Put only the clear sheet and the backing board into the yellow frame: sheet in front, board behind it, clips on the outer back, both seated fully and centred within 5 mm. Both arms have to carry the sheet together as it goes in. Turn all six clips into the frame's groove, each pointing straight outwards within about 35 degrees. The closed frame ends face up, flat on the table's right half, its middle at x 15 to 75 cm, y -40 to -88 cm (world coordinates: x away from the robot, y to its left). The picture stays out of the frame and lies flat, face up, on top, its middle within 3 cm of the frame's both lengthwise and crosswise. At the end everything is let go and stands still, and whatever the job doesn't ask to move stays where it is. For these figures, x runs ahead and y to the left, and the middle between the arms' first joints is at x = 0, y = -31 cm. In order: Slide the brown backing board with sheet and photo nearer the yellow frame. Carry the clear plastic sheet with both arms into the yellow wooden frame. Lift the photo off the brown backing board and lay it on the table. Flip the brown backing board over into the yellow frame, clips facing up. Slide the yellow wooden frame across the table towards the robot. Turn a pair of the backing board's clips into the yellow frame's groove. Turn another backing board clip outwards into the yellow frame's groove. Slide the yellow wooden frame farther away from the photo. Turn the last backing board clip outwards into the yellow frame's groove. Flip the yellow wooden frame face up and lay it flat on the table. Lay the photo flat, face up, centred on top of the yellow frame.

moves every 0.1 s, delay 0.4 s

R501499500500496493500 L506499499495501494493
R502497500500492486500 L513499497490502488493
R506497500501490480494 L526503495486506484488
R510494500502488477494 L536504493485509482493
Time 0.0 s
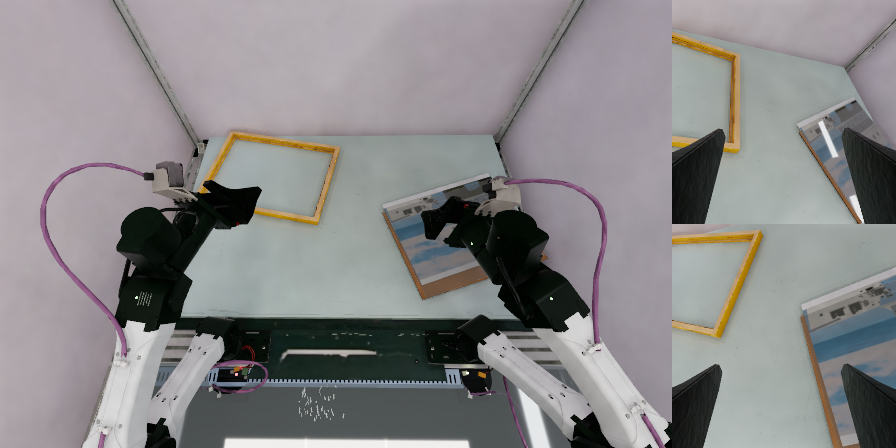C560 R552642341478528594593535511084 L449623344535503594582450471084

R507492499503490482500 L526500495490506486495
R509493498503491482500 L526502495491506488494
R510495498503491482500 L528504495492506489494
R512496498503492482500 L530507495492507490495
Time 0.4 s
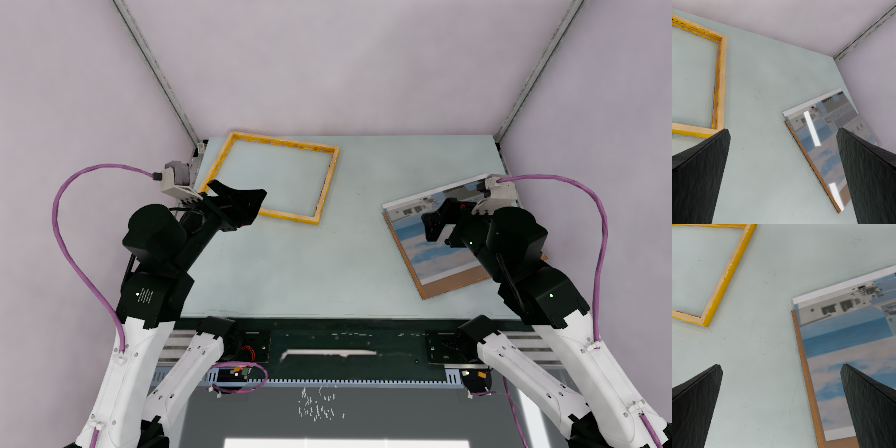C560 R553643341477532592596525515081 L454625343540509591576441473074

R517497499503493482493 L537512495491509491494
R518497498503493482493 L536515498491508491494
R520497498503493481495 L539515498492508491495
R513494498504493486500 L528508500496505492500
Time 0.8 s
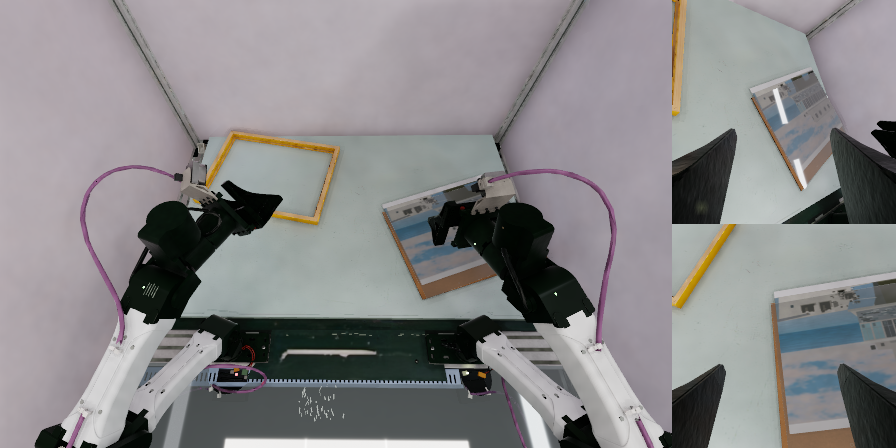C560 R557644341476535591597509522079 L464627340550514585566430472067

R515495497504494486495 L528506500496505492495
R518497497504495485495 L530503500497504492495
R525500498504496483500 L538507498496506491500
R518501498503496486500 L532506498497505493500
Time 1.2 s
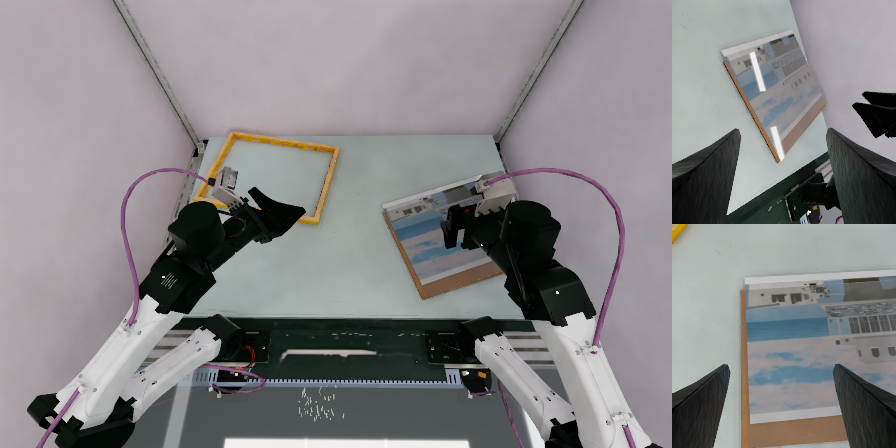C560 R563647341480539590597494525072 L476635337561521576559424473061

R519507498501496486500 L530508500496504493495
R521512498500496485500 L530504500497503492495
R528515498500498483500 L537507498496505492500
R522512498500498486500 L530503497498504493500
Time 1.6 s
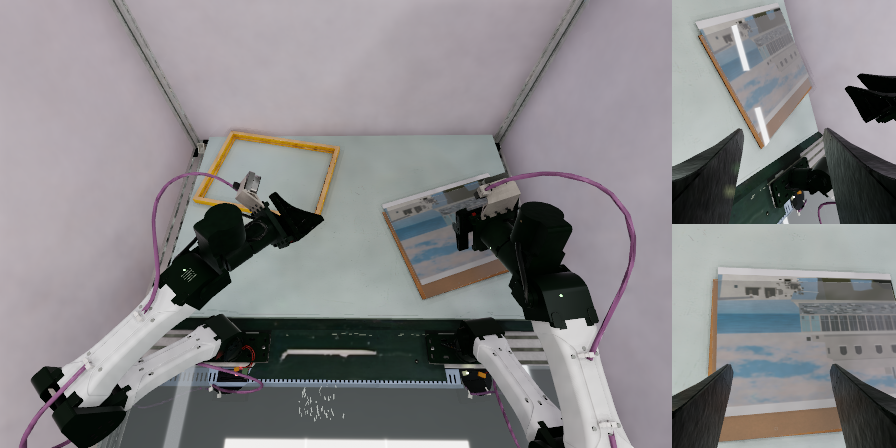C560 R570647340484540590595481525068 L486640335568523569553419475057

R521511498500497485491 L530504499497503493495
R524512499500497485491 L532506499497502493495
R531516499500498483494 L538507497497503492500
R525512500501498486500 L531505498498502493500
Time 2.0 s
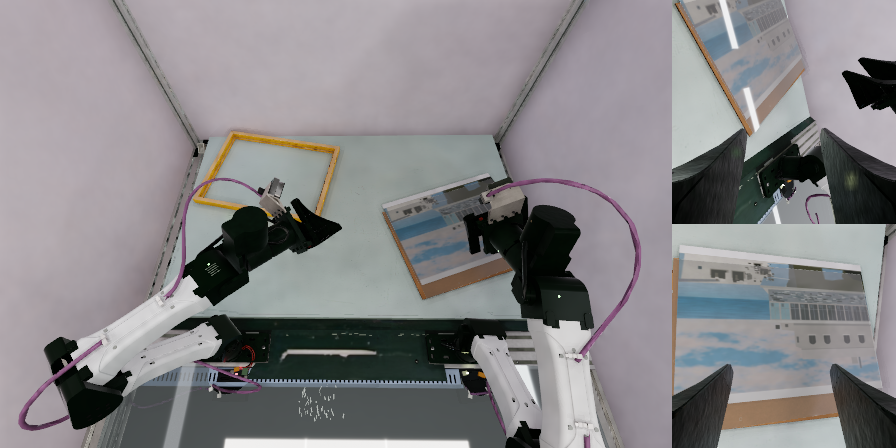C560 R579651340491542590592469523068 L496645333573527563550416477052

R523510502502496485495 L530506499497501493495
R525508504503496484495 L531504500497501492495
R533511504503497482500 L538507499496501492500
R527506504503498485500 L531504499497501493500
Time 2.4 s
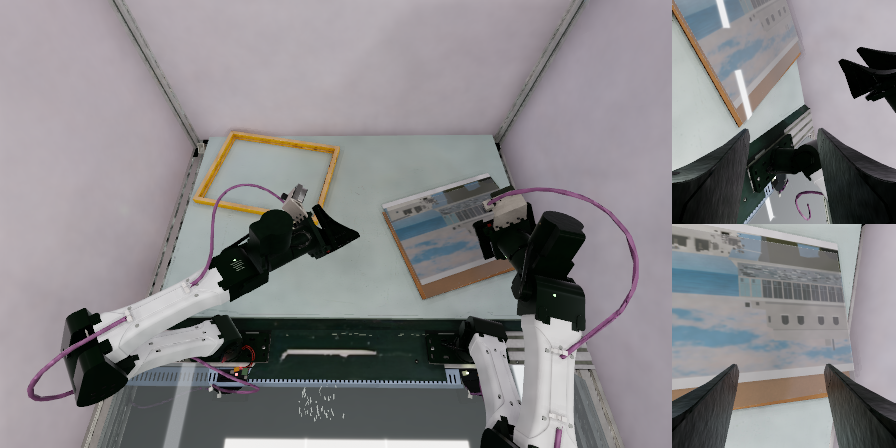C560 R589657338500546589588458522060 L506652331577530557548414481048

R526506506503495485500 L531503499497500493500
R527507507503494484500 L533498500498500491500
R534514507502495483500 L540502500497500491500
R528511506501496486500 L533498500498500492500
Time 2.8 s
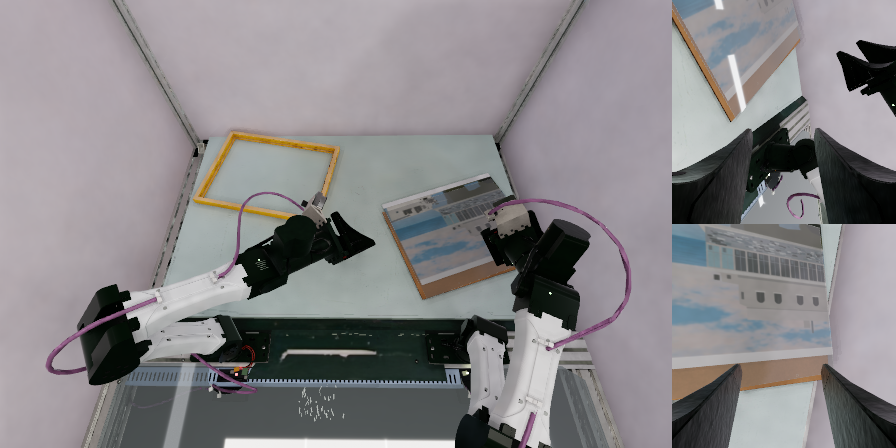C560 R598664337508548587583449521055 L515659330579533552546413485044

R525509508502493485495 L534492501498499491500
R528507509503492483495 L537486503498499489500
R534513507503492481500 L545489502497499488500
R527510506502493485500 L537491502498499490500
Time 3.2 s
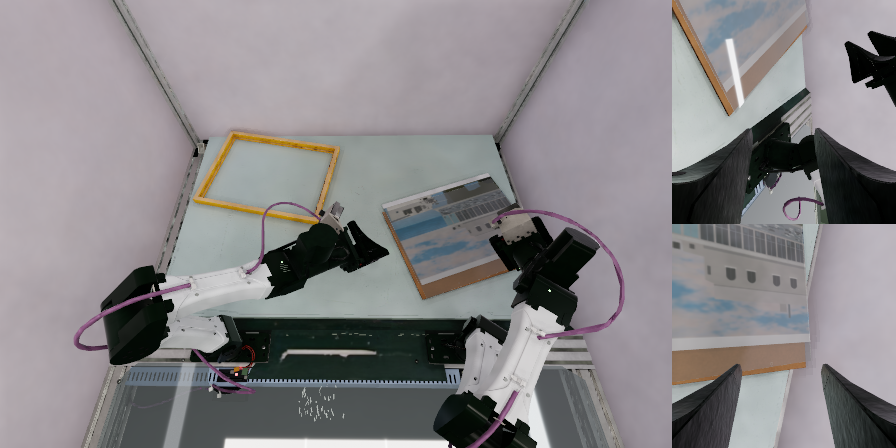C560 R608670337514549586577440521055 L524668327580537547547412490044

R525508508503491483500 L536494501497498491500
R526506509504489481500 L537492502497497491500
R531512507504489480500 L545494502497497490500
R525509506503491484500 L536494502498498491500
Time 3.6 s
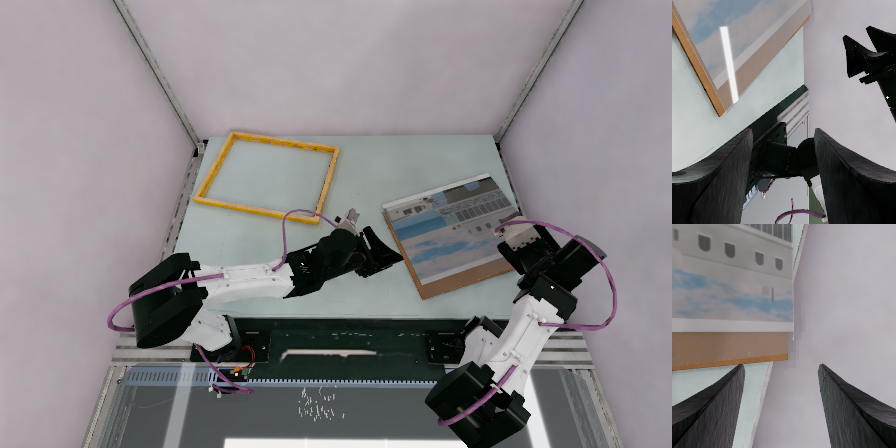C560 R617676336518549585570433524051 L533673326581539544545411495044

R522507508504489483500 L535498502497497492500
R521504509505487481500 L536498504496496491500
R524508507505486479500 L544499504495496491500
R519505506504489483500 L535497504496496491500
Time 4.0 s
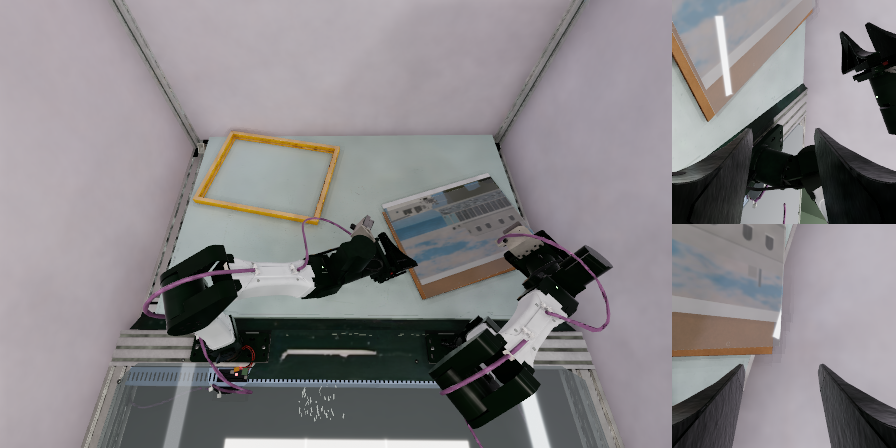C560 R626684336520549585561426528051 L543679324581540542544410500044

R515505507504488482500 L534501501495496492500
R513503508505487481500 L535501502495494492500
R516504507506487480500 L540503504494494492500
R512505505505489484500 L534502504495494492500
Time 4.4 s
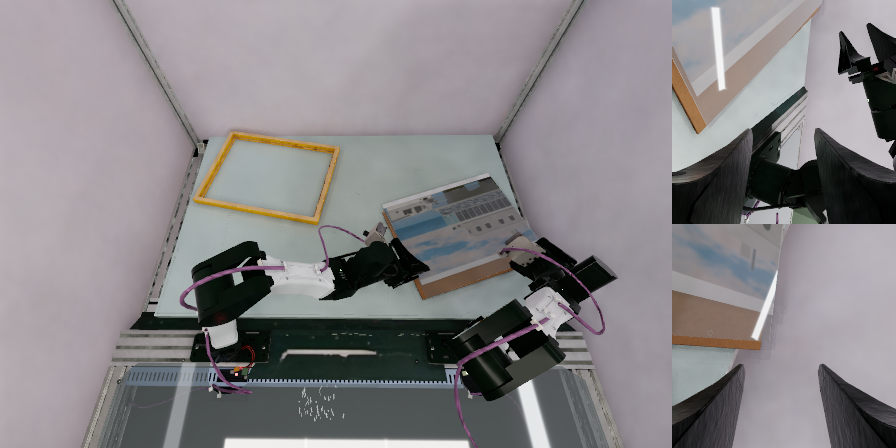C560 R633690336519547586550420533051 L552686324581542540543410507044

R509504506505491486500 L527503504497496493500
R507501507505492488500 L522499507499496493500
R506505506505494491500 L523497507501497493500
R504506504504496494500 L521495507501497493500
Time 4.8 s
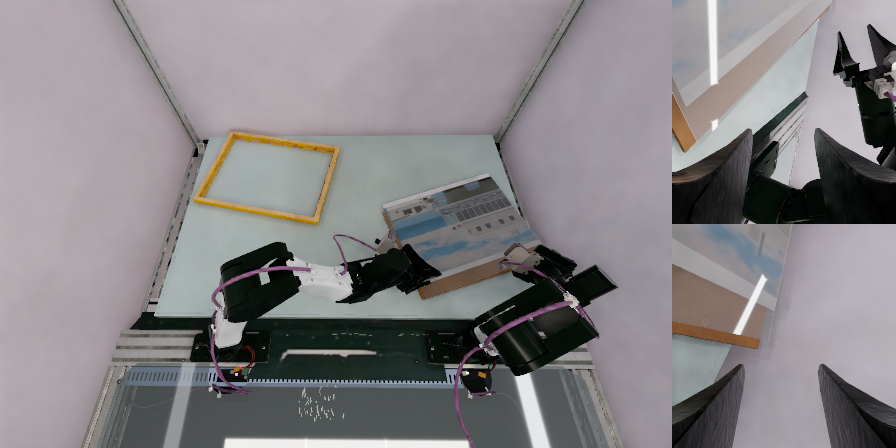C560 R638696336517545588539415536051 L560693323581544539542410514044

R503504503504496494500 L519493507502498493500
R503500503504496494500 L517491505502498493500
R503500503503497495500 L516490505502498493500
R501501503503497496500 L516490505502498494500
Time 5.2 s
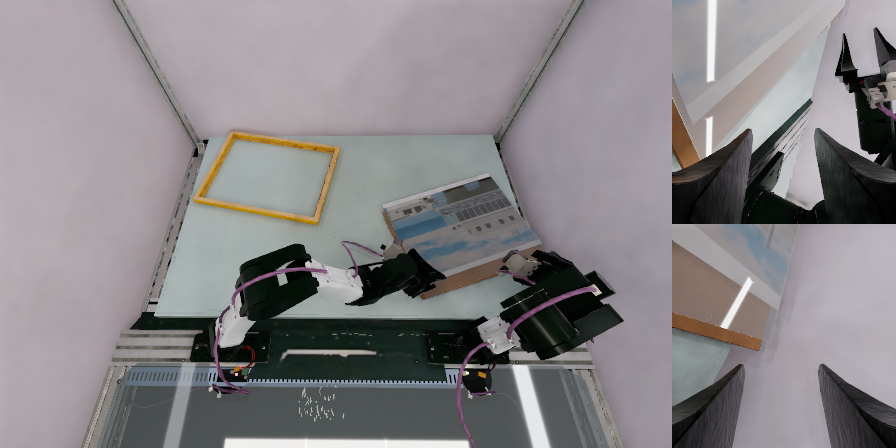C560 R641700337516543589531412537051 L565699323580545539541411518044

R500501503503497497500 L516490505502498494500
R500503502503497498500 L516490505502498494500
R499501502503497498500 L514489504502498494500
R499499502503497498500 L512487504502498494500
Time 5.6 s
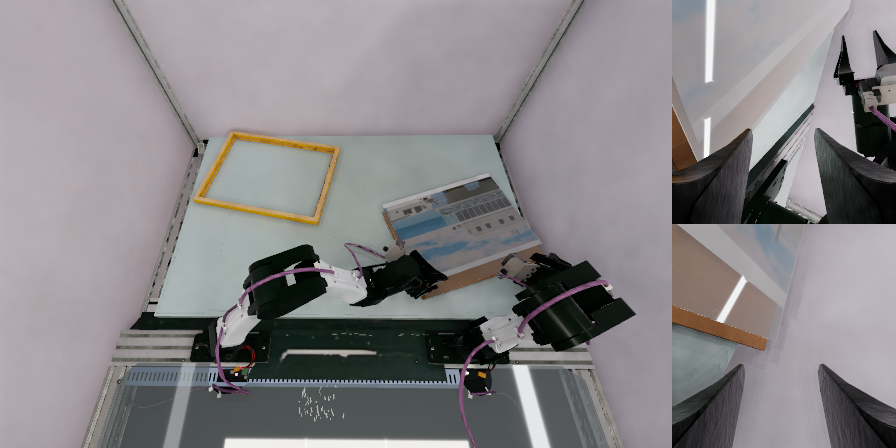C560 R642703337517542589528411536051 L567702323580545540541411519044

R498496502502497498500 L510486504502499495500
R497496502502497499500 L509486504502499495500
R497496502502497499500 L509486504502499495500
R497497501502498500500 L509486504502499495500
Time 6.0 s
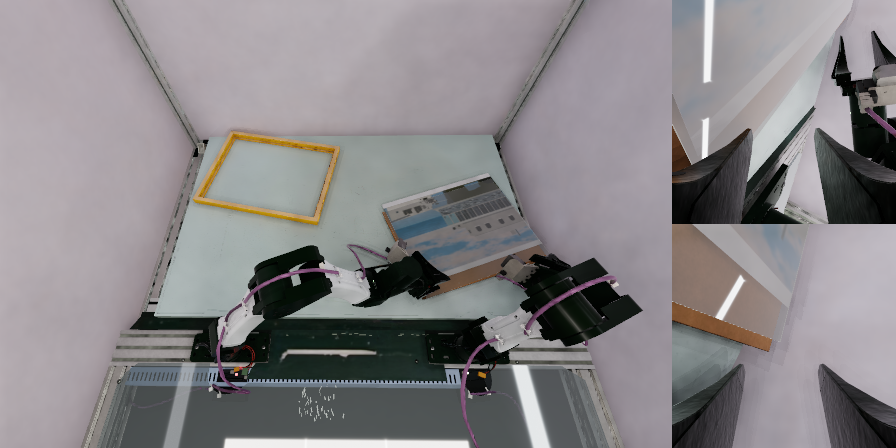C560 R643705338517541590527411536051 L569703323580544540540410519044

R497497502502498500500 L509486504502499495500
R497497502502498500500 L509486504502499495500
R497497501502498500500 L509487503502499495500
R497497501502498500500 L506490503502499497500
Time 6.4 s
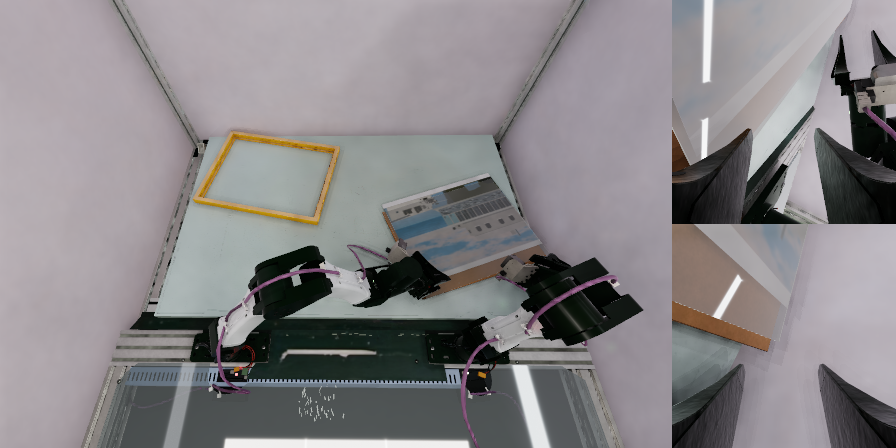C560 R643704338517541590525410536051 L569703323580544540540410519044

R497497502502498500500 L503495502
R497497502502498500500
R497497502502498500500
R497497501502498500500
R497497501502498500500
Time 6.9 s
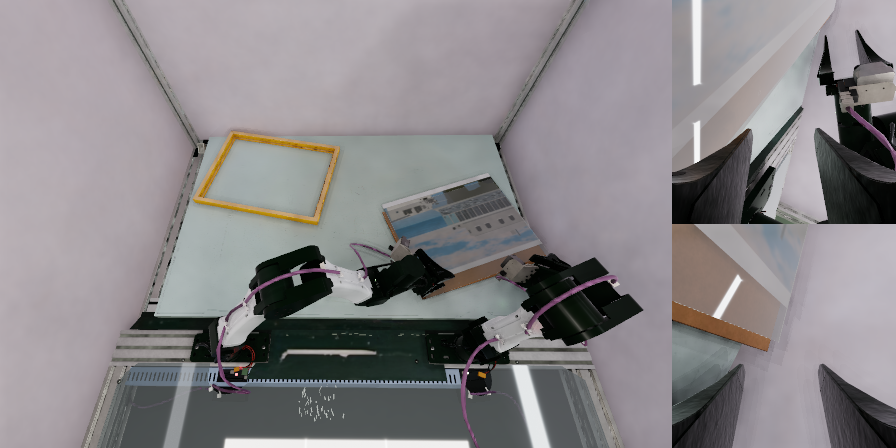C560 R643704338517541590525410536051 L571700324582540541536408518044

R497497501
R497497501
R497497501
R497497501 L499502500
R497497501 L499502500
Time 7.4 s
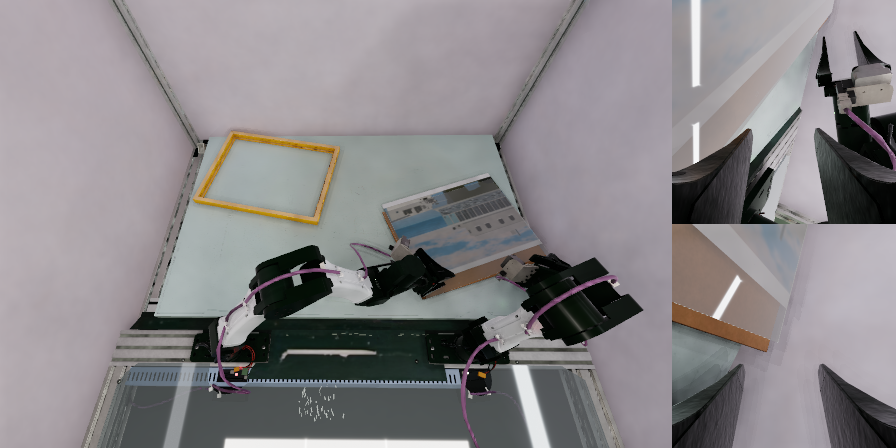C560 R643704338517540590525410536051 L571699324582540541536408518044

R497497501
R498497501
R499497501
R500497500
R501498500
R501498500
R501498500
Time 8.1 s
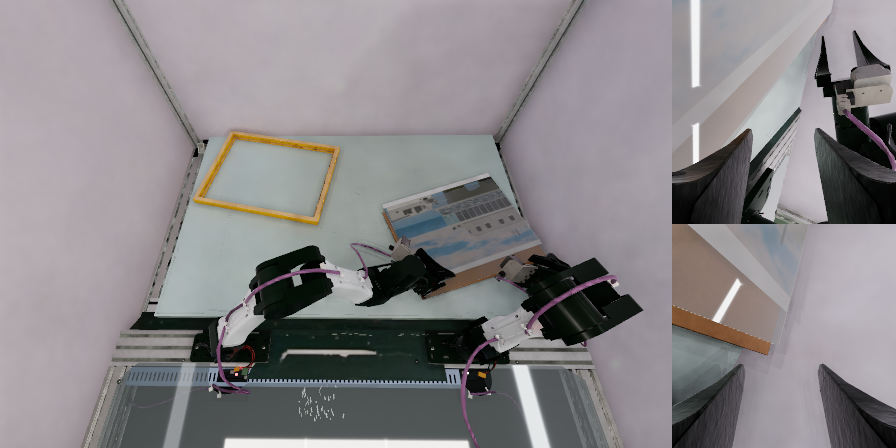C560 R643704338516540590525410535051 L571699324582540541536408518044

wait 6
R501504500
R501509500
R500511500
R499515499
R499513499
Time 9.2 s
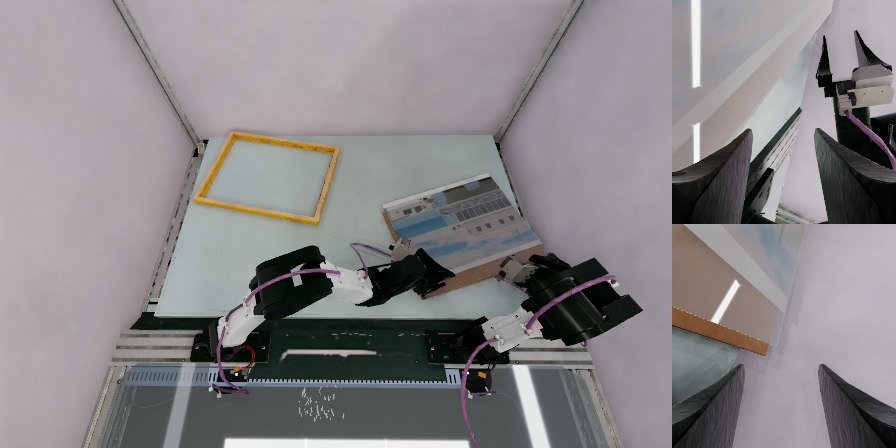C560 R643704338515539591525410535051 L571699324582540541536408518044

R500512500
R500513500
R499513500
R498514499
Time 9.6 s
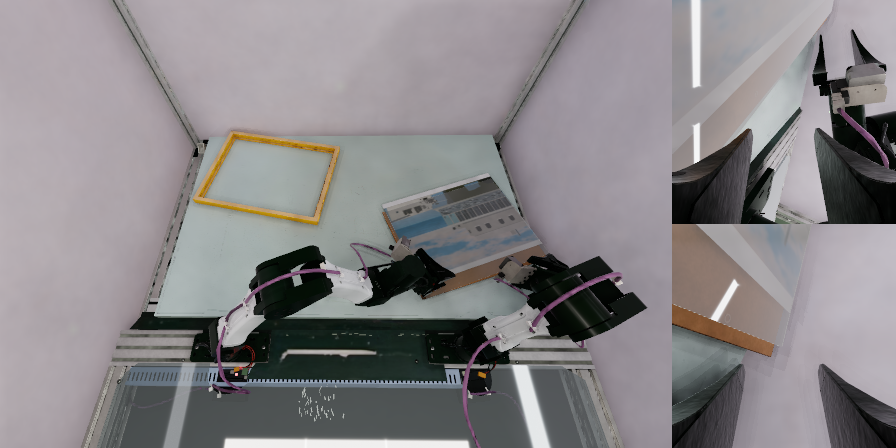C560 R643706338516539591524409535051 L571699324582540541536408518044

R497514498
R497514498498500504500
R496514497498500504500
R496514497498501505500
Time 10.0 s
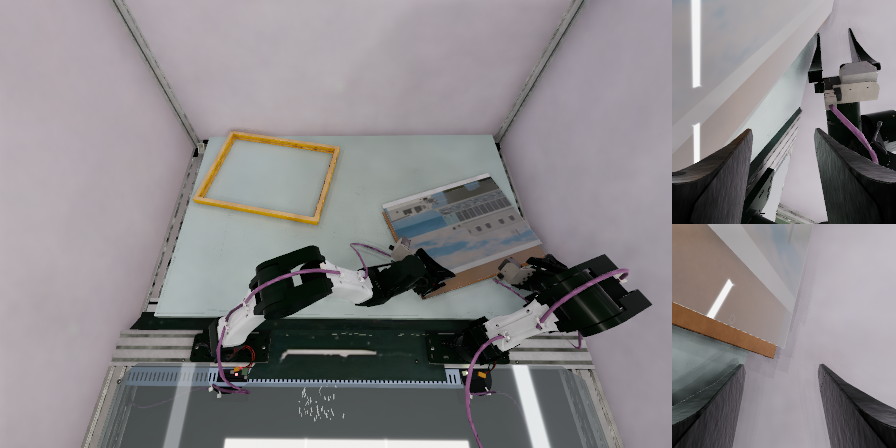C560 R644707339516537592522408533051 L571699324582540541536408518044

R496514497497501505500
R495514497497501505500
R495514497497501505500
R495514497497501505500
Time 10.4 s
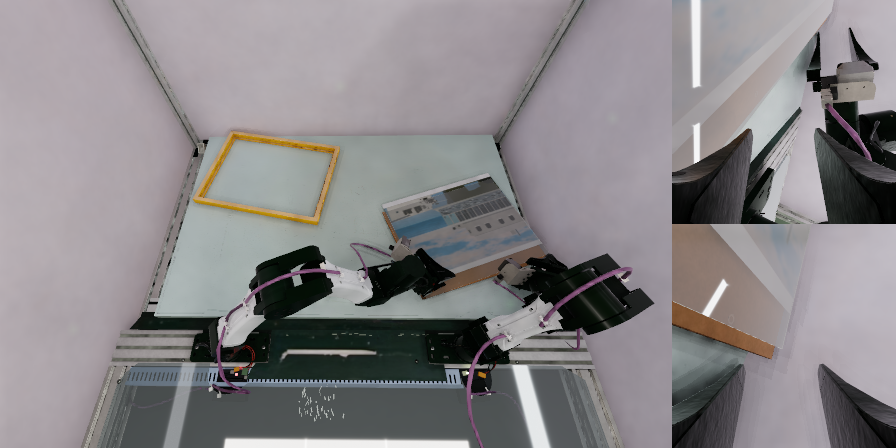C560 R644707339516536592520407532051 L571699324582540541536408518044

R495514497497501505500
R496514497497501505500
R496514497497501505500
R496513497497501506500
R495514497497501506500
R495514497497501506500
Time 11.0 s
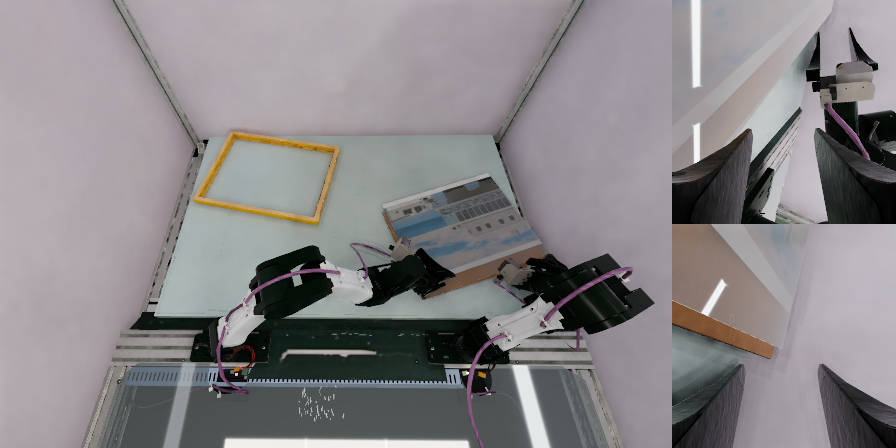C560 R644707339516535592519407532051 L571699324582540541536408518044

R494509501497501506500
R492505504497501506500
R490505511497501506500
R490506517497502506500
R493506526497499504500
R499506532497497504500
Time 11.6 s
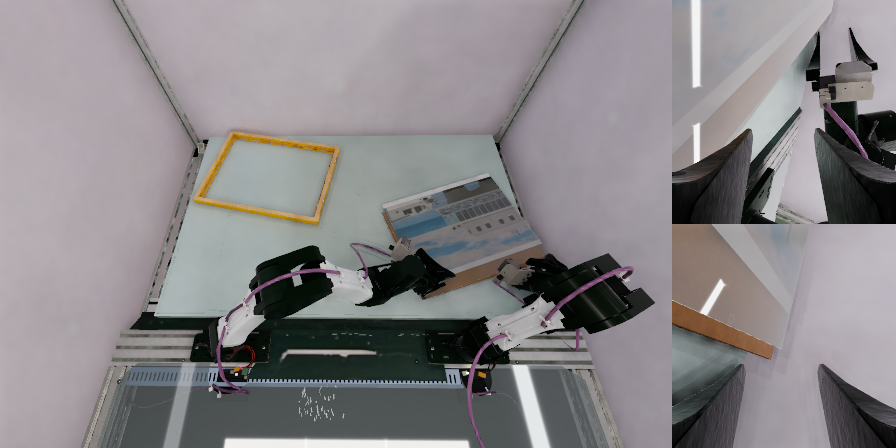C560 R644707339516535592519407532050 L571699324582540541536408518044

R502506537497494503500
R503506540498493503500
R501507540497492503500
R498507540497492503500
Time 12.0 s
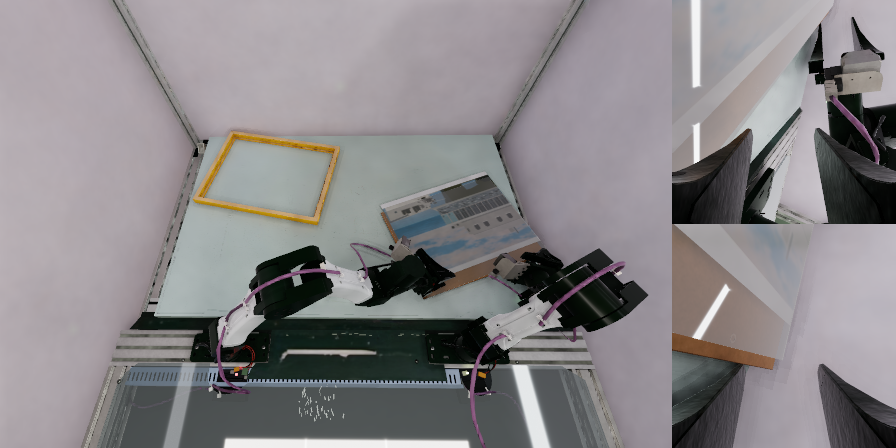C560 R641707344513536592520408533050 L571699324582540541536408518044

R496507541497491503500
R494507541497491504500
R492507541497491503500
R490507541497490503500
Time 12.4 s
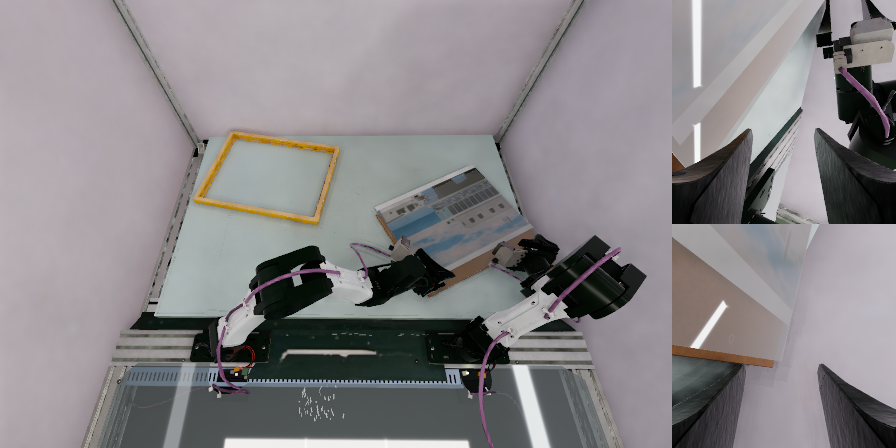C560 R642707356505536593517408535050 L571700324582540541536408518044

R487508540497490503500
R486508540497489503500
R483508540497489503500
R481508540497488503500
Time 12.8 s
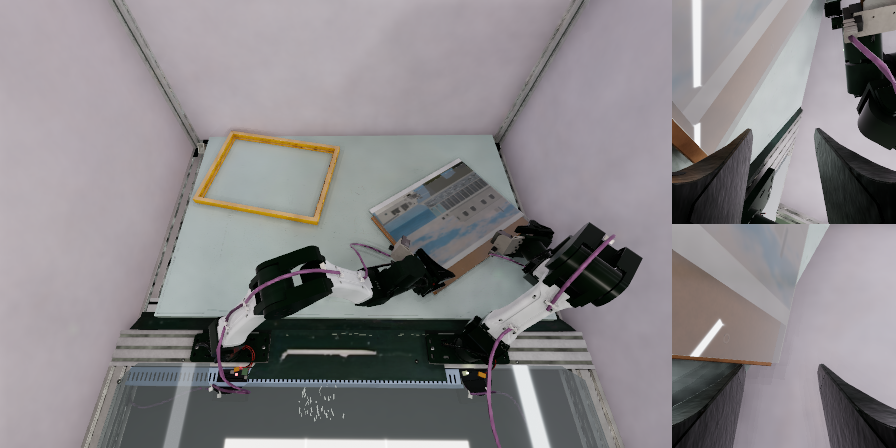C560 R641707368496537593513408537050 L571700324582540541536408518044

R478508539497488503500
R476508539497487503500
R474508538497487503500
R472509538496487503500
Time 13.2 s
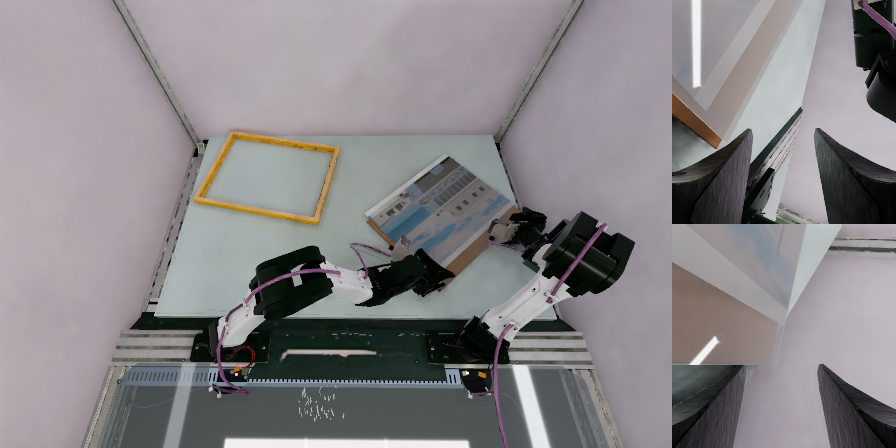C560 R638707380487537592510408538050 L571700324582540541536408518044

R470509537496487503500
R468509536496486503500
R474509525497490503500
R481509514497493503500
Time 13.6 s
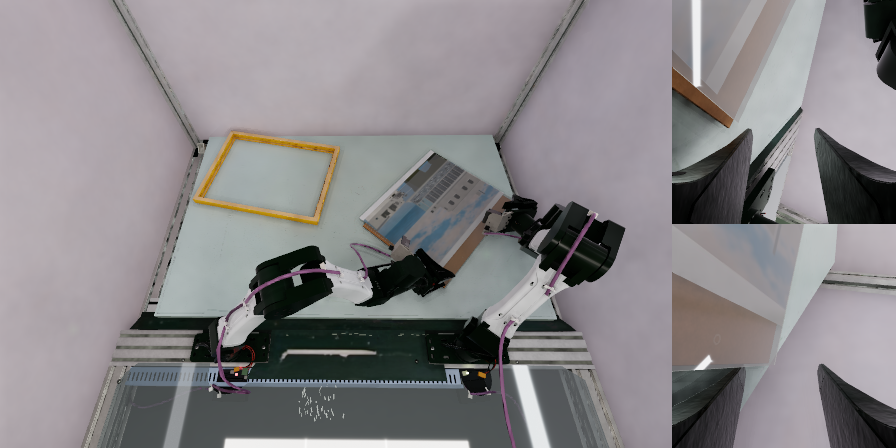C560 R634707391478537590506408539050 L571700324582540541536408518044

R490504496497495502500
R496499486497496503500
R499491478497497503500
R500483473496497503500
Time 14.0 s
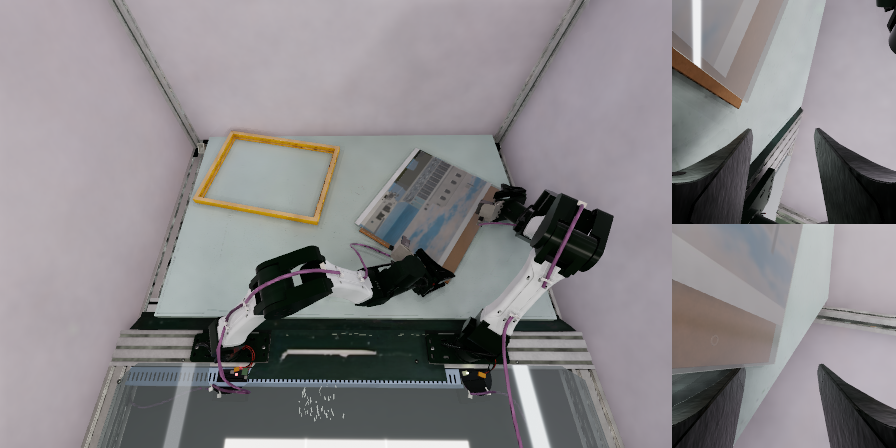C560 R629707401469537588502408540050 L571700324582540541536408518044

R501481478492502507500
R499480488489505511500
R494486495486509516493
R495490497483512519493
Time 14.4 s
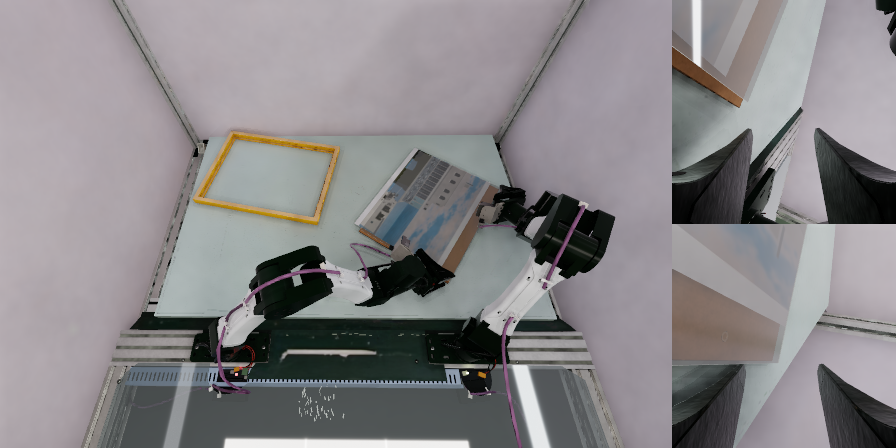C560 R628707398467538586502409541050 L571700324582540541536408518044

R495490499481514519490
R495487500481515518495
R495486498481517518493
R495487496480518518500
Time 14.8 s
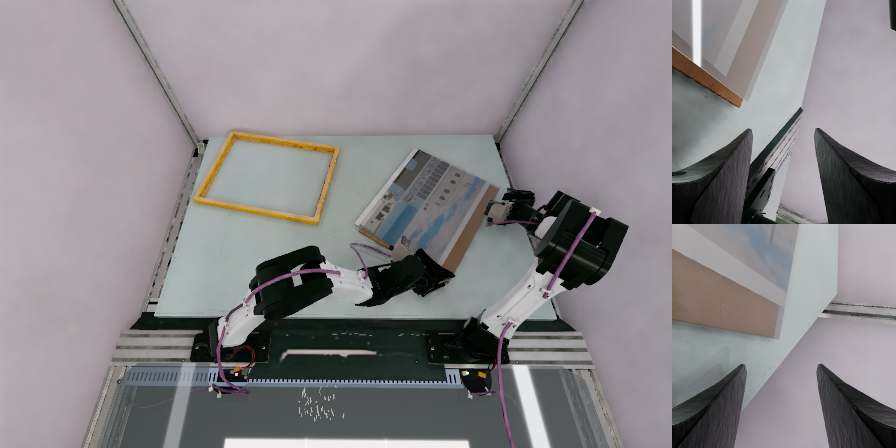C560 R629702392467542585513413548046 L571700324582540541536408518044

R494489494480518518493
R494489494480519517495
R492489493480519516492
R491488492480519516495
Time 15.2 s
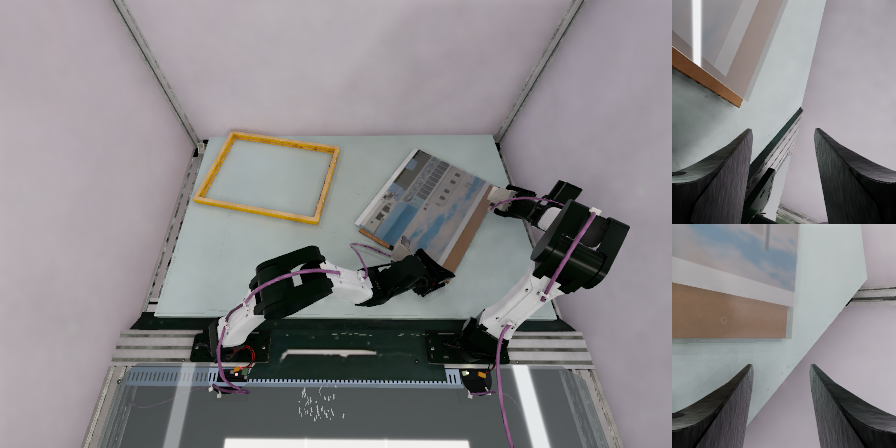C560 R627700392469549581533426558038 L571700324582540541536408518044

R491487491481520515492
R491487490481521514495
R490487488481521514492
R490487488481521513495
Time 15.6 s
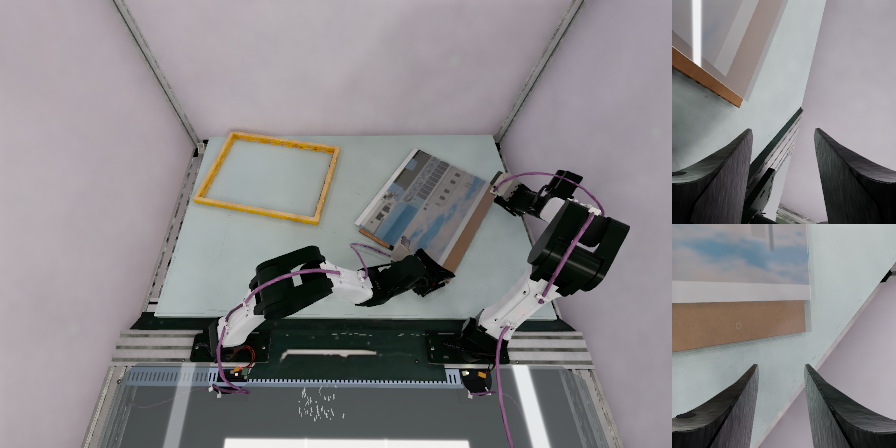C560 R625699390472559576554444563030 L571700324582540541536408518044

R489486488482522512492
R489486488482523511495
R488487487482523510492
R488486487482523510495
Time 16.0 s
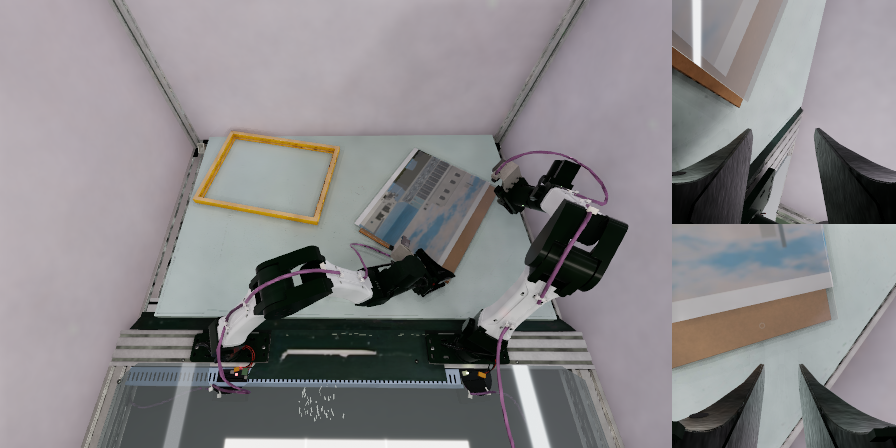C560 R622698387475568569571464560021 L571700324582540541536408518044

R489487487482524509494
R489488486482524508500
R488491486482525507500
R487494485482525507500
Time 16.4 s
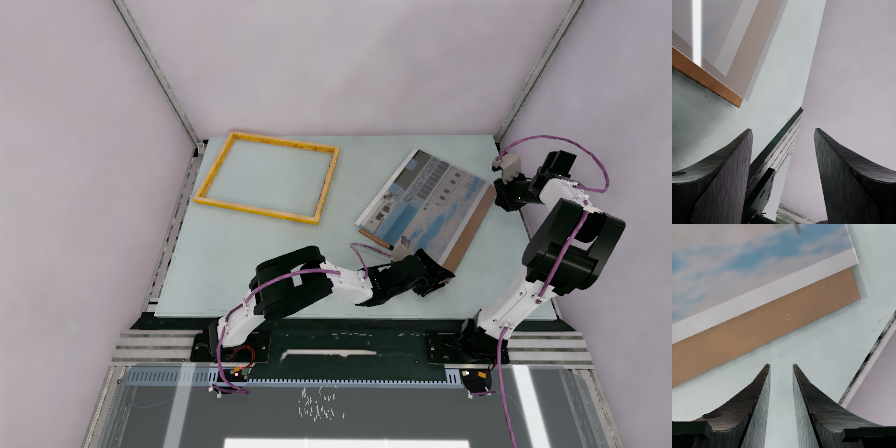C560 R618697384479576562585483550013 L571700324582540541536408518044

R488496485482526506494
R488497485482526505494
R489499486482527504500
R490502486481527503500
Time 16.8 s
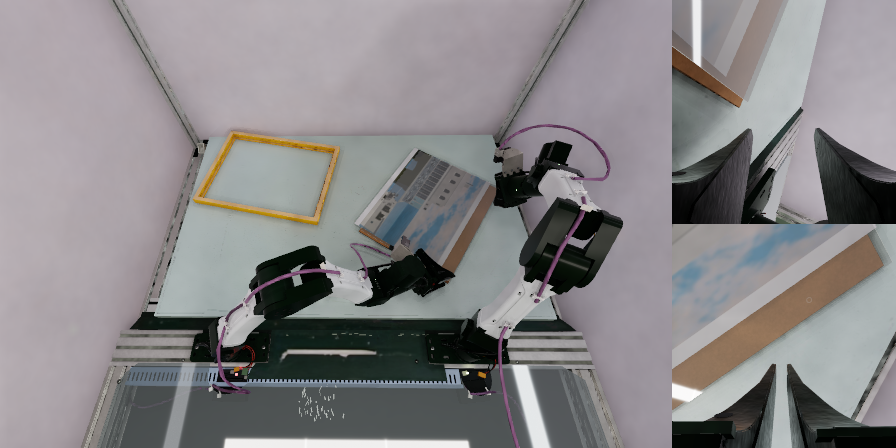C560 R614694381483583553595498533006 L571700324582540541536408518044

R490505486481527502500
R491507485481527501500
R492507485482528500500
R492506486483528498500
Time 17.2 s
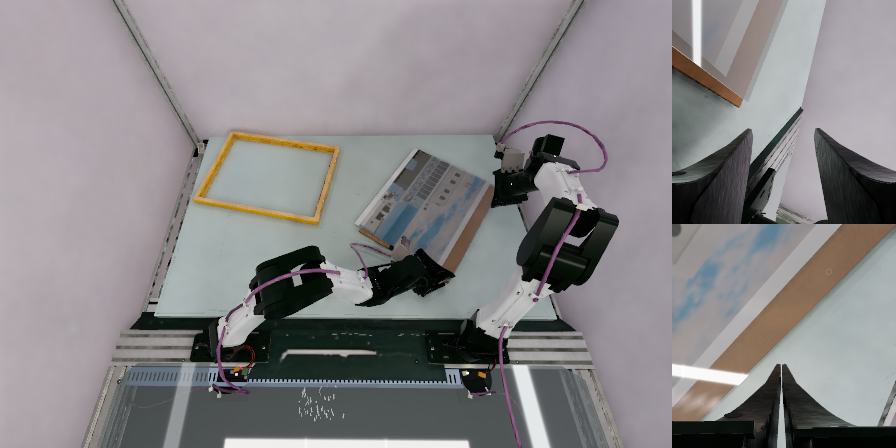C560 R610693378489589544599508510000 L571700324582540541536408518044

R494506488484529497500
R494507489485529495500
R496509491488523495500 L500502500
R499510492490517495500 L500503500
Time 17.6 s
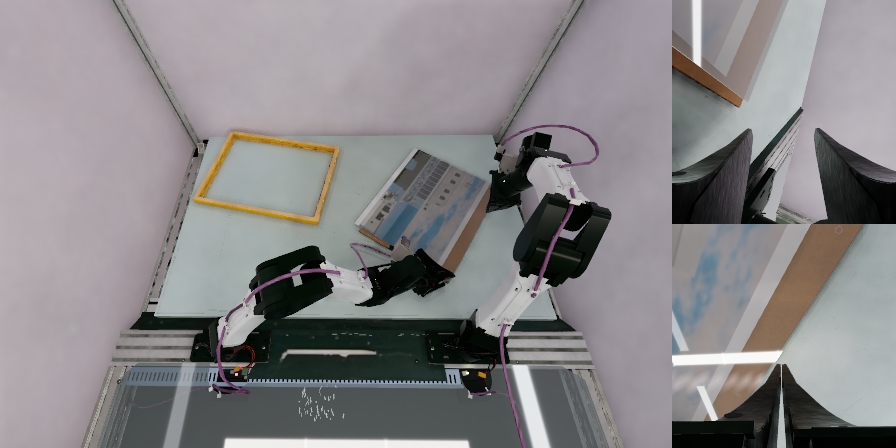C560 R607695375494595532598511485000 L571700324582540541536408518044

R500509494493512495500 L500505500
R501510494493509495500 L500506500
R500511494494507495500 L500505500
R499513494493506496500 L501504500
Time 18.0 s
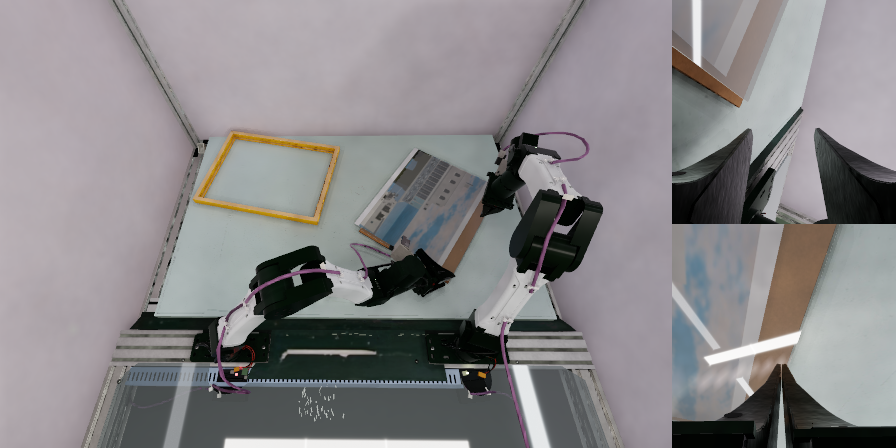C560 R604697373500598522592508462000 L571700324582540541536408518044

R499513493494505496500
R500510495495503496500 L502498500
R500507495495501496500 L502496500500500497500
R501505498496500495500 L503495501500500497500
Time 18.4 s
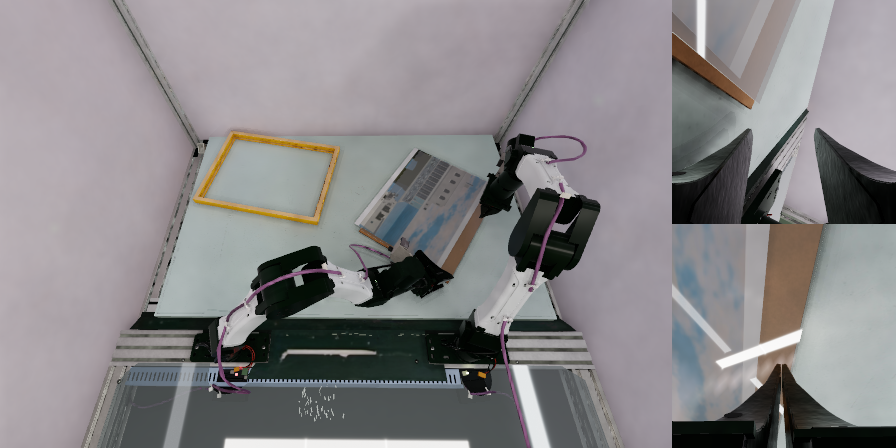C560 R604699373503598519588506453000 L571702324581542541538409518044

R502504498497500495500 L503495501500500497500
R502504498497500495500 L503494501500500497500
R502504498497500496500 L503494500500500497500
R502504498497500496500 L503494500500500496500
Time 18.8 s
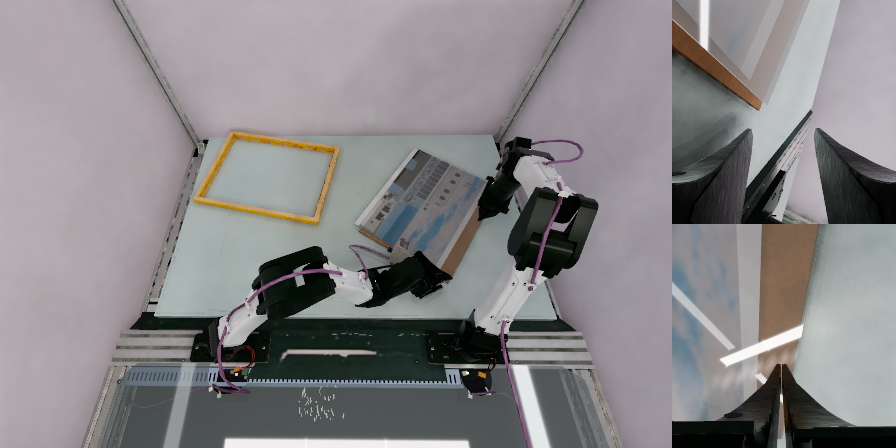C560 R604701372503599516587505451000 L570704324581543541538410518044

R502504498497500496500 L503494500500500496500
R502504498497500496500 L503494500500500496500
R502504498497500496500 L503494500500500497500
R501503498497500496500 L503494500500500497500
R501502498498500497500 L503495501
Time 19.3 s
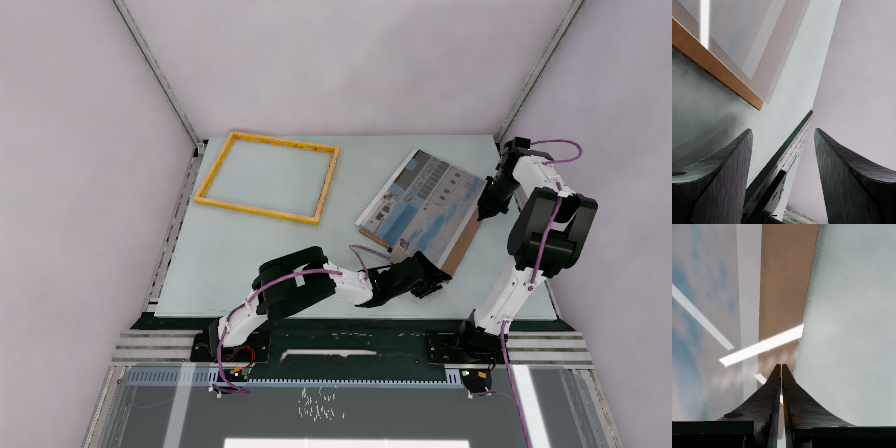C560 R604701372504599516587505450000 L570704324581543541538410518044

L502495501
L502495501
L503495500
L503495500
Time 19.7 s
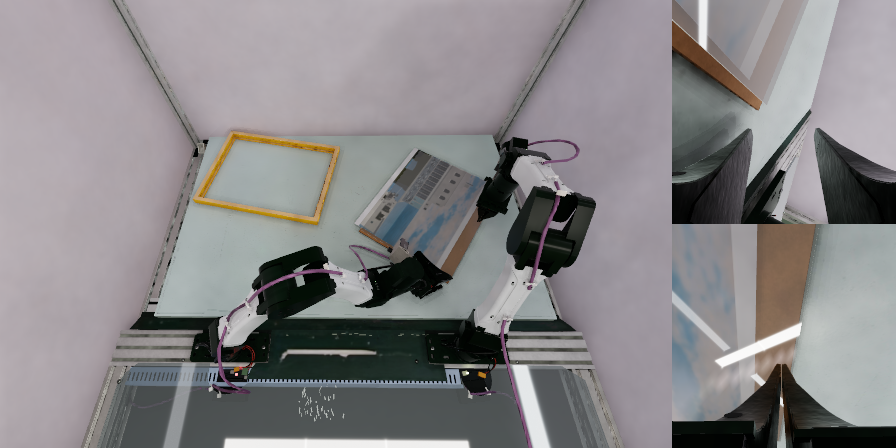C560 R604702371506599514587502451000 L570703324581542541538409518044

L502495500
L493495502
L486495503
L486494503
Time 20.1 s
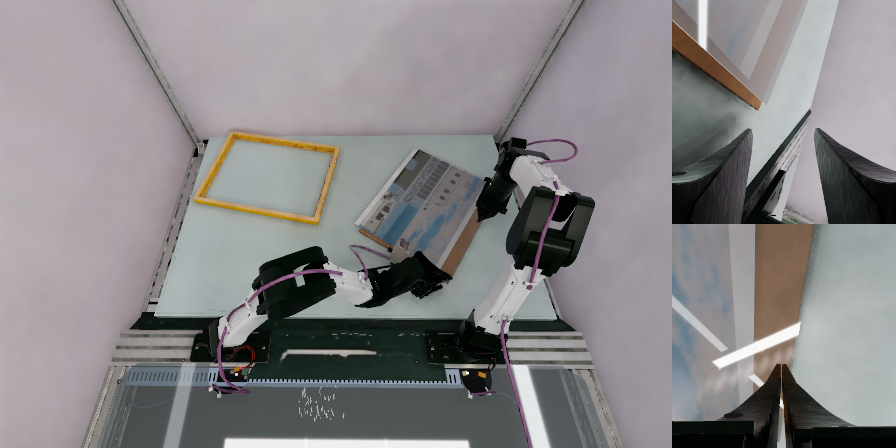C560 R604702371507599514587500450000 L570703324581542541538409518044

L494490503501500496500
L498495505
L499496505
L500499506
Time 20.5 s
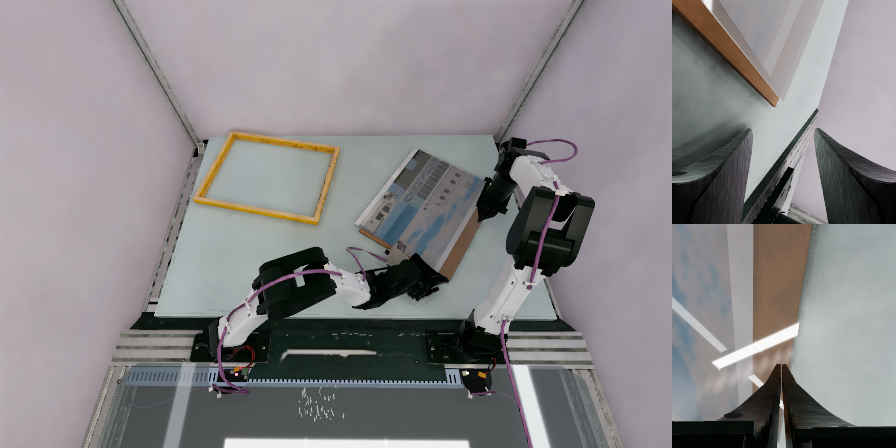C560 R604702371508599514587500450000 L568706323581543540539410519043

L500502506
L500504506
L499507506
L498510505
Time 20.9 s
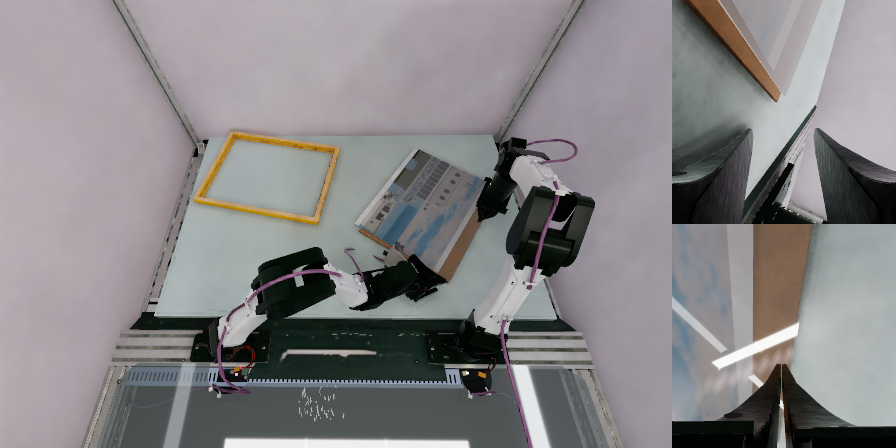C560 R604702371508599514587500450000 L567706323582542540537409519043

L498512505
L497512505
L496512505
L495512505499499503500
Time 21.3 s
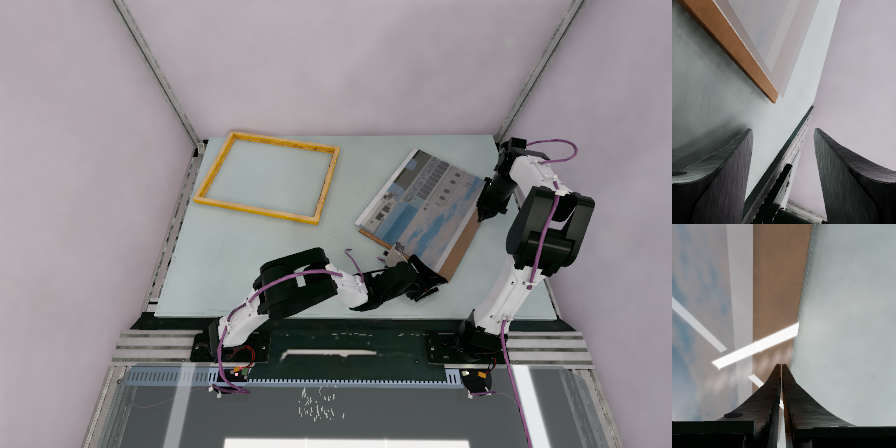C560 R604702371508599514587500450000 L568706323583539540535408518043

L495513504499499503500
L495512504499499503500
L495512504499499504500
L495512504499499504500
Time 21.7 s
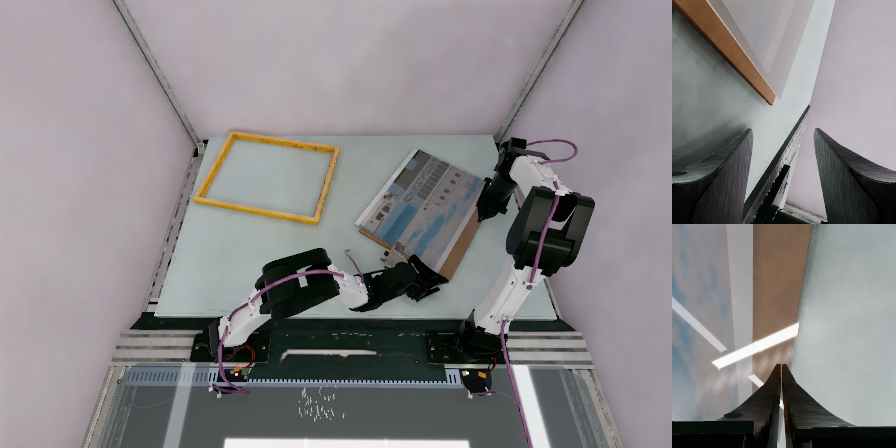C560 R604702371508599514587500450000 L569706323584537540533407517043

L495513504499499504500
L495512504499499504500
L495512504499499504500
L495513504499499504500
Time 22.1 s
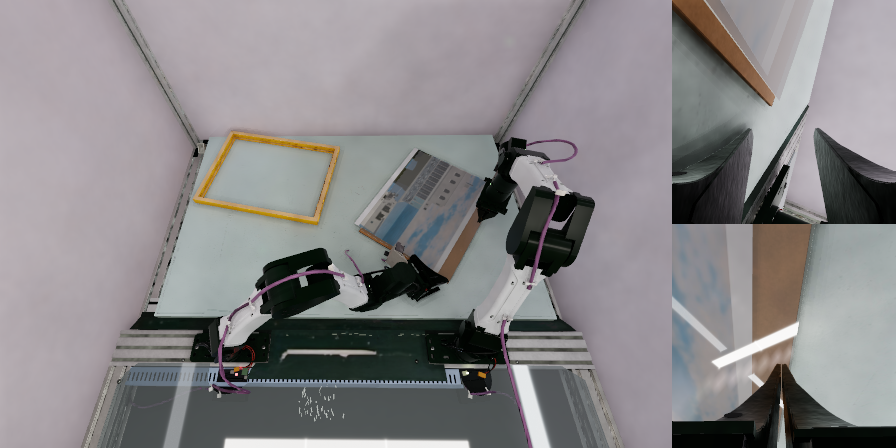C560 R604702371508599513587500450000 L569706323584537540532407517043

L495512504499499504500
L495512504499499504500
L498510509499499504500
L500508514499499504500
L503508518499499504500
L506508521500499504500
L517508523500498505500
L527508522500497505500
L534509523500496505500
L534509525500494505500
L532509528500493505500
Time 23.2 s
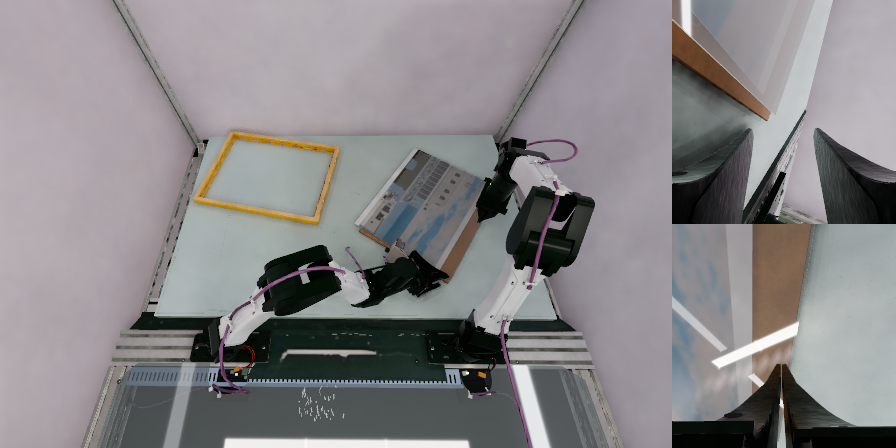C560 R604702371508599513587500450000 L570706327584536540532407518043

L530510531500492506500
L529510533499491506500
L527510536499491506500
L520511534499491506500
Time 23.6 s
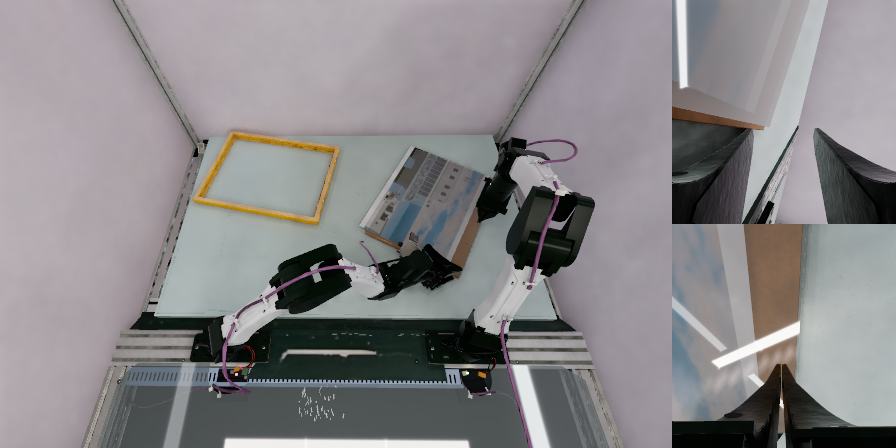C560 R604702371508599513587500450000 L581706332584536541531407518042

L513511533499491506500
L502511526499492507500
L497511521499493506500
L485506512499494506500
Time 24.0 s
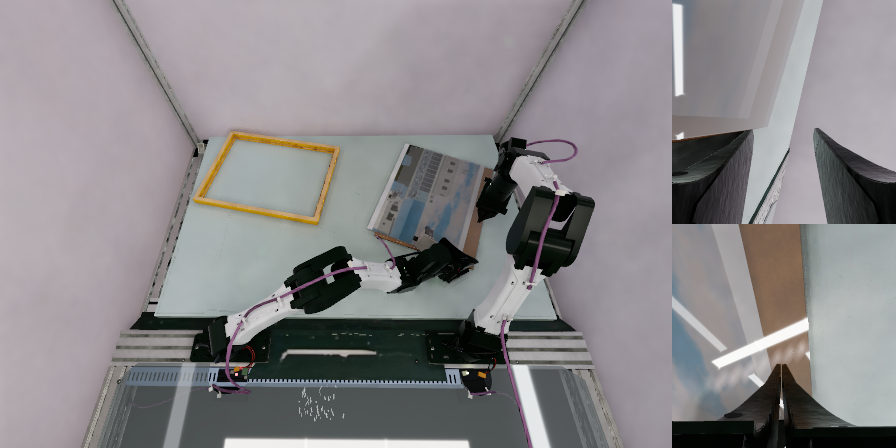C560 R604702371508599513587500450000 L594706338583535544530406519042

L477501506499494505500
L470491502499494506500
L467481497500495506500
L462479503500500507500
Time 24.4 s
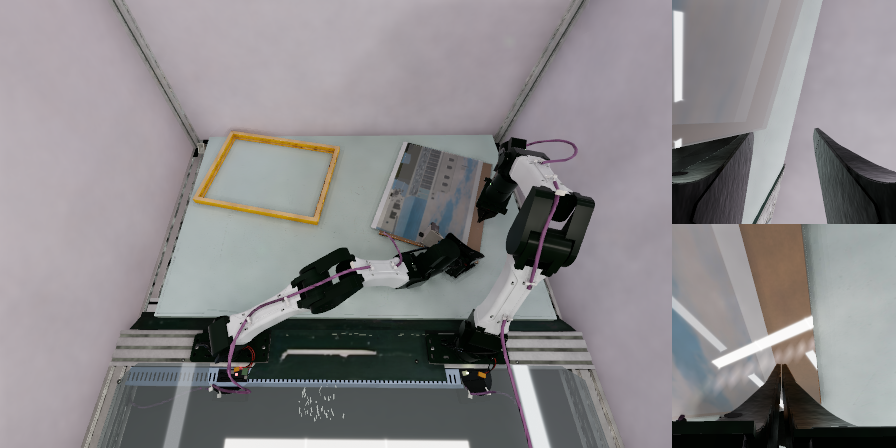C560 R604702371508599513587500450000 L597706341581536546530407520042

L458477508501505506500
L455474514501509505500
L456472522502510503500
L458469524502510501500
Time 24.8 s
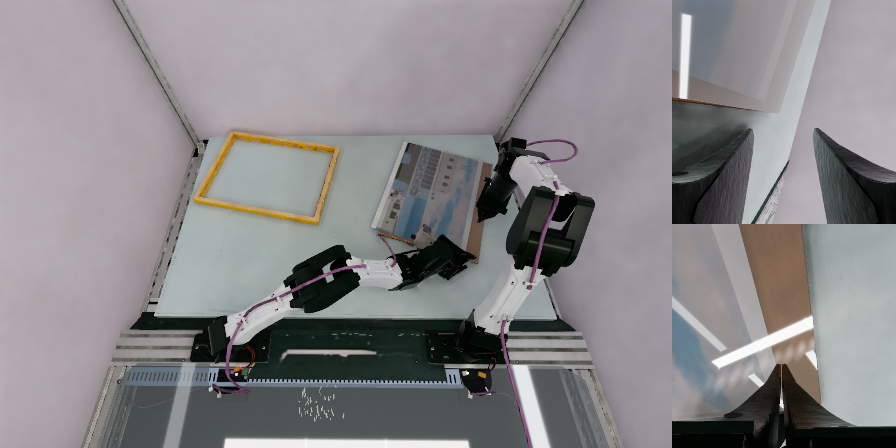C560 R604702371508599513587500450000 L590706339579540547533408522042

L462466521502511499500
L465464520502511498500
L468461521503511497500
L469461523503510497500
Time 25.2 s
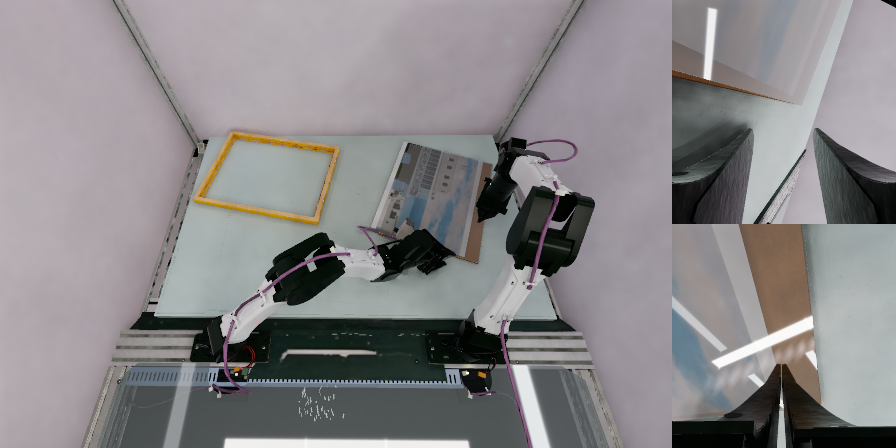C560 R604702371508599513587500450000 L575706344577547542542412523042

L469462525503509496500
L468464526503509496500
L468466526503509496500
R503494508500496500500 L469467527503509496500
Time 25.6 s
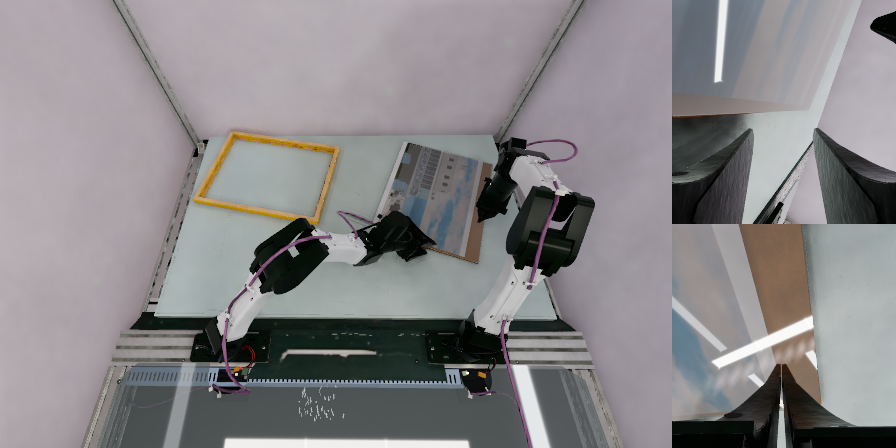C560 R604702371508599513587500450000 L563704352579550536545413522042

R506489516500493500500 L470467527503509496500
R508483524500489500500 L471467527503509496500
R511485533499488501500 L474466530504510495500
R511494531496488502500 L477463533505511493500
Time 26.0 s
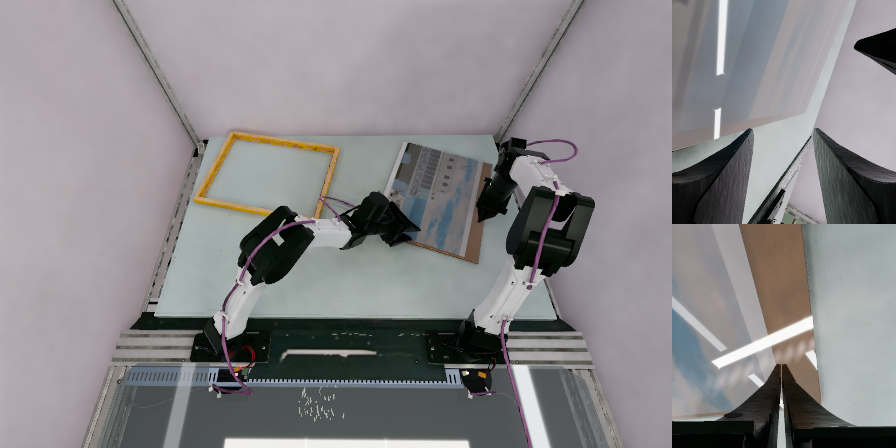C560 R604702371508599513587500450000 L552701362581550532545413520042

R511500529494488502500 L480462536506511492500
R510509527494487502500 L482472537505514491500
R510515525494487502500 L483488534503516492500
R509520522495488503500 L485498528502517494500
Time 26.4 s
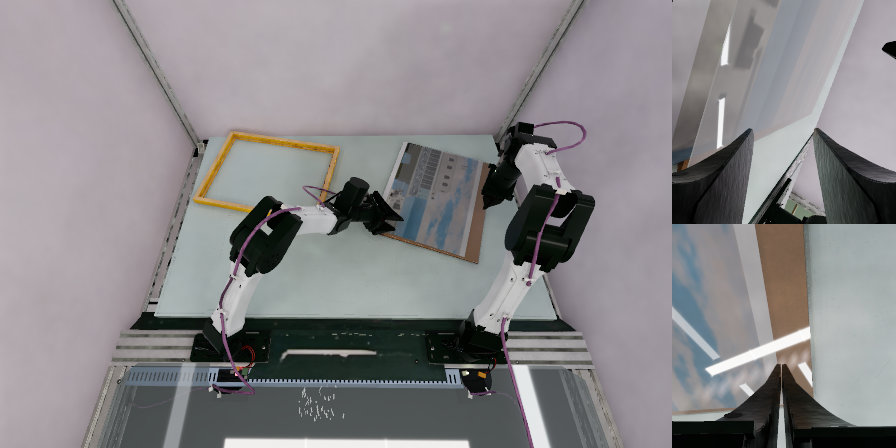C560 R607694380509598519590500456000 L541701372582551527546414521042

R507521515494491503500 L489499517501515495500
R504525508495493503500 L497496508502513495500
R502526504496495502500 L504492504503512495500
R502527502497496502500 L508492504503510495500
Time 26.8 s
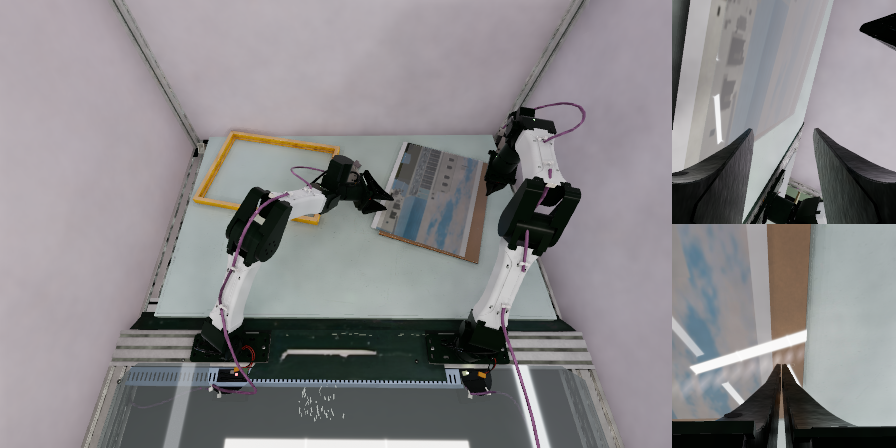C560 R611693390508598518594499466000 L535695386587543522541410513042

R502529503498496502500 L506493505503509496500
R503529505499497502500 L504493505502507496500
R503528507499497502500 L502492506503506496500
R503526508 L502491507503505496500
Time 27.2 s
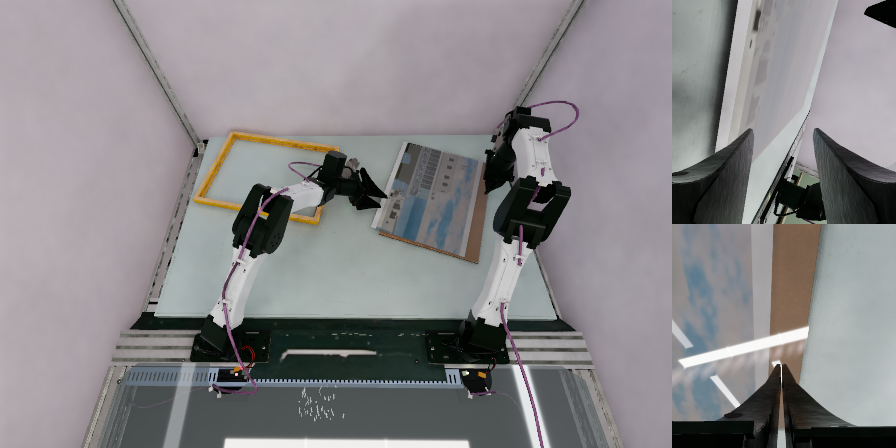C560 R612696393506599516596499471000 L532700390590541514540409511042

R503526509 L501491508503505496500
R503527508 L502491508503505497500
R503525507 L501489506503504497500
R503522506 L500487504502503497500
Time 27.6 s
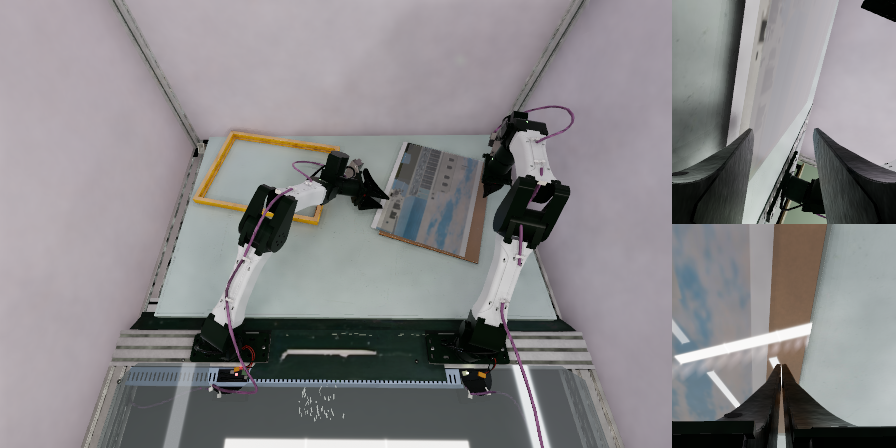C560 R612700392506599515596499472000 L534702391591539509539408509042

R502520504 L500486503502503497500
R502519504 L500485503502502497500
R501519503 L500485503502502497500
R501518503 L500485504503502498500
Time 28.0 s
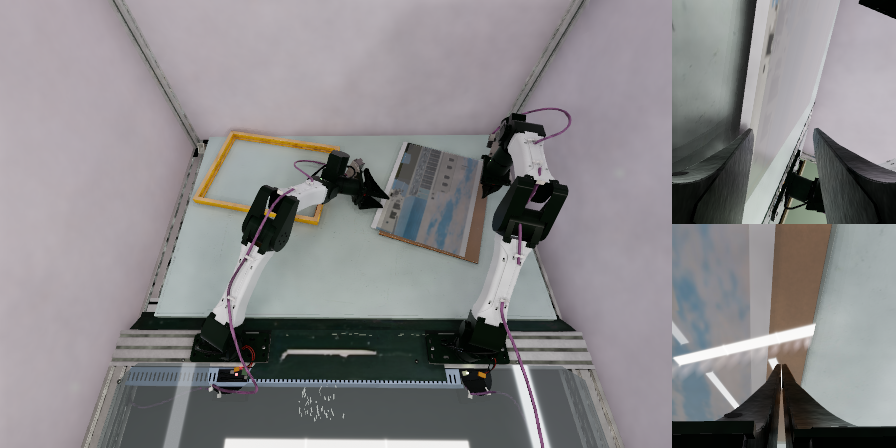C560 R612702393506599515596499473000 L534704392592539507538408508042

R501518503 L500486504503502498500
R502518503 L500485504503502498500
R502518503 L500485504503502497500
R502518503 L500485504502502497500
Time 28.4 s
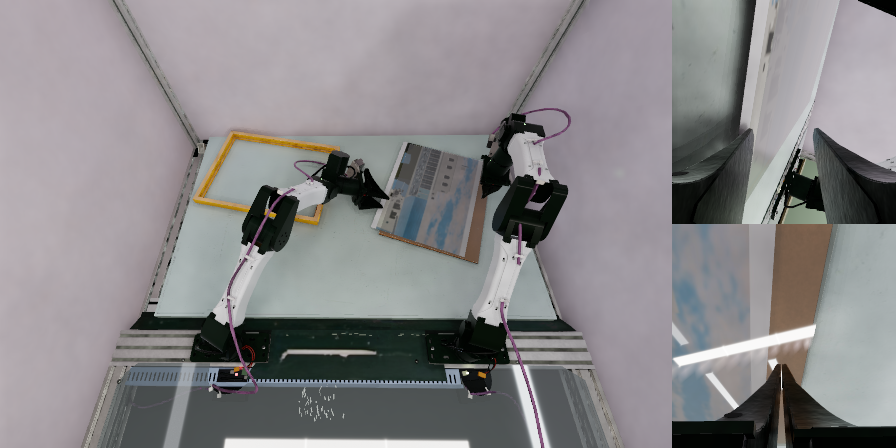C560 R612702393506599515596499473000 L534704392592538507538408508042

R501518504 L500485504502502497500
R501518503 L500485504502502497500
R501518503 L500485504502502497500
R502518503 L500485505503502497500
R502517503 L500486504503501498500
R502517504 L500491502
R502517504 L500495500
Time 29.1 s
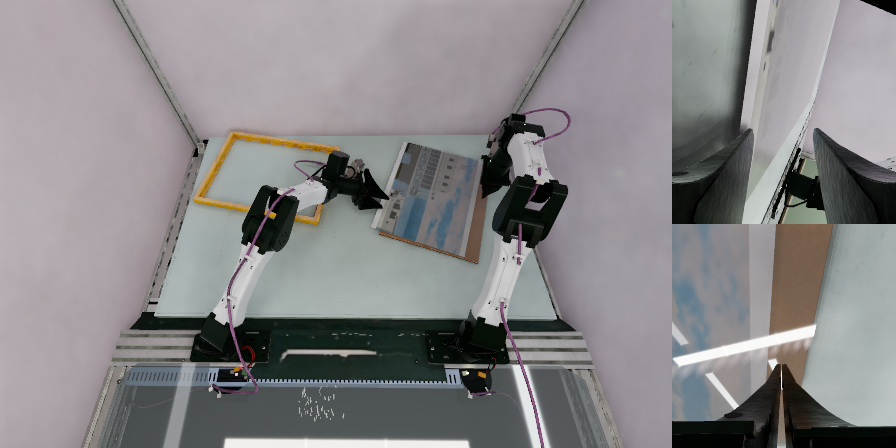C560 R612703393506599515596499473000 L534704392592538506538408508042

R501517504 L500495500
R501517504 L500495500
R502517504 L500495500
R502517504 L500495500
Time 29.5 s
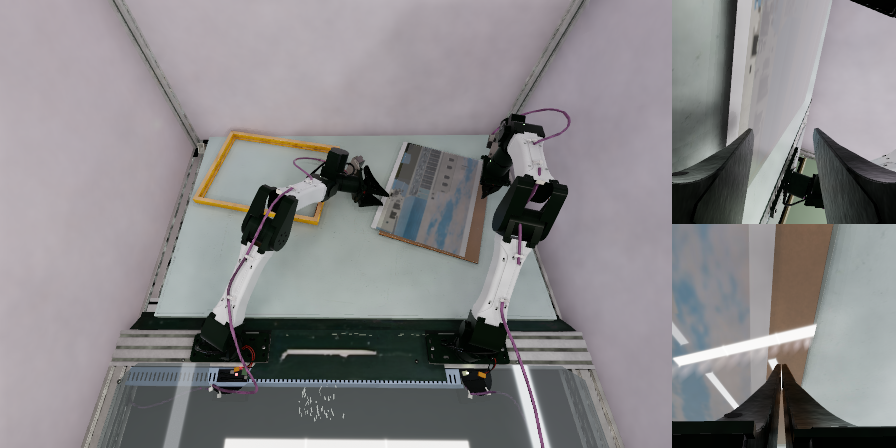C560 R612703393506599515596499473000 L534702393593537507536407506042

R502517504 L500495500
R502517504 L500495500
R502517504 L500495500
R502517504 L501494500
R501517504 L501494500
R500517492499500502500 L502495501500501499500
R498515480500502502500 L503495501500502499500
R497510469500503501500 L505496502501503499500
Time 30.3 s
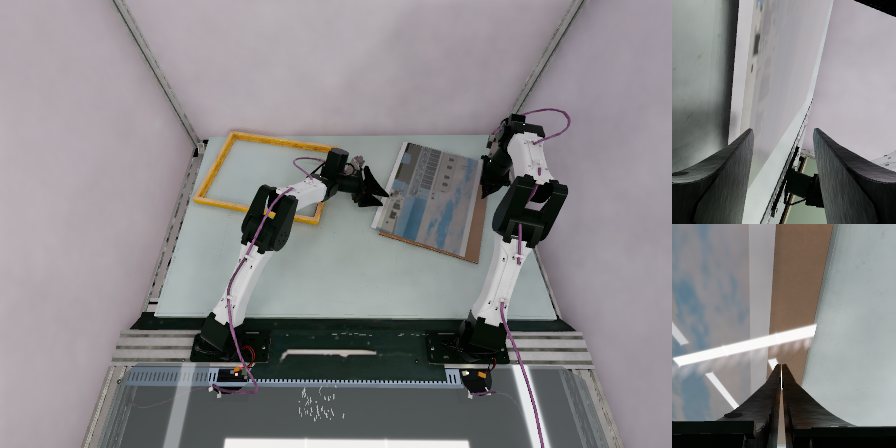C560 R612703393506599515596499473000 L534702393593537506537407506042

R499494471505505499500 L505500501500504500500
R502487477508506498500 L505508500499504501500
R503490481508506498500 L504512497497504501500
R504492487507506498500 L503512496497503501500
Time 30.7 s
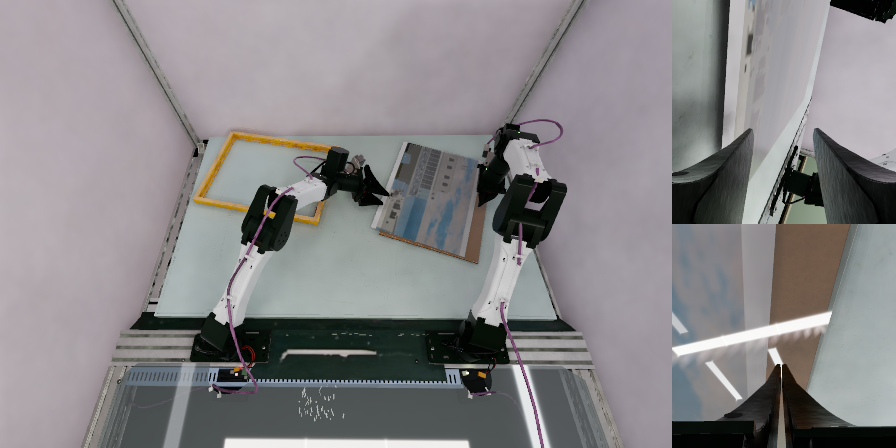C560 R610710388503600509596499473000 L535700393593536506536407505042

R505500497506505499500 L502515496498502501500
R506505504506504499500 L502516497
R506509507505503499500 L502517498
R505507506504502499500 L502514498
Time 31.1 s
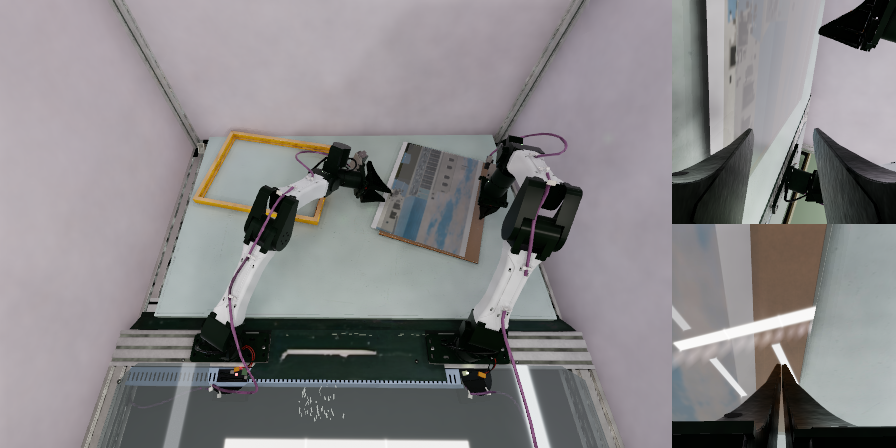C560 R608708376504600509596499470000 L536699395593535504535406502042

R505506505503502499500 L502513498
R505506505503502499500 L503511499
R504509503502502500500 L503511499
R504512503 L503513499
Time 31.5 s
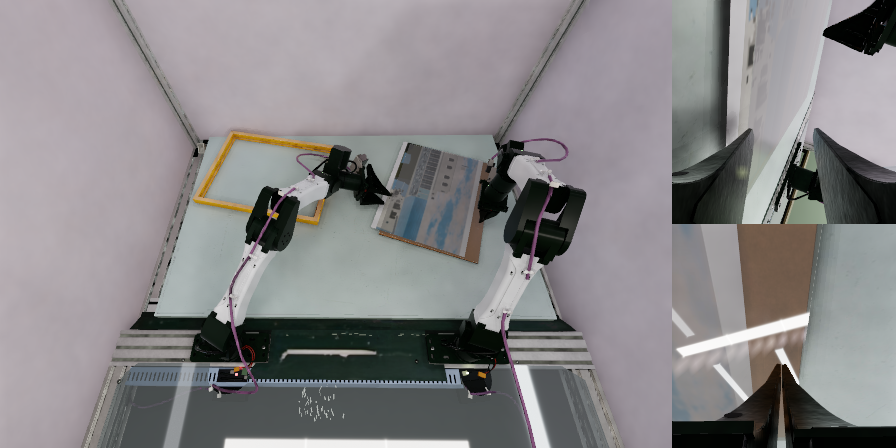C560 R608710375504599511595499469000 L536702394593537502536407504042

R504514503 L503514499
R504514503 L503514499
R504512503 L502514499
R504512503 L502514499
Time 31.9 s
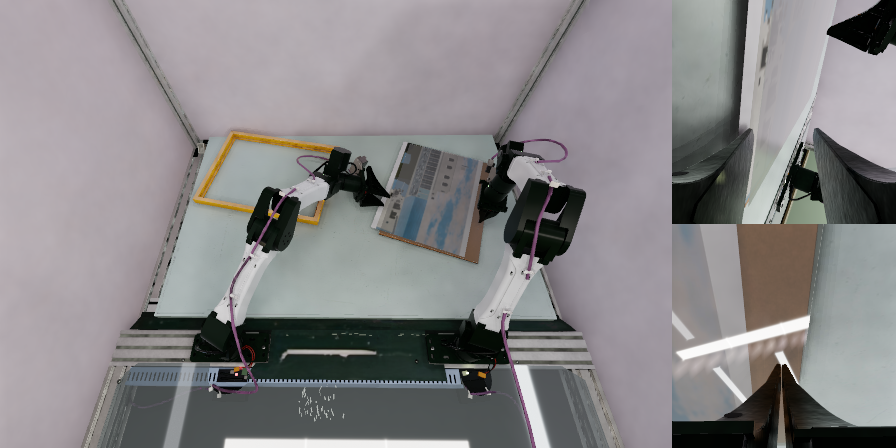C560 R609711376505599513595499469000 L536704394593537502536407504042

R504512503 L502514499
R504512503 L502514499
R504512503 L502514499
R504512503 L502514499
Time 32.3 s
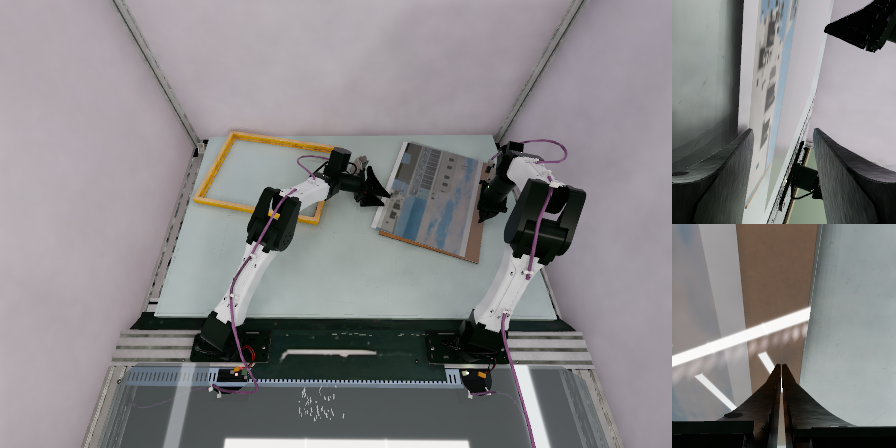C560 R609711376505599513595499469000 L536704394594535501535406502042

R504512503 L501514499
R504512503 L501514499498499502500
R504512503 L500514499498498503500
R504512503 L500514499497498503500
R504512503 L500514499497498503500
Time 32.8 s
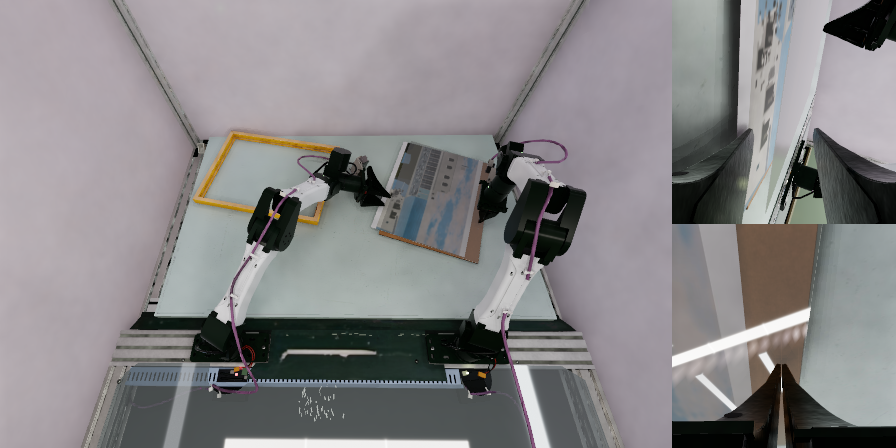C560 R609711376505599513595500469000 L536704394594534501534406501042

R504512503 L500514499497498503500
R504512503 L502506499497498503500
R504512503 L504498499497498503500
R504512503 L513499500497498503500
R504512503 L521499501497497503500
R504512503 L527499501497498503500
R504512503 L531499498497498503500
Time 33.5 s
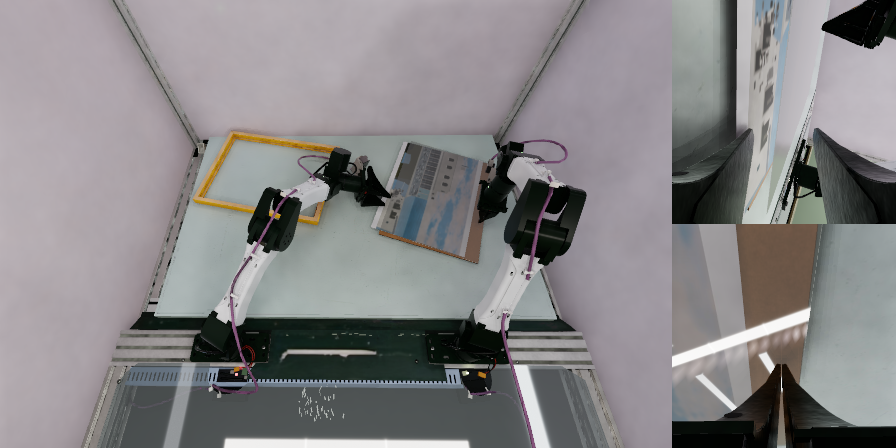C560 R609711376505599513595500469000 L536704394594533501533406500042

R504512503 L530500497496498503500
R504512503 L526500498496498503500
R503499501 L516500499495497503500
R503485499 L508500500495497503500
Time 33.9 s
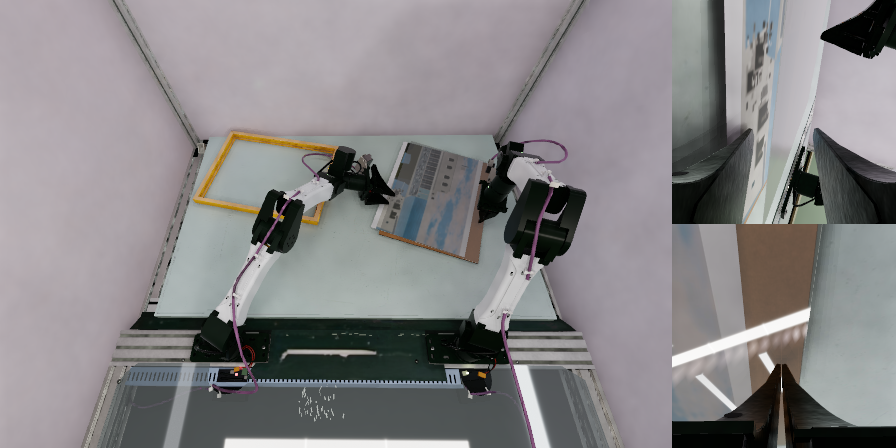C560 R609711376505599513595500468000 L541704395594534502534406499042

R502472498 L500497499496497500488
R502460497 L498494498498498497488
R502447496 L497491498499499494481
R501439496502502499500 L499482497501499492490
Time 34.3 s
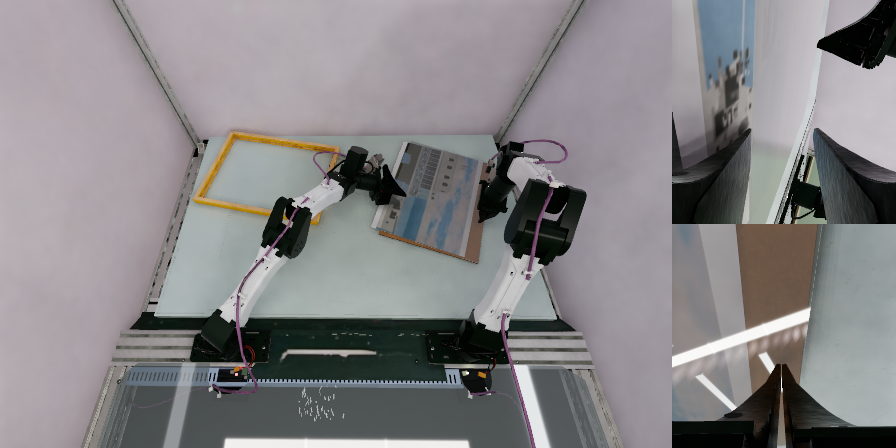C560 R609711376505599513595500468000 L549704395594534501534406499042

R500436492505506497514 L500479497502500492483
R498437488507511496508 L501473497503500491489
R498447487507512496507 L501472497502501492492
R496448486509515495500 L501466498504501490489
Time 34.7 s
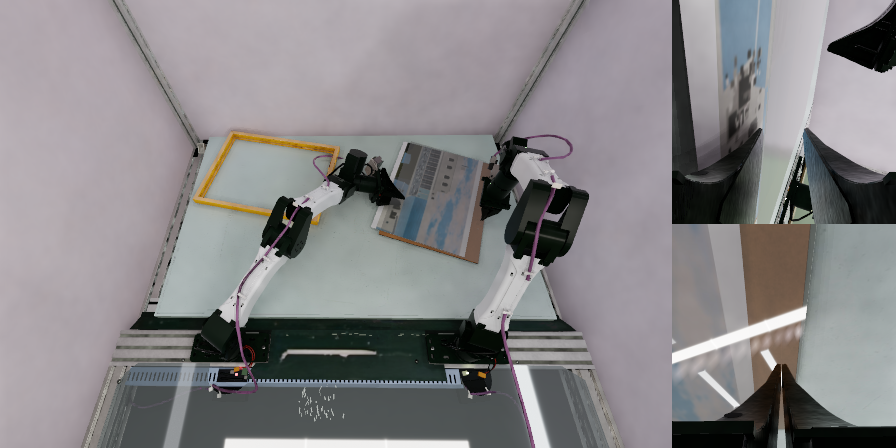C560 R609705376505599513595500468000 L549706395595532502532405500024

R495451485509517494500 L501464498504501490490
R495463485507515495506 L501464499503501491492
R491462483509516495511 L500472499500500495494
R485462481511516495510 L499480500
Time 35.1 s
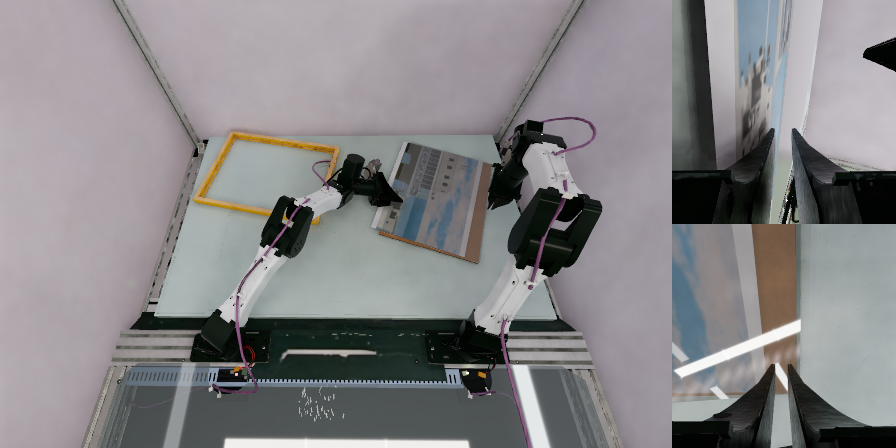C560 R608690375507598520593500463007 L548707394596527503527404500011

R487472485508513496505 L498483499
R484468486512513495507 L498470500499499498500
R482467486515514495507 L498455499498499497498
R474472480518515496512 L498442500497499495498
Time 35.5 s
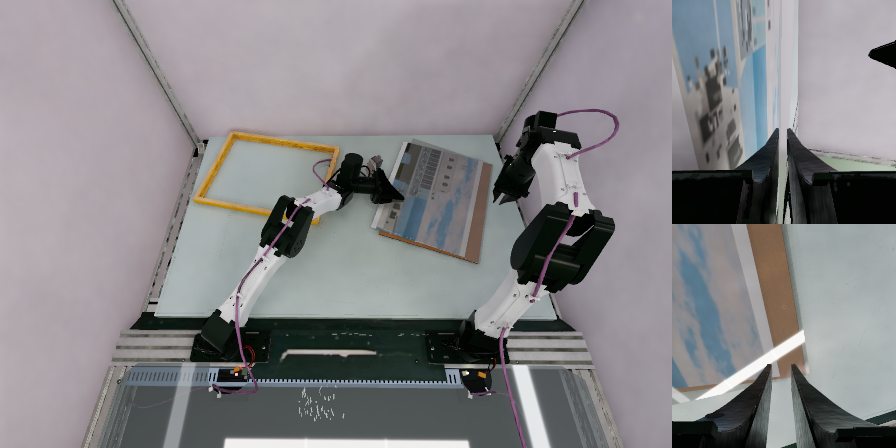C560 R607678372516595528586501449014 L549702394598518502518402495004

R469468480522515497508 L498430500497499494498
R478473488520512497505 L498433500497499494499
R480478493519511499507 L489433493498495495499
R480485495518509500507 L479433485500492496499
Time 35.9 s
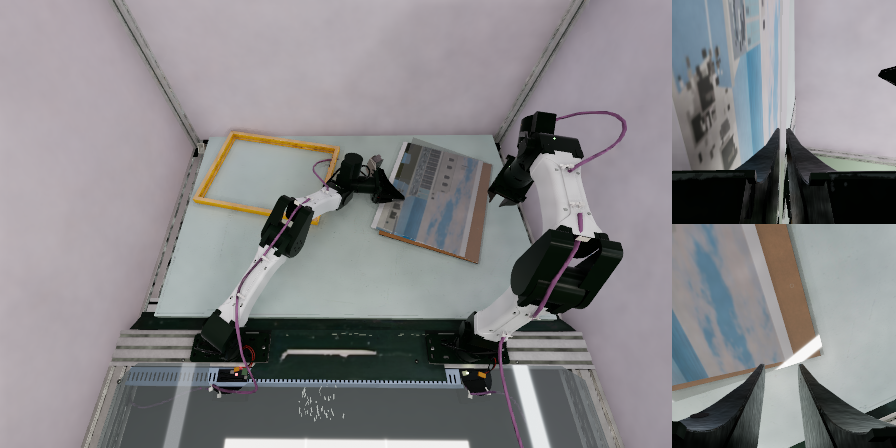C560 R601670366522591535580504440023 L549701394598517502517402496003

R476490493517508501505 L473429481503489495499
R482489496514506500507 L481430491506490494499
R480485497516505501507 L477437494508486493499
R476489496518504503505 L472446492509483493499
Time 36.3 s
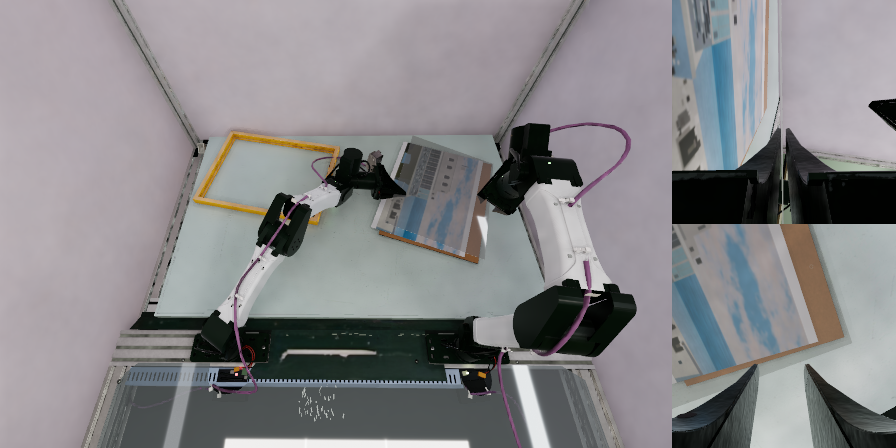C560 R592663360526584548574514435033 L548694392598517502517401502002

R473494494517503503500 L467454488507482495499
R468492492519502506506 L466448489509480494499
R466489495520501507506 L466442492512478492499
R471492498518501507505 L469446494512479492499
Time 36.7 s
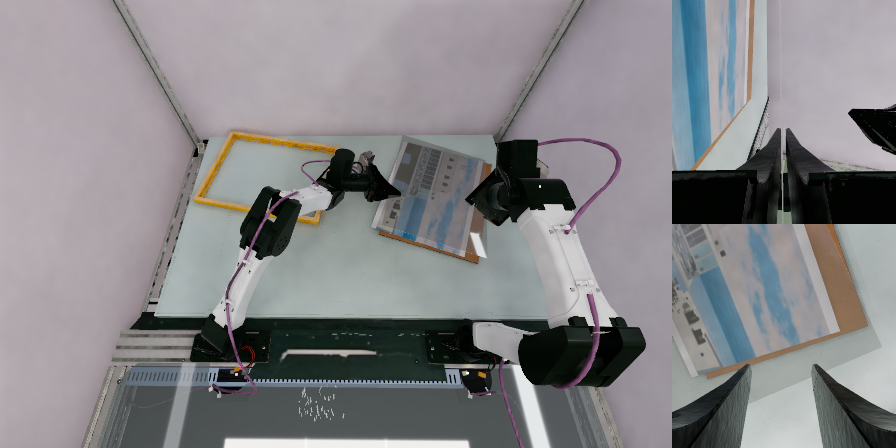C560 R584662356526578557572524435042 L542686386598519510519402506002

R468494498517500509506 L468449494512478492499
R467495499518500510506 L467451496512477492499
R471496500516500509500 L470454496511479492499
R468496500516499511506 L469454495510478492499
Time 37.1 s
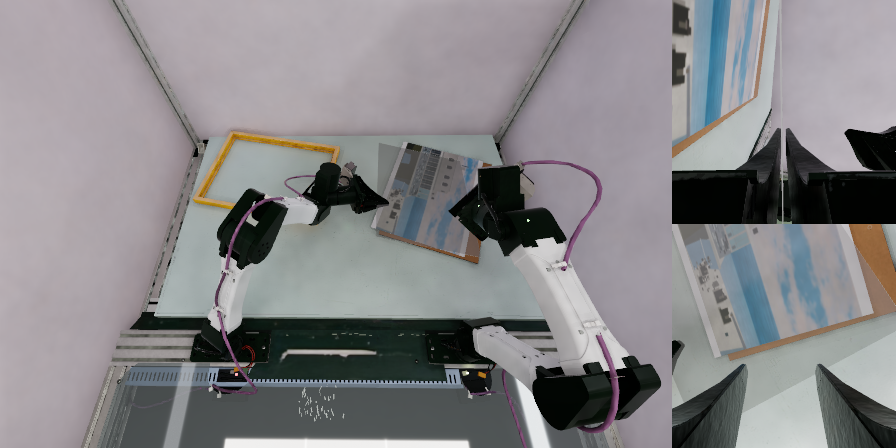C560 R572662351519571568573537442047 L532686378594524526521403511002

R466494502516499513506 L469454496511477492499
R470495503514499512500 L473456496511480492499
R467496502514498514500 L471458497511479492499
R465495504515499516500 L470459497511478492499
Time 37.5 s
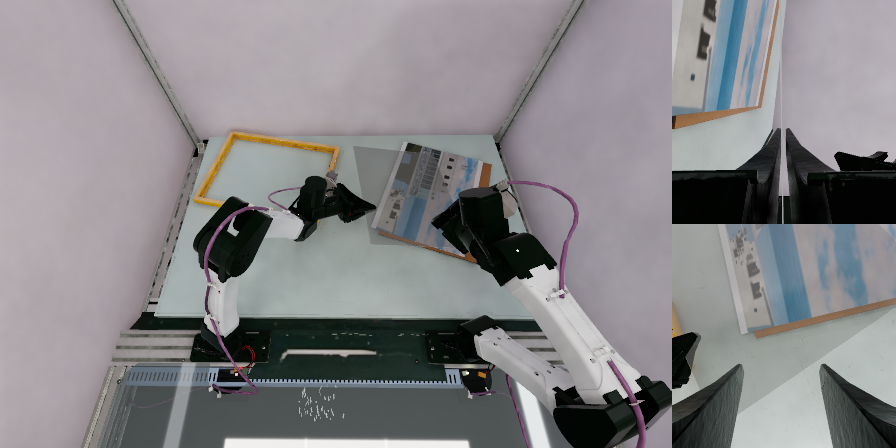C560 R561664347509563577572549451053 L522685374587525543522403512002

R469495504513499514500 L474461496510481492499
R465495504513499517500 L471462497510479492499
R464493506513500519500 L469461501511477492499
R469493506511501517500 L472463500510480492499
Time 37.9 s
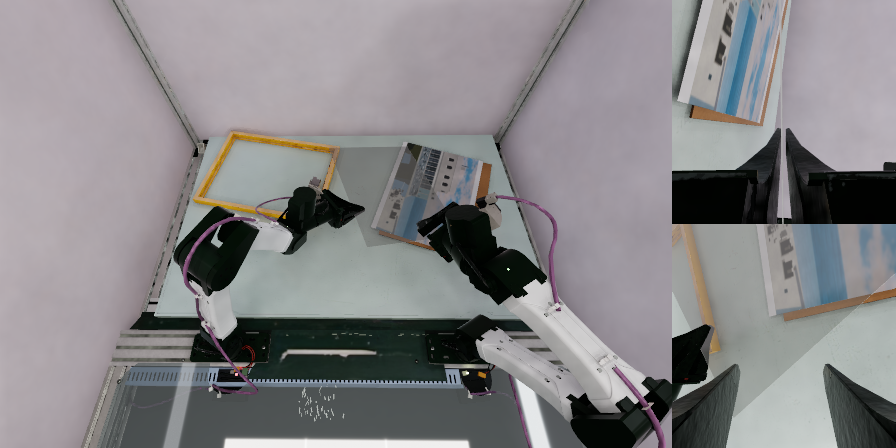C560 R551666344497556583569561460058 L513684372577526558522403514002

R465493506511500519500 L469465502510478492499
R463491509512502522500 L467464504510476492499
R468492508510502519500 L472466503510479492499
R464495508509502521500 L468468505509477492499
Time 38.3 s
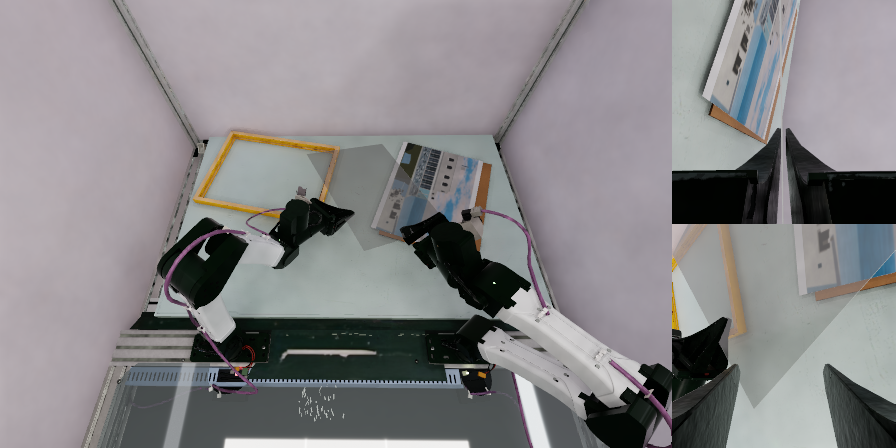C560 R540670343486549586562572469058 L505684369565527571522404516002

R462493511510503524500 L466469508510475492499
R470491510509504521500 L471470507509479492499
R468492510508504523500 L467472509509477492499
R466487513509505527500 L465472512510475491499
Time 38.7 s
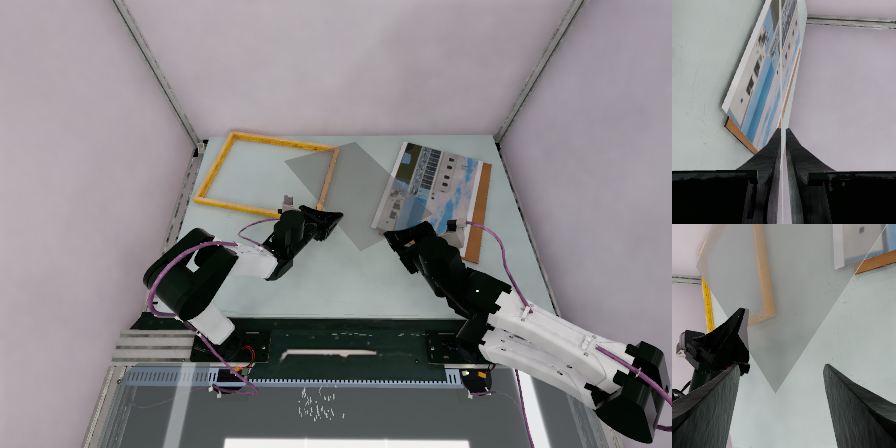C560 R530672342476541588551582475058 L497684368552527581521404518002

R461487515510506531500 L459475517510471492499
R460490516509507532500 L456477521509469492499
R464488519509508532500 L456480529509469492499
R469480519509508532500 L458485532508472493499
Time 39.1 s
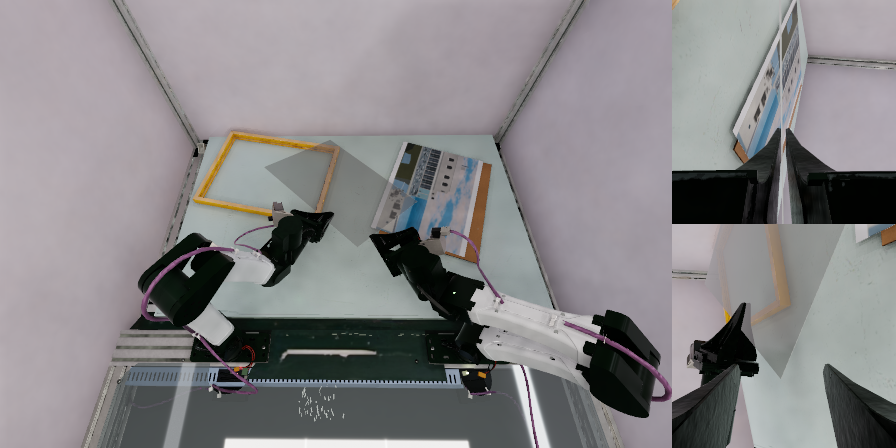C560 R521677343471536589539589477058 L490685369536527589520404520002

R475471519510508530500 L464486533508475493499
R479472520509507523500 L473477527509481492499
R480473522508506518500 L481476517509486493499
R481474523507505513500 L488475509508491493499
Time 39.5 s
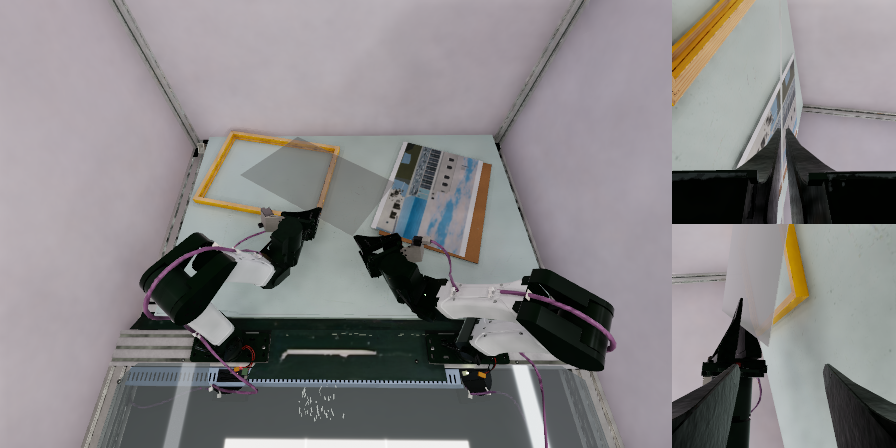C560 R510684346469529590521595477058 L480687373514525596516404522002

R484478521506505510500 L492475507508494493499
R488483518504504507500 L493475507508495493499
R491487516504504506500 L494475507508495493499
R493489516503504504500 L494475506508495493499
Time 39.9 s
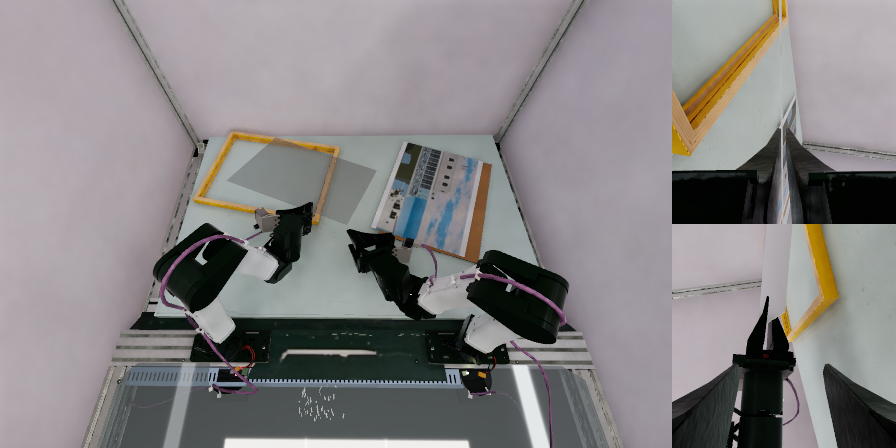C560 R505683351469521593505598480058 L474688379501524597513404523002

R493490516503504504500 L495475506508495493499
R493490516503504504500 L495475506508495493499
R493490515503504504500 L495475506508495493499
R495491512503504503500 L495475506508495493499
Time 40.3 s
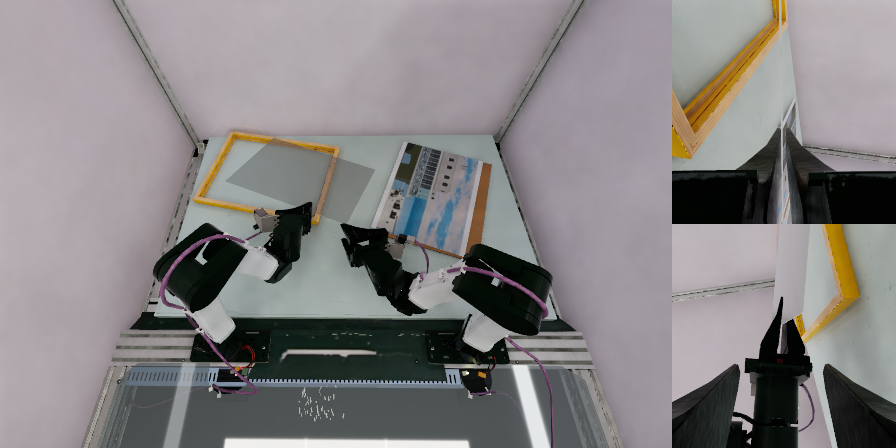C560 R501681354469518593501598481058 L474688379500524597513404523002

R497489510503503504500 L495475506508495493499
R498488509503503504500 L495476506507496494499
R498488508503503504500 L497479505506497495499
R498489508503503503500 L498483503505498496499
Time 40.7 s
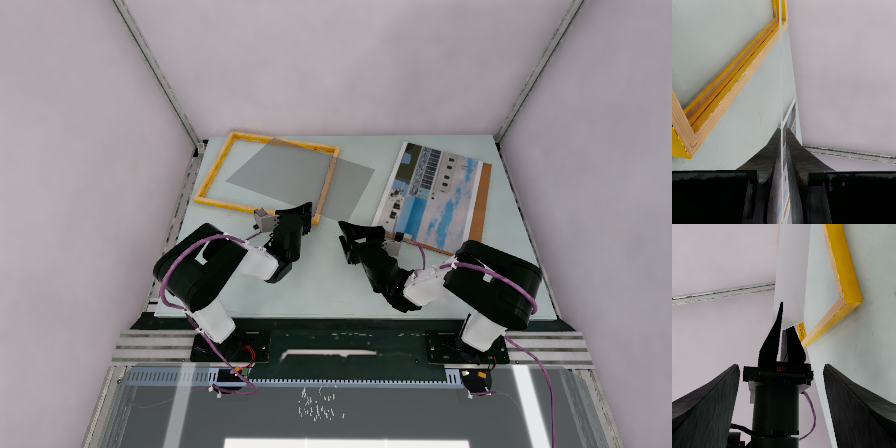C560 R499682356470518594501598481058 L474688379500523597513404523002

R498489508503503503500 L499486502504499497499
R498489508503503503500 L500488501503499497499
R498489508503503503500 L500489501502500498499
R498489508503503503500 L500490501
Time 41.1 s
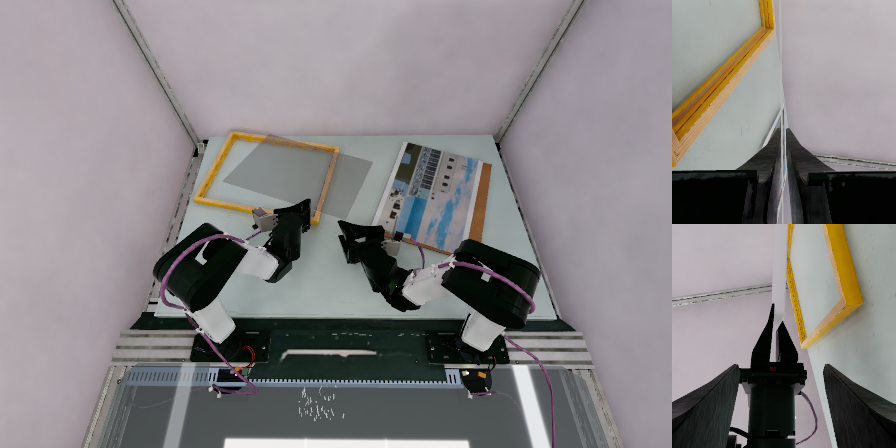C560 R499682356470518594500598482058 L473686380497520598509402520002

R498490507502502503500 L501490501
R500494504501502502500 L501490501
R501498502 L501490501
L501491501
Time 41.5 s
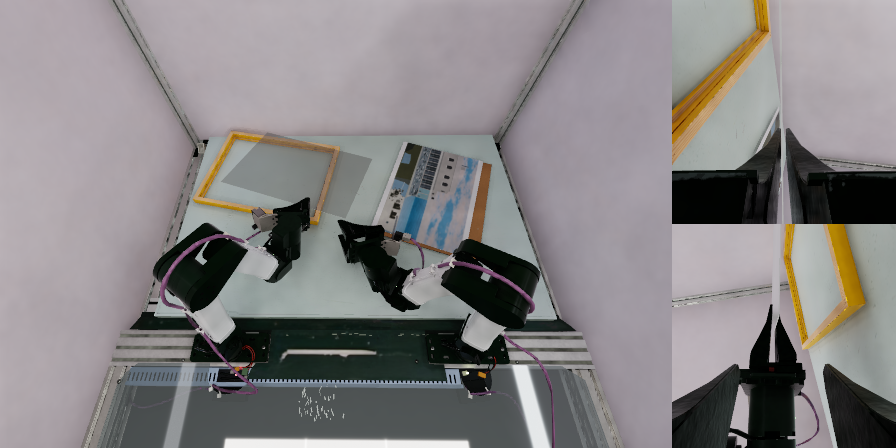C560 R499681357471517594500598482058 L473685381496519598508402519002

L501491500
L500492500
L500494500
L500495500
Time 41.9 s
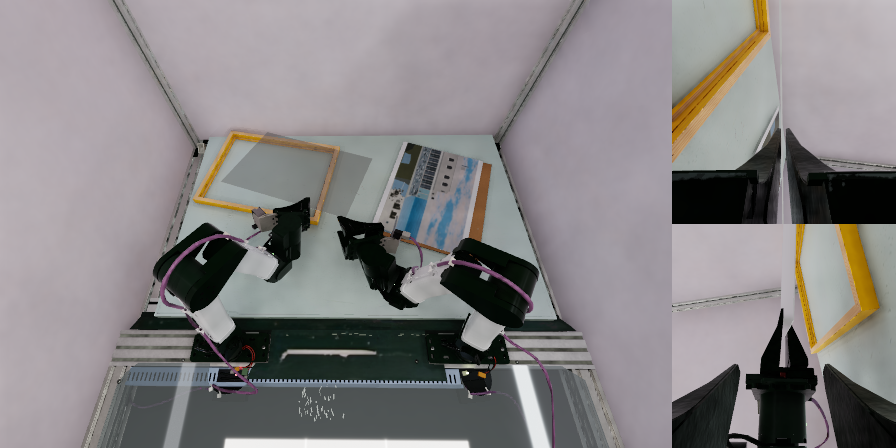C560 R499679358472515595497599484058 L473685381496519598508402519002

L500495500
L500495500
L500495500
L500495500
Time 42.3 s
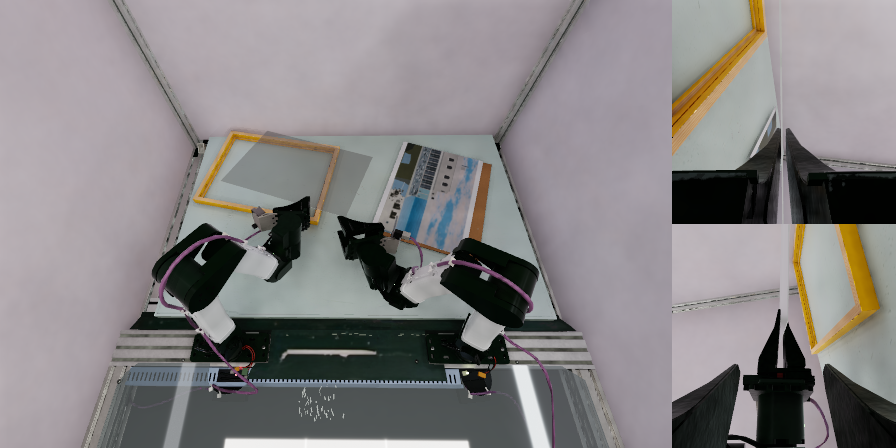C560 R499679358473515595497599484058 L473684381497518598507402518002

L500495500
L500496500
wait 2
L502503500
L502503500
L502502500
L501503499
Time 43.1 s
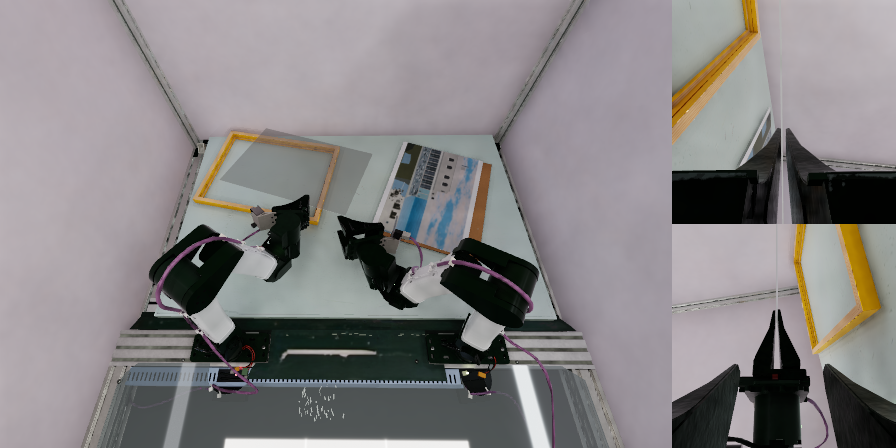C560 R499679358473515595497599484058 L472682381496516599506402517002

L501503499
L501503499
L501503499
L501503499
R497501512500499501495 L501503499
R494502524500499501495 L501503499
R491504535500498502489 L501503499
R489508537499497502492 L501502499
R487507530500495501484 L501502499
R486505524500495501489 L501501500
R488502513501495501476
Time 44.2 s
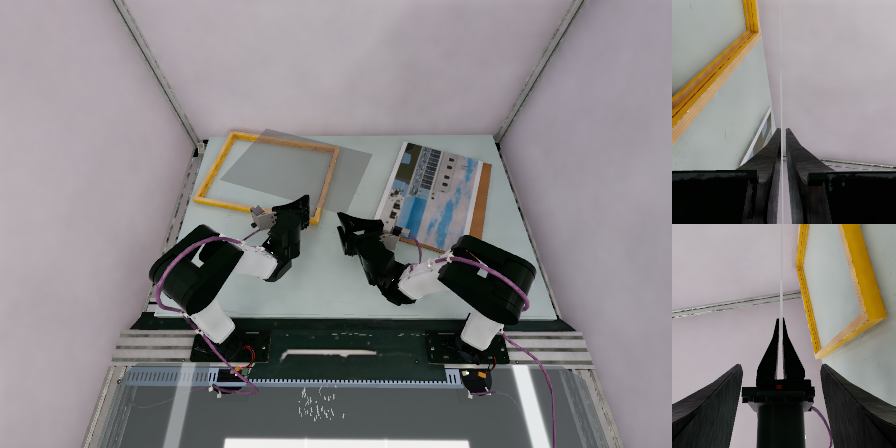C560 R499679363474514596495599484053 L472682381496517599506402517002

R491501505501495500483
R495502499500496499488
R496501498501497499500
R497502499
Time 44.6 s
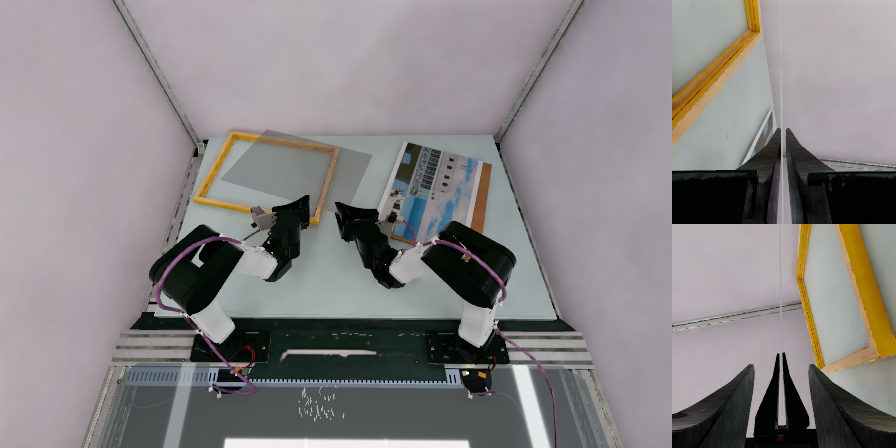C560 R497681374474515595494598483035 L473682381497517598507402517002

R497502499
R497501499501497499480
R497501499501497499480
R497501499501497499487
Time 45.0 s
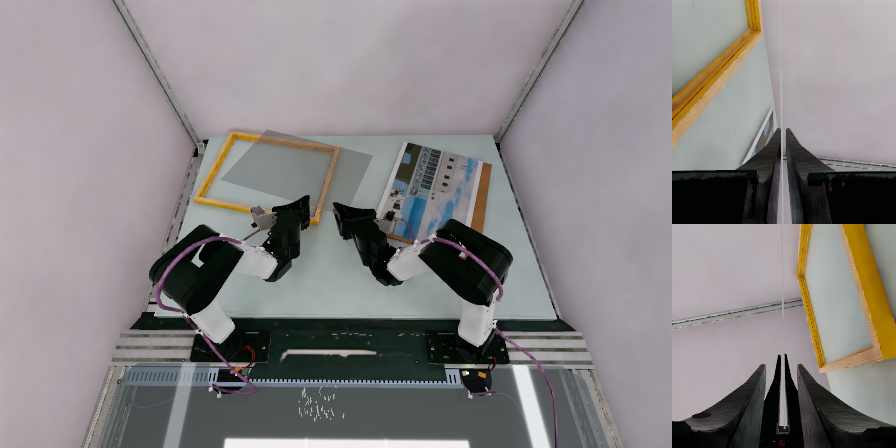C560 R496681375473515595494598483021 L473682381497517598507402518002

R498501499
R498500499
hold
hold
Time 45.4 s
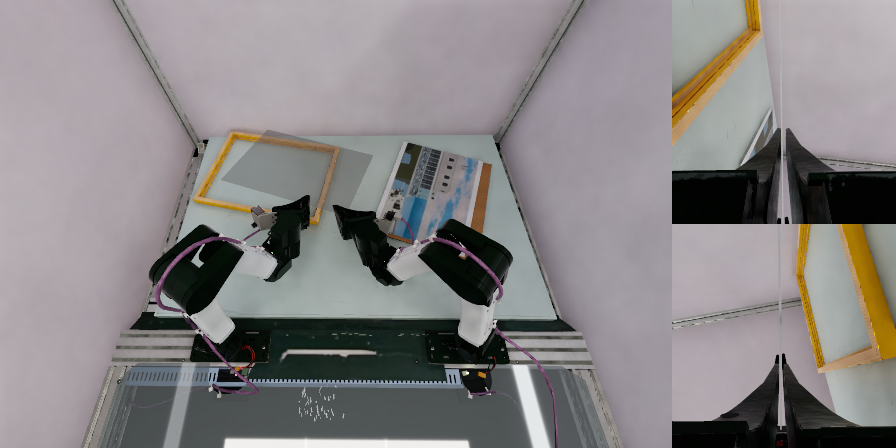C560 R496681375473515595494598482002 L473682381497517598506402518002

hold
R485500506501497500499 L486498505501498500499
R472499512500496501499 L472496511501496500499
R470499513500496501499 L471496511501496500499
R466501513499495501499 L466498511501496500499
R465505513499495500499 L464501510500496500499
R470506510498496500499 L470503508
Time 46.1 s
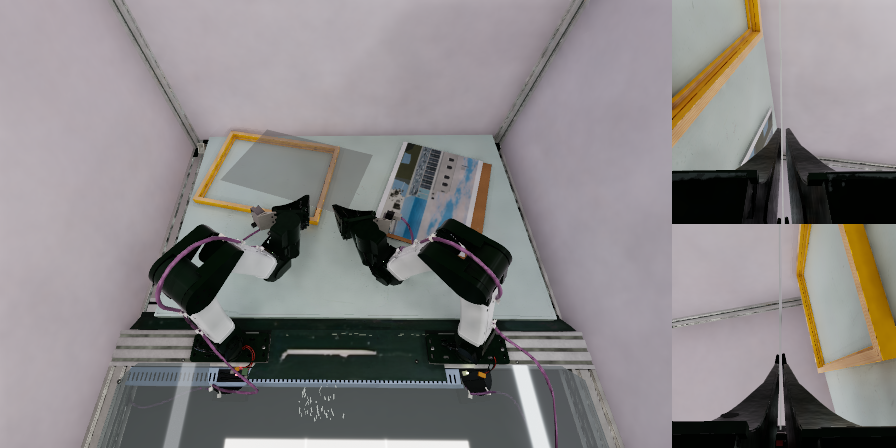C560 R494681376472515595495598483002 L471682382496517598506402518002

R469510510498496500499 L469506508500498500499
R473512508498497500499 L473508506500498500499
R472513509498497500499 L472510506
R480514505498498499499 L480511503
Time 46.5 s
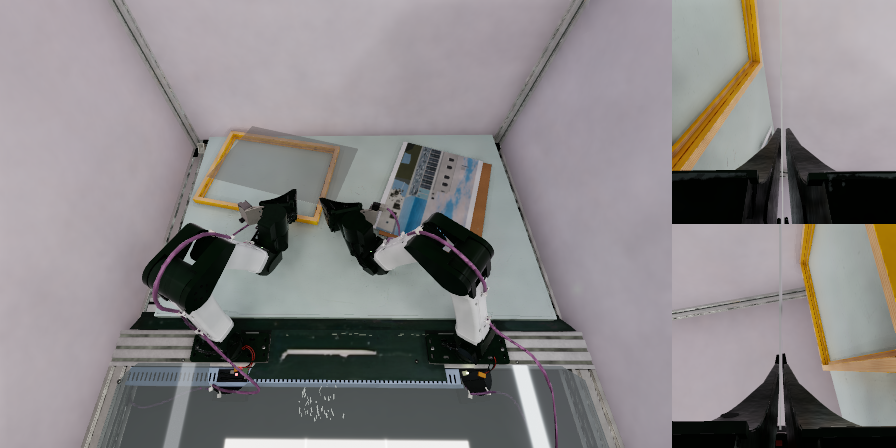C560 R484681382467514594494598483002 L461681387491517598506402518002

R484516502497499499499 L485513501500499499499
R487516501497499498499 L487513501
R486516502497499499499 L486513501
R486516501497499499499 L487513500
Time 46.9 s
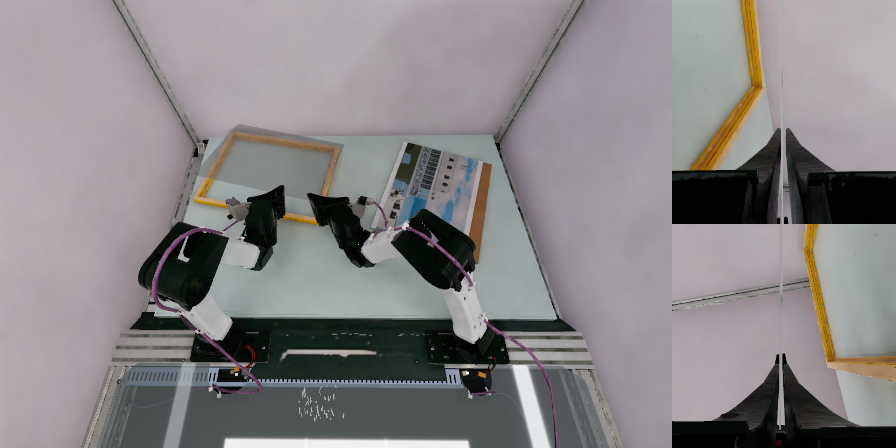C560 R476681386464512592493598484002 L452682390488517598507402518002

R488515500497499499499 L488511499500499498499
R489514500497499499499 L490511499
R490514499497499498499 L490510499
R490514500497499498499 L490510499
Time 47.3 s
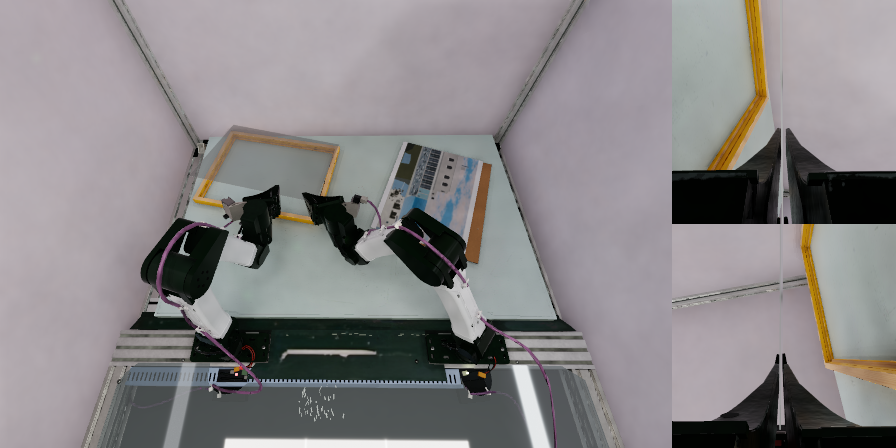C560 R472683388463512592493598484002 L448684392487517598507402518002

R491513499497499499499 L492509498500499499499
R494512498497499499499 L494508497
R496511497497500499499 L497507497
R497510496497500498499 L498507497
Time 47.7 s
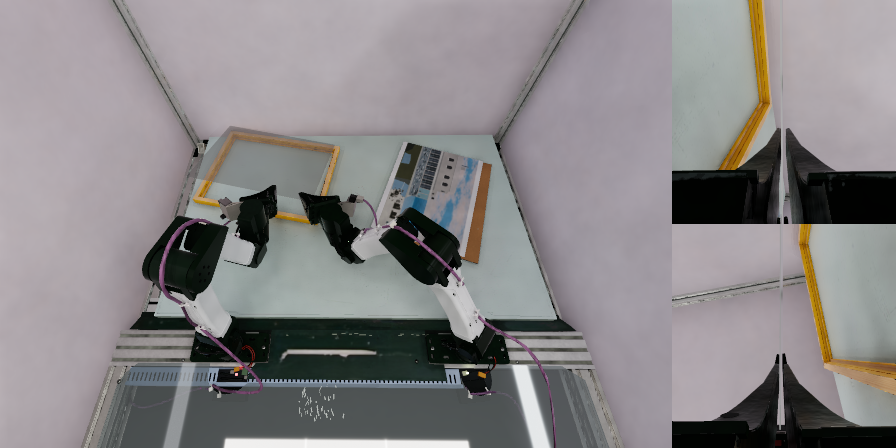C560 R469685389462513592493598484002 L446685393486518597507402519002

R497510496497500498499 L498506497
R497510496497500498499 L498506497
R497510496 L498506496
R497510497 L498506496
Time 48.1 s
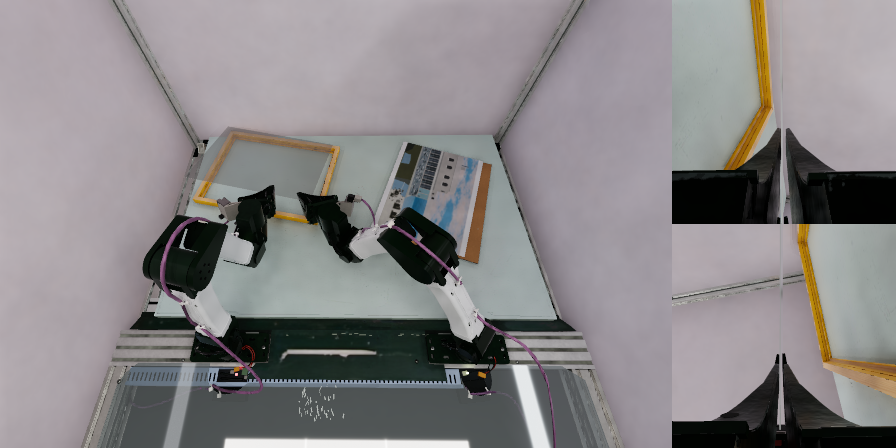C560 R468685389461513591493598483002 L444686393486518597507402519002

R498510497 L498506497
R498510496 L498506497
R498510496 L498506496
R498509496 L498506496
R498509496 L498505496
R498509496 L498505496
R498509497 L498506496
R498509497 L498505496
R498509497 L498505496
R497515495499501498499 L497514495500501498499
R496520493500501498499 L497522494
R497524493 L497526494
R497523494 L497524494
R498518495 L498519495
R498515495 L498515495
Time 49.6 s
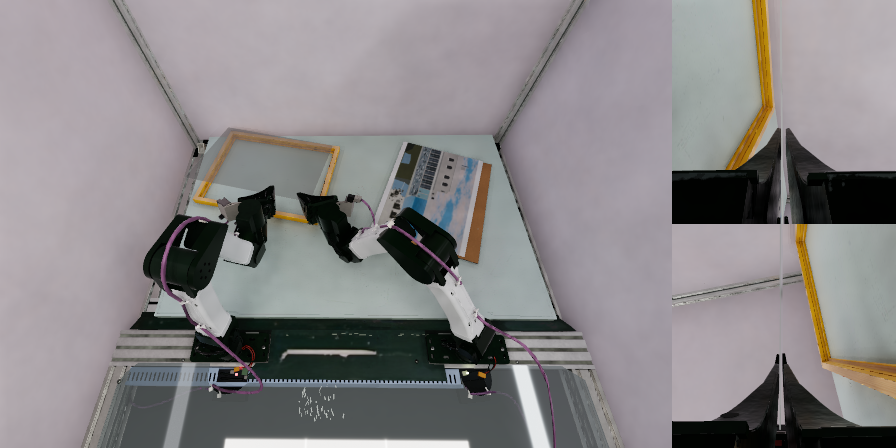C560 R468686389462514591493598482002 L444687393486518597507402519002

R498510495 L498511495
R499507495 L498508494
R502503496 L501504496
R506502498 L505502498
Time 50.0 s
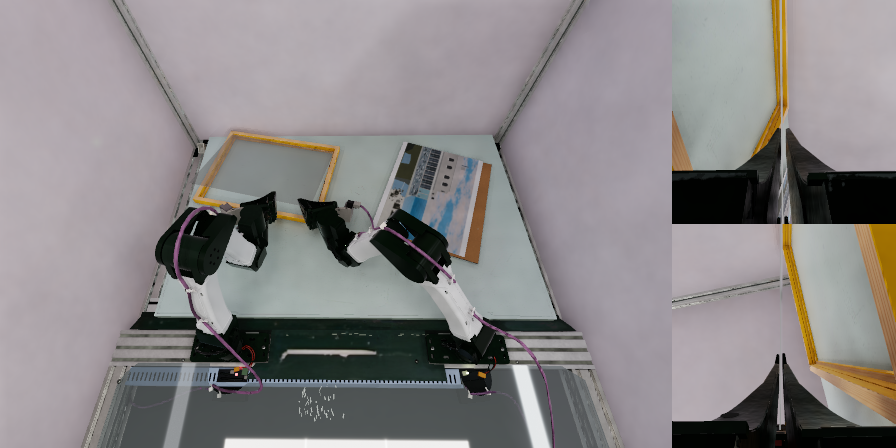C560 R468693389463515591494598481002 L444693393487520597507402521002

R509502500 L509503499
R513502501 L512503501
R511504501502499498499 L509505503502499498499
R509505502502499497499 L507506505502499497499
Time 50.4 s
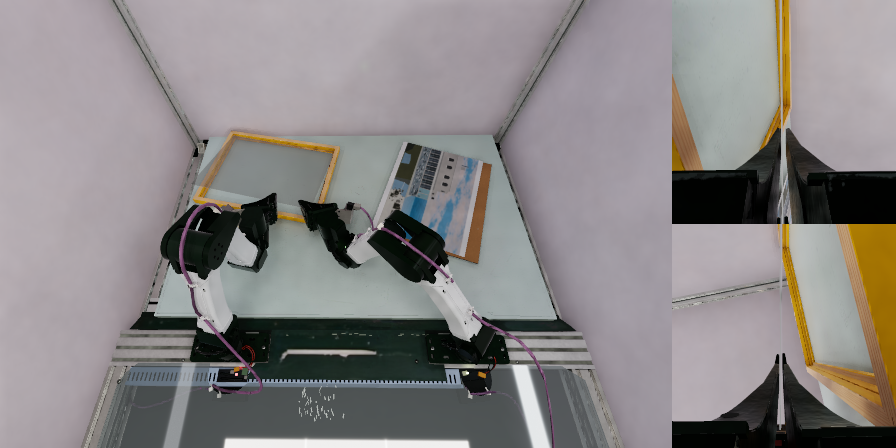C560 R468695389463515592494598481002 L444695393488519597507402520002

R505507501502499496499 L505508504502499496499
R503508499502499496499 L503510502502499496499
R502508498503499496499 L503510500502499496499
R502509498503499496499 L502511500503499496499
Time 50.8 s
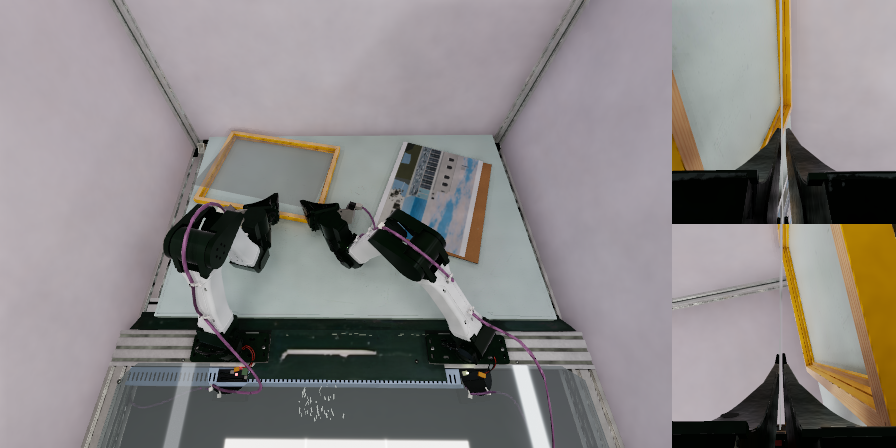C560 R469695389462515592494598482002 L446696393487519597507402520002

R502504499502499497514 L503505500502499497514
R502499499502499497511 L503501500501499497511
R502495500498499499524 L503496501497499499524
R502492500495500500514 L502495501494499500513
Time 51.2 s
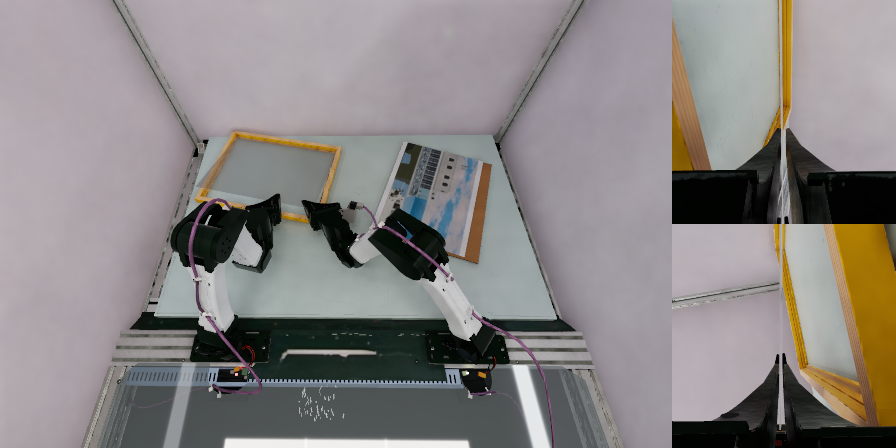C560 R470697390463515592496598483002 L447698394488518598504402519002

R502491502488500502524 L502495501487499502524
R503484504482500505515 L502498501480499503515
R503485506477500506523 L502508501473499505523
R503488506474500507514 L502518499468499506513
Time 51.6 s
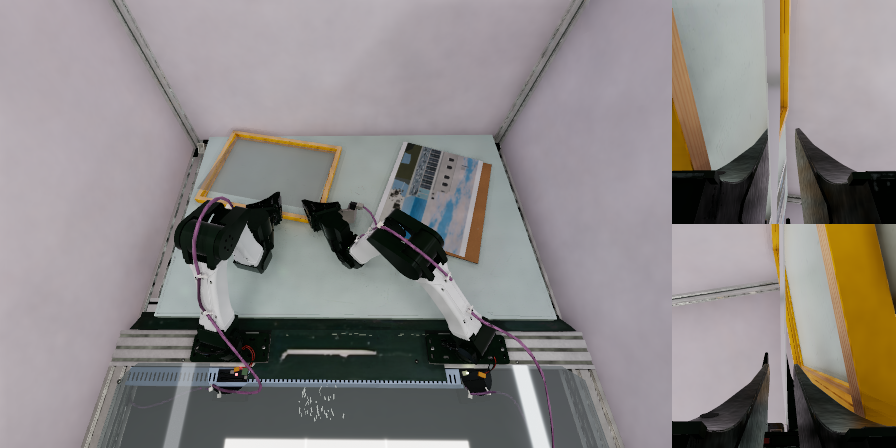C560 R470698390463516591499598483021 L447697395488517598503402518021

R502490505475498504517 L501530496465500507517
R501492504476497500509 L500538492462500508509
R500493501477494497506 L499542487461500508506
R499494499479493495500 L498541485462500508500
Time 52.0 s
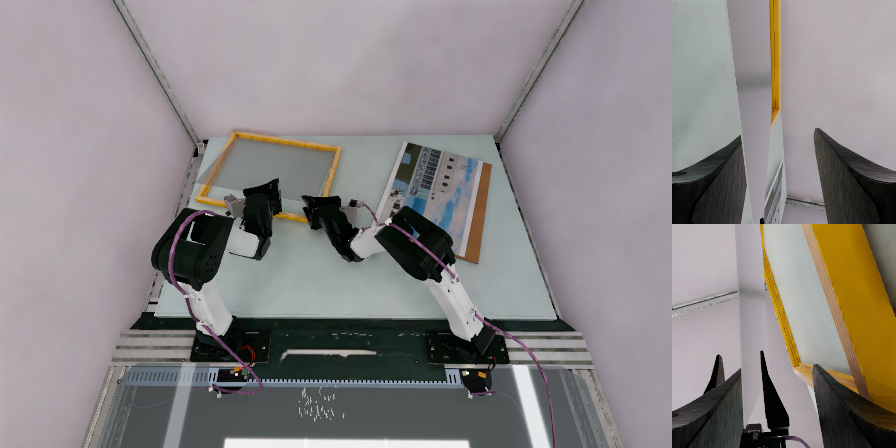C560 R470698391462529588497595468047 L448688398487525596505404526047

R499495496479492495500 L498536482464500507500
R500495494479492496500 L497535481464500507500
R501494488484493497500 L495533476471499506500
R502496482489495497500 L494532470477499504500
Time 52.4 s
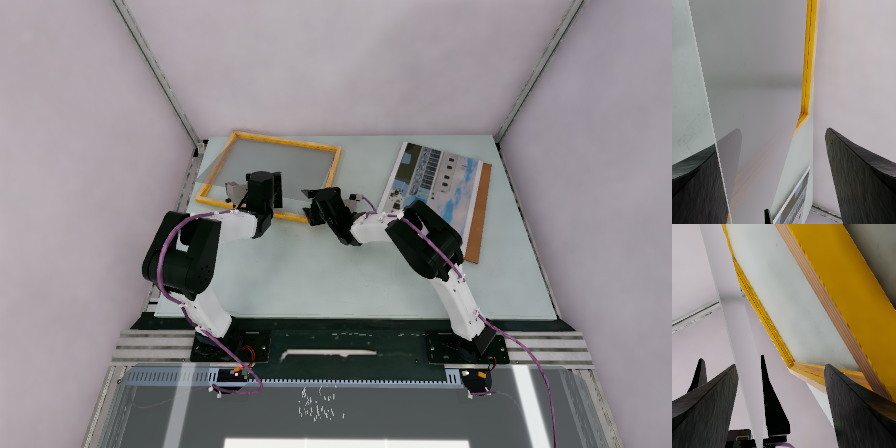C560 R470699393460548578499585448059 L449690401485548587510414549060

R501499477493497497500 L492532464483499503500
R500494476497498498500 L492526464488499502500
R497486472500498499500 L492519460491499502500
R494480469502498499500 L492514459493499501500
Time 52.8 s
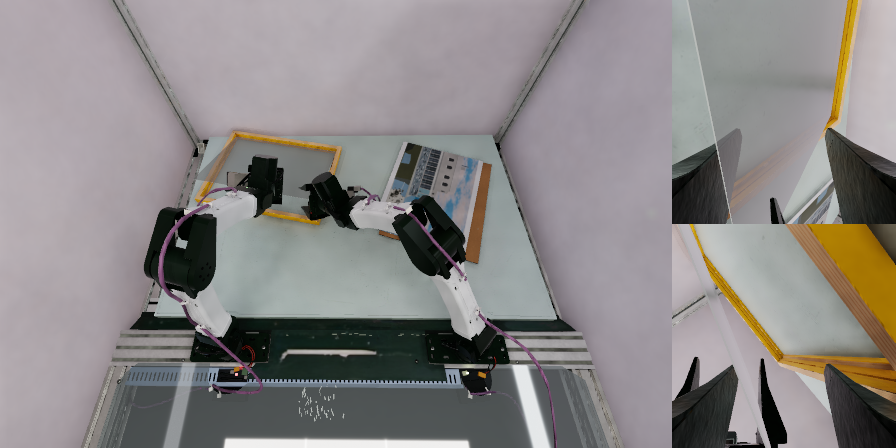C560 R468698394457560567506576436060 L449690401482565574514427567060

R493477475502498500500 L493512466493499501500
R493471473503498499500 L493503466494499501500
R497464473503499499500 L493496463493500501500
R501468480503501499500 L493502465492500502500
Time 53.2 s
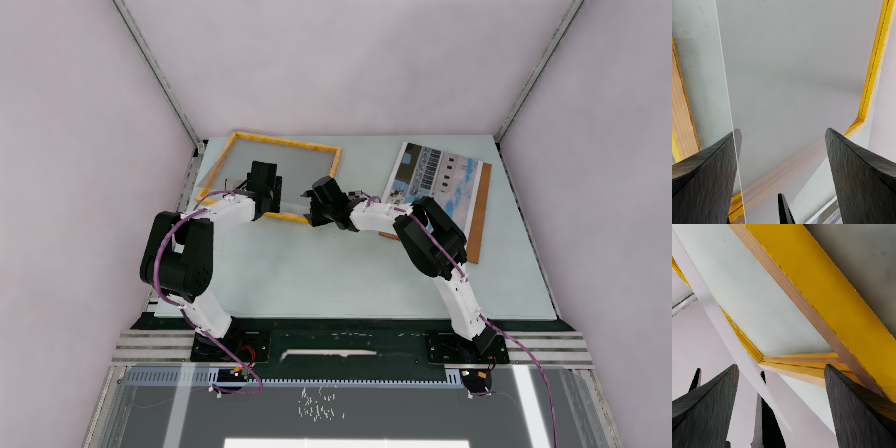C560 R469702389458565563510572432060 L447693394481569569515432572060

R502471486503501500500 L495510470491500502500
R504481494502502500500 L496524477489499502500
R507491498501503499500 L497534479488499503500
R507492498501503499500 L497533480488499503500
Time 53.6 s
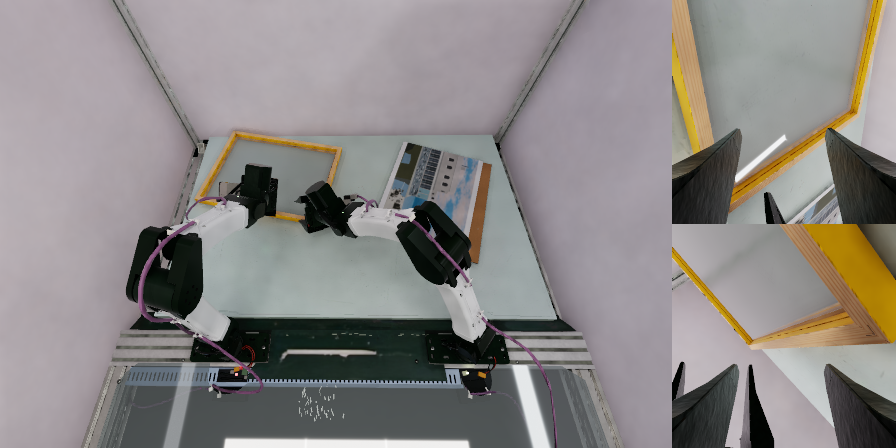C560 R466697381456565562514573433060 L446687389482568571514430570060

R506491499 L497532481489500503500
R505490499 L497531481489500503500
R505490498 L497531482489499502500
R505490498 L498530482489499502500
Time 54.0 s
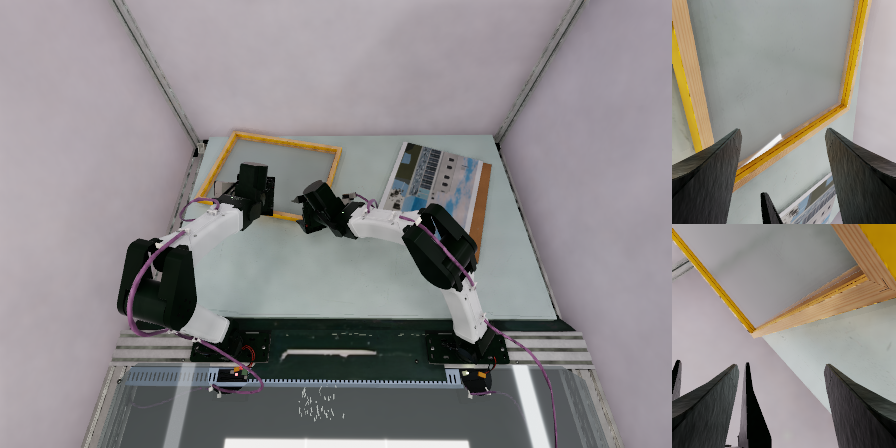C560 R465693379456565562515574434060 L445683387482567572514429569060

R505490498 L498530482489499502500
R505490498 L498530482490500502500
R505490498 L498529483490500502500
R505490498 L498529483490500502500
R505490498 L498529483490500502500
R504490498 L498528484490500502500
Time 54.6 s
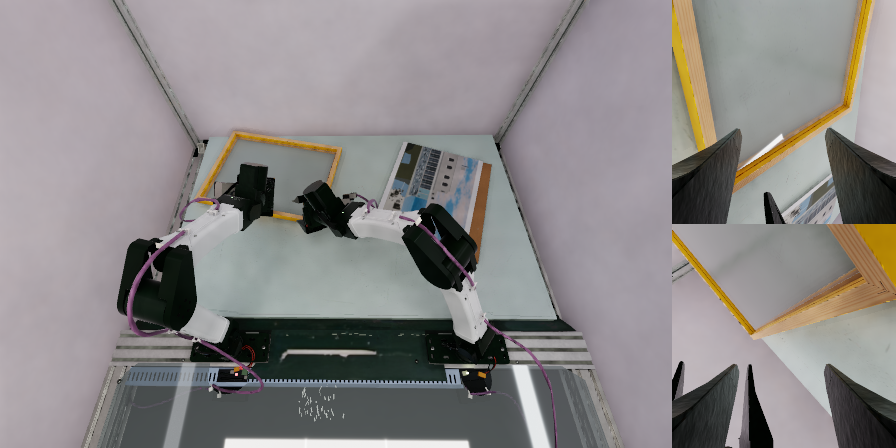C560 R465694379456565562515574434060 L445684386482567572514430570060

R502489499 L498529483490500502500
R499492499 L498529483490500502500
R499497499 L498529484490500502500
R499500498 L498529484490499502500
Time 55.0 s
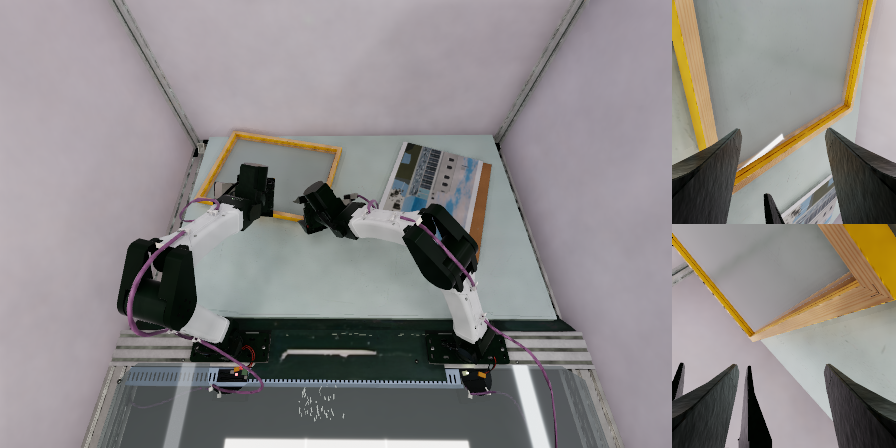C560 R466694379458565563515574434060 L445684386482568571514430570060

R499500498 L498528484490499502500
R499500498 L498528484490499502500
R499500498 L498529483490500502500
R499499498 L498528484490500503500
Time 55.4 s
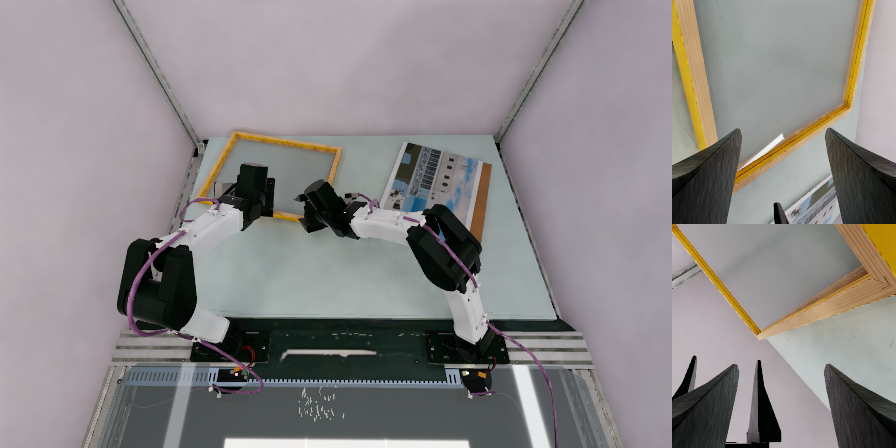C560 R467691379458564564513574435060 L445684386482568571514430570060

R499499499 L498528483490500503500
R499499499 L498528484490500502500
R500500500 L500500500500500500500
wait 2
L500502499
L500503498
L500503498
L500504498
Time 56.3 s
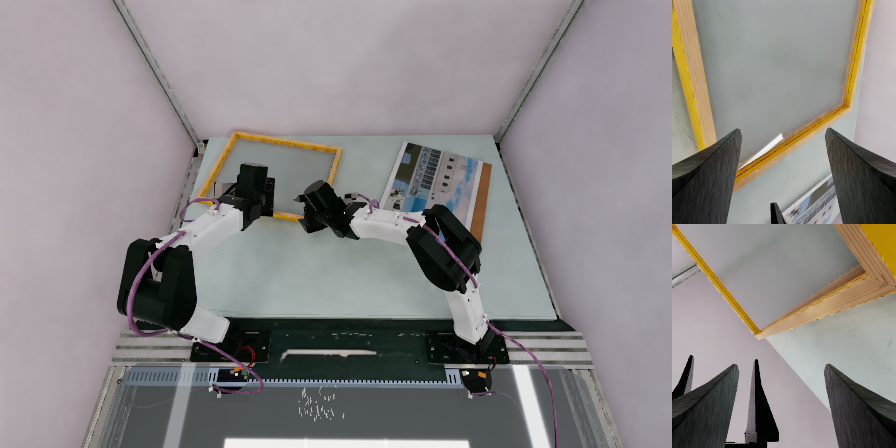C560 R466691378458564564513574435060 L445684386482567572514429569060

R506489495501495494495 L504497494498506497500
R512479490502491487495 L509491490498512494500
R524471487502487481489 L518488489497518492505
R531465489503484479492 L526490489497522492505
R539467493503484478487 L533499491495523494506
R544476495502484477492 L536505492494523495500
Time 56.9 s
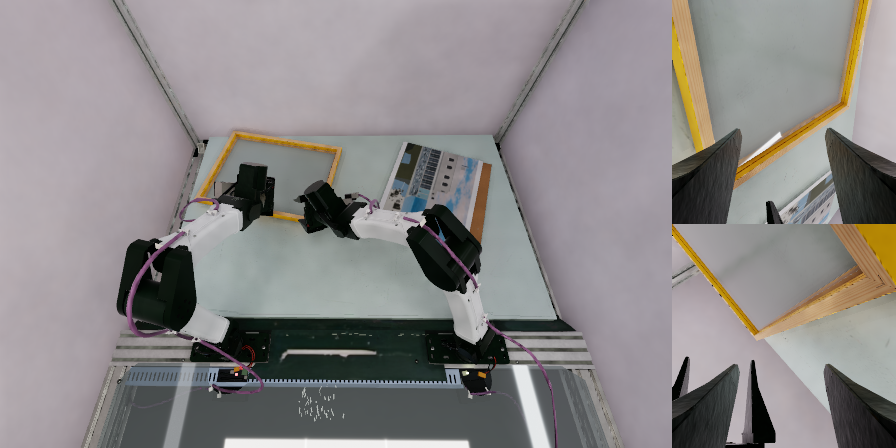C560 R467691378458565563516574434057 L446683387484567573513429569060

R543488498500487479494 L531508493495520496500
R544494499498488480492 L531511495495519497500
R544496499498488482492 L531515496494518497500
R547493499498489483494 L534515498495518497500
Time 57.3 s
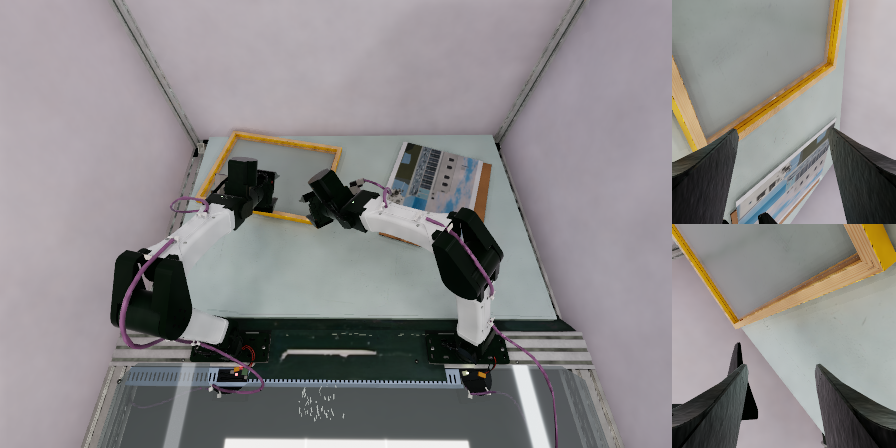C560 R474681373462569561535572440044 L451676386503565576518425564065

R535492500498491487500 L527513498496514498500
R536493501498491488493 L528511499497514498505
R537496501497491488493 L531511500498515498505
R544497503497491487494 L535510503499517497500
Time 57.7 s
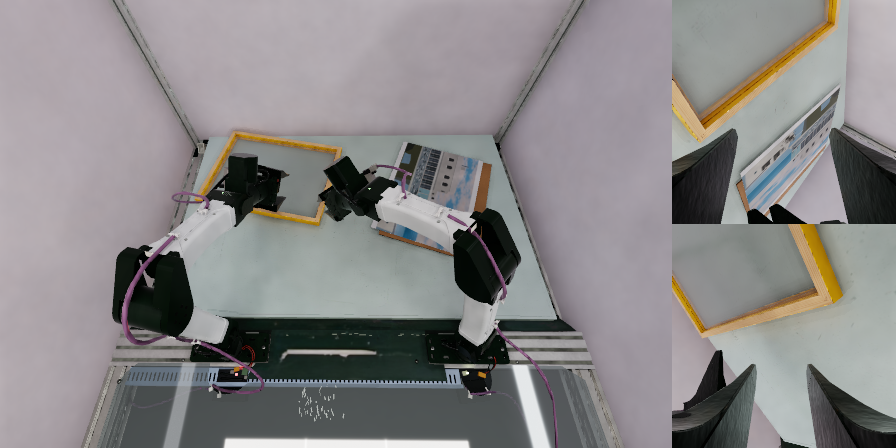C560 R488679373470576558553564444034 L458675386517566574524425561066

R537495504498494490500 L529511501499514498500
R537494504497494491493 L530511501499515497500
R537497503497494491493 L531510501499515497500
R543499505496493490495 L536510504500517497500
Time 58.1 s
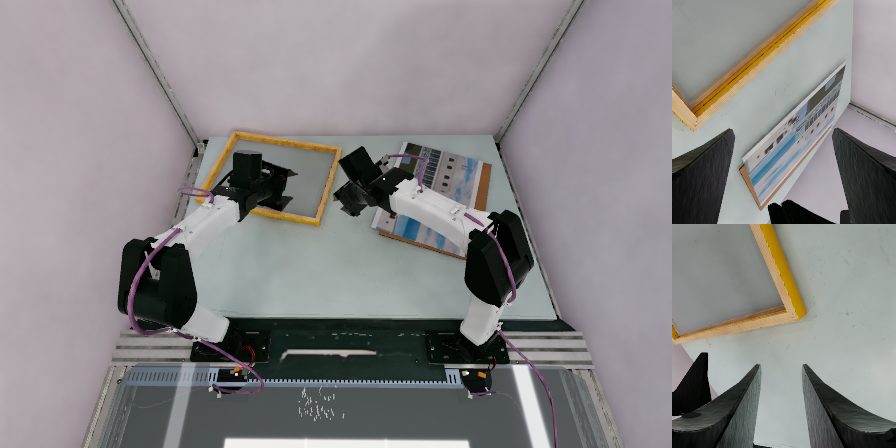C560 R499678374476580555563556446027 L464675387526565571528425559070

R535497505497495492500 L531510502500514498500
R536497505496495492494 L531512501500515498500
R536498504496494492494 L532511501500515497500
R542499506495494491495 L536511503500517496500
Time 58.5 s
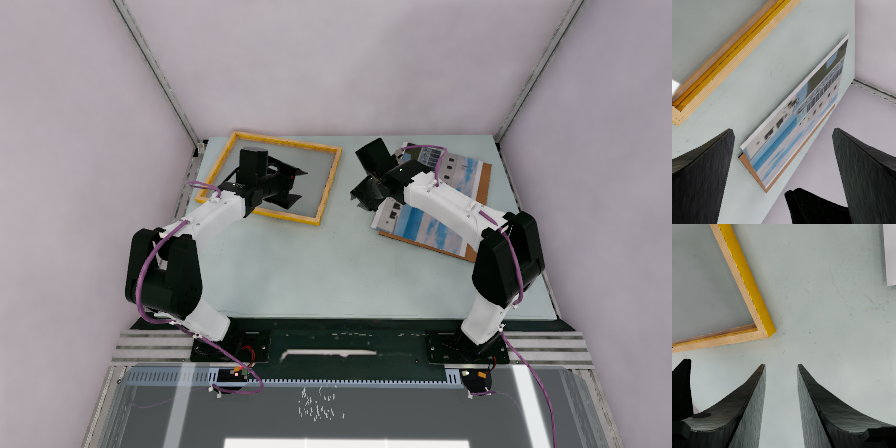C560 R511677375483583553569549447021 L471676388536564568532423555070

R534498506496495494500 L531512501499514497500
R536498507496496494494 L532513500500515497505
R535499507496495494495 L533513500500516497505
R541501508495495493500 L537513502501517497500
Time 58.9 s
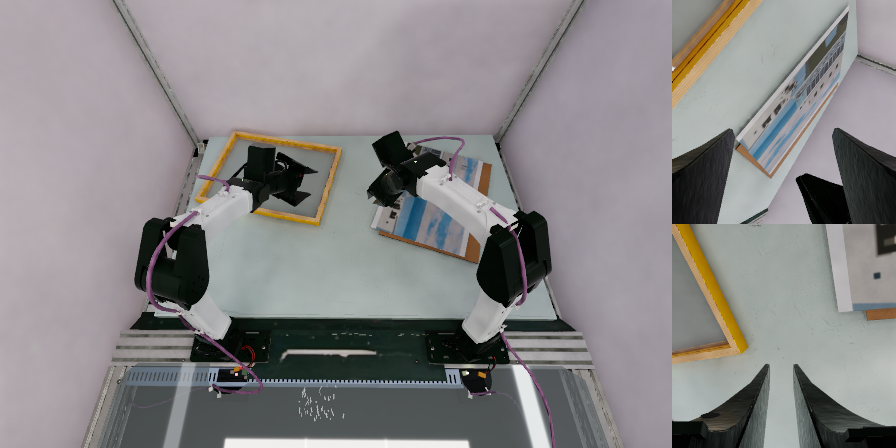C560 R522678377489586550574541446015 L478676390546562564536421550070

R533501507495496495500 L531513500500515497500
R535504508494496495500 L531514499500515497500
R534508507493495494500 L532514499500515497500
R540512509492494494500 L537515501501517496500
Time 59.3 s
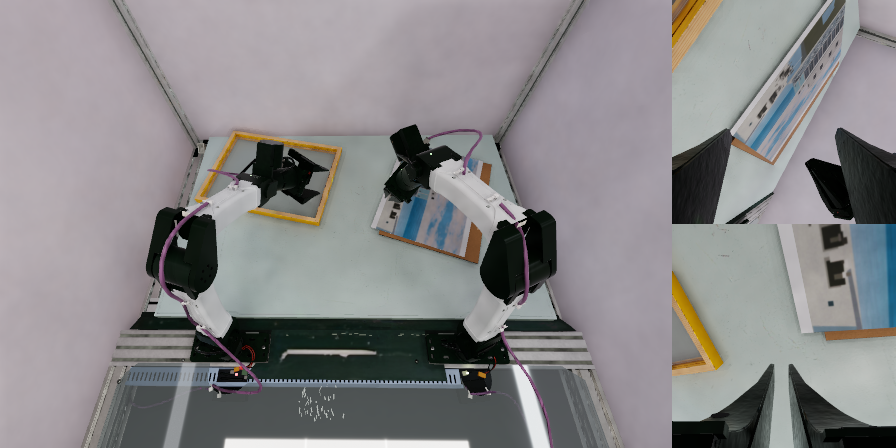C560 R534679379494588547577534446009 L485677393555559559539419545074

R533514508492495495500 L530515499500515497500
R534517508491495495492 L531517497500515497500
R534517508490494495492 L531517497500516497500
R540517510490494495500 L536516499501517496500
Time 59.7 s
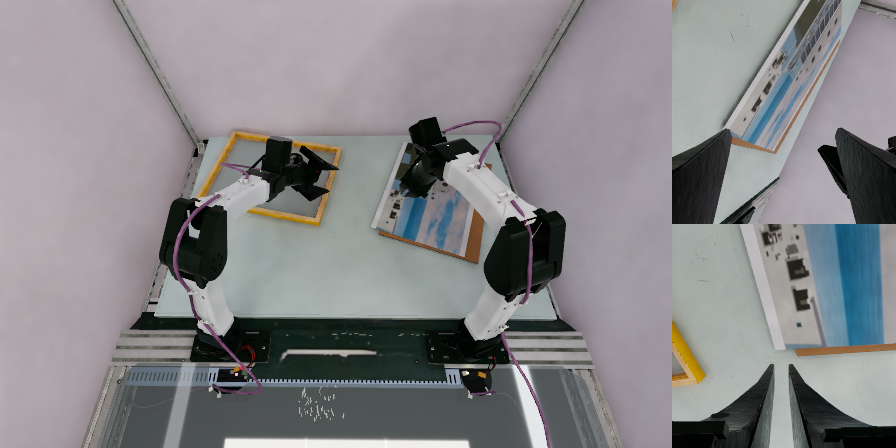C560 R546677381499589546579529446009 L492678395563556554541417539075

R532516508491495497500 L530517498500515497500
R535518506491495497500 L530519495500515497500
R534519506490493497500 L530519495500516496500
R539520509489492497500 L533519497501517495500
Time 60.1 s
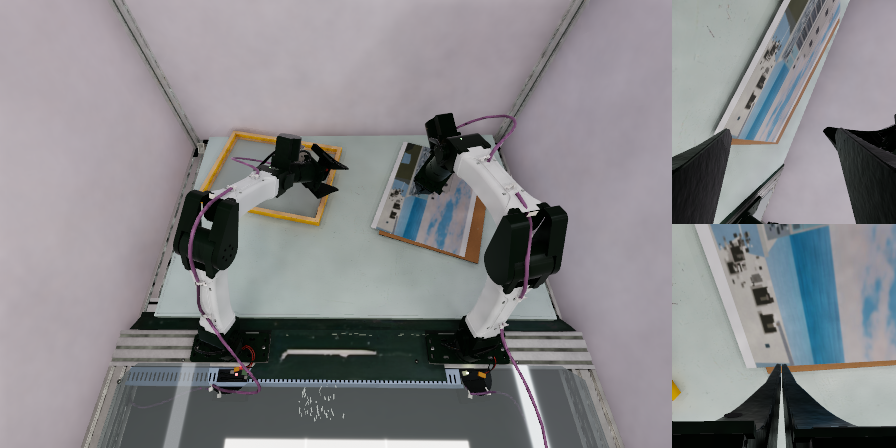C560 R557680384503591541581522446000 L500679397570553548542415532075

R531518508490493498500 L528519496500515496500
R533521507489492498500 L528521493500515496500
R533522505489490499500 L528521493500516496500
R538524508488489499500 L531521496501518495500
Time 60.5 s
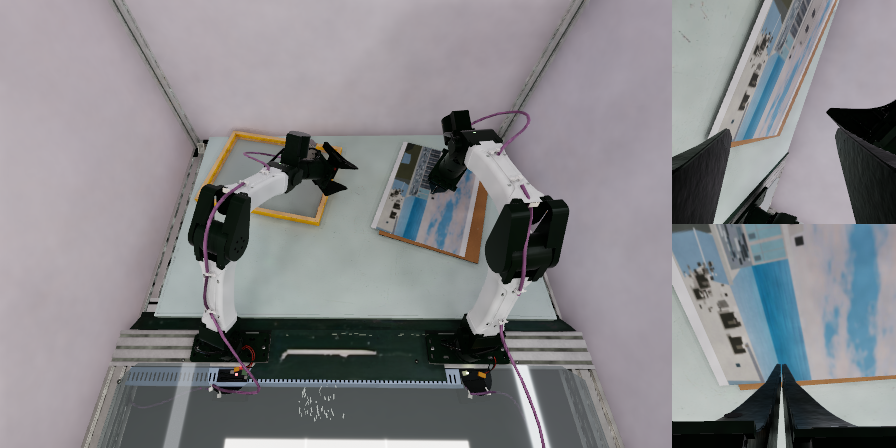C560 R568683386506593536583515446000 L507681399577549541542413526075

R530523505490491500500 L526520494500515496500
R531526503488489500500 L525524491499516496500
R530528503487486500500 L524525490499517496500
R533529507487484501500 L527525493500518495500
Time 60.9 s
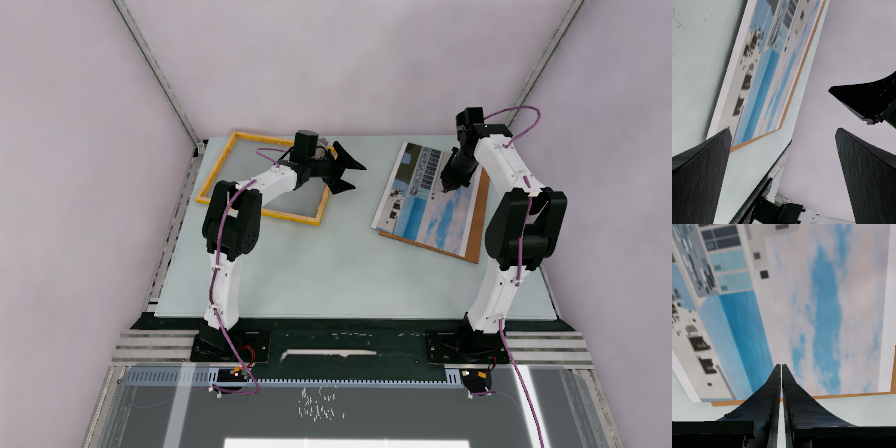C560 R578687389508595531586509449000 L514684401583545533541411519075

R530538505488487501500 L528534491499516497500
R527542498489491502500 L527540487496514499500
R520540496491494503500 L525541485495512500500
R514534499494495503500 L522538486495511500500
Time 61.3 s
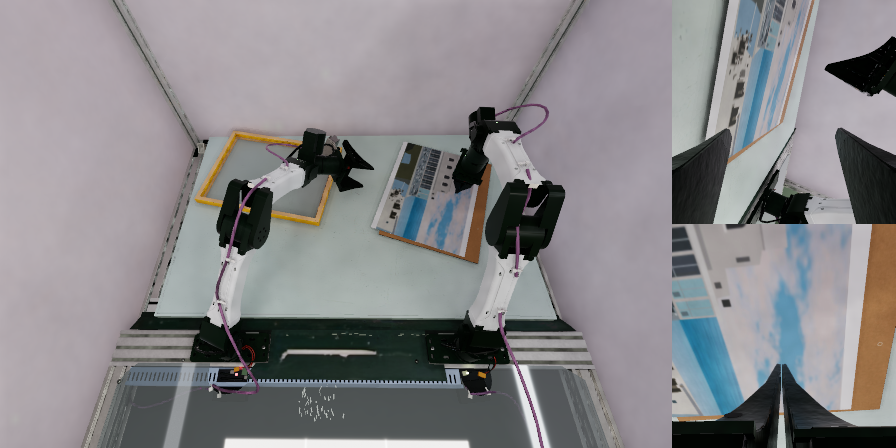C560 R588692392509597524590503456000 L520686404588539525538408511075

R509528501496496503500 L515531486495508501500
R506528502497497503500 L509529487495507501500
R503528501497498503500 L506528486495505501500
R502530499497498503500 L505529487495505501500
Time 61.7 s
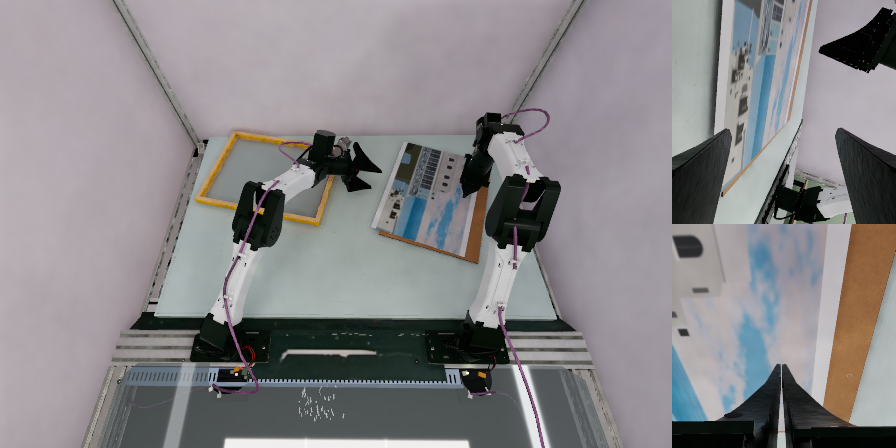C560 R597700392508598517593499462000 L527692405592536518536407504075

R501528498496499503500 L505528487495505501500
R501527498496499503500 L505529487495505501500
R502525500497499503500 L505529488496504501500
R501527499497499504500 L505528488496504501500
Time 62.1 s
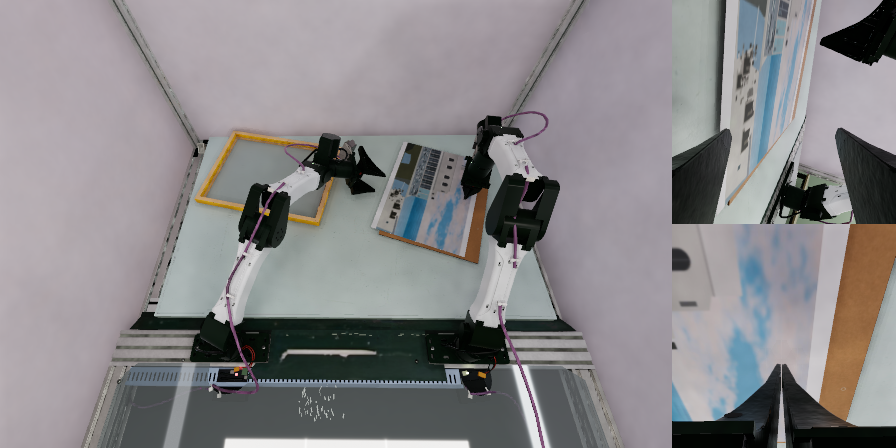C560 R598703393509598517593498464000 L530695405592536515536407503075

R501528498497499504500 L505528489497504500500
R501527498496499504500 L505528488497504501500
R501524498497499503500 L504527488496504501500
R502521499497499503500 L504525487496504501500
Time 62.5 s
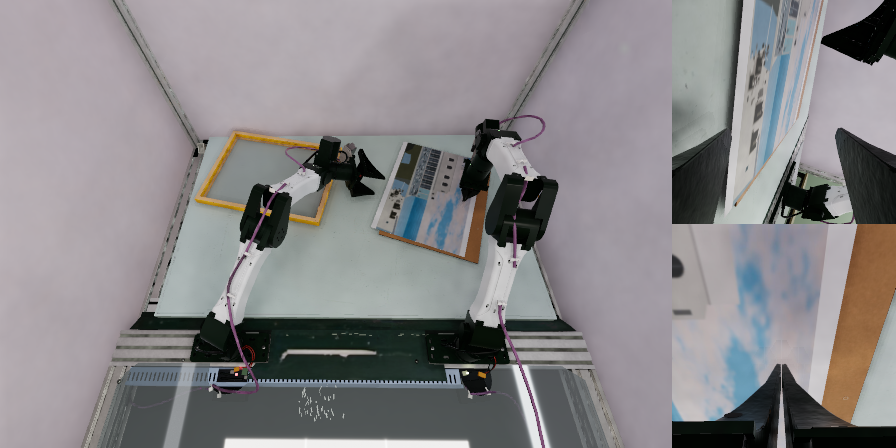C560 R598706393509598517593498464000 L530698404592536514536407505075

R502519498497499503500 L504524487496504501500
R501517498497499503500 L504523487496504501500
R502516498497499503500 L504524487495504501500
R501516497497499503500 L503524487495504501500
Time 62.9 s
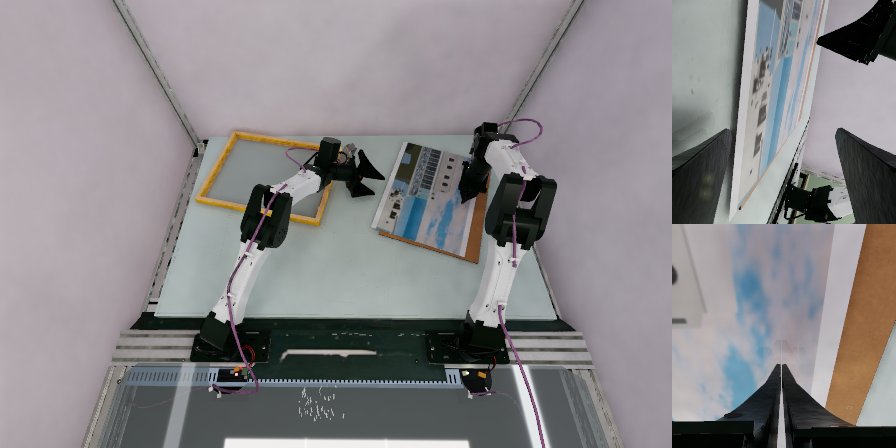C560 R598709393508598517593498464000 L530699405592536514536407504075

R501516497496499503500 L504524487495504501500
R501517497496499503500 L504524486495504501500
R501516497496499503500 L504524486495504501500
R501516497496499504500 L504524486495504501500
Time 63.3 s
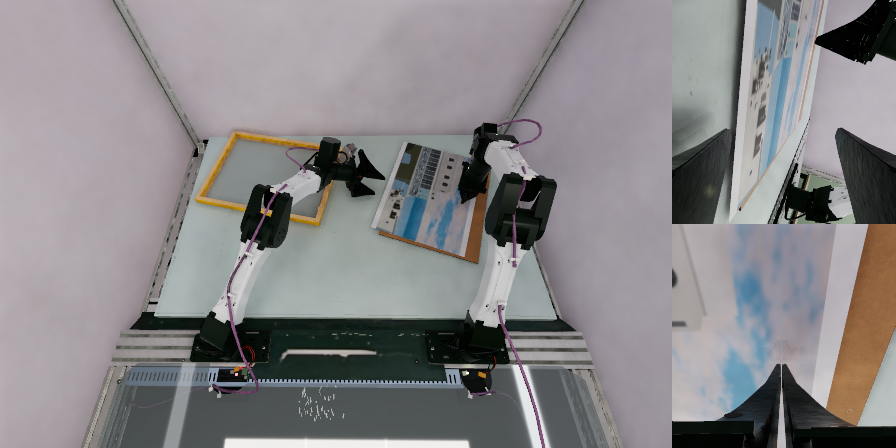C560 R598709393508598517593498464000 L530699405592535515535407503075

R501516497496499504500 L504524486495504502500
R501516497496499504500 L503525486495504502500
R501516497496500503500 L502524488495504502500
R501516497497500503500 L501520489495503501500
R501514498497500503500 L501518489496503501500
R501509498498500503500 L502516490496503501500
R501508499 L502516489496503501500
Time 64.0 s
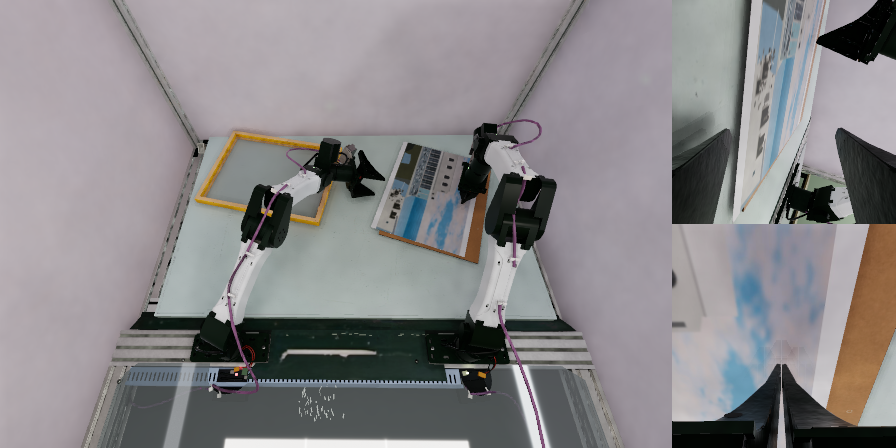C560 R598709393508598517594498465000 L530700405592536514536407503075

R501508499 L501516490496503501500
R501508499 L501516490496503501500
R501508499 L502516490496503501500
R501508499 L502516490496503501500
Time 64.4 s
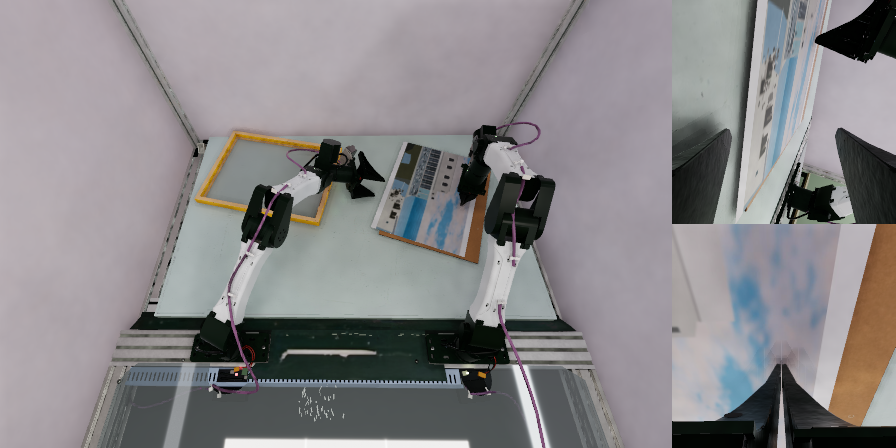C560 R598711393507598516594499465000 L530701405592536514536407504075

R501508499 L502516490496503501500
R501508499 L502516490496503501500
R501507499 L501516490496503501500
R501507499 L501515491496502501500
R501507499 L501512492497502501500
R501507499 L500510494498501502500
R501507499 L500510494498501502500
R501507499 L500510494
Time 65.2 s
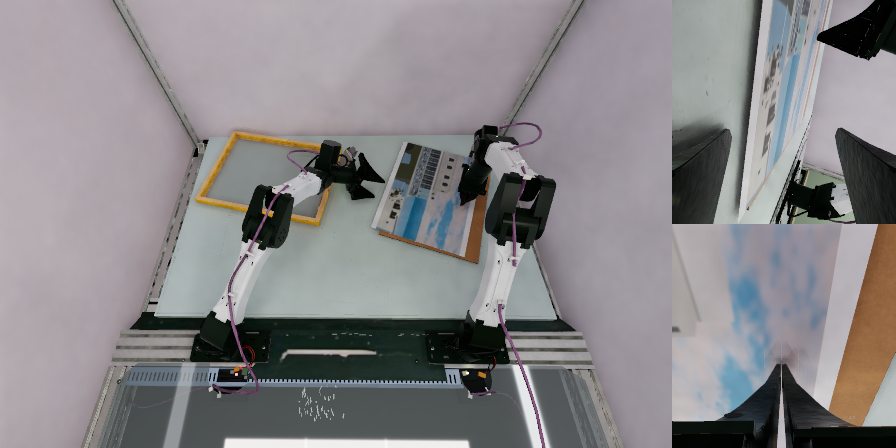C560 R598711393505599515593501464000 L530702404593536512535407504075

R501507499 L500510494497501502500
R501506499 L500510495497501502500
R500507499 L500510495497501502500
R500507499 L500510495497501502500
R500507499 L500509495497501502500
R500507499 L500509495497501502500
R500507499 L500509495497500502500
R500506499 L509507497498500502500
R500506499 L518505498497500502500
R500506499 L526504499497500502500
R500506499 L531505500497499502500
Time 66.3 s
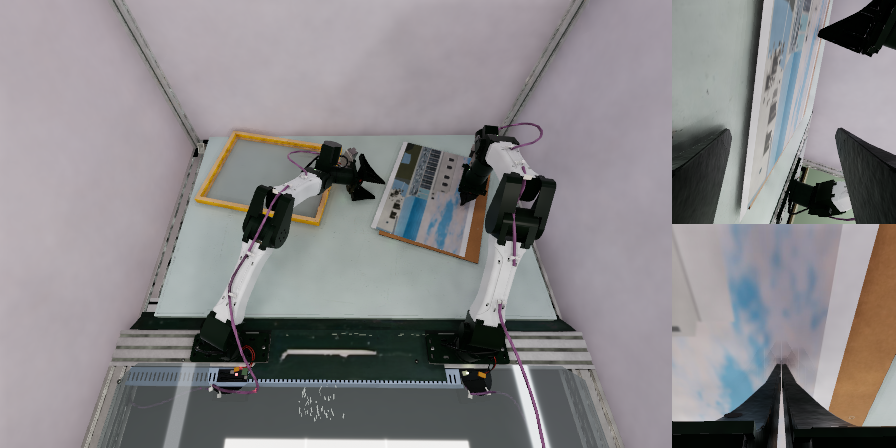C560 R598711393504599515594501465000 L530702403593535511535406504075

R500506499 L527505501496498503500
R500506499 L521505504496497503500
R500507499 L513504503496496503500
R499507499 L510504500497497503500
R498493493 L505502498498497501486
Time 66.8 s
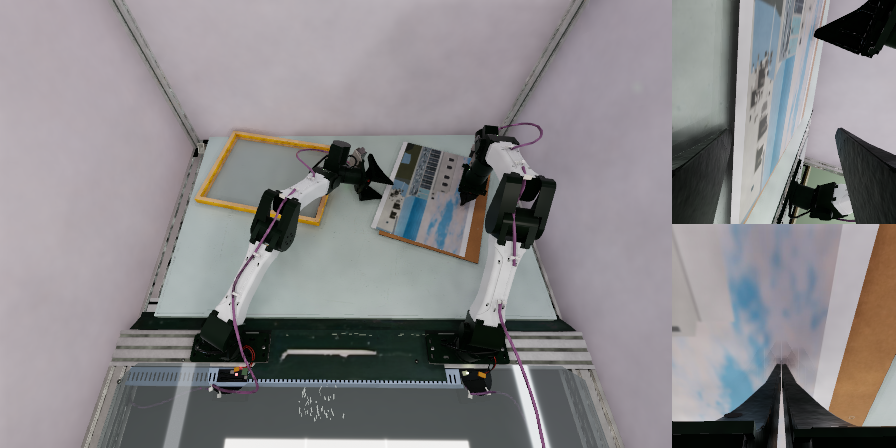C560 R598711393504599515594501465000 L538702403593534509534406502075

R497478489 L504501498499498499486
R496471486 L503499497500498498489
R495457481 L503493498501499496484
R495444478 L501491498502499496485
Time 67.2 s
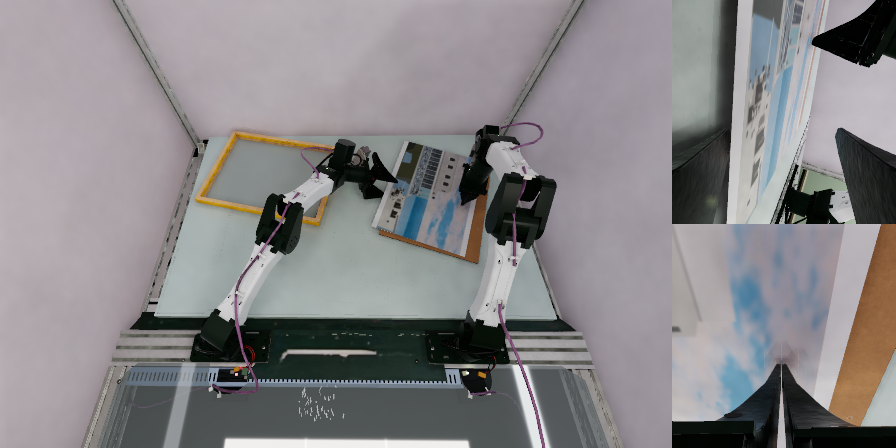C560 R598711393505599515594501465000 L540702404593535509535406503073

R495436479 L500489498502499496489
R495425482504500499500 L500483500503499494484
R496420483506500498500 L499481500503499494485
R496425483505500499500 L499479501503499494488
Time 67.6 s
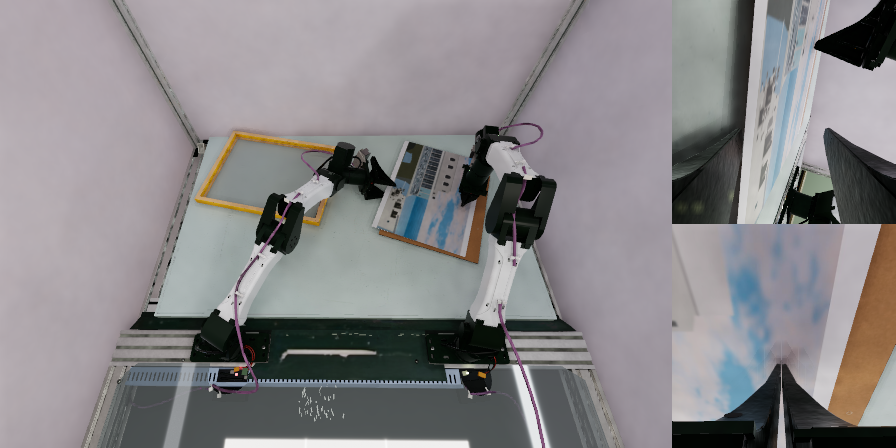C560 R598711390504599512594501465000 L540705404594533509533406503052

R495426481509505500514 L500472502505499493483
R495427480512510501508 L499471502506499492484
R495436482512511501507 L500469502505499493489
R493436480515515502500 L500466503506500491484
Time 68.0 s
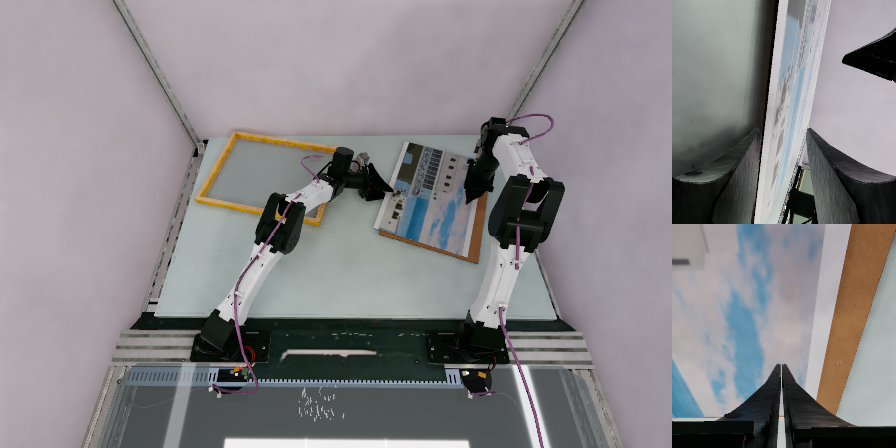C560 R597699386504599511594500465000 L540707403595530509530405503032

R490439478516517504505 L500465503506500491485
R485443474518519506512 L500466503506500492491
R483440477523520507511 L499473503503499495500
R481444480525519507512 L496461502501497496500
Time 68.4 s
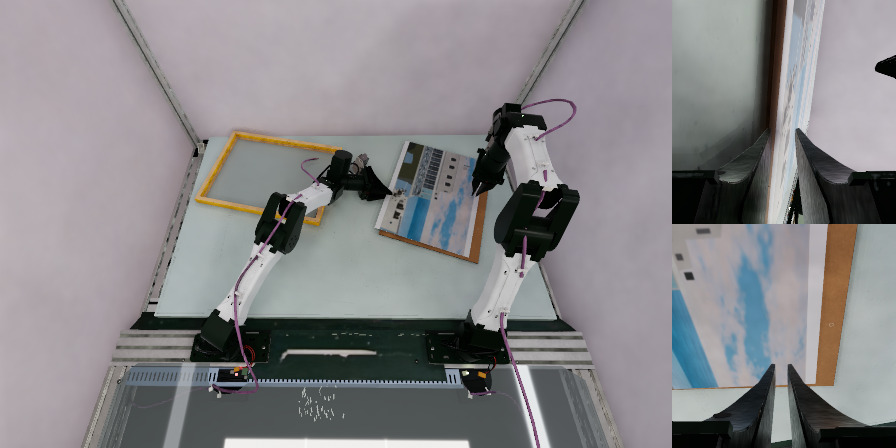C560 R597684384505598519592503460007 L540708402596527510527404500013

R479449483525518507507 L493448501500496496500
R481457488522515507505 L491440501500496496497
R477464488521513508507 L485432500500492496497
R474467487521512509507 L478433499500489496498
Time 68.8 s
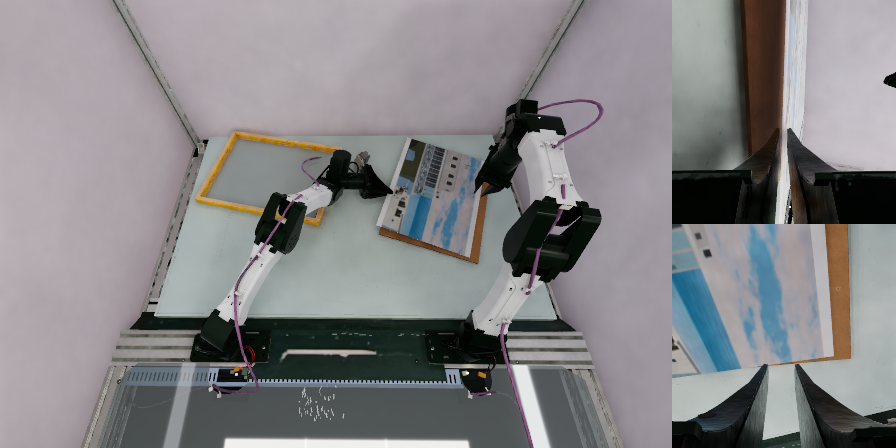C560 R594673376505596529584511447018 L541704402597520510521402496004

R473470486521510509506 L474443498499488497499
R467469487523508510508 L468445500501484496499
R464469488524507511508 L463446501504482495499
R465473489522506511506 L462450499504481496499
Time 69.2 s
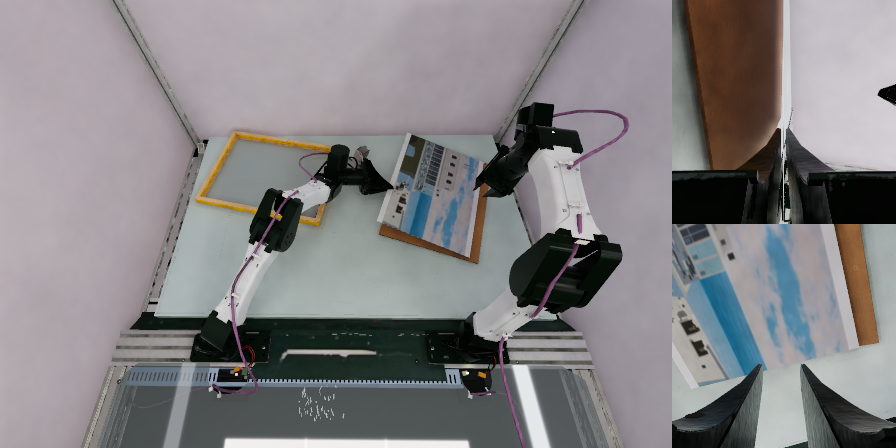C560 R590665371505590542575525438028 L539695399598519510519402497002

R462475489522504513508 L460450499506480495499
R460477489523503514508 L458452499507478495499
R461480489521502514506 L459458497506479495499
R458481490521500515508 L457462497506477496499
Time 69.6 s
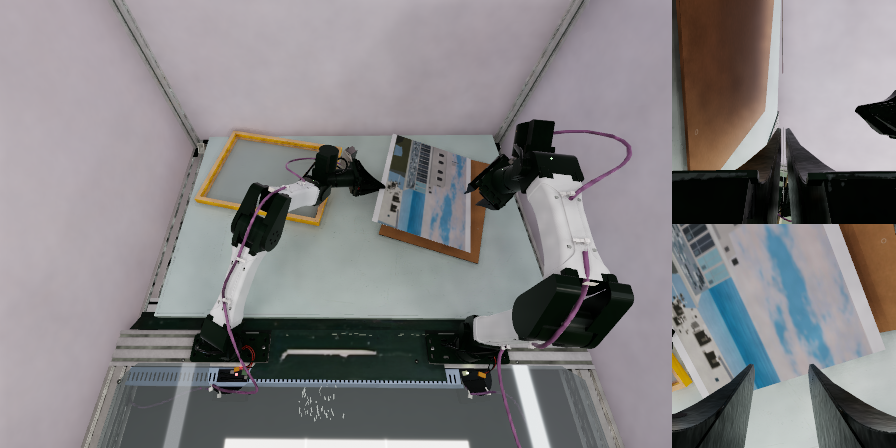C560 R582662365502584554568539437037 L531688395596521519521402505002

R458480493521499516507 L455464498506476496499
R460483493520498515505 L456468498505477496499
R458484493519497517507 L454469498506476496499
R457483494519496518507 L453471499506475496499
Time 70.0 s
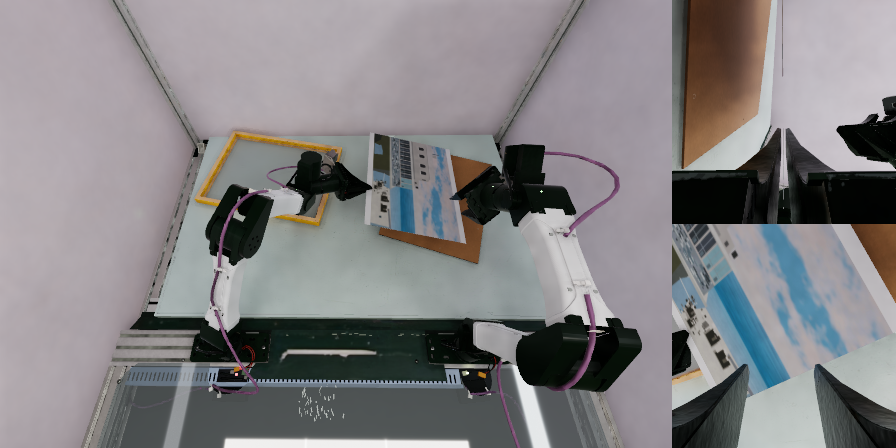C560 R572661360495576565561553442046 L520682390592522534520402509002

R459484495518495517505 L455475497505477496499
R458485496517494518500 L453477497505476496499
R458485497517494519500 L451478497506475495499
R460484497516494519500 L453481497506476496499
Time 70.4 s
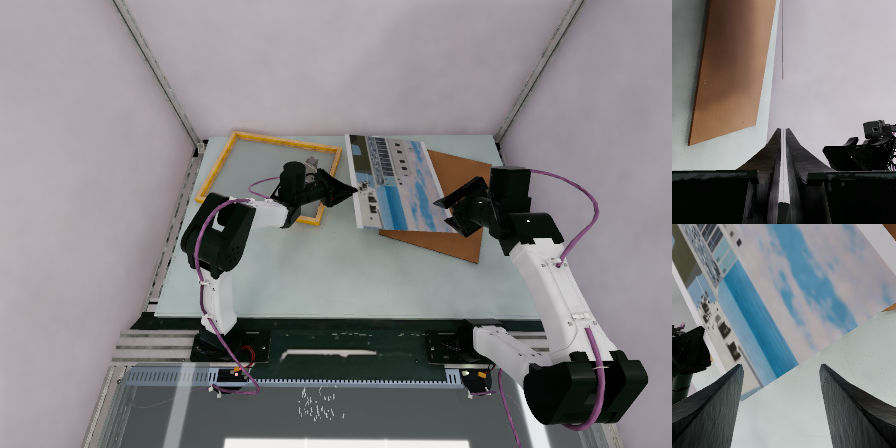C560 R561662356485567572556567450055 L508680385584523549520403512002

R459484497516493520500 L451482497506475496499
R458482498516493521500 L450481497506474496499
R460482499516493520500 L452482497506475495499
R458482499515492522500 L450484497506474495499
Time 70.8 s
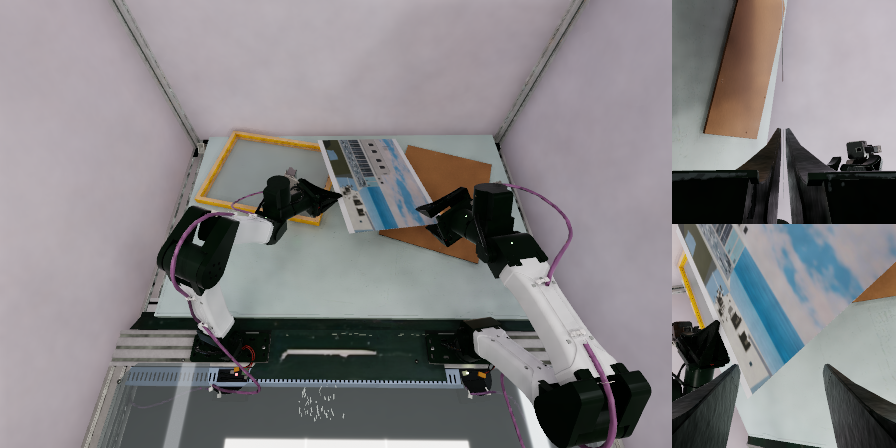C560 R550666354472559576549577459058 L496680380574524563518403516002

R458481501515492523500 L449485497506473495499
R462480501514493522500 L453487497505475496499
R460482501513492523500 L450487497505474495499
R459479502514492525500 L449488497506473495499
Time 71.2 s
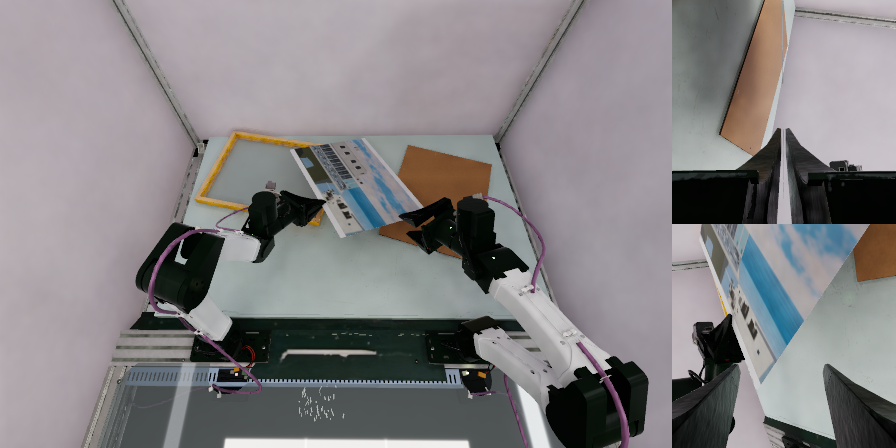C560 R539670352459550577540585466058 L484681376560525576515403519002

R463476503513493524500 L453490497506475495499
R461477503513492526500 L465489500506481496499
R462472504514492528500 L477484505506487496499
R467469503514493525500 L484481506507491496499
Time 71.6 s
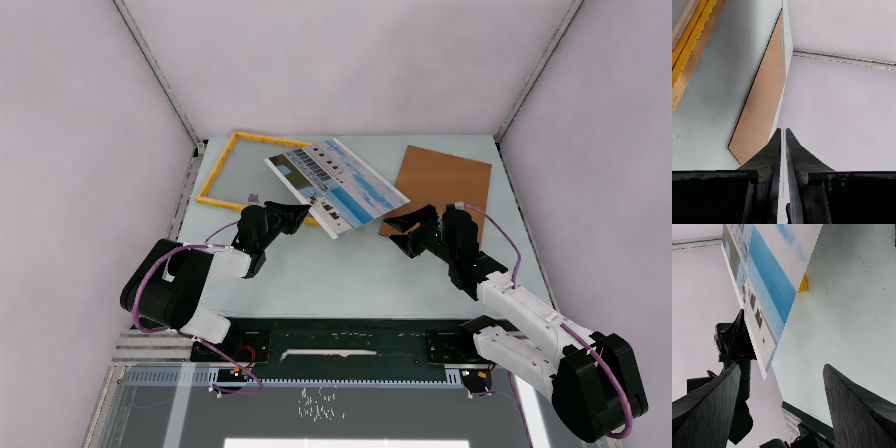C560 R529674351448540575528591471058 L473682373545524586511403522002

R470468503513494521500 L487482505506493496499
R475460504515495518500 L488483504506493496499
R476463505514495515500 L489484503506494497499
R479469505511495512500 L489484503506494497499
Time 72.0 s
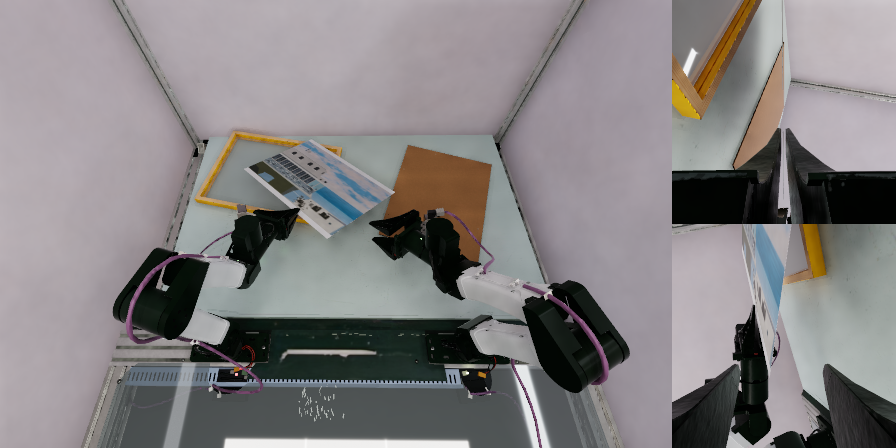C560 R519681353438532572516595472058 L466684371534524591508403523002

R481467504511496511500 L489484503505494497499
R482464504511496511500 L489485503505494497499
R483466503511496510500 L489485503505494497499
R484469503510496509500 L490487503505494497499
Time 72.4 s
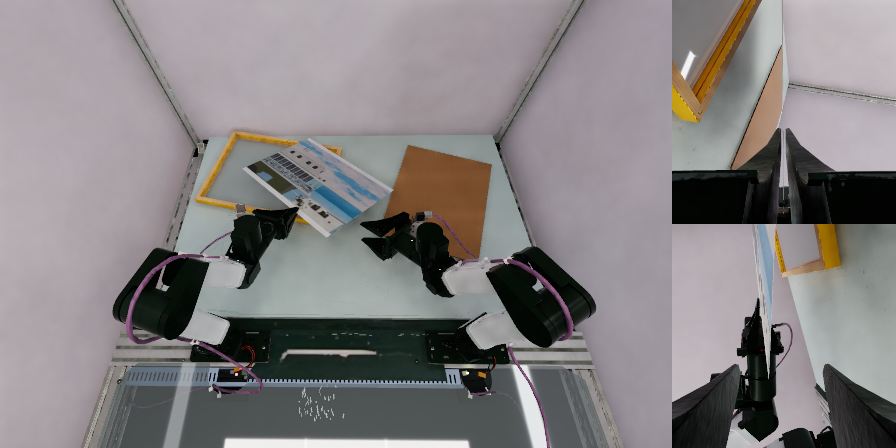C560 R513682354434524571508596474058 L466683372533524591508403522002

R484471503509496509500 L490487503504494497499
R484470502508496508500 L490487503504494497499
R487469501508497508500 L490487503504494497499
R489468499508497508500 L490487502504495497499
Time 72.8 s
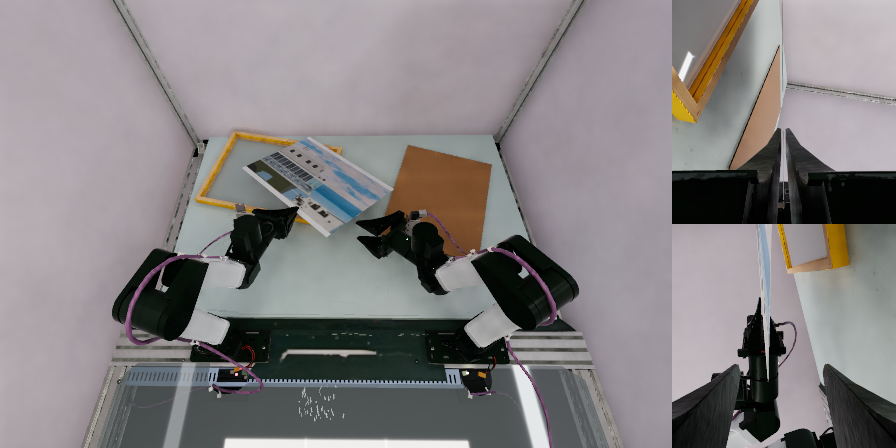C560 R510682356432521570505597476058 L466683372533523592507403522002

R491469499508498507500 L490487502504495497499
R491471498507498507500 L490487502504495497499
R492472498507498507500 L490488502504495497499
R492472499507498507500 L491488502504495497499
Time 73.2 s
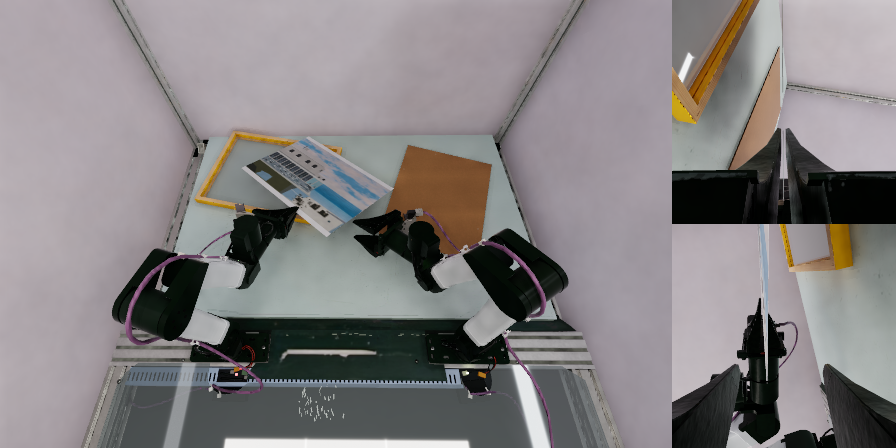C560 R508683357431520569505597477058 L465682372533523592507403522002

R493472499507498507500 L491489502504495497499
R493473499507498506500 L493491501503496498499
R493472499507498506500 L493492501503496498499
R493472499507498506500 L493492501503496498499
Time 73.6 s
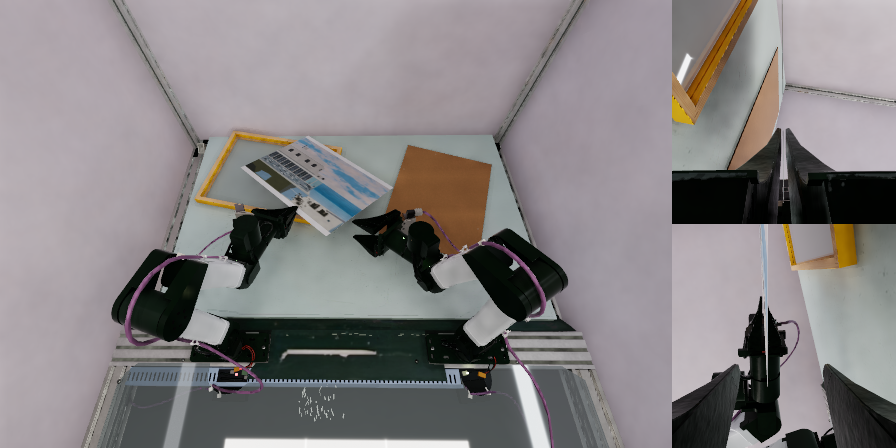C560 R508682356430519569504597478058 L465682372532522592507402521002

R493472499507498506500 L493493501503496498499
R493472499507498506500 L493493501503496498499
R493472499507498506500 L493493501503496498499
R493473499507498506500 L493493501503496498499
R495476499506498505500 L493493501503496498499
R497483499504499504500 L494493501503497498499
R499491499502500502500 L495493501503497499499
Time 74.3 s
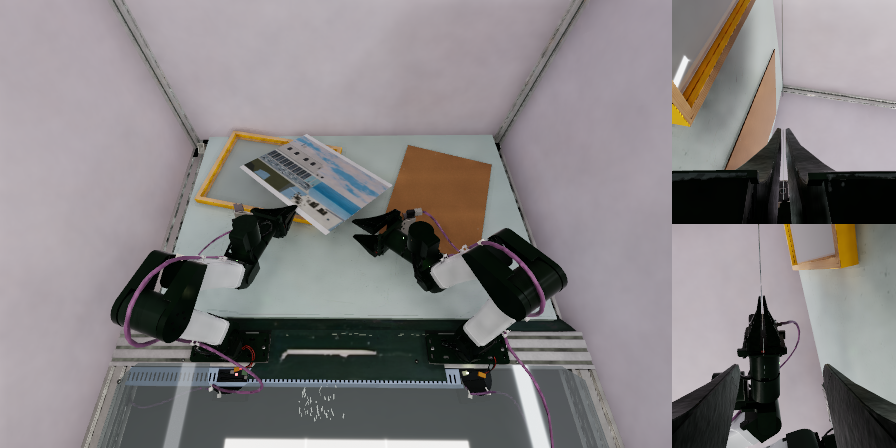C560 R508682356430518569504598478058 L465681372532521592506402521002

R499494499 L495494501502498499499
R500494499 L495495501502498499499
R500494500 L496495500502498499499
R500494500 L497495500
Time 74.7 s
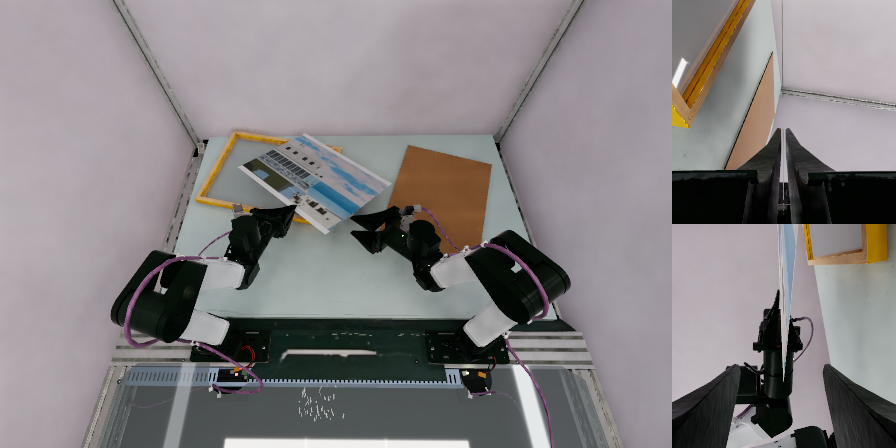C560 R506677356429512569500598483058 L464681372531520593505402520002

R500494500 L497495500
R501494500 L497495500
R501494500 L497495500
R501494500 L497495500
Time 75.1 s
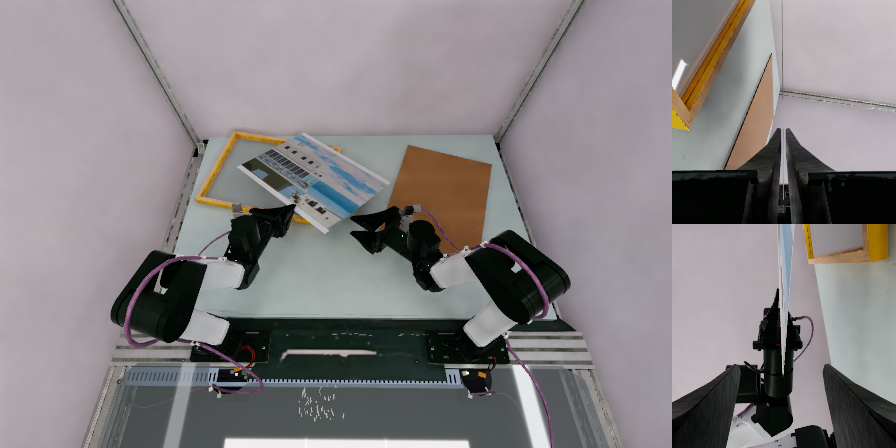C560 R506677356428512569500598483058 L464681372530520593505402520002

R500494500 L497495500
R500494500 L497495500
R500495500 L498496500
R500496500 L498497501
R501496500 L499499501
R501496500 L499500500
R501496500
R500497500
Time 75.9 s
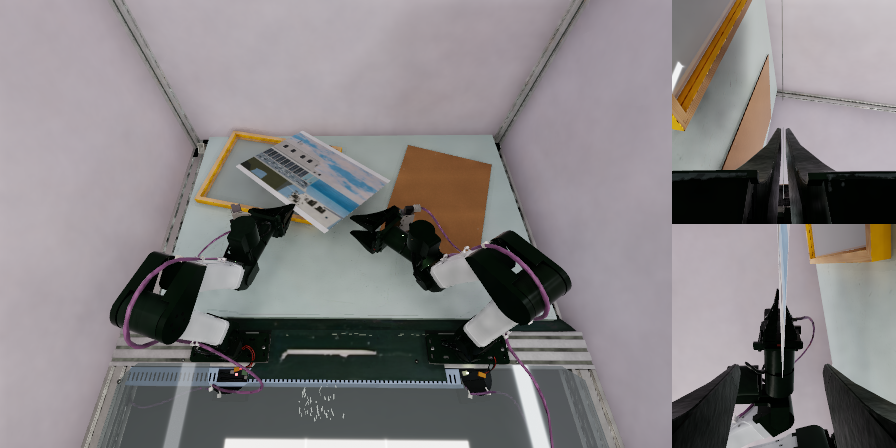C560 R506676356428512569500599483058 L463680372529519594504402518002

R501498501
hold
hold
hold
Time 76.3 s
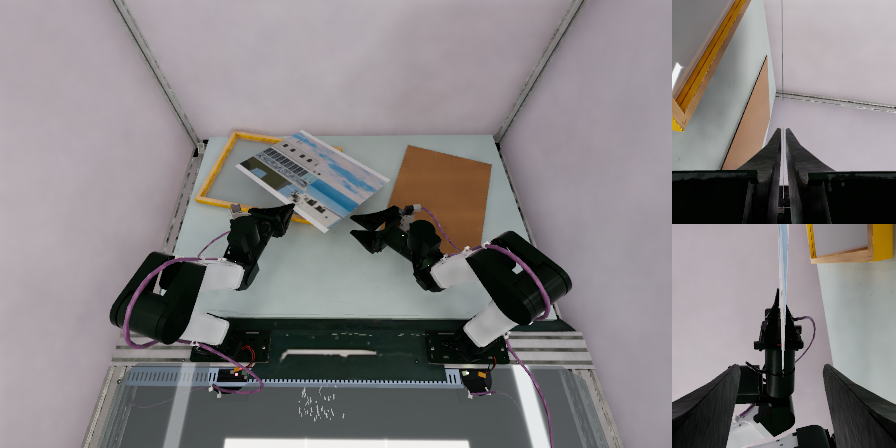C560 R506676356428511569499599483058 L463679372529518594504402518002

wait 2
R493501510500499501495
R487504518499498502495
R487504519
R487511518497498501493
R490512514497498500493
R489510514498498501495
R490511513498498500500
R494510508
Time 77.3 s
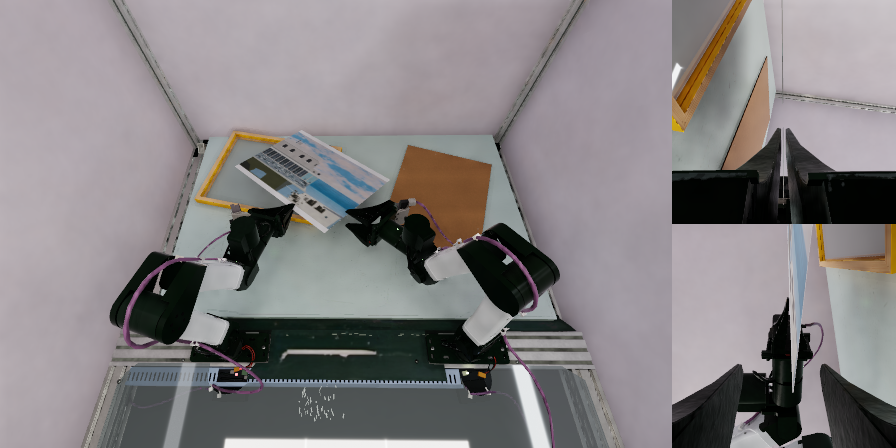C560 R503674361427509568497599485053 L463679372529518594504402518002

R495509507498499500489
R495509506498499499489
R493510507498499499492
R493510508
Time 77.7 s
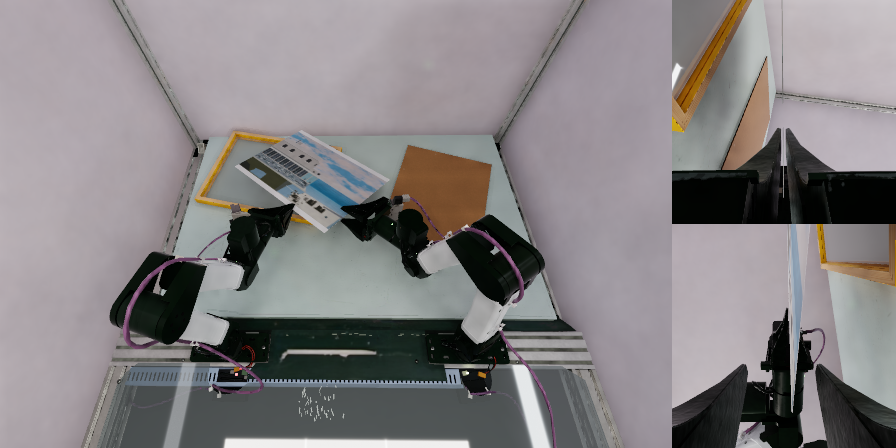C560 R499676365427508567496599484047 L463679372529518594504402518002

R492512507497499499500
R494513505497499498500
R495513502496499498484
R497513500496499498484
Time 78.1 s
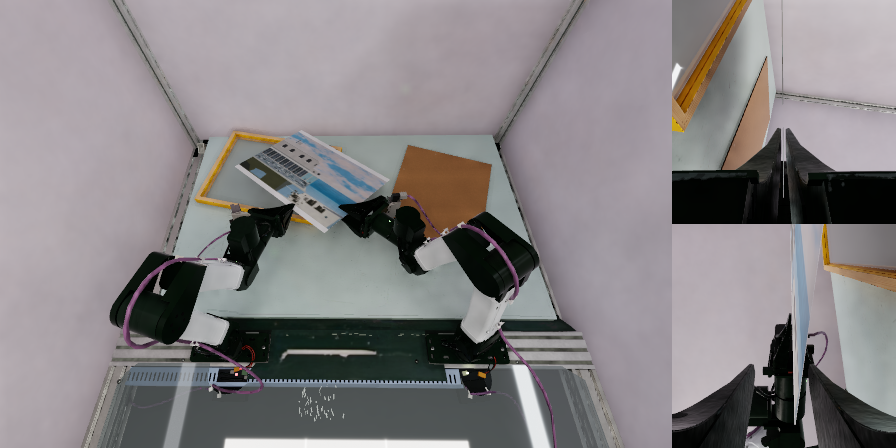C560 R498675367426507567495599485037 L463679372529518594504402518002

R497513499496499498488
R497512500497499498500 L500503500
R497512500497499498500 L500503500
R497512500497499498500 L500503500
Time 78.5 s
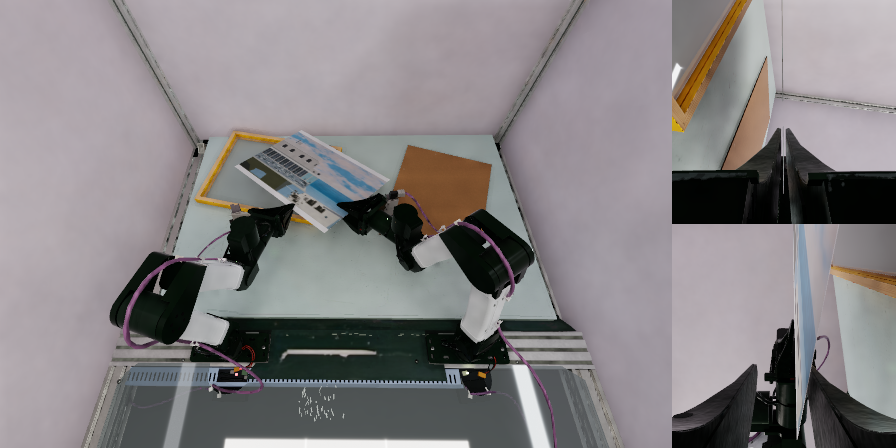C560 R497675369426506567495599485028 L463679372529518594503402517002

R497512500497499498479 L500503500
R498512500497500498479 L500503500
R498510500497500498487 L500504500
R499503500 L501504500
R499502500 L501503499
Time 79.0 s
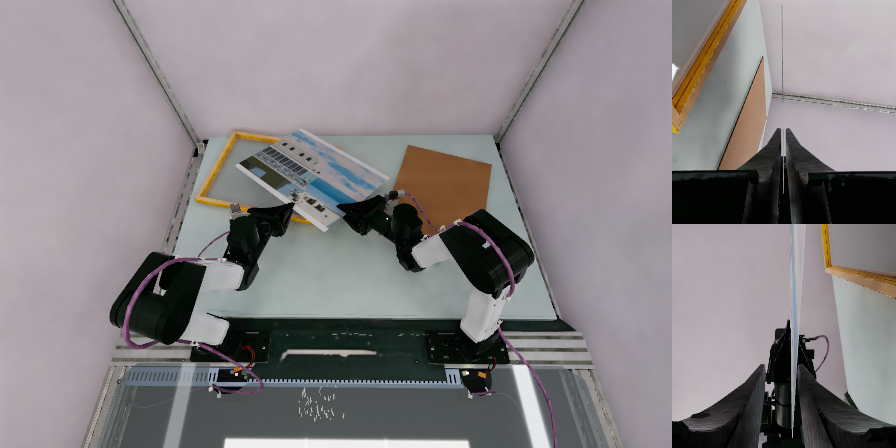C560 R497675369426507567495599484018 L463678372529517594503401517002

R499502500 L501503500
R499502500 L501503500
R499502500 L501503500
R499502500 L501503500
R499502500 L501503500
L501503500
L502502500
L502501500
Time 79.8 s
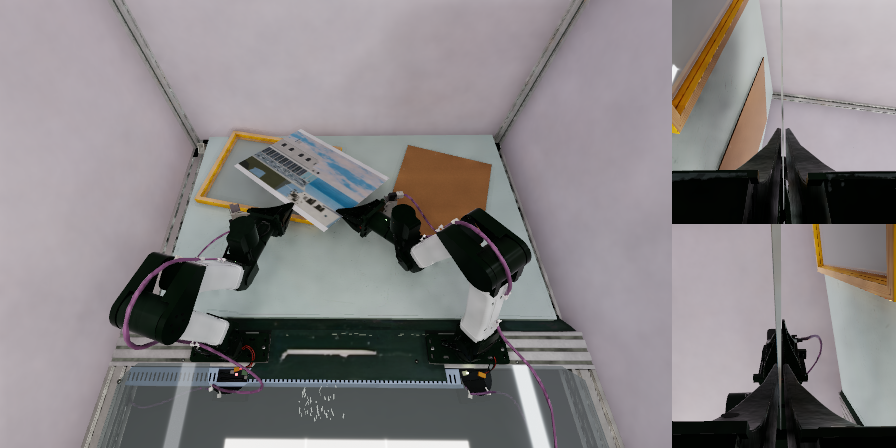C560 R496678368426509567497598483002 L463679373528517594503402517002

L502501500
hold
hold
hold
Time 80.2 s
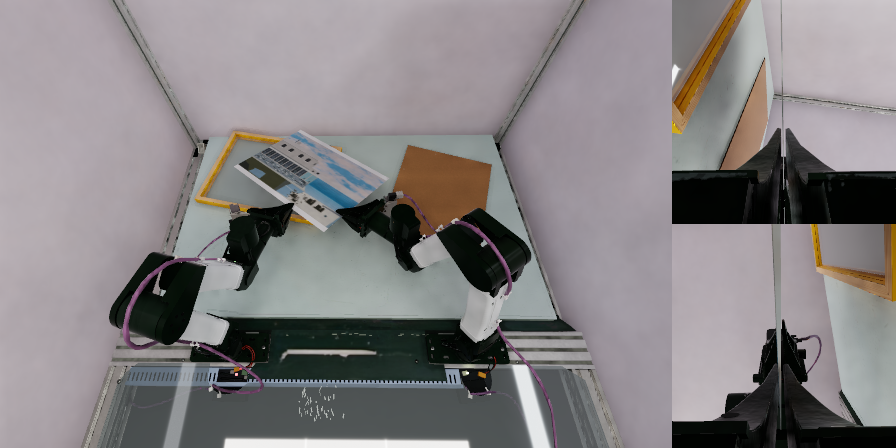C560 R496678368426510566497598482002 L463679372528518594503402518002

L502500500
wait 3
R502499498 L502500500500501500529
R503499497 L502500500500501500529
R503499497 L498498486500500500535
R505499499 L493495471500500500512
R506499500 L493496472500500500508
R506499499 L491485477497502503500
R506499500 L492479486492504507500
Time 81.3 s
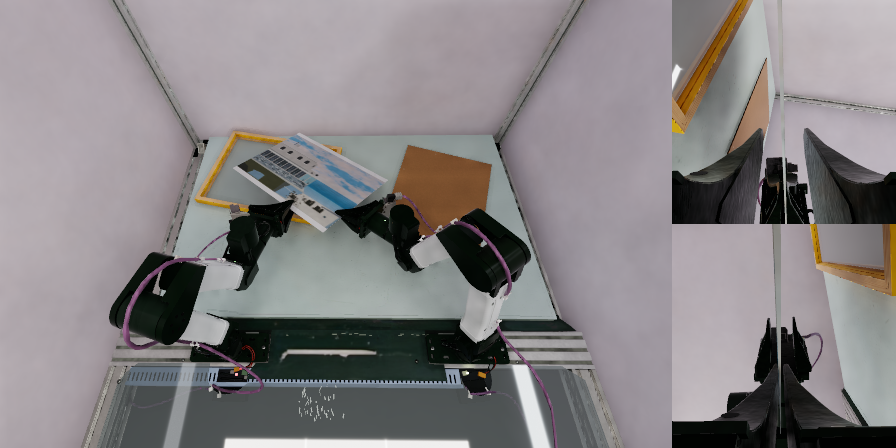C560 R496678368426511566496598480002 L462679372528518594504402518030

R506499500 L491473485488506510500
R506499500 L494475490490505508500
R506499500 L495484496486506508505
R506499500 L495497501481507509505
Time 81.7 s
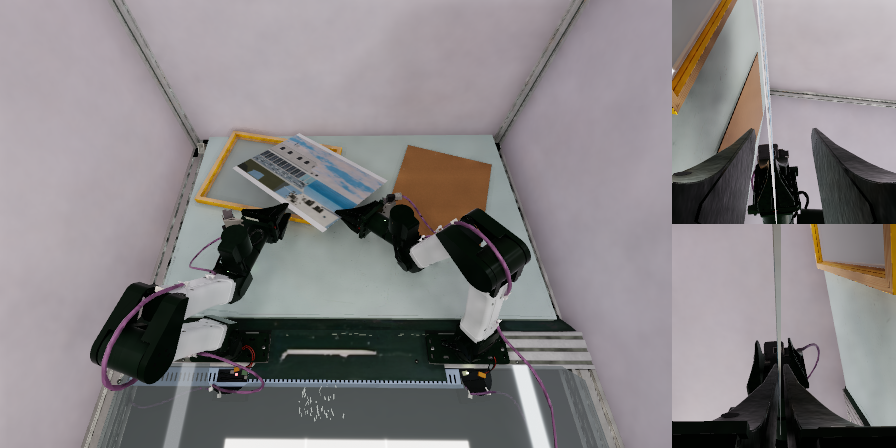C560 R496678368425511566496598480002 L460674365529516594504401515039

R506499500 L491489506480507510500
R505499499 L494484504486506507500
R504499499 L496480506488507506500
R503498500 L497485511487508505500
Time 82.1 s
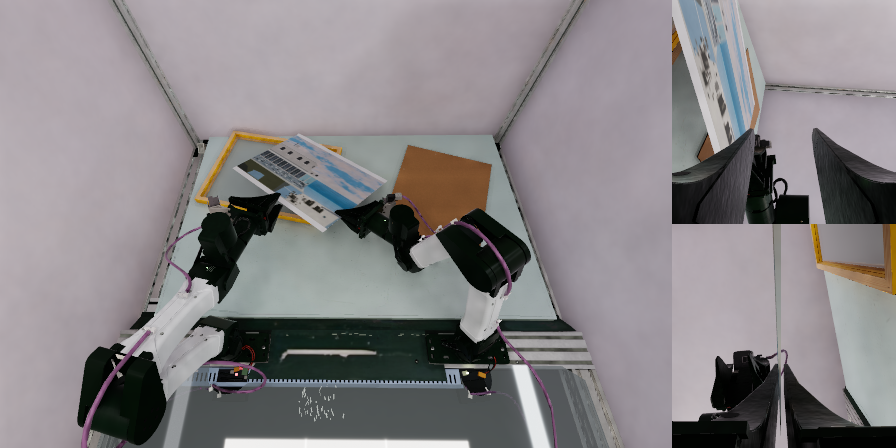C560 R496678368425511566496598479002 L457660363530519593511402516042

R502498500 L494480519486508505500
R502498501 L496482515490507503500
R493501495503497500499 L499483516491508502500
R483503490505493499499 L501482518492508502500
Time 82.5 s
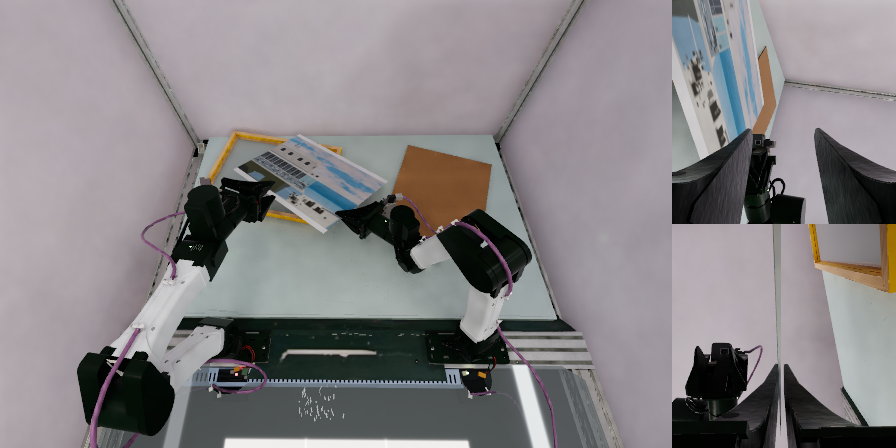C560 R496679367426511566497598480002 L454652367532531590519405526044

R474505485506490499499 L499477528492508501500
R475506487505491499499 L499481522494506501500
R468506483505487499499 L500491509496505500500
R464503480506485499499 L502499498496503499500
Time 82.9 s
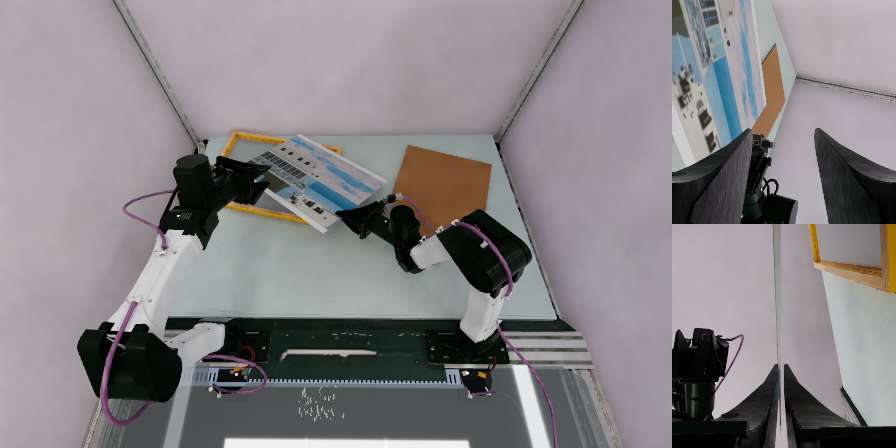C560 R496679367425511566497598480002 L452646374535540585524409534044

R466501482507486499499 L502501496497502499500
R463503476506483499499 L501498498
R462506473505482498499 L501497499
R467506477505484498499 L501496500
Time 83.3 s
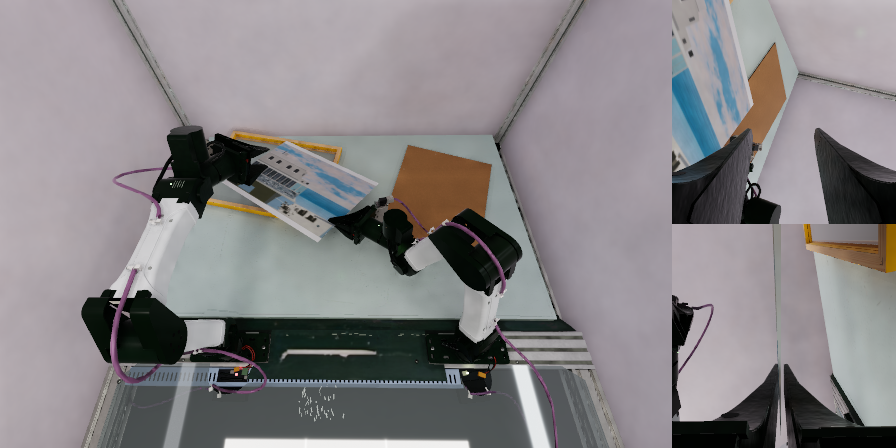C560 R489681363420511559501598482002 L452640382537544581527411536044

R465509474504484498499 L501495500
R465512471503483497499 L501495500
R469514475502485496499 L501495500
R467515471502484496499 L501495500
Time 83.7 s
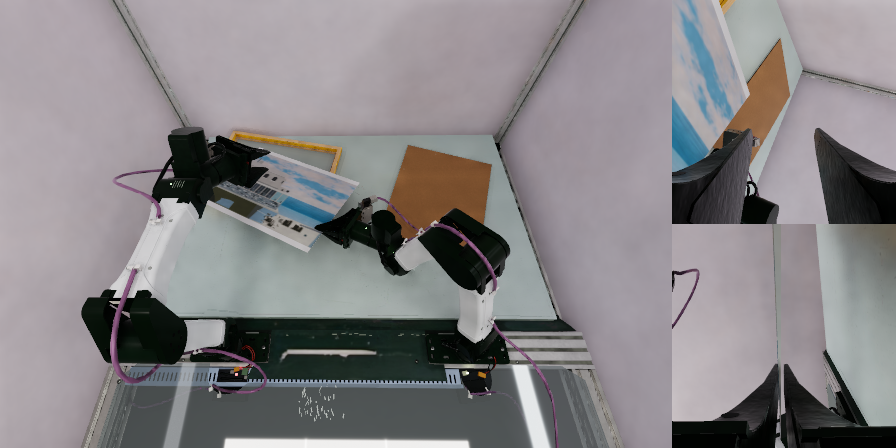C560 R479681356413509548503599487002 L452641381538546580528412538044

R467516469502483496499 L501495500
R471516472501485496499 L501495500
R471518468501485496499 L501495501
R471518466501485495499 L501494501
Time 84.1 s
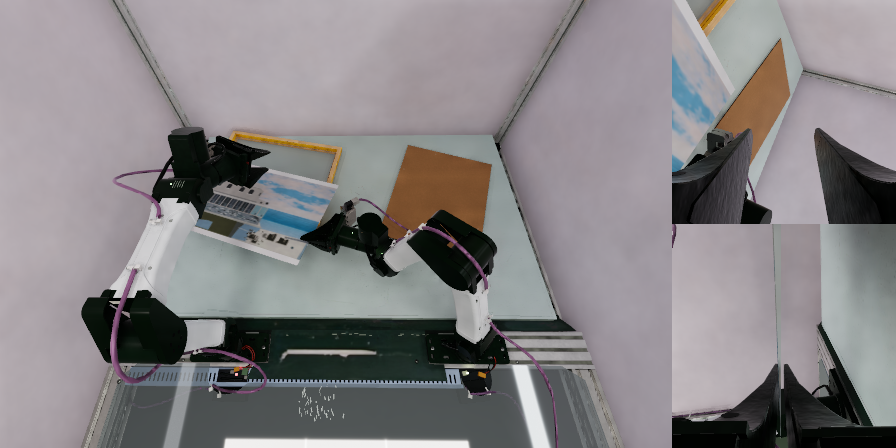C560 R470681348407509535506599491002 L452641381538546580528412538044

R474517470501487496499 L500495501
R474518467501486496499 L500496501
R478519468501487496499 L500498501
R479519470501488496499 L500498501
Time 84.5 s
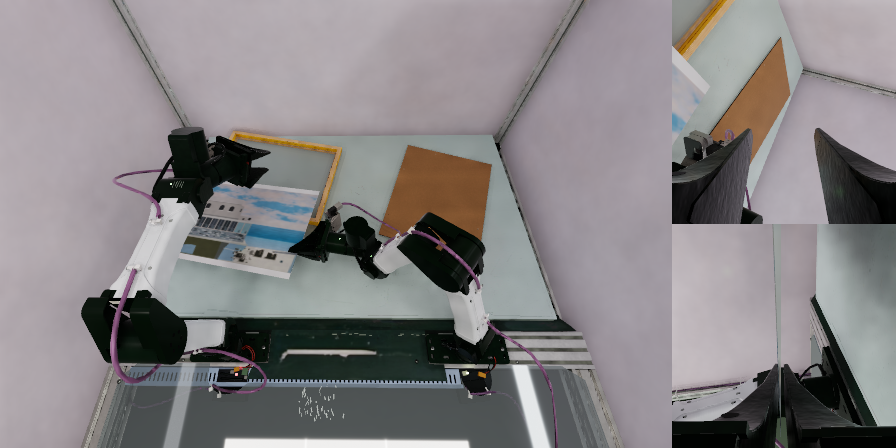C560 R462683339403510522509599494002 L452641381538546580528412538044

R484516478501491497499 L500498501
R487515480501492497499 L500498501
R490514483501494497499 L500498501
R490514483500494497499 L500498501
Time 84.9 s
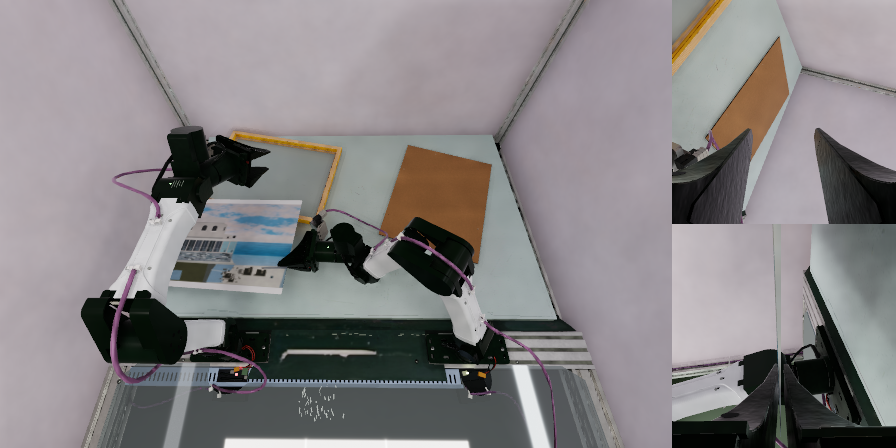C560 R455686330401512510512599497002 L452641381539546580528412538044

R490514483500495498499
R491513485500495498499
R492513488500496498499
R493511490500496498499
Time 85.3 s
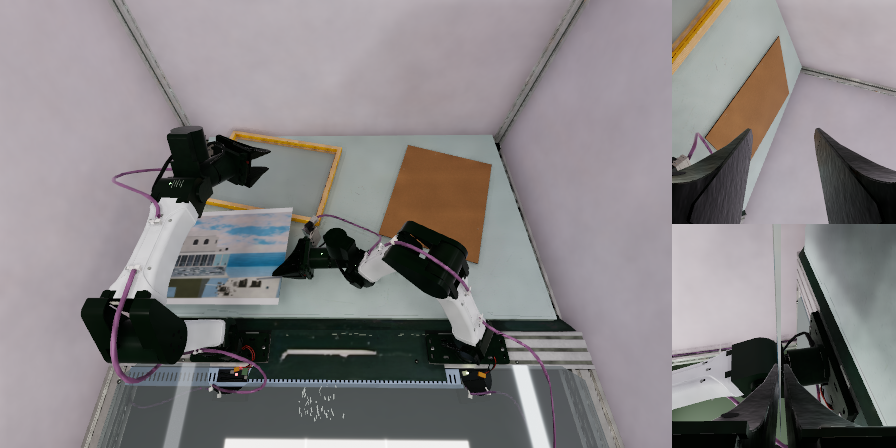C560 R452688324401514504514599498002 L452640381539546580527411537044

R492511490501496499499
R492511489500496498499
R493511491500497498499
R495510493500497499499
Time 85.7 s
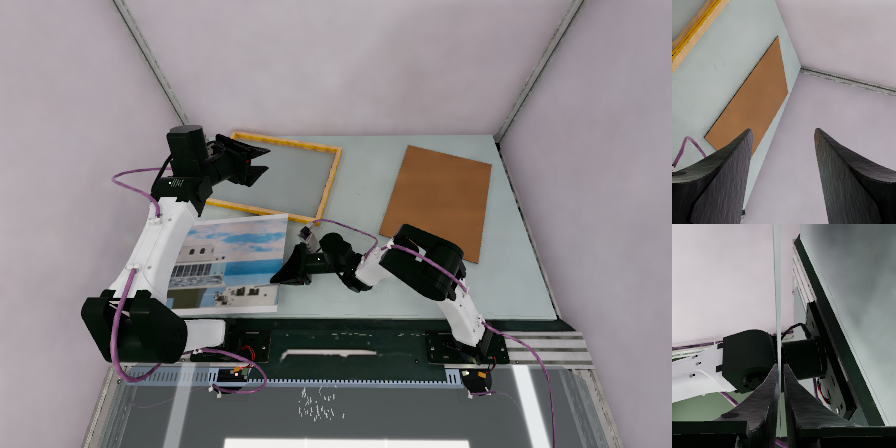C560 R450689320401515501515599498002 L452640381539546580527411537044

R496509496
R496508498
R496508498
R496507498
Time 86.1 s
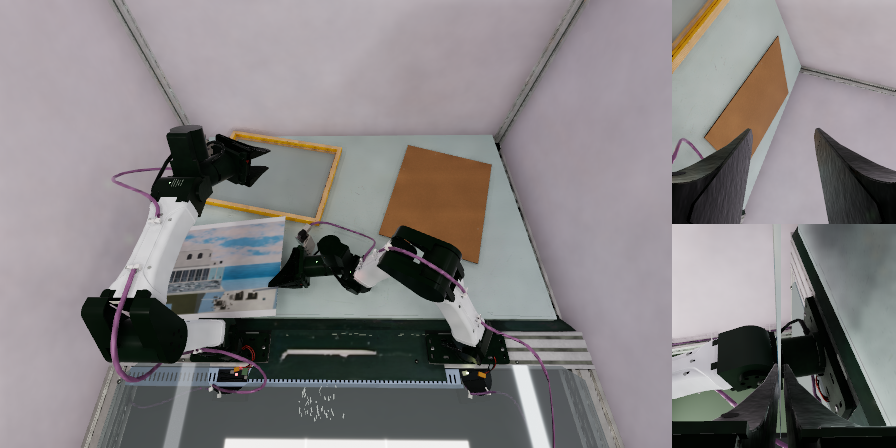C560 R449690318401515499515599499002 L452640381539546580527411537044

R496507498
R496507498
R496507498
R497506498
R498503497
R499499497
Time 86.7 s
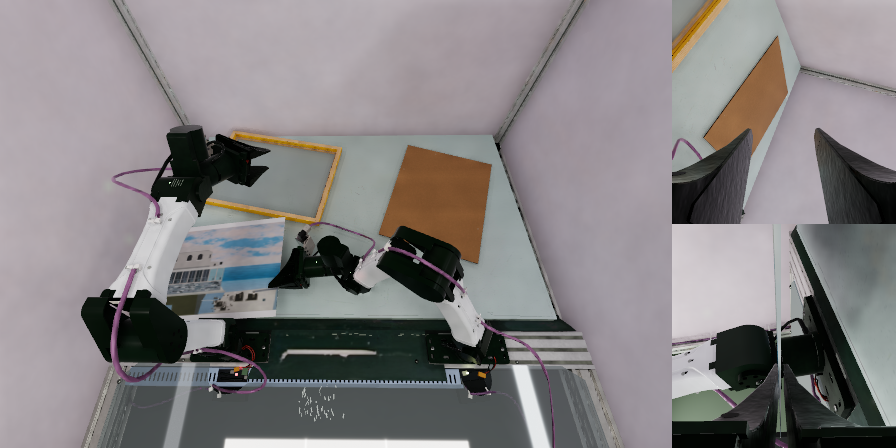C560 R449691317401516499516599499002 L452640381539546580527411538044

R499498498
R499498498
R499498498
R499498499
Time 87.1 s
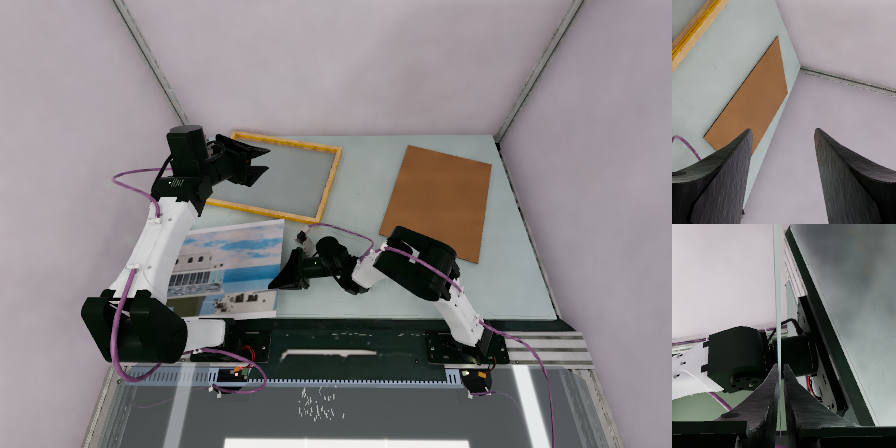C560 R449693317401517498517599498002 L452640381539546580527411538044

R499498499
R499497499
R499498499
R499498499
R499498499
R498502498
R498506497
R498515496
R499522496
R499518499501500495514
R500515500501501487511
R501513500501501480522
R500507501501501476512
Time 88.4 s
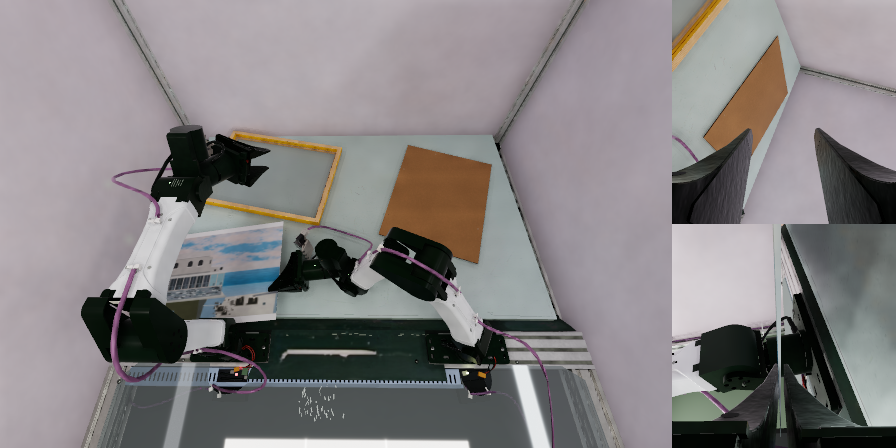C560 R448696316401517497517599499002 L452640381539546580527411538044

R500500502502501475521
R500500503502502474513
R503507502501502472519
R506515500500503470511
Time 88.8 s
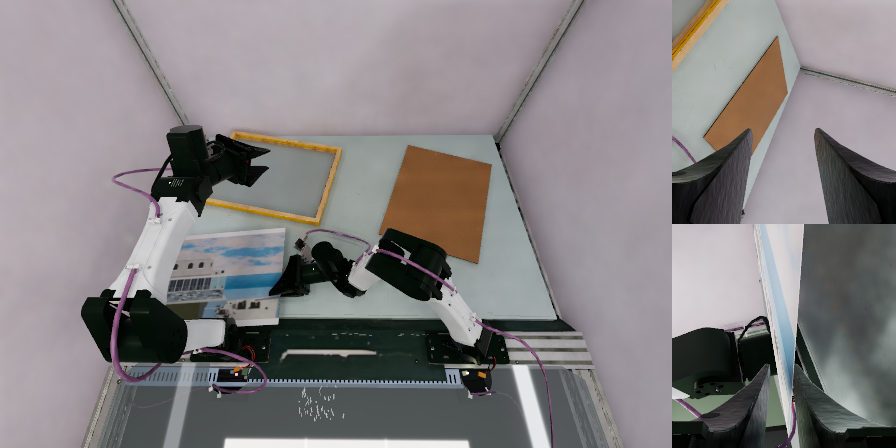C560 R448702315404527495527596499019 L452640381539546580527411538044

R510519499500503469508
R513518499500503469500
R519514500500502476500
R526512500499502482500
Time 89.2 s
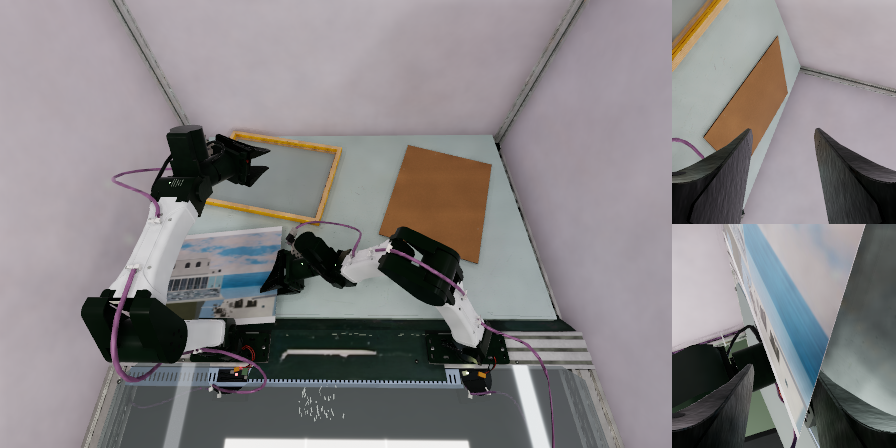C560 R444701316411544496544590502042 L452640381539546580527411538044

R534513500499502487500
R536508501499503491500
R538500502500503494500
R537494505500503497500
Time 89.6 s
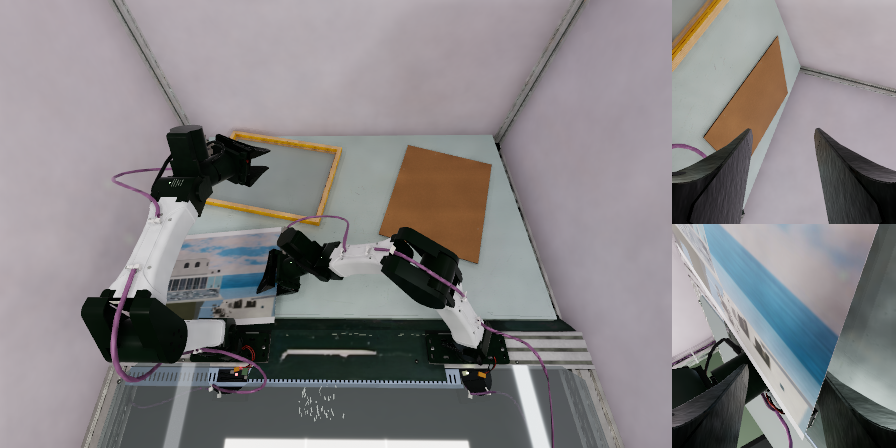C560 R444704316422562497562578503046 L452640381539546580527411538044

R529494507500503497500
R528480507500502498500
R527467504
R525470501
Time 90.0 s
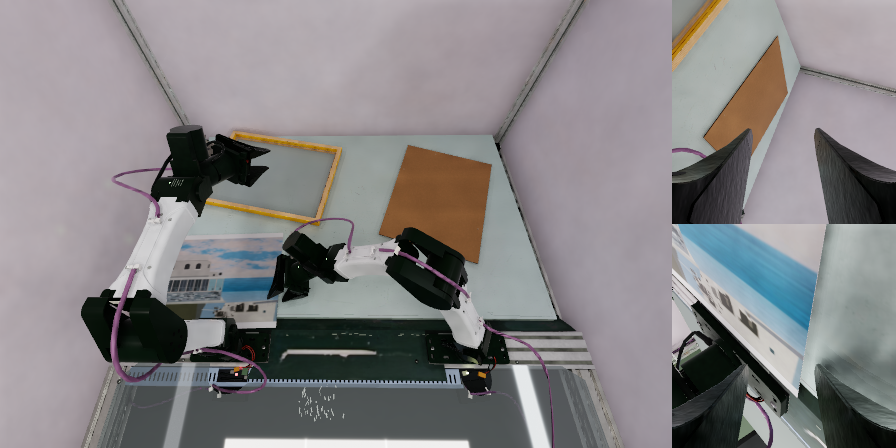C560 R451707313427568495568573503046 L452640381539546580527411538044

R521478500
R517494499498501497500
R516507497497501495500
R516507498497502495500
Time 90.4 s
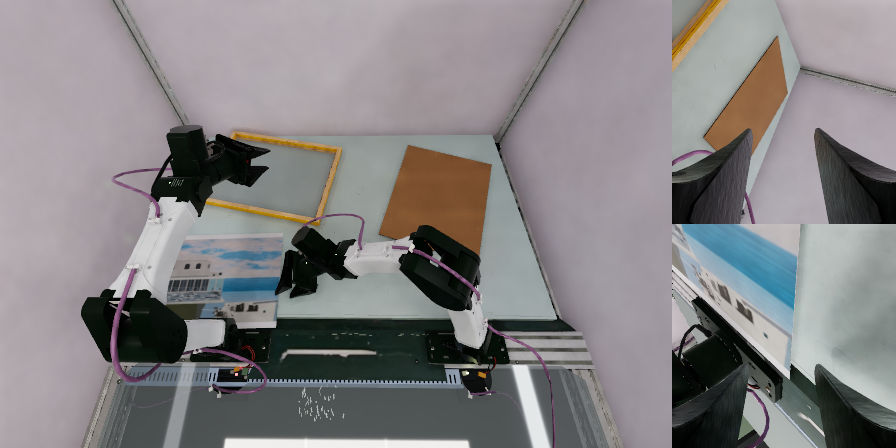C560 R456702315427568497568574503046 L452640381539546580527411538044

R515506498497502495500
R514505499497502496500
R513505499497502496500
R513504499497502496500
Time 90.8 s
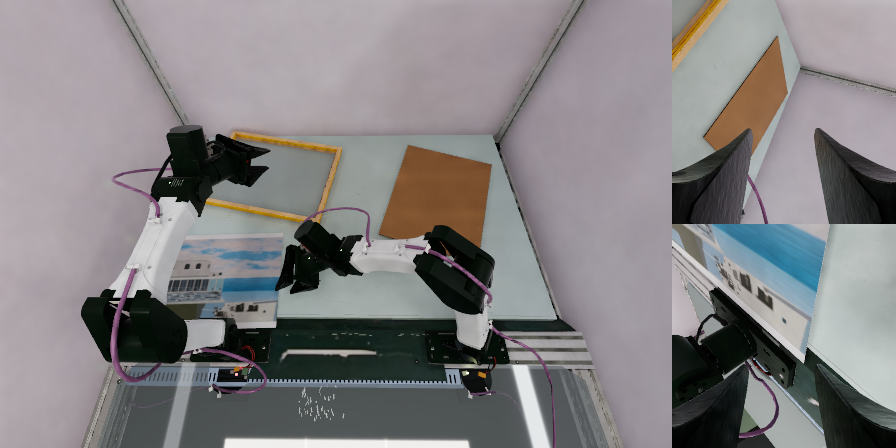C560 R457697316425566498566575505046 L452640381539546580527411538044

R513504499497502496500
R513504499497502496500
R513504499497502496500
R513504499497502496500
R512503500498502497500
R508499501
R503496502
R500495501
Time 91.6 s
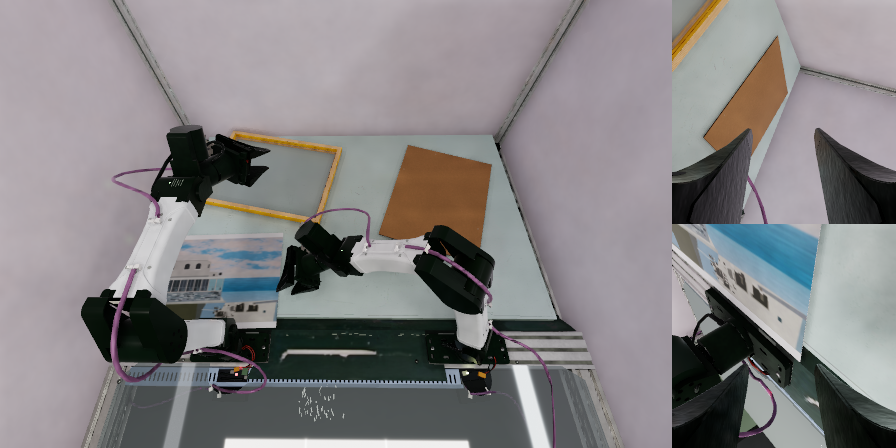C560 R459698315426568497567574504046 L452640381539546580527411538044

R500496501
R500497501
R500497501
R500497501
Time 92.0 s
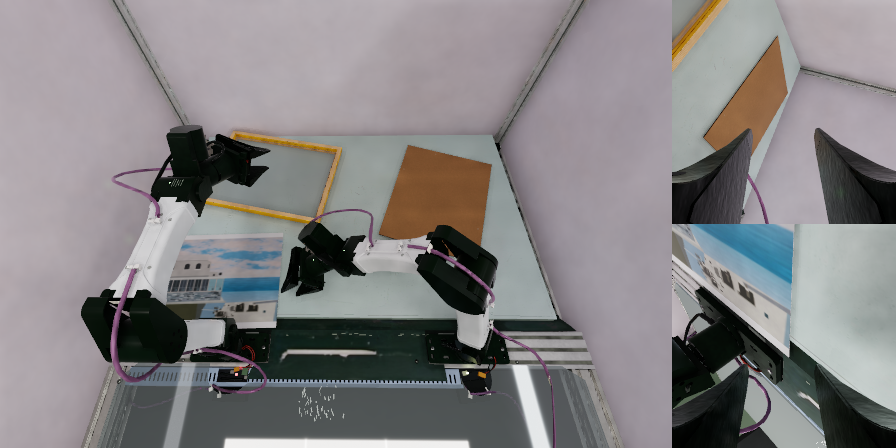C560 R461700315428569497569572502046 L452640381539546580527411538044

R500497501
R500497501
R500497501
R500497501
R500497501
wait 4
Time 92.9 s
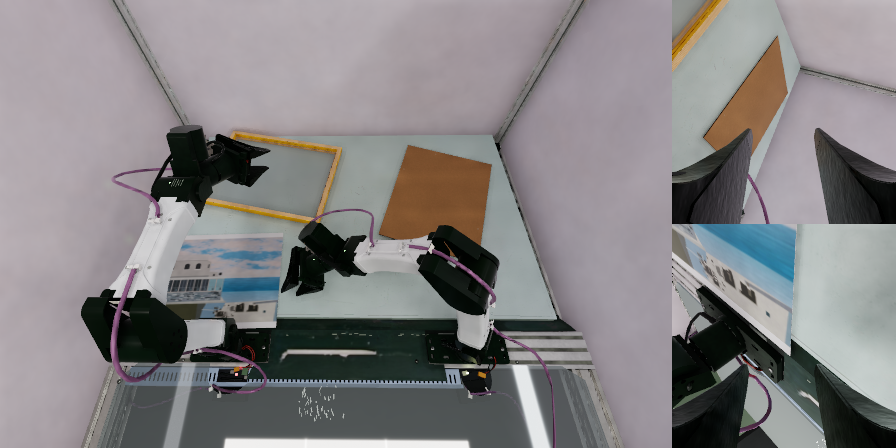C560 R461699315428569497569572502046 L452640381539546580527411538044

R512493504500501499495
R524485506501503498495
R535477508502504498500
R528480505502502499500
R529484505505500496495
R533493505506499493495
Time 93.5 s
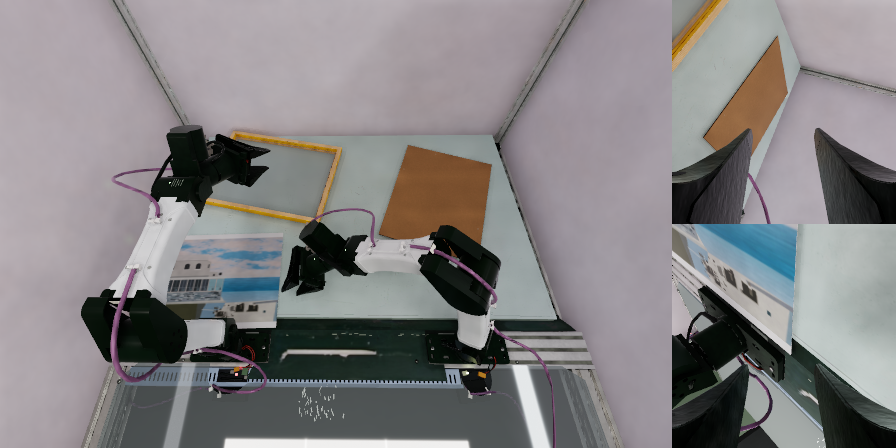C560 R462698316428569498569572501044 L452640381539546580527411538044

R543496506507499490500
R535498505506499491500
R536496507507499491494
R537499507507499490494
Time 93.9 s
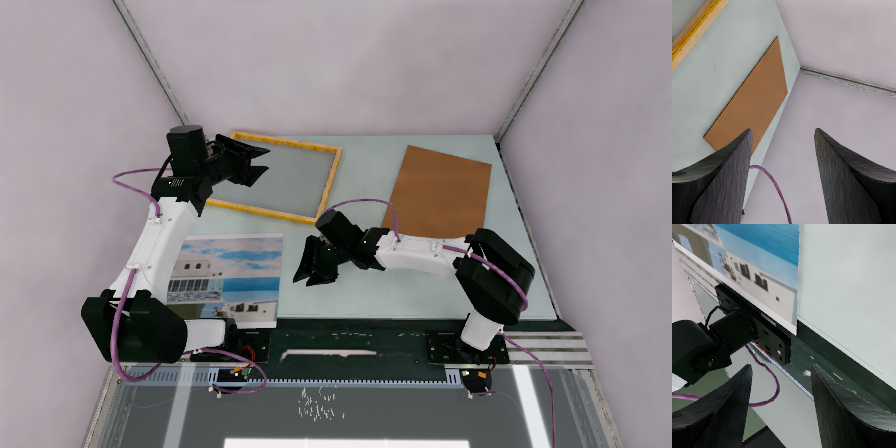C560 R471689319427568503568573500039 L452640381539546580527411538044

R545500508507500489500
R537501508506500491500
R537501507506500490495
R538503506505500490495
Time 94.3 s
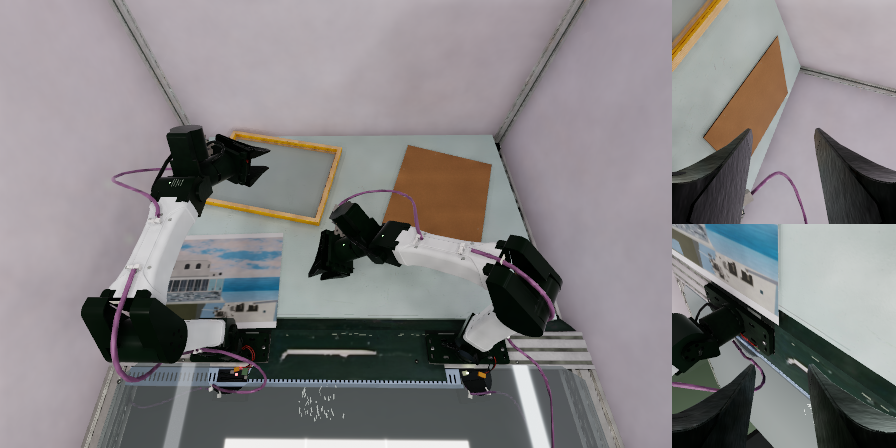C560 R481684321430571507572570504034 L452640381539546580527411538044

R546504508505501488500
R537504507504500490500
R538503507504500490495 L509502501500505499500
R539505506503500489495 L519504501500510499500
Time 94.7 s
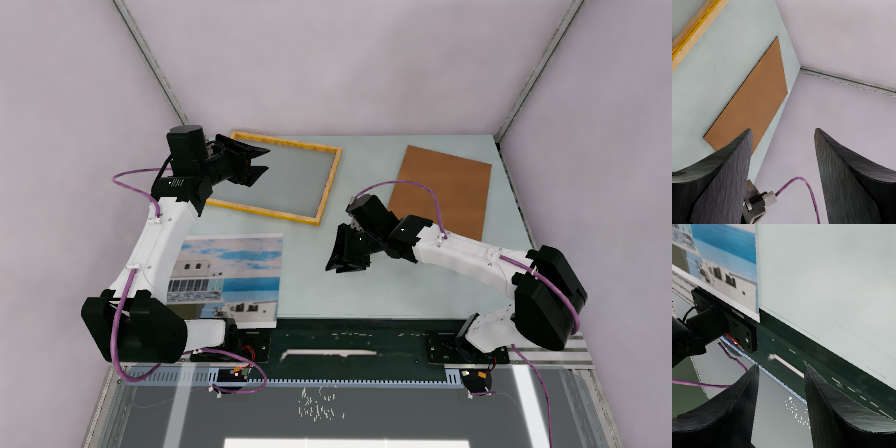C560 R492681324434574513575566506029 L452640381539546580527411538044

R546504508503502488500 L528506502500515498500
R537504506503502490500 L526503501501514499500
R537505504502501489495 L532502501503515499500
R539507504501501488495 L536502502504517499500
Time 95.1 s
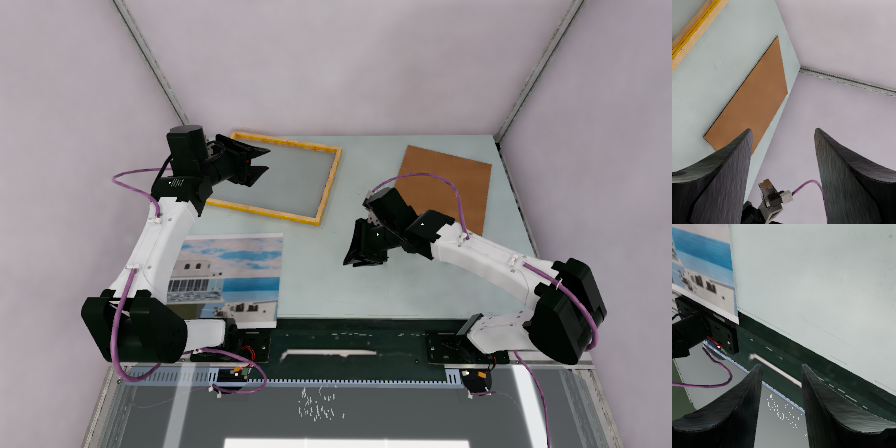C560 R503679327439577519579561507025 L452641381540546579527411538044

R547507508501503487500 L542504503504519498500
R538505507501503489500 L533503503504515498500
R537503505501502489495 L533506503504515498500
R538504505501502489495 L536505503505516498500
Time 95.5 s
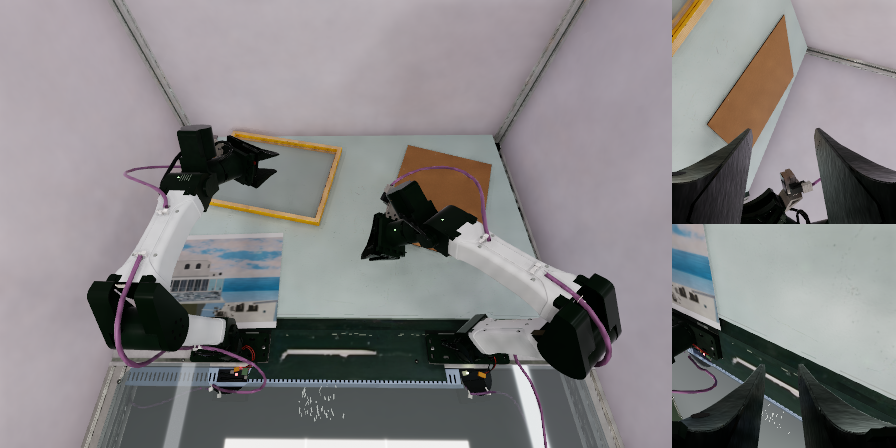C560 R514677330445580525583556505020 L458644382548548574529412538044

R545503508501504488500 L543510504504519498500
R536502508501503490500 L536508503503516498500
R536501506500502490495 L537509502504516498505
R537501507499502489495 L537507502505516497505
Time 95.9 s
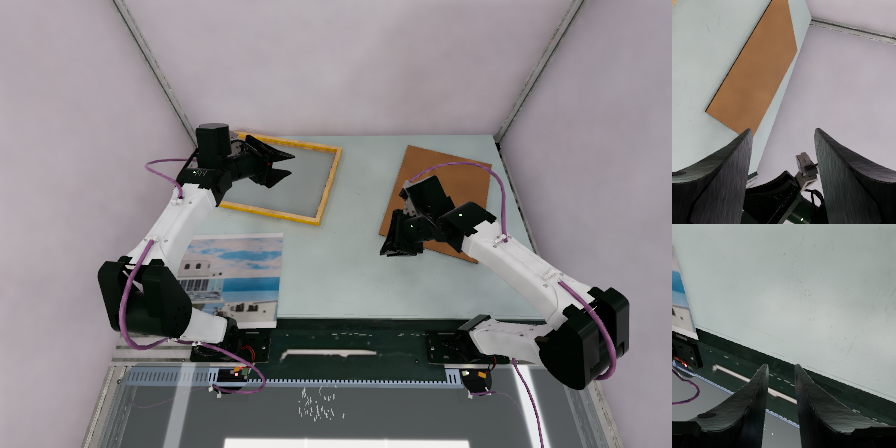C560 R525677333453583529587549501016 L467647383558547567532412534044

R545500510500504488500 L543510504506518497500
R535498509500503491500 L535508503504514497500
R535498508500502490500 L536510501504515497500
R537499508499501490500 L536509501504515497500
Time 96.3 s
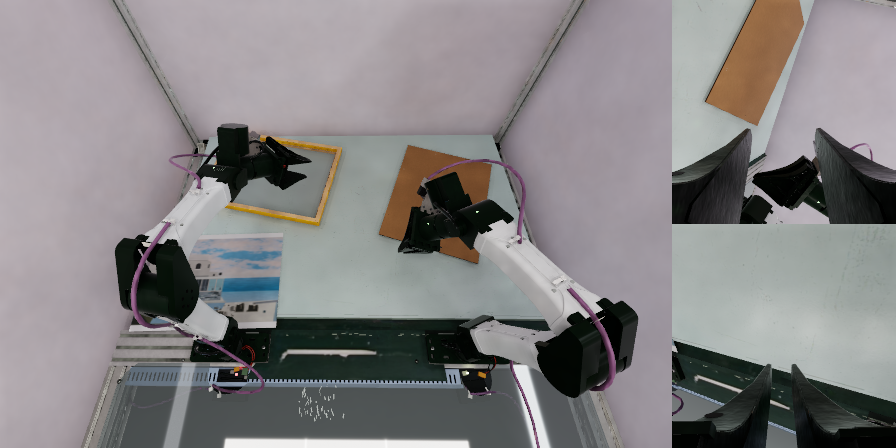C560 R537678335461586533590543495011 L476653385567547558535412531046

R545499511499503488500 L542511504505517497500
R535499509499502490500 L533511503504513497500
R535503508497500490492 L535514499504514497500
R537506508495499489492 L535514499504514497500
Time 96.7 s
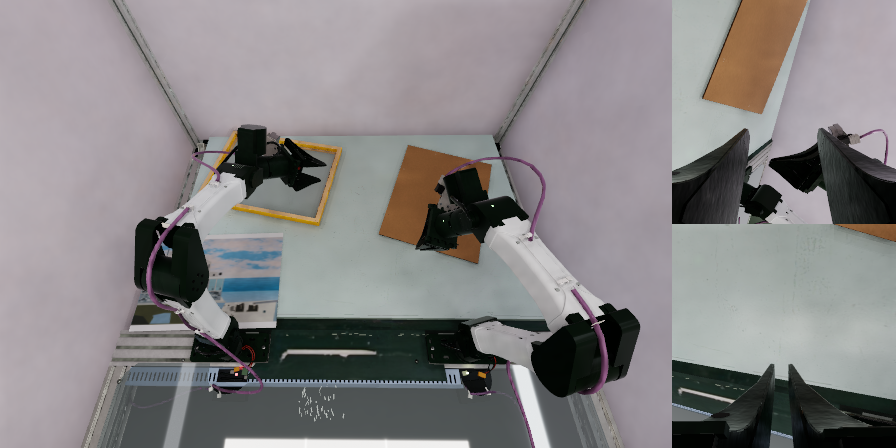C560 R548678338470589535593536489008 L486659386574545549537411526048

R545507510494501488500 L540516502504516496500
R536506508495500490500 L532513502504513497500
R535507507494497490500 L533516498503514497500
R537509506493496490500 L534516497503514496500
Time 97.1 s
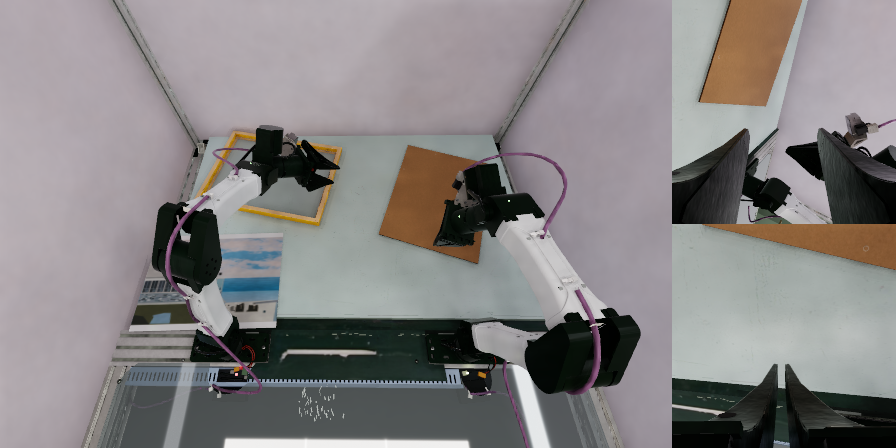C560 R560678340479590537594529484002 L495664388580544541538410522048

R545512508492496489500 L540517500504516495500
R536511506493497490500 L532515498503513496500
R533515505492493490500 L532519496502514497500
R533518505491489490500 L532519496502514496500
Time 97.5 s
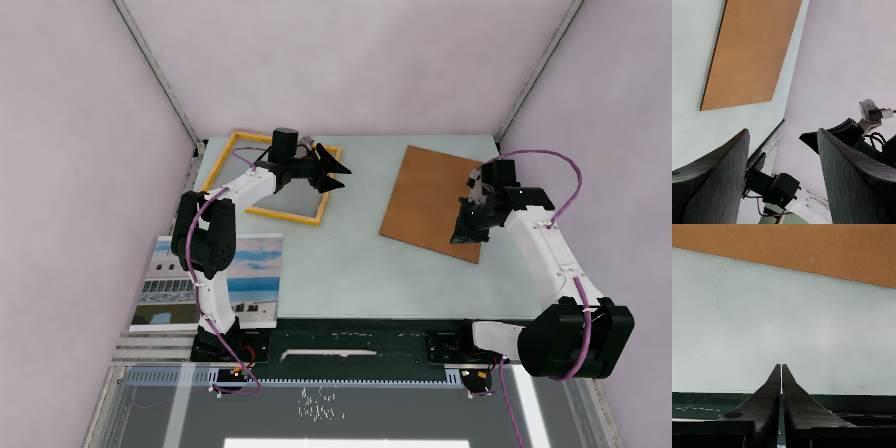C560 R571679343487593534596521480000 L503671390584543533539410518048

R539523507489488489500 L537521499503515495500
R538529506488486489500 L537530497502516495500
R533530507490484489500 L537535494501516496500
R526529508492483490500 L535531492501516496500
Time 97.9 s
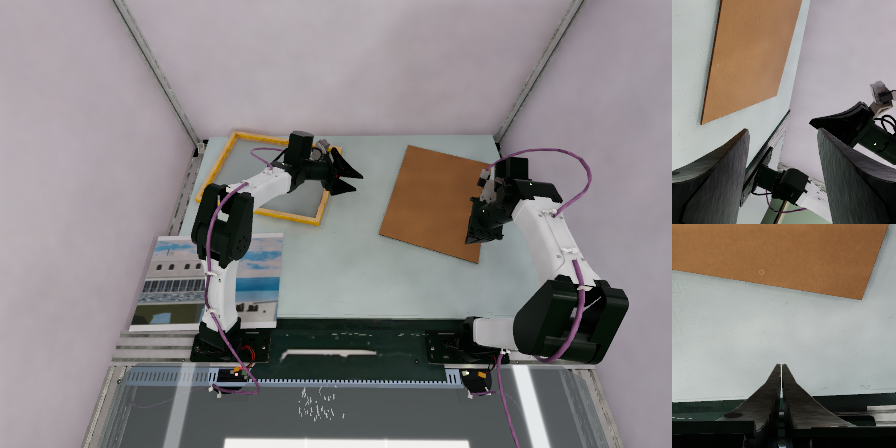C560 R582683344494595529597513479000 L513678392588541524538409514048

R520523508494486492500 L527519492502513496500
R515524506495489494500 L521514492502510496500
R511526503495492496500 L517511492502508497500
R509527501495493497500 L517512493502507497500
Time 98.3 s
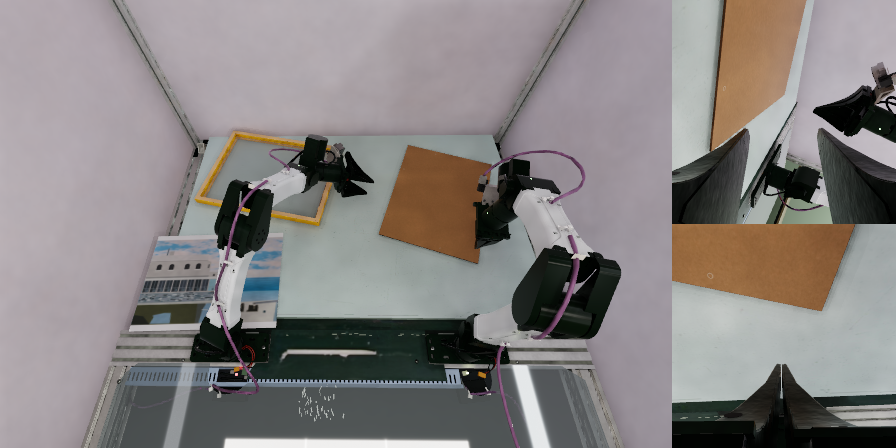C560 R591691344498598518599504488000 L522688394591538514537408510048

R508526501495495497500 L515514493502506498500
R507523502496495497500 L513514493501506498500
R506520502496496498500 L512511493501506498500
R505519501496496498500 L513508493502506498500
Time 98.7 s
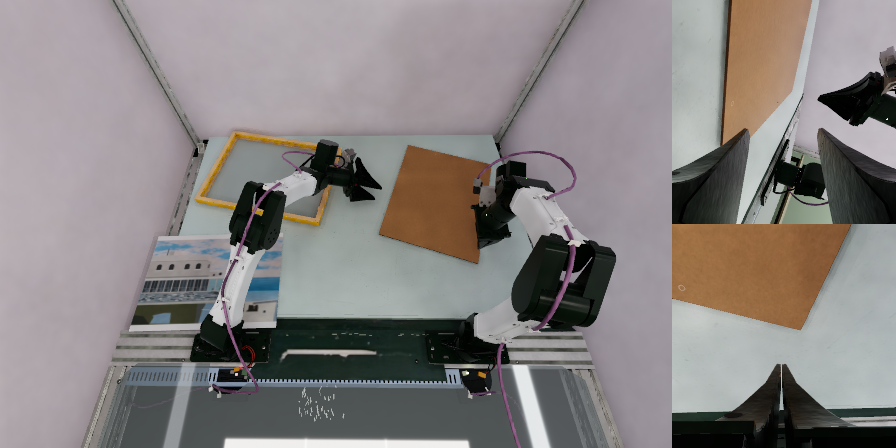C560 R594696345501599516600499497000 L528694394593536508536407507048

R505518500496497498500 L512507492502506498500
R505519499496497498500 L512507491502505498500
R505518499496497498500 L511507491501505498500
R504515499496498499500 L510505492501505498500
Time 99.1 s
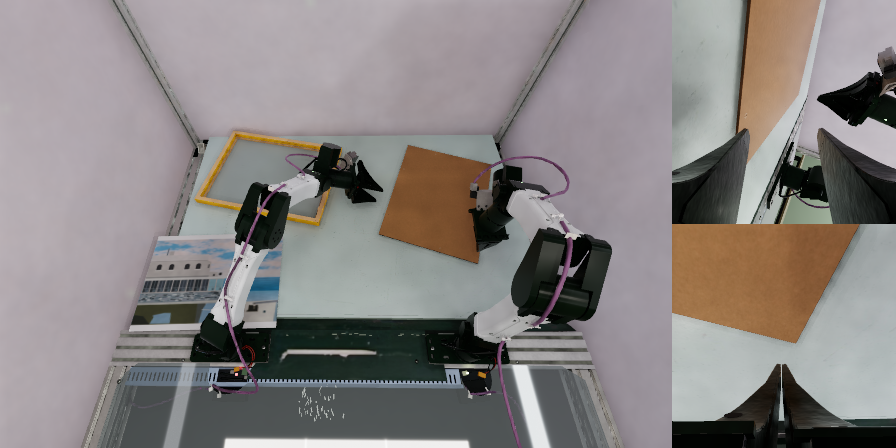C560 R595700345502599515600498500000 L529698395593536507536407507048

R504513499496498499500 L508503492501505499500
R503511498496498499500 L507501492501504499500
R503510498495498499500 L506500491501504499500
R502510497495498499500 L506501491500504499500
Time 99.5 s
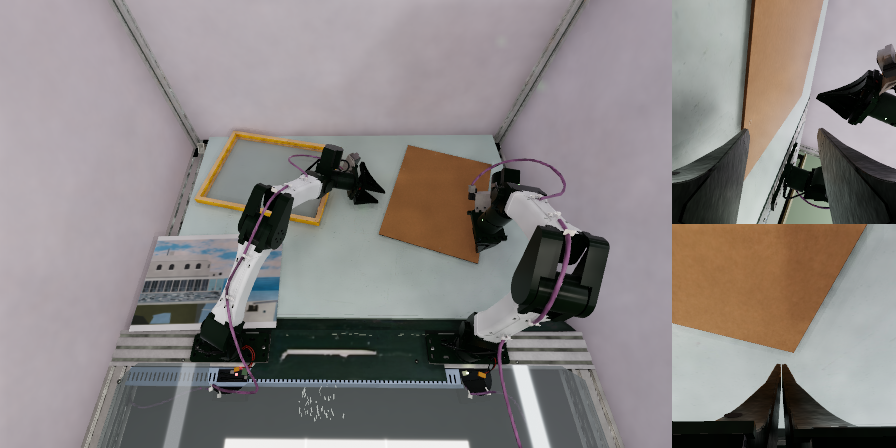C560 R596703346502599515600498502000 L531700395593536506536407505048

R502510497495498499500 L506501491500504499500
R502509497495498499500 L506501491500504499500
R502509497496498499500 L506501491500504499500
R502509497496498499500 L506501491500504499500
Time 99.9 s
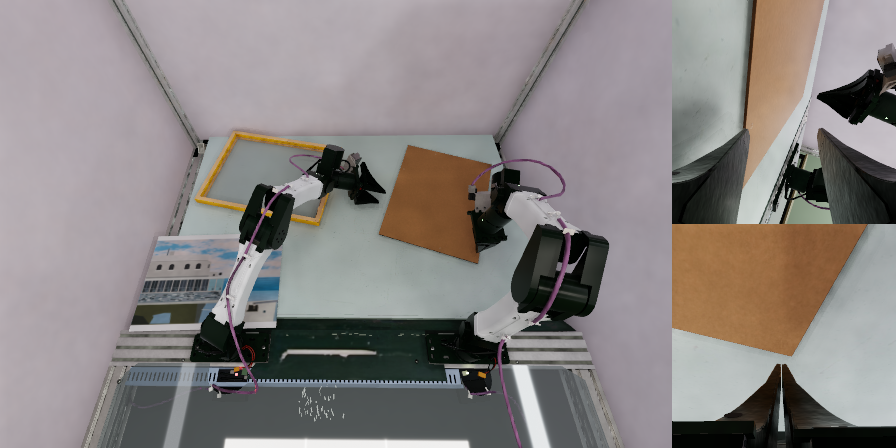C560 R596704346502599516600497502000 L531700395593536506535407504048

R502509497495498499500 L505501491500504499500
R502509497495499499500 L504501494500503499500
R502509497496499499500 L501501497
R502509497495499499500
R502509497496499499500
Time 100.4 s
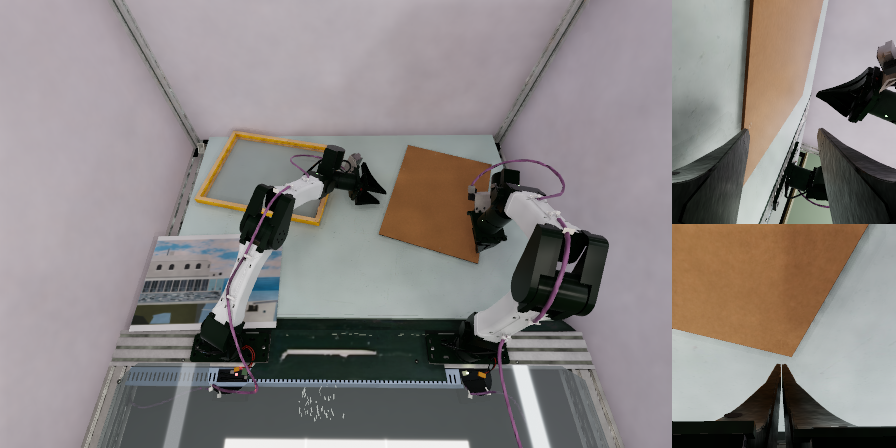C560 R596704346502599515600497502000 L532700394594535504535406504048

R502509497496499499500
R502509497496499499500
R502509497495499499500
R502516497495499499500 L501506501
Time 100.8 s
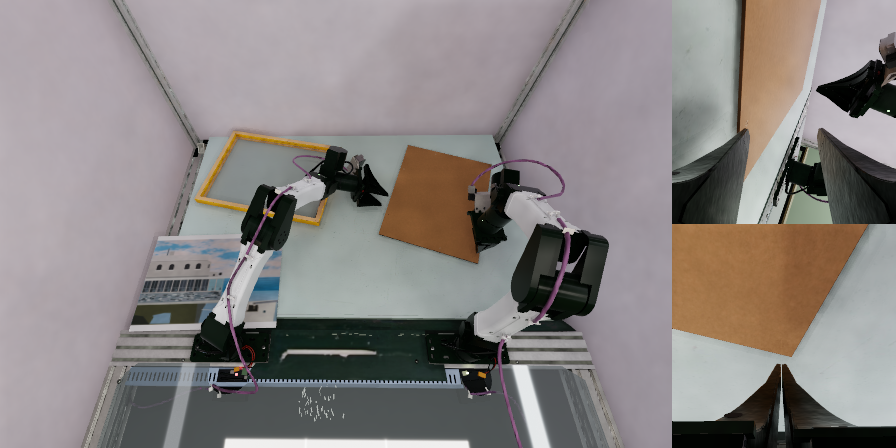C560 R596704346502599515600497502000 L533700392594535502535406503048

R502521498496499499500 L501511501
R502522499497499499500 L502514502
R502518499 L501510502
R502515501 L501506502
R502514501 L501502502
R501515500 L502501502
R501516499 L502504502
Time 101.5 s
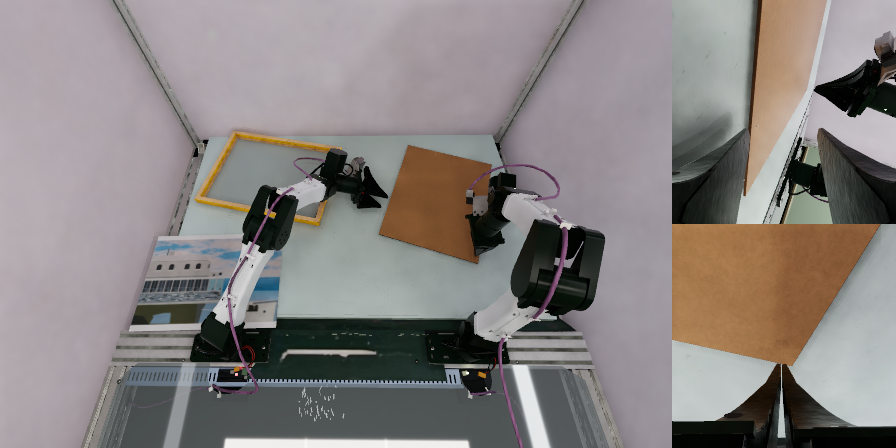C560 R596708345503599513600497502000 L533704392594535502535406504048

R501516499 L501506501
R501515499 L501507502
R501512499 L500507501
R501511499 L500507501
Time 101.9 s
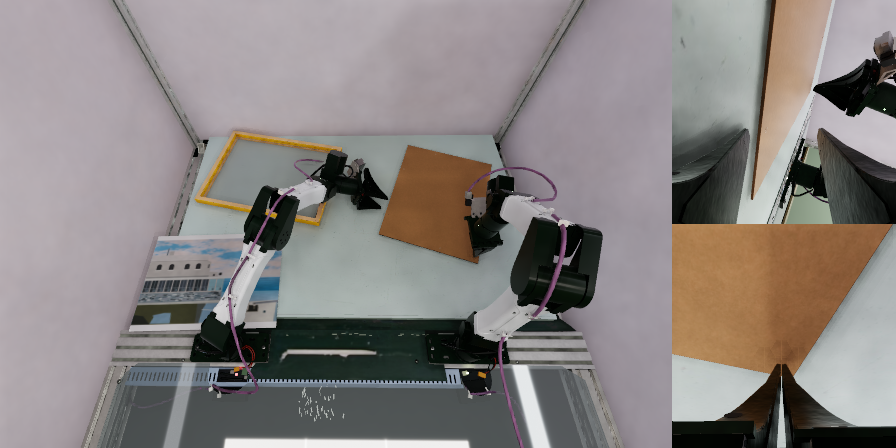C560 R597711345503599514600497502000 L534705392594535502534406503048

R501511499 L499507501
R501511499 L499507501
R501510499 L499507501
R501509499 L499507501
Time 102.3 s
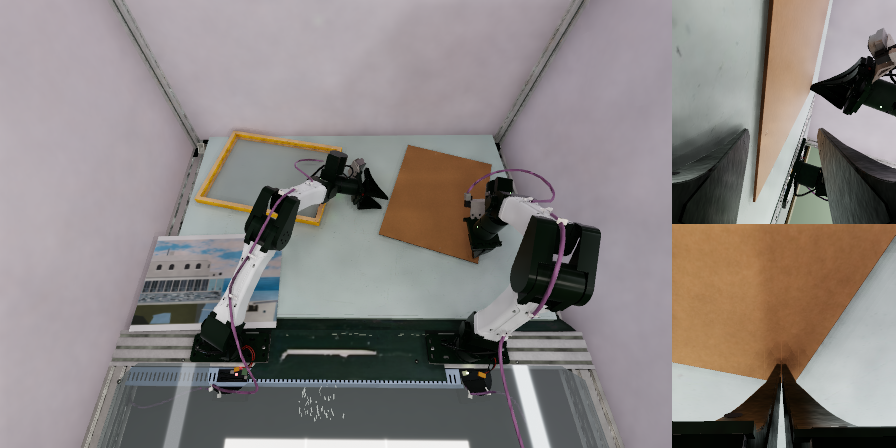C560 R597712345503599513600497502000 L534705393594533501533406502048

R501509499 L499507501
R501509499 L499507501
R501508499 L499507501
R501508499 L499507500
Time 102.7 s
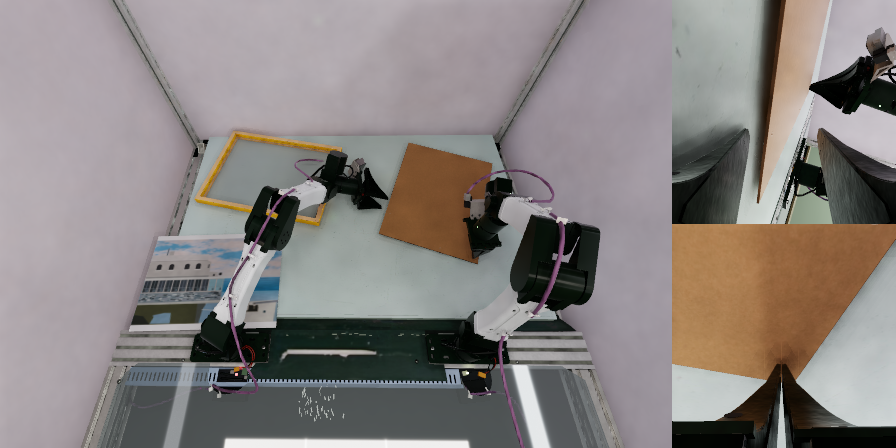C560 R597712345503599513600497502000 L534705393594533501533406501048

R501509499 L499507500
R501509499 L499507500
R501509499 L499507501
R501509499 L499507501
R501508499 L499507501
R501509499 L506505501
R501509499 L513502501
R501509499 L523502501
R501509499 L531502499498499502500
R501509499 L535502498497499502500
R501509499 L534503498496499503500
R501509499 L528504498495499503500
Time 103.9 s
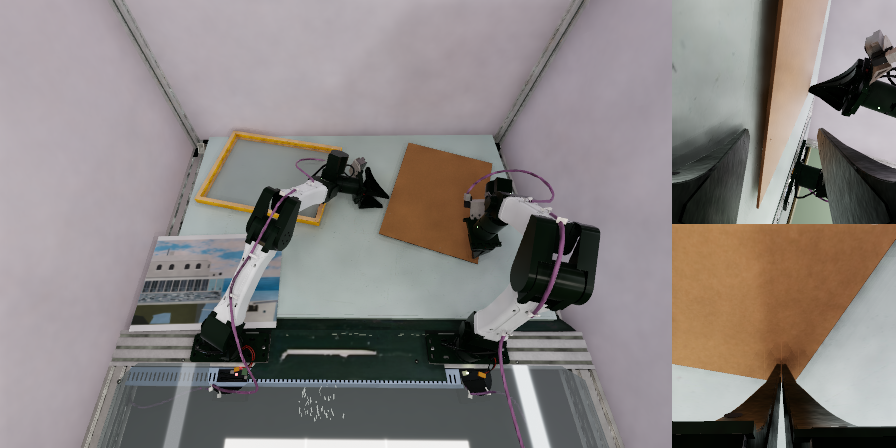C560 R597712345503599513600497502000 L536705394595532502532405501048

R501509499 L523504497495499503500
R500509499 L517503493496499503500
R500509499 L512503491496500503500
R498494496 L509500488497500501489
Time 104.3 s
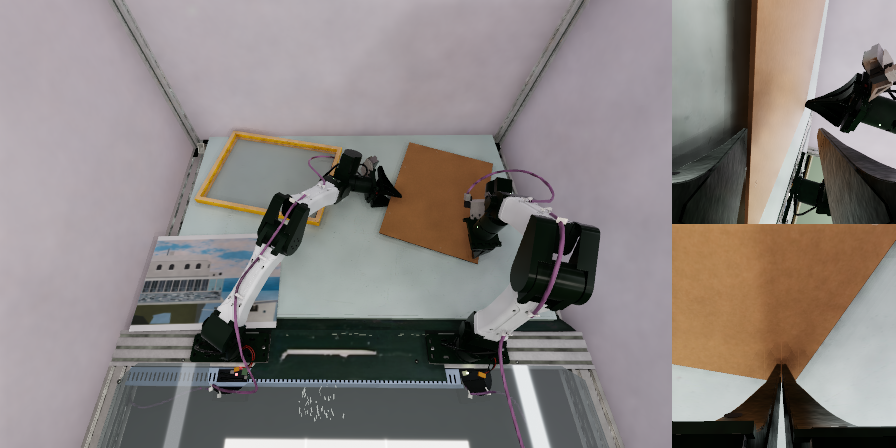C560 R597712345503599513600497502000 L546705395595532502532405499048

R497479493 L508496487498501499489
R496472492 L508494487499501498492
R495459490 L506487487500502496487
R494448489 L505484487501502496488
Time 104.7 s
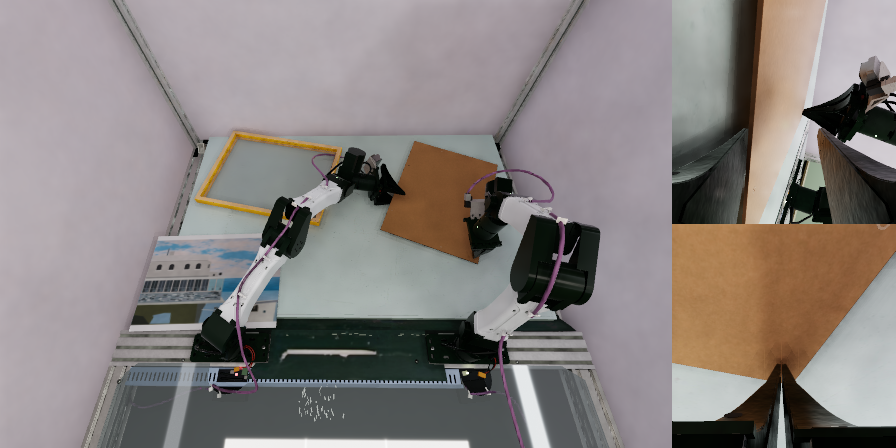C560 R597712346504599513600496502000 L548705397595532504532405500047

R495448491 L504481488501503496491
R494445489 L504474490503503494487
R492446486 L504471490503503493488
R492451484497499501500 L503469491503503493490
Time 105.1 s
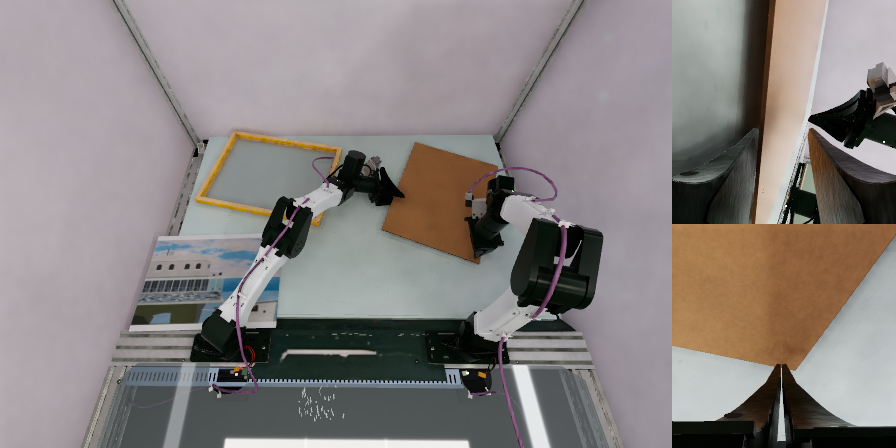C560 R597708344504599512600496502000 L549707396595531505531405501030

R494448486501497500500 L503466491503503493486
R495446486505495498500 L503464491502503492486
R496442488508493496500 L503461491502504492493
R502440494511493494500 L502463492501504493493
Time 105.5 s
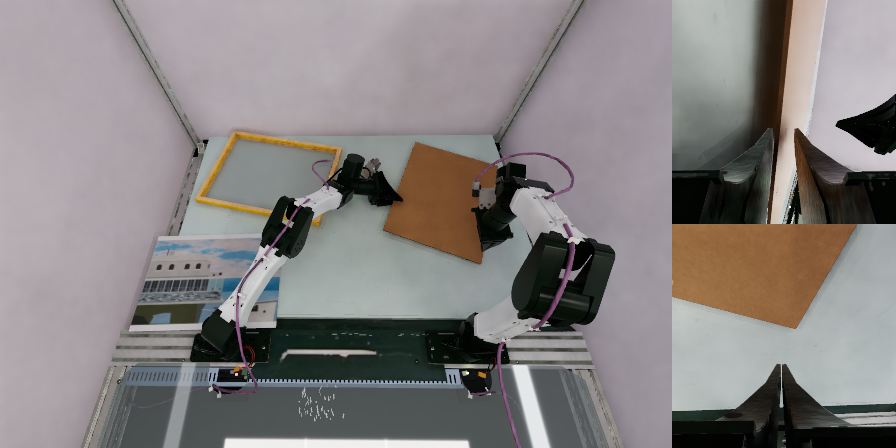C560 R597695344504599514600495502000 L548708396596528506528404499014

R508441498512494493500 L502463492501503495494
R512445501512494492500 L502465492501503496494
R522445507514496490500 L502444493500503493494
R531443513517497488500 L502420493500503489495
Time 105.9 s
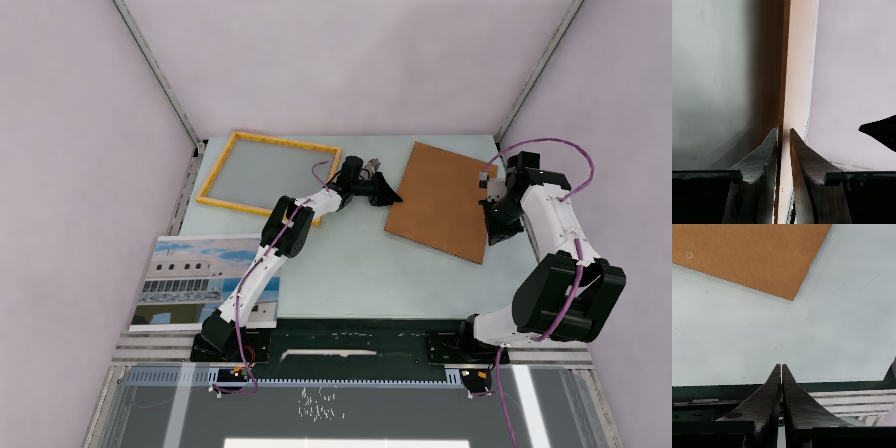C560 R597682342506598520600493504000 L549707395597524506524403496007

R526455510513498490500 L502421493501503489495
R530457516515498488500 L497409490502503486500
R519469512511498491500 L496426491501502489500
R528463520515498488500 L492417487502502485500
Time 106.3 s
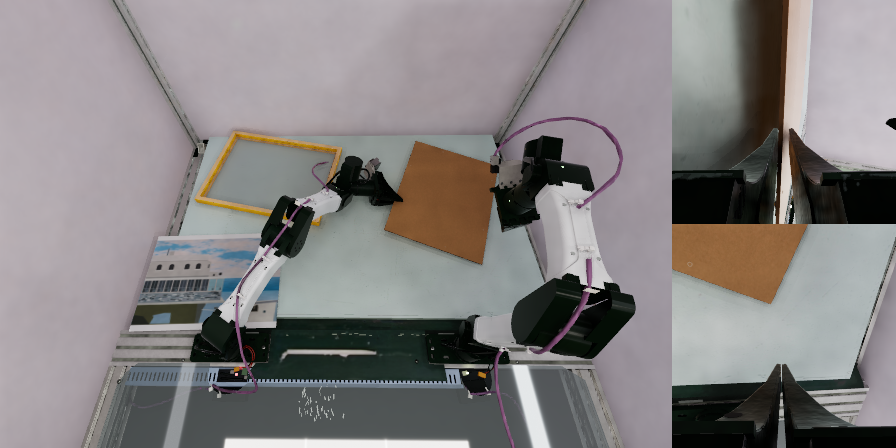C560 R601668346512593534599485507000 L549705395598521505522402496006

R522468517513499490500 L495419490505503486500
R516472514511499492500 L496421491507503486499
R508479509508499495500 L498422494510504487499
R504482506506499497500 L498425495512504488499
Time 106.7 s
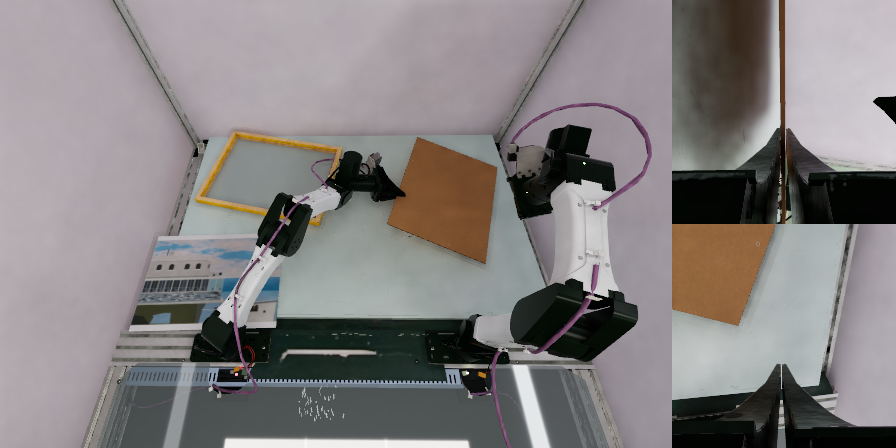C560 R609661349519589542597476506000 L549697393598517505517401500003

R503483504505499497500 L498425495513504488499
R502483504505500497500 L498426495514504488499
R502483504505500498500 L498425495514504488499
R502483504505500498500 L498426495514504488499
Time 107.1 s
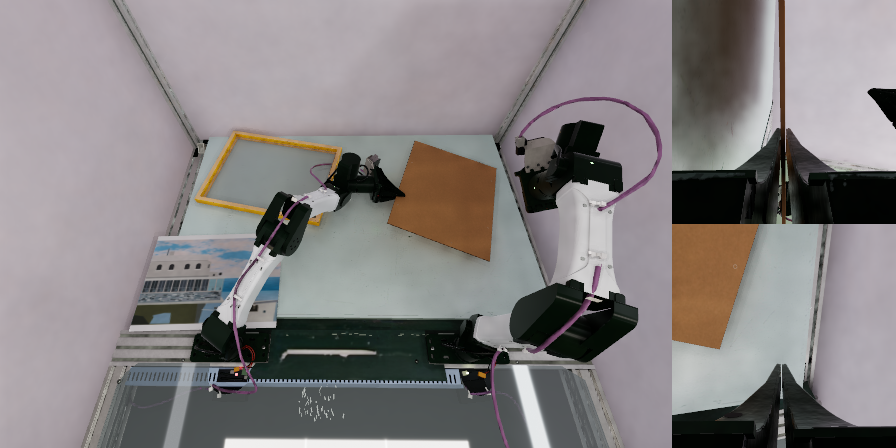C560 R613658352523585548596471505000 L548695392599515505515401507003

R502483504505500498500 L498425495514504488499
R502484504505500498500 L498426495514504488499
R502485503505500498500 L498426495514504488499
R501485503505500498500 L498425495514504488499
R501484503505500498500 L498426495514504488499
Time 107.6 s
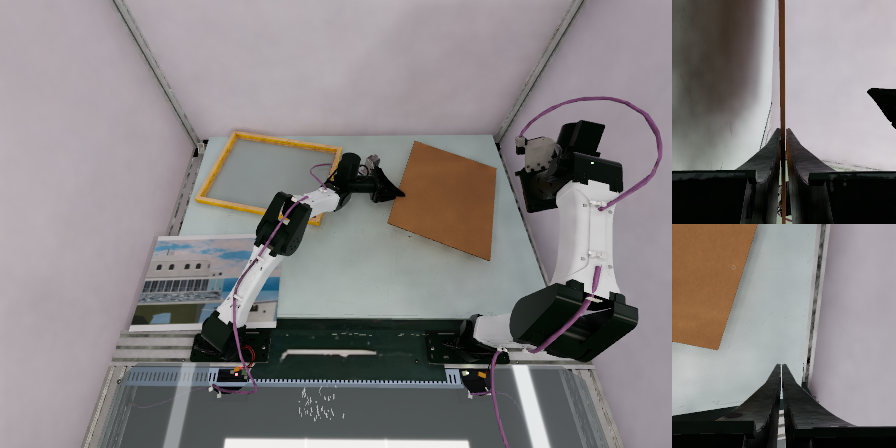C560 R613657352523584548595471505000 L548695392599515505515401507003

R500500500500500500500 L500500500500500500499
hold
L500498500
L500495500
R500497501 L500492500
R500497501 L500491500
R500497501 L500491500
R500502503498505504500 L500493499500500500499
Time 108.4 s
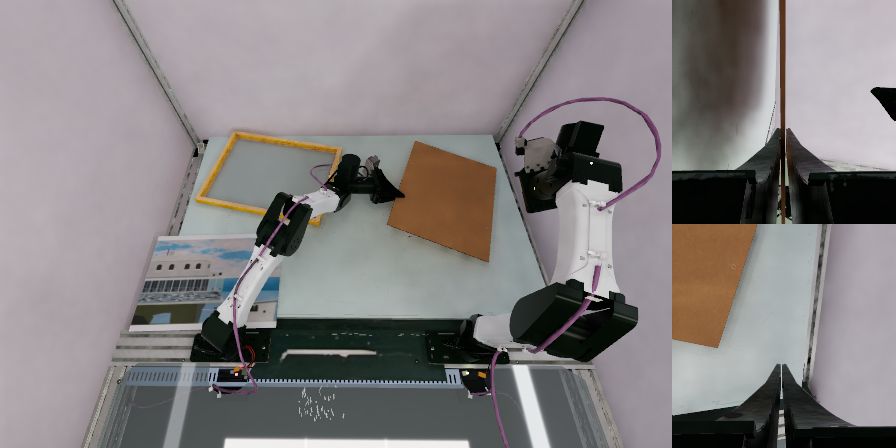C560 R613658352523585548595471505000 L548697392599515505515401505003

R500508506496509509500 L501494498502500501499
R499520512493513512500 L501496497503500502499
R498529514492516515500 L501497497504500503499
R496523509494513512500 L500496497503500503499
R494525510495512511500 L499496498503499503499
R494524512497512510500 L499495497503499503499
R494527514497512510500 L500496497502499504499
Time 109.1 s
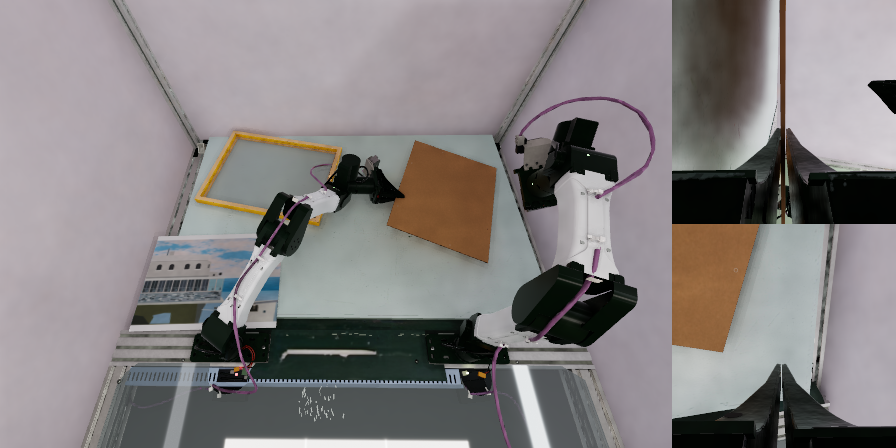C560 R614663355521588542597476501000 L548697392599516505515401504003

R495534518496512510500 L500495496502499504499
R495537520496511510500 L500494496502499504499
R494535520497511509500 L500493496501499504499
R494536519497511509500 L500492496500499504498
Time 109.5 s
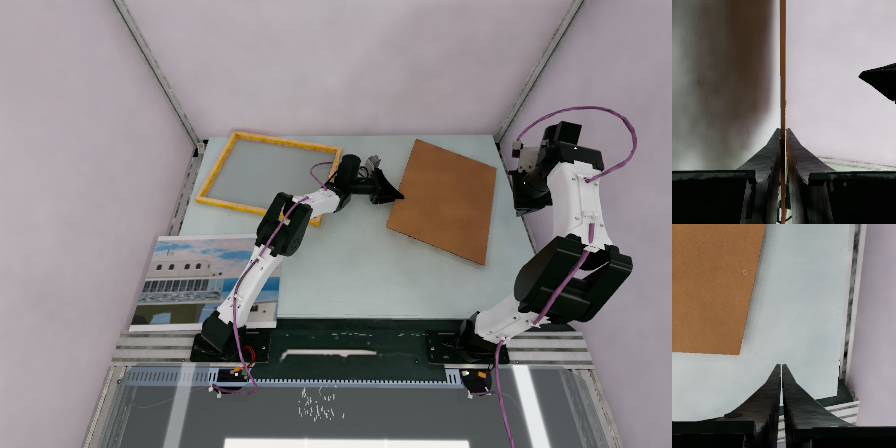C560 R614673358517593531598485491000 L548698392598516506517401498003

R494536518497512509500 L500491496500499503498
R494534517498512508500 L500491496499499503498
R494536516498511507500 L500491496499499503498
R494534514499509506500 L499490496499499503498
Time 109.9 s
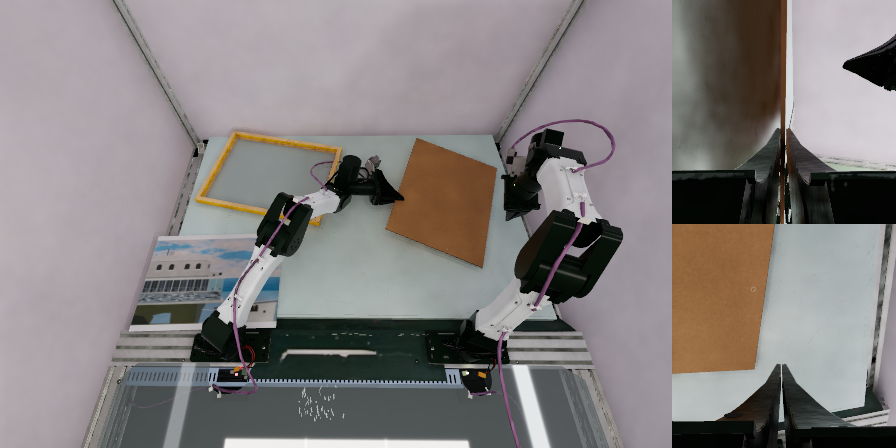C560 R614686362513597523598491481000 L548700392598518506518402495003

R494531512499508505500 L500490496499499502498
R493525508499506505500 L499490496499499502498
R493521504500504504500 L499490497
R493518502500502503500 L499490496
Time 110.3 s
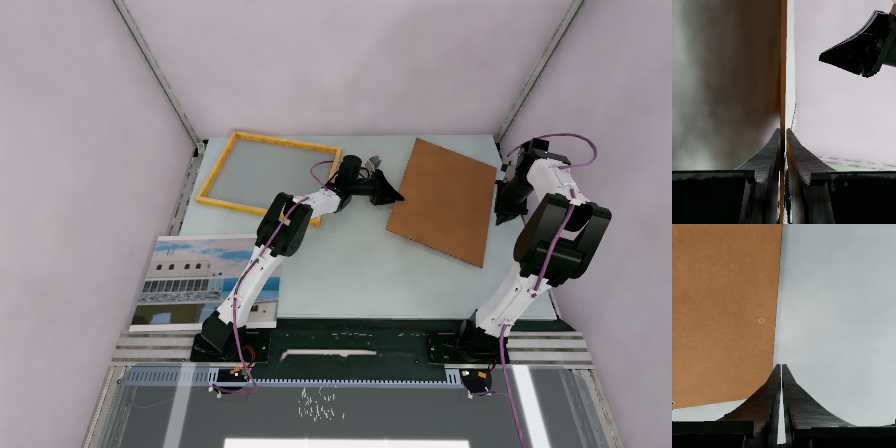C560 R613698366509598516596496472000 L548700392598518506519402495003

R493516501501501503500 L499489497
R494512502 L499489497
R493511501 L499489497
R494509501 L499489497
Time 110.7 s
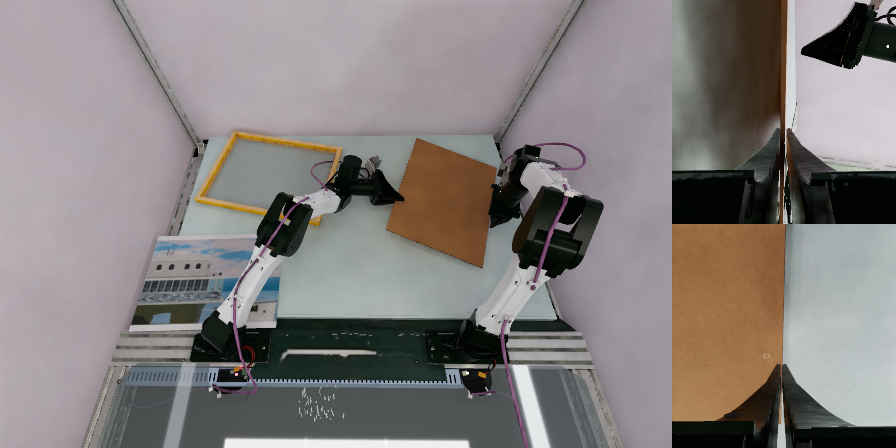C560 R613706368508599515594497467000 L548700392598519506519402495003

R494510500 L499489497
R493511499499501503500 L499490497
R493512498499501503500 L499492498
R493511498499501503500 L499495500
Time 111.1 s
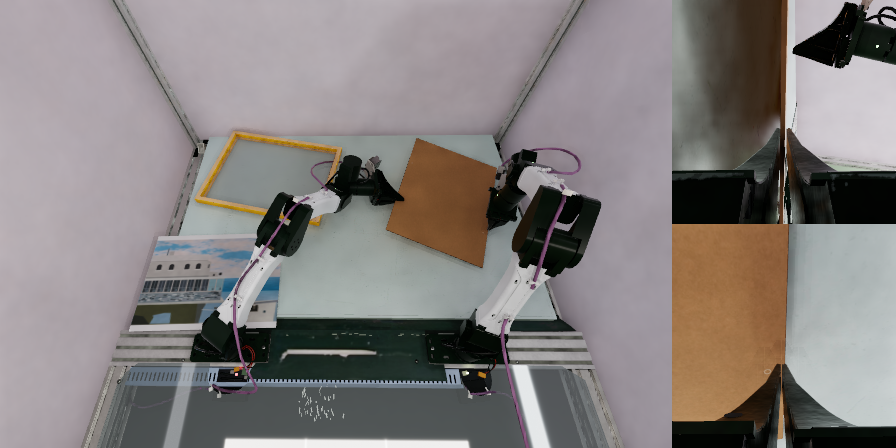C560 R613710369508598516594498467000 L548700391598519506519402495003

R493509498499501503500 L500495500
R493509498499501503500 L500496500
R493509498499501503500 L500496500
R493509498499501503500 L499496500
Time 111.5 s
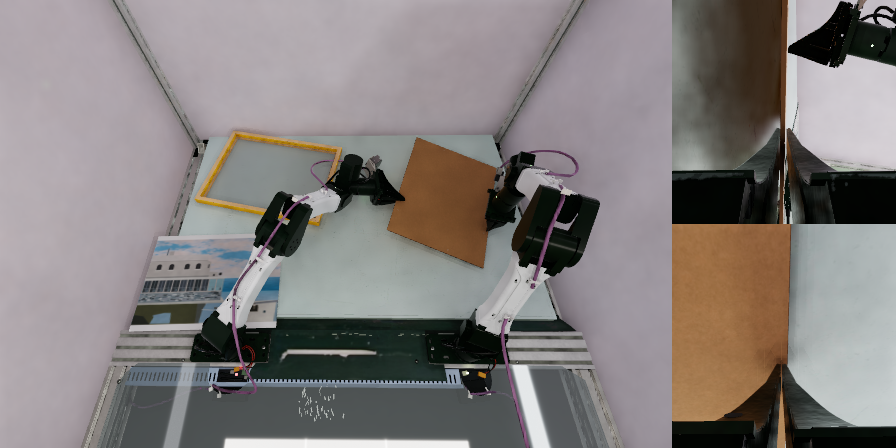C560 R613712369508598516594498467000 L549698391598521507521402494003

R493509498499501503500 L499496500
R493509498499501503500 L500496500
R493509498499501503500 L500495499
R493509498499501503500 L500496499
R493509498499501503500 L499495500
R493509498499501503500 L499496500
R493509498499501503500 L499496500
R493509498499501503500 L500496500
R493509498499501503500 L500496499
R493510498499501503500 L500493499498500500514
R493511498499501503500 L501492500498500500510
R493511498499501503500 L501490500499500499514
R493511498499501503500 L502482500502501497505
R493511498499501503500 L507479499504501495500
R493511498499501503500 L512479498505502495500
R493511498499501503500 L516479496506502494500
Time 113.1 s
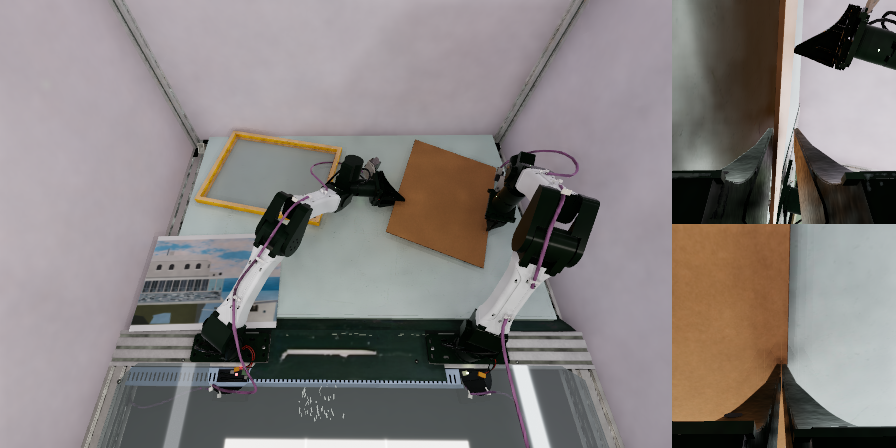C560 R613712369508598516594498467000 L548701390597524508525403499014

R493511498499501503500 L520479495506502494500
R493511498498501503500 L519478496507503493500
R493511498498501503500 L518478497507503493500
R493511498499501503500 L517479499507502493500
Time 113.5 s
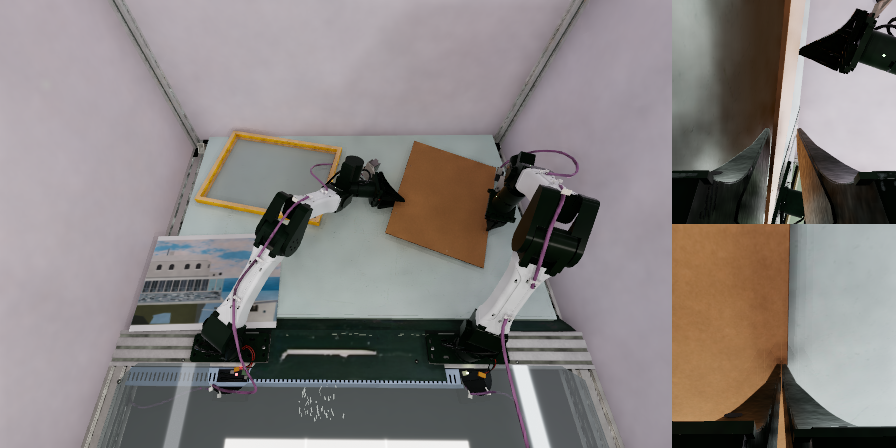C560 R613712369508598516594498467000 L548702390596527508527404502018

R493511498499501503500 L514482501507502493500
R493511498498501503500 L512484502507502494500
R493511498498501503500 L510485502507502494500
R493511498499501503500 L508488503506502494491
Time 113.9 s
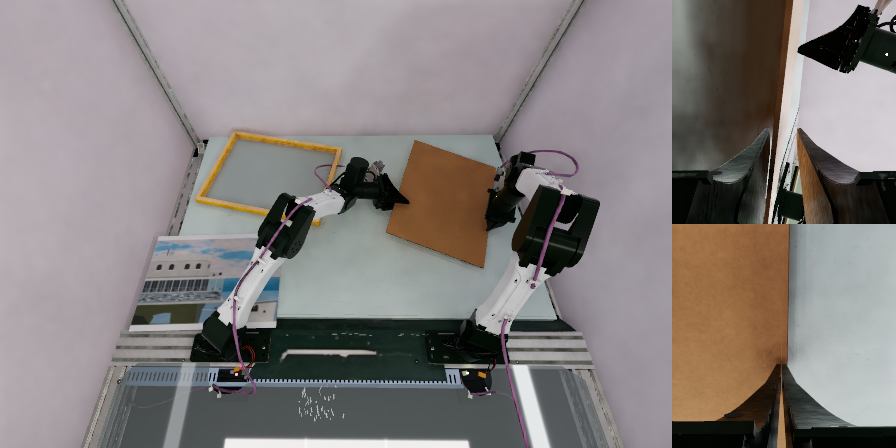C560 R613712369508598516594498467000 L552701388596527508527404502018

R493511498499501503500 L506491503506502494491
R493511498498501503500 L506493504506502494484
R493511498499501503500 L505494504506502494491
R493511498498501503500 L505495504506502494495
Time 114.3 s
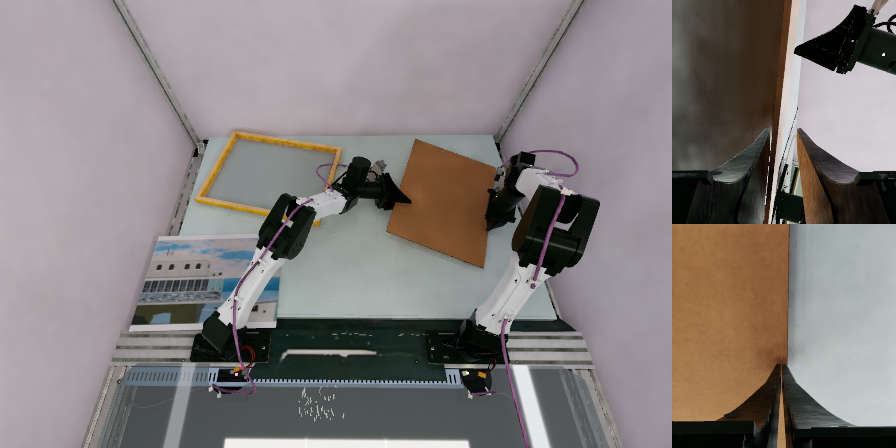C560 R614712369508598516594498467000 L553700388596527508527404502017

R493511497498501503500 L503504502502501497500
R493511497498501503500 L503504503502501497500
R493511497498501503500 L503504503502501497500
R493511497498501503500 L503504503502501497498
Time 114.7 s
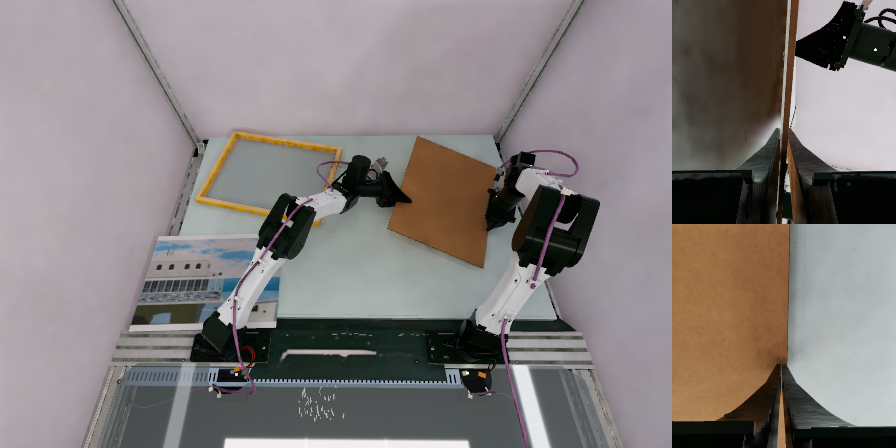C560 R614712369508598517594498467000 L553698388597524507524403498004

R493511497498501503500 L503504503502501497498
R493511497498501503500 L503504503502501497498
R493511497498501503500 L503504503502501497498
R493511497498500503500 L503503503502500497498
R493511497498500503500 L502502502502500497498
R492511497498500503500 L502500501
R492511497498500503500 L502500500
R492511497498500503500 L502500500
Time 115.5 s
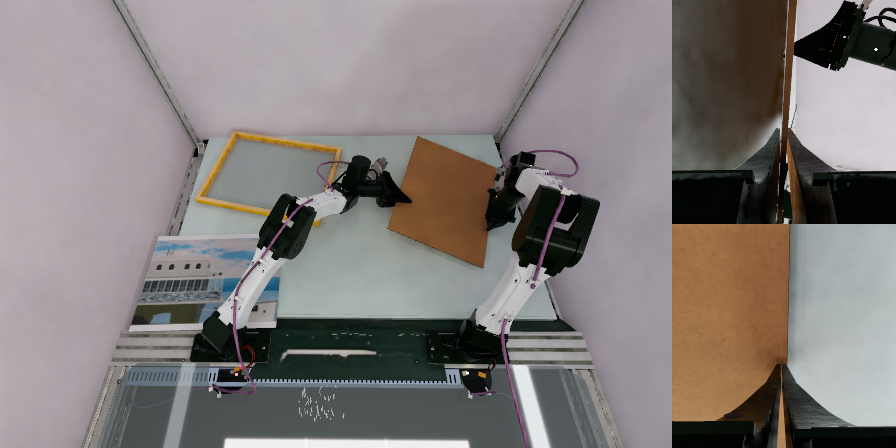C560 R614712369508598517594498466000 L554698388597523507523403497004

R492511497498500503500 L502500500
R492511497498500503500 L502499500
R493511497498500503500 L502499500
R492511497498500503500 L502499500
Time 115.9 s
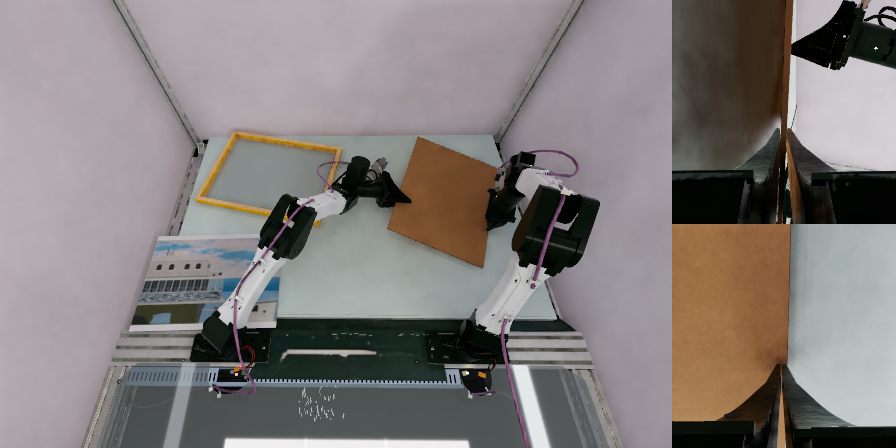C560 R614712369509598517594498466000 L554699389597522507522402496003

R492511497498500503500 L502499500
R492511497498500503500 L502499500
R492511497498500503500 L502499500
R492511497498500503500 L502499500
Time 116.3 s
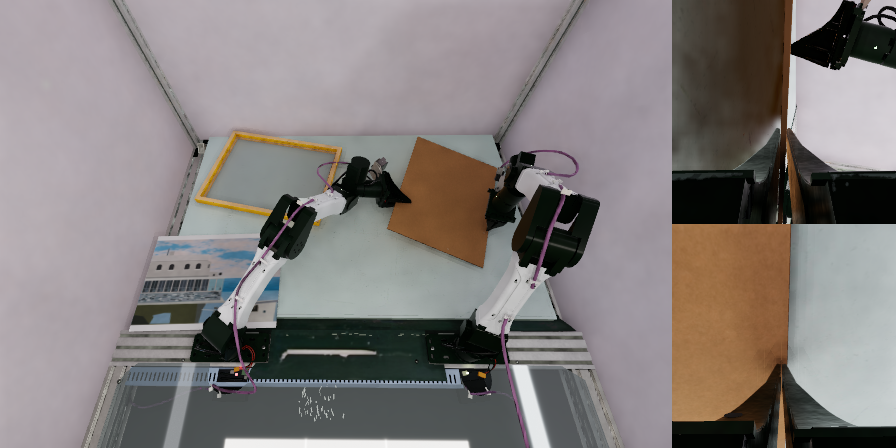C560 R614712369509598517594498466000 L554699389597521507522402496003

R492511497498500503500
R492511497498500503500
R496497493498500504500
R499483490498500504500
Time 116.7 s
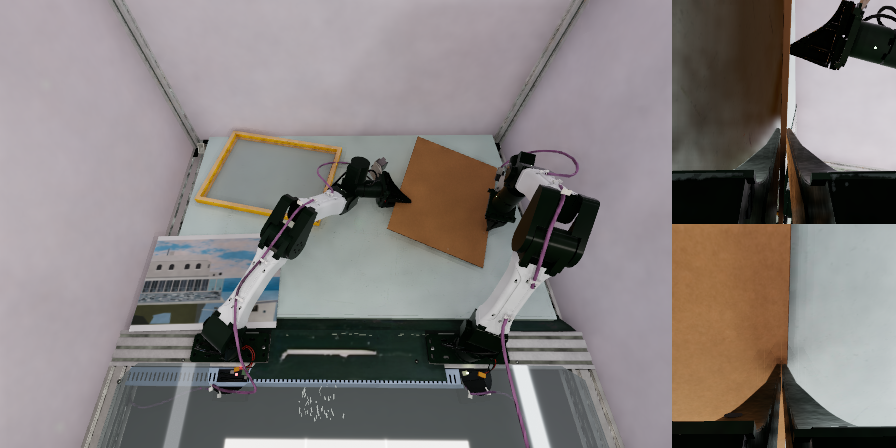C560 R614712369509598517594498466000 L554699389598521507521402495003

R502471487498500503500
R503458485498499504500 L498497497
R506445485 L493494496
R509436487 L487493496
R510425485 L479478491501501497498
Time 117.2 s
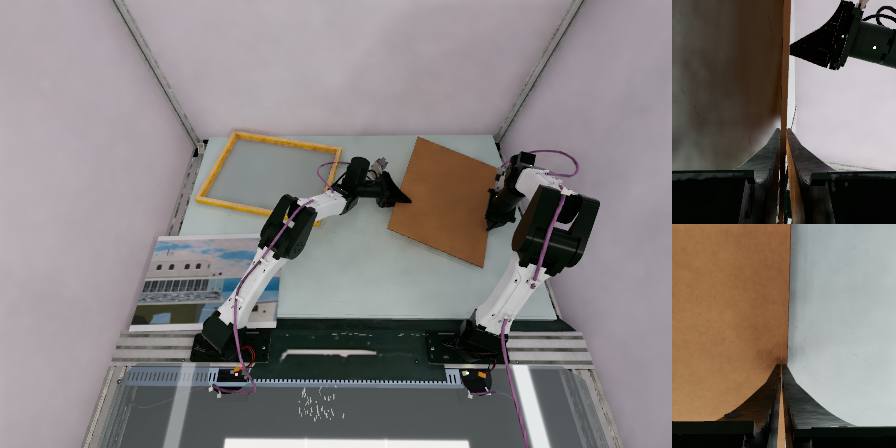C560 R614712369508598516594498466000 L554699389598520507521402495003

R510420480 L473460486501501495498
R507419478504494497500 L467439482502501493498
R503420476508490493500 L464422483505501489498
R497440478506490494500 L470429491507501490498
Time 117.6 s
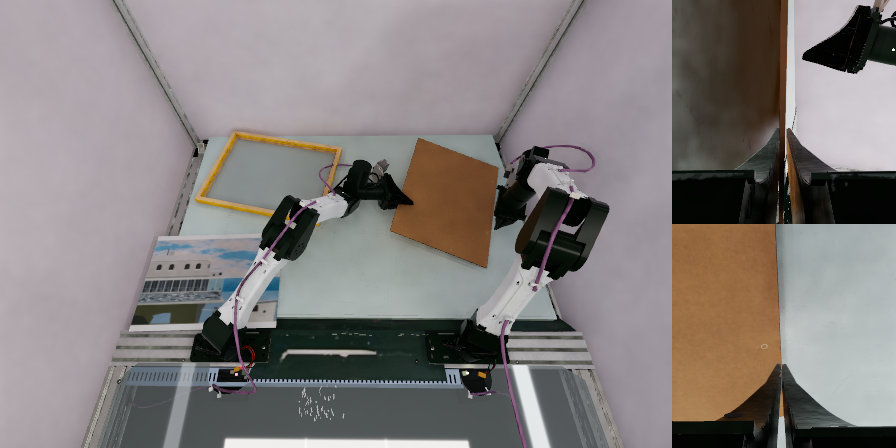C560 R617703366506599514594499465000 L555700387598519509520402495003

R498442483508489491500 L467424490509502488499
R498462488505492494500 L476433495512503488499
R501458489507490491500 L470423487514503486499
R500464491506492493500 L477425491516504486499
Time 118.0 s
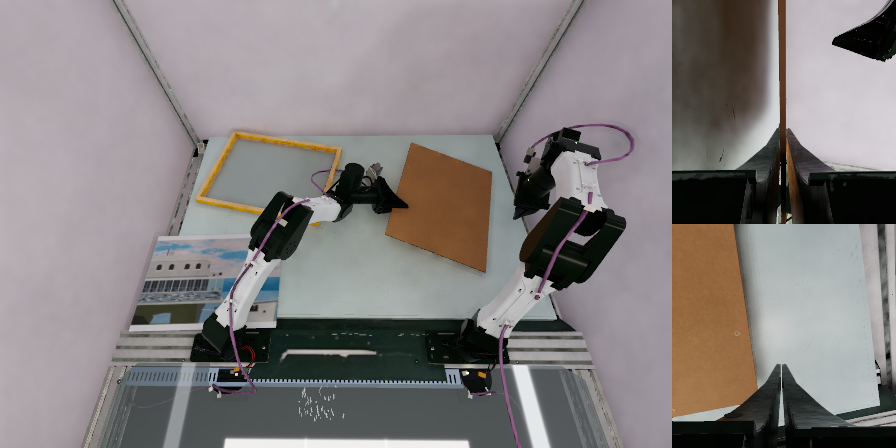C560 R621684364510597521595498468000 L549694381598519510519402501003

R499468491505494494500 L481430492517505487499
R501463492507492491500 L471422489526504488499
R501470493505494493500 L473432490525503490499
R502460493509491489500 L459424484531502492499
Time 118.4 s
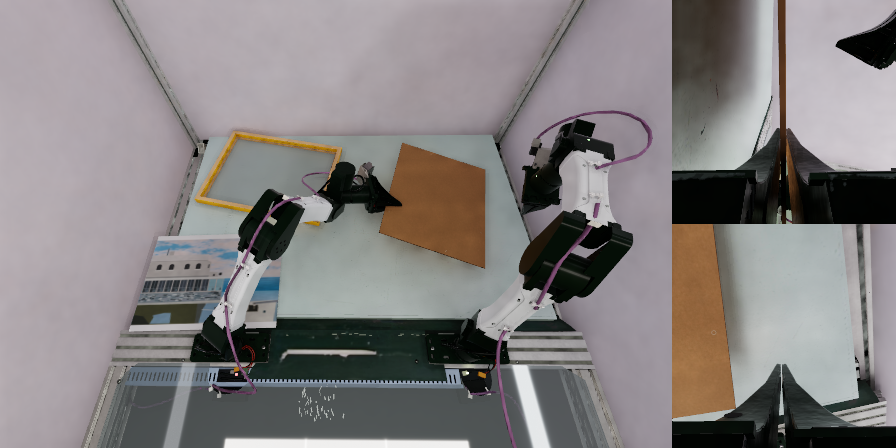C560 R621675362513595528597494475000 L543689379598518512518402506003

R502465493508493491500 L469428490530503492499
R502463495509492488500 L464428489533502493499
R503464496510492487500 L464429489534502494499
R504467497509491487500 L460436486533501496499
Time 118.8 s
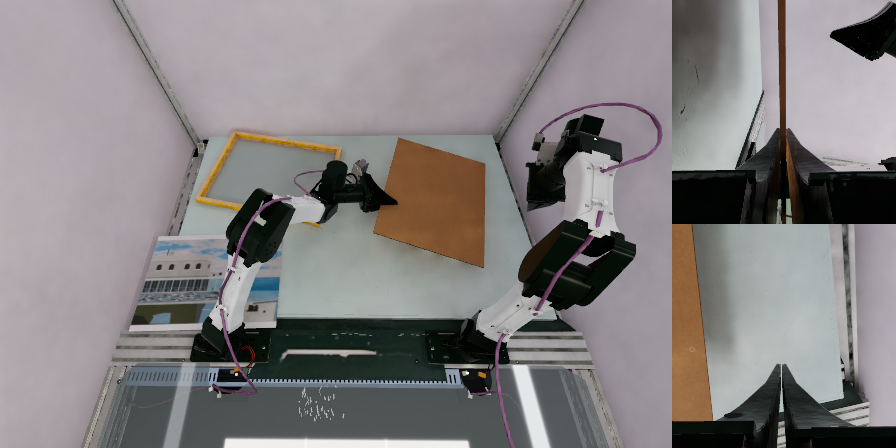C560 R621670361516593532598490480000 L538682376598515513515401503003

R505466497511490485500 L458435487534501497499
R504465499512489484500 L458434488536500498499
R504469499511491485500 L463441489533500499499
R504468502511490483500 L462444489533500500499
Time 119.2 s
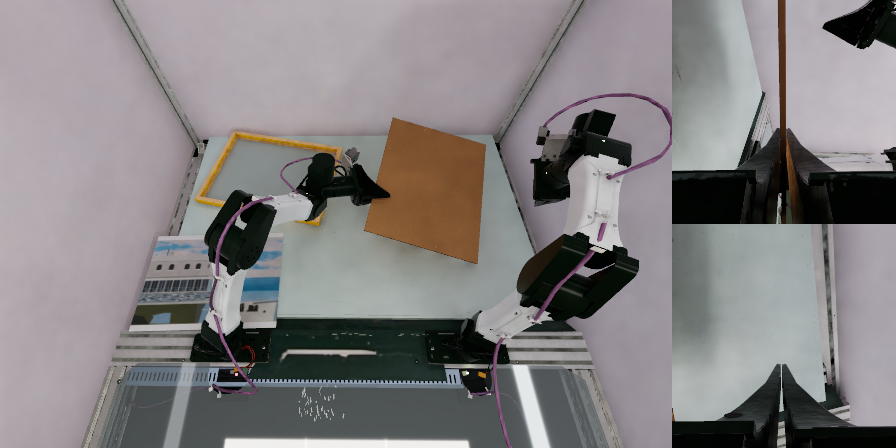C560 R622663360521589540598484485000 L531670374598511517514402486003

R504469504512490482500 L461447489533500502499
R502474503511491484500 L465456490530500502499
R502472504512490483500 L462455491531499503499
R502470505513490481500 L460454491533499503499
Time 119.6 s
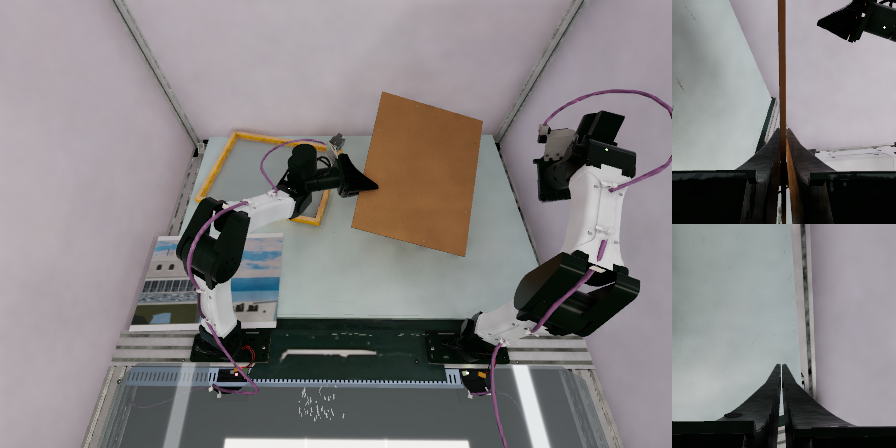C560 R624658359527583549596474491000 L522657373597508522515407467003

R502473506512492483500 L466461491529500503499
R501476505509494487500 L463459492531499504499
R501477505507496491500 L461458492533498505499
R501481504506498494500 L457457493536498507499
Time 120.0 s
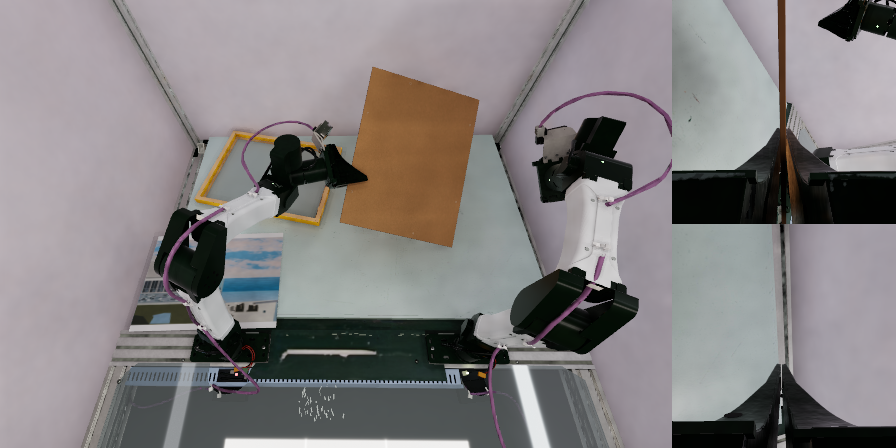C560 R625655360532576557593463497000 L514648373596507526520415451003

R499484502504498496500 L453455494538497507499
R493486496509504499514 L453456496540497508499
R486487491513510503508 L455459496540497509499
R477489487519515506512 L458464497539497510499
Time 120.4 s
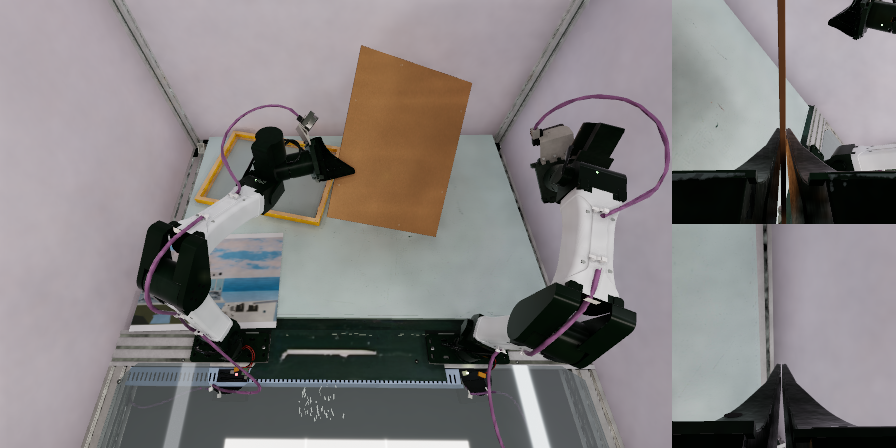C560 R626652361536569563589455499000 L505641373595506531526427437003

R472486486523517509500 L459466498539497511499
R467487487526517511511 L460469499539497512499
R464490489527516513508 L460471499540497512499
R461493491526514515513 L462474499539497513499
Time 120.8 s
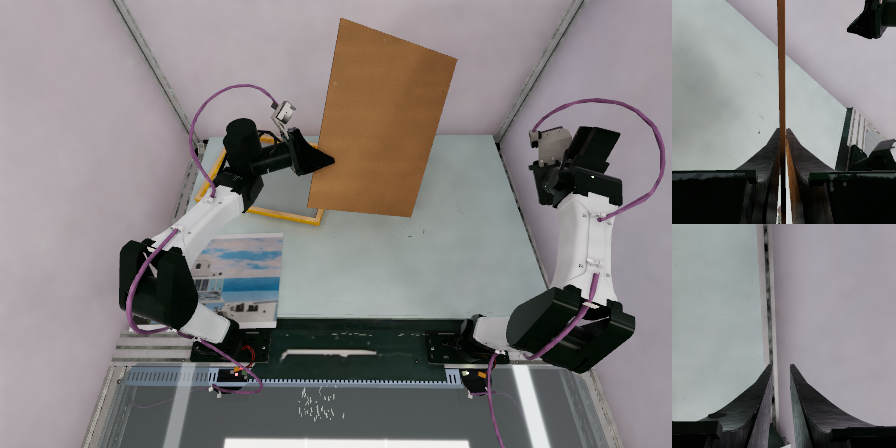C560 R624654359537568563590456495010 L493633375592505539535447423003

R459495492526512516508 L464477499538497513499
R469492496522510513505 L472481496532499511499
R468493496521507513507 L474487496530499511499
R466493497520505514507 L474489497530498511499
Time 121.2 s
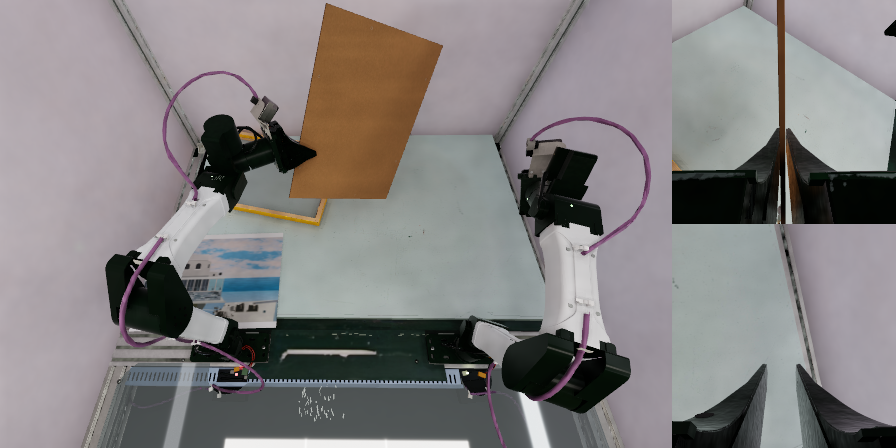C560 R612655355539560570592468476020 L482630378589504545544470415003

R467495497518504513506 L475489497529498511499
R464495497518502514507 L474486498531498511499
R463494497518501516507 L474483499534498512499
R466496498517501515505 L476481498533498511499
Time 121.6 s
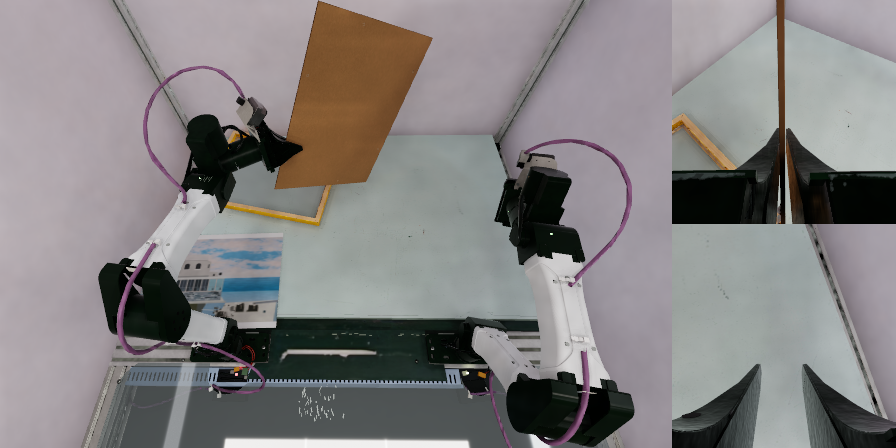C560 R600657353536553577593485467030 L475630381587503550550491414003

R464496498516499516506 L476483498533498512499
R463495499516499517506 L476483499534498513499
R466494499514498516505 L478482498533498513499
R463494499514497518506 L477483499533497514499
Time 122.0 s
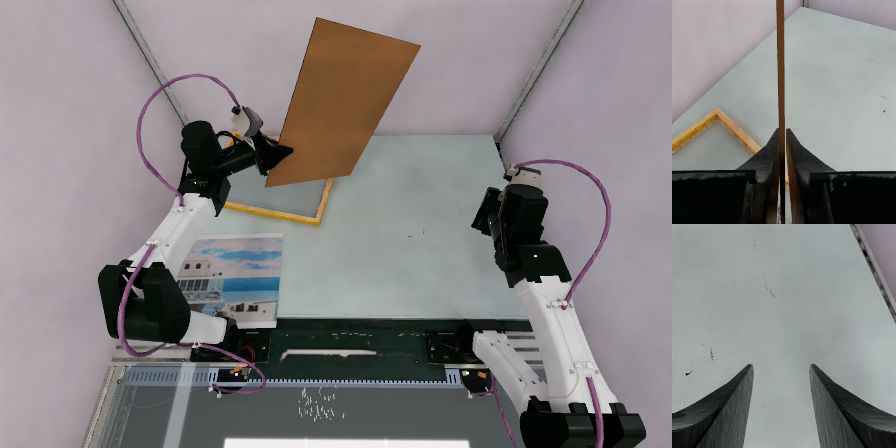C560 R588660351527548584595501468039 L469633383584504554554507416003

R462493500514497519506 L477484500534497514499
R466493500513498517500 L479483499532497514499
R463493501512497519506 L478485500532496514499
R462493502511497520506 L478487501533496515499
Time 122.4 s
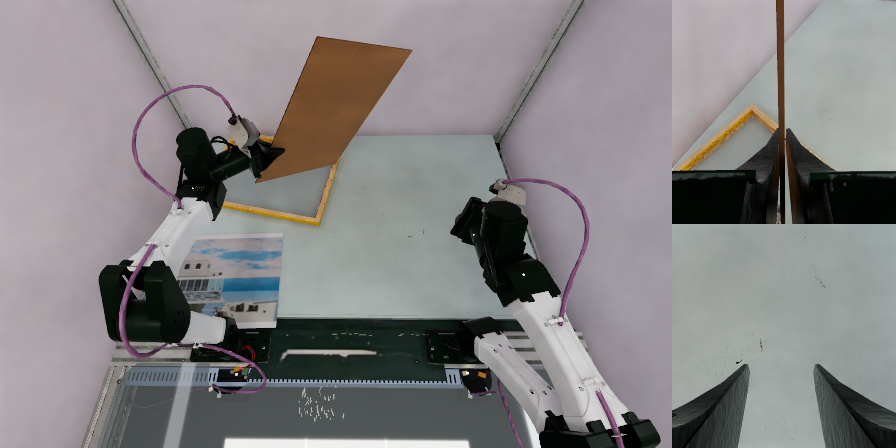C560 R575662350516542589595518475045 L463636386582503558555525420003

R466492502510498519500 L479487500531496514499
R463491502510497521506 L478490502531495516499
R462490503510498522505 L478492503531495517499
R465490503509498521500 L479492503529495516499
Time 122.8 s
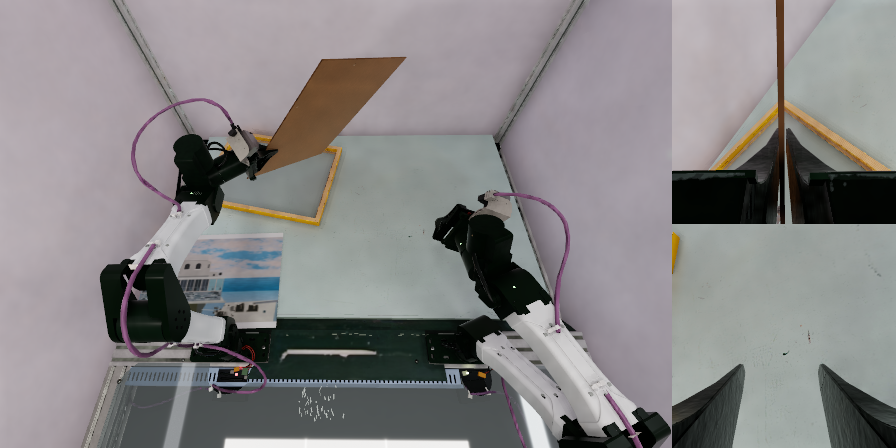C560 R563664349504537593593534483053 L459639387580502561554542427003

R462492504508498522500 L478498505528494517499
R460490505507499523500 L478503507527494519499
R464489505507499522500 L479503506525494518499
R461488505506499524500 L479506506525494519499
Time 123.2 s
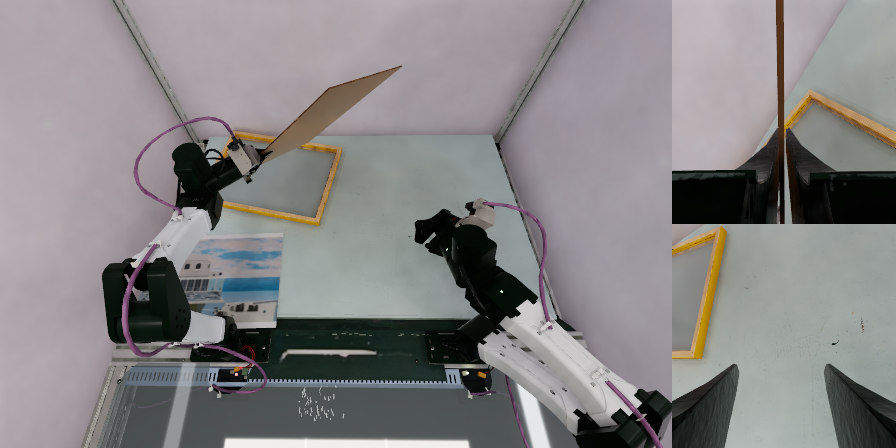C560 R551666348492532594586549491060 L455641389578500563551559438003

R461487506506500526500 L479508506526493521499
R465485505506501524500 L481504505525494519499
R462486506506501526500 L481509505525495521499
R461485507505502528500 L480512505526496522499
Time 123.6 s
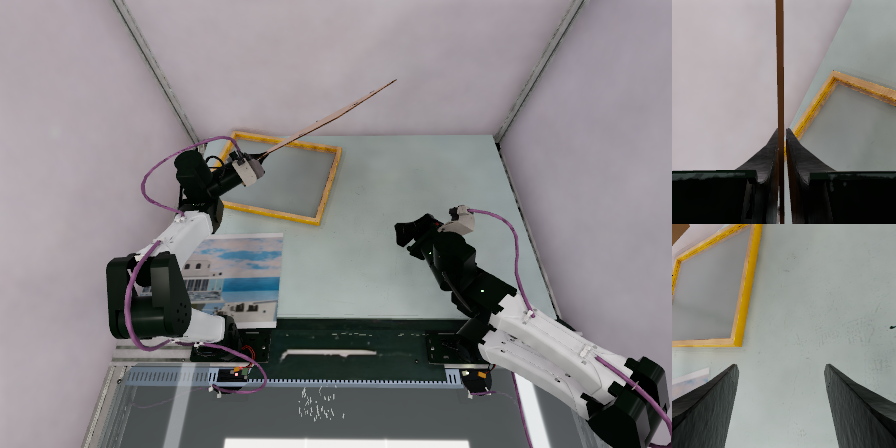C560 R538669348482529594578563496060 L451646391575501566545573448003

R468481506506502525500 L482506503525497520499
R467479507505503527500 L483513503525499521499
R467478508505504529500 L485515502527500523499
R472480507504504525500 L487507501526501520499
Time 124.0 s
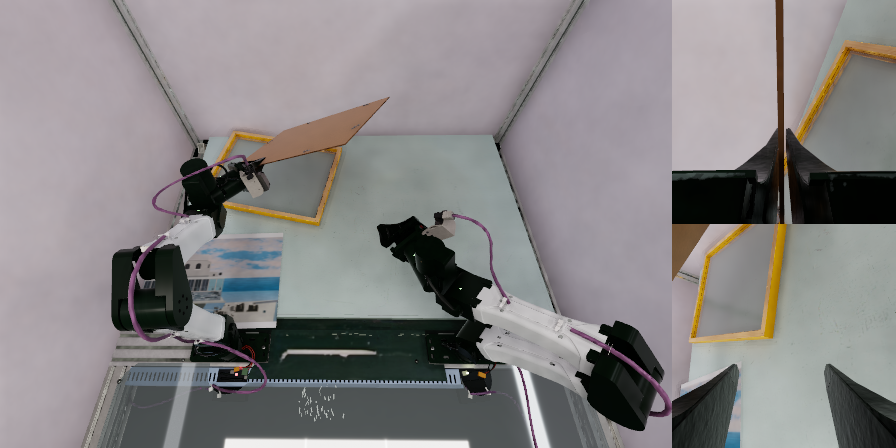C560 R527672349476526593566575496060 L448654393572505570535584458003

R471481508503504526500 L489512499526502521499
R473475509504504528500 L491510498527503521499
R475474510504504527500 L492505498527503520499
R473474511504505528500 L493496497523503516499
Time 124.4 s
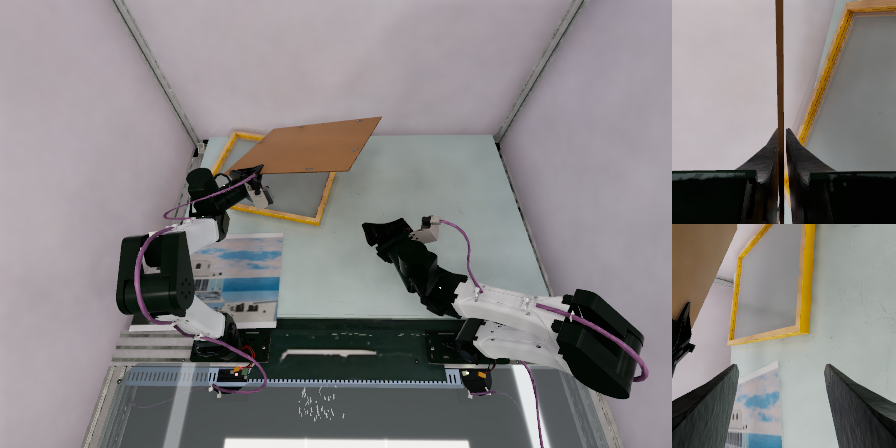C560 R517673350472521594551586496060 L444665395569509572522592467003

R474469512505505529500 L494484496520503511499
R475468512505505528500 L495474496519503508499
R480470512504505524500 L495473496517503506499
R484470512504505520500 L496477495514503505499
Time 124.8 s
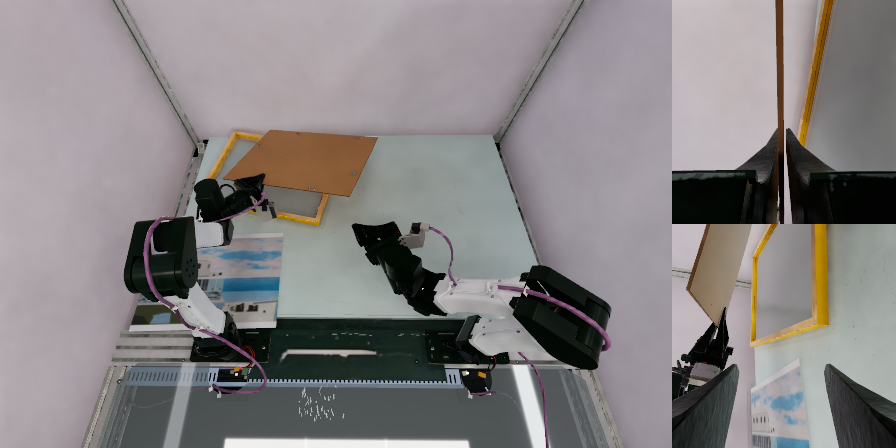C560 R510676352471519594536593492060 L443677396568512572508597476003

R486471511504504517500 L496479495513503505499
R488476510504503514500 L497479494512503505499
R489480509503503512500 L497480494512503504499
R489481509503503511500 L497480494512503504499
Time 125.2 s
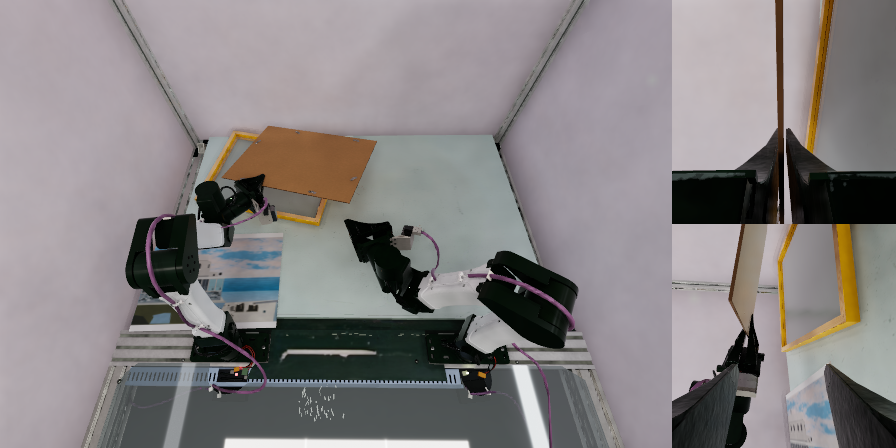C560 R504675355472514595518598491060 L442676396568511572504598481003

R488480510503503511500 L497480494512503504499
R490480508503502509500 L497480494512503504499
R493481505503502507500 L497480494512503504499
R495481503503501506500 L497480494512503504499
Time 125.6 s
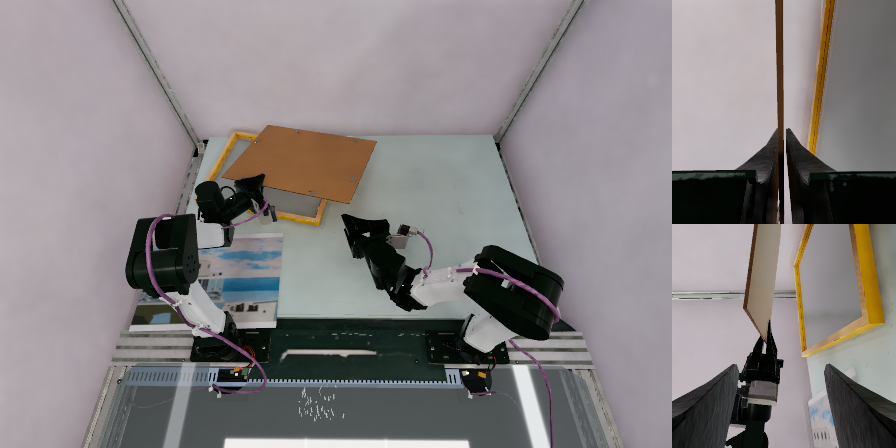C560 R502674357474511596509599491060 L442676396568511572503598482003

R495482503503501505500 L497480494512503504499
R495482503503501505500 L497481495511503503499
R495483502503501505500 L499483495509502502499
R495483502503501504500 L502485497507502502499
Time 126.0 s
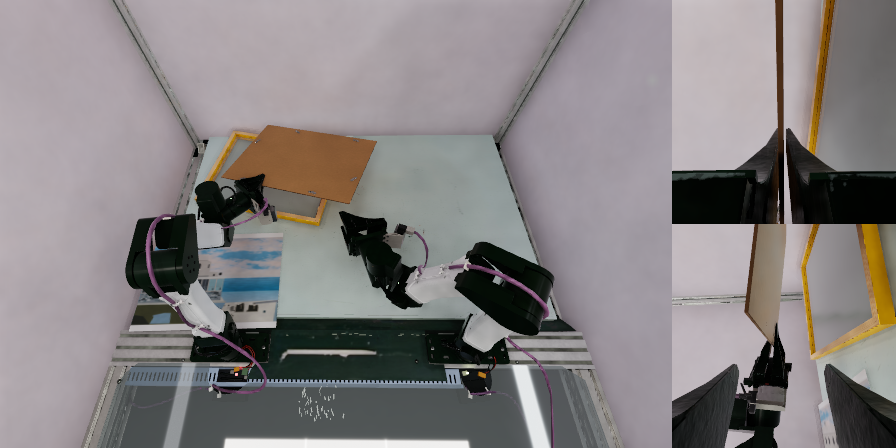C560 R501673358475510596505600491060 L442676396568511572503598482003

R495483503503501504500 L502488497504501501499
R495484502502501504500 L502490498503501501499
R495484502502501504500 L502490498503501500499
R495484502502501504500 L502491498
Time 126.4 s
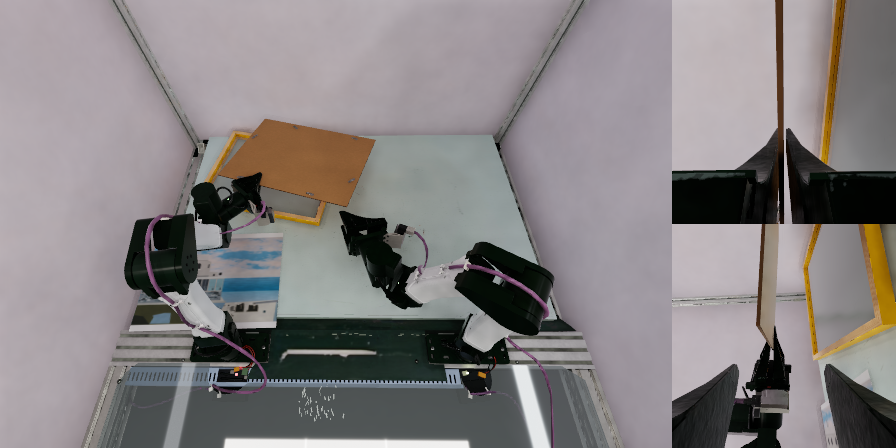C560 R501673359475509596504600492060 L441674395569508572500599489003

R495484502502500503500 L502491498
R495485502503500503500 L502491498
R495486502502500503500 L501491498
R496489501 L501492498
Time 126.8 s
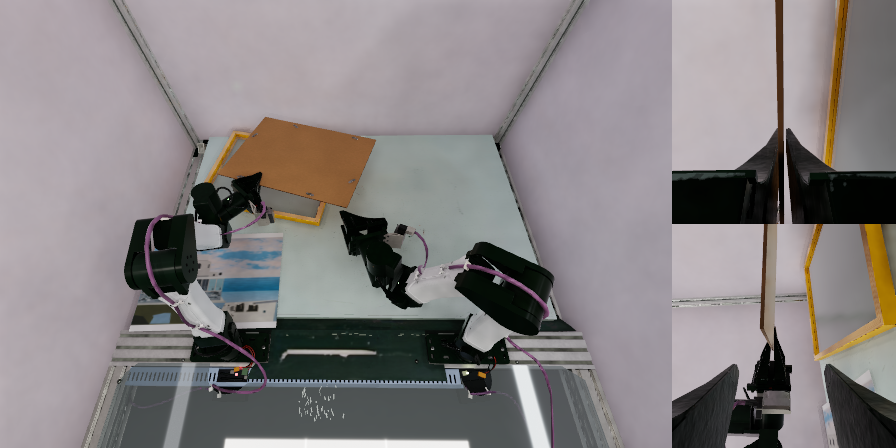C560 R501672359475509596503600492060 L441674395569508572500599490003

R496489501 L501492498
R496489501 L501493498
R497490501 L501493498
R497490501 L501493498
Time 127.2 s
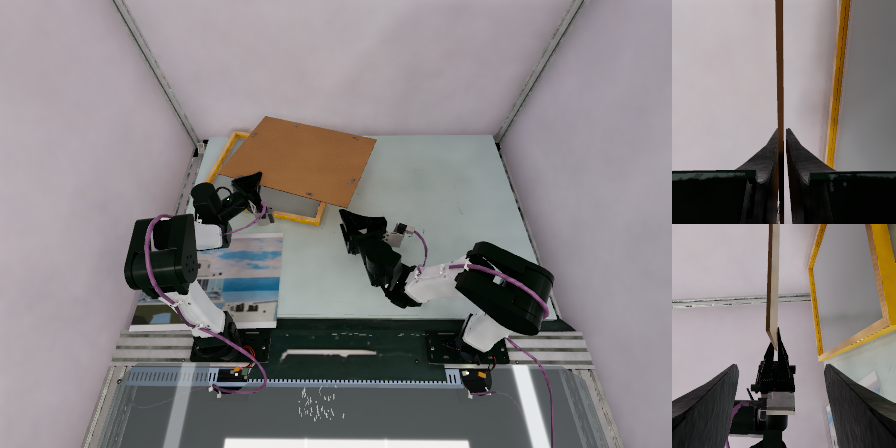C560 R500671359475508597502600492060 L441673395569507572500600491003

R497491500 L501493499
R498492500 L501493499
R498492500 L501493499
R498492500 L501495499
R498492500 L501495499
R498492500 L501496499
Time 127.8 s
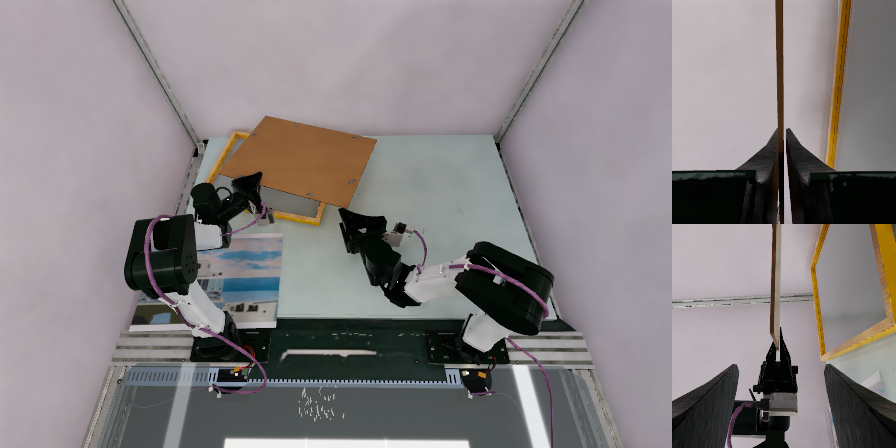C560 R500670359475507597501600493060 L441673395570507572499600491003

R498493500 L501496499
R499495499 L501496499
R500497499 L501497499
R500498499 L501496499
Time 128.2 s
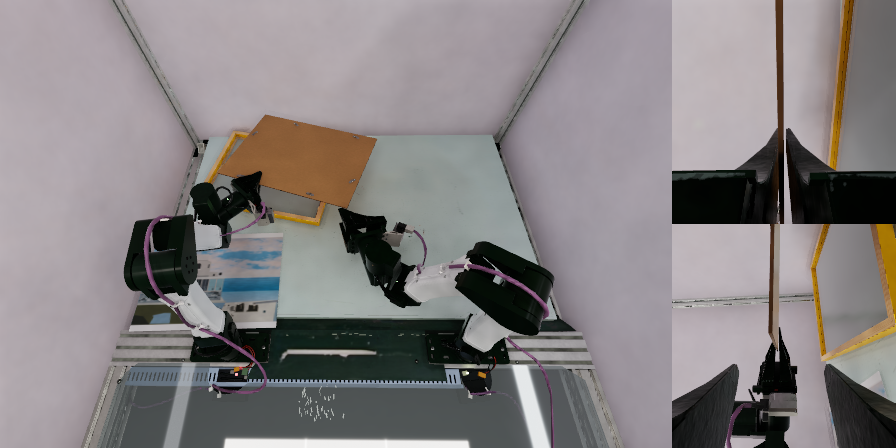C560 R500670359475507597501600493060 L441672395570506572499600492003

R500498499 L501497499
R500498499 L501497499
R500498499 L501496499
R501498500 L501497499
R501498500 L501496499
L501496499
L501497499
L501497499
L501497499
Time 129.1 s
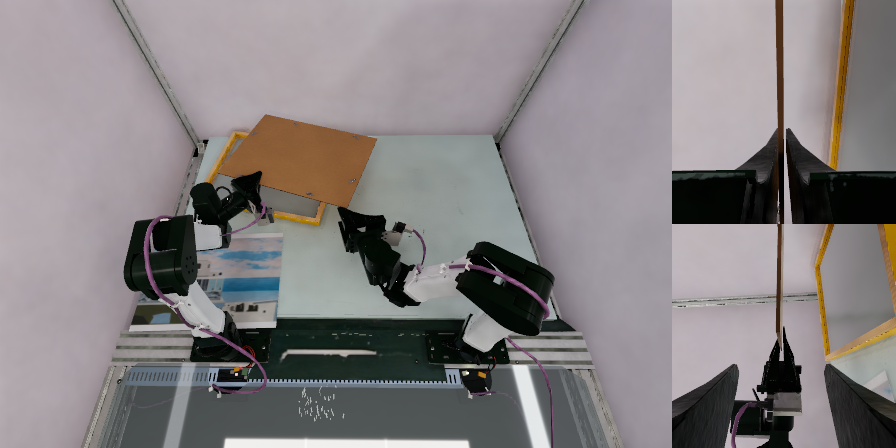C560 R500669359475506597500600494060 L441672395570506572499600492003

L501497500
L501497500
L500497500
R498501511499500499494 L501497500
R496500522498499500494 L501497500
R494500532497498500488 L500497500
R493505538496497499492 L500497500
R491514533495497497484 L501497500
R489518528496496497489 L500497500
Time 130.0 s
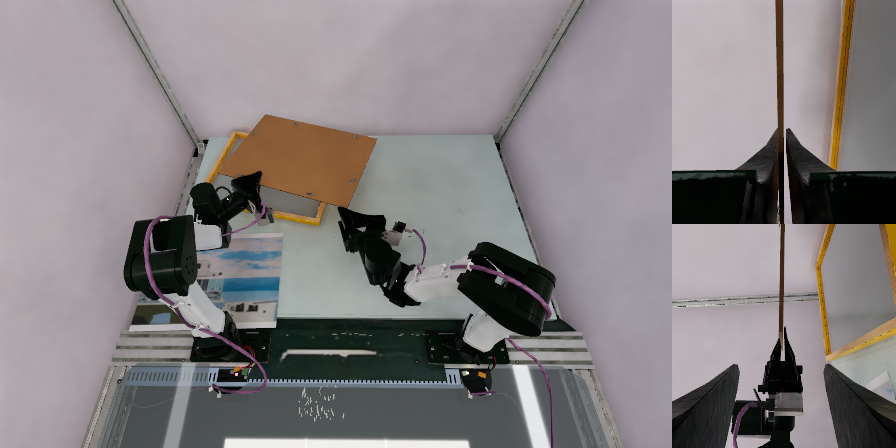C560 R499668360475506597500600494057 L441672395570506572499600492003

R490517516497496497476 L500497500
R493514509497497498483 L500497500
R496510504498497499487 L500497500
R497507503 L500497500
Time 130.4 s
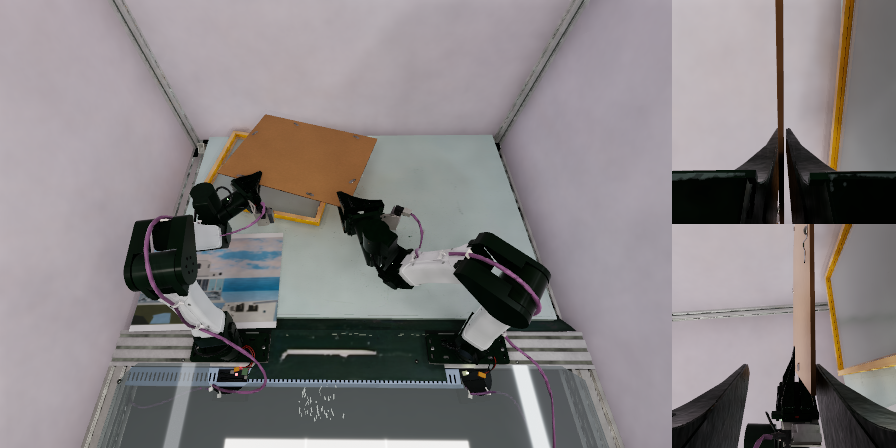C560 R499665371476506597498600493041 L441672395570506572499600492003

R497506503 L500497500
R498506503 L500497500
R499506503
R499506503499500499480
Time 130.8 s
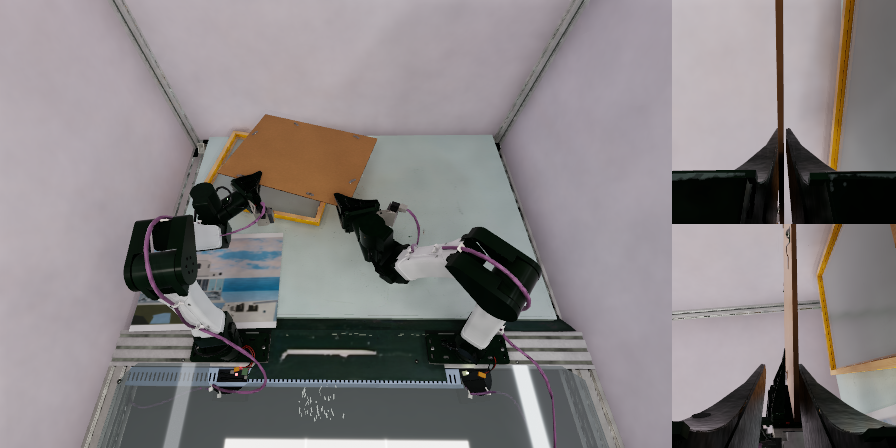C560 R497667373474509596500600491021 L441672395570506571499600492003

R499506503499500499480
R499506504499500499488
R498503503
R498503503 L500502500
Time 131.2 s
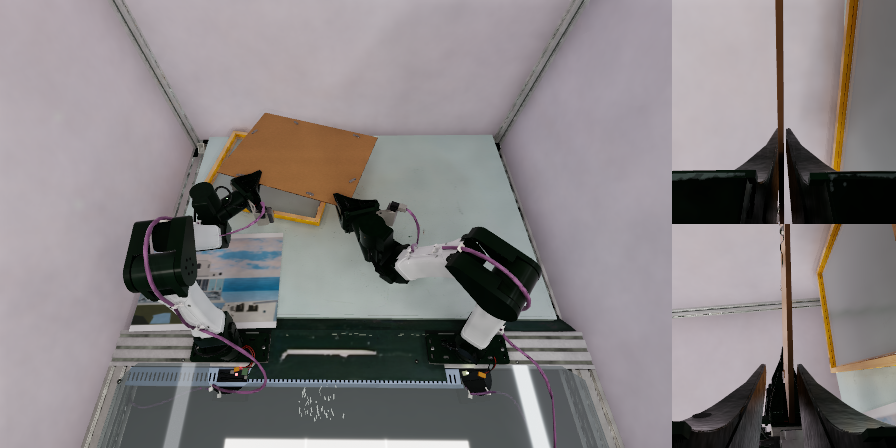C560 R497667373474509596500600491017 L441671395570506572499600493003

R498503503
R498503503
R498503503 L500502500
R486507509499498501499 L486506504498498501499
R474511515498497502499 L473511507496497502499
R465516520497496503499 L463515510495497503499
R462519519496495503499 L463516512496498503499
R465521517496496503499 L467519514495500503499
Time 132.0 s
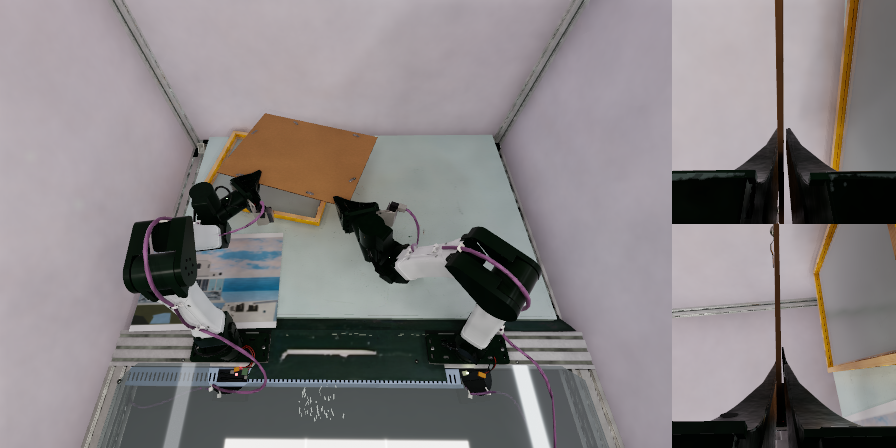C560 R496668373473510596500600490003 L441671395569506572500600492003

R466525516495497503499 L468523513495501502499
R470527514495498502499 L471525512495501502499
R474525512495499502499 L475525510495502502499
R480523509496499501499 L481522508495502501499
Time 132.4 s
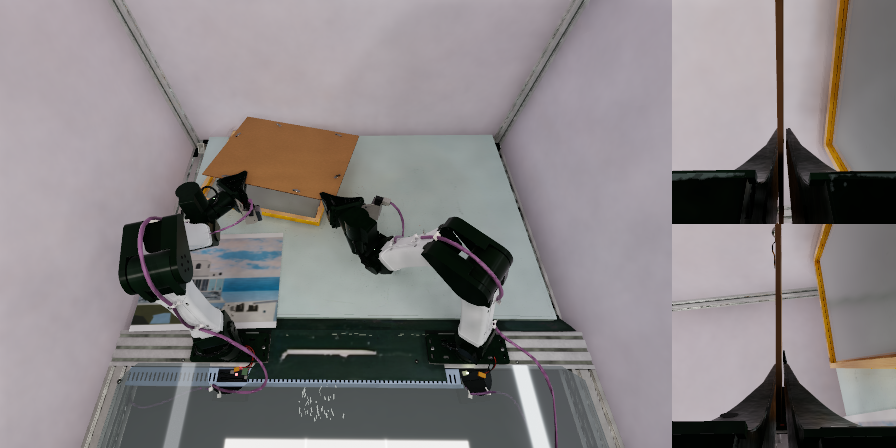C560 R485672379468510594498599489003 L429673397564509577498599489003

R488516505497500501499 L490516506496503500499
R491514504 L492514505497503500499
R492513503498501500499 L494514505497503500499
R491513504 L493514505497503500499
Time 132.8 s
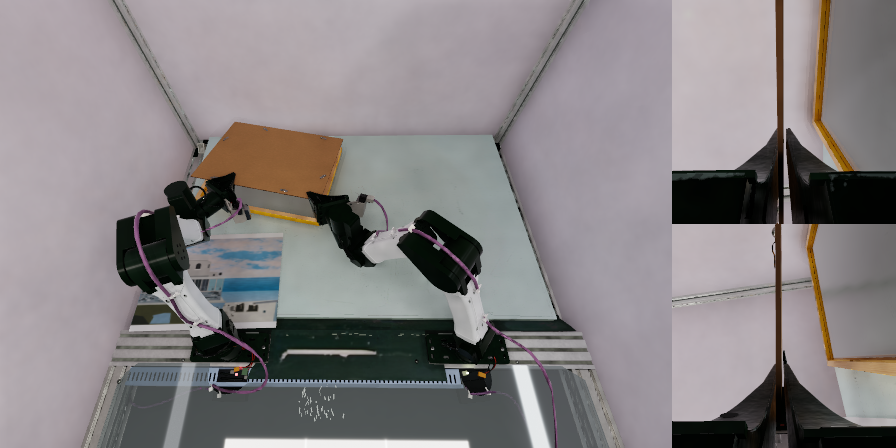C560 R476678384465513593496599485003 L418679400561514578496599486003

R492513503498500500499 L494514504497503499499
R494513502 L495513504497503499499
R494512502 L496513504497503499499
R494511502 L496513504497504499499
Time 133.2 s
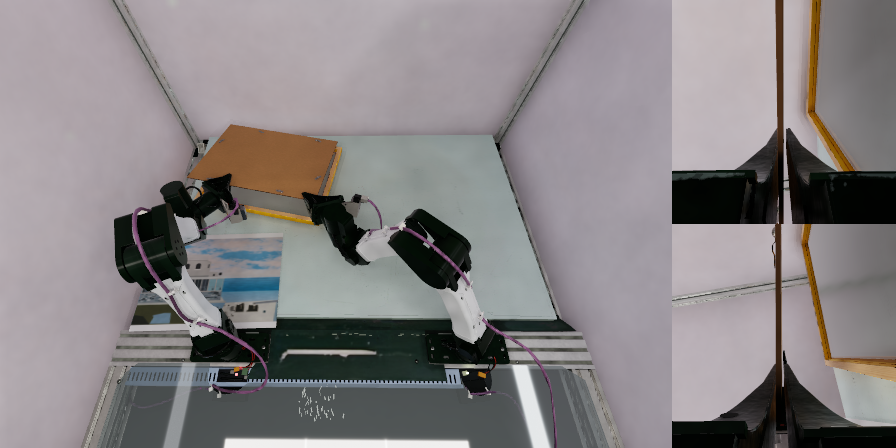C560 R472681386463513592495599484003 L414681401559515579495599484003

R494511502498501500499 L495512504498503499499
R496509501 L498511503498504499499
R499508500 L500510502498504498499
R500506499 L502508502498504498499
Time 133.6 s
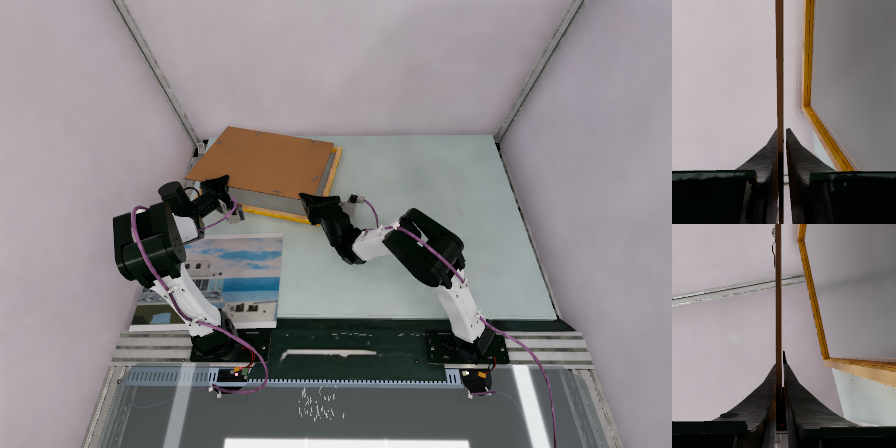C560 R470684387462514592494598483003 L412683401559517579494598484003

R501505499 L503506502498504499499
R501505499 L503506502498504499499
R501505499 L503506502499504499499
R501504499 L503505502499504498499
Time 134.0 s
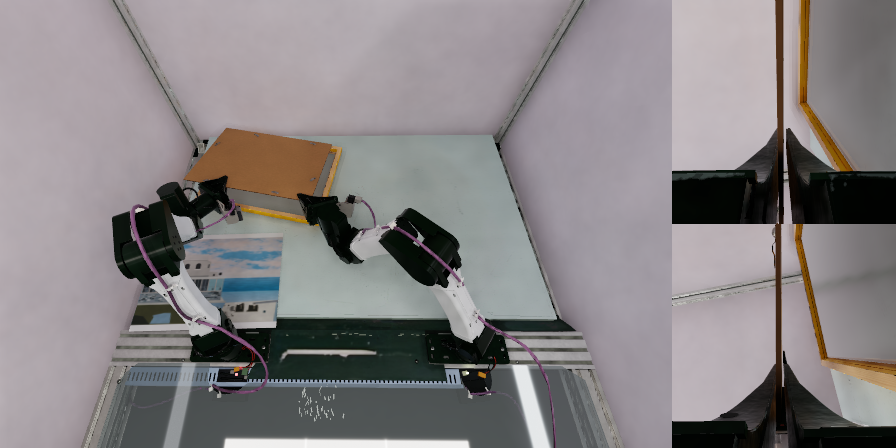C560 R468685388462514591494598482003 L410685402558517579494598483003

R501504499 L503505502499504498499
R501504499 L503505502499504498499
R501504499 L503505502499504498499
R501504499 L503505502499504498499
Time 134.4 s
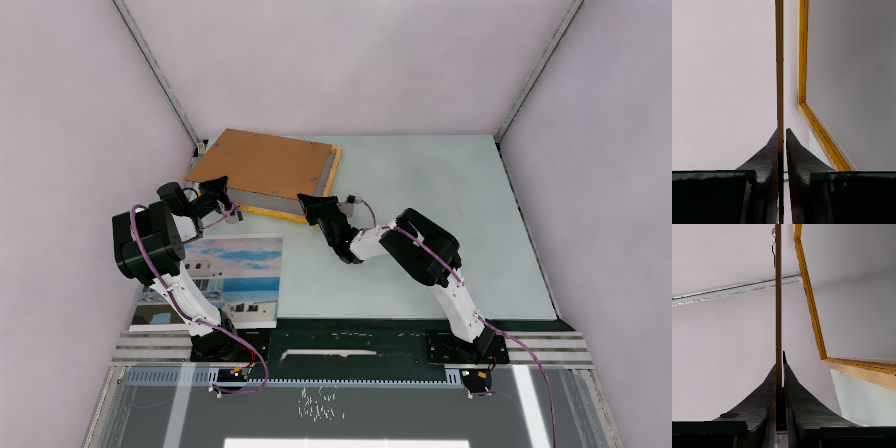C560 R468685388462515591494598482003 L410685402558518579494598482003

R501504499 L503505502499504498499
R501504499 L503504502499504499499
R501503500 L502502501499503499499
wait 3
R500510497500501499499 L501510498
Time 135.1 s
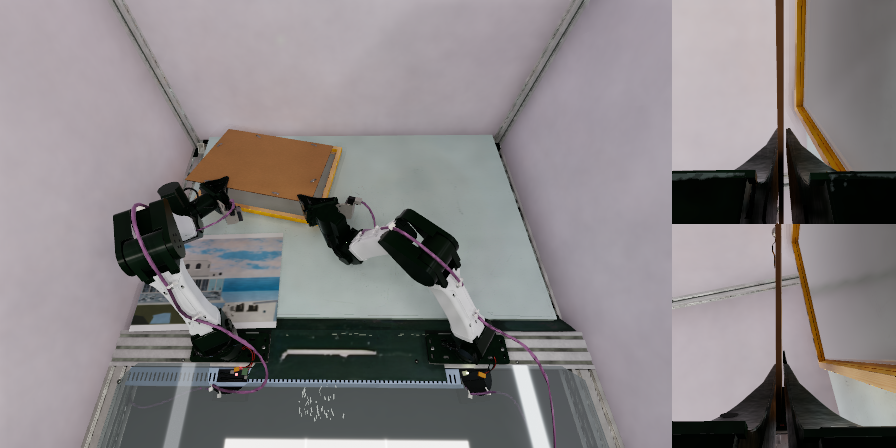C560 R468686388464515592494598481003 L411686402560518578495598482003

R500519494501502499499 L502519497
R500522494 L502523497
R501521495 L502521497
R502517497 L503517497
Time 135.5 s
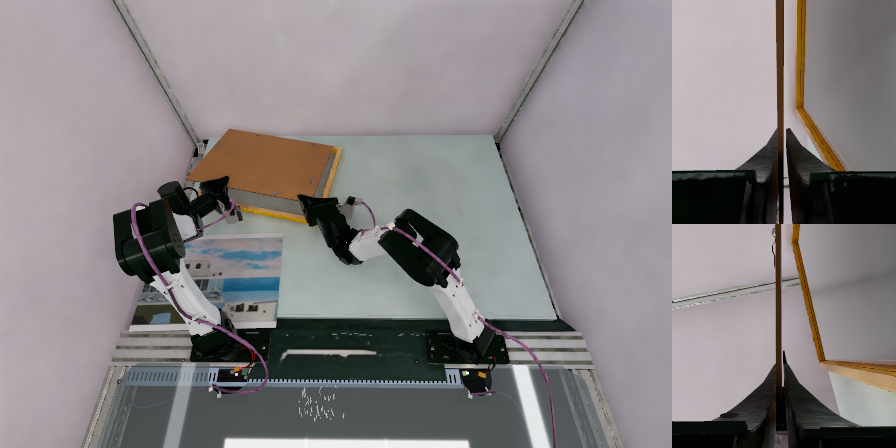C560 R468686388464515592494598481003 L411686403560518578495598482003

R502514497 L503514497
R503511497 L503511497
R503507497 L503508496
R507504499 L507506498
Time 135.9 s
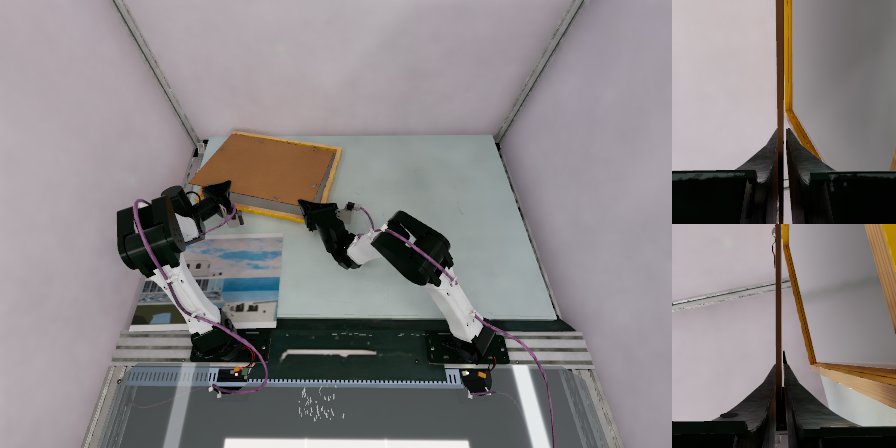C560 R468692387465516592494598481003 L411692403561518577494598482003

R511503501 L511505499
R514503502 L514505501
R515503502 L514505502
R513505503 L512508502499498498498
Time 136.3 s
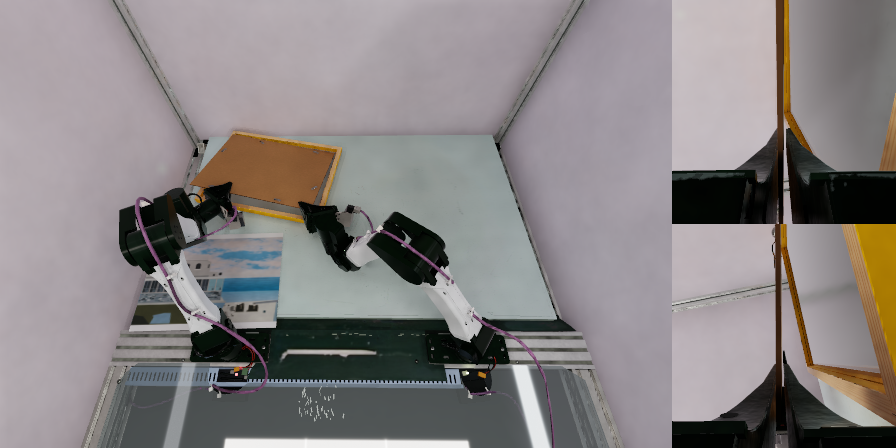C560 R468694387465515593493598482003 L411694403562517577494598483003

R510506504501499497499 L509511503499497497498
R507508502501498496499 L506514501500497496498
R506509500501498496499 L505516499500497496498
R505509499502498496499 L503515498500497497498
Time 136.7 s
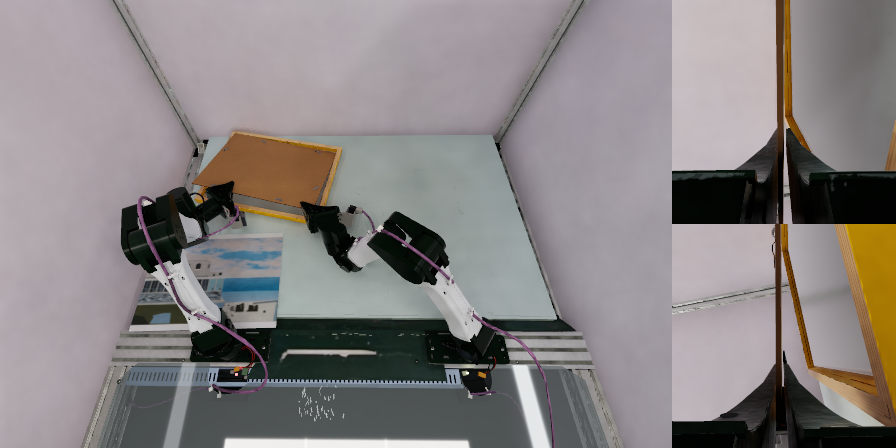C560 R470695387466514593493598482003 L413694404562517576493598484003

R504509499502498496499 L503514498500497497498
R504504499501498497514 L503509498500497498514
R504500500501498498511 L503504499499497498510
R504496500497498499523 L502500500495497499523
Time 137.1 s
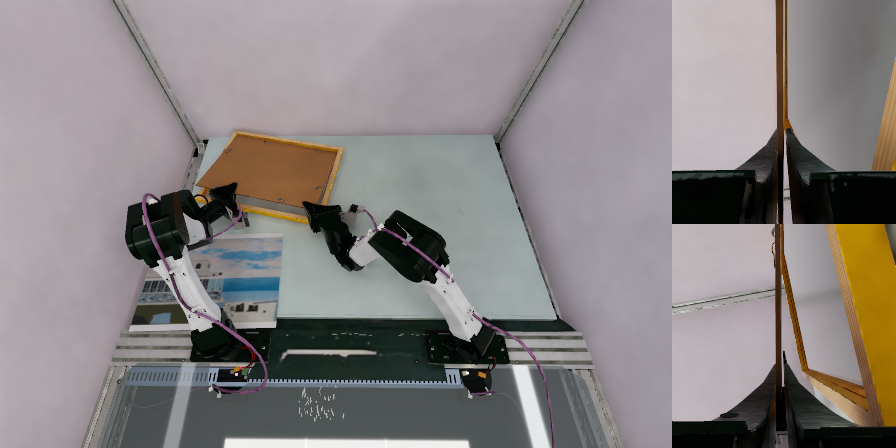C560 R471696388466515593495598483003 L414697404563515576496599484003

R504494501494498500513 L502501500490496499513
R504492502487499501524 L503502501482496501524
R504487504482499504515 L503499503477496503515
R503484505478499505523 L502501504472495505523
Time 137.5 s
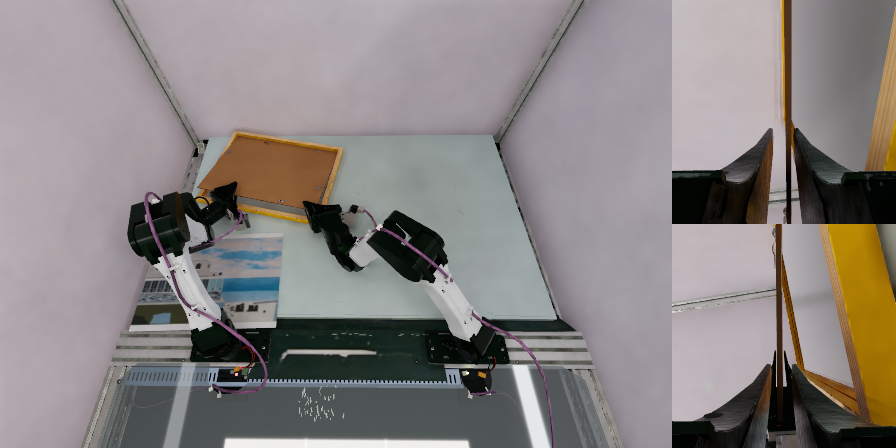C560 R471697388466514593496599484015 L414697404563512577496599488015

R502488505475498506514 L501512502467494505513
R501492504475496501518 L500525497462494506517
R500495502476494497509 L500532493459493506508
R499497499477491494506 L500533488458493506506
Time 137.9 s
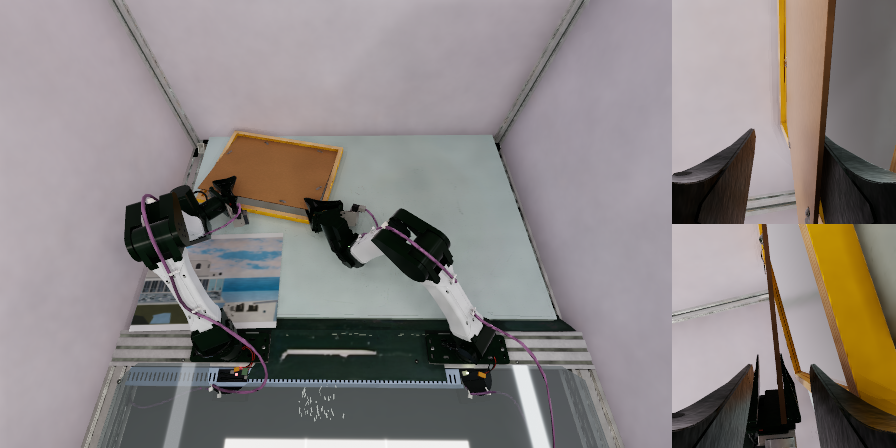C560 R472698389466524591496596473041 L415693406564518575495598481041

R499498496478490493500 L501531484458492505500
R500500493478489494500 L500533480457492505500
R500500492479489494500 L500536477456492505500
R500499485483491495500 L499537468462493503500
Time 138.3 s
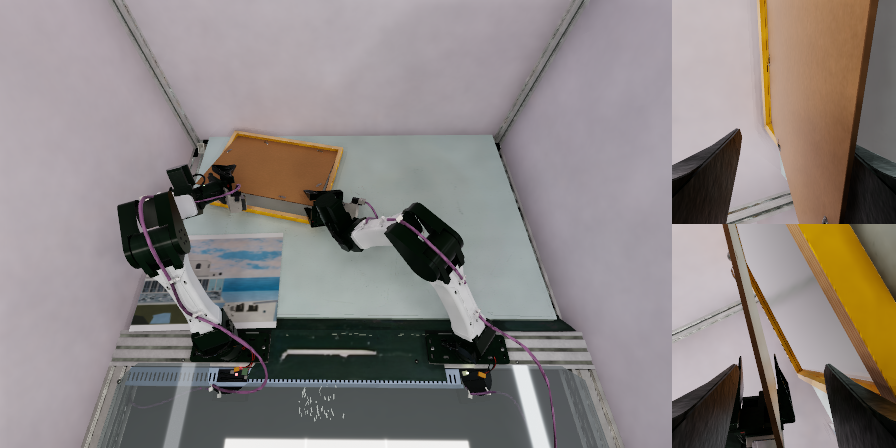C560 R472697392465543583495588453059 L415691411562537569490591460060

R501501478488492495500 L497535460469493502500
R501503472492494495500 L496533452476493500500
R501499472495495496500 L496528451480494499500
R497493467498495497500 L495520449482493499500
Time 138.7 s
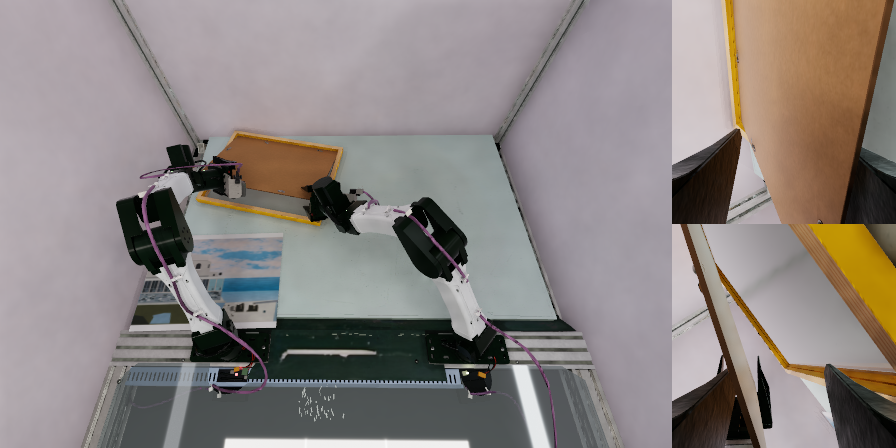C560 R470697394461557572502579439060 L414690413558555560489578439060

R494486465500494498500 L493511451484493499500
R494482472501495499500 L495507459487494499500
R495472472502496498500 L496498457487494498500
R496466470503497497500 L496492454486494497500
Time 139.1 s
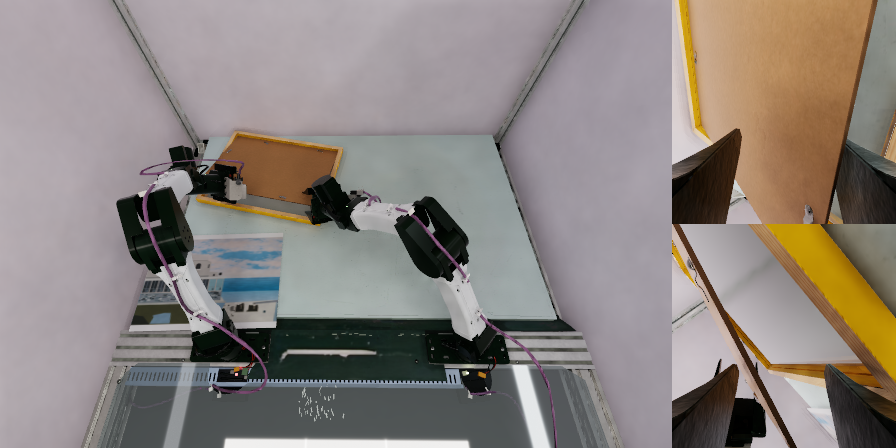C560 R471701390462565566508573433060 L414695406557563553491569428060

R500470475502498497500 L498496458486495497500
R502476482502498498500 L502501464487496497500
R505486491 L507515469485497497500
R509495496 L509525471484498496500
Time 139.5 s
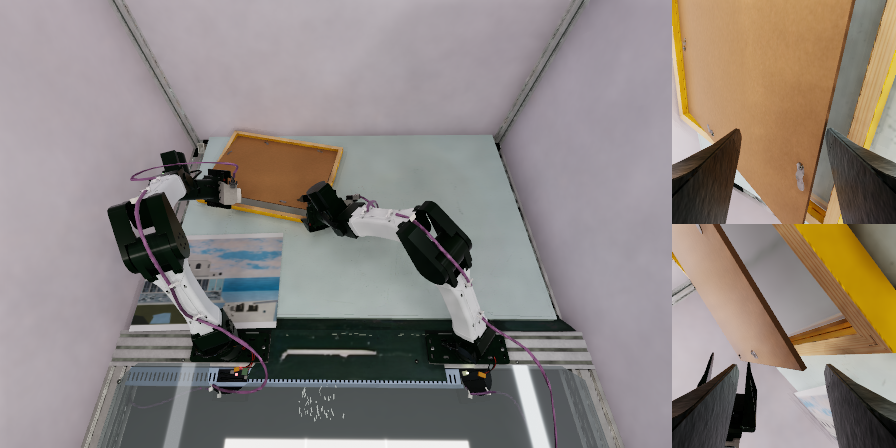C560 R468698382460565564512573433060 L411693400556564553494567426060

R509497496 L508525472484498497500
R508496497 L508525473484498497500
R508495497 L508525473485498497500
R508495497 L508524473485498497500
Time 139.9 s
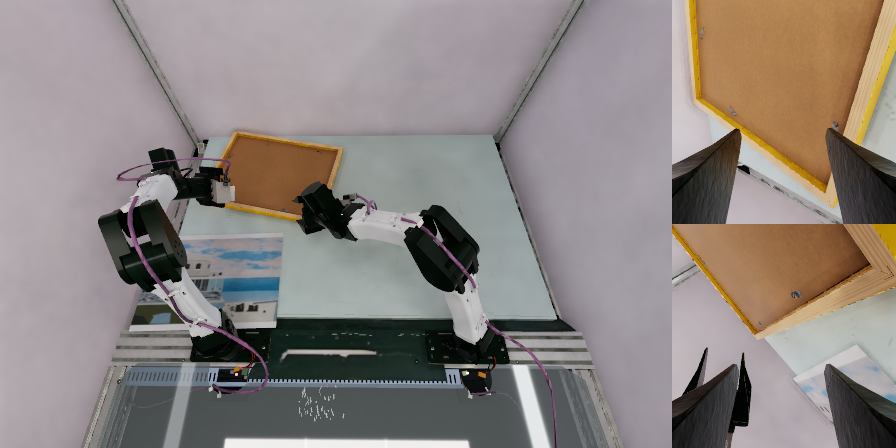C560 R465692378459564564513574435060 L409686397554563556496568427060

R508495497 L507524474485498497500
R508495497 L507524474485498497500
R507495497 L507524474485498497500
R506494497 L507524474485498497500
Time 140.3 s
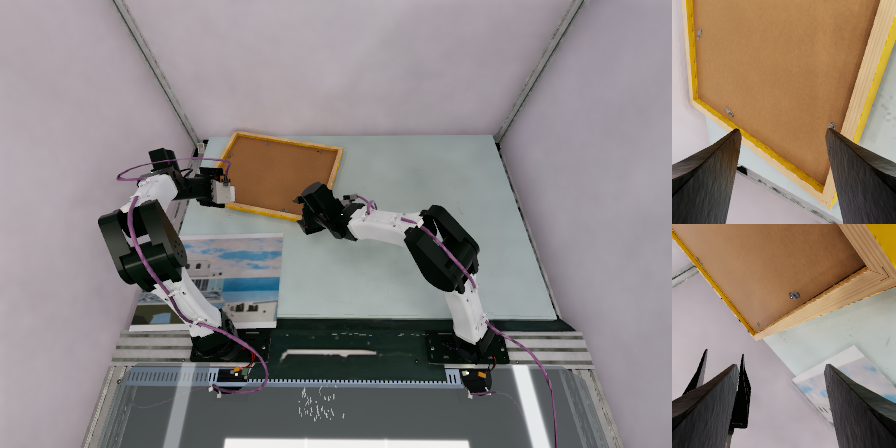C560 R466692378459565564514574434060 L409686397554563555496568426060

R504492498 L507524474485498497500
R503492499 L507523476486498497500
R503494499 L505519479488498498500
R502494499 L503512486492498500500
R502494499 L501508491494498501500
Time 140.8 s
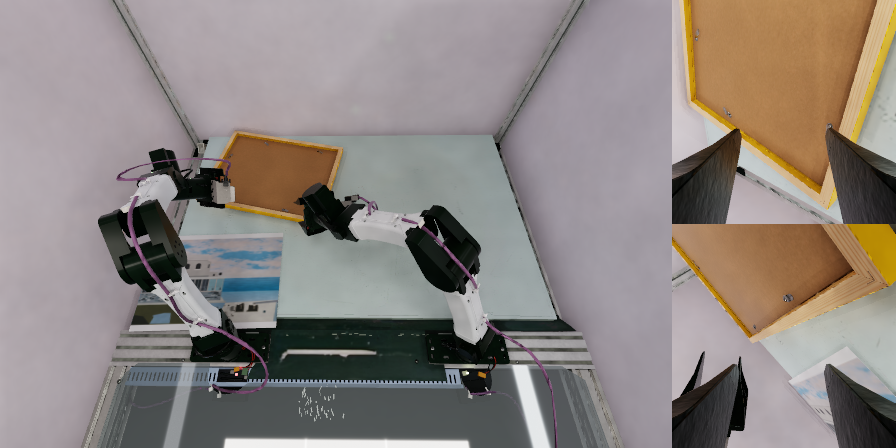C560 R467693377460566564514573434060 L409687396555564554497566425060

R502494499 L501507492495498501500
R502494499 L500506493495498501500
R502494499 L500505493495498501500
R502494499 L500505493495498501500
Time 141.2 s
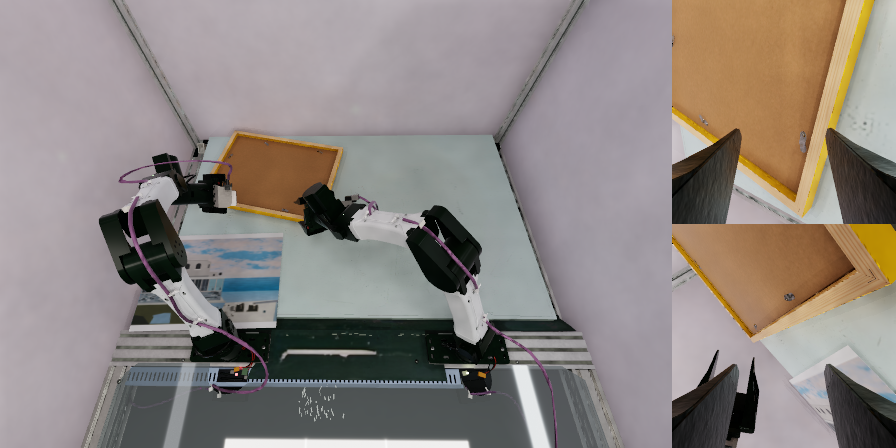C560 R467693377460566564514574434060 L411690392556566550498561421060

R502494500 L500505493495498501500
R501496500 L500505493495498501500
L500505494495498501500
L500505493495498501500
L501504494496499500500
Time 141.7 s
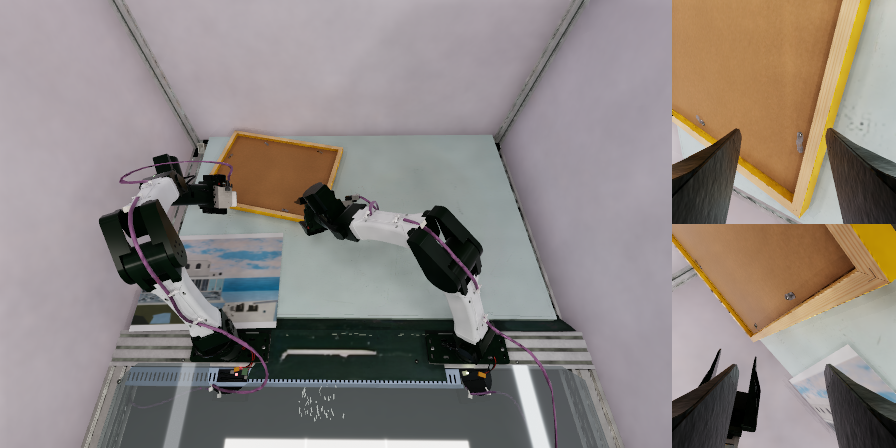C560 R467692377460565564515574434060 L411691392556566550498561421060

L500503495496499500500
L501503495497499500500
L501503496497499500500
L501502497
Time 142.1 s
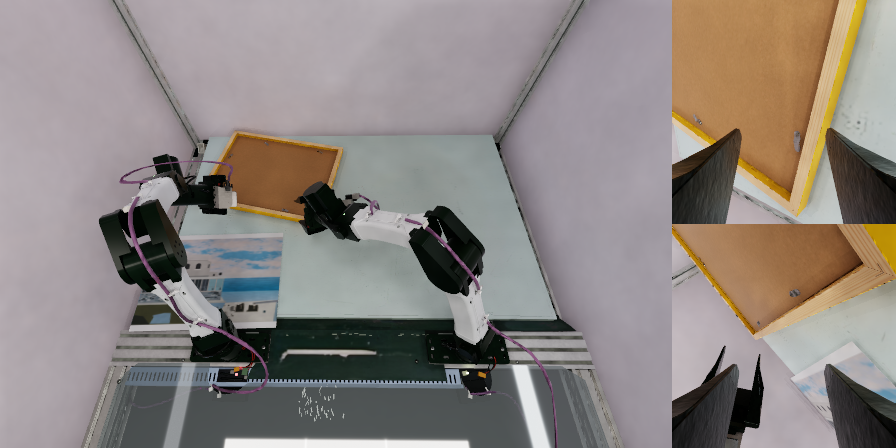C560 R467691377459565565515574435060 L410691391556567549498560420060

L501502497
L501502497
L501502497
L501502497
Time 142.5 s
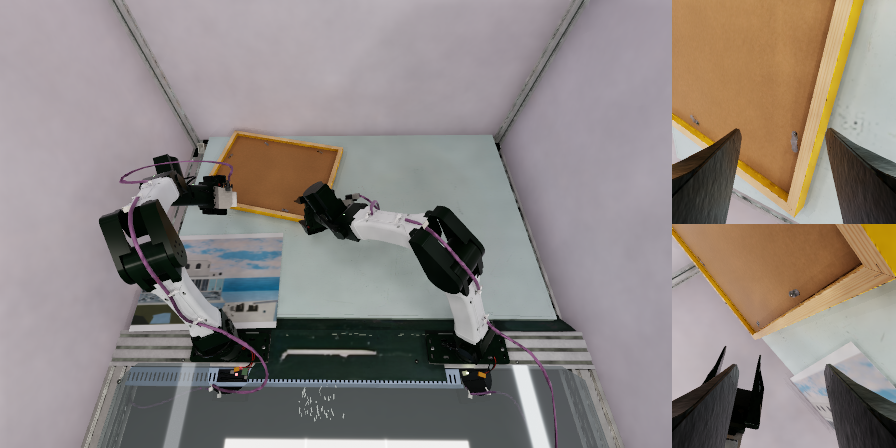C560 R467691377460565565515574435060 L411691391556567549499559420060

L500502497
L500502497
L500501498
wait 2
R511491495497499493505 L498491499494499506500
R523482489493497486505 L496481499489499511500
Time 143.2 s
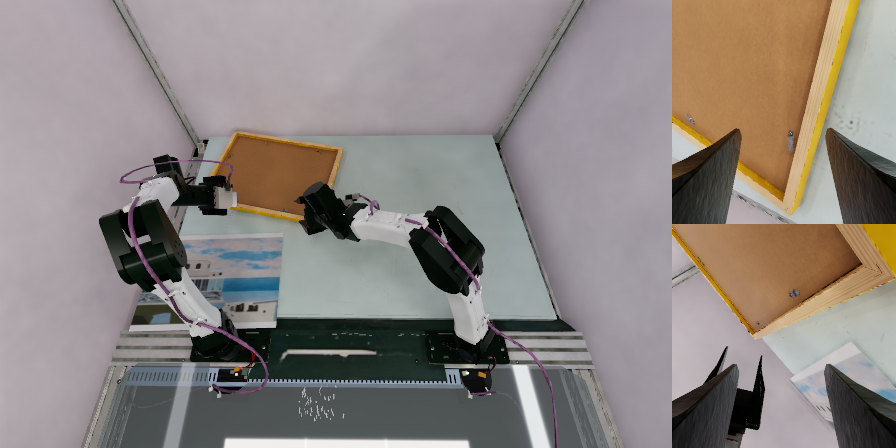C560 R467691377460565565515574435060 L410692390555568548499558419060

R536478488492498482509 L493477502487499514507
R542469492493499484506 L491477505487500515507
R549473496493500485500 L489491499484499514506
R553486498491502485505 L488506495481498513506
R553494499490502485505 L487512495481498513506
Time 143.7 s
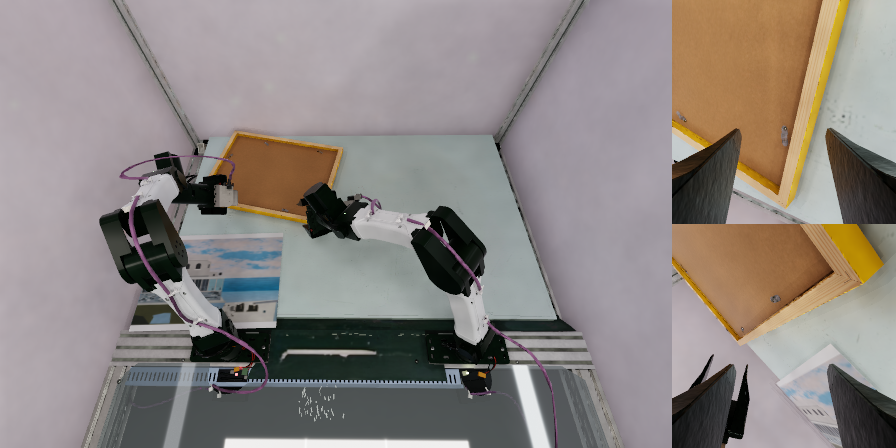C560 R471692374464571561522570432065 L410689390552573545497554416061

R552497498490503486500 L487510497483499513505
R537495497493501490500 L489508498487499510500
R536492498494502492500 L488508499488499511506
R537491500494503493500 L488510499488499512506
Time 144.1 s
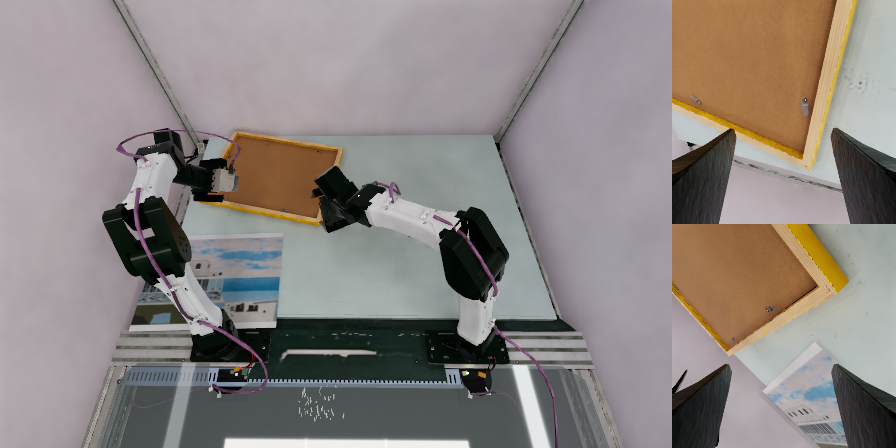C560 R484685373475579556530562427072 L408682393541583537490544411070

R544492502494504492500 L486512502487500513500
R536492503495504494500 L489511502490500511500
R536493502494504494507 L488513501489500511506
R537495501493504494507 L487515500489501512506
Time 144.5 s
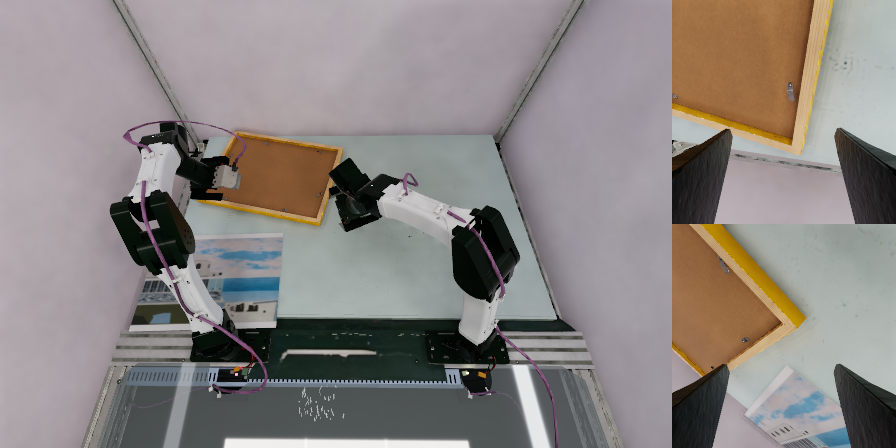C560 R497686373486585550535552422074 L405683392532591527487533406075

R544496503492505493505 L485515503489501514500
R536494503495504495500 L488514503491501511500
R536493503494505495500 L489517500490501512500
R535493502493505495500 L488518501490502512500
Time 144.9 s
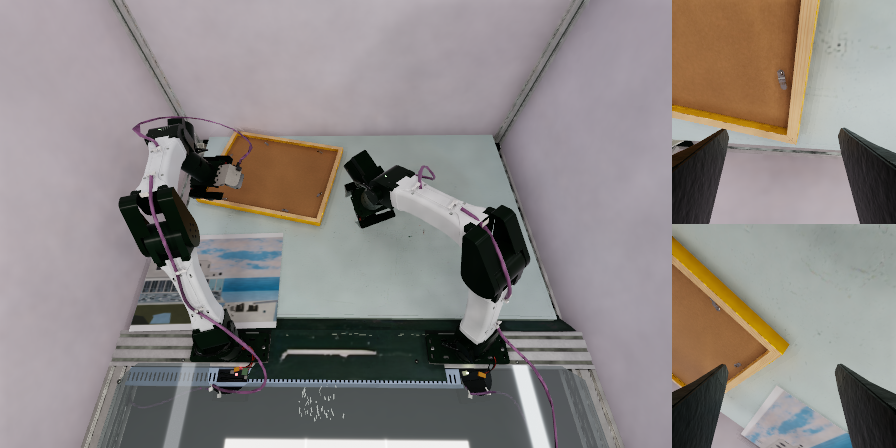C560 R509686374495589546534544417078 L403685393522596519483523404081

R542495502492506494500 L487520503489502514500
R534496503493505496500 L490518503491502512500
R538501502492505495500 L490524501492501510500
R537501501490505495500 L490529499494501508500
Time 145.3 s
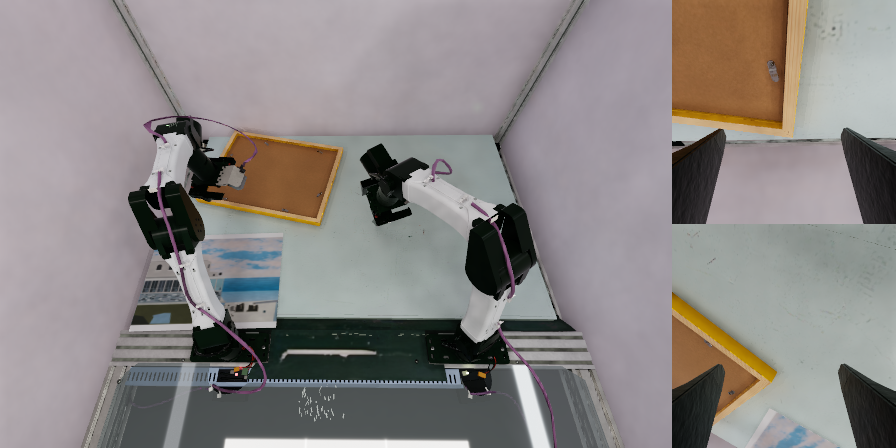C560 R521687375503592540532537413080 L400688394512599511480513403083

R543502503489506495500 L489536501495501507500
R534503503490505496500 L491536501495501506500
R536510501487505495500 L493529503496501504500
R534514498485505495500 L495518504498501503500
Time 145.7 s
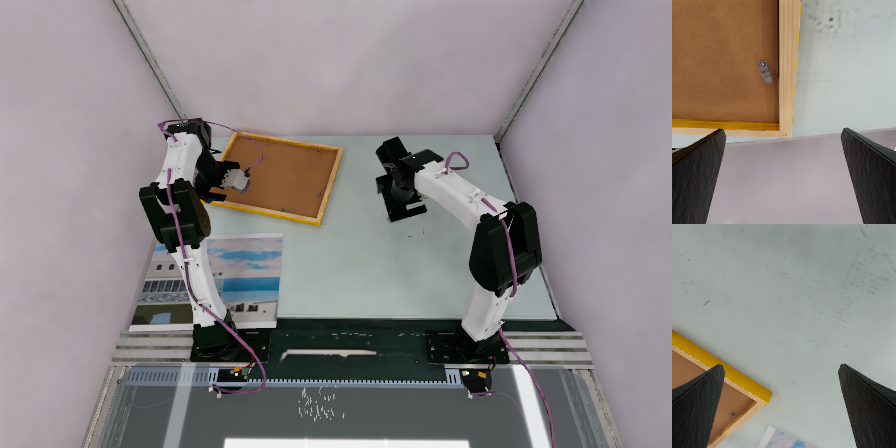C560 R533687376509594534528530409080 L399693395503600504478504403083

R536513499484505495500 L497511503
R533512499485505496500 L497509502
R529510498486504497500 L498509502
R522509496487503498500 L498509501
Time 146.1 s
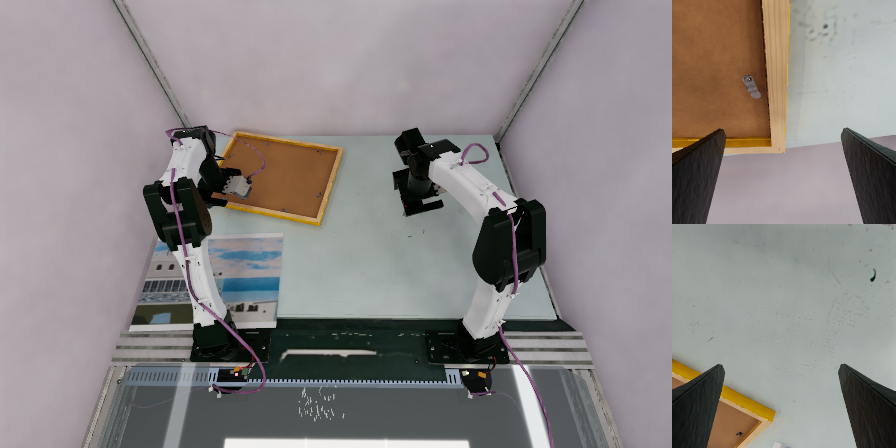C560 R545686378515595527523523405080 L397700395499600500478499403083

R518509495488502498500 L498509501
R516508496489502499500 L498509501
R514508496490502499500 L498509501
R512508496491502499500 L498509501
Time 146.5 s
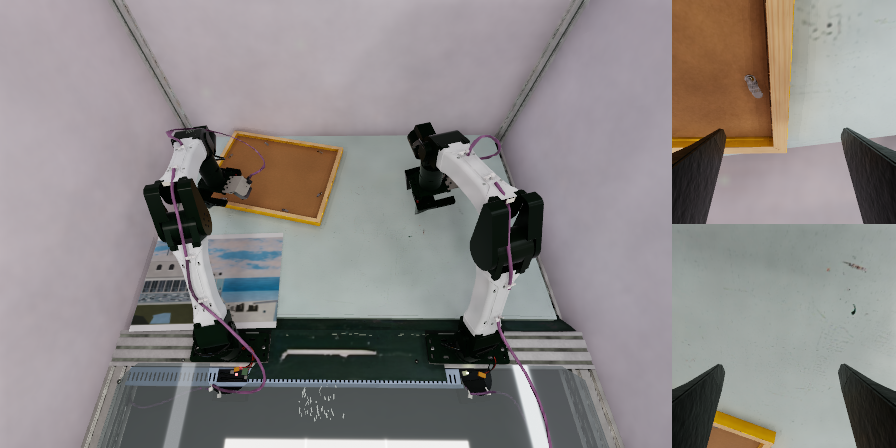C560 R555688380519597517518514403080 L397700395499600500478500403083

R510508496491502499500 L498509501
R510507496492502500500 L498509501
R510507497492502500500 L499509501
R508507497493502500500 L499509501
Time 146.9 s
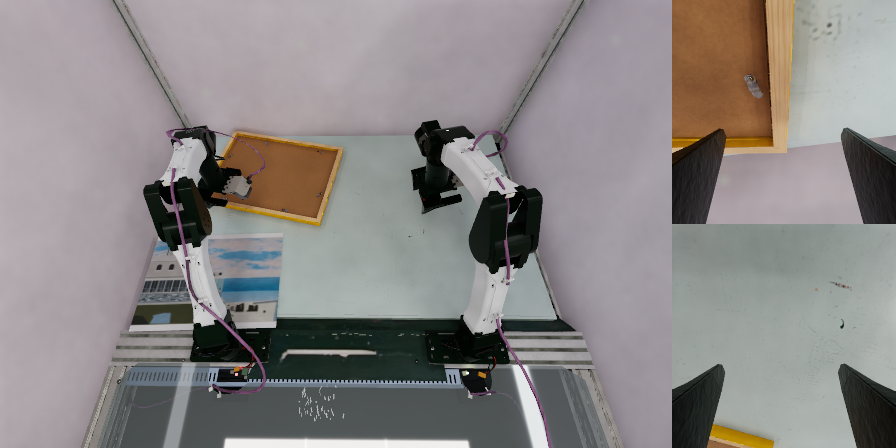C560 R560688381521597511517508402080 L397700395499600500478500403083

R505506497494501500500 L499508501
R502506496494501500500 L499504501
R501506496495501500500
R500506497495501500500
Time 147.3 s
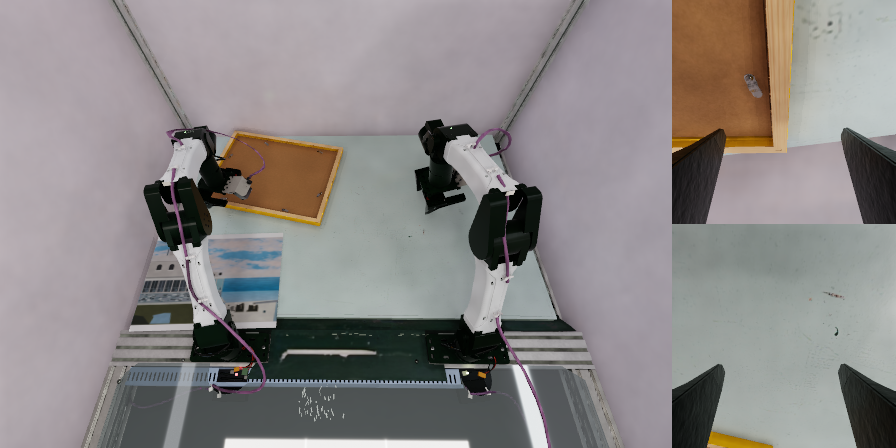C560 R562689381522597508515504401080 L396701395498600500478499403083

R500506497495501500500
R500506497495501500500
R501506497495501500500
R500506498495501500500
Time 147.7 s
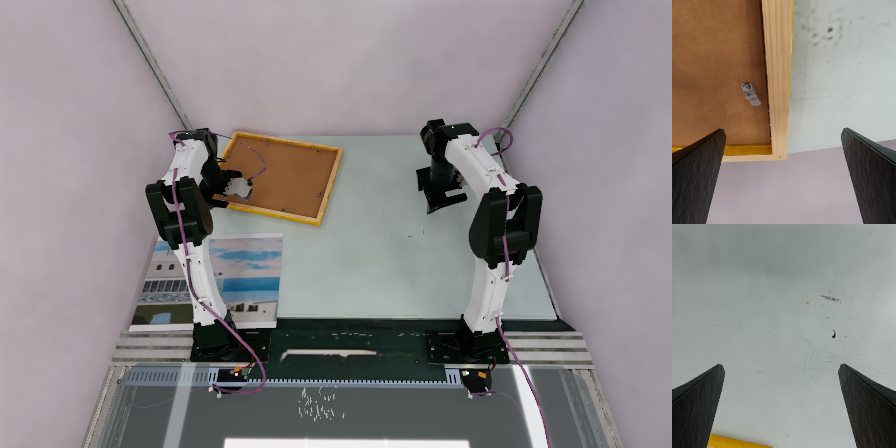C560 R563689380522597507515503401080 L396702395498600498477498403083

R500506498496501500500
R500506498496501500500
R500506497496501500500
R501507497496501500500
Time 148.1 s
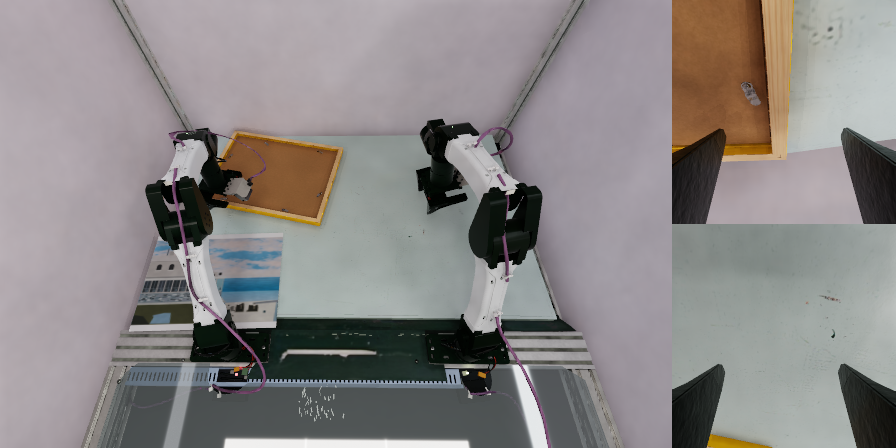C560 R563689380522597506515503401080 L396702395497600498477498403083

R501507497496501500500
R501507497496501500500 L505503501
R500507497496501500500 L509506501
R500507497496501500500 L508510501
R500506497496501500500 L507514498
R500506497496501500500 L503513496
R500506497496501500500 L500513496
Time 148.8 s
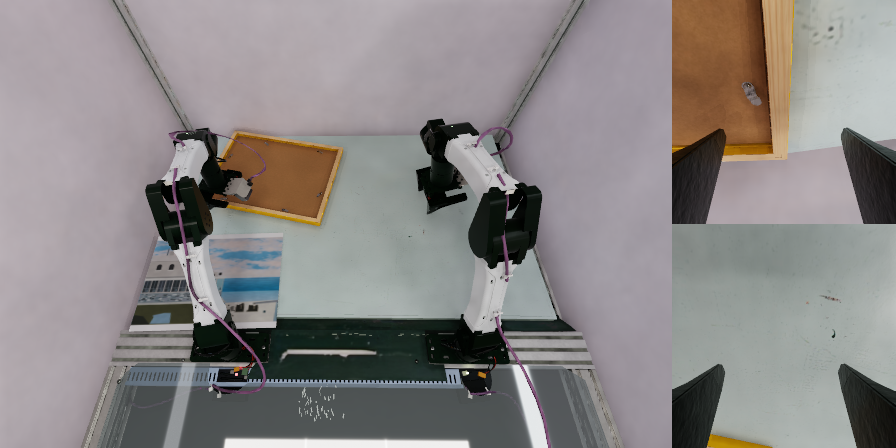C560 R563689380522597506515503401080 L397702396497600499477498403083

R500506497496501500500 L500512496
R500505497496501500500 L500514496
R500504498497501500500 L500516495
L500515495
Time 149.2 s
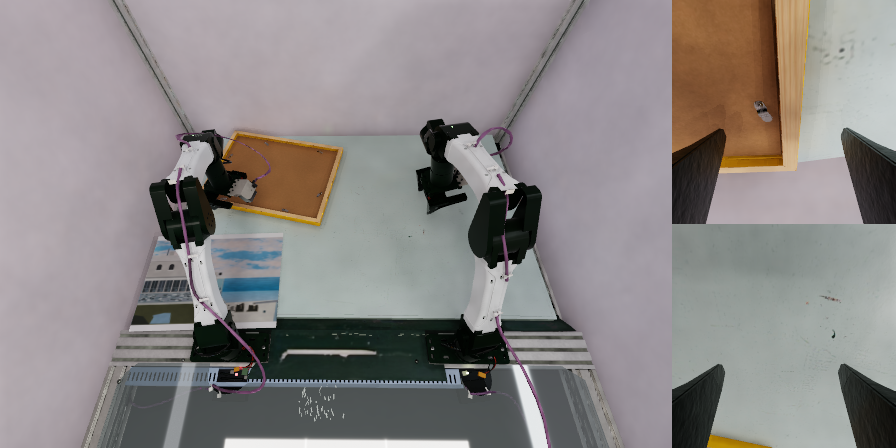C560 R563689380522597506515503401080 L399705397497600500475499403083

L500514495
L500511495
L500508495
L500507495
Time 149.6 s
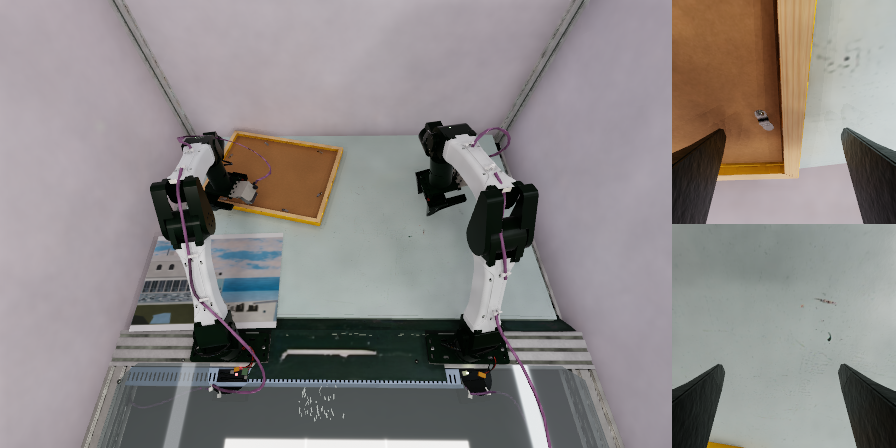C560 R563691380523597503515499401080 L399707397497600500474500403083

L500506494
L500506494
L501506494
L500506493
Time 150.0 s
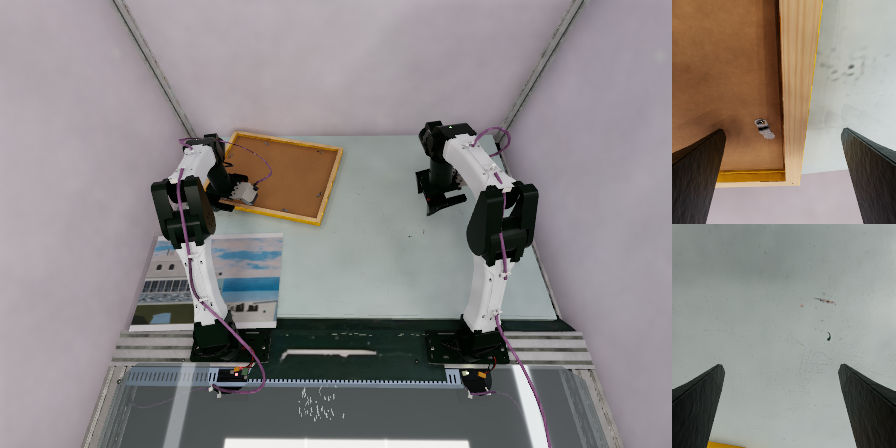C560 R563691380523597503515499401080 L399709397497600501474500403083

L500506493
L500506494
L500506494
L500506493
L501506494
L501506494
L499506494498498499487
L496506494498498499487
L497506495498498499460
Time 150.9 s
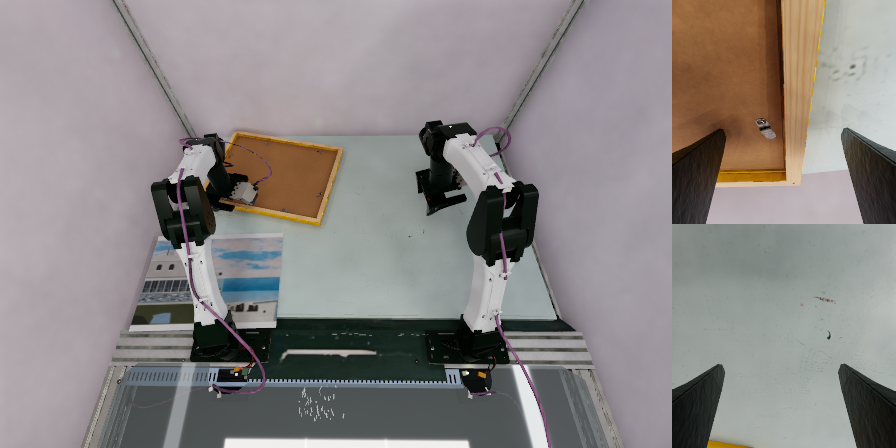C560 R563690380522597503515499401080 L399709397497600501474500403083

L497505494498498499460
L497505494498498499460
L497505493498498499461
L498505494498498499470
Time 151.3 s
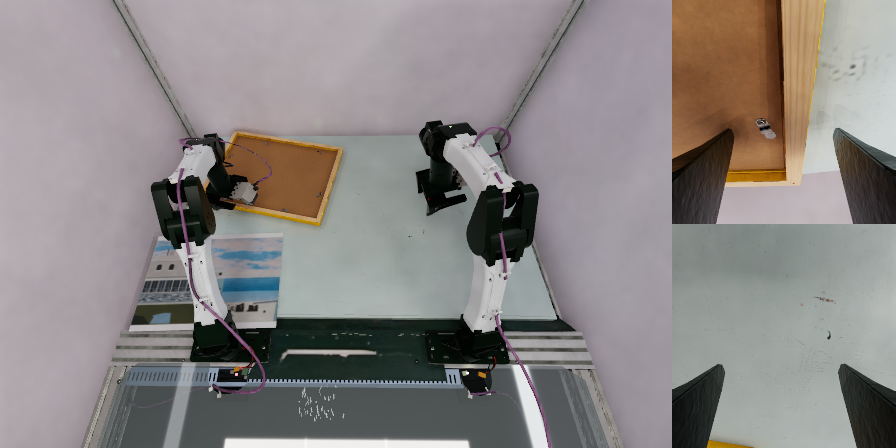C560 R563691380522597502515499401080 L399709397497600501474500403067

L499505497499499499476
L501506503501500499488
L501506502501500499487
L501506502501500499487
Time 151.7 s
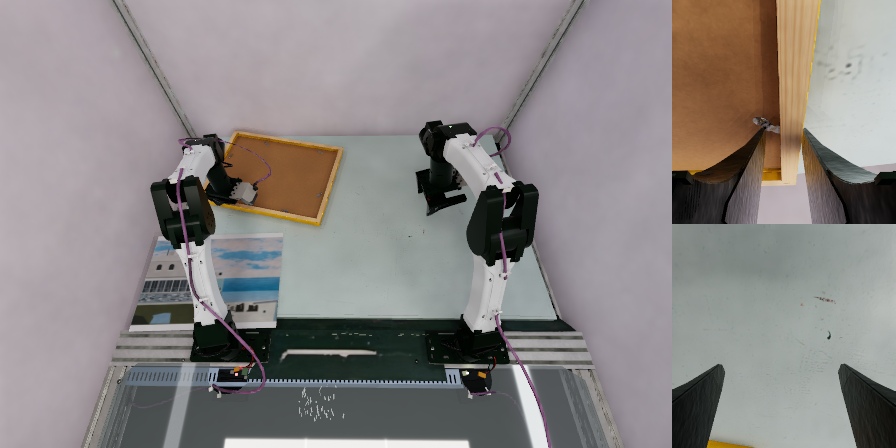C560 R563691380522597502515499401080 L398709396496600499476498403019

L501506502
L501506502
L501506502
L501506502
L501506502
L501506502
L501506502
L500506502
L501506502
L501506502
L501506502
L501506502
L501506502
L501489502499500500490
L501473502496500501490
L505473502497499501490
L508474500
L521477497502496502490
L535478495502495502490
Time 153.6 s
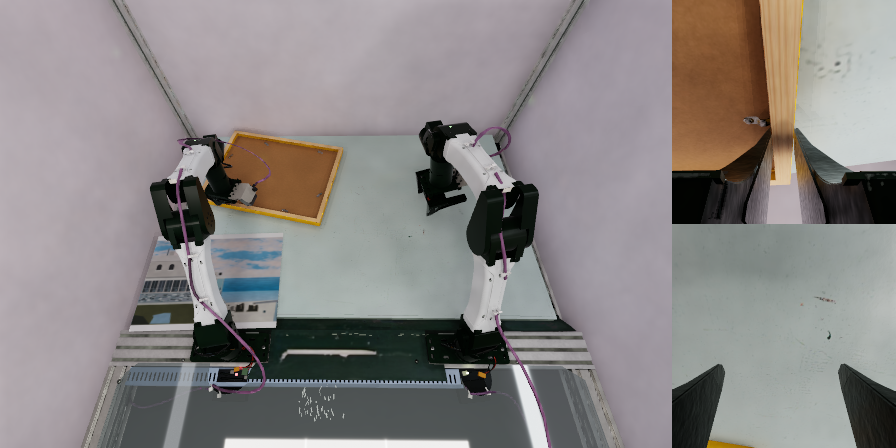C560 R563691380522597502515499401080 L398708395496600497476496403014

L536479494502494502490
L541476492503494502490
L543474489503494501490
L535474489503494500490
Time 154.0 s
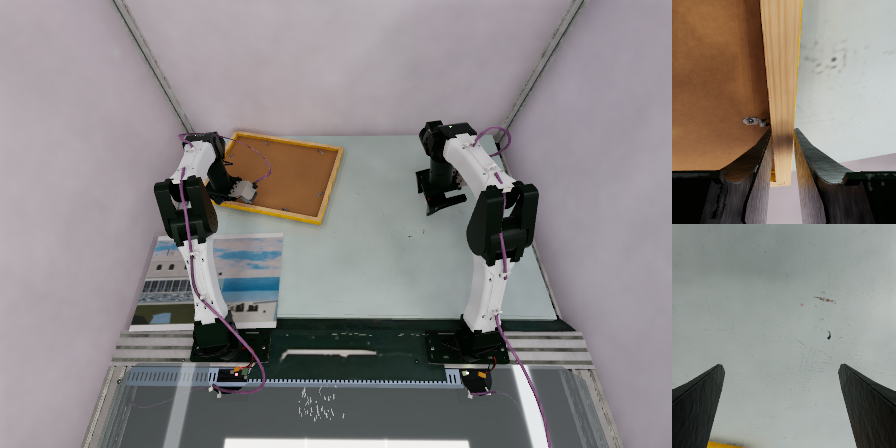C560 R563691380522597502515499401080 L400708395497600493477492403014

L539474488503493500490
L542474488503493500490
L535474488503493499490
L540474488503493499490
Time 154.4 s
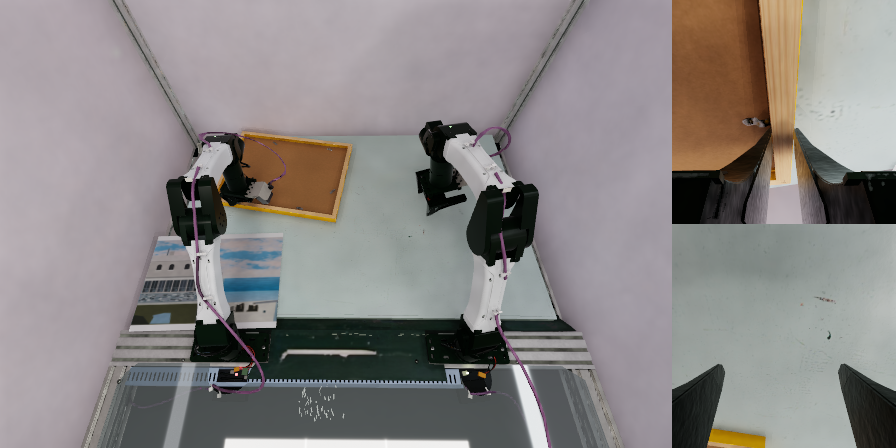C560 R563691380522597502515499401080 L411708394495600493481492402014

L542474488503492499490
L535474488503493499490
L540474487503492499490
L542474486502492498490
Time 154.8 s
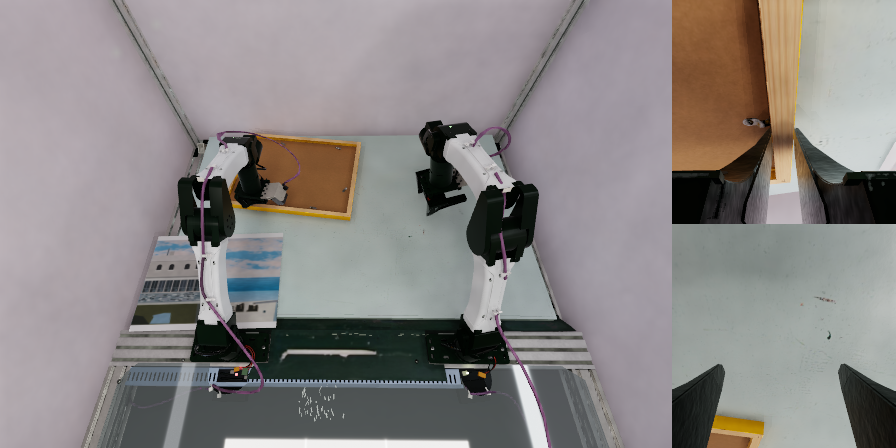C560 R563691380522597502515499401080 L422708392494600493486492401014

L535474487502493498490
L539474487502493498490
L541474486502492498490
L536474488502493498490
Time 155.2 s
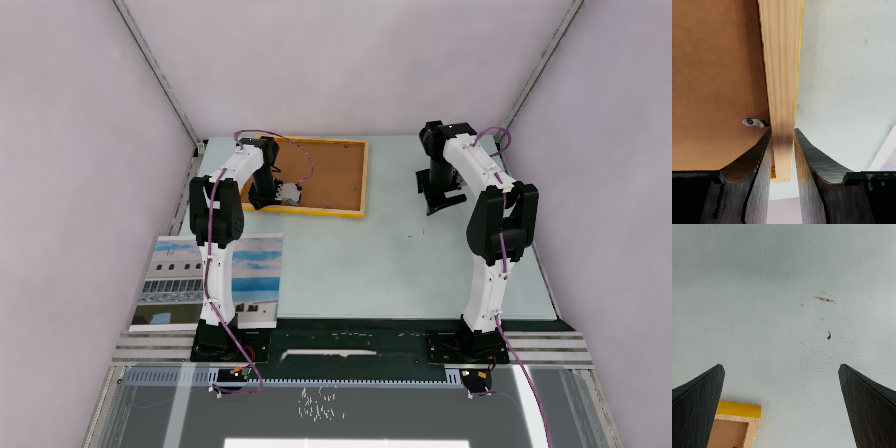C560 R563691380522597502515499401080 L433708390494600493490492401014

L540474487502493498490
L543474488502493498490
L536474490502493498490
L540476490501493498490
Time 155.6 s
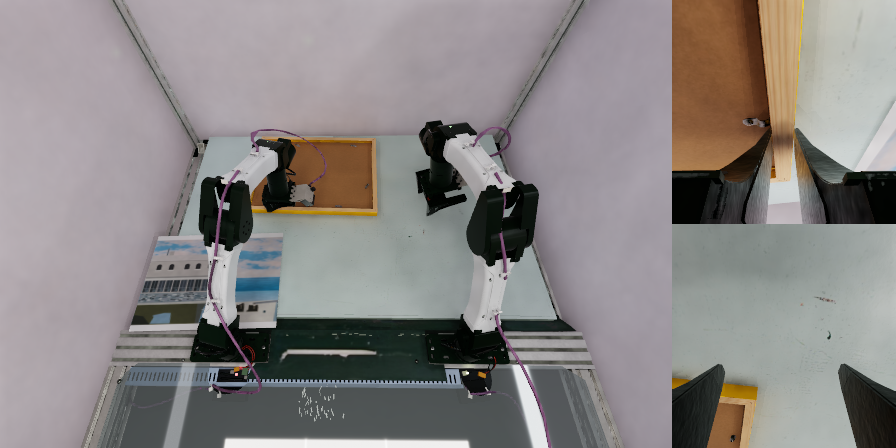C560 R563691380522597502515499401080 L444708387493600493496493400014

L542480490501492498490
L534482491500493499490
L538483488500493499490
L539483485500492499490
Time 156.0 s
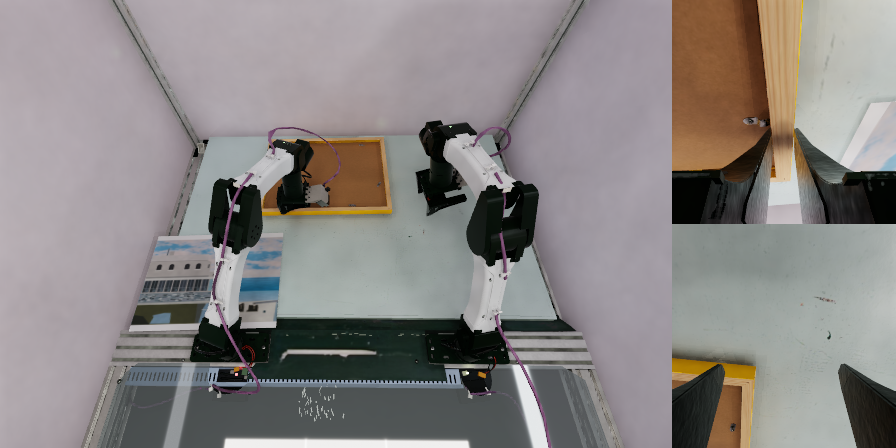C560 R563691380522597502515499401080 L455706385494600494500494400014

L532482486499493499490
L534482480499493499490
L535481475499493499490
L528481475499494499490
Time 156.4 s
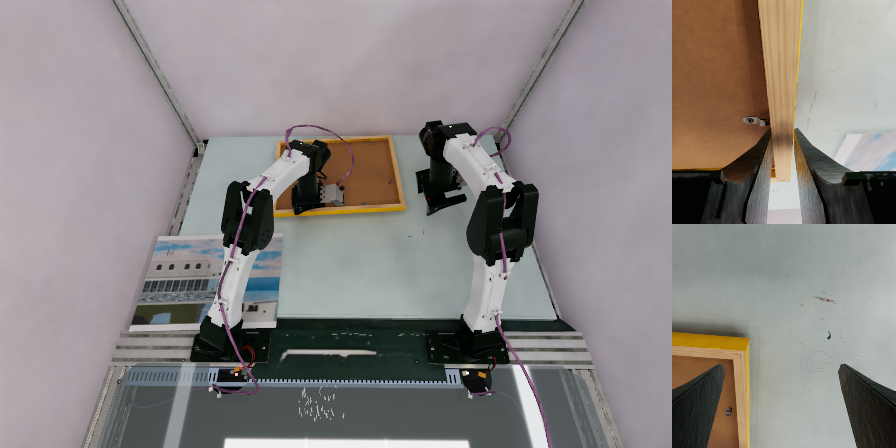C560 R563691380522597502515499401080 L466706384494600495505495400014

L526481467499495499490
L524481461499497499490
L517481464
L513476456
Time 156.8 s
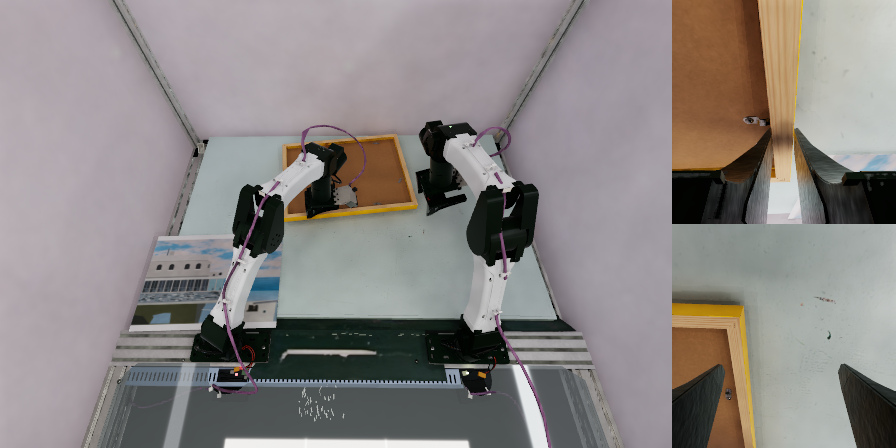C560 R563691380522597502515499401080 L476706380495600495511496401014

L511475451
L507475456
L509475453
L510475453
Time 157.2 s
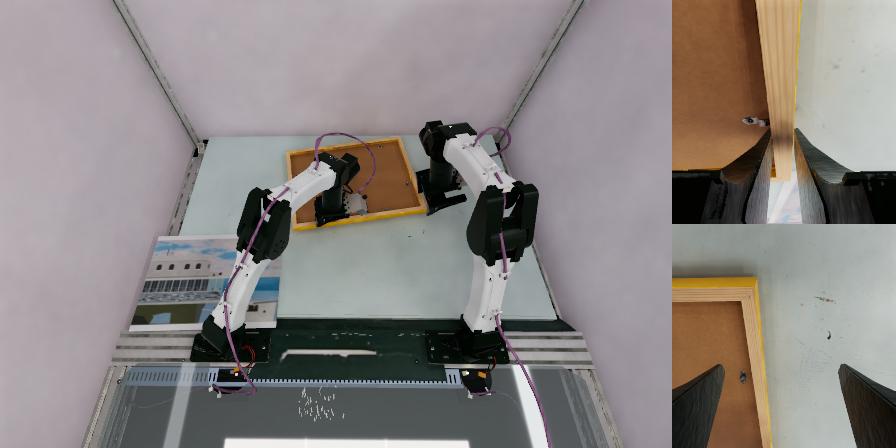C560 R563691380522597502515499401080 L483708372494600496514497401014

L507476460
L508474456
L508475455
L506476461500498497490
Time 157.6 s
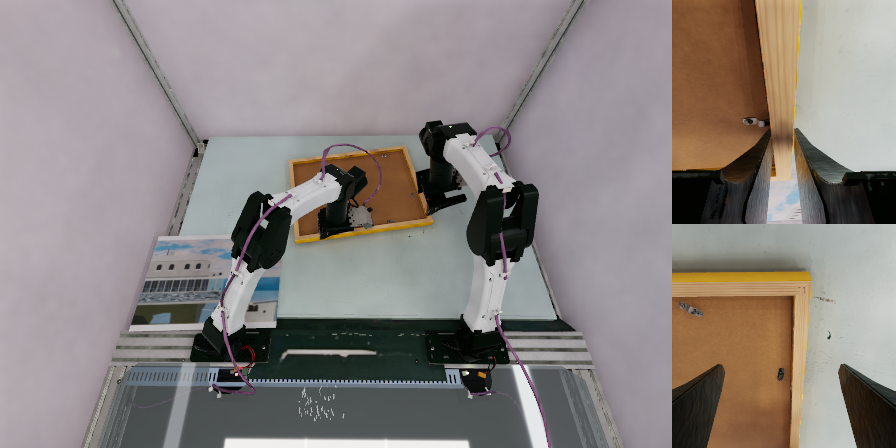C560 R563691380522597502515499401080 L486708361493600495513496401014

L507476457
L508476456500498497490
L506478462500498497490
L507477457
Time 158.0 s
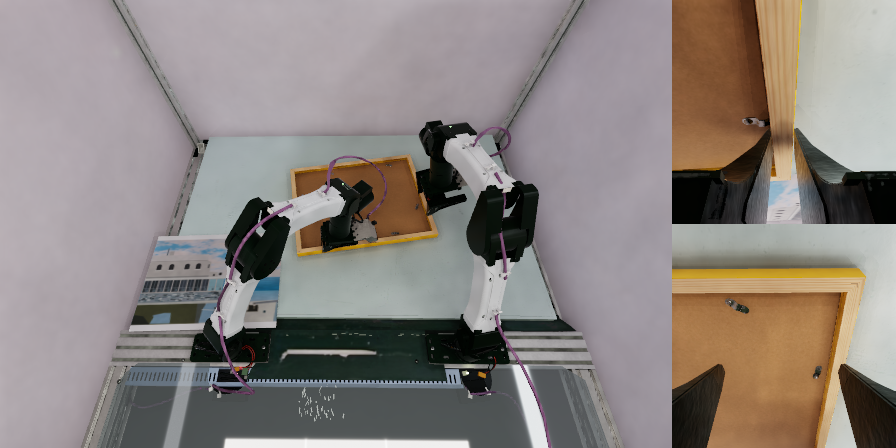C560 R563691380522597502515499401080 L488708349493600495513496401014

L507477455
L505479461
L506478458
L507479456
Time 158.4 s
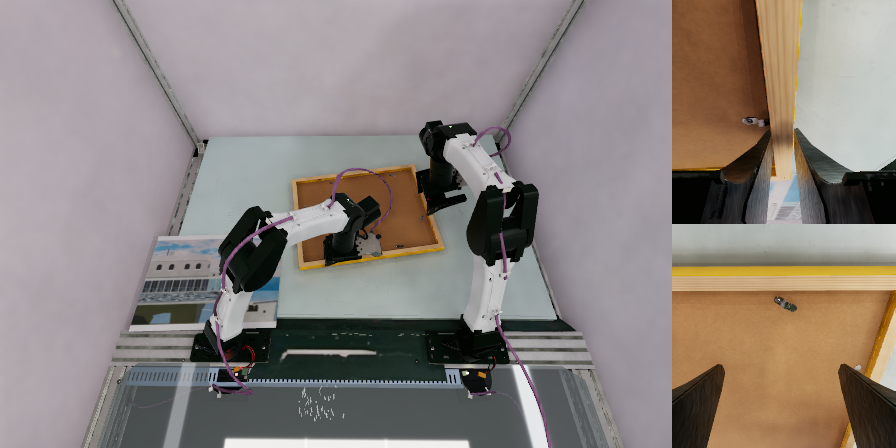C560 R563691380522597502515499401080 L490707338493600495513496401014

L505480463500498498490
L505480458
L506480456
L503481463500498498490
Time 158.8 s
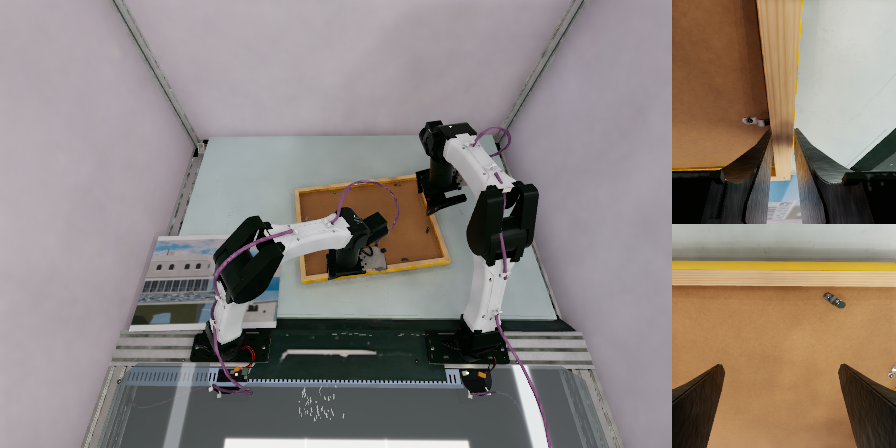C560 R563691380522597502515499401080 L493706328493600495513496401014

L503480461500498498490
L503481465500498498490
L502481467500497498490
L501481472499498498490
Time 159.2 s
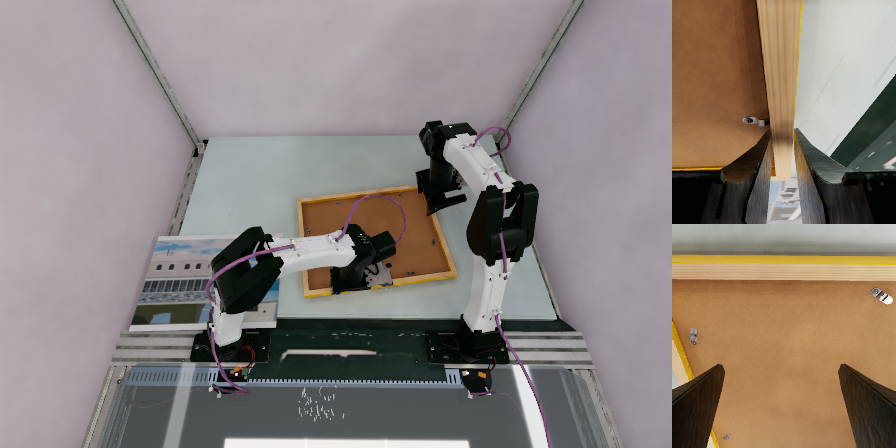C560 R563691380522597502515499401080 L495706316493600496512497401014

L499481481499498498490
L497481489499498498490
L496487493500498498490
L496491493
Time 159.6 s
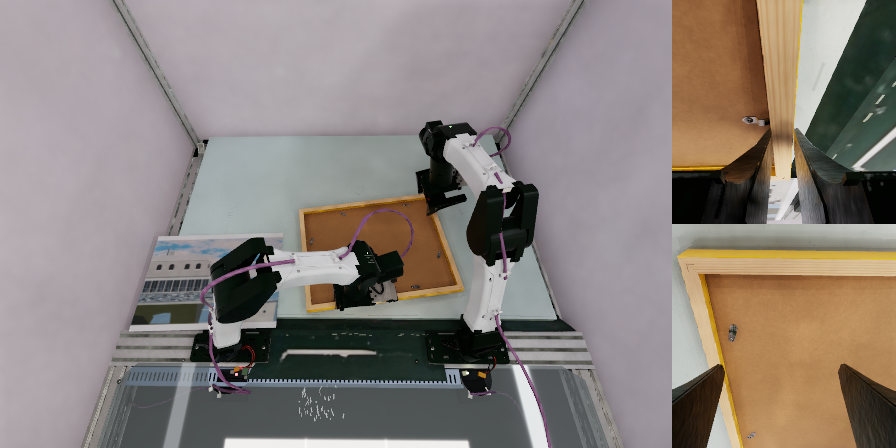C560 R563691380522597502515499401080 L498706307493600496512497401014

L496494493501498498490
L496495493
L497495493
L497495492500498498490
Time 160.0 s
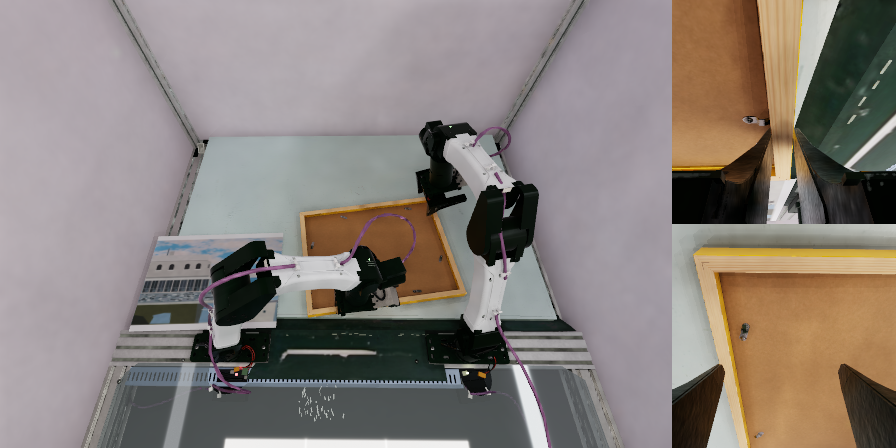C560 R563691380522597502515499401080 L498706305493600496512497401014

L496498492
L496500492501498499490
L496499492
L496499492
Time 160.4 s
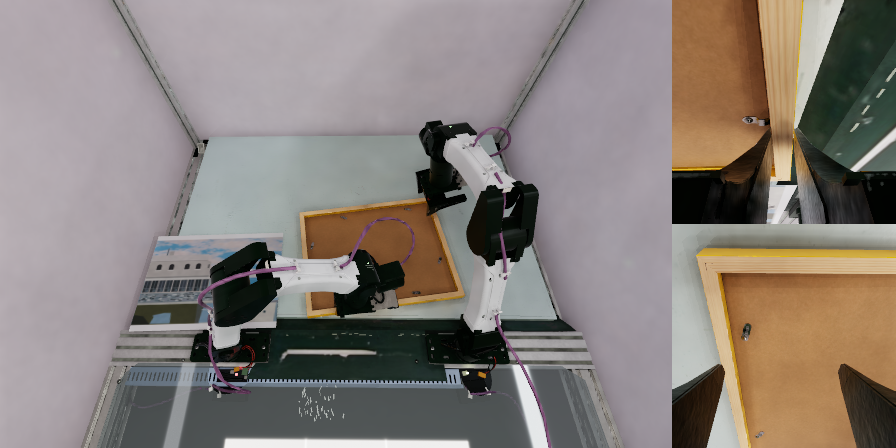C560 R563691380522597502515499401080 L498708304494600498512499401014

L496499492
L496499492
L496499492
L496499492
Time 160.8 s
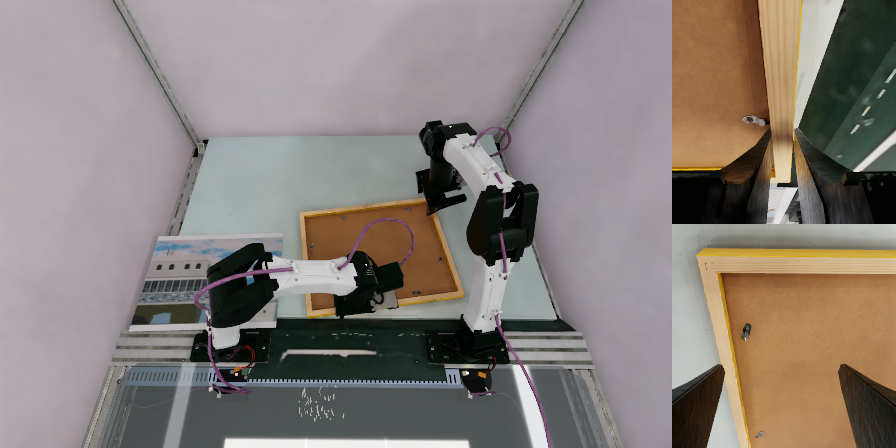C560 R563691380522597502515499401080 L498708304495600500512500401014

L497499494
L497499496
L497499497
L497499497
L497499497
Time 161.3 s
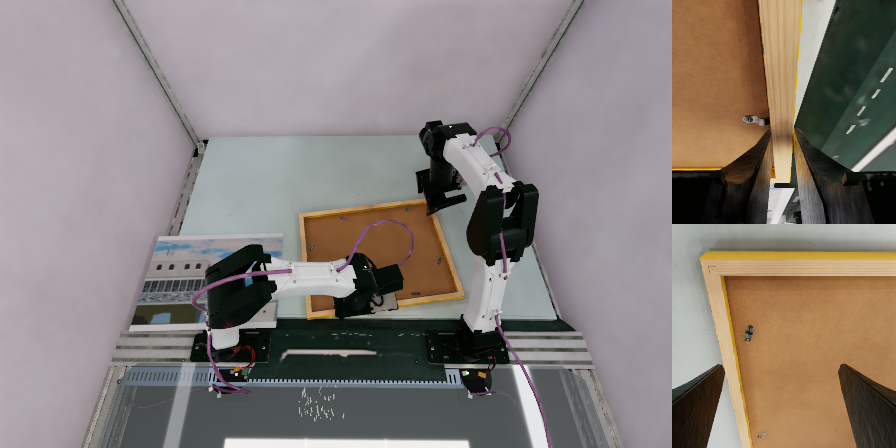C560 R563691380522597502515499401080 L498708303496600500513501401014

L497499497
L497499497
L497499497
L497499498
L498500498
L498500498
L498500498
L498500498
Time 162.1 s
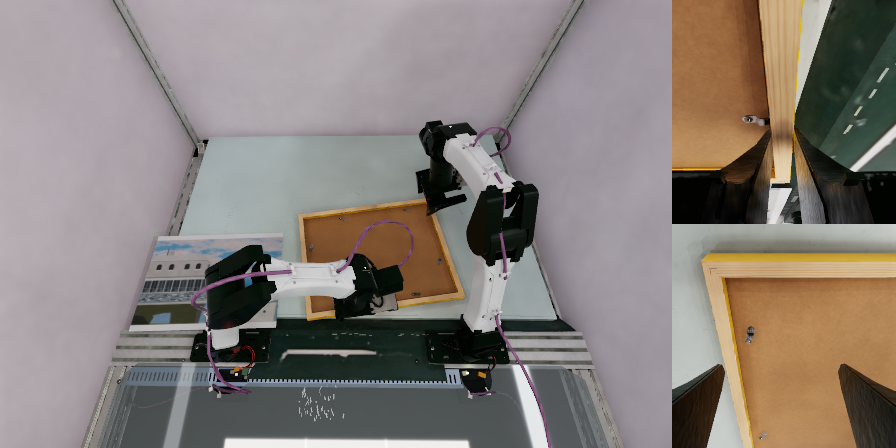C560 R563691380522597502515499401080 L498708303496600500513501401014

L498499498
L498500498
L498500499
L498500499
L498500499
L498500499
R500496500 L499498499499500501514
R500491500 L500496499500500500512
R499487501 L500490499500500500521
R499484500 L501483503501500500510
R499487499499501500500 L502468506502500500513
R498489498499501500500 L504454509503501498507
R498493496 L509452511504501496505
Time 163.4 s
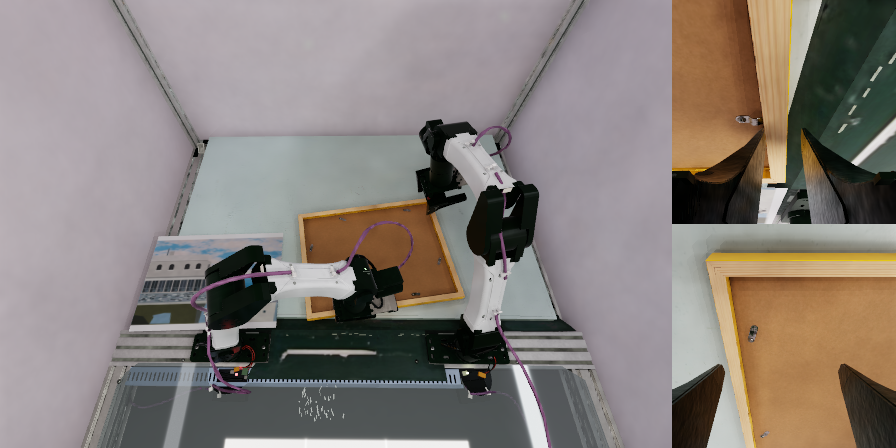C560 R563689381522597504515501401080 L497708301495600499514499401026

R496495499499500500500 L507452514506494494500
R494496503500500501500 L501456517507486495500
R492499506 L495463524508479495508
R491501507500500501500 L494465530509475495508
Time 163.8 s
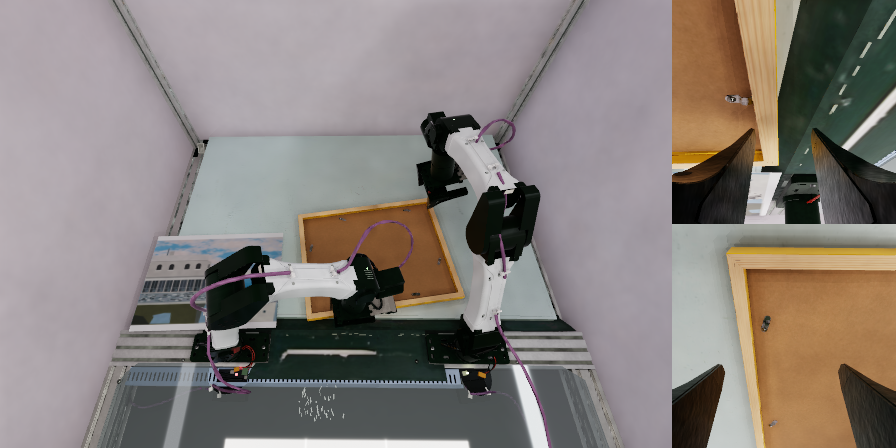C560 R563685383522597507514503401080 L496704300492600497515498401039

R491505506 L492469538510473494511
R490507505 L491473541511473494506
R489508505 L490476544511473495509
R487509506 L489479545511473495506
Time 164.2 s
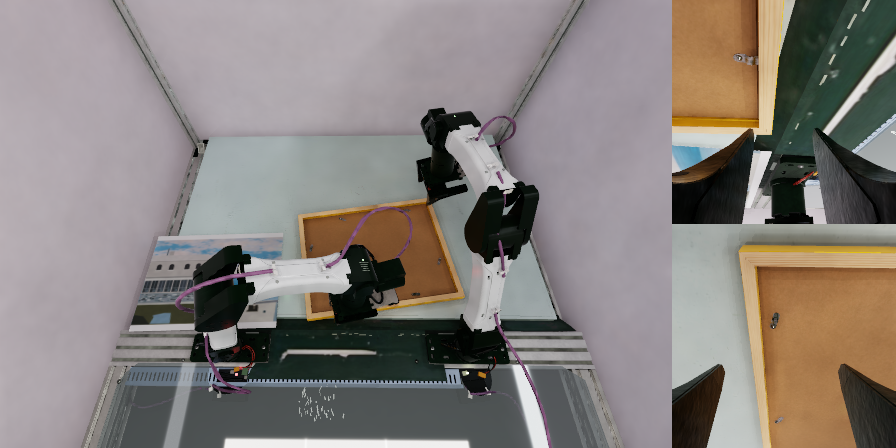C560 R562684385521597508514505401080 L495695300495600497526499403044

R487510505 L486483546511473496509
R487510505498500500500 L485485546511473496506
R488511506 L483487546511473497509
R489511506498500500500 L482489546511473498506
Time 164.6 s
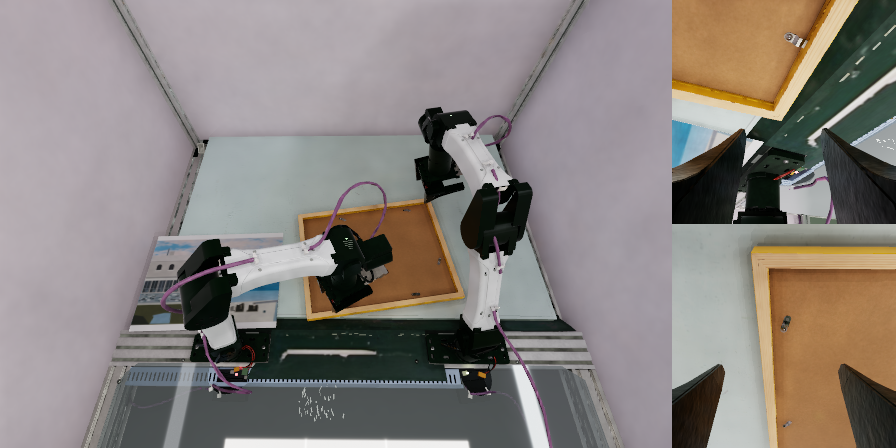C560 R562686388521597508514505401080 L492690308498600500551501414055

R490512502497500500500 L481492547511473498509
R490512502 L481494547511473498505
R490512501497499500500 L481496548512473497509
R490512501497499500500 L482496550513473497506
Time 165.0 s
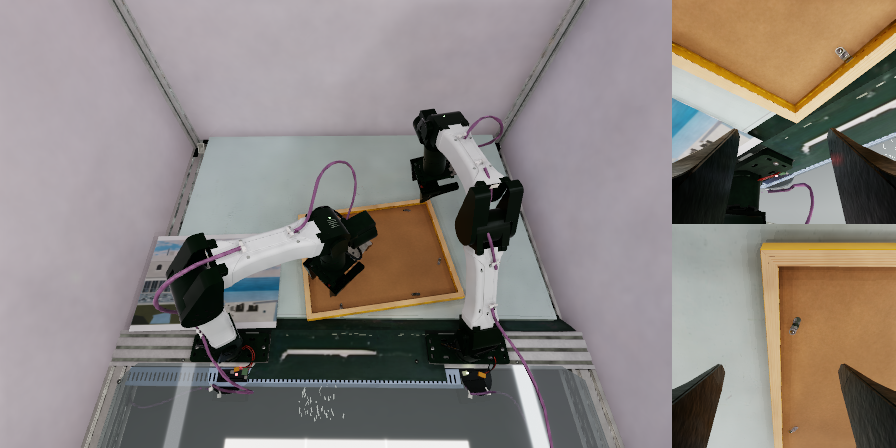C560 R560690391522597507514504401080 L488688317500600503573502431065

R490513502497499500500 L482497551513474497509
R491514500497500500500 L482498551514474497506
R491514499 L482501551514473498507
R491513499 L481504550513473498500
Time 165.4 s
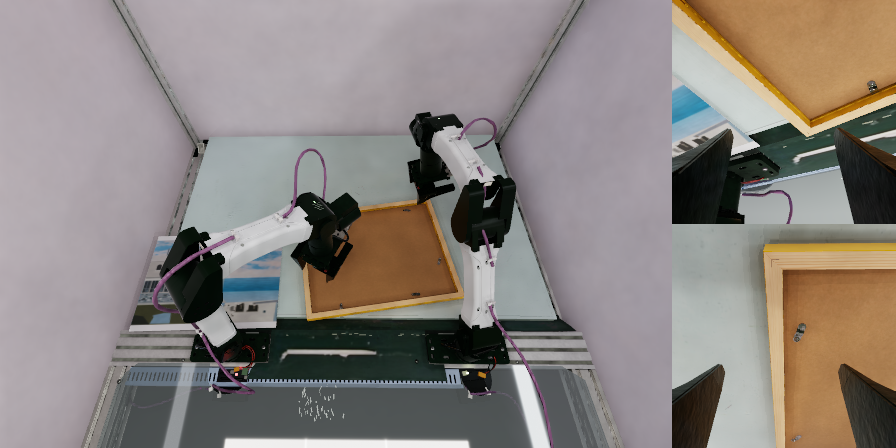C560 R559694392522597505513502401080 L482689326499600505589503454074

R491514500 L482507551514473498500
R492516499 L482510549513474499500
R492516498 L485508541512480500500
R493514497 L489511536510486501500
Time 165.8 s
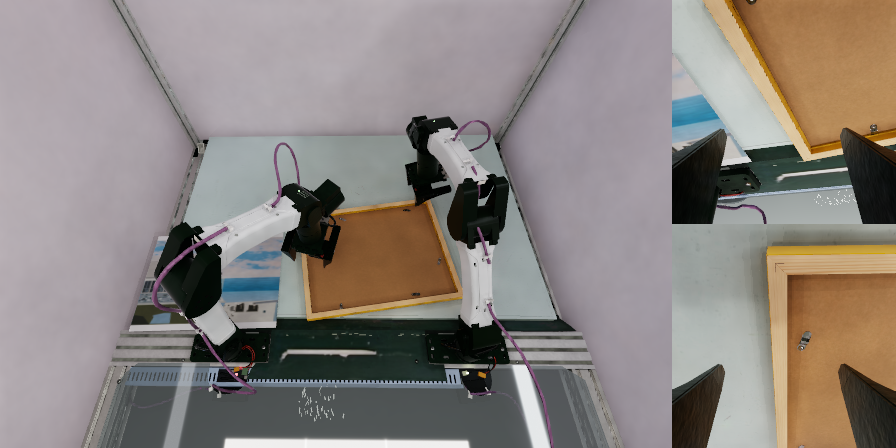C560 R558698393522597503513500401080 L477691336499600510598503479083

R493512498 L490512532509491502500
R493511496 L490513530509493503500
R493510496 L489512529508494503500
R493510495 L489509528508495503500
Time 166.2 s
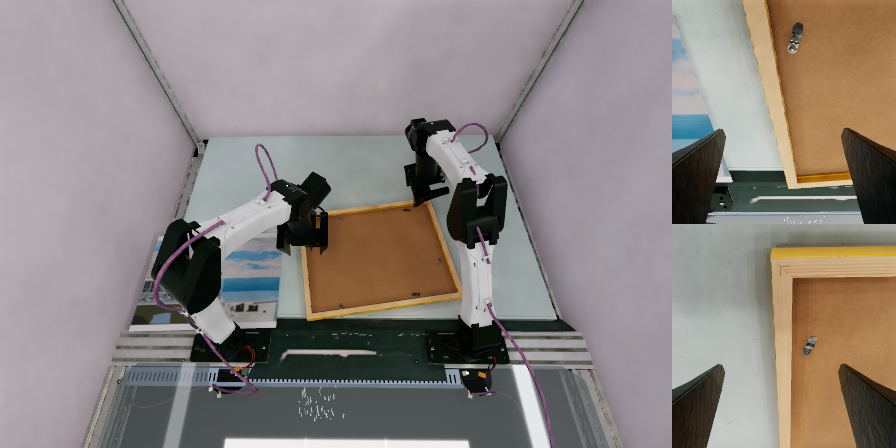C560 R558700394522597503513500401080 L473694343499599514600500502083

R493508496 L490507527508496503500
R493509495 L490507526508496503500
R493508495 L490507525508496504500
R493509495 L489506525508496504500
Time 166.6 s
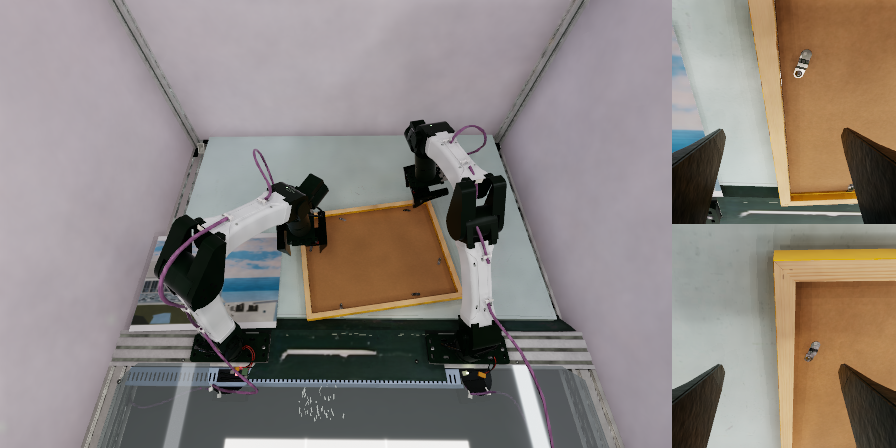C560 R558702394522597504513501401080 L472699346499599515600500508083

R493508495 L489504524508497504500
R493507495 L489502523507497504500
R493507494 L490500521507498504500
R493507494 L491499521507498504500
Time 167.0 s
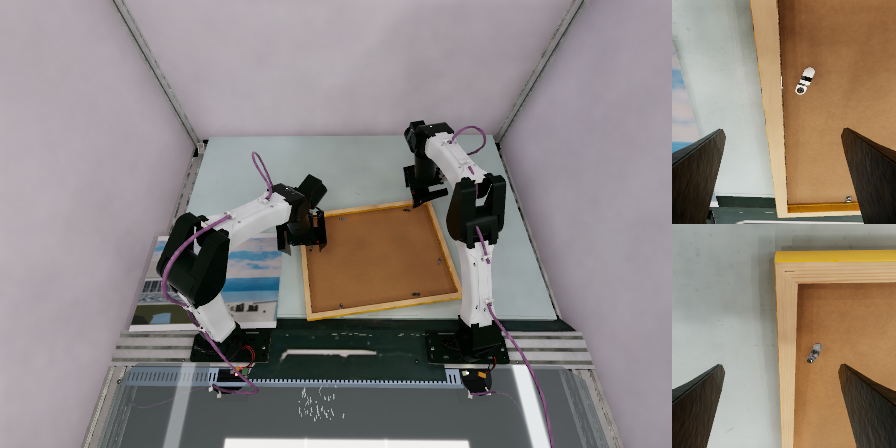C560 R558702394522597504513501401080 L472701348499599516599499511083

R493507494 L491498520507498504500
R493506495 L491498520507499504500
R493506495 L490498520507499504500
R493506495 L490498520507499504500
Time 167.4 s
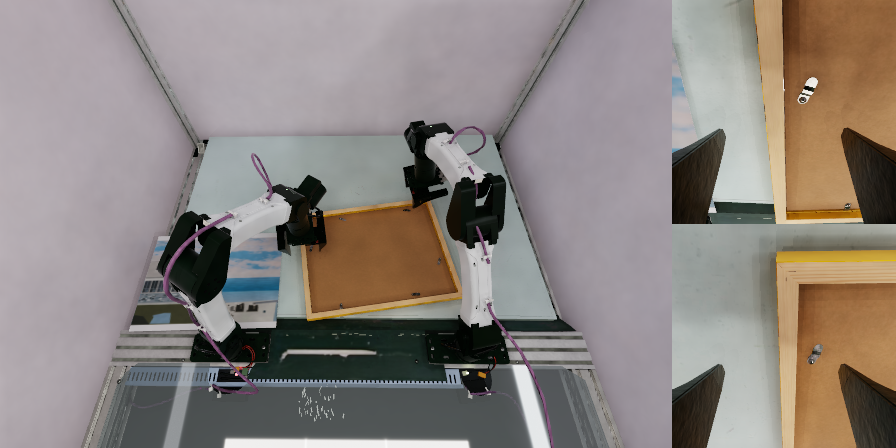C560 R558703394522597504513501401080 L472703348499599516599499512083

R493506495 L490498520507499504500
R493506495 L490498519507499504500
R494506495 L490498519506499504500
R496505495 L490498519506499504500
R497505495 L490497519506499504500
R497505496 L490497519507499504500
R497504496 L490497519507499504500
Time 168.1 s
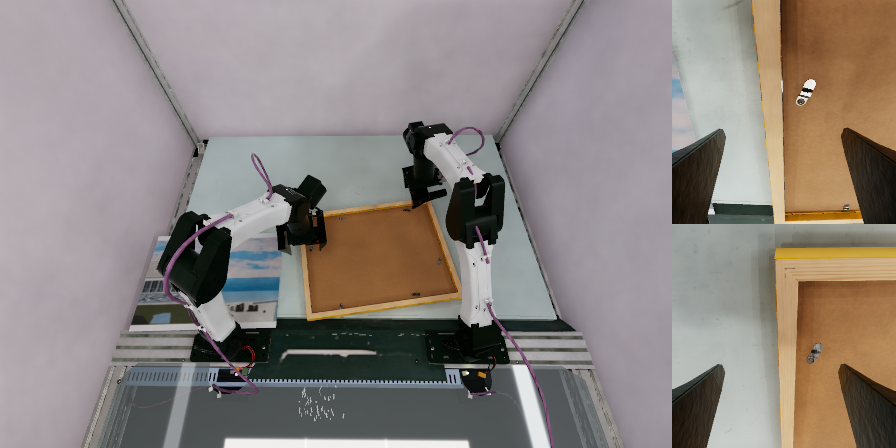C560 R557703394522597504513501401080 L472703349499599517599499513083

R497503497 L491497519506499504500
R497503497 L490497519506499504500
R497503497 L491497519507499504500
R497503497 L491497519507499504500
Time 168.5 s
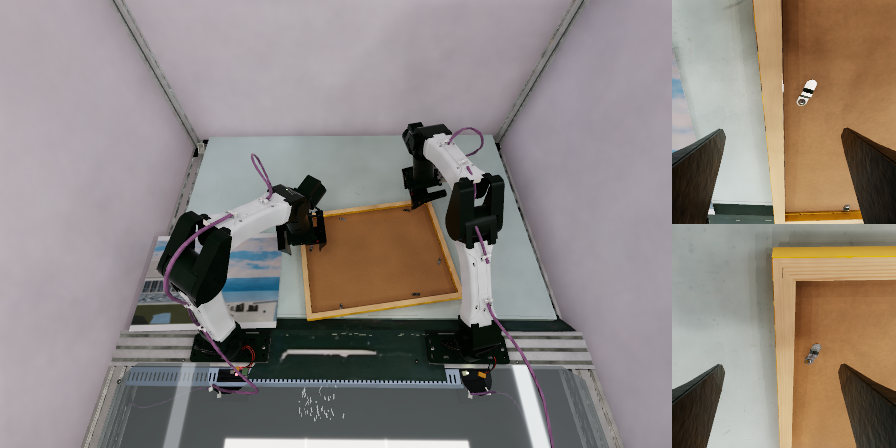C560 R557704394522597503513500401080 L472703349499599517599499513083

R497503497 L491497519507499504500
R497503497 L491497519506499504500
R496503497 L491497519506499504500
R497503497 L491497518506499504500
R497503497 L493497517506500504500
R498503497 L494496516506500503500
R498503497 L495496516506500503500
R498502497 L495496515505500503500
R498502498 L495496515505500503500
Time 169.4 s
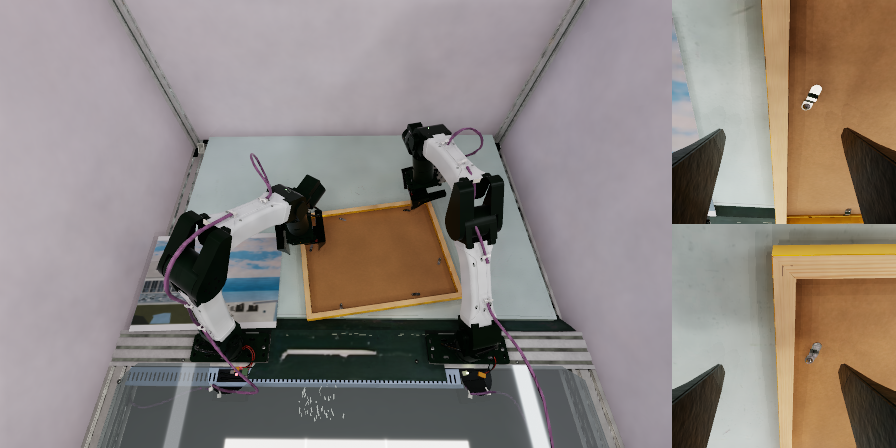C560 R556704394522597503513500401080 L471703349498598517599500514083

L495496515505500503500
L495496515505500503500
L495496515505500503500
L495496515505500503500
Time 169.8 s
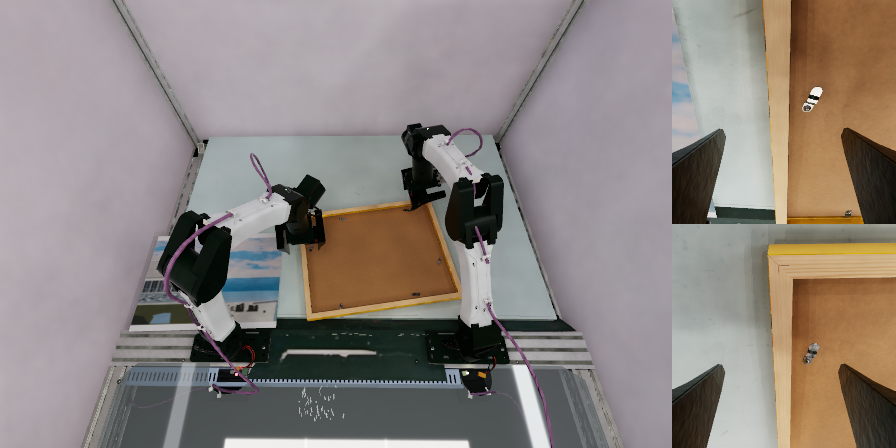C560 R556704393522598502513499401080 L471703350497598518599500514083

L496496514505500502500
L498495513504500501500
L501495510504501500500
L502495507
L502496505
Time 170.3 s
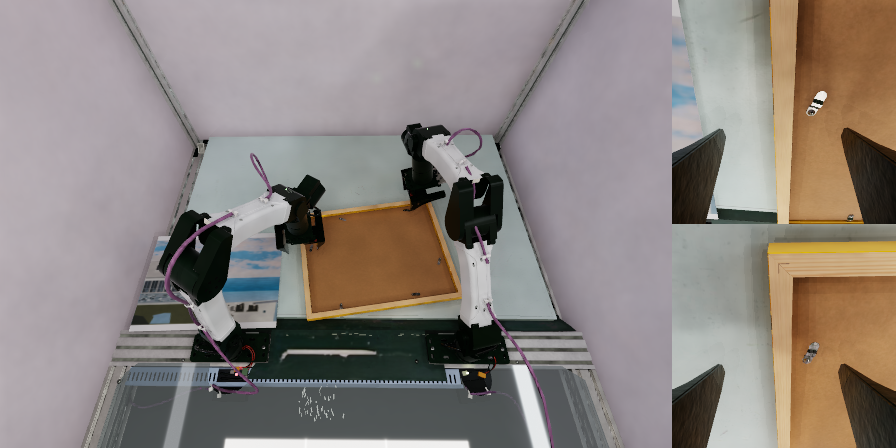C560 R556704393522598502513500401080 L470703350495598519599502514083

L502496504
L502496504
L502496504
L502496504
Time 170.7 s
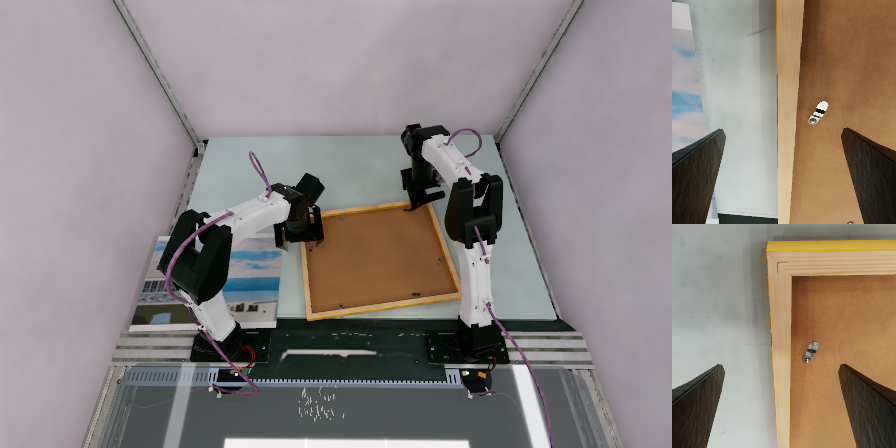C560 R556704393522598502513499401080 L469703352494598521599502515083

L502496504
L502497503
L502497503
L501498501
L501498501
hold
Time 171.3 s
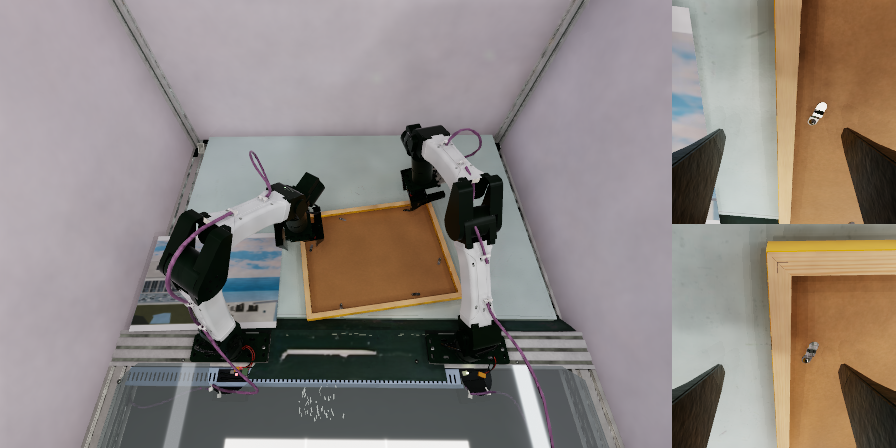C560 R556704393522598502513499401080 L469703353495597522599502514083

R500506500499499500500 L501505501
R501511500 L501510501
R501514499 L502513501
R501514499 L500516499
R500511501 L498518496
R500508503 L497519493
R500508504 L496519492497500501500
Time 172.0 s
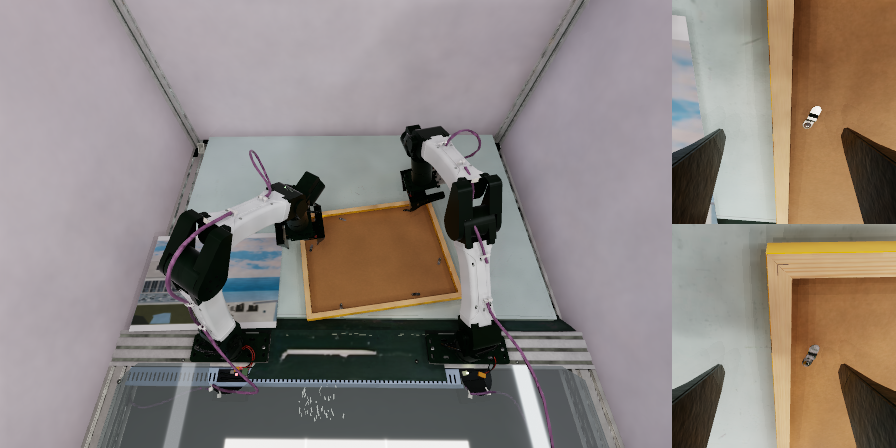C560 R556706393522598501513498401080 L470703354496597524599501514083

R500509503 L496519492497500501500
R500507502 L496517492497500501500
R500506501 L496514492497500501500
R501506500 L496511492497500501500
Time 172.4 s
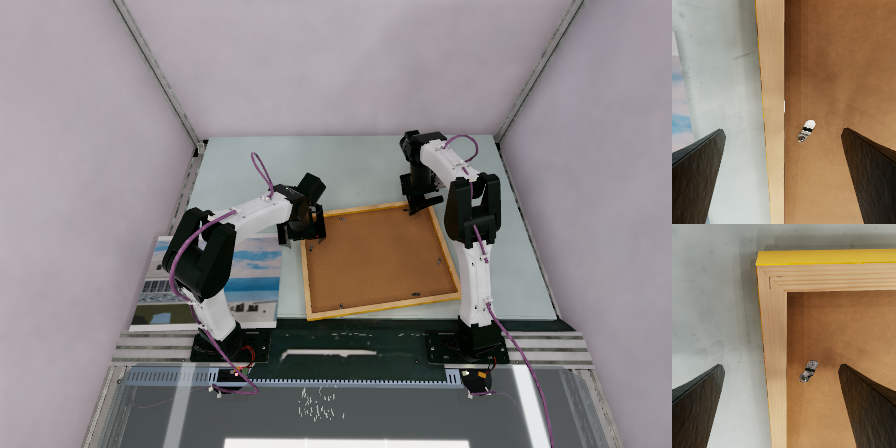C560 R556710392522598501513498401080 L471705355496597525599500514083

R501505500 L496510492497500501500
R501505500 L495510491497500502500
R501505500 L495510491497500502500
R501505500 L495510490496500502500
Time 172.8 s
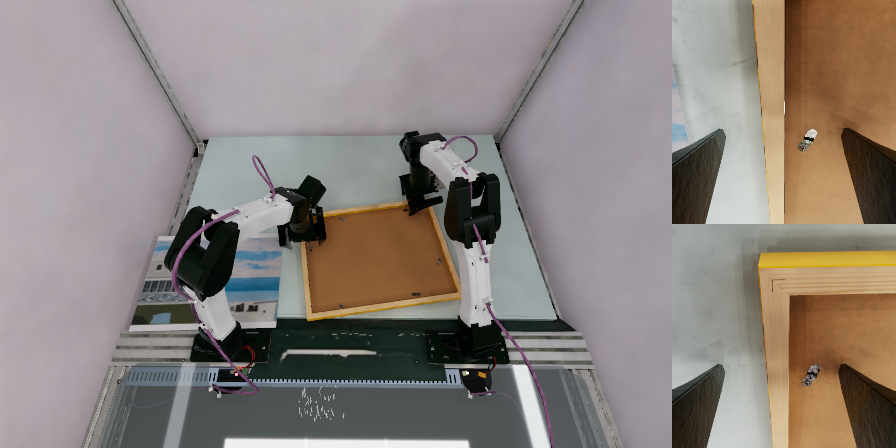C560 R556711392522598501513498401080 L471708356496597525599500514083

R501505500 L495510490496500502500
R501505500 L495510490496500502500
R501505500 L495509490497500502500
R501505500 L495509490497500502500
R501505500 L495509490497500502500
R501505500 L495509490497500501500
R501505500 L495509490497500502500
R501505500 L495509491496500502500
R501505500 L495509491496500502500
R501505500 L495509491496500502500
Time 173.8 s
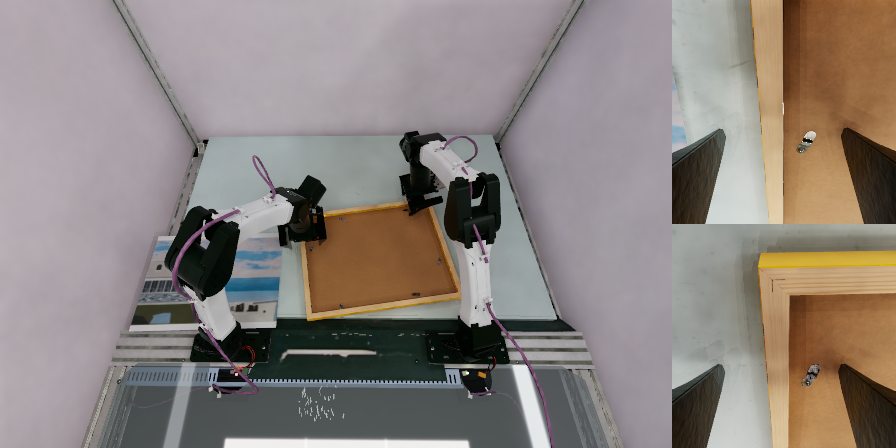C560 R556711392522598501513498401080 L471708356497597525599500514083

R500505500500499500490 L495507489496500502487
R500505500500499500490 L495506488496500502487
R500505500500499500460 L495506488496500502460
R499505503502500500460 L494506488496500503460
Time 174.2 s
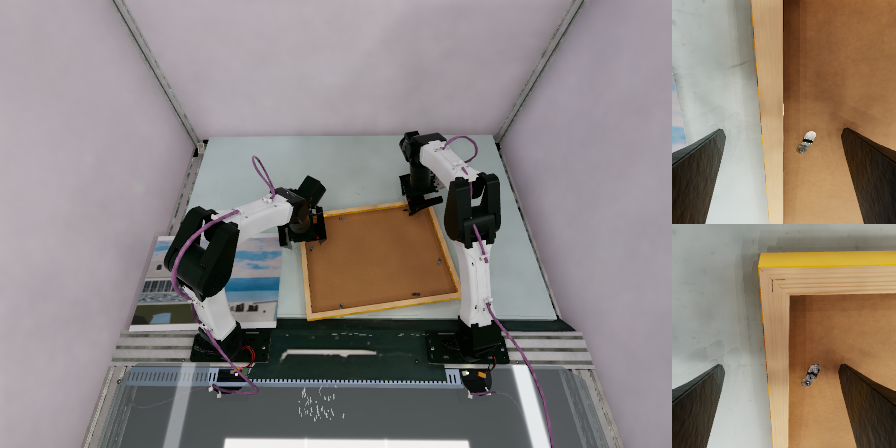C560 R556711392522598501513498401080 L471708356497597526599499514083

R499504507503500500460 L493506488496500503460
R499505511505500500461 L492506487496500504460
R500505507503500500468 L493506487495500503468
R500504504501501500478 L498506487495501501481
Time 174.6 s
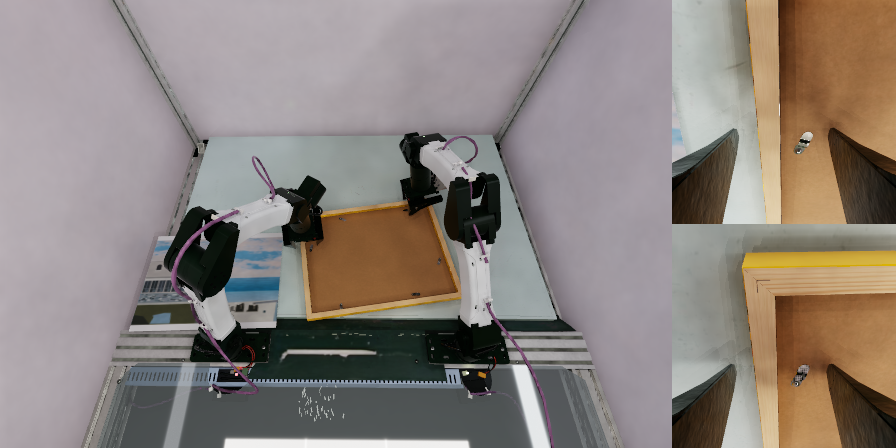C560 R556711390522597498515494401052 L472708356498597526599498514052

R501504500499501499488 L500507489495500499488
R501504498499500499488 L501507488495500499488
R501504499499500499488 L501507488495500499488
R501504500 L502507488495501499490
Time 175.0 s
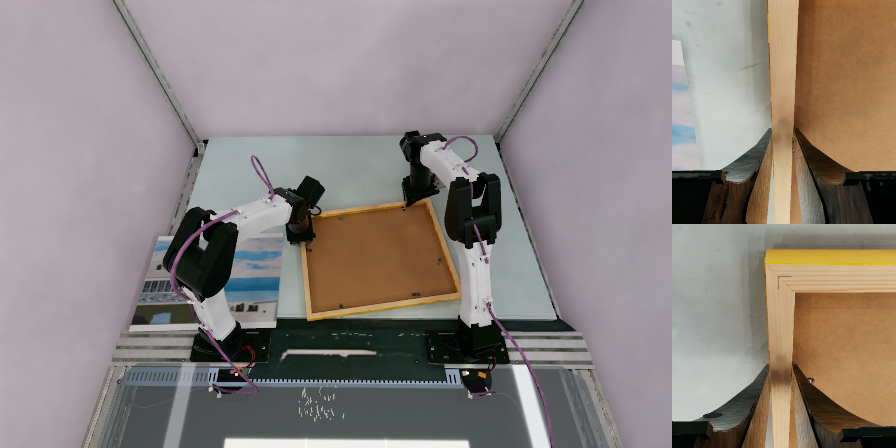C560 R556710393521598502515499401014 L469708356495596526599502514014

R501504499 L501507488495501499490
R501504499 L501506488495500499490
R501504499 L501507488495500499490
R501504499 L502507488495501499490
R501504499 L502507488495501499490
R501504499 L502506488495501499490
R501504499 L502506488495500499490
R501504499 L501507488495500499490
R501504499 L502506488495500499490
R501504499 L501507488495500499490
R501504499 L502507488495501499490
R501504499 L501507488495501499490
R501503500 L501505491496500499514
R501501500500500500490 L501503495497500500500
L501503494497500500500
L502502493497500499492
R501499500500499500514 L502499494498500499500
R501497500500499499513 L502496496500500499504
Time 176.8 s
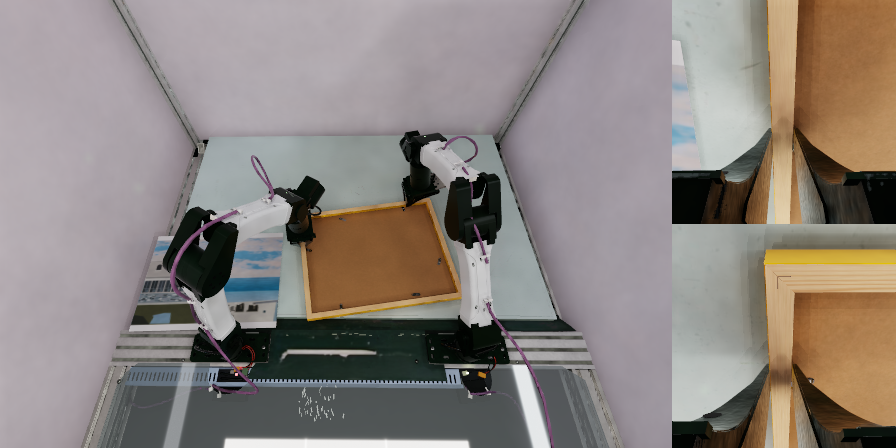C560 R556710393521598502515499401014 L469708356494596526599502514019

R501491500500499499521 L502490496500500499517
R501485497498500499510 L502485495500500499515
R501469496498500499513 L502468495500499499512
R501452496498500499507 L502451496500499499507
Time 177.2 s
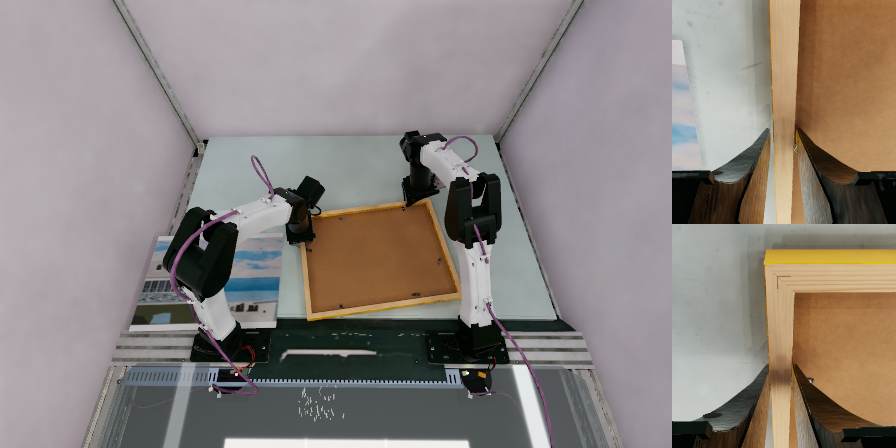C560 R555710393521598503515500401019 L469708356494596526599502514018

R502447495499491501505 L505446500500507498505
R502450492499483502500 L507448502499515498500
R505462483496476502500 L507461499496523499505
R507463480495473503500 L508471497494527499505
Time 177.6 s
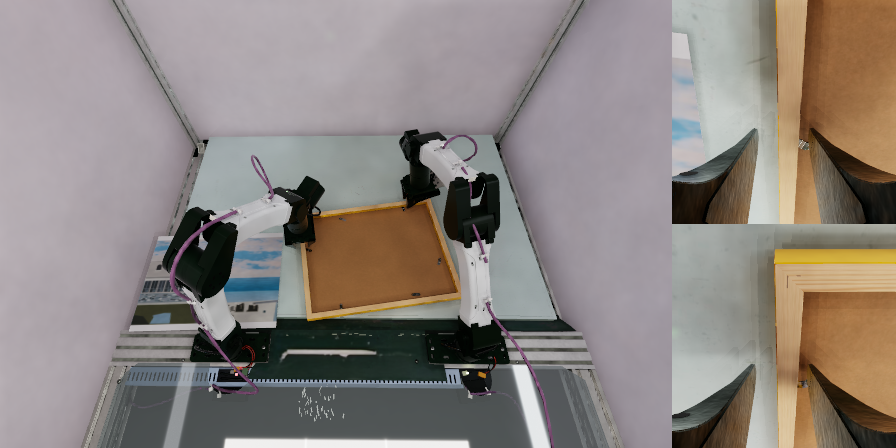C560 R555709394522598503515499401037 L468706355493597525599504514037

R509460479497471504510 L512477500493529499509
R510457477497470505510 L514483503493530499506
R513456473497470505512 L517487506493531499510
R516458472497470505506 L518488507494531498506
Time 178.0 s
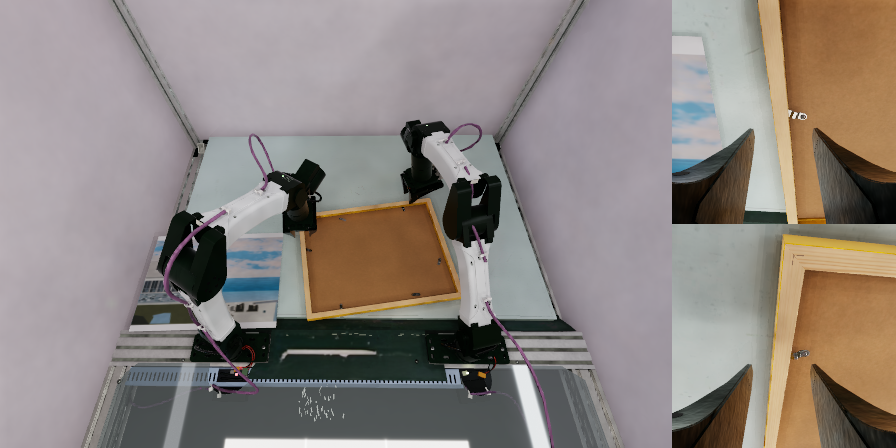C560 R555703393521598502527496404040 L470693358497596527600503503042

R518464468496470505510 L520488508495531497510
R518468466496470505506 L522488510496531497506
R518471465497470506510 L524491511497532496510
R518472466500470507506 L526493511497532496506
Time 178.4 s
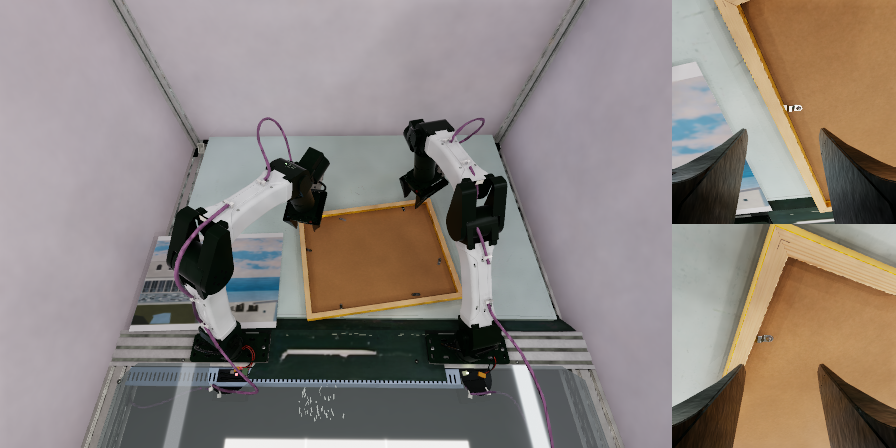C560 R556699386518598500552491415052 L474689361503597523597503476053

R518475467502470508510 L527495510497532496510
R518477469504470508507 L528496511498532496506
R517481471505469508511 L529497511498532495510
R517484472505469508507 L530498510499532494506
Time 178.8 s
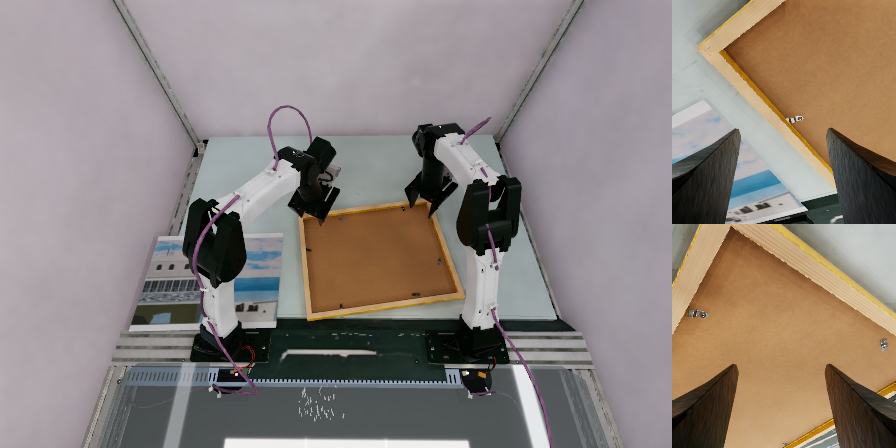C560 R560696374515599493573484434063 L479687367509598520587502451063

R517488474506469508510 L530500509499532494510
R517491475506469509506 L529502509499532494506
R516494477506469509506 L529503509500532493507
R515496479507469509500 L529505508500532493500
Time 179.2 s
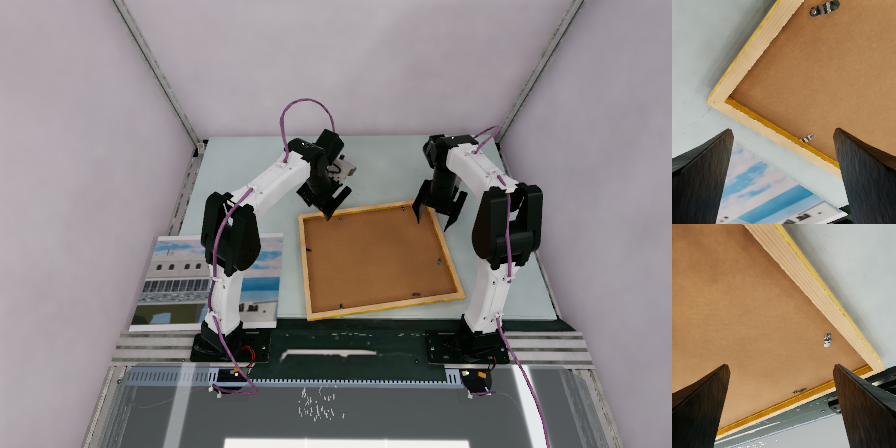C560 R565695361511599491589486456074 L485688374515597517571501430074

R513498483507469508500 L527507505501532492500
R511500485507470508500 L526507505501532492500
R507496495508477507500 L521503500500525492500
R506499500508485506500 L520504501500518492500
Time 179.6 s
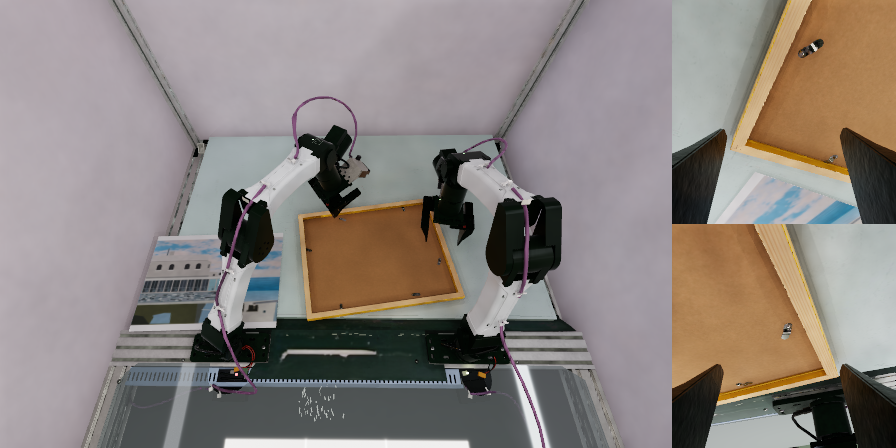C560 R571697349507599491598491482083 L491691380522597513549500413082

R504500504509491505500 L518505498499512493500
R504502503508495504500 L518506499499509494500
R503500502508496504500 L518508500499507494500
R503497505508497503500 L517507500500506494500
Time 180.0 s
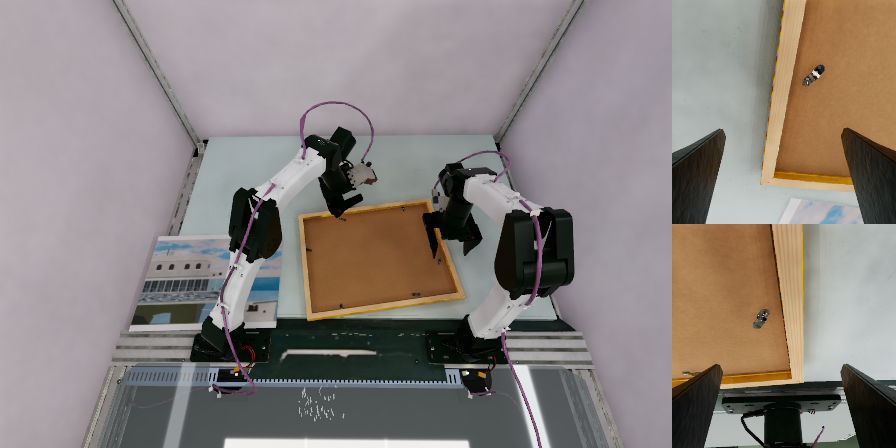C560 R574701340504599490600497507083 L495695383527596508527501404083

R502495506508498503500 L518503500500505493500
R502495507508499503500 L518501500500505493500
R502496505508499503500 L517504498499505494500
R502496505508499503500 L516506497498505494500
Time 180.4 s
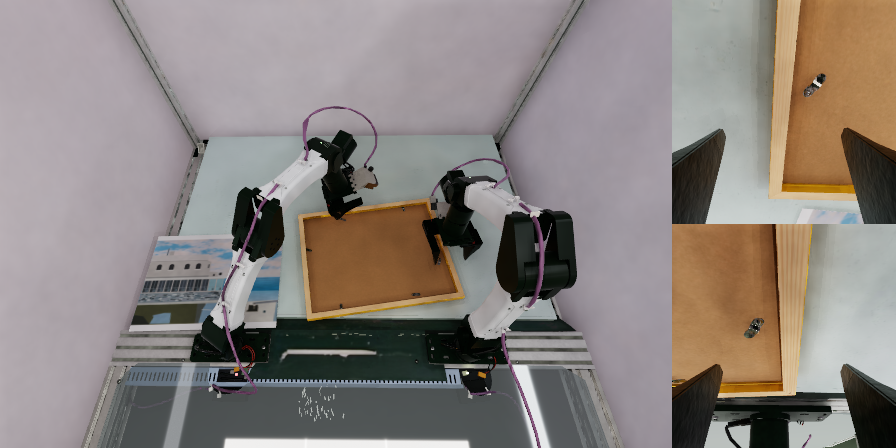C560 R575705338503599490599498513083 L496699384528596505520500402083

R502493506507499503500 L515504497498504494500
R501490509507499503500 L514500496499504494500
R500488510507500503500 L513497496499503494500
R500488509507500503500 L513497495498503494500
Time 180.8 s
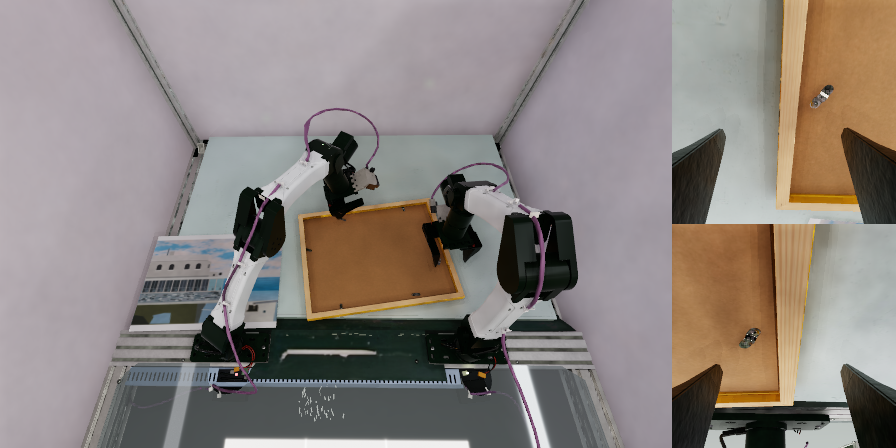C560 R576708337503600492599498514083 L498701385529596506518501402083

R500488508507500503500 L512497493498503495500
R500488508507500503500 L512497493497503495500
R500488507506500503500 L511497493497503495500
R500487507506500503500 L511497493497502495500
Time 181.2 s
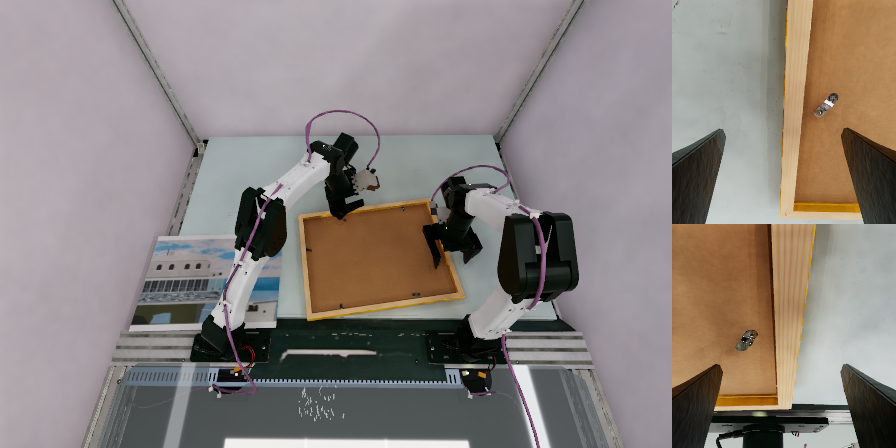C560 R576708337503600492599499515083 L498702386530595507517502401083

R500487507506500503500 L511497493498502495500
R500487508506500503500 L511497493498502495500
R500487508507500503500 L511497493497502495500
R500487508507500503500 L511497492497502495500
R500487508507500503500 L511496492497502495500
R500487508506500503500 L511497492497502495500
R500488507506500503500 L511496492497502495500
R500489507505500502500 L511496492497502495500
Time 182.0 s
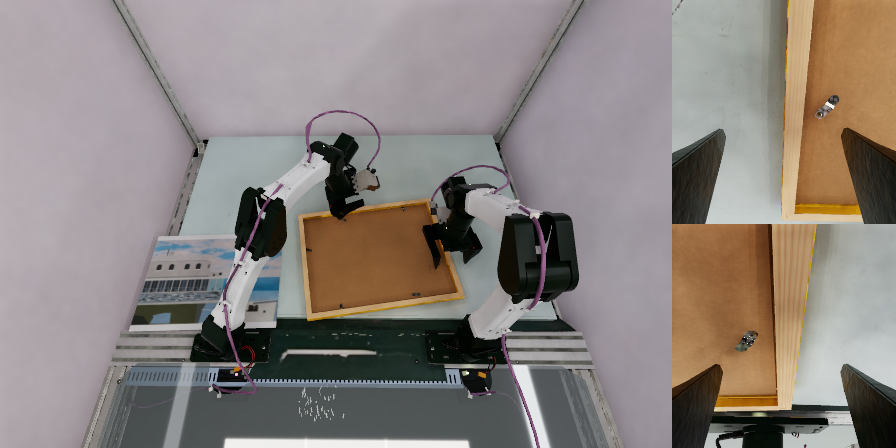C560 R576708337503600492599499515083 L499702386530595507516502401083

R499491506505500502500 L511497492497502495500
R499492505504500502500 L511496492497502495500
R499492506504500502500 L511496492497502495500
R499492505504500502500 L511496492497502495500
R499492505504500502500 L511496492497502495500
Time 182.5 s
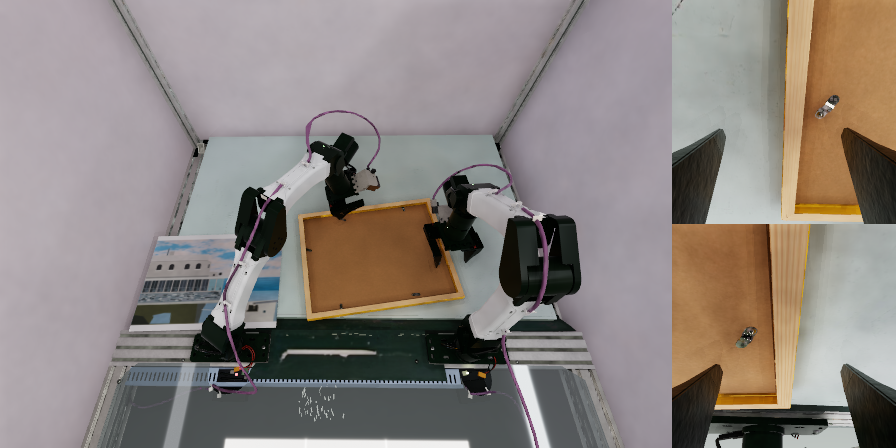C560 R576707337502600494599499515083 L499702386530595507516502401083

R500492505504500502500 L511496492497502495500
R500492505504500502500 L510497493498502496500
R500492505504500502500 L507497495498501497500
R500492505504500501500 L504497497
R500492505504500501500 L501497499
R500492505504500501500 L500497500
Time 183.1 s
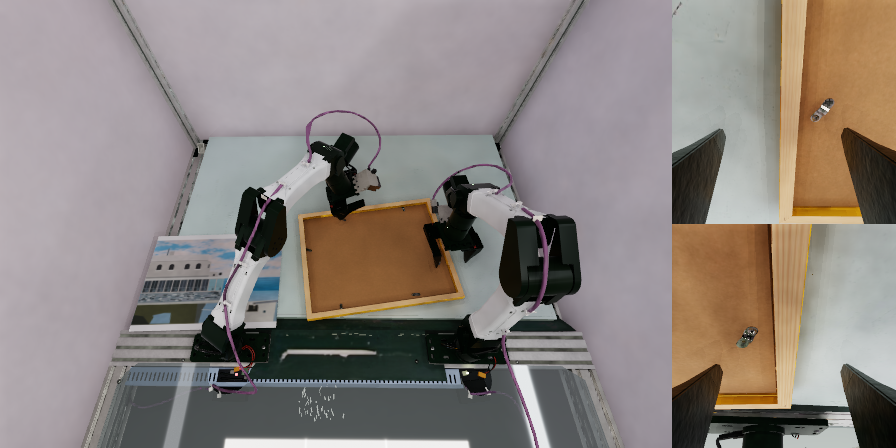C560 R576707337501600494599500515083 L500702385532595506516501401083

R499494504503500501500 L500497500
R499495504 L500497500
R500495504 L500498500
R500495504 L500497500
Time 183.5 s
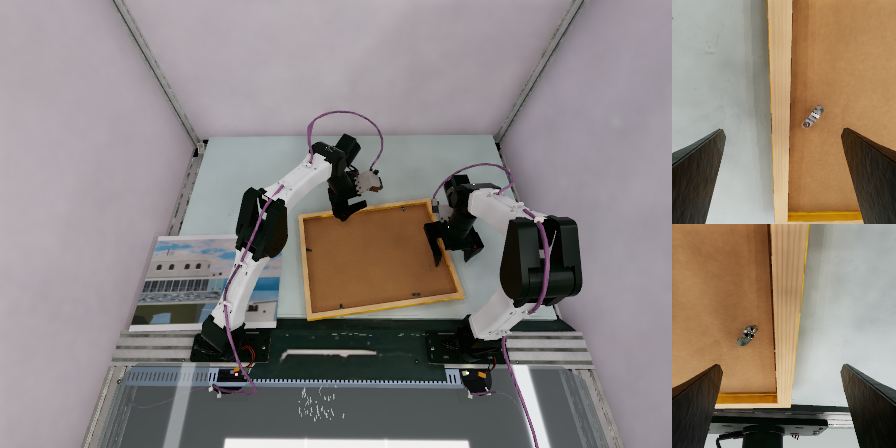C560 R576707338501600495599500515083 L501702384534594504514499401083

R500495504 L500497500
R500495504 L500497500
R500495504 L500497500
R499495504 L499497501
R499496504 L499498500
R499497503 L500498500
R500498503 L500498500
R500498503 L500498500
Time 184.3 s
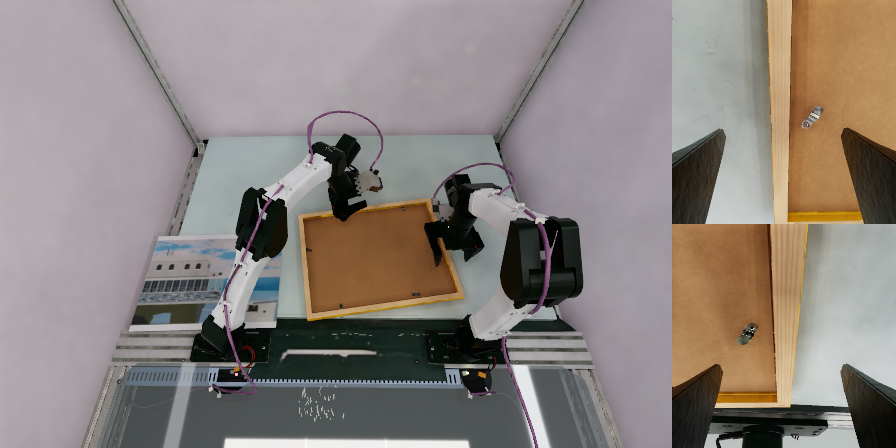C560 R576706338501600496599500515083 L501702384534594504514499401083

R500498503 L500497500
R500498503 L500498500
R500498503 L500498500
R499498503 L500498500
R499503503 L501504500
R499508504 L501509500
R499511504 L501513500
R499514503 L501516499
R499517500 L500515500
R499519497 L501514501
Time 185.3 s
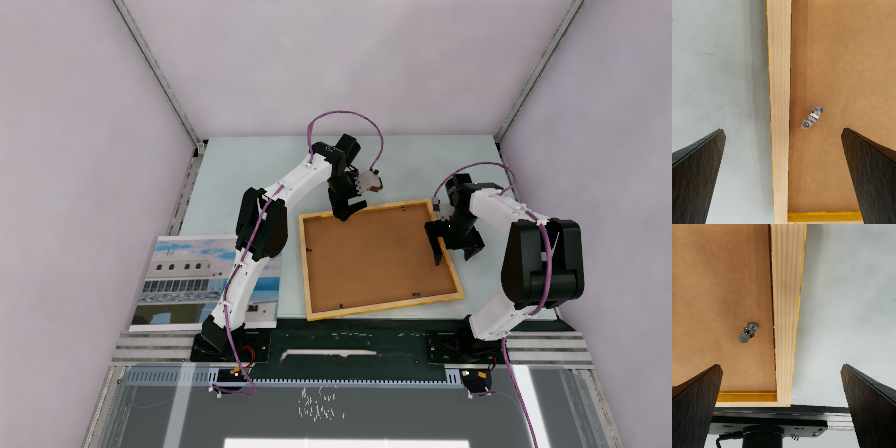C560 R576706338500600497599500515083 L502702384534594504514499401083

R499521494496500500500 L501513501
R499520494496500500500 L501514501
R499518494496500500500 L500512500
R499514494497500500500 L501508501
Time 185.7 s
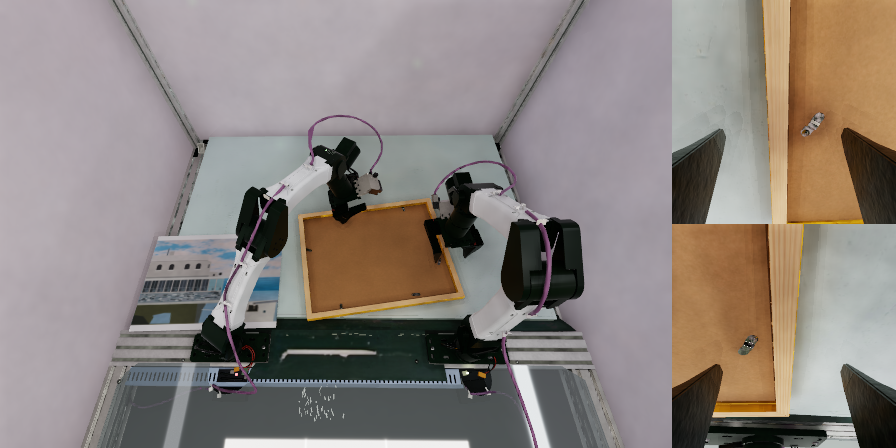C560 R576707341500600501599500515083 L501705384533594503514499401083

R499512494497500500500 L501507501
R499511494496500500500 L501507501
R499510494496500500500 L501507501
R499510493496500500500 L501507501
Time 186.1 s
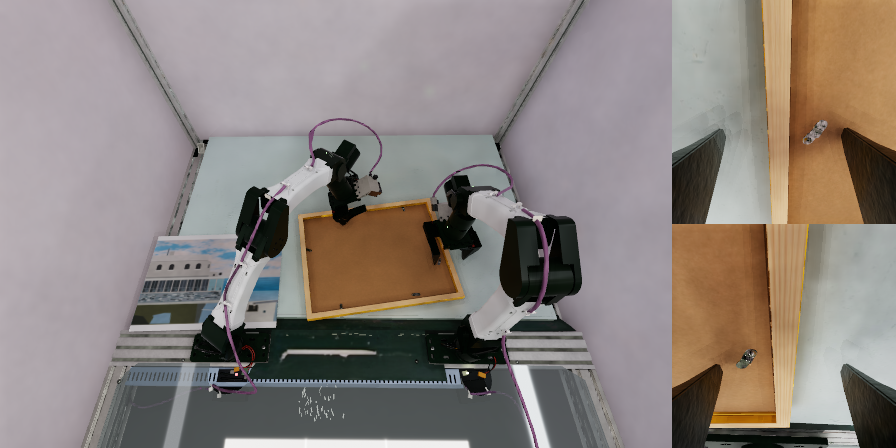C560 R576710341500600501599500515083 L501708384534594503514499401083

R499509493496500500500 L501507501
R499509494496500500500 L501507501
R499509494496500500500 L501507501
R500509493496500500500 L501507501
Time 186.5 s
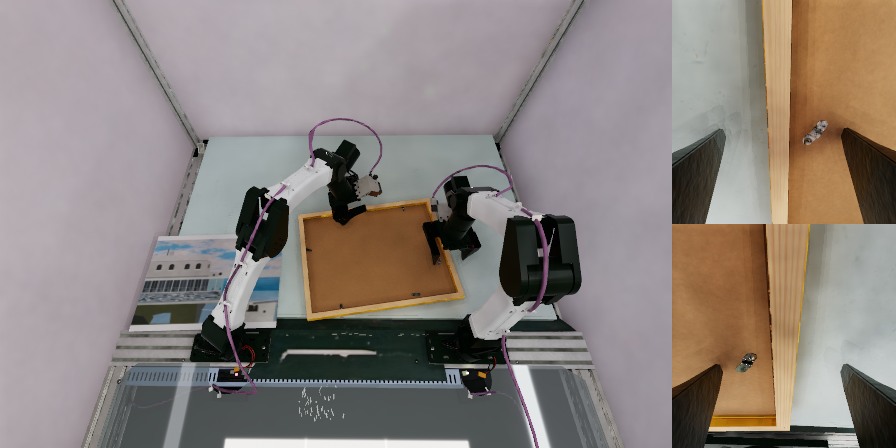C560 R576710341500600501599500515083 L501708384534594504514499401083

R500509494496500500500 L501507501
R500509493496500500500 L501507501
R500509494496500500500 L501507501
R500509494496500500500 L501507501
R500507493496500500487 L502506501501500500487
R500505493496500500487 L503506501501500500487
R500505493496500500460 L503506502501500500460
R500505493496500500460 L502505504502500501460
R500505494497500500460 L500506505502500501460
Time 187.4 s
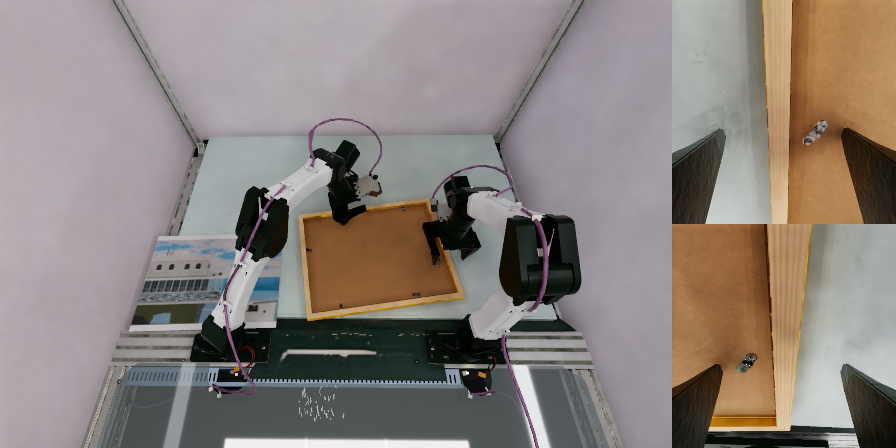C560 R576710341500600501599500515082 L501708384534594504514499401082

R500506494497500500460 L498506507503500502460
R500506494497500500470 L497506505502500502468
R499505494497500500485 L497507500500501503479
R498505494497500500488 L496507498499500503487
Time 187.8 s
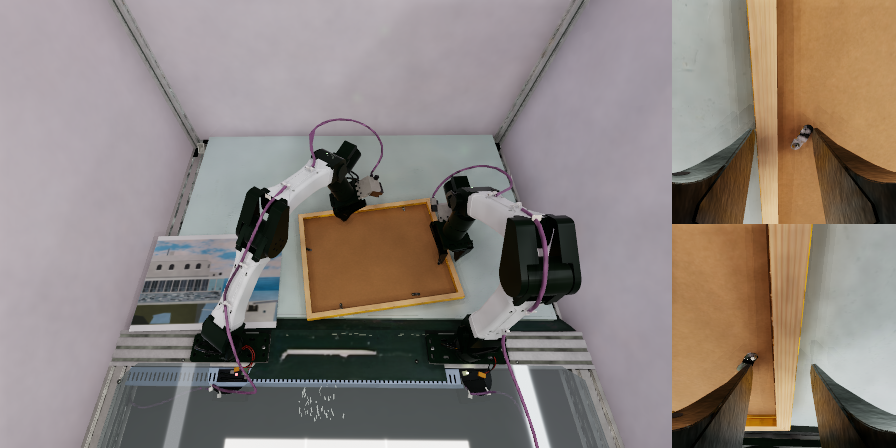C560 R576710341500600501599500515035 L503707382536593502515496401037

R498505494497500500488 L496507498499500503487
R498505494497500500488 L496507498499500503487
R498505494497500500490 L496507498499500503490
R498505494497500500490 L495507498499500503490
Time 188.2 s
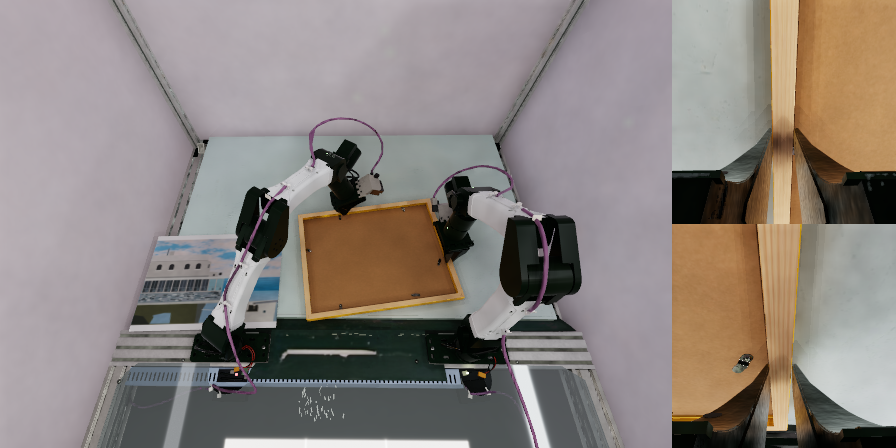C560 R577710341500600500599500515014 L503707385536593505515500401014

R499505494497500500490 L496507498499500503490
R499505494497500500490 L496507498499500503490
R499505494497500500490 L496507498499500503490
R499505494497500500490 L496507498499500503490
R499505494 L496507498499500503490
R499505495 L496507498499500503490
R499505495 L496507498
R499505495 L496507498
R499505495 L496507498
R499505495 L496507498
R499505495 L496507498
R499505495 L496507498
R500501497499500500518 L496506498
R500496499500499500518 L496507498
R499497497499500500540 L497506498
R498495499500500500527 L496506498
R496494497500500501540 L496506498
R493494498500501502532 L496507498
R495494500501501501524 L496507498
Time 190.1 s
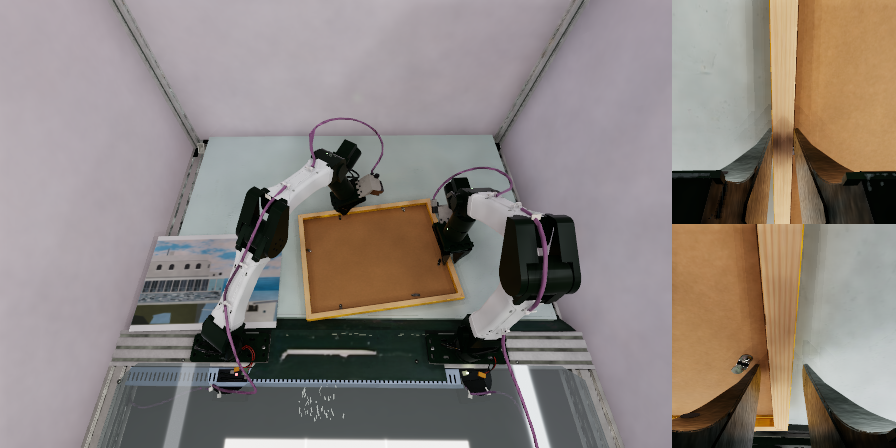C560 R577711340500600499599500515032 L503707385536593505515500401014

R496494502502501500508 L496506498
R497497501 L497507498
R498500500 L497506498
R498500500 L496507498
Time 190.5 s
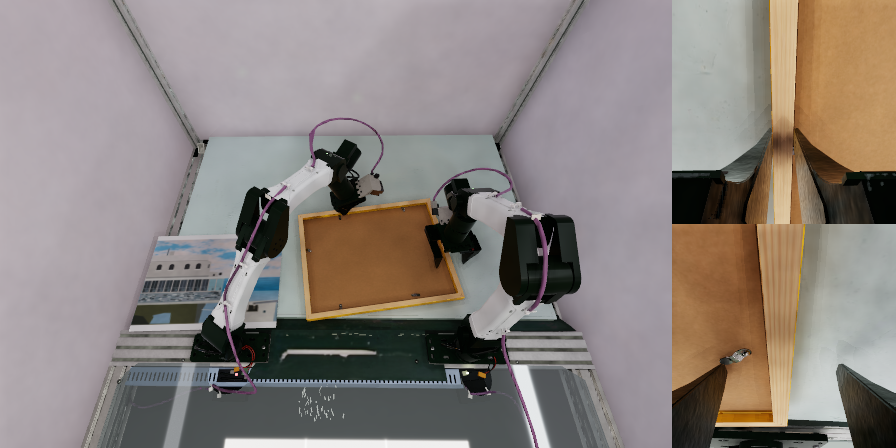C560 R577711338500600497599500515080 L503707385536593505515500401014

R498502501 L496506498
R498505500 L496506498
R498508500 L496507498
R498507500 L497507498
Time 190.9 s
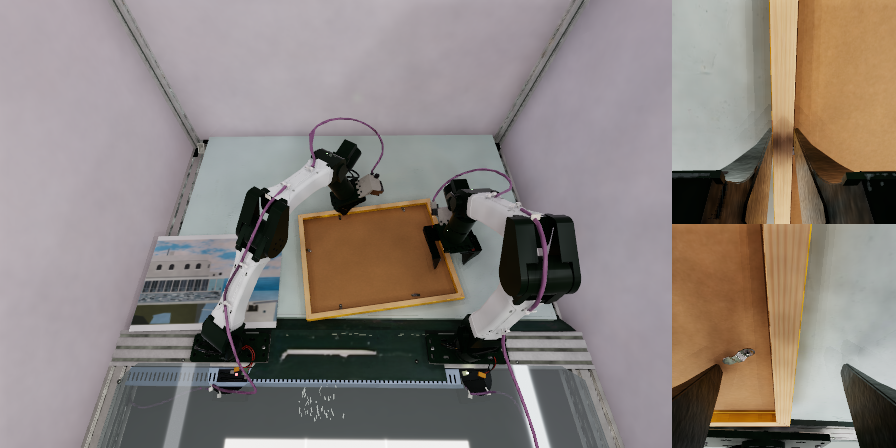C560 R576711338500600496599501514083 L503707385536593505515500401014

R498507500 L496506498
R498507500 L497506498
R498507500 L497506498
R498507500 L497506498
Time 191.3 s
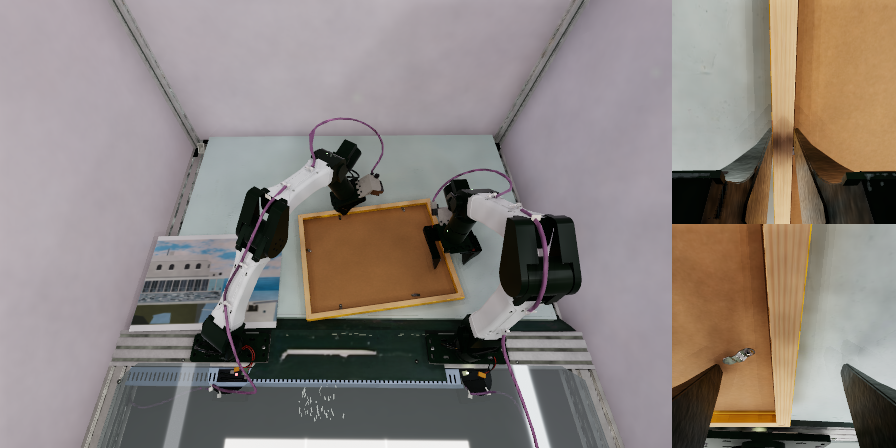C560 R576711338500600497599501514083 L503707385536593505515500401014

R498507500 L496506498
R498507500 L496506498
R498507500 L496507498
R498507500 L497507498
R498507500 L496506498
R498507500 L496507498
R498507500 L497506498
R498507500 L497506498
R499506504 L496506498
R499505508 L496506498
R498505510 L496507498
R498505512 L497506498
R499505512 L496506498
R499505512 L496506498
R501505511504500500500 L496506498
R503505511504500500500 L497507498
R506505509504500500500 L497506498
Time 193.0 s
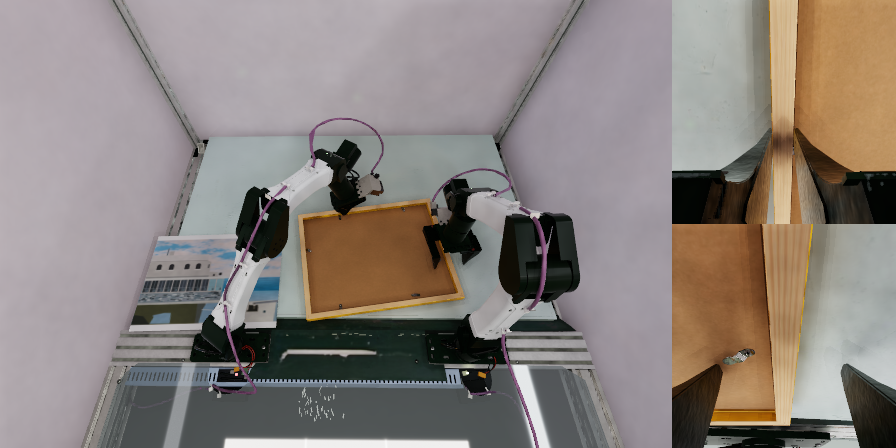C560 R576711338500600495599501514083 L503707385536593505514500401014

R507505507504500500500 L496506498
R508505505504500500500 L497506498
R510504504504499499500 L497506498
R509504504504499498500 L496506498
R509504504503499497500 L496506498
R509503504503499496500 L496506498
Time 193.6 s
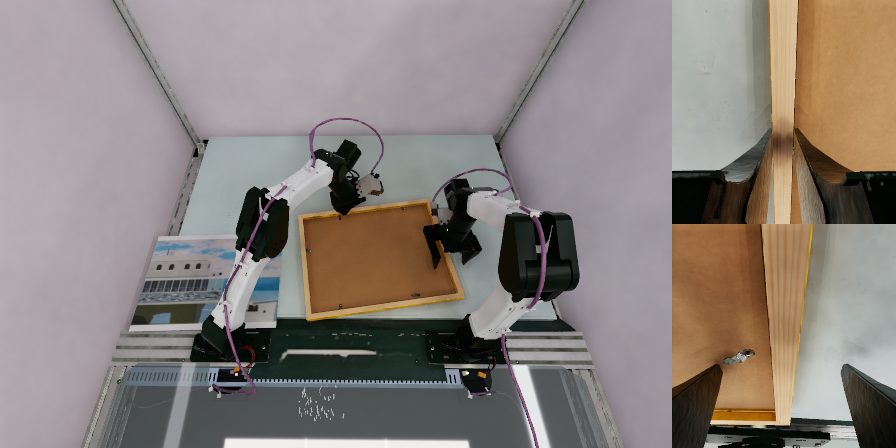C560 R576711338498600494599503514083 L503707385536593505514500401014

R509503504503499496500 L496507498
R509503504503499496500 L497506498
R509503504503499496500 L497506498
R509503504503499495500 L496506498
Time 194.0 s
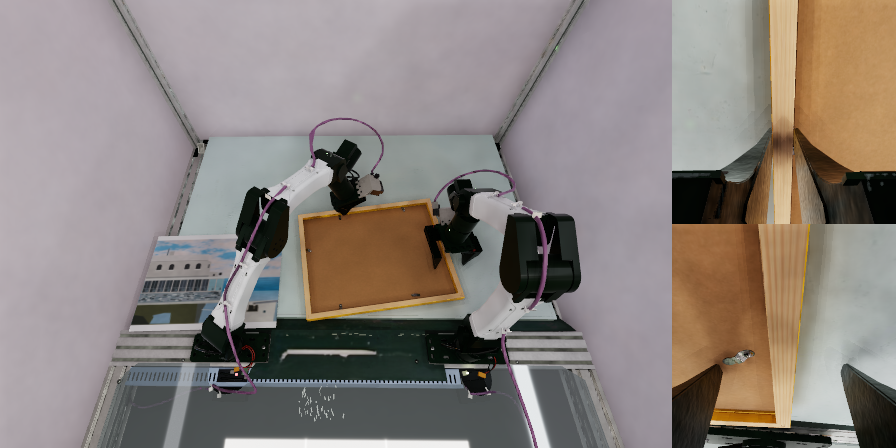C560 R576712338495600495599505514083 L503707385536593505514500401014

R509503504503499495500 L496506498
R509503504503499495500 L496506498
R509503504503499495500 L496507498
R509503504503499495500 L496506498
R509503504503499495500 L496506498
R509503504503499495500 L497506498
R509503504503499495500 L497506498
R509503504503499495500 L496506498
R504501502503499495500 L496506498
R499499499503499495500 L496506498
R497498498503499495500 L497507498
R498495500502500495500 L497506498
R499492502502500496500 L497506498
R500492506502501497500 L496506498
R501493510502501497500 L497506498
R501493512502500497500 L496507498
R501494512502500497500 L496506498
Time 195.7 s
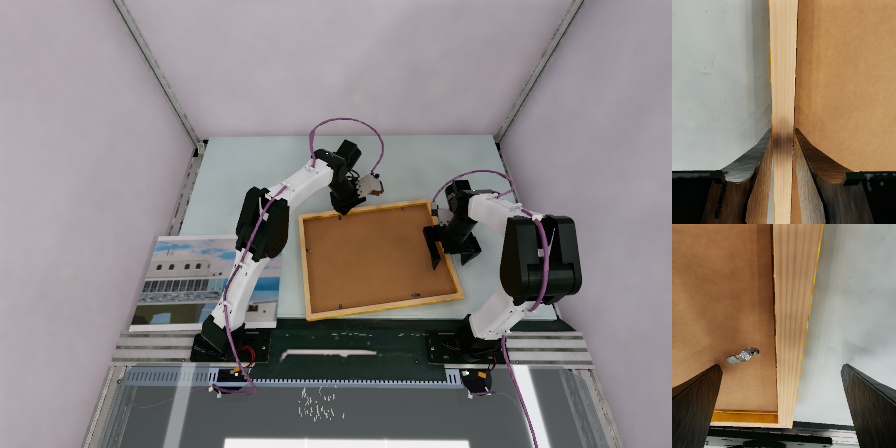C560 R576711337497600496599504515083 L503707385536593505514500401014

R502495512503500498500 L496506498
R502495511504500498500 L497506498
R502495511504500498500 L497506498
R502495511504500498500 L496506498
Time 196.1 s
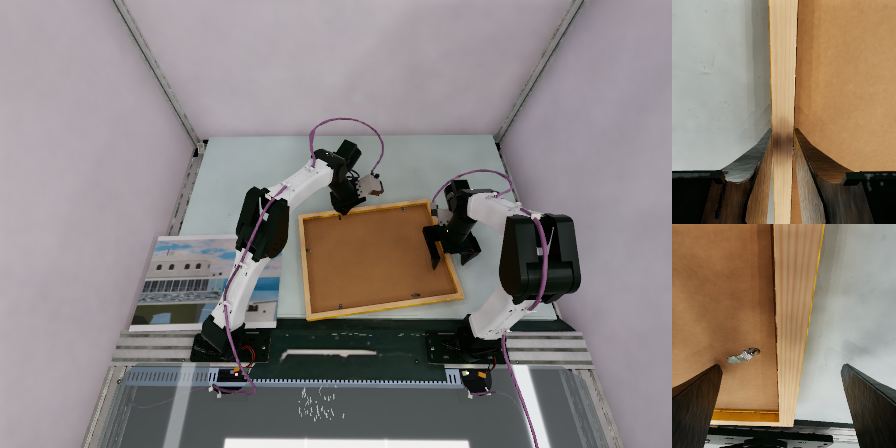C560 R575711337497600495599504514083 L503707385536593505514500401014

R502495511504500498500 L496506498
R502495511504500498500 L497507498
R502494511504500498500 L496506498
R502494511504500498500 L496506498
R502494511504500498500 L496506498
R502495511504500498500 L496506498
R502495511504500498500 L497507498
R502495511504500498500 L496506498
R502495511504500498500 L497506498
R502495510504500498500 L497506498
R501495509504500498500 L496506498
R501496507503500498500 L496506498
R501496507503500498500 L496506498
R501496507503500499500 L497507498
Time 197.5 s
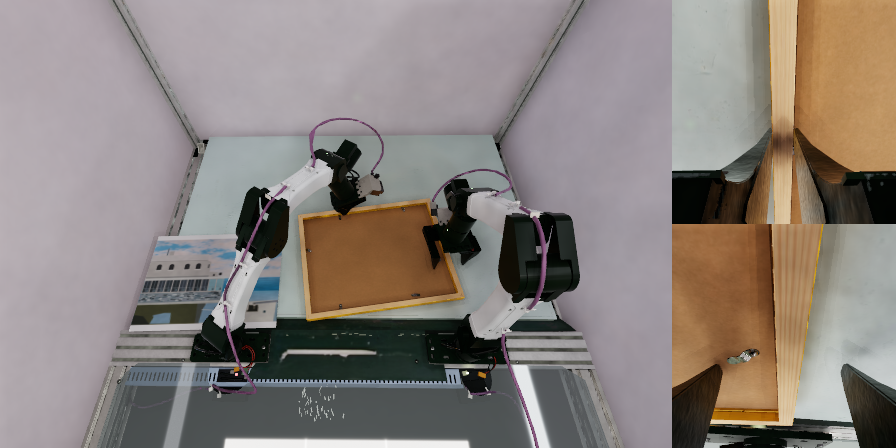C560 R576711338497600495599503514083 L503707385536593505514500401014

R500496507503500499500 L496506498
R500496507503500499500 L496506498
R500496507503500499500 L496506498
R500496507503500499500 L497506498
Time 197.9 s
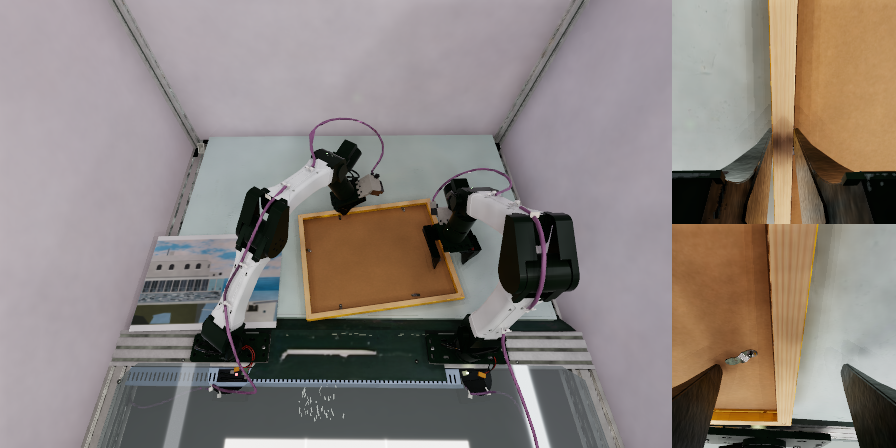C560 R576711338498600495599502515083 L503707385536593505514500401014

R500496507503500499500 L496507498
R500496507503500499500 L496506498
R500496506 L497506498
R500497505 L497506498
R500497503 L497506498
R500498502 L496506498
R500498502 L496506498
R500498501 L496506498
R500498501 L497506498
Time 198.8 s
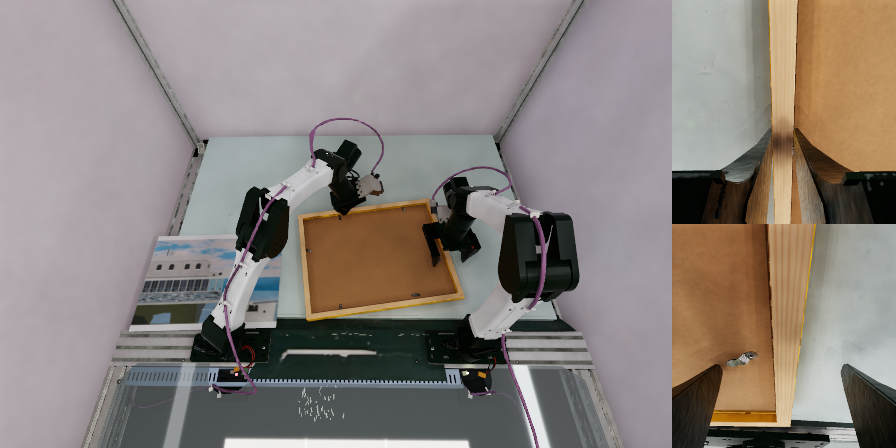C560 R576711339499600496599502515083 L503707385536593505514500401014

R500498501 L496506498
R501498501 L497506498
R500498501 L496506498
R500498501 L497506498
R500498501 L496506498
R500498501 L496507498
R500501502 L496506498
R500503502 L496506498
R500506502 L496506498
R500509501 L497506498
R500508499 L497506498
R500508497 L497506498
R500507494 L496506498
R501507493 L496506498
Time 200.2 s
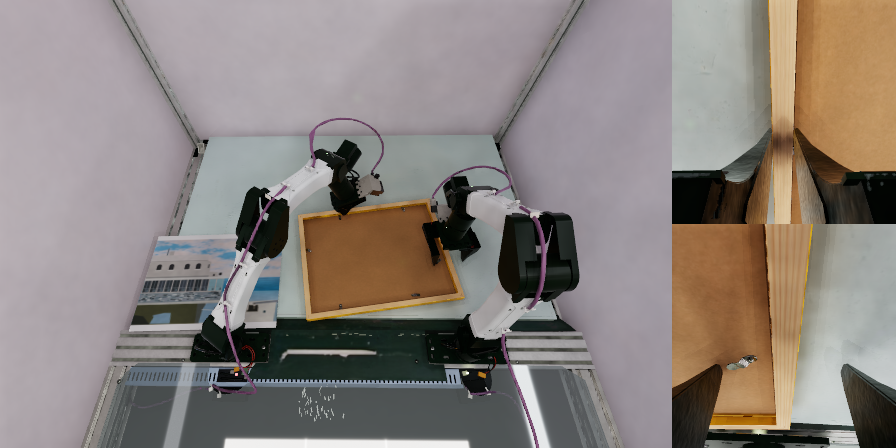C560 R576711340499600498599501515083 L503707385536593505514500401014

R501507493497500500500 L496506498
R501507493497500500500 L496506498
R500507493497500500500 L496506498
R500507493 L496507498
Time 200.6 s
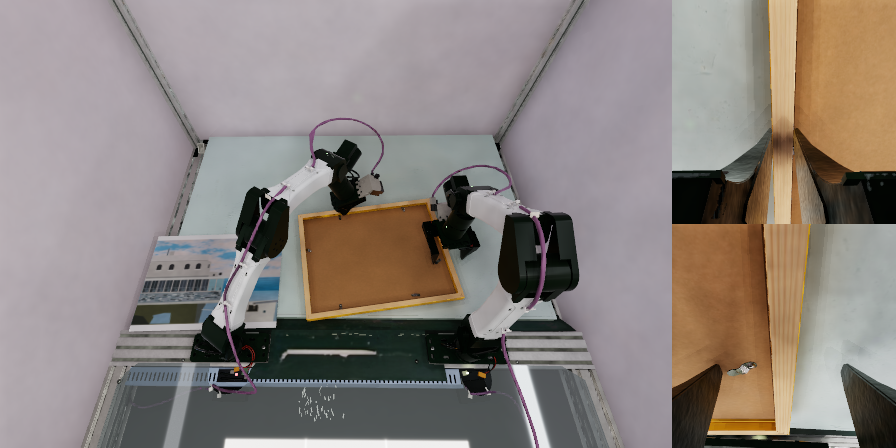C560 R576711342499600500599501515083 L503707385536593505514500401014

R500507493 L497506498
R500507493 L496506498
R501507493 L496506498
R500507493 L497506498
R500507493 L497506498
R500507493 L496507498
R501507491497500500496 L497506498
R501507489 L496506498
R501507488497500500489 L496506498
R503506486497500499492 L497506498
R504506486497500498486 L496506498
R506506485497500497491 L496506498
R507506486496499497483 L497506498
R509506487496499496489 L496507498
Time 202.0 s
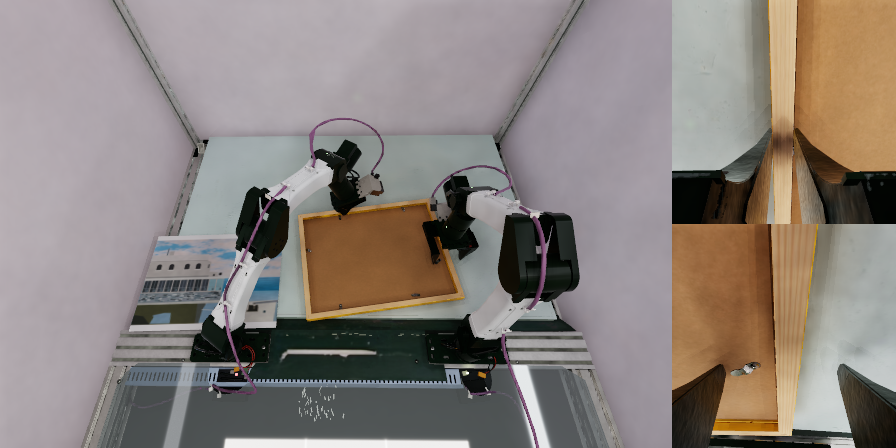C560 R575711342497600500599503514076 L503707385536593505514500401014

R509506487496499495492 L496506498
R511506488496499494500 L497506498
R511506488496499494500 L496506498
R511506488496499494500 L497506498
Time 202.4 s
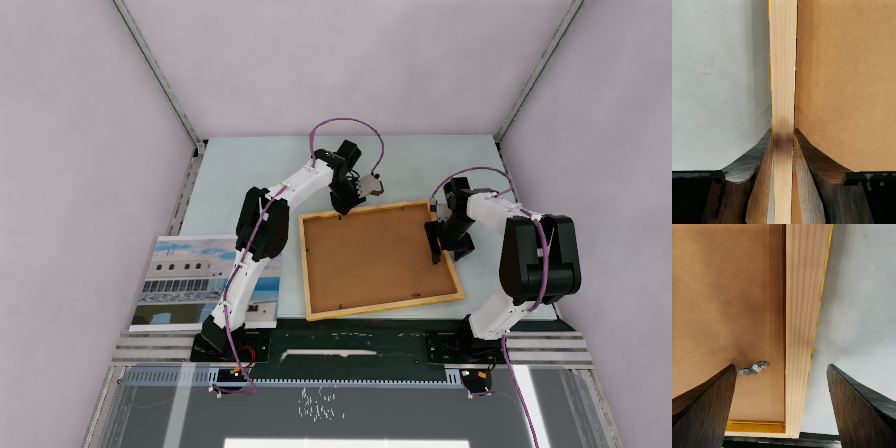C560 R573711341495600501599505513060 L503707385536593505514500401014

R511506488496499494487 L496506498
R511506488496499494487 L496506498
R512506489496499494476 L497506498
R514506490496499494483 L497507498
R514506490496499494460 L497506498
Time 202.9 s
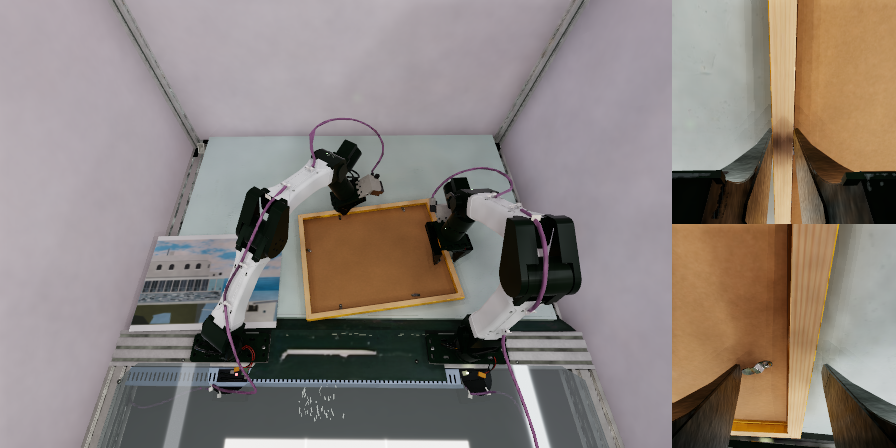C560 R573711341494600501599506513055 L503707385536593505514500401014

R513506490496499494460 L496507498
R512506490496499494460 L496506498
R512506490496499494490 L496506498
R512506490496500494490 L496506498
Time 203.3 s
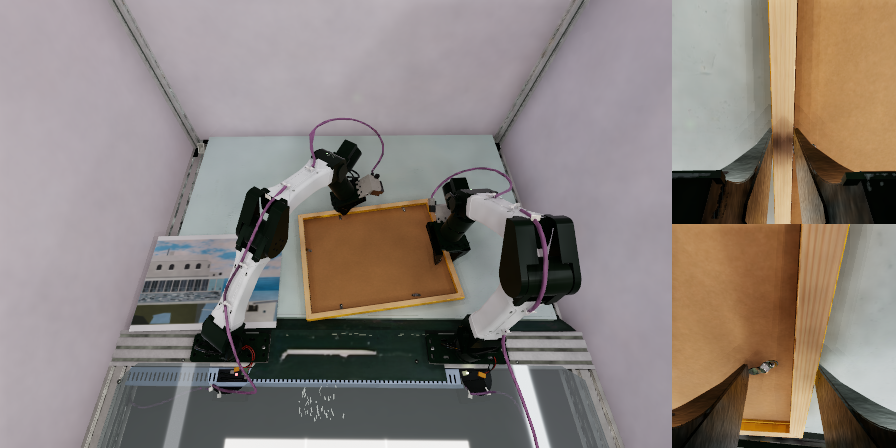C560 R573711341493600501599506514045 L503707385536593505514500401014

R512506490496500494460 L496506498
R508507490496501496471 L497506498
R507507490496501497471 L497506498
R507507490496501497471 L497506498
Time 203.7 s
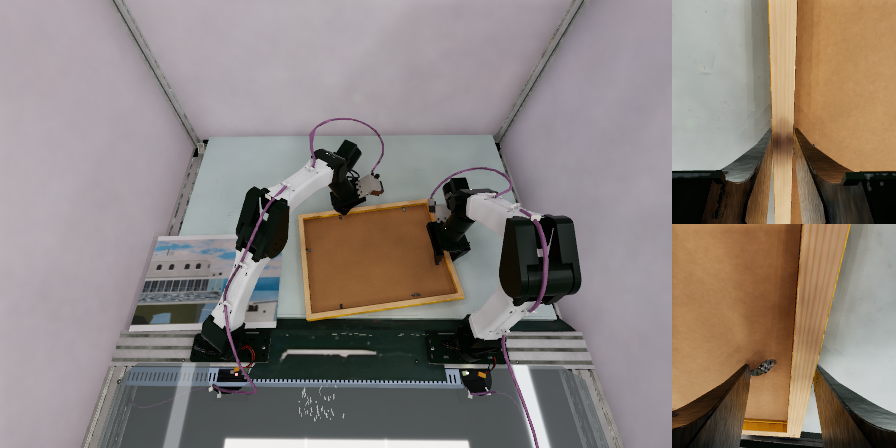C560 R574711340495600501599505515037 L503707385536593505514500401014

R507507490496501497490 L497506498
R507507490496501497490 L497506498
R507507490496501497490 L497506498
R507507490496501497490 L497506498
R507507490496501497490 L497506498
R507507490496501497490 L497506498
R507507490496501497490 L497506498
R507507490496501497490 L497506498
R507507490496501497490 L497506498
R507506488496501497514 L497506498
R507506487496501497509 L497506498
R507506485496501497517 L497506498
R505506484496501499507 L497506498
R503506484495501500500 L497506498
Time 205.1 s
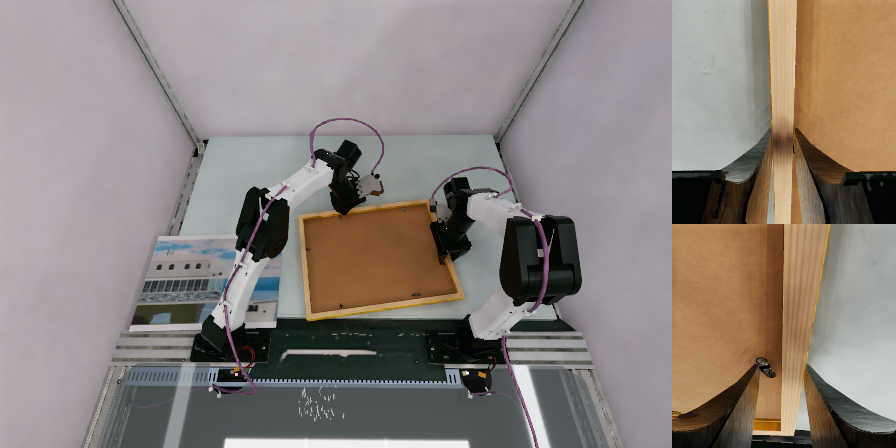C560 R574711341496600501599503515030 L503707385536593505514500401014

R502506484494501500495 L497506498
R501507484494500500495 L496506498
R501507484494500500500 L497506498
R502506484494500500500 L497506498
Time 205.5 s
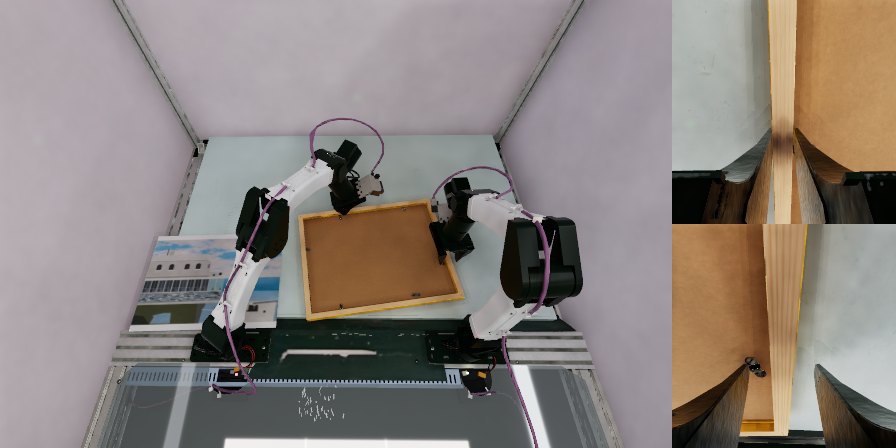C560 R576711341500600503599499515045 L503707385536593505514500401014

R503506484494500500500 L497506498
R503506484494500500500 L497506498
R502506484494500500487 L497506498
R502506485494500500487 L497506498
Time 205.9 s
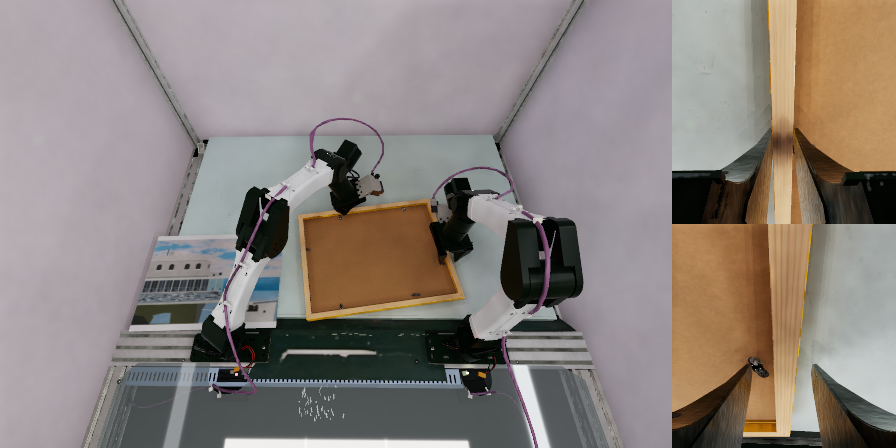C560 R576711341499600503599500515041 L503707385536593505514500401014

R503506485494500499463 L497506498
R507506486494500497470 L497506498
R507506486494500497471 L497506498
R507506486494500497471 L497506498
R507506486494500497490 L497506498
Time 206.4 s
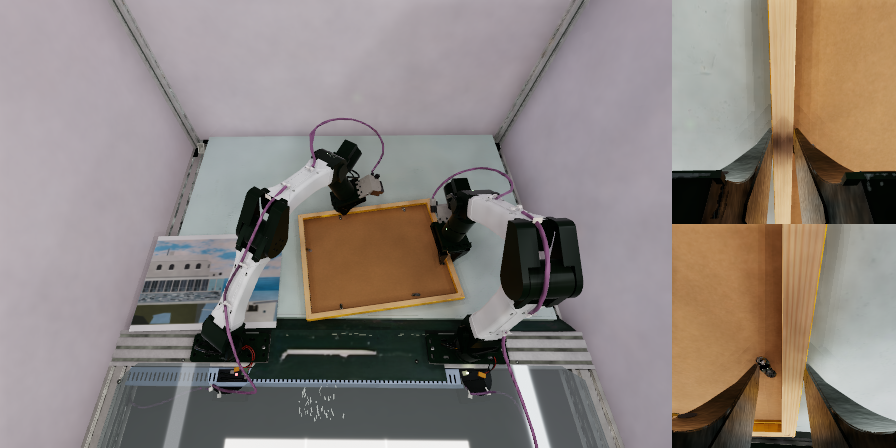C560 R574711340497600503599503515030 L503707385536593505514500401014

R507506486494500497490 L497506498
R507506486494500497490 L497506498
R507506486494500497490 L497506498
R507506486494500497490 L497506498
R507506486494500497490 L497506498
R507506486494500497490 L497506498
R507506486494500497490 L497506498
R507506486494500497490 L497506498
R507506486494500497490 L497506498
R507506486494500497490 L497506498
R507506486494500497490 L497506498
R507506486495500497490 L497506498
R507506486495500497490 L497506498
R505504489494500497514 L497506498
R504502491494500497514 L497506498
R504502492494500497513 L497506498
R501499492495500499514 L497506498
R500496492495500500512 L497506498
R500495491496500501512 L497506498
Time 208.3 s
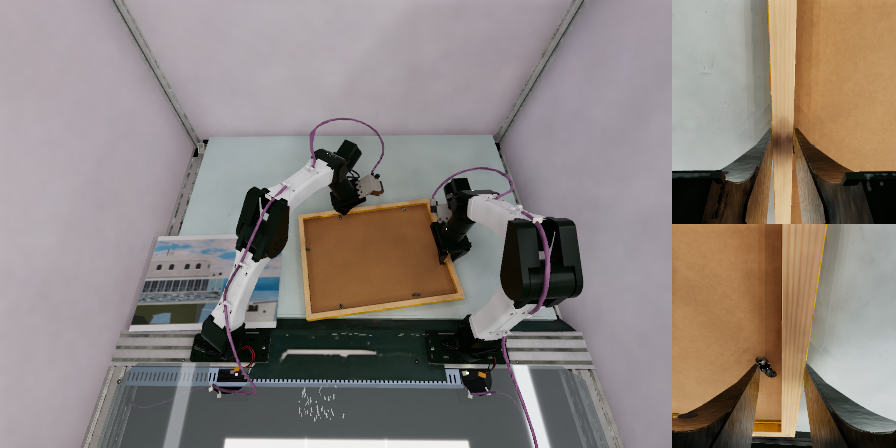C560 R575711340498600503599502515035 L503707385536593505514500401014

R500495491496500501500 L497506498
R500496492497500501500 L497506498
R500497494 L497506498
R500498495 L497506498
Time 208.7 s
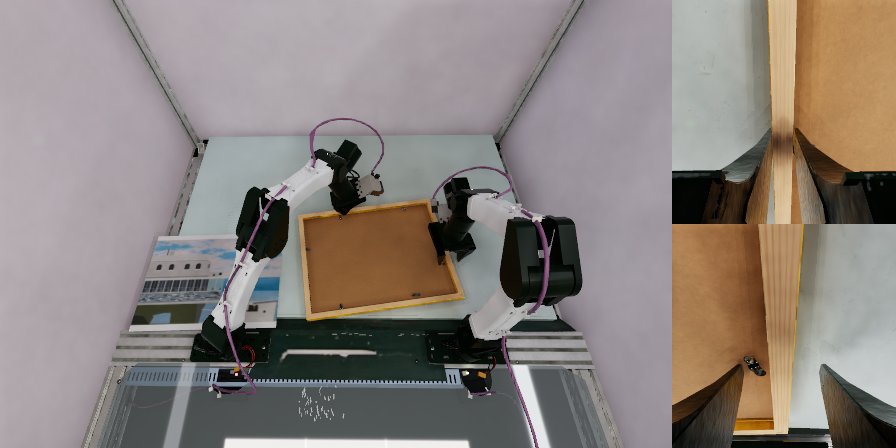C560 R577711340501600501599499515053 L503707385536593505514500401014

R499498495 L497506498
R499497495 L497506498
R499497495 L497506498
R500497495 L496506498
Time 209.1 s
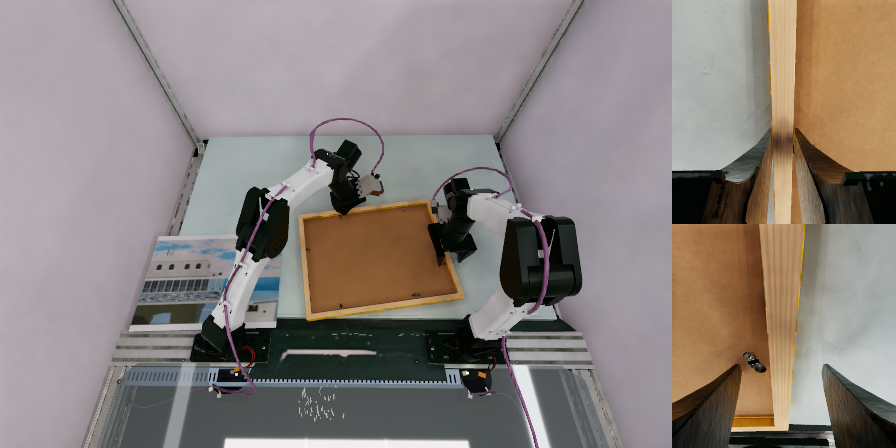C560 R577711339501600500599499515056 L503707385536593505514501401014

R500497495 L497506498
R500497495 L497506498
R499497495 L497506498
R499497495 L497506498
R500498495 L497506498
R500498496 L496506498
R499498496 L497506498
R499498496 L497506498
R500498496 L497506498
R500498496 L497506498
R500498496 L497506498
R499498496 L497506498
R499498496 L497506498
R499498496 L497506498
R500498497 L497506498
R499498497 L497506498
R499498498 L497506498
R499498498 L497506498
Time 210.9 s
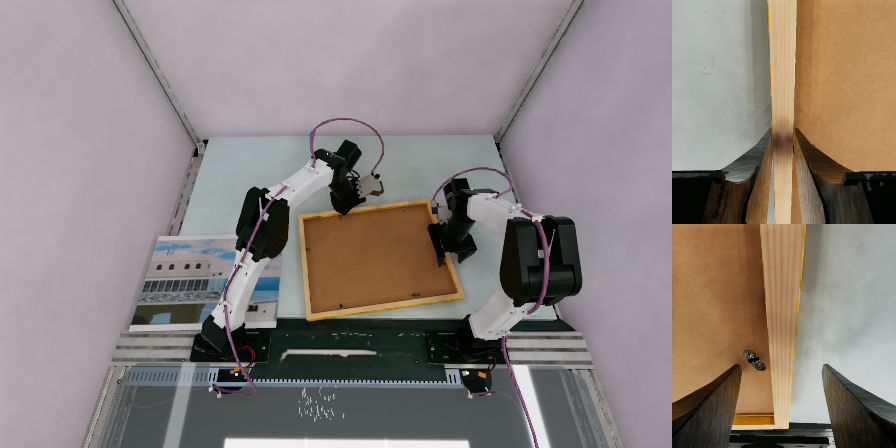C560 R577711339501600499599499515056 L503707385536593505514501401014

R499498499 L497506498
R499498499 L497506498
R499498499 L497506498
R499498499 L497506498
R499498499 L497506498
L497506498
L497506498
L497506498
L497506498
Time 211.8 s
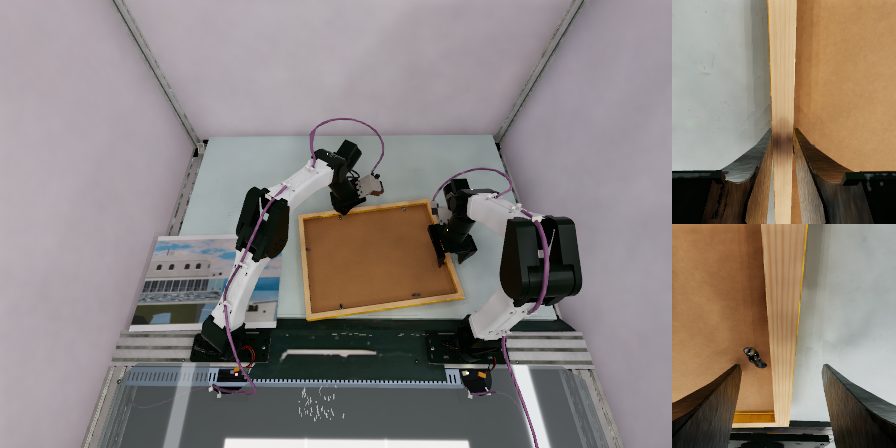C560 R576711338501600498599499515056 L503707385536593505514501401014

L497506498
L497506498
R501501500 L497506498
R501504498 L497506498
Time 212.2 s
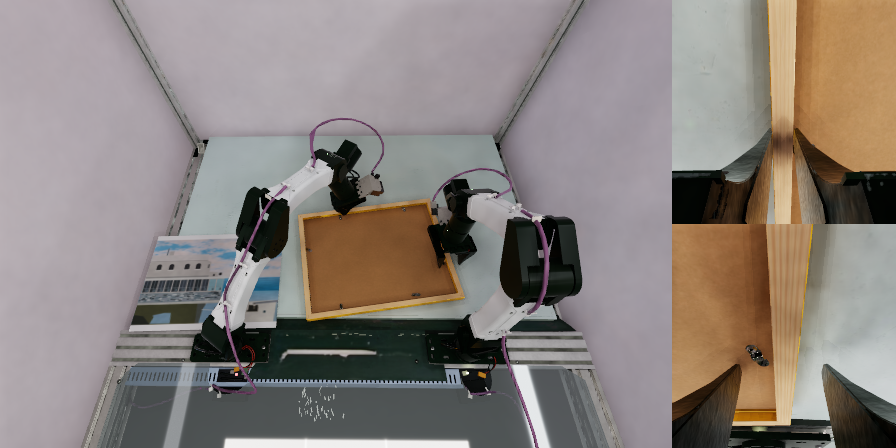C560 R576710338500600497599500515056 L503707385536593505514501401014

R501506498 L497506498
R500509499 L497506498
R500507501 L497506498
R500506502 L497506498
R500506502 L497506498
R500506503 L497506498
R500506502 L497506498
R501506502 L497506498
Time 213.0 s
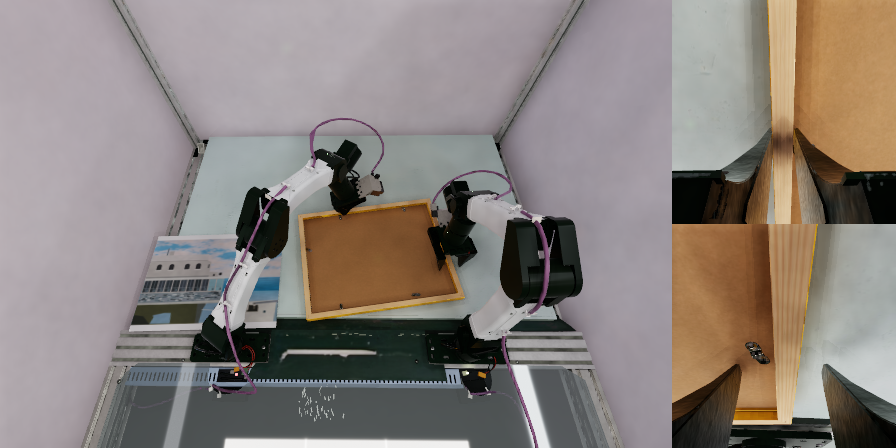C560 R576711336500600496599500515056 L503707385536593505514501401014

R501506502 L497506498
R501506502 L497506498
R500506502 L497506498
R500506502 L497506498
R500506502 L497506498
R500506502 L497506498
R500506502 L497506498
R500504504 L497506498
R500502506 L497506498
R500502508501500500494 L497506498
R499502509501500500494 L497506498
R500503509501500500493 L497506498
R501503509 L497506498
R501503509 L497506498
R501503509 L497506498
R502503509 L497506498
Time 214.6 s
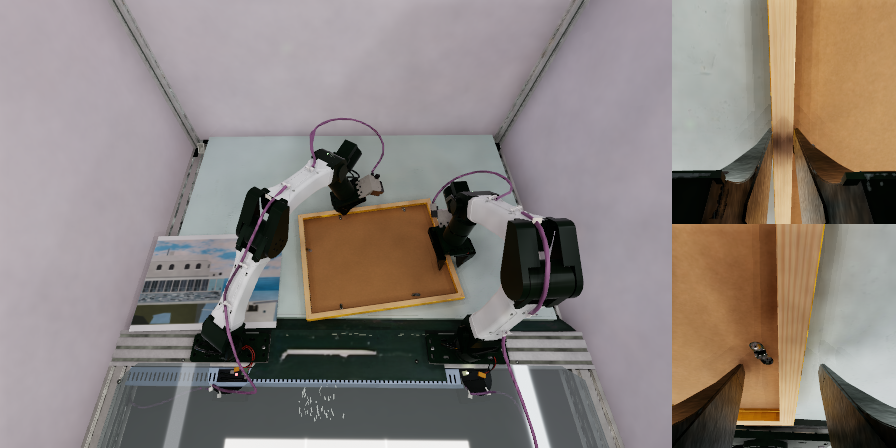C560 R575711336499600497599502515051 L503707385536593505514501401014

R502503509 L497506498
R502503510 L497506498
R502503509 L497506498
R502503509 L497506498
R502503509 L497506498
R502503509 L497506498
R502503509 L497506498
R502503509 L497506498
R502503509 L497506498
R502503509 L496506498
R501500508 L497506498
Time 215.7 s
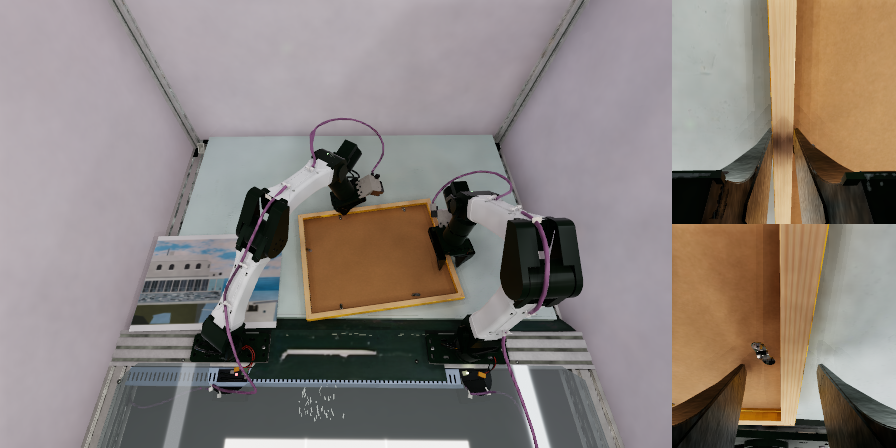C560 R575711336498600496599502515049 L503707385536593506514501401014

R501497507 L497506498
R501496509502500499506 L497506498
R502494512502500499506 L497506498
R502495513502500499505 L497506498
R502497511 L497506498
R501497507 L497506498
R501497505 L497506498
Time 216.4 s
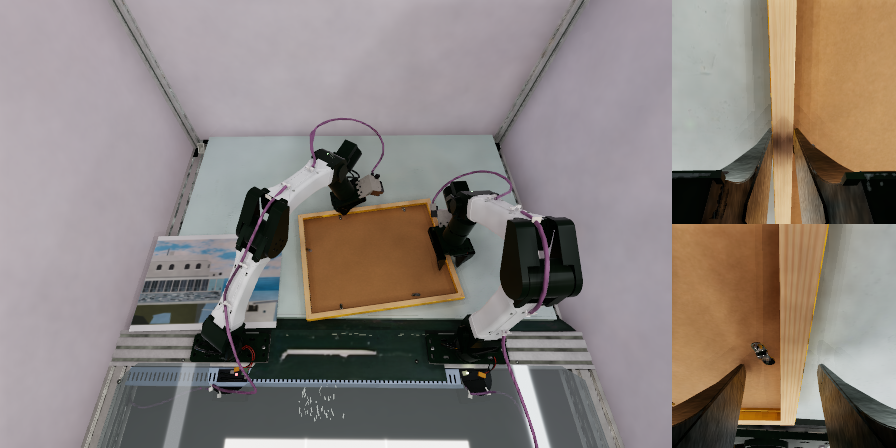C560 R575711336498600496599502515052 L503707385536593506514501401014

R501497505 L497506498
R502497505 L497506498
R502497505 L497506498
R502497505 L497506498
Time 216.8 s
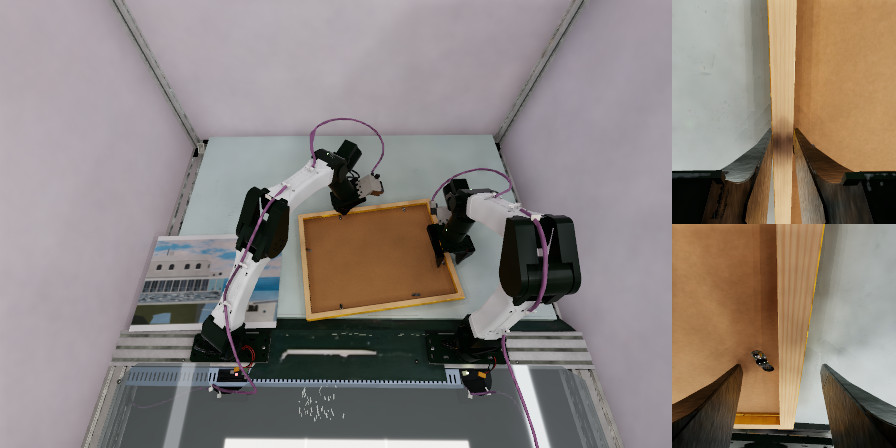C560 R575711338498600498599502515054 L503707385536593506514501401014

R501497505 L497506498
R501497505 L497506498
R502497504 L497506498
R502497502 L497506498
R502497502 L497506498
R501497502 L497506498
R502497502 L497506498
R502497502 L497506498
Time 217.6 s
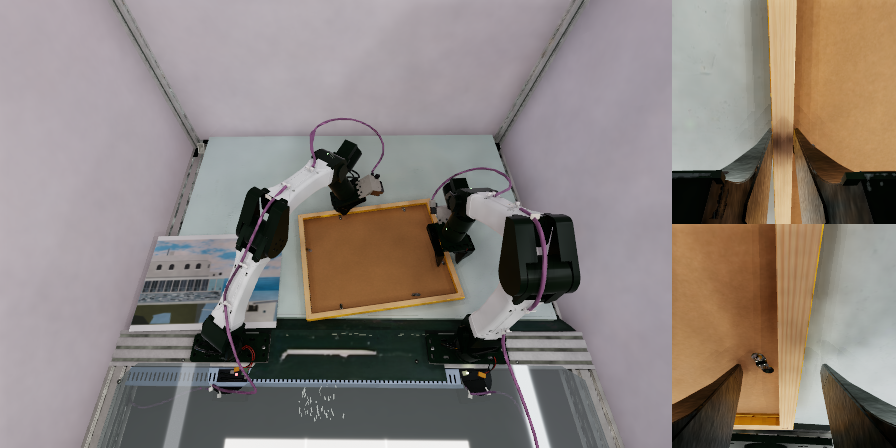C560 R575711339498600498599502515054 L503707385536593506514501401014

R502497502 L497506498
R501497502 L497506498
R501497502 L497506498
R501497502 L497506498
R502497501 L497506498
R502497501 L497506498
R502499500 L497506498
R502500498 L497506498
R502502498 L497506498
R502504498 L497506498
R502504497 L497506498
R502504496 L497506498
R502504496 L497506498
R502504496 L497506498
R502504496 L497506498
R502504496 L497506498
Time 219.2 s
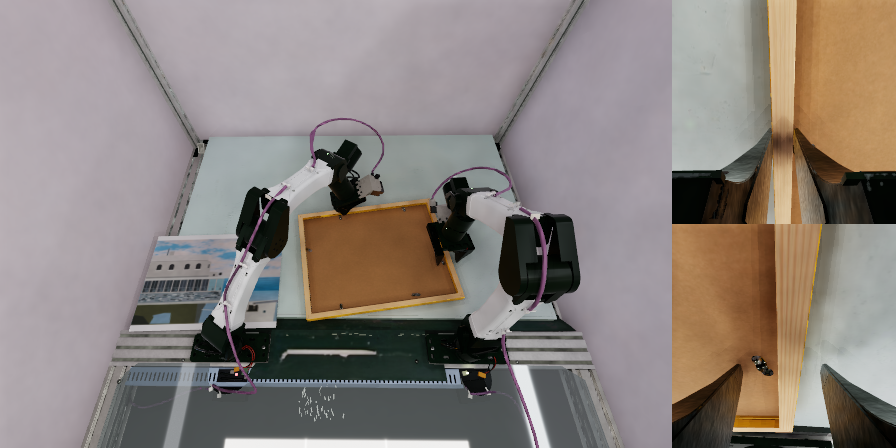C560 R575711340498600499599502515054 L503707385536593506514501401014

R502504496 L497506498
R501504496 L497506498
R502503496 L497506498
R501503496 L497506498
R502503496 L497506498
R501503496 L497506498
R502503496 L497506498
R503501494 L497506498
R504499491 L497506498
R504499491 L497506498
R504500492 L497506498
R504500492497500499492 L497506498
R504501492497500499492 L497506498
R504501492497500499481 L497506498
R505501492497500498487 L497506498
R506500492497500497490 L497506498
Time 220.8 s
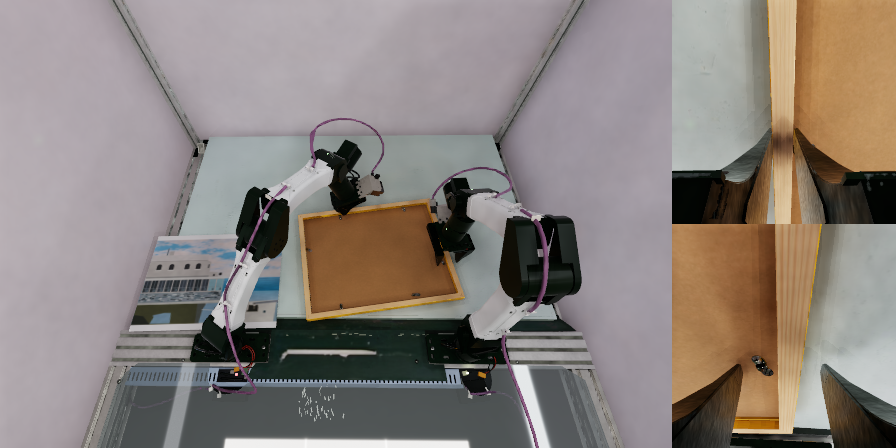C560 R575711340498600500599502515054 L503707385536593506514501401014

R507500493497500497500 L497506498
R507500493497500497500 L497506498
R507500493498500497500 L497506498
R507501493498500497465 L497506498
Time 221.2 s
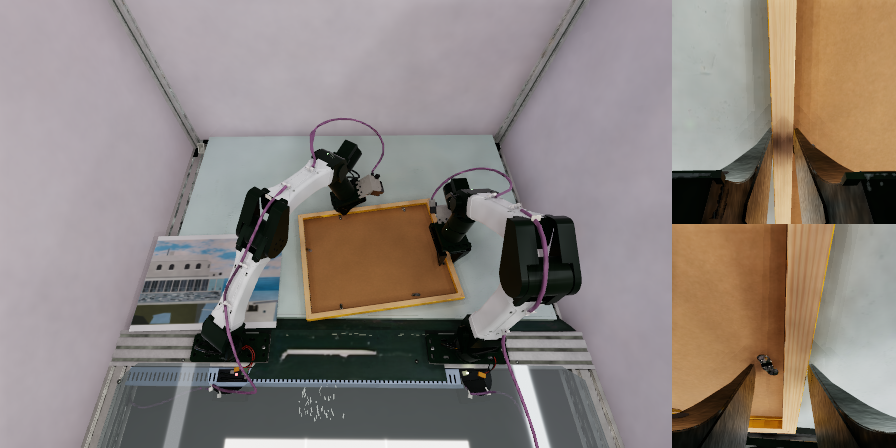C560 R574711340496600500599504515036 L503707385536593506514501401014

R507501493498500497465 L497506498
R507500494497500497473 L497506498
R505500494497502498475 L497506498
R503500494497502499483 L497506498
R499500493497501500487 L497506498
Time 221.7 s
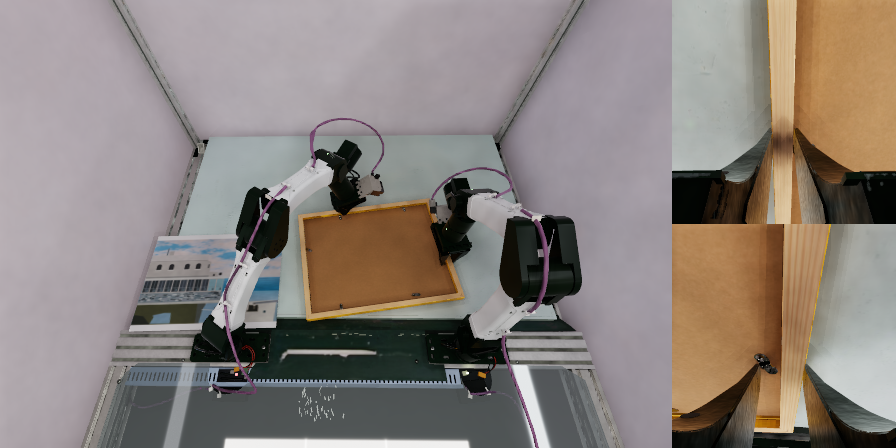C560 R575711339497600500599503516027 L503707385536593506514501401014

R499500493497501500488 L497506498
R499500493497501500488 L497506498
R500500493 L497506498
R500500493 L497506498
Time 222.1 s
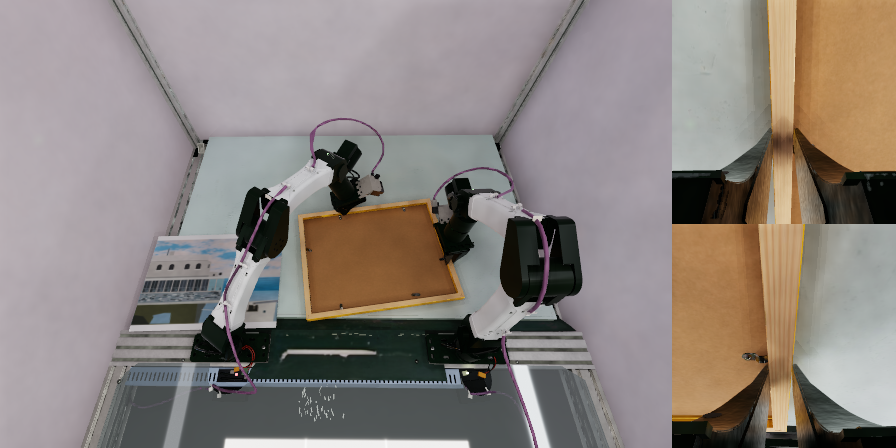C560 R577711340499600500599501515014 L503707385536593506514501401014

R499500493 L497506498
R499500494 L497506498
R499500494 L497506498
R500500495 L497506498
R500500495 L497506498
R500500495 L497506498
R499500495 L497506498
R499500495 L497506498
R499500495 L497506498
R500500495 L497506498
R500500495 L497506498
R500500495 L497506498
R499500495 L497506498
R500500497499500500490 L498501499499499501514
R500499499500499500490 L500496499500500500513
L500490499500500500521
L501484496498500500510
R499486498500500498490 L500468495497500500513
R498472498501500497490 L501451495498500499507
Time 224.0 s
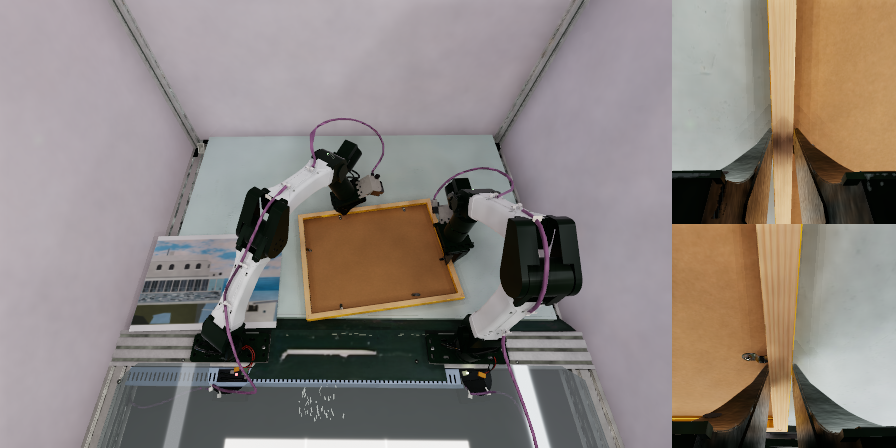C560 R577711340500600500599500515014 L503707385535593507514502401019

R500472499501500497490 L503439496506503494510
R501473501 L503431497513507489506
R512476512501500498490 L503432494519510485509
R522480522501502499490 L507425498525512481506
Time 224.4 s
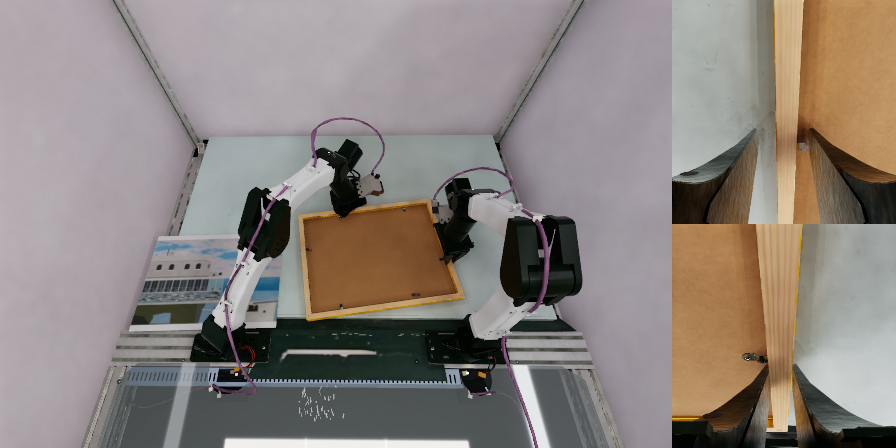C560 R577711340500600500599500514014 L503707385532595505514500401037

R520481521 L515429507525510481500
R514486515 L519438514521508482500
R516486518501503501490 L521443511522510482505
R522486527502503501490 L515448501522512482505
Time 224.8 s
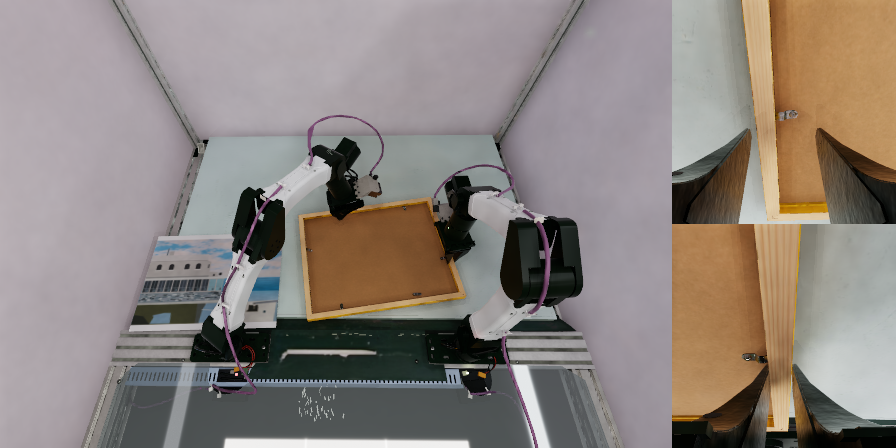C560 R578708340502600500599498515014 L499701380531595504511501401047

R521486526502503501490 L512448498520511484500
R526486529503505501490 L516433499525512481505
R527485530503505501490 L520427502529513478505
R521484527503504500490 L517439500524511481500
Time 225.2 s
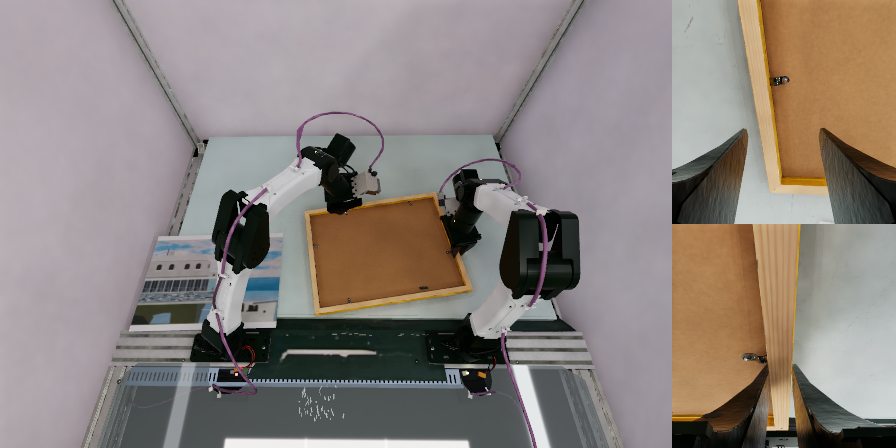C560 R583708345503600498599497515014 L500694380539591515505514401052

R524485531504505500490 L516440497525513481506
R526484531504506500490 L518439498527513480506
R521484528504504500490 L514447497523512483500
R526485531504506500490 L515442494525513482505
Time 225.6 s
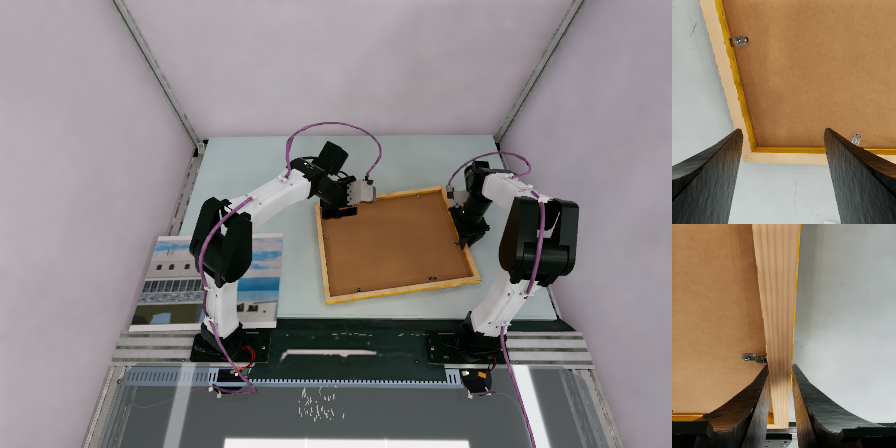C560 R591708352503600497599498513014 L498689375546586522499526403058

R529484532504506501490 L518438495528514480505
R523483529505505500490 L515445495525512482500
R527484531505506500490 L515444491526513482505
R528483531505507500490 L516441493529513481505
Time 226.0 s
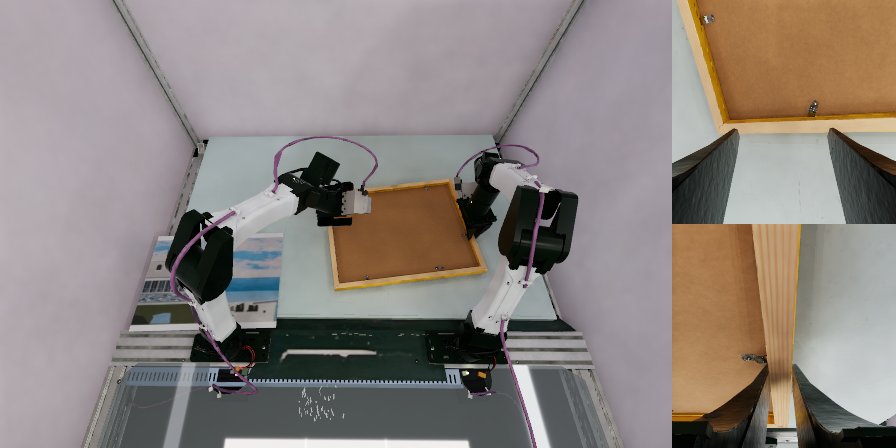C560 R597709359503600497599498511014 L498686371554579529493538408064

R523481529505505500490 L514447494525511483500
R526483531505506500490 L513446491526512482505
R526482527504507500490 L515443494528512482500
R524481527504506499490 L513448493526511483500
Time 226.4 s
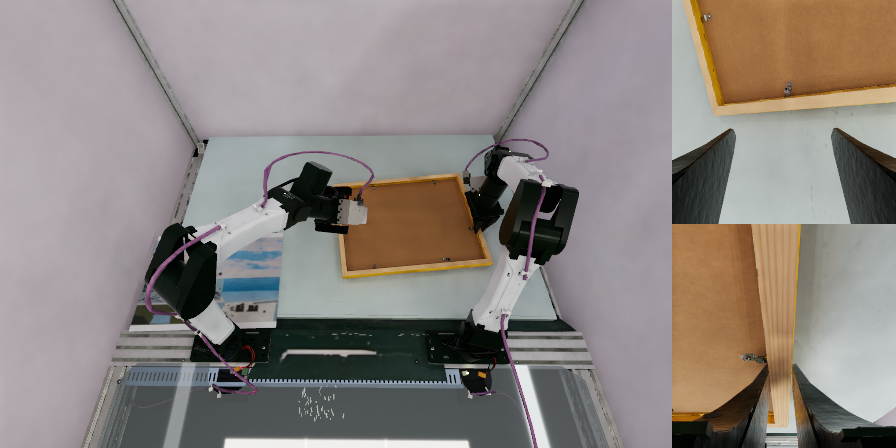C560 R604709365502600496600498509014 L498683368562570535489551415070

R517482519504506499490 L513447490528512482500
R509481509504505499490 L514445489531513481500
R505480505504504499490 L512448492527511483500
R504485505504504500490 L513448494524510484500
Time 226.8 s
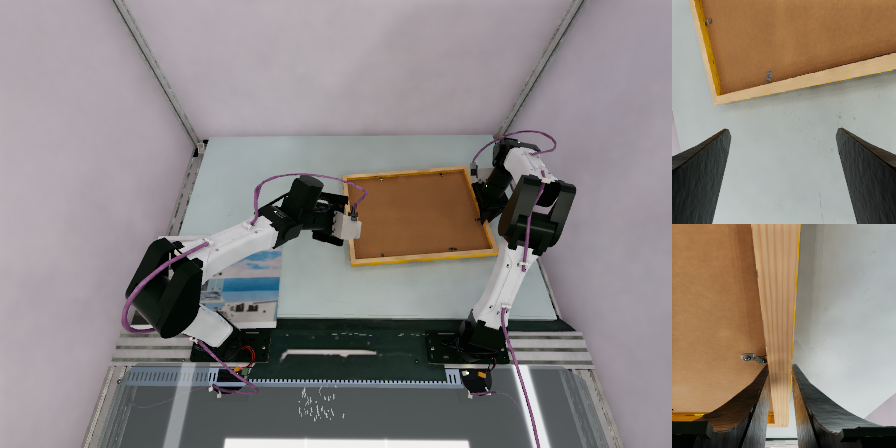C560 R611709374502600496600499507014 L498681363569561539487563424076

R505490505504504500490 L514445500522509484500
R505493505504504500490 L512450498521508485500
R505496505504504501490 L510454496519507487500
R505498505504504501490 L509454496518507487500
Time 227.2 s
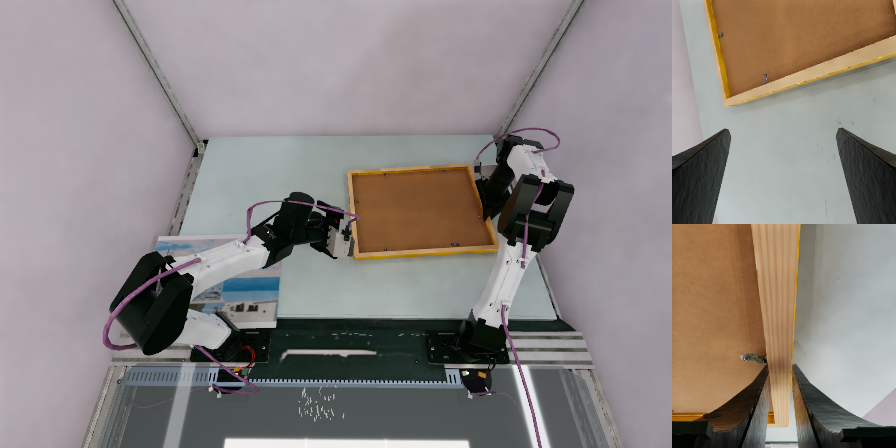C560 R614710376501600496600499505014 L498681358575551542485574435076

R506500506504504501490 L509453497518507487500
R506501506504504501490 L508453497517506487500
R506503504504504501490 L508454497516506488500
R506503504504504501490 L508455498515506489500
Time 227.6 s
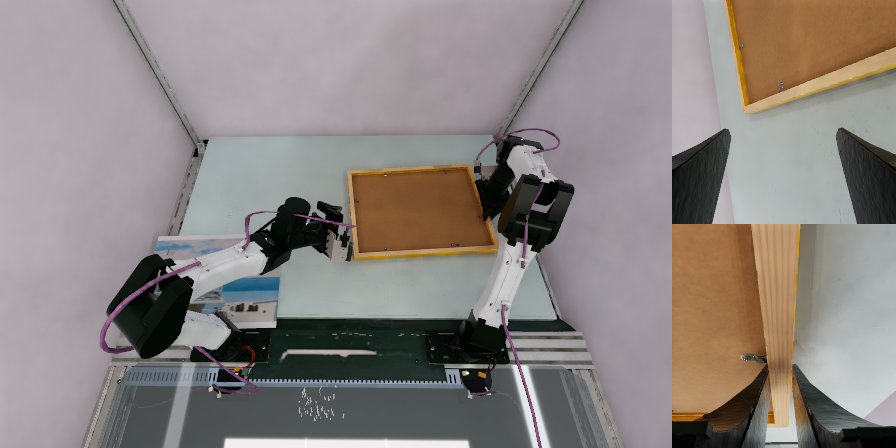C560 R614711376501600496600500505014 L499679358578545543486580442076

R506502504503504501490 L508455498514505489500
R506502504503504501490 L508457498512505490500
R506502504503504501490 L508458498511505490500
R506502504503504501490 L507458498511504490500
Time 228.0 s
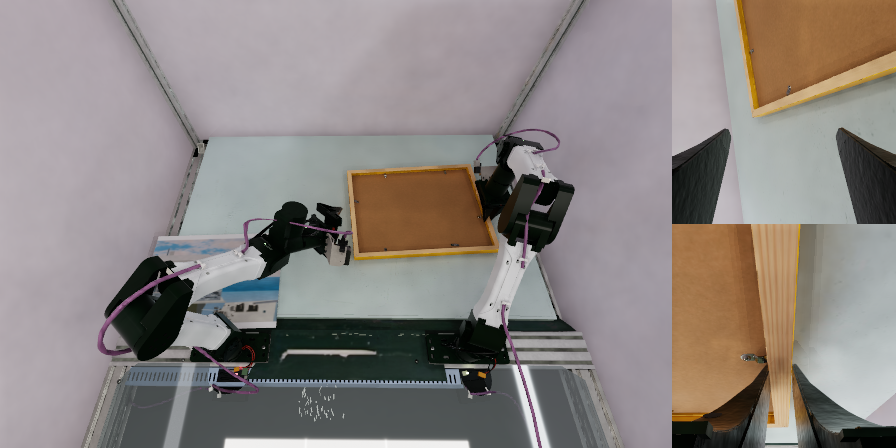C560 R614711376500600496600500505014 L499679357580540544487584447076

R506502504503504501490 L507458499511504490500
R506502504503504501490 L507459499511504490500
R506502504503504501490 L507459499510504491500
R506502504503504500490 L506460498510504491500
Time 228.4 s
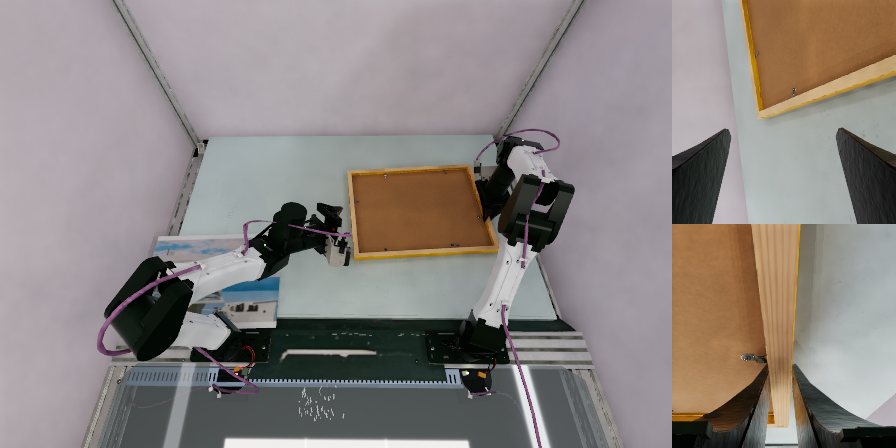C560 R614711376500600496600500505014 L499678357581539544487585448076

R506502504503504500490 L506460498510504491500
R506502504503504500490 L506460498510504491500
R506502504503504500490 L506461498510504491500
R506502504503504500490 L506461498510504491500
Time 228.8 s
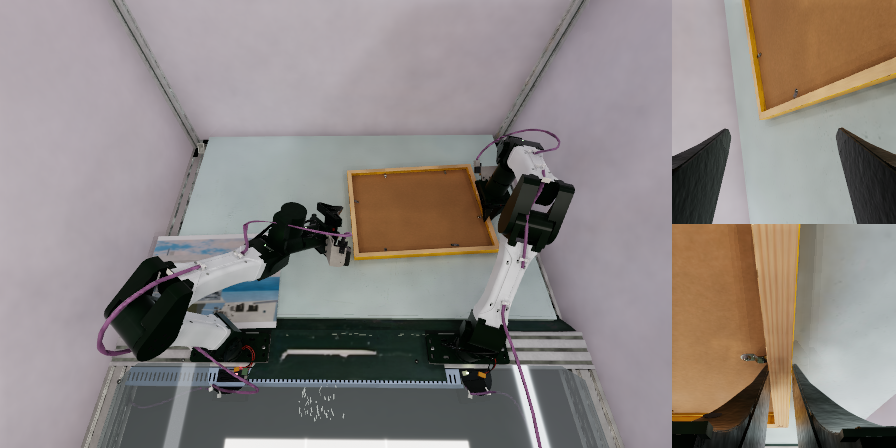C560 R614711376500600497600500505014 L499678357581538544488585449076

R506502504503504500490 L506461498510504491500
R506502504503504500490 L506461498510504491500
R506502504503504500490 L506461498510504491500
R506502504503504500490 L506464499509504492500
R506502504503504500490 L505474499507503494500
R506502504503504500490 L503487501503502497500
R506502504503504500490 L502495501
R506502504503504500490 L501496502
R506502504503504500490 L501496502
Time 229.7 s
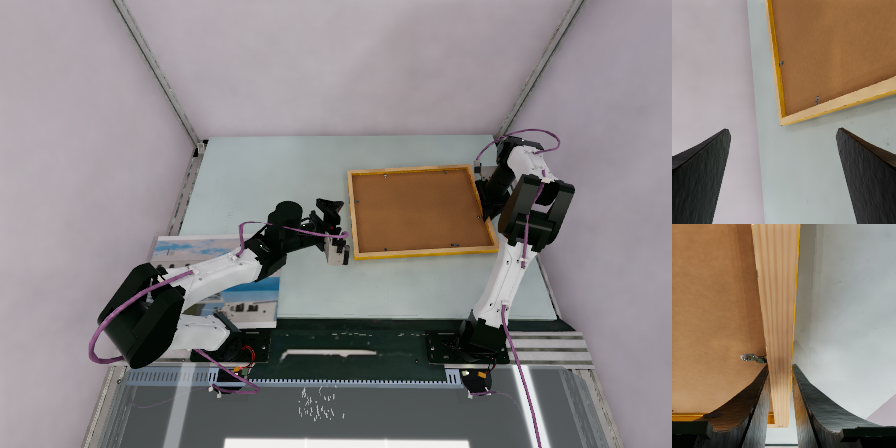C560 R614711376500600497600500505014 L500670356584530544492589455076

R506502504503504500490 L501496502
R506502504503504500490 L501496502
R506502504503504500490 L501496502
R506502504503504500490 L501496502
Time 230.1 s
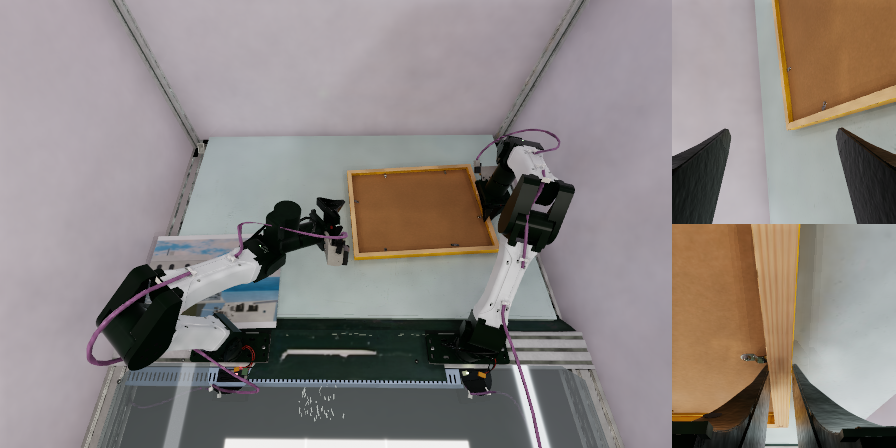C560 R614711376500600497600500505014 L501669356585528544492590456076

R506502504503504500490 L501496502
R506502504503504500490 L501496502
R506502504503504500490 L501496502
R506502504503504500490 L501496502
R503499501502502500514 L501497501503499499500
R500495499500499500513 L501498500504499499500
R500489499500500500521 L500501497506499499500
R497484499500499501510 L498507495506498499500
R496469500501499501513 L495514493505498500500
R496454502501499500507 L494514493505497500500
R497452504502499500505 L495509496505497499500
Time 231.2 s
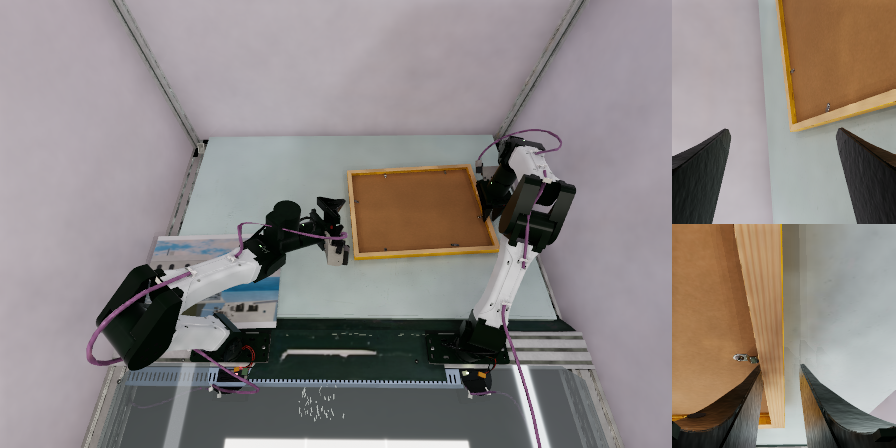C560 R615711376501600497600499504026 L502667356586526544493591458076

R496456503503507499500 L495509495505497499500
R494465496501515499500 L495510495505497499500
R491469493500522498500 L494514494505497499500
R491466495502526496500 L494515494504498500500
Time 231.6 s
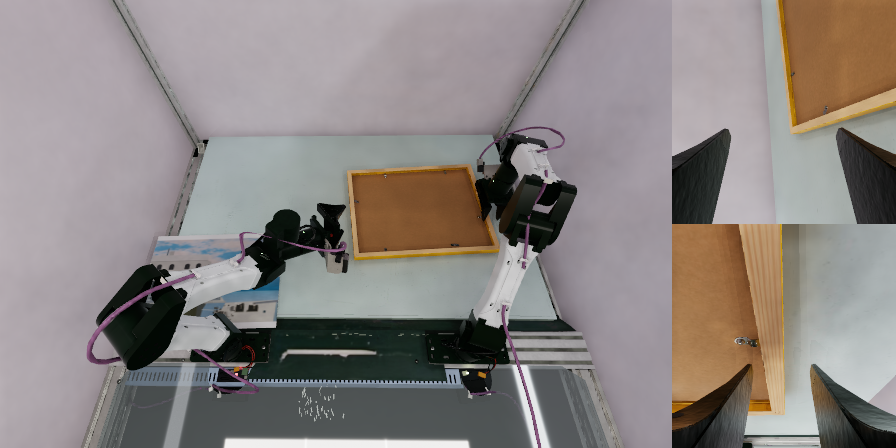C560 R615706376501600496600499504040 L501671353587524544493592462076

R491466494504529495508 L495517494504498500500
R490465492504530494508 L495518495504497500500
R488463490505530493512 L495519494504497500500
R486463488506530493507 L495519494504497500500
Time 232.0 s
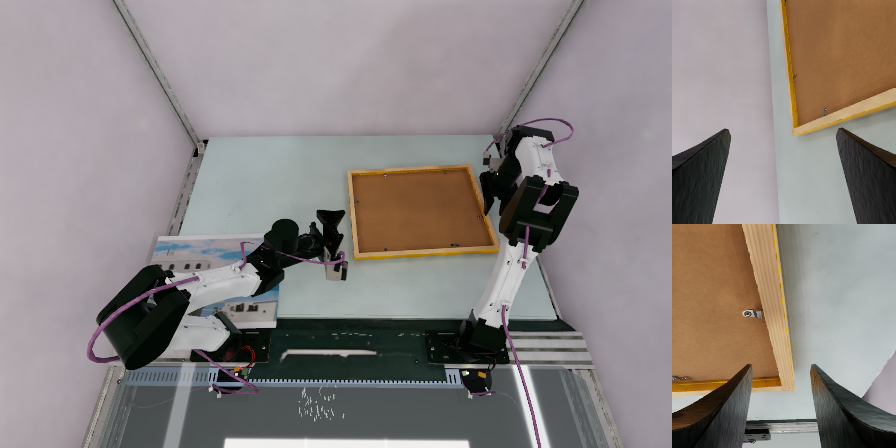C560 R614701375501600495600499493040 L501673350587521544494594466076

R484467485506530493510 L494516496504497499500
R484471485506531493506 L494515496504497499500
R483475487508531492510 L494516497504497498500
R482478489509530491506 L495516496504497498500
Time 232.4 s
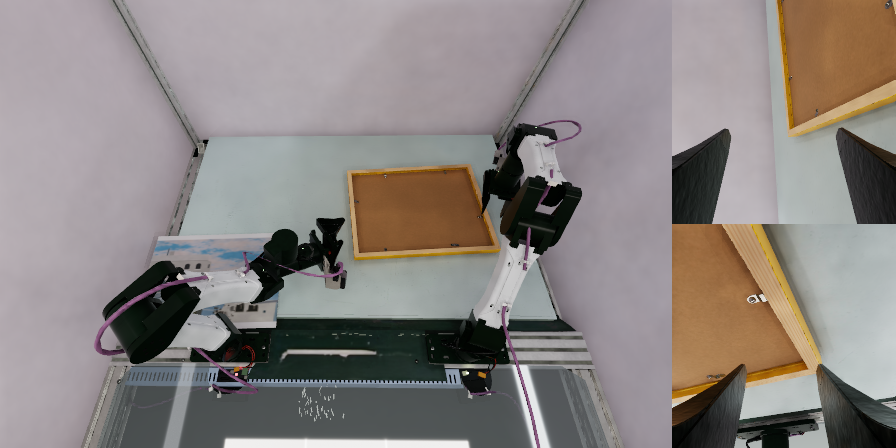C560 R611697373503600494594495467051 L501677348588520544494595469076

R480481490510529491510 L495516497504497498500
R480482491511529490506 L495514497504497498500
R480485492511529490511 L494511499505497498500
R481487491511530490507 L494511499504497498500
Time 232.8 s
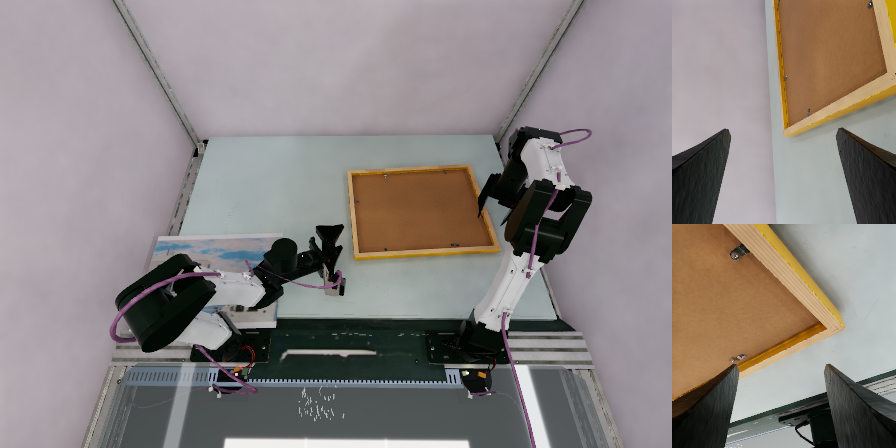C560 R607694366505599491580491441062 L500682345588518544495596472076

R482490492512530490511 L494512500504497498500
R482493492512530491506 L495513500503497499500
R483495493513530491508 L495509500502497499500
R484497494513530491500 L495503501502497499500
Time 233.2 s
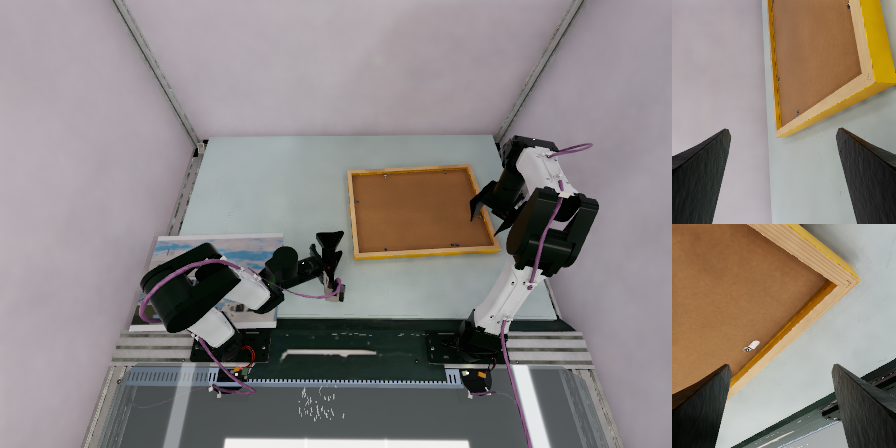C560 R601694359509599491562487422073 L500687344588516545495596474076

R486500496514530490500 L495499501502497499500
R488502497514530490500 L494501501501497500500
R491505501513523492500 L494504501500497501500
R495505505511515493500 L494506500499497501500
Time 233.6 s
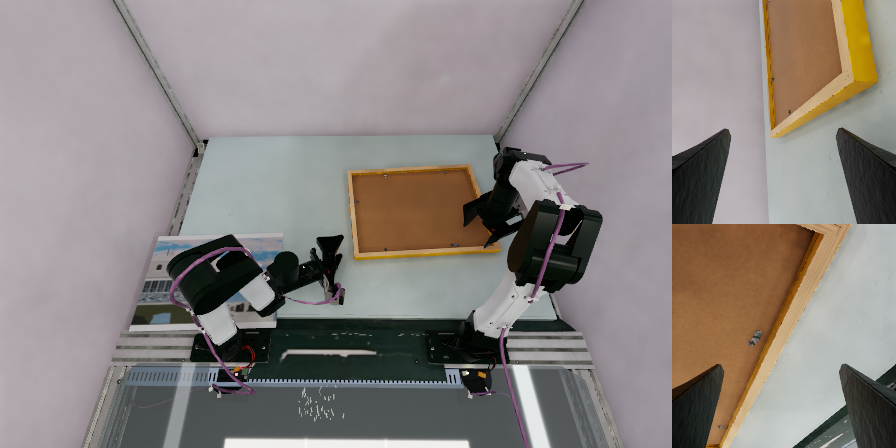C560 R595696353513599492538488408082 L500691344588515545496597476076

R498504509509509495500 L494507500499497501500
R499502510508505495500 L494507500499497501500
R499499509508503495500 L494508500498497502500
R498499507507502496500 L494508500498497502500
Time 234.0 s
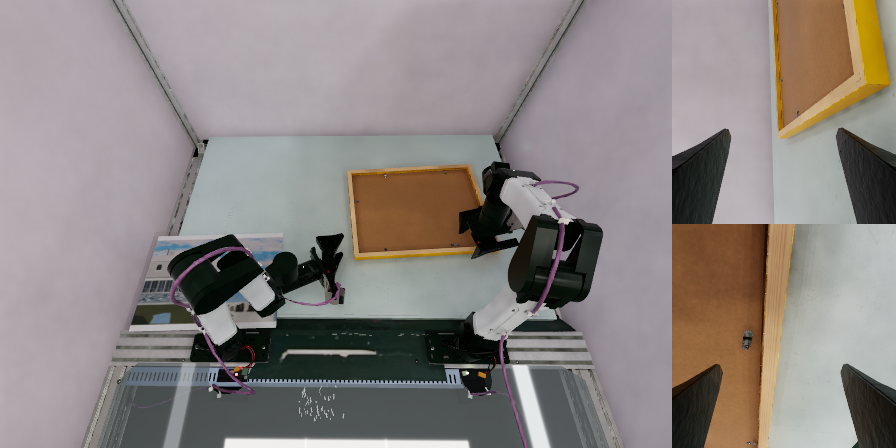C560 R591700348517598493514491401083 L500690344588513545497597478076

R498498506506501496500 L493508500498497502500
R499496507507501496500 L493508500498497502500
R499495507507501496500 L493508500498497502500
R499493508506500496500 L494508500498497502500
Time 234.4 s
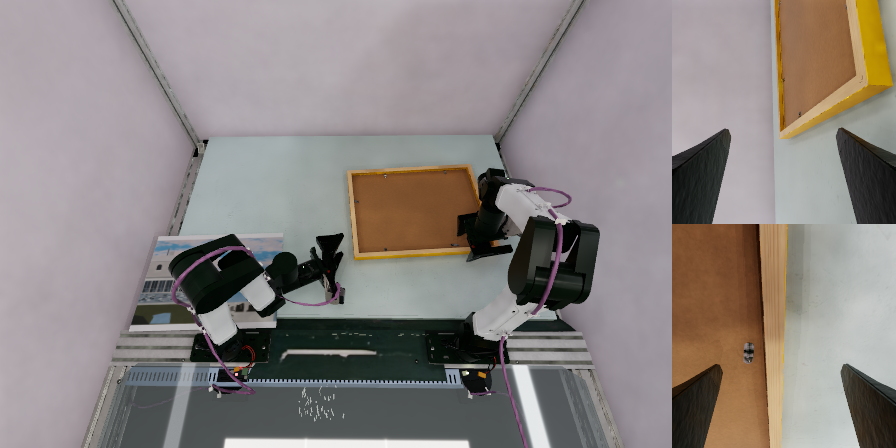C560 R590704348518598495507494400083 L501689344588512545498598478076

R500490508506500496500 L494508501498497502500
R501489509505500496500 L494507501498497502500
R501489508505500496500 L495506501499497501500
R501489507505499496500 L496506500499498501500
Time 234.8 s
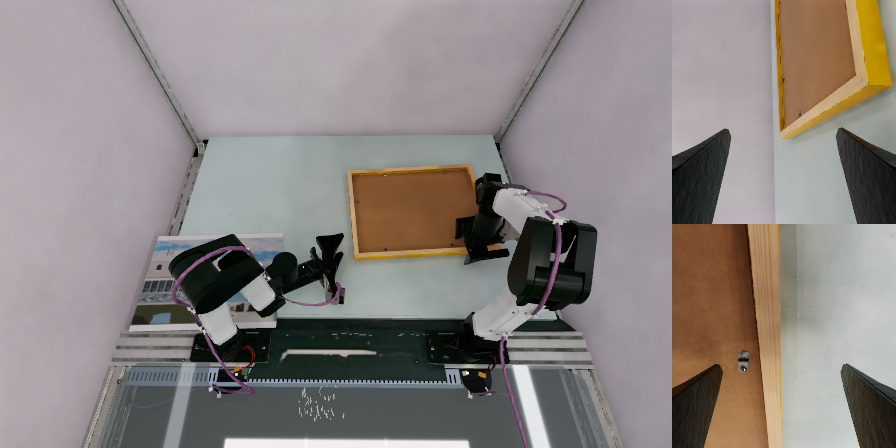C560 R590707347518598495506494400083 L500689344588512545498598478076

R501489507505499497500 L496506500
R501489507504499497500 L496506500
R500488506504499497500 L496506500
R500488506504499497500 L496506500
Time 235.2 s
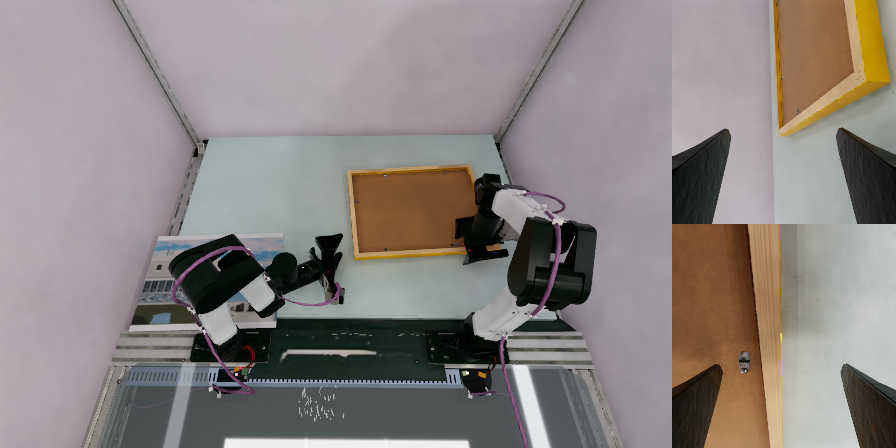C560 R589707348519598496505495400083 L500690344588512546498598478076

R500488507504499497500 L496506499
R501489507505499497500 L496506499
R501488507505499497500 L496506499
R500488507505499497500 L497506500
R500488506504499497500 L497506500
R500488506504499497500 L497505500
R500488506504499497500 L497505500
R501488507505499497500 L497505500
R501488507505499497500 L497505500
R501489507504499497500 L497505500
R501491506503499497500 L497505500
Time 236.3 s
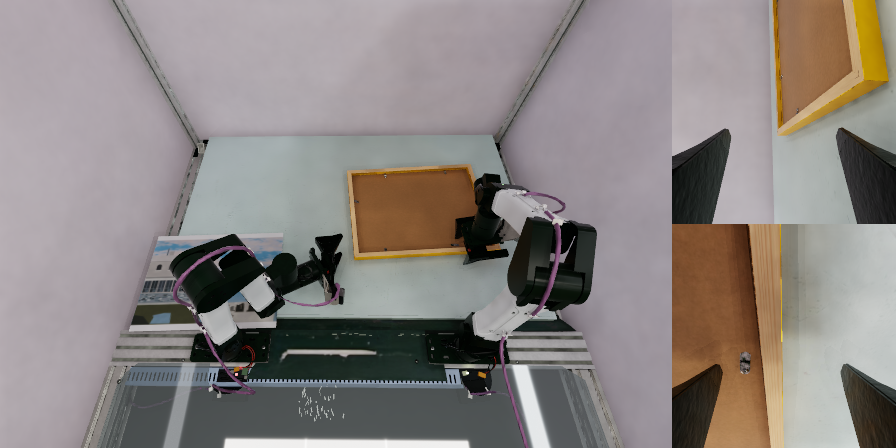C560 R589707348519598496505495400083 L500690344588512546498598478076

R501492506503499497500 L497505500
R500492506503499498500 L497505500
R501492506503500498500 L497503500
R501492506503500498500 L498502500
R501492506503500498500
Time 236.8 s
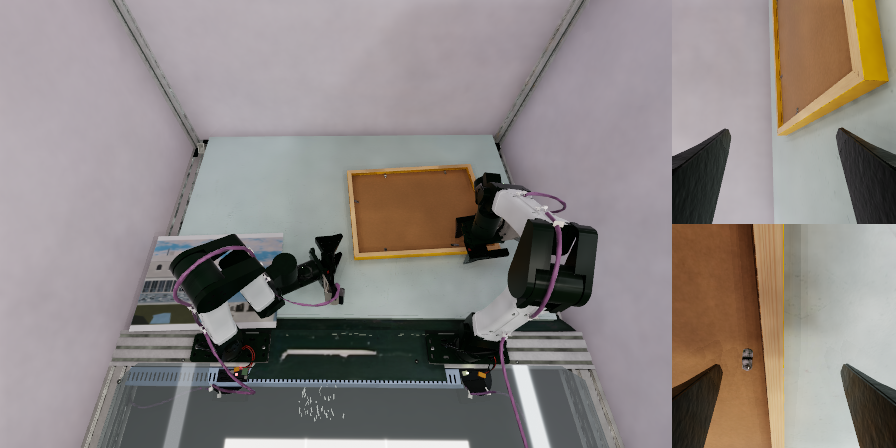C560 R590706348520598498505496400083 L500690344588513546498597478076

R500492506503500498500
R501492506503500498500
R501492506503499498500
R501492505503499498500
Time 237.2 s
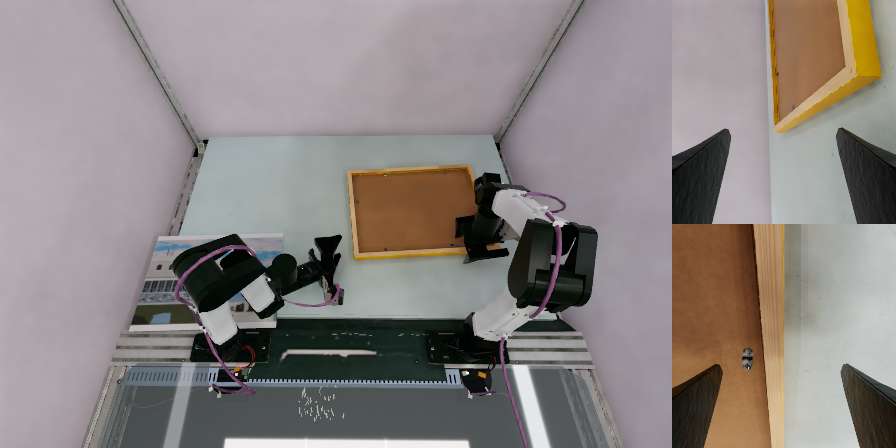C560 R589706348520598498505496400083 L499691344587514547497597477076

R501492506503499498500
R501498506503499498500
R501503507503499498500
R501507508503499498500
R501510505
R501512503
R501513502
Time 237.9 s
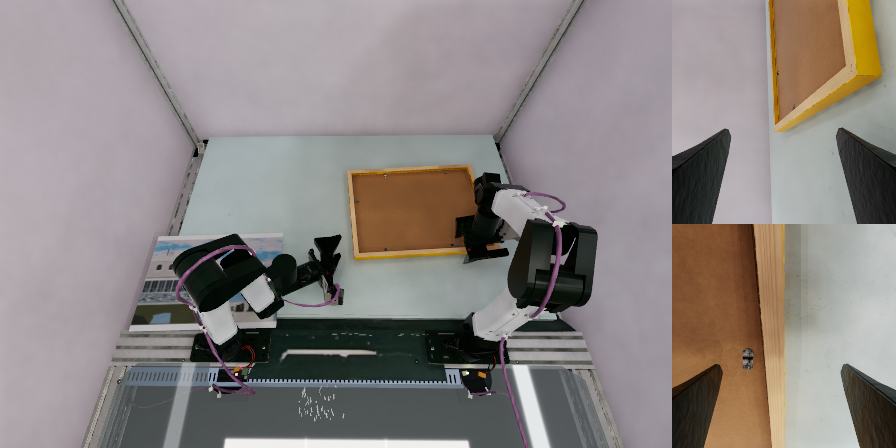C560 R590706348520598498505497400083 L499691344587514547497597477076

R500513502
R500513501
R500511501
R500508501
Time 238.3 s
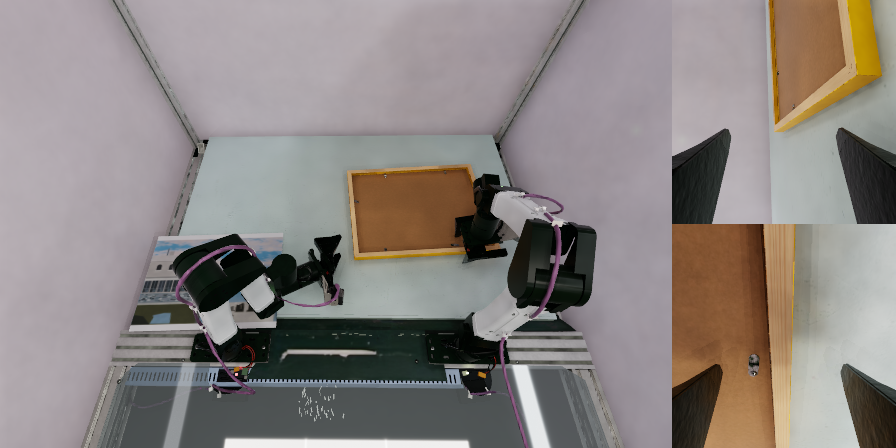C560 R590708350521598500505499400083 L499691344587514547497597477076

R500507501
R500507501
R500507501
R500507500
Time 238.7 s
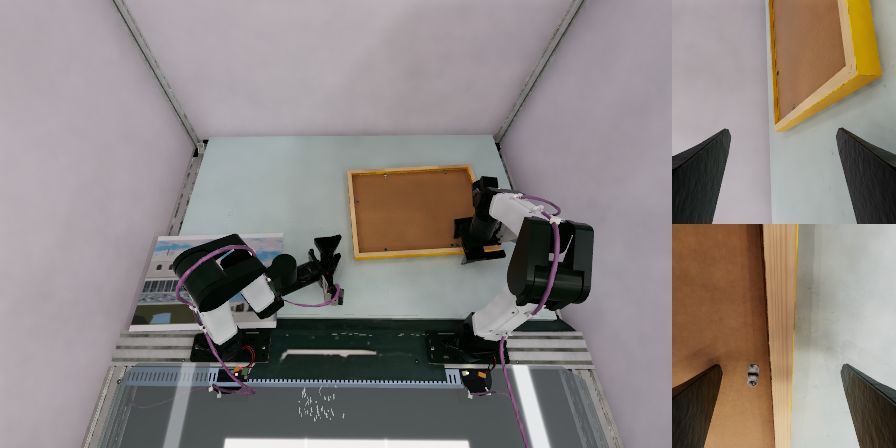C560 R590710350521598500505499400083 L499691344587514547497597477076

R500507500
R500507499
R500506499
R500506499
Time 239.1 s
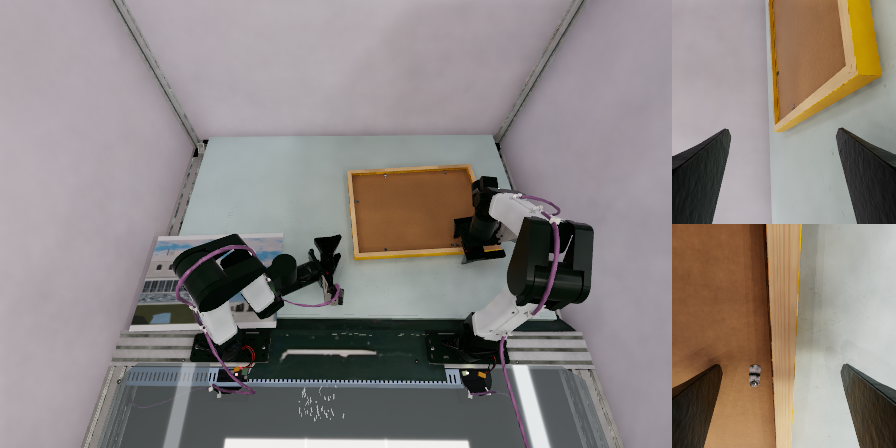C560 R590710350521598501506499400083 L499691344587514547497597477076

R500506499
R500506499
R500507499
R500507499
R500506499499500500487
R501505499499500500487
R501505498498500500460
R501505495497500500460
R500504493496500500460
R500505489494500500460
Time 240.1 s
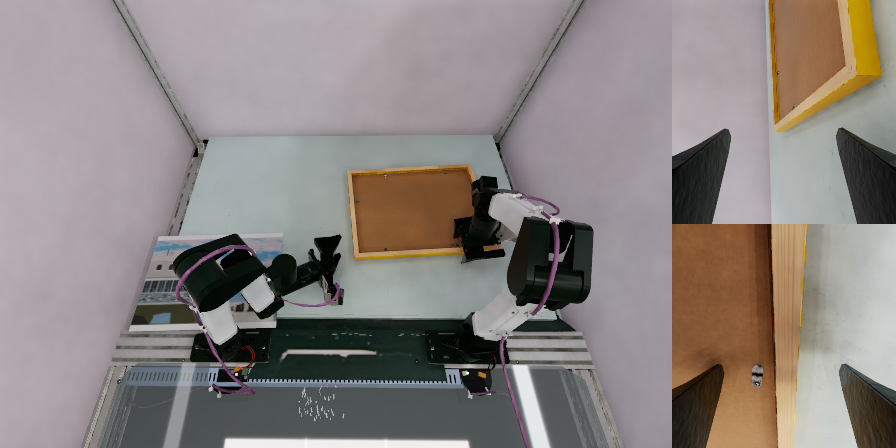C560 R590710351521598502506501400076 L499691344587514547497597477076

R500504491495500501467
R499504496497500501480
R499505499499500501488
R499505499499500501488
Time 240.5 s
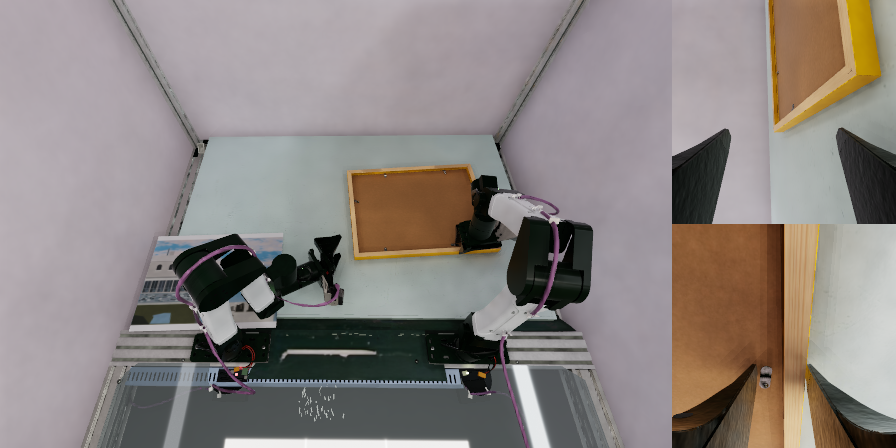C560 R590710351522597503506502400027 L499691344587514547497597477076

R499505499499500501488
R499505499
R499505499
R499504499
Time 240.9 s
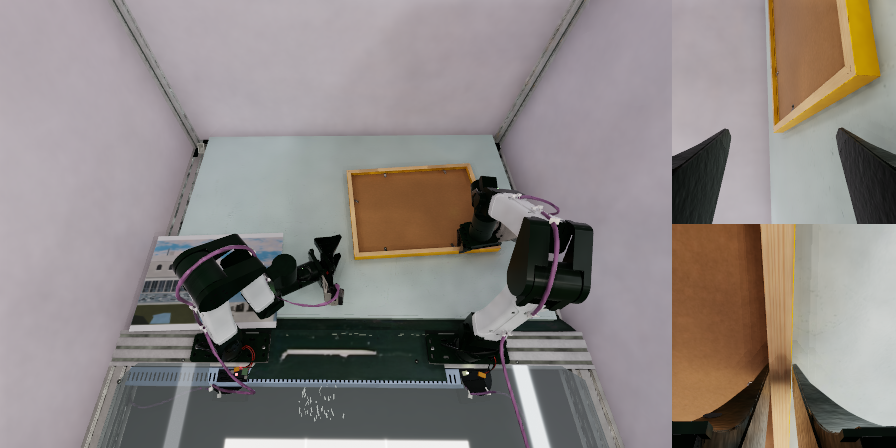C560 R590710350523597501506499400014 L499691344587514547497597477076

R499504499
R499505499
R499504499
R499504499
R499505499
R499505499
R499505499
R499504499
R499504499
R499505499
R500498500498500500490 L500499500
R500492500497500499490 L501500501
R500482501493500499490
R501472503490500499490 L501500501499499500500
R501463505489500499490
R500460502489500499490
R500462498490500499490
R499470496492501499490
R499473496493501499490
R499475496494501499490
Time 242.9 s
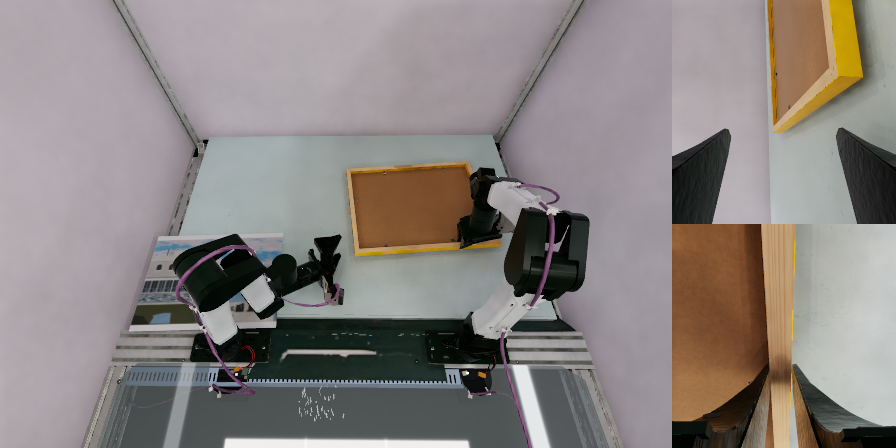C560 R590707353523597494507492401014 L499691344587514547497597477076

R499475497494501499490 L501498501
R499476497494501499490 L501497501
R499476496494501499490 L501496501
R499476496494501500490 L502495501
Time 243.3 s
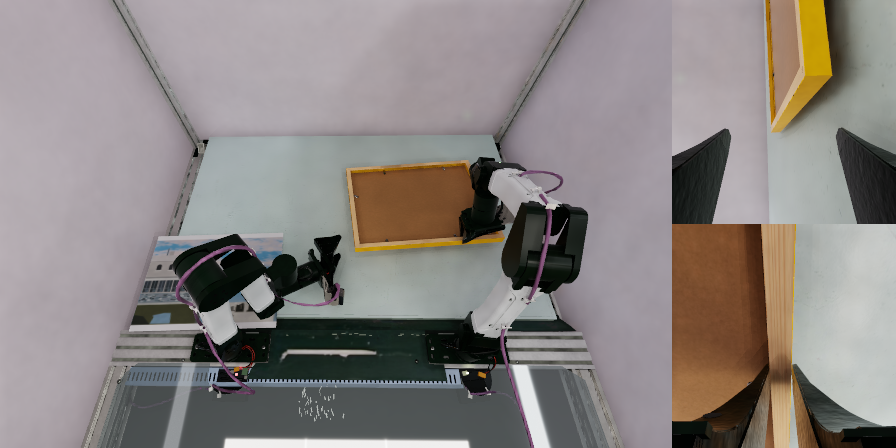C560 R590701354523596488507486401014 L499692344587514548497597476076

R500476495494501499490 L502495501
R500479494495501500490 L502495501
R499482493496501500490 L502495502
R499485493 L502495502
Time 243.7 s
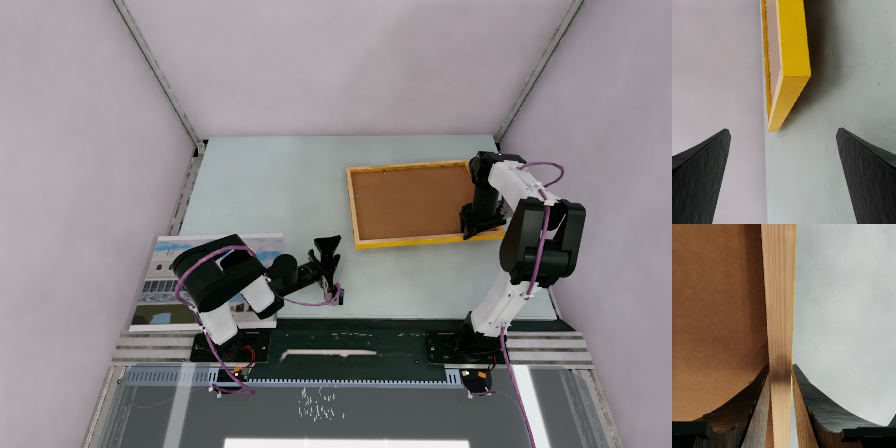C560 R590698355524596484507482402014 L499692344586515548496597475076

R499485493 L502495502
R499485493 L502495502
R499485492 L502495502
R499485492 L502495502
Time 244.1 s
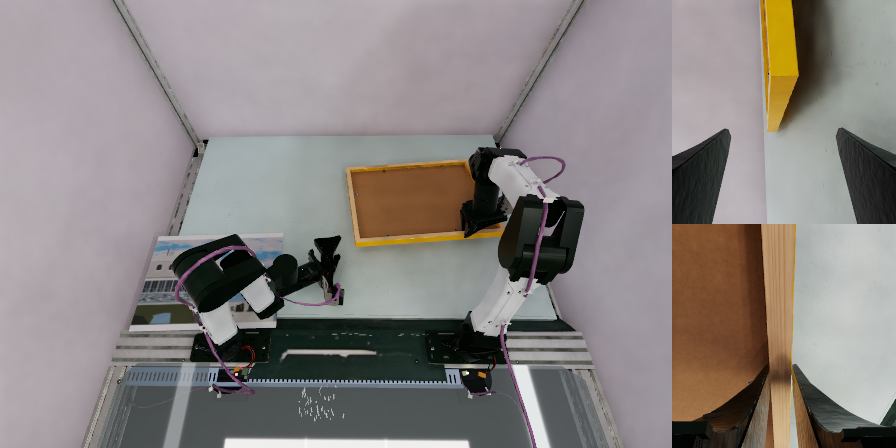C560 R591696355524595482507480402014 L499693344586516548496597475076

R499487492 L502495502
R500487493 L502495502
R500488493 L502495502
R500488493 L502495502
R500488493 L502495501
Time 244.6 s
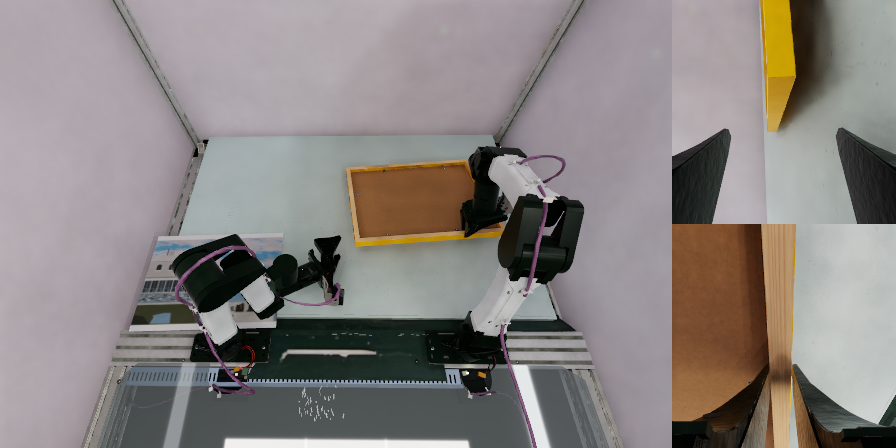C560 R590696355524595481507479402014 L499693344586516548496597475076

R500488493 L502495501
R500488493 L502495501
R500489494 L501495502
R500491495 L501495502
R500494496 L502495501
R500496497 L502495501
R500496497 L502495501
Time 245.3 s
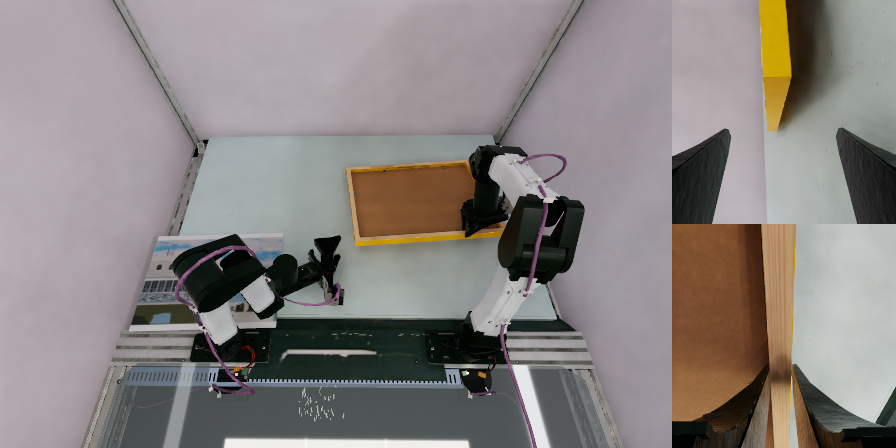C560 R590695355524595480506478403014 L499693344586516548496597475076

R500496497 L502495502
R500496497 L502495501
R500496497 L502495501
R500496497 L502495501
R500496498 L502495501
R500496498 L502495501
R500496497 L502495501
R500496498 L502495501
R500497498 L502495501
R500497498 L509496508
R500497498 L517497515502499498500
R500497498 L525499519502500498500
R500497498 L528507518
R500497498 L519509511
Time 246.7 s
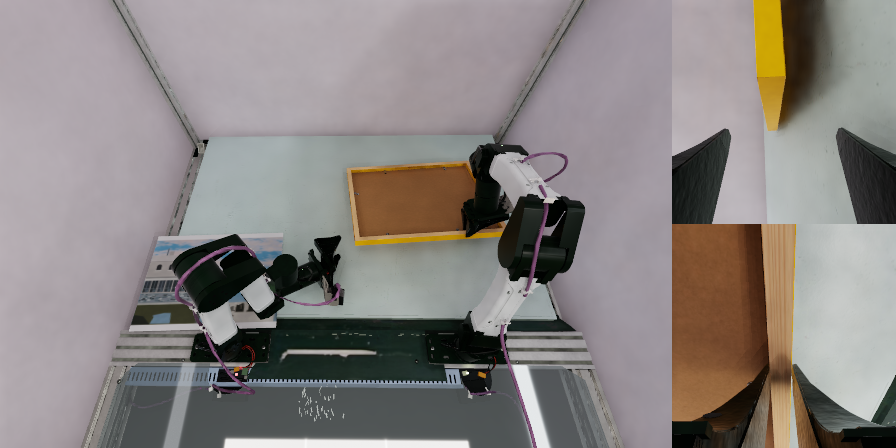C560 R590694354524595479506477403014 L499692344586515548496597475076

R500497498 L518508509
R500497498 L516509509499499501500
R500497498 L517511510
L512512507
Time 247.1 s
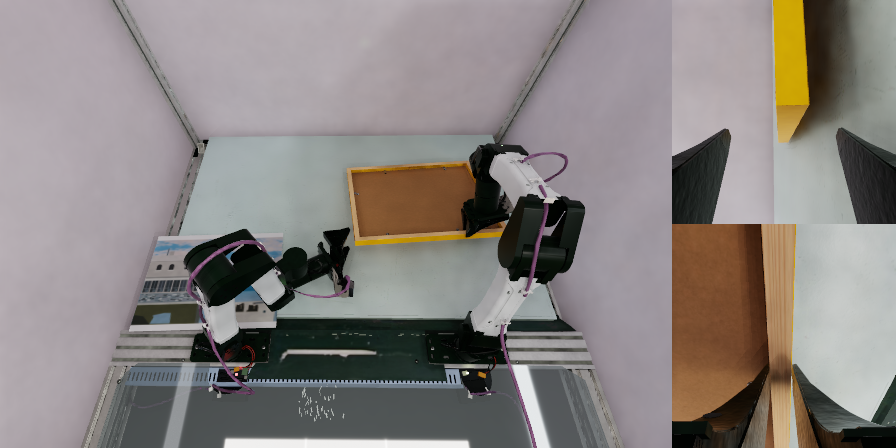C560 R590694354524595479506477403014 L506690349587511548500598478076

L509511506
R500500502 L508510505
R500501503 L509510506
R500501503 L509510505
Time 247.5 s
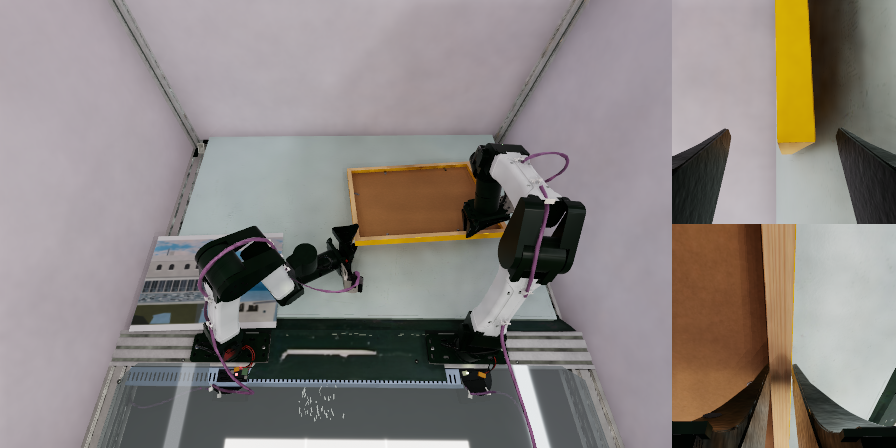C560 R590693353524595478506476403014 L512690352587510548500598479076

R500501503 L508510505
R500501503 L508510505
R500501503 L508511504
R500501503 L505511503499500502479
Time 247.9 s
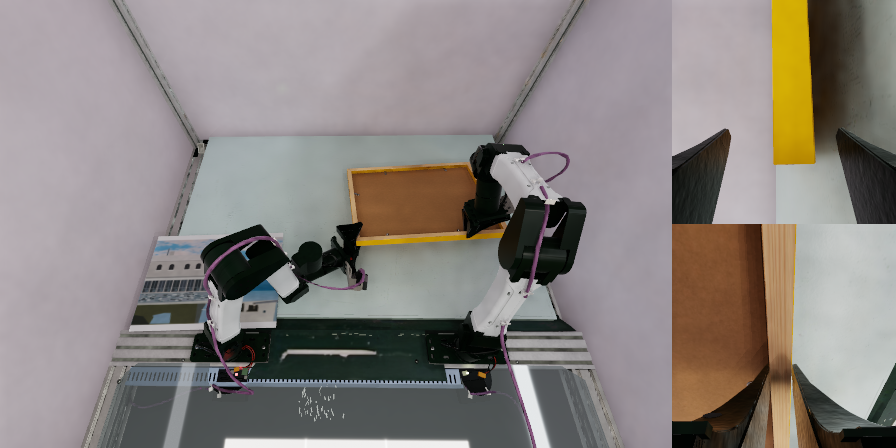C560 R590693353524595478506476403014 L514691354587510548501598479076

R500501502 L503511501499500502479
R500501502 L501509500499500501484
R500501502 L501508501
R500501502 L501506500
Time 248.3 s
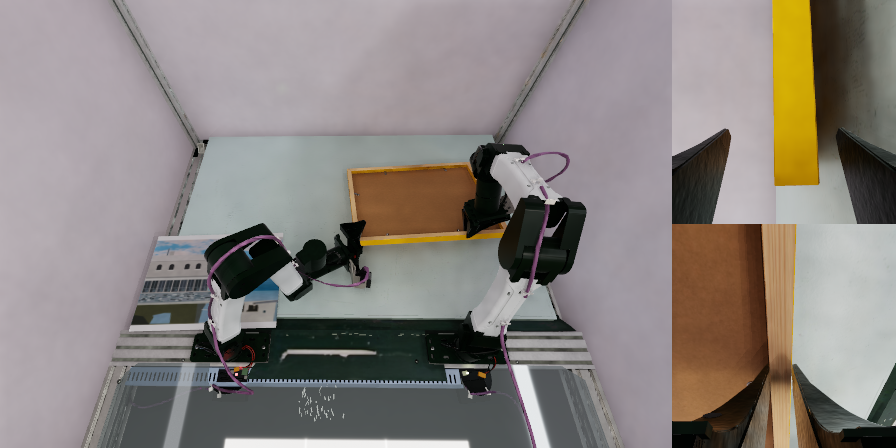C560 R590693353524595478506476403014 L517691355587510548501598479074

R500501502 L501506500
R500501502 L501504501
R500501502 L501504501500500501460
R500501502 L501504501500500501460
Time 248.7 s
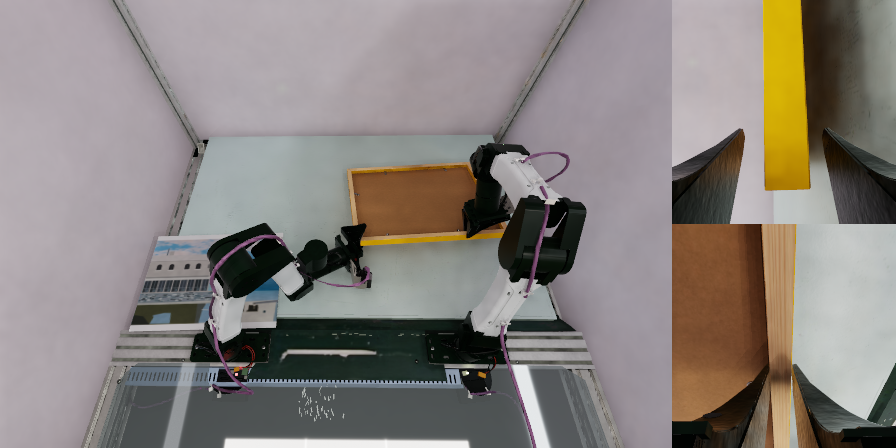C560 R590693353524595478506476403014 L517692355587511548500598478055

R500501502 L501504501500500501460
R500501502 L501503501500500500479
R500501502 L501503501500500500479
R500501502 L501503501500500500479
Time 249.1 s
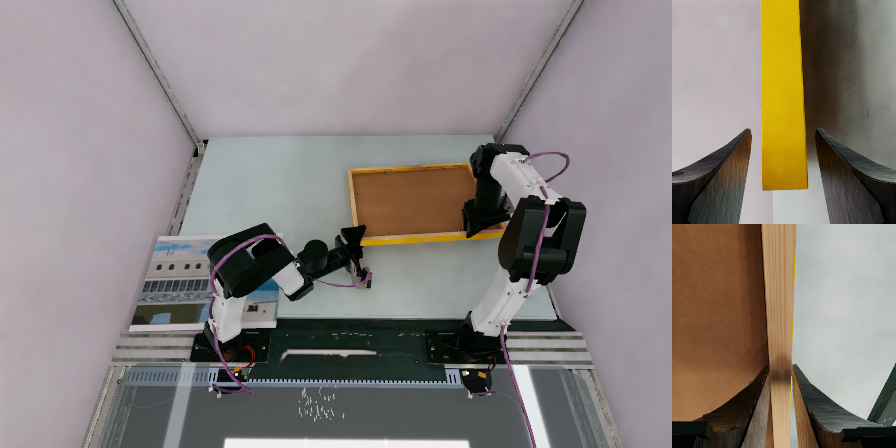C560 R590693353524595478506476403014 L517693355587511548500598478034

R500501502 L501503501
R500501502 L501503501
L501503500
L501502499
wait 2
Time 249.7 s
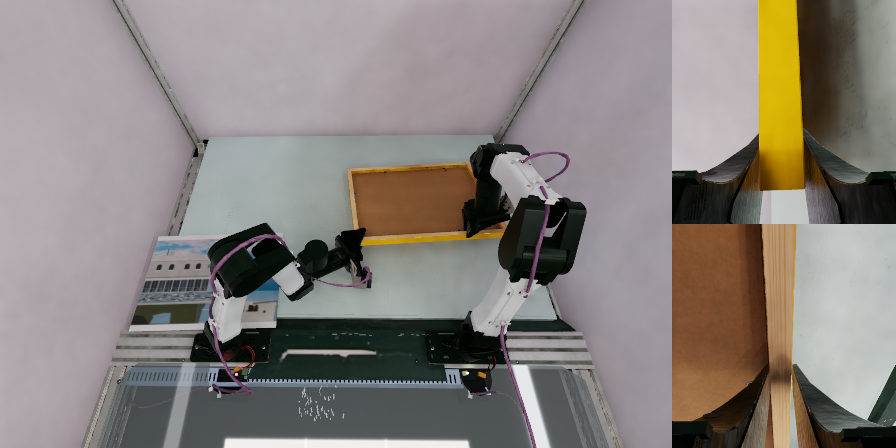C560 R590693353524595479506477403014 L517693355587511548500597478022

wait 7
R500500499500500500528 L500498499
R500500500500499500528 L500495499
R497487503502498500525 L500495500
R493476505504497499500 L500493500
R495466499506491501500 L500492500
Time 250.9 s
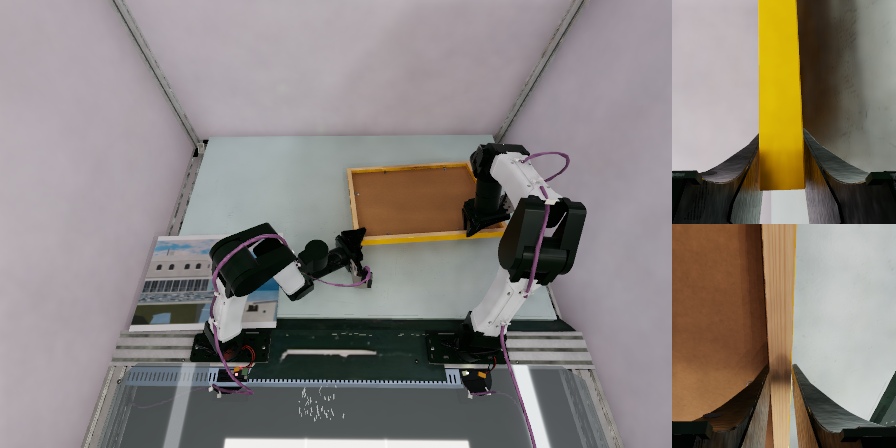C560 R590693354524595479506477403014 L517693355587511549500598478022

R498460491507484503500 L500492500
R507461476507480504500 L504473500493498499490
R513464469506477504500 L509454499485496499490
R520475463505478502507 L511441502480495498490
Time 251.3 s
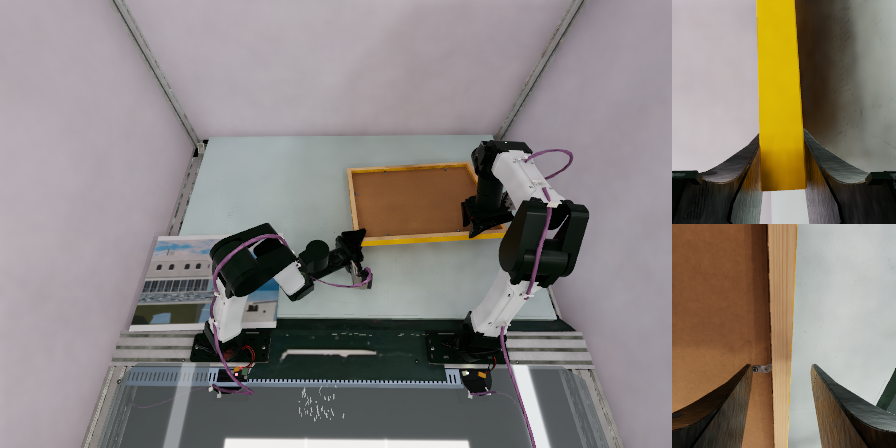C560 R590689355525595484508481402040 L517694355586513549498598478022

R524484462503479501507 L511438505478495497490
R523492466502481500506 L508447507481496497490
R525496470503482498500 L508452508482495497490
R527499473505483497500 L507453508482495497490
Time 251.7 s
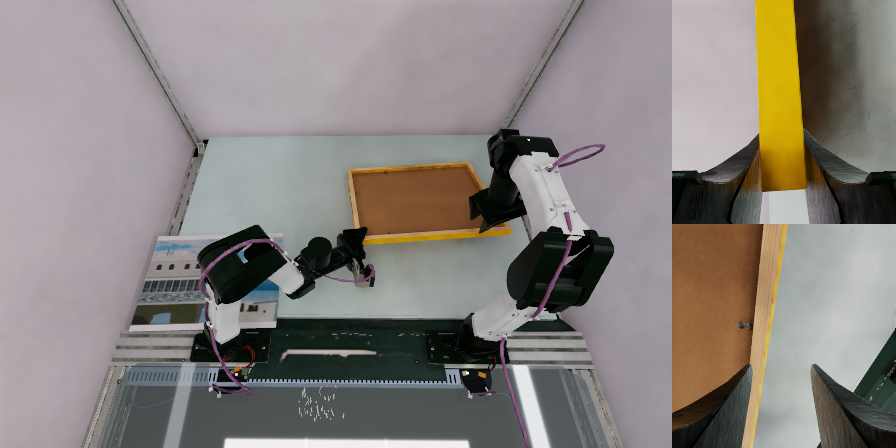C560 R591674350524597501526495404041 L518689355585517549498596472022

R529500475506484495500 L507453508482495497490
R531500478507483492500 L507450509481493497490
R531501481508481490500 L507448509480493497490
R526504490506483491500 L505455506482494497490
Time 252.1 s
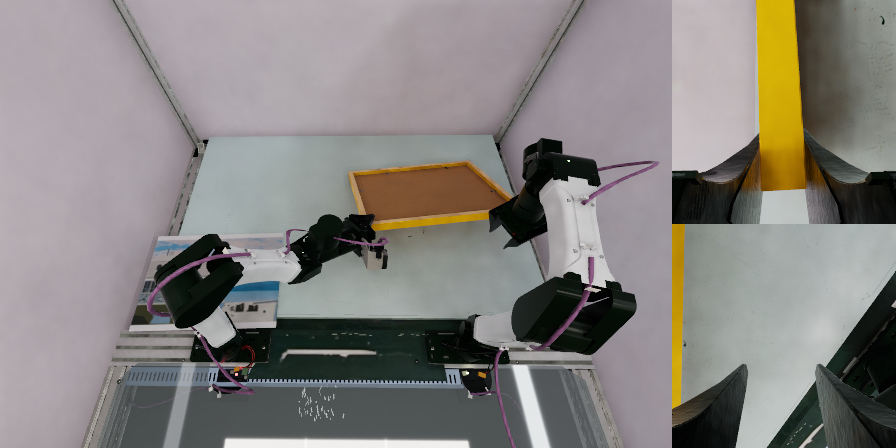C560 R597668336524597509540499408047 L523675357584525549501589454022

R524504495505483490500 L504455508481492496490
R523505499504483489500 L507456509480491495490
R520506503503487492500 L505464508484492496490
R516505507503491494500 L506464509483491495490
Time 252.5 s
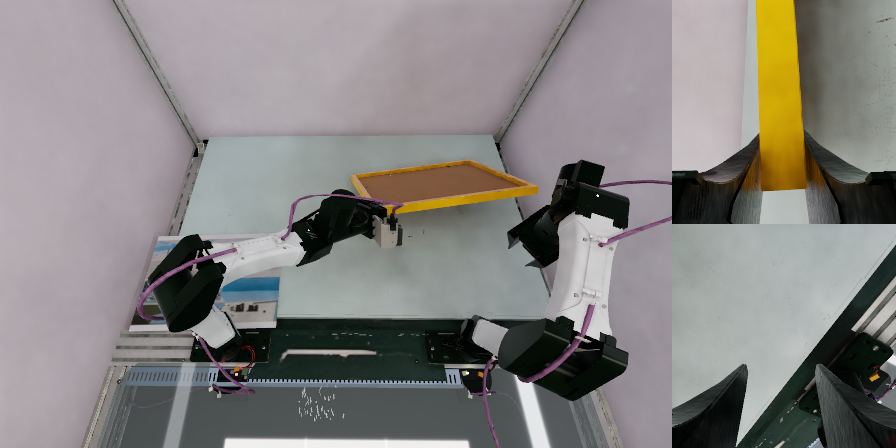C560 R605666324529594519551502414047 L527663360581532549505579439022

R512503512503494497500 L507465510482490494490
R510505514502497498500 L509461513479487493490
R509506513 L509461513478485492490
R509505512 L507465512478484492490
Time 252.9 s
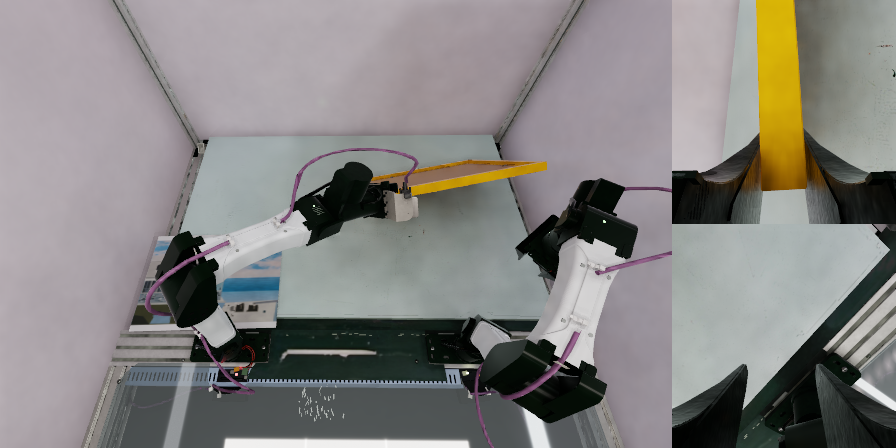C560 R609666320534590526562500422047 L531652363579538548512568427022

R508506512 L505468511478483491490
R508506511 L503472510478483490490
R508505511 L501475508479482490490
R508505511 L499479507479482489490
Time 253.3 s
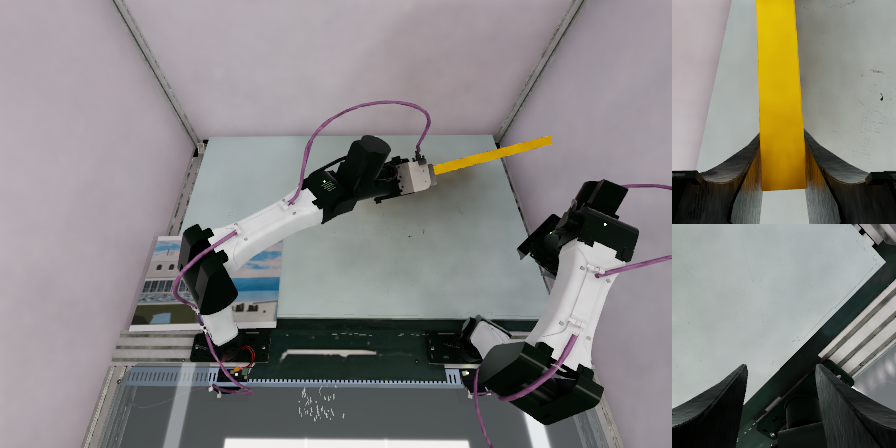C560 R609666320534589528565499424047 L536643366576544549523552418022

R508505511 L498482506480481489490
R508505511 L496486505480480488490
R509505511 L494488504481480488490
R508505511 L492491502481480487490
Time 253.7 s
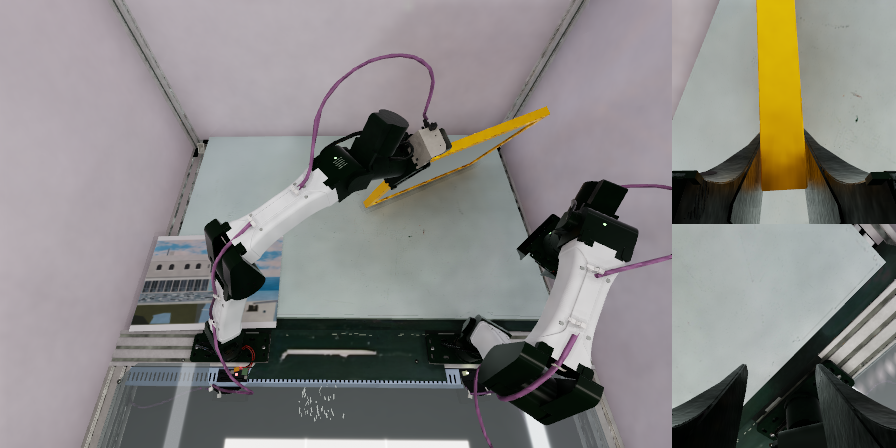C560 R609666320534590528565499424047 L541636370572548551539533414022

R508505511 L491493501482479487490
R508505511 L489496499482479487490
R508505511 L488497498483479486490
R508505511 L486499497484479485490
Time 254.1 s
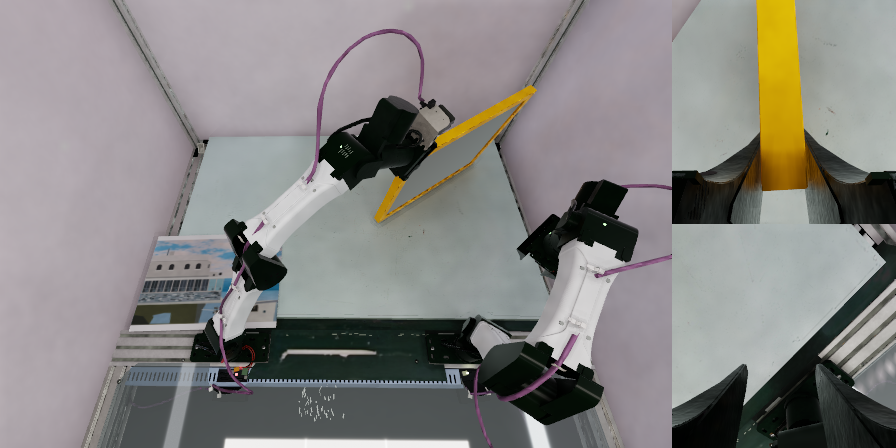C560 R610666320534590528565499424047 L543633371569549553555512418022

R508504511 L484501495485479484490
R507504510 L483494495488479481490
R506504509 L484496493487478479490
R506504508 L485501492488479477490
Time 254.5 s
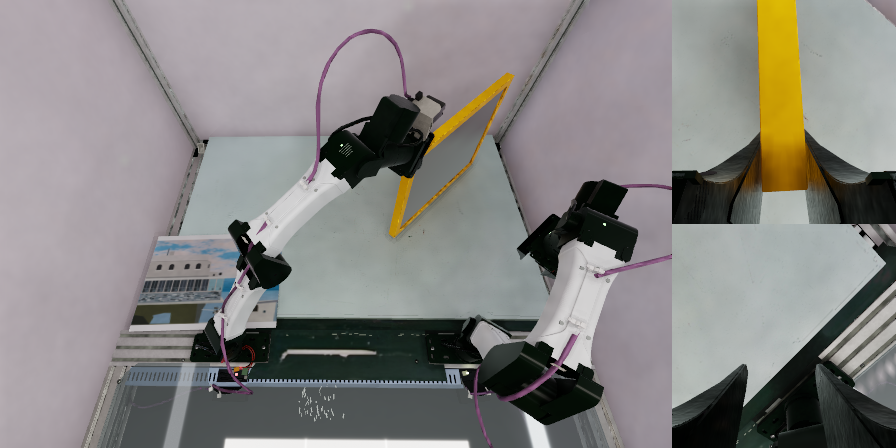C560 R610666320535589529565499424047 L543635371565551556569492428022

R506504508 L485505491488480476490
R506504508 L484510490489481476490
R506504508 L485514488489483476490
R506504508 L486519487490485475490
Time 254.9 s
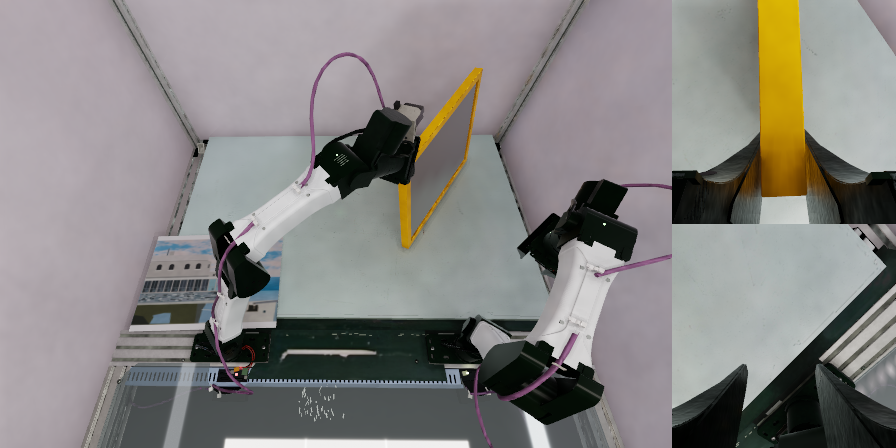C560 R610666321535589529565499424047 L539638369560551562579474444022

R505504507 L487523485491486475490
R504503505 L487528483492488475490
R502501503 L488531482493490475490
L494522485496494481490
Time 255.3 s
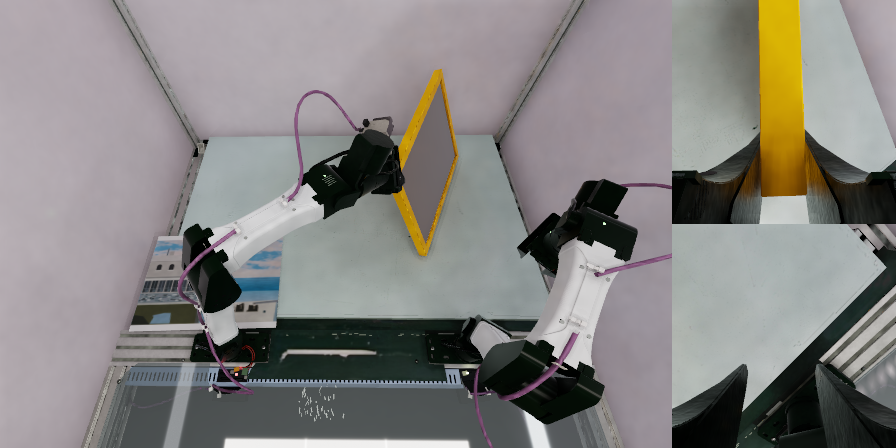C560 R610666321535589529565499424047 L533644366557546568581453464022

L494522486497496482490
L494525485498496483490
L492522486499497484490
L490524485499497484490
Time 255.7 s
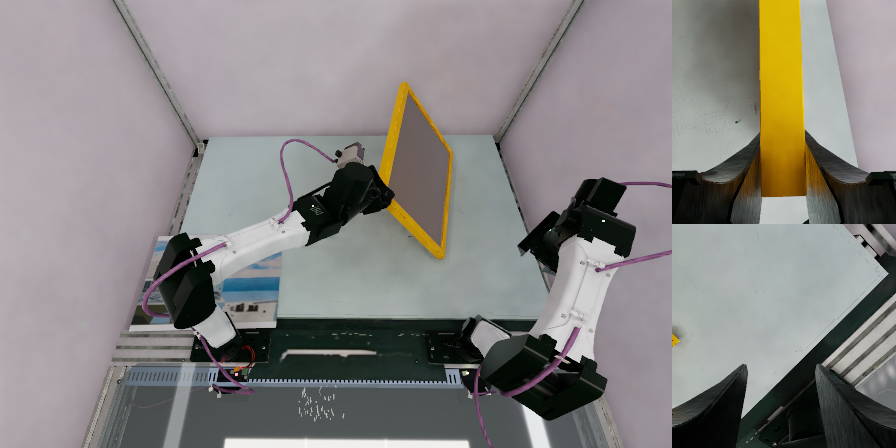C560 R611667323535589529565499424047 L528655362556539573572433482022

L491527485499498484490
L491525486500498485490
L492528487500498484490
L493531488500498483490
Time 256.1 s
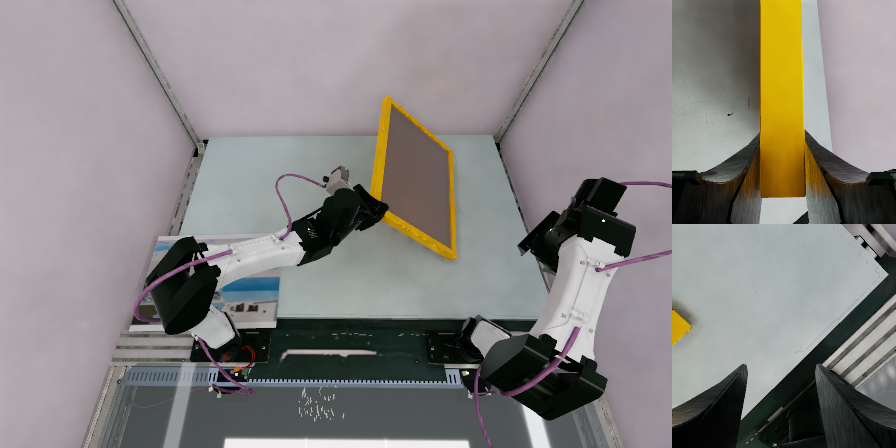C560 R612667323535589530565500424047 L525664359556533576560421490022

L494532489500499483490
L494535490501499483490
L494535491501499483490
L494534491501499483490
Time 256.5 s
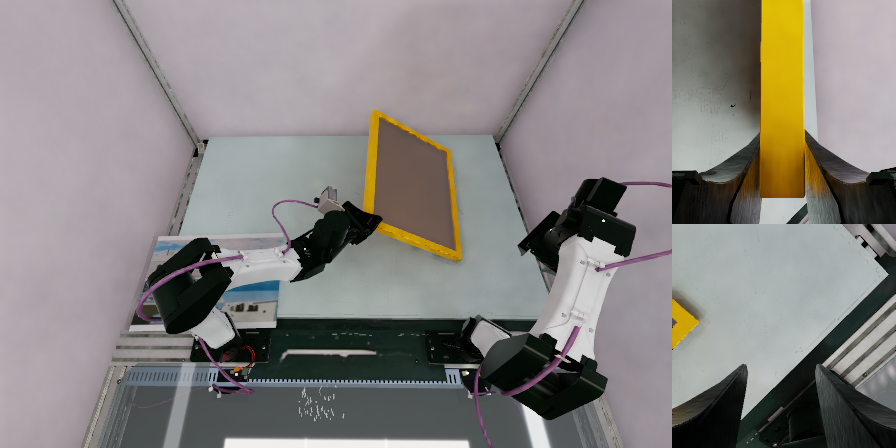C560 R612667323535589529565500424047 L522674356557527578547412496022

L494520493502500489490
L496505495504501494490
L498492496503501499517
L499487497502501501517
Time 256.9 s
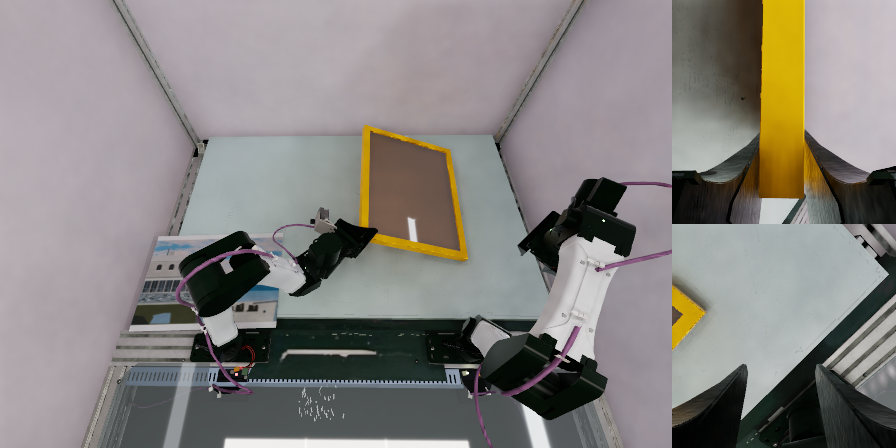C560 R612667323535589530565500424047 L521688354558520579531405501022

L500488498497501503533
L501485499493500503519
L502478502491500501521
L505475504491499499509
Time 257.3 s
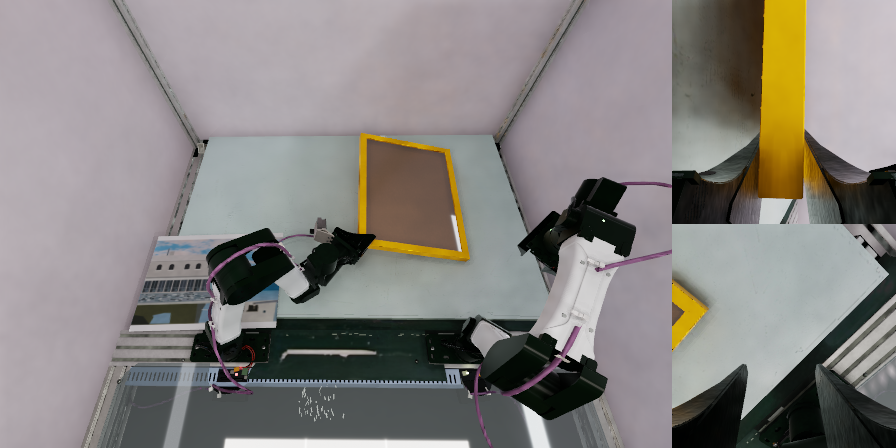C560 R612667323535589530565500424047 L520694353559517579525403503029

L506478506490499499515
L506483505490499499509
L505484506489498499512
L504484507489498499506
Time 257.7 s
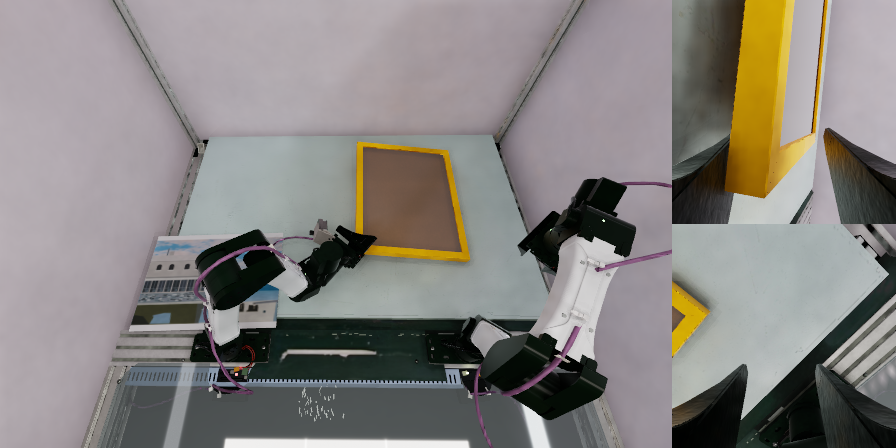C560 R612667323535589530565500424047 L519697351557531576534407512061

L503482508489497499510
L502482510490497499507
L501487510487495500505
L499495509483495502500
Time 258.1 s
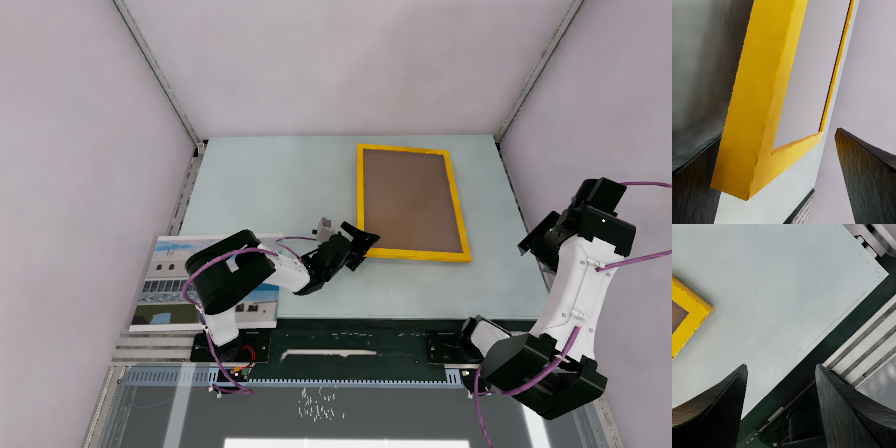C560 R612667323535589530565500424047 L521700350555544571539411525076

L497500507479494505500
L494504505477493507500
L491505499480494508500
L488505495483496508500
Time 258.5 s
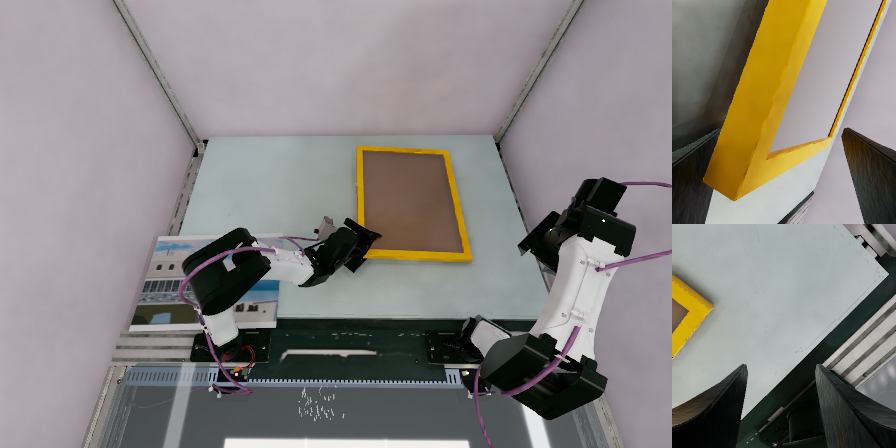C560 R612667323535589530565500424047 L521702351551556566542418538084

L484504489486497507500
L482503486488498508500
L478501482491499506500
L475500477493500506500
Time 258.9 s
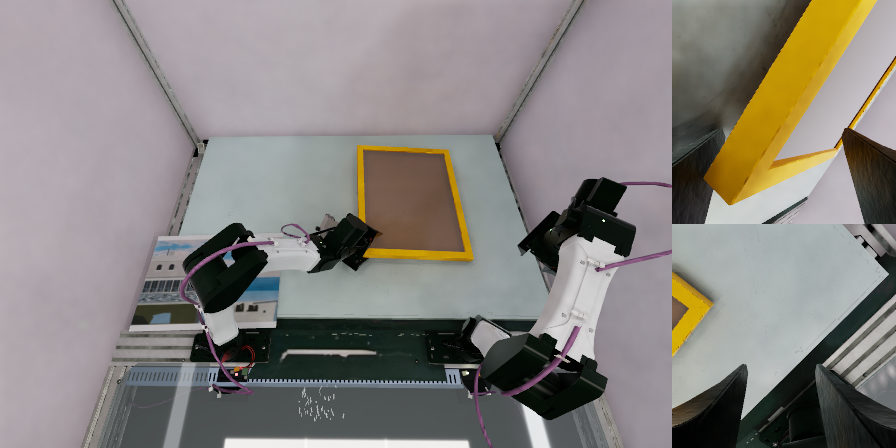C560 R612667323535589530565500424047 L521703352543571556545430555084

L472497473495500505500
L472495472498500503500
L477496479498500503500
L481494484499500503500
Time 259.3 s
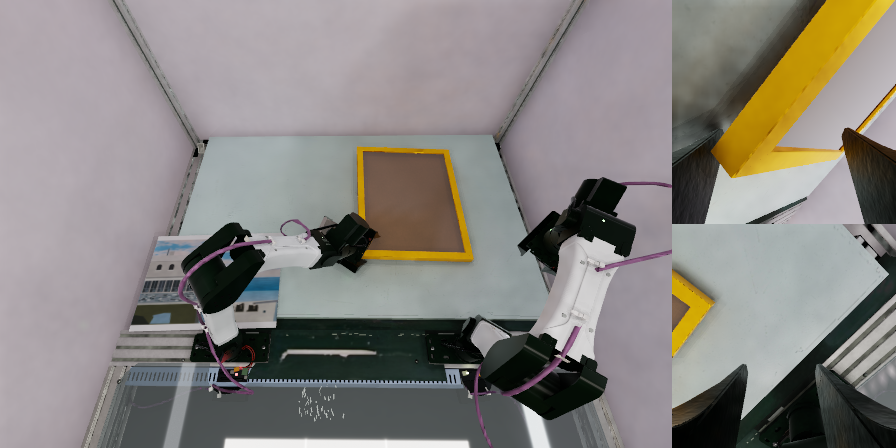C560 R612667323535589530565500424047 L519704349539577550545437563084

L483492490499499503500
L483490490499499503500
L483490490499499503500
L483493490499499504500
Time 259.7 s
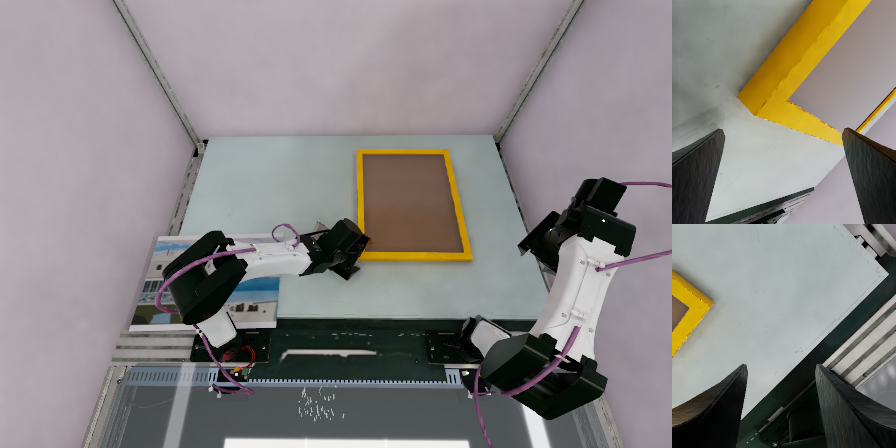C560 R612667323535589530565500424047 L515702343539579548546438564084

L483496490499499505500
L483497491499499505500
L483495492499499504500
L484496494500499504500
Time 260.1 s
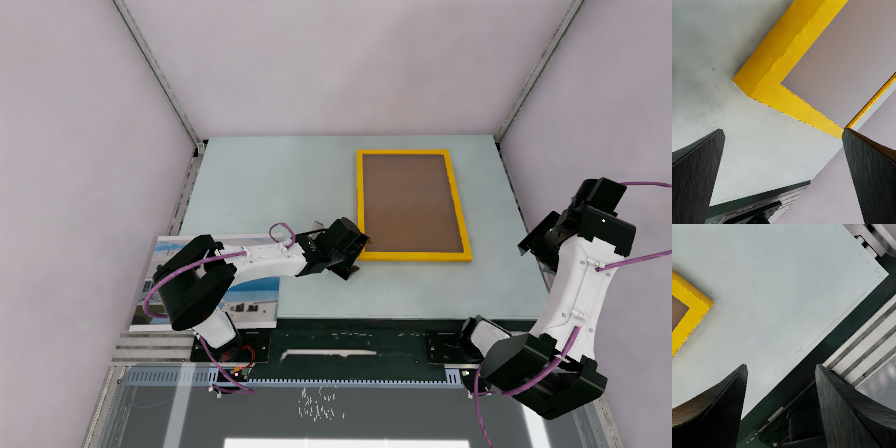C560 R612667323535589530565500424047 L514698342540578548545438564084

L485498495500499504500
L486500496500499504500
L487502496500499504500
L487502497500499504500
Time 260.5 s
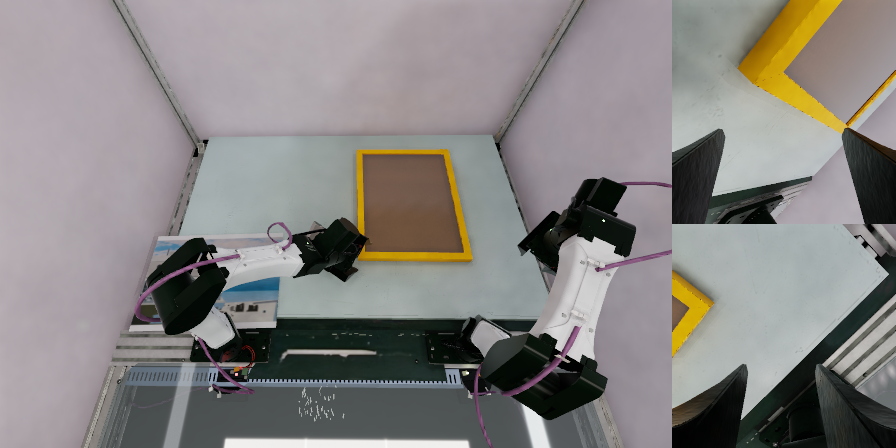C560 R612667323535589530565500424047 L513696340540579547546438564084

L487501497500499504500
L487501498500499504500
L488501498500499504500
L488501498500499503500
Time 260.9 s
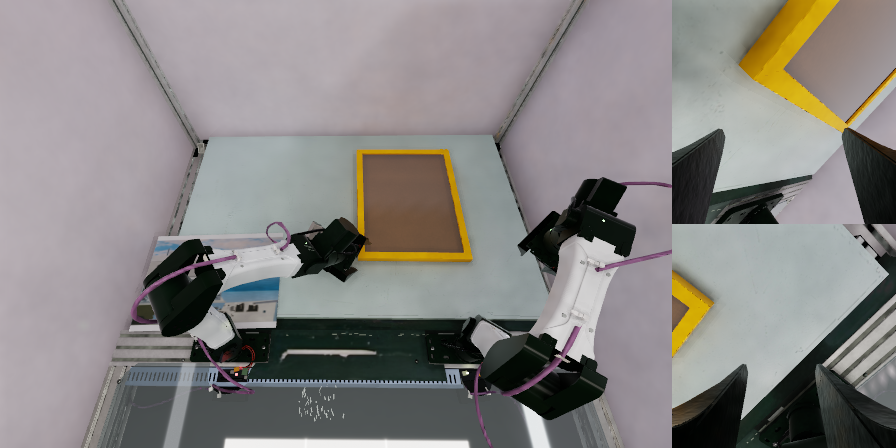C560 R612667323535589530565500424047 L512696340540579547546439564084

L489500498500499503500
L489500498500499503500
L489500498500499503500
L489500498500499503500
L489500498500499503500
L490500498
L491501499
L493504499
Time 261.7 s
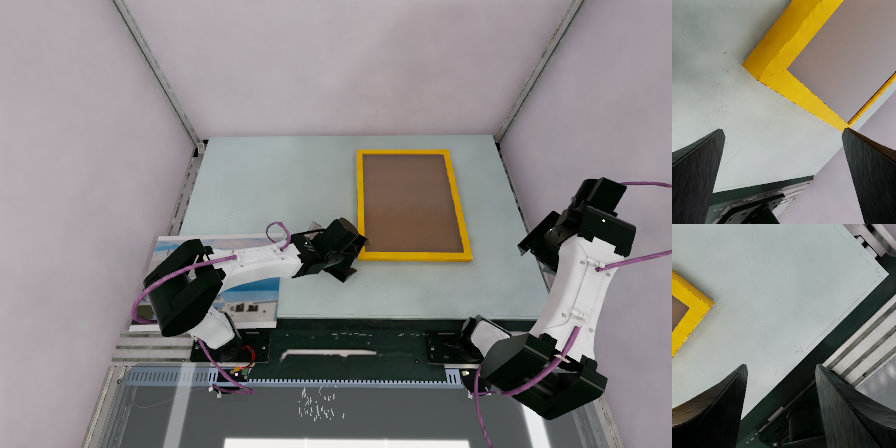C560 R612667323535589530565500424047 L512696339539579546547439564084

L495505499
L497504500
L498503500
L499503500
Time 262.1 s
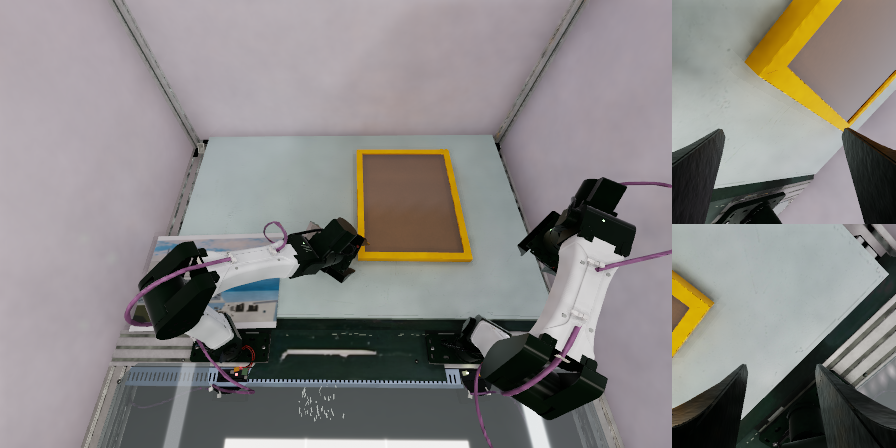C560 R612667323535589530565500424047 L511695339538580547547440564084

L499503500
L499503500
L499503500
L499503500
L499503500
L499502501
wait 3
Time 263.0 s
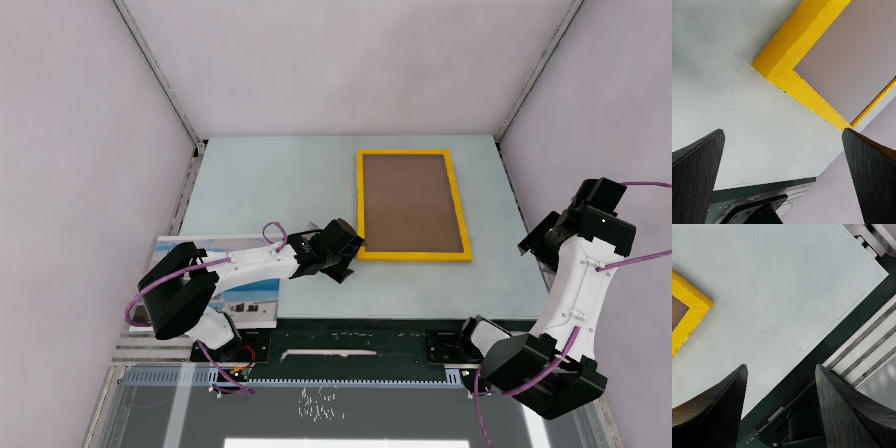C560 R612667323535589530565500424047 L510695338537580547548440565084

L495491500504506505494
L489482499507512509494
L481474499509517514489
L477465503511519515492
R489500511506498504506 L473464508512520516488
R479500523512496507506 L468467509512520518492
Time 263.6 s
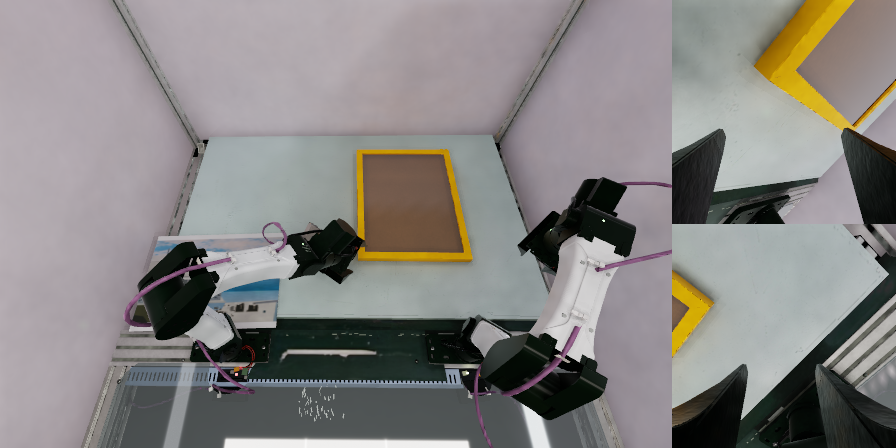C560 R612667323535589530565500424047 L509696338536581546550441563081

R479500523512496507500 L474478506509515515494
R471500525514494508500 L471482506508515515491
R464500526515493510500 L468482508508515516492
R466501523513493509500 L471482509507513513494
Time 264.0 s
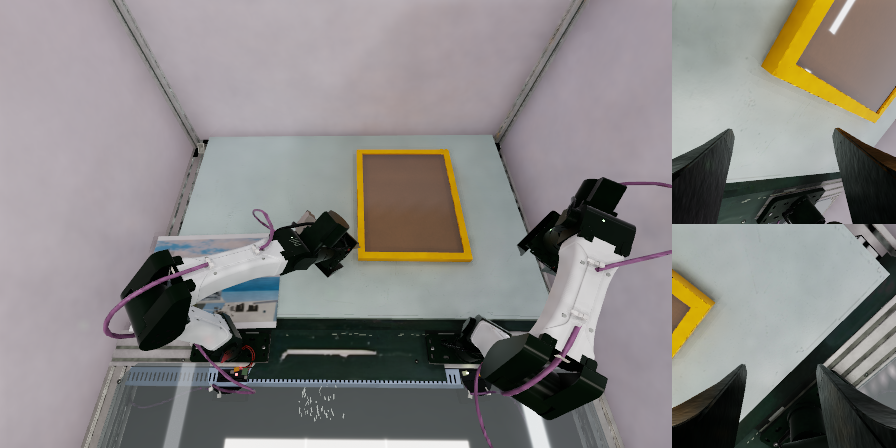C560 R611667324534589531565501424050 L502688338534581548567444549068

R462501522513492510505 L468480511508513514492
R460501522513491511505 L465480510508513514492
R462501519511491510500 L466482510507512514494
R460500518511490511500 L461483511507511514490
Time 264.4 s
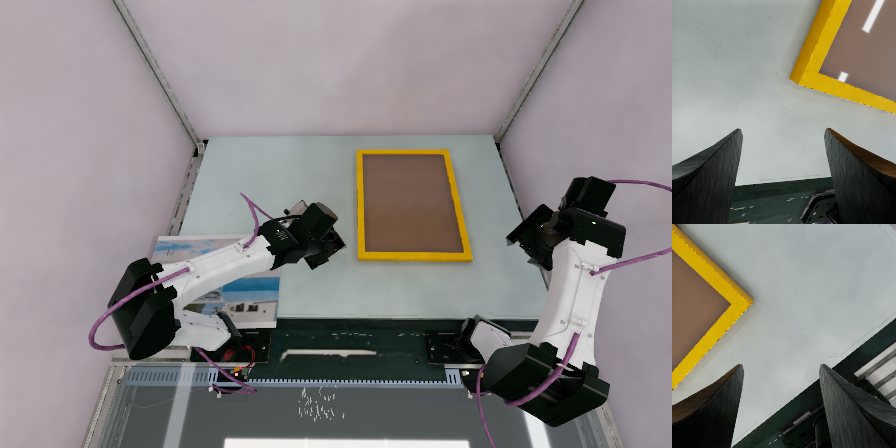C560 R604667330526587542569514429053 L493685339527583549580452536058

R460500517510489511500 L460484510507512515491
R459501516509489511500 L458486510507512516493
R457501514509488511500 L455488509506511516491
R458501513508488511500 L453491508504510517491
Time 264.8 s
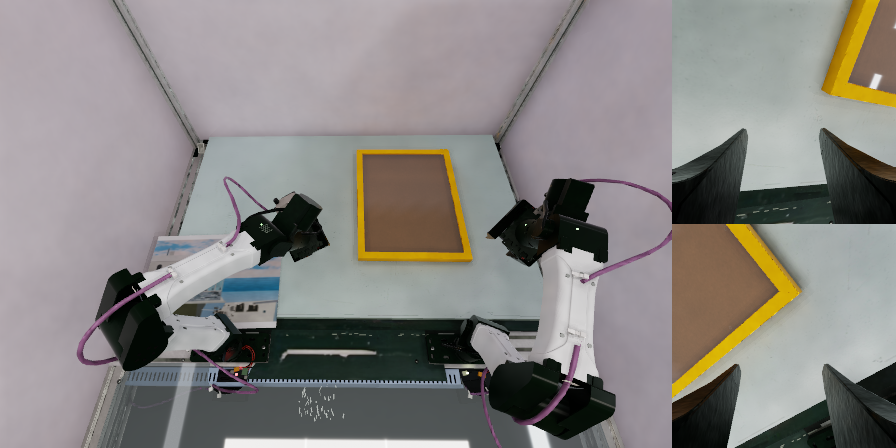C560 R593667335515584553573527437057 L482682341522583551589462526050

R458501512508488511500 L451494507503510518493
R468500510507491509500 L463497504502508514500
R467500509506491509505 L463499502501508514491
R465500508506490509505 L461501501500507514491
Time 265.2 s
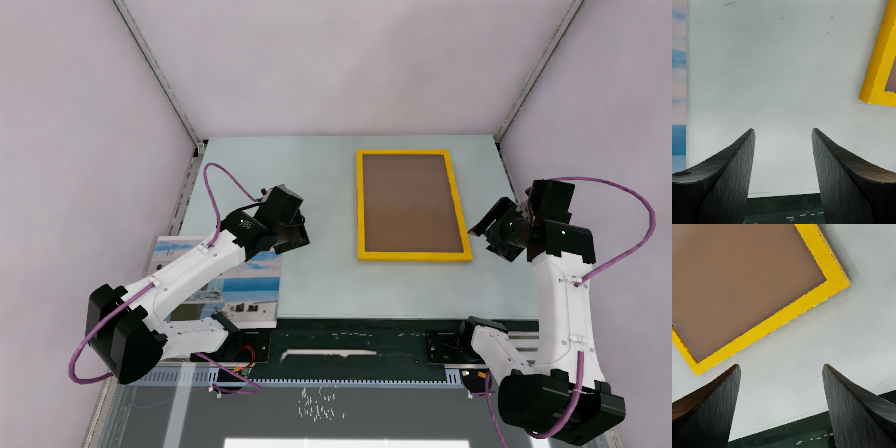C560 R582668339501580559576538448057 L469679344515583554595473516037

R459500508506487510500 L453503502499506516494
R467500506505490509500 L462503501499505513500
R467500506504490509500 L463504500499506513492
R465500505504490510500 L461504498498506513492
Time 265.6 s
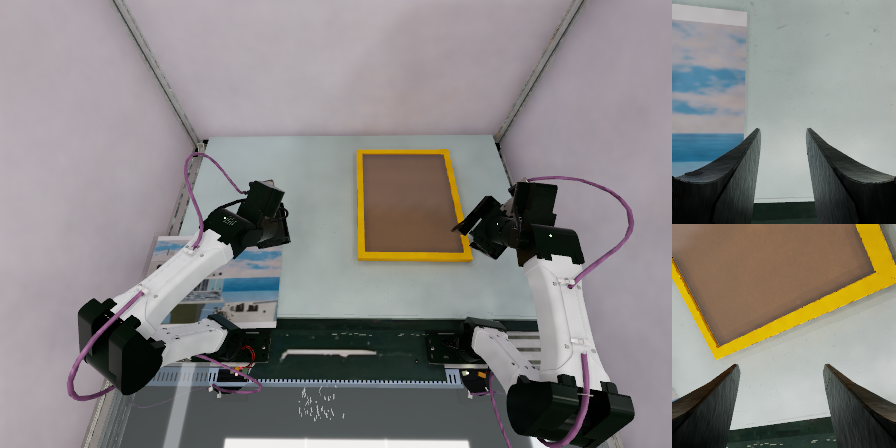C560 R573668341489577563577546457060 L458678346507583555598485510029

R458502505504487511500 L454505499498505514494
R465502504503489509500 L464503499498504512500
R465502504503489509500 L465504498497505512492
R463502504503489510500 L463505498496505512492
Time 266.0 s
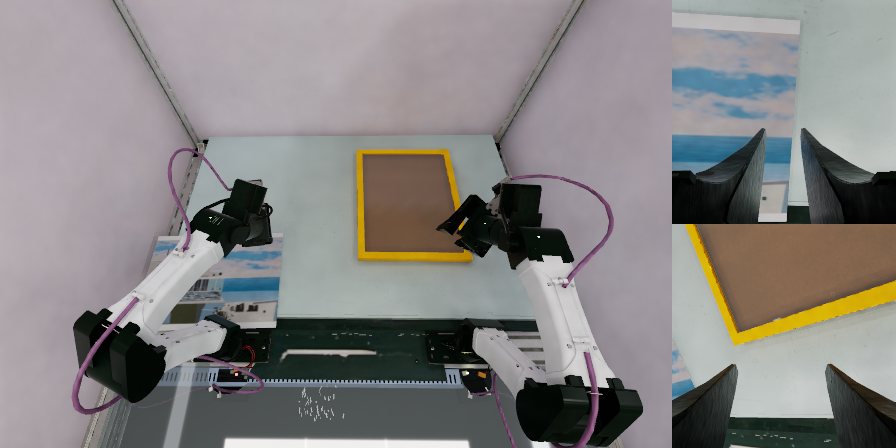C560 R563668343478574564578553466061 L446679346498584555600497508021

R457503503502487511500 L454506497495504513494
R465503502501489509500 L464505497496503511500
R464502502501489509506 L466505497496505511500
R462502501502489510506 L464505497495505511500
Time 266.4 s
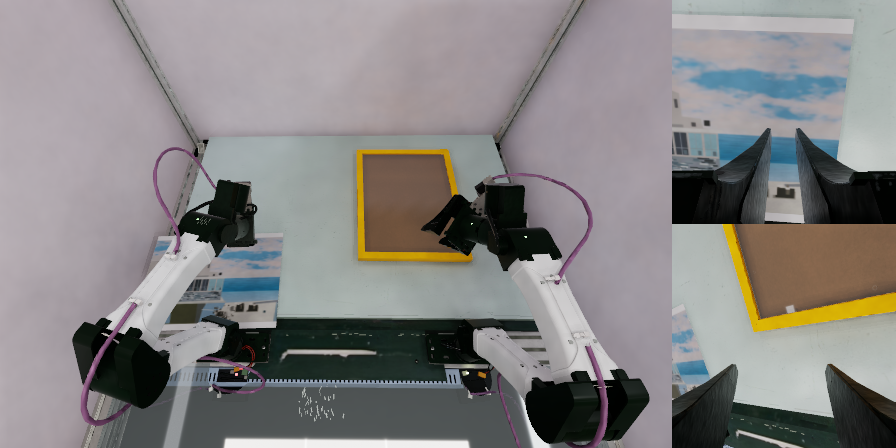C560 R554669343466571562577559475061 L434680346490584554599509506014

R456504499501486511505 L455506496494504512500
R464503499501489510500 L465504499496503509500
R464501499501489510500 L467505499496505510490
R461501499501489511500 L465506500495506510490
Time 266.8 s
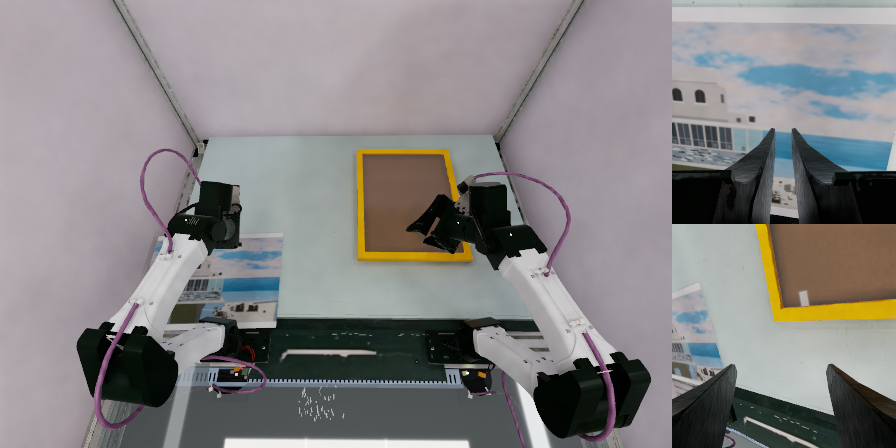C560 R544670344455568558575564483065 L422681345481585550598520504011

R454502497501486511500 L456508499494505511495
R463503497500488510500 L465506501495504509500
R463502496500489510500 L466507501494506509500
R461501495500488511500 L464508501493507510500
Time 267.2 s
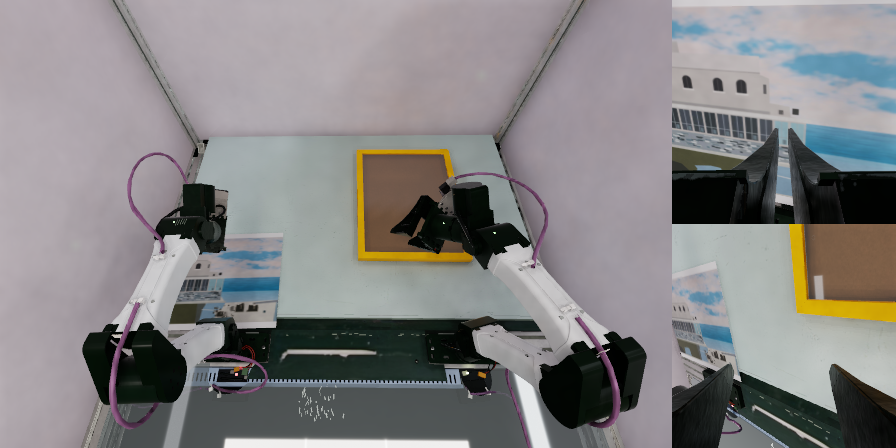C560 R534672344445564553571570490067 L411683342473585545596529502003

R453503493499486512500 L456510498492506511500
R462503493499488510500 L465508499494505508500
R462503493499489510500 L465508499493507508500
R460501493499488511500 L463508499492508509500
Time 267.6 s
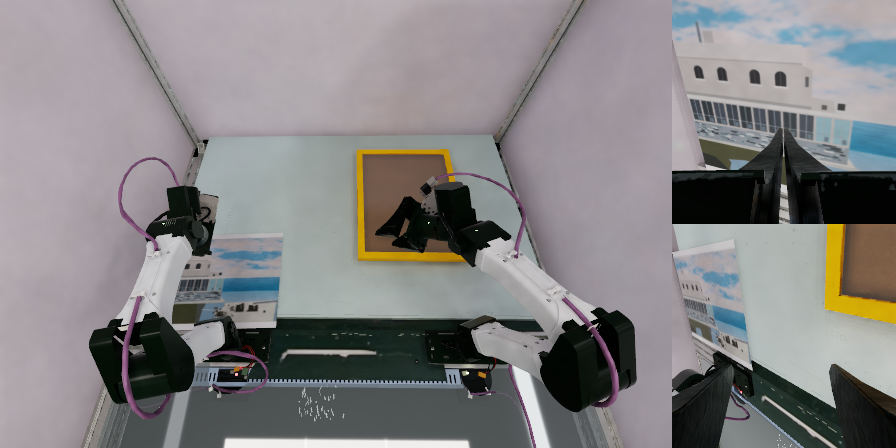C560 R524674343435560546566575496067 L400685340466586539593537498000

R452503491499486512500 L456512496490509510500
R462503491499488510500 L467510498492508508500
R461500491499488510500 L468510499492510507500
R459498491499488512500 L468509500492511508500
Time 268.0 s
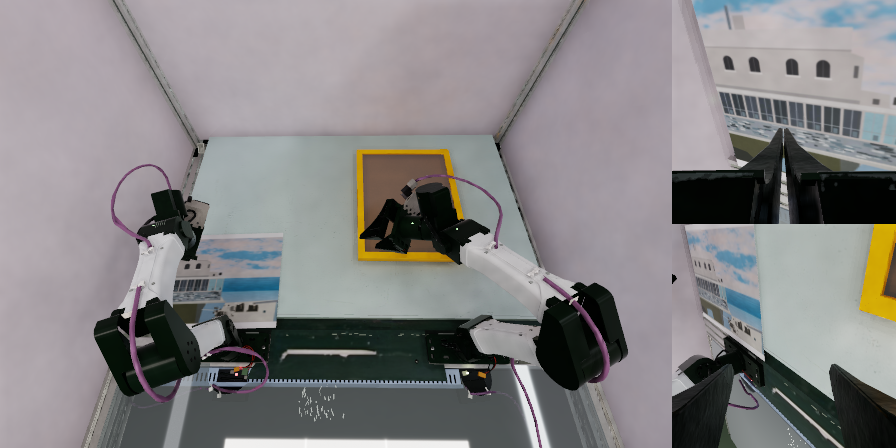C560 R514676342427557538561579500067 L389688337460586533589544492000

R452501489498486512500 L463512497490511508500
R448502488497485513500 L464516495488513507500
R447497490498485514500 L467515497488514507500
R447492491499485515500 L469514498489515507500
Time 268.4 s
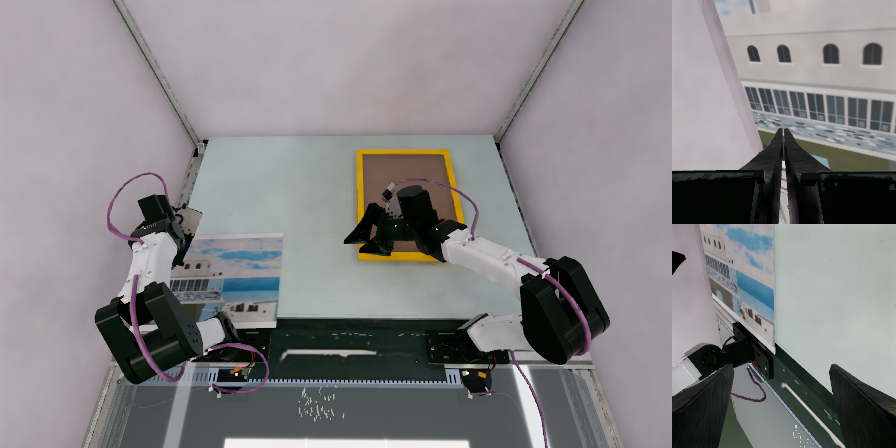C560 R503680340420553528556583503067 L379691334456586526585549482000

R447493490498485515500 L473515500492511506500
R448496488497485515500 L476517501496506504500
R449498487496485515500 L478517502499502503500
R451501485496485514500 L481516503
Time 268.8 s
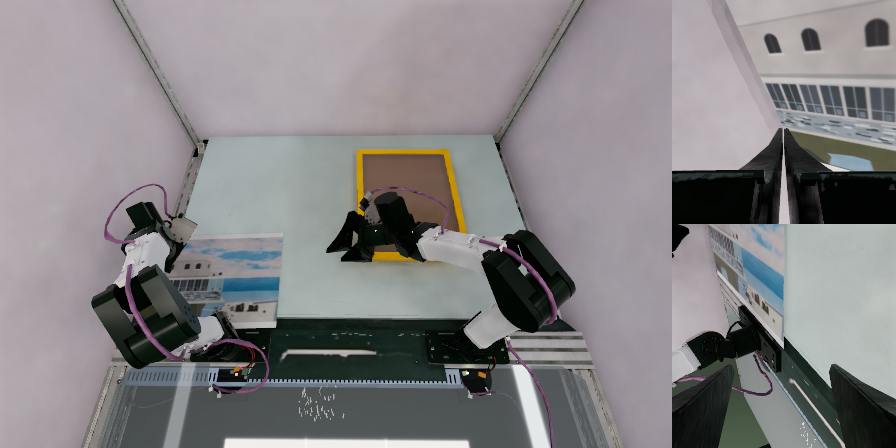C560 R491686337414549514550587502067 L369696331454586519580550468000

R452501485496485513500 L484513503501500502500
R455500485497485512500 L486511505
R466495487498488511500 L489508505
R473496488499490508500 L492507504
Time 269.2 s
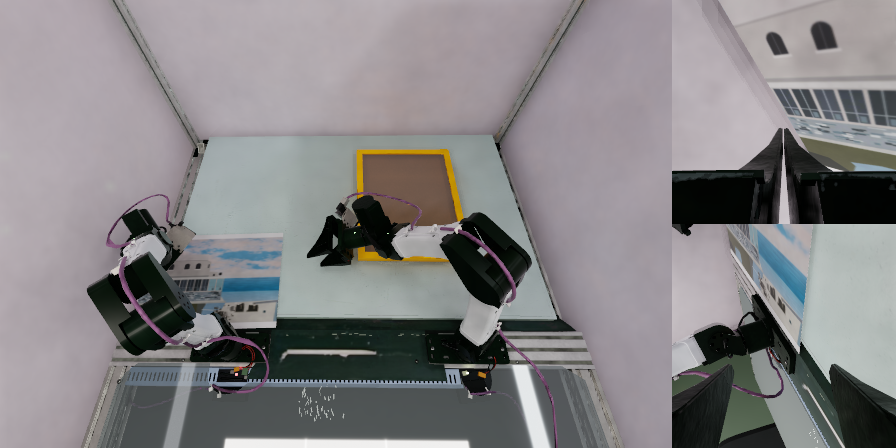C560 R477691334409542501542591502067 L364701329452586516577550460000

R478497488500492507500 L494505503502499500500
R478499490501493506500 L495505503
R480502489501493504500 L495505502
R483501489501494504500 L495505502
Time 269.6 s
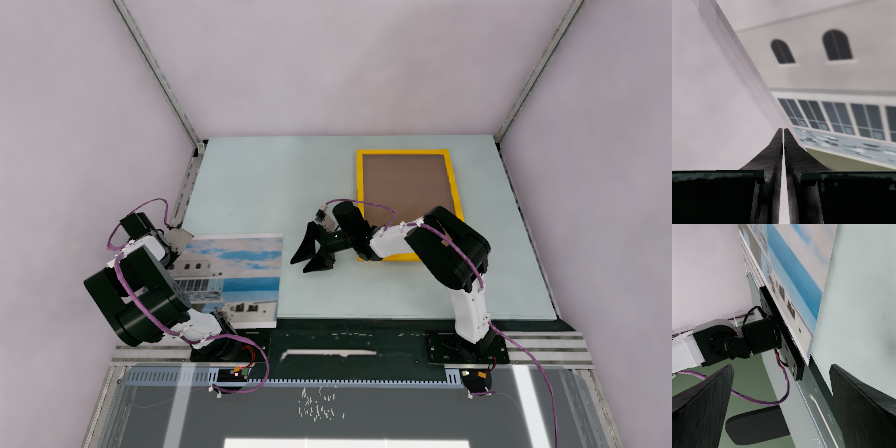C560 R466695332407535490535594501067 L361703329451586515576551460000

R485498490501494504500 L495504503
R486497491501495504500 L496504503
R487498491501495503500 L496505503
R487499491501495503500 L496504503
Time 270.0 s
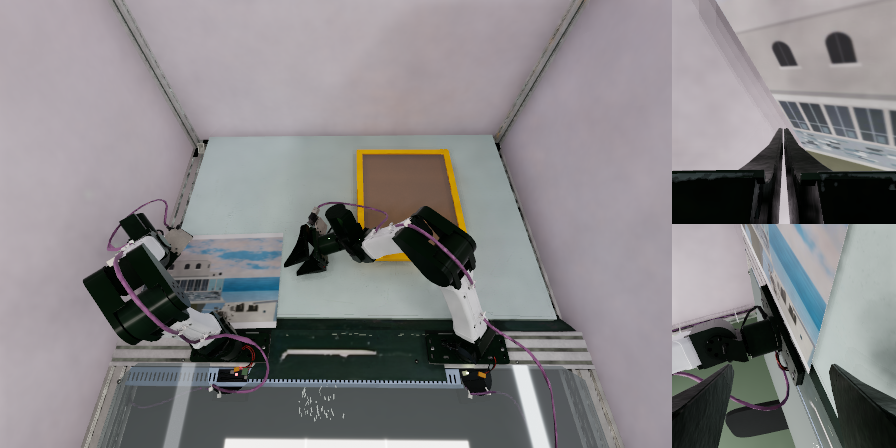C560 R461698331407533486533594502067 L360704329451586515576551461000

R488499490501495503500 L496504502
R490497491501495503500 L497504502
R492496491501496503500 L497504503
R493493492501496503500 L497504503
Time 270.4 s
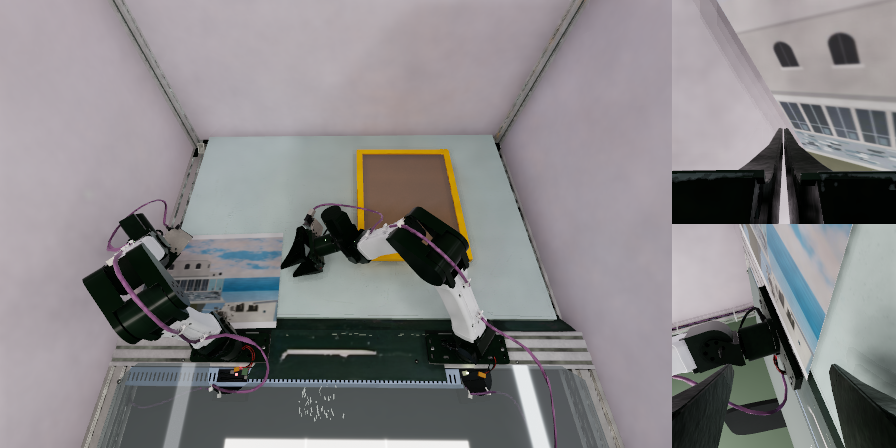C560 R458699330407533485533595502067 L360704329450585515576551461000

R494493493501496503500 L497504503
R494493493501496503500 L498504502
R494493492501496503500 L498504502
R494494492501496503500 L497504503
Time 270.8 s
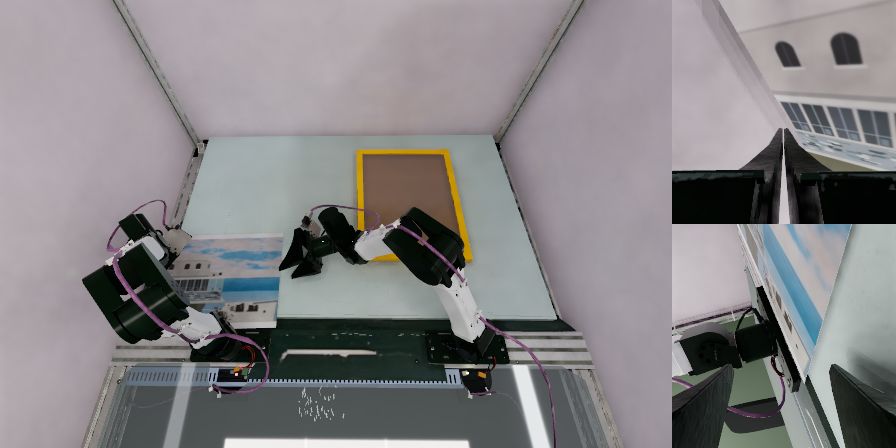C560 R457700330407533484533595503067 L359704329450585515576551461000

R494494492501496503500 L497504503
R494494492501496503500 L497504503
R494494492501496503500 L498504503
R494494492501496503500 L498503503
R495495493501496503500 L498503502
R497496495501497502500 L498502502
R499498498 L498502502
L499502503
L499502503
L500502503
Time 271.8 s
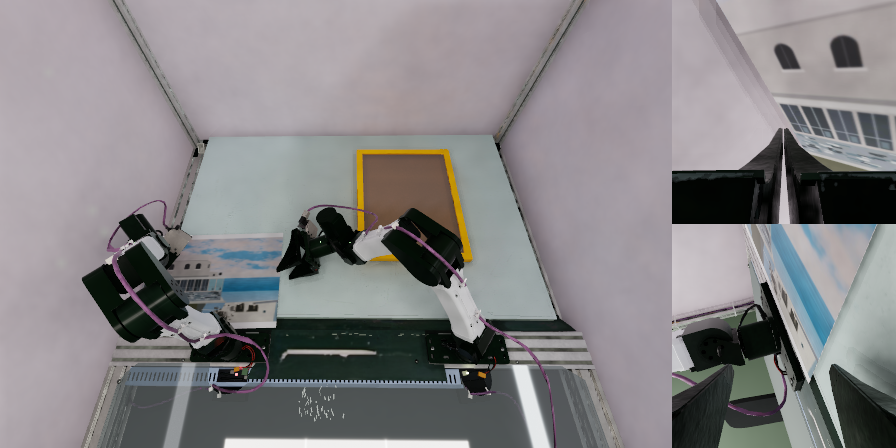C560 R456699328407531481530595504067 L359705329450585515577551461000

L500502503
L500502503
L500502503
L500502502
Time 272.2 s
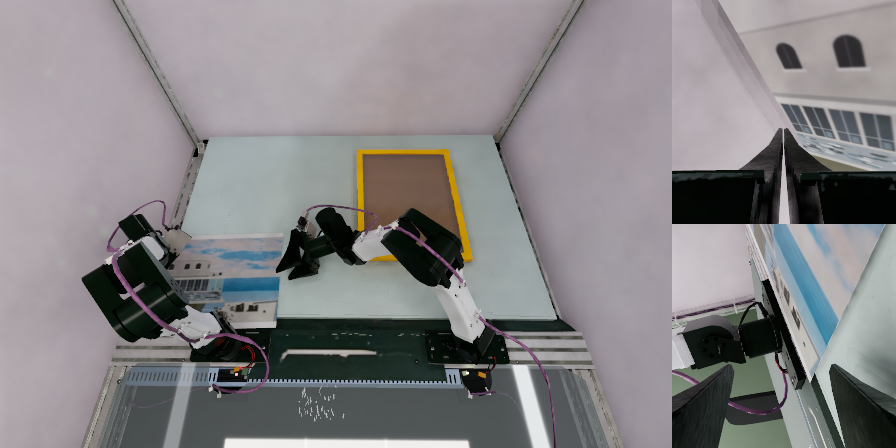C560 R456699328407530481530595505067 L359705329450585515577552462000

L500502502
L497507502
L496511502
L495513501
L497513502
L498510503
L498507504
L499508503
L500508503
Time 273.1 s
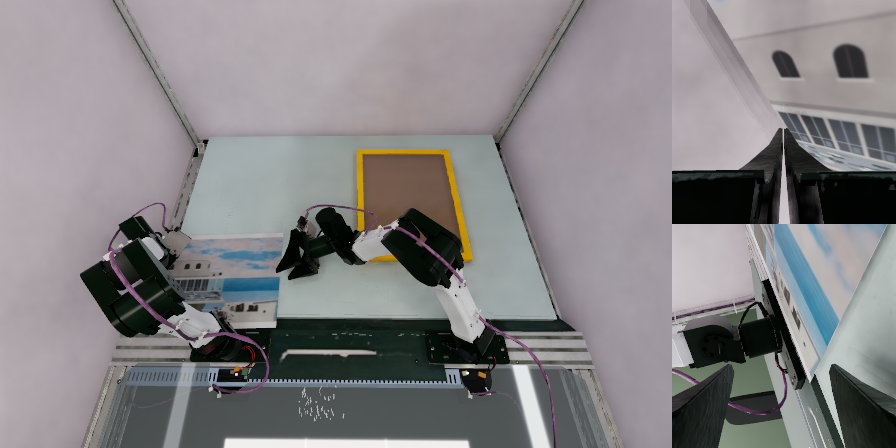C560 R456699328407530480530595505067 L358708328450586514577551462000

L500509502
L500507502
L501506502
L502506500
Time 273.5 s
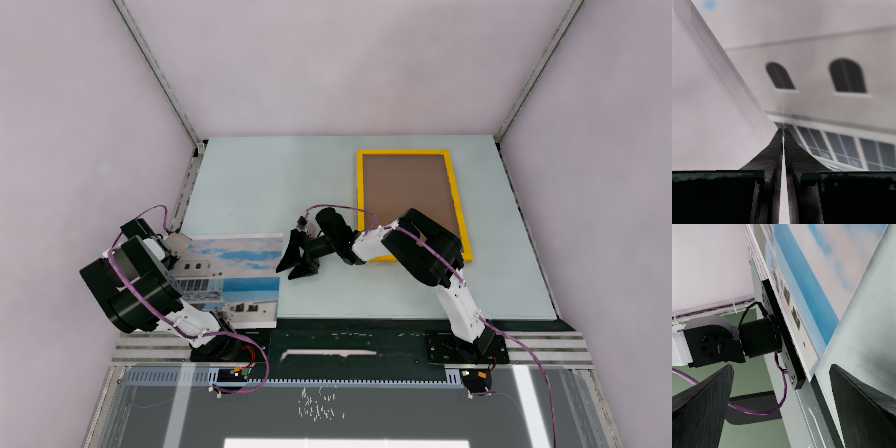C560 R456699328407530480530595505067 L357710329450585515577551462000

L503506500
L503506499
L503506499
L504506499
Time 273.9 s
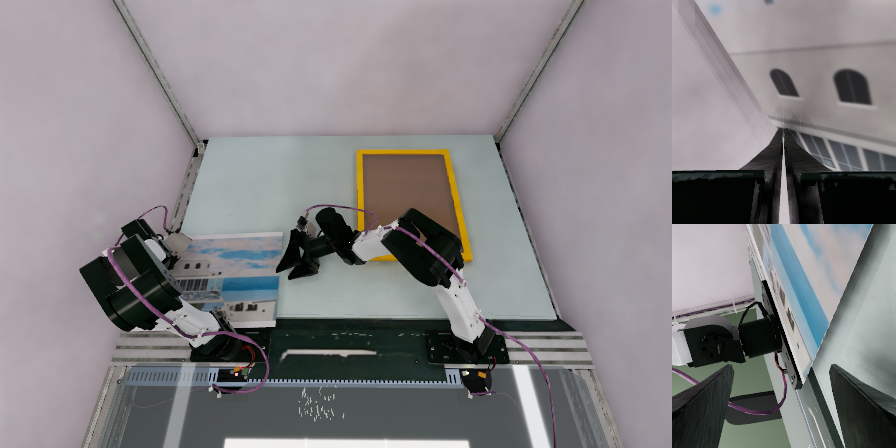C560 R456699328407530480530595505067 L356710329449584516576553462000

L504506499
L504506499
L504506499
L504506499
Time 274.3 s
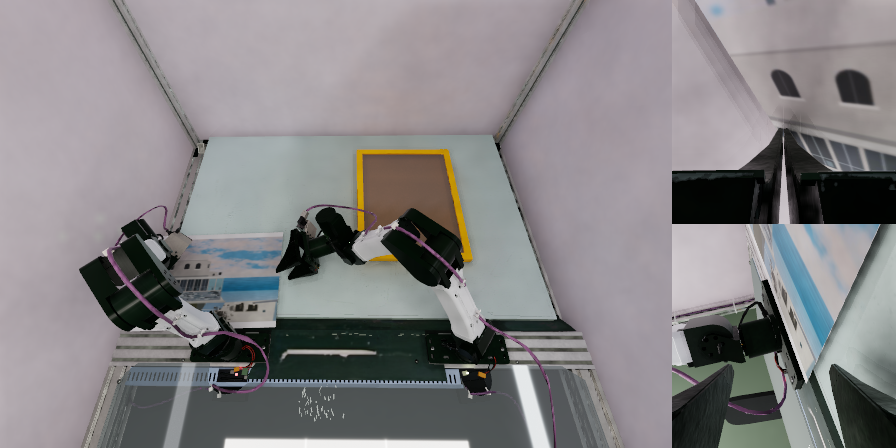C560 R456699328407530480530595505067 L356710329449584516576553462000

L504506499
L504506499
L504505499
L504504499
L503503499
L503502499
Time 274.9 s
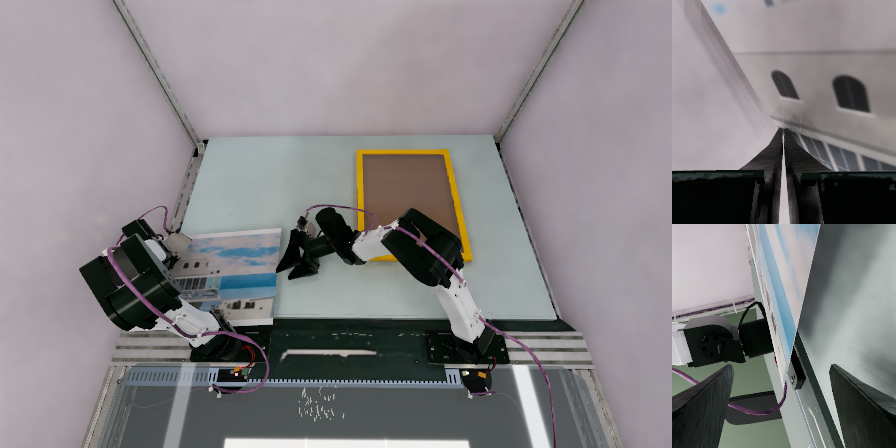C560 R456699328407530480530595505067 L356711330449584516576553462000

L503502499
L503502499
L503502499
L503502499
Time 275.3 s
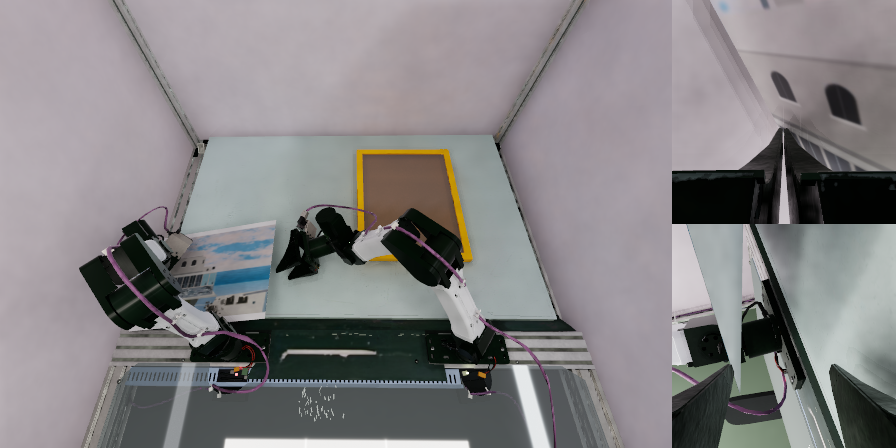C560 R456699328407530480530595505067 L356711330449584516576553462000

L503502499
L503502499
L503502499
L503502499
L502501499
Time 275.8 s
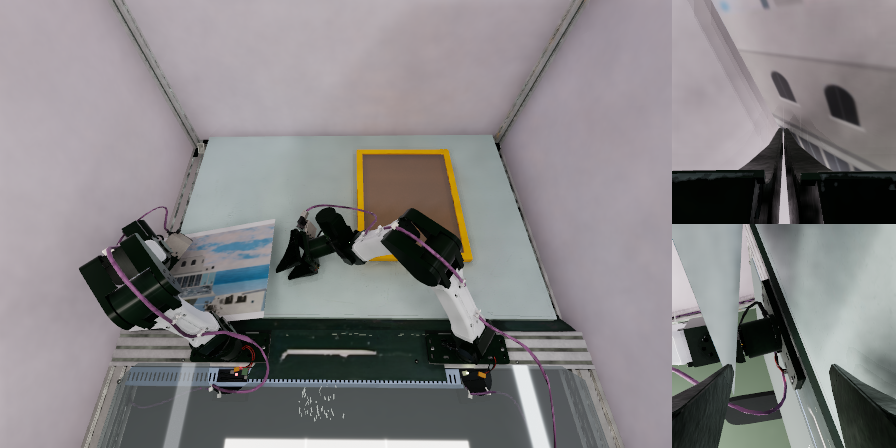C560 R456699328407530480530595505067 L356711330449585516576553462000

L502501499
hold
hold
hold
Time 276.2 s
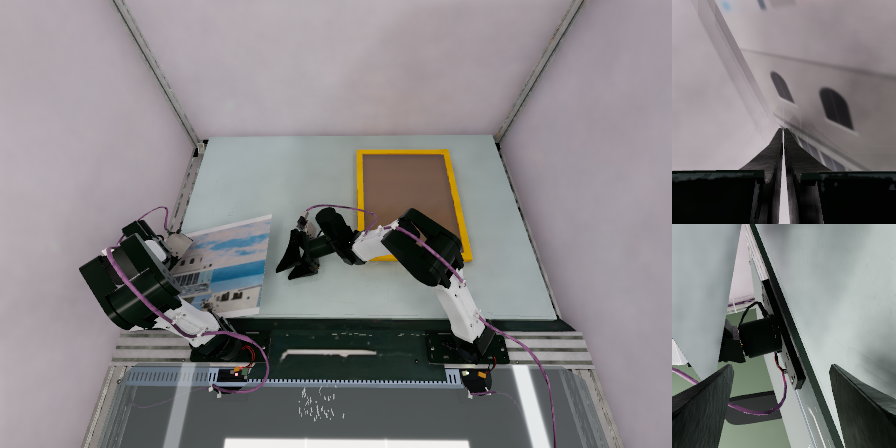C560 R456699328407530480530595505067 L357712330450585517576552462000

hold
L501501499
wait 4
R497490502
R493480504
R489470506
R488463506
R488459504
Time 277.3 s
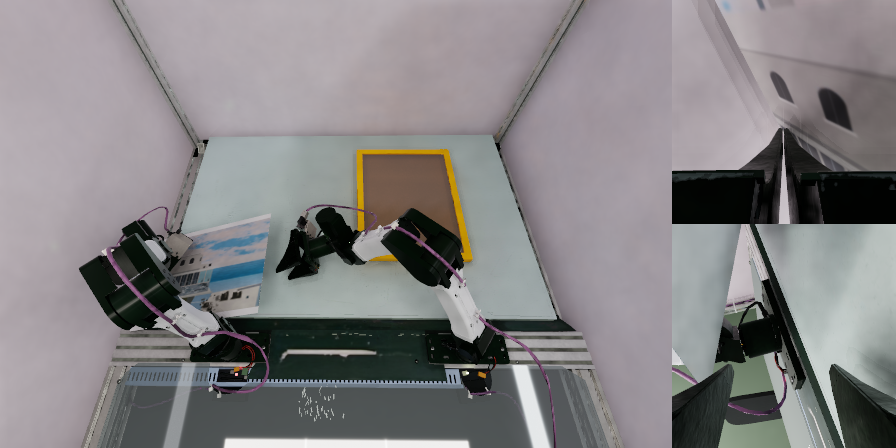C560 R455699328407530480530595505067 L357712330450585517576552462000

R489456503
R484466499
R479479494
R475491490
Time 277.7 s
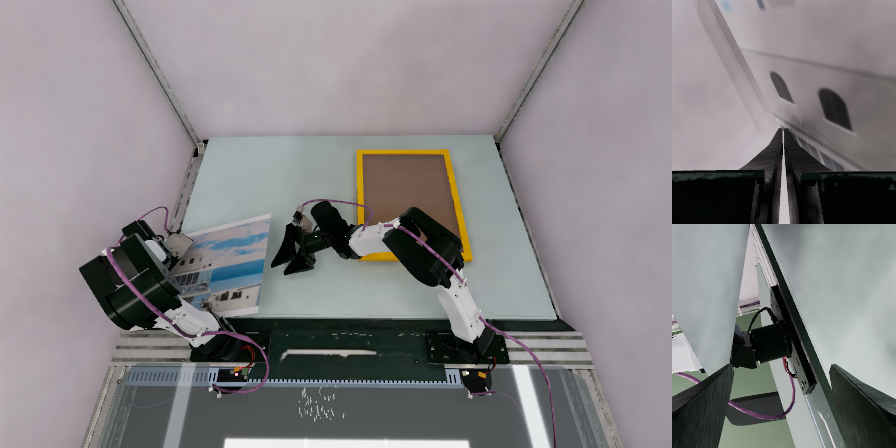C560 R452694330407530480530595505067 L357712330450585517576552462000

R472500489
R471508491498501497500
R472515494497502496500
R483515498496503495486
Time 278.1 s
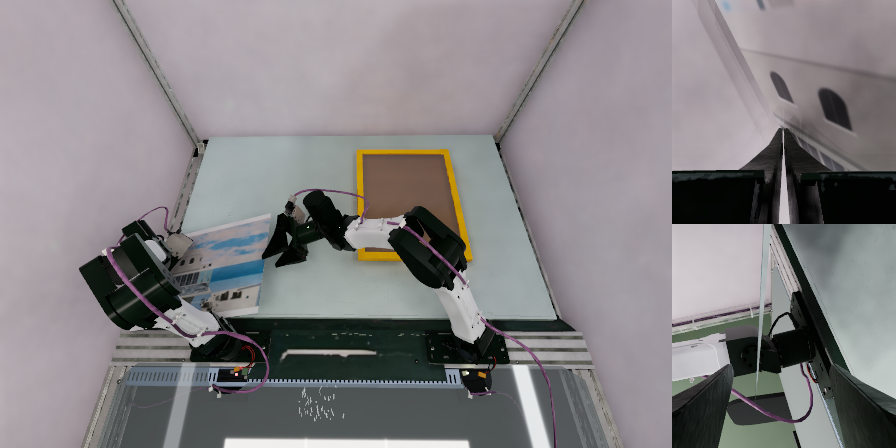C560 R448685331406529480528596507067 L357712330450585517576552462000

R492512501495504496486
R500508503495504496471
R503506504495504497481
R504507504496503497469 L502485498
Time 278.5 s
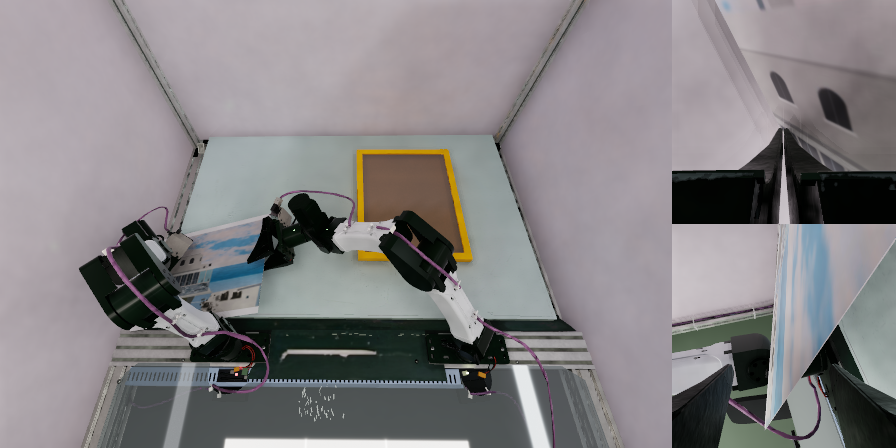C560 R439684328407528478527596508066 L357712330450585517576552462000

R505507504496503497481 L504470497
R505508502496502497487 L505464496
R506508502495502496481 L502451499502499503500
R508508503495503496482 L496440504504499506500
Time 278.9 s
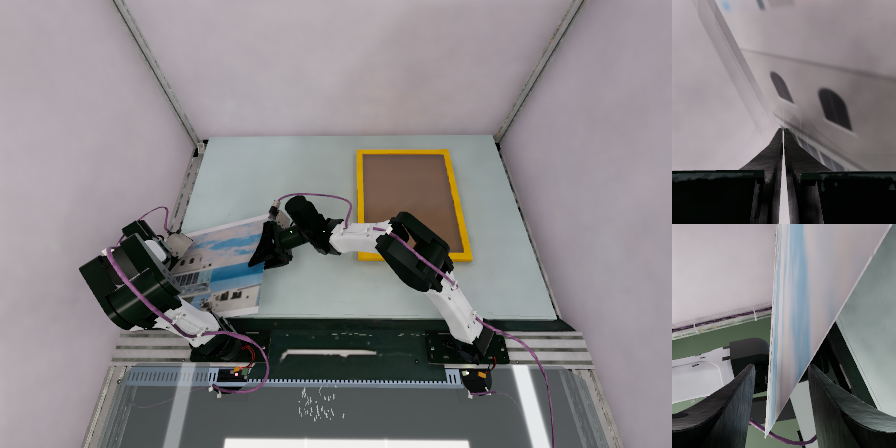C560 R438685328407529478529596505034 L357712330450585516576552462000

R508509503495502496489 L491440508506498508500
R508509503496502497500 L491437508506499508500
R507509502496502497500 L493438505506498508500
R507509502496502497500 L494443504505498508500
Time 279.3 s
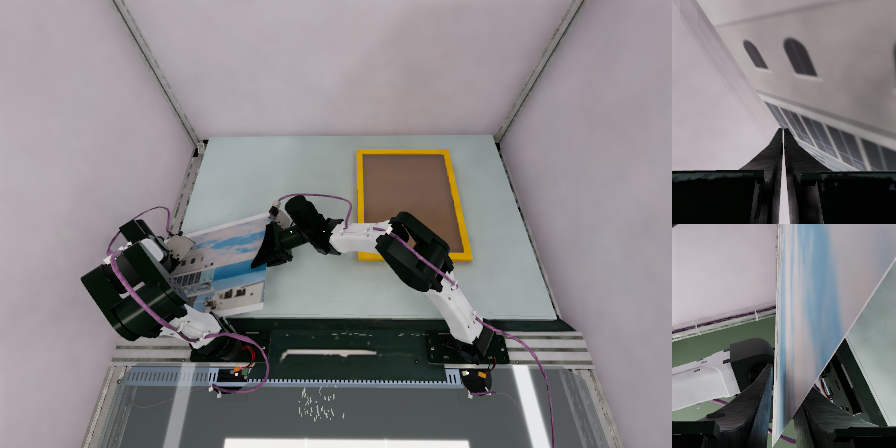C560 R438685328407529478529596504007 L362707325457589511580544458000

R520503504497503498499 L494438507508498510518
R532497506497504500499 L493436508509497511518
R542491508497504501499 L493434509511497511517
R546481511499506502499 L494430511512497513521
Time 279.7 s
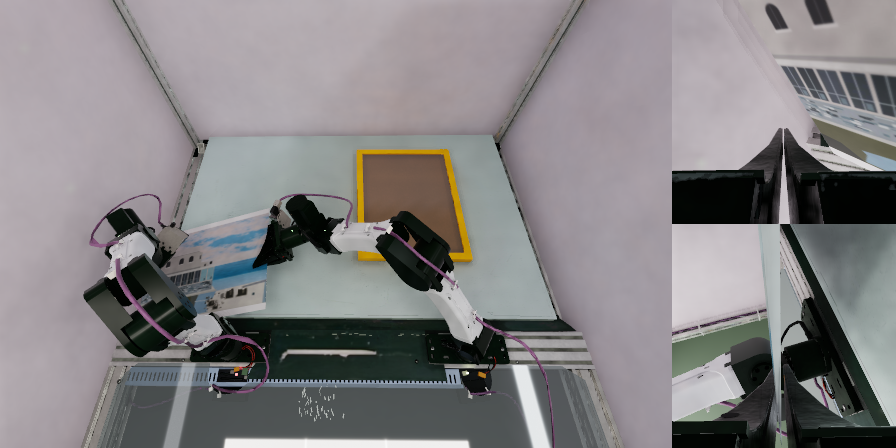C560 R439685328407529478529596502002 L362695325457590511580544458000

R544474512501507504499 L497430510513498513519
R544475511501507504499 L500432510513499513514
R544477511501508504499 L502432510513499513523
R543478511501509504499 L504432510514499513522
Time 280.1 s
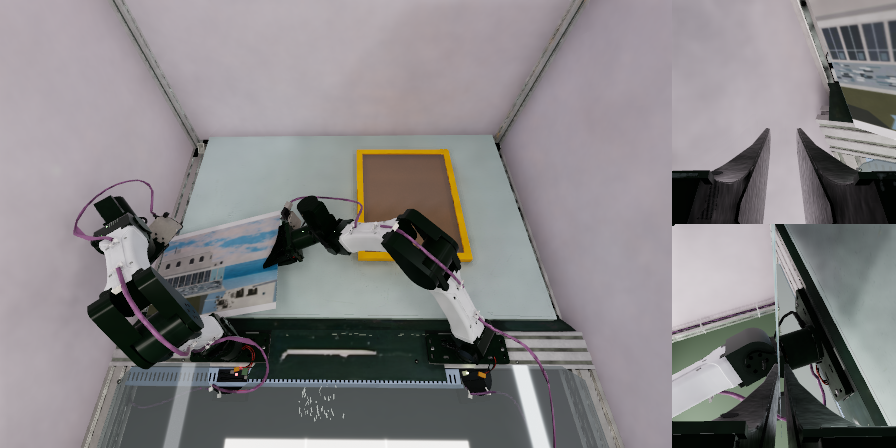C560 R447686330407529479530595498002 L364682326456589514579546460020

R542476510501509505499 L505433511514499513517
R542473510502510505499 L506433510516499513500
R543473511503512505499 L508433510518499514500
R542475510503512505499 L508435510519499514500
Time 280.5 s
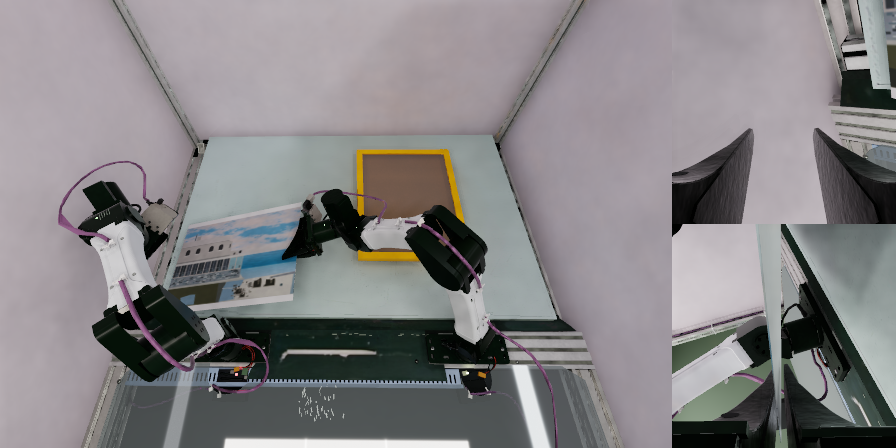C560 R460682334405529486530595496002 L367669328453586521577551461050

R543478511503513504499 L502447507517497513500
R543480513503515503499 L495459505514496511500
R542484513502516502499 L490469503511495510500
R544485514502518501499 L489472504510495509500
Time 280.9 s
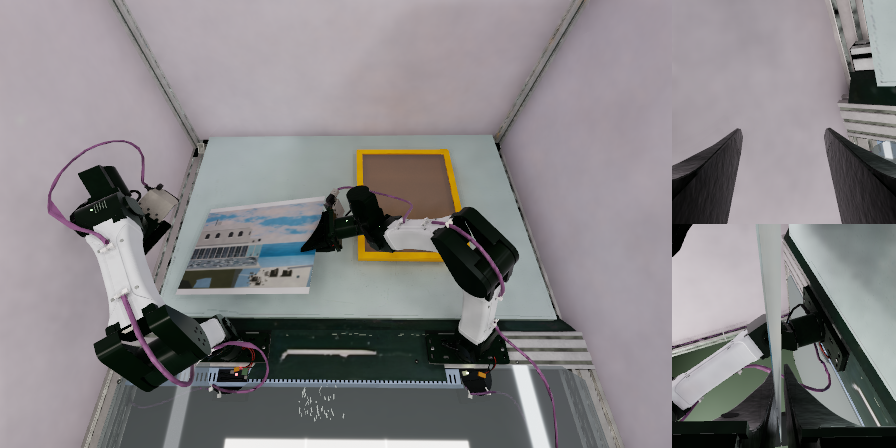C560 R473678337404527496527596493002 L373656331451582529573557462058

R544486515502519501499 L488471504510495510500
R543489514501519501499 L488471505510496510500
R544491515500520500499 L488470506510496510500
R545494514499521499499 L488470506511496510500
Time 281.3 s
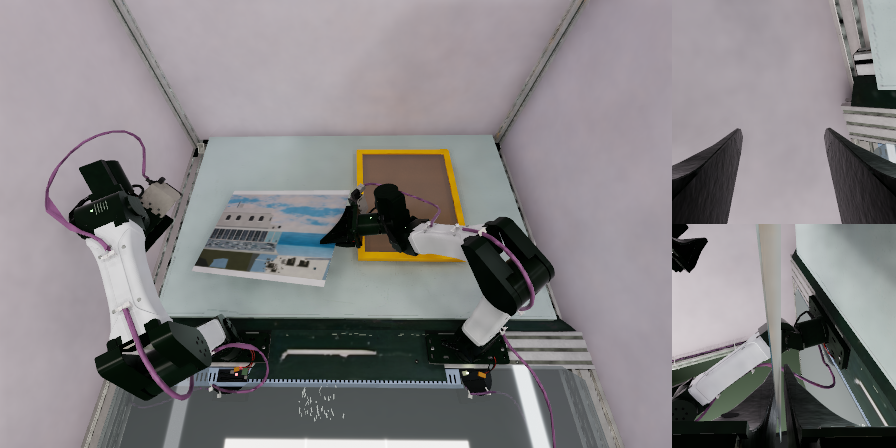C560 R486673341404525509525596491002 L376652332450580534571560464058

R541496512498520498499 L487470506511496510500
R543498512497521498499 L487470507511496510500
R544501512496522498499 L487470507511496510500
R539504510495520498499 L487470507511496510500
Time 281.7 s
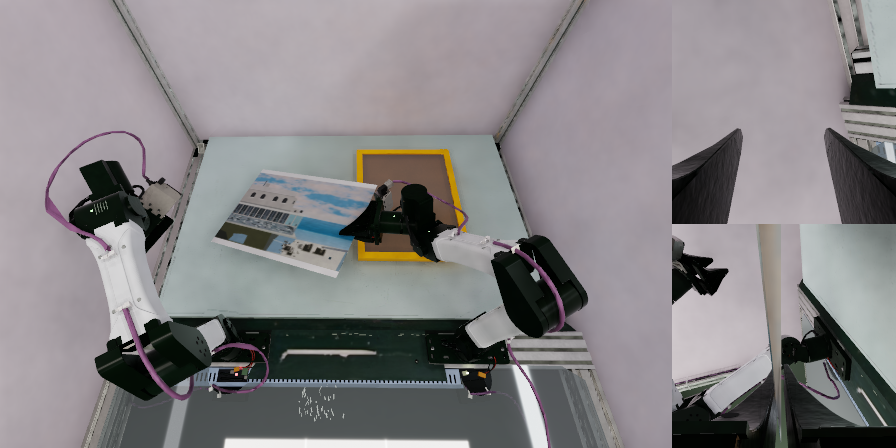C560 R499668345406524526522597489002 L376652331450580533572559464058

R541505510495521498499 L487471507511496510500
R543505510495522498499 L487470507511496510500
R537507508495519498499 L488472507510496510500
R540507508495522498499 L489475506510497509500
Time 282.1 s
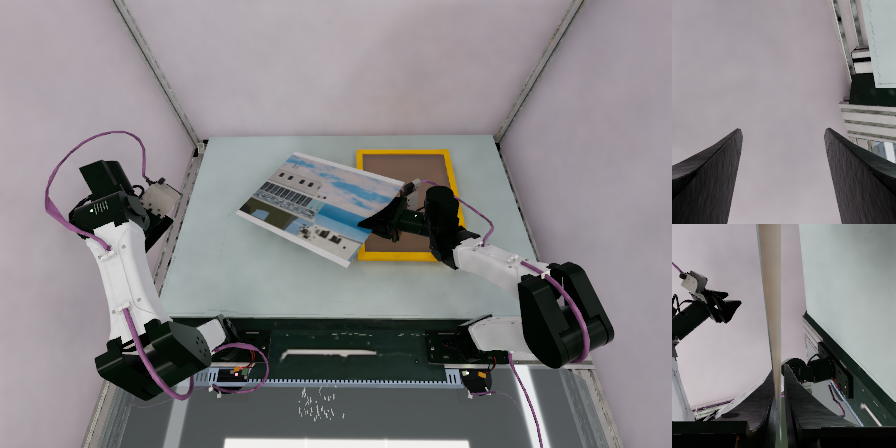C560 R511665350413524543520597487002 L376652331450580533572559464058

R542508508494523498499 L489476507510497509500
R535511506494519498499 L490477507510497508500
R540510508494522499499 L490477507510497508500
R542512508494523499499 L490477507510498508500
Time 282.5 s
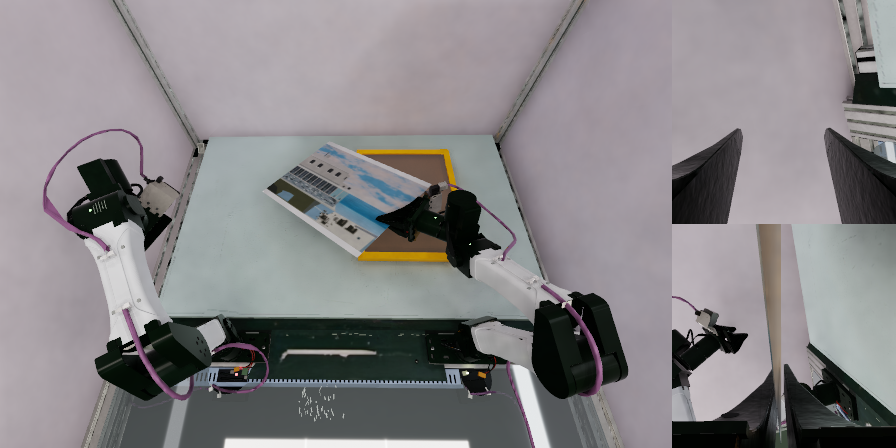C560 R522663353422525558518597483002 L375650331449579533571561465058

R535514505493519499499 L490477507510498509500
R539513505494521499499 L490477507509498509500
R536513505494520499499 L490477507509498509500
R535515503494519500499 L490477507509498508500
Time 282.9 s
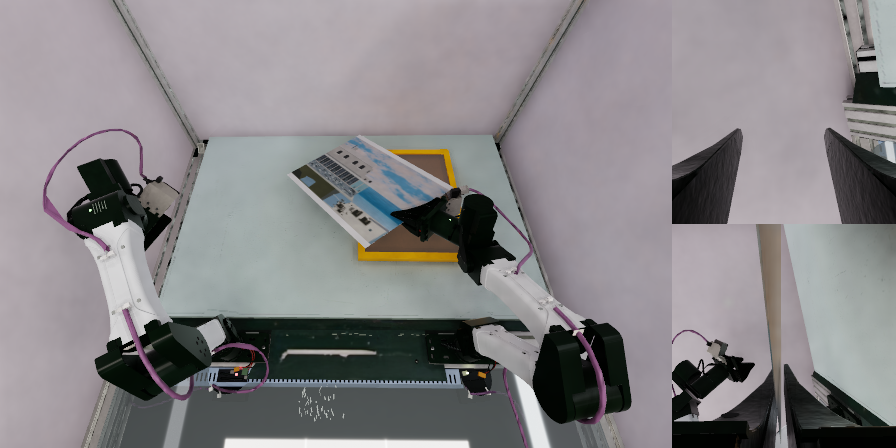C560 R532662355434527570516596478002 L375650331449579533571561466058

R534516502495518500499 L490477507509498508500
R529517501495515500499 L490477508510498508500
R524518500495513500499 L490477508510498508500
R521516500496511500499 L490477507510498508500
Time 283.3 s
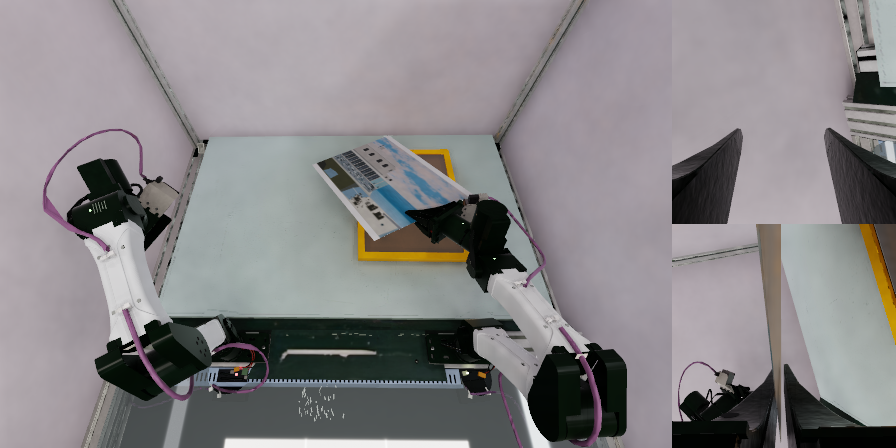C560 R543663357447529579513596474002 L375650331448579533571561466058

R518515499497509500499 L490477508510498508500
R516514499497509501499 L490477508510498508500
R515513499497508501499 L490477508510498508500
R514512499498508501499 L490477508509498508500
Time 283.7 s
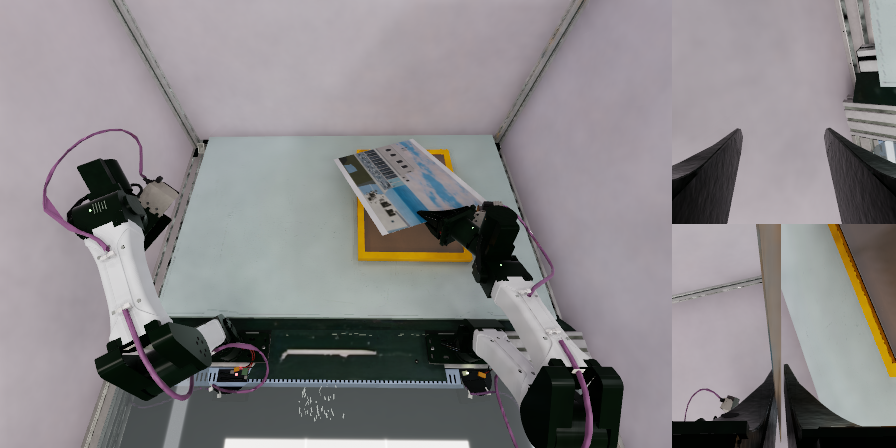C560 R550665358457531585510595470002 L375650331448579533571561466058

R515511499498508500499 L490477508510498508500
R512511499498507500499 L490478507509498508500
R509509500498505500499 L491480507509498507500
R507509500498504500499 L492481506508498507500
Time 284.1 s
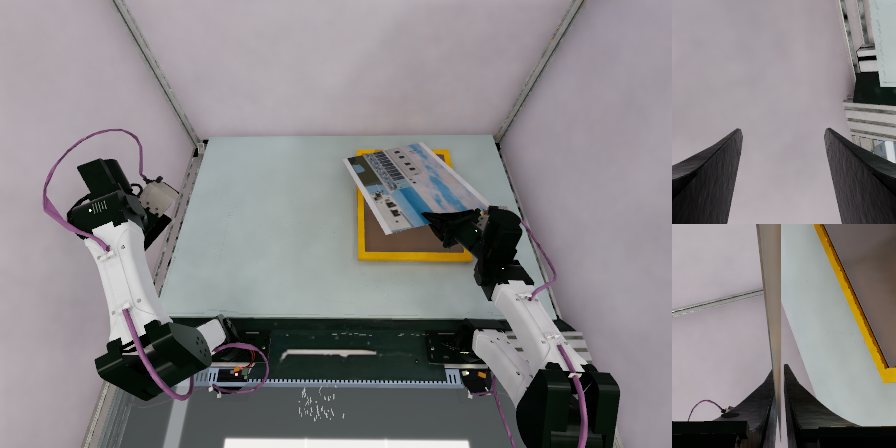C560 R554666357461532586508595469002 L375650331448579533571561466058

R506509500498504501499 L492482506508498507500
R506509500498504501499 L492481506508498507500
R506510500498504500499 L492482506508498507500
R506510499498504500499 L492482506508498507500
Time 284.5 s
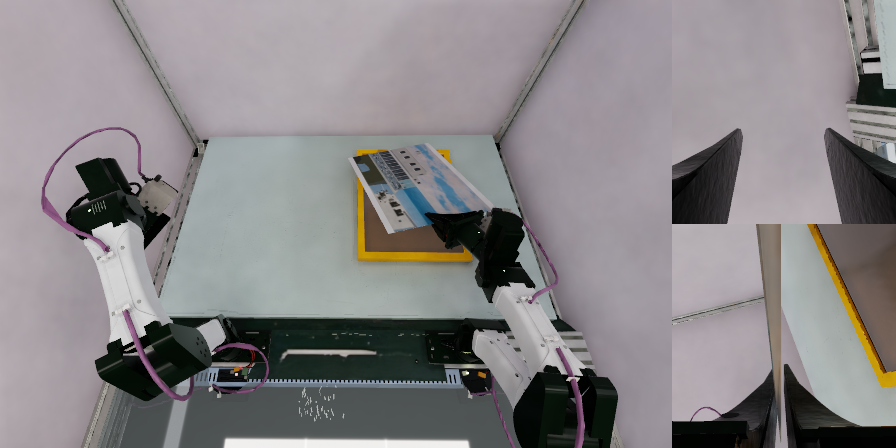C560 R556667357464532588507595469002 L375649331447578534571562467058

R506509500498504500499 L492482506508498507500
R505509499498504501499 L492483506508498506500
R505509499498503501499 L492483506508498506500
R505509499498503500499 L492483507507499506500
R505509500498504500499 L492483507507499506500
R505509500498504500499 L492483507507499506500
R505509500498504500499 L492483506507499506500
R505509499498503500499 L492483506507499506500
R505509499498503500499 L493484506507499506500
R504509499498503500499 L494486505506499505500
R505509500498503500499 L494487504506499505500
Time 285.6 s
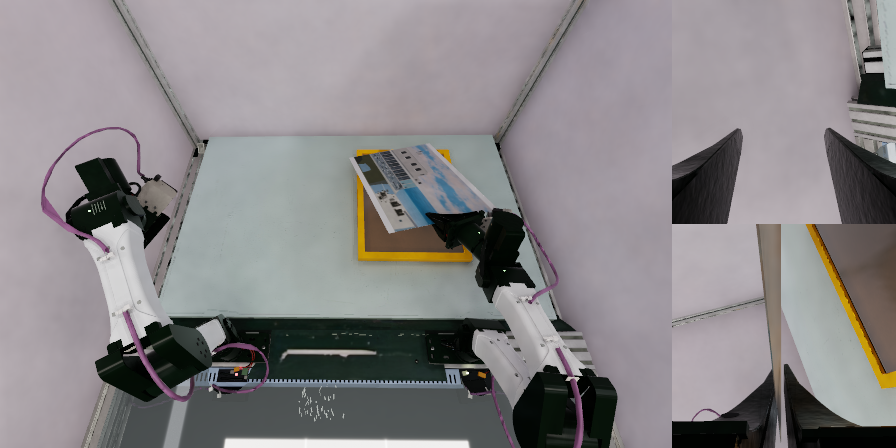C560 R556667358464532588507595468002 L374649331447577534570563467058

R505509500498504500499 L494487504505499505500
R505508500498503500499 L494487504505498505500
R505509500498504500499 L494488504505499505500
R505509499498503500499 L494488504505499505500
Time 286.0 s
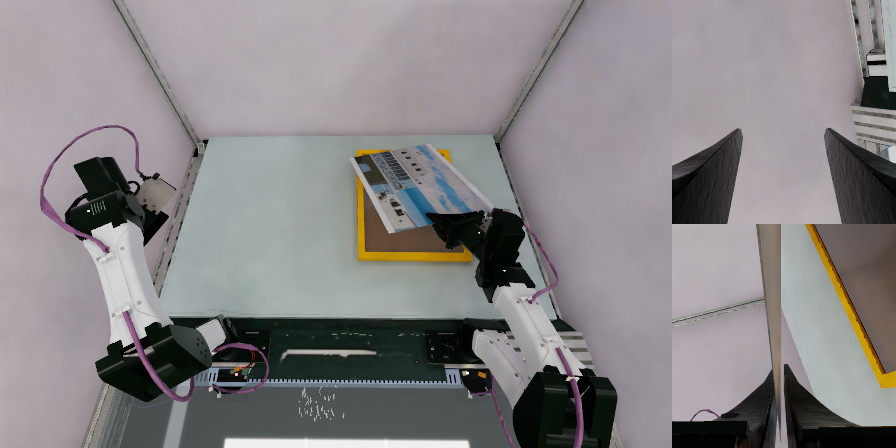C560 R556667357464532588507595468002 L374648332446576536570564468058

R505509500498503500499 L495488504505499504500
R505508500498503500499 L495488504505499504500
R505508500498504500499 L495489504505499504500
R505509500498504500499 L495489504505499504500
R505508500498504500499 L495489504505499504500
R505508500498503500499 L495489504505499504500
R504508500498503500499 L495489504505499504500
R504508500499503500499 L495489503505499504500
R505508500499503500499 L496491502504499503500
R505508500499503500499 L497494501502499502500
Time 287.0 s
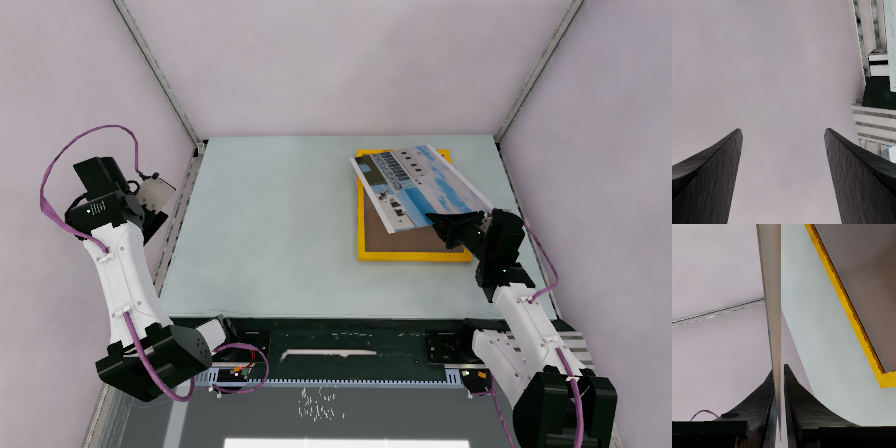C560 R556667357464532588507594468002 L374647332445576536569565469058

R505508500499503500499 L498497501
R505508500499503500499 L498498500
R505508500499504500499
R504506500499503500499
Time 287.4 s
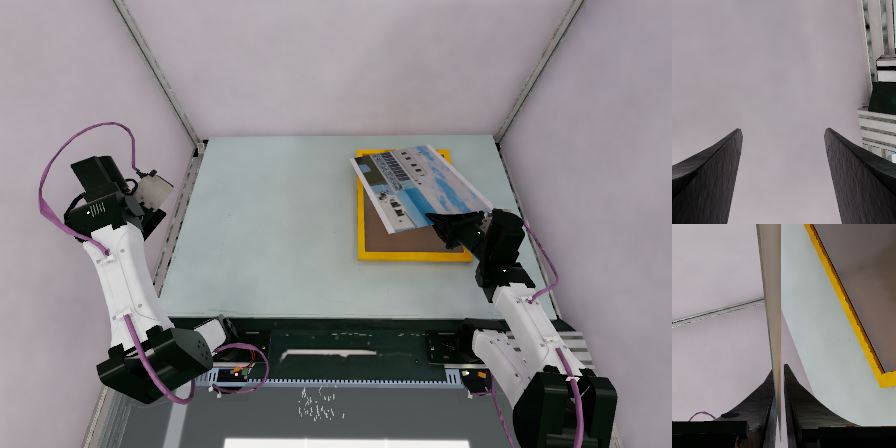C560 R556667357464532588507594468002 L373645333443573538568568472058

R504503501
R503502501
R503502501
R503502501
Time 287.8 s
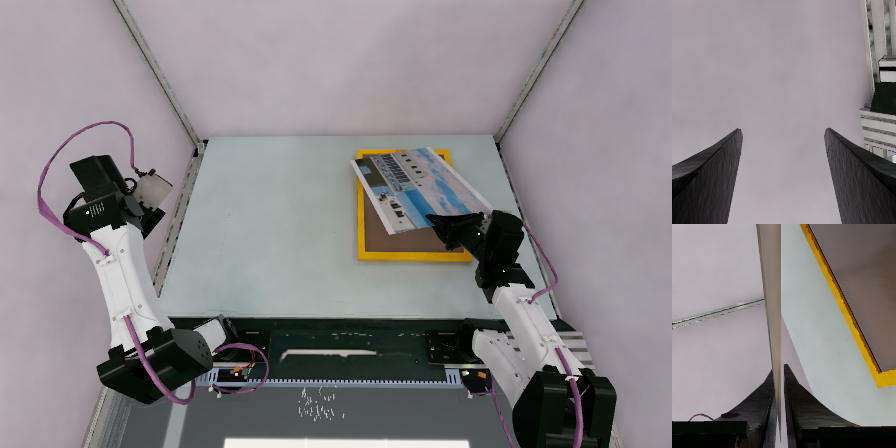C560 R556668357465533587507594467002 L373645333443572539567568472058

R503502501
R503502501
R499510505500503500499
R494517509501504499499
R490522512502505498499
R487520515504505498499
R493520510500505497514
R499526501493504497511
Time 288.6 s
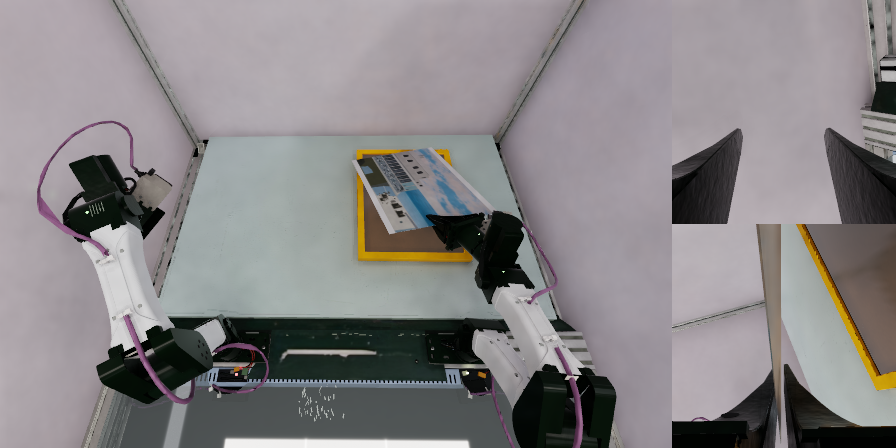C560 R557670358467534588506594466002 L373645333442572538567568472058

R503532495488504497521
R502532493486502497512
R500538492483501497521
R499542492481500497513
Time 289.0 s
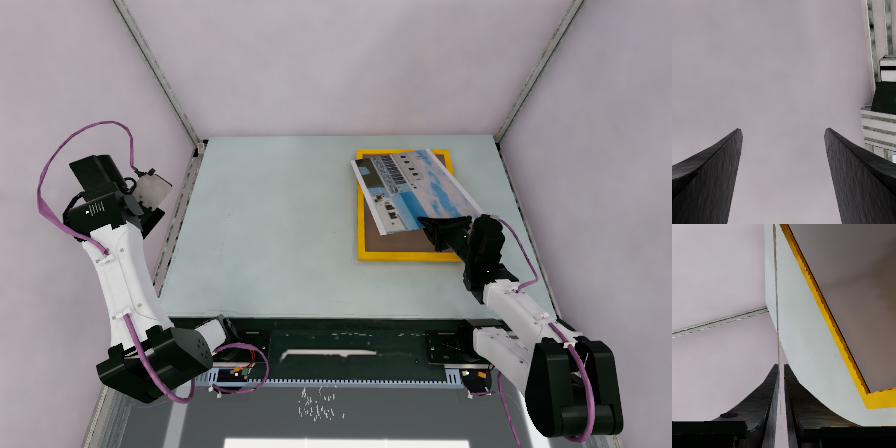C560 R553678360470536588508593465008 L373645333442572538567568472058

R498539493481499496519
R497534495482499496512
R497527497483498496508
R497521499484498496500
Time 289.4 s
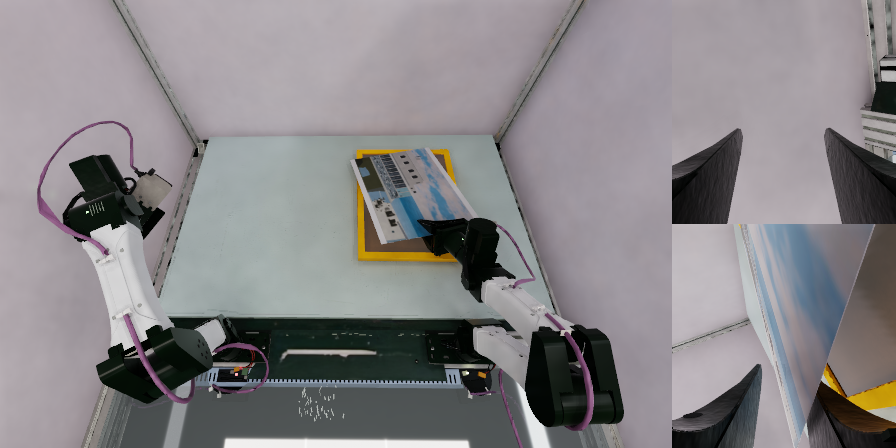C560 R555686360474546585508588454031 L373645333442572538567568472058

R499513491489498497500
R500507482493498497500
R501503472496498498500
R503503467498498498500
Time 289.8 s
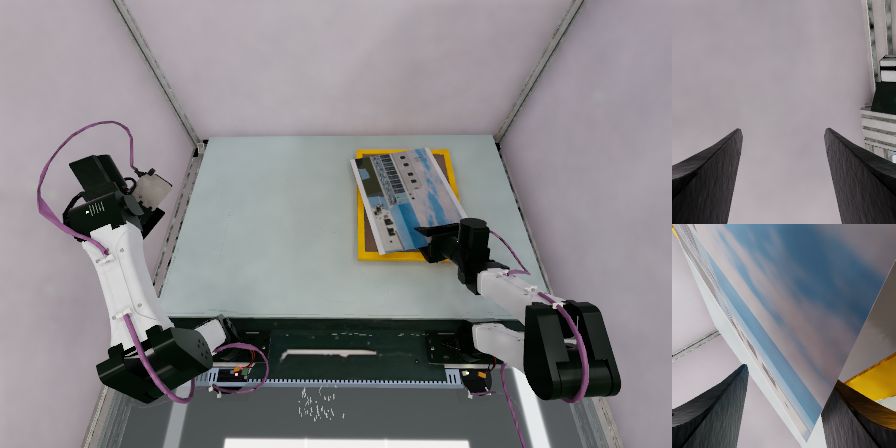C560 R555698358475562575510578438046 L373645333442572538567568472058

R504507463496498498500
R504509463495498498500
R504495465494498498500
R504483466494498499500
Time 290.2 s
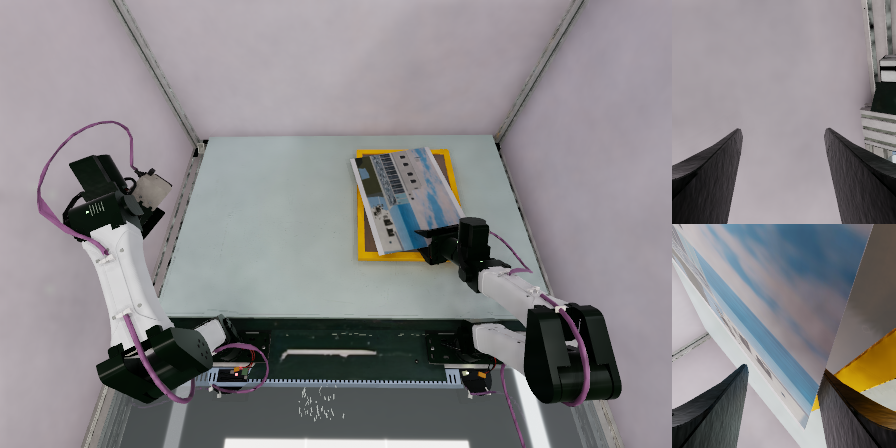C560 R555698355476565572511576436046 L373645333442572538567568472058

R504467466493498499500
R504455467493497499500
R504449467492497499500
R504450464491496500500
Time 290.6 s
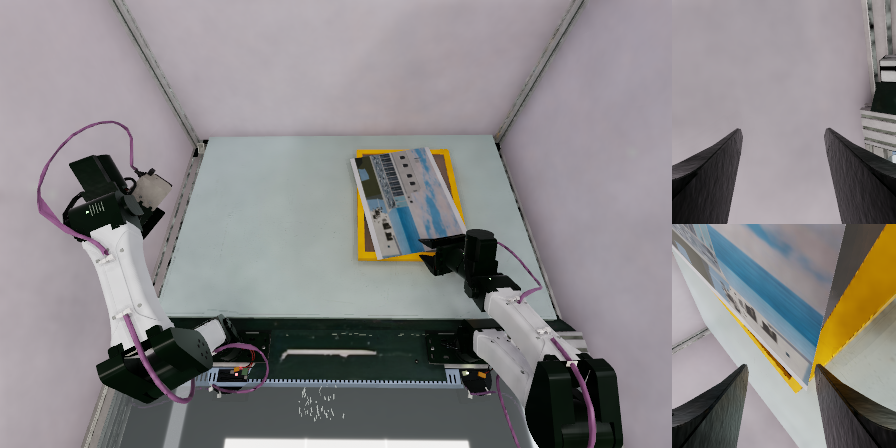C560 R557695347477563574511577437046 L373645333442572538567568472059

R501475468488496500500
R497493474489496501500
R493508480490495501500
R494508485493496501500
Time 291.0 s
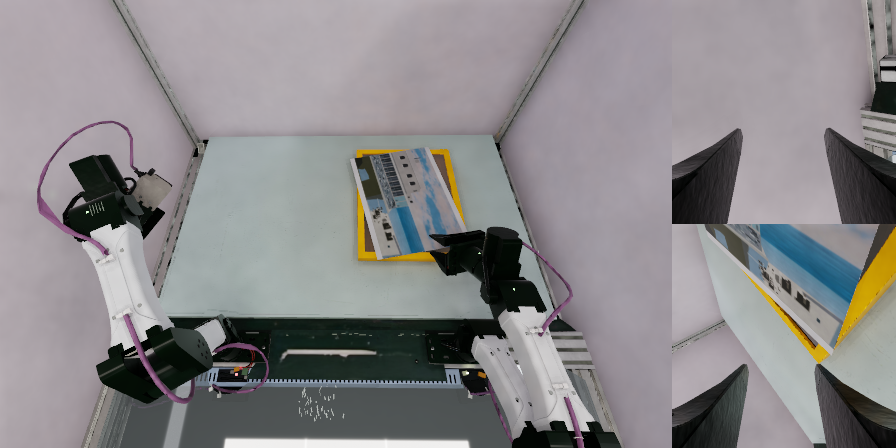C560 R560677341478560577511580441046 L373645333442572538567568472059

R494503490496496500500
R495501493498496500500
R495500494498496500500
R495500494498496500500
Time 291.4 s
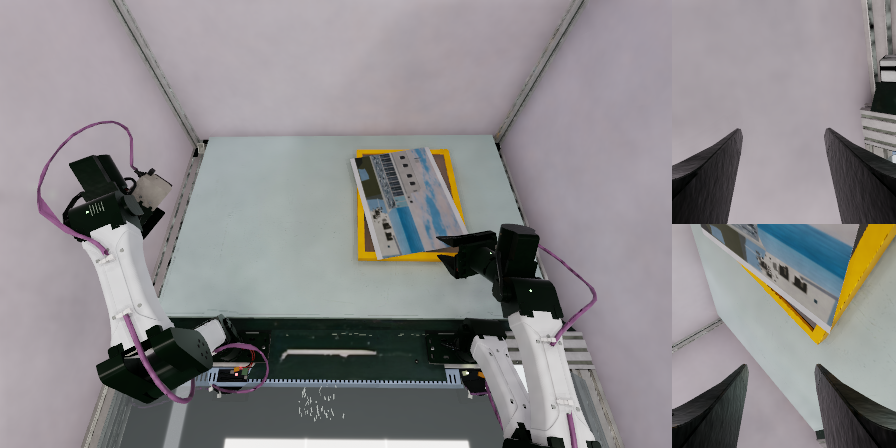C560 R561672336479565573511576435046 L373645333442572538567568472059

R495500494498497500500
R495500495498497501500
R495499495498497501500
R495499495498497501500
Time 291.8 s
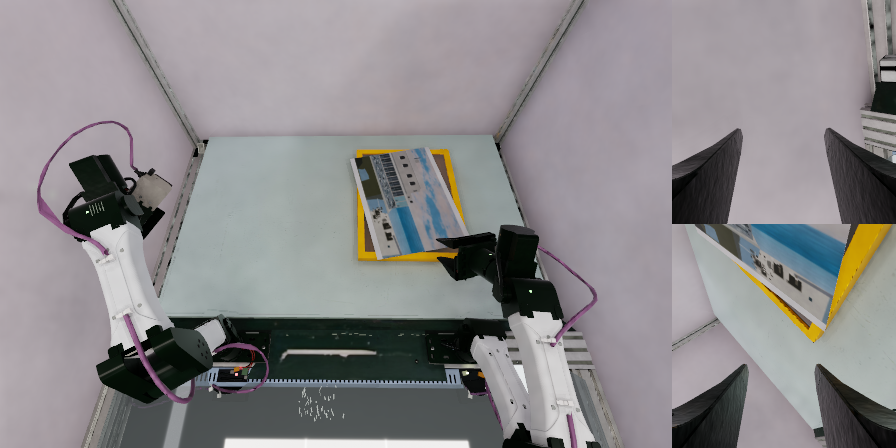C560 R561673336479566572511575435046 L373645333442572538567568472059

R495499495498497500500
R495499495498497501500
R495499495499497501500
R495499495499497501500
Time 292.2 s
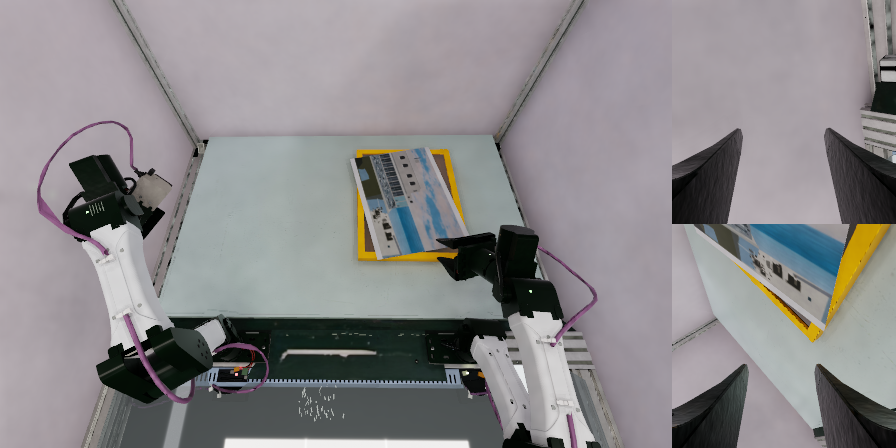C560 R561673335479566572511575434046 L373645333442572538567568472059

R495499495498497500500
R495499495498497500500
R495500495498497501500
R496500496498497501500
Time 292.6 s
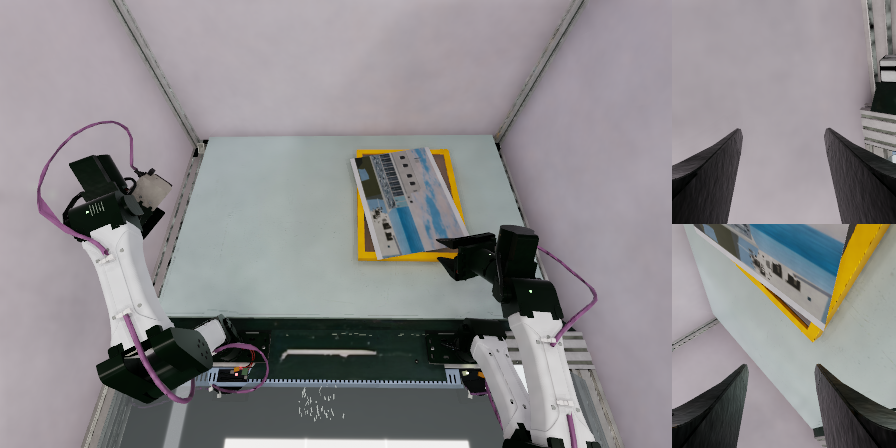C560 R561673335478566572511575434046 L373645333442572538567568472059

R496500496498497501500
R496499496498497500500
R495500495498497500500
R495500495498497500500
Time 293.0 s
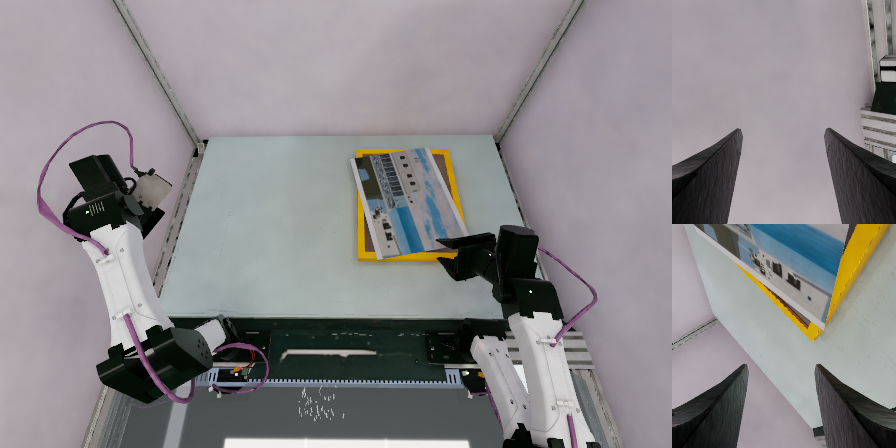C560 R561673335478566572511575435046 L373645333442572538567568472059

R496500496498497500500
R496500496498497500500
done
